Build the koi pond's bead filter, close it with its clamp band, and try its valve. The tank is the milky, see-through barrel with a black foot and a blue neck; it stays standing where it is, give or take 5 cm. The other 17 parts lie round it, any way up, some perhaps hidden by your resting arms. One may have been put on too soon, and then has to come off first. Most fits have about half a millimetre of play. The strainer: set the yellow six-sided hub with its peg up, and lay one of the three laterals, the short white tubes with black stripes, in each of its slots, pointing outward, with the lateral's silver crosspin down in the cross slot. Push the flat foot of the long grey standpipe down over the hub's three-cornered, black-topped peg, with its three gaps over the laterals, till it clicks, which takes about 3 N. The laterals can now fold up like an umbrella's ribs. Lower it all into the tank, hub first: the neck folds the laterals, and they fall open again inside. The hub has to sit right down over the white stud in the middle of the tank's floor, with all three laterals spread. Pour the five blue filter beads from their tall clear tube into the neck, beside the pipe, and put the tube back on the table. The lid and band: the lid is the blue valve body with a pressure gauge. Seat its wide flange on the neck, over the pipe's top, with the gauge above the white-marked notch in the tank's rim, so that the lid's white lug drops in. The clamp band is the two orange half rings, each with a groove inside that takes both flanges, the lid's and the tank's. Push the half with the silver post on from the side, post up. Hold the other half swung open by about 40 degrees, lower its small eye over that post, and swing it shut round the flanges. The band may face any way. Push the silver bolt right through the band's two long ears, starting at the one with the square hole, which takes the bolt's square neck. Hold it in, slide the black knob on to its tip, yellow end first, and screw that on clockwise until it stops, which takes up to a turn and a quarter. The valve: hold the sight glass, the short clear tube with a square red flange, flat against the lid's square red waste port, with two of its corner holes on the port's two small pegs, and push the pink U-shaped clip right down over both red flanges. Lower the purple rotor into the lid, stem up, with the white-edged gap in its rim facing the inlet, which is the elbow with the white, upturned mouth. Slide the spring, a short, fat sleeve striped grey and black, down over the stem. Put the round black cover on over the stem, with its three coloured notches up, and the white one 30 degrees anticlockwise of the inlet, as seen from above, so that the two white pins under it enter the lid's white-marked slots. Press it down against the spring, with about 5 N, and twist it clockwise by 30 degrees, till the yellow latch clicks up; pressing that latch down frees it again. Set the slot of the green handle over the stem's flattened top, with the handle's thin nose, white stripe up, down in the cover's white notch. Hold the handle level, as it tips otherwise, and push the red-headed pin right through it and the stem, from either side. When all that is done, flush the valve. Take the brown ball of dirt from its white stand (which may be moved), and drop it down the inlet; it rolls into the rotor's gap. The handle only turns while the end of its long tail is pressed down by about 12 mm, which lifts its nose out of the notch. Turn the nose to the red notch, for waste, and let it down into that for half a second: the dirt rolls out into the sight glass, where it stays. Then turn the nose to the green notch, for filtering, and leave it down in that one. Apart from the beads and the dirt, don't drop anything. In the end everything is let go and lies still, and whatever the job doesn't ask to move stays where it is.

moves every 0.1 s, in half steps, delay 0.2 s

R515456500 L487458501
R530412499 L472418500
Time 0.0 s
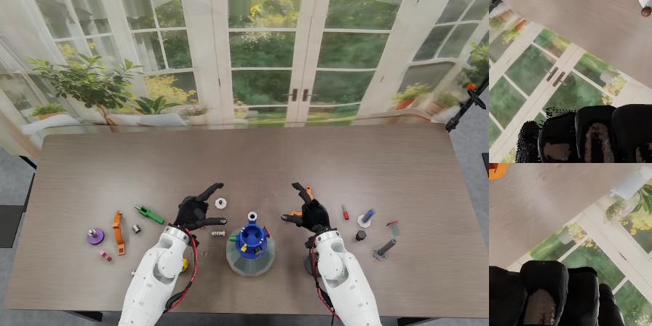C562 R541798368408525530468494405088e592770244 L485789363596527508490506599091e424770245

R545384493501500497500 L458392497501500502500
R547390484496498495500 L456396492498500505500
R554404462487494488500 L448410471490502513500
R560414444480492482500 L439422455483502517500
R555434442480492482500 L442444452484502519500
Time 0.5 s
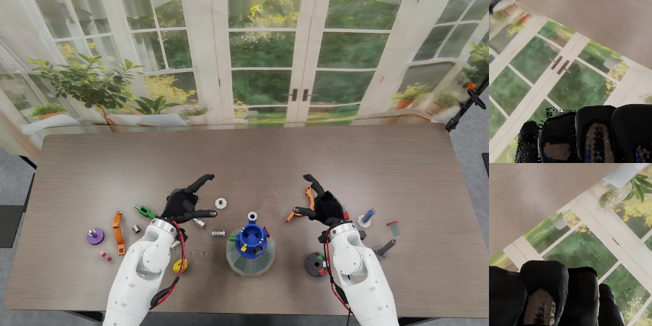C562 R549777366408528527469490406088e600765242 L478770361596529507490510599091e416765244

R546448448483492483500 L452458454485502517500
R543460451483492483500 L457470457482502516500
R529472469489496489500 L472478472489500511500
R529472469489496489500 L470478473492500512500
R533468457483494490500 L466476462486502514500
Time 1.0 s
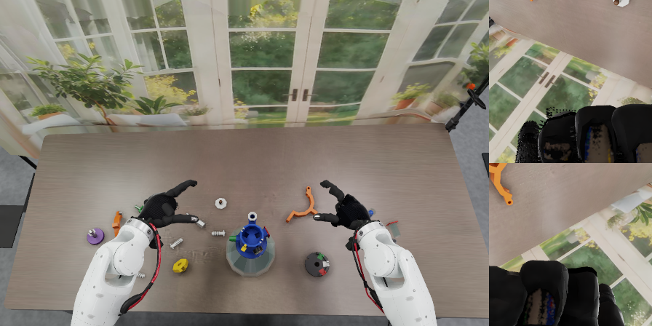C562 R560763353411543516473477406088e615753237 L466758350591542500489524597091e403755239

R544456453483494485500 L456470459483502517500
R531472470489496489500 L471478475489502511500
R529474469489496489500 L471478475491500510500
R533470459482494488500 L465478465485502512500
R542458453481494484500 L458470459483502517500
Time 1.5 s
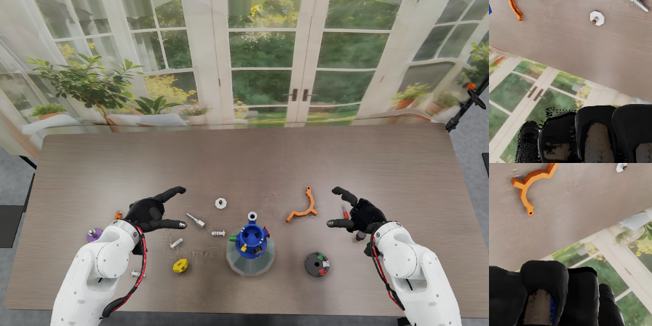C562 R568756344414551506475468409088e622744235 L458753342586550493488534593091e396746236

R529472471489496489500 L471478475490500513500
R528472472490496491500 L473478474491500510500
R533468457483494490500 L465478465485502512500
R543456455482494486500 L457470461483502517500
R530472473489498489500 L472478477489500511500
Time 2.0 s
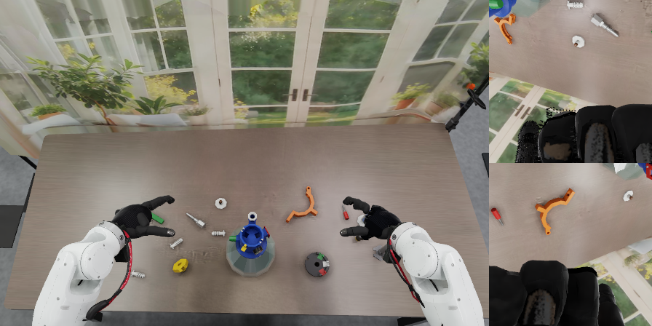C562 R575748334419559493476457413088e627736234 L450748334580558484485544589091e392739234

R530472473489498489500 L473478476491500510500
R533468459483494490500 L466476464485502512500
R540458459484494487500 L459470462484500515500
R528470474490498491500 L470478478491500510500
R524476478491498493500 L476482482493500509500
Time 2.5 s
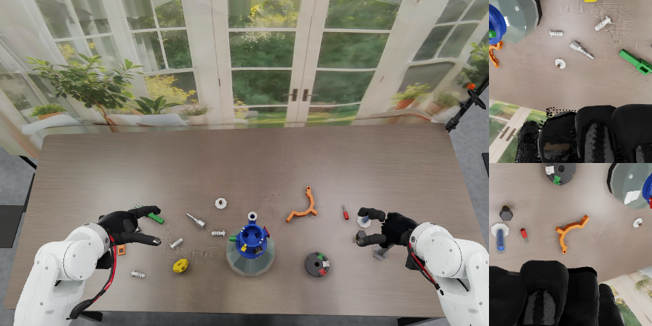C562 R583740324426564481476447418088e630729235 L442743325573563475481554582091e389733234

R523480476489496494500e511464496 L477486479490500508500
R522480479491496493500e510460494 L478484483492500507500
R519488482493498492500 L482488486494500507500e491470493
R514490486493498494500 L485490489496500506500e490470491
R511490489494500496500 L487494490496500506500
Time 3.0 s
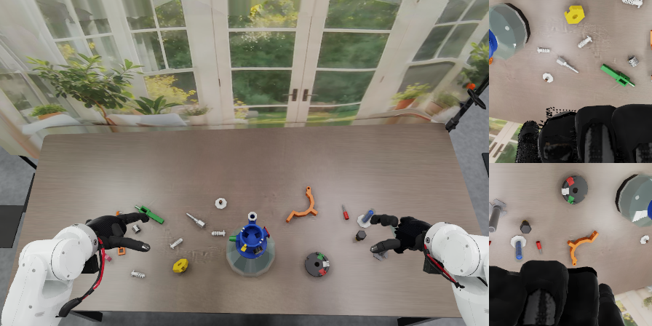C562 R589734318431567473475442422088e632722235 L436739319569566470478559578091e388729234

R512490491 L490494491
R509492490497500497500e503478492 L491494493497500503500
R509492490497498497500e505476491 L489494494495500504500e494480496
R512496491494498496500 L490494491e494476496
R506498493 L491496495
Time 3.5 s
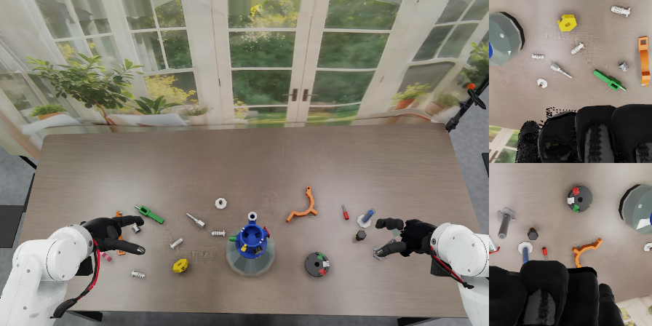C562 R591732315433568470474440424088e633719235 L433737317566567467476560576091e387725233

R502498499
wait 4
R502502499e500502500
R503508503e500506500
R506518509503500497500e497512499
R506526515e496520500
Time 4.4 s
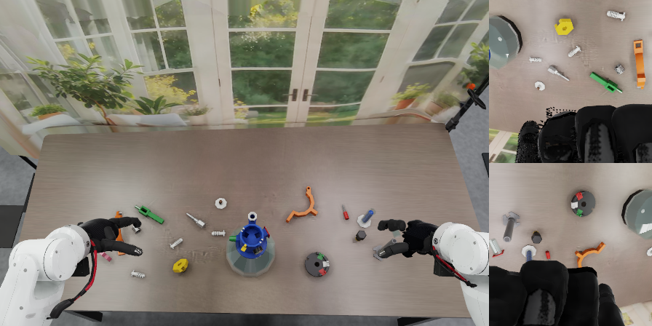C562 R592732314434568468473439425088e633718234 L432737316565568466475561575091e386723232

R503534518506500498500e494526500
R502542523508498499500e492532501
R497548525508496499500e491538504
R489552528507494497500e488542509
R478554532509492496500e487544516
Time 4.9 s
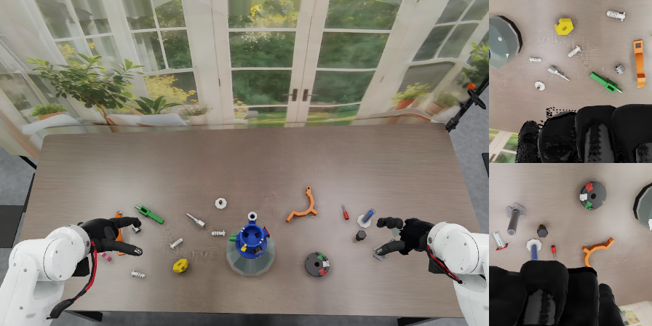C562 R594740319436571471472443423088e632723235 L432736316565568466475561575091e386723232

R467556537512488497500e484548519
R455554539513484499500e480550525
R441552542514482499500e478550532
R428546546516478498500e475548540
R412540543518474497500e473546547
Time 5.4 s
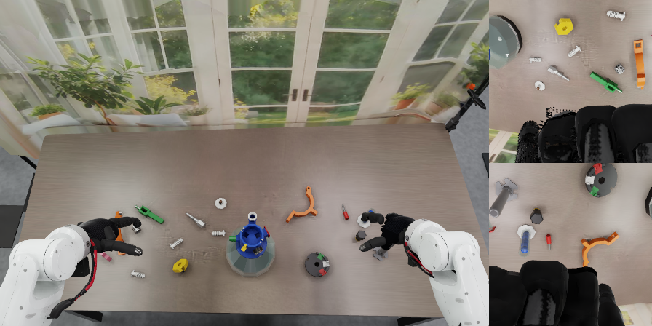C562 R588754328442576472477452416088e628734239 L432736316565568466475561575091e386723232

R399532544520470496500e471542552
R388524542520466496500e470536559
R380516539522464496500e468530562
R376508534524462495500e468524562
R374500524526462494500e467520563
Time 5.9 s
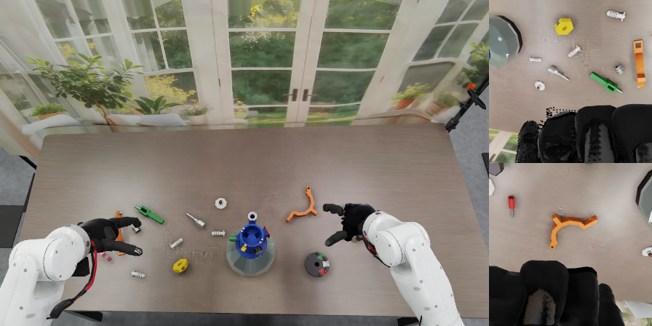C562 R567764339452584473496467406088e622743251 L432736316565568466475561575091e386723232

R374494518525462492500e468514562
R377490510525462492500e468508562
R386488504525464492500e471502559
R395486496523466493500e473498551
R406488492519468493500e475496546
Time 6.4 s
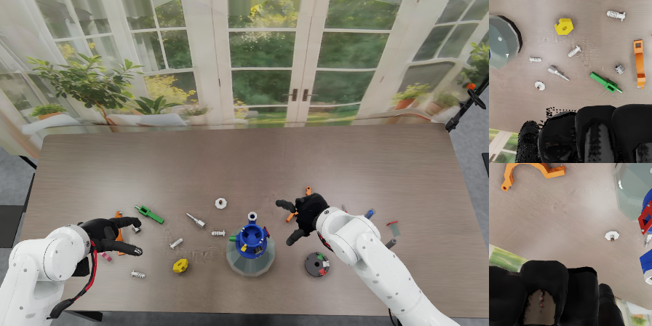C562 R538764344467592479524487404088e614747265 L432736316565568466475561575091e386723232

R421488490517472493500e477496541
R437490493516478496500e483494533
R454492492512484497500e487494522
R471494492507490497500e491496514
R485496495e495498509
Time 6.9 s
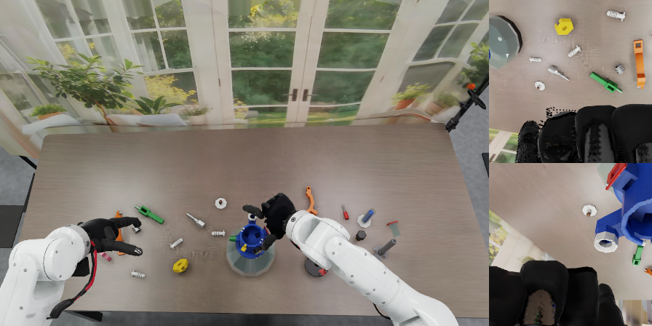C562 R519763342476596486545498411088e610746274 L432736316565568466475561575091e386723232

R493498498
R496498500
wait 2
R497512499
R497520499
R501526497
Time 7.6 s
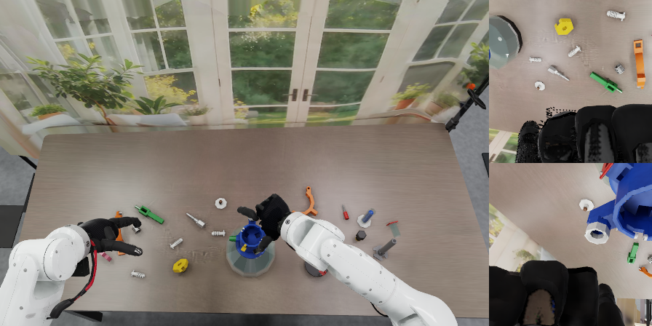C562 R517762342477597488547500412088e609746276 L432736316565568466475561575091e386723232

R502524499
R502520499
R501520497
R501518497
R502520499
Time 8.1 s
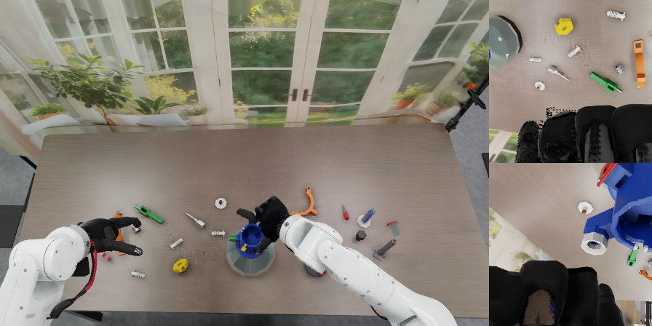C562 R516767342477597488547501412088e609747274 L432736316565568466475561575091e386723232

R502512499
R502508499
hold
hold
hold
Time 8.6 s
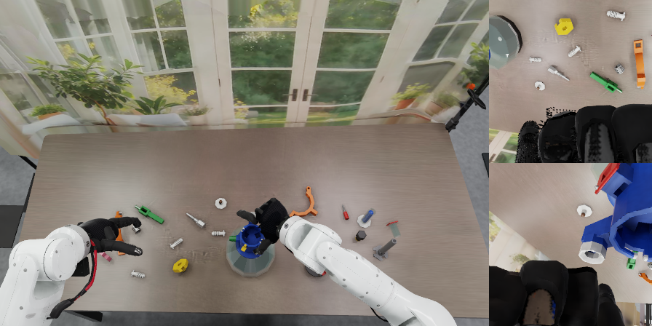C562 R517769342477597488547501412088e609748273 L432736316565568466475561575091e386723232

R497518497498500501493
R494530496498500501493
R493534494
R493526494
R494520496
R497512497
R497512497
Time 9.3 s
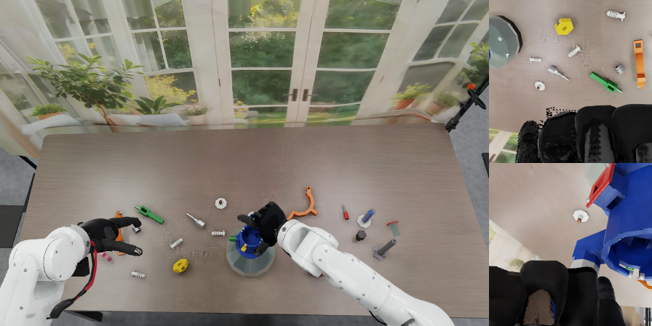C562 R516775341477597488548500412081e609749272 L432736316565568466475561575091e386723232

R496512500
R495516498
R495516498
R497512497
R499506498500500500488
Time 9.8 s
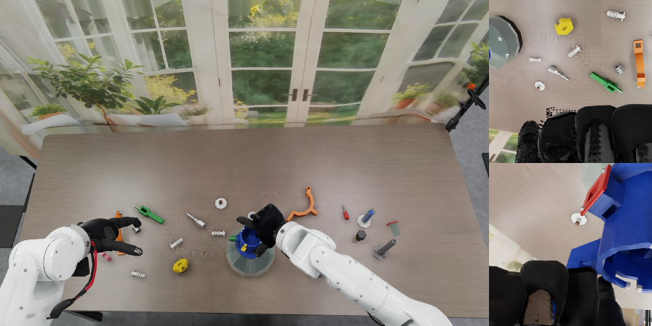C562 R515778341477597488548500412081e608750271 L432736316565568466475561575091e386723232

R498500501500500500488
R497500499500500500495
hold
hold
hold
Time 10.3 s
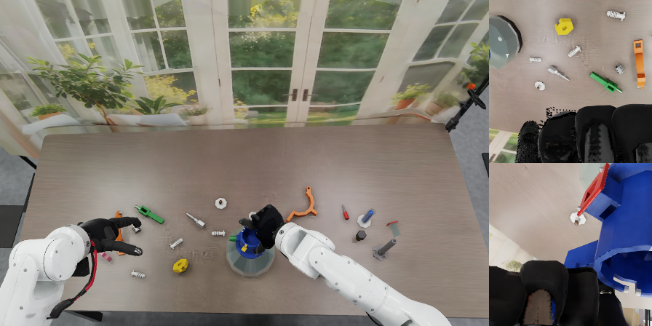C562 R514779341477596488548501412070e608750271 L432736316565568466475561575091e386723232

R501502497499500498460
R501502497499500498460
R502502499500500500460
R502502499500500500460
R502502499500500500460
hold
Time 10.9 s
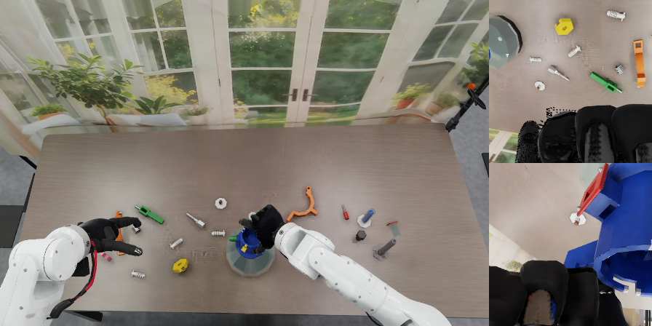C562 R514779341477597488548501412069e608750271 L432736316565568466475561575091e386723232

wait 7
R502492499
R501482502
R501456504
R500434506
R507432534
R516444562505498502490
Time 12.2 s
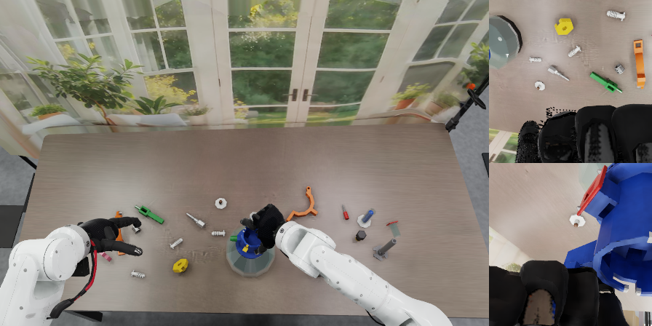C562 R515775340478597486547498412068e608749273 L432736316565568466475561575091e386723232

R523456568
R516474573
R507490577
R504500582
R500496554
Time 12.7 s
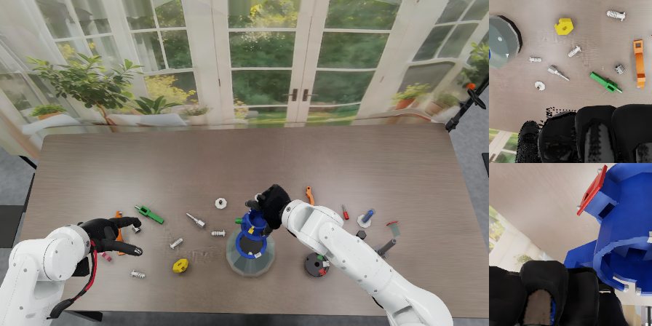C562 R519768353479597486549498413067e606746279 L432736316565568466475561575091e386723232

R499514541
R497536542
R500554549500500500490
R497532531
R497532529
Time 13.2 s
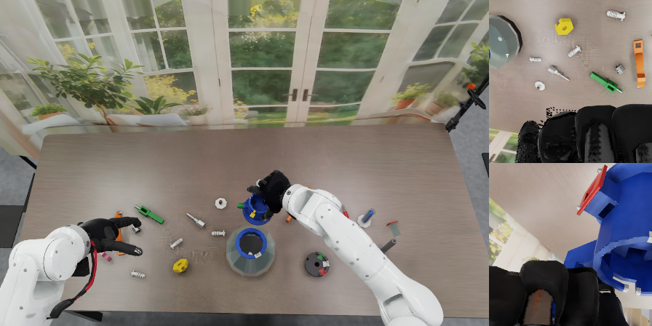C562 R520774366479597487548499412067e602746283 L432736316565568466475561575091e386723232

R498540537
R501558540
R498536527
R496534527
R496542538
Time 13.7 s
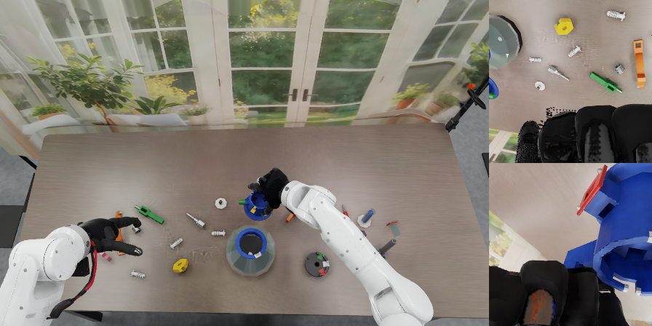C562 R521787373479597486548498412067e597748285 L432736316565568466475561575091e386723232

R500556543
R498534529
R496530527
R495532530
R498536527501498502490
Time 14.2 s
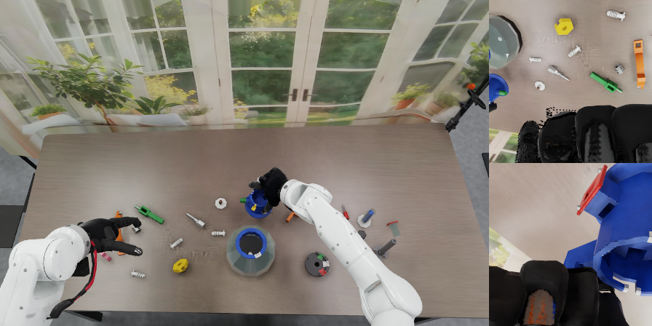C562 R522799380479597486548498412067e592749288 L432736316565568466475561575091e386723232

R496528523
R495516521
R492512514
R493508509
R494508507
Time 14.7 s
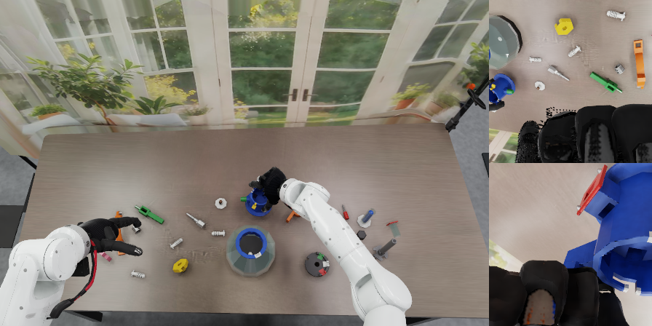C562 R522808385479597486549498413067e587749290 L432736316565568466475561575091e386723232

R496506506
R493506505
R493506505
R493506505
R495502504
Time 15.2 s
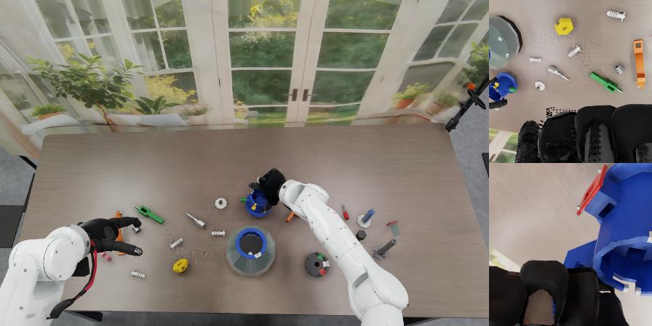C562 R522811386479597486549498413067e585750291 L432736316565568466475561575091e386723232

R494496502
R493492503
R493492505
R495492504
R495492504
R495492504
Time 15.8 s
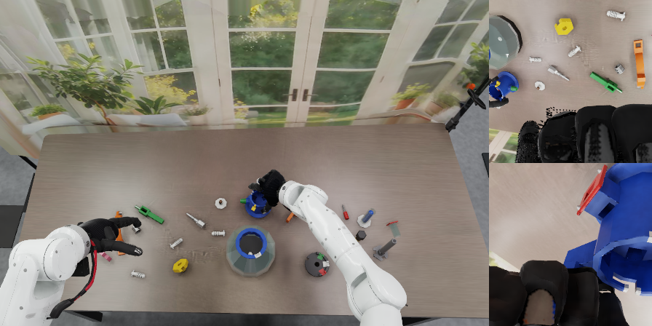C562 R522813386479597486549498413067e584750291 L432736316565568466475561575091e386723232

R497494503
R497494503
R499496503
hold
hold
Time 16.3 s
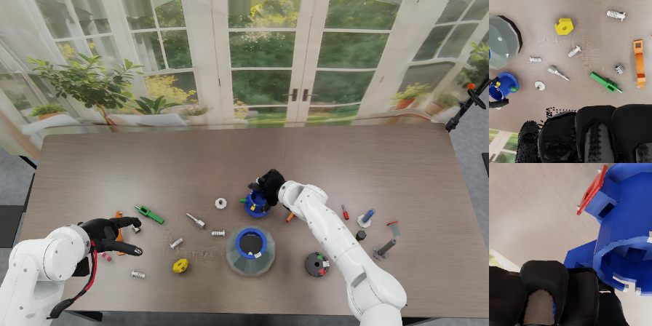C562 R521812386479597487549499413067e584750291 L432736316565568466475561575091e386723232

hold
R500504500497500497490
R500508500495502493490
R499510498494502491490
R499512496494502491490
R499510498
R499506498
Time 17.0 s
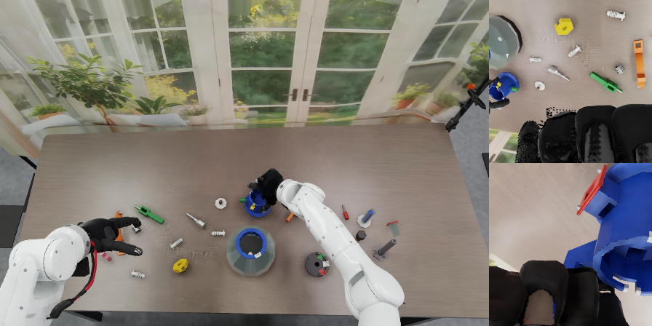C562 R521813386482597484548495412067e583750292 L432736316565568466475561575091e386723232

R502504499
R504504499
R503506497
R503506497
R503504497
R502504499
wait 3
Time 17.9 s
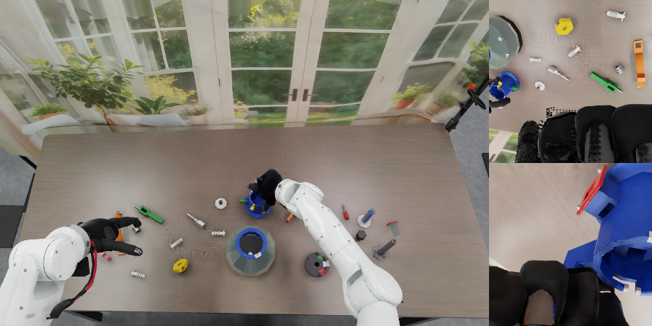C562 R521814386484597483547493412067e582749293 L432736316565568466475561575091e386723232

hold
R499500498501498502516
R499500498501498502516
R502500499500500500514
hold
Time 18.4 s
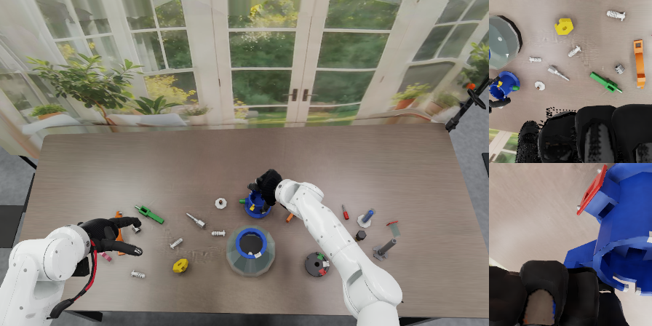C562 R521814386483597483548494413072e582749293 L432736316565568466475561575091e386723232

hold
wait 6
R504472505
R507444508
R514428486499498509500
R518430458496496517500
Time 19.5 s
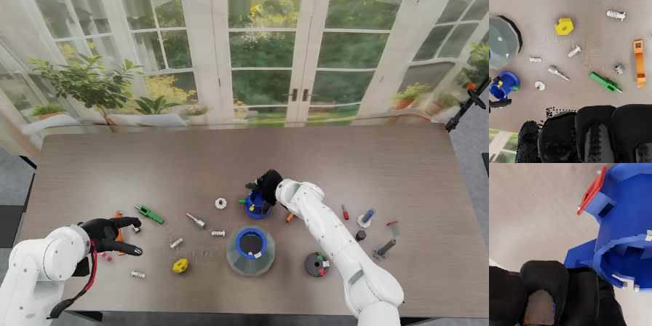C562 R522811385483597482548492413078e584749292 L432736316565568466475561575091e386723232

R527454438494496517500
R526470436494496517500
R523478437492496518500
R523476437492496518500
R524474437492496518500
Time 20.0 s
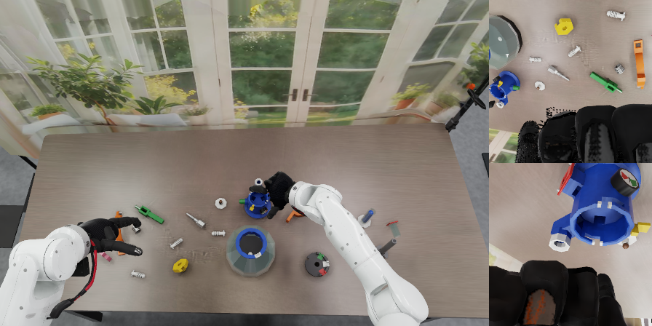C562 R524798374470592477552496415078e597749284 L432736316565568466475561575091e386723232

R523476439494496517500
R521476440494496517505
R520476436492496518505
R521476438494496517500
R523476437494496517500
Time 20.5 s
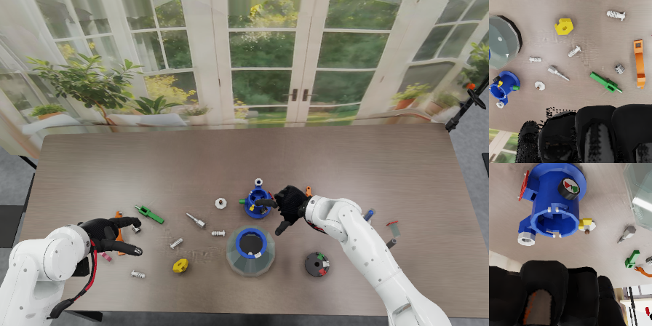C562 R528791358455584469556500417081e608749273 L432736316565568466475561575091e386723232

R522476435492494518500
R521478438491496516500
R521478438492496518500
R520476436492496518500
R520480443493496516500
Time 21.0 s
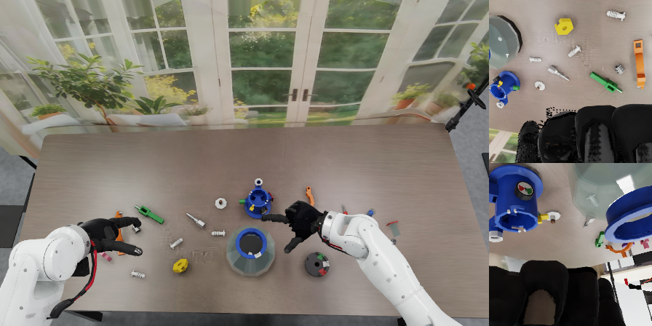C562 R532784342443573462559504420082e618745262 L432736316565568466475561575091e386723232

R514488464497498508500
R512492470496498506505
R510486470497498510505
R511488472497498508500
R508492477496498506500
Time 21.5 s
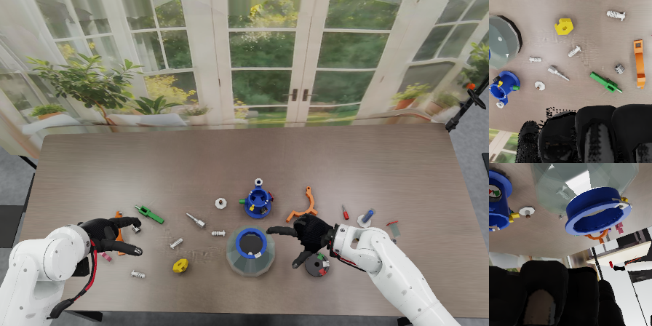C562 R535779331436564457561507421085e624739254 L432736316565568466475561575091e386723232

R505492481498498505500
R505494485500500504500
R506494487500500504500
R506494487500498504500
R504494488498498505500
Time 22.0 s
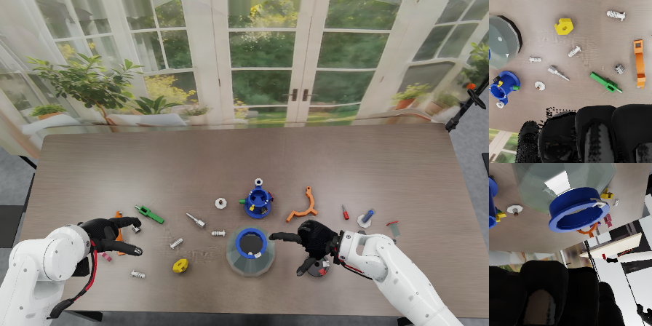C562 R537777326434560455562509422086e626736251 L432736316565568466475561575091e386723232

R503494490
R502496495
hold
hold
hold
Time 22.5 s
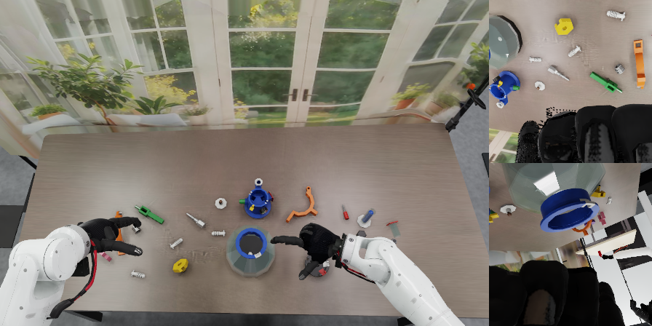C562 R537776324433557453562509422086e627734249 L432736316565568466475561575091e386723232

L500500500498500501478
L500500500498500501478
L500500500500500500491
hold
hold
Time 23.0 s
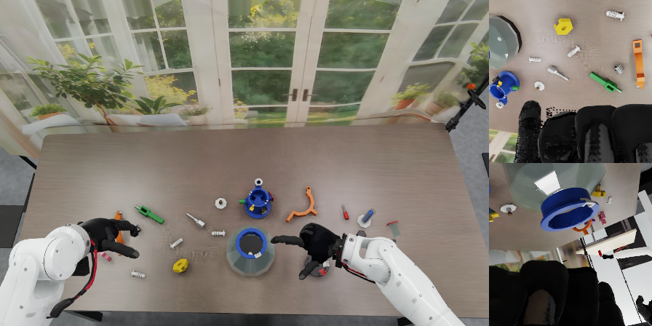C562 R537776324433557453562510422086e627734249 L432736316565568466475561575068e386722233

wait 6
L497502503e500500500
L488510513503500501500e501504502
L475522529506500500500e503512501
L463536543509500501500e505520502
L455550550511500500500e508526503
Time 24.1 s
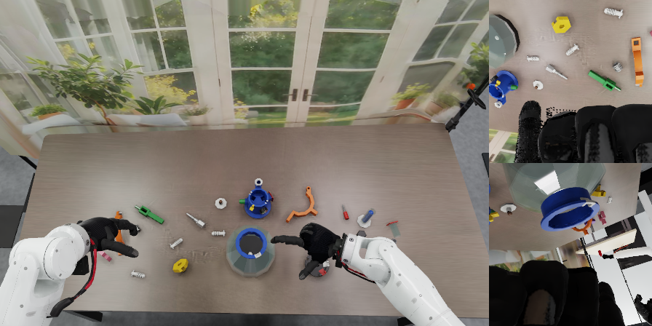C562 R537776324433557453562510422086e627734249 L431738318564569467475560576068e386724233

L453562555513502499500e510532505
L454578557513504499500e511536506
L460594557513508499500e513538512
L469608553511512500500e515542516
L483618545510516498500e518544519
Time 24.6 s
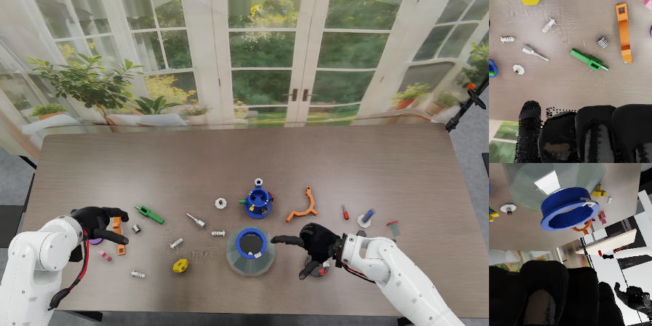C562 R537776324433557453562510422086e627734249 L420753331562574473477549584068e388731234

L504624537509520496500e520544522
L522630530509524494500e521542526
L540630519506530493500e523540532
L554626507503532492500e524538534
L567618495503534492500e524534534
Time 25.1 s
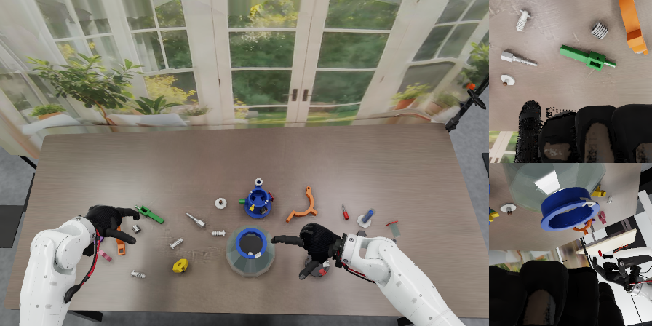C562 R537776324433557453562510422086e627734249 L419783341558576470495540591068e393741239

L574608486503536490500e522530534
L575594477500536489500e522526534
L568580471498532490500e520522533
L559564470498528490500e517518528
L547550473497524493500e514514525
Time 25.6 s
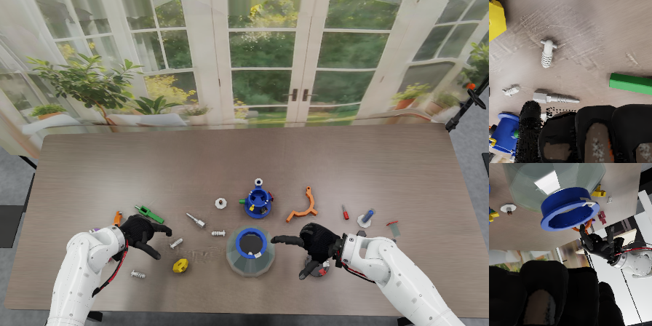C562 R537776324433557453562510422086e627734249 L437809338551573455527536589068e398749247

L535534480498518494500e510508520
L519520488499510496500e507504512
L507508495e502502506
hold
hold
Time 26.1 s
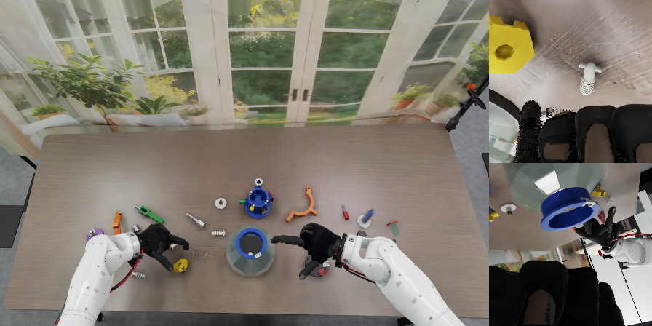C562 R537776324433557453562510422086e627734249 L446819333547569446543535583068e401751251

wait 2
L504514494500500500491
L508524488500500500491
L510528483
L509524486
L506520489
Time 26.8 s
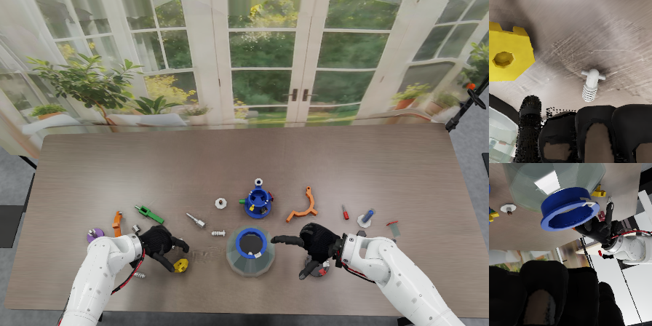C562 R537776324433557453562510422086e627734249 L447821332547570446543535583061e402752251

L503512492e495494504
L503510492e493490505
L501512491
L503514492
L503514492
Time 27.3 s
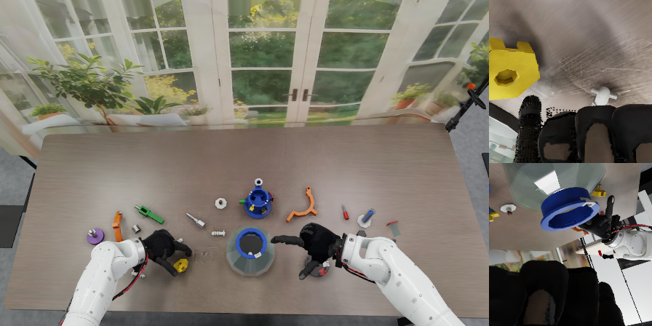C562 R537776324433557453562510422086e627734249 L449825330548569446543535583061e402752251

L503510492
L500506496
hold
hold
hold
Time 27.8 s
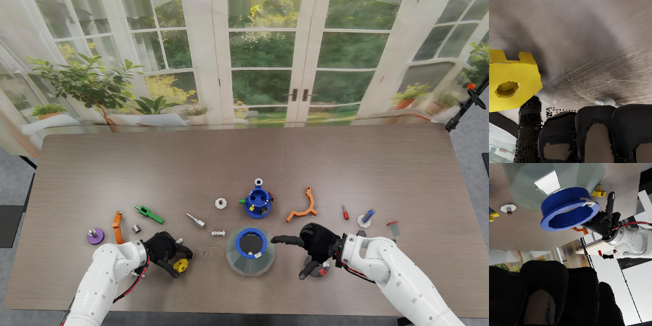C562 R537776324433557453562510422086e627734249 L450827329547569446543535583061e402753250

L499502498
L499504498
L500504500
L502504499
hold
L500502500
L498504501e495492509
Le493490509
L496504500
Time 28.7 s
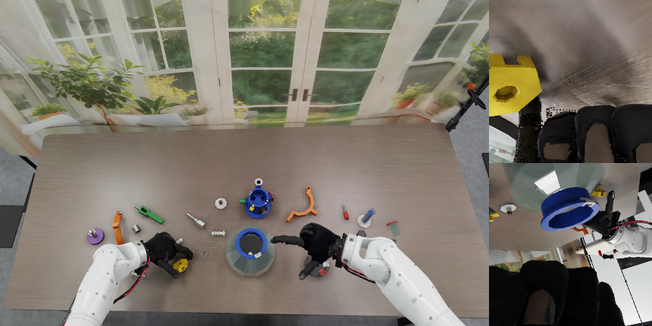C562 R537776324433557453562510422086e627734249 L450827328548569446543535583061e402753250

L496504500
L500500500
hold
hold
hold
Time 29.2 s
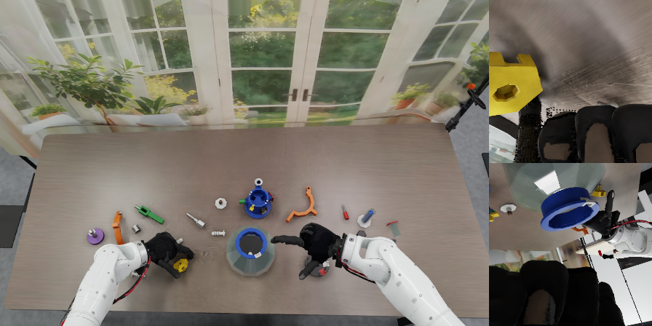C562 R537776324433557453562510422086e627734249 L450827329548569446544535583061e402752251

hold
L495500498500502500488
L492498497498502501488
L493500498499500503460
L494500500499500503460
L497502499500500500460
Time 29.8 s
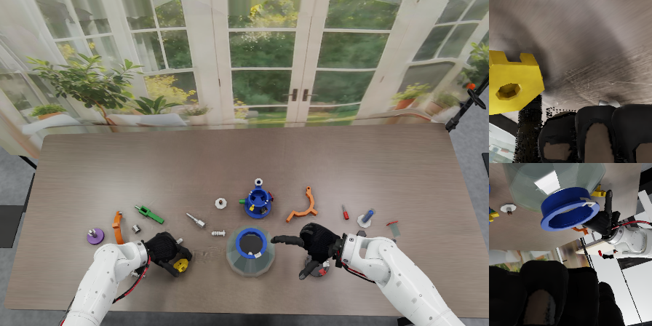C562 R537776324433557453562510422086e627734249 L450827328547569445544535583047e401752251

L497502499500500500460
L497502499500500500460
hold
hold
hold
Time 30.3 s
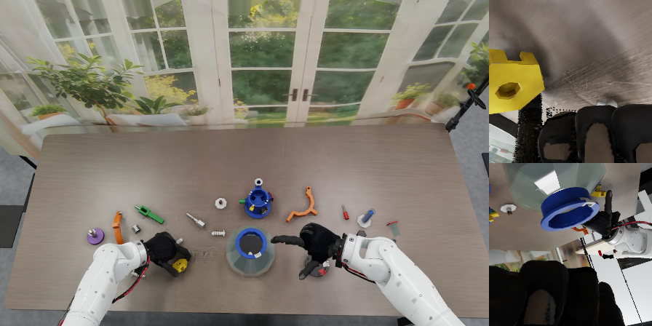C562 R537776324433557453562510422086e627734249 L450827328547569445544535582046e401751251

hold
L500470500
L503440501
L531418520499496486490
L557418531495492472490
L571422539495490465490
L577424543496488463490
L580424544496488463490
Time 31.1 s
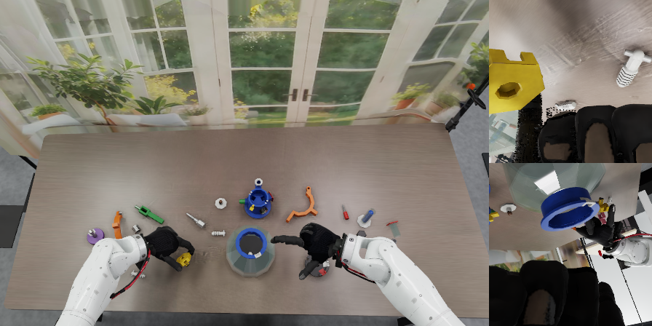C562 R537776324433557453562510422086e627734249 L456813331557560444544534583046e399749251

L579424542494488464490
L579422542494488464490
L581422541496488463490
L581422541495490461490
L581422541495490461490
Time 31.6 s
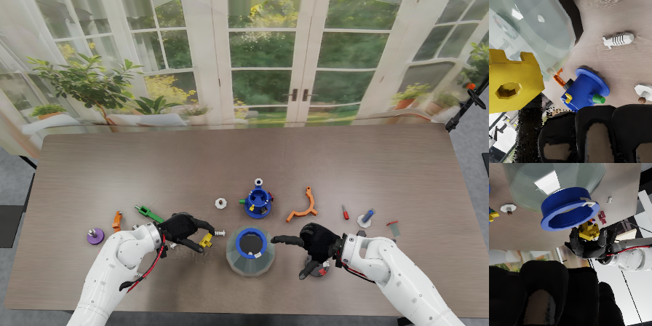C562 R537776324433557453562510422086e627734249 L475796341579535449544526586046e405754255

L577424543494488462490
L576422541494488462490
L578420540494488462490
L580420539495488461490
L579420538495488461490
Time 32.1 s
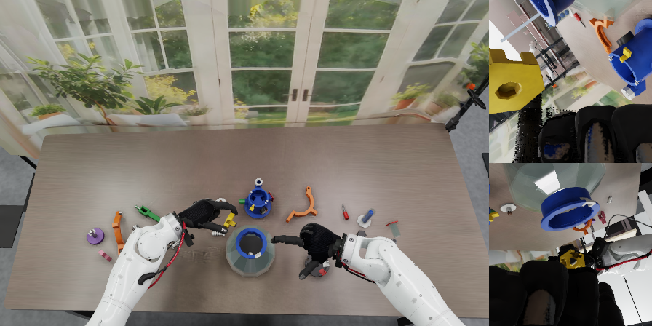C562 R537776324433557453562510422086e627734249 L494779351590504457542518589045e415762260

L577420538494488462490
L548448524497492475490
L518476508501498491490
L501492502
L499494503
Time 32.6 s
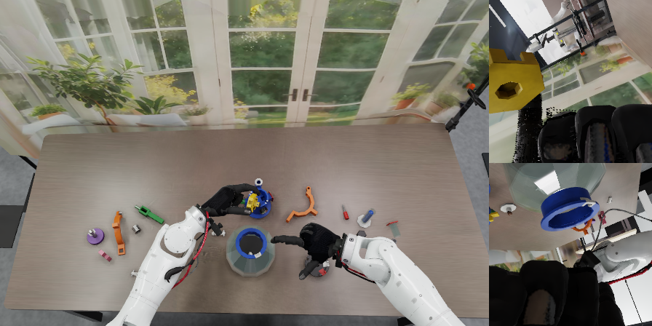C562 R537776324433557453562510422086e627734249 L509764358591478465538512592045e427767263

L499494503
L501492502
L500494500
L500494500
hold
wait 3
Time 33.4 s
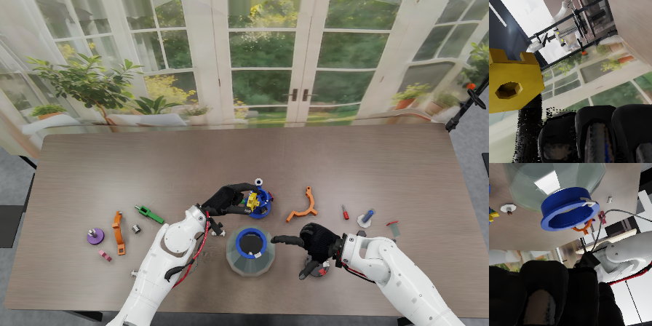C562 R537776324433557453562510422086e627735249 L509763358591478465538512592045e427767263

hold
R491494516508506510500
R482486535518514519500
R476484544520516524495
R476484542519516527495
R476484544519516527495
R476484544518516525500
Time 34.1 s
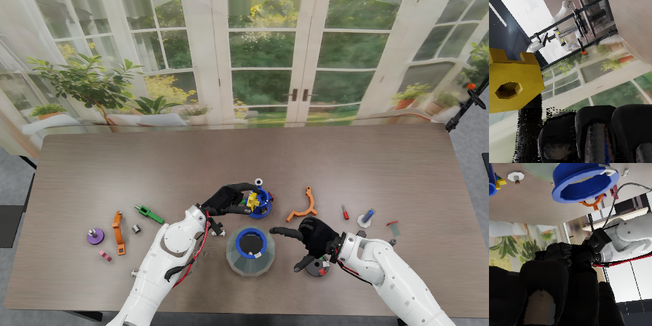C562 R534773331422553467553527420085e624740249 L509763358591478465538512592045e427767263

R476482544520516524500
R476482544521516526500
R476482544519516527500
R475482546519516527500
R475480546521516526493
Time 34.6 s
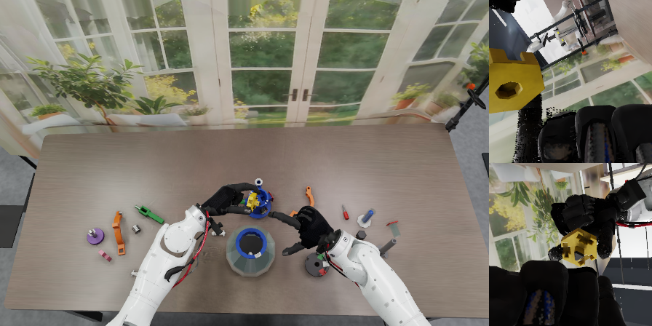C562 R529768341409539487533552421080e615752249 L509763358591478465538512592045e427767263

R476480548521518526493
R483490528511510517500
R482492524508508514500
R483490528512508515500
R481488527513508516500
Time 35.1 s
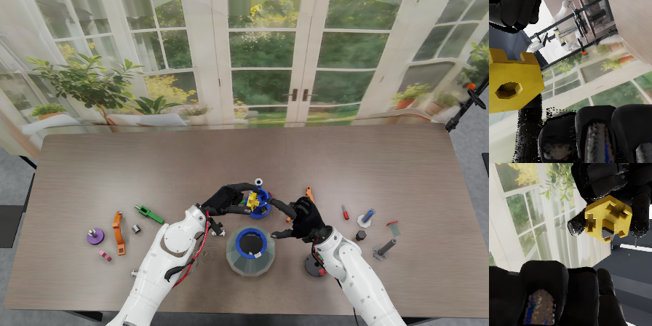C562 R524764351403522504513568428073e603762253 L509763358591478465538512592045e427767263

R488494518506506510500
R490496513505504507500
R491496514507504506500
R489494515507504508500
R488494513506504509500
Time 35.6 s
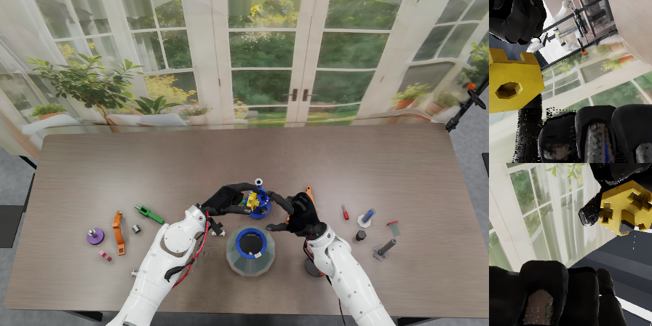C562 R522762356401512511502575433073e596766256 L509763358591478465538512592045e427767263

R490496513505504507500
R490496513505504507500
R492496512505504507500
R491498506
R494500502
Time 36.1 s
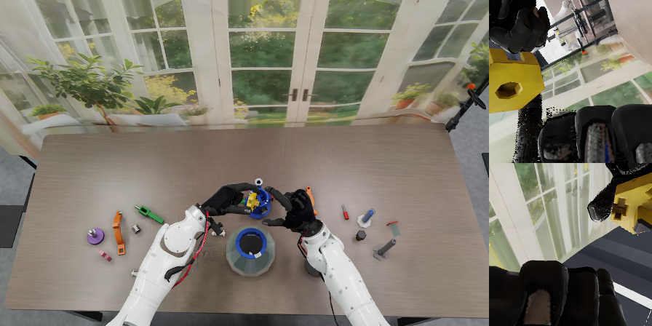C562 R521761359401505516494578438073e591767259 L509763358591478465538512592045e427767263

hold
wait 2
R484508502499500498488
R471512503499500498488
R467510504498498501495
R474508504
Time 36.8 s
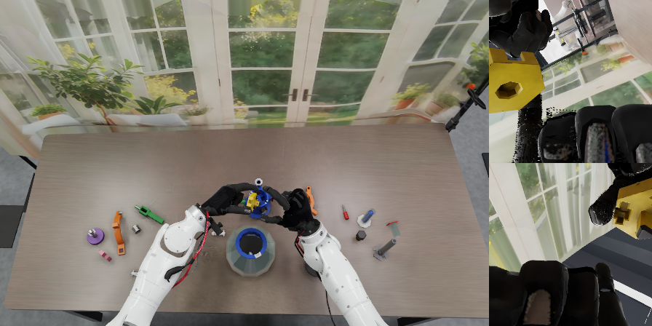C562 R518761360401505516493578438064e589768260 L509763358591478465538512592045e427767263

R480506504
R487504501
R489502500
R487504501
R484506502
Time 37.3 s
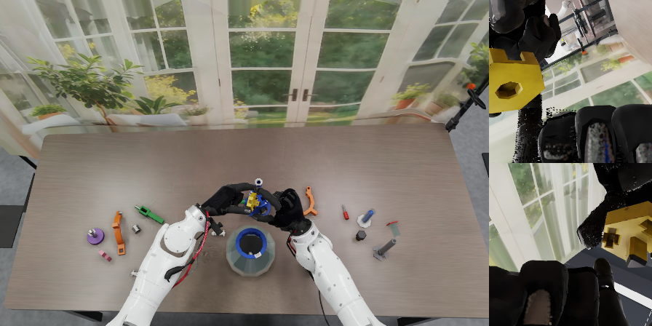C562 R513763360401504516494578437061e586769262 L509763358591478465538512592045e427767263

R484506502
R488504503
R494500502499500498488
R498500501499500498488
R500498500500500500495
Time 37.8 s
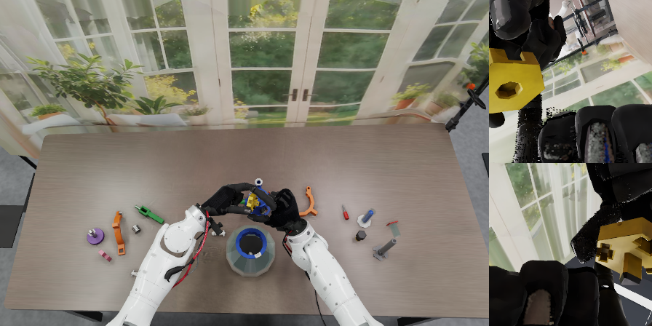C562 R510764361401505516494578437057e584769263 L509763358591478465538512592045e427767263

hold
hold
hold
R502502499500500500460
R502502499500500500460
R500502500500500500460
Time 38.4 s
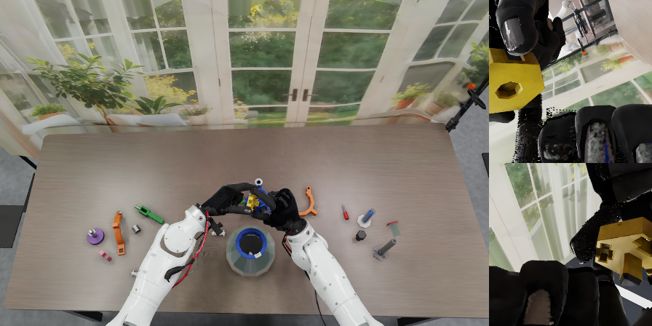C562 R510764361401505516494578437047e584769263 L509763358591478465538512592045e427767263

R500502500500500500460
R500502500500500500460
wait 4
L500500500500500500519
L500500500500500500519
L500500500500500500516
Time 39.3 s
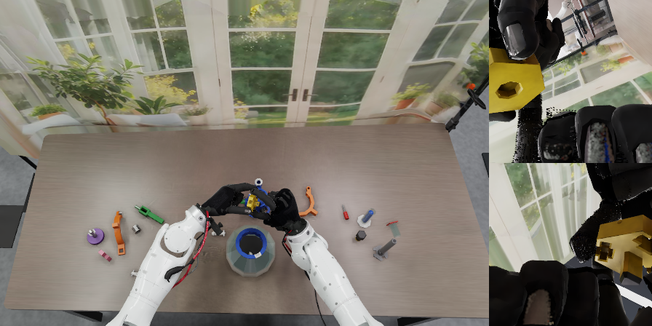C562 R510764361401504515494578438045e584769263 L509763358591478465538512592045e427767263

hold
hold
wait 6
L485500506
L474498510
L467498515
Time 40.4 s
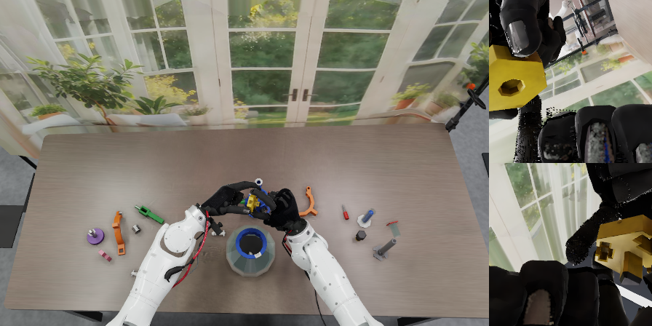C562 R510764361401505516494578437045e584769263 L509763358591478465538512592056e427767264

L480498510
L484498508
L483498507
L480498510
L482498509
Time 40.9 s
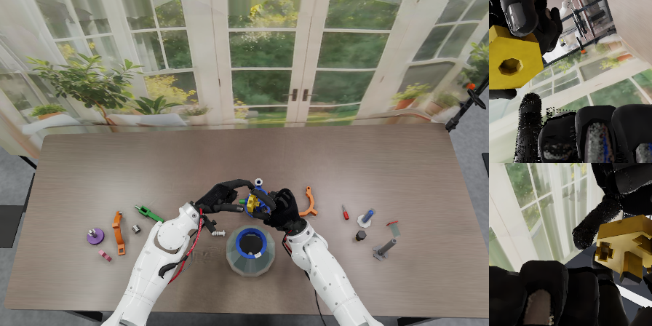C562 R510764361401505516494578437045e584769263 L504763360591478465538512592056e426766264

L484498508
L483498507
L487498505
L491498506
L495498504
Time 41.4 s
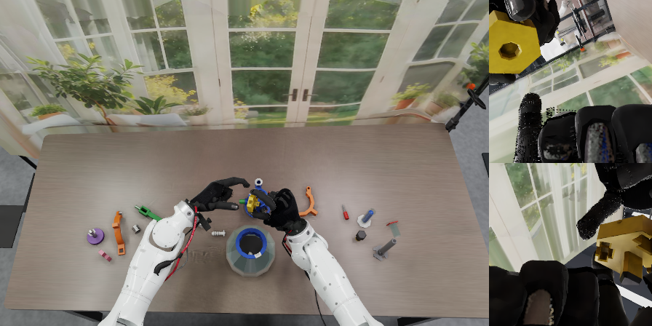C562 R510764361401505516494578437045e584769263 L501763361591478465538512592056e424765265

hold
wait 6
L477500481500504506506
L455498462503506512506
L440498453502508516500
L464500469502506510500
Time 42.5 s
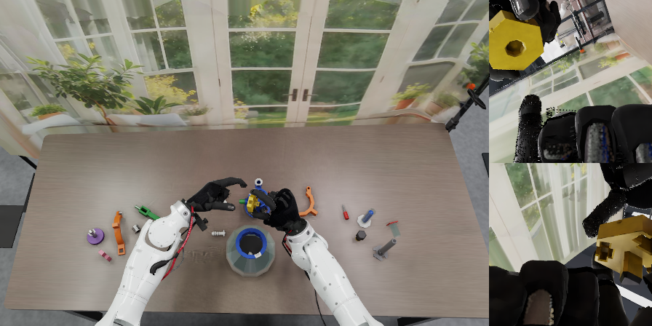C562 R510764361401505516494578437045e584769263 L497762360591481464539512591060e422764264

L464500469502506510506
L455498457501508513506
L440498453502508516500
L464500469502506510500
R494508496494502490490 L466502468502506510507
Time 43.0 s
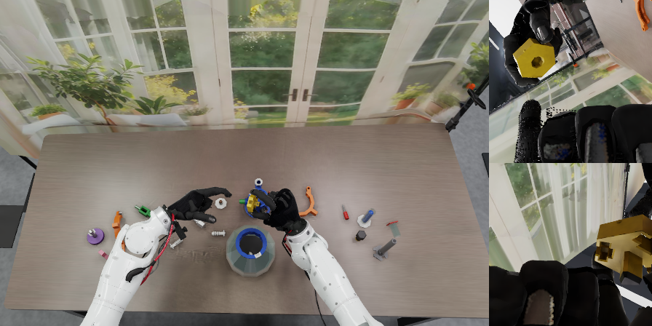C562 R510764361401505516494578437045e584769263 L485762350590491458543515589066e410759257

R486518492486502482490 L456500459503508512506
R487518488484502481490 L441498454502508516500
R495510493491502488490 L464500469500506511500
R495508493492502490490 L466500468502506510507
R491516495487504484490 L455500457503508512507
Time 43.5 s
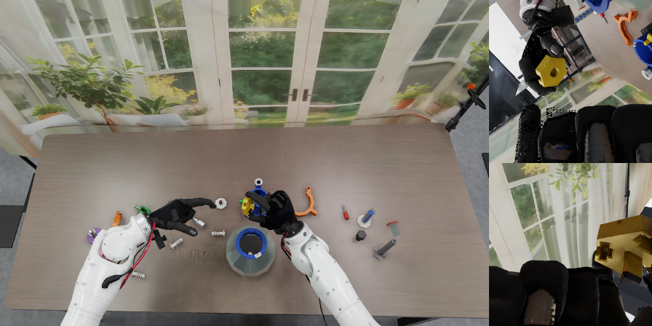C562 R507768359403517516502572431045e587769259 L474761341588501452547519586072e401751251

R487518490486504480490 L443500454502508516500
R493508492491502488490 L464502469500506511500
R491510493491502488490 L466500468500506511506
R488518492487502484490 L455500457501508513506
R484518487486502480490 L443500454502508516500
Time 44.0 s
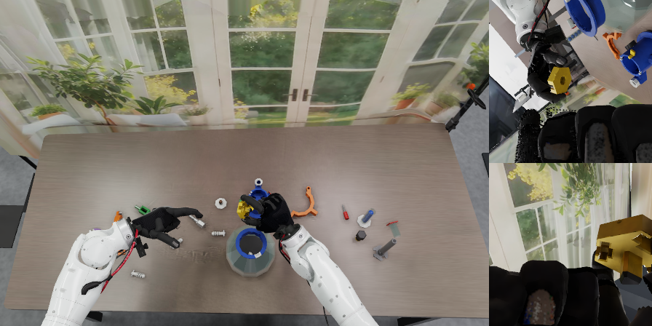C562 R504771358406531516509564424045e590769256 L464761333584510447550522584079e394742246

R490508491491500488490 L464504469500506511500
R488508492491500488490 L466502468500506511500
R486518492487502484490 L455500457501508513500
R483516490486502480490 L443500454502508516500
R488508492491502488490 L466504468500506511500
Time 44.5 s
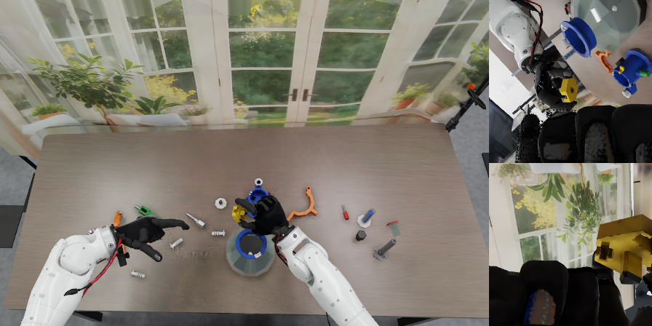C562 R501776356412546513516553417045e591768255 L452760323579520442553525581083e388730241

R484512491488502485490 L490506485498504505500e501498491
R479524489479504474490 L500504496e505524491
R470522484478502470490
R467514487480502471490
R467516487478502472490
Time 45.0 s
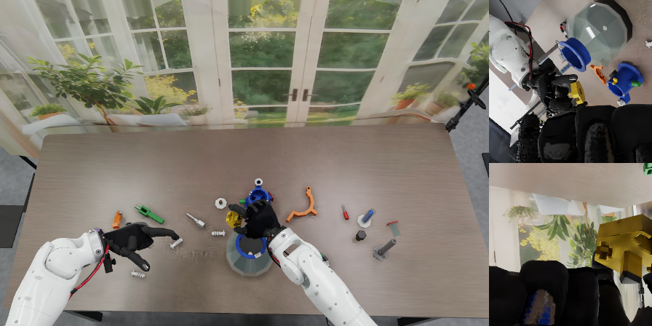C562 R498783353424564507522536409045e591768256 L447760318575525439554528579083e385721238

R467516487478502472490 L501504497
R465514488480504471490 Le503516492
R463514487480504471490 Le505520491
R444508479487502473490 L501496502
R433504473494500474490
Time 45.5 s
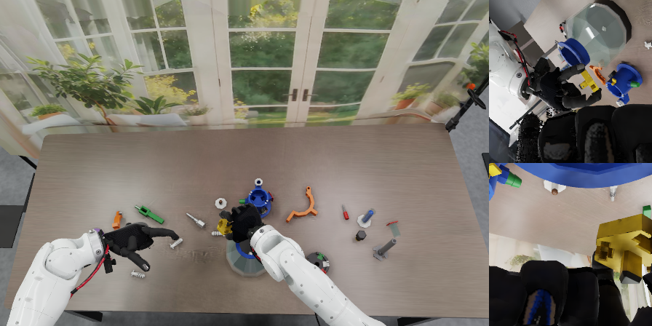C562 R491790350444583493524509403044e584768264 L447761318576525440554529579083e386723238

R434502470496498480490
R446522476501498487490
R454544482504500488490
R457562478502500488490 Le506518493
R470540484500498494490 Le506518493
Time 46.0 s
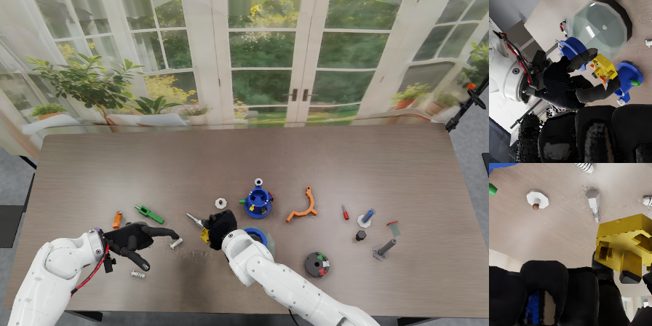C562 R479794344461592491524501403044e573768271 L447760319576525440554528579083e386724238

R475544486500498494490
R474554489502500493490
R467568481501500491490
R476546484500500494490
R477544485500498494490
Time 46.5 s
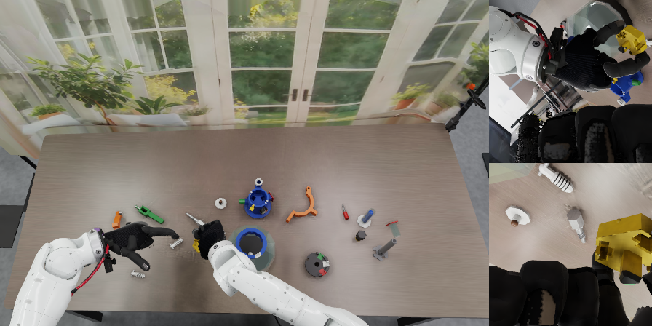C562 R472807340468594492524500403044e566769270 L447760319576525440554528579083e387726237

R479546491502500495490
R480550488502500493490 Le504516494
R483540490 Le506516493
R484528493
R491524495
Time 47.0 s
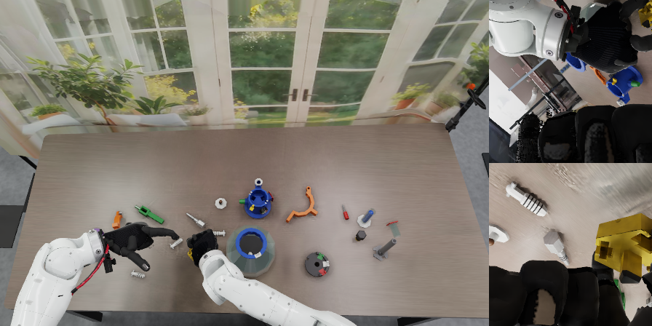C562 R467819338473596493524500403044e560770269 L447760318576525440554528579083e387727237

R495522498
R497520499
R497516499
R499516498
R499516498
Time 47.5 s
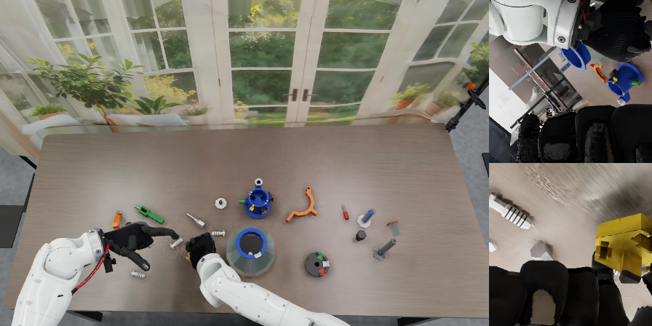C562 R465824337474596493524500403044e557770268 L447760319576525440554528579083e387728237

R500516500 Le505512496
R498510501 Le505512496
R498504501
hold
hold
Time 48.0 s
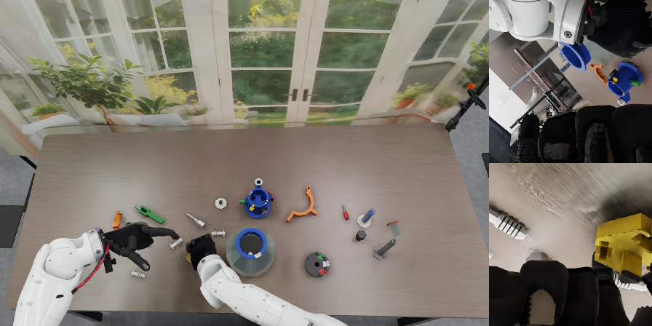C562 R465827337474596493524500403044e556770268 L447760319576525440554528579083e388729236

hold
R497506499
R497512499500502500490
R499510498
R499504498
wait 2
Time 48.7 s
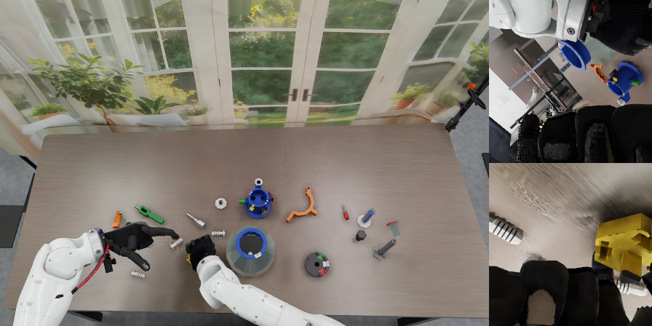C562 R465829337474596493523500403044e555770267 L447760319576525440554528579083e388730236

hold
R500500500500500500520
R500500500500500500520
R500500500500500500516
hold
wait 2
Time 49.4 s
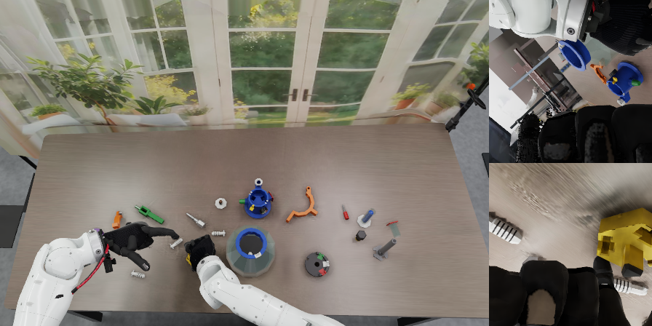C562 R465829337474596493523500403056e555770267 L447760319576525440554528579083e388730236

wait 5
R505474502 L487528501509496512495
R510450503 L475554503517494521495
R509452505 L481542501512496515500
R513448506501500502509 L481538501511496513500
R520438501499498503509 L475546503516496518500
R517434506500498504505 L477544502515496516500
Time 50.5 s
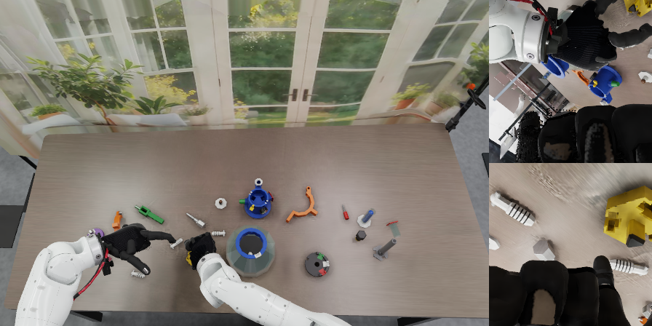C562 R466821336473596493523499403059e558770268 L443768319573539444549527583081e389733234

R521434505500498504520 L477542502513496516488
R522430502498498505519 L475546503514494518488
R523424504498498507510 L477546502515494516495e525538477
R529426503499498509500 L479544502517496515500
R535430501497496510500 L479546502516496518500
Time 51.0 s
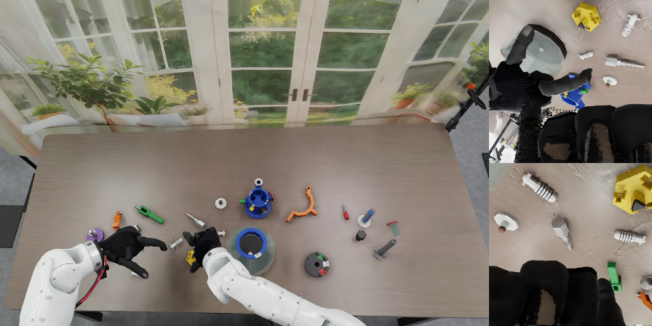C562 R470806335470595490525498403083e566769270 L436781320566559453541524588068e393739229

R537434501497496510500 L479544502515496516500
R551446499496496512500 L481544501515496516492
R565458496494492517500 L477548502516496518492
R574470497494494517500 L479544502515496516500e514510482
R578480497494494517500 L482544503517496515493e508502482
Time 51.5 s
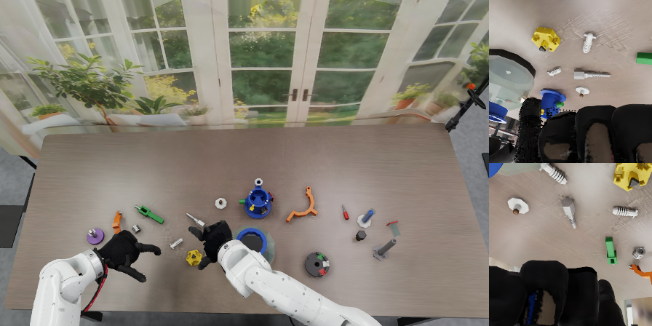C562 R478790334461591484531497405084e576768270 L430793320555575464535518592062e400748224

R579486493492492518500 L478552498514496518492
R582492496491494516500 L481552495513496516500
R584494495492494518500 L480548499513496516500e506498483
R583494493492492518500 L478548500515496516500e494486485
R583496493491494516500 L478554494511498517500
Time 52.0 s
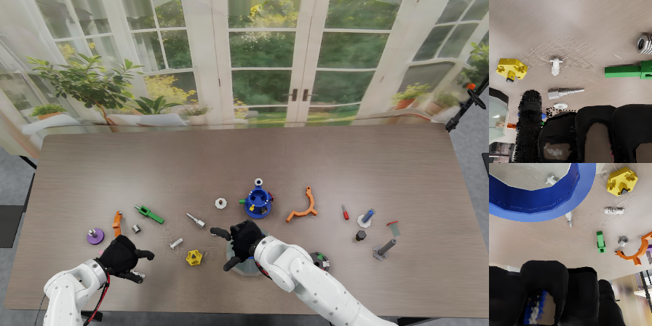C562 R495785331447581474539496408084e594765261 L424805322543588478529509595052e405752220

R581494494491494516500 L480556493511496517492
R583492493492492518500 L481554497514496518492
R582496496491494516500 L483552496513496516500e505500490
R582496496491494516500 L493532494507498508500e498496494
R579494493492492518500 L499516492
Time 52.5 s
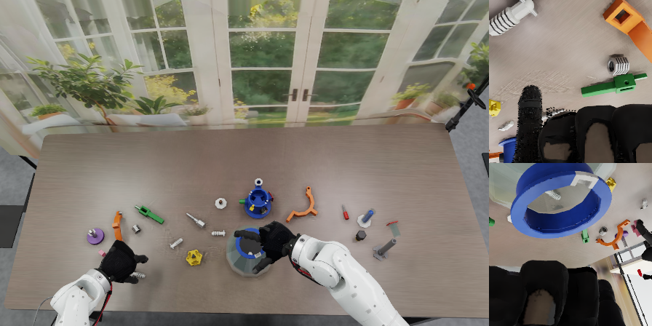C562 R513782328436567463548497412084e609758251 L418817323527596493525501597043e406752217

R575496494493494516500 L500504496
R551500499494498507500
R540494499496498506500
R535486495497496508500
R536488499496496506500
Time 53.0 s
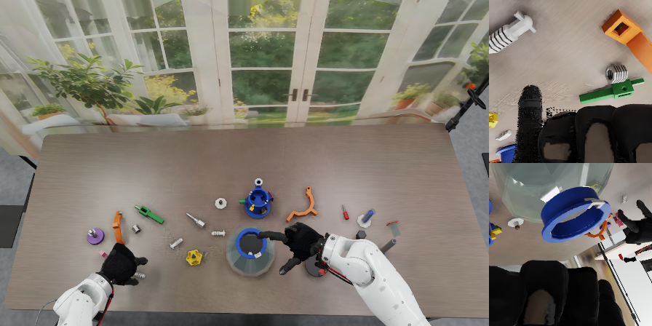C562 R527780326430555455553499415084e617750246 L417820322525597495524499597043e406752216

R528490500498498505500
R524492501499498503500
R519490499499498503500
R517492500499498503500
R517492500499498503500
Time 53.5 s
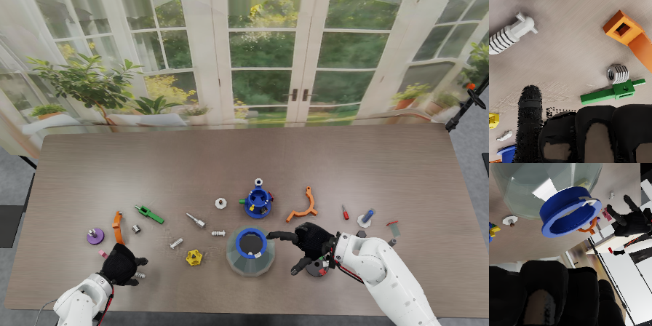C562 R534777325428549451556500417084e620747246 L418820322525597494524499597043e406752216

R517494500497498503500
R514494499
R509498501
R504498500
hold
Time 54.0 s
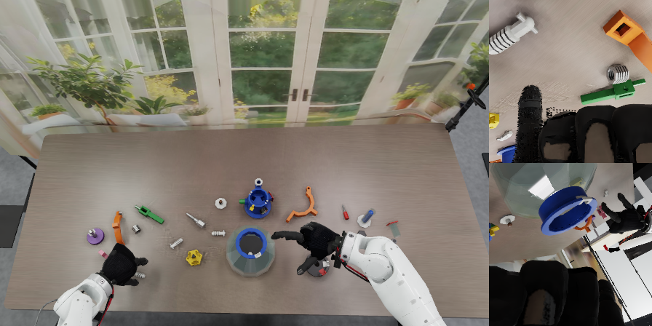C562 R537775325427546449557500418084e621745245 L418820322525597494524499597043e406752216

hold
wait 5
L504516499498500501484
L506528500498500501484
L506530500500500500495
L507524502
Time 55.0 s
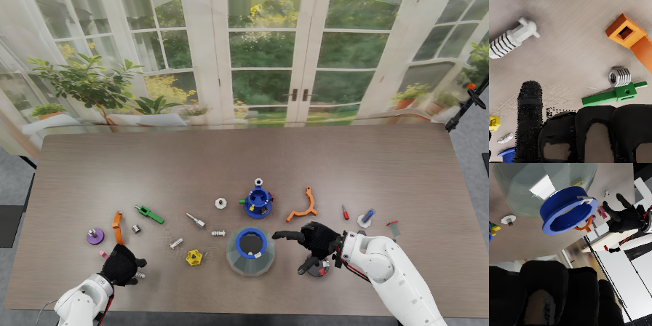C562 R537775325427547449557500418084e622745245 L418822321524597494524500597030e406752216

L504516500
L504512500
L504512500
L504514500
L505514502
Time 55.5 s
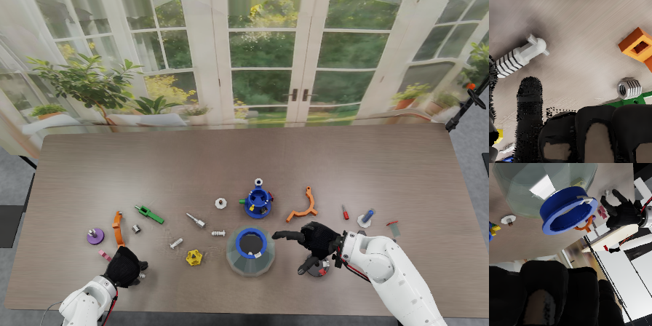C562 R537775325427547449557500418084e622745245 L419827321524597494525500597026e407753218

L503510503499500498487
L503508501499500498487
L500500500
L500500500500500500507
L501492497500500500506
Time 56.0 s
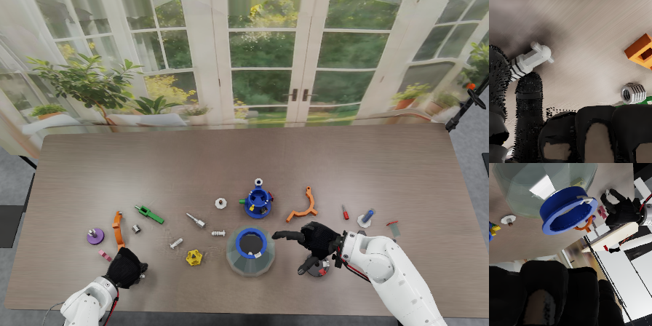C562 R537775325427547449557500418084e622745245 L419828321525597494525500597014e407754218

L500490500
L498494501
hold
hold
hold
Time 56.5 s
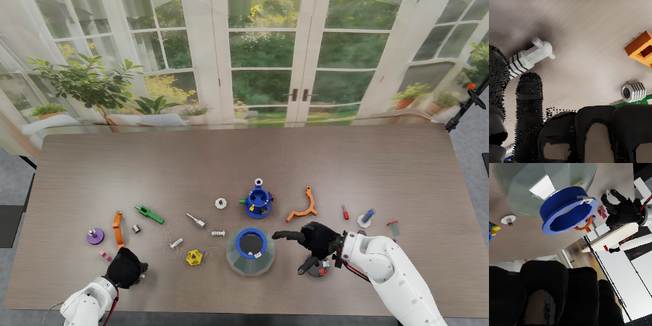C562 R537775325427547449557500418084e622745245 L419828321526596494524500597016e407754218

L499498503501502502500
L499500503501504504500
hold
L502504499
hold
L501504502
hold
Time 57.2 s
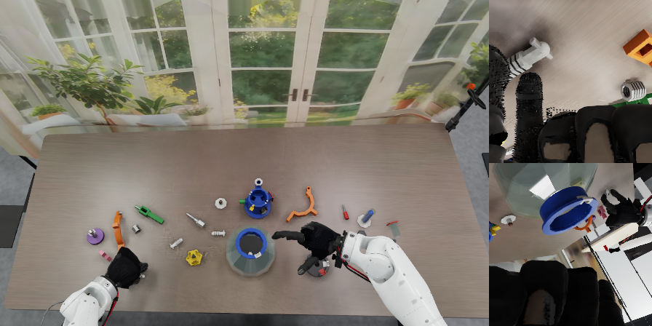C562 R537775325427547449557500418084e622745245 L419828321524597494526500597016e407754218

L501504502
L502504499
L502504499
hold
L502504499
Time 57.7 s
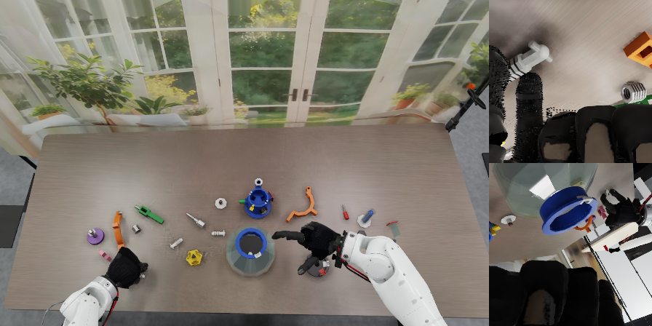C562 R537775325427547449557500418084e622745245 L419828321524597494526500597016e407754218

L502504499
L500500500
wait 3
L502502499500500500495
L504504499497500499495
L504504499
L504506499
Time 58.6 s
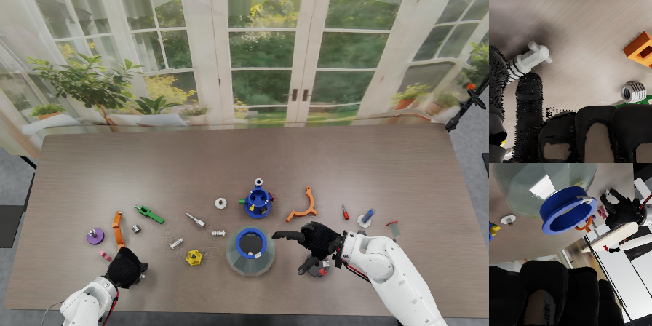C562 R537775325427547449557500418084e622745245 L419828321524597494526500597016e407754219

L501506497500500500488
L501504497500500500488
L501502497
L501502497
hold
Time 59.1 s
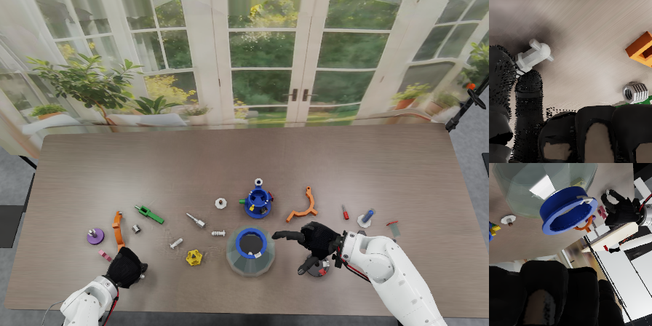C562 R537775325427547449557500418084e622745245 L419829321525597493526500597009e407754219

L501502497
L501502497
L501502497
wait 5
L501502497500500500514
L501502497500500500509
L501502497500500500505
L501502497
L501502497
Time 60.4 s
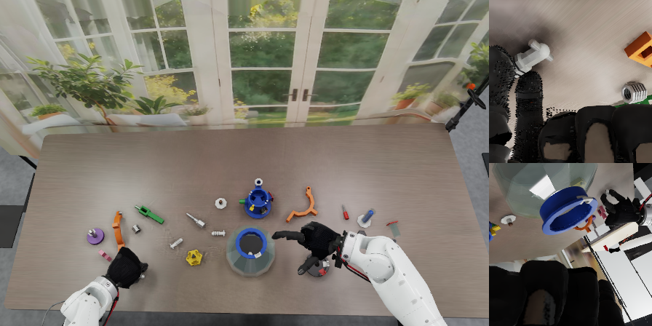C562 R537775325427547449557500418084e622745245 L419828321524597494526500597011e407754218

L501502497
L500504496
L500506494500502500500
L500504494
L500504494
L500504496
L500504496
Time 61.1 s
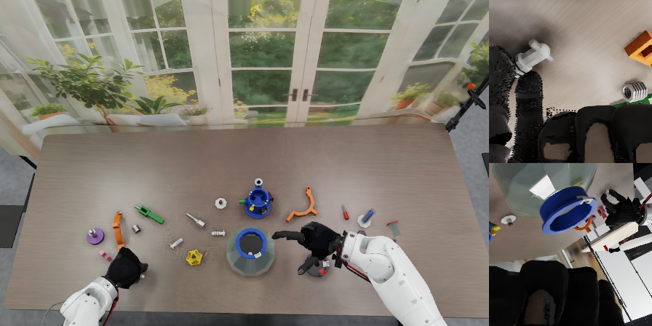C562 R537775325427547449557500418084e622745245 L419828321524597495526499596011e407754218

L500504496
L500504496497502499487
L500504496497502499487
L499504496
L499504496
L499504496
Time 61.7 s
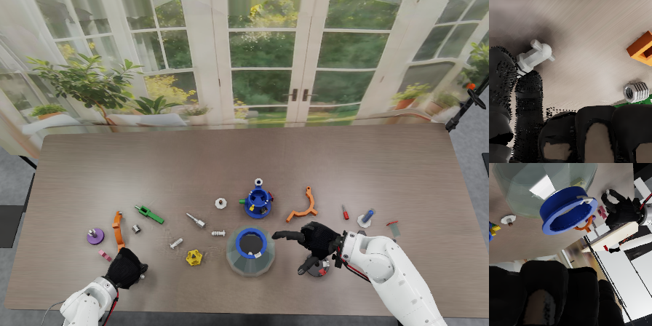C562 R537775325427547449557500418084e622745245 L419829321525597494527499596009e407754218

L499504496
L499504496
L499504496
L499504496
L499504496
L499504496
L499504496
L499504496
L501474497
L506442498500504500496
L526432507504520500496
L547444510503534503496
L562460510503540501496
L565466513504542499496
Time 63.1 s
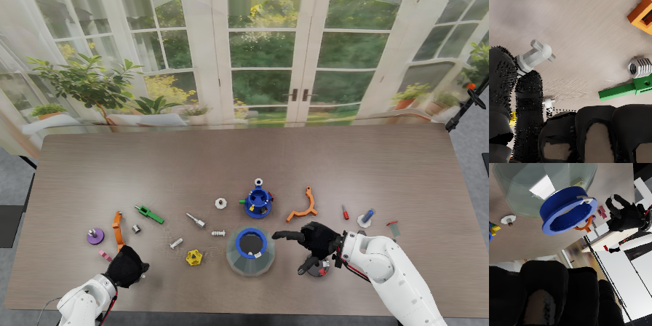C562 R537775325427547449557500418084e622745245 L423820320524597491535500594009e404751218

L565478513502542499496e467478558
L563484514503540501496e467478564
L562492510503542501496
L562494510502542499496
L562496514502540499496
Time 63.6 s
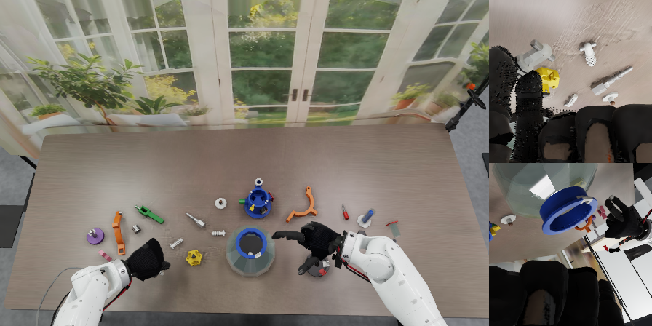C562 R537775325427547449557500418084e622745245 L440815321520597484566499575009e398747230

L564498516504540499496e500500575
L568504514503540497496e504500580
L559510513503540501496
L537504513502522499496
L535504512501518497496
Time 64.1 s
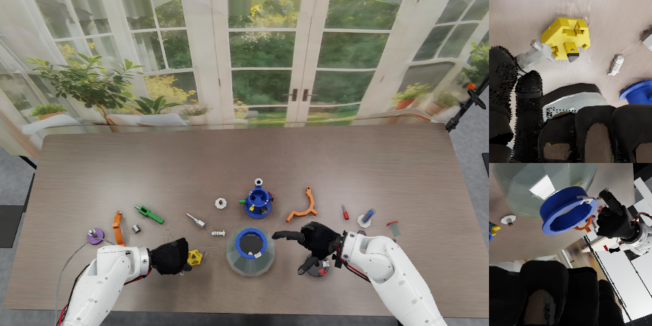C562 R537775325427547449557500418084e622745245 L455817322513597478589498546009e398748246

L532512509500522500496e510494552
L538510509501522497496e509492557
L523506508503516501496
L511510506501508502496
L505514507
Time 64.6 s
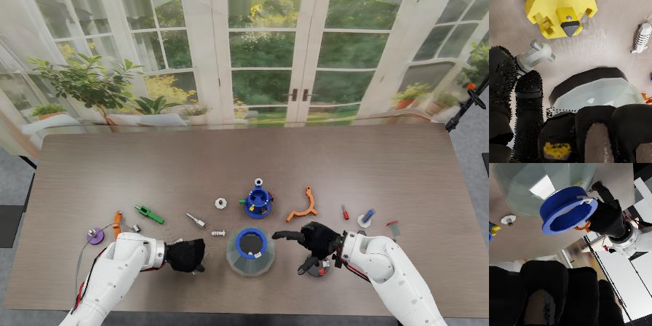C562 R537775325427547449557500418084e622745245 L464820323510597477596497529009e402750258

L501514504
L501512504e498490516
L501512504e497488519
L493516503501502502496
L495512504
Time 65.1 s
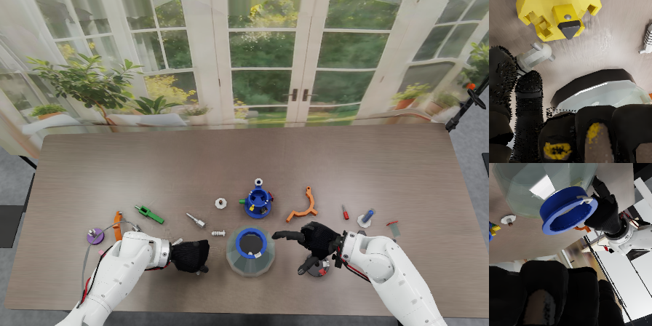C562 R537775325427547449557500418084e622745245 L467823323509597476596497527009e403750261

L500504504
L501498504
L500498504
L500498504
L500496504
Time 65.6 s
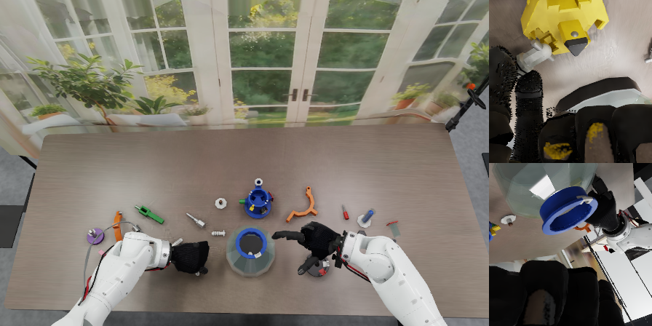C562 R537775325427547449557500418084e622745245 L466826323508597476597498526009e403750263

L499496503
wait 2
L498502501
L498506501
L496510500
L499512498
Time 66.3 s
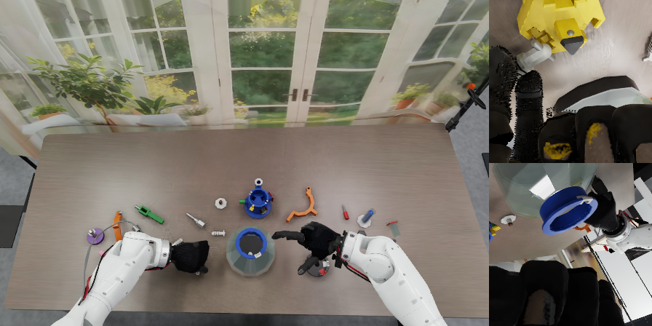C562 R537775325427547449557500418084e622745245 L466825324509597477597497526009e404750263

L502512499
L502512499e501494513
L500508500e498492512
L495506498
L496504500
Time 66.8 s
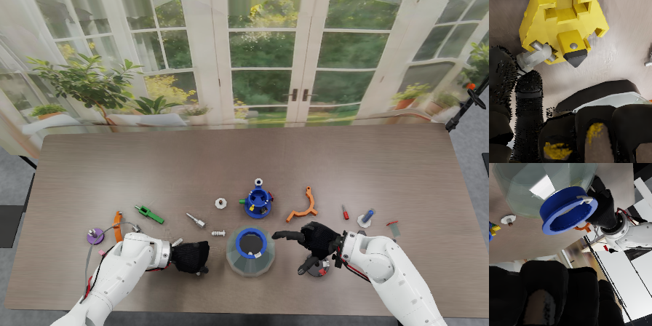C562 R537775325427547449557500418084e622745245 L466827324510597477596497526009e404750264

hold
hold
L497502499498500501521
L497502499498500501521
L500500500500500500512
hold
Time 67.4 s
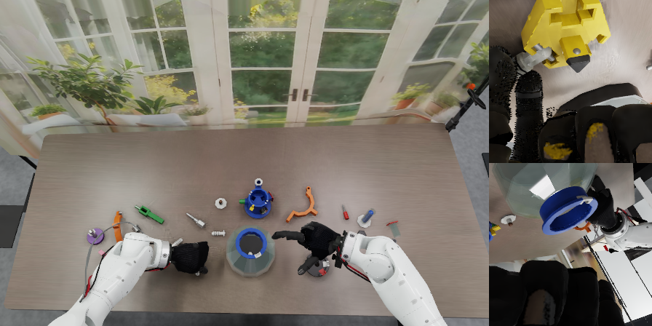C562 R537775325427547449557500418084e622745245 L466828324509597476597498526015e404749265

hold
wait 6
L498470505
L496438512
L489438521501484504506
L486454525502468506506
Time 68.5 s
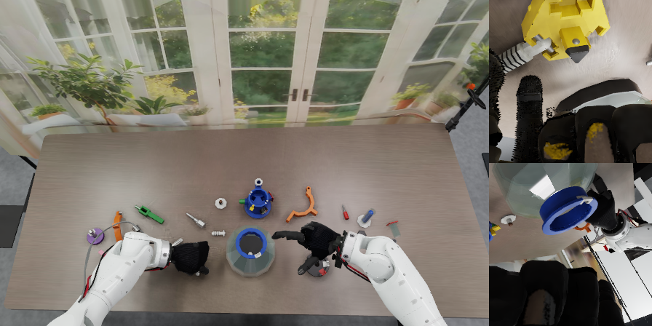C562 R537775325427547449557500418084e622745245 L466825324509596475597498526022e403748264

L484476515503464507513e469476460
L484484513503464507511e472474466
L485490510501464508509
L487490511500462506505
L487490511502462506500
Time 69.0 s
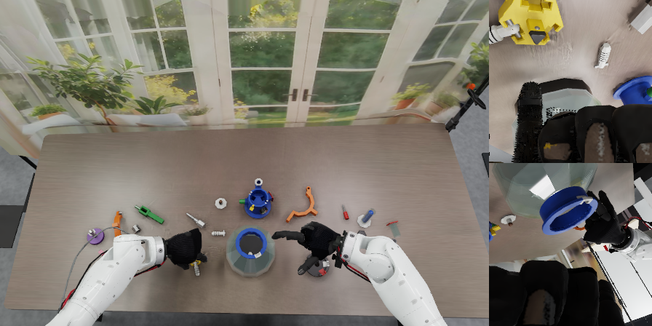C562 R537775325427547449557500418084e622745245 L463816330511597480585501552036e396743256

L485492512502462506500
L487494511500462506500
L487494511500464506500
L490494513500464506500
L488496513500462506500
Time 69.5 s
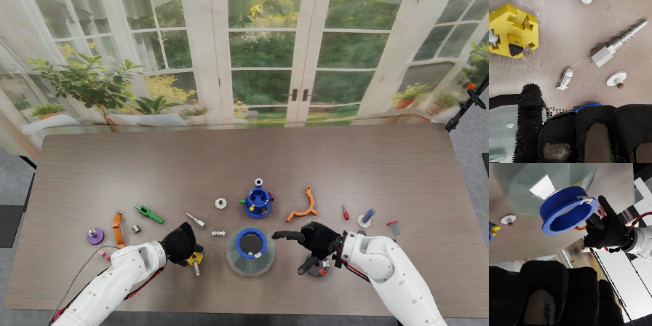C562 R537775325427547449557500418084e622745245 L460814334512598485562504579039e393740249

L490498513502462506500
L490500513502462506500
L492500512500462506500
L494498513501464504500
L493498516501464504500
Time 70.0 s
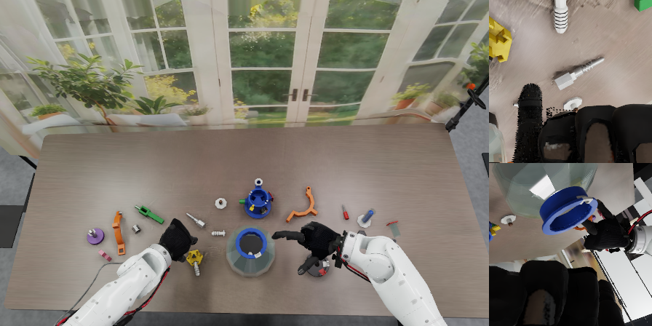C562 R537775325427547449557500418084e622745245 L456813338510599491530506595039e393740246

L493502516501462504500
L496502517502462506500
L495506515501462504500
L498508516501462504500
L494510517501462504500
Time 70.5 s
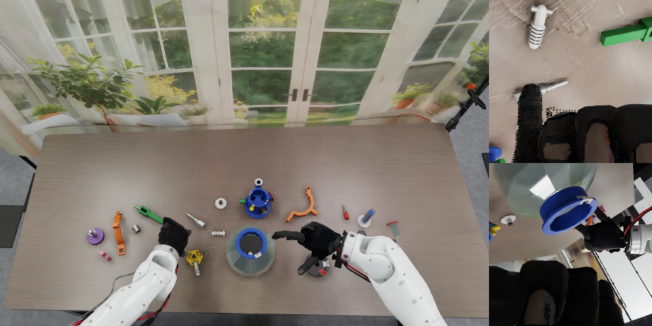C562 R537775325427547449557500418084e622745245 L453814342507600495496505600039e397747247

L494512517500462504500
L492514518500462504500
L496514517501466504500
L497514514501472504500
L498512512500476504500
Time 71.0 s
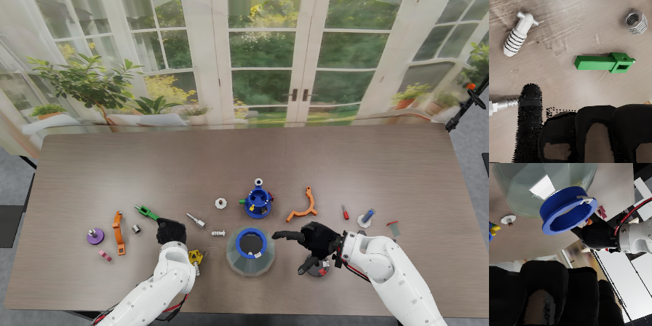C562 R537775325427547449557500418084e622745245 L450816346503600498462503592039e406757250

L495510510501476502500
L496510512501478502500e543532505
L495510510500478504500e550534502
L498510505498482501500
L499508503499490498500
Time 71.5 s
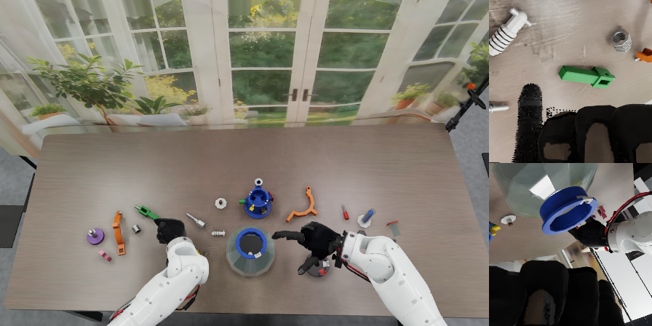C562 R537775325427547449557500418084e622745245 L448818349500600500443500582039e414763254

L497502503
hold
hold
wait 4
L500516500501500502485
L500528500501500502485
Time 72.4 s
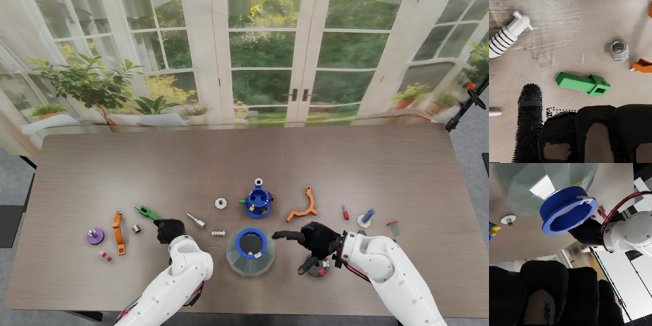C562 R537775325427547449557500418084e622745245 L448819350500600500438500579039e419766254

L501534497498500501493
L502530495e527518481
L501524497e530520478
L500522494
L499518496
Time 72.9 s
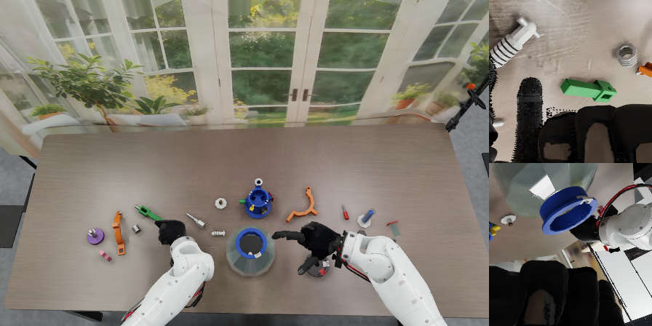C562 R537775325427547449557500418084e622745245 L448825351499600500438499579027e422768253

L501514497
L501512497500500500488e518510486
L501512497500500500488e519512484
L500512496499500498492
L499510496
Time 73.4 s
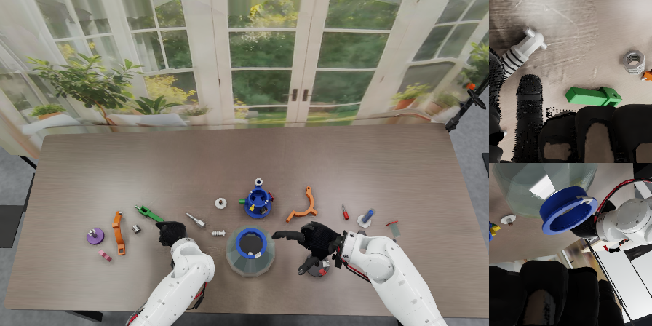C562 R537775325427547449557500418084e622745245 L448828350499600500438499578017e426770251

L499506498500500500490
L499504498498500501491
hold
hold
hold
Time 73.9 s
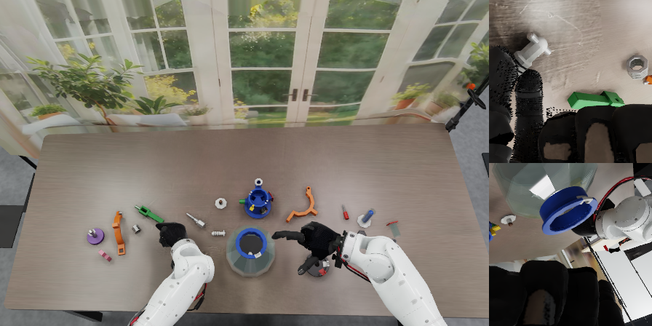C562 R537775325427547449557500418084e622745245 L448829350499600500438499578008e427771250

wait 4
L501474497
L503448497
L525426499504498500496
L547422494504494499496
L571450489503492497496e550520506
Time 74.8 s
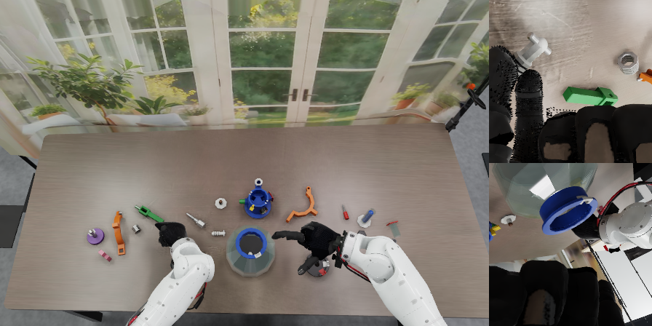C562 R537775325427547449557500418084e622745245 L448823349498600498437500578008e427771250

L580476490503492497496e573526499
L573496484500492496496
L555514487499492498496
L541526490499494498496
L534528493e558514479
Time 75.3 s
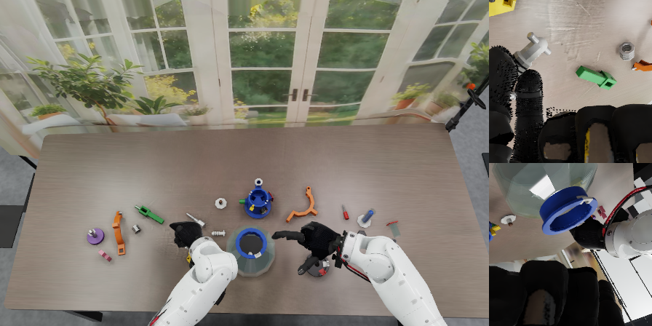C562 R537775325427547449557500418084e622745245 L463815346499600500432499573008e438774251

L526520496502496499496e559514475
L518520491
L505516496
L501514502
L501514502e523504487
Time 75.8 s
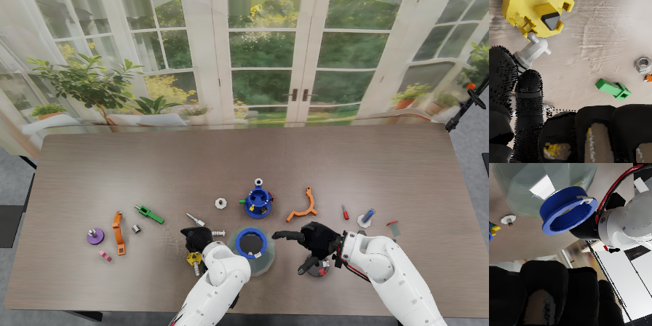C562 R537775325427547449557500418084e622745245 L470821344500600500429500571008e448776248

L501514502e526504485
L499516498
L497516499
L498508501
hold
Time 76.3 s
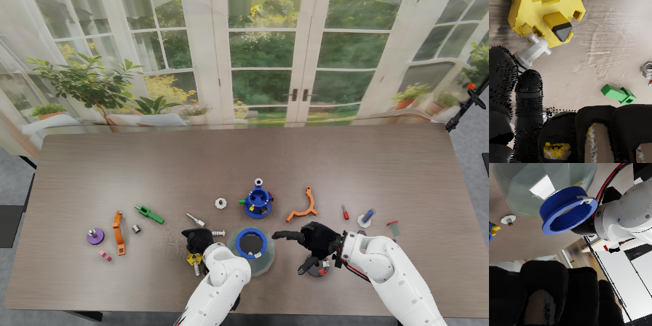C562 R537775325427547449557500418084e622745245 L470825344500600500429500571008e451777246

Le511500496
Le511500496
hold
hold
hold
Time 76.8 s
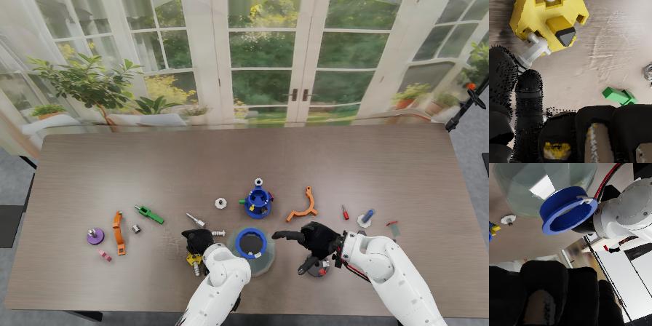C562 R537775325427547449557500418084e622745245 L470826344500600500429500571008e452777245

L501502502498502501497
L503506501498504501497
L503510501
L500510500
L500512500
L500512500e514502492
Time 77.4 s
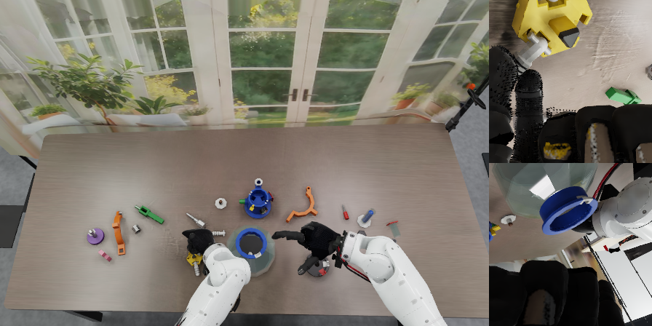C562 R537775325427547449557500418084e622745245 L471827344500600499430500572008e452777245

L500508500e514502492
L501504497
hold
hold
L502502499500500500514
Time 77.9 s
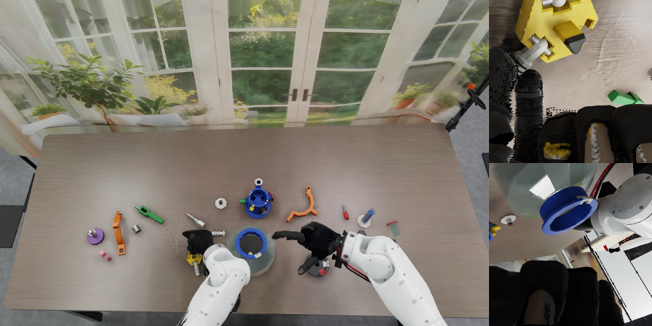C562 R537775325427547449557500418084e622745245 L471828345500600499430500572008e454777245

L502502499500500500510
L499500498500500500505
hold
hold
hold
L500498500500500500513
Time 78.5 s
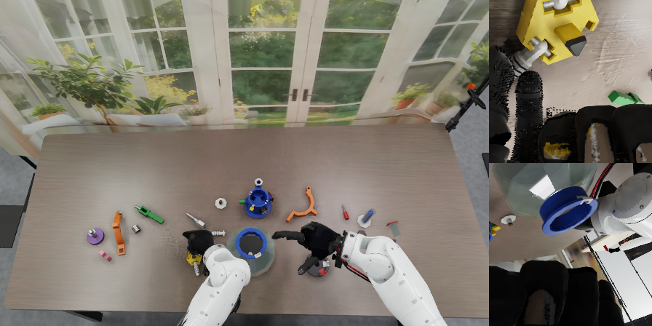C562 R537775325427547449557500418084e622745245 L471829344500600499430500572012e454777244

L500498500500500500513
L500500500500500500507
hold
hold
hold
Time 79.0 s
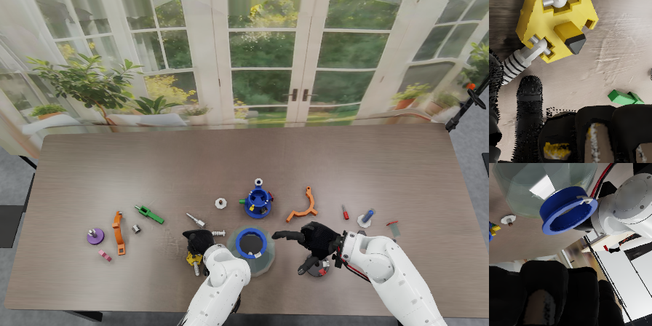C562 R537775325427547449557500418084e622745245 L471828344500600499430500572022e454777244

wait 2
L500470500
L500442500
L507442512504514494500
L512462519505526490500
L510482520505532491505
L511492522507534491505
L511500522506534489507
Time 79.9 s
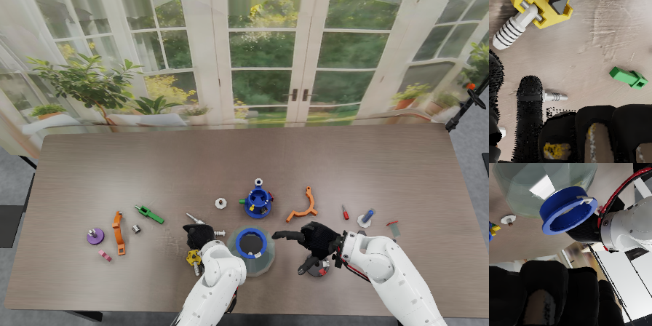C562 R537775325427547449557500418084e622745245 L473819346504600500440503580023e449777244

L509500522506534489505
L507500523507534491506
L506500521507532491500
L501500513504518494500
L501500513503516497500
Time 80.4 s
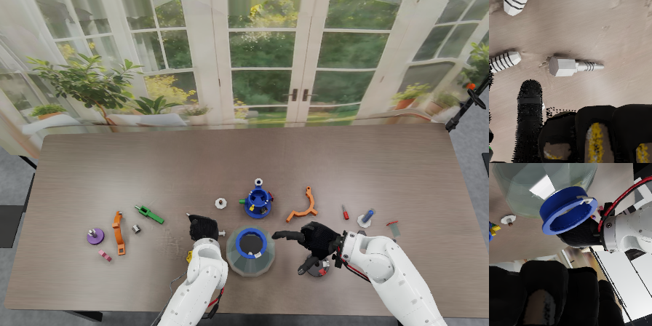C562 R537775325427547449557500418084e622745245 L477819352516599502468503595032e439775243

L508500514504522494500
L504500516504520494500
L498500512501510497500
L502500510501510497507
L507498512504516494507
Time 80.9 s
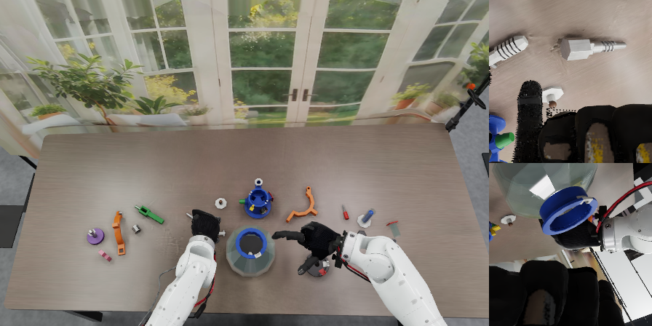C562 R537775325427547449557500418084e622745245 L479820354521598502484502599033e434774244

L503500514504520494500
L501500513503516497500
L497500510502506499500
L500500504
hold
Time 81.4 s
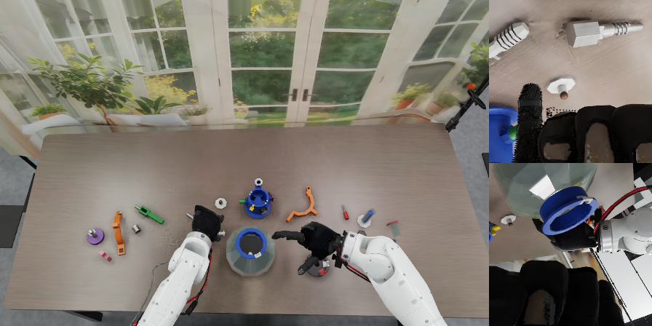C562 R537775325427547449557500418084e622745245 L480820357525597500497500600038e431773246

hold
hold
L501514502500500500485
L503526501499500498485
L506532498499500498494
L507526497
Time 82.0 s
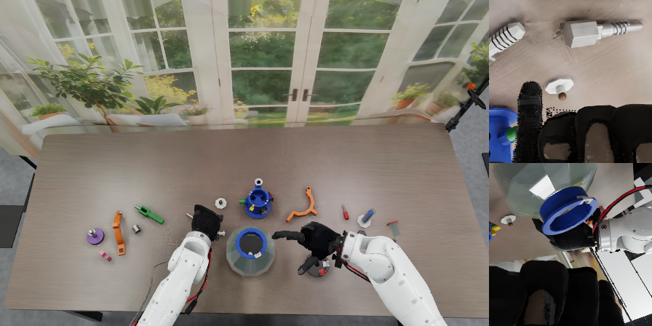C562 R537775325427547449557500418084e622745245 L480821357525597501497500600030e432773247

L505518496
L505514496
L506514498
L507518497
L507516497
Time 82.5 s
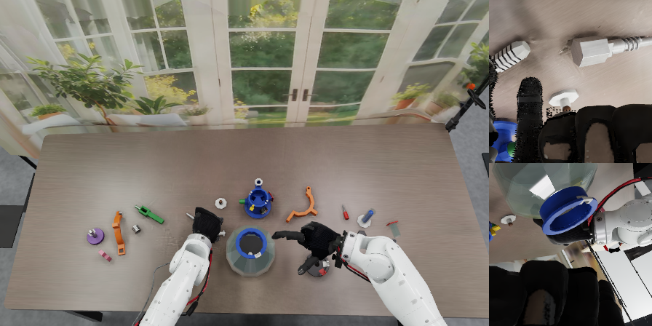C562 R537775325427547449557500418084e622745245 L480826357526597501497500600026e433773247

L506512498500500500487
L504508500500500500487
L504506499500500500492
L504504499
L504504499500500500489
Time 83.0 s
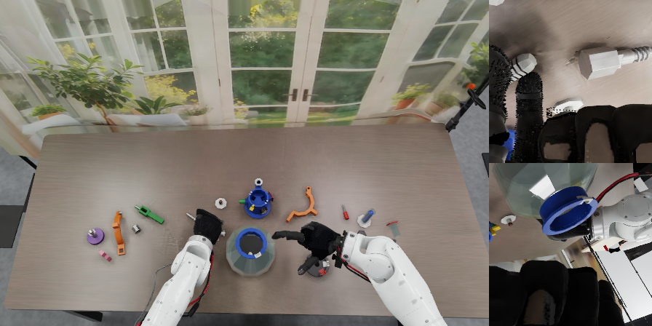C562 R537775325427547449557500418084e622745245 L481829357526597501497500600013e434774247

L503504497500500500491
L503504497
L503504497
L503502497
L503502497
L503504497
L503502497
L503502497
L503502497
L501502497
L501502497
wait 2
L501476497
L501450497
L476430492502508499496
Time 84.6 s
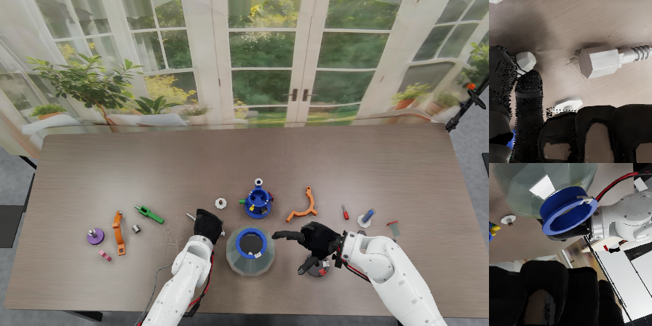C562 R537775325427547449557500418084e622745245 L481829357526597501496500600009e433773246

L450426481503514501496
L427448473503516503496
L428464470504518500496
L434478474503516501496
L434490474503516503496
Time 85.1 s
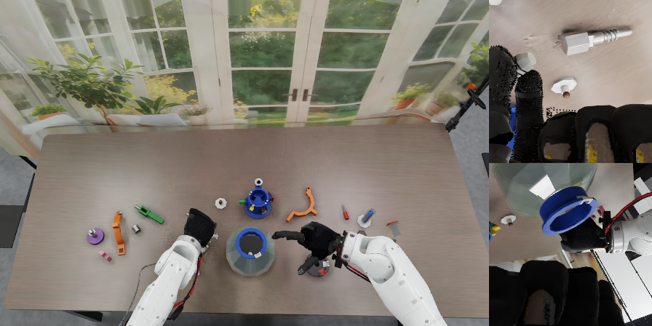C562 R537775325427547449557500418084e622745245 L474817350527596497508501600009e423769242

L433498471503520503496
L433504471501516504496
L443514480501512502496
L456520485503510501496
L461520488503508501496
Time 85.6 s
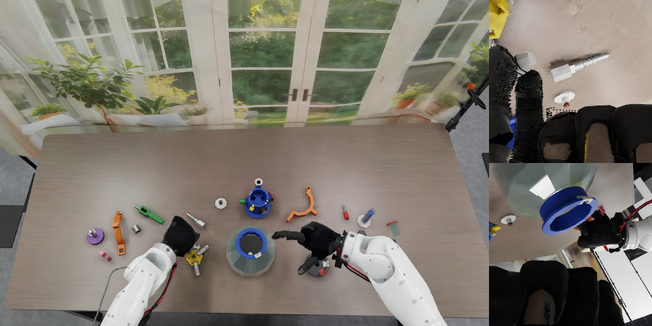C562 R537775325427547449557500418085e622745245 L461816342525597493524500597009e411761235

L468514491501506502496
L475508497
L484508504
L490510506
L494510507
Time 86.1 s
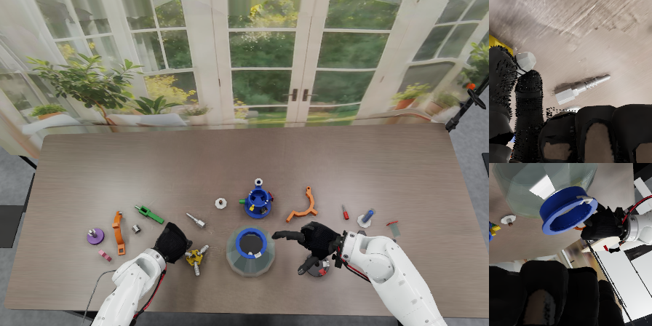C562 R537775325427547449557500418085e622745245 L454821338525597492530501595009e407758234

L497508508
L497508508
L497508508
L498502507
L497496508
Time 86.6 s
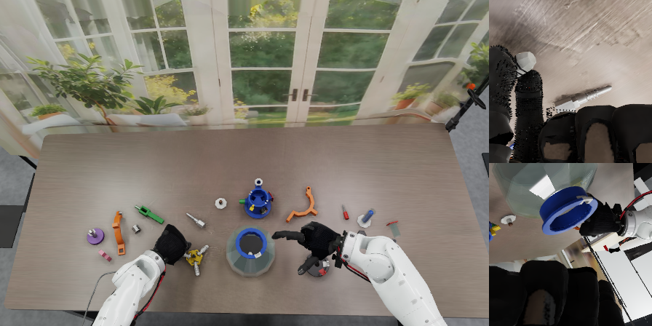C562 R537775325427547449557500418085e622745245 L453825338524597491530501595009e408759234

L497494508
L497494508
L497494508
L497494508
L498494507
L498496505
L499498503
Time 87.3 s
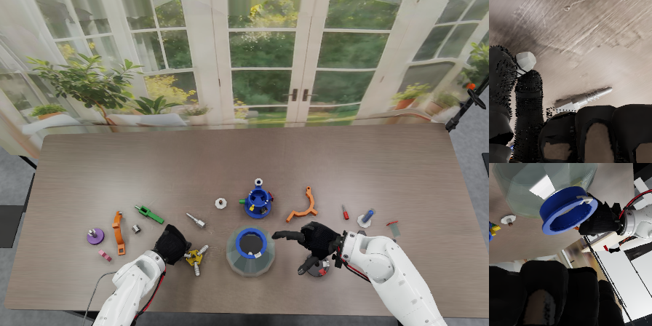C562 R537775325427547449557500418085e622745245 L453826338524597492530500595009e408759234

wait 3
L500502500
L499504498500496500496
L499508498
L501512497
L501514497
L501514497
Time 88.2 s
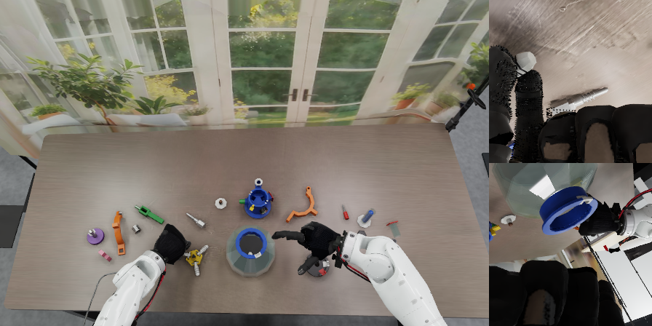C562 R537775325427547449557500418085e622745245 L453826339524597493528500596009e409760234

L501508497
L502504499
hold
L504502499
L503502497
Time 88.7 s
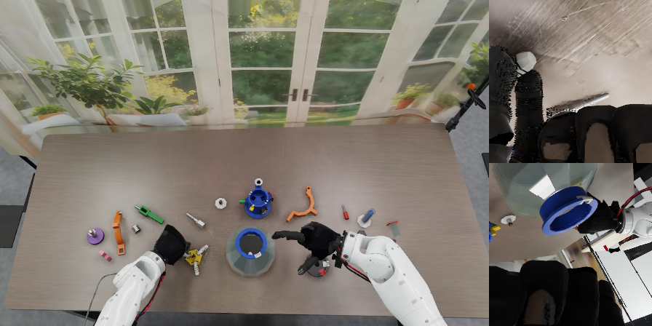C562 R537775325427547449557500418085e622745245 L453828339524597493528500596009e409760234

L503502497
hold
hold
L502500499500500500521
L502500499500500500521
L502500499500500500513
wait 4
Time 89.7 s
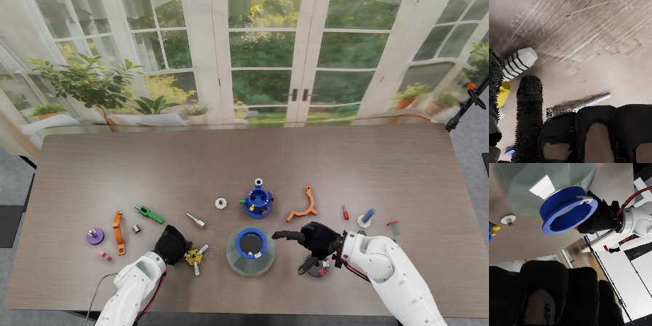C562 R537775325427547449557500418085e622745245 L453828339524597493528500596022e409760234

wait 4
R530506505510498492494 L494474502
R560510511521494481494 L490448502
R555508513517496483500 L485450506
R552506512515498483500 L503450497498506494506
R558510510519496482500 L518442486492512486506
R556508510515496483500 L516444492495510487500
R553508509515496483492 L520448490495510487513
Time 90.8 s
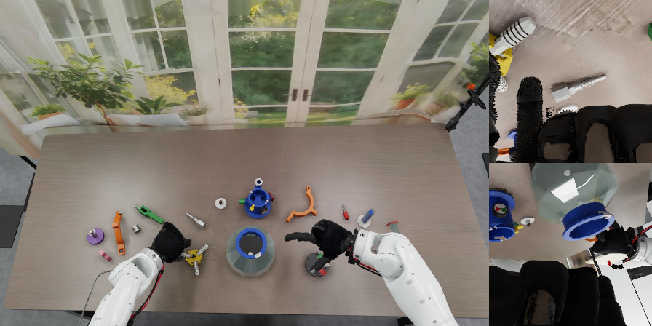C562 R548777327437563454561503421080e625741244 L454818338528595490531501595026e406757233

R558510511518494480492 L531444481491514482513
R554508511517496483500e516468498 L526450485493514483507
R554508511518496484500e518464497 L523448489493514483514
R563512507518494480500 L531444486490514480513
R557510508514496482500 L526448490493512483507
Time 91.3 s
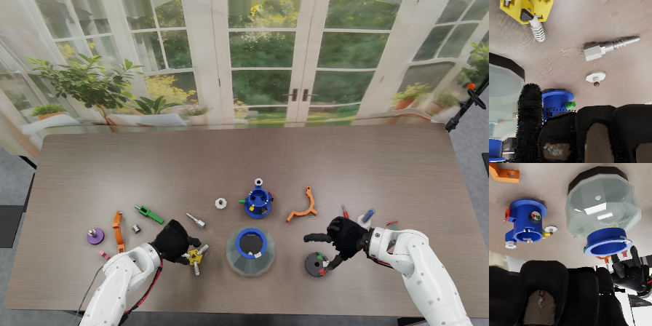C562 R562779330450578463565506424072e627735243 L462805333541589479541503591042e403755234

R554506511515498483492 L527450487493514483513
R558510510519496482492e516460496 L530446484491516482513
R552508507516496485500e519448499 L527452487494512485507
R557512503514494482500 L529452486493512483513
R562514506517494478500 L536446482490516480512
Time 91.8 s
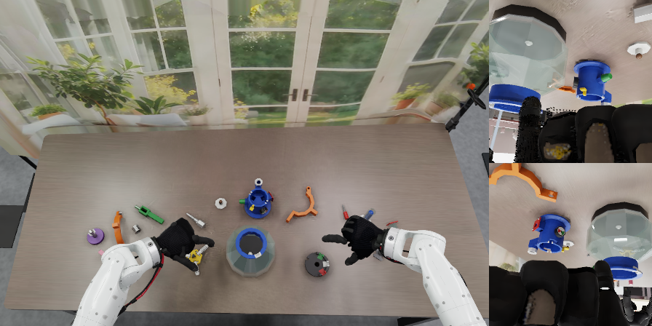C562 R575781332465590475569507428064e630728242 L470792329552578466553502585062e402753238

R553510509515496483500e513450501 L529452486492514484507e488486524
R552510507515496483492e516436507 L529452486492514484513e488484524
R564514505517494478492 L533448480491516482513
R557512503514496482500 L528454485493514483507
R560514504513496480500 L513478495497506493500
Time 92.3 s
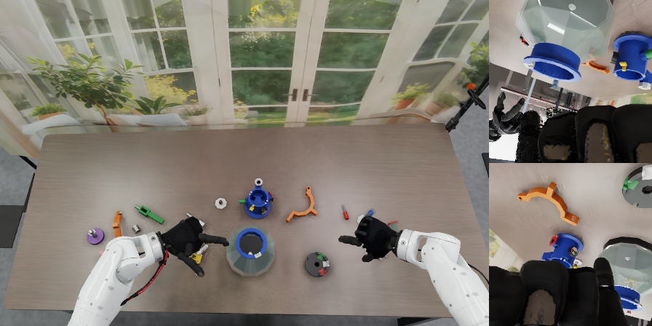C562 R589784335481597489574507433058e633718242 L479780324559565452563500578083e400751242

R567518506518494476500 L503494501
R551514504514496486500
R545512504513498489492
R550508508517496483492
R549506509516498487500 Le491488504
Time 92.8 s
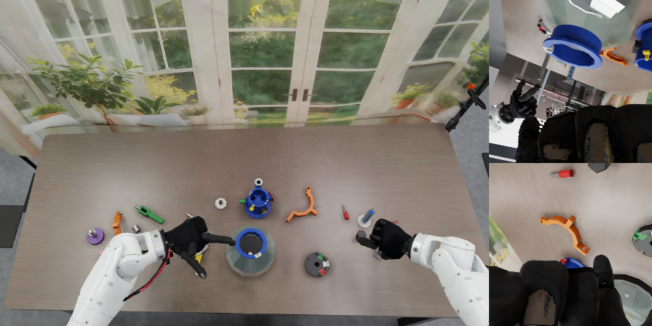C562 R603787336498600502578503438054e634714240 L481776322561560448566498575086e400751244

R527506504509500494500 Le491488504
R525506503506500493500
R525504503510498492500
R527504502508498493500
R520504501507498495500
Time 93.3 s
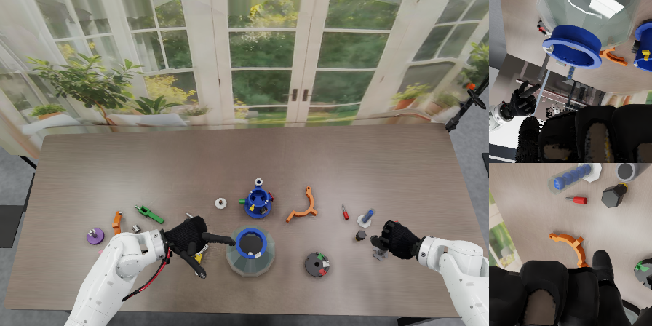C562 R612788338509599513580501440047e634716237 L481775322560561448566499575086e399750245

R519504503505498496500
R516502502505500496500
R516504502504500494500
R514502503505500496500
R513504501503498497500 Le493490503
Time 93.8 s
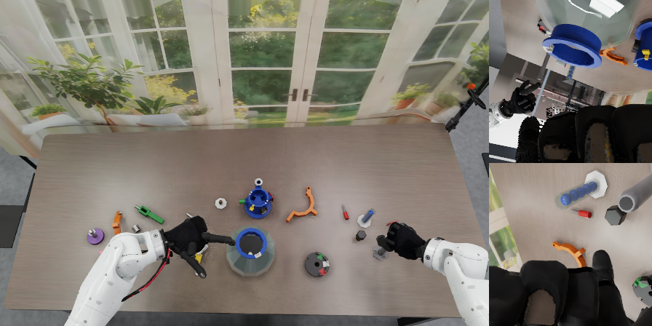C562 R617789339513597519581500441047e633717236 L481775322560561448566498575086e399750245

R508502499 Le493490503
hold
hold
hold
hold
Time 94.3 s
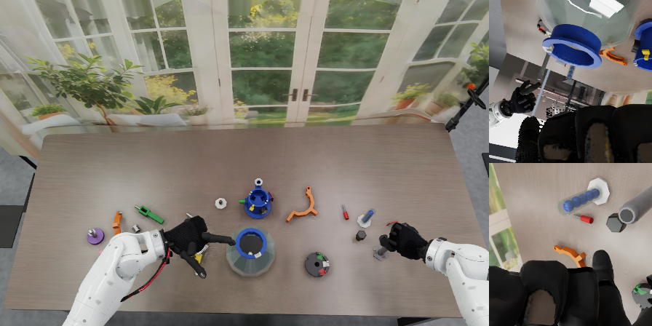C562 R619789339515597521581500442047e633717237 L481775322560561448566498575086e398749245

R501516502500500500485
R504530505500500500485
R505534502499500498494
R508524503
R504518505
R503508507
R500506506
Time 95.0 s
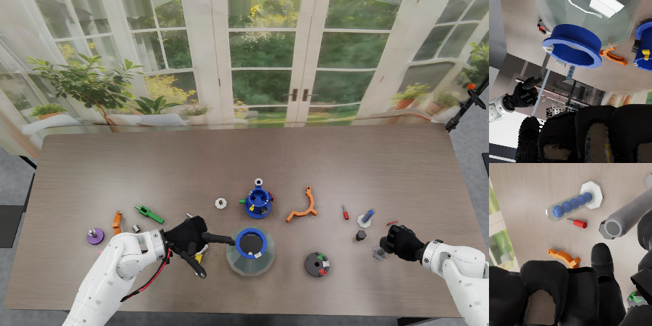C562 R619795339515597521582499442032e634714241 L481775322560561448566498575086e398749245

R501510504
R501516504
R500514504
R498508505
R499504503501502502488
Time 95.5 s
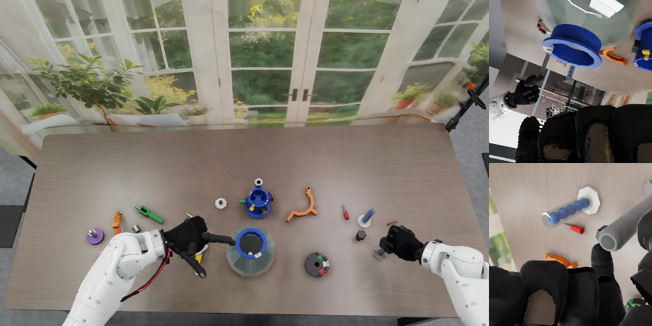C562 R620798340516597521582499442032e633719241 L481775322560561448566498575086e398748245

R500502500500500500488
R500502500500500500495
hold
hold
hold
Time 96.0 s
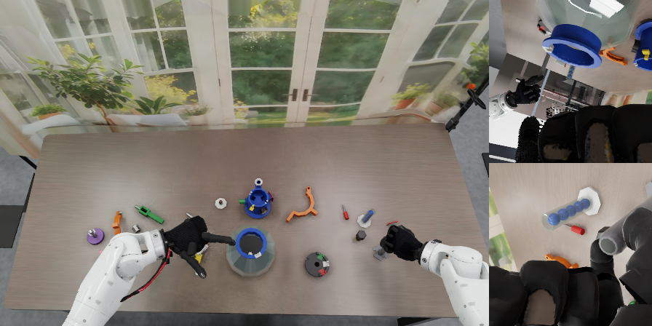C562 R620799341515597521581500442020e633721241 L481775322560561448566498575086e398748245

R500500500500500500482
R500500500500500500482
R500500500500500500490
R500500500500500500490
R500500500500500500490
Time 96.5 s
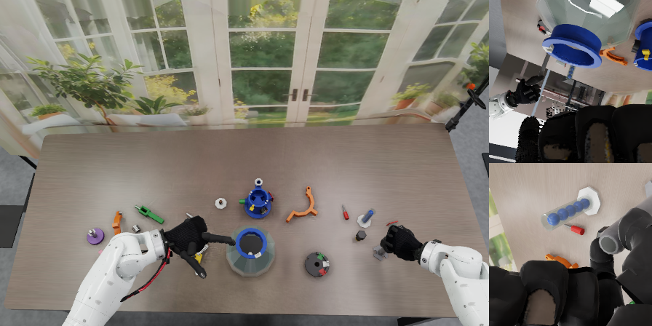C562 R620799341515597521581500442016e633721241 L481775322560561448566498575086e398748245

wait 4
L498502501e500500500
L493508509504498500500e500500500
L486516518507494502500e499500498
L479524528510490503500e499500498
L472530533512488504500e499500496
L466536533512488504500e499500496
L459540533515488505500e499500496
L455546533517488506500e499500496
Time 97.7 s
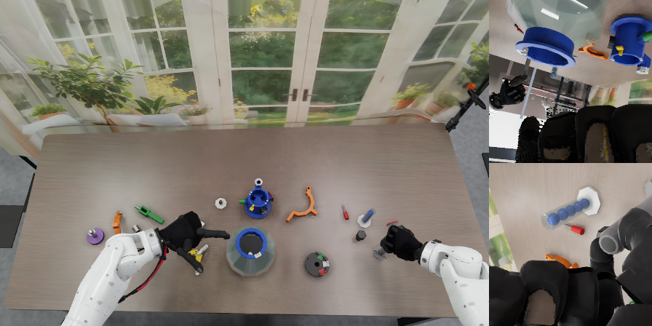C562 R620799341515597521581500442016e633721241 L477780329563566459561492579086e398748245

L453548527519490505500e499500496
L450550520520494507500e498498494
L449550512520498507500e498498494
L448550503518500508500e500500494
L448552493516502509500e500500494
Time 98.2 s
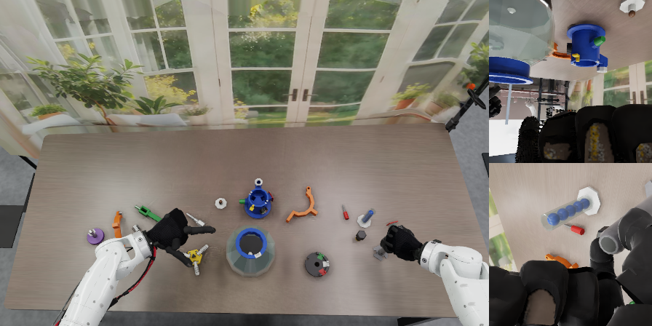C562 R620799341515597521581500442016e633721241 L466790336561576477555480581086e398748244

L450550483516506507500e500498494
L453550473514510508500e498498494
L456548466509510507500e498498494
L460546460507512506500e498498494
L463542456504514505500e499500496
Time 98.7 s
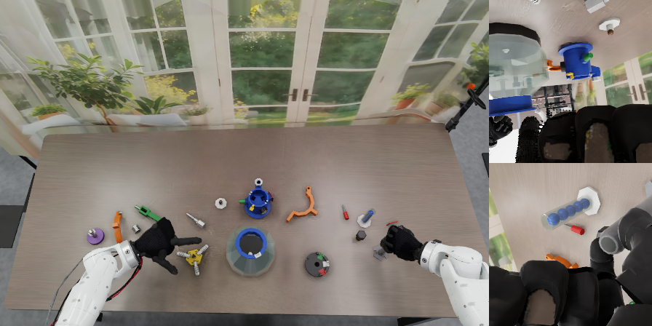C562 R620799341515597521581500442016e633721241 L454802333555583487562471573086e397748243

L465538456501514504500e500500496
L468534457501512502500e499500496
L474528461499510503500e499500496
L480524465499508503500e499500496
L485516474498506501500e499500498
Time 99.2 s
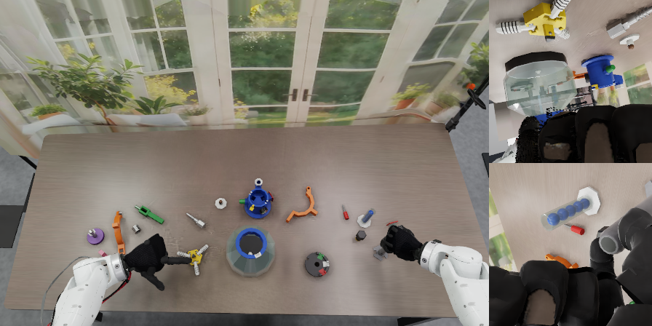C562 R620799341515597521581500442015e633721241 L446810323550585484571470563086e397748242

L490510485e500500500
L494506491e501500502
L497504497
L497502499
hold
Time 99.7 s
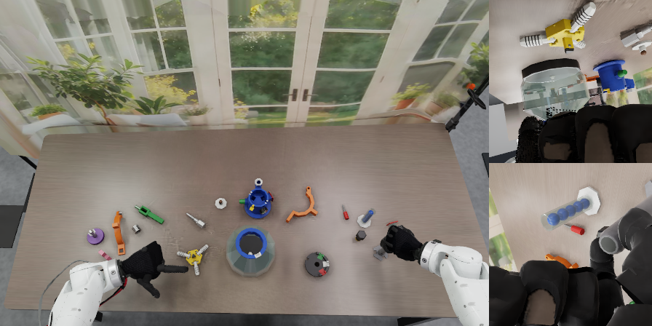C562 R620799341515597521581500442015e633720241 L443813318549585481574471561086e397747242

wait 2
R500472500
R500446500
R501424502
R502458493496496495490
R500446494e492542458
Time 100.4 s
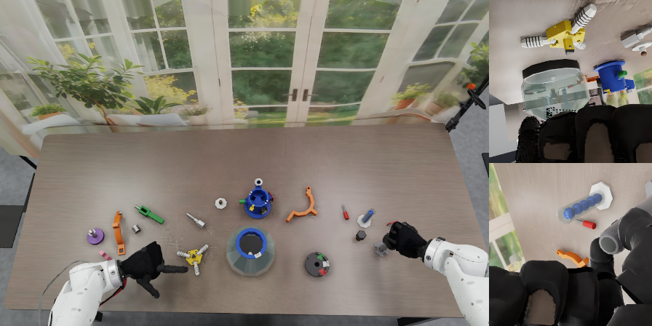C562 R620791342515597522581501441015e634714241 L443813318549585481574471561086e397747242

R500462496e493530472
R497472508505502502490
hold
hold
R496498501e499502498
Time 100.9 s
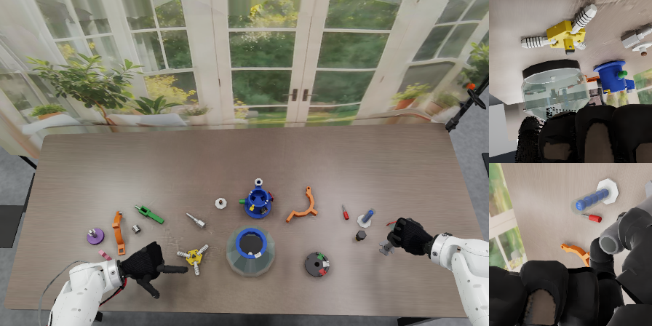C562 R620783341515597521581500442015e633718236 L443813318549585481574471561086e397747242

R490496506503504501490e499508496
R478494515506506504490e496514495
R465492520507510506490e494522496
R452492525506512509490e492530497
R436488528506512510490e490538497
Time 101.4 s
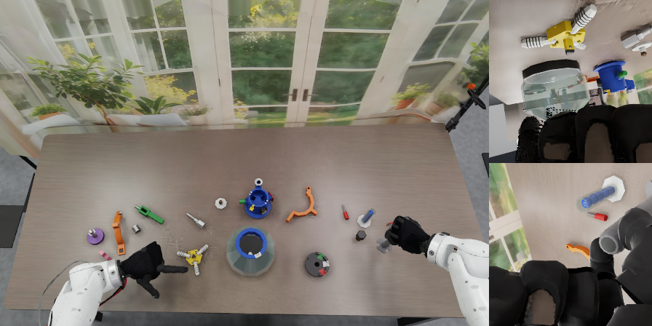C562 R618783343515596522579502439015e633720235 L443813318549585481574471561086e397747242

R423482533507512512490e487544501
R409474531508512514490e484548504
R396468530506510515490e482550509
R384462526504506516490e479554517
R376454523504504516490e475554525
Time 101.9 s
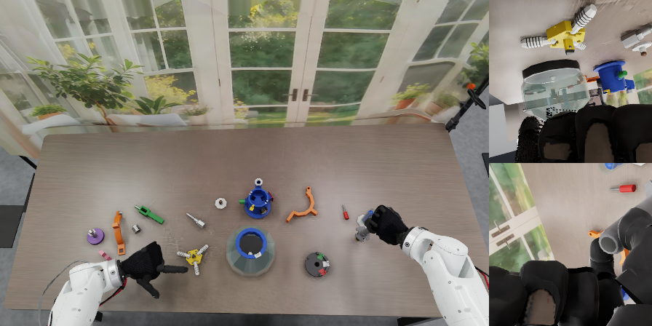C562 R601779350509597525570512429015e630729235 L443813318549585481574471561086e397747242

R369446517504502516490e473552530
R363440507503498514490e473550534
R364434498503492512490e471546541
R369430489504490509490e470542544
R377430482503488507490e471536546
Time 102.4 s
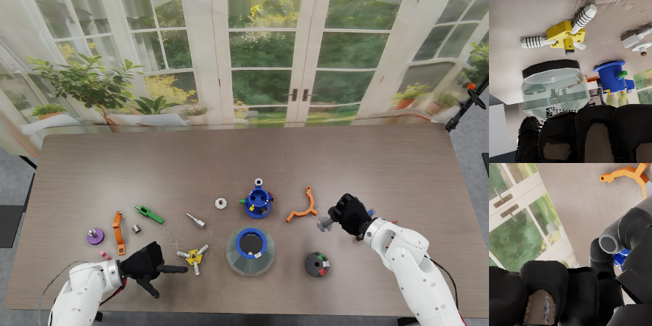C562 R571769353498597525565520427015e624741242 L443813318549585481574471561086e397747242

R386434474504486505490e472530548
R401438472505486502490e473524545
R417446470504488500490e476518542
R433456473504490499490e480512536
R453466478504490499490e485508527
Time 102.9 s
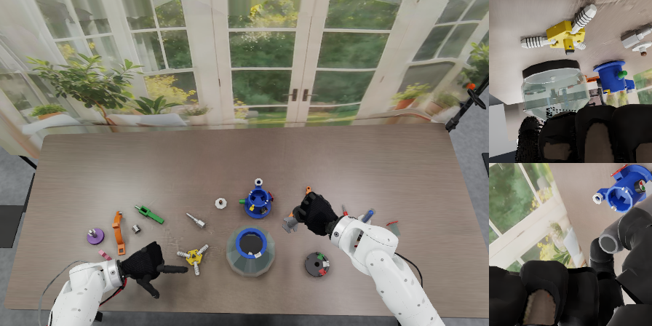C562 R545754347492596525571523433015e618749252 L443813318549585481574471561086e397747242

R471478486502494499490e491506516
R487490494e496502506
R495498498
hold
hold
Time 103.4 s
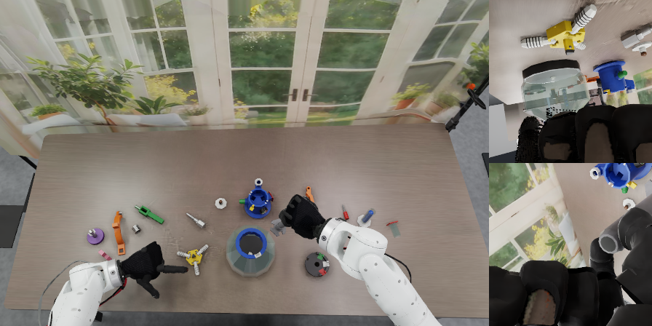C562 R536749343492596526574523437015e614751258 L443813318549585481574471561086e397747242

hold
R494500502501500502490e496504501
R479504513498504505490e484510515
R456508526494508511490e465520537
R430508534490508513490e446526560
R400508535485506512490e428524580
R369504528485504510490e413516595
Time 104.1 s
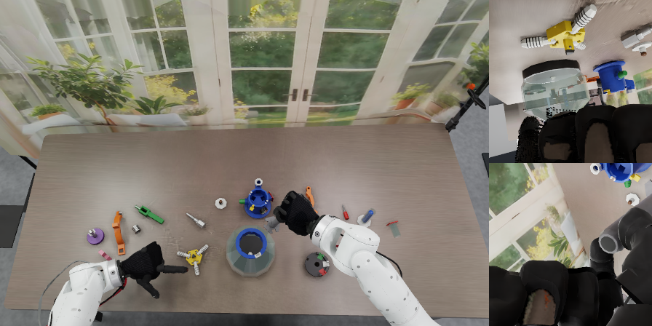C562 R531750347489597524570524433015e610753262 L443813318549585481574471561086e397747242

R344500514484500504490e399502604
R326496495488496496490e389484610
R321490478491494488490e382466609
R327490459496492480490e379448601
R347490449502492473490e381434590
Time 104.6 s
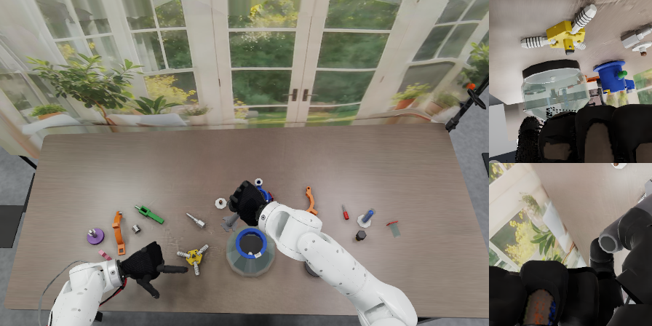C562 R498753351488599510567516427015e588754284 L443813318549585481574471561086e397747242

R370492444507494469490e389428572
R400494447514496469490e399426555
R427496456514498471490e417434539
R452498470513500478490e437446525
R472496483510500487490e462466513
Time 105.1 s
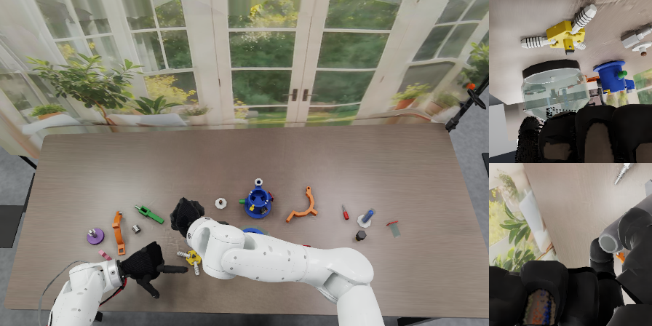C562 R467753338511599513570501429015e563740302 L443813318549585481574471561086e397747242

R489498494506500493490e485484506
hold
hold
hold
hold
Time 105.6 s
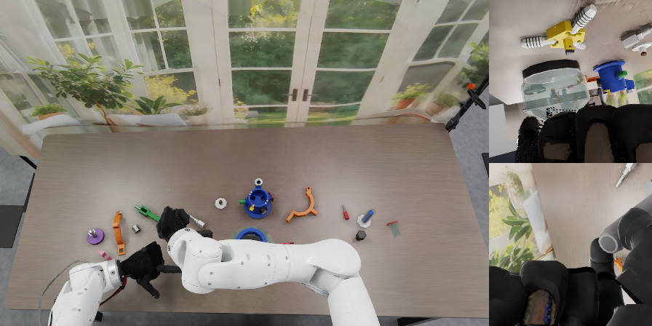C562 R462753335519597518570499429015e555734305 L443813318549585481574471561086e397747242

R500530500
R500560500
R504578499
R504580500
R504580499
R503578497
R503572497
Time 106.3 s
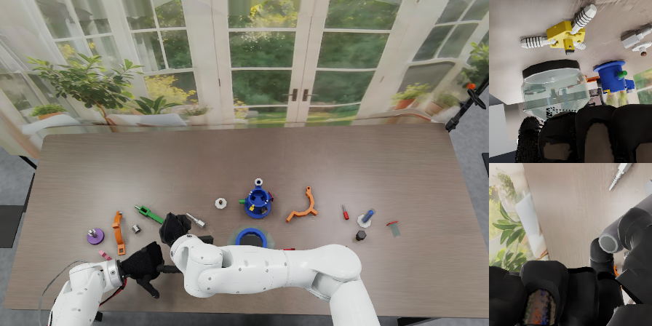C562 R462767336519596519570500429015e557738303 L443813318549585481574471561086e397747242

R504562499
R504552499
R502542499
R502532499
R502526499
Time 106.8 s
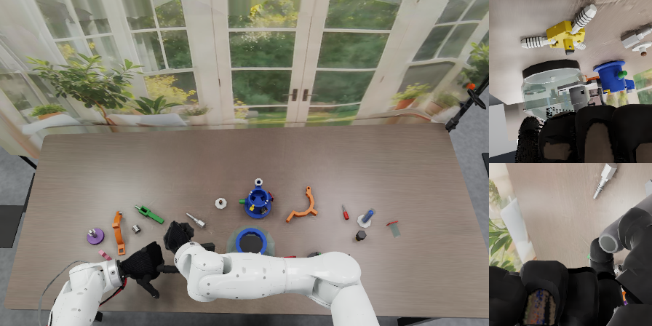C562 R462781335519596518570500429015e559744300 L443813318549585481574471561086e397747242

R502520499
R502520499
R502518499
R502520499
R502518499
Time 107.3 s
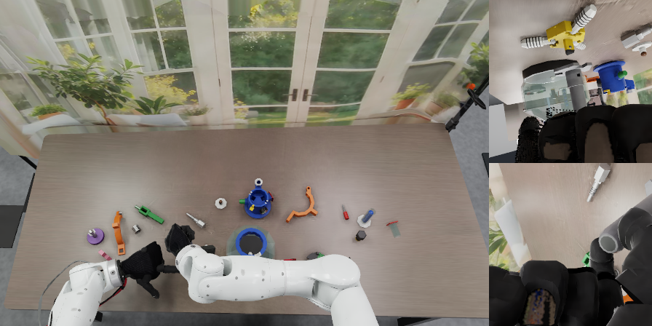C562 R462786335519596518570500429015e559745299 L443813318549585481574471561086e397747242

R502514499
R502508499
R500504500
hold
hold
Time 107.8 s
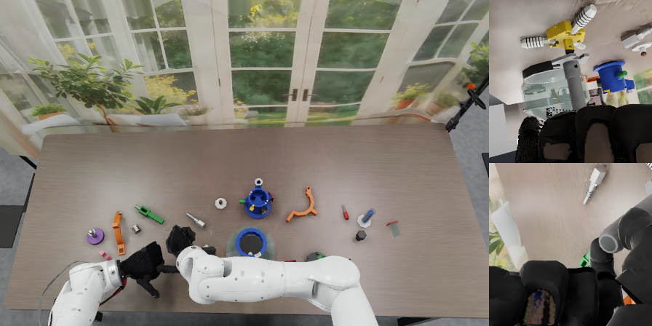C562 R462789335519596518570499429015e559746298 L443813318549585481574471561086e397747242

hold
hold
R498502501
R494504502
R494504500
R495500498
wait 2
R499504498
R499508498
R499512498
R500514500
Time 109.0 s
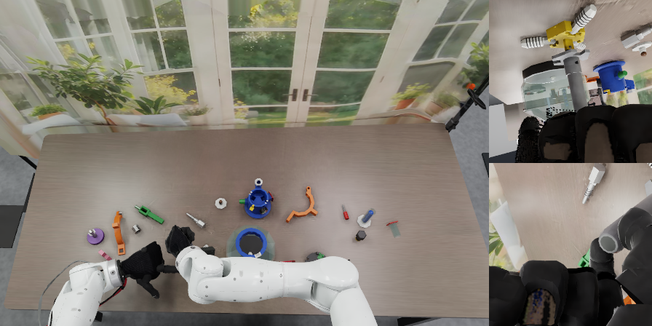C562 R461790335519596518570499429015e558746298 L443813318549585481574471561086e397747242

R500508500
hold
hold
hold
R500504500
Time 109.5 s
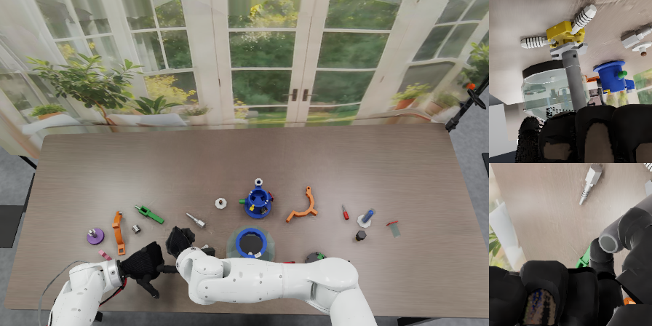C562 R461792335519596518570499429015e558747297 L443813318549585481574471561086e397747242

R500508500
R500510500
R500512500
R500512500
R499512498
R499510498
R499512498
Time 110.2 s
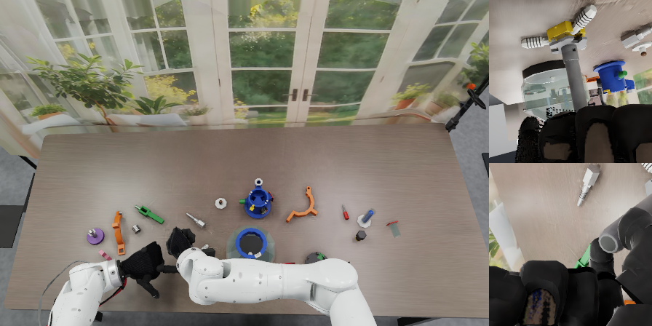C562 R461794336519596518570500429015e558748297 L443813318549585481574471561086e397747242

R500508500
hold
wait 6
R501474497
R501446497
R501420504501496502490
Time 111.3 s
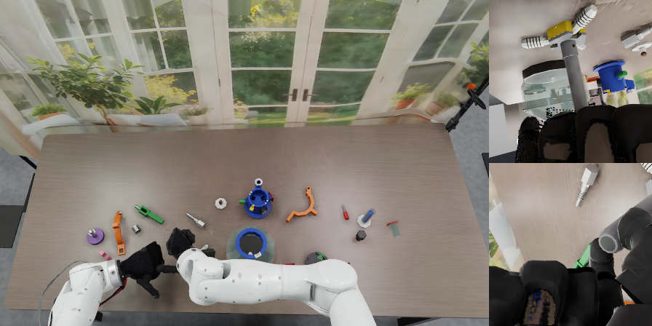C562 R461795335519596518570499429015e558748297 L443813318549585481574471561086e397747242

R503414507
R504440509
R509442507503496501490 Le493488509
R519434503500492500490 Le492486512
R520420507503492503490 L499504496
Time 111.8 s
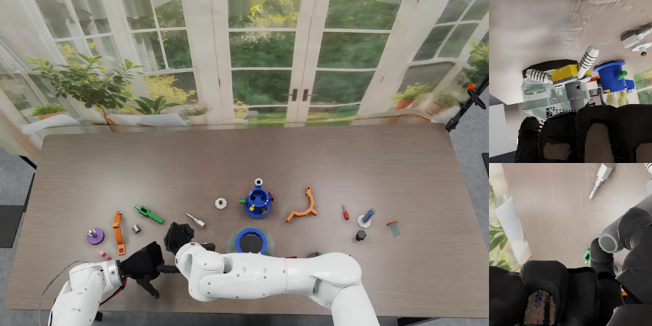C562 R462781335519597517572498430015e560743300 L443813318549585481573471561086e397747242

R523420510503492503490
R526422507503490501490
R528418511503490501490
R527418509503490501490
R528418511503490503490
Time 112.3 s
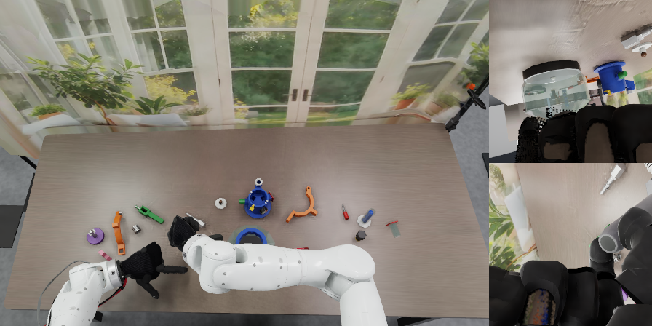C562 R467765334518597518578498437015e566738304 L443813318549585481574472561086e396746243

R527418509505490502490
R545416510504482500490 L530466505509508496500e490482506
R561412508503474501490 L561434508517516493500e485476506
R570438515503476503490 L569430507517518495500
R569466516505478502490 L560440504515514494500
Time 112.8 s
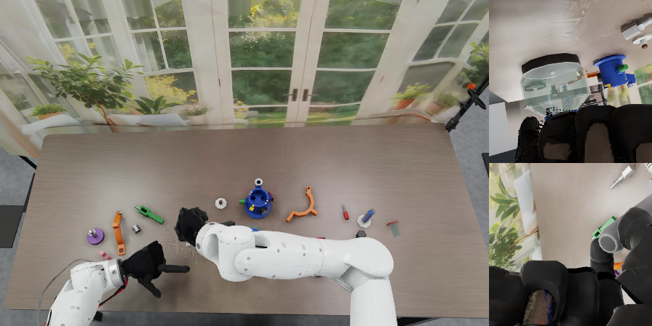C562 R475747334515597520586497450015e575731306 L447809319550585483575468558086e395744243

R566488510503478501490 L552444505515510494500
R564496509503478501490 L550444508516510496500
R566504509502478499490 L552444507516512496500
R566508509500480500490 L552442507515512494500
R564514509500480500490 L552444507515512494500
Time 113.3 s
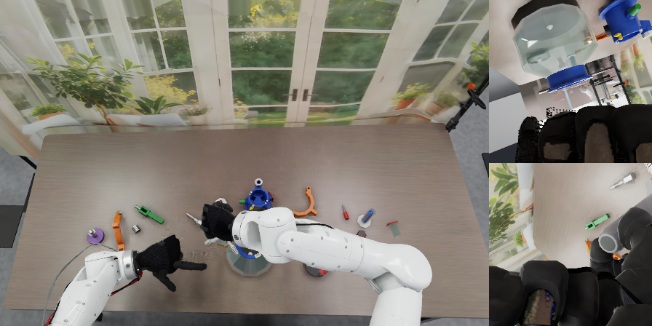C562 R490742336508597525596499471015e593728301 L461795320552585488579458544086e393742244

R559520507500480500490 L550448506513510495500
R550522506500484500490 L541456505511508496500
R542518507500488500490e542480475 L534464504509508496500
R526510505500494500490e533468487 L523476504506504498500
R524512508501496497490 L512488502
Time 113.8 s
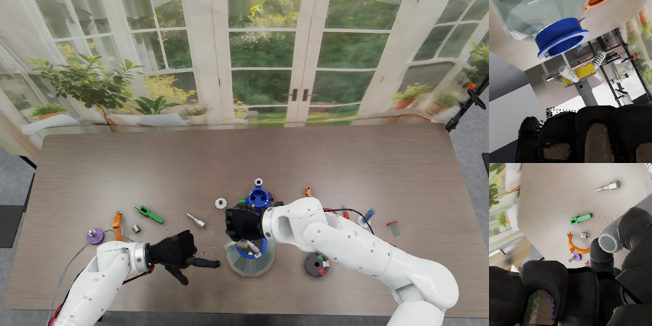C562 R502747336503597525599500490015e605729292 L471783321554584493581451533086e394742246

R517512506 L504496500e496492506
R516514502500496500490 Le496490506
R513512499e519476493
R512510502500496500490e519468495
R516508507
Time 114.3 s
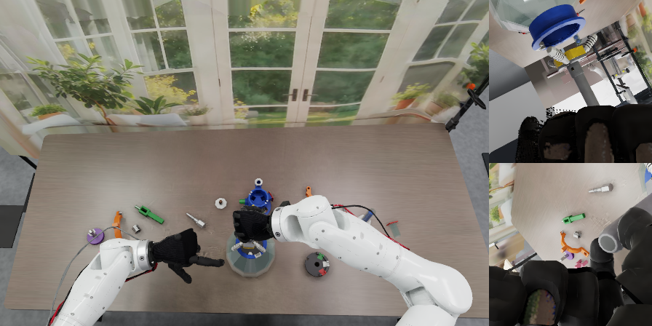C562 R506750337502597525600500494015e610726289 L474781322555583494580449531086e394742247

R513508506502498499490
R510508503502496499490
R507506502e509482496
Re506482500
R503494503
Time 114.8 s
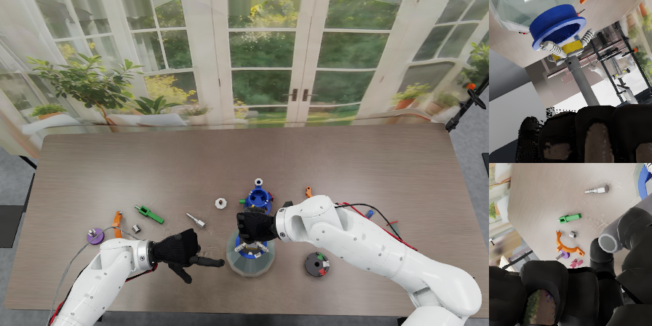C562 R509753337501597526600499498015e613722288 L474781322555584494581450531086e394742247

R501494502
R501496502
R501496502
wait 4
R499518503501502502490
R497538503
R499552496
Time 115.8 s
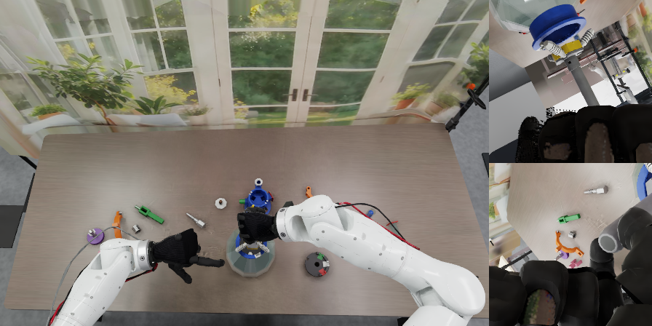C562 R509753338501596527600499497015e614721288 L474781322555584494581450531086e394742247

R500554496
R500554496e505502496
R500556496e503500497
R502554499
R502550499
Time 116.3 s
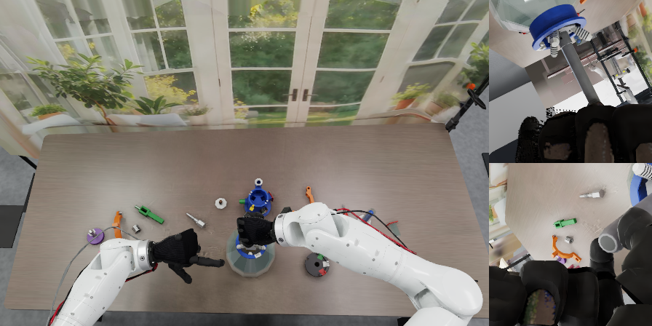C562 R508764338501596527600500497015e614724287 L474781322555584494581450531086e394742247

R500552496
R498554494
R498550494
R497544493
R498534494
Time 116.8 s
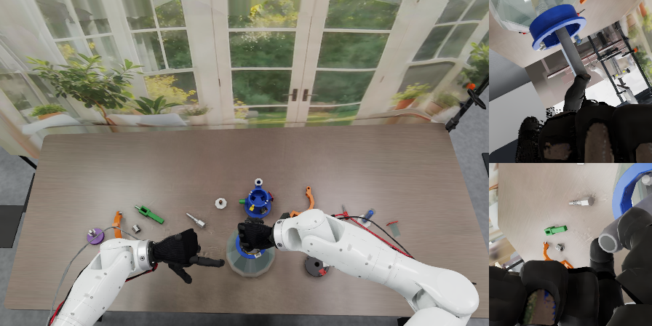C562 R509776338501596527600500496015e614726286 L474781322555584494581450531086e394742247

R499522496
R499518496
R497518497
R499520496
R499520496
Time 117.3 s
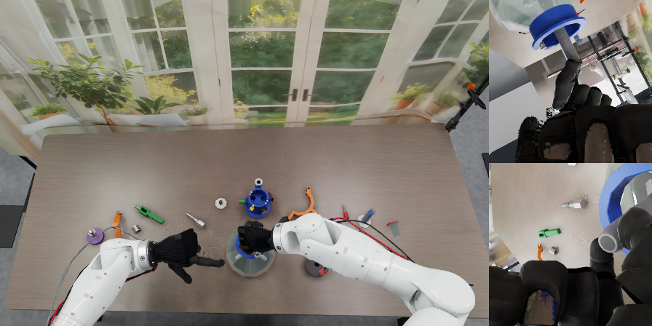C562 R509782338501596527600500496015e613728286 L474781322555584494581450531086e394742247

R499520496
R499520496
R499512496
R499506496
R497504497
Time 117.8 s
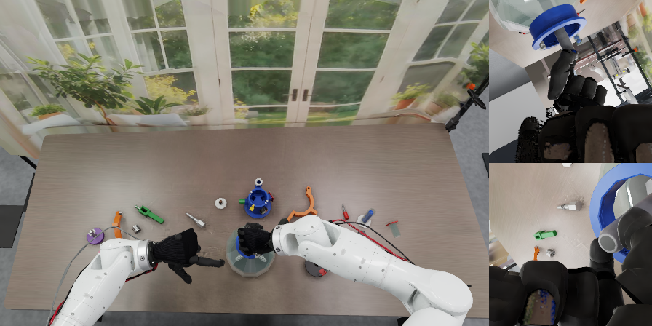C562 R509786338501596527600500496015e612729286 L474781322555584494581450531086e394742247

R497504497
R499504496
hold
hold
hold
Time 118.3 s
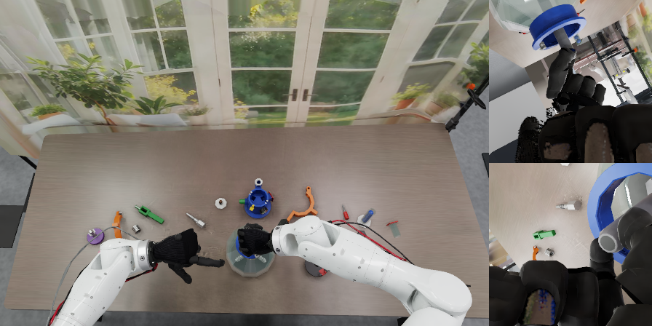C562 R509786338501596526600500497015e612730286 L474781322555584494581450531086e394742247

hold
R500504500
R500508500
R500510500
R499510498
R497510499
R497510499
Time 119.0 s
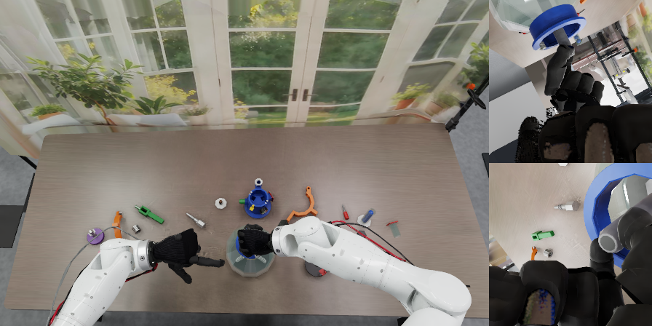C562 R509788338501596526600500497015e612730286 L474781322555584494581450531086e394742247

R500510500
R500510500
R500506500
hold
hold
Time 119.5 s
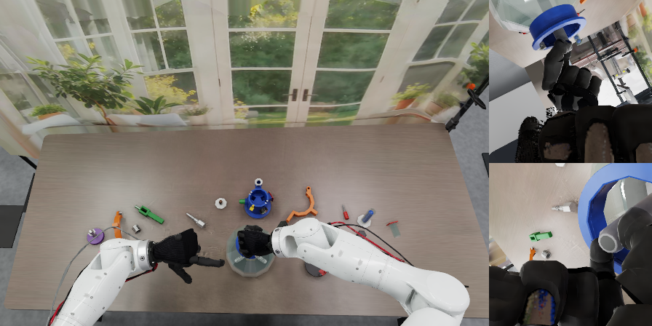C562 R509790338501596526600500497015e612731286 L474781322555584494581450531086e394742247

hold
R500502500501502502520
R500502500501502502520
R502500499500500500512
hold
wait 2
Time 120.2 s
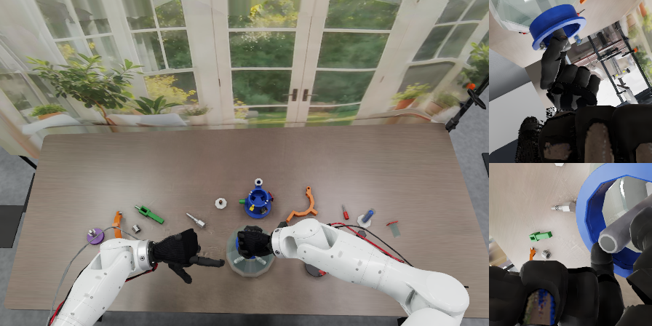C562 R509790338501596526600500496027e612731285 L474781322555584494581450531086e394742247

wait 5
L496518495502498510500
L494532490503494518500
L494534485501494519500
L498518490499498509500
L498514494500498506500
L496516495501498508500
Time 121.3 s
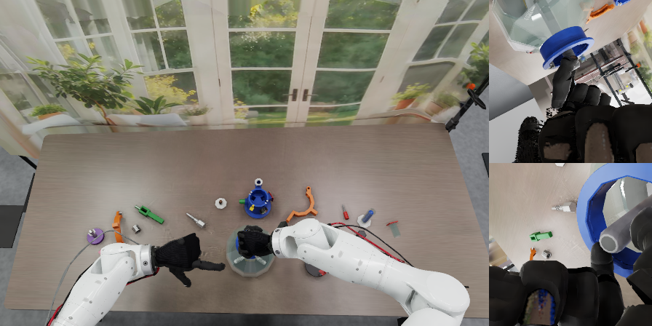C562 R509790338501596526600500496027e612731285 L473786320546589496584458533086e392740245

L497518493500498511500
L498514494499498509500
L498512494500498506500
L496514495501496508500
L496514495501496508500
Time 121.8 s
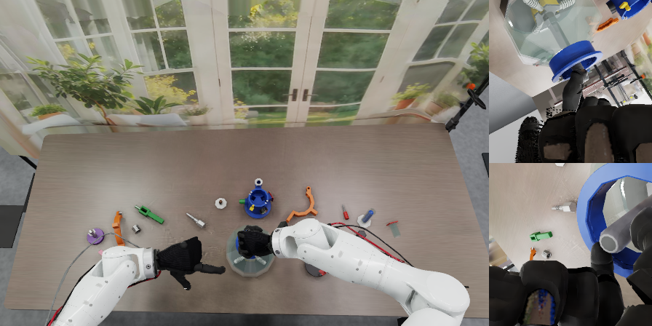C562 R509790338501596526600500496027e612731285 L472790319540592497587464535086e392738244

L499508496
hold
hold
hold
hold
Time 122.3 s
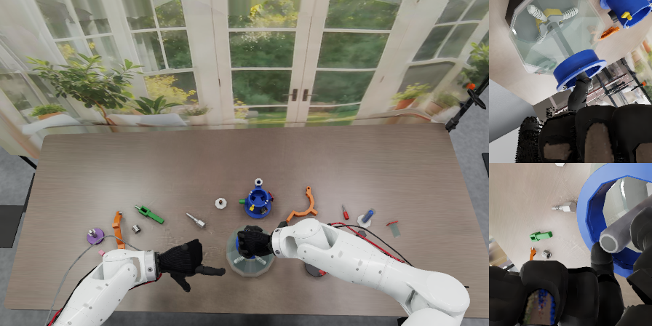C562 R509790338501596526600500496027e612730285 L472792318536593498587467536086e391737243

R500472494
R499442487
R500412494500500500517
R501402497502500499517
R500434504504500500509
R500476504
hold
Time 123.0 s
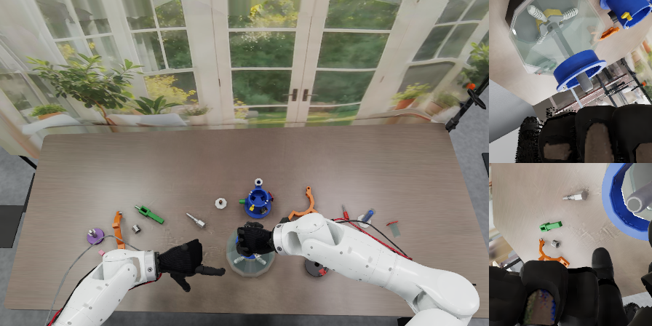C562 R508774335500597525600500497043e614726285 L472792318536593498587467536086e391737243

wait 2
R505506507502504499500e501504497
R514514531506512500500e501514491
R531526561513524501500e502530482
R553540585520534501500e503544471
R579556596523544498500e504552460
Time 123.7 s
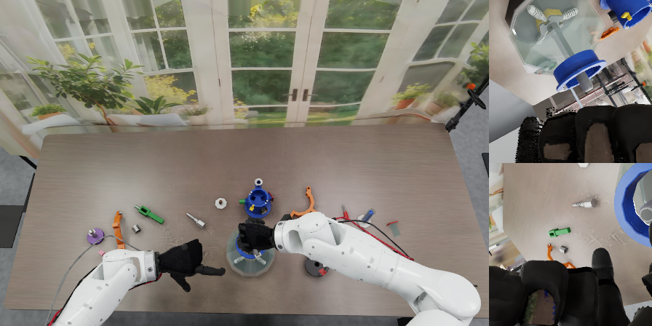C562 R510774340502595531600501491043e615728284 L472792318536593498587467536086e391737243

R608570599524552495500e504558449
R637580592526556490500e506560438
R667588574526558485500e506558429
R686592547525558482500e508552422
R699592519523554476500e507542420
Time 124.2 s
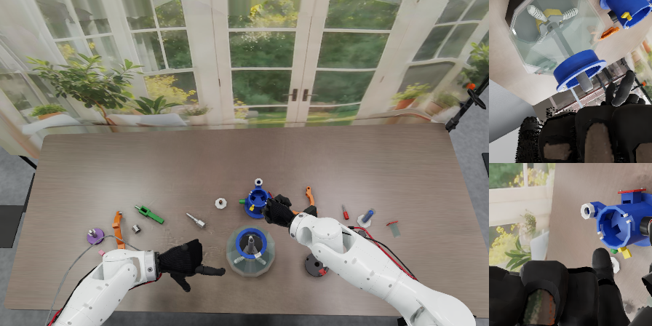C562 R536787366524583550588504452043e616740273 L472792318536593498587467536086e391737243

R697586491521548472500e507534420
R687574472519542471500e506526422
R666562456513534473500e504518429
R635548451510526477500e504510440
R601534456507518480500e504506455
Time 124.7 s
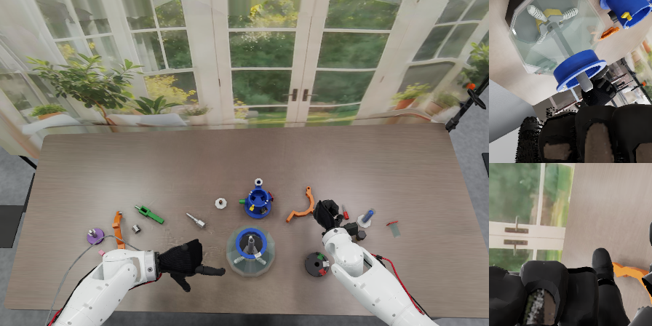C562 R582803369562561550562502421043e617748255 L472792318536593498587467536087e391737243

R559522470504512488500e502502473
R526512485500506496500e500502489
R507504495
hold
hold
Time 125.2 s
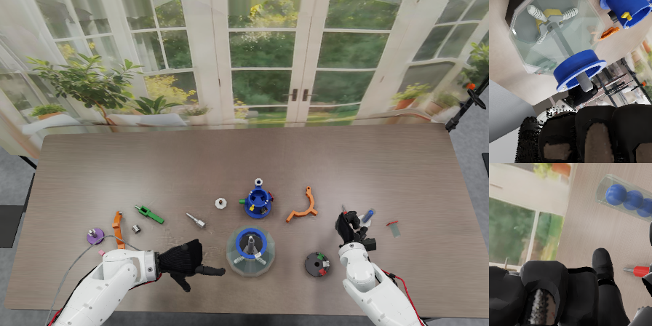C562 R600808363574550545552500415043e618750247 L472792318536593498587467536087e391737243

hold
R518502512500504500492
R532504522500508500492
R536502525502510499500
R523506521502506499500
R517512515
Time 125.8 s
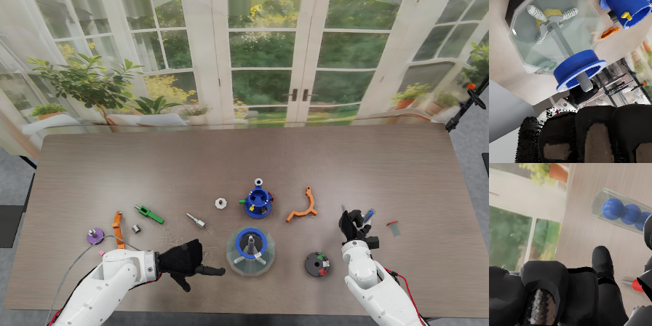C562 R604809365575550542549499413038e617750248 L472792318536593498587467536087e391737243

R513514510
R509512507
R504510505
R505508507
R507510506
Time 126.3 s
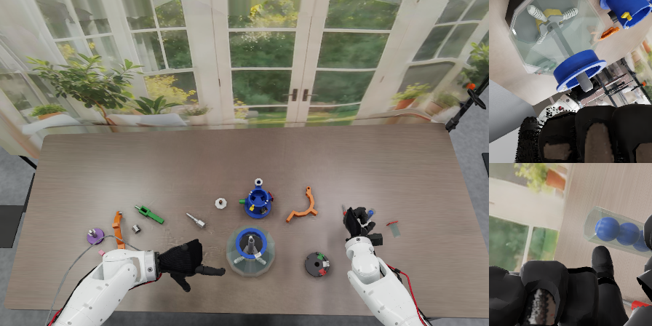C562 R608812368576550541548500412038e615752250 L472792318536593498587467536087e391737243

R507512506
R504508505
R501504502500500500488
R498500501500500500488
hold
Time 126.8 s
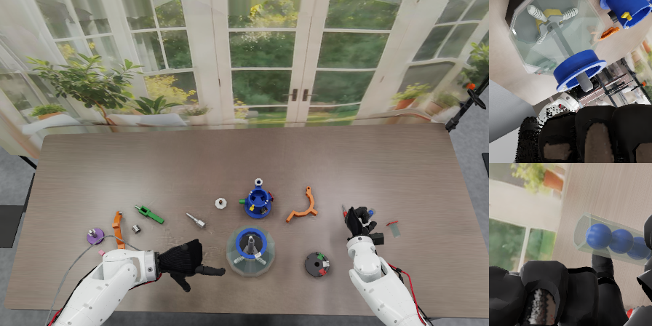C562 R610814369576550541548500412035e615753251 L472792318536593498587467536087e391737243

hold
hold
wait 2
R498500501500500500476
R500500500500500500476
R500500500500500500484
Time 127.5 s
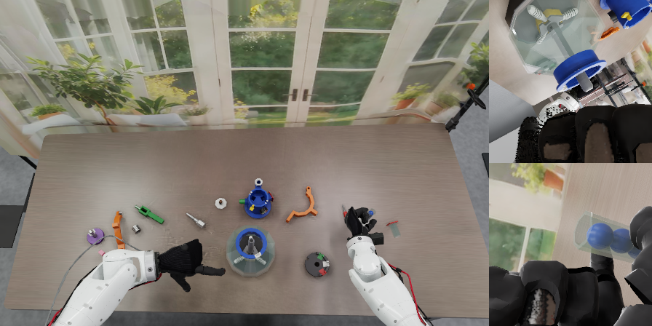C562 R610814369576550541548499412023e615753251 L472792318536593498587467536087e391737243

R500500500500500500484
R500500500500500500484
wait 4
R500470500
R500442500
R491414506501500504490
R481408505498502507490
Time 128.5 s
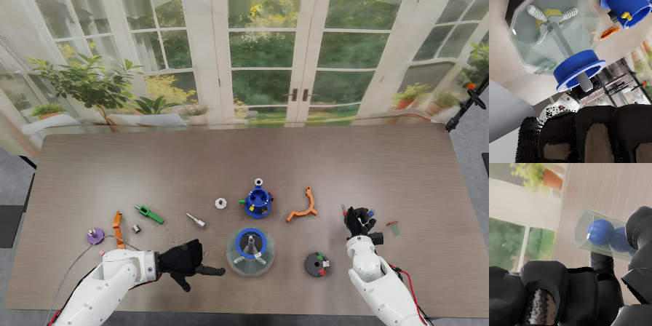C562 R609811368576550541548499412021e616752251 L472792318536593498587467536087e391737243

R452402510496502512490
R435402515496502517490
R424398519495502521490
R424396519495502521490
R422394520497502520490
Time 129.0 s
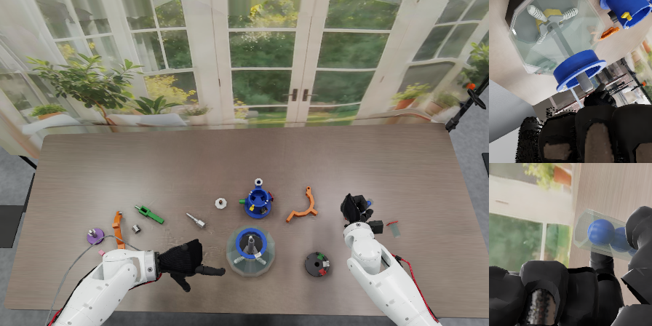C562 R599791369571560535545498411021e619747252 L472792318536593498587467536087e391737243

R422396520498504522490
R416402520497504525490
R411408520495504526490
R414434521496502523490
R418458521498502522490
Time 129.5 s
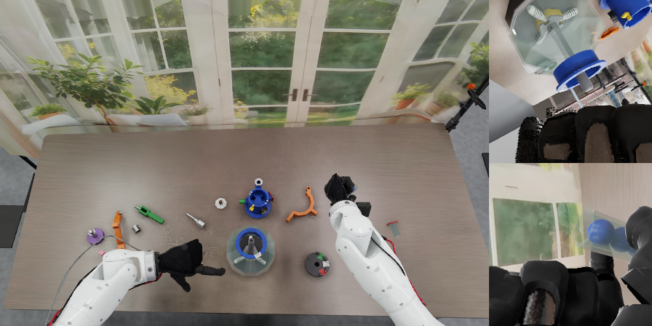C562 R580769372560575527542499409021e611752262 L472792318536593498587467536087e391737243

R422476516494504522490
R450486509495502515490
R446492506497500514490e476500527
R440500500494504517490e470502527
R425498500493502520490
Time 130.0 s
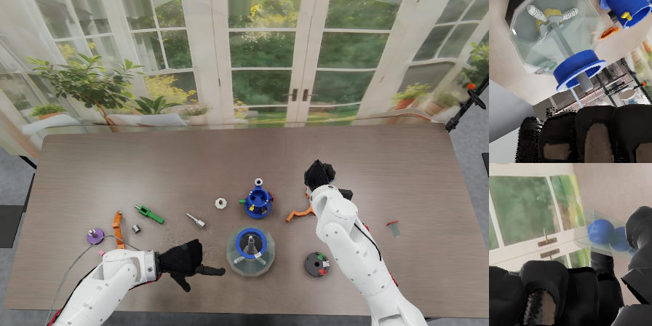C562 R563761375547585522540502408021e598757273 L472792318536593498587467536087e391737243

R449496501495500515490
R451498489494502513490
R446498476493504516490
R426496471493502520490
R451498479497500514490
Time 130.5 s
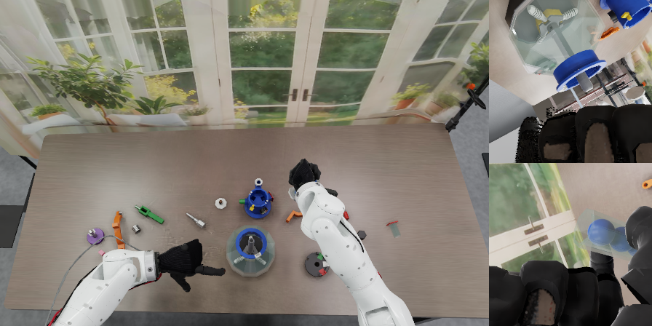C562 R550762374536592516537502407021e590759278 L472792318536593498587467536087e391737243

R454502475496500512490
R448506467493504516490
R432506458492502518490
R452504472496500512490
R455512473496500512490
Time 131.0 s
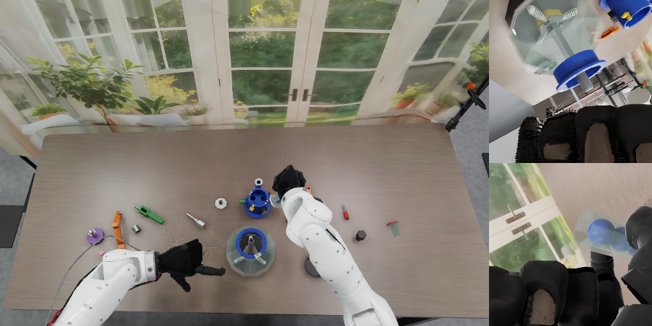C562 R536762367524597510534502406021e582762277 L472792318536593498587467536087e391737243

R449522469493502516490
R436528458491502516490
R459518473495502510490
R459522473495500510490
R452528470494502513490
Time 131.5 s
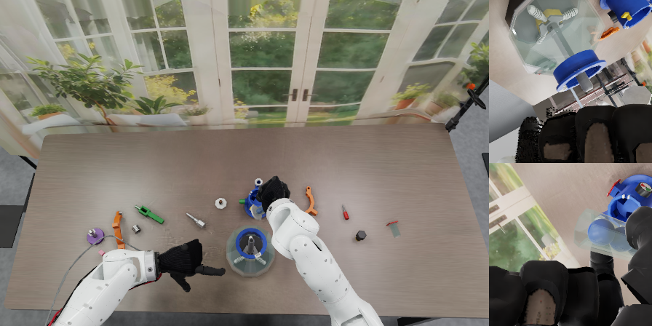C562 R524765359512599506532501405021e575766274 L472792318536593498587467536087e391737243

R440538461491500516490
R459524473495500510490
R462526474495500510490
R452530470495502515490
R440538461491502516490
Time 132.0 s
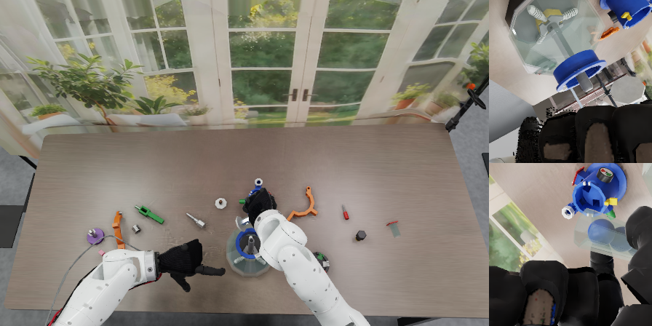C562 R514771352503600501531501405021e571769269 L472792318536593498587467536087e391737243

R459526473494500511490
R462526474495500510490
R460528475495502510490
R456530470494500511490
R464524475495502510490
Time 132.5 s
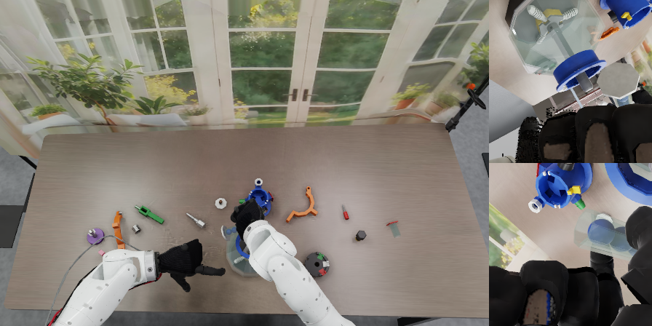C562 R503778346492600498529500404021e567772263 L472792318536593498587467536087e391737243

R474518482497502508490
R482522488
R491522493
R496522495
R499518496
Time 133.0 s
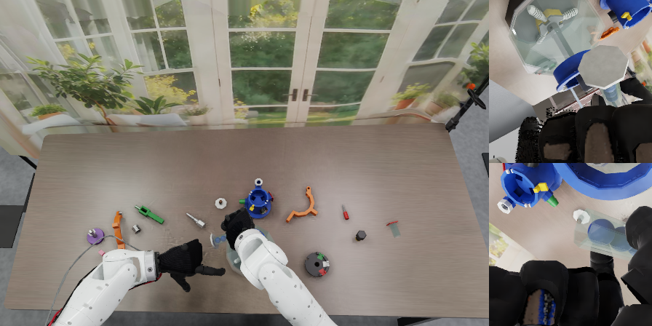C562 R496783342485599495528499404021e564773259 L472792318536593498587467536087e391737243

R499518496498500501490
R497518497
R497518497
R499512498
R500508500
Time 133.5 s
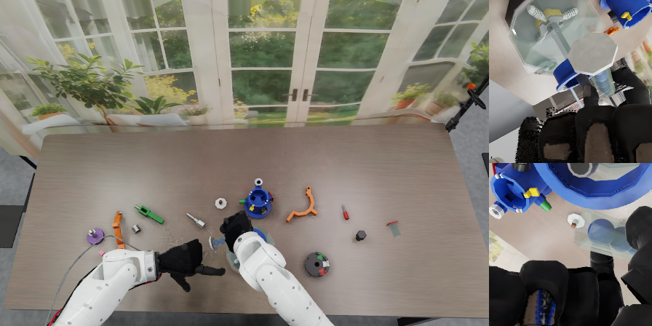C562 R495787341485599494528499404021e565774257 L472792318536593498587467536087e391737243

R500504500
hold
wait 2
R502504499497500514490
R503506501493500526490
R512508504489502528490
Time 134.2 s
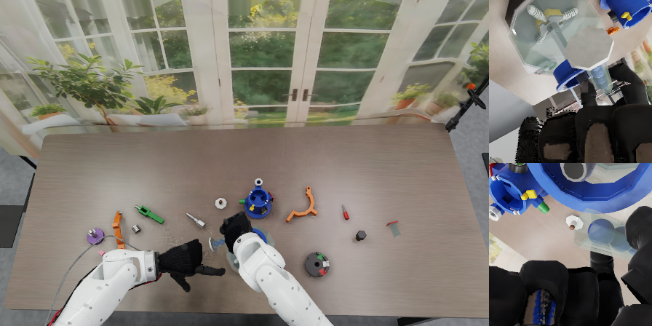C562 R495788340483598494529499404021e565774256 L472792318536593498587467536087e391737243

R512508504489502528490
R510506503491502527490
R512508502491502527490
R512506502492502523490
R512504504494502517490
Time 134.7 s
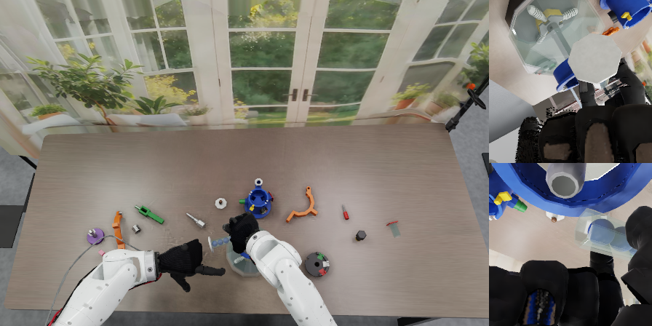C562 R495789340459590486530499404021e568775251 L472792318536593498587467536087e391737243

R510500503496502517490
R510500503496502517490
R510502503494502517490
R510502503494502517490
R510502503496502517490
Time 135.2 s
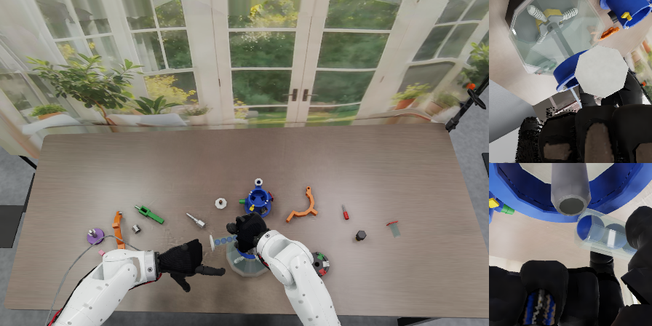C562 R496789341444581482529499404021e569775247 L472792318536593498587467536087e391737243

R508500503496500517490
R508502503496500517490
R510502505496502517490
R507504502495502509490
R505502502
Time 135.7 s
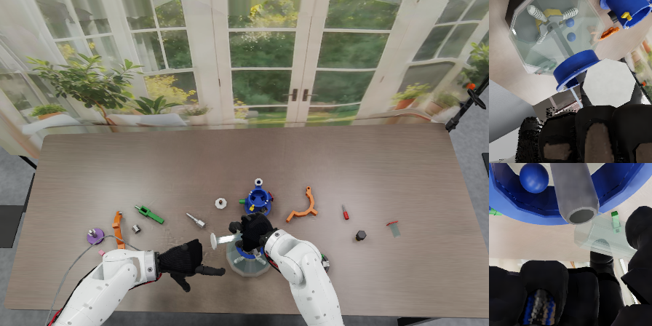C562 R497788341432570479529500404021e570775244 L472792318536593498587467536087e391737243

hold
hold
hold
hold
hold
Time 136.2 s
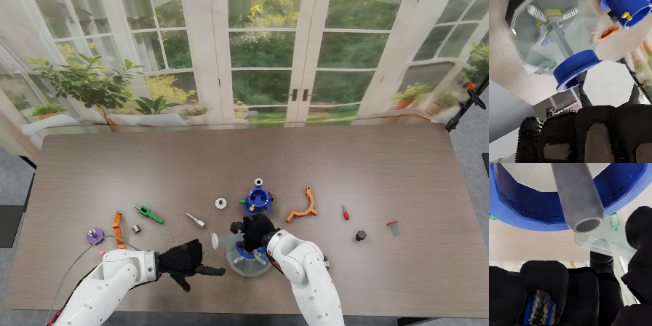C562 R498789341430568478529499404021e570775244 L472792318536593498587467536087e391737243

hold
hold
hold
hold
hold
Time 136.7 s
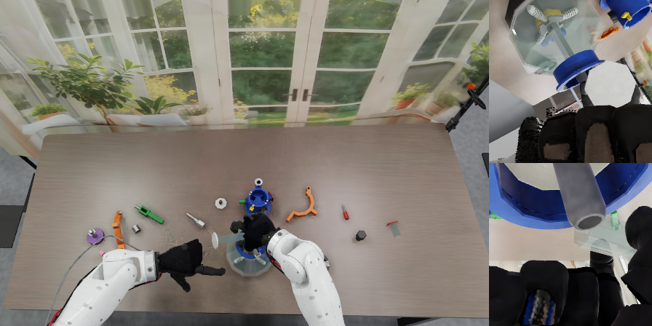C562 R498788341430568478529499404021e569775245 L472792318536593498587467536087e391737243

hold
R497486499505500485490
R495470498509500468490
R486452497513496463490
R489450500513496463490
R515456516515496466490
R538462532515494466490
R534478527510498477490
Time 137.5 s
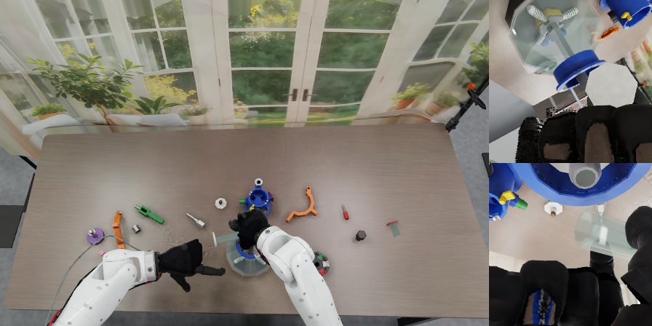C562 R499782341453587484528497404021e569775251 L472792318536593498587467536087e391737243

R537484528509498484490
R549492532508496482490
R566490543510498477490
R547492531507498484490
R544490530507498484490
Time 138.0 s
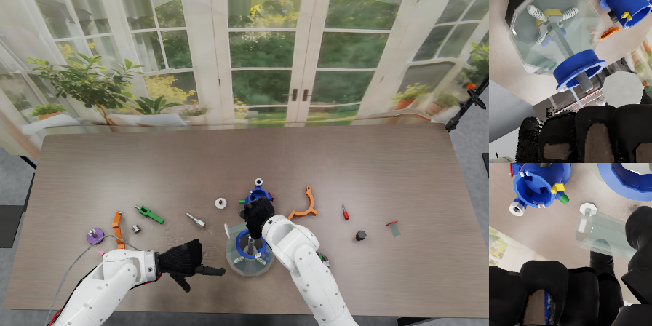C562 R509777349471595490531499405021e573772261 L472792318536593498587467536087e391737243

R554492534507498480490
R567488545510498477490
R547492531507500484490
R547494531507500484490
R554494534507496480490
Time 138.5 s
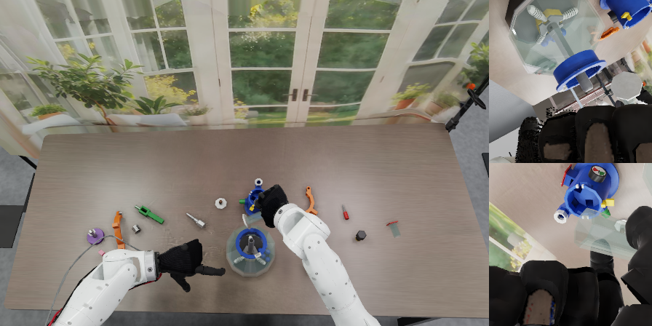C562 R521775357486599495533500406021e579769267 L472792318536593498587467536087e391737243

R568492542509498475490
R547494531507500484490
R544498530507498484490
R554498534507496480490
R567498540510498477490
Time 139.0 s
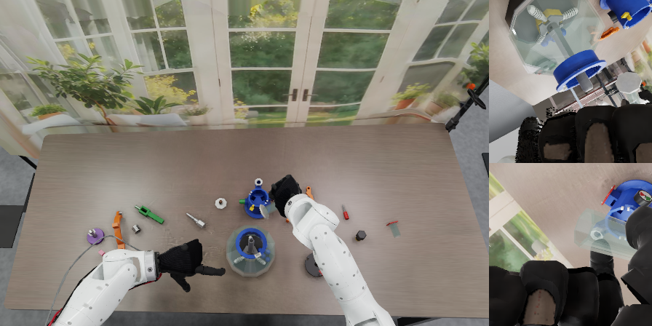C562 R533774365501600501534501406021e585765271 L472792318536593498587467536087e391737243

R543500528507498484490
R546502523506498483490
R555502526508496477490
R572502530509496475490
R546502518505498485490
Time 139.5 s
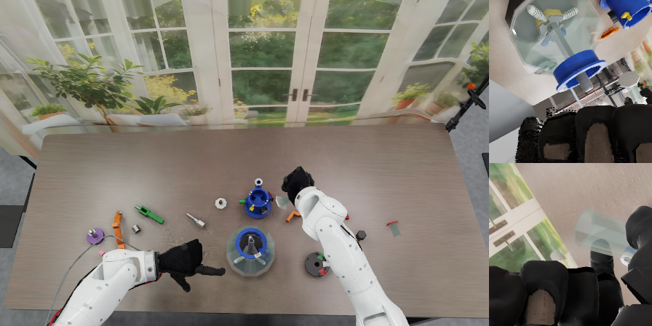C562 R546774373517598508537501407021e591761273 L472792318536593498587467536087e391737243

R550502506506498483490
R560502500508496476490
R570504498509496473490
R568510493509496475490
R572514487509496473490
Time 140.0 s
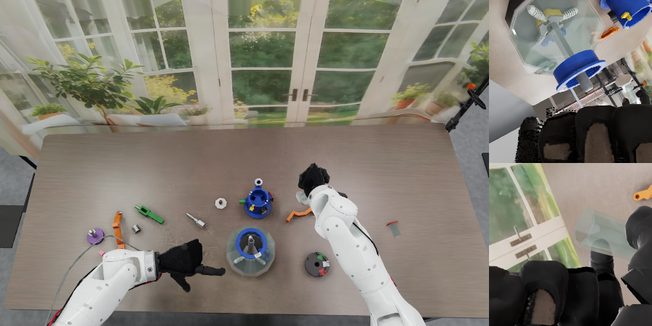C562 R561773376534593516539501408021e599757271 L472792318536593498587467536087e391737243

R571518485507496474490
R567528484506496476490
R565540485506496476490
R564550483506496476490
R542538486502498484490
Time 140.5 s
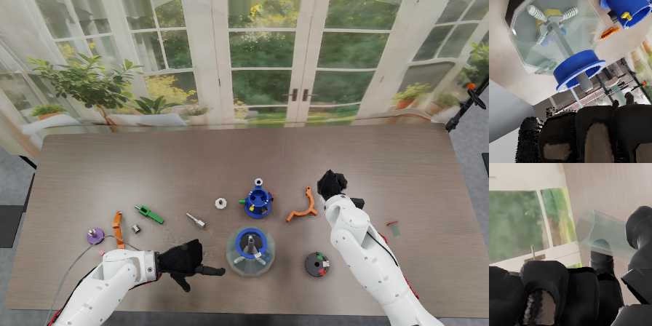C562 R577776375552582525542501409021e610753264 L472792318536593498587467536087e391737243

R540542486502498484490
R546546491505496481490
R558562484505498479490
R540546486501498487490
R540546486500498485490
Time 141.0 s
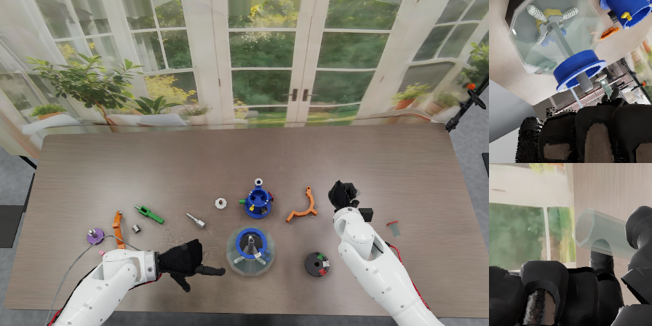C562 R589785373564570531544500410021e616749257 L472792318536593498587467536087e391737243

R548546490505496481490
R558560484503496480490
R539544485501498487490
R538546487501500487490
R538548492505498485490
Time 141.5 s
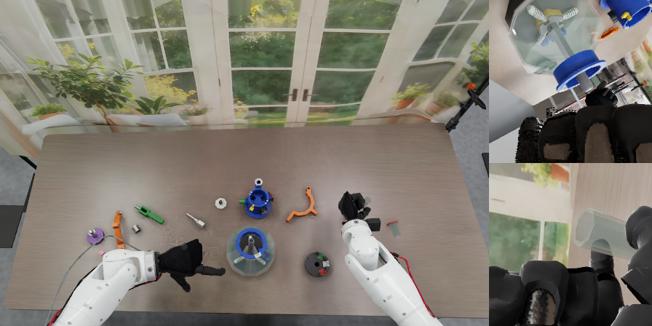C562 R601795371572559535545498411021e619747253 L472792318536593498587467536087e391737243

R540556486500498485490
R527544487500498489490
R512536493
R502536495
R497534497
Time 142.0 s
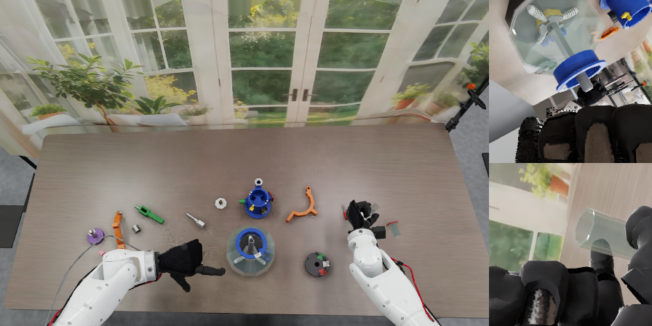C562 R609804370578550538546497411021e618748252 L472792318536593498587467536087e391737243

R497526499
R497520499
R497516499
R497516499
R497516499
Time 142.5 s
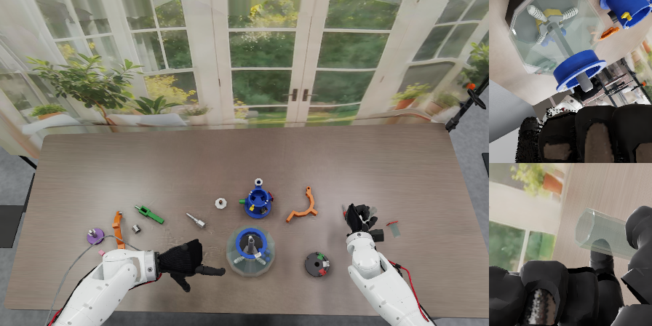C562 R609811369578550538545496411021e616751253 L472792318536593498587467536087e391737243

R497518499
R497512499
R497506499
hold
hold
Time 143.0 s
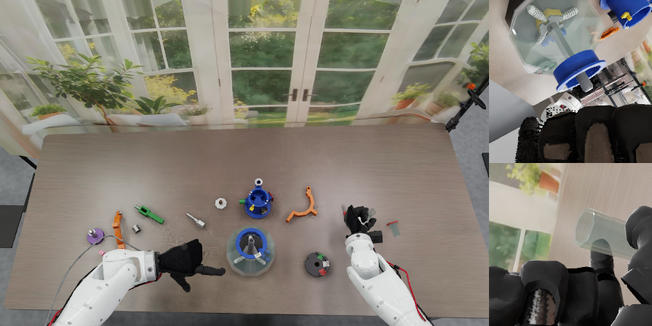C562 R610814369578550538545496411021e615752253 L472792318536593498587467536087e391737243

R497502499500498500520
R499500498500500500520
R502500499499500498514
hold
hold
hold
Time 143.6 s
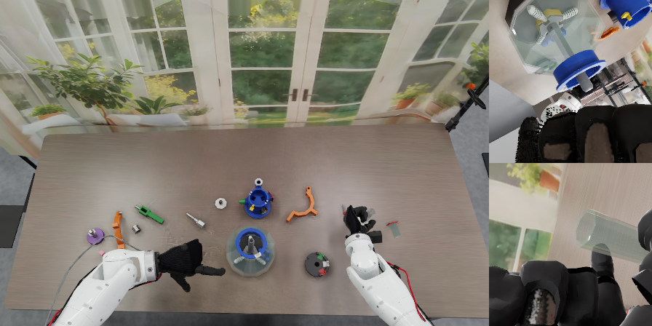C562 R609814369578550538546496411033e615752253 L472792318536593498587467536087e391737243

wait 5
R479478489
R457456478
R432446490495498515540
R426448503488500529540
R426452519487500533533
R428460524488500535516
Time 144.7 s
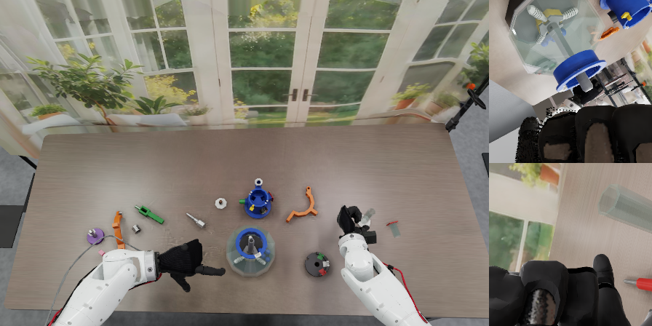C562 R600807366575556535546494411062e617750252 L472792318536593498587467536087e391737243

R453476518494500522508
R452484519494500522500
R438496518485500532500
R453492518492500523500
R457488521494500522500
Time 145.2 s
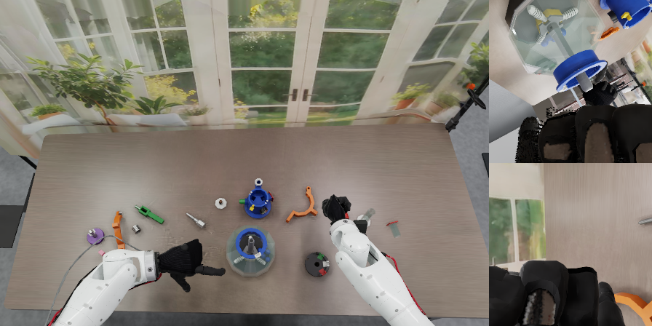C562 R586803369558577527547495412086e614752256 L472792318536593498587467536087e391737243

R443496518486500531500
R455492518492500523500
R454492520492502523500
R441498519484502530500
R426492525484502536500
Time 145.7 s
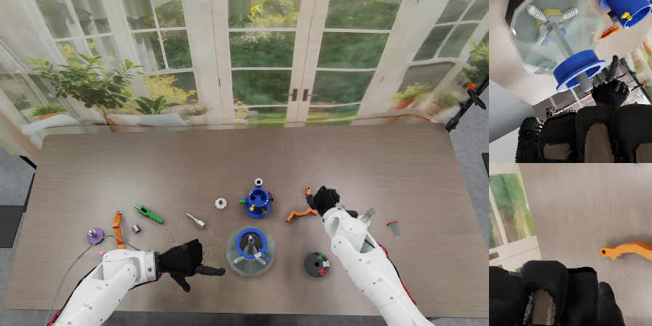C562 R574802373541589519548496413086e608755262 L472792318536593498587467536087e391737243

R427490527484502536500
R429494526484500536500
R429494526484502536500
R455494518492502523500
R455494516490500523500
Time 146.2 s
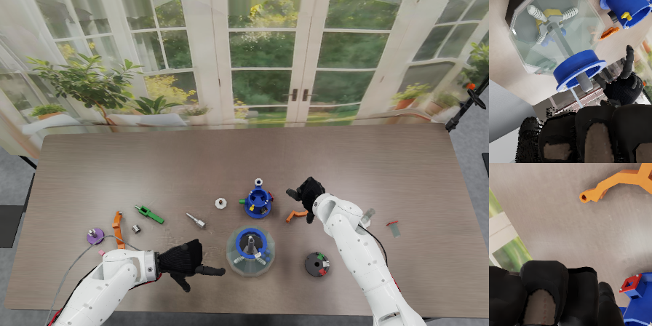C562 R557802377512599503549497413086e598758270 L472792318536593498587467536087e391737243

R441498519485500532500
R426494525482502537500
R424494526482502537500
R455496516490502523500
R459502516491500521500
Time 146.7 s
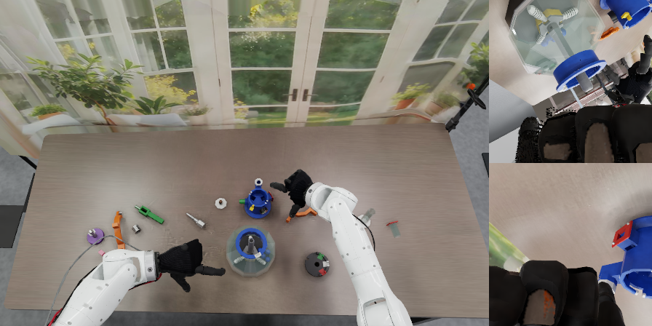C562 R542802381486599490549498413086e589759278 L472792318536593498587467536087e391737243

R454506514488500524500
R452506515490502523500
R460508514492502518500
R469512510493500516500
R475512508494500513500
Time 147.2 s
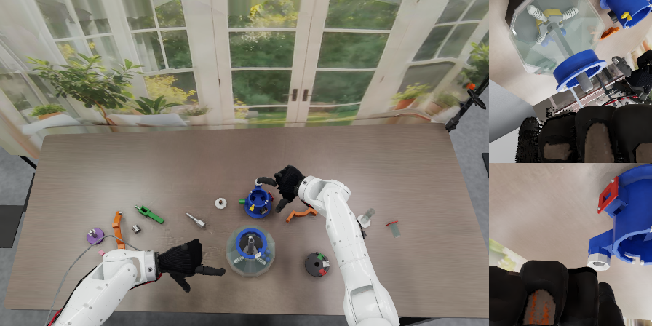C562 R531803385468593481549499413086e582758284 L472792318536593498587467536087e391737243

R479510506495500510500
R481508505497500508500e497488514
R483506505497500508500e499488513
R491508504495500504500
R491508504496500506500
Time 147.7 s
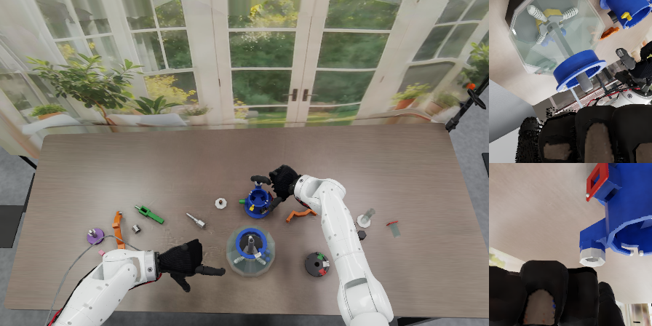C562 R526806386459588478549501413086e578756288 L472792318536593498587467536087e391737243

R484504502498500507500
R488502503
R494502500
hold
hold
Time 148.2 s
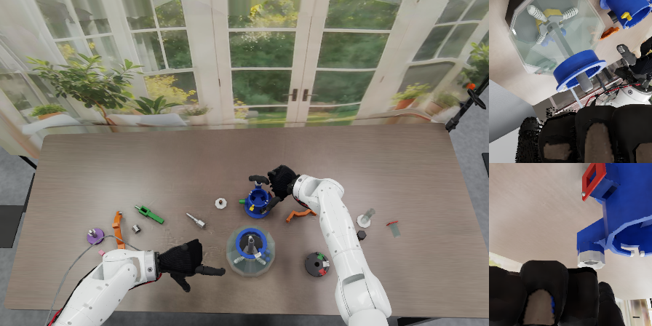C562 R524807387456586476549500413086e577754290 L472792318536593498587467536087e391737243

hold
R492514497500500500494
R487526494500500500494
R486530492
R488526492497502499500
R491522495
R493514494
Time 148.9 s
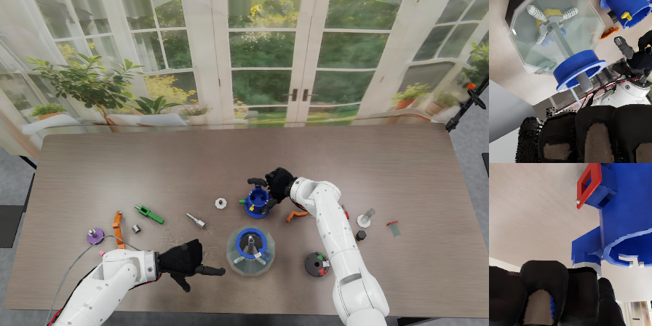C562 R522811386456587476548501412082e575754290 L472792318536593498587467536087e391737243

R496512495
R495512498
R494516496
R494514496
R495508498
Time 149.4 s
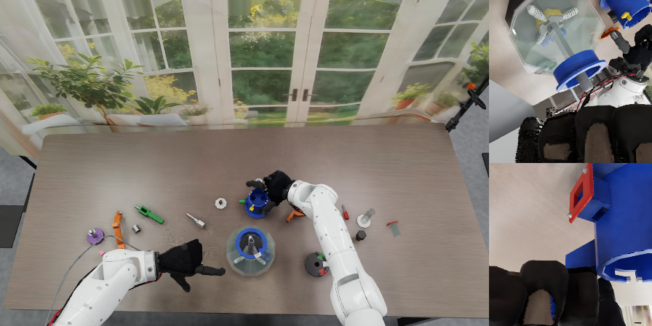C562 R521815385456587476548500412082e574755290 L472792318536593498587467536087e391737243

R497504499500500500487
R497500499500500500487
R498500501500500500495
hold
hold
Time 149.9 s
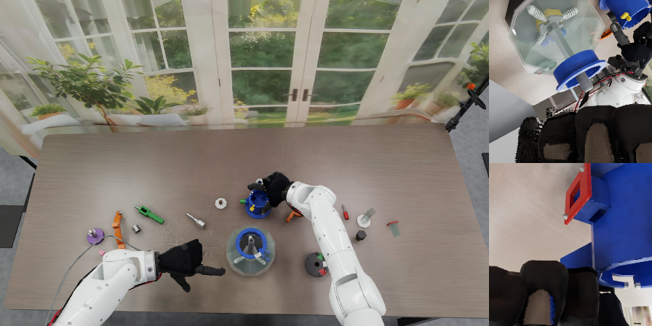C562 R520816385456587476548500412069e573755290 L472792318536593498587467536087e391737243

hold
hold
R499502498500500500460
R499502498500500500460
R502502499500500500460
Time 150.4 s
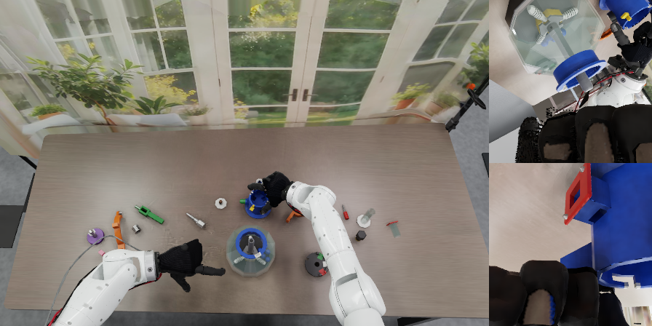C562 R520816385456587476548500412069e573755290 L472792318536593498587467536087e391737243

R502502499500500500460
R502502499500500500460
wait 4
R501474497 L507482497494496491500
R501446497 L514466492490490480500
R497424493 L513464490490490480500
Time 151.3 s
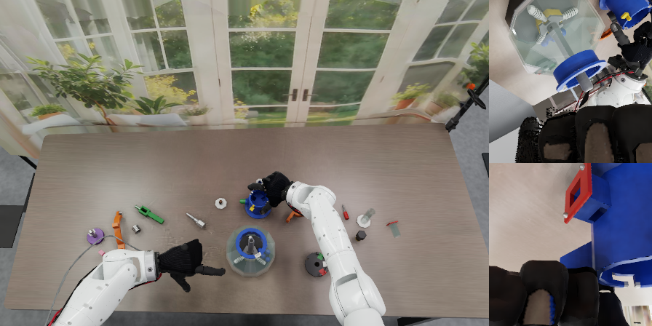C562 R520816385456587476548500412068e574755289 L472792318537593498587466537087e391737243

R494412485 L511472489491490482500
R495426481 L508476493492492486500
R495430476 L508476493493494488500
R495428472 L510474494492492486500
R495424472 L510474494492492486500
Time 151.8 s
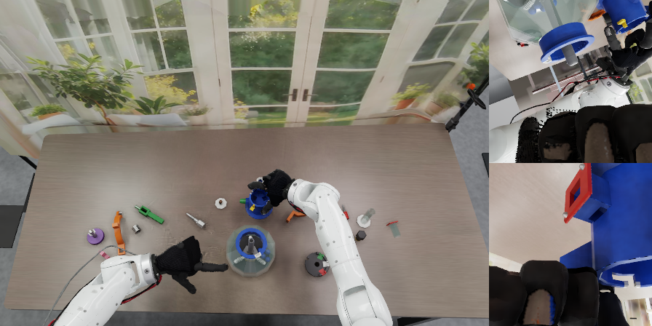C562 R520802380457587475548498412068e578759283 L475784317552585494576456547087e390735240

R495424472 L504488494495496493500
R496424467 L501496497
R495424470
R496424469
R496424467
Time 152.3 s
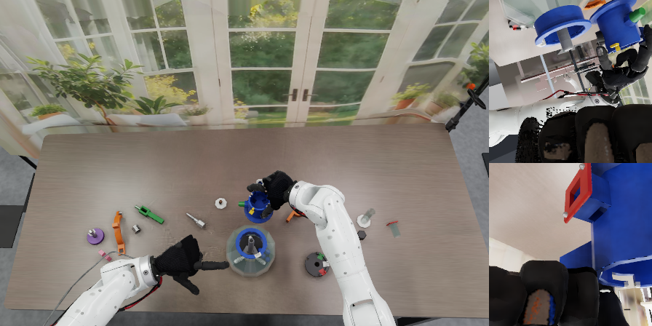C562 R519787371457587474548498412068e582762277 L477780316559581493571453552087e389734239

R496426469
R495436459505498502490
R494444446
R493454445
R493470443
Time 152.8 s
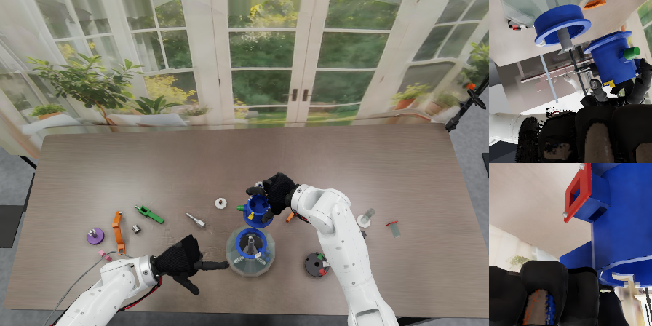C562 R518773361457587475548499413068e585764273 L477780316559581493571453552087e389734239

R493482445
R493490449
R495490459
R497490471
R495496481503498501490
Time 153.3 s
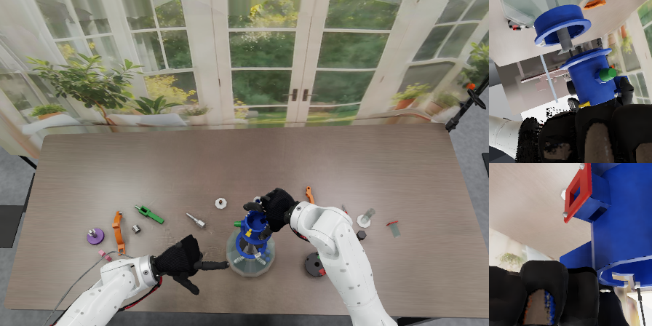C562 R516769347457587475549499413068e588766265 L477780316559581493571453552087e389734239

R491500488
R489500489
R487498490
R487496490501498504490
R487496490
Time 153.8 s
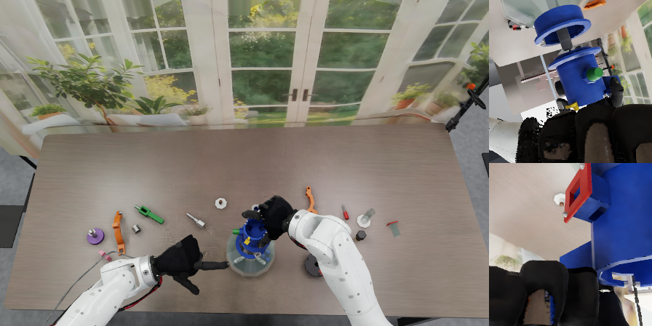C562 R515771343458587475549499413068e588768262 L477780316559581493571453552087e389734239

R487496490
R489494494
R493490498
R496488501
R496488501
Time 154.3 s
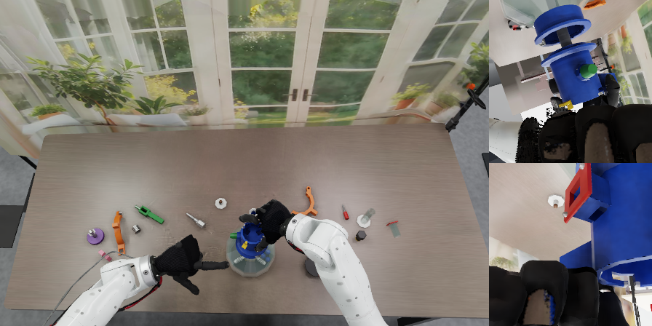C562 R513772341457587475550499413068e588768260 L477780316559581493571453552087e389734239

R496488501
R496488501
R496490501
R499494503
R501496502
hold
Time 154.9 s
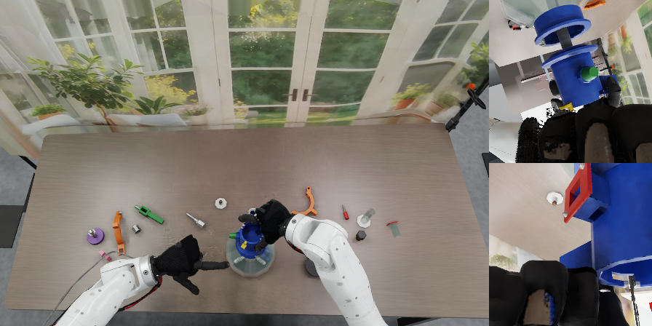C562 R513771341457587475550500413068e588768260 L477780316559581493571453552087e389734239

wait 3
R500506500
R501514502501498502490
R500520500
R502524499
R502522499
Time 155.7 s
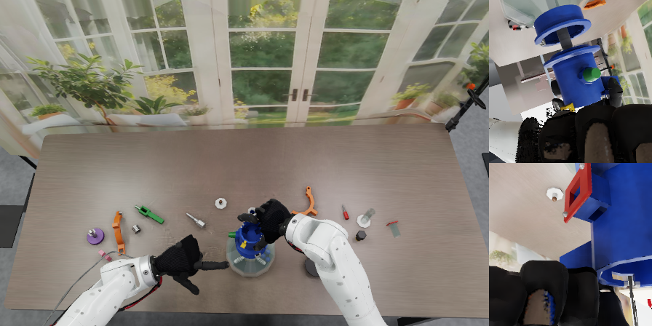C562 R512772341456586476551502414068e588768259 L477780316559581493571453552087e389734239

R501522497
R500518496
R499518496
R499520498
R501518497
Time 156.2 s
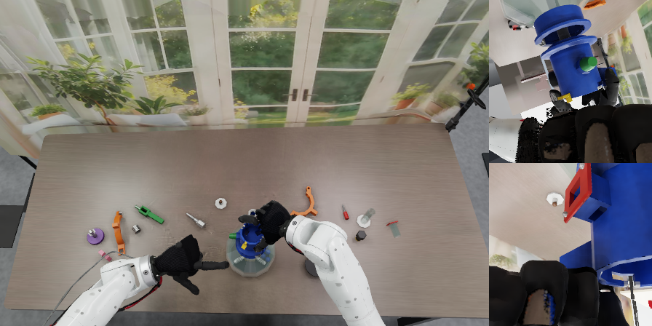C562 R513775341455586476551502414068e588769258 L477780316559581493571453552087e389734239

R500512496
R499508496
R499506498
R499504498
R499504498
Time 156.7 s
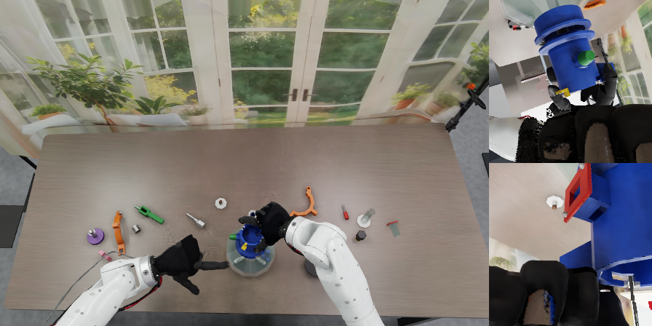C562 R513777341456586476551502414068e588769257 L477780316559581493571453552087e389734239

R499504498
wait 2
R500506500
R500510500
R499512498
R499512498
R500508500
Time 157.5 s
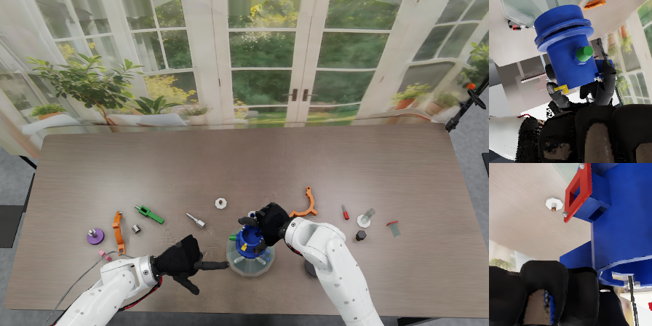C562 R513779341456586475551501414068e588769257 L477780316559581493571453552087e389734239

hold
hold
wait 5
R502496499
R504488499
R502488499
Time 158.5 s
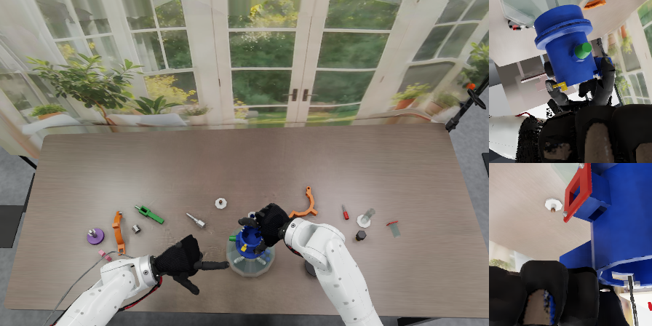C562 R512780341456586475551502414068e588769256 L477780316559581493571453552087e389734239

R502492499
R501496502
R501496502
R501496502
R501496502
R501496502
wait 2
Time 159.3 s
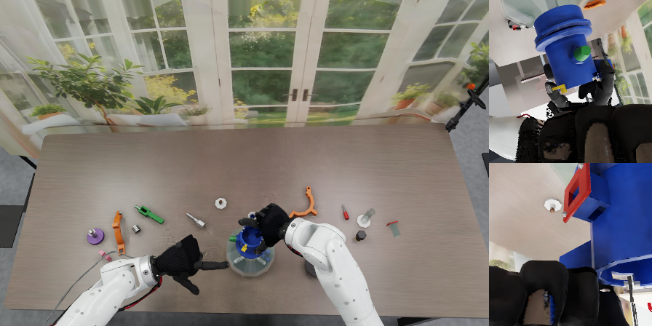C562 R513779341456586475551501414067e588769256 L477780316559581493571453552087e389734239

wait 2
R500502500
R500506500
R500510500
R499514498
R499510498
R501508497
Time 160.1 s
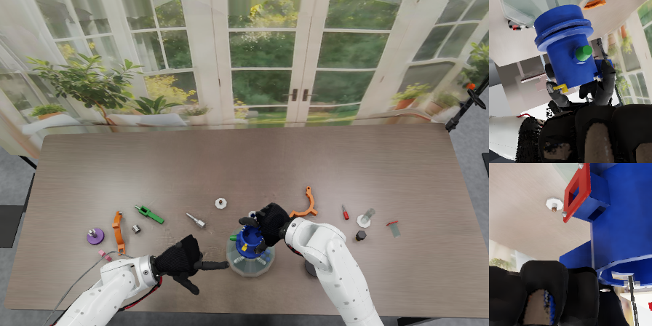C562 R513779341456586476551502414067e588769256 L477780316559581493571453552087e389734239

R501508497
R501506497
R501506497
R501506497
R499506498
R500506500
R502504499
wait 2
R499500498500500500516
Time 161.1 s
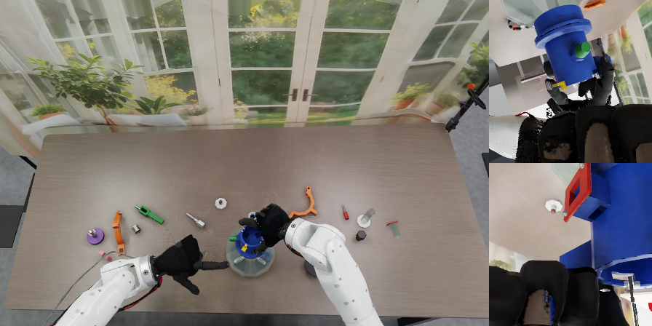C562 R513780341456586475551501414067e588769256 L477780316559581493571453552087e389734239

R499500498500500500516
R499500498500500500514
hold
hold
hold
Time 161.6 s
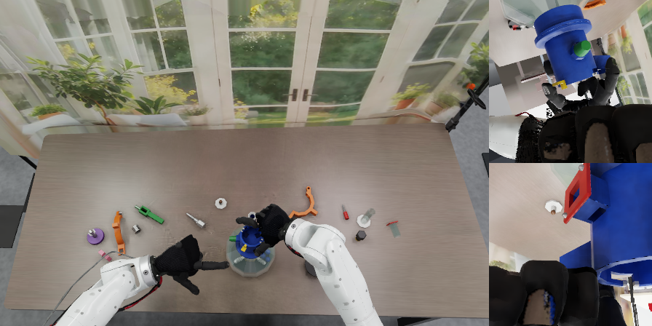C562 R513780341456586475551501414078e589769256 L477780316559581493571453552087e389734239

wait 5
R509474507
R520450512
R537440502499498509500
R550448485496494517500
R561468469491492521500
R564480460488492524500
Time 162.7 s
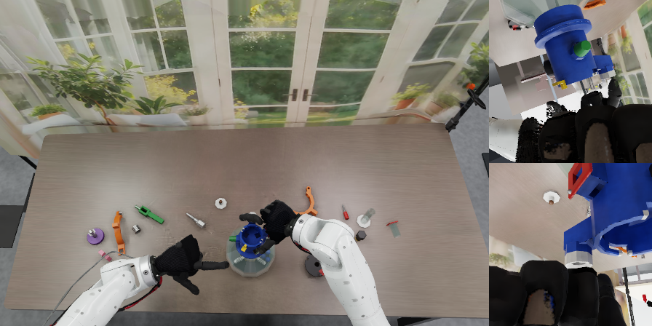C562 R516771340452583472553502415078e591768257 L477780316559581493571453552087e389734239

R544494476493496516500
R541498478494496513507
R536490471492494518507
R542494475491496516500
R526500485495498509500
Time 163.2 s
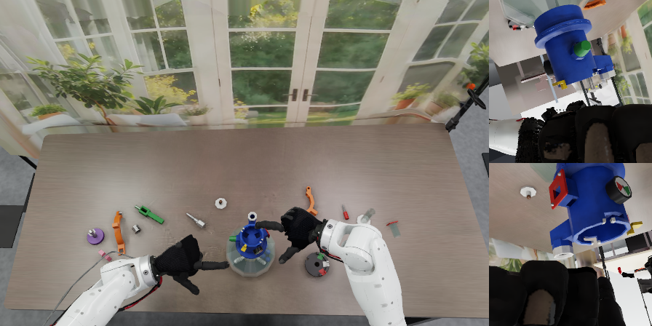C562 R527766331440571462559506419083e599765249 L477780316559581493571453552087e389734239

R522500489496498506500
R520494486495496510500
R521496487495498509500
R518500491496500506500
R516498492498498505500
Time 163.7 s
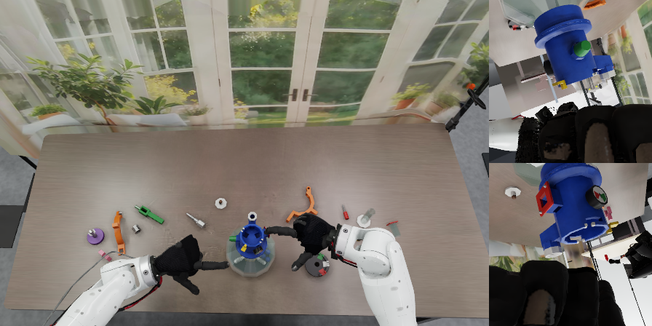C562 R533764327435563456561508421084e603763245 L477780316559581493571453552087e389734239

R514498492498498505500
R515498494498498505500
R514496492498498507500
R511498496
R506500500
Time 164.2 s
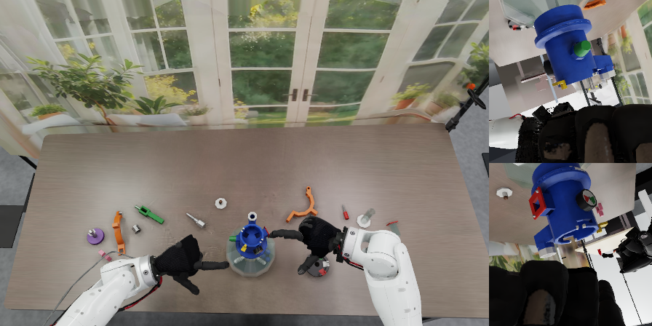C562 R536764324433558453562509422084e605762242 L477780316559581493571453552087e389734239

hold
hold
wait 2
L500500500500500500460
L500500500500500500460
L500500500500500500477
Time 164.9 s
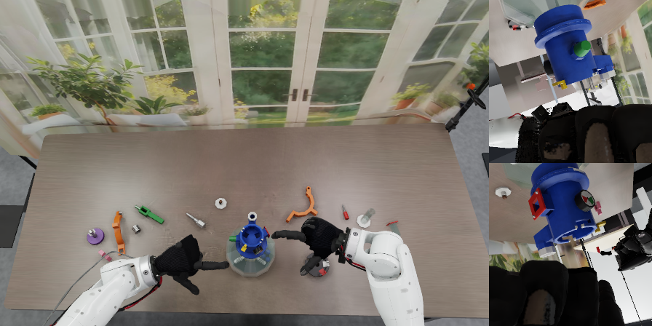C562 R537764324433557453562510422084e606762242 L477780316559581493571453552077e389734239

hold
hold
hold
hold
hold
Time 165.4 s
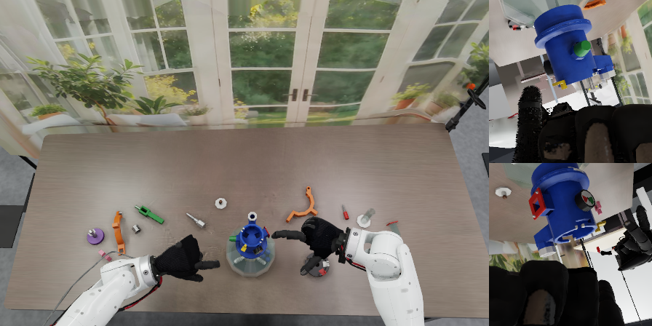C562 R537764324433557453562510422084e606762242 L477780316559581493571453552044e390734239

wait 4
L497504508501498502500e502504499
L486514529503490507500e504510499
L470524559506480515500e508518499
L451530588507468523500e513526499
L429534610507458528500e516534498
L406534621505450530500e521540498
L381534622503442529500e525544499
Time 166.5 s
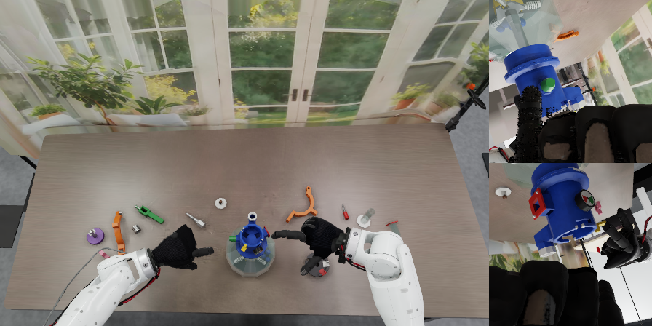C562 R537764324433557453562510422084e606762242 L469786329547588505567461563044e391738239

L359530616498436529500e527544498
L343530598495434526500e530544499
L337528577491432521500e530542501
L339532550487432516500e532540500
L349532527485436510500e530538501
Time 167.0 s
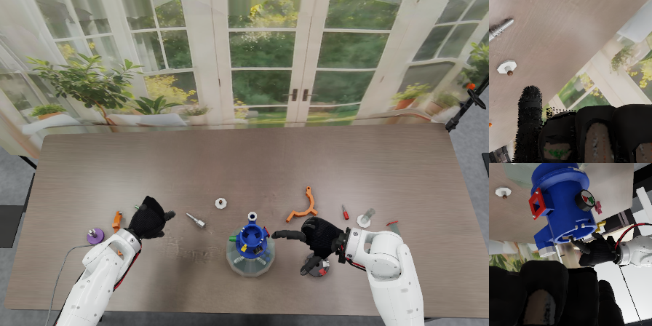C562 R537764324433557453562510422084e606762242 L436795356514597519534477591044e397748238

L369530506485444506500e528532500
L392528493486454503500e524526501
L422524488489464500500e520520501
L454514492493478498500e512512502
L484506498497492499500e505506502
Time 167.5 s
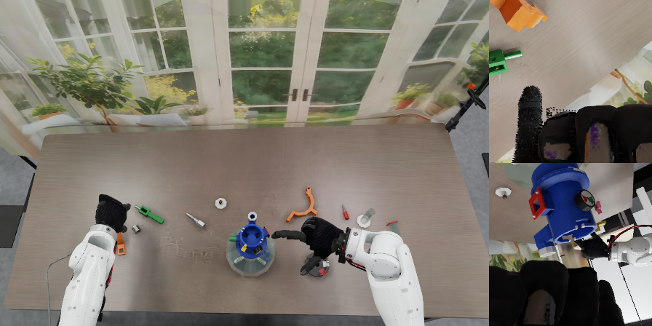C562 R537764324433557453562510422084e606762242 L403803359498600508488492599044e404755238

L496500501
hold
hold
hold
L500516500500500500483
L501530502500498500483
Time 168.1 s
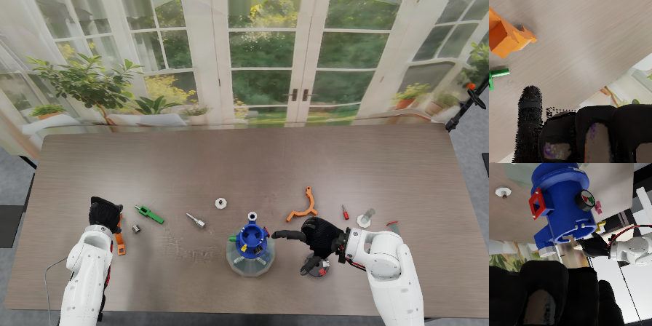C562 R537764324433557453562510422084e606762242 L399804358498600506481494598044e405757238

L502536499500498500494
L504528500
L503522501
L503514501
L503514501
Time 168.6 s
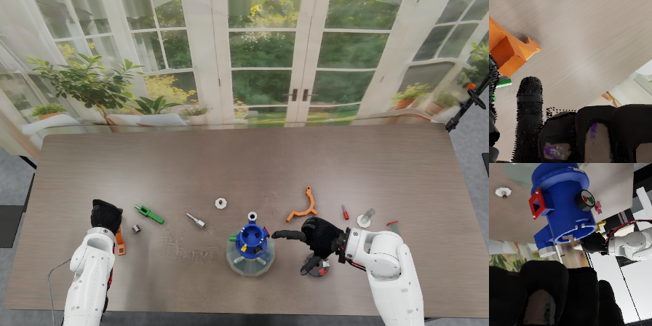C562 R537764324433557453562510422084e606762242 L398810359498600507480493598025e407758239

L503514501
L504518499
L502518499
L503512501
L503506501499500498487
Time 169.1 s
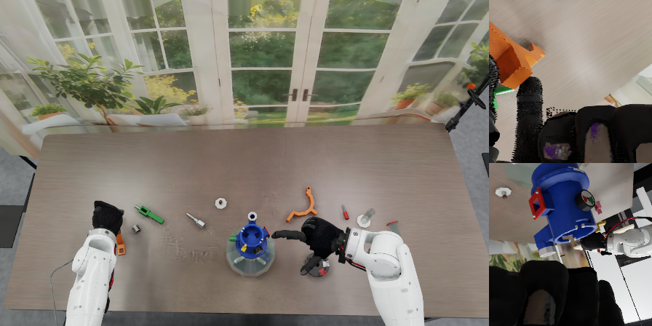C562 R537764324433557453562510422084e606762242 L398813359498600507480493598025e407759240

L503502501500500500487
L502502499500500500495
hold
hold
hold
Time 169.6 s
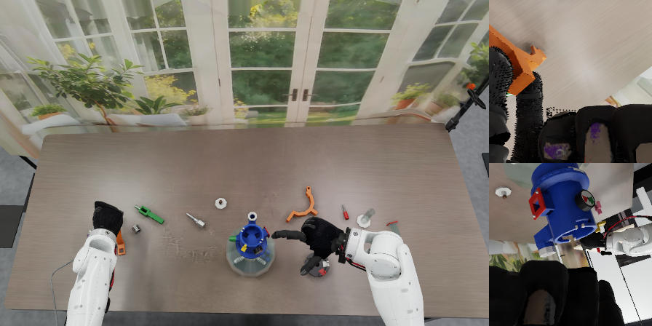C562 R537764324433557453562510422084e606762242 L398814359498600506480493598013e408759240

hold
L502502499500500500488
L502500499500500500488
L502500499500500500494
L500500500500500500494
L500500500500500500494
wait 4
R500470500
R500440500
R502454499
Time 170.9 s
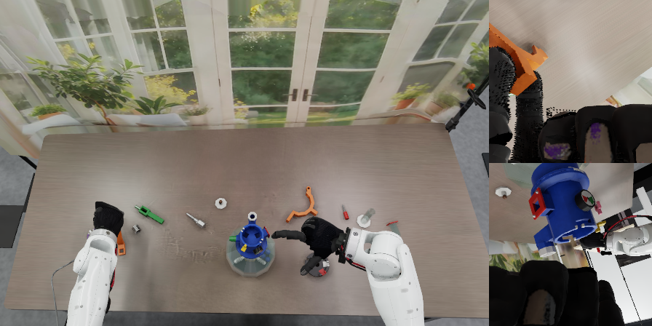C562 R537763324432557453562510422084e606761242 L399814359498600507480493598010e408759240

R502484499
hold
hold
R497504499497502499500e502500499
R491514499497504497500e503498492
R484528498497508497500e507496484
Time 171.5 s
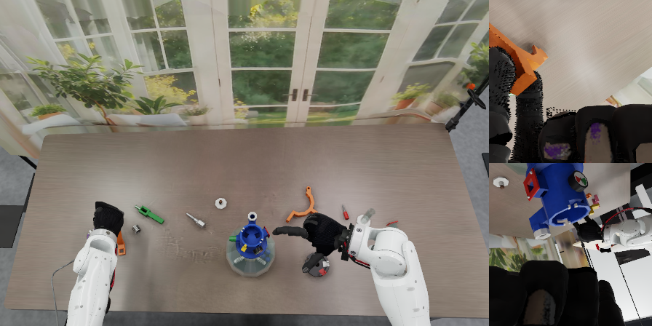C562 R537756324432557454562510422085e609759243 L399814359498600507480493598010e408759240

R476542494496512495500e509492475
R471552492495516493500e511490468
R467558487499518492500e513486463
R465560482503518492500e516484459
R464558473508516493500e517480457
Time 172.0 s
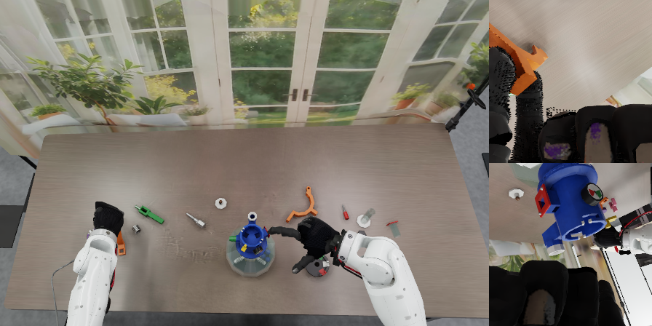C562 R533764325430560462552507415085e610758238 L399814359498600507480493598010e408759240

R463552467512514493500e517476457
R461540462517512495500e517474457
R461524455523510498500e518472458
R461510449526506501500e517470461
R461498444527502502500e517470466
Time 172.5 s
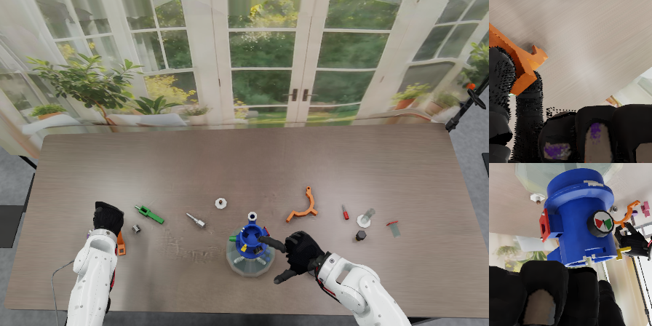C562 R525775321429568483538517409085e614753229 L399814359498600507480493598010e408759240

R463488444525500503500e514472471
R464478446524500506500e512476476
R470474452522498506500e510480481
R476480460515498505500e508484486
R486488475508498503500e505490491
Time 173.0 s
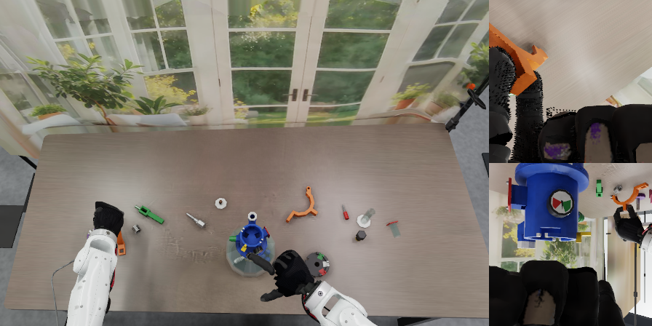C562 R517772310427568503535541415085e618747222 L399814359498600507480493598010e408759240

R492496486e503496497
R498500494
R499500496
hold
hold
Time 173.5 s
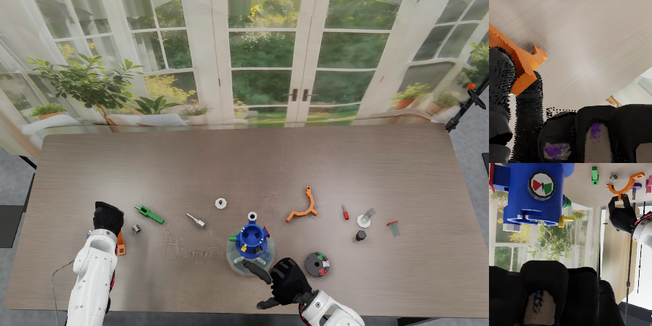C562 R515770306426567506535546418085e619745220 L399814359498600507480493598010e408759240

R497528499
R499550498
R500558500
R500534500
R498526501
R498526501
R500528500
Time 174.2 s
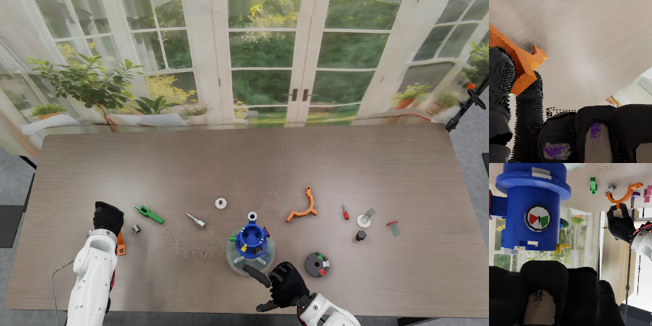C562 R515779306426567506535546418085e616747220 L399814359498600507480493598010e408759240

R500524500
R498520501
R498516501
R498514501
R500516500
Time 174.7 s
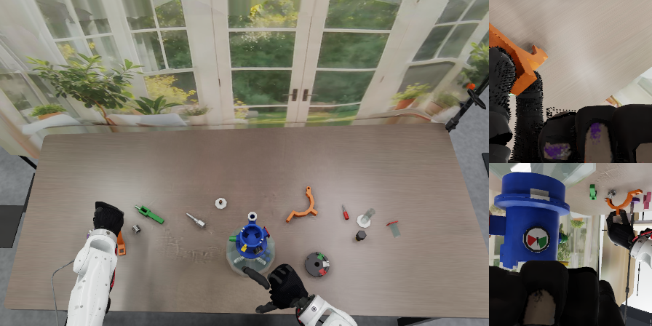C562 R515784306426567506535546418085e615749219 L399814359498600507480493598010e408759240

R500516500
R498508501
R498502501
hold
hold
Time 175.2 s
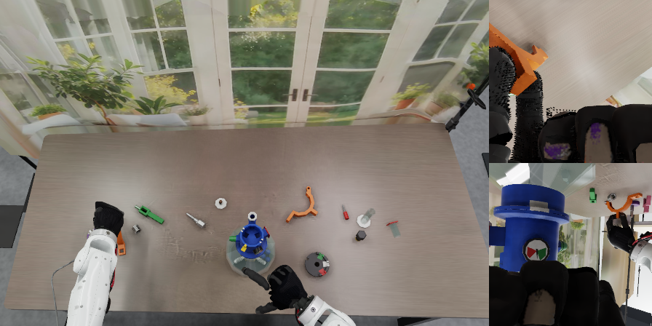C562 R515787306426567506535546418085e614750219 L399814359498600507480493598010e408759240

hold
L502470499499500498495
L506438500500502496495
L526434496504504483495
L549454489503504471495
L538480487501502480495
L541484488502502478495
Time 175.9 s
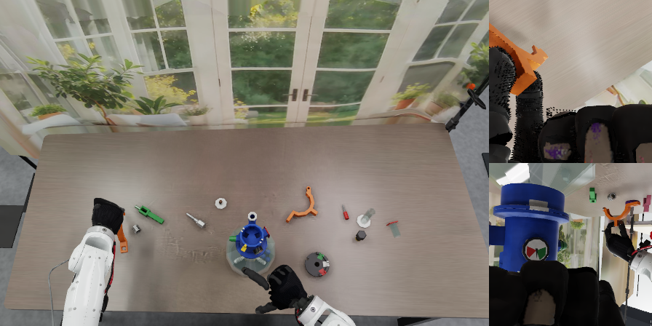C562 R514787306426567506535546418085e614750219 L403805358508599507481495598010e407758238

L555482487502504467495
L539488489502502478495
L537490490502502478495
L554486485502504467495
L539490489502502478495
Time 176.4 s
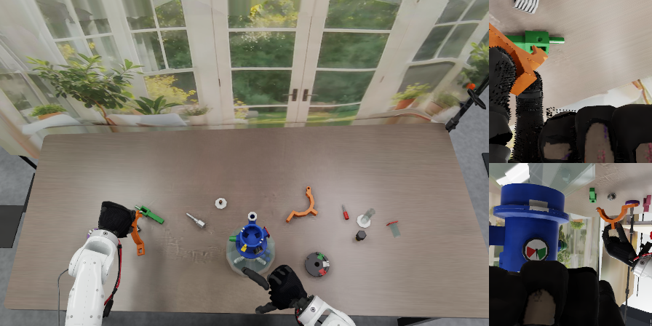C562 R514787306426567506535546418085e614750219 L415802355530595508483497599010e409760234

L539492489502502478495
L555488487502504467495
L541494488502504478495
L539494489502502478495
L555492487502504467495
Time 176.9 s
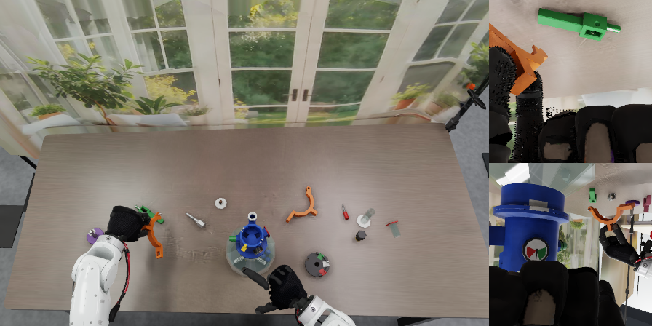C562 R514787306426567506535546418085e614750219 L428800352553584507486500599010e413763231

L541496490502502478495
L539498489502502478495
L559494485502504467495
L541498488500502478495
L542500488500502478495
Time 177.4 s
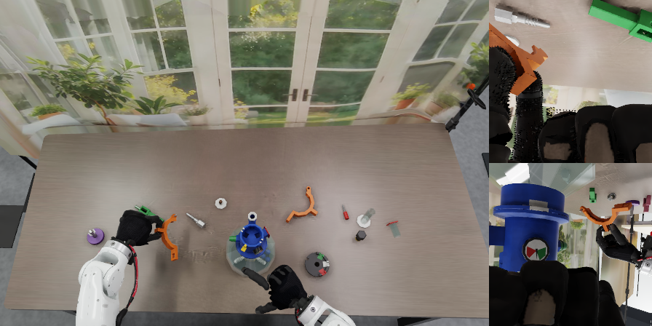C562 R514787306426567506535546418085e614750219 L439798349571570507489501599010e418766229

L557494486502504467495
L545500489501504476495
L542502488499504477495
L557494486502504467495
L543500489501504476495
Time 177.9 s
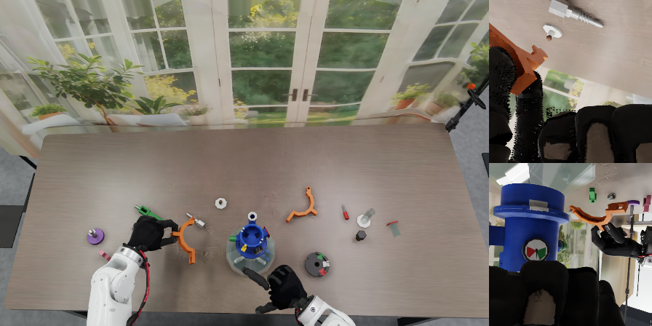C562 R514787306426567506535546418085e614750219 L451797346585552505492502600010e424769227

L542500488499502477495
L557492486502504467495
L547496488502504478495
L545498489499502477495
L553490488502502467495
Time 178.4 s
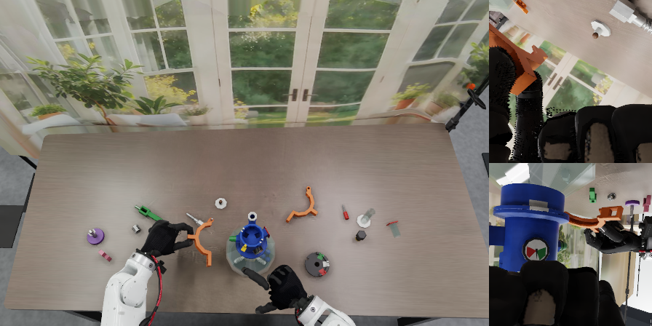C562 R514787306426567506535546418085e614750219 L464795343596529503497502600010e430771226

L546498486501504476495
L537502490500504483495
L538496492501502480495
L544496491501502480495
L534496493500502485495
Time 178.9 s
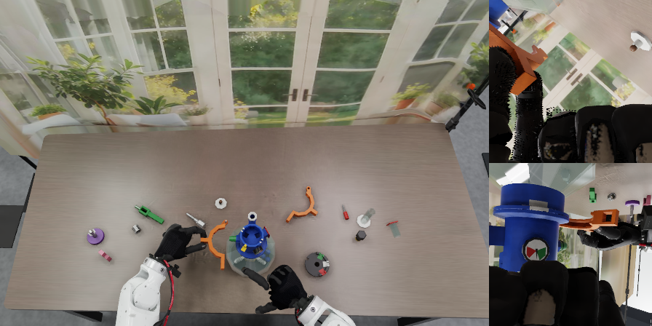C562 R514787306426567506535546418085e614750219 L474793340600509501499501600010e436773226

L526498496501502491495
L522500500
L518498502
L516498502
L515498500
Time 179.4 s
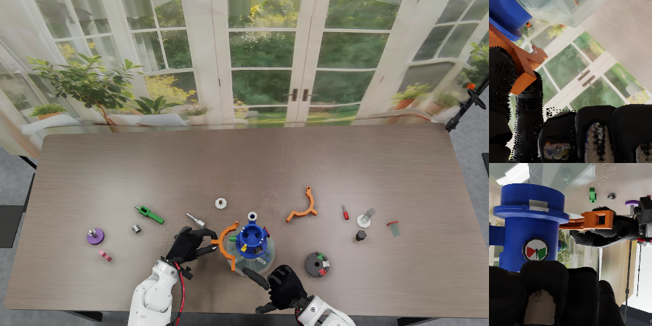C562 R514787306426567506535546418085e614750219 L482793339600500499501501600010e441774226

L517498500
L515498500
L509498501
hold
hold
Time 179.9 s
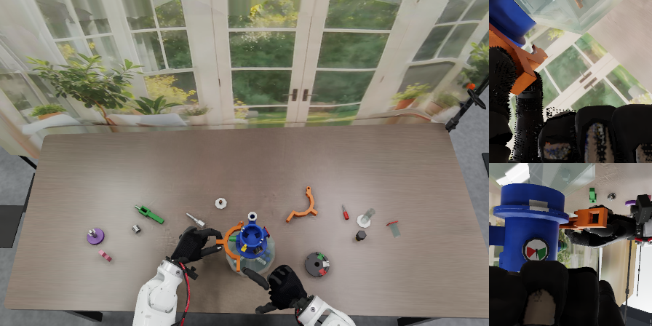C562 R514787306426567506535546418085e614750219 L485793339600500499501501600010e442775226

hold
L506498500
L511498500
L513500499
L513500499
L513500499
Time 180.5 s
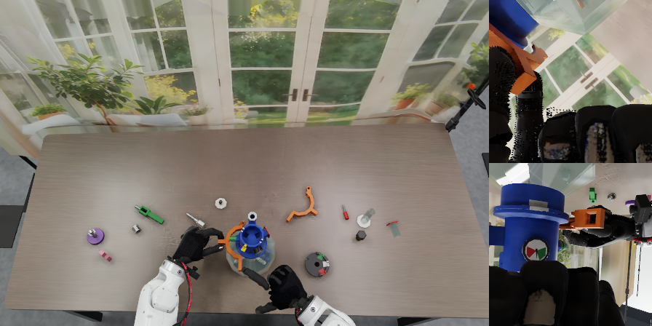C562 R514787306426567506535546418085e614750219 L487793339600500499501501600010e443775225

L513500499
L508500499
hold
hold
hold
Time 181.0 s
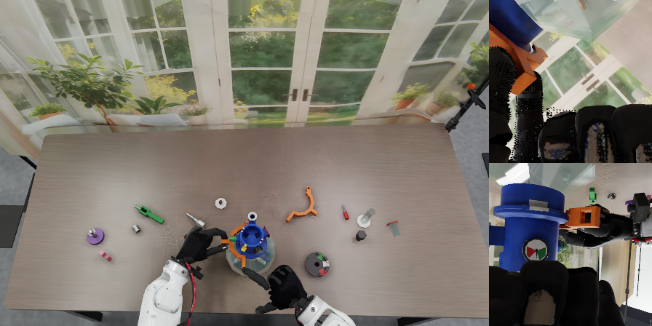C562 R514787306426567506535546418085e614750219 L489793339600500499501501600010e444775225

L504502499
L508500499
L511500500
L511500500
L511500500
L511500500
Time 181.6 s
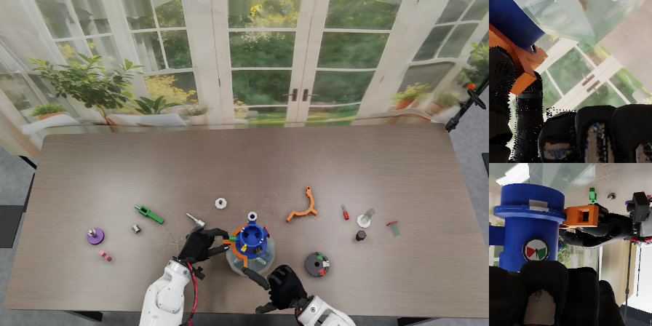C562 R514787306426567506535546418085e614750219 L491793339600500499501501600010e445775225

L511500500
L513500499
L509500501
L504500500
hold
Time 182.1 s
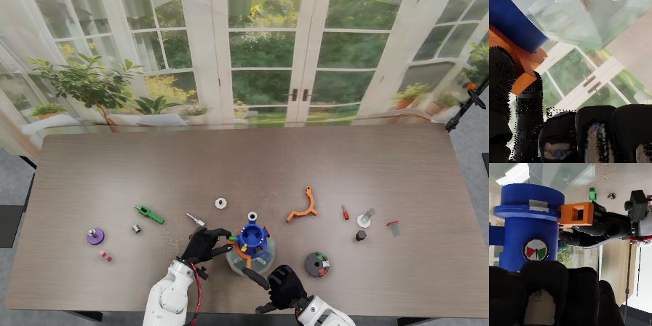C562 R514787306426567506535546418085e614750219 L493793339600500500500501600010e446775225

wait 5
L504500499500500500519
L504500499500500500519
L504500499500502500510
hold
hold
hold
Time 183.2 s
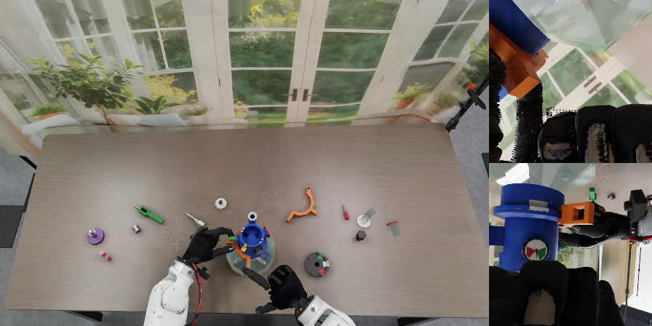C562 R514787306426567506535546418085e614750219 L494793339600500499501501600021e447775225

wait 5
R523514515494512502473 L475492501
R547528527488524503473 L451484500
R549528526488524503489 L449484503
R548528524488522503486 L474478504491504506540
R553530531486526503484 L492468507480508508540
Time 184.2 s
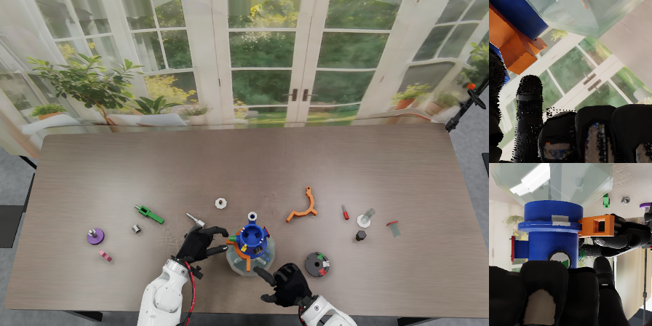C562 R520790309425566510526542413058e613750218 L488791339600500499501501600021e443775225

R547528527490524502493 L497464510482508509540
R546528525490524502500 L506464510482510509528
R554530528487526505500 L513464512478510509517
R549526526488522503500 L514466509483508507505
R547528531490522502500 L516468509483510507500
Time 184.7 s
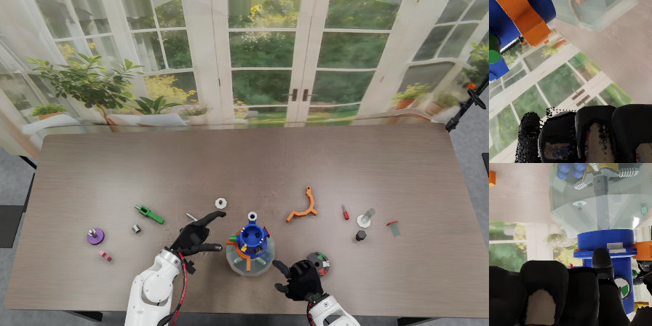C562 R531797316426565518506533406043e611750214 L487785341599505492507519598083e437774227

R550528539488526503500 L516470509478512509500
R550526539488524503500 L517466510482510509500
R542518548491520504500 L517468510484510508500
R541520559493520503500 L517470510481510507500
R542518567494520502500 L515468511481510507500
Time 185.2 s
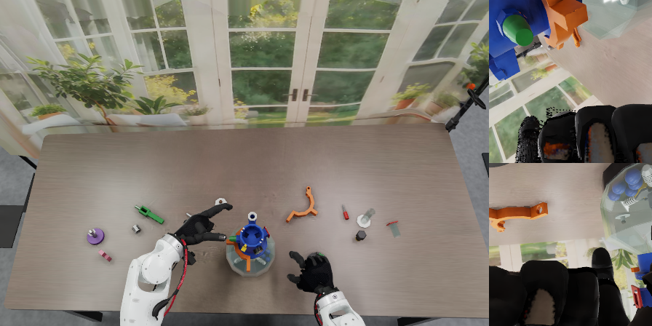C562 R543804324429566525486522403043e608753214 L490779343598510482513538592086e433773235

R526508545496514501500 L512476508490506506500
R527508547496512501500 L512476508490506506500
R531514557493514503500 L514476508481508507500
R538516569492518501500 L515470511481510507500
R525506548496514501500 L510478509489506504500
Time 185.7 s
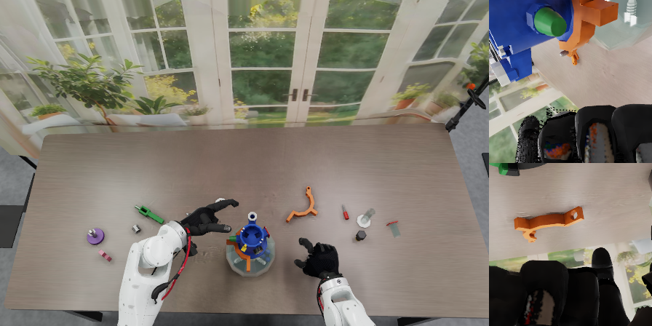C562 R550809336431566530473515405043e603759219 L493773344596512473517553583086e430772245

R525506548496512501500 L504490505
R531514557494516502500
R538514569494518502500
R525506546496512501500
R527506547496512501500
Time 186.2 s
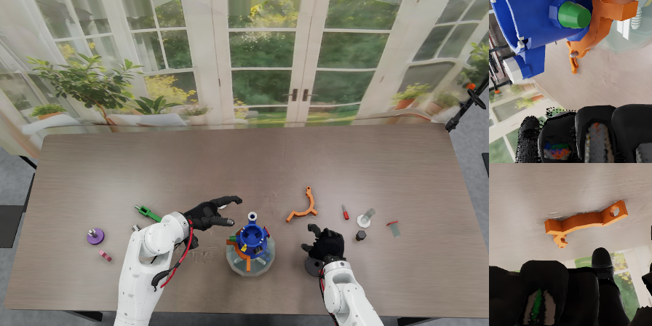C562 R558813349435568534461509408043e599765227 L495770346594512469518559579086e429771252

R531514557493516503500
R536516565493518503500
R524506549496512501500
R520504539498510501500
R520506535496510501500
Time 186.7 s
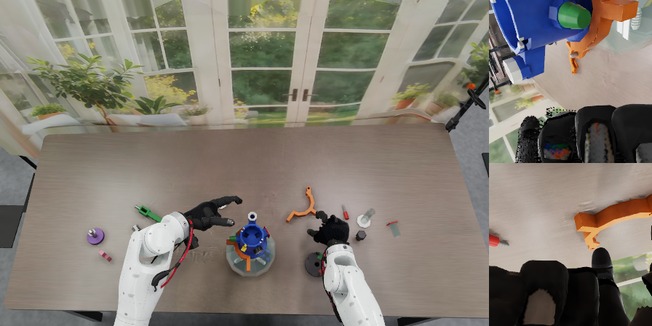C562 R565817361438569538450503413043e595768237 L495770346594512469518559579086e429771252

R520508533496510501500
R515504528499508503500
R511504523499506503500
R512502519498504501500
R511502517498504501500
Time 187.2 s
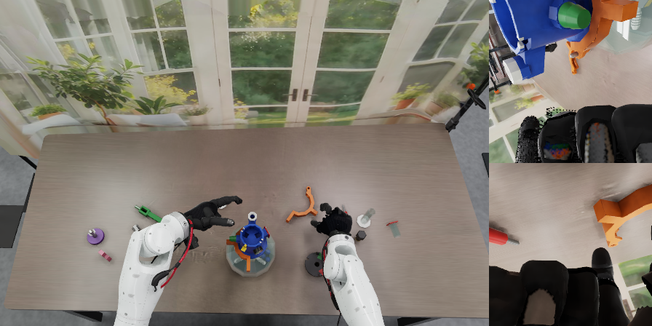C562 R569819369440569540444500417043e592770244 L495770346594512469518559579086e429771252

R510502515498504501500
R508502514498504501500
R508502514498506501500
R506500510
R502500506
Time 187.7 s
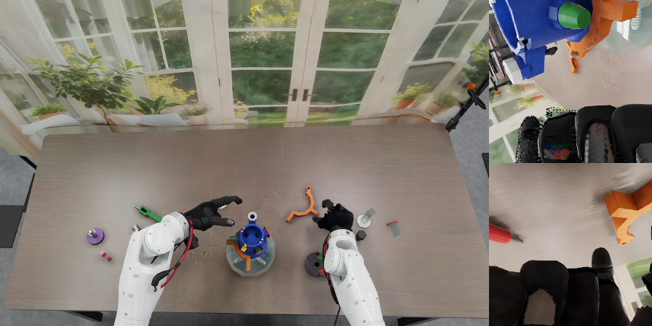C562 R571820372441570541442498419043e591770247 L495770346594512469518559579086e429771252

hold
hold
hold
hold
R493512505500500500484
R488522509500500500484
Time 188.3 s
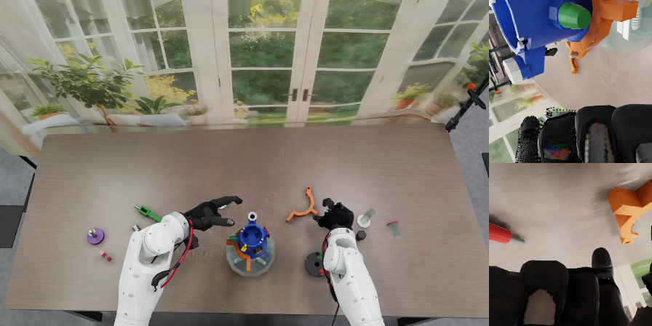C562 R571820373441570541441498420043e590770248 L495770346594512469518559579086e429771252

R482526509500500500494
R484520508
R486516508
R491508504
R493508503
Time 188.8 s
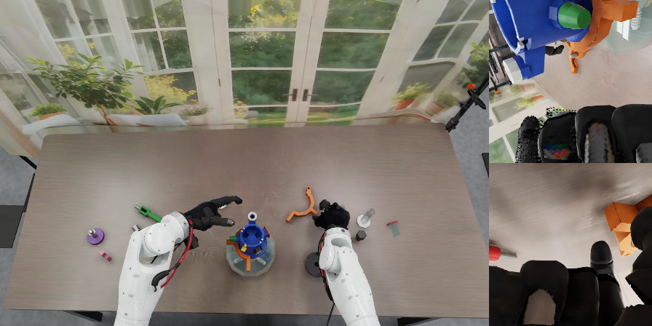C562 R569825375442570542440498420026e587771251 L495770346594512469518559579086e429771252

R493510505
R491512506
R490512506
R491508504
R494504502501498502487
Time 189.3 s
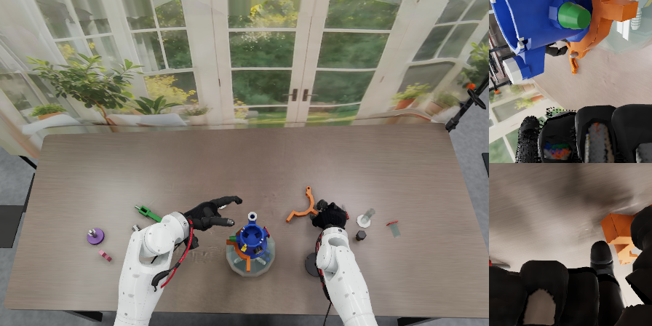C562 R567827376442570542440498420026e585771252 L495770346594512469518559579086e429771252

R498500501500498500487
R502500499500500500495
hold
hold
hold
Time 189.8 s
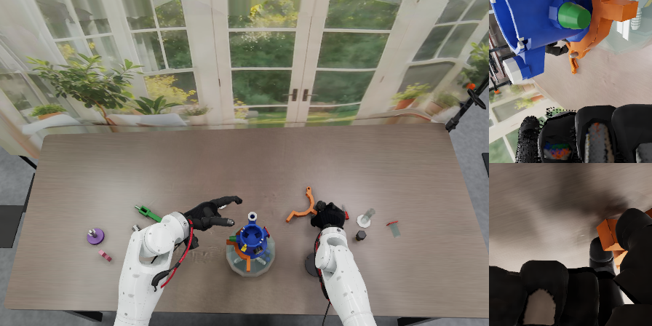C562 R566828376441569541441498420013e585771253 L495770346594512469518559579086e429771252

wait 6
R500500500500500500488
R500500500500500500488
R500500500500500500495
R500500500500500500495
R500500500500500500495
hold
hold
hold
hold
R498468501
R497438499500496500495
R489428494502480499495
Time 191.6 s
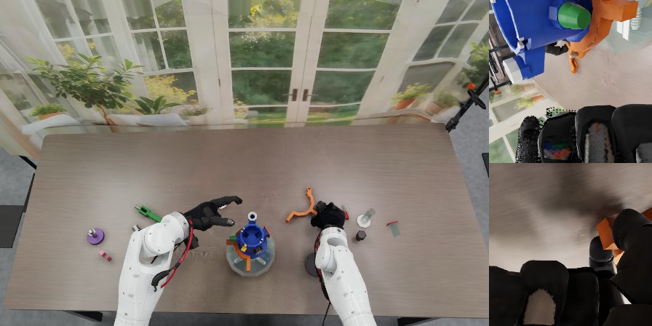C562 R566828376441570541441497420010e586771253 L495770346594512469518559579086e429771252

R483442485502466499495
R483456479501462497495
R481464479501462497495
R479466478499462498495
R479466480499460496495
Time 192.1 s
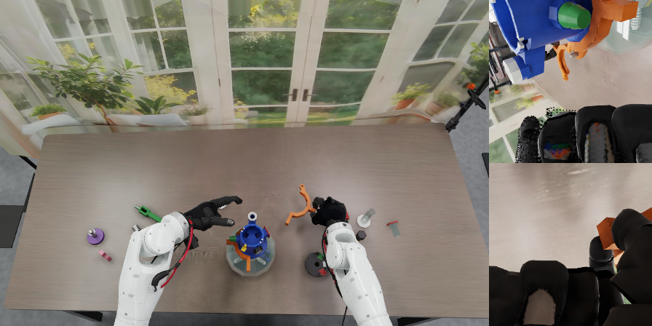C562 R561814373433569527461498408010e595767251 L495770346594512469518559579086e429771252

R480462482501460497495
R481462484503462497495
R480464482501462497495
R478464483501462497495
R480464487501462497495
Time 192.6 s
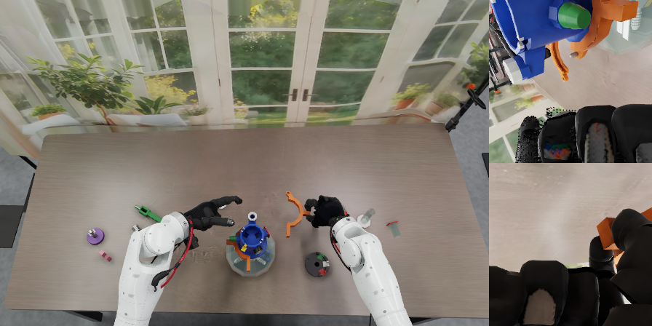C562 R555805367428570502496498400010e603762253 L495770346594512469518559579086e429771252

R479466485501462497495
R480464487501462497495
R479464485501462497495
R480464487501462497495
R478464487501462497495
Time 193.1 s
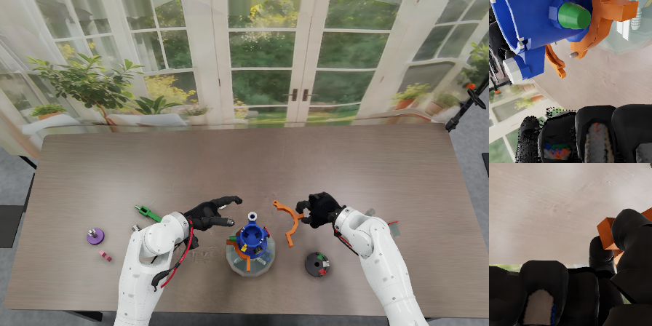C562 R548797361433570477531498405010e607757260 L495770346594512469518559579086e429771252

R476464488502462499495
R473462487502462499495
R475478491500476500495
R480490497502492499495
R483502494499496498495e506490504
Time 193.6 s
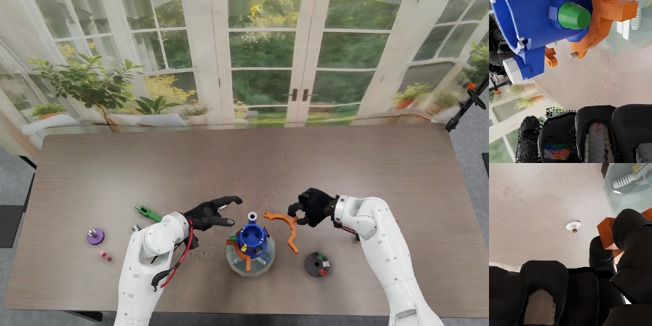C562 R542789356444571457560498420010e607753269 L495770346594512469518559579086e429771252

R484502491e509490505
R489500494
R487498494
R484500493500498500495
R491502495
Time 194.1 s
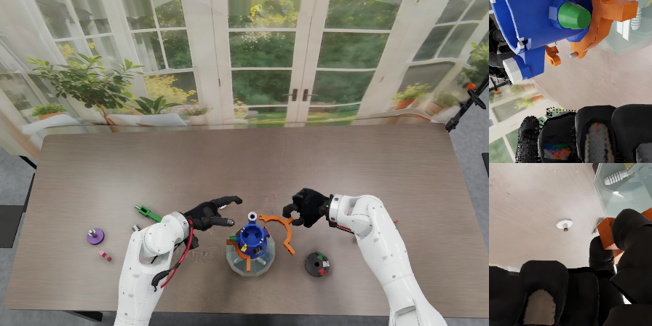C562 R538788355446571455563498422010e607751271 L495770346594512469518559579086e429771252

R495502498
hold
hold
R490502497
R484502493
R484502491501500502495
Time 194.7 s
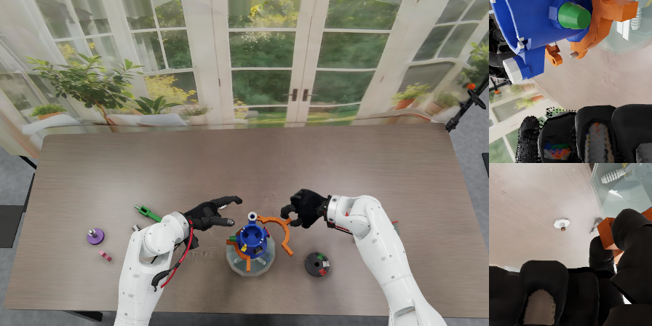C562 R537788354446571454563498422010e607752271 L495770346594512469518559579086e429771252

R484504491
R484504493
R484502493
R487502494e507494502
R492502497e507492502
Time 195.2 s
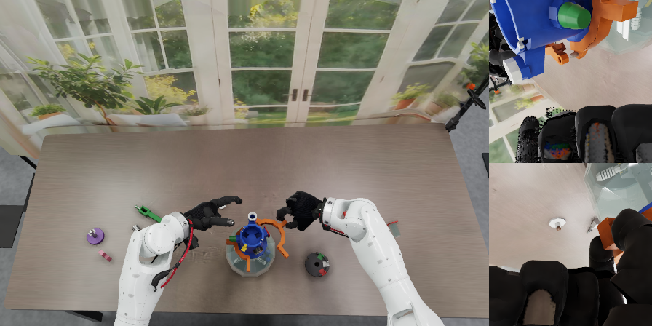C562 R534789353446571455563499422010e606753270 L495770346594512469518559579086e429771252

hold
R501498504
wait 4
R501502502
R501506502501498502495
R500510500
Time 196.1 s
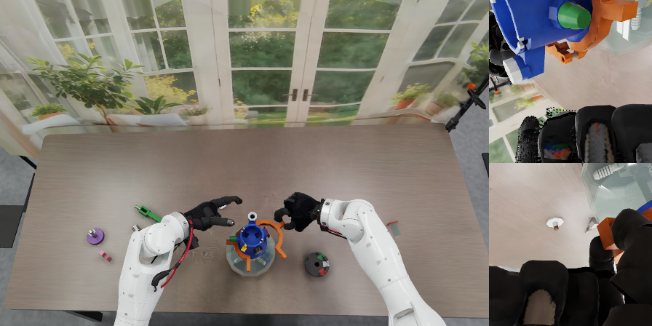C562 R532789352446571455563499422010e607752270 L495770346594512469518559579086e429771252

R500514500
R499508498
R499506498
hold
hold
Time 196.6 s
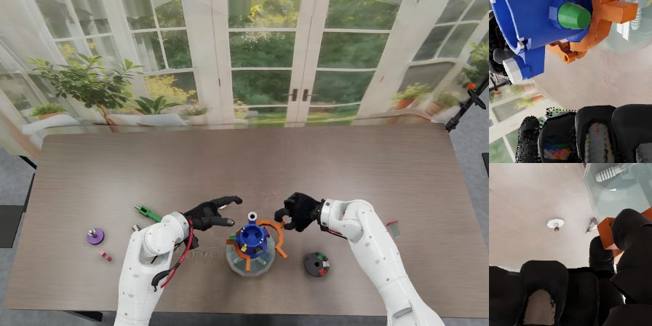C562 R532791353446571455564500423010e606752271 L495770346594512469518559579086e429771252

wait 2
R499504498
R499506498
R499506498
R500506500
R500504500
hold
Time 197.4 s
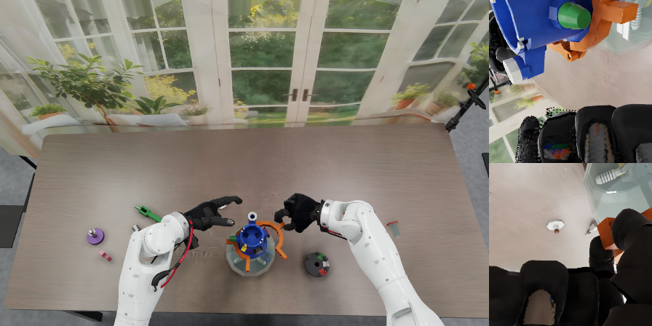C562 R532792352446571454564499423010e606753270 L495770346594512469518559579086e429771252

hold
hold
L483518494509490494460
L464536486519480488460
L456546476519476484460
L456540475519476484463
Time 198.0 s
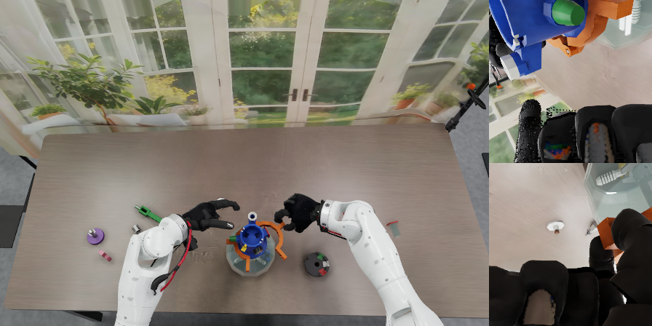C562 R532793352446570454564499423010e606753270 L493772346596512474516554583056e429772248

L460550479518476484474
L465560482516478487500
L474552484509486490506
L490548491502492495500
L501542497501494497500
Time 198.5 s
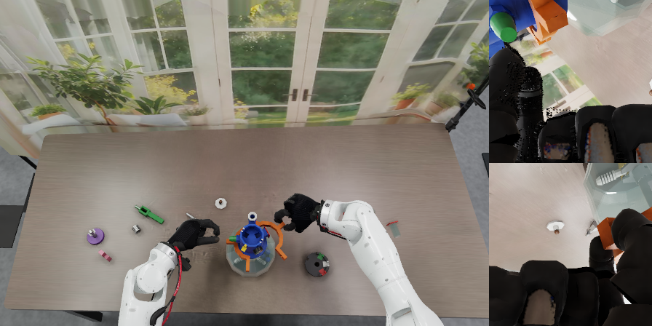C562 R532793352446570454564499423010e606753270 L484783341600503493506537593001e436773228

L507542497501496497500
L509534496
L514518497
L517506500
L519500499
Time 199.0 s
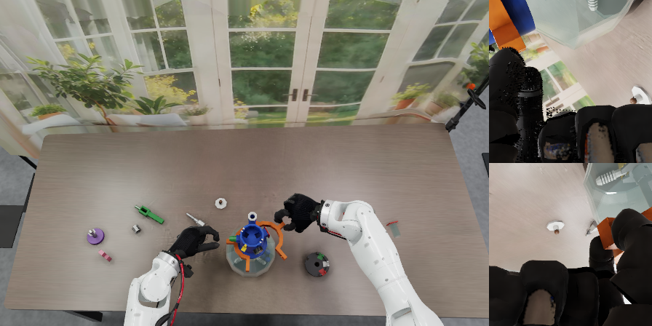C562 R532793352446570454564499423010e606753270 L484792340600501497503535594001e439774225

L517498500
L517496500
L515498500
L515498500
L509498501
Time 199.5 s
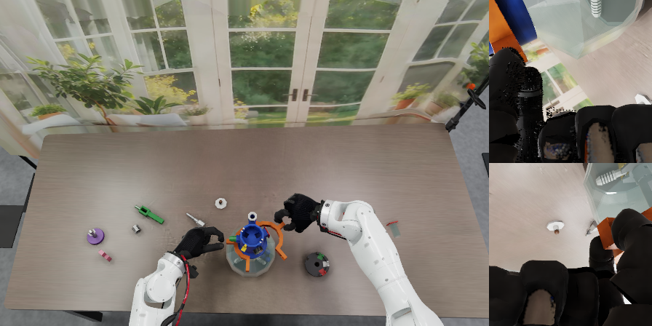C562 R532793352446570454564499423010e606753270 L487793340600501497503536593001e440774225

L504496500
L503496501
hold
R498502490500512500495
R497502482498522501495
R498502473498526501496
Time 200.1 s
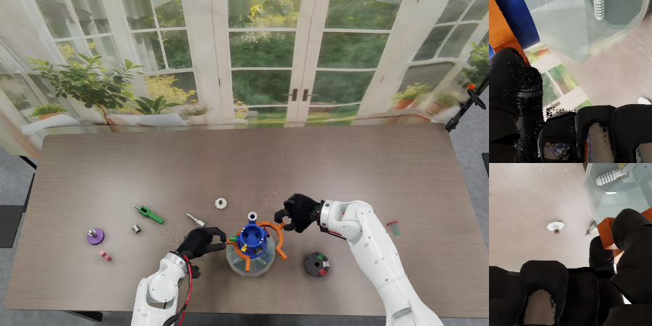C562 R532793352445570455562499422010e606753269 L489793340600501497503536593001e441774225

R495500472500526500496
R495500472500526500496
R493500471500526500496
R492500473500522500496
R491500478500518500496
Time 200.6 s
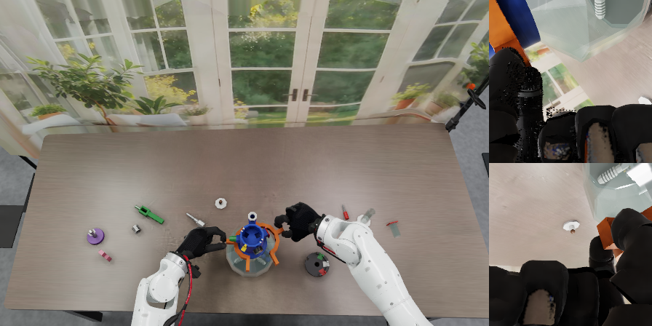C562 R531793348436570469542499409009e611754258 L489792340600501497503535593001e441774225

R493500481500516500496
R493500481500516500496
R490500480498516501496
R490498480498516501496
R492498486500510500496
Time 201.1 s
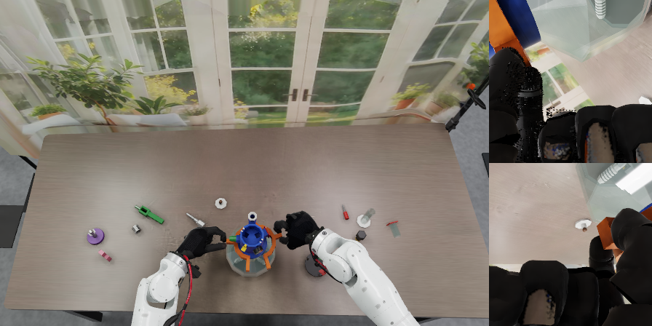C562 R530793344432570481526499403009e612755249 L489792340600501497503535593001e441774225

R494500491
hold
hold
hold
R496498495499506498496
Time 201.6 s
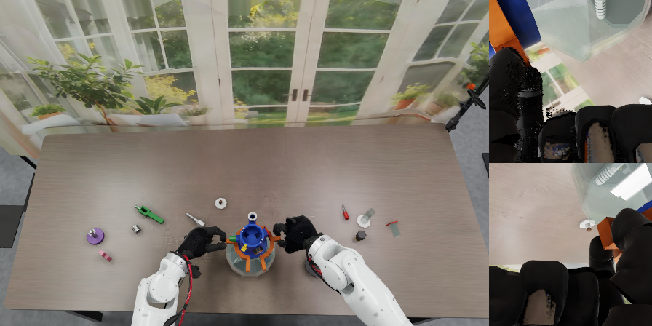C562 R529793342431571486520499402009e612756246 L489792340600501497503535593001e441774225

R493498492499512496496
R491498488499514498496
R490500487499516498496
R490500487498516501496
R489500487498516501496
R489502487500516500496
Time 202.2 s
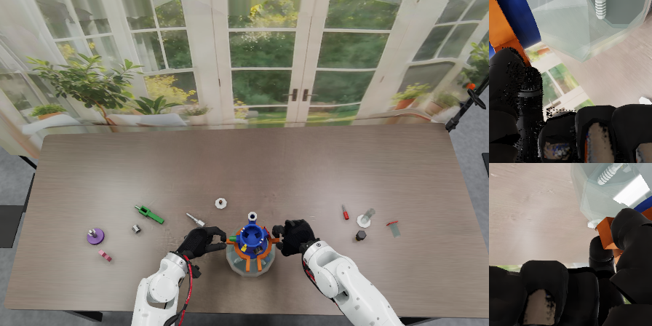C562 R528793340431572493508498400009e611757243 L489792340600501497503535593001e441774225

R486500486500516500496
R492500490498510501496
R496500495
R497502499
hold
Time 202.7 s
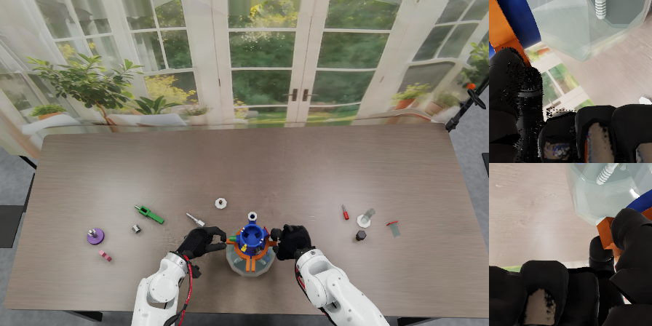C562 R526793338431572501496498400009e609759240 L489792340600501497503535593001e441774225

R499502498500500500520
R499500498500498500520
R499500498500498500512
hold
hold
hold
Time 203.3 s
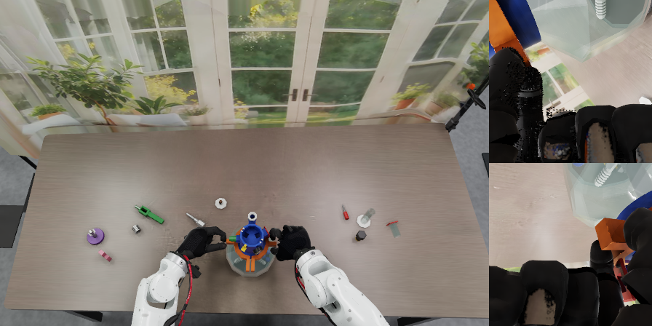C562 R525793337430572501497498400021e609759240 L489792340600501497503535593001e441774225

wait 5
R516476502
R532452500
R535426501
R528416500
R514402503502502499491
R507392506504502499491
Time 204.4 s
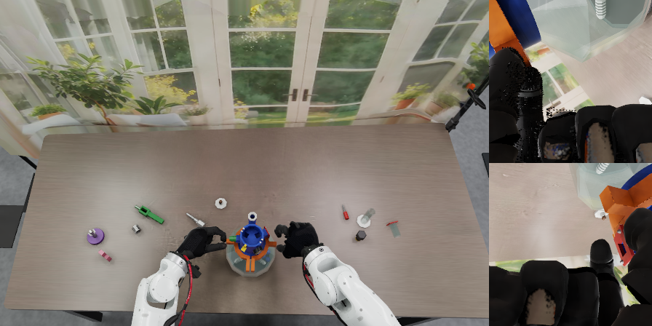C562 R530783337430571500497497400021e613755240 L489792340600501497503535593001e441774225

R501430504
R501470504
hold
hold
hold
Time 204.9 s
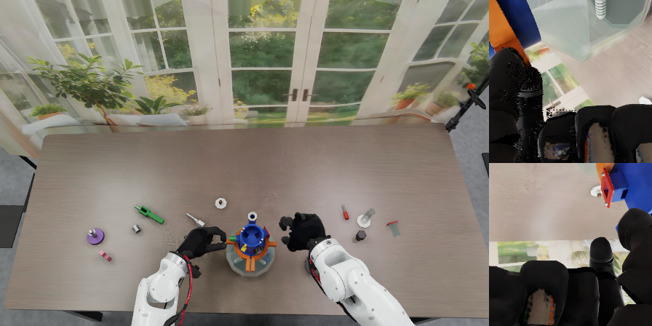C562 R531767337430572501497498400016e616753244 L489792340600501497503535593001e441774225

hold
Re501500502
R497498499499500503500e501498502
R491496499498498505500e501498504
R487492499497498508500e500498506
R481492497495498510500e501498508
R479490495495498515500e503496507
R476488494493496516500e504494509
R476486494491496516500e504494511
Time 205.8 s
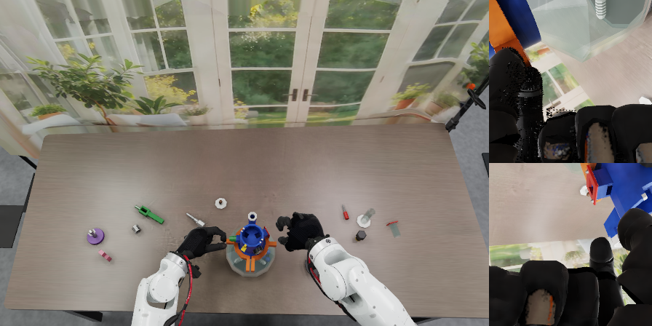C562 R528765337425566498498495400016e616752246 L489792340600501497503535593001e441774225

R474482495493498520500e505492513
R472480494491498521500e505492513
R474482493489498521500e506492515
R474478495487500522500e506490515
R474478495485502523500e507490517
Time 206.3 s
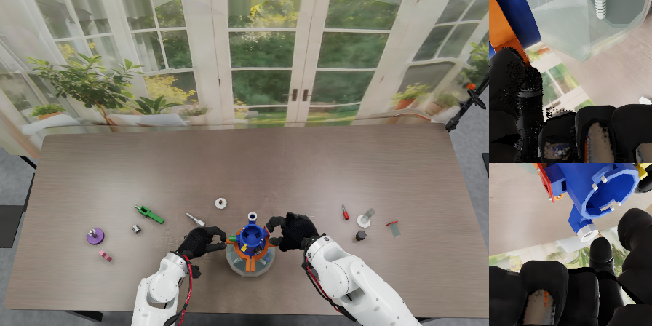C562 R520760334415551490503487401016e617750248 L489792340600501497503535593001e441774225

R475476497484502524500e507488517
R480478497482502524500e507488517
R483478500482504524500e507486517
R486480501479504523500e507486517
R488484503478506521500e507484519
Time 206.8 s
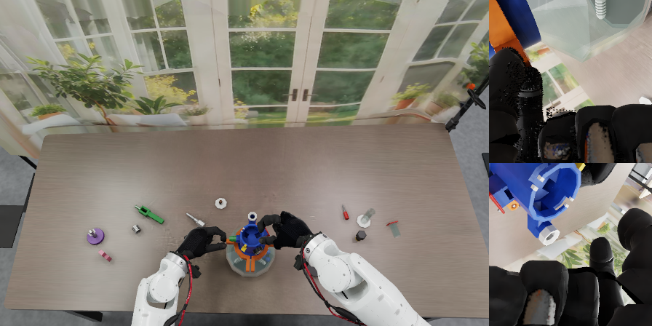C562 R514754333405528485507473404016e618748253 L489792340600501497503535593001e441774225

R490486506476508520500e507484519
R491488506473508519500e507484519
R497490508473510519500e507482517
R500494511472510517500e508482516
R502502510469512514500e508482516
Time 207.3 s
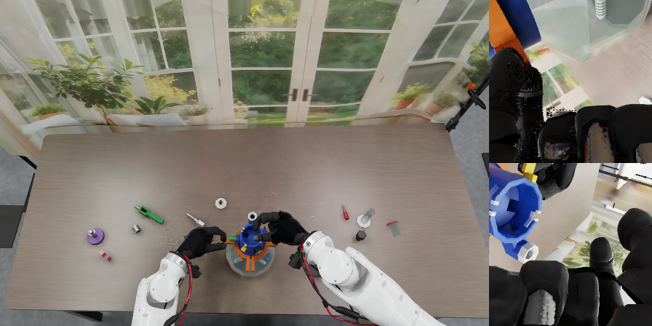C562 R511749333401504487509453412015e620744257 L489792340600501497503535593001e441774225

R504504511468512512500e508480516
R506508509468512511500e508480514
R508512510467514509500e507480512
R509516507466514507500e507480512
R511518506466512507500e509480512
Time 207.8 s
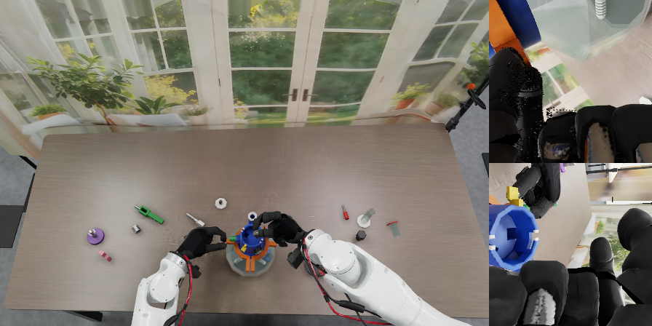C562 R511749334401488499509430429015e622739260 L489792340600501497503535593001e441774225

R514520503467512504500e508480510
R515524500466512501500e508480510
R514524497466512501500e506480510
R516524496466510501500e506480509
R517526493467510498500e507480506
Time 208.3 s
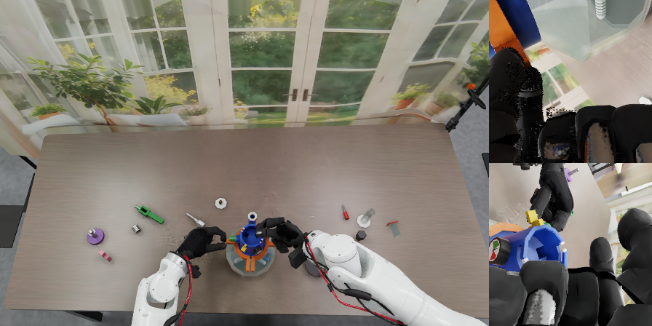C562 R513754334402485514507411454015e624735263 L489792340600501497503535593001e441774225

R516526492469510497500e507482506
R515524488469508497500e507482506
R516522485469506497500e506482504
R518520484471506497500e505482502
R517518483473506496500e505484502
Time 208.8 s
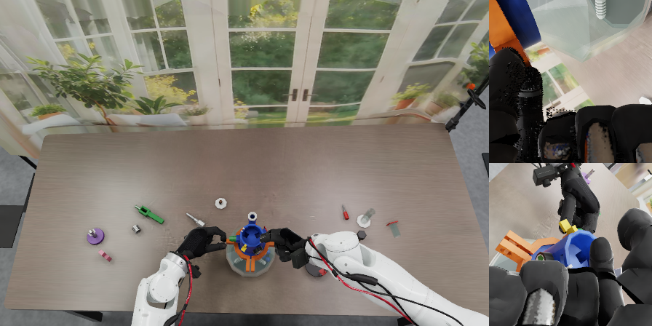C562 R516759331404491525505402483015e625730265 L489792340600501497503535593001e441774225

R515518483475506497500e505486502
R512514482477504496500e505486502
R512514482477504496500e505486502
R513510484480502497500e504488500
R513510484482502498500e504490499
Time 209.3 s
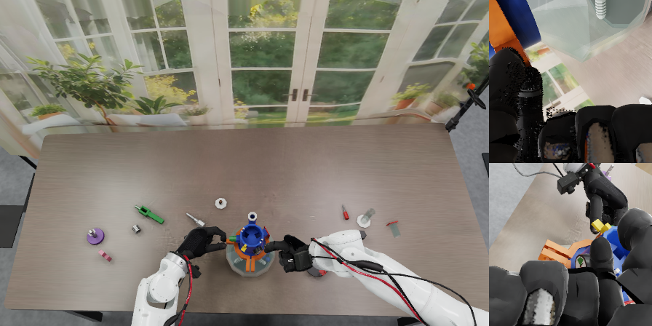C562 R519763325405499530503400507015e626726265 L489792340600501497503535593001e441774225

R512508487484502498500e504490499
R509508486486502497500e503492501
R507506491488502498500e501494502
R505504491490502497500e501496502
R504504494493500498500e501496502
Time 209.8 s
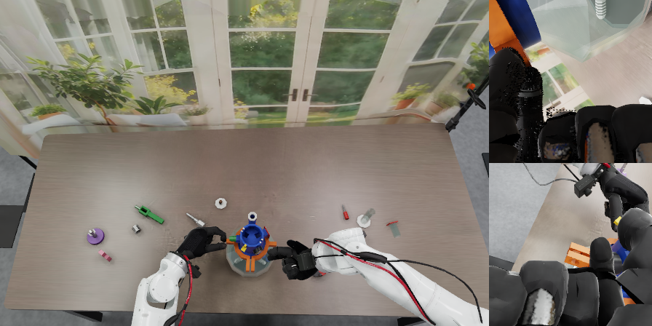C562 R521764321405504531503402522015e627724265 L489792340600501497503535593001e441774225

R503504497e500498500
R502504499e500500500
hold
hold
hold
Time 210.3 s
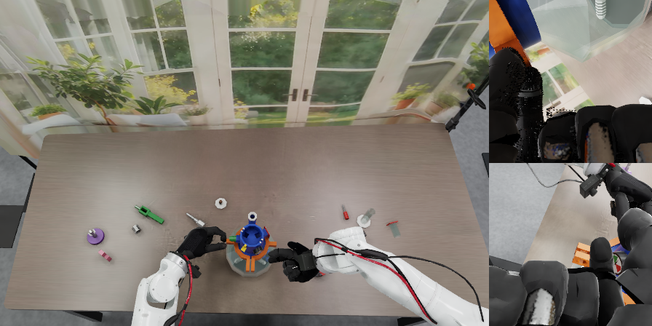C562 R522765320405506531502403525015e627724265 L489792340600501497503535593001e441774225

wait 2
R502530499
R502560499
R500572494
R495572493
R496574495
R499570496
R494562496e490514508
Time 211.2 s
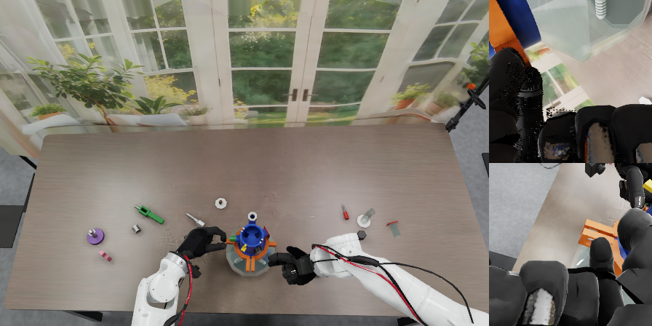C562 R522779320405506531502403524015e626728265 L489792340600501497503535593001e441774225

R490554497e490512513
R491542499
R494532500
R494524500
R488514498
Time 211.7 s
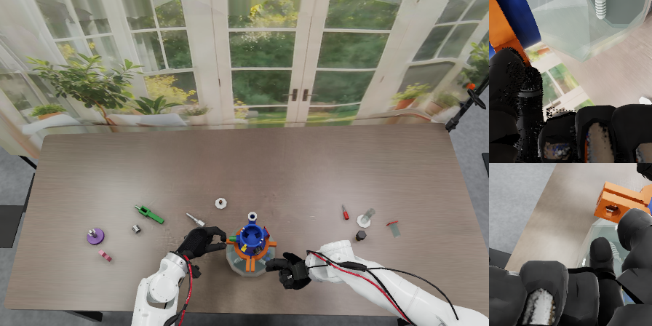C562 R521792320405506531502403525015e624732266 L489792340600501497503535593001e441774225

R483504500
R481502501
R484500502
R484500502e494496517
R484500502e494496517
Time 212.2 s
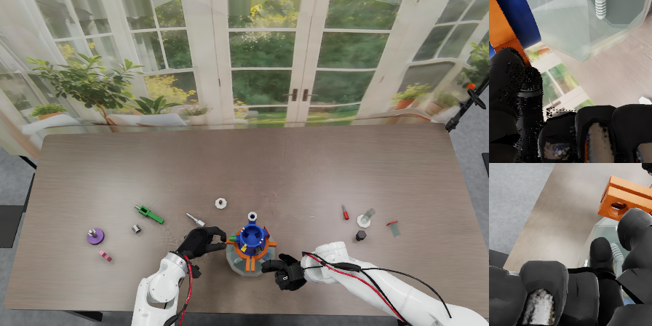C562 R518795320405506531502403526015e622735267 L489792340600501497503535593001e441774225

R488498503
R495498504
hold
hold
hold
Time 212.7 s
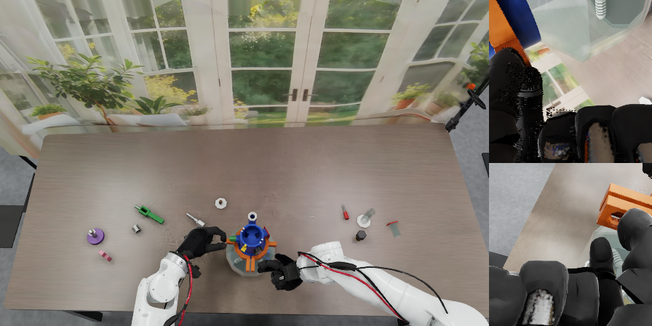C562 R515795320405506531502403526015e621735270 L489792340600501497503535593001e441774225

hold
L470502501
L439502505503502501500
L441506508
L458516519508506516506
L470524527517516526506
L470526533521518531506
L475526534518518529505
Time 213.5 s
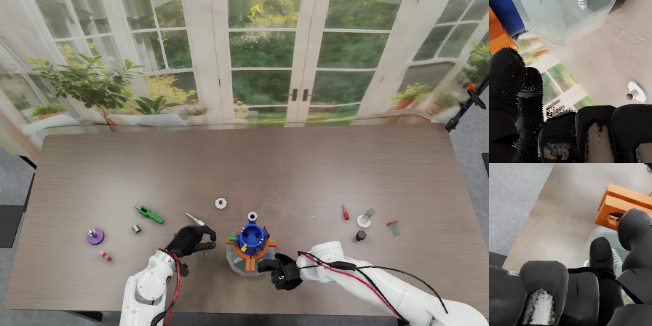C562 R515795320405506531502403526015e621735270 L480794341599507492506531595003e436773228

L477524535518520529506
L475524536520520529500
L475524536520518529510
L475526536518518529509
L475524536518520529509
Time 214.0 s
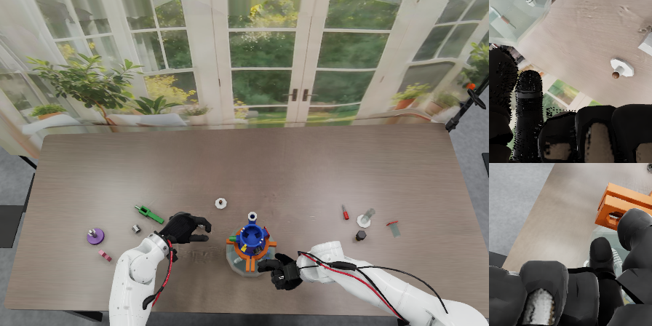C562 R515795320405506531502403526015e621735270 L475801349591535478517517597011e428772242

L476522537520520529505
L476522537520518529506
L477522535519518527505
L476522533519520527507
L477522535520520529505
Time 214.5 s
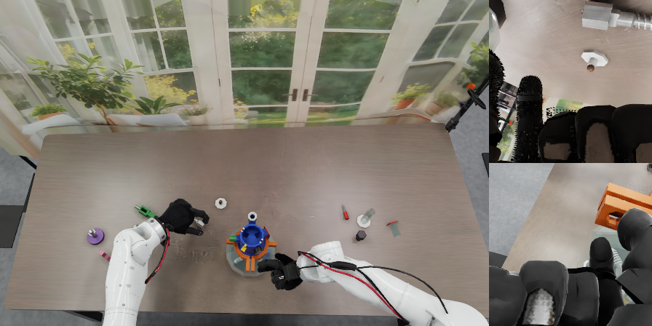C562 R515795320405506531502403526015e621735270 L470808356573562471532507595023e424768256

L477520535520518529507e475466551
L477520535519518527505e472462550
L475526529515518528507
L482520524513516523505
L487512520511512517500
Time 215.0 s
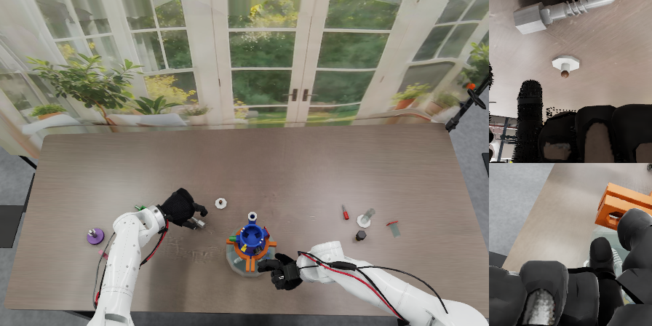C562 R515795320405506531502403526015e621735270 L465814364550582473547501588032e421762267

L490506513506506510500
L489506511506504509505e483478517
L487508511507506508505e481476518
L485510510507508512500
L489508511506506510500
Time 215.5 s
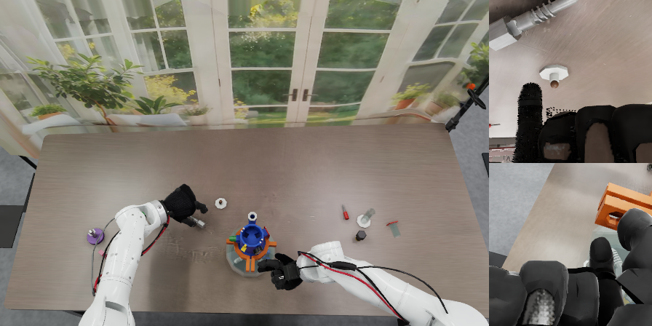C562 R515795320405506531502403526015e621735270 L463817367538589476555500584038e420758273

L491506514506506510500
L490506513506504509500
L497502508504502505500
Le493490505
Le493490505
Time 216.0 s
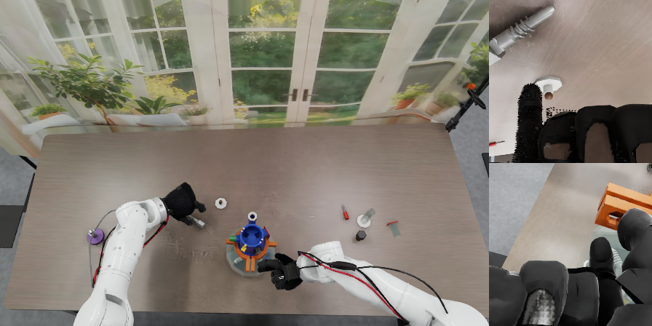C562 R515795320405506531502403526015e621735270 L461819370528593478559501581039e419755277

L494498502
L497498503
L497498503
L496498501
L496498501
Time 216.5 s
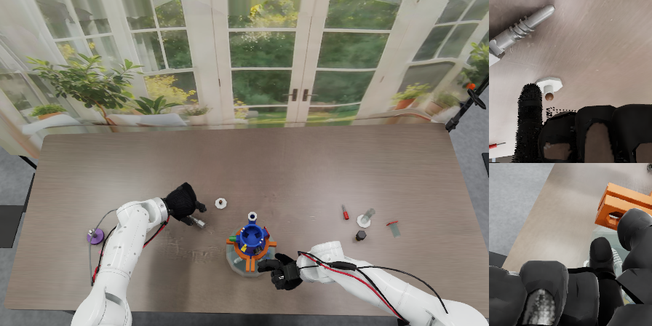C562 R515795320405506531502403526015e621735270 L461820370528594478560501580039e418754277

hold
hold
hold
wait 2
L506516498500500500484
L509528494500502500484
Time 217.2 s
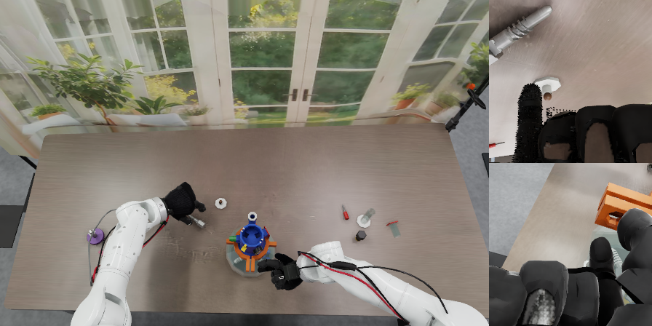C562 R515795320405506531502403526015e621735270 L460819370528594479559501581039e418754278

L512532491497502499493
L512526493
L509518496
L507514497
L505514496
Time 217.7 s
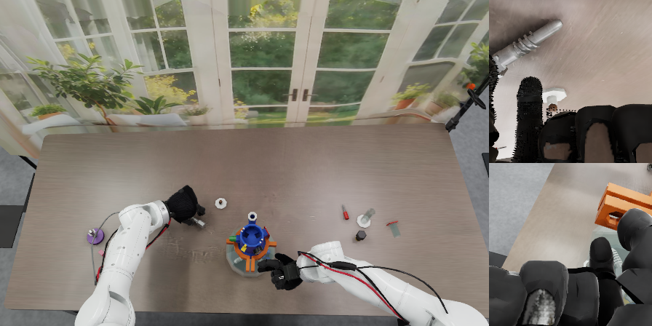C562 R515795320405506531502403526015e621735270 L462825369528593479560500580026e420755279

L507516495
L507518495e501494508
L507514497500502500487e501494508
L499510496499502503487
L497506499500500500493
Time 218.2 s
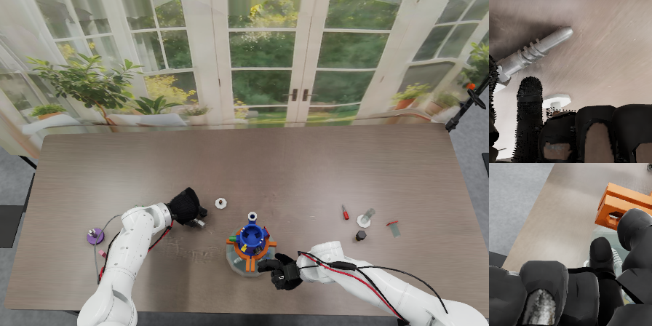C562 R515795320405506531502403526015e621735270 L463828369529593479560500580022e421755279

L502506499
L504504499500500500490
L504502499498500501491
L504502499
L504502499
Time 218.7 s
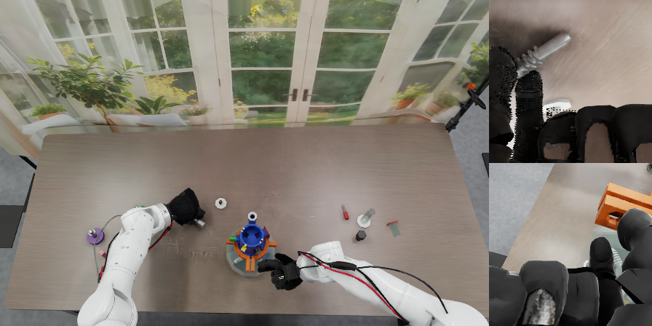C562 R515795320405506531502403526015e621735270 L463829369529593479560500580009e421754280

hold
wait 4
L499480498
L499458498
L499462503
L499482503
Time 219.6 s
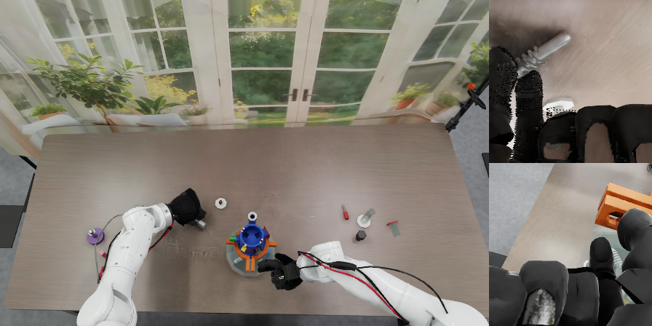C562 R515795320405506531502403526015e621735270 L463827368528593477560502580009e421754280

hold
L496498501
L497496503
L497496503
L499496503
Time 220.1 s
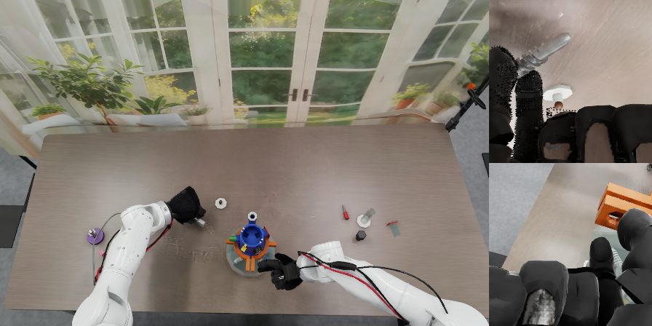C562 R515795320405506531502403526015e621735270 L463824368528593478560501580009e418754278

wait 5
L496478489504516505496
L490458480506530510496
L487448479510536513496
L489448478509536512496
L490448476507536512496
L489448478508536514496e468448517
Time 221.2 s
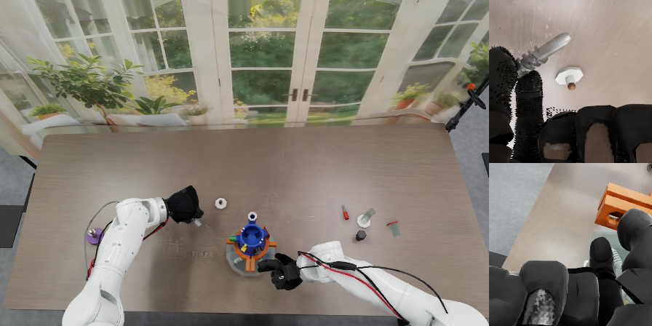C562 R515795320405506531502403526015e621735270 L461816364518596478574502567009e414749279

L489448478510538513496e469442519
L486450475508538514496
L488452475505536513496
L491454478507536512496
L489460478510536513496e483444517
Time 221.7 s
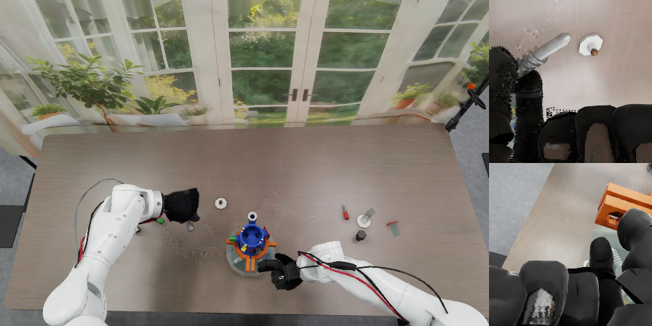C562 R515795320405506531502403526015e621735270 L458803358501598481591507540009e407738282

L489466477508536514496e485442517
L484478476508536514496
L489484477507536512496
L489492477507536512496
L490496476508536514496
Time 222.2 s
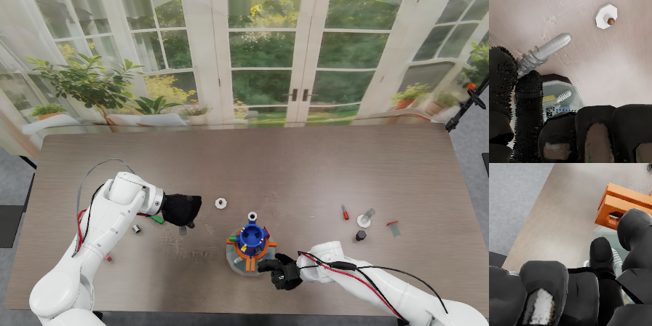C562 R515795320405506531502403526015e621735270 L455794353486598490598515510009e404726285

L492500475508536514496
L496500474507538512496e501460514
L503502475507538512496e504460516
L505502474508538514496
L519502473507538512496
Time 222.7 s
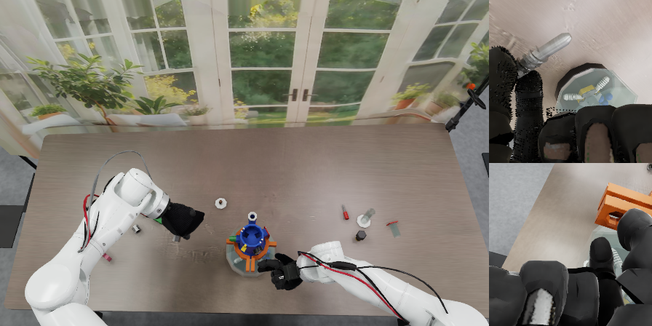C562 R515795320405506531502403526015e621735270 L453793347474597504594526480009e404719288

L526500473507536512496
L533500474507538512496
L537500473507538512496e520468524
L538502472507538512496e524464527
L535502473508538514496
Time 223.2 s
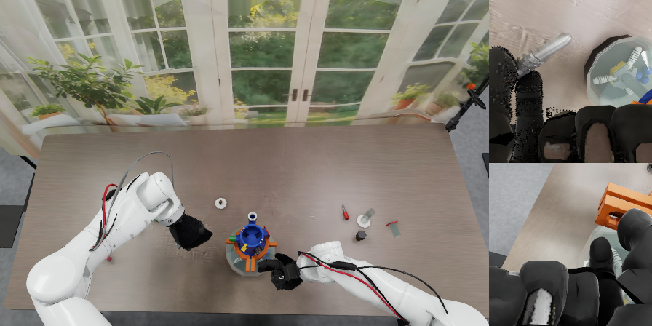C562 R515795320405506531502403526015e621735270 L458793341467592520580538454009e406714291

L535502475507538512496
L539502474507538512496
L538502472507538512496
L538502470507538512496e539464528
L538502470505538513496e544460530
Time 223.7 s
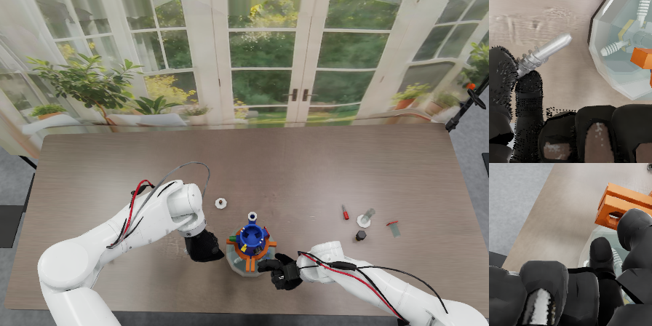C562 R515795320405506531502403526015e621735270 L467793335466587537557550435009e412708297

L533502474508538514496
L535504473508538514496
L537504473507538512496
L537502473507538512496e554466524
L534502472507538512496e561462523
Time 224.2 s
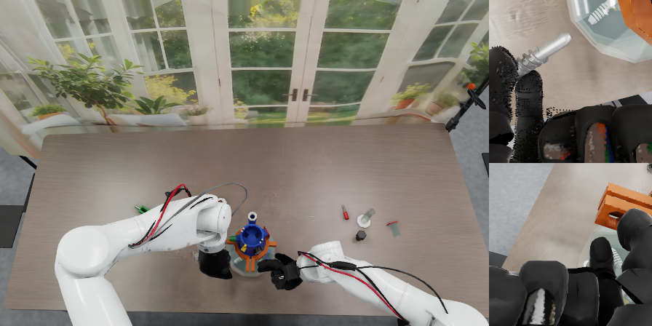C562 R515795320405506531502403526015e621735270 L476794328472581552528559424009e422701303

L531502475508538514496
L530504478507534512496
L523502482506524509496
L519502488502512506496
L517502495501506502496e533484506
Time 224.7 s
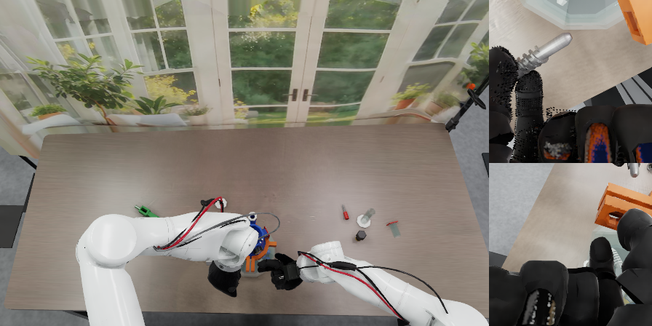C562 R515795320405506531502403526015e621735270 L484794322481575564499565424009e434695308

L518502497e532482505
L512500502503504503496
L513502501
L514502499
L514502499500504500496
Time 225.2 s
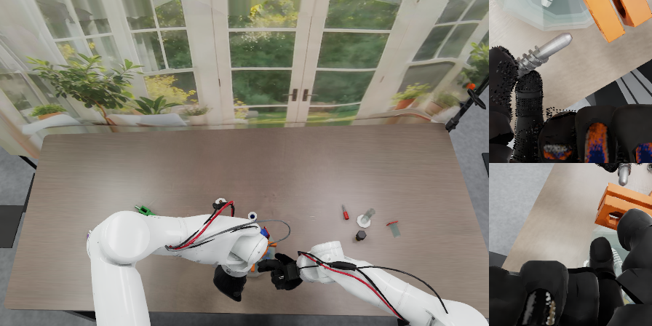C562 R515795320405506531502403526015e621735270 L488794321483574565495565424009e441693309

L510502498
L504502500e513492501
Le511492500
hold
hold
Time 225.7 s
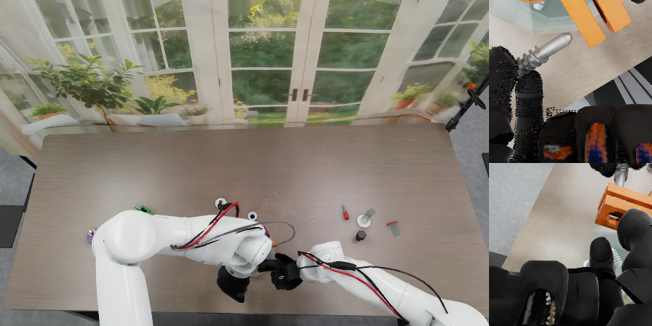C562 R515795320405506531502403526015e621735270 L491794320484574565493565424009e443692310

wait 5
R496500500 L501500497498496505496
R492500501 L503500497494494511496
R489498500498498501500 L509502496495496510496
R489498500 L513502499498498505496
R492500501 L509500496e528488500
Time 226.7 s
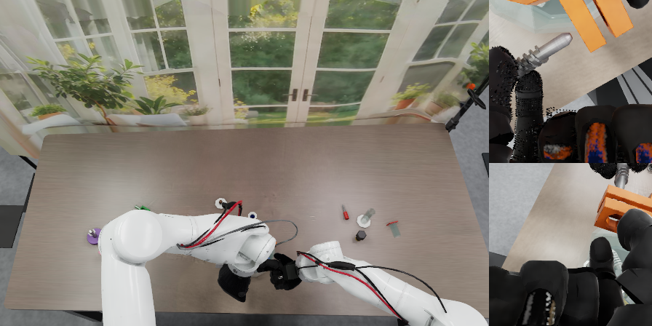C562 R515795320405506531502403526015e620735270 L491794320479574564492563423009e447692310

L512500497e527484498
L510498505
L512498502
Re501490508 L506498500
Re501490508
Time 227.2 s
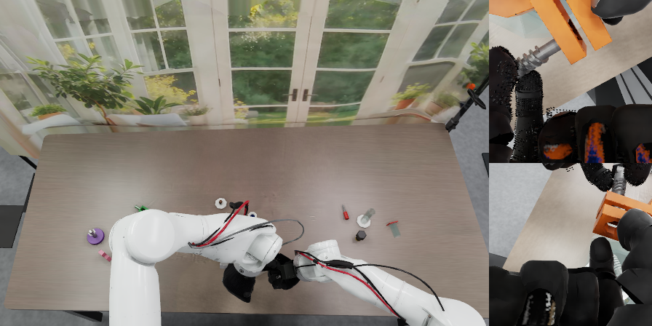C562 R513795320405506530502404526015e619736271 L494794320478575563491563422008e452690310

hold
hold
L508500499
L513500499
L510500498
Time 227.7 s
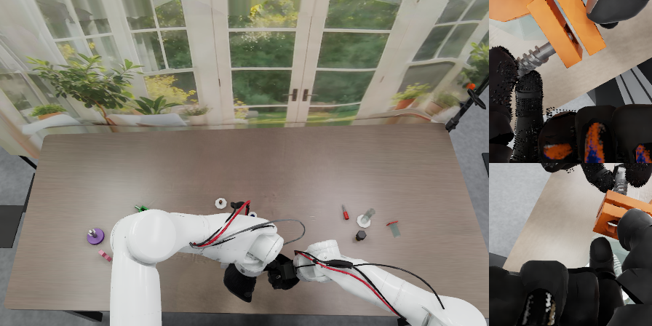C562 R513795320405506530502404526015e619735272 L495794320478575563491563423008e453690310

L510500498
L512500497e523492498
L510500498e521488498
L501500504
hold
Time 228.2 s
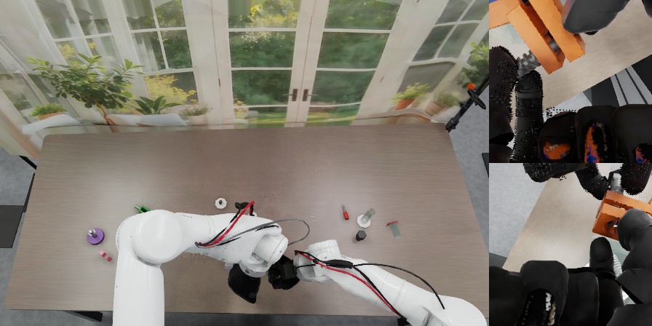C562 R513795320405506530502404526015e620734272 L498794319478575562492562422008e456690310

hold
hold
L505500502
L511500500
L511500500
L507500497
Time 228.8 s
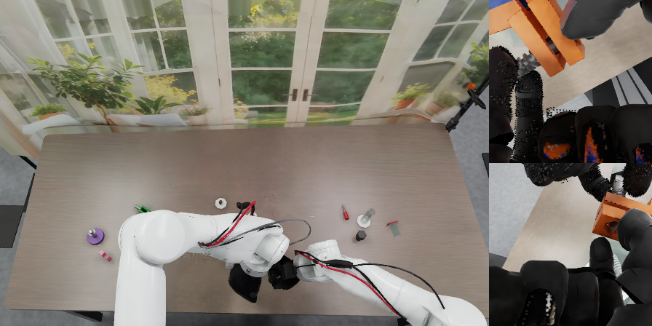C562 R513795320405506530502404526015e620734272 L498794320478575563491563423008e457689310

L506500498
L506500498
L506500498
L506500498
L506500498
L506500498
L506500498
L499498498
L493498498
L493498498
L494498500
hold
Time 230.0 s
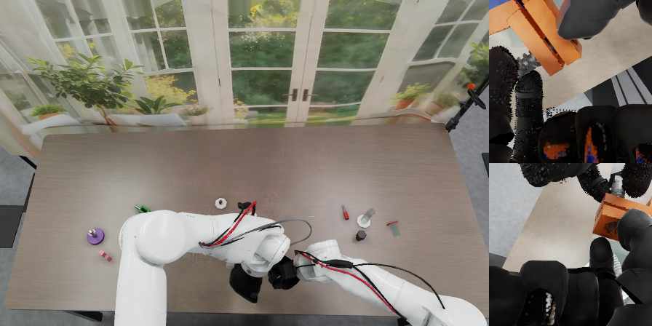C562 R513795321405506530502404526015e620734272 L498794319478575563491562422008e458689310

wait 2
L501500502
L504500500
L509500501
L510500498
L506500498
Le510494498
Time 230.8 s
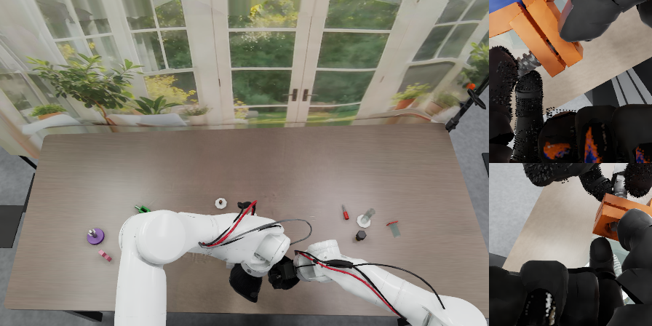C562 R513795321405506530502404526015e620734272 L499794320478575563491563423008e458689310

Le510494498
hold
hold
hold
hold
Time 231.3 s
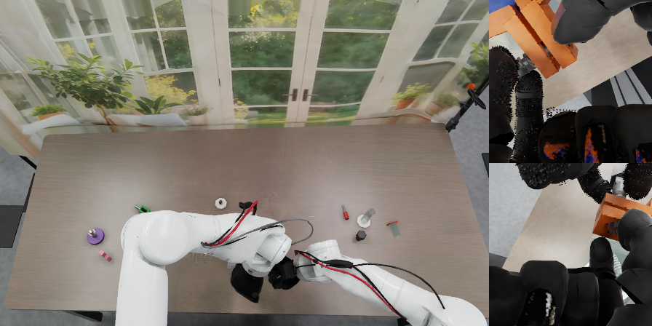C562 R513795321405506530502404526015e620734272 L499794320478575563492563422008e459689310

L504500499
L506500500
L507500502
L508500499
L506500500
L506500500
L506500500
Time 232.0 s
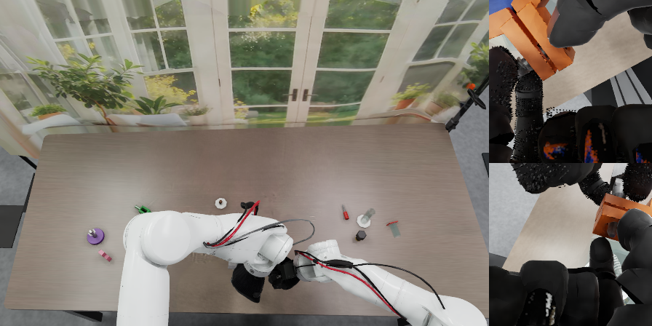C562 R513795320405506530502404526015e620734272 L500794320477575563491562422008e460689310

L506500500
L504500500
L504500500
L506500500
L504500500
L503500501
L500500500
L500500500500500500530
L500500500500500500530
L500500500500500500519
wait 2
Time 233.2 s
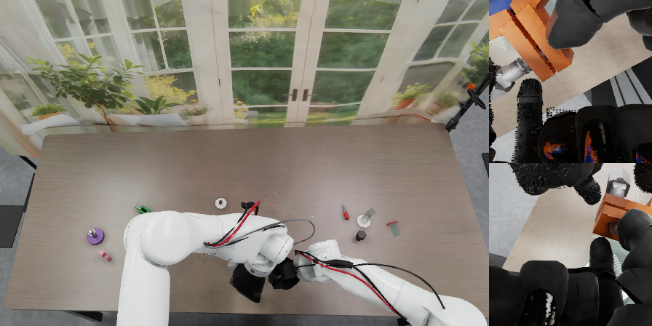C562 R513795320405506530502404526015e620734272 L500794320477575563491562422029e460689310

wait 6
L494502502509508490500
L490502502519516477500
L487500499519520473500
L488500496520520475500
L486502497520520475500
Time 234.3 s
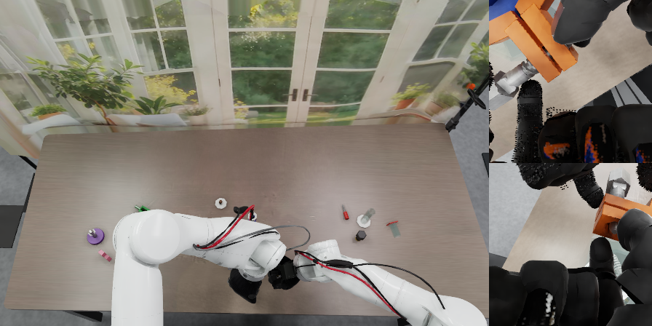C562 R513795320405506530502404526015e620734272 L500795321490570570493570429031e454687309

L483504494520520475500
L481504495520520475500
L481506495518520476500
L481506495518518476500
L480506497518518476500
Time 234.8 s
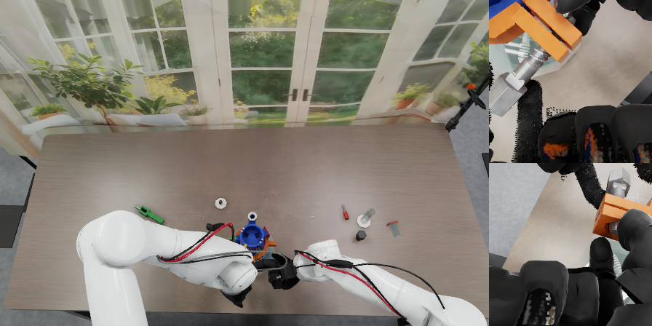C562 R513795320405506530502404526015e620734272 L498795321520554582499584445031e438685307

L479506495518520476500
L479508495521518477500
L483508494510508487500
L488508492e504492499
Le512490502
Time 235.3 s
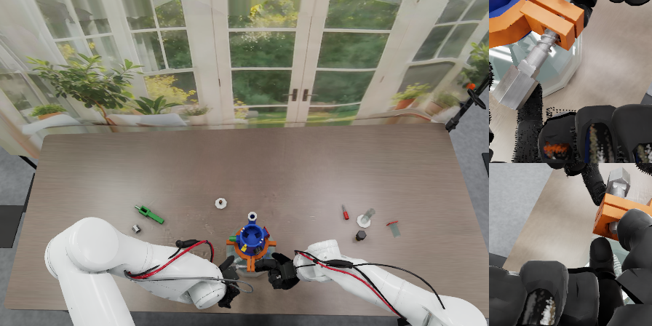C562 R513795320405506530502404526015e620734272 L495796322544531584510591461031e426686302

hold
hold
hold
L498504501502502499493
L499506503501504497493
L499506503499502498492e514490503
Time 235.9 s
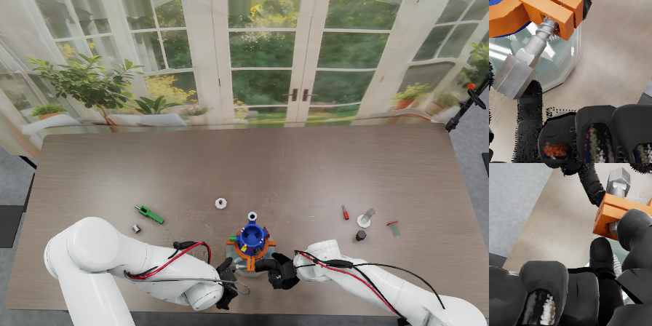C562 R513795320405506530502404526015e620734272 L494796321544531584511591461031e426685302

L497502503499500498495e514488503
L499500503
L499500503
hold
hold
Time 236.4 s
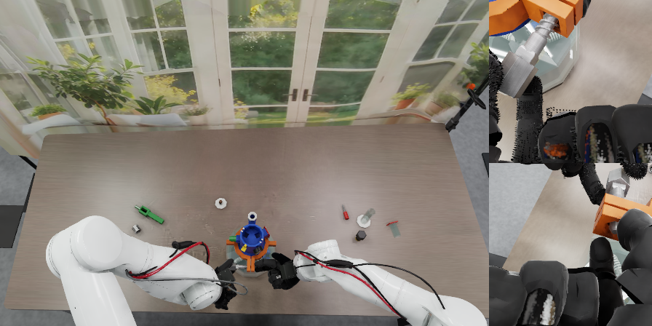C562 R513795320405506530502404526015e620734272 L494797321546530583512591460022e428684303

L500500500500500500480
L500500500500500500480
L500500500500500500487
L500500500500500500487
L500500500500500500487
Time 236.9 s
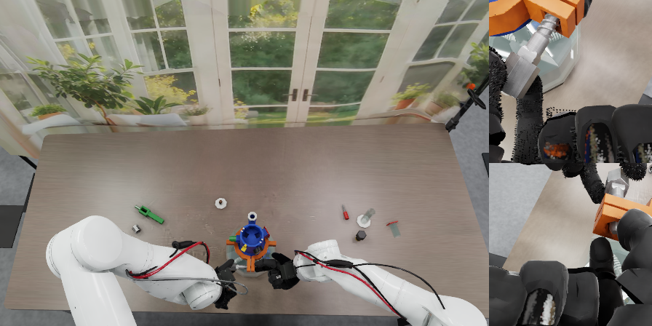C562 R513795320405506530502404526015e620734272 L494797321546530584512591460018e428683303

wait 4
L500496500495498510490
L500492500490498519490
L502488499490500523490
L501488502488500524490e544470502
L503492501492500514490e530480501
L503496503
hold
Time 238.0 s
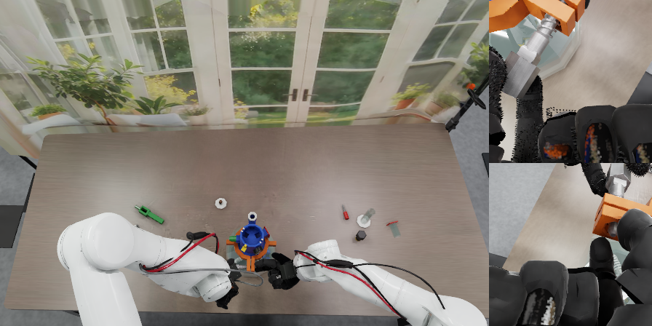C562 R513795320405506530502404526015e620734272 L493795321538544581498588453018e435679303

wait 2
L506498500
L511498500
L515500500
L515500500
L515500500
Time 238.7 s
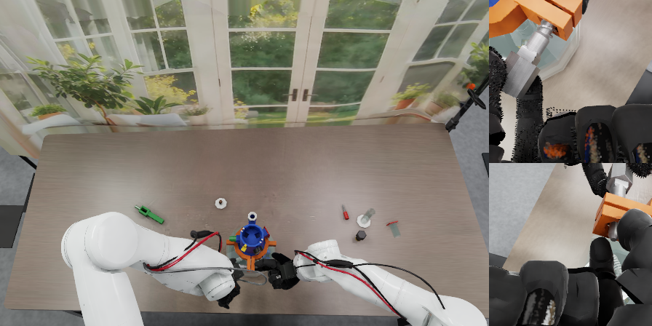C562 R513795320405506530502404526015e620734272 L495795321538545581497588452018e437678304

L515500500
L511500500
L504500500
hold
hold
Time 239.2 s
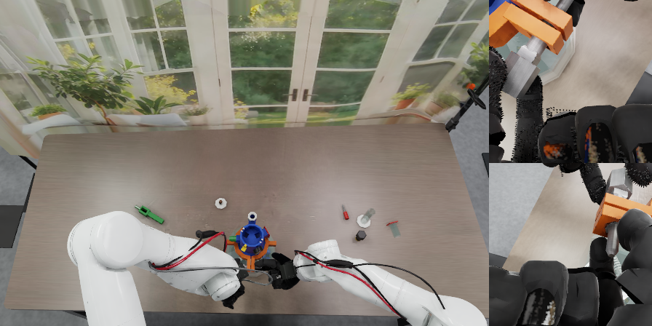C562 R513795320405506530502404526015e620734272 L498795321538545581497588452018e439679305

L506500500
L513500499
L517500500
L515500500
L509500501
hold
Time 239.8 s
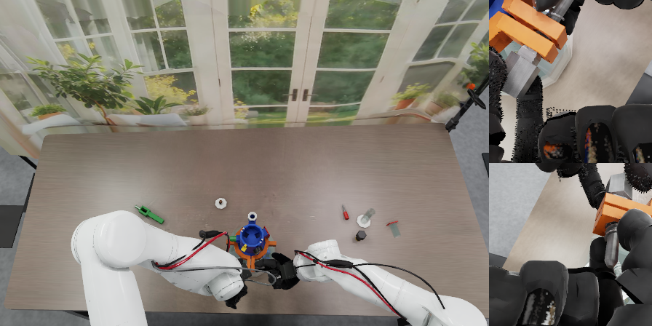C562 R513795320405506530502404526015e620734272 L500795321538545581497588452018e440679305

hold
hold
L504500499
L506500500
L506500500
hold
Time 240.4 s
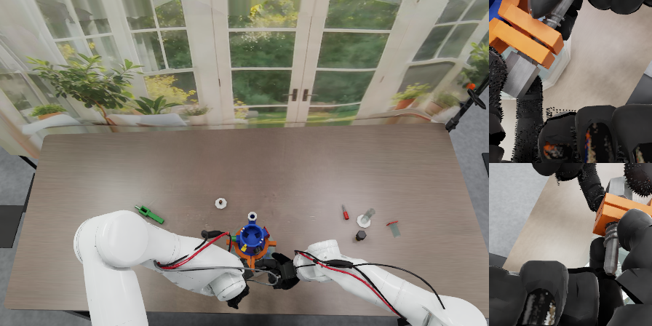C562 R513795320405506530502404526015e620734272 L501795321538545581497588452018e441680306

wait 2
R532500498500498500509
R561500495500498500509
R552502501
R550502506506496493505
R557500508509488490505
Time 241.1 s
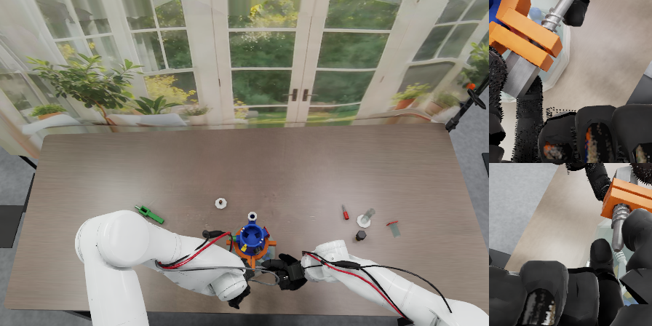C562 R520795320405507529502404527020e622732269 L502795321538545581497588452018e441680306

R564502520515484483500
R556504527518480480500
R548504528520476479500e502474516
R545504527520476479500e502470521
R547504527519476477506
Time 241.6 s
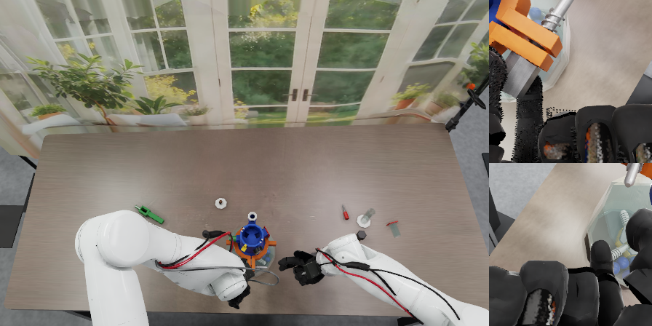C562 R533797322403517516486402515023e625727267 L502795321538545581497588452017e441680306

R547504527517476478506
R546504525517476478500
R544506524517476478500
R544504524518474480500e500466517
R544506524518474480500e500462517
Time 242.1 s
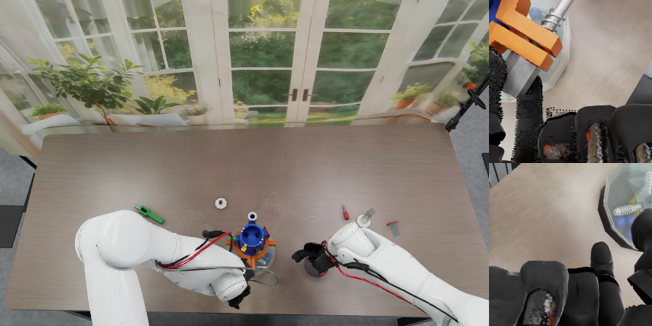C562 R545800328407536498465407493028e625722271 L502795321538545581497588452017e441680306

R546504525519476477506
R544504525519476477506
R543504522518474480500
R545506521518474480500
R545506521517476478500
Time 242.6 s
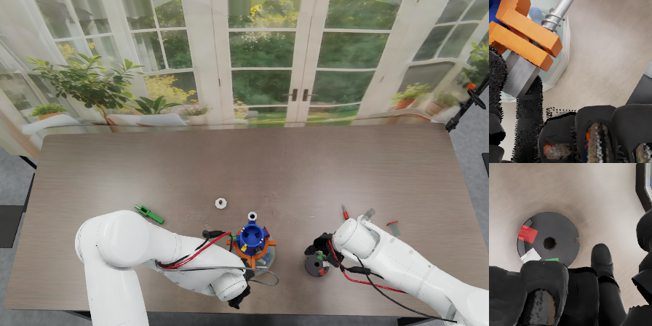C562 R557802333418555485452418468033e626715273 L502795321538545581497588452017e441680306

R547506520517476478500e499472509
R545506521517476478506e498470507
R547506522519474477506
R545506521517474478500
R546508518517476478500
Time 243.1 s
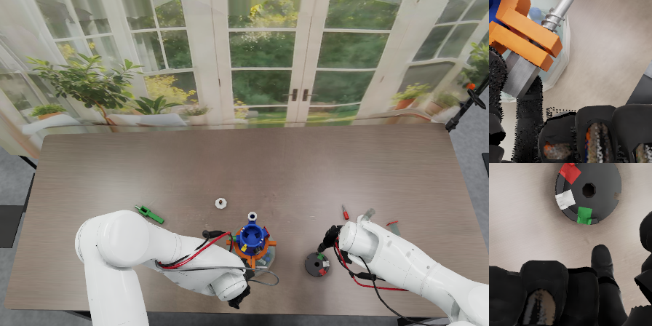C562 R568804338435573478447436444036e626710274 L502795321538545581497588452017e441680306

R547508520517476478500
R546508518517476478500
R546508518517476478506
R548510518518476480506
R549510520517476478500
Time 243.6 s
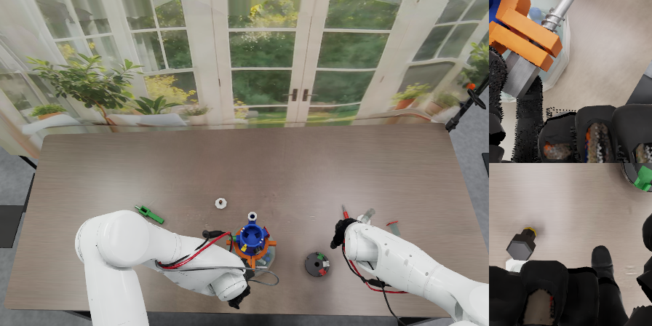C562 R580807344456587479452457423039e626708274 L502795321538545581497588452017e441680306

R550510519517476478500
R548510518517476478500
R550512517517476478500
R545510517516478481505
R540508514513482484505
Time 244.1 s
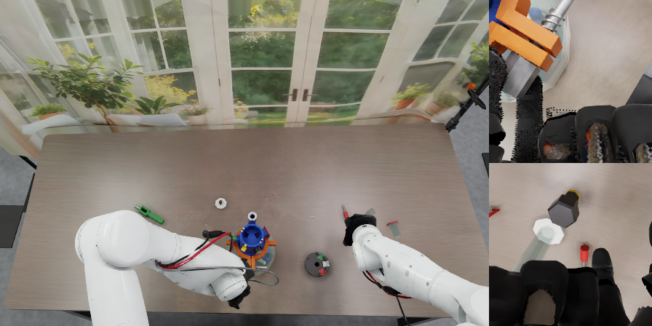C562 R591809349479597487466480408043e627707272 L502795321538545581497588452017e441680306

R532506511509486486500
R519504505505494491500
R515504505504494494500
R516502507506492493500
R517506504506492493500
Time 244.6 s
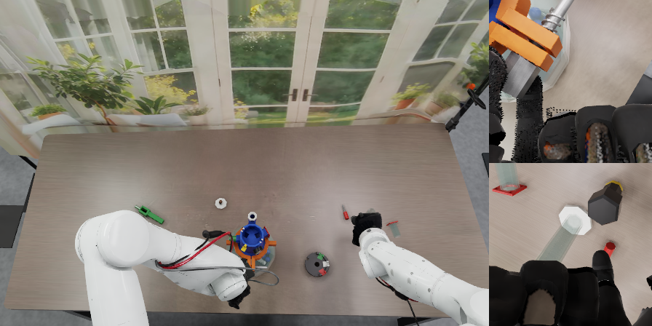C562 R599811352492600494476492403047e627708271 L502795321538545581497588452017e441680306

R516506502504492494500
R516506502503494492500
R517504504503494492500
R510502505504494494500
R505502502
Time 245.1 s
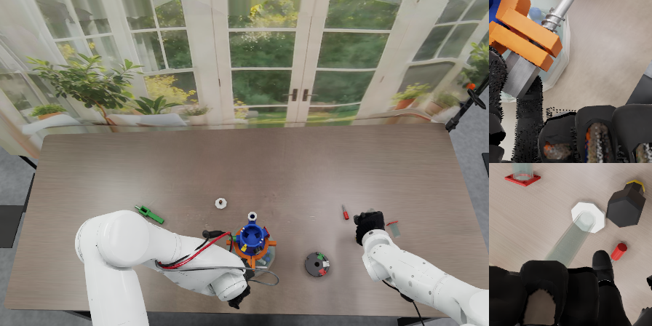C562 R602811353498600499483498401047e628708271 L502795321538545581497588452017e441680306

hold
hold
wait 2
R502516499500500500492
R502530499500500500492
R499534498
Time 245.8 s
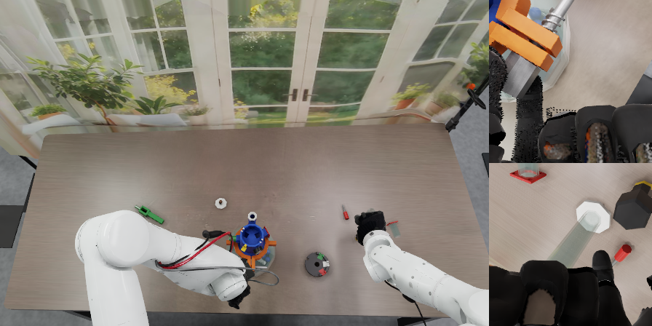C562 R603812354500600500485500401047e627708272 L502795321538545581497588452017e441680306

R498526501
R499520503
R499510503
R496510501
R497510503
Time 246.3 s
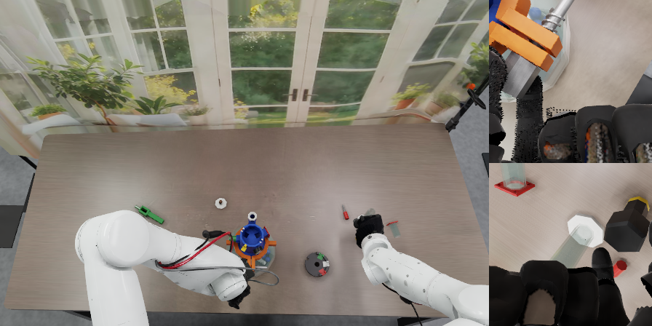C562 R604819353500600500485500401042e626711275 L502795321538545581497588452017e441680306

R499514503
R499514503
R498510501
R498504501501498502488
R499498503501498502488
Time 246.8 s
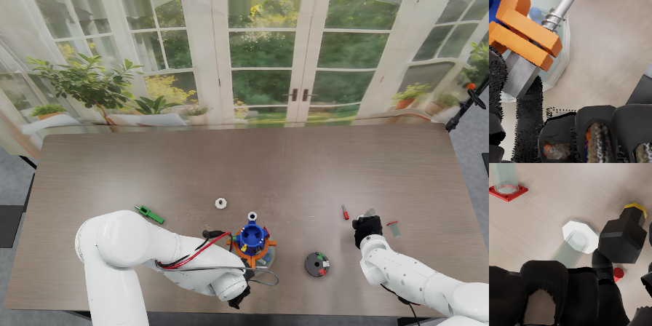C562 R604822353500600500485500401042e625713276 L502795321538545581497588452017e441680306

R501498502500500500495
hold
R501498502
R499498503
R499498503500500500473
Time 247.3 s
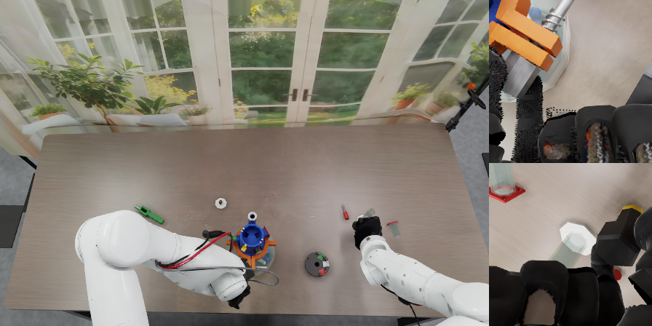C562 R604822353500600500486500401029e624713276 L502795321538545581497588452017e441680306

R499498503500500500473
R499498503500500500480
R500500500500500500480
R500500500500500500480
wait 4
R500472500
R500444500
R501414502
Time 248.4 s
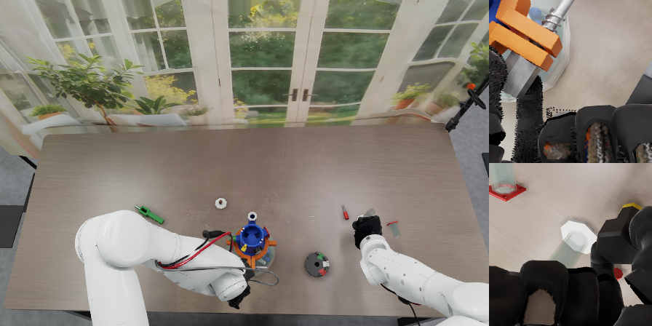C562 R603821354500600500486500401025e625712275 L502795321538545581497588452017e441680306

R503402501
R503390503
R503386503
R501384504
R501386504
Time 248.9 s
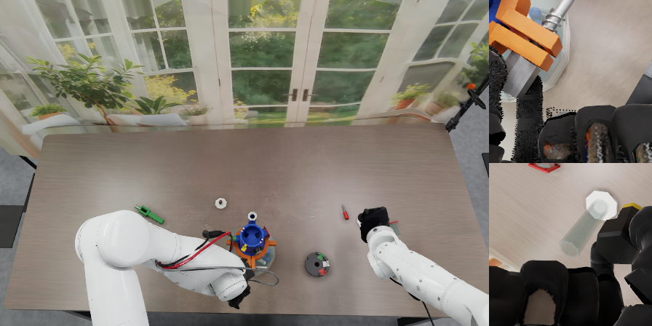C562 R603800353501600499486499401025e630704265 L502795321538545581497588452017e441680306

R500428506
R500468506
hold
hold
R496502500501498502490e501502497
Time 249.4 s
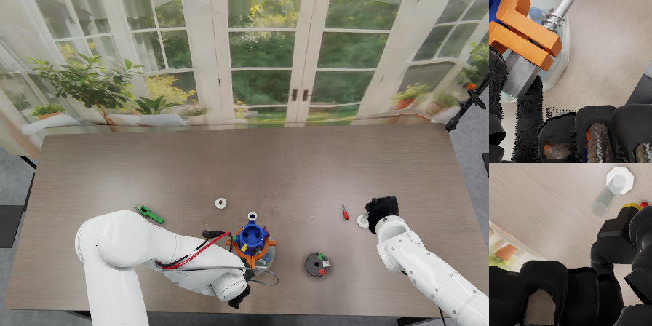C562 R604783354500600500486500401025e633703255 L502795321538545581497588452017e441680306

R486502503503494503490e501504497
R474502506507488506490e501508497
R462504506511484511490e500512496
R453504506512480515490e502514493
R445504502515476516490e501516491
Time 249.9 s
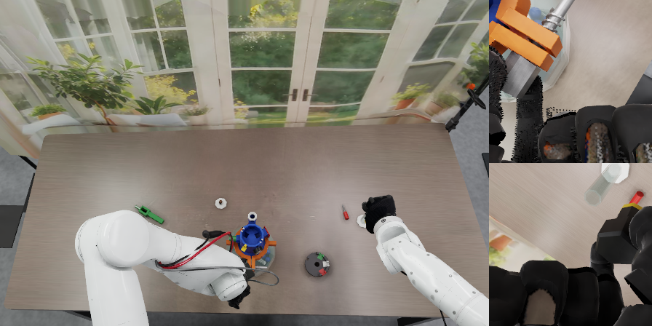C562 R600783355497600504492504400025e633704254 L502795321538545581497588452017e441680306

R442502499517474517490e501518491
R439500492516474518490e502518488
R438496486516474519490e501516487
R441490480517474521490e502514484
R447488476515474522490e502510482
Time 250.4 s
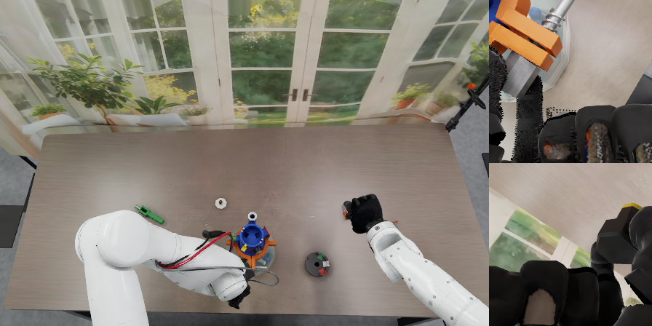C562 R584780357480596517513520403025e634707252 L502795321538545581497588452017e441680306

R452484472514476520490e502508482
R460482470514478520490e502506482
R466482468514480518490e502504484
R473484470510484515490e501502487
R481488473507486512490e502502488
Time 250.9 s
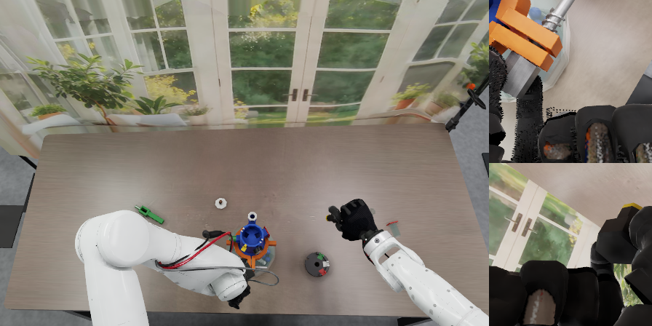C562 R571774352457587525529539413025e634709248 L502795321538545581497588452017e441680306

R486490480506490510490e501500491
R493496488504494505490e500500496
R500500494e500500496
hold
hold
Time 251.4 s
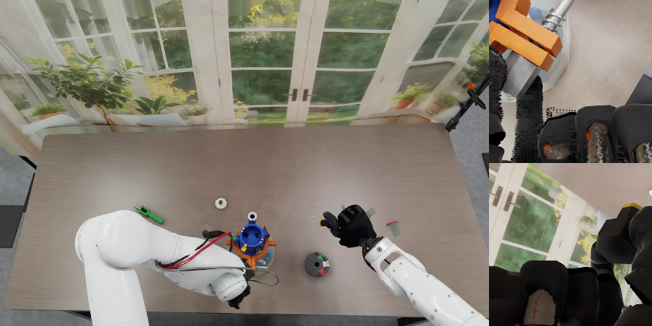C562 R566771347448581525533547418025e634709247 L502795321538545581497588452017e441680306

hold
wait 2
R494504496499498503490e499502503
R474510489497494508490e497510510
R448520477492486518490e497524519
R423526464489480528490e492538524
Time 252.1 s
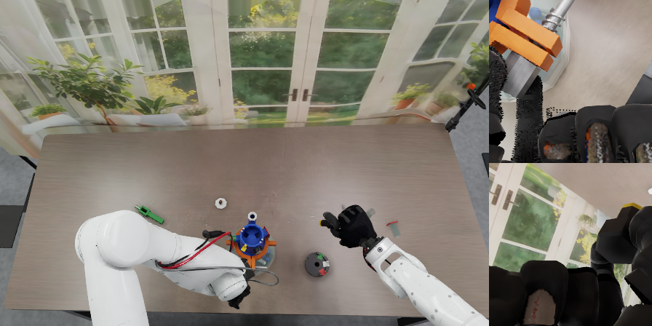C562 R566771346447581525534547419025e634710247 L502795321538545581497588452017e441680306

R411528455486478536490e489552526
R404528443483476543490e485566521
R407524438483480550490e481576512
R419520437481486555490e476582499
R435514439478492558490e473584485
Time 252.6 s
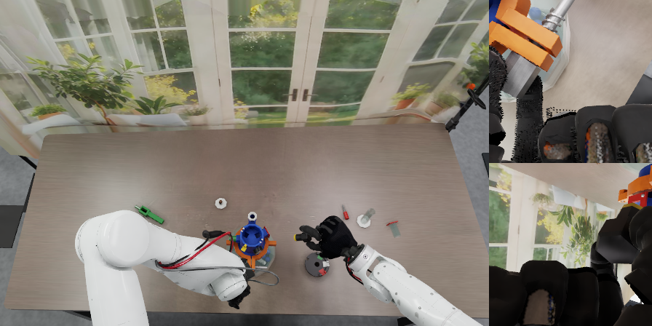C562 R546775336422563506534550420025e632721251 L502795321538545581497588452017e441680306

R455508447480498557490e471582471
R475508452481504555490e469574459
R493510460480508549490e471562453
R505510468483512539490e475548454
R510508477488512529490e480534461
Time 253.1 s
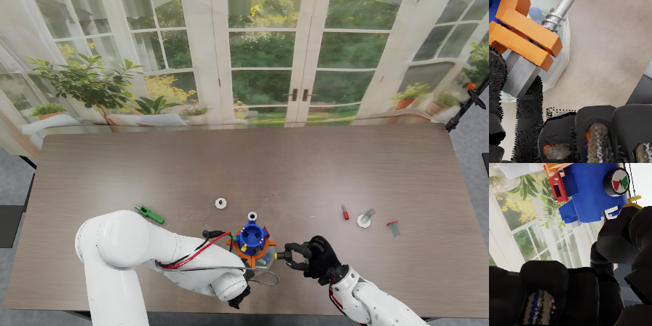C562 R535776323402519496513549414025e625738247 L502795321538545581497588452017e441680306

R508508486492508518490e485522474
R504506494497502508490e494510490
hold
hold
hold
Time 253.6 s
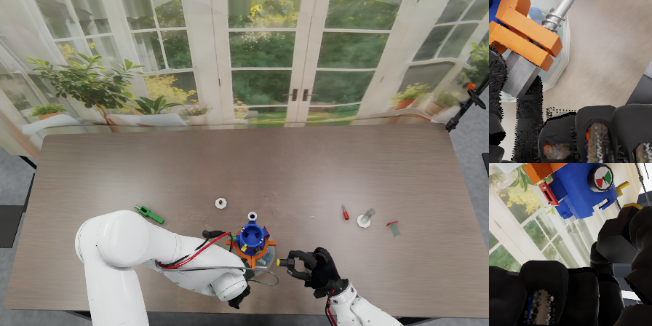C562 R536777319400501501500544410025e621745240 L502795321538545581497588452017e441680306

hold
R499528503
R498556501
R498560501
R496550500
R494544500
R494540500
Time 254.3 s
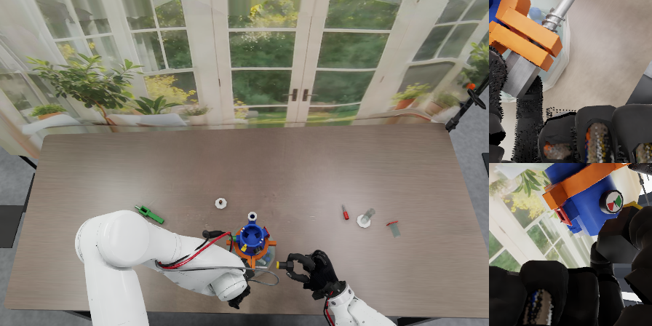C562 R537786319400501501500544410025e618750240 L502795321538545581497588452017e441680306

R494532500
R496524500
R489514500
R485506500
R482502498
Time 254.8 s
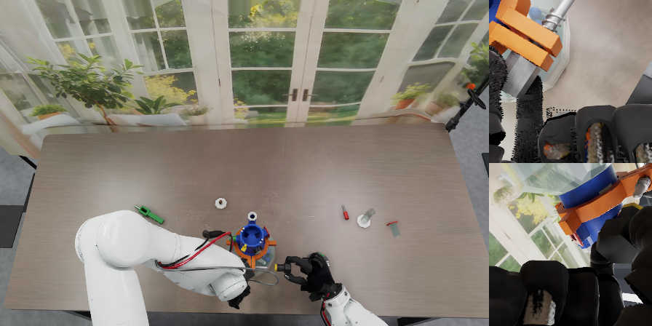C562 R536794320400501501500544410025e613755241 L502795321538545581497588452017e441680306

R482504498
R480502499
R484502498
R490502497
R495500498
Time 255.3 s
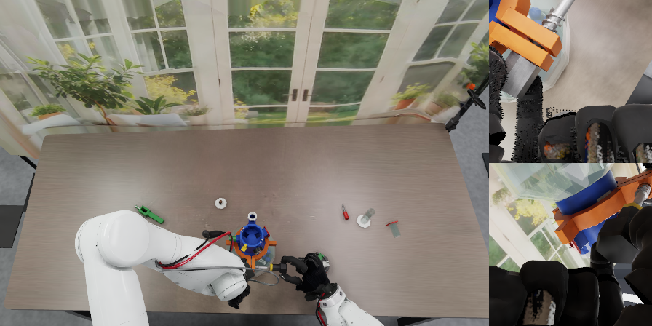C562 R532795320400501501499544410025e611757241 L502795321538545581497588452017e441680306

R495500498
R497502497
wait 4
R497500503500496500490
R493498505500492500490
R490498506502494499490
R486500503
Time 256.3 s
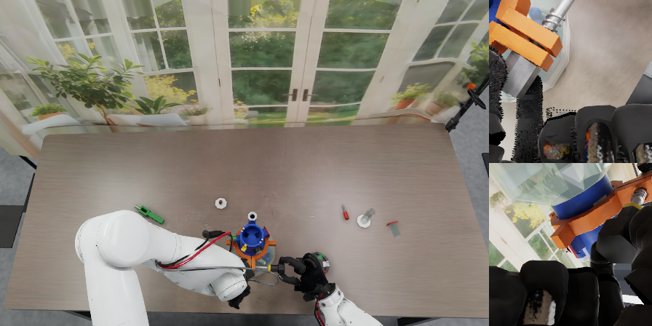C562 R531795320400501499501544410025e611757242 L502795321538545581497588452017e441680306

R489500500
R489500500
R487500499
R488498498
R494498500
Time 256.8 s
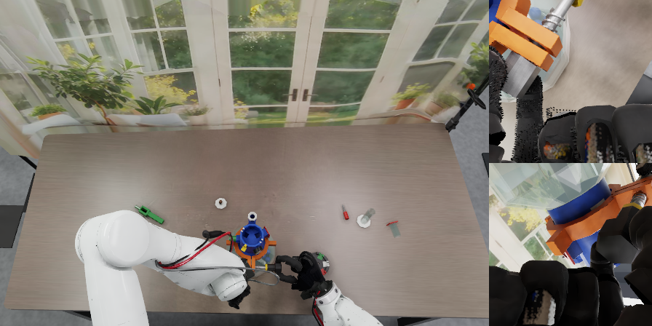C562 R529795320400501497503545411025e610758243 L502795321538545581497588452017e441680306

hold
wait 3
R496500500
R489500500
R485500500
R482498498
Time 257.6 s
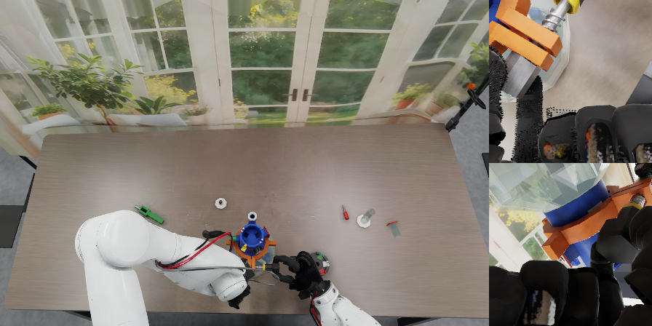C562 R527795320400501497503545411025e609759243 L502795321538545581497588452017e441680306

R488498498
R495498498
hold
hold
R496500500
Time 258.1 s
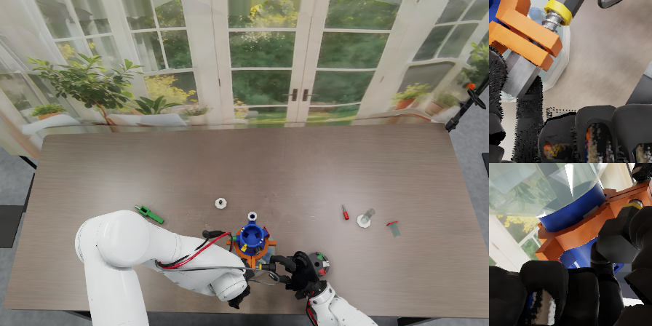C562 R525795320400501497503545411025e608760243 L502795321538545581497588452017e441680306

R491500499
R494500500
R496500500
R496498500
R496498500
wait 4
R497500499483500500490
R497500499468500502490
R500498496463500499490
R503498497463498499490
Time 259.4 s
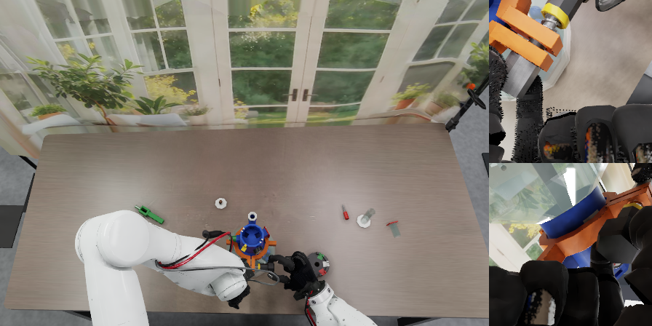C562 R523795320400500497503537407025e609759243 L501795321538545581497588452017e441680306

R503498497463498499490
R503498497465500499490
R503496497465500499490
R503496497463498499490
R503496497463498499490
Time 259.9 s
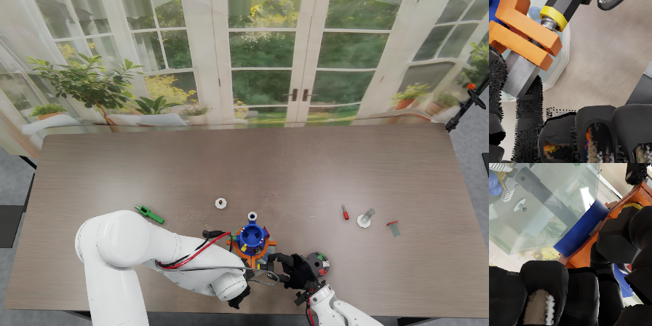C562 R523795320400499497503504400025e616752240 L502795321538545581497588452017e441680306

R501498497465500499490
R501498497465500499490
R501496497463498499490
R502496499463498499490
R504496499465498499490
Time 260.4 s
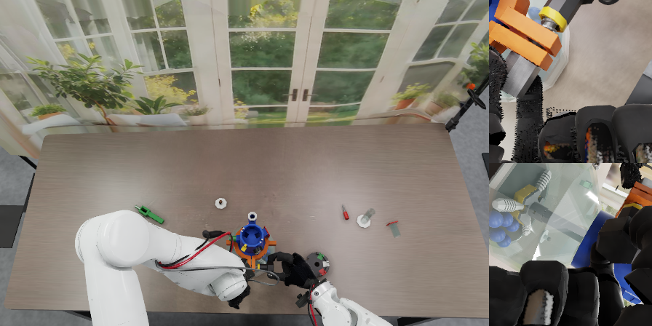C562 R523795320400498498503469405025e621746241 L502795321538545581497588452017e441680306

R502496499465498499490
R503496501465498499490
R503496501465498499490
R503496501463500499490
R503496501463500499490
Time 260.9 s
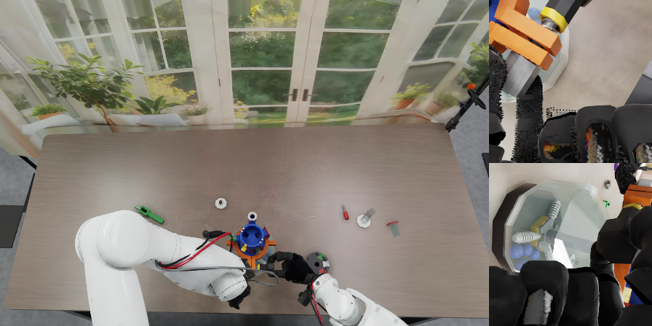C562 R523795319400497498504439421025e624741243 L502795321538545581497588452017e441680306

R501496502465498499490
R501496502465498499490
R501496502463500499490
R501496502463500499490
R501498502463498499490
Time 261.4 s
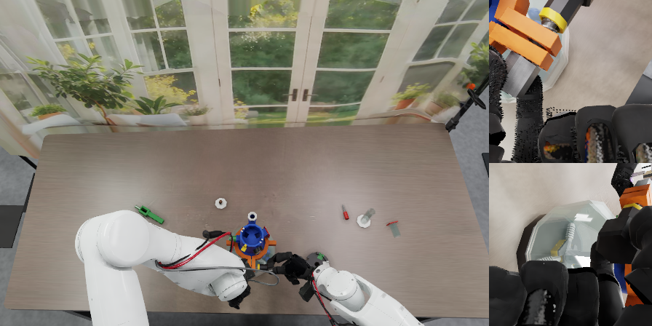C562 R523795319400496499504416446025e624741247 L502795321539545581497588452017e441680306

R501498502463498499490
R501498504463500499490
R501498504464500501490
R501498502464500501490
R501498502463500499490
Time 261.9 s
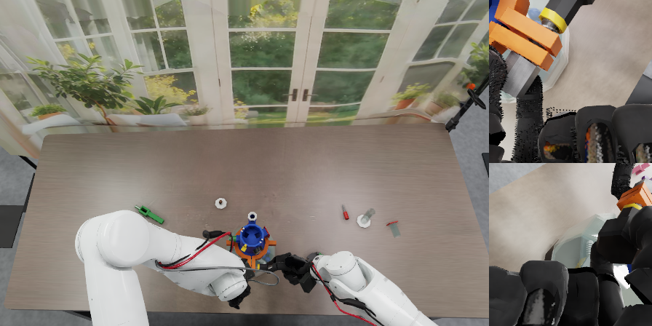C562 R523794319400496500504403477025e622743252 L502795321539545581497588452017e441680306

R501498504461500500490e491496542
R501498504461500500490e493488548
R501498504463498499490
R501498504463498499490
R502498506464498497490
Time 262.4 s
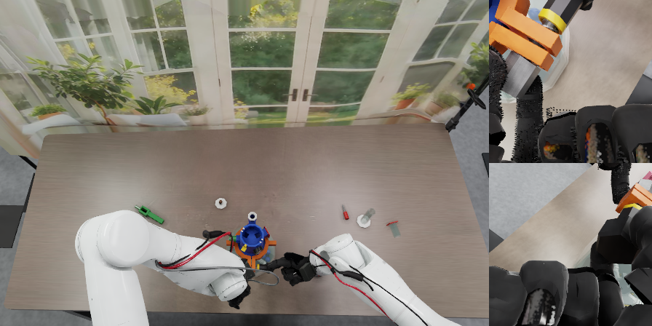C562 R523794319400495502505401512025e619742262 L502795321538545581497588452017e441680306

R504498505464498497490
R505498507464498497490
R505498507464498497490
R505498507464498497490
R504500505481498497490
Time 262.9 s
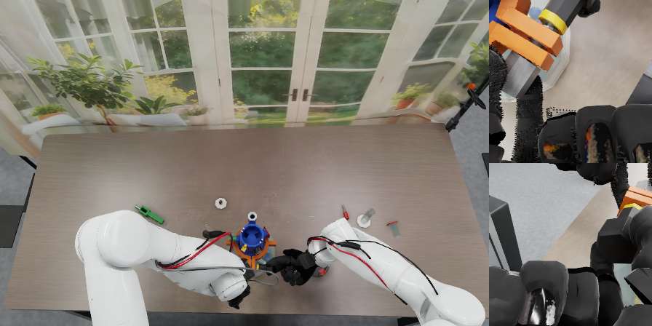C562 R522794319400495503506411545025e618730278 L502795321538545581497588452017e441680306

R504500505
R504500505
R503500503
R503500503
R503500503
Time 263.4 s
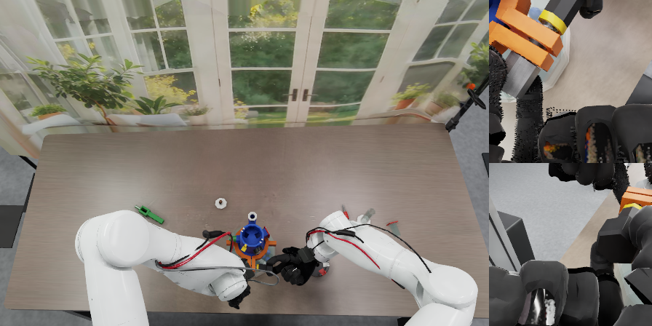C562 R523794319400497502504417555025e614722287 L502795321538545581497588452017e441680306

R503500503
R503500503
R503500503500500500523
R503502503500500500523
R501502504500502500515
Re497488508
R500500500516502498500e508476499
R501500497531502496500
R501496497536504499500
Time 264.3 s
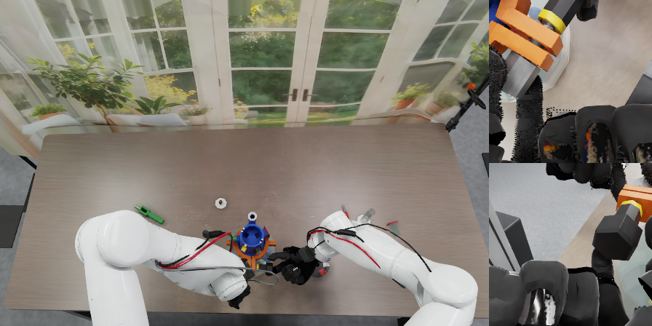C562 R523794319400497503504415553039e615721286 L502795321538545581497588452017e441680306

R502500495536504499500
R500498496539506500500
R500498496537506501500
R500498494535506501500
R500500494537506501500
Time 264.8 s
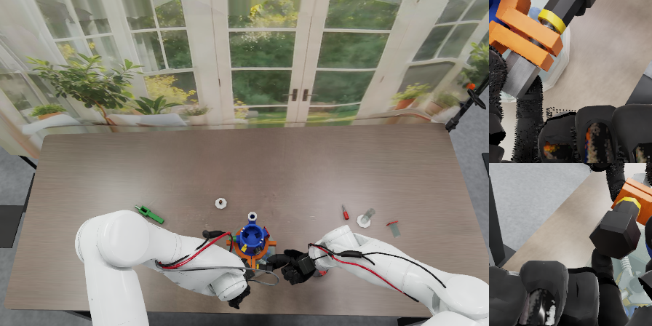C562 R523794320400498505503402522039e621718280 L502795321538545581497588452017e441680306

R499500492537506501500
R501502491535506501500
R501504491533506502500
R501506491533506502500
R500506489535504501500
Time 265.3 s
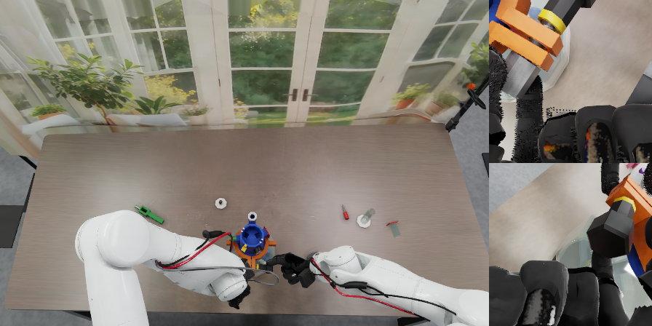C562 R523794320400495509504401486039e625718273 L502795321538545581497588452017e441680306

R500504489535504501500
R500506489533506502500
R500506489534506504500
R500508489534504504500
R500508489532504505500
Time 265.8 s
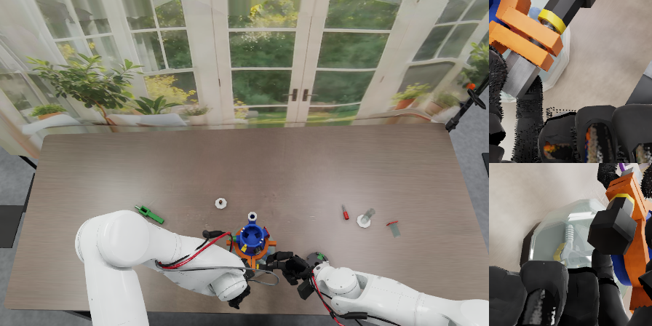C562 R523794321401491510503412453040e627720269 L502795321538545581497588452017e441680306

R499510492532504505500
R499510492534504504500
R499510492534504504500
R499512492532504505500
R499512492534504504500
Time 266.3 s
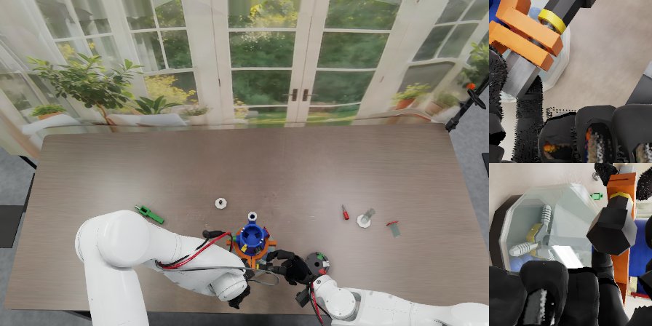C562 R523793320402484509503433426040e625725268 L502795321538545581497588452017e441680306

R499512492534502504500
R499512492532502505500
R500512494534502504500
R498510494535502506500
R497508499535502506500e475546497
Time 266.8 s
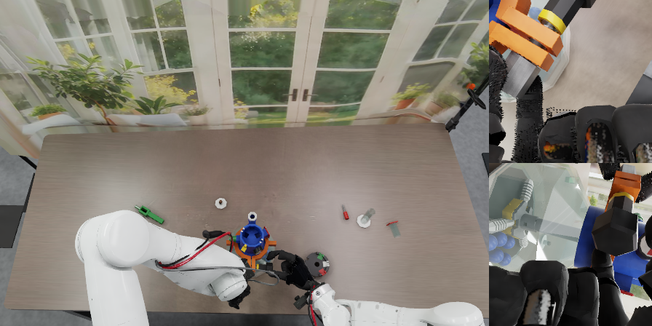C562 R523794320402479505503462408040e621734270 L502795321538545581497588452017e441680306

R497508499535500506500e473546496
R500508500535502506500
R499510498519502503489
R497508499503500503489
R499502498499500503495
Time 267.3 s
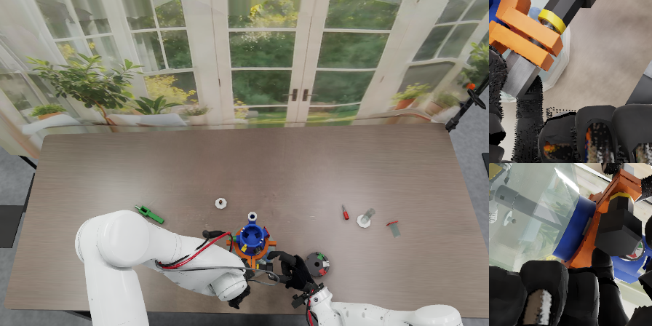C562 R523794320403474499503493400039e615743270 L502795321538545581497588452017e441680306

hold
hold
hold
R499502498498500501470
R500502500500500500470
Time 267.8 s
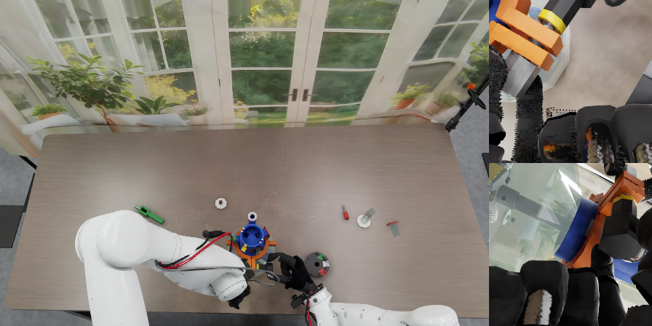C562 R523795320404473499503494400032e614744270 L502795321538545581497588452017e441680306

R499502498500498500481
R499502498500500500481
R500502500499500498481
hold
hold
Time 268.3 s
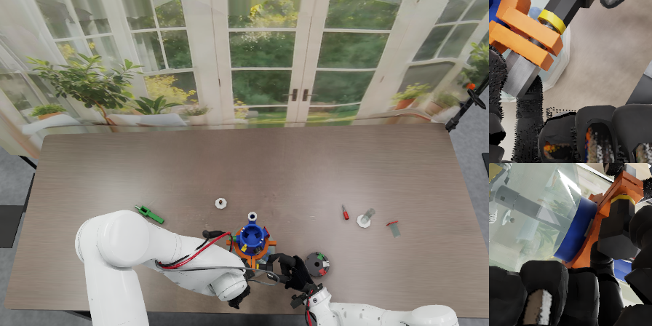C562 R523795320404473499503494400024e614744270 L502795321538545581497588452017e441680306

hold
hold
R499500498483500500490
R499500498468500500490
R501498497461498500490
R501496497461498500490
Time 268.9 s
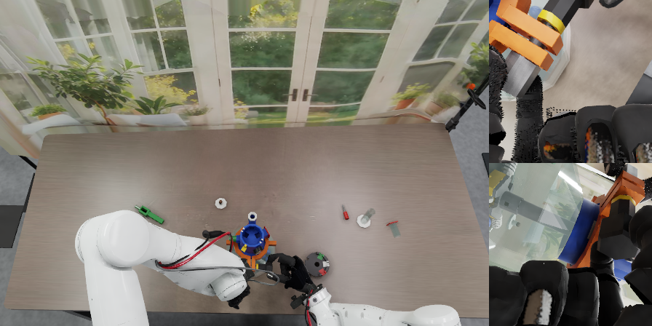C562 R523795320404473501503485401024e615743270 L501795321538545581497588452017e441680306

R501496497463500499490
R501496497463500499490
R501496497461500500490
R502496499461498500490
R500496500463498499490
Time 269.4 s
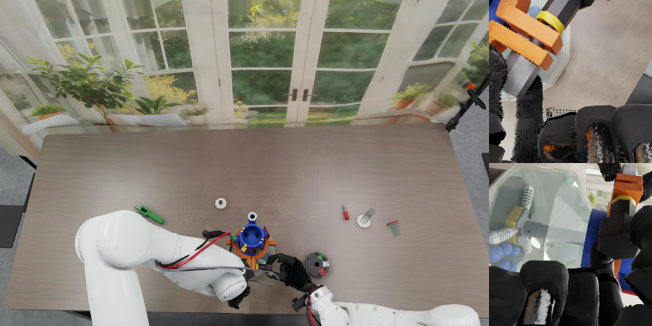C562 R523795320404475511503452412024e621734269 L501795321538545581497588452017e441680306

R500496500463500499490
R500496500461500500490
R500494500461500500490
R500494500463500499490
R501494502463498499490
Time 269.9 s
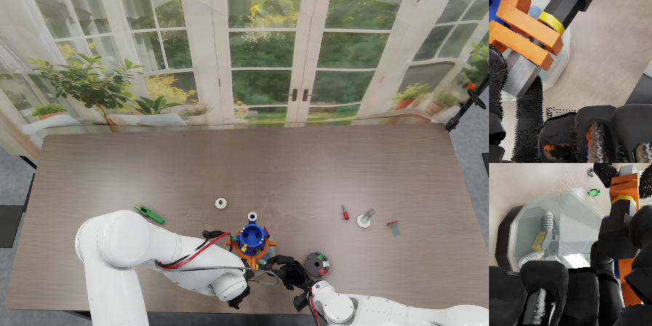C562 R522795319404479519504424435024e625727267 L501795321538545581497588452017e441680306

R501496502463498499490
R501496502463500499490e506490493
R499496503463500499490e505492496
R499496503461500500490
R499496503463500499490
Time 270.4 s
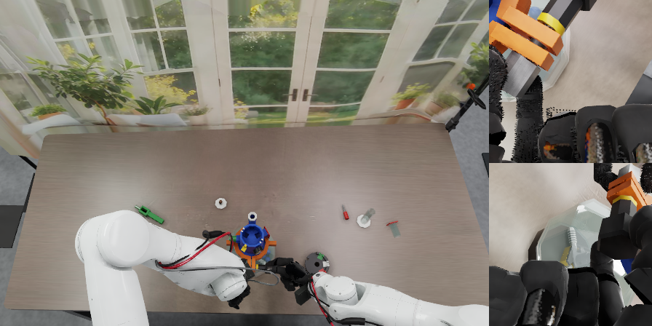C562 R522795319404487524504406466024e627722267 L502795321538545581497588452017e441680306

R499496503463498499490
R499496503463498499490
R500496504463498499490
R499498503463500499490
R499498503463500499490
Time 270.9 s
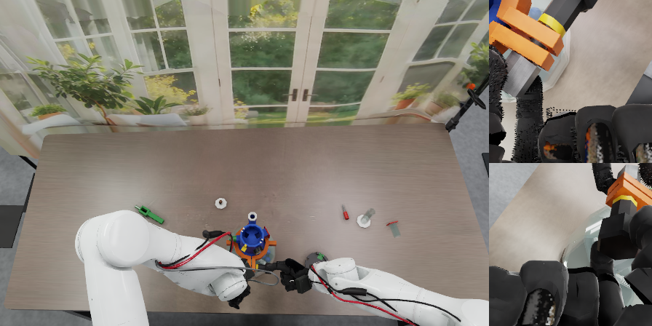C562 R522795319404496527504400501024e626721269 L502795321538545581497588452017e441680306

R500498504463498499490
R500498504463498499490
R498498505463498498490
R498500505463498498490
R500500504480498499490
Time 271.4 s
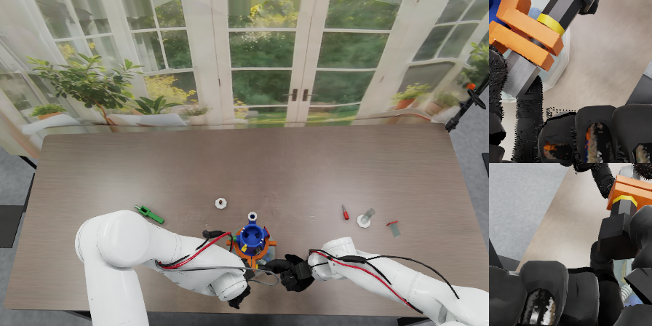C562 R522794318404505527505407536024e623720275 L502795321538545581497588452017e441680306

R500500504
hold
hold
R498500505499500498523
R496500506499500498523
R496500506502500499515
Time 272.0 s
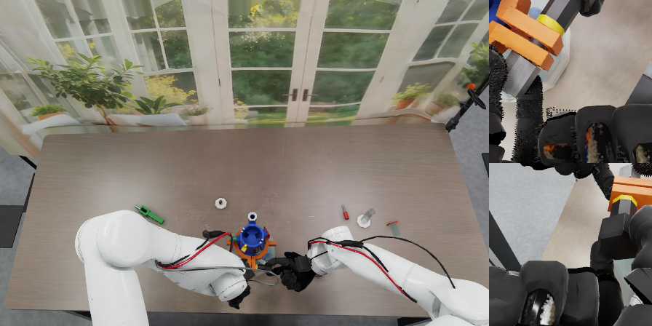C562 R522794319404509525504412548024e621721279 L502795321538545581497588452017e441680306

hold
R500498500515502500500
R499498498530500501500
R499496492535500501500
R498496494537500501500
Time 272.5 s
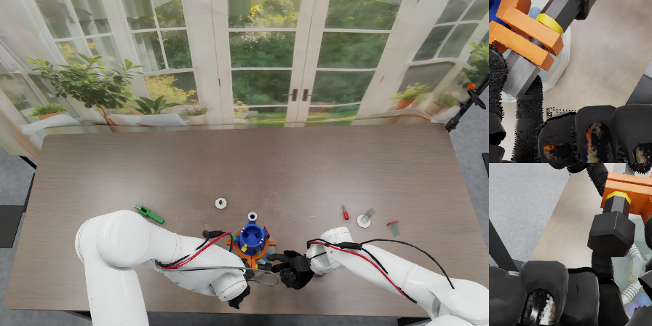C562 R522795320404508525503408540039e621721278 L502795321538545581497588452017e441680306

R498496494537500501500
R499498492535500501500
R500502489533500502500
R500504489533500502500
R500504489535500501500
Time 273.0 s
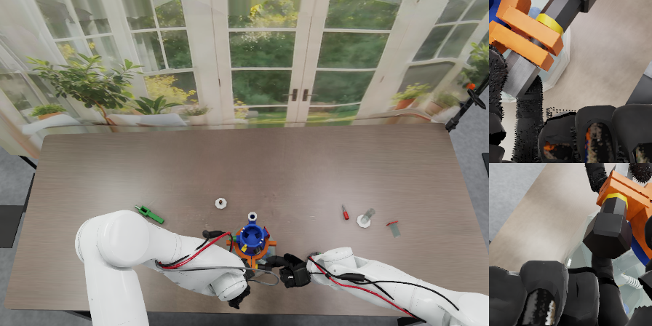C562 R522794321404499526502400505039e625721272 L502795321538545581497588452017e441680306

R500504489535502501500
R501504491532502500500
R501506491532500500500
R502506493534500499500
R501508491534502499500
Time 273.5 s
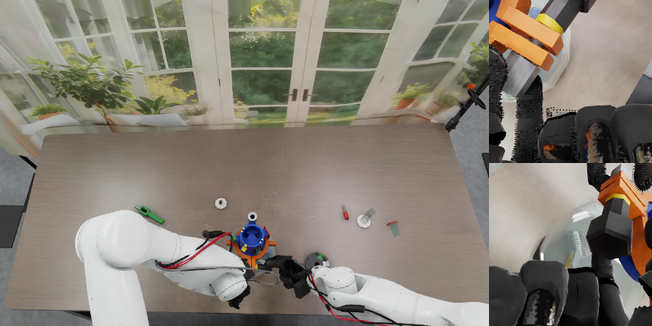C562 R522794320404489524503404471039e627722267 L502795321538545581497588452017e441680306

R501506491535502501500
R499508492535500501500
R502510495534500499500
R500510496534500499500
R500508496534502499500
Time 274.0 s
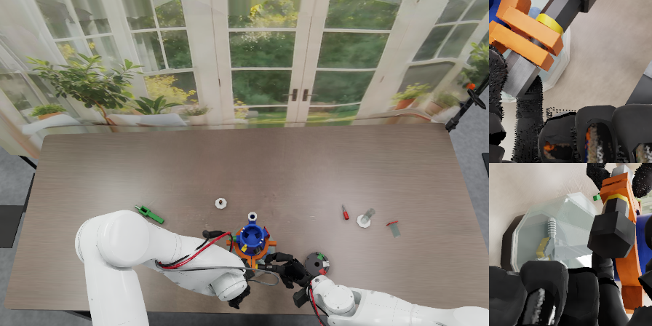C562 R522794320404481519504420440039e626726266 L502795321538545581497588452017e441680306

R500510496534502499500
R500510496532500500500
R499510496534500499500
R499508498534502499500
R499508498535502501500e481538497
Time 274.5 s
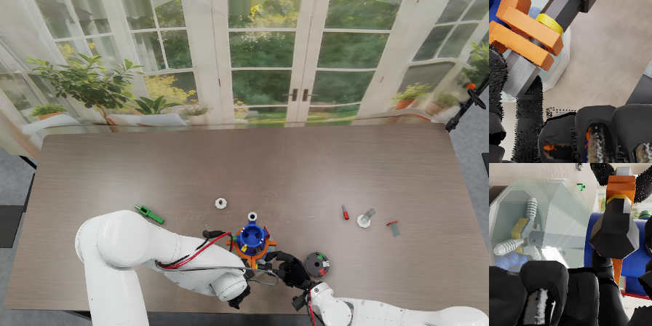C562 R522794320403477511504445416039e623732267 L502795321538545581497588452017e441680306

R500508500535502501500e481540495
R503508503534502499500
R501506502536502499500
R500504504537502501500
R500506504535502501500
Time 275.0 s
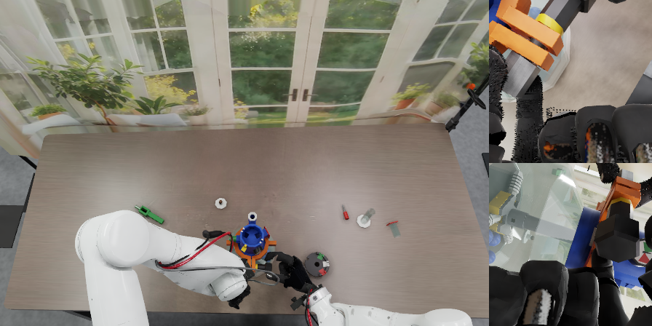C562 R522794319403475502504476403039e618741268 L502795321538545581497588452017e441680306

R500506504537502501500
R500504504522502500489
R500504504504502500489
R501500504499502503495
R501500504
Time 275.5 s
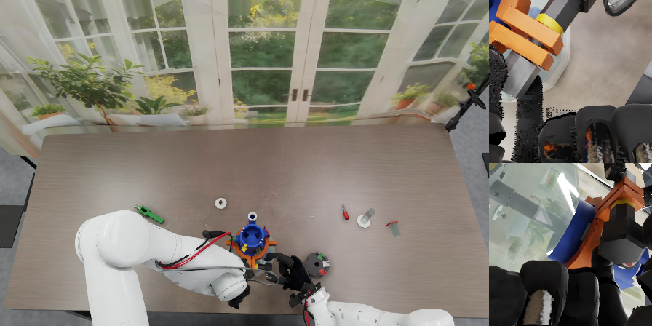C562 R521795319403475496504503400035e613747269 L502795321538545581497588452017e441680306

R501500504
hold
R501500502500500500470
R501500502500500500470
R501500502500500500480
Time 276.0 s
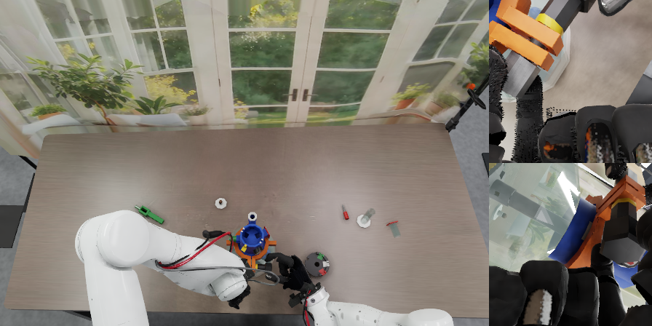C562 R522795320404474496503502400028e613747268 L502795321538545581497588452017e441680306

R501500502500500500480
R500500500500500500480
R500500500
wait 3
R500500500485500500490
R500500500468500500490
R501496497463500499490
R501496497463500499490
R502496499463500499490
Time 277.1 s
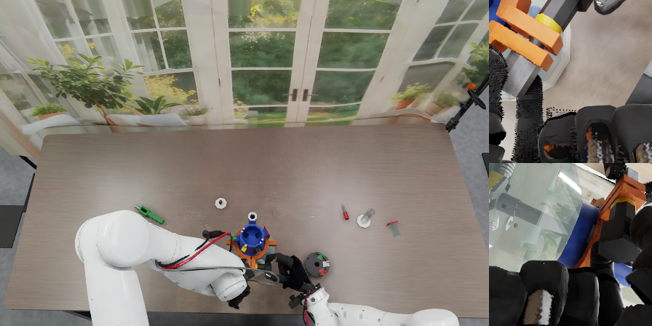C562 R521795320404473500503487401025e615745268 L501795321538545581497588452017e441680306

R502496499463500498490
R502496499463500498490
R502496499461500500490
R502496499461500500490
R502496499463500499490
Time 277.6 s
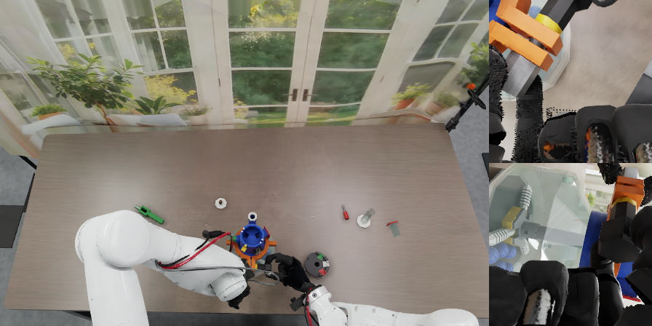C562 R521795320404475510503454411025e621736267 L501795321538545581497588452017e441680306

R502496499463500499490
R502496499463500499490
R502496499463500499490
R502496499463500499490
R502496499463498499490
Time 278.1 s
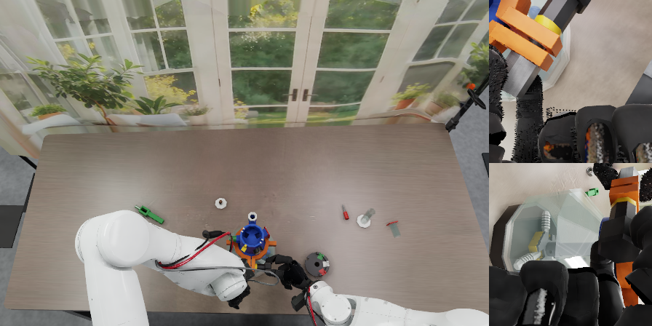C562 R521795319404480518503426433025e625729266 L501795321538545581497588452017e441680306

R503496501463498499490
R501496502465500499490
R501496502465500499490e505492496
R500496500463500499490e501496497
R500496500463500499490
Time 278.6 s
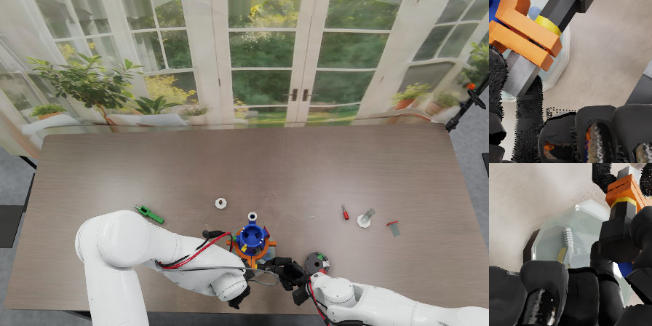C562 R521795319404487524503407463025e627725266 L502795321538545581497588452017e441680306

R500498500463500499490
R501498502463498499490
R501498502463498499490
R501498502463500499490
R499498503463500499490
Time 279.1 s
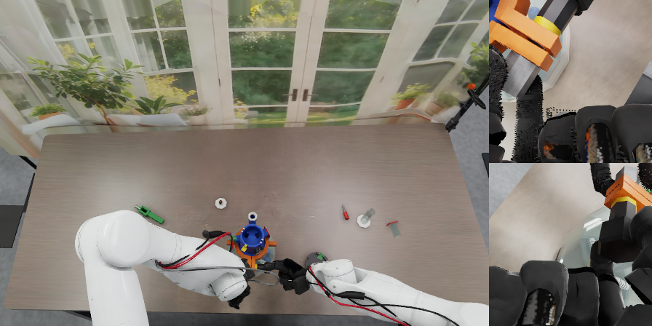C562 R521795319404496527503400497025e626724268 L502795321538545581497588452017e441680306

R499498503463498499490
R499498503480498499490
hold
hold
hold
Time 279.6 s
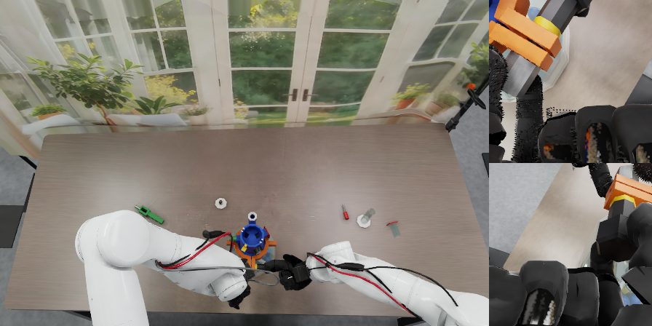C562 R521794319404503527503403524023e624723272 L502795321538545581497588452017e441680306

R499500498 L498502501
L500504500
R499500498500500500514 L500504500500500500514
R499500498500500500514 L500504500500500500509
R499500498500500500512 L500502500500500500506
L499502498
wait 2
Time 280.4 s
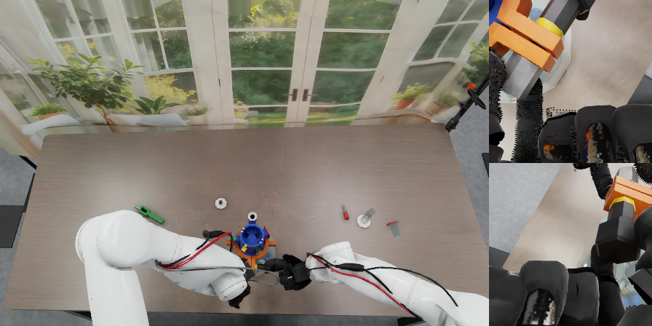C562 R521794319404503527503403523029e624723272 L502795321538545581497588453019e442680306

hold
R502502499498500501513 L499502498500500500513
R500502500498500501513 L499502498500500500513
R500502500500500500507 L499502498500500500507
hold
hold
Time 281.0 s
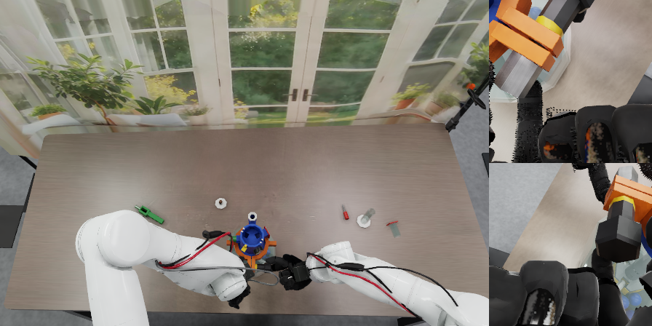C562 R521794319404503527503403523041e624723272 L502795321538545581498588453030e441680306

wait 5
R527490492 L493484483
R556480484 L485468467
R551484493 L488472475
R552490516505504491500 L480472488
R557490529511502485500 L465468494
R562488538514502482500 L459466495
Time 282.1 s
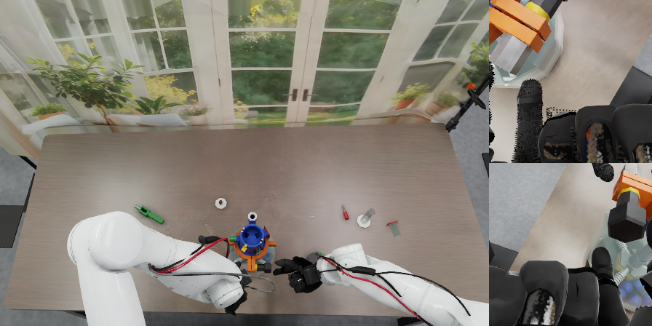C562 R529792317404504526502403523041e628720267 L499791316538545581497588452030e438677303

R560486543514502482500 L452470504500498500507
R560488547515500479500 L444472511500498500507
R562490553516502476500 L438472518
R562490553516502476500 L438470518501498502505
R561490551517502478500 L438470518
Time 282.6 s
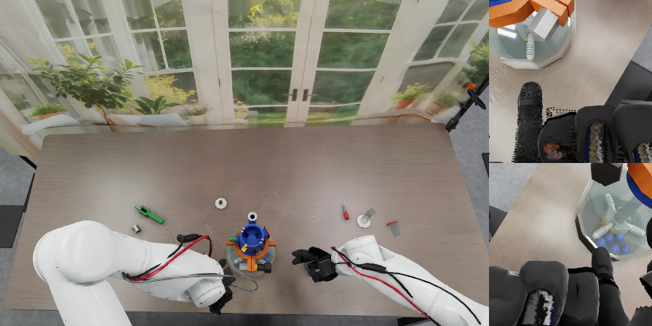C562 R543791325405518527485402513041e630716263 L488784316539545581497588452035e428669296

R561488551515502479500 L440470517
R563490550515502477500 L463482510
R564490552516502476500 L485492506
R562492549515502479500
R564498542515502477500
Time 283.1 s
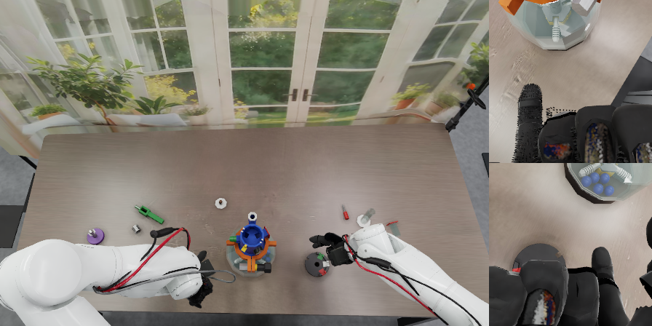C562 R558790337411533531465406500041e630713262 L476779319538545581497588453039e419663286

R568504536514502475500 Le514488499
R560506528512502476500 Le516486498
R561514519509500475500
R565522513509500473500
R562522510508502477500
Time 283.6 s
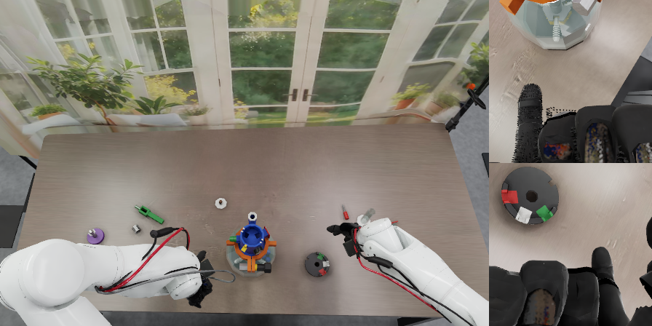C562 R573792345419547536446416489041e631712262 L476779319538545581497588453039e421662286

R561524508508502477500
R567530506507500474500e501492502
R562528504505500474500e500492504 Le515488500
R561524508507500474500 Le515488500
R563524512509500475500
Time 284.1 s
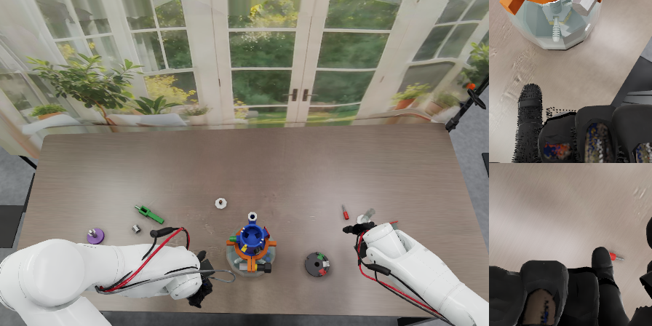C562 R589798347432562539429431484041e631712261 L476779319538545581497588452039e421662285

R561528506508500476500
R562530504506500476500
R562530506507500474500
R559528503508502476500
R557530503508500476500
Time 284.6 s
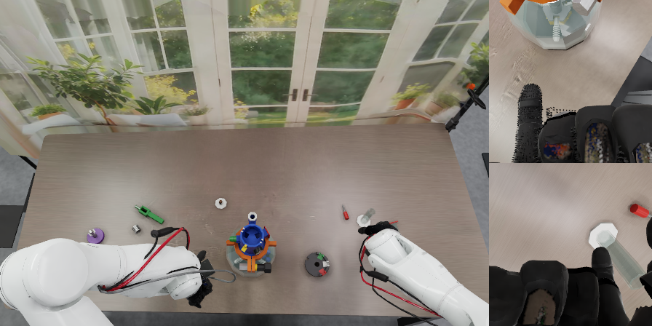C562 R604804350447572544416451479041e631713262 L476779319538545581497588453039e423660286

R564532505507500474500
R559532503506500476500
R559532503505500474500 Le511492500
R560532504507500474500 Le513492499
R555530504506500476500
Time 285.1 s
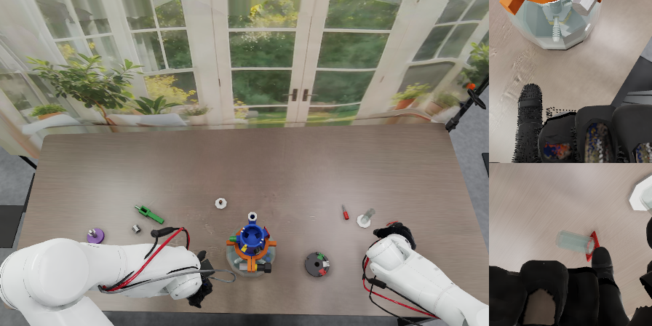C562 R619811351464579549407473476041e630716264 L476779319538545581497588452039e423660286

R534520499503500486500
R528514500502500488500
R529512503504500488500
R529514503504500488500
R522514502503500490500
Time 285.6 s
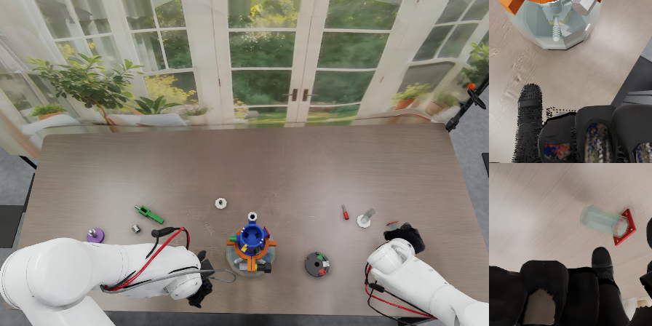C562 R630816352477582553404489475041e628719267 L476779319538545581497588453039e424659286

R520510501502500493500
R517508500502500493500
R515506500502500493500
R513506501
R516506502502500495500
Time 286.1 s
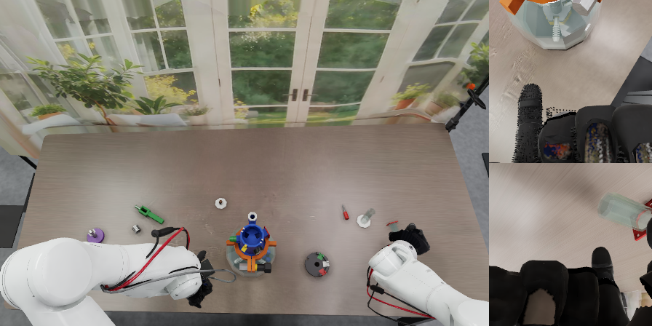C562 R635818353483582554403497474041e626721269 L476779319538545581497588453039e424659286

R513506501
R506504500
hold
hold
hold
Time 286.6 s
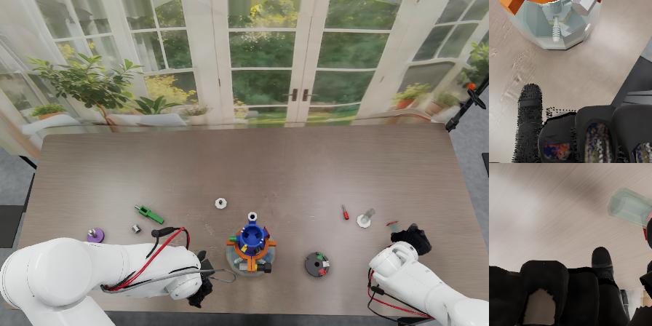C562 R637819353485582555403500474041e626723270 L476779319538545581497588453039e424659286

R499514509499502498494
R497524514501502497494
R492528514
R494522511
R497518510
R497510508
R498510505
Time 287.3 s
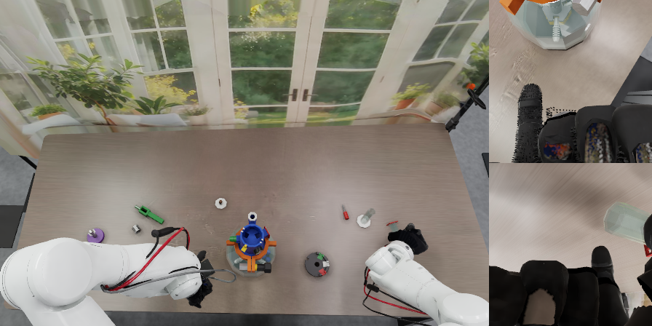C562 R637825355487582556403501475038e623726273 L476779319538545581497588453039e424659286

R498510507
R497514508
R497514508
R496510506
R497504503500500500488
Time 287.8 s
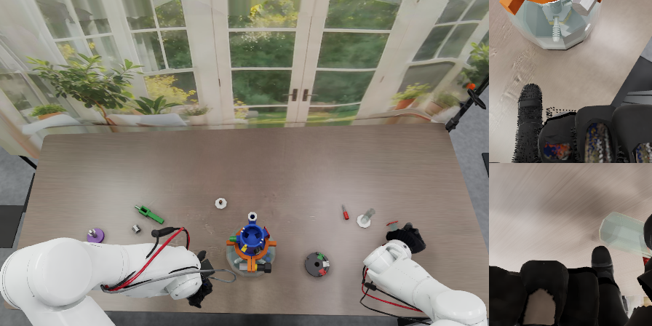C562 R636827357487582556403501475038e621728275 L476779319538545581497588453039e424659286

R499500503501500502488
R501498502501500502495
hold
hold
hold
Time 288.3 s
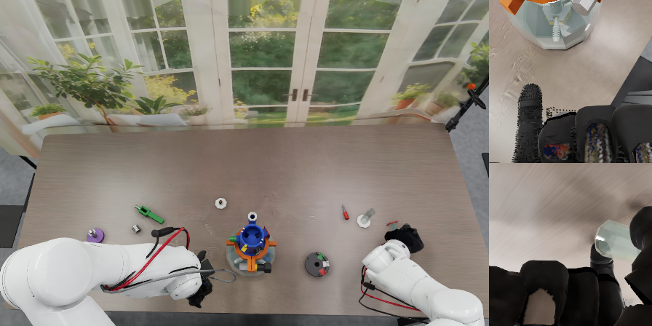C562 R636829357486582556403501474025e620729276 L476779319538545581497588453039e424659286

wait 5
R498500501500500500477
R500500500500500500477
R500502500500500500484
R500502500500500500484
R500502500500500500484
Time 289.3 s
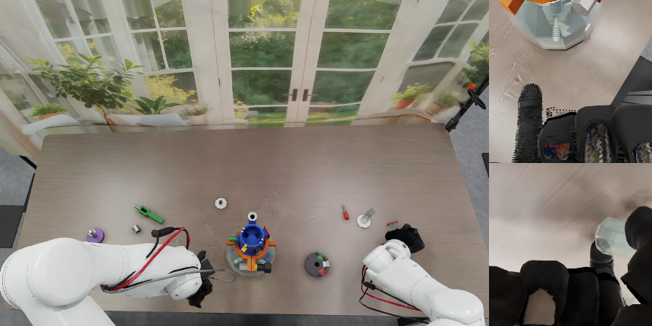C562 R636828357486582556403501475021e620729276 L476779319538545581497588453039e424659285

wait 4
L500470500
L500440500
L503452503
L504478505
hold
hold
L506500498499500498500e496504501
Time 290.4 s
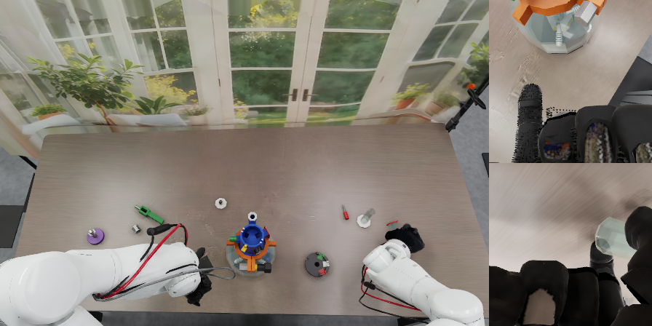C562 R636828358486582556403501475021e620729276 L476771320538545581497588453039e423655279

L517502493497500493500e491510506
L533506487495498487500e486520514
L551506482493498481500e482530520
L567506478490496476500e476542527
L578502476486494471500e471552529
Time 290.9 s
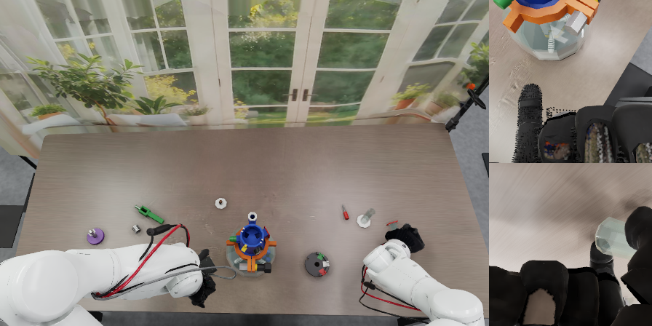C562 R636828358486582556403501475021e620729276 L480772318539544580503587451039e421658281

L587496474485490467500e467562530
L590488477483486464500e463572527
L588480478482482460500e459580522
L582470485481478456500e456588515
L573462495479474457500e454594508
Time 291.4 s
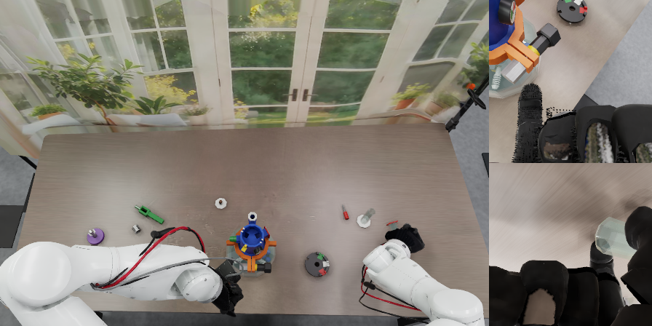C562 R636828358486582556403501475021e620729276 L500771312544543579530576442039e413672287

L561458506477468458500e454598499
L542454520475462458500e454598486
L521456532473458459500e452598472
L497462546473454463500e453594458
L473472556472450468500e455586447
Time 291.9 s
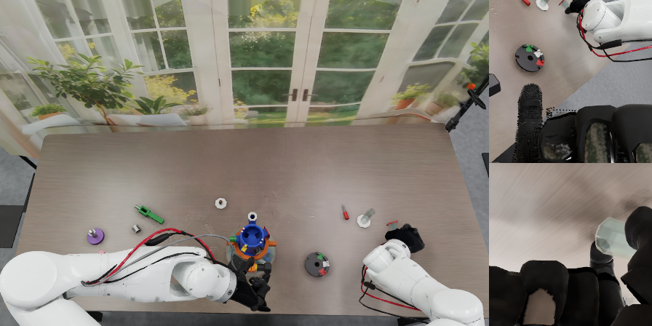C562 R636828358486582556403501475021e620729276 L515761313538544581569545444039e402694286

L447482562472446472500e457574435
L424496562472444477500e459562424
L401508560472444483500e463548416
L384520554472446489500e466532414
L371528544473446496500e470514413
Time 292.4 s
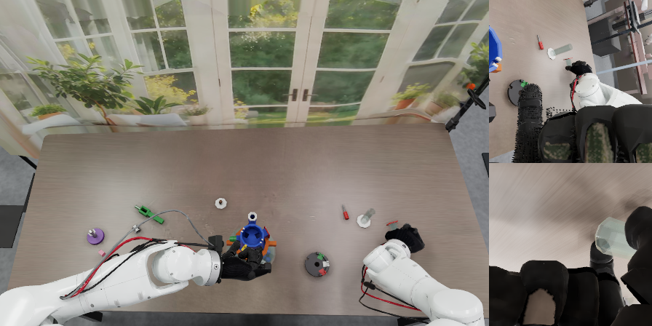C562 R636828358486582556403501475021e620729276 L504756326513558580596514475039e392712272

L362534531475448501500e475498415
L358536517477452507500e479484418
L358536506477454511500e484470427
L363532496478460515500e488460438
L371526489479464517500e492452447
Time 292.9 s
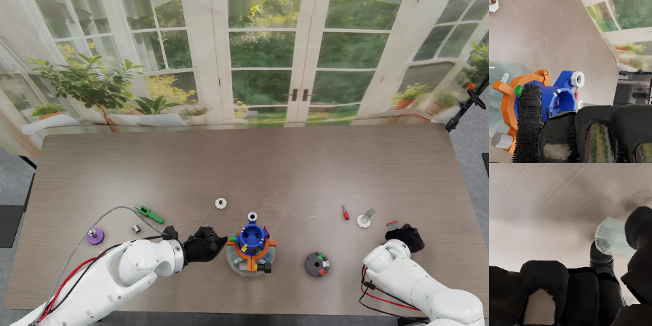C562 R636828358486582556403501475021e620729276 L472763334481575564598512516039e385713252

L382520484479468519500e497448458
L396512481482474520500e501442470
L410508479485480521500e503434481
L423506479485486521500e505436491
L436502480485488521500e508444499
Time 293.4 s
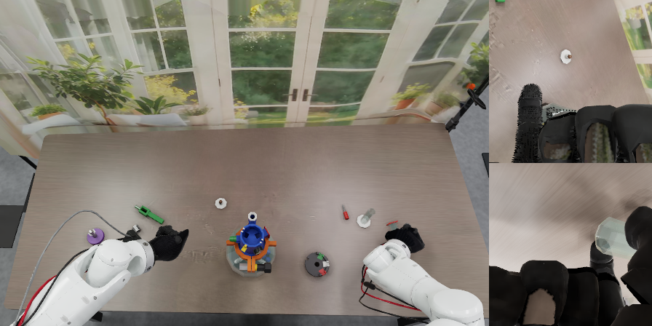C562 R636828358486582556403501475021e620729276 L443767330455579541587530539039e384701240

L448498484488490518500e508450503
L463498487489494515500e509456507
L470498490491496514500e508464510
L480498493494498511500e508472510
L485498495495500509500e505480507
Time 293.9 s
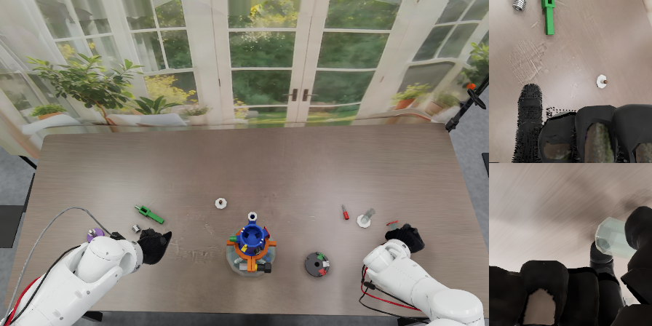C562 R636828358486582556403501475021e620729276 L431768326440575528578547541039e385689240

L490498497496500506500e504488505
L496498500e501494502
hold
hold
hold
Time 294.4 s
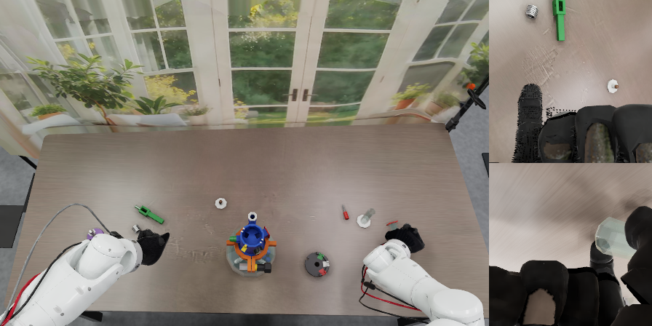C562 R636828358486582556403501475021e620729276 L428767325437573525576552540039e386686242

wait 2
L501500504501500497500e500502500
L515500516505498491500e496514501
L530498531512496482500e491534506
L546494546518492474500e488556507
L552488561521488466500e487574510
L556480572524484456500e489588511
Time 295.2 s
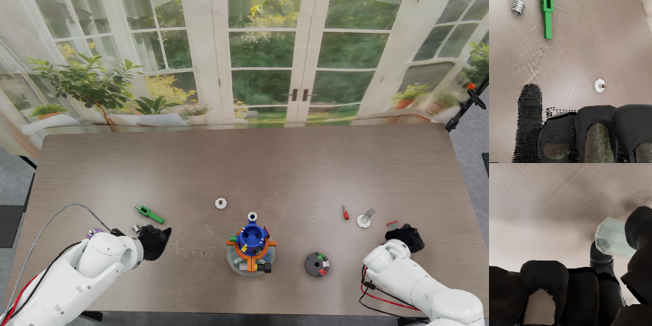C562 R636828358486582556403501475021e620729276 L432767329442576528578543544039e386690242

L550474579526478451500e494602507
L539468582526470447500e501614502
L522462584524464441500e512624497
L491464585523452433500e524632484
L458480574519444433500e535634475
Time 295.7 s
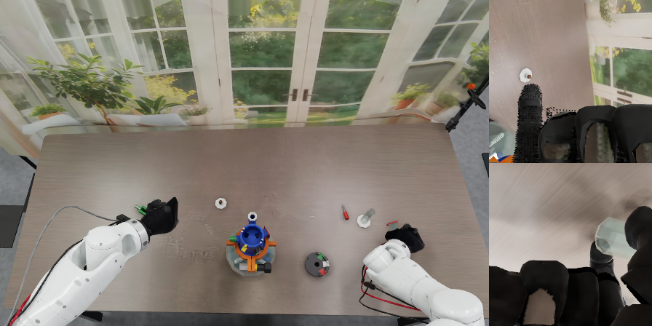C562 R636828358486582556403501475021e620729276 L444760348468587537577501564039e385713243

L435494560515440434500e548628468
L408514545510436434500e560624461
L385540526504432434500e573614456
L371570501498428436500e582604451
L368594477493428438500e589590448
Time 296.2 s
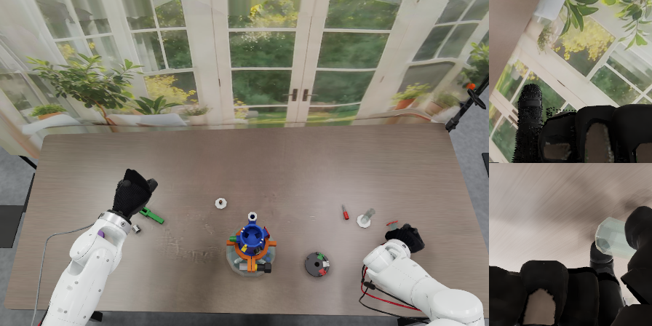C562 R636828358486582556403501475021e620729276 L429758364500590543523458588039e395744237

L373616451490430442500e593578448
L383628432488432447500e593564448
L402636416485438450500e589550452
L423632408482444455500e583538459
L440620408483452464500e574528464
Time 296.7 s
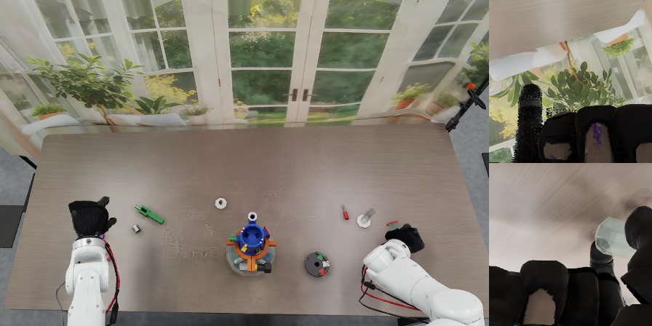C562 R636828358486582556403501475021e620729276 L398783355519588543449472581039e416764225

L459600417488460470500e561518469
L474576433491470478500e545512478
L488546458493484488500e527506487
L495518483498494494500e513502495
L500504496
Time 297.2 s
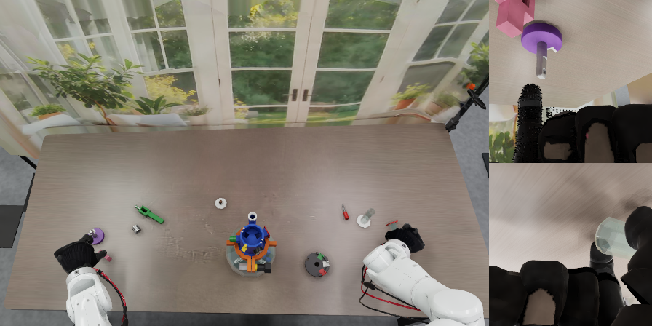C562 R636828358486582556403501475021e620729276 L386808335528587541420498560039e431769218

hold
hold
hold
hold
L505514507500498500488
L507526512500498500488
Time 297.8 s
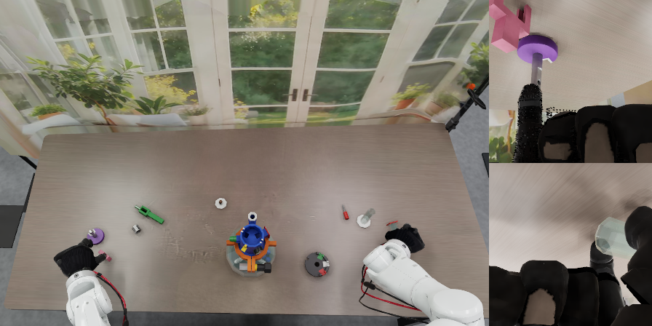C562 R636828358486582556403501475021e620729276 L386809334529587541419500559039e433770217

L510530515499498498495
L507518508
L507514508
L505516507
L506516509
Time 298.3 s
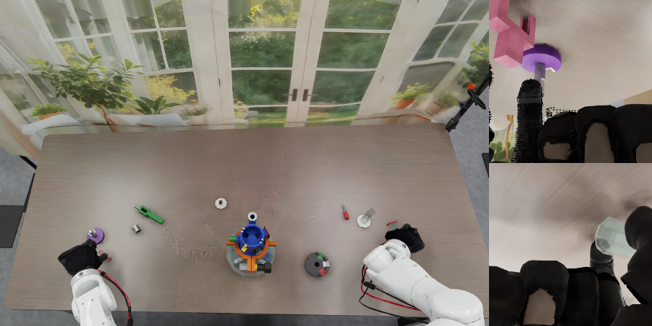C562 R636828358486582556403501475021e620729276 L387814336529587541418500557030e434771219

L505514507
L507512506
L507514506
L505514507
L504508505500500500487
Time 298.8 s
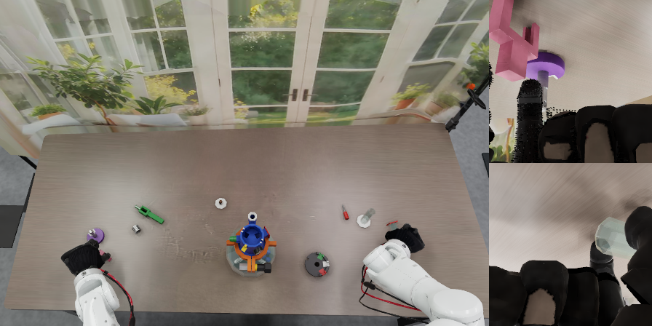C562 R636828358486582556403501475021e620729276 L388817337529587541418500557030e434771221

L503502503500500500487
L503500503500500500495
hold
hold
hold
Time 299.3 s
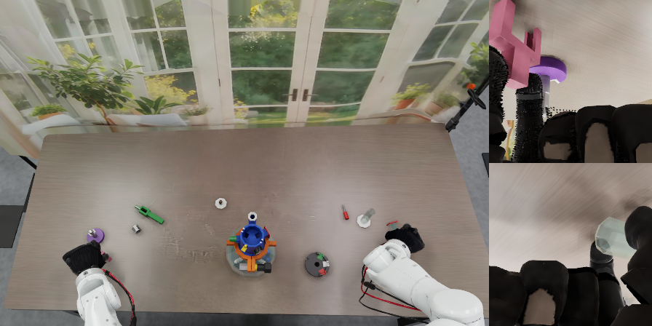C562 R636828358486582556403501475021e620729276 L388818338528587541418500557017e435772221

hold
L500500500500500500484
L500500500500500500484
L500500500500500500491
L500500500500500500491
L500500500500500500491
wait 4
R497468499 L502470499
R495438498499496498490 L503438501
R485438500504486494490 L513420506501506502491
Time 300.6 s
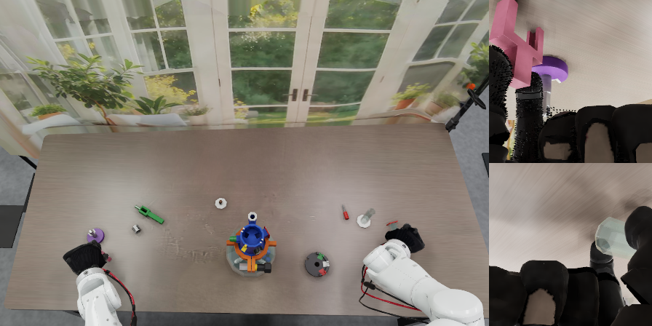C562 R636828357486582555403500475021e620729275 L389818338529587541418500557013e435772221

R478456498506480493490 L523424508501510502491
R468474489502478493490 L532428509501512502491
R481480495502486495490 L517454506503508501491
R481484497502486495490 L520454507503508501491
R474484495504480494490 L529448508500510500491
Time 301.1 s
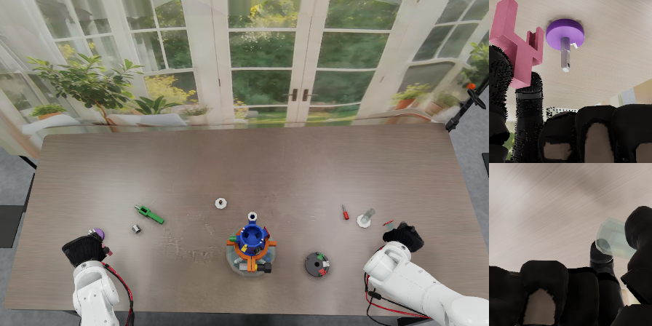C562 R630819355482583553408504462021e625722270 L394802339531587539421501562013e432770219

R467484492504476494490 L536430514500512500491
R480486493502484495490 L523452510501508502491
R481486495502486495490 L523450510503510501491
R474484495503480492490 L533444508500512500491
R468484491503478492490 L537430513503512501491
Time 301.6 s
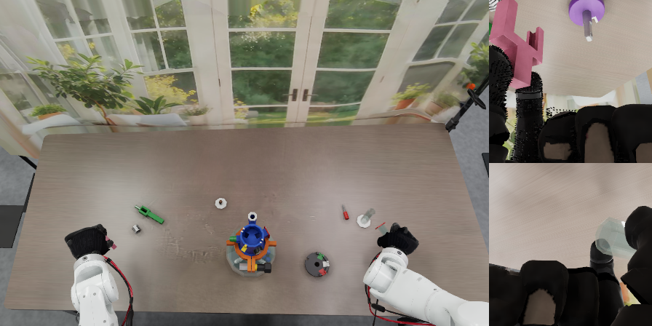C562 R623817352477583551415509447021e627720268 L401791341535587536426501568013e429769220

R480488493502486495490 L523448510503508501491
R479488495502484495490 L525452509501508502491
R472484494502480495490 L532444509500512500492
R468484491502478495490 L538430515502514499492
R479486495502484495490 L523450510503508501492
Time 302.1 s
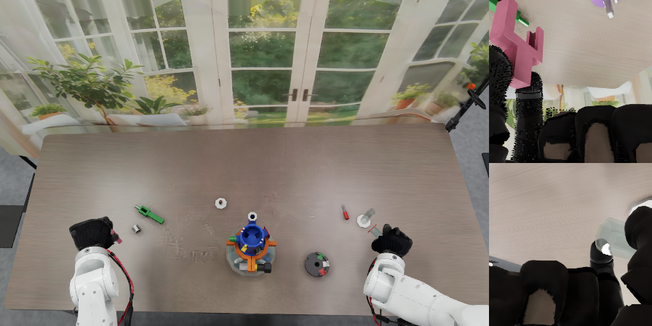C562 R616815350474584547426514434021e628719266 L409778343538587532432502574013e425768223

R479486495502484495490 L523448510503508501492
R472484494504480494490 L534444510500512500492
R468484491504478494490 L538430515503514501492
R481488495502486495490 L526450511503508501492
R480486497500486496490 L525452509503508501492
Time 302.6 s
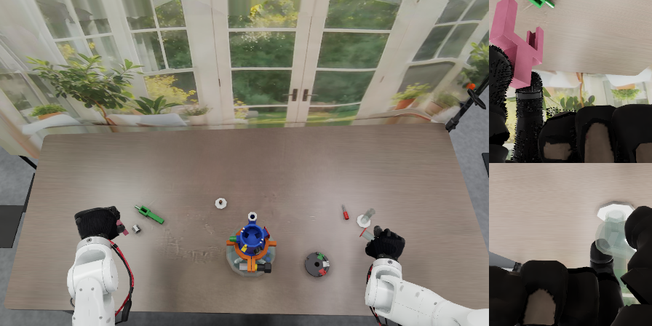C562 R609813347470585543440518422021e630717264 L417765345542586529440503580013e420767229

R469482497502480495490 L534444510500510500492
R464480495502476495490 L539430512501512502492
R477486496503484497490 L525450509503510501492
R475484501501486497490 L530454512503512501492
R462480502501478497490 L542454514500514500492
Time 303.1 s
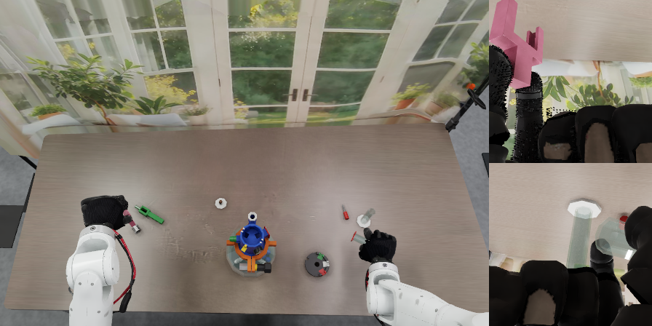C562 R601811345467587538455521413021e631715262 L424752348544586525446503584013e415765239

R454476503501476497490e505494485 L550442517503516501492
R475482503501486497490e505498485 L534460510503510501492
R470480505500486500490 L542476514501514502492
R455478507498480501490 L559486518500520500492
R445470513499476503490 L568484520500522500492
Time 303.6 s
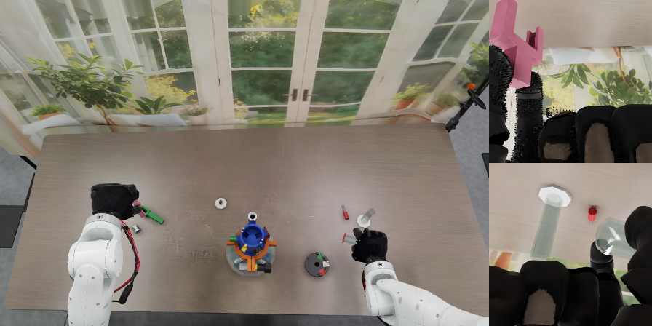C562 R593808344464588531470520407021e631713260 L434742350547586521456502590013e412762249

R466476511501484502490 L544490515500514500492
R465476514500484500490 L548496513500514500492
R451476513496480501490 L560500515499518498492e498490529
R440468517497476503490 L575498516499522498492e503490535
R459474516499484503490 L546500512500514500492
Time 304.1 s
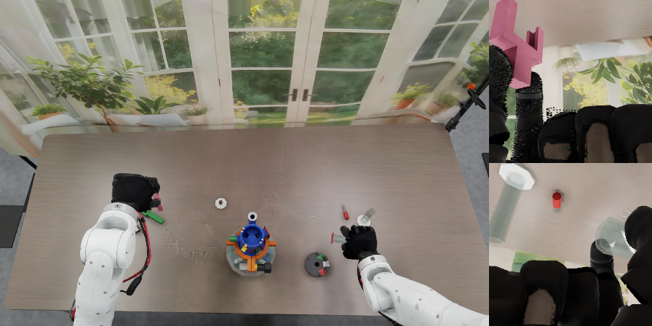C562 R582804345459589521486516402021e632711260 L448740354551585513470503595013e412760257

R460474518499484503490 L551498504500510500492
R448472516496478501490 L563500497499508498492
R439466520498474501490 L579500493499510496492
R458472519501484502490 L554500494499506498492
R458472519501484502490 L551498488
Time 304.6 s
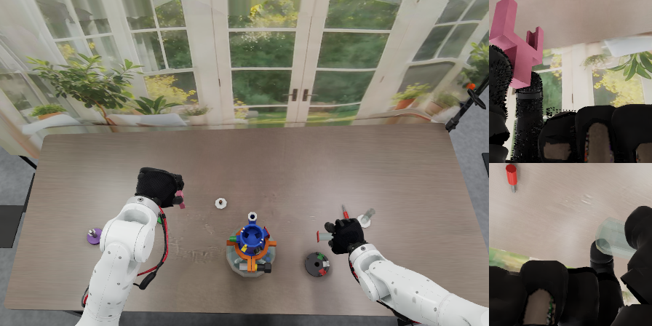C562 R570800346455589508503510401021e631710263 L463740356553585507480504598013e414759264

R450472515497478503490 L561498480499500498492
R440466522497476503490 L577500472497502497492
R461474520500484500490 L553500481e500490517
R458474519501482502490e492504518 L553502481499502498492e497490514
R451472517499478503490e490504523 L557508480499498498492
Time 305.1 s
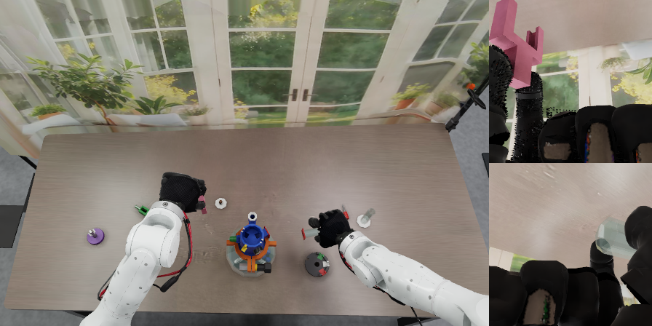C562 R558796349453588496520506402021e629708269 L478740352555584505481506598013e419760269

R441470519497478503490 L574512471
R458478514498484501490 L554508479
R457474517500484500490 L550514480499502498492
R451474517498480501490 L555524481499498496492e511500511
R439468520497474503490 L571532472497500497492e518504514
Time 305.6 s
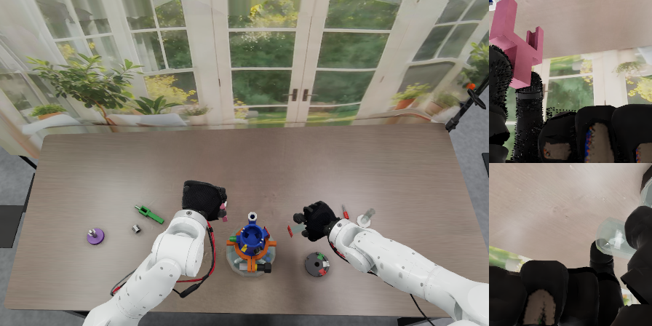C562 R547792350453587485535502406021e625708275 L491742347556583506480507598013e422760272

R457474517499482503490 L548522481
R467482509503492501490 L550522478497502499492
R469488497 L555528481497498497492
R462488491501496502490 L567538474
R471490492 L547528482e548530485
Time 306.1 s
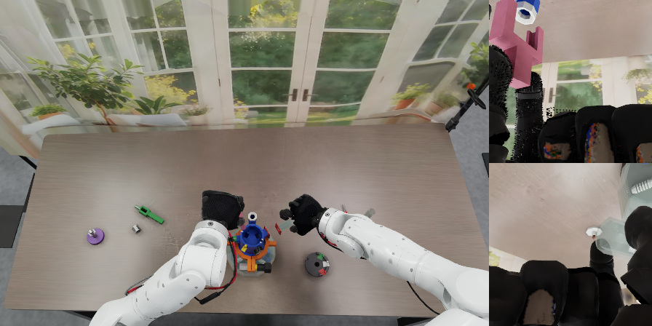C562 R537788352455586476547500412021e621707282 L503748343558582506478508597013e427762274

R485492500 L546528480497500497492e559536475
R495494504 L554534479496498495492
R498494505 L563540473494500496492
R500494504 L547528482e560530466
R500492504 L539524485e564532455
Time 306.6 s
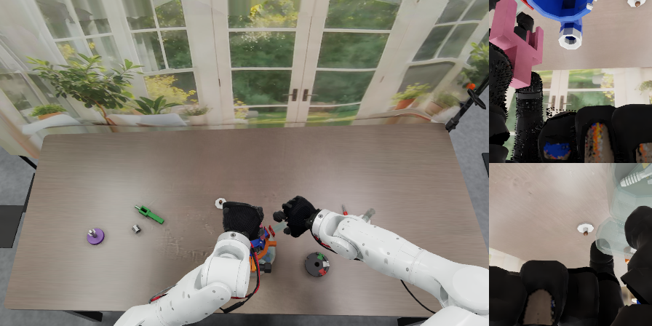C562 R533787350455586475548500412021e620707283 L516755338559580506477510597013e438768271

R500492504 L535524486
R500494504 L531522486495498498492
R499496503 L526516490e543514466
L522514491e542516460
L518516491
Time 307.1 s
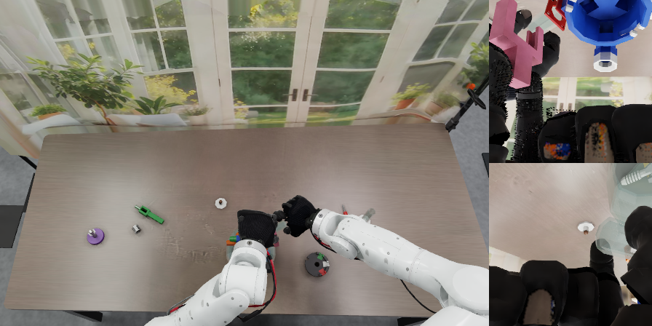C562 R532787351455586475548500412021e620707283 L525759335560580505476512596013e449773265

L511512496
L513510495
L513508495e527508470
L513510495e532508466
L509510494
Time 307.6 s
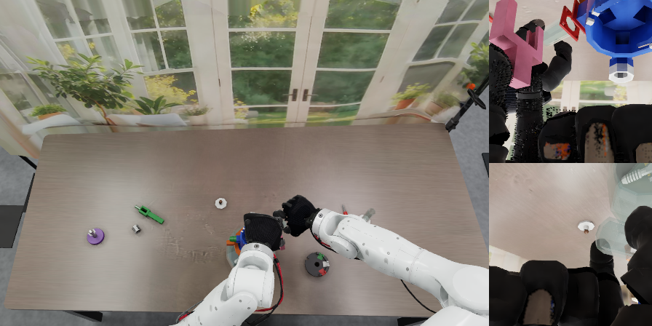C562 R532787351455586476548501412021e620707283 L529761334560580505476512596013e455775260

L502506499
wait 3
R497500499
R493500498
R490500495
R487502494497498499490
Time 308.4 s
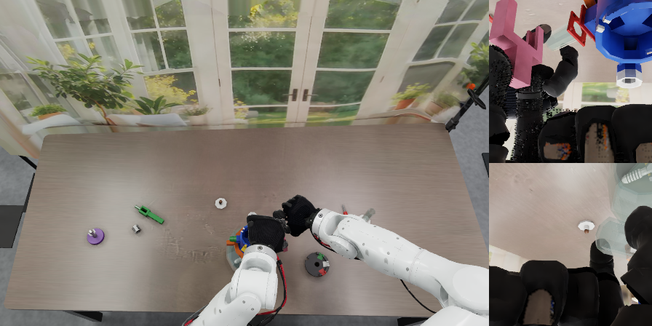C562 R532787351455586476548501412021e620707283 L531763333560580504477513596013e459775256

R487502494
R489502494
R494502496
R497502497
hold
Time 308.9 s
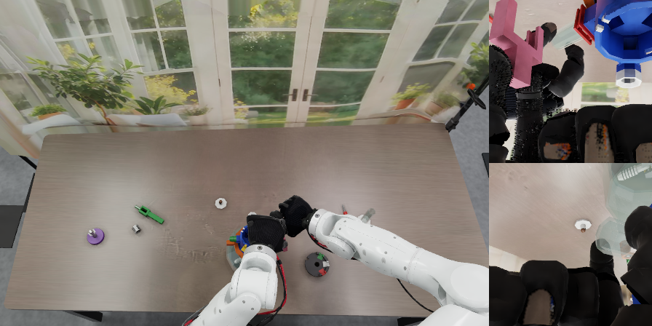C562 R530786350455586475549500413021e619707284 L531763333560580504476513596013e459775256

hold
hold
hold
R499502498
R497500497
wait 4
R497500497
R497500497
R497500497
R497500497
hold
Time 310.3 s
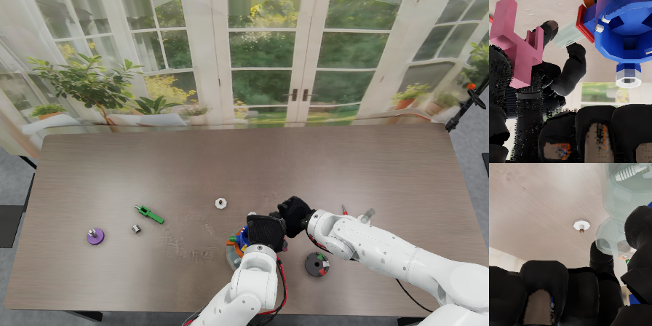C562 R529787350455586475549500413021e619707285 L531763333560580504476513596013e459775256

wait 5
R499500496 L487502516504488505492
R500498496 L473506534507478512492
R500498496 L475508536506478515492
L479506534507480512492e539500485
L488504524505486507492e542500475
L489512515500488506492
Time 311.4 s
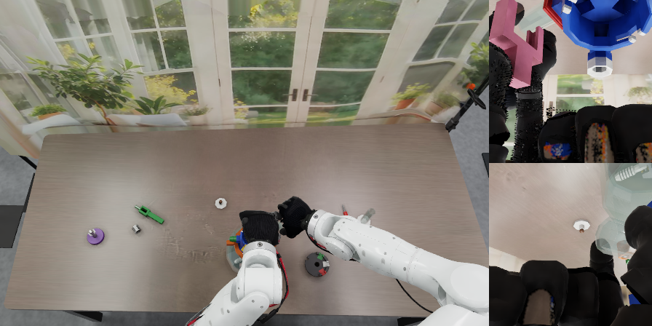C562 R529786350455586475548500412020e619707284 L525763340552584517462505592013e462775257

L487510516502490506492
L491508514502492506492
L491506514502492506492e522498485
L495504510501494502492e523498482
L499510503
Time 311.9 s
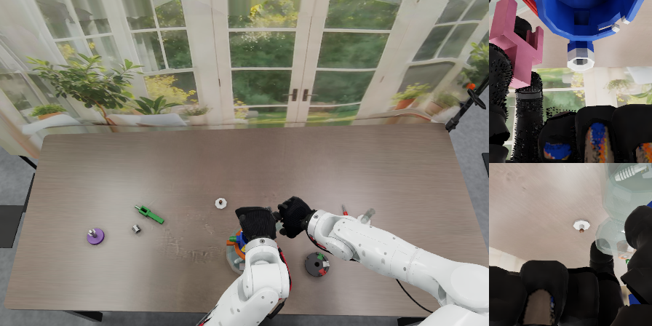C562 R529786349455586475548500413020e619707284 L522765345545586524453500588013e467775254

L498514501
L500516500
L497516499
L497508499
hold
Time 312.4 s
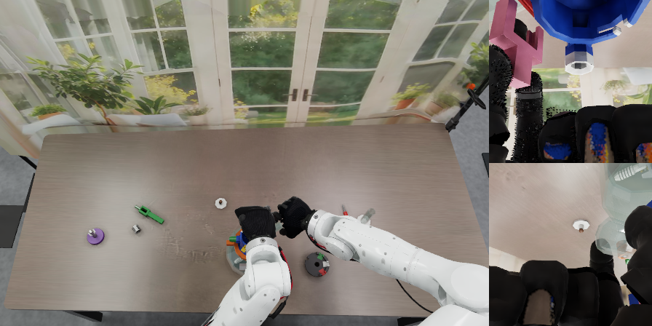C562 R529786349455586475549500413020e620707284 L522767346544586525451500587013e469775251

hold
hold
R500502500 L499508498
L501512497503500501492
L501512497
L501506497
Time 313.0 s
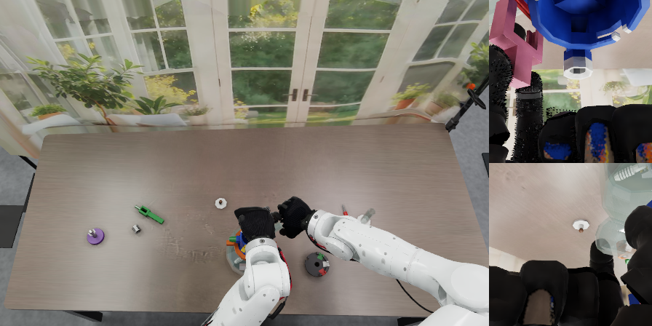C562 R529786349455586475549500413020e620707284 L522768346544586525451499587013e469775251

L501502497
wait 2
L502504499
L500510500
L500514500
L500514500
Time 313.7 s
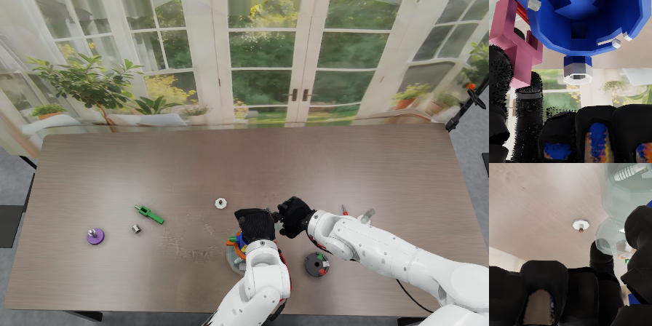C562 R529786349455586475549500413020e620707284 L522770345544586526451498587013e468776250

L500510500e508500488
L499508498e508500488
L499508498
hold
hold
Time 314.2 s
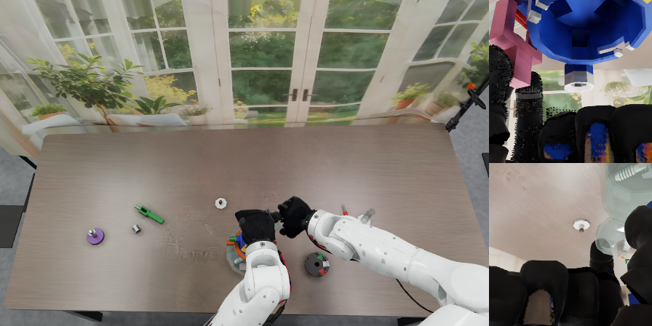C562 R529786349455586475549500413020e620707284 L522771345544586526452498588013e468776248

L498506501
L500510500
L500514500
L500514500
L499510498e506500489
L499504498e507500491
hold
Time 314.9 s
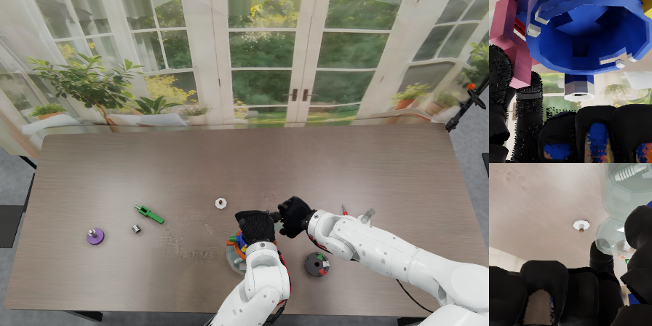C562 R529786349455586475549500413020e619707284 L522774345544586526451498587013e468776248

hold
hold
R500500500500500500514
R500500500500500500507
R500500500500500500517
R503500503500502500511
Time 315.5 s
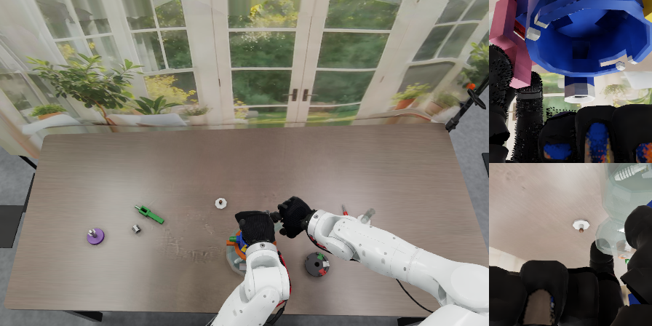C562 R529786349455586475549500413021e619707284 L522774345544586526451498587013e468776246

R504500505500502500506
R504500505
R503500503
hold
R514492509
R525484514
R524484516
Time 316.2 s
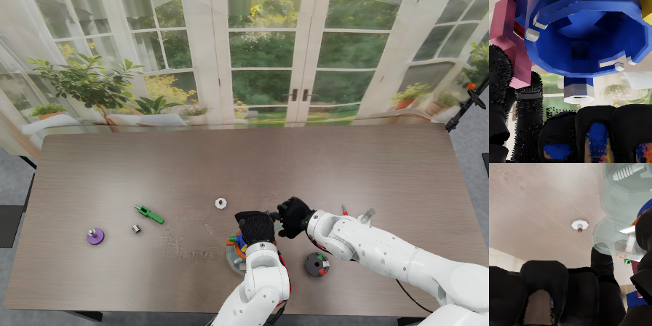C562 R529786349455586474549500413031e620707284 L522774345544586526451498587013e468776246

R518486514 L500504500
R515486511 L500506500
R518486512 L500508500e506500489
R515488511 L500510500e508500488
R513488510 L500510500
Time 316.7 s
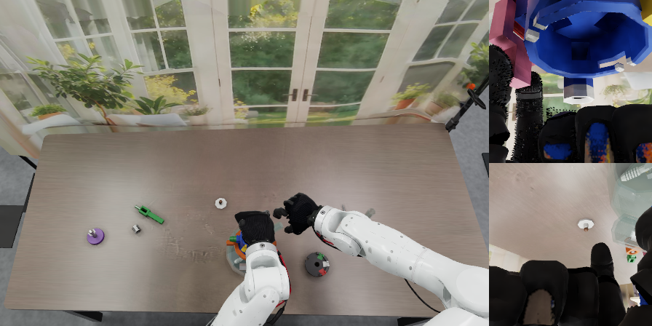C562 R534784351455586474549500413031e621705282 L522774345544586526451498587013e468776246

R507492506 L500514500
R502494506 L500520500
L500518500
L500512500
L500508500
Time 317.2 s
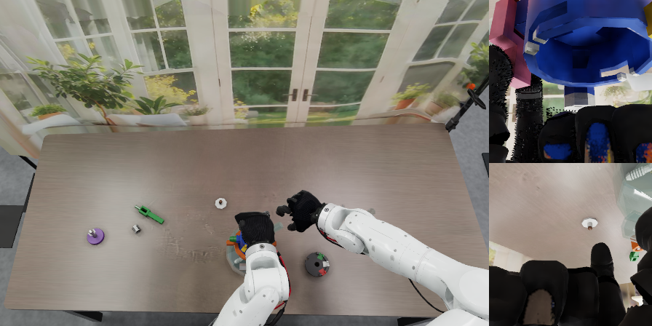C562 R536782353455586475549500413031e622705281 L522776345544586526451498587013e469776244

L500506500
L500506500
L500506500
L500504500
hold
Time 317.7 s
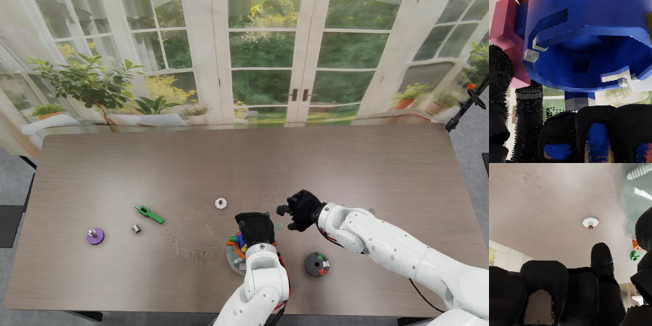C562 R536782353455586475549500413031e622705281 L522777345544586526451498587013e469776244

hold
hold
L498500501500500500518
L498500501500500500518
L500500500500500500513
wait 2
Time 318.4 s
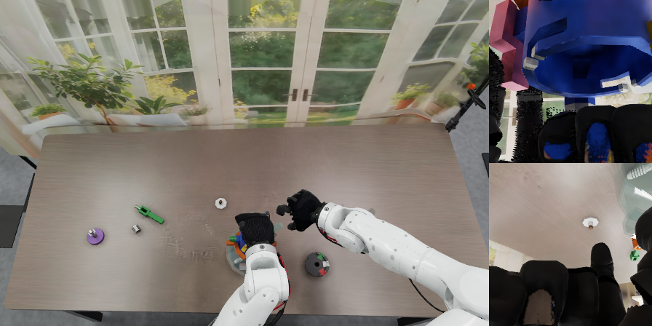C562 R536782353455586475549500413031e622705281 L522778345544586526452499587022e468776244

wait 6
R503482492488496507511 L489470494
R508466486474492517511 L478442487
R514460497474492517516 L459440499501504502506
R515466500479494513512 L443454514500510506506
R510470498481496512506 L435466521502512510500
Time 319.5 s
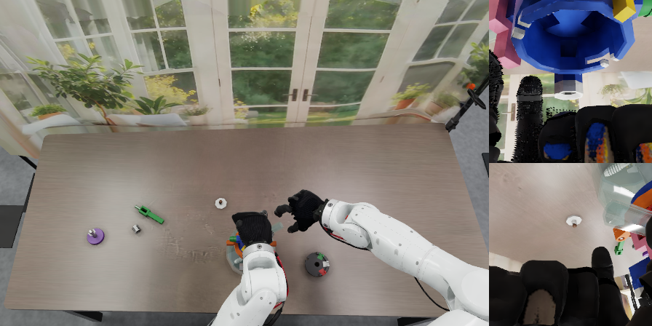C562 R536778350450578462553493415043e622704281 L519771344543587525452499588024e468776245

R507472495481496512506 L432468525504512509507
R509474494481494512506 L429474526503512512507
R507474495481494512500 L423474528503512512500
R506484498490496506500 L450482520503508507500
R506484498490496506511 L448482521503508507507
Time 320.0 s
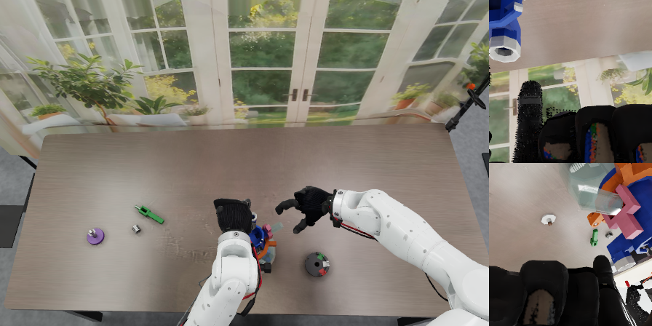C562 R538770348444563446559484421056e621703282 L504764348539590520464495593033e458776251

R506478493483494511511 L442480523500514511507
R507474495481494512506 L424472530503512514500
R506486498488496507500 L448480521504506509500
R505488496488496507505 L448484521503508507500
R507482491482496509505 L442482523502514510500
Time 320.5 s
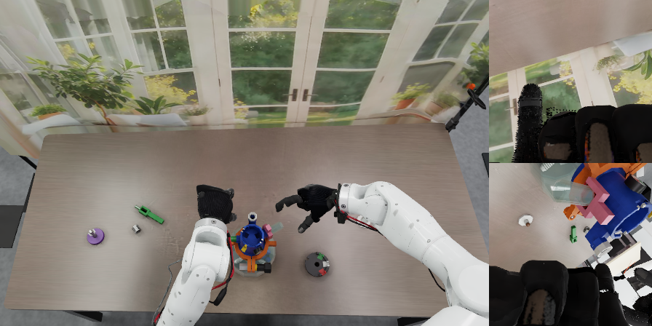C562 R539764347442550436564479426067e620702284 L491759354534592517475491596039e448775256

R509480490480494510500 L422476531503512514500
R507488495487496505500 L446486521501508508500
R505488496487496505511e497516503 L444492522501508508500
R505482491482494509511e497520503 L438494522502512510500
R506478493480494514506 L419490530503512514500
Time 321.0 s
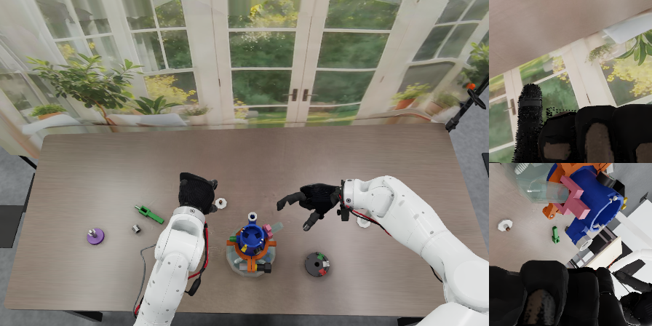C562 R540759345442536427569474432074e618702286 L479755358529594515487489598039e439772260

R505490496488498507500 L446494521502508510500
R504490494488496507505 L444498522499508509500
R505480490482494509505 L440500522500514511500
R507480491480494510500 L419498530501512514500e458480508
R504490494486496508500e498524501 L445500519501508508500
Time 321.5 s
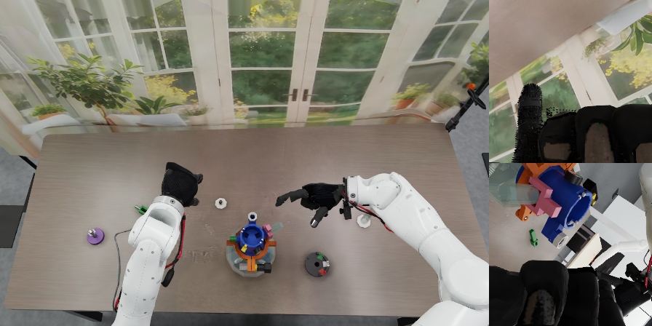C562 R541753343442519421574472439085e617705287 L466754364523597513500487599039e430769263

R504504499e502526495 L445500513501508508500
R500504500 L435502509500514511500
R502504499 L416500510501514514500
L443500507501508508500
L444500499501508508500
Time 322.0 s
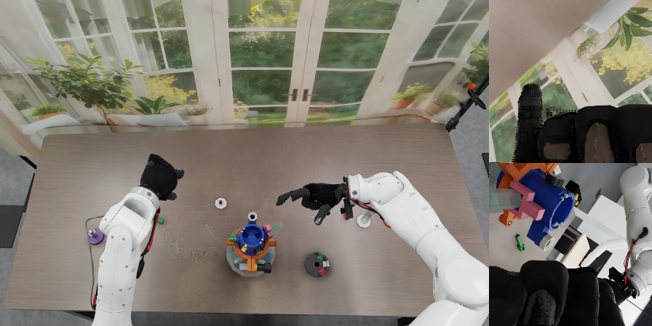C562 R541751343444511418577471443086e616708288 L451754367515598512514486598039e421764263

L435500489500514511500
Re505516491 L417502485499514513500
Re505518491 L445502492499508509500
L446508489501508508500e453468473
L438512484502514510500e440456463
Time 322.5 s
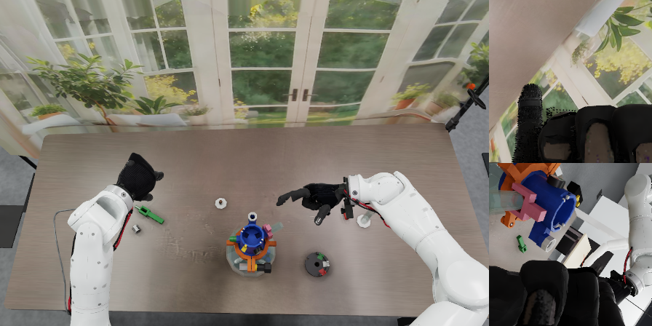C562 R542751343444511418577471443086e617709288 L436753366508599512526487596039e412759260

L417518479498514516500
L445514487497508510500
L453526490498508507500e462464470
L450540487501512508500e457458461
Re504514494 L434556481496512512500
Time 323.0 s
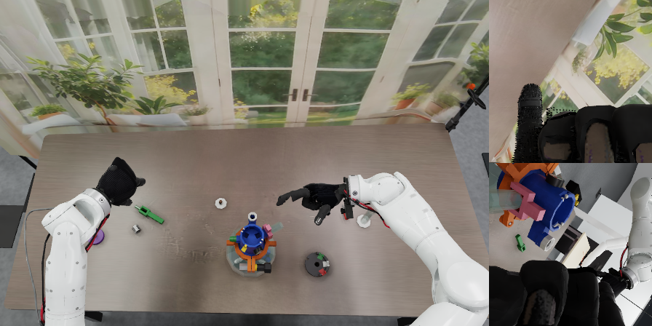C562 R542751342444510418577471443086e617710287 L423755363502599513537487592039e402751254

Re503516492 L462540485496506506500
L463540489498504505500e473466476
L460550490500508506500e468454474
L448570482495510510500
L469550486496506506500
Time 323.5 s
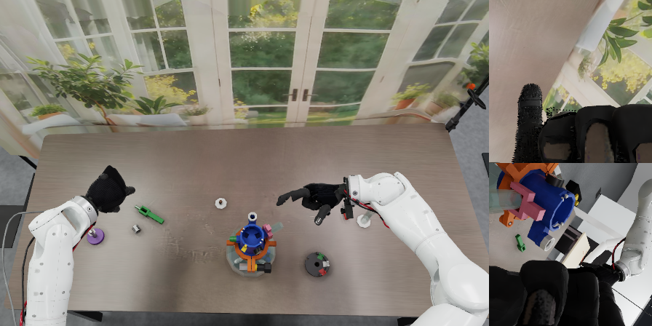C562 R542751342444510418577471443086e617712287 L413764361497599515546488588039e395744247

L468544489498506505500e479462491
L461550488500508506500e476454492
L445568481495508510500
Re502514495 L466550485496506506500
Re502514495 L468544489498506505500
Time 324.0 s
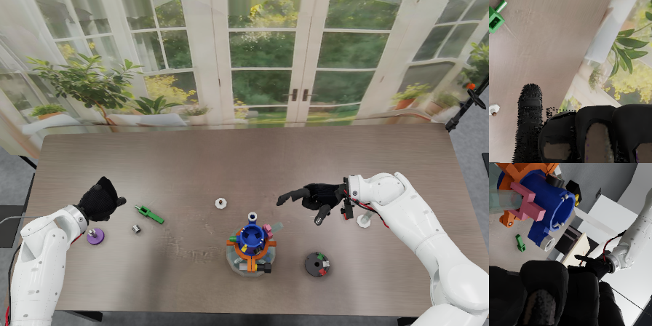C562 R542751342444510418577471443086e617713287 L403777358492598515553491584039e390735244

L460548492501508508500
L450562487499508509500
L467540492498506505500
L467540492498506505500
L462548491500508506500
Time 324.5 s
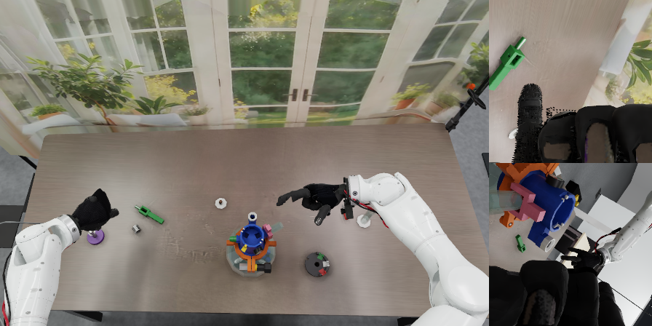C562 R542751342444510418577471443086e617714286 L394789355487598516560495580039e390734246

L456558487500508506500
L468540491499506503500
Re502512495 L474532493499504503500
Re502514495 L475530497501504504500
L476530494
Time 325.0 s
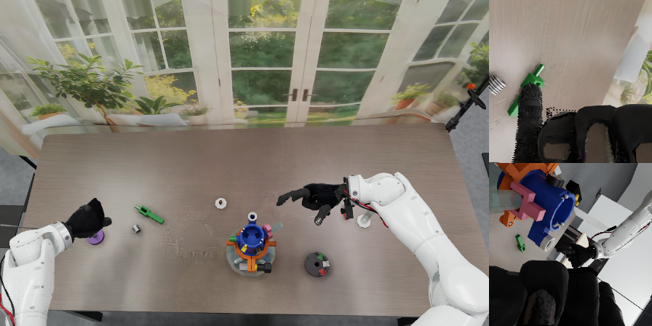C562 R542751342444511418577471443086e617714286 L386799353484597517565498576039e391736250

L481524495499502503500
L485520495
L488516498501502502500
L490514497
L490514497499502503500
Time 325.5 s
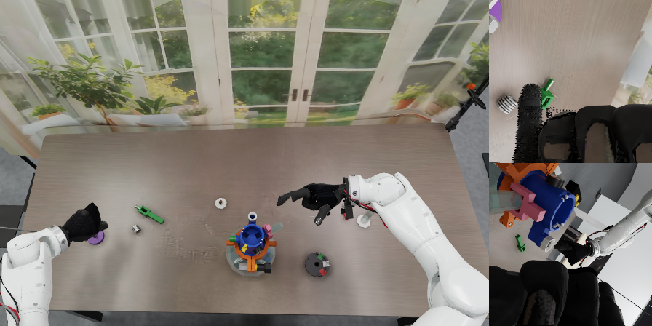C562 R542751342444510418577471443086e617716286 L382805352482597518568499574039e392737253

L490514497
L490512497500502500500
L493508498
L496504500
Re500510496
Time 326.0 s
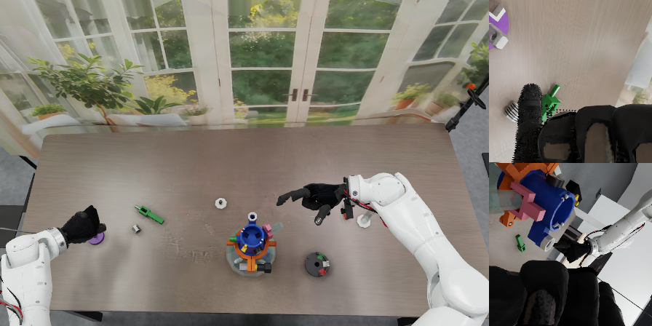C562 R542751342444510418577471443086e617716285 L379808352481596518569500572039e393738255

Re500510496
hold
hold
hold
hold
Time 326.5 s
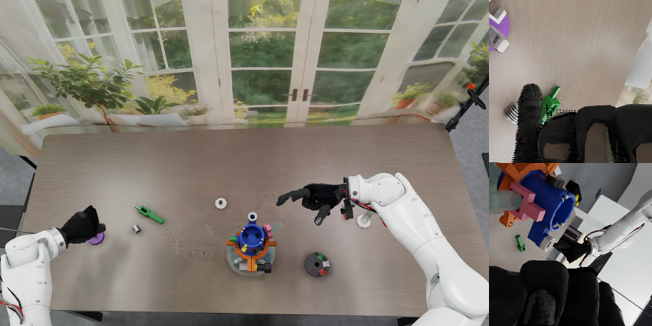C562 R542751342444510418577471443086e617717285 L379808352481597518569500572039e394739256

L498516501500500500480
L496530501500500500480
L496534501500498500491
L499518503
L499514503
L496514501
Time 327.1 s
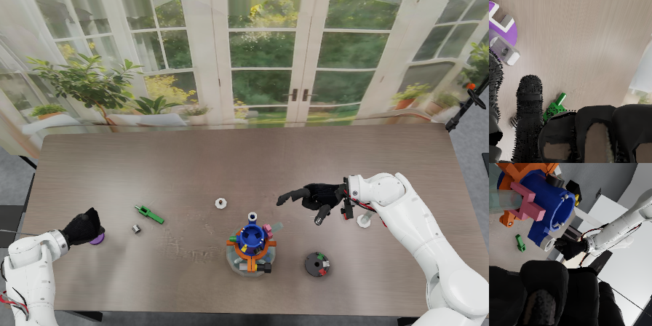C562 R542751342444510418577471443086e617717285 L379813352481596518569500573021e396741259

L498516501
L498514501
L499514503
L497514503
L497512503
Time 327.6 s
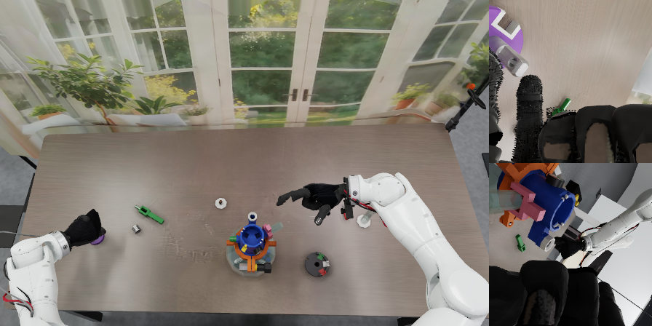C562 R542751342444510418577471443086e617717285 L378817352481596518569500573021e397742261

L499506503499498498489
L500500500499500498489
L500500500
hold
hold
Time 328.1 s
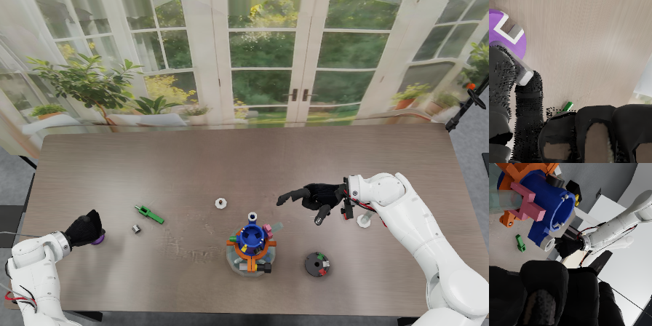C562 R542751342444510418577471443086e617717285 L378819352481597518569500573010e399743264

hold
hold
L500500500500500500491
L500500500500498500491
hold
hold
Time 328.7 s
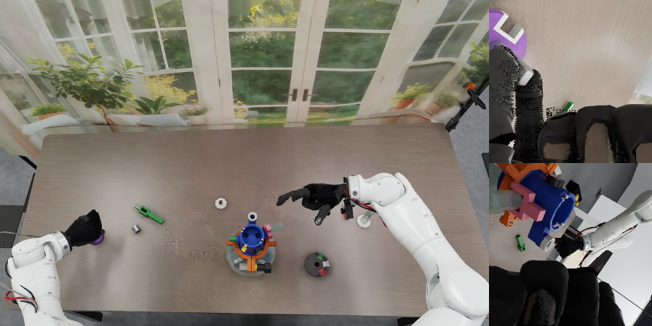C562 R542751342444510418577471443086e617717285 L378819353481597518568500573007e399743264

hold
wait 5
L500468500
L504436500500502500498
L536420494502514499498
L572426487501522497498
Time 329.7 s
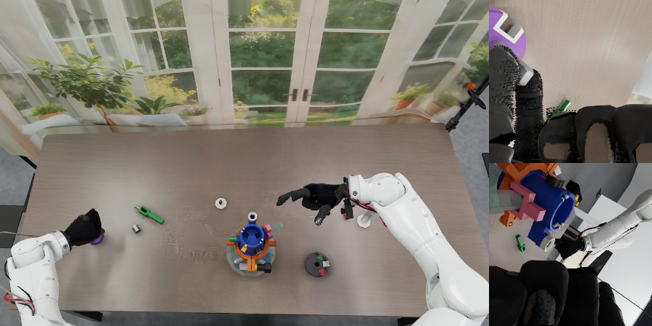C562 R542751342444510418577471443086e617717285 L378815352482597517568500574006e397741261

L594434482499528498498
L598436481499530498498
L599434483500530496498
L597434483500528496498
L599432483500528496498
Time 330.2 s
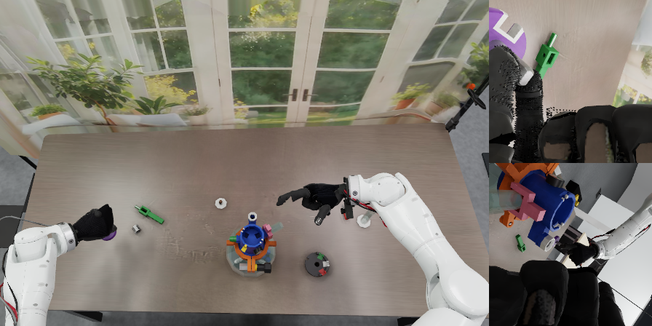C562 R542751342444510418577471443086e617717285 L397797350488597521581497559006e390733251

L599432483500528496498
L597432483500528496498
L597430485500528496498
L598426487502530495498
L600428486502530495498
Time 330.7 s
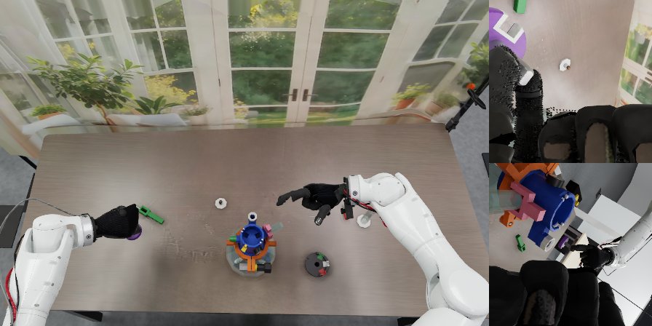C562 R542751342444510418577471443086e617717285 L421780345497598521592494539006e388728249

L589442491502524495498
L576454491502518495498
L570460492501516497498e504496522
L547474494501512497498e500490517
L548482496502510499498
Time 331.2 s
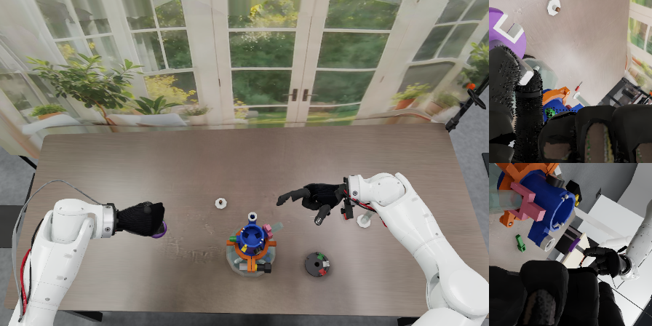C562 R542751342444510418577471443086e617717285 L441766342505598521598491519006e389729253

L560484494501508502498
L579480493501510502498
L556486495502508499498e504496520
L556488495502506499499e501490519
L559494496502504506499
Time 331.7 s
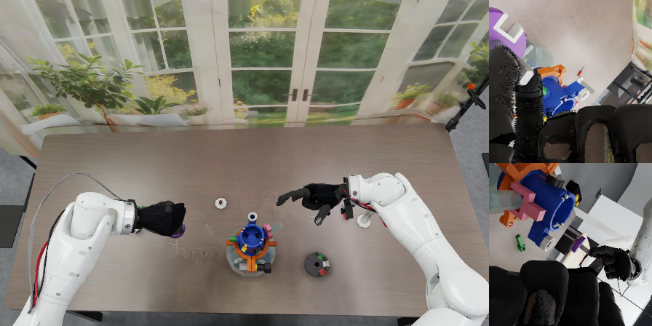C562 R542751342444510418577471443086e617717285 L456761340507597521599491512006e391731258

L578492491501508504499
L557492493503506501499
L556492495503506501499e508496525
L565492496501506502499e511496534
L577492493501508504499
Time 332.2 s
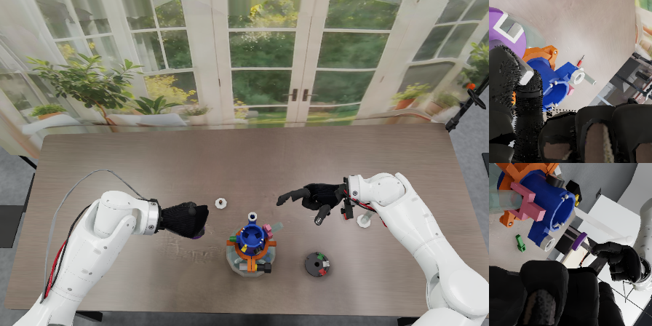C562 R542751342444510418577471443086e617717285 L469759339505597522599493508006e393733264

L556492495503506501499
L558492494503506501499
L564494494e520496539
L580490490501508502499e525494548
L554494494501506504499
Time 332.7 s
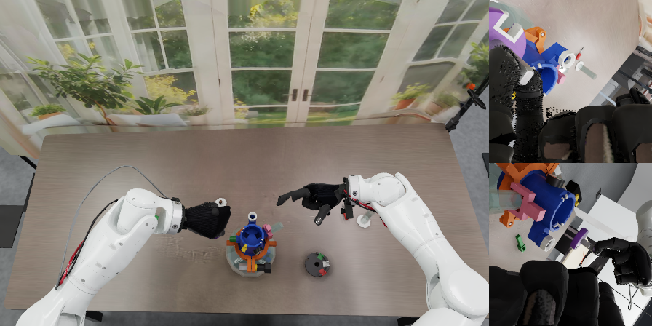C562 R542751342444510418577471443086e617717285 L484758338503597523600495505006e398734271

L554492496503506503499
L557494497
L562492493501506502499e522484539
L549494494501506502499e512470536
L536496499
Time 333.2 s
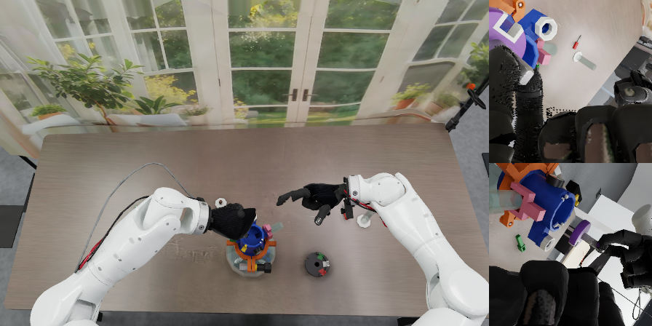C562 R542751342444510418577471443086e617717285 L499756337502597524600497502006e403735280

L527504498
L523508498
L519510499501502502499e500472515
L517510500e498464516
L509510501
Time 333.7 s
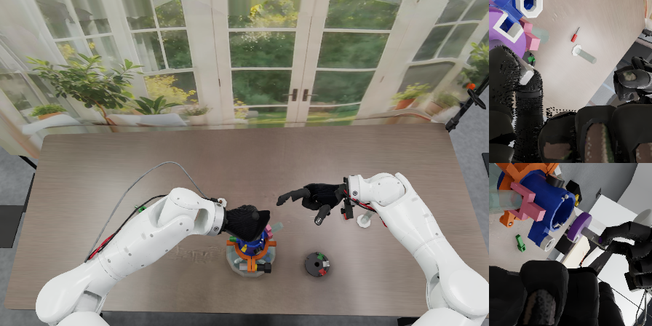C562 R542751342444510418577471443086e617717285 L506756336502597525600498499006e406731285

L511510500
L514510499e503480512
L511506500e500472511
hold
hold
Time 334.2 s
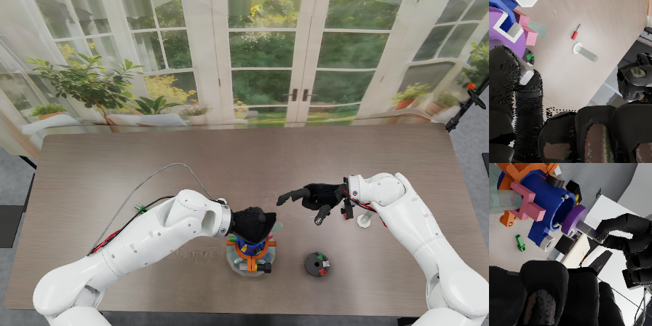C562 R542751342444510418577471443086e617717285 L510759336502597525600499499006e406727288

hold
hold
L502504499
L502508499
L501512497502502499499
L501514497e493486498
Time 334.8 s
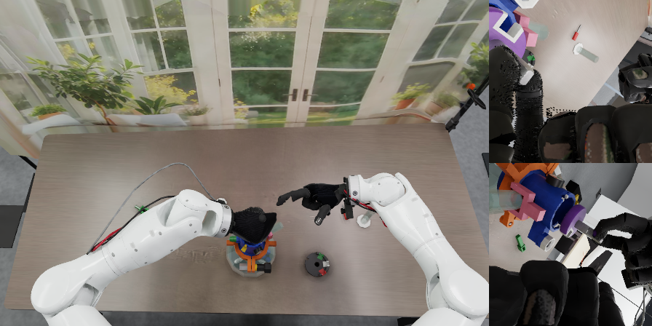C562 R542751342444510418577471443086e617717285 L510759336501597525600499499006e406724288

L499510498e494484500
L497504499
hold
hold
L500504500
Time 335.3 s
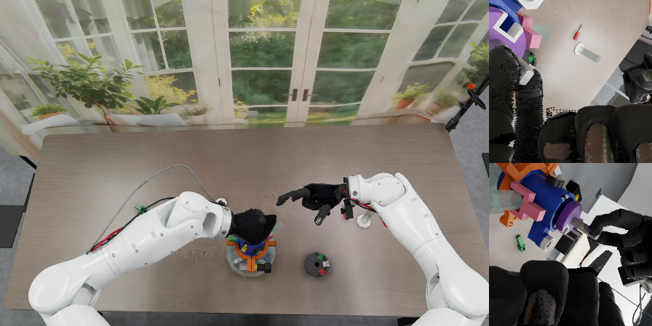C562 R542751342444510418577471443086e617717285 L510761336502597526600499498006e405723288

L502508499
L500510500
L500510500
L502510499e496488501
L501512497e496486501
L497508499
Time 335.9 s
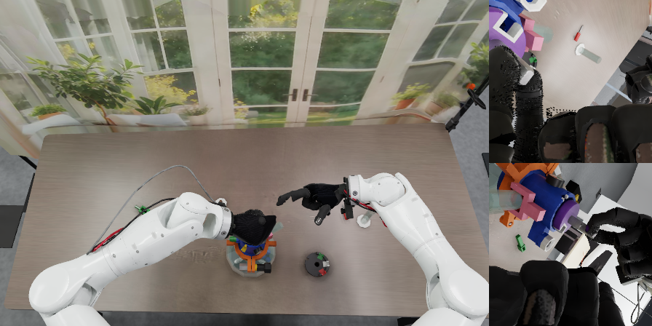C562 R542751342444510418577471443086e617717285 L510763336502597526600499498006e405723288

L498504501
hold
hold
L500510500
L500518500
L500516500
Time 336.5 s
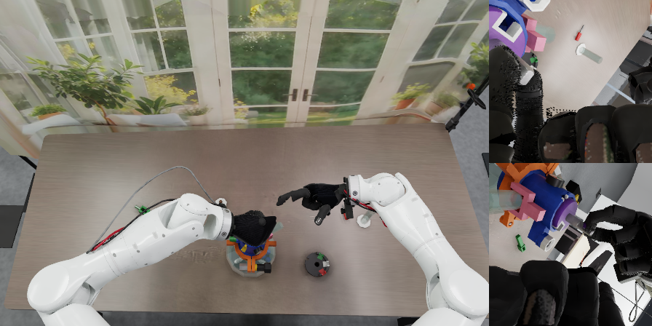C562 R542751342444510418577471443086e617717285 L510764336502597526600499498006e405722288

L500516500
L500516500
L500518500
L500516500
L500518500
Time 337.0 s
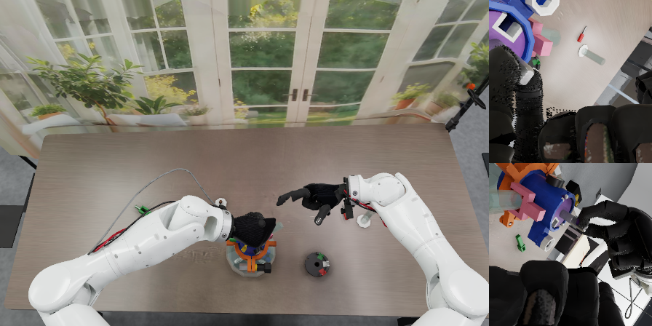C562 R542751342444510418577471443086e617717285 L510767336502597526600499498006e405723288

L500518500
L500512500
L500506500e498492501
Le499492503
hold
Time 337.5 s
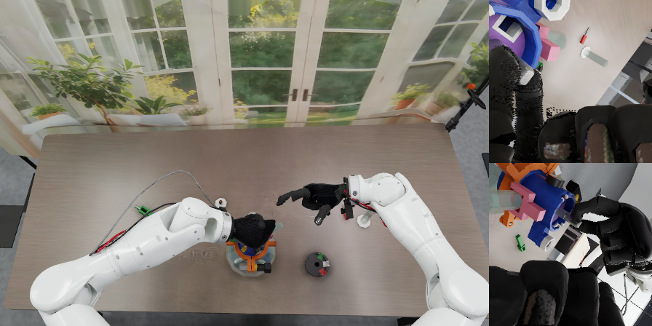C562 R542751342444510418577471443086e617717285 L510770336502597526600499498006e405723288

L500500500500500500519
L500500500500500500519
L500500500500500500510
hold
hold
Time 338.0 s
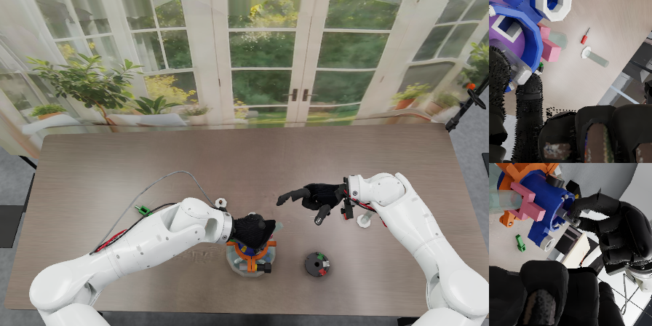C562 R542751342444510418577471443086e617717285 L510770336502597526600499498016e405722288

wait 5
L500470494
L499440487
L471440486488498498511
L445460485476496494511
L455484496484496498506
L452494499481496497516
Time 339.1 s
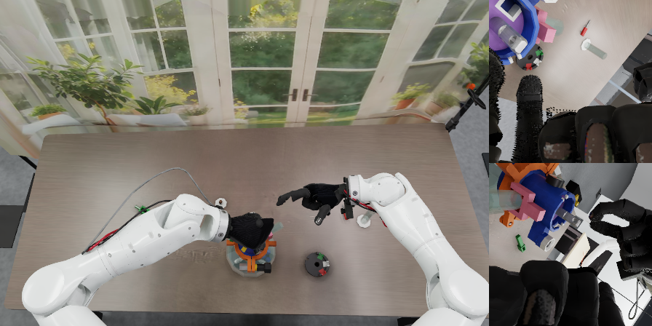C562 R542751342444510418577471443086e617717285 L507762332503598518600497498024e403719287

L440498489470498495515
L448500499478494498508e482478481
L451504500480494499500e484478482
L436506495478496498500
L434510500478494498500
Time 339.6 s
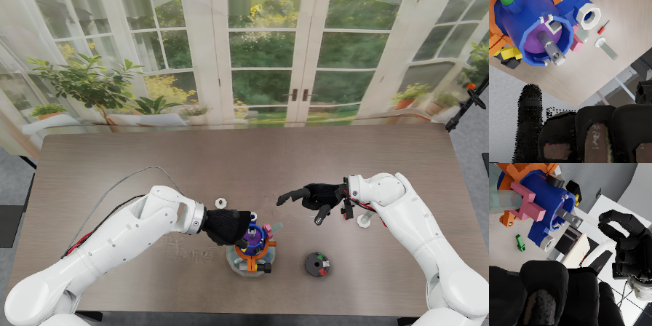C562 R542751342444510418577471443086e617717285 L494760330506600498600494502040e397717281

L442522512492494497500
L443536520505494496500
L439542524507492497500e483494474
L447546529516492498500e487494477
L454548535525492499500
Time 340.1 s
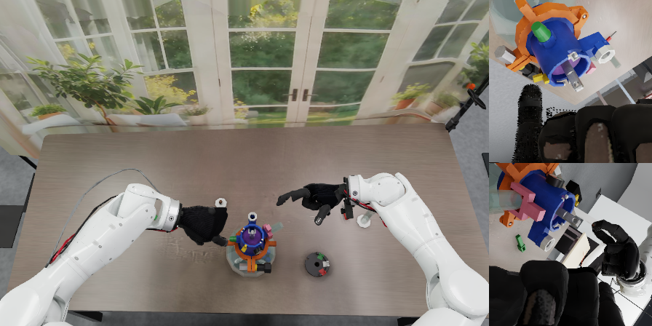C562 R542751342444510418577471443086e617717285 L480765333510599492599491507040e394716275

L466542528521494498500
L466546528521494498500
L464548534525494499500
L465546527522494500500
L465546525519494499500
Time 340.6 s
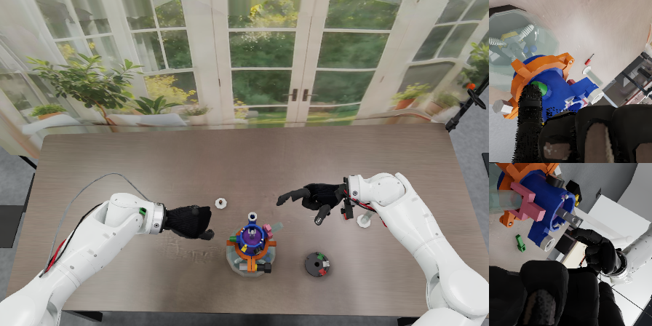C562 R542751342444510418577471443086e617717285 L470775342512598514599487510040e391716271

L460548529522492500500
L455552528520490501500
L452550521513488501500
L446550517505486502500
L441552515503484503500
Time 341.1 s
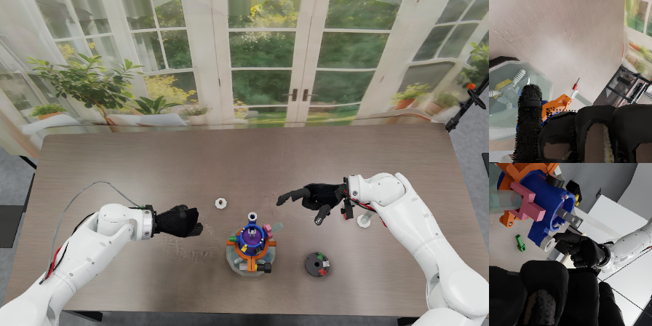C562 R542751342444510418577471443086e617717285 L460786350511594534598484514040e391718268

L462534508503490503500
L458534503497488503500
L449536507495482504500
L434546507491478506500
L458530502495486504500
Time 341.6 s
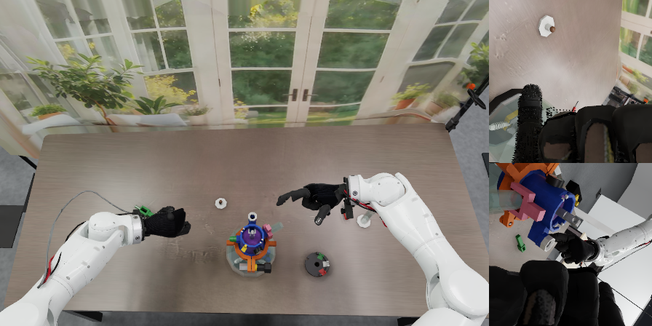C562 R542751342444510418577471443086e617717285 L449795353505593536596485524040e390720267

L458530503495488504500
L450536505493484505500
L438544505491480506500e502518493
L462530502494488502500e502516495
L464528506496486501500
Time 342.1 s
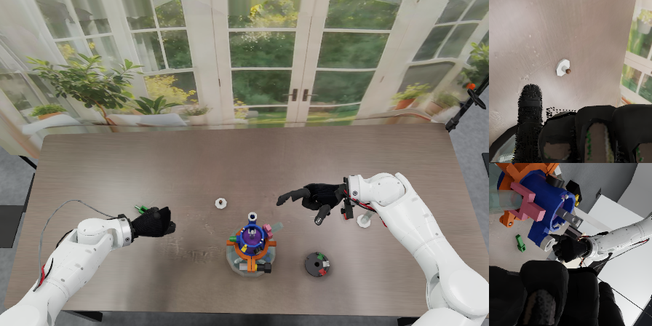C562 R542751342444510418577471443086e617717285 L435804355496595531592491539040e390722266

L454534508495482504500
L443540507493482505500
L461528505494488502500
L471526503494490502500
L473524502497490503500
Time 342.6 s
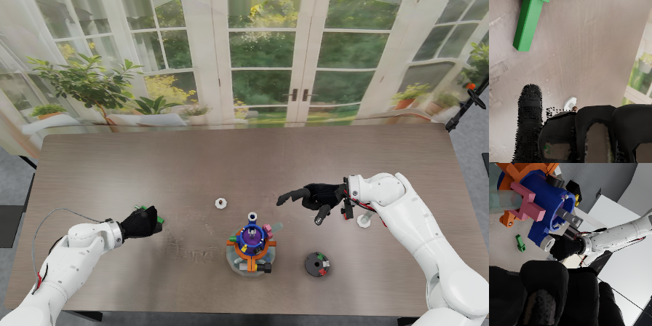C562 R542751342444510418577471443086e617717285 L423811356490596526585495552040e391724265

L473524502497490503500
L478520500496492501500
L484516502496494501500
L487514501
L489512500498496501500
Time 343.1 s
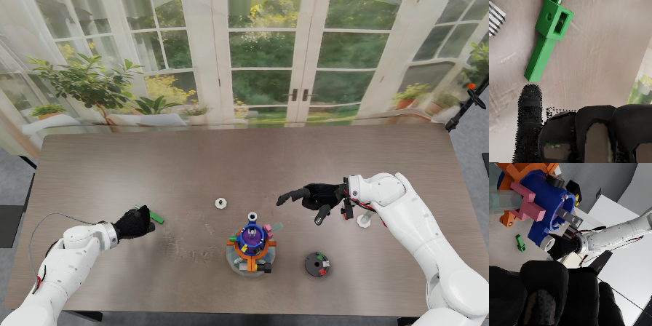C562 R542751342444510418577471443086e617717285 L417816357486596523581498558040e392726266

L491512499
L489512500498496501500
L492512501496496501500
L496508500
L500504500
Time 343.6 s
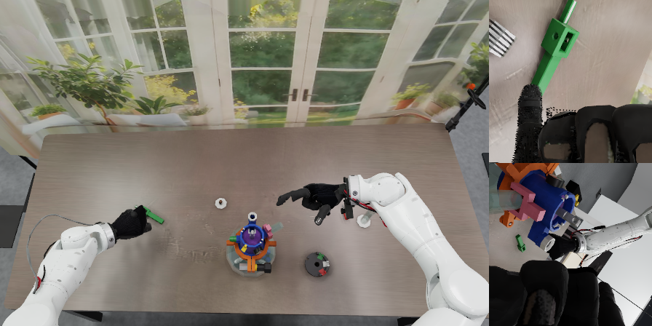C562 R542751342444510418577471443086e617717285 L413818357484597521579499561040e392727267

hold
hold
L504502500
L504502500
hold
hold
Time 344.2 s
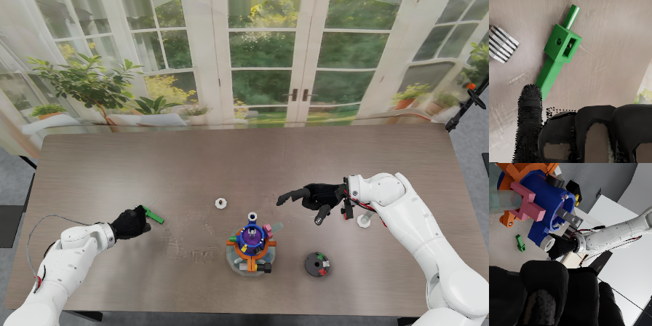C562 R542751342444510418577471443086e617717285 L413819358484597520579500562040e393728267

hold
L499516503500502500495
L495528504500504500495
L495534504
L494526502
L496520501
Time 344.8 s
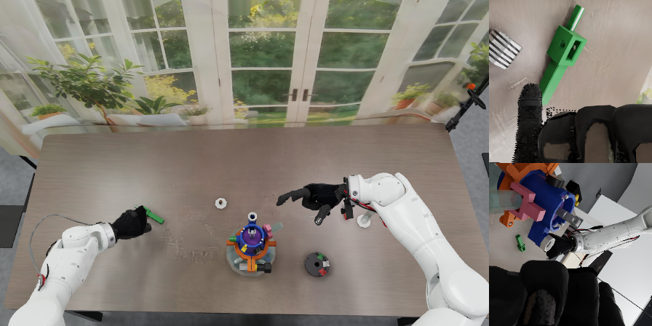C562 R542751342444510418577471443086e617717285 L413822358484597520580500560039e394730270

L498518501
L499518503
L498514501
L500510500500502500487
L499510498500502500487
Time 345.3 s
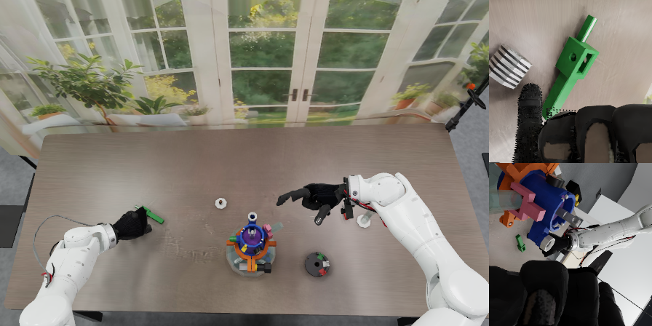C562 R542751342444510418577471443086e617717285 L412827359484597520580500560039e397733272

L500510500500502500492
L499508498
L501504497500500500479
L501504497500500500480
L501502497500500500483
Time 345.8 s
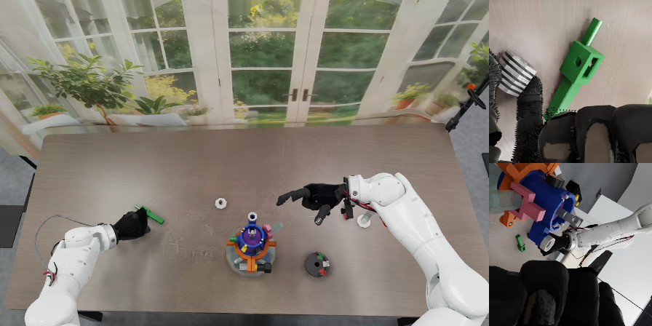C562 R542751342444510418577471443086e617717285 L412828359485597520580500560022e398734273

L499502498500500500483
L499502498500500500483
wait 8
L501472497
L503440497
L530416501493498488490
L558410501486494475490
L577414500481494469490
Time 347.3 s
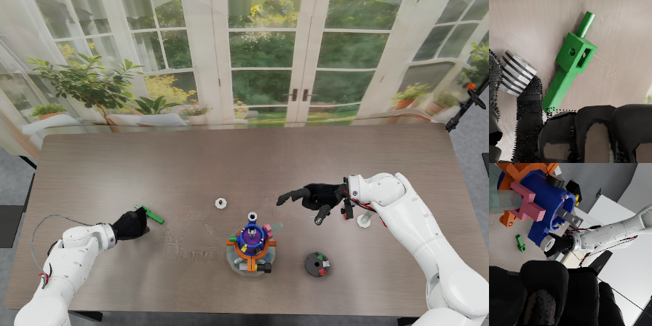C562 R542751342444510418577471443086e617717285 L413822358485597518580501560022e395730271

L577418498481494469490
L579418499481494469490
L578418497481494469490
L577420498481494469490
L576422496479494469490
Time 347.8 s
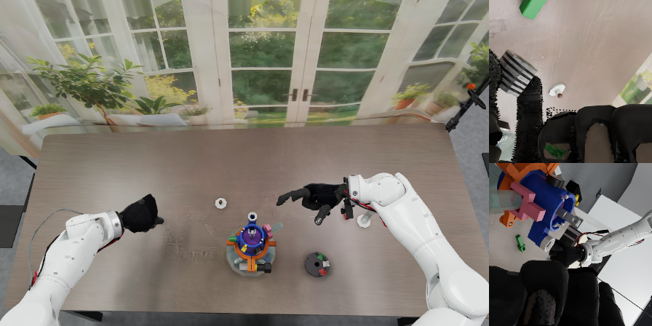C562 R542751342444510418577471443086e617717285 L431803356512599499574492566022e392725268

L575420494479494469490e497504493
L577420493481494469490e500504494
L577422493481494469490
L578426491479496469490
L577424493479494469490
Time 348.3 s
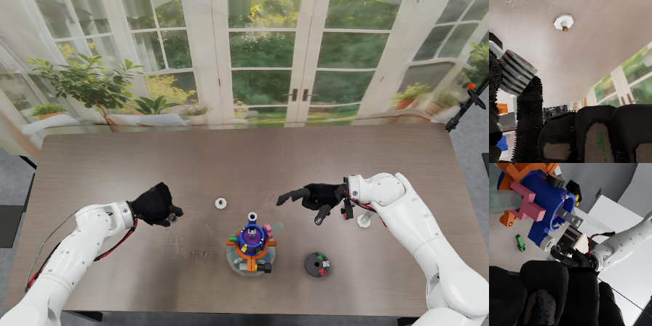C562 R542751342444510418577471443086e617717285 L451784354540590481566486573022e391724267

L579424493479494469490
L584428489479496469490
L587434485479496469490
L581452481480498476490
L573468478481500479490
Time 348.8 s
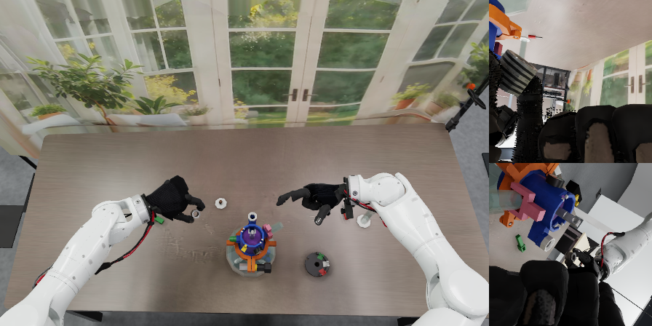C562 R542751342444510418577471443086e617717285 L471767352565569468557485581022e391724267

L564478477483500483490e508520503
L564486472481500484490e510524503
L569486473480500482490
L569488473483500483490
L564490472483500483490
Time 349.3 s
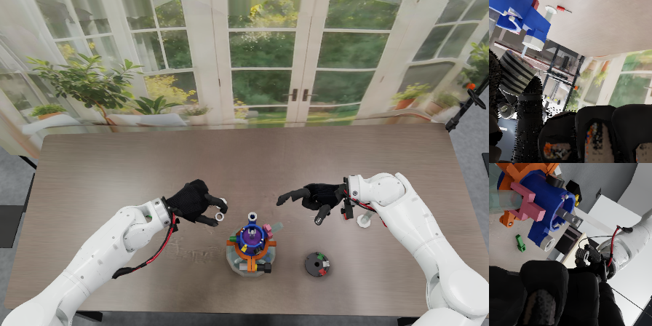C562 R542751342444510418577471443086e617717285 L488760347576550458553490584022e393727269

L558492473483500485490
L550494478485500489490
L540492482487500490490
L531494486493502492490
L523502489495502493490
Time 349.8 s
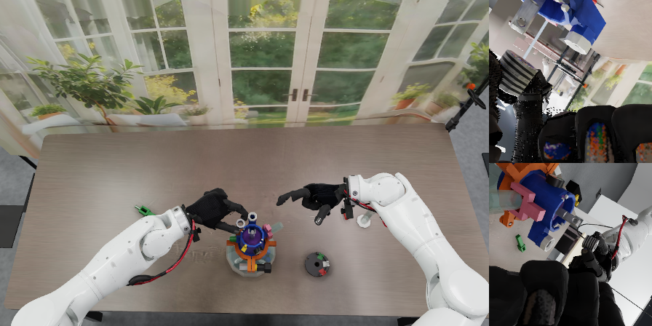C562 R542751342444510418577471443086e617717285 L502758341581534453551496586022e396731271

L517508493496500495490
L513510495494498496490
L512508497
L514508497497500497490
L513508495497500497490e508518499
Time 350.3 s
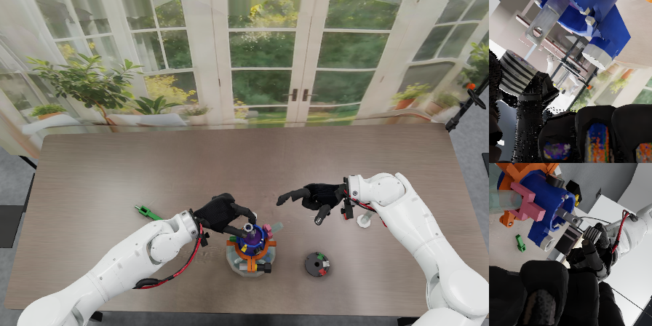C562 R542751342444510418577471443086e617717285 L506760339583528451552498586022e398734272

L511508496497500497490e507516497
L504502500
L501498504
L500496504
L501496502
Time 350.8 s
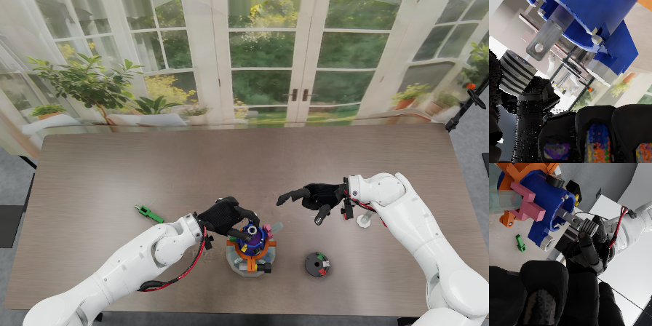C562 R542751342444510418577471443086e617717285 L509762338583525450552499585022e399736272

L501496502
L501496502
L501496502
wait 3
L499502503501498497490
L500506504
L499508503
L500506500
hold
hold
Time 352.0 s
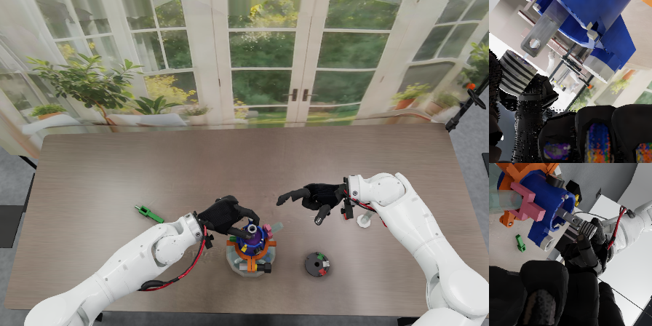C562 R542751342444510418577471443086e617717285 L509762339584525451551498586022e399737272

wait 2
L499506498
L499510498
L500514500
L500514500
L500508500
L499504498
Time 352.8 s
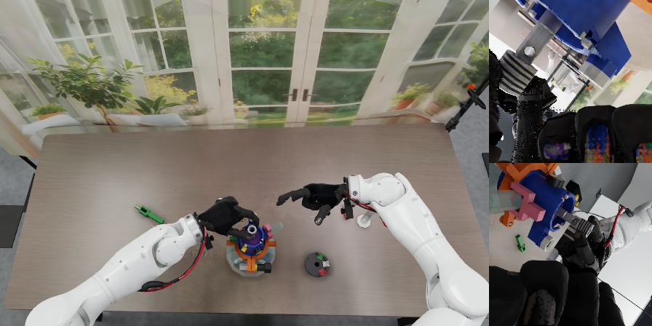C562 R542751342444510418577471443086e617717285 L509763339584525451551498586022e400737272

hold
hold
L500510500
L500516500
L500520500
L500520500
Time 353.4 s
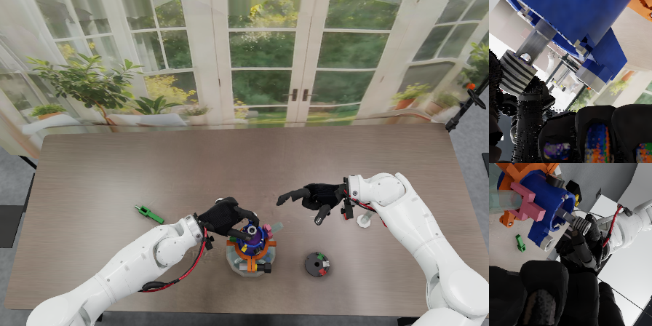C562 R542751342444510418577471443086e617717285 L509765338584525451551498586022e400738272

L500520500
L500518500
L498514501
L498514501
L500516500
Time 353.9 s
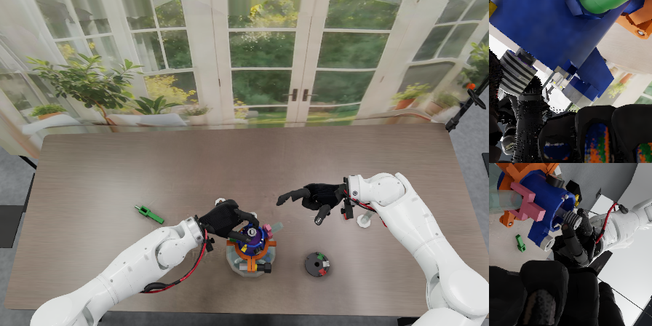C562 R542751342444510418577471443086e617717285 L509769338584524451551498586022e401739273

L500516500
L497512499
L498504501
hold
hold
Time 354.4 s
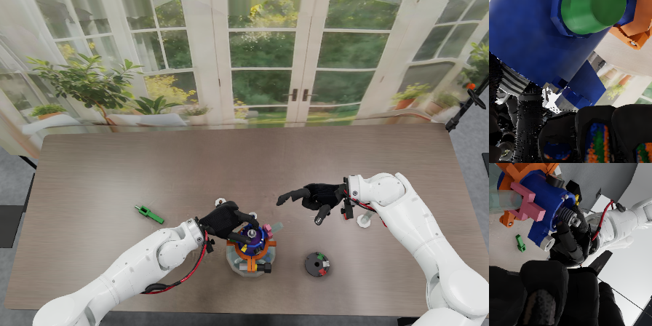C562 R542751342444510418577471443086e617717285 L509772338584524451551498586022e402740273

L498502501500500500519
L498502501500500500519
L500502500500500500515
hold
hold
hold
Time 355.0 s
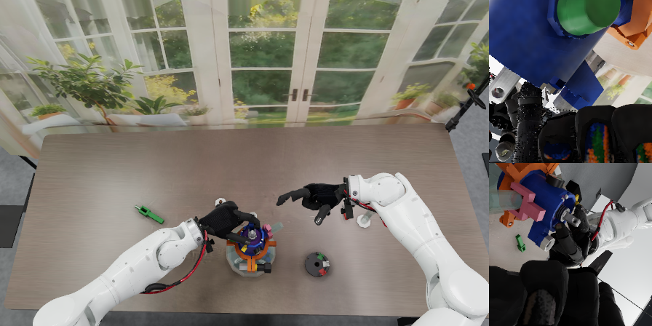C562 R542751342444510418577471443086e617717285 L509772339584524451551498586033e402740273

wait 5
L488492507
L477486513
L472484517
L482488514
L485490510500498500540
L485490510500498500540
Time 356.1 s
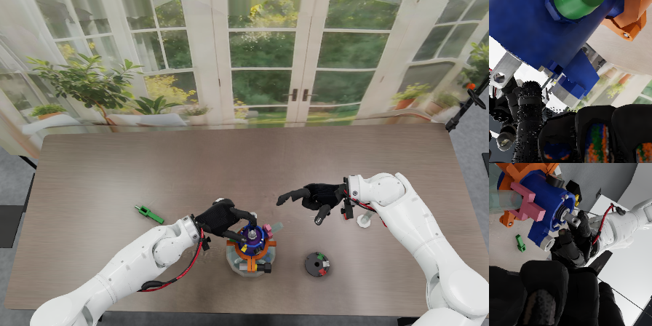C562 R542751342444510418577471443086e617717285 L506770340584524450551498586033e401739273

L484488513501498502533
L485490512501500502516
L485490510502500499508
L483490511
L487492510
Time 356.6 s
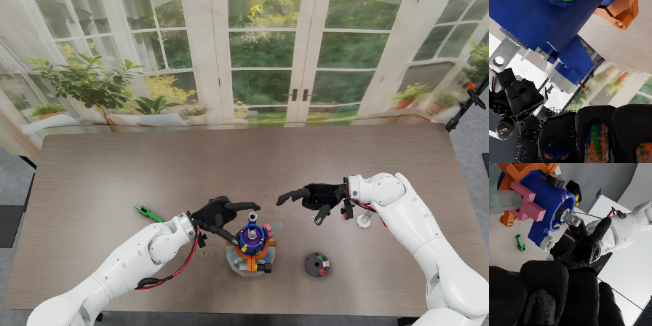C562 R542751342444510418577471443086e617717285 L503768341584524450551498586085e400738272

L492494507
L495496504
L495496504
L497498503
hold
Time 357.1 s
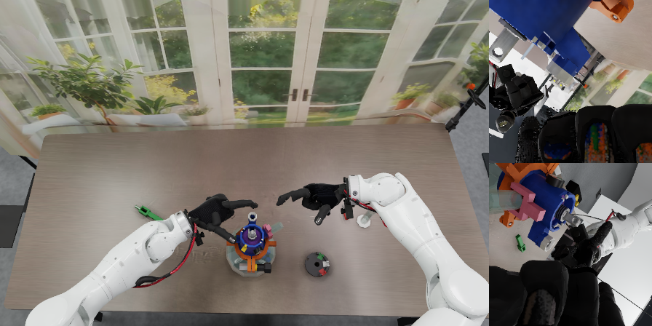C562 R542751342444510418577471443086e617717285 L501767342584524451551498586086e400737272

L502498499e499500498
L507492495499502503500e499504496
L513486489e498508490
L517476483501502502500e498514484
L516472476501504504500e498516479
L516464474502504506500e499520475
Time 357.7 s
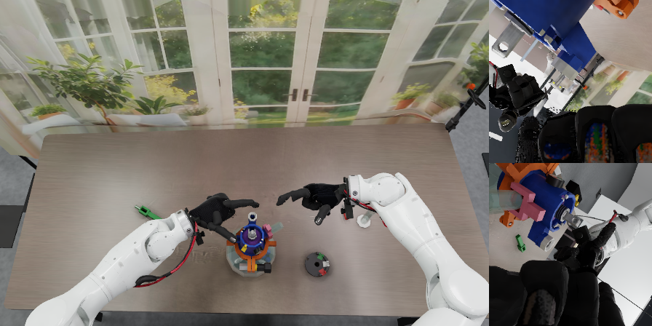C562 R542751342444510418577471443086e617717285 L503765342583525450552499586086e399738271

L511460472501502508500e498522468
L505454470501502508500e497522465
L496452469502500510500e498520462
L488454470503498514500e497520458
L480458467504496516500e496518457
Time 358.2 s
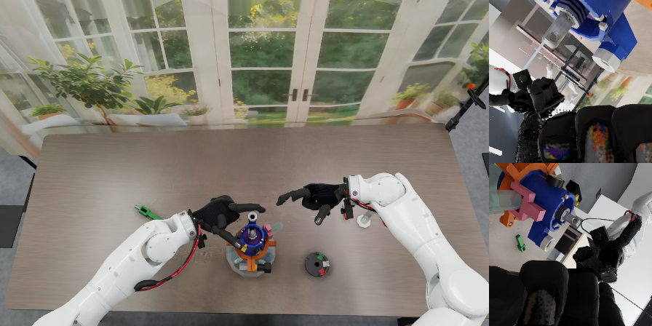C562 R542751342444510418577471443086e617717285 L505757335579532448554502584086e399743264

L474460467502494516500e497516454
L467464466500492517500e497514454
L463470465500492517500e497510454
L461476466499490520500e496508457
L462480468499490520500e497504460
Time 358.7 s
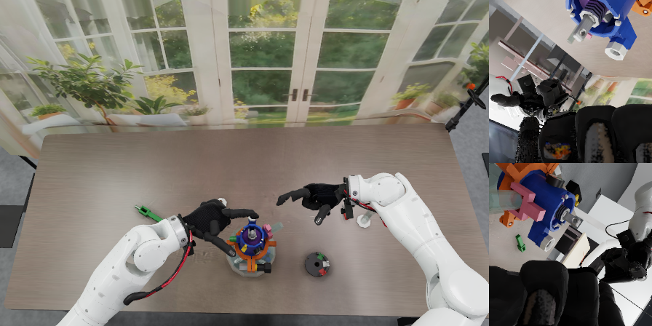C562 R542751342444510418577471443086e617717285 L498748328576545452549510587086e398747254

L463482467498490518500e496502463
L469490469498492516500e498502467
L473494474499492513500e498500473
L480494482499494509500e498500479
L489496489e499500487
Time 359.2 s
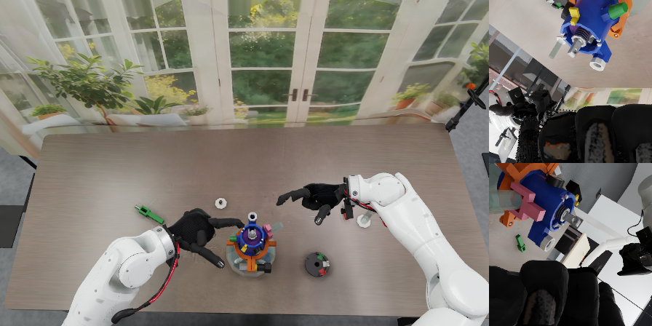C562 R542751342444510418577471443086e617717285 L489744320571556457540519590086e397748245

L498500494e500500496
hold
hold
hold
hold
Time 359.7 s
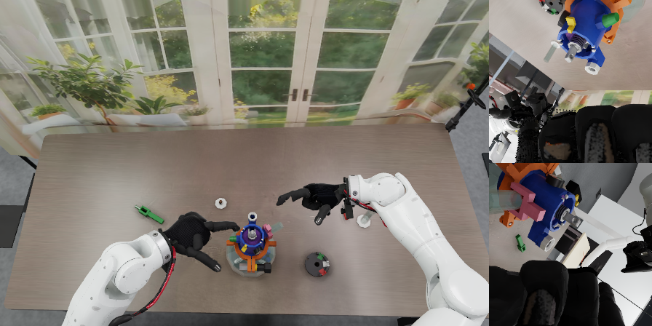C562 R542751342444510418577471443086e618717285 L487744318570558458537520590086e397748243

R503510503513506489500
R507520506526510479500
R510516505530512478500
R510518503527512476500
R510518503527510476500
R509518501530510478500
R508518503530512478500
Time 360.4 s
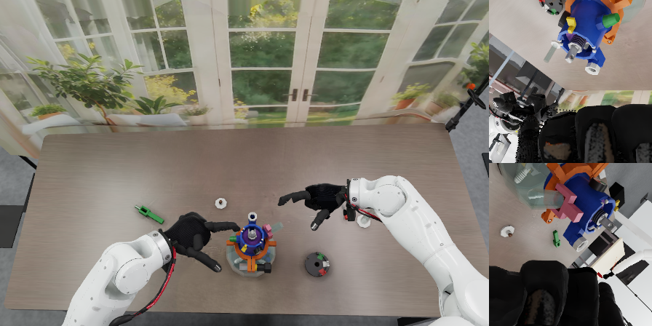C562 R543757344442539429565471430086e623714279 L487744318570558458537520590086e397748243

R507516502528512478500
R505516502530510478500
R505516502530510478500
R505516502528510478500
R507520502528510478500
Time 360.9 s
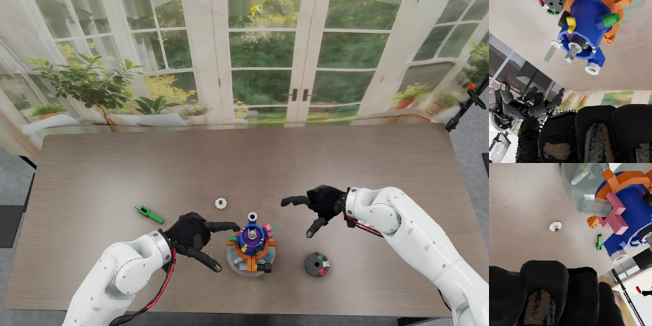C562 R546763346447568449552478417086e627711271 L487744318570558458537520591086e397748243

R506522500530510478500
R505526496527512476500
R503526497527510476500
R503526497527510476500
R503526497526510479500
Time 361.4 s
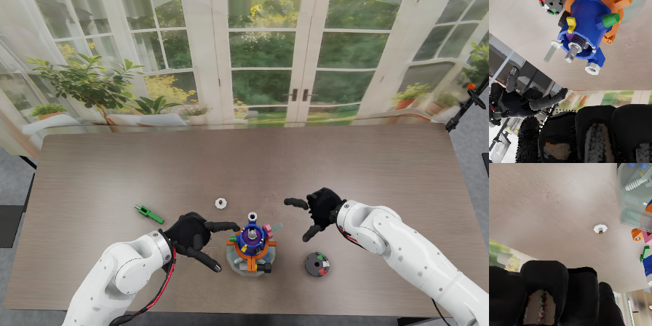C562 R548768348461589476539492408086e630711265 L487744318570558458537520591086e397748243

R500528496526510479500
R502530495525510477500
R500532494525510477500
R502540488522514479500
R504546483520520479500
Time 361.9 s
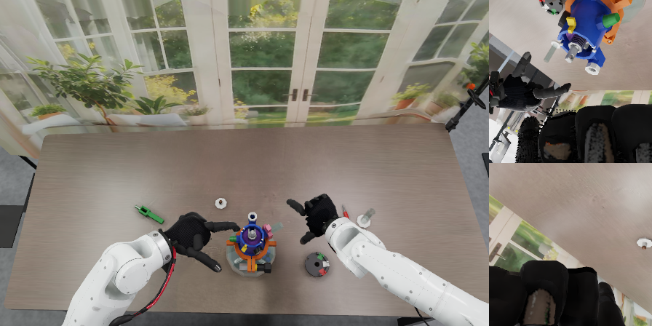C562 R551774350480598505529511405086e630712264 L487744318570558458537520591086e397748243

R509556473510526483500
R510564466504530488500
R514566460496534495500e479548519
R515566456490536502500e481550512
R519564456489538504500
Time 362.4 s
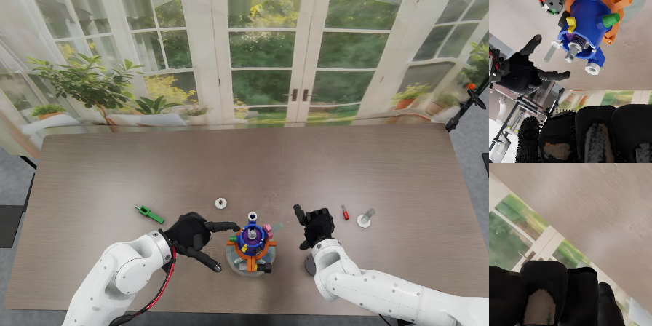C562 R556785347500598521507521403086e627719269 L487744318570558458537520591086e397748243

R518562458489536504500
R518562458489536504500
R520564458488538507500
R521572451486540508500
R521570451486540508500
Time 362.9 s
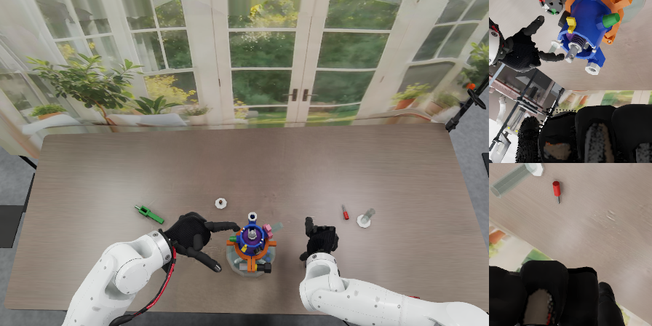C562 R562798339503599515475515404086e622734268 L487744318570558458537520591086e397748243

R518564454486538508500
R515554462490532506500
R512542470491526506500e465552456
R505528479493514503500
R504522483494512502500
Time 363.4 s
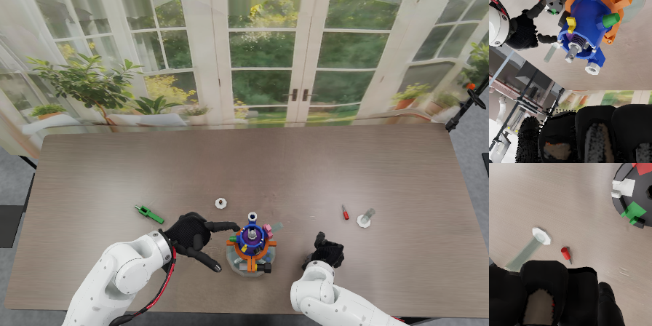C562 R568811330502600506446506416087e614752255 L487744318570558458537520591086e397748243

R508518488496512501500
R506518489496512501500e473532463
R505516490498510501500e468536457
R502520484497512503500
R503518486497510503500
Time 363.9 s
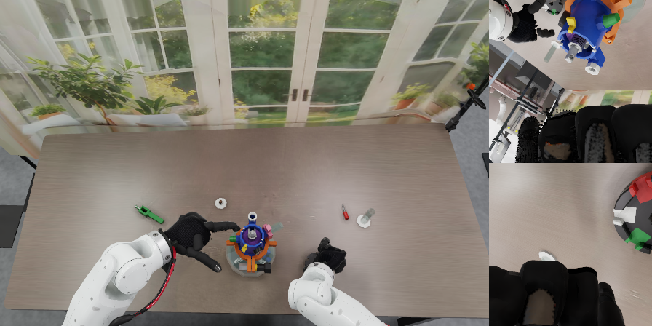C562 R570815327502600502438503422087e609758249 L487744318570558458537520591086e397748243

R505514491497510503500e474522472
R506512493498508501500e466526464
R501510491498506501500
R498506494
hold
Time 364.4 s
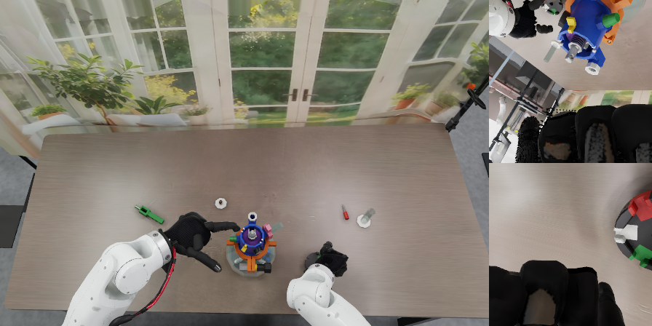C562 R571818325501600501432501427087e604763243 L487744318570558458537520591086e397748243

hold
hold
R500518500
R500530500
R499532498e469518476
R497526497e462522468
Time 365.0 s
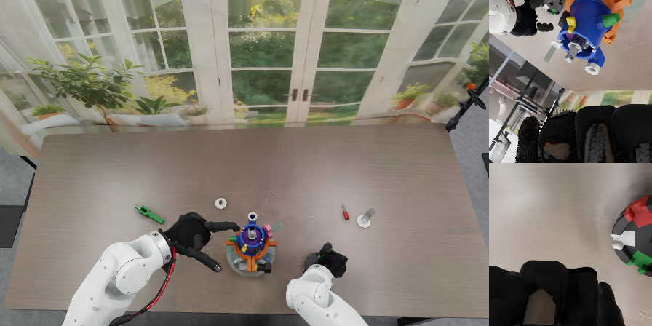C562 R571820325500600500431500427087e602764242 L487744318570558458537520591086e397748243

R495524493496502501500
R498516494
R500512500e469514476
R499512503e460518469
R496520495
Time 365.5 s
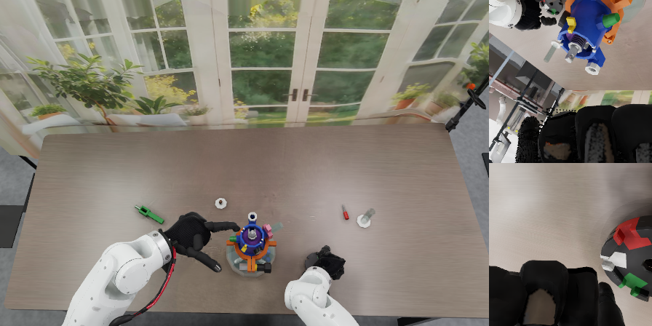C562 R571826325501600499432500427087e596767237 L487744318570558458537520591086e397748243

R499512496
R502508499e475508480
R500508500e466510475
R496508495499502503493
R499504496499502503493
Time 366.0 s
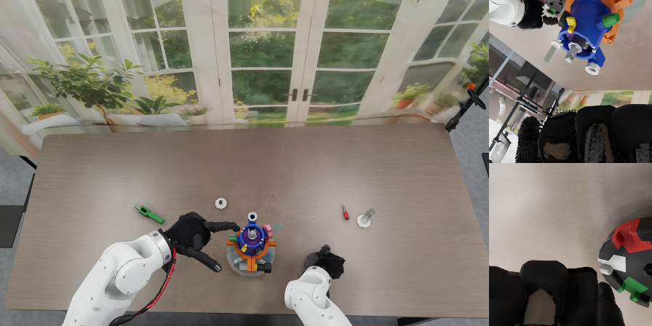C562 R571828325501600499432500427087e590770233 L487744318570558458537520591086e397748243

hold
hold
hold
hold
R499502498500500500460
R499502498500500500460
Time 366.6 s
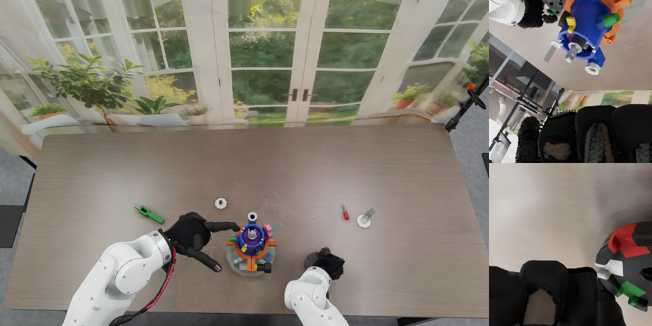C562 R571829325500600499431500427081e588771231 L487744318570558458537520591086e397748243

R499504496500500500460
R499502496500500500460
R499502496497500499460
R499502496
R497504499
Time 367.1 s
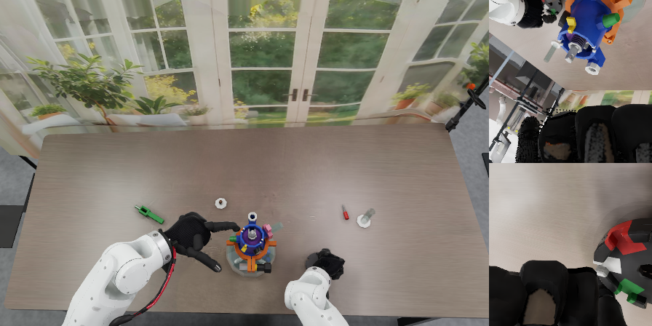C562 R571828325500600500431500428077e588771231 L487744318570558458537520591086e397748243

R497504499
R499504498
R499504498
R499504498
R499504496
R499504496
R497472499
R497440499500498500490
R488404518505488502490
R484390530507482506490e510496505
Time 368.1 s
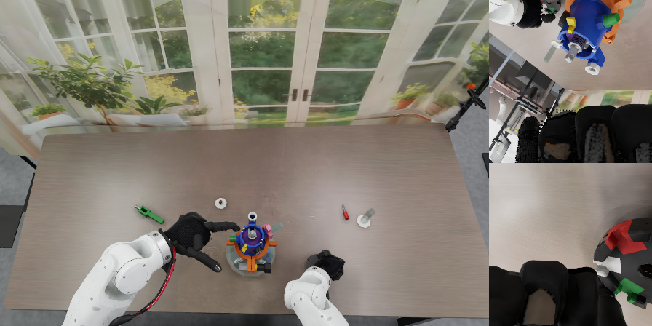C562 R570826324500600497431498428077e588771231 L487744318570558458537520591086e397748243

R479380539507476506490e507498512
R477378539507476508490
R473376541507476508490
R478374543509474505490
R477374546509474507490
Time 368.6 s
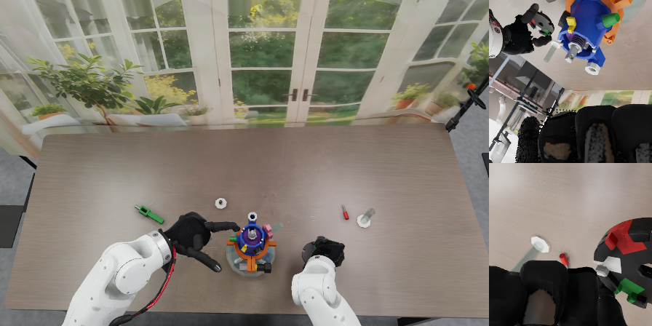C562 R565801329495600497446495416077e591770234 L487744318570558458537520591086e397748243

R479374545509476507490e486504563
R479372545509476507490e477504573
R474372543510476509490
R476370544509476507490
R476372544509476507490
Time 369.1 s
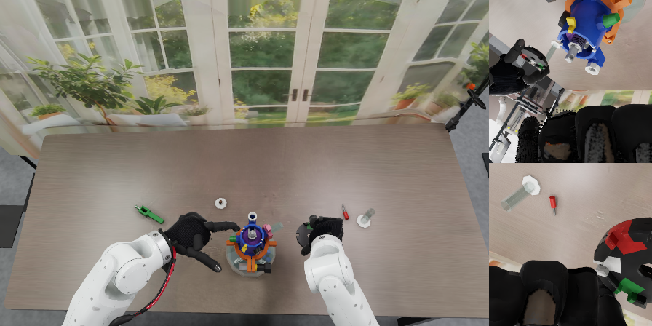C562 R558774337489599496468493405076e592769249 L487744318570558458537520591086e397748243

R472396550510470509490
R488422556512468502490
R473456556509466507490e524464540
R467474554508466510490e526466528
R473490547507464506490
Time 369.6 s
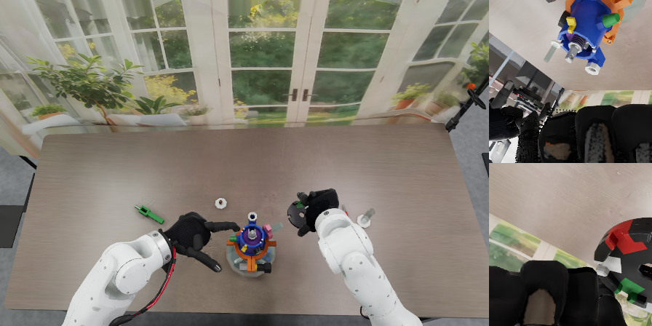C562 R548752347481598496497495400076e598759269 L487744318570558458537520591086e397748243

R469494540506464504490
R465494527505464502490
R461492515506464500490e510480520
R460492503507462497490e513478516
R466494496510462492490
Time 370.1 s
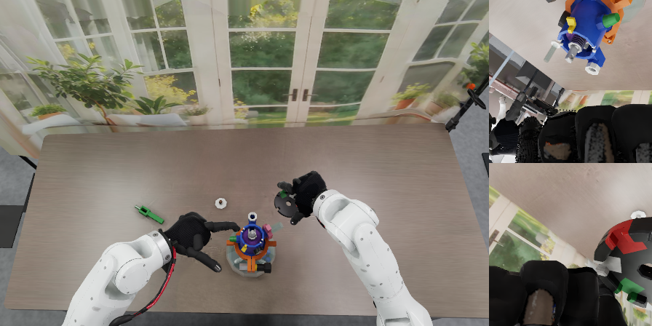C562 R539751355478597492531499405076e601755274 L487744318570558458537520591086e397748243

R464498491510464492490
R461502488510464492490
R459506488508462493490
R459508488508462493490
R459514488509462494490
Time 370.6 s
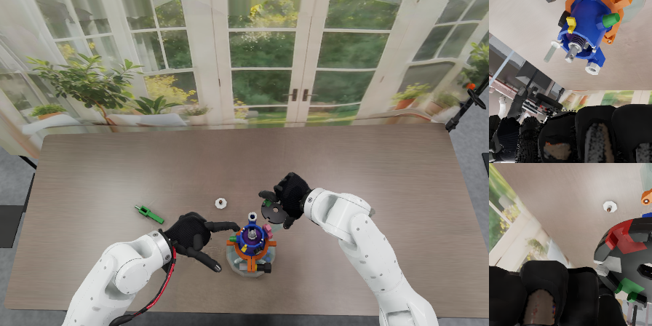C562 R529752353486599492561502421076e602752277 L487744318570558458537520591086e397748243

R456518487509462494490
R458520486508462493490
R456520487510462492490e502478523
R459518488508464493490e508472525
R472516489507470491490
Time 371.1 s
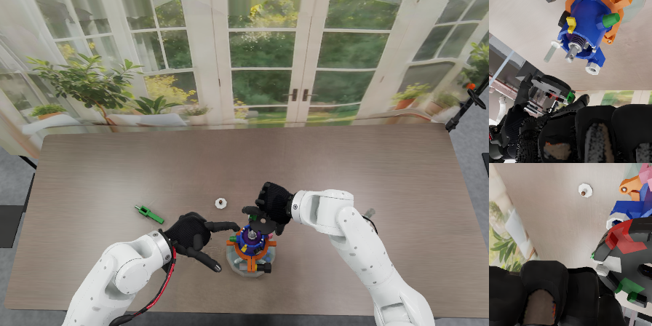C562 R518757349494600495585502447076e599751281 L487744318570558458537520591086e397748243

R479510495506476493490
R484502498504488499490e512474515
R489506500504494499490e521470511
R501512502505494496490
R498512501503494497490
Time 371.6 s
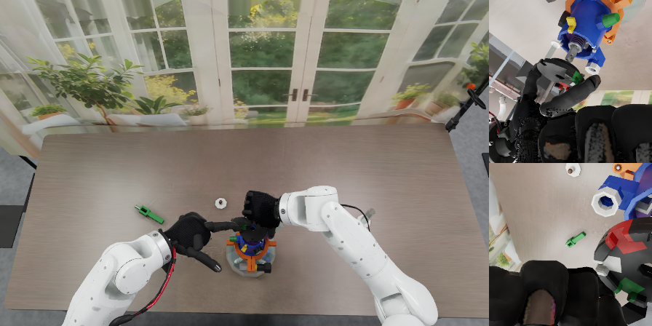C562 R512761346498600497594501465076e600746285 L487744318570558458537520591086e397748243

R496512500502496499490e516478507
R493512498502494499490e518470508
R501512502503494497490
R500508504
Re509484505
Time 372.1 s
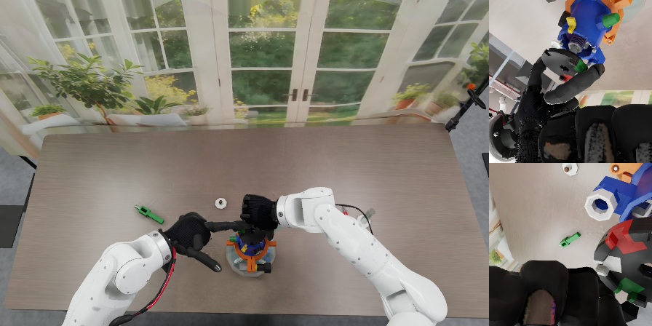C562 R511764346499600499595500470076e603742286 L487744318570558458537520591086e397748243

Re509482505
R503496503
R501494502
R501496502
hold
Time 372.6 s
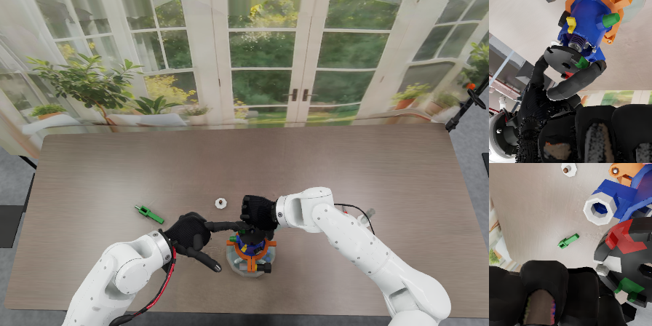C562 R510765346500600499596500471076e604740287 L487744318570558458537520591086e397748243

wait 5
R499502498
R499506498499498503490
R499506498
R502506499e509488501
Re509486501
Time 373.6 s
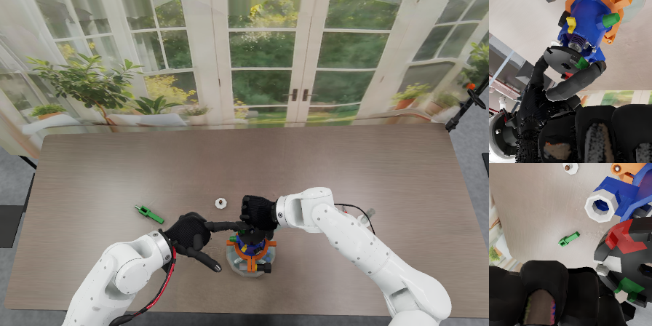C562 R510765346499600499596501472076e605739287 L487744318570558458537520591086e397748243

R503500503
hold
hold
R500504500
R500508500
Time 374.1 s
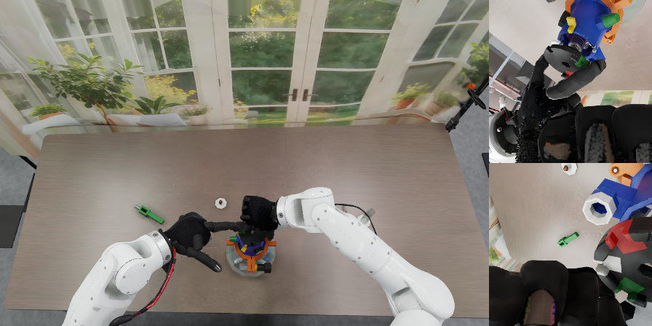C562 R511766346499600499596501472076e606738287 L487744318570558458537520591086e397748243

R500510500
R500512500e512480504
R498508501e512478504
R505506502
R503504501
hold
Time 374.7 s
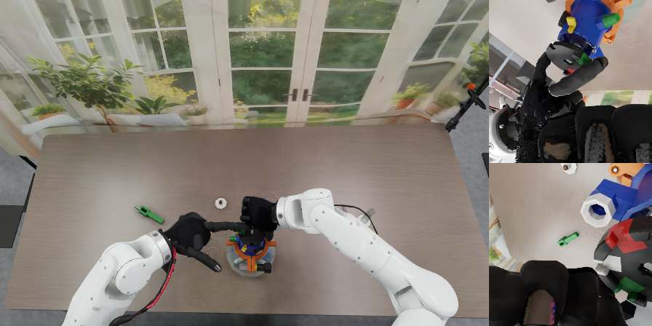C562 R510767346498600499596501472076e607736287 L487744318570558458537520591086e397748243

hold
R502506499
R502510499
R502514499
R500516500e509486501
R500516500e510482503
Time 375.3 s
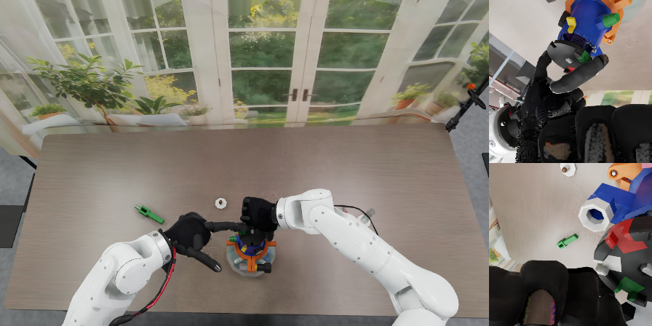C562 R510768346499600499596501472076e607736287 L487744318570558458537520591086e397748243

R504512500
R503512501
R500512500
R500510500
R500506500e504492500
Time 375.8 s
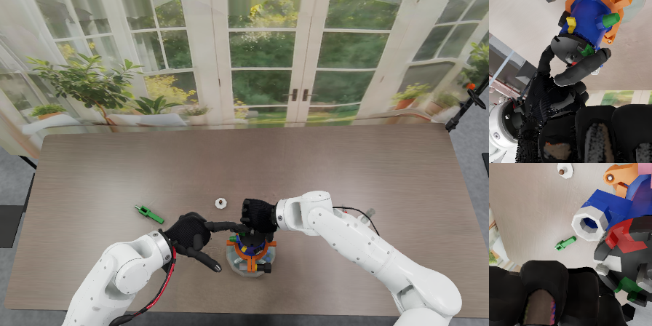C562 R510771346499600499596501472076e608734287 L487744318570558458537520591086e397748243

R500504500e504490500
R502504499
hold
R503504501
hold
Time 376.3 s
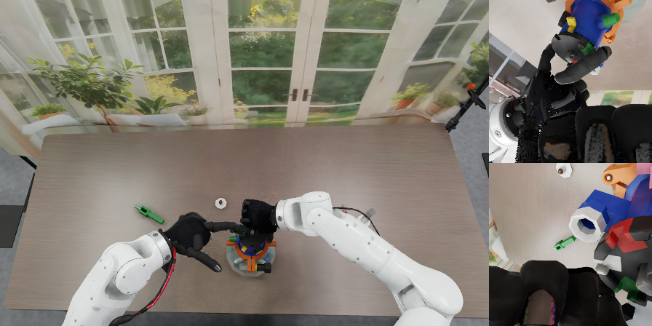C562 R510772345498600499596501472075e608733288 L487744318570558458537520591086e397748243

hold
R502506499
R502510499
R502514499
R502516499
R503516497
R502510499e504492500
Re505490502
hold
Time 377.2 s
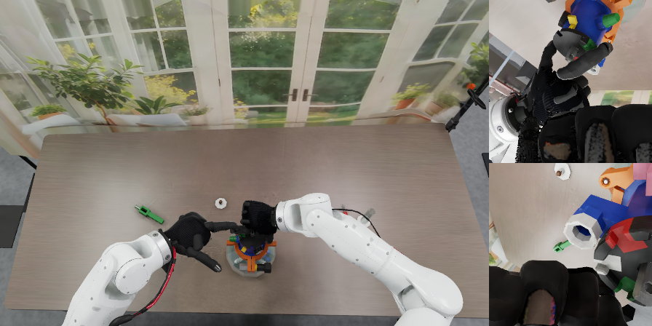C562 R510774345498600499596501472075e609733287 L487744318570558458537520591086e397748243

hold
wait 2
R504502499500512500490
R507502497500524500490
R509502496502526499490
R509502496500526500490
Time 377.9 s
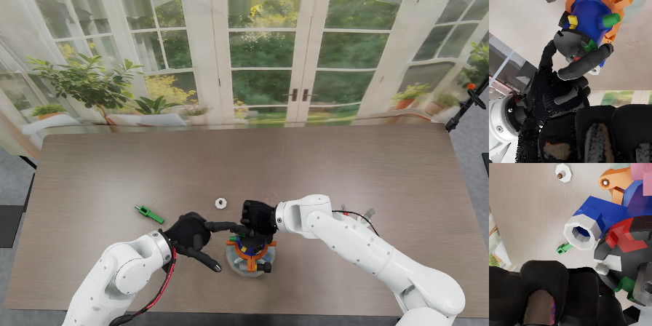C562 R511774345498600499594501466075e609732287 L487744318570558458537520591086e397748243

R509504496500526500490
R509504494500526500490
R509504494500526500490
R509504494499528498490
R509504494499528498490
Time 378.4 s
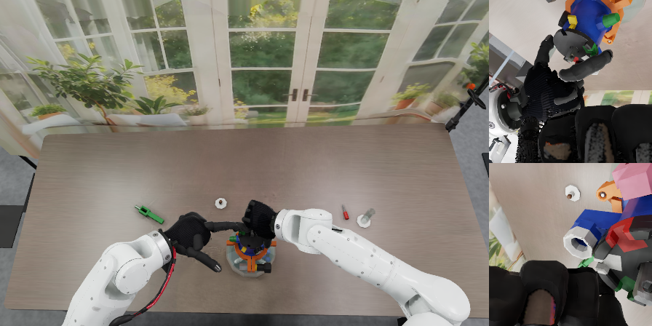C562 R512774345498600500584502445075e612734283 L487744318570558458537520591086e397748243

R509504494500526500490
R507504495500526500490
R508504493497526499490
R505504496497514499490
R504504499
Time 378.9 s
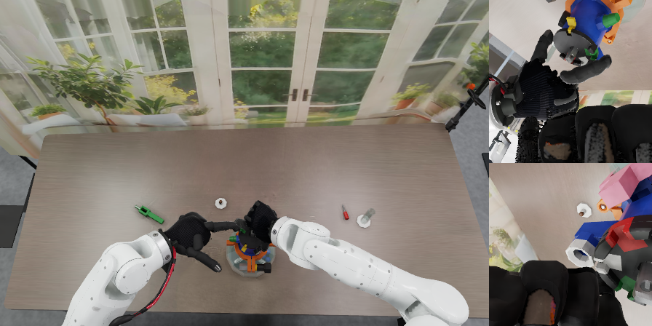C562 R514774344498600501568502427075e612736282 L487744318570558458537520591086e397748243

R504504499
R504504499
R504504500
R504504500
R504504499
R504504499
R504504500499502498518
R504504500499502498518
R504504499499502498515
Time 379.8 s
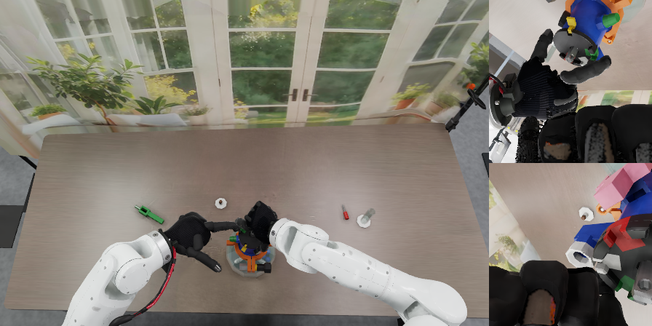C562 R514774343498600500566502425074e611737282 L487744318570558458537520591086e397748243

hold
hold
hold
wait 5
R498480501 L482520516504500505460
R500460500 L464538529508502510460
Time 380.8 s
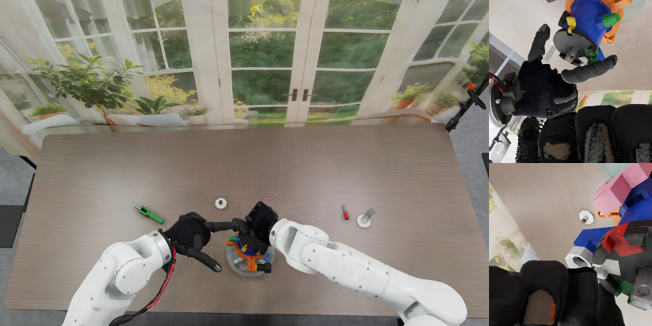C562 R515774343499600500565501424086e611737282 L487744318570558458537520591086e397747243

R498444505 L454552537507502512477
R498460507 L471532524503502507500
R502466510498492507500 L472534522503502507500
R506462509494486511500 L464542529508502510500
R514454520494488513500 L456552537509502512500
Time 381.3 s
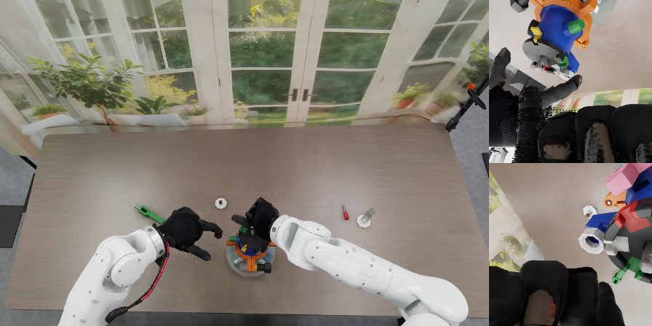C562 R514767343498600499566500425086e611735283 L480751324565565460538517591044e397747242

R511468517497494508500 L474534521503502507500
R513476516495494509500 L473532524503502507500
R510474513492486512500 L465542531508502510500
R515468522492486514500 L454552537509502512500
R512478519495494509500 L474532521503502507500
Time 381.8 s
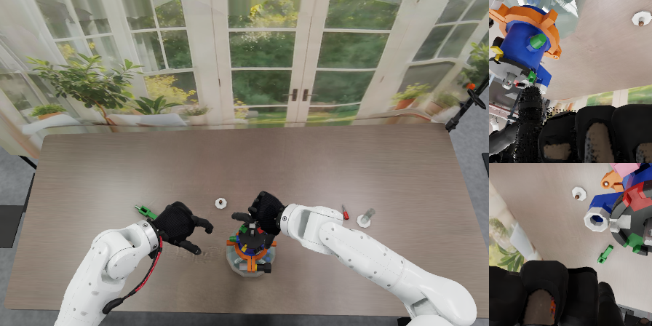C562 R515760344490599491574501433086e614731283 L472761331558572464539514591044e396746243

R511478517495492509500 L475530523502502506500
R509474512492486514500 L465540531508502510500
R512466519491486516500 L456552537509502512500
R510478515495492509500 L474530521504502505500
R510478515495492509500 L475530523504502505500
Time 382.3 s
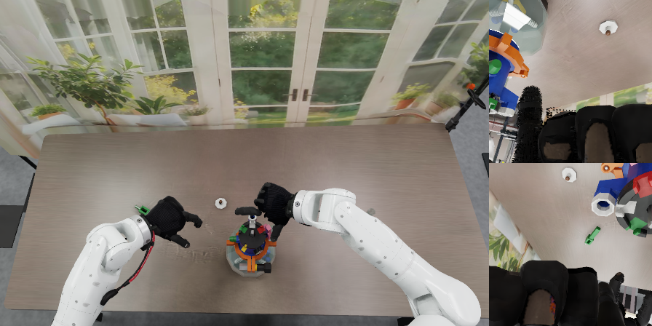C562 R517755346481596481581505442086e615729283 L463771338551580467540512591044e397747245

R508474510492486514500 L467540530508502510500
R513470516493484516500 L458552536508502510500
R510480513495492510500 L475530523504502505500
R511484506500492511500 L475530523504502505500
R516484498502486516500 L467540530508504510500
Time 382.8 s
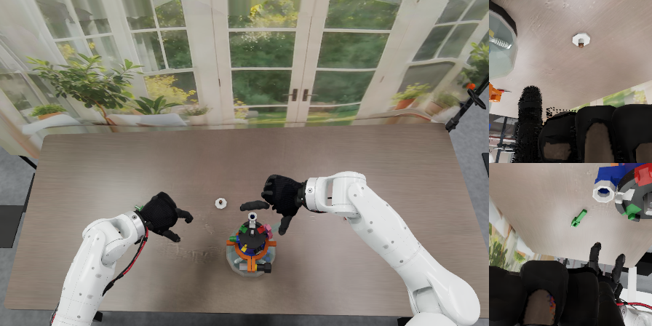C562 R520750348475593473587509451086e614728284 L455781345544585471541509591044e399749248

R525486499501484519500 L458552536509502512500
R518492502500492511500 L475530523504500505500
R520502492507496508500e518494480 L476528522504500505500
R526508479515492511500e530498462 L467540530508504510500
R535518469516492513500 L458550536508504510500
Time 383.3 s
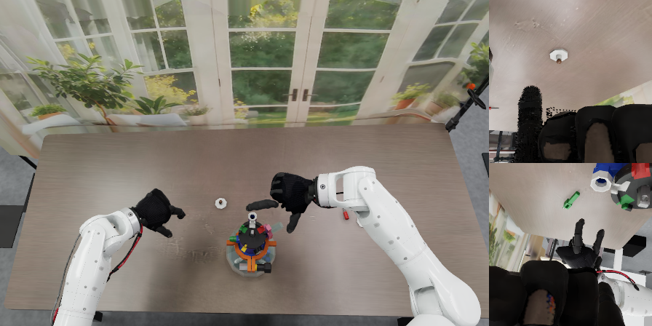C562 R523747348467590472590520461086e615729283 L448789352537590476543506590044e401751251

R522512480507496508500 L475530523504502505500e495488519
R521514477509498507500 L475530523504500505500e493484520
R523518472519498510500e531490453 L462542528507502512500
R530526462521498511500e539480442 L455552533507502512500
R524522473510498505500 L476530522504502505500
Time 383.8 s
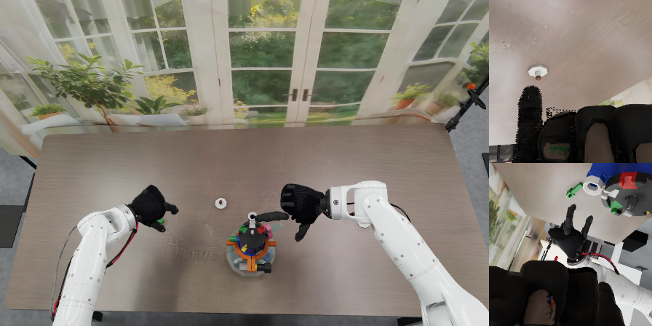C562 R528750342461590483589533469086e621730274 L440799359530594482545504589044e402751257

R522520474510498505500 L476530522504502505500
R523520472518498508500 L467540530508504510500e503486535
R531526464521498509500 L458550536508502510500e504482543
R523518476510498505500 L469532521503502507500
R522518474510498505500 L470532522503500507500
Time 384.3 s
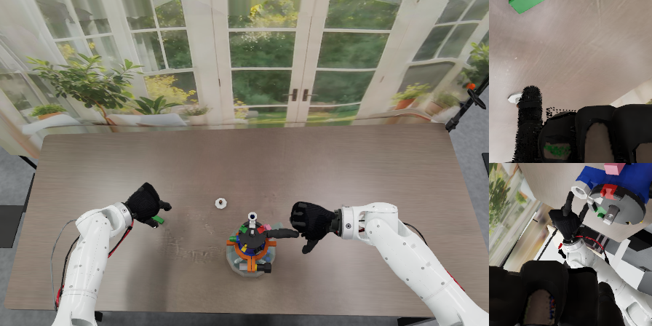C562 R534755335455589497587544478086e627727263 L432809366522597487547501588044e405750263

R522516474518498508500e516472470 L471536529507502508500
R525522471516498507500 L466540528506502509500
R522522474510498505500 L471530524505502507500
R513512484 L484516515
R513512484505498502500 L493506505
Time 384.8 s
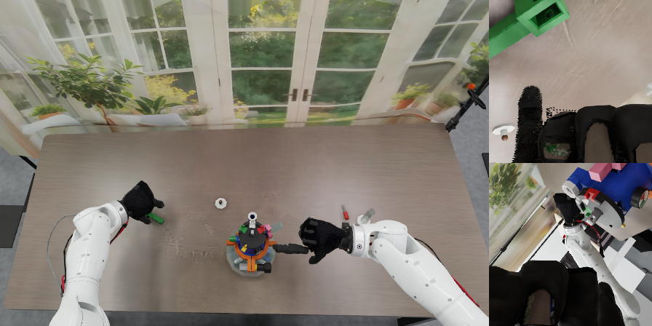C562 R539759329450586508585551486086e631722255 L424817372515599492549500587044e408749272

R513510484510498505500
R514514482509500505500
R513514484506500504500
R511512485505498502500
R510510487507498502500
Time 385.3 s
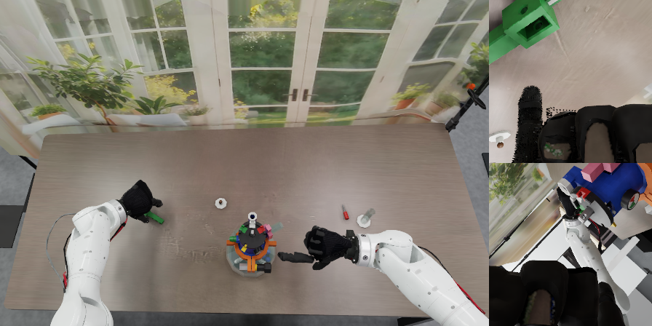C562 R542762326446583514583555491086e632719251 L423819373514599493549500587044e409748274

R511508489507500502500 Le492492501
R511508489505500502500 Le492490501
R507506491 L495502498
R505504496
hold
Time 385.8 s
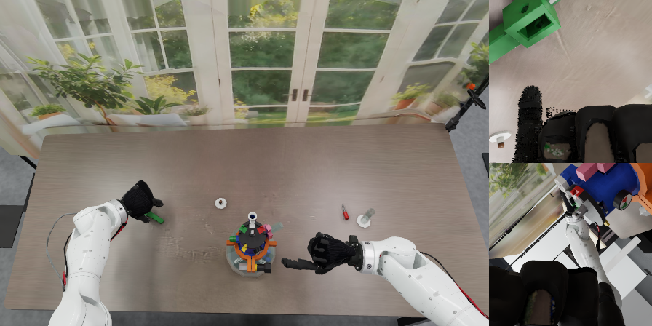C562 R544764323445581519582557495086e633717250 L423819373514599493549500587044e408747275

hold
hold
hold
hold
hold
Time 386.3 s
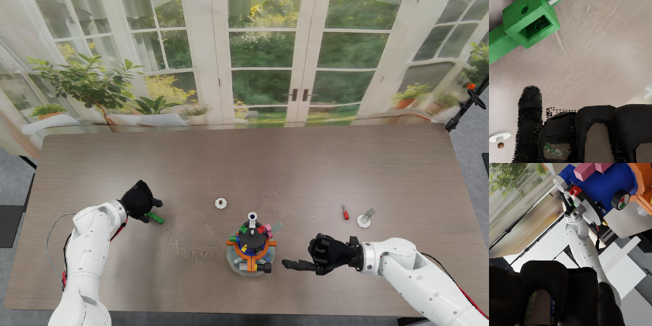C562 R544764323445581519582557495086e633717249 L423819373514599493549500587044e408747275

hold
L501514497500500500487
L503528497500500500487
L507534495
L507526497
L506518498
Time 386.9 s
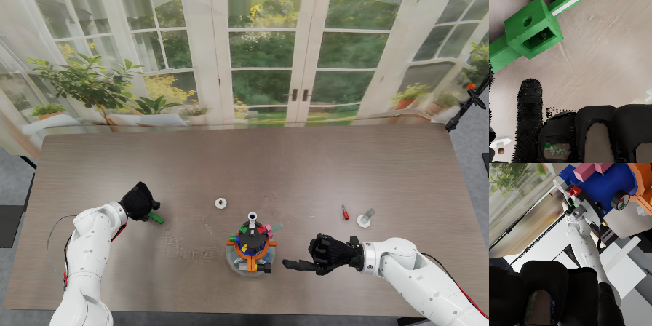C562 R544764323445581519582557495086e633717249 L422822373514599493549499587029e409748275

L506516500
L506516500
L506514500
L506512500
L506510500
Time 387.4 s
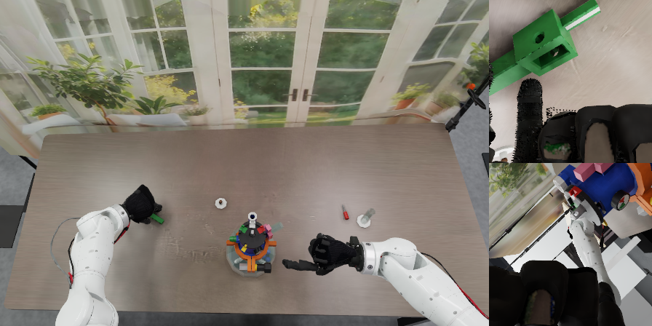C562 R544764323445581519582557495086e633717249 L423826372514599493549500587029e412749277

L504508500500500500488
L504508500500500500488
L504506500500500500492
L504504500
L504502500500502500486
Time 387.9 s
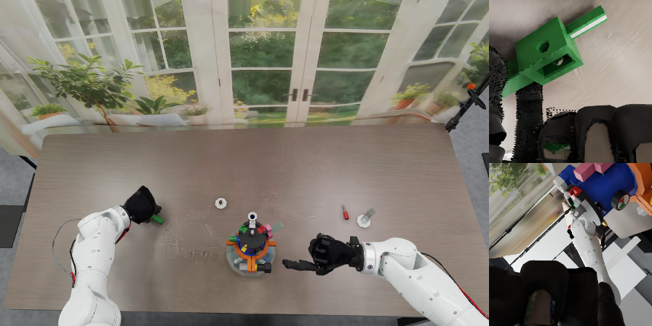C562 R544764323445581519582557495086e633717249 L423828372514599493548500587017e413749278

L504500500500502500487
L504500500500500500491
L504500500500500500491
L502500499499500498491
hold
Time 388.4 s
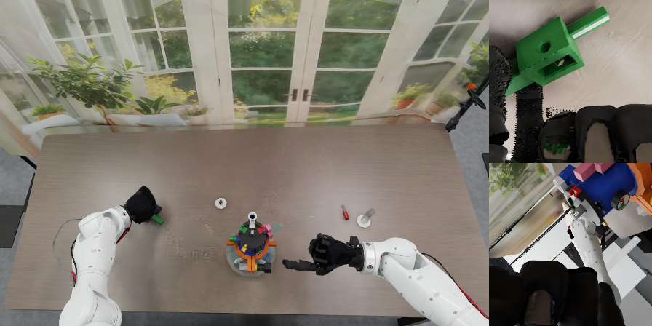C562 R544764323445581519582557495086e633717249 L423829372513599493549500587014e413749279

hold
hold
hold
L504470499
L504440499
L510410494503506501491
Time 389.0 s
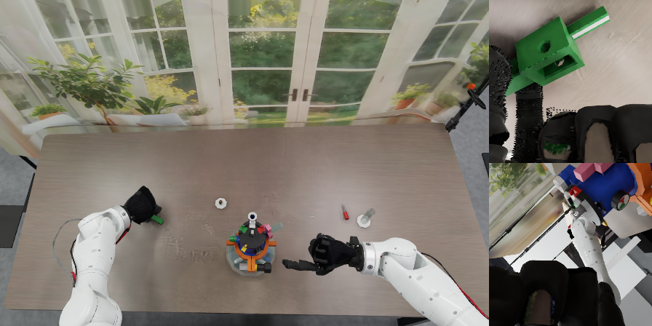C562 R544764323445581519582557495086e633717249 L424828372514599492549500587014e412749278

L523400487501510502491
L534392482500514500491
L538390481502514499491
L536390482502514499491
L538392481500516500491e465454488
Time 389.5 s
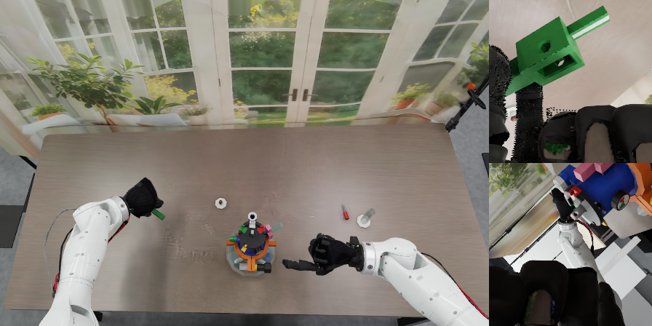C562 R544764323445581519582557495086e633717249 L429806369514599490554501584014e402744269

L536390482500514500491e467448494
L533392480501514502491
L537392479501516502491
L536390483501514502491
L537388485503514501491
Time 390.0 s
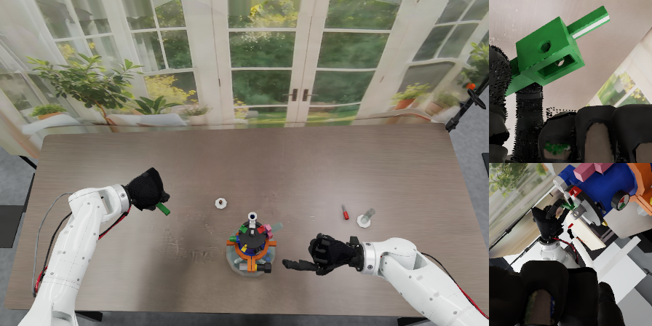C562 R544764323445581519582557495086e633717249 L439779364514598487564501577014e395735266

L536388483503514501491e485450512
L552404475502520499491e490454517
L564422466501524502491
L572458463498526501491
L571480468500526500491
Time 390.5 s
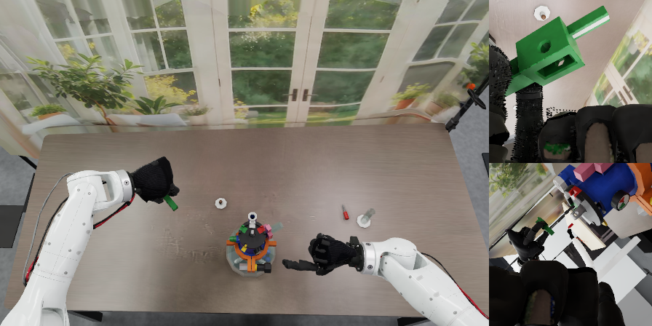C562 R544764323445581519582557495086e633717249 L451754358512598485575501567014e393726269

L569496467497524499491
L543498479497514499491
L541500479498514501491e503486514
L554500472498520501491e505486519
L566500465499524498491
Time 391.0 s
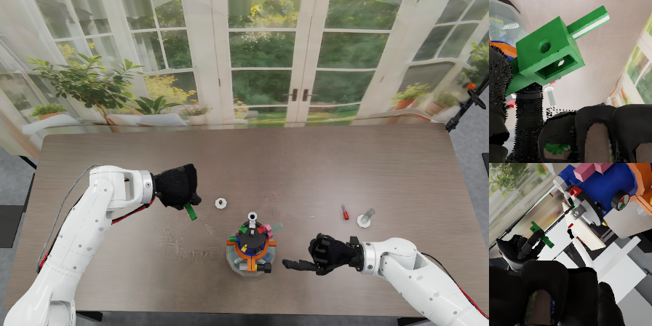C562 R544764323445581519582557495086e633717249 L466750351509598481586502552014e395726274

L545500478499516498491
L545502478497516499491
L554504472497520499491
L568506465497524499491
L542506477498514501491
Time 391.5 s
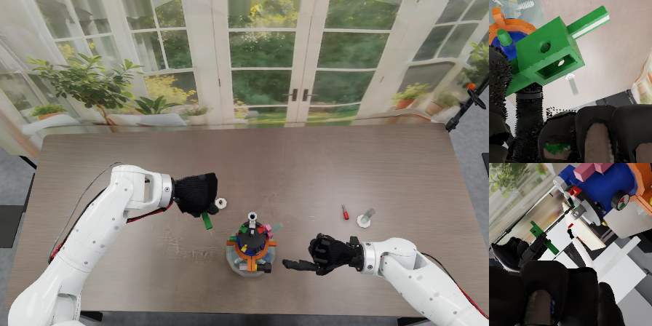C562 R544764323445581519582557495086e633717249 L478750345507597479593501537014e398724279

L543508479498514501491
L552512475497518499491
L568516465497524499491
L541512478500516500491
L539512480499514498491
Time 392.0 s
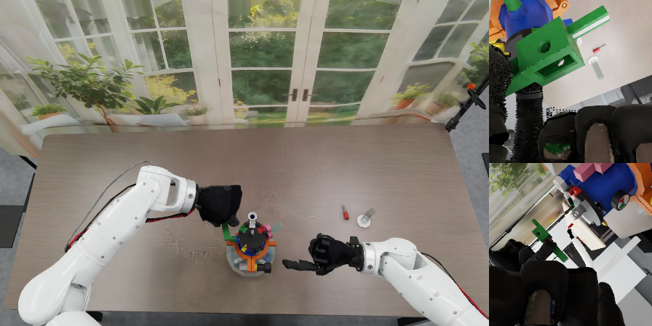C562 R544764323445581519582557495086e633717249 L492752338504597476598501522014e402722285

L545514478497516499491
L550516474496518500491e524488529
L538512481498514501491
L523510489500508500491
L519512493499506498491
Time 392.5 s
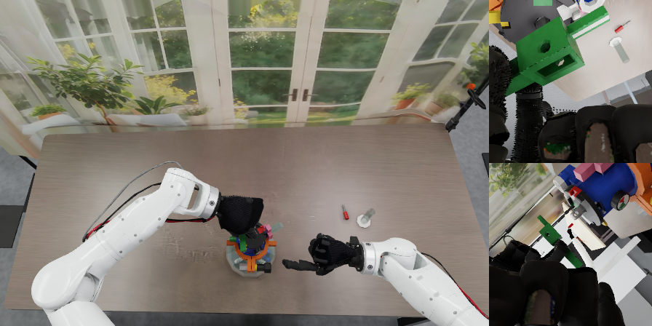C562 R544764323445581519582557495086e633717249 L503756332501597475600501508014e407721291

L514516492e506486510
L512518493498504501491e504480509
L505516496
L507512497498502501491
L509512496498502501491
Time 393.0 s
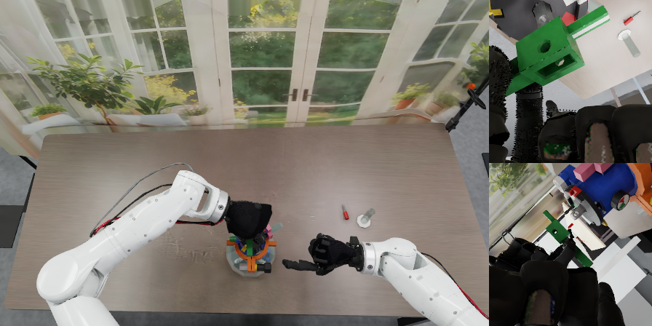C562 R544764323445581519582557495086e633717249 L507759330500597475600500503014e410719294

L509514496500504500491e506480509
L506510498e503472507
L498504501
hold
hold
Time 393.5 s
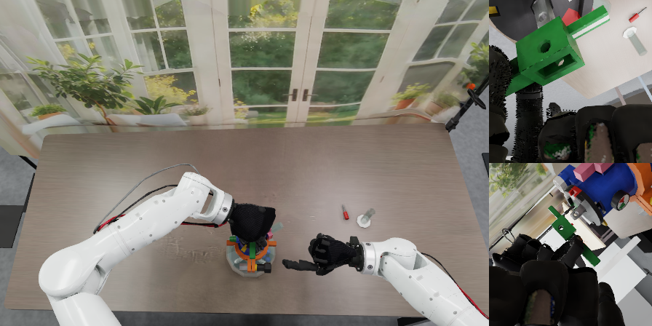C562 R544764323445581519582557495086e633717249 L509761329500597475600501500014e411717295

hold
L501506502
L501510502
L500514500
L500514500e499482503
L500516500e500476504
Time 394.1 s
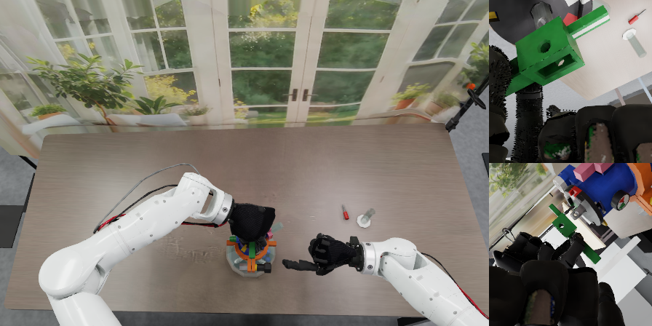C562 R544764323445581519582557495086e633717249 L509762329499597475600501500014e411716295

L496516501
L498510501
hold
hold
hold
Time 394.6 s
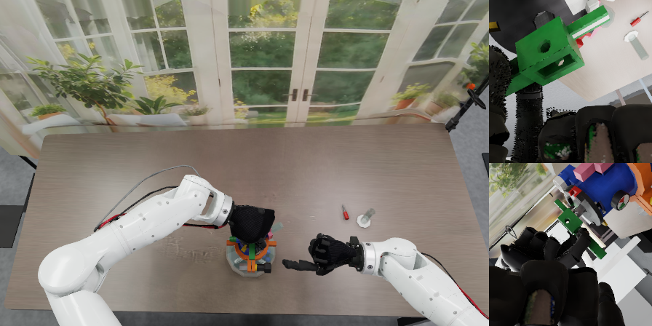C562 R544764323445581519582557495086e633717249 L509765329500597475600501500014e411714296

L500506500
L500512500
L500516500
L500516500e501486504
L500516500e501480504
L498516501
L498510501
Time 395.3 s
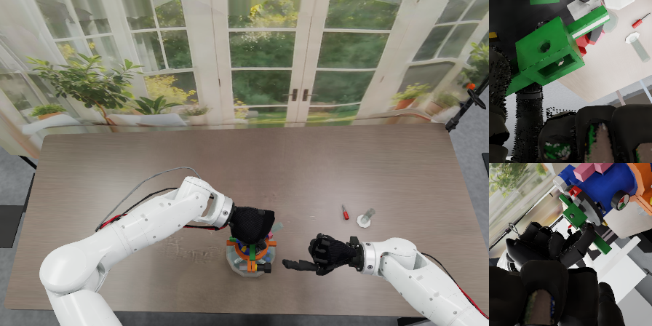C562 R544764323445581519582557495086e633717249 L509768329500597474600500501014e411714296

hold
hold
hold
R509510505490510508492
R520518512481520516492
R527530513475524518488
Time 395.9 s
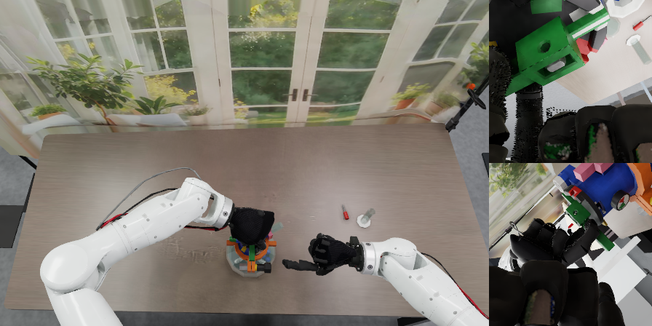C562 R545764323444581518581558493085e633717249 L509769329500597475600501500014e412712297

R527530513475524518493
R524528512475524518489
R521528511475524518492
R521530511475524518493
R523530510474524517500
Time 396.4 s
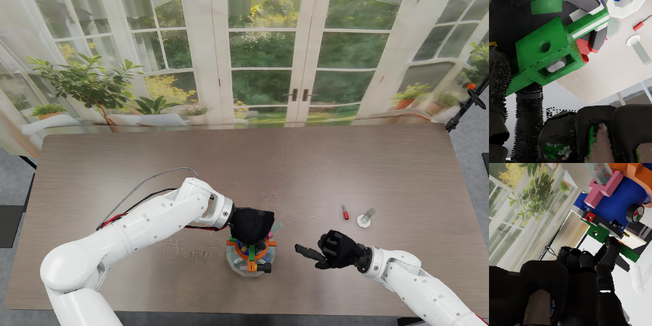C562 R551768327434573516566567465066e633718248 L509769329500597475600501501014e412713297

R523530510472524517490
R521528511475524518492
R522528513475524518489
R521528511475524518493
R521528511475524518500
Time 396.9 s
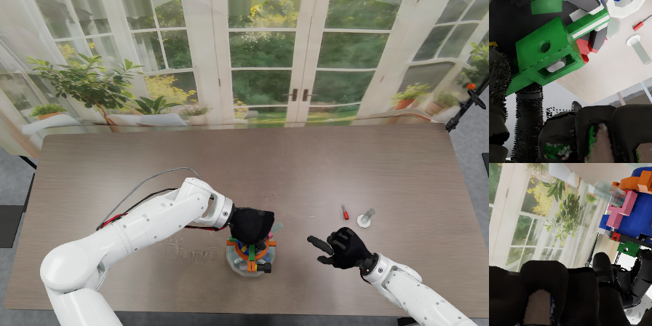C562 R557774331425564516543565438049e633719247 L509769329500597475600501501014e412713297

R521528511475524518500
R524524512479526517500
R524520512481528516500
R524514512484532515500
R526510511486534514500
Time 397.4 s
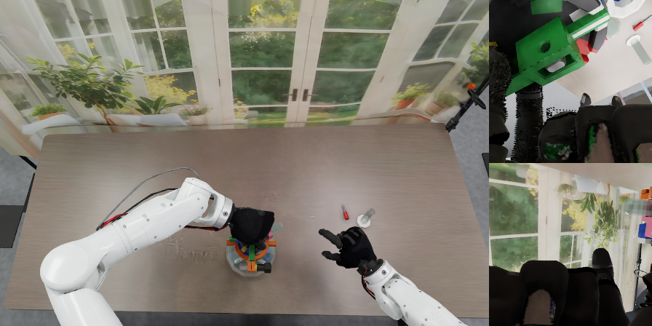C562 R564779335419555522515556419044e633721246 L509769329500597475600501501014e412713297

R526502511492534512500
R527496513495534510500
R527492513499536509500
R527488515502538506500
R526484516502538506500
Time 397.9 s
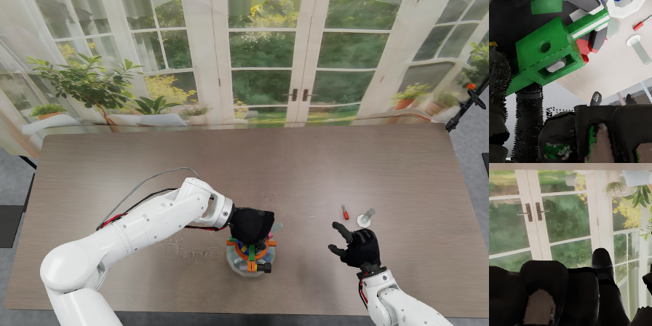C562 R572780340424548544482549415044e633721245 L509769329500597475600501501014e412713297

R524482516502536506500
R524482516502536506500
R524484516505538507500
R523486519503538507500
R521488520501536508500
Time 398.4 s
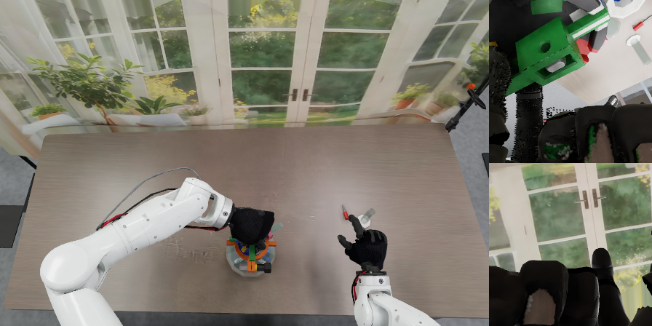C562 R581777344443545569452550428044e632724244 L509769329500597475600501501014e412713297

R520494524500536506500
R521504526497538508500
R519520531492536512500
R517530536488534513500e456578502
R511546539484530513500e452574508
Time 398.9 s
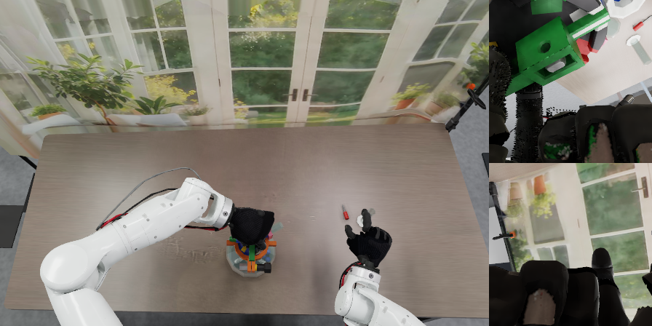C562 R588777350467545583428546447044e627736245 L509769329500597475600501501014e412713297

R508560536480526514500
R502546527485516512500
R502540532485516512500
R505554535479518513500
R500538532486514508500
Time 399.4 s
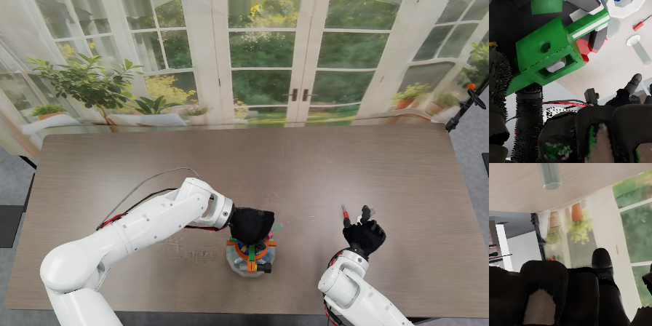C562 R591789357480555581414530459044e618749249 L509769329500597475600501501014e412713297

R502530538489514504500
R503546540482518509500
R501536534486512508500
R500530539488512507500
R504546531482516509500
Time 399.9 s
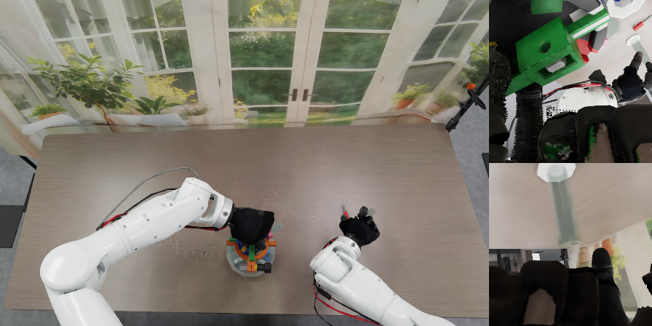C562 R593803364487567573406516469044e614748265 L509769329500597475600501501014e412713297

R501538534486514508500
R497516525495506504500
R497518519495506504500
R499524513491508506500
R499522513491508506500
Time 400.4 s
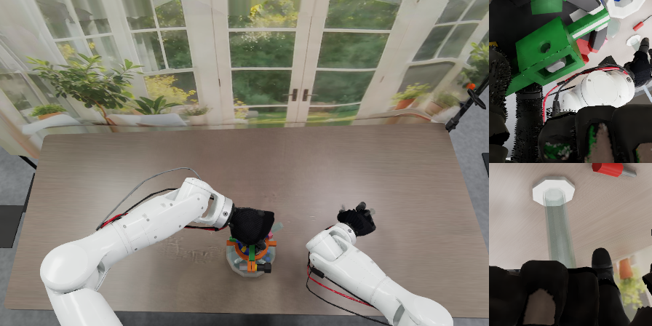C562 R594811370490573567403507478044e608748275 L509769329500597475600501501014e412713297

R498514516493504503500
R498514512494504502500
R498510512496504501500
R497514510495504504500
R497514510495504504500
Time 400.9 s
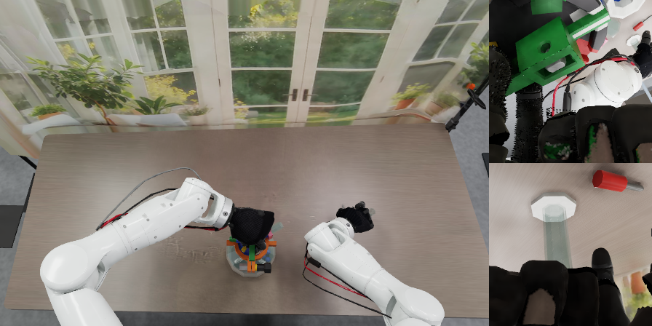C562 R595816372492577563401503483044e604748280 L509769329500597475600501501014e412713297

R497512508494504502500e490486523
R496506506e495486519
R497494510
R498494505
hold
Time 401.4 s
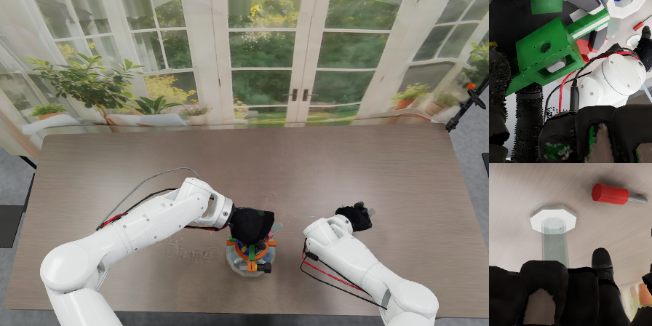C562 R595819374492580560401500486044e602746283 L509769329500597475600501501014e412713297

hold
hold
hold
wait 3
R500516500500500500484
R500530500500500500484
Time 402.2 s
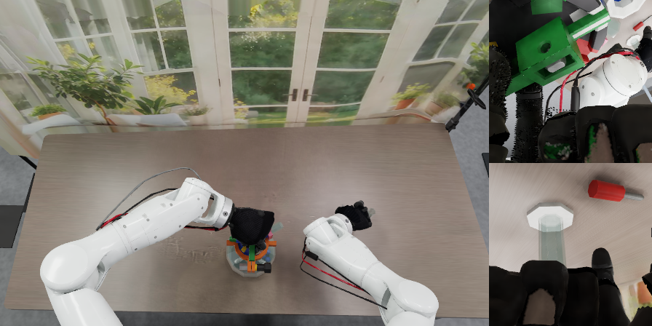C562 R595819374492579560401500486044e601746284 L509769329500597475600501501014e412713297

R499534498500500500494
R499528498
R499524498e492494512
R501520497e492492514
R503512503
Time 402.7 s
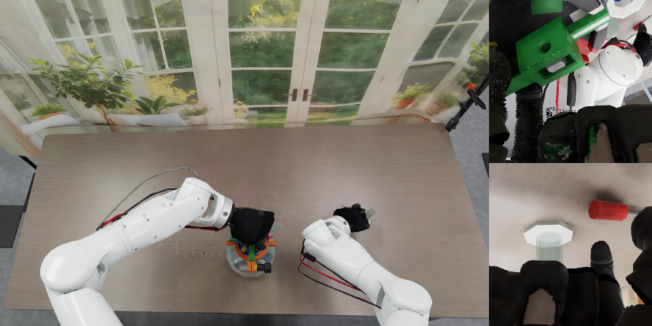C562 R594825374491579561401500486027e599747285 L509769329500597475600501501014e412713297

R503512503
R501514502
R500512500
R502508499500500500487
R501506497500500500487e502488510
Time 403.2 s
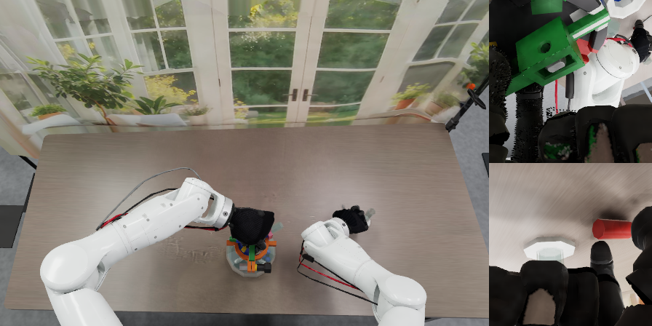C562 R594828374492579561401500486027e597747287 L509769329500597475600501501014e412713297

R501504497500500500492e502486510
R501496504
R503498503500500500490
R503500501500500500492
R502502499500500500495
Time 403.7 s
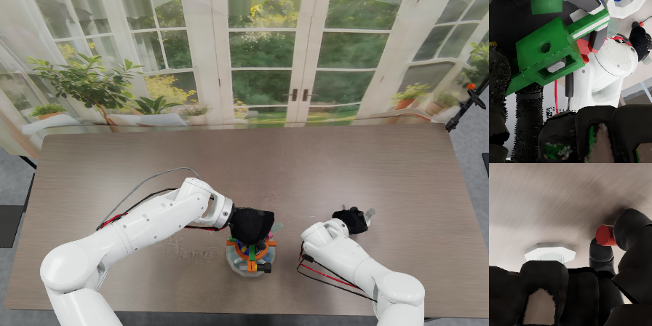C562 R594829374492579561401500486011e596746288 L509769329500597475600501501014e412713297

R502500499500500500495
R502500499500500500495
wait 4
R497470499
R496440495501498502495
R476426477500484506495
R458430452498470507495
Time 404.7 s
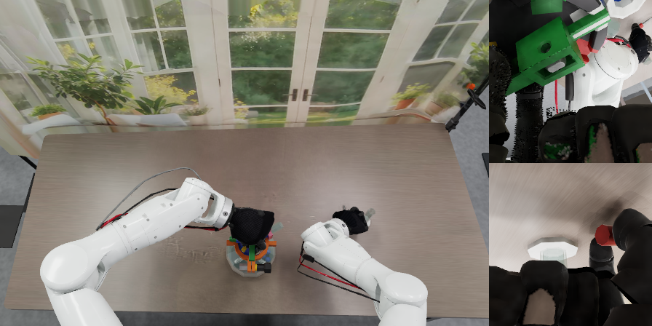C562 R594826373491579560401500485011e599744287 L509769329500597475600501501014e412713297

R454446443498468507495
R459458445498470507495e554448479
R464466452496474506495e542448486
R463462456498474505495
R461460455498474505495
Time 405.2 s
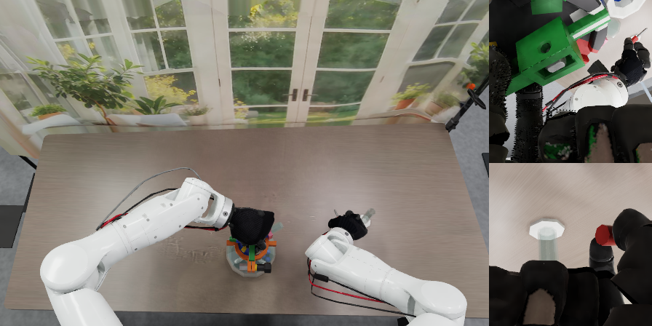C562 R583812362473579555407494463011e614734280 L509769329500597475600501501014e412713297

R462468453498476505495
R463466454498474505495
R461466451497472508495e528452483
R465466454497476508495e524452484
R462462459498476505495
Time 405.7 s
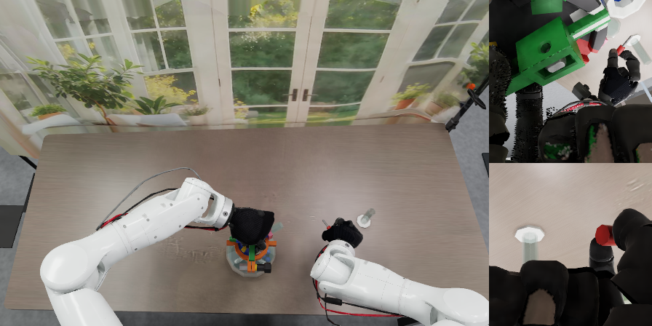C562 R573804351457578545419488442011e622725275 L509769329500597475600501501014e412713297

R458458459500472504495
R462464459498474505495
R458462469497472508495
R448452477497466510495
R444444490499464509495
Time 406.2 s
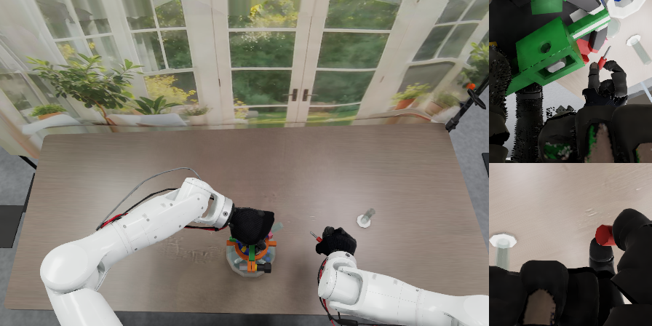C562 R562795340443576531436483425011e627716270 L509769329500597475600501501014e412713297

R444444499499464509495e505456496
R442444506499462509495e503460501
R443442507499462509495
R443442507499464509495
R444444505498462507495
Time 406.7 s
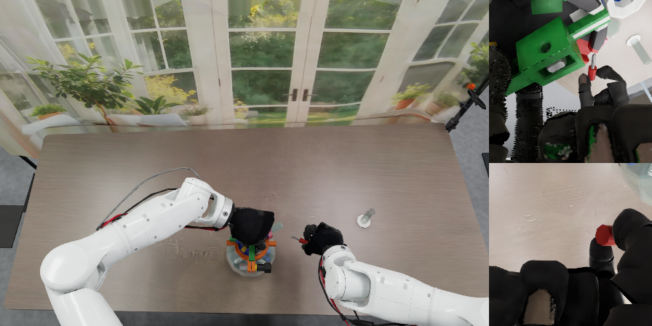C562 R547783337430571506466475409011e629707268 L509769329500597475600501501014e412713297

R442446506498462507495
R443444507499462509495
R456460509502476506495
R472478511503490501495
R480492504
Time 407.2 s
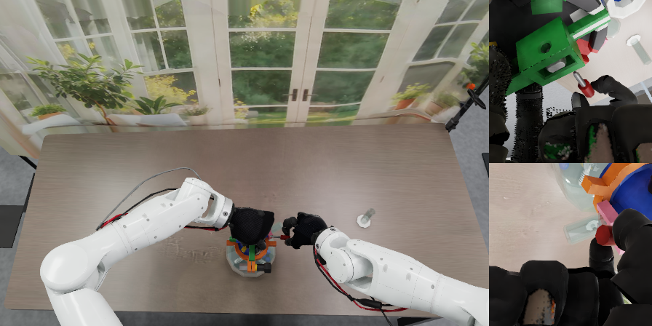C562 R532771337427565481499471404010e628701270 L509769329500597475600501501014e412713297

R483492505503496501495
R484494504503496501495
R484494504501496502495
R484494502500496500495
R488496503
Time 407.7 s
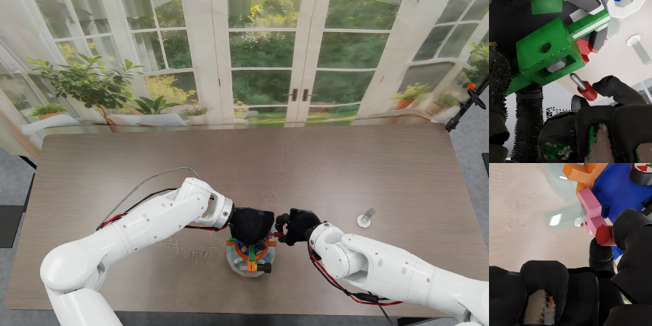C562 R528769338427565478504472404010e626700274 L509769329500597475600501501014e412713297

R494498500
hold
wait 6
R494500502500498500495 L499500498
R491500504 L501500497
R490500502499498498495
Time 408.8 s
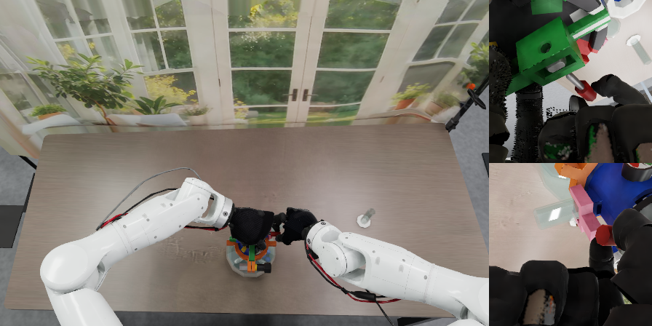C562 R525768338428565477505472404010e625700276 L509770329500597475600501501014e412712297

R490500502499498496495 Le501480502
R493500503 Le501480502
R497498503
hold
hold
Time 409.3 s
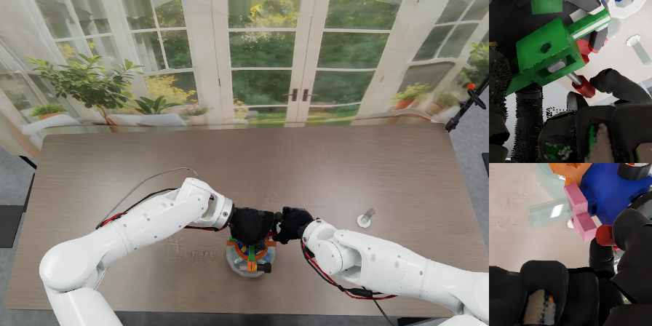C562 R523768338429566475506471404010e624699278 L509770329500597475600501501014e412710297

hold
R496498501
R492500501
R487500501
R487500501501500502495
R487500501
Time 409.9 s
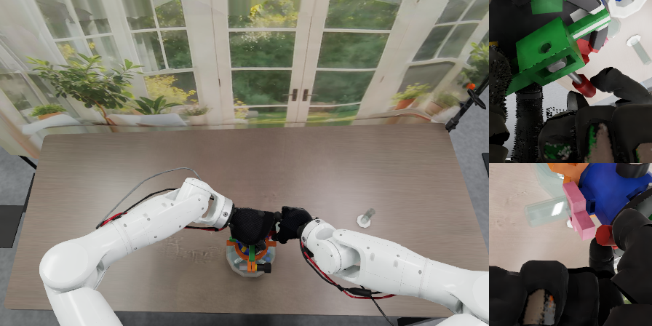C562 R523768338429566476506471404010e623699279 L509770329500597475600501501014e412710297

R487502501
R492500501
hold
hold
hold
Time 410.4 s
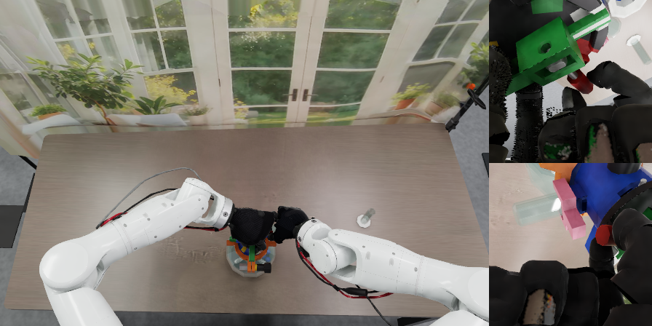C562 R520768338429566476507472404010e622699281 L509770329500597475600501501014e412710297

L500500500502500499520
L500500500502500499520
L498498501499500498513
hold
L497500503
hold
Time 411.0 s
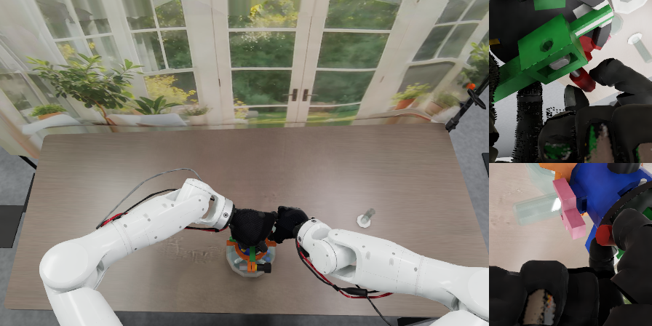C562 R520768339429566476507472404010e622699281 L509770329500597475600500500025e412710297

hold
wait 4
L490470502
L480442504
L462436517503500501507
L448448525503500501507
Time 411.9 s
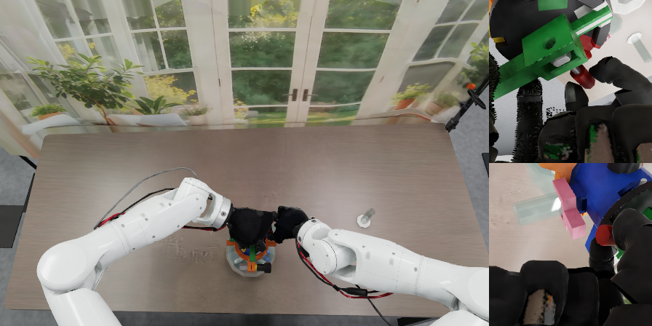C562 R520768339429566476506472404010e622699281 L508766329500596474600500500025e411709296

L465472520e490472491
L489490511e497480499
hold
hold
hold
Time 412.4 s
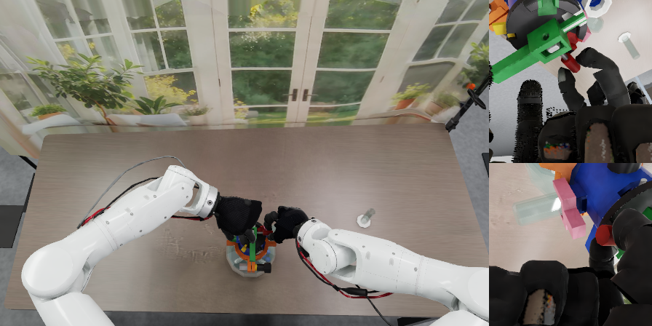C562 R520768339429566476506472404010e622699281 L501758332500597475600500501031e408704294

R497500499507500502495
R497500499512500502495
R497502497511500500495
R499502496511500500495
R497502497513500499495
R499502496513500499495
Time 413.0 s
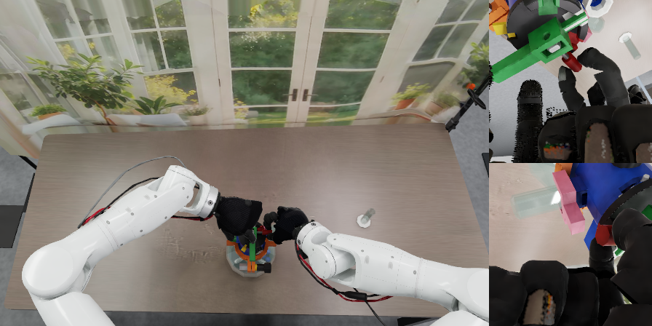C562 R519768339428567481506479402010e622700281 L501758332500597475600500501031e408703294

R497502497513500499495
R497502497511500500495
R496502495511500500495
R496502495513500499495
R494502496513500499495
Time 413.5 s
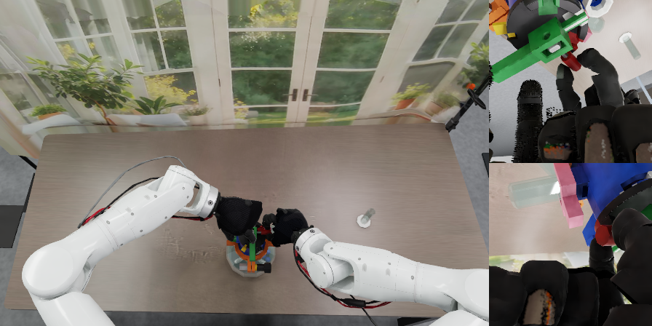C562 R519768339428569489506490401010e622702281 L501758332500597475600500500031e408703294

R494502496511500500495
R495502498506500500495
R497502497
hold
hold
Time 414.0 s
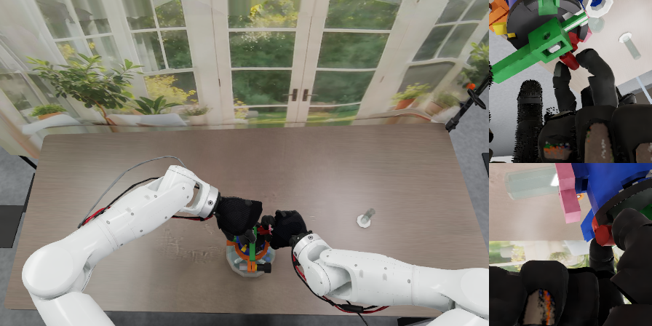C562 R518768339428570495505499400010e622703282 L501758332500597475600500501031e408703294

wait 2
R497502497503498501495
R493502498
R488502498503500501495
R487500499504500500495
R491502499
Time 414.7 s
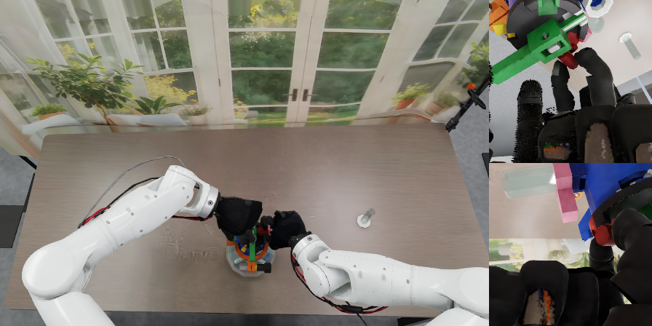C562 R517768339428569496506501400010e621703282 L501758332500597475600500501031e408703294

R496502500
R499500498
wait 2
R500500500500500500517
R500500500500500500517
R500500500500500500510
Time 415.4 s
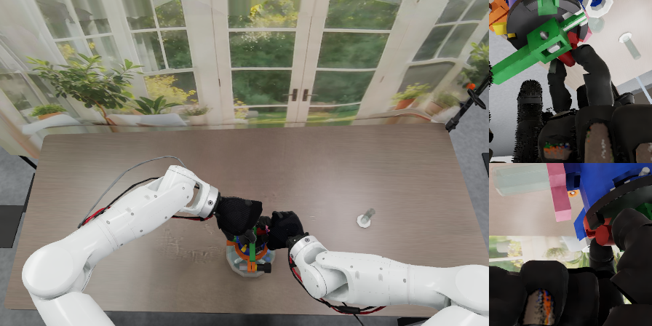C562 R516768338428569497506502400010e620704283 L501758332500597475600500501031e408703294

hold
hold
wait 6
R500474500 L476504520497486499505
R500448500 L453508538496472495505
R500446504 L454508535497476497500
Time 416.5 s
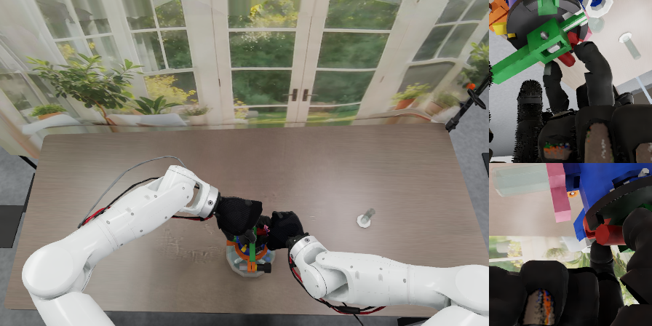C562 R516767338428570497506502400020e621704283 L501758332501597474600500502032e407703293

R527460509497492499509 L457510532495476498505
R556472510490484497509 L454510537494472496505e480490478
R562474521493490498506 L454512535497474497500e482488481
R568482525493490498515 L457508532497478499500
R572490519490484497514 L457504532497476497500
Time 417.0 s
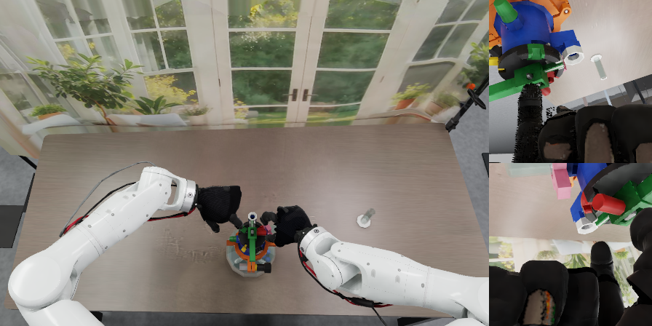C562 R521759338430570487515496401028e625699275 L490760342510595472597497524039e402704288

R581492526490486497508 L452506536497474497500
R580490524488484498515 L454506535495474498500
R580492522488482498514 L454506535495474498500
R579492525490484497507 L454506535497474497500
R578494523488484498515 L456504537496474495500
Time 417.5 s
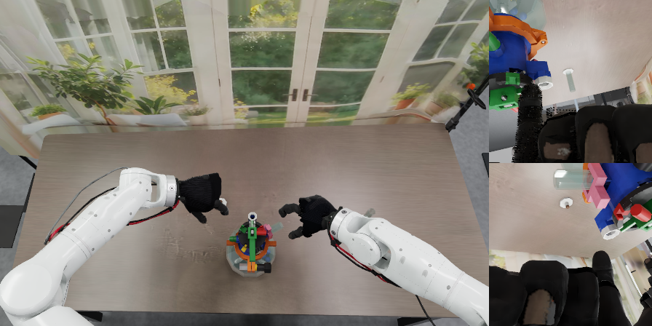C562 R537757340435569468532486406051e630698265 L480761350518594472590496544039e399703284

R577494521488484498514e498506505 L460504535494474496500
R575494522488484498507e496504512 L462504534495474498500
R543496515493492498500 L479504540495470498500
R515500511 L495502547494464496500
L510508548494462496500
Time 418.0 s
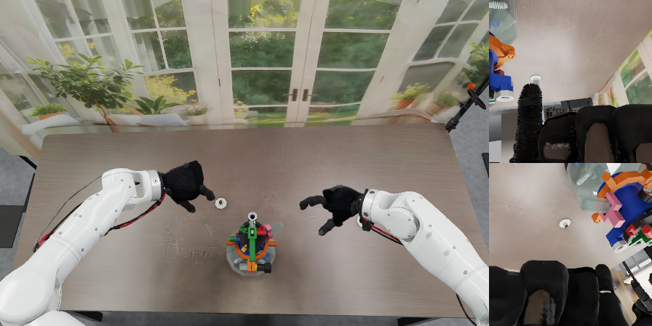C562 R555755344442565451545476414068e630698265 L471761360528592474577495564039e397704281

L522516545494464496500
L524542534494474496500
L520562524497482497500
L514570520497484497500
L511574517495484498500
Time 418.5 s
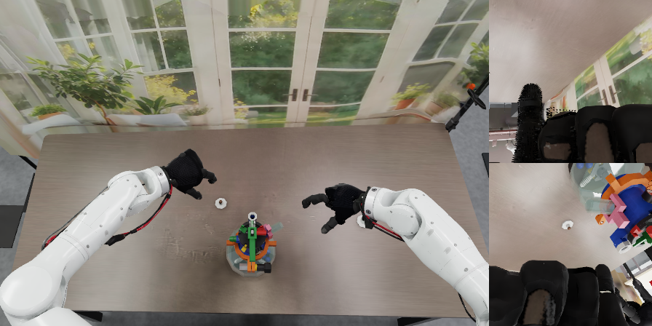C562 R556755345443566451546475414068e630698265 L474766372538590480554496584039e398706284

L509574518495484498500
L510576515497486497500e519546516
L507550508497492499500e512534508
L508548510497490497500
L509556518499488496500
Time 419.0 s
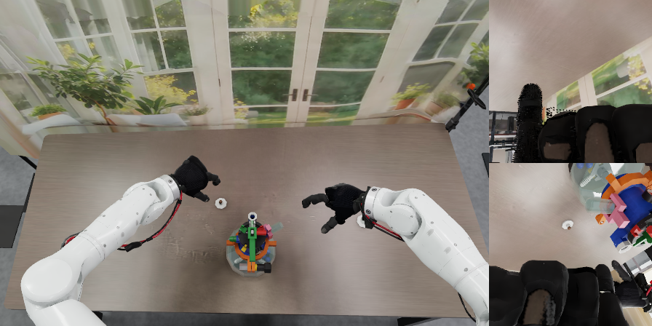C562 R556755345443566451545475414068e630698265 L476783376542589483542497591039e403714289

L511574517497486497500
L506550509497492499500
L506548509497492499500
L507558519499486498500
L510570515497486499500
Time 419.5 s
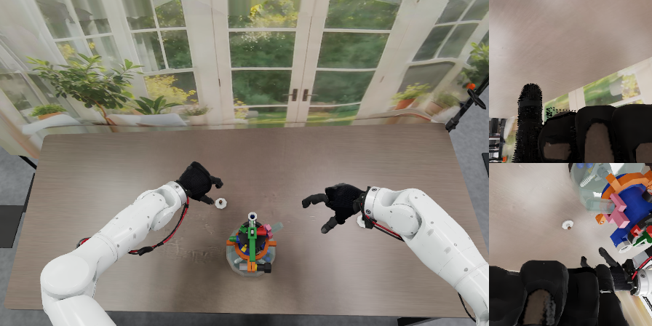C562 R556755345443566451545475414068e630698265 L478795380546588485534498594039e408721292

L509548507497492499500
L506536509499492498500
L505532513499492498500e520532501
L506536509499494498500
L505528507499494498500
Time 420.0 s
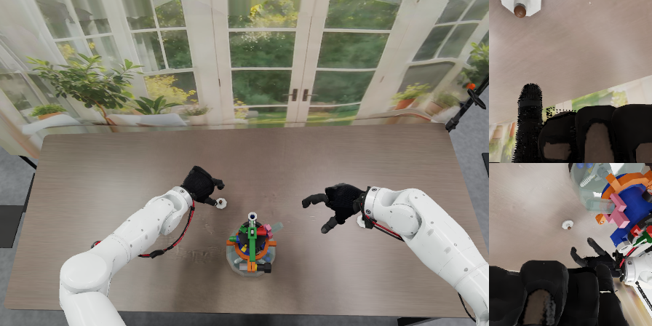C562 R556755345443566451545475414068e630698265 L479807383547587489525499597039e414728294

L504522505499494498500
L505516507
L502516506
L502514506499496498500
L501514504
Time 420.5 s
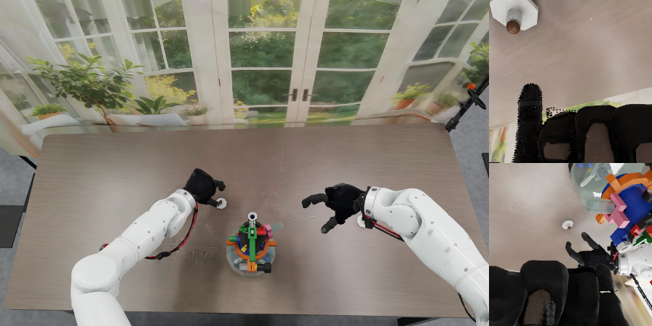C562 R556755345443566451545475414068e630698265 L480814385548587490521500598039e418733295

L503514503
L503508503
hold
hold
hold
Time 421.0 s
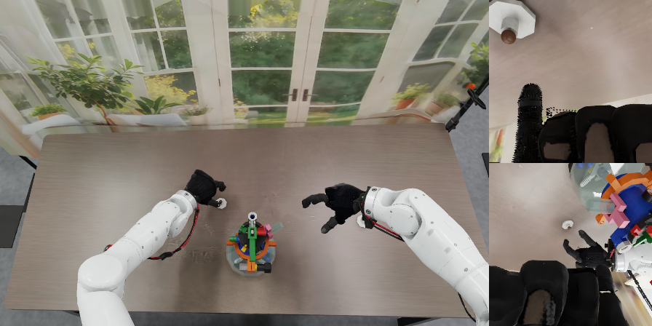C562 R556755345443566451545475414068e630698265 L481817386549587490519500598039e421735295

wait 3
L506514500500498500484
L510526498500498500484
L511532496500500500493
L507526497
L506522498
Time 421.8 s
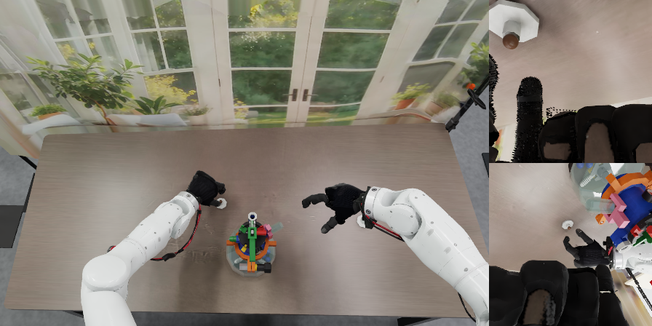C562 R556755345443566451545475414068e630698265 L482819386550586491518500598026e423737296

L504514499
L504512499
L504514499
L505516496
L505518496
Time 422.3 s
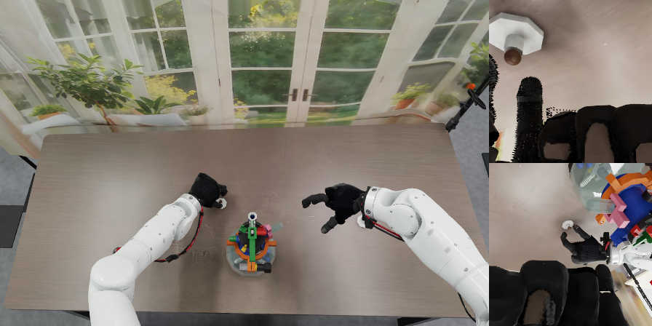C562 R556755345443566451545475414068e630698265 L484823386550586491518499598026e426739296

L503512497
L501508497501500502487
L499502498501500502487
L499502498498500501495
hold
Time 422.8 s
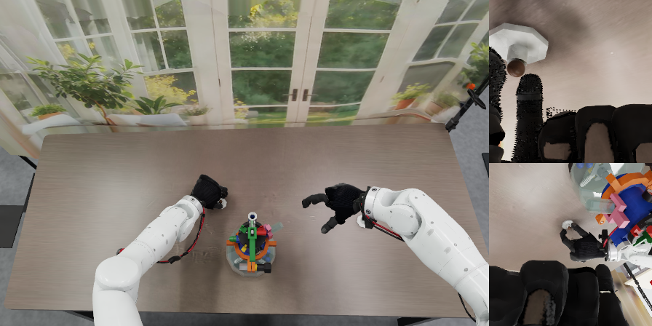C562 R556755345443566451545475414068e630698265 L484825386550586492518499598016e428741296

hold
hold
hold
L498500501501500502489
L500500500500500500489
hold
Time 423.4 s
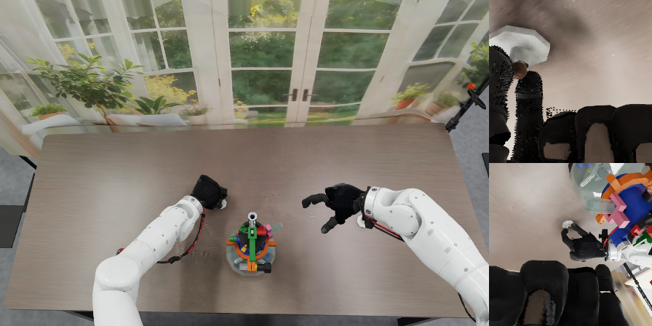C562 R556755345443566451545475414068e630698265 L484826386549586491518500598010e428741296

hold
hold
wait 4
L500490500
L500480500
L499482503
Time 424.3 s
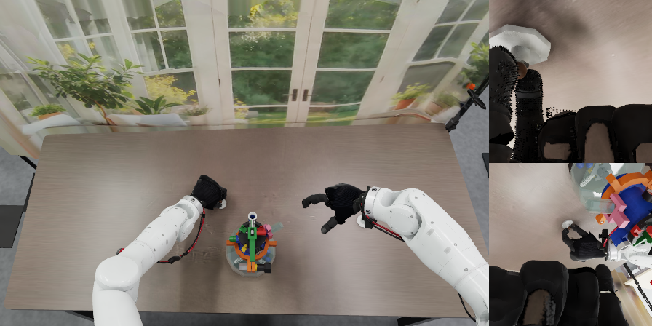C562 R556755345443566451545475414068e630698265 L485826385549586491518500598008e428741296

L501490502
hold
hold
hold
hold
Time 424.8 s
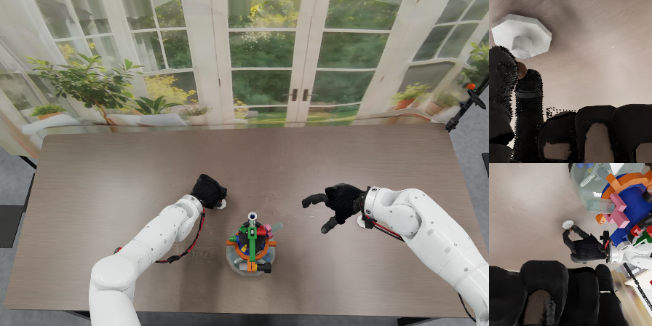C562 R556755345443566451545475414068e630698265 L485823385550586491518500598008e425739296

hold
L501464497503500503497
L505432491505500507497
L516404470511498517497
L529398448517498526497
L540394433519500527497
L540396433520500529497
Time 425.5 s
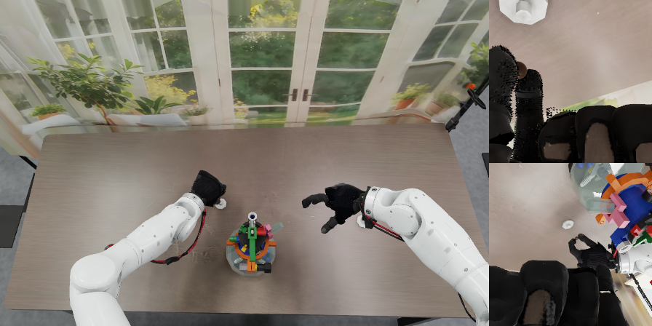C562 R556755345443566451545475414068e630698265 L485810382540591497515496599008e417731295

L538396433518500529497e478450498
L536396434518498529497e491448506
L535396437520498529497
L537398436520500529497
L545404439513494516497
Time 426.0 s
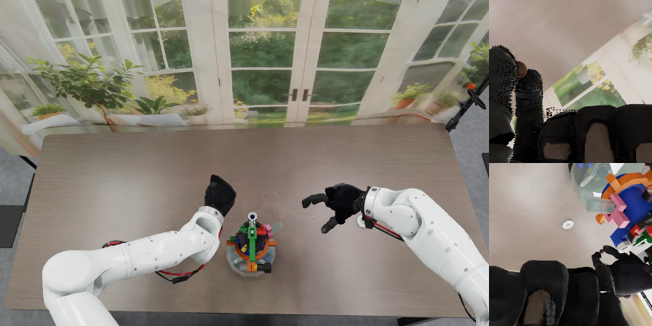C562 R556755345443566451545475414068e630698265 L491785367513598515514483598008e410717294

L548408442508488503497e525486520
L547436460499486486497e504556499
L542464471489482468497
L532484483485482463497
L530492488485484463497
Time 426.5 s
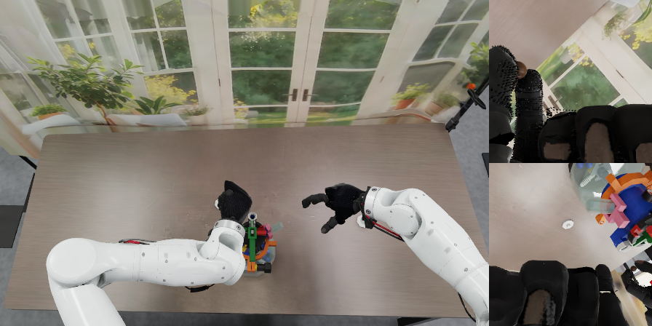C562 R556755345443566451545475414068e630698265 L501764355507597522504477597008e414712298

L527494492485482463497e511608468
L524496490485482463497e520610464
L528498489485484463497
L526496490486484465497
L517498493491490478497e531570470
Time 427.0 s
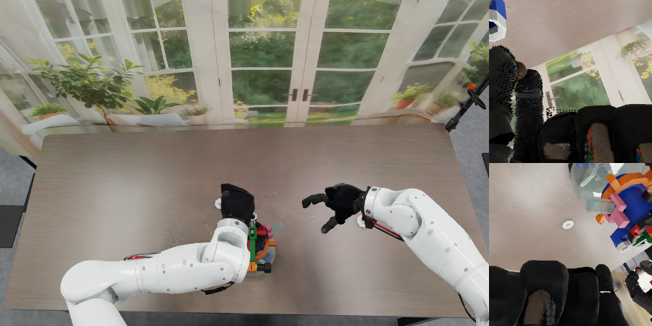C562 R556755345443566451545475414068e630698265 L507761353534593515484490598008e416736292

L509510496494496490497
L506518498496498495497
L506518498499498496497e518540476
L504516499498498494497e522548468
L505522496495498493497
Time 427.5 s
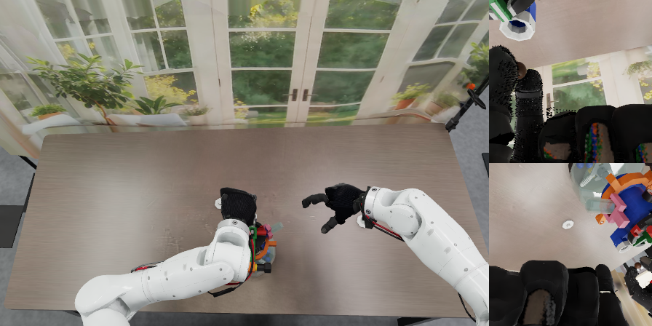C562 R556755345443566451545475414068e630698265 L510762352546588513477497597008e421748286

L504520499
L504512499
L504504499e518528480
Le519526482
L503506497
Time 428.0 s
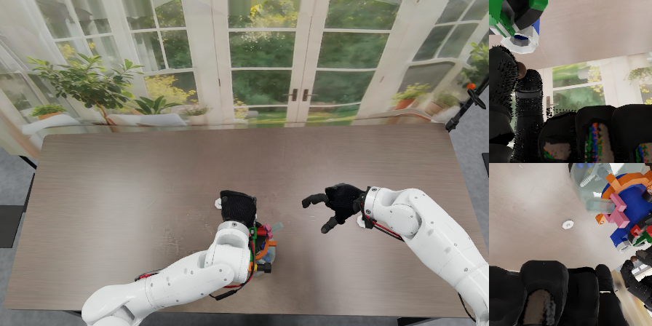C562 R556755345443566451545475414068e630698265 L511765352548587513476499597008e423755281

hold
hold
hold
hold
hold
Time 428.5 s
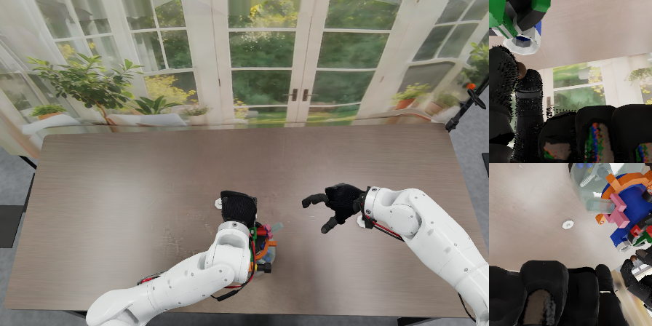C562 R556755345443566451545475414068e630698265 L511765352548587512476500597008e425758279

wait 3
L501504502
L500510504
L500514504e519528473
L499514503e525536466
L501512497
L499506498
hold
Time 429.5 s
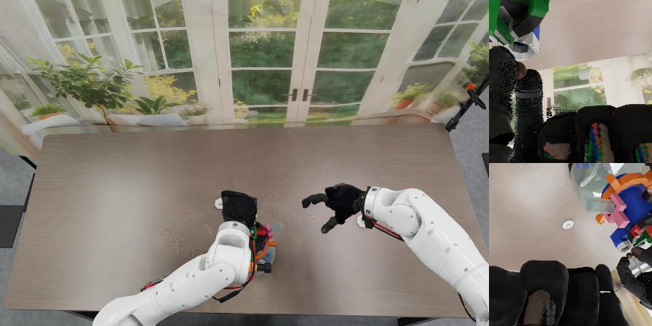C562 R556755345443566451545475414068e630698265 L511767353548587513476499597008e428762276

hold
L500500500500500500523
L500500500500500500523
L500500500500500500513
hold
hold
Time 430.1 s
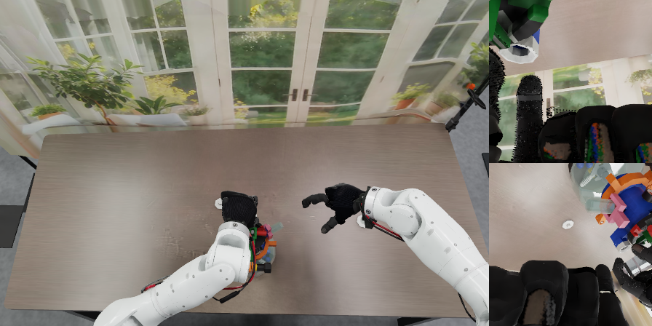C562 R556755345443566451545475414068e630698265 L511768353548587512476499597022e429762275

hold
hold
hold
hold
hold
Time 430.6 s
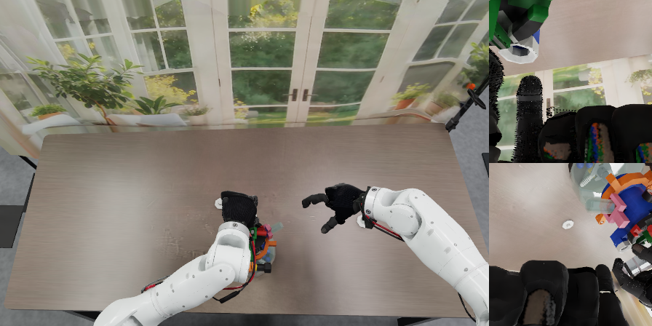C562 R556755345443566451545475414068e630698265 L511768353548587512476499597022e428762275

hold
L488472498
L476444494
L479438489506514504500e484494498
L486452482510528509500e476496488
L491472478508532510506
L492480480509532512506
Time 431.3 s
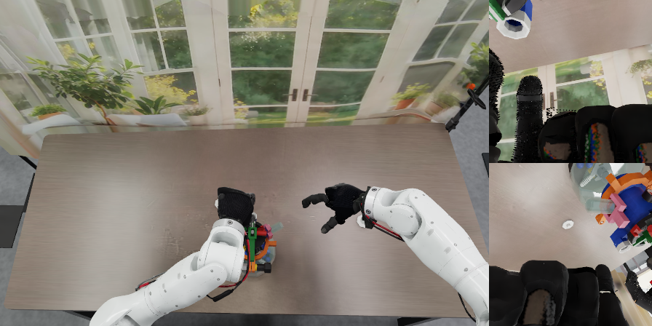C562 R556755345443566451545475414068e630698265 L508759350547588510483498599022e426760276

L496484480510532513505
L496486480511532513500
L496486480511532513500
L496488478510532513500
L498490479510534513500
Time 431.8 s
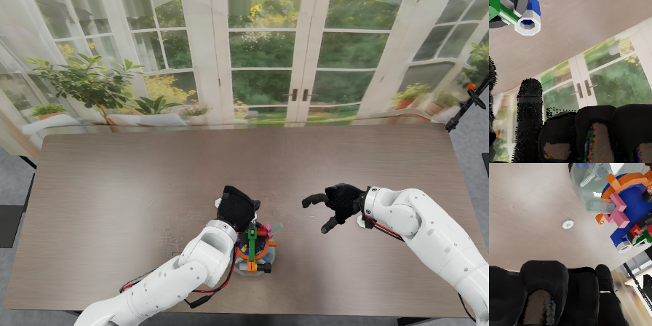C562 R556755345443566451545475414068e630698265 L508755344539592503514490598028e418757273

L496490480511534513500
L496494480511532513500
L496496480510532513500
L498496479510534513500
L497496482510534513500
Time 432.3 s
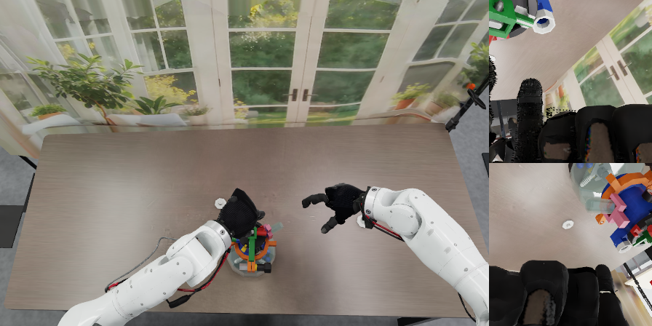C562 R556755345443566451545475414068e630698265 L509754338529596500545486588028e410752272

L496498484510532513500
L496498484510532513500
L499502481510534513500
L498504479510534513500
L498508479510534513500
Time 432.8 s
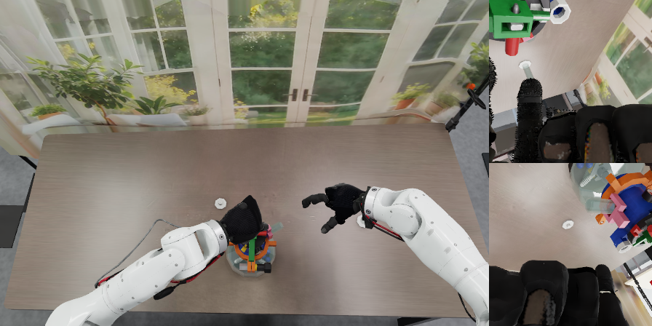C562 R556755345443566451545475414068e630698265 L509754333518598501572486568028e406747273

L498508479510532513500
L499512481510532513500
L499512481510534513500
L501514480508534514500
L501514480508534514500
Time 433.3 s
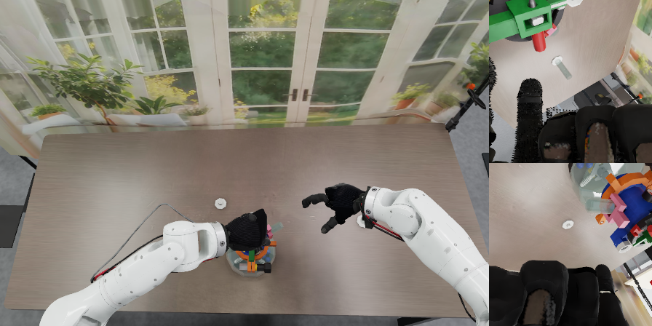C562 R556755345443566451545475414068e630698265 L509756327507600506590491542028e405743275

L502516478510534513500
L502516478509534512500
L504518483505522507500e493474516
L502518495501508504500e487468510
L496522500501504504500
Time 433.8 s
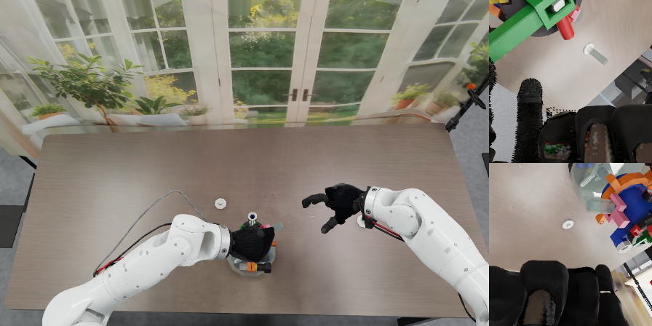C562 R556755345443566451545475414068e630698265 L509759321499599513599499513028e407742278

L497518499
L499518496499502503500e491482504
L499518496499504503500e490474506
L496518500
L496512501
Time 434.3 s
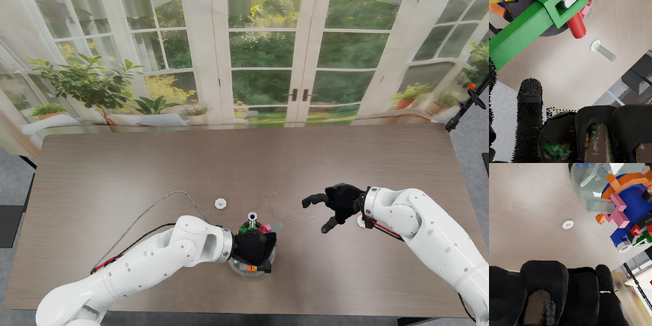C562 R556755345443566451545475414068e630698265 L510763321499599513600500509028e405737280

L498504501
hold
hold
L497512499
L497520499
L497526497498502501500
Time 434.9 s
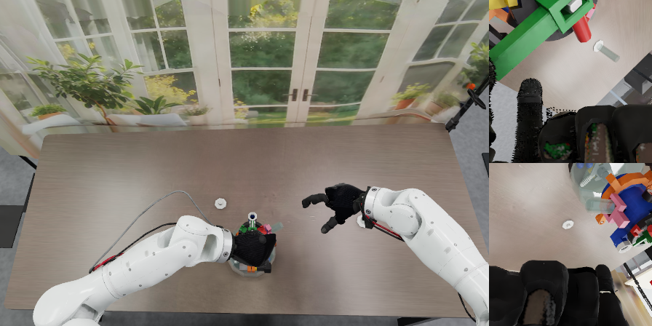C562 R556755345443566451545475414068e630698265 L509765321498599514600501508028e404736280

L499524498e493484503
L499518498e491478506
L496508501501500502485
L496502501501500502485
L498502501500500500493
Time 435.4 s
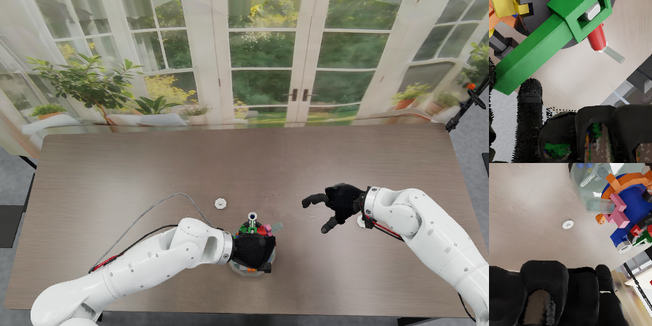C562 R556755345443566451545475414068e630698265 L509770320498599513600501507026e403734280

hold
hold
hold
L500500500500500500485
L500500500500500500485
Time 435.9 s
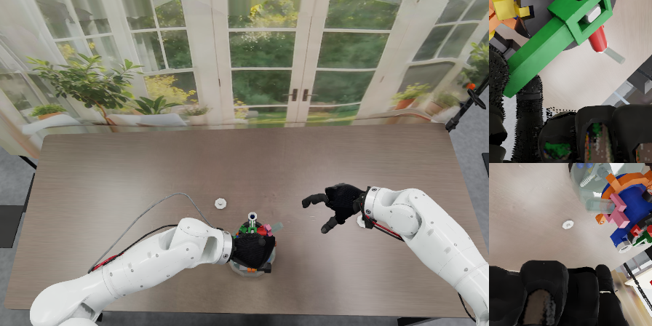C562 R556755345443566451545475414068e630698265 L509770321498599513600501507016e403734280

L500500500500500500491
L500500500500500500491
L500500500500500500491
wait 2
L500506500506500500491
L499512498513500499491
L499512496511500500491
L499514496509500501491
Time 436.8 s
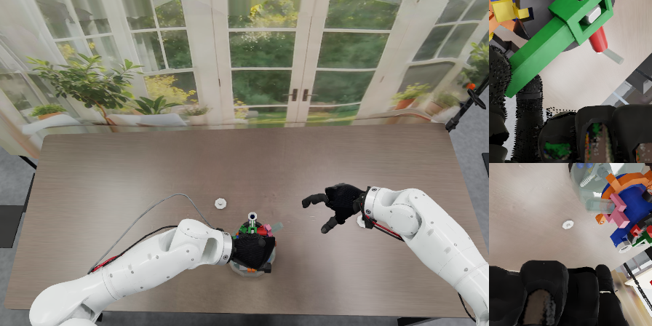C562 R556755345443566451545475414068e630698265 L509770321498599517600501507014e402734279

L499516496512500502491e491492493
L499516496509500501491e491490495
L497510497
L497506497
L497504497
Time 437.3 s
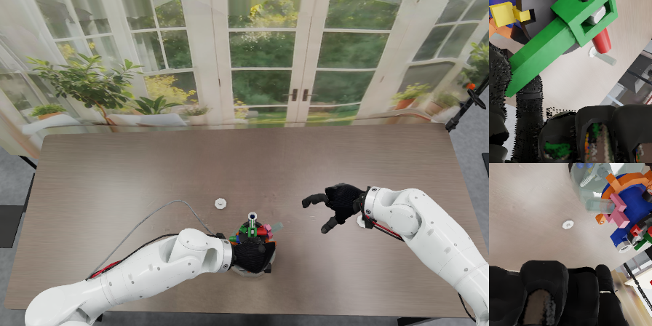C562 R556755345443566451545475414068e630698265 L509773321499597526600499507014e401733277

L497504497
L497506497
L497504497
L497504497
L497504497
L487504499501514502491
L476504499501530502491
L469504504498534501491
L469504508497534503491
L470504512499532503491
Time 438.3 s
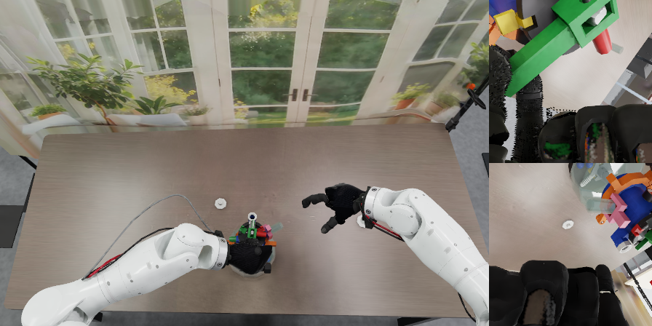C562 R556755345443566451545475414068e630698265 L507773320503596527600499493014e400731278

L472502515499532503491
L472502517499534503491e510462531
L473502519499534503491e514460535
L473502524501532504491
L476502527501532502492
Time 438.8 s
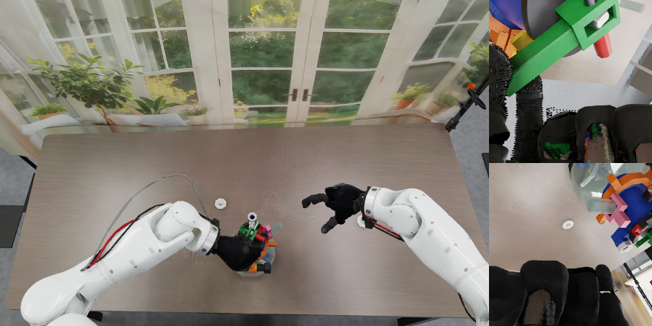C562 R556755345443566451545475414068e630698265 L500773322511597524592499462013e401726283

L479502528501530502492
L482502524501524502492
L485502521501518504492
L491502514501508504492
L493502516501510502492
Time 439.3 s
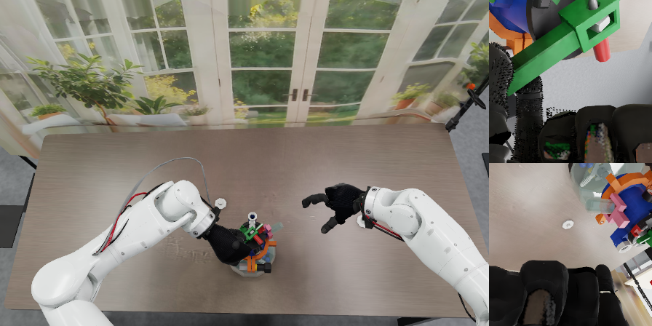C562 R556755345443566451545475414068e630698265 L496773326517596520579499438013e407720291

L490502519501514502492e520472524
L489502521501516502492e524464527
L488502520503516503493
L493502516503506503493
L496502512
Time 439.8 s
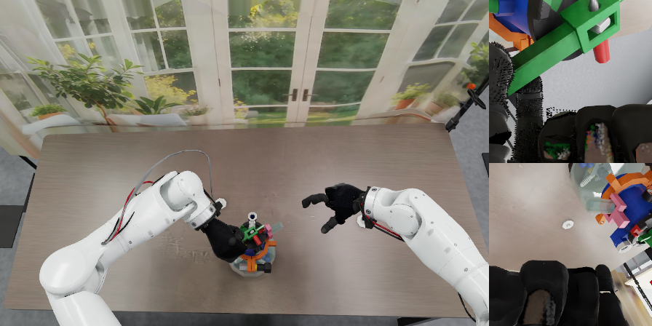C562 R556755345443566451545475414068e630698265 L494773329520597517570498428012e411716296

L497502510
L497502510
L497502508
L497502508
L497502510
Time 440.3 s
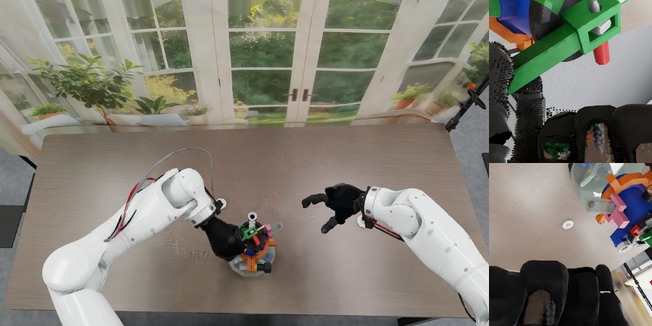C562 R556755345443566451545475414068e630698265 L494773329520597517568499427012e412715297

L497502510
L497496508500498506493
L497490508497498510493
L498488507496498512493
L500484506496498512493e517462515
L502484506497498514493e519456516
L502482506498498516493
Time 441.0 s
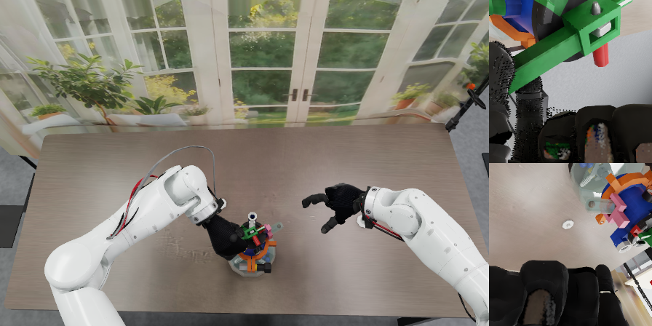C562 R556755345443566451545475414068e630698265 L493772329513598513569501428012e414713298

L504488505499498509523
L505492507501498502523
L504494505502500499514
L503496503
L504496500
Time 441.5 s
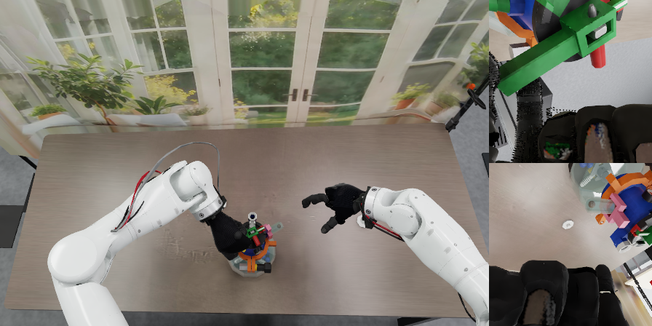C562 R556755345443566451545475414068e630698265 L493770330505599511570505429026e417707300

L504496500
L504496500
hold
hold
hold
hold
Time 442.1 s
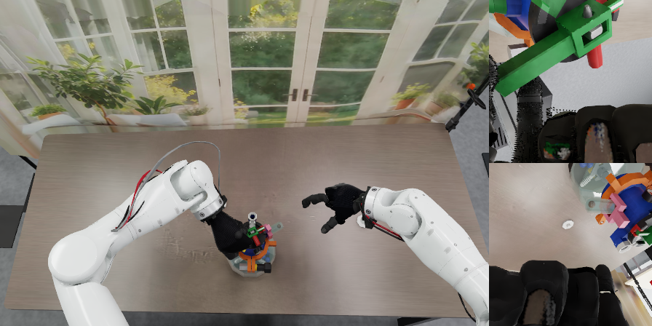C562 R556755345443566451545475414068e630698265 L494769330505599512570505429027e417707300

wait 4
L499502498501496497488
L500504496502492495488
L499506496500494496478
L499504496499498498485
L499502498500500500489e500492500
L499502498500500500489
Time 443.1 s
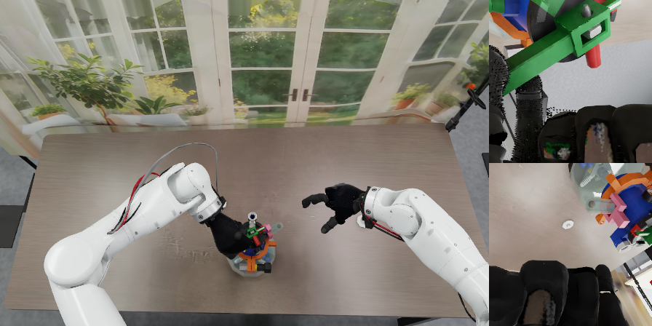C562 R556755345443566451545475414068e630698265 L494769330507599513572504431016e415708299

L498502501500500500489
hold
hold
L498508501504498494490
L498514501506498489490
L497512499503500492490
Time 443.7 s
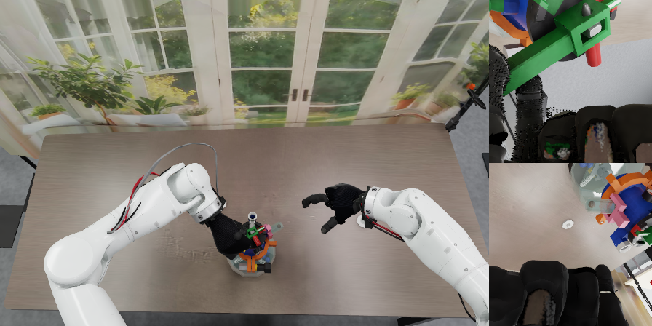C562 R556755345443566451545475414068e630698265 L494770329508599513572503430016e415707299

L497514499503500492490e491494493
L497516499506500489490e487494490
L494516500506498493490
L494510500
L494508500
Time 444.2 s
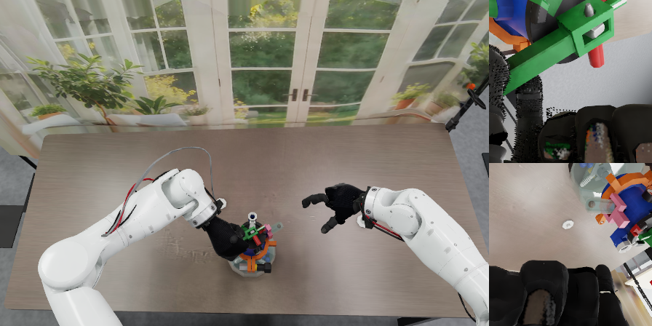C562 R556755345443566451545475414068e630698265 L495772329518597518572500430015e412708297

L494506500
L496506500
L496506500
L494506500
L494506500
L494506500
L503508490499484503490
L509508479499466503490
L514504475500462500490
L517504472500462500490
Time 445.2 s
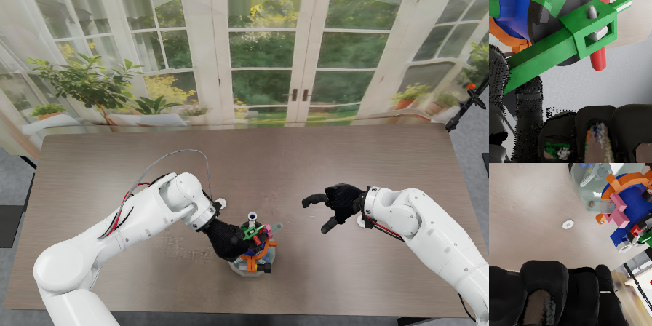C562 R556755345443566451545475414068e630698265 L495772328516597520578500437015e409709295

L521504472500462500490
L524504473500464500490
L527504475499464498490
L527504476499464498490
L531504479498464501490
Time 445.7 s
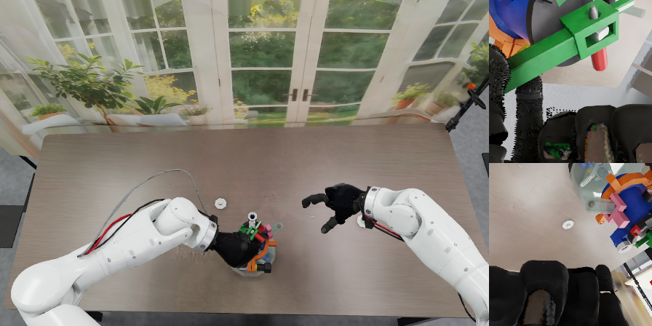C562 R556755345443566451545475414068e630698265 L500773324508596525595500468015e400712286

L531504481498464501490
L531504486500464500490
L530504488500464500491
L532502489500464500491
L534502493497464499491
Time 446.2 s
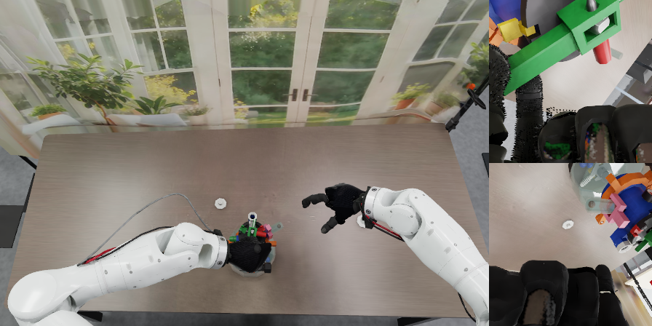C562 R556755345443566451545475414068e630698265 L507773321499596526600500503014e399716283

L535502495497464499491
L534502499500462500491e531538524
L533502502500462500491e539542528
L534502504497464499491
L533502506497464499491
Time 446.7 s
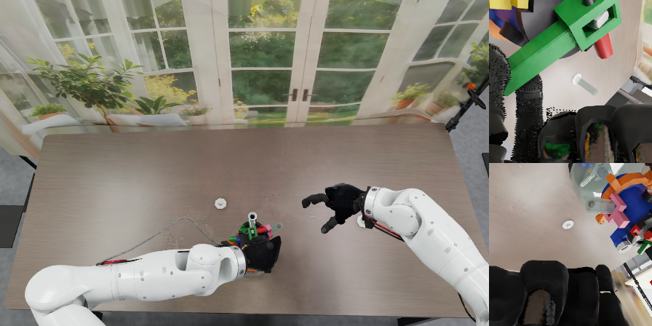C562 R556755345443566451545475414068e630698265 L514773322490596525593500537014e404722287

L532502509499462498491
L521502505499480498491
L517502506497484499491
L517502510497478499491
L517502510499476498492
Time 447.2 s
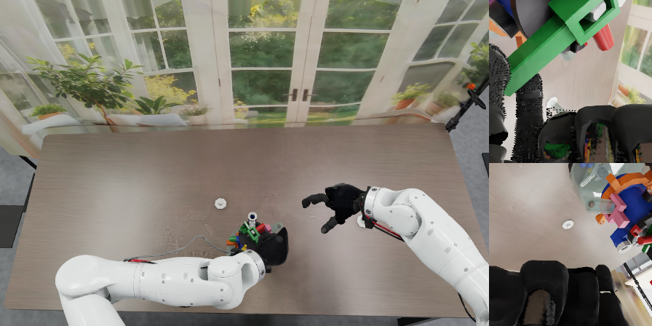C562 R556755345443566451545475414068e630698265 L520773325484596521579500562013e414729294

L513502506500486500492
L510502505498488501492
L512502508497484499492
L513502510499482498492
L513502510500482500492
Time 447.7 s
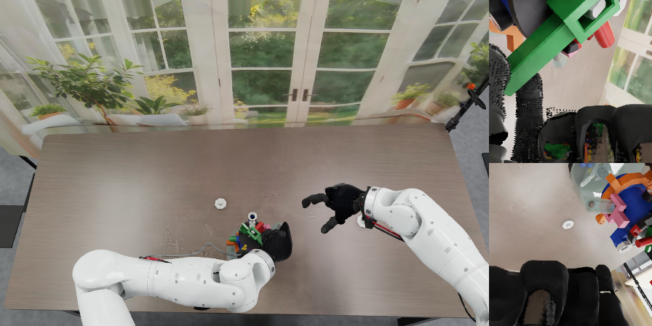C562 R556755345443566451545475414068e630698265 L523773327480596518567500574013e422731298

L509502507500490500492
L507502502
hold
hold
hold
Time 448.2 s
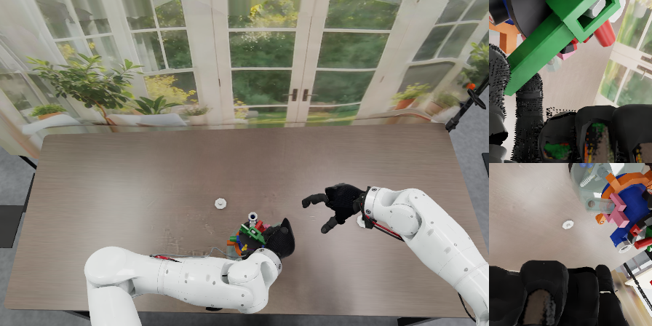C562 R556755345443566451545475414068e630698265 L524773329479596516560500580013e427733300

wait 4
L507502506499494498492
L509502512499486498492
L508502510500490500492
L506502504
hold
hold
hold
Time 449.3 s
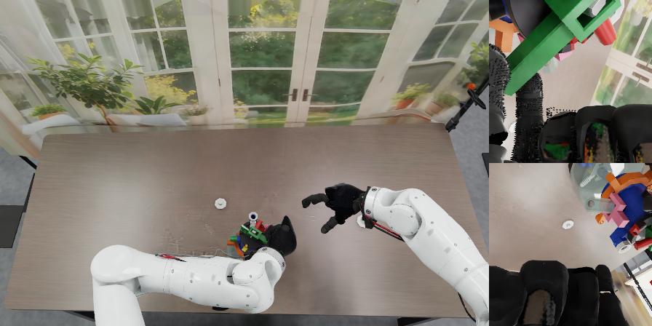C562 R556755345443566451545475414068e630698265 L525773330478596515555500583013e430733301

hold
hold
hold
hold
hold
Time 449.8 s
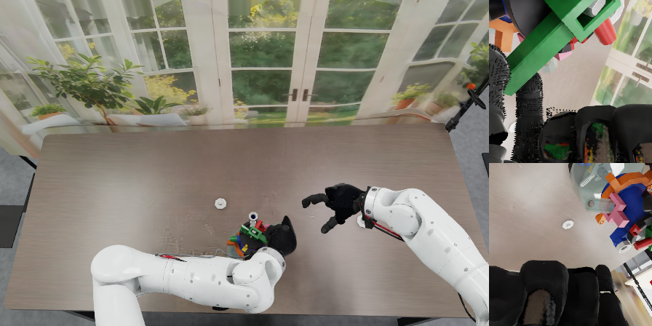C562 R556755345443566451545475414068e630698265 L525773330478596515555500583013e430733301

hold
hold
L501496502496500495492
L501490502494500491492
L501486502495500487492
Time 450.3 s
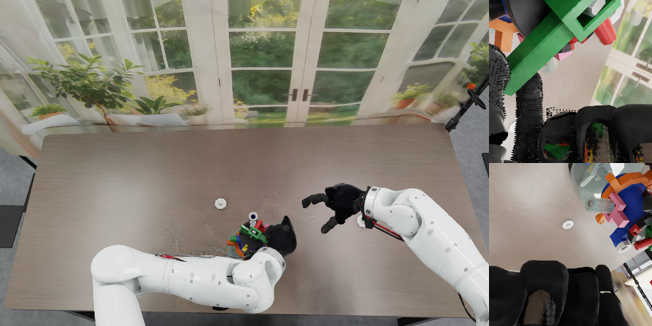C562 R556755345443566451545475414068e630698265 L525773330479597514555500583013e429733301

L504482499494500485492
L502480499494502485492
L500480500494504485492
L501486502498502490520
L501490504500500496520
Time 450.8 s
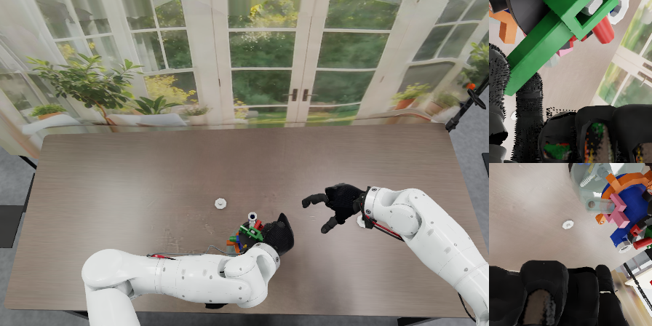C562 R556755345443566451545475414068e630698265 L525771330488599508556500583013e425734299

L503494501501500497513
hold
hold
hold
hold
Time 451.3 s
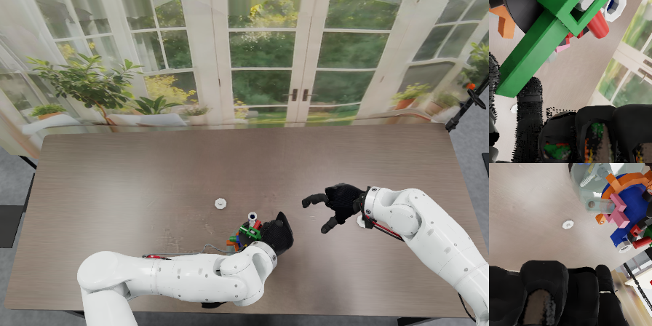C562 R556755345443566451545475414068e630698265 L525770330491599508556498583025e423733298

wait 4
L500476500
L500452500
L490438506501500502505
L481436505499500503505
L458448512495496504515
L441458515493494505513
L448472514496494506507
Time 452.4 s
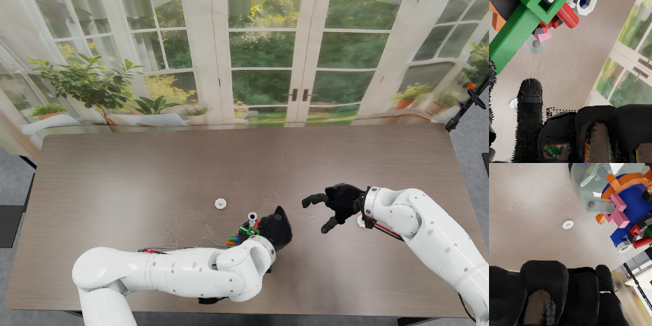C562 R556755345443566451545475414068e630698265 L522759330490599505556501583031e422729299

L449474513496496506517
L448476510493496505516
L448474514495494504509
L469482510
L475486508499498503513
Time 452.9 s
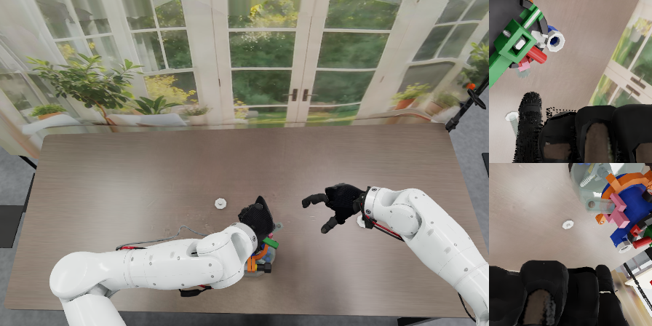C562 R556755345443566451545475414068e630698265 L509752332485599498553509585055e414724295

L474490504497498503513
L472488507497496503507
L479490506
L483490507499498503500
L484492504
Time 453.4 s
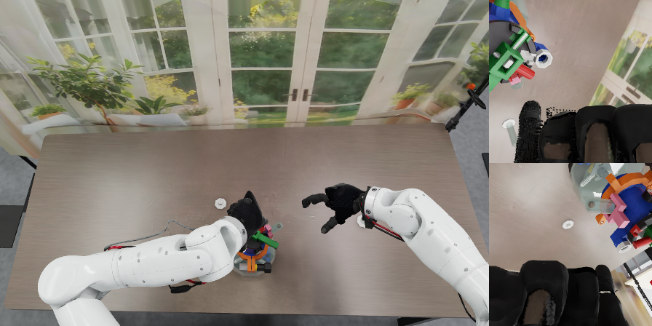C562 R556755345443566451545475414068e630698265 L502749334483599495551512585068e410721293

L484492504499498503500
L484494504
L485494506499498503500
L491496504
L495498504
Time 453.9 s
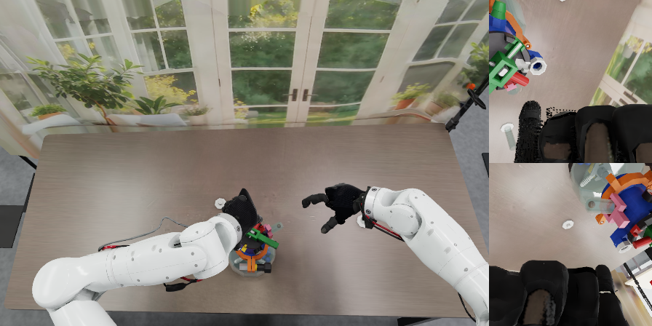C562 R556755345443566451545475414068e630698265 L499748334482598494550514586068e408720292

hold
hold
hold
hold
hold
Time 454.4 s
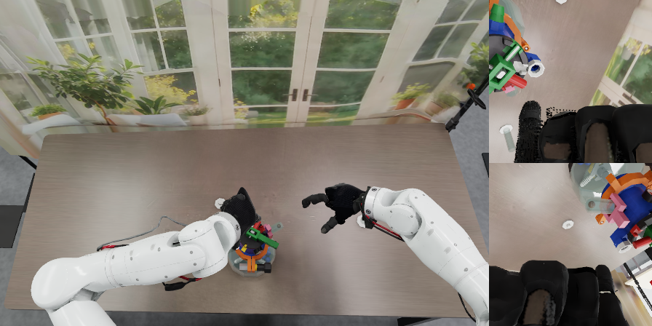C562 R556755345443566451545475414068e630698265 L498747335482598494549515586068e408720292

hold
hold
hold
hold
hold
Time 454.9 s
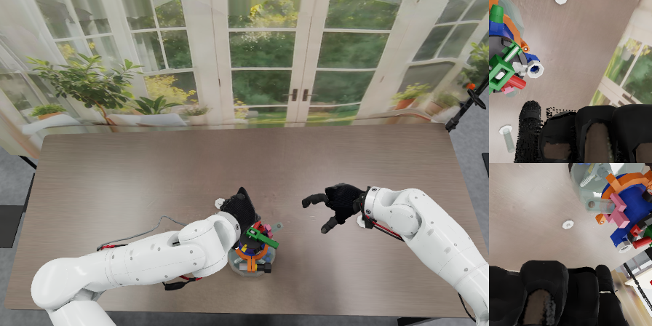C562 R556755345443566451545475414068e630698265 L498747335481598494549515586068e408720292

hold
hold
hold
hold
hold
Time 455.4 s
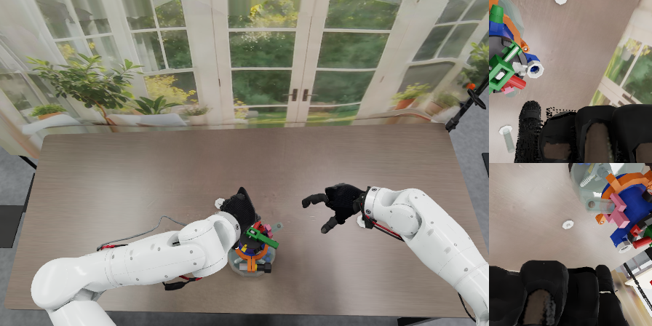C562 R556755345443566451545475414069e630698265 L498747335481598494549515586068e408720292

done
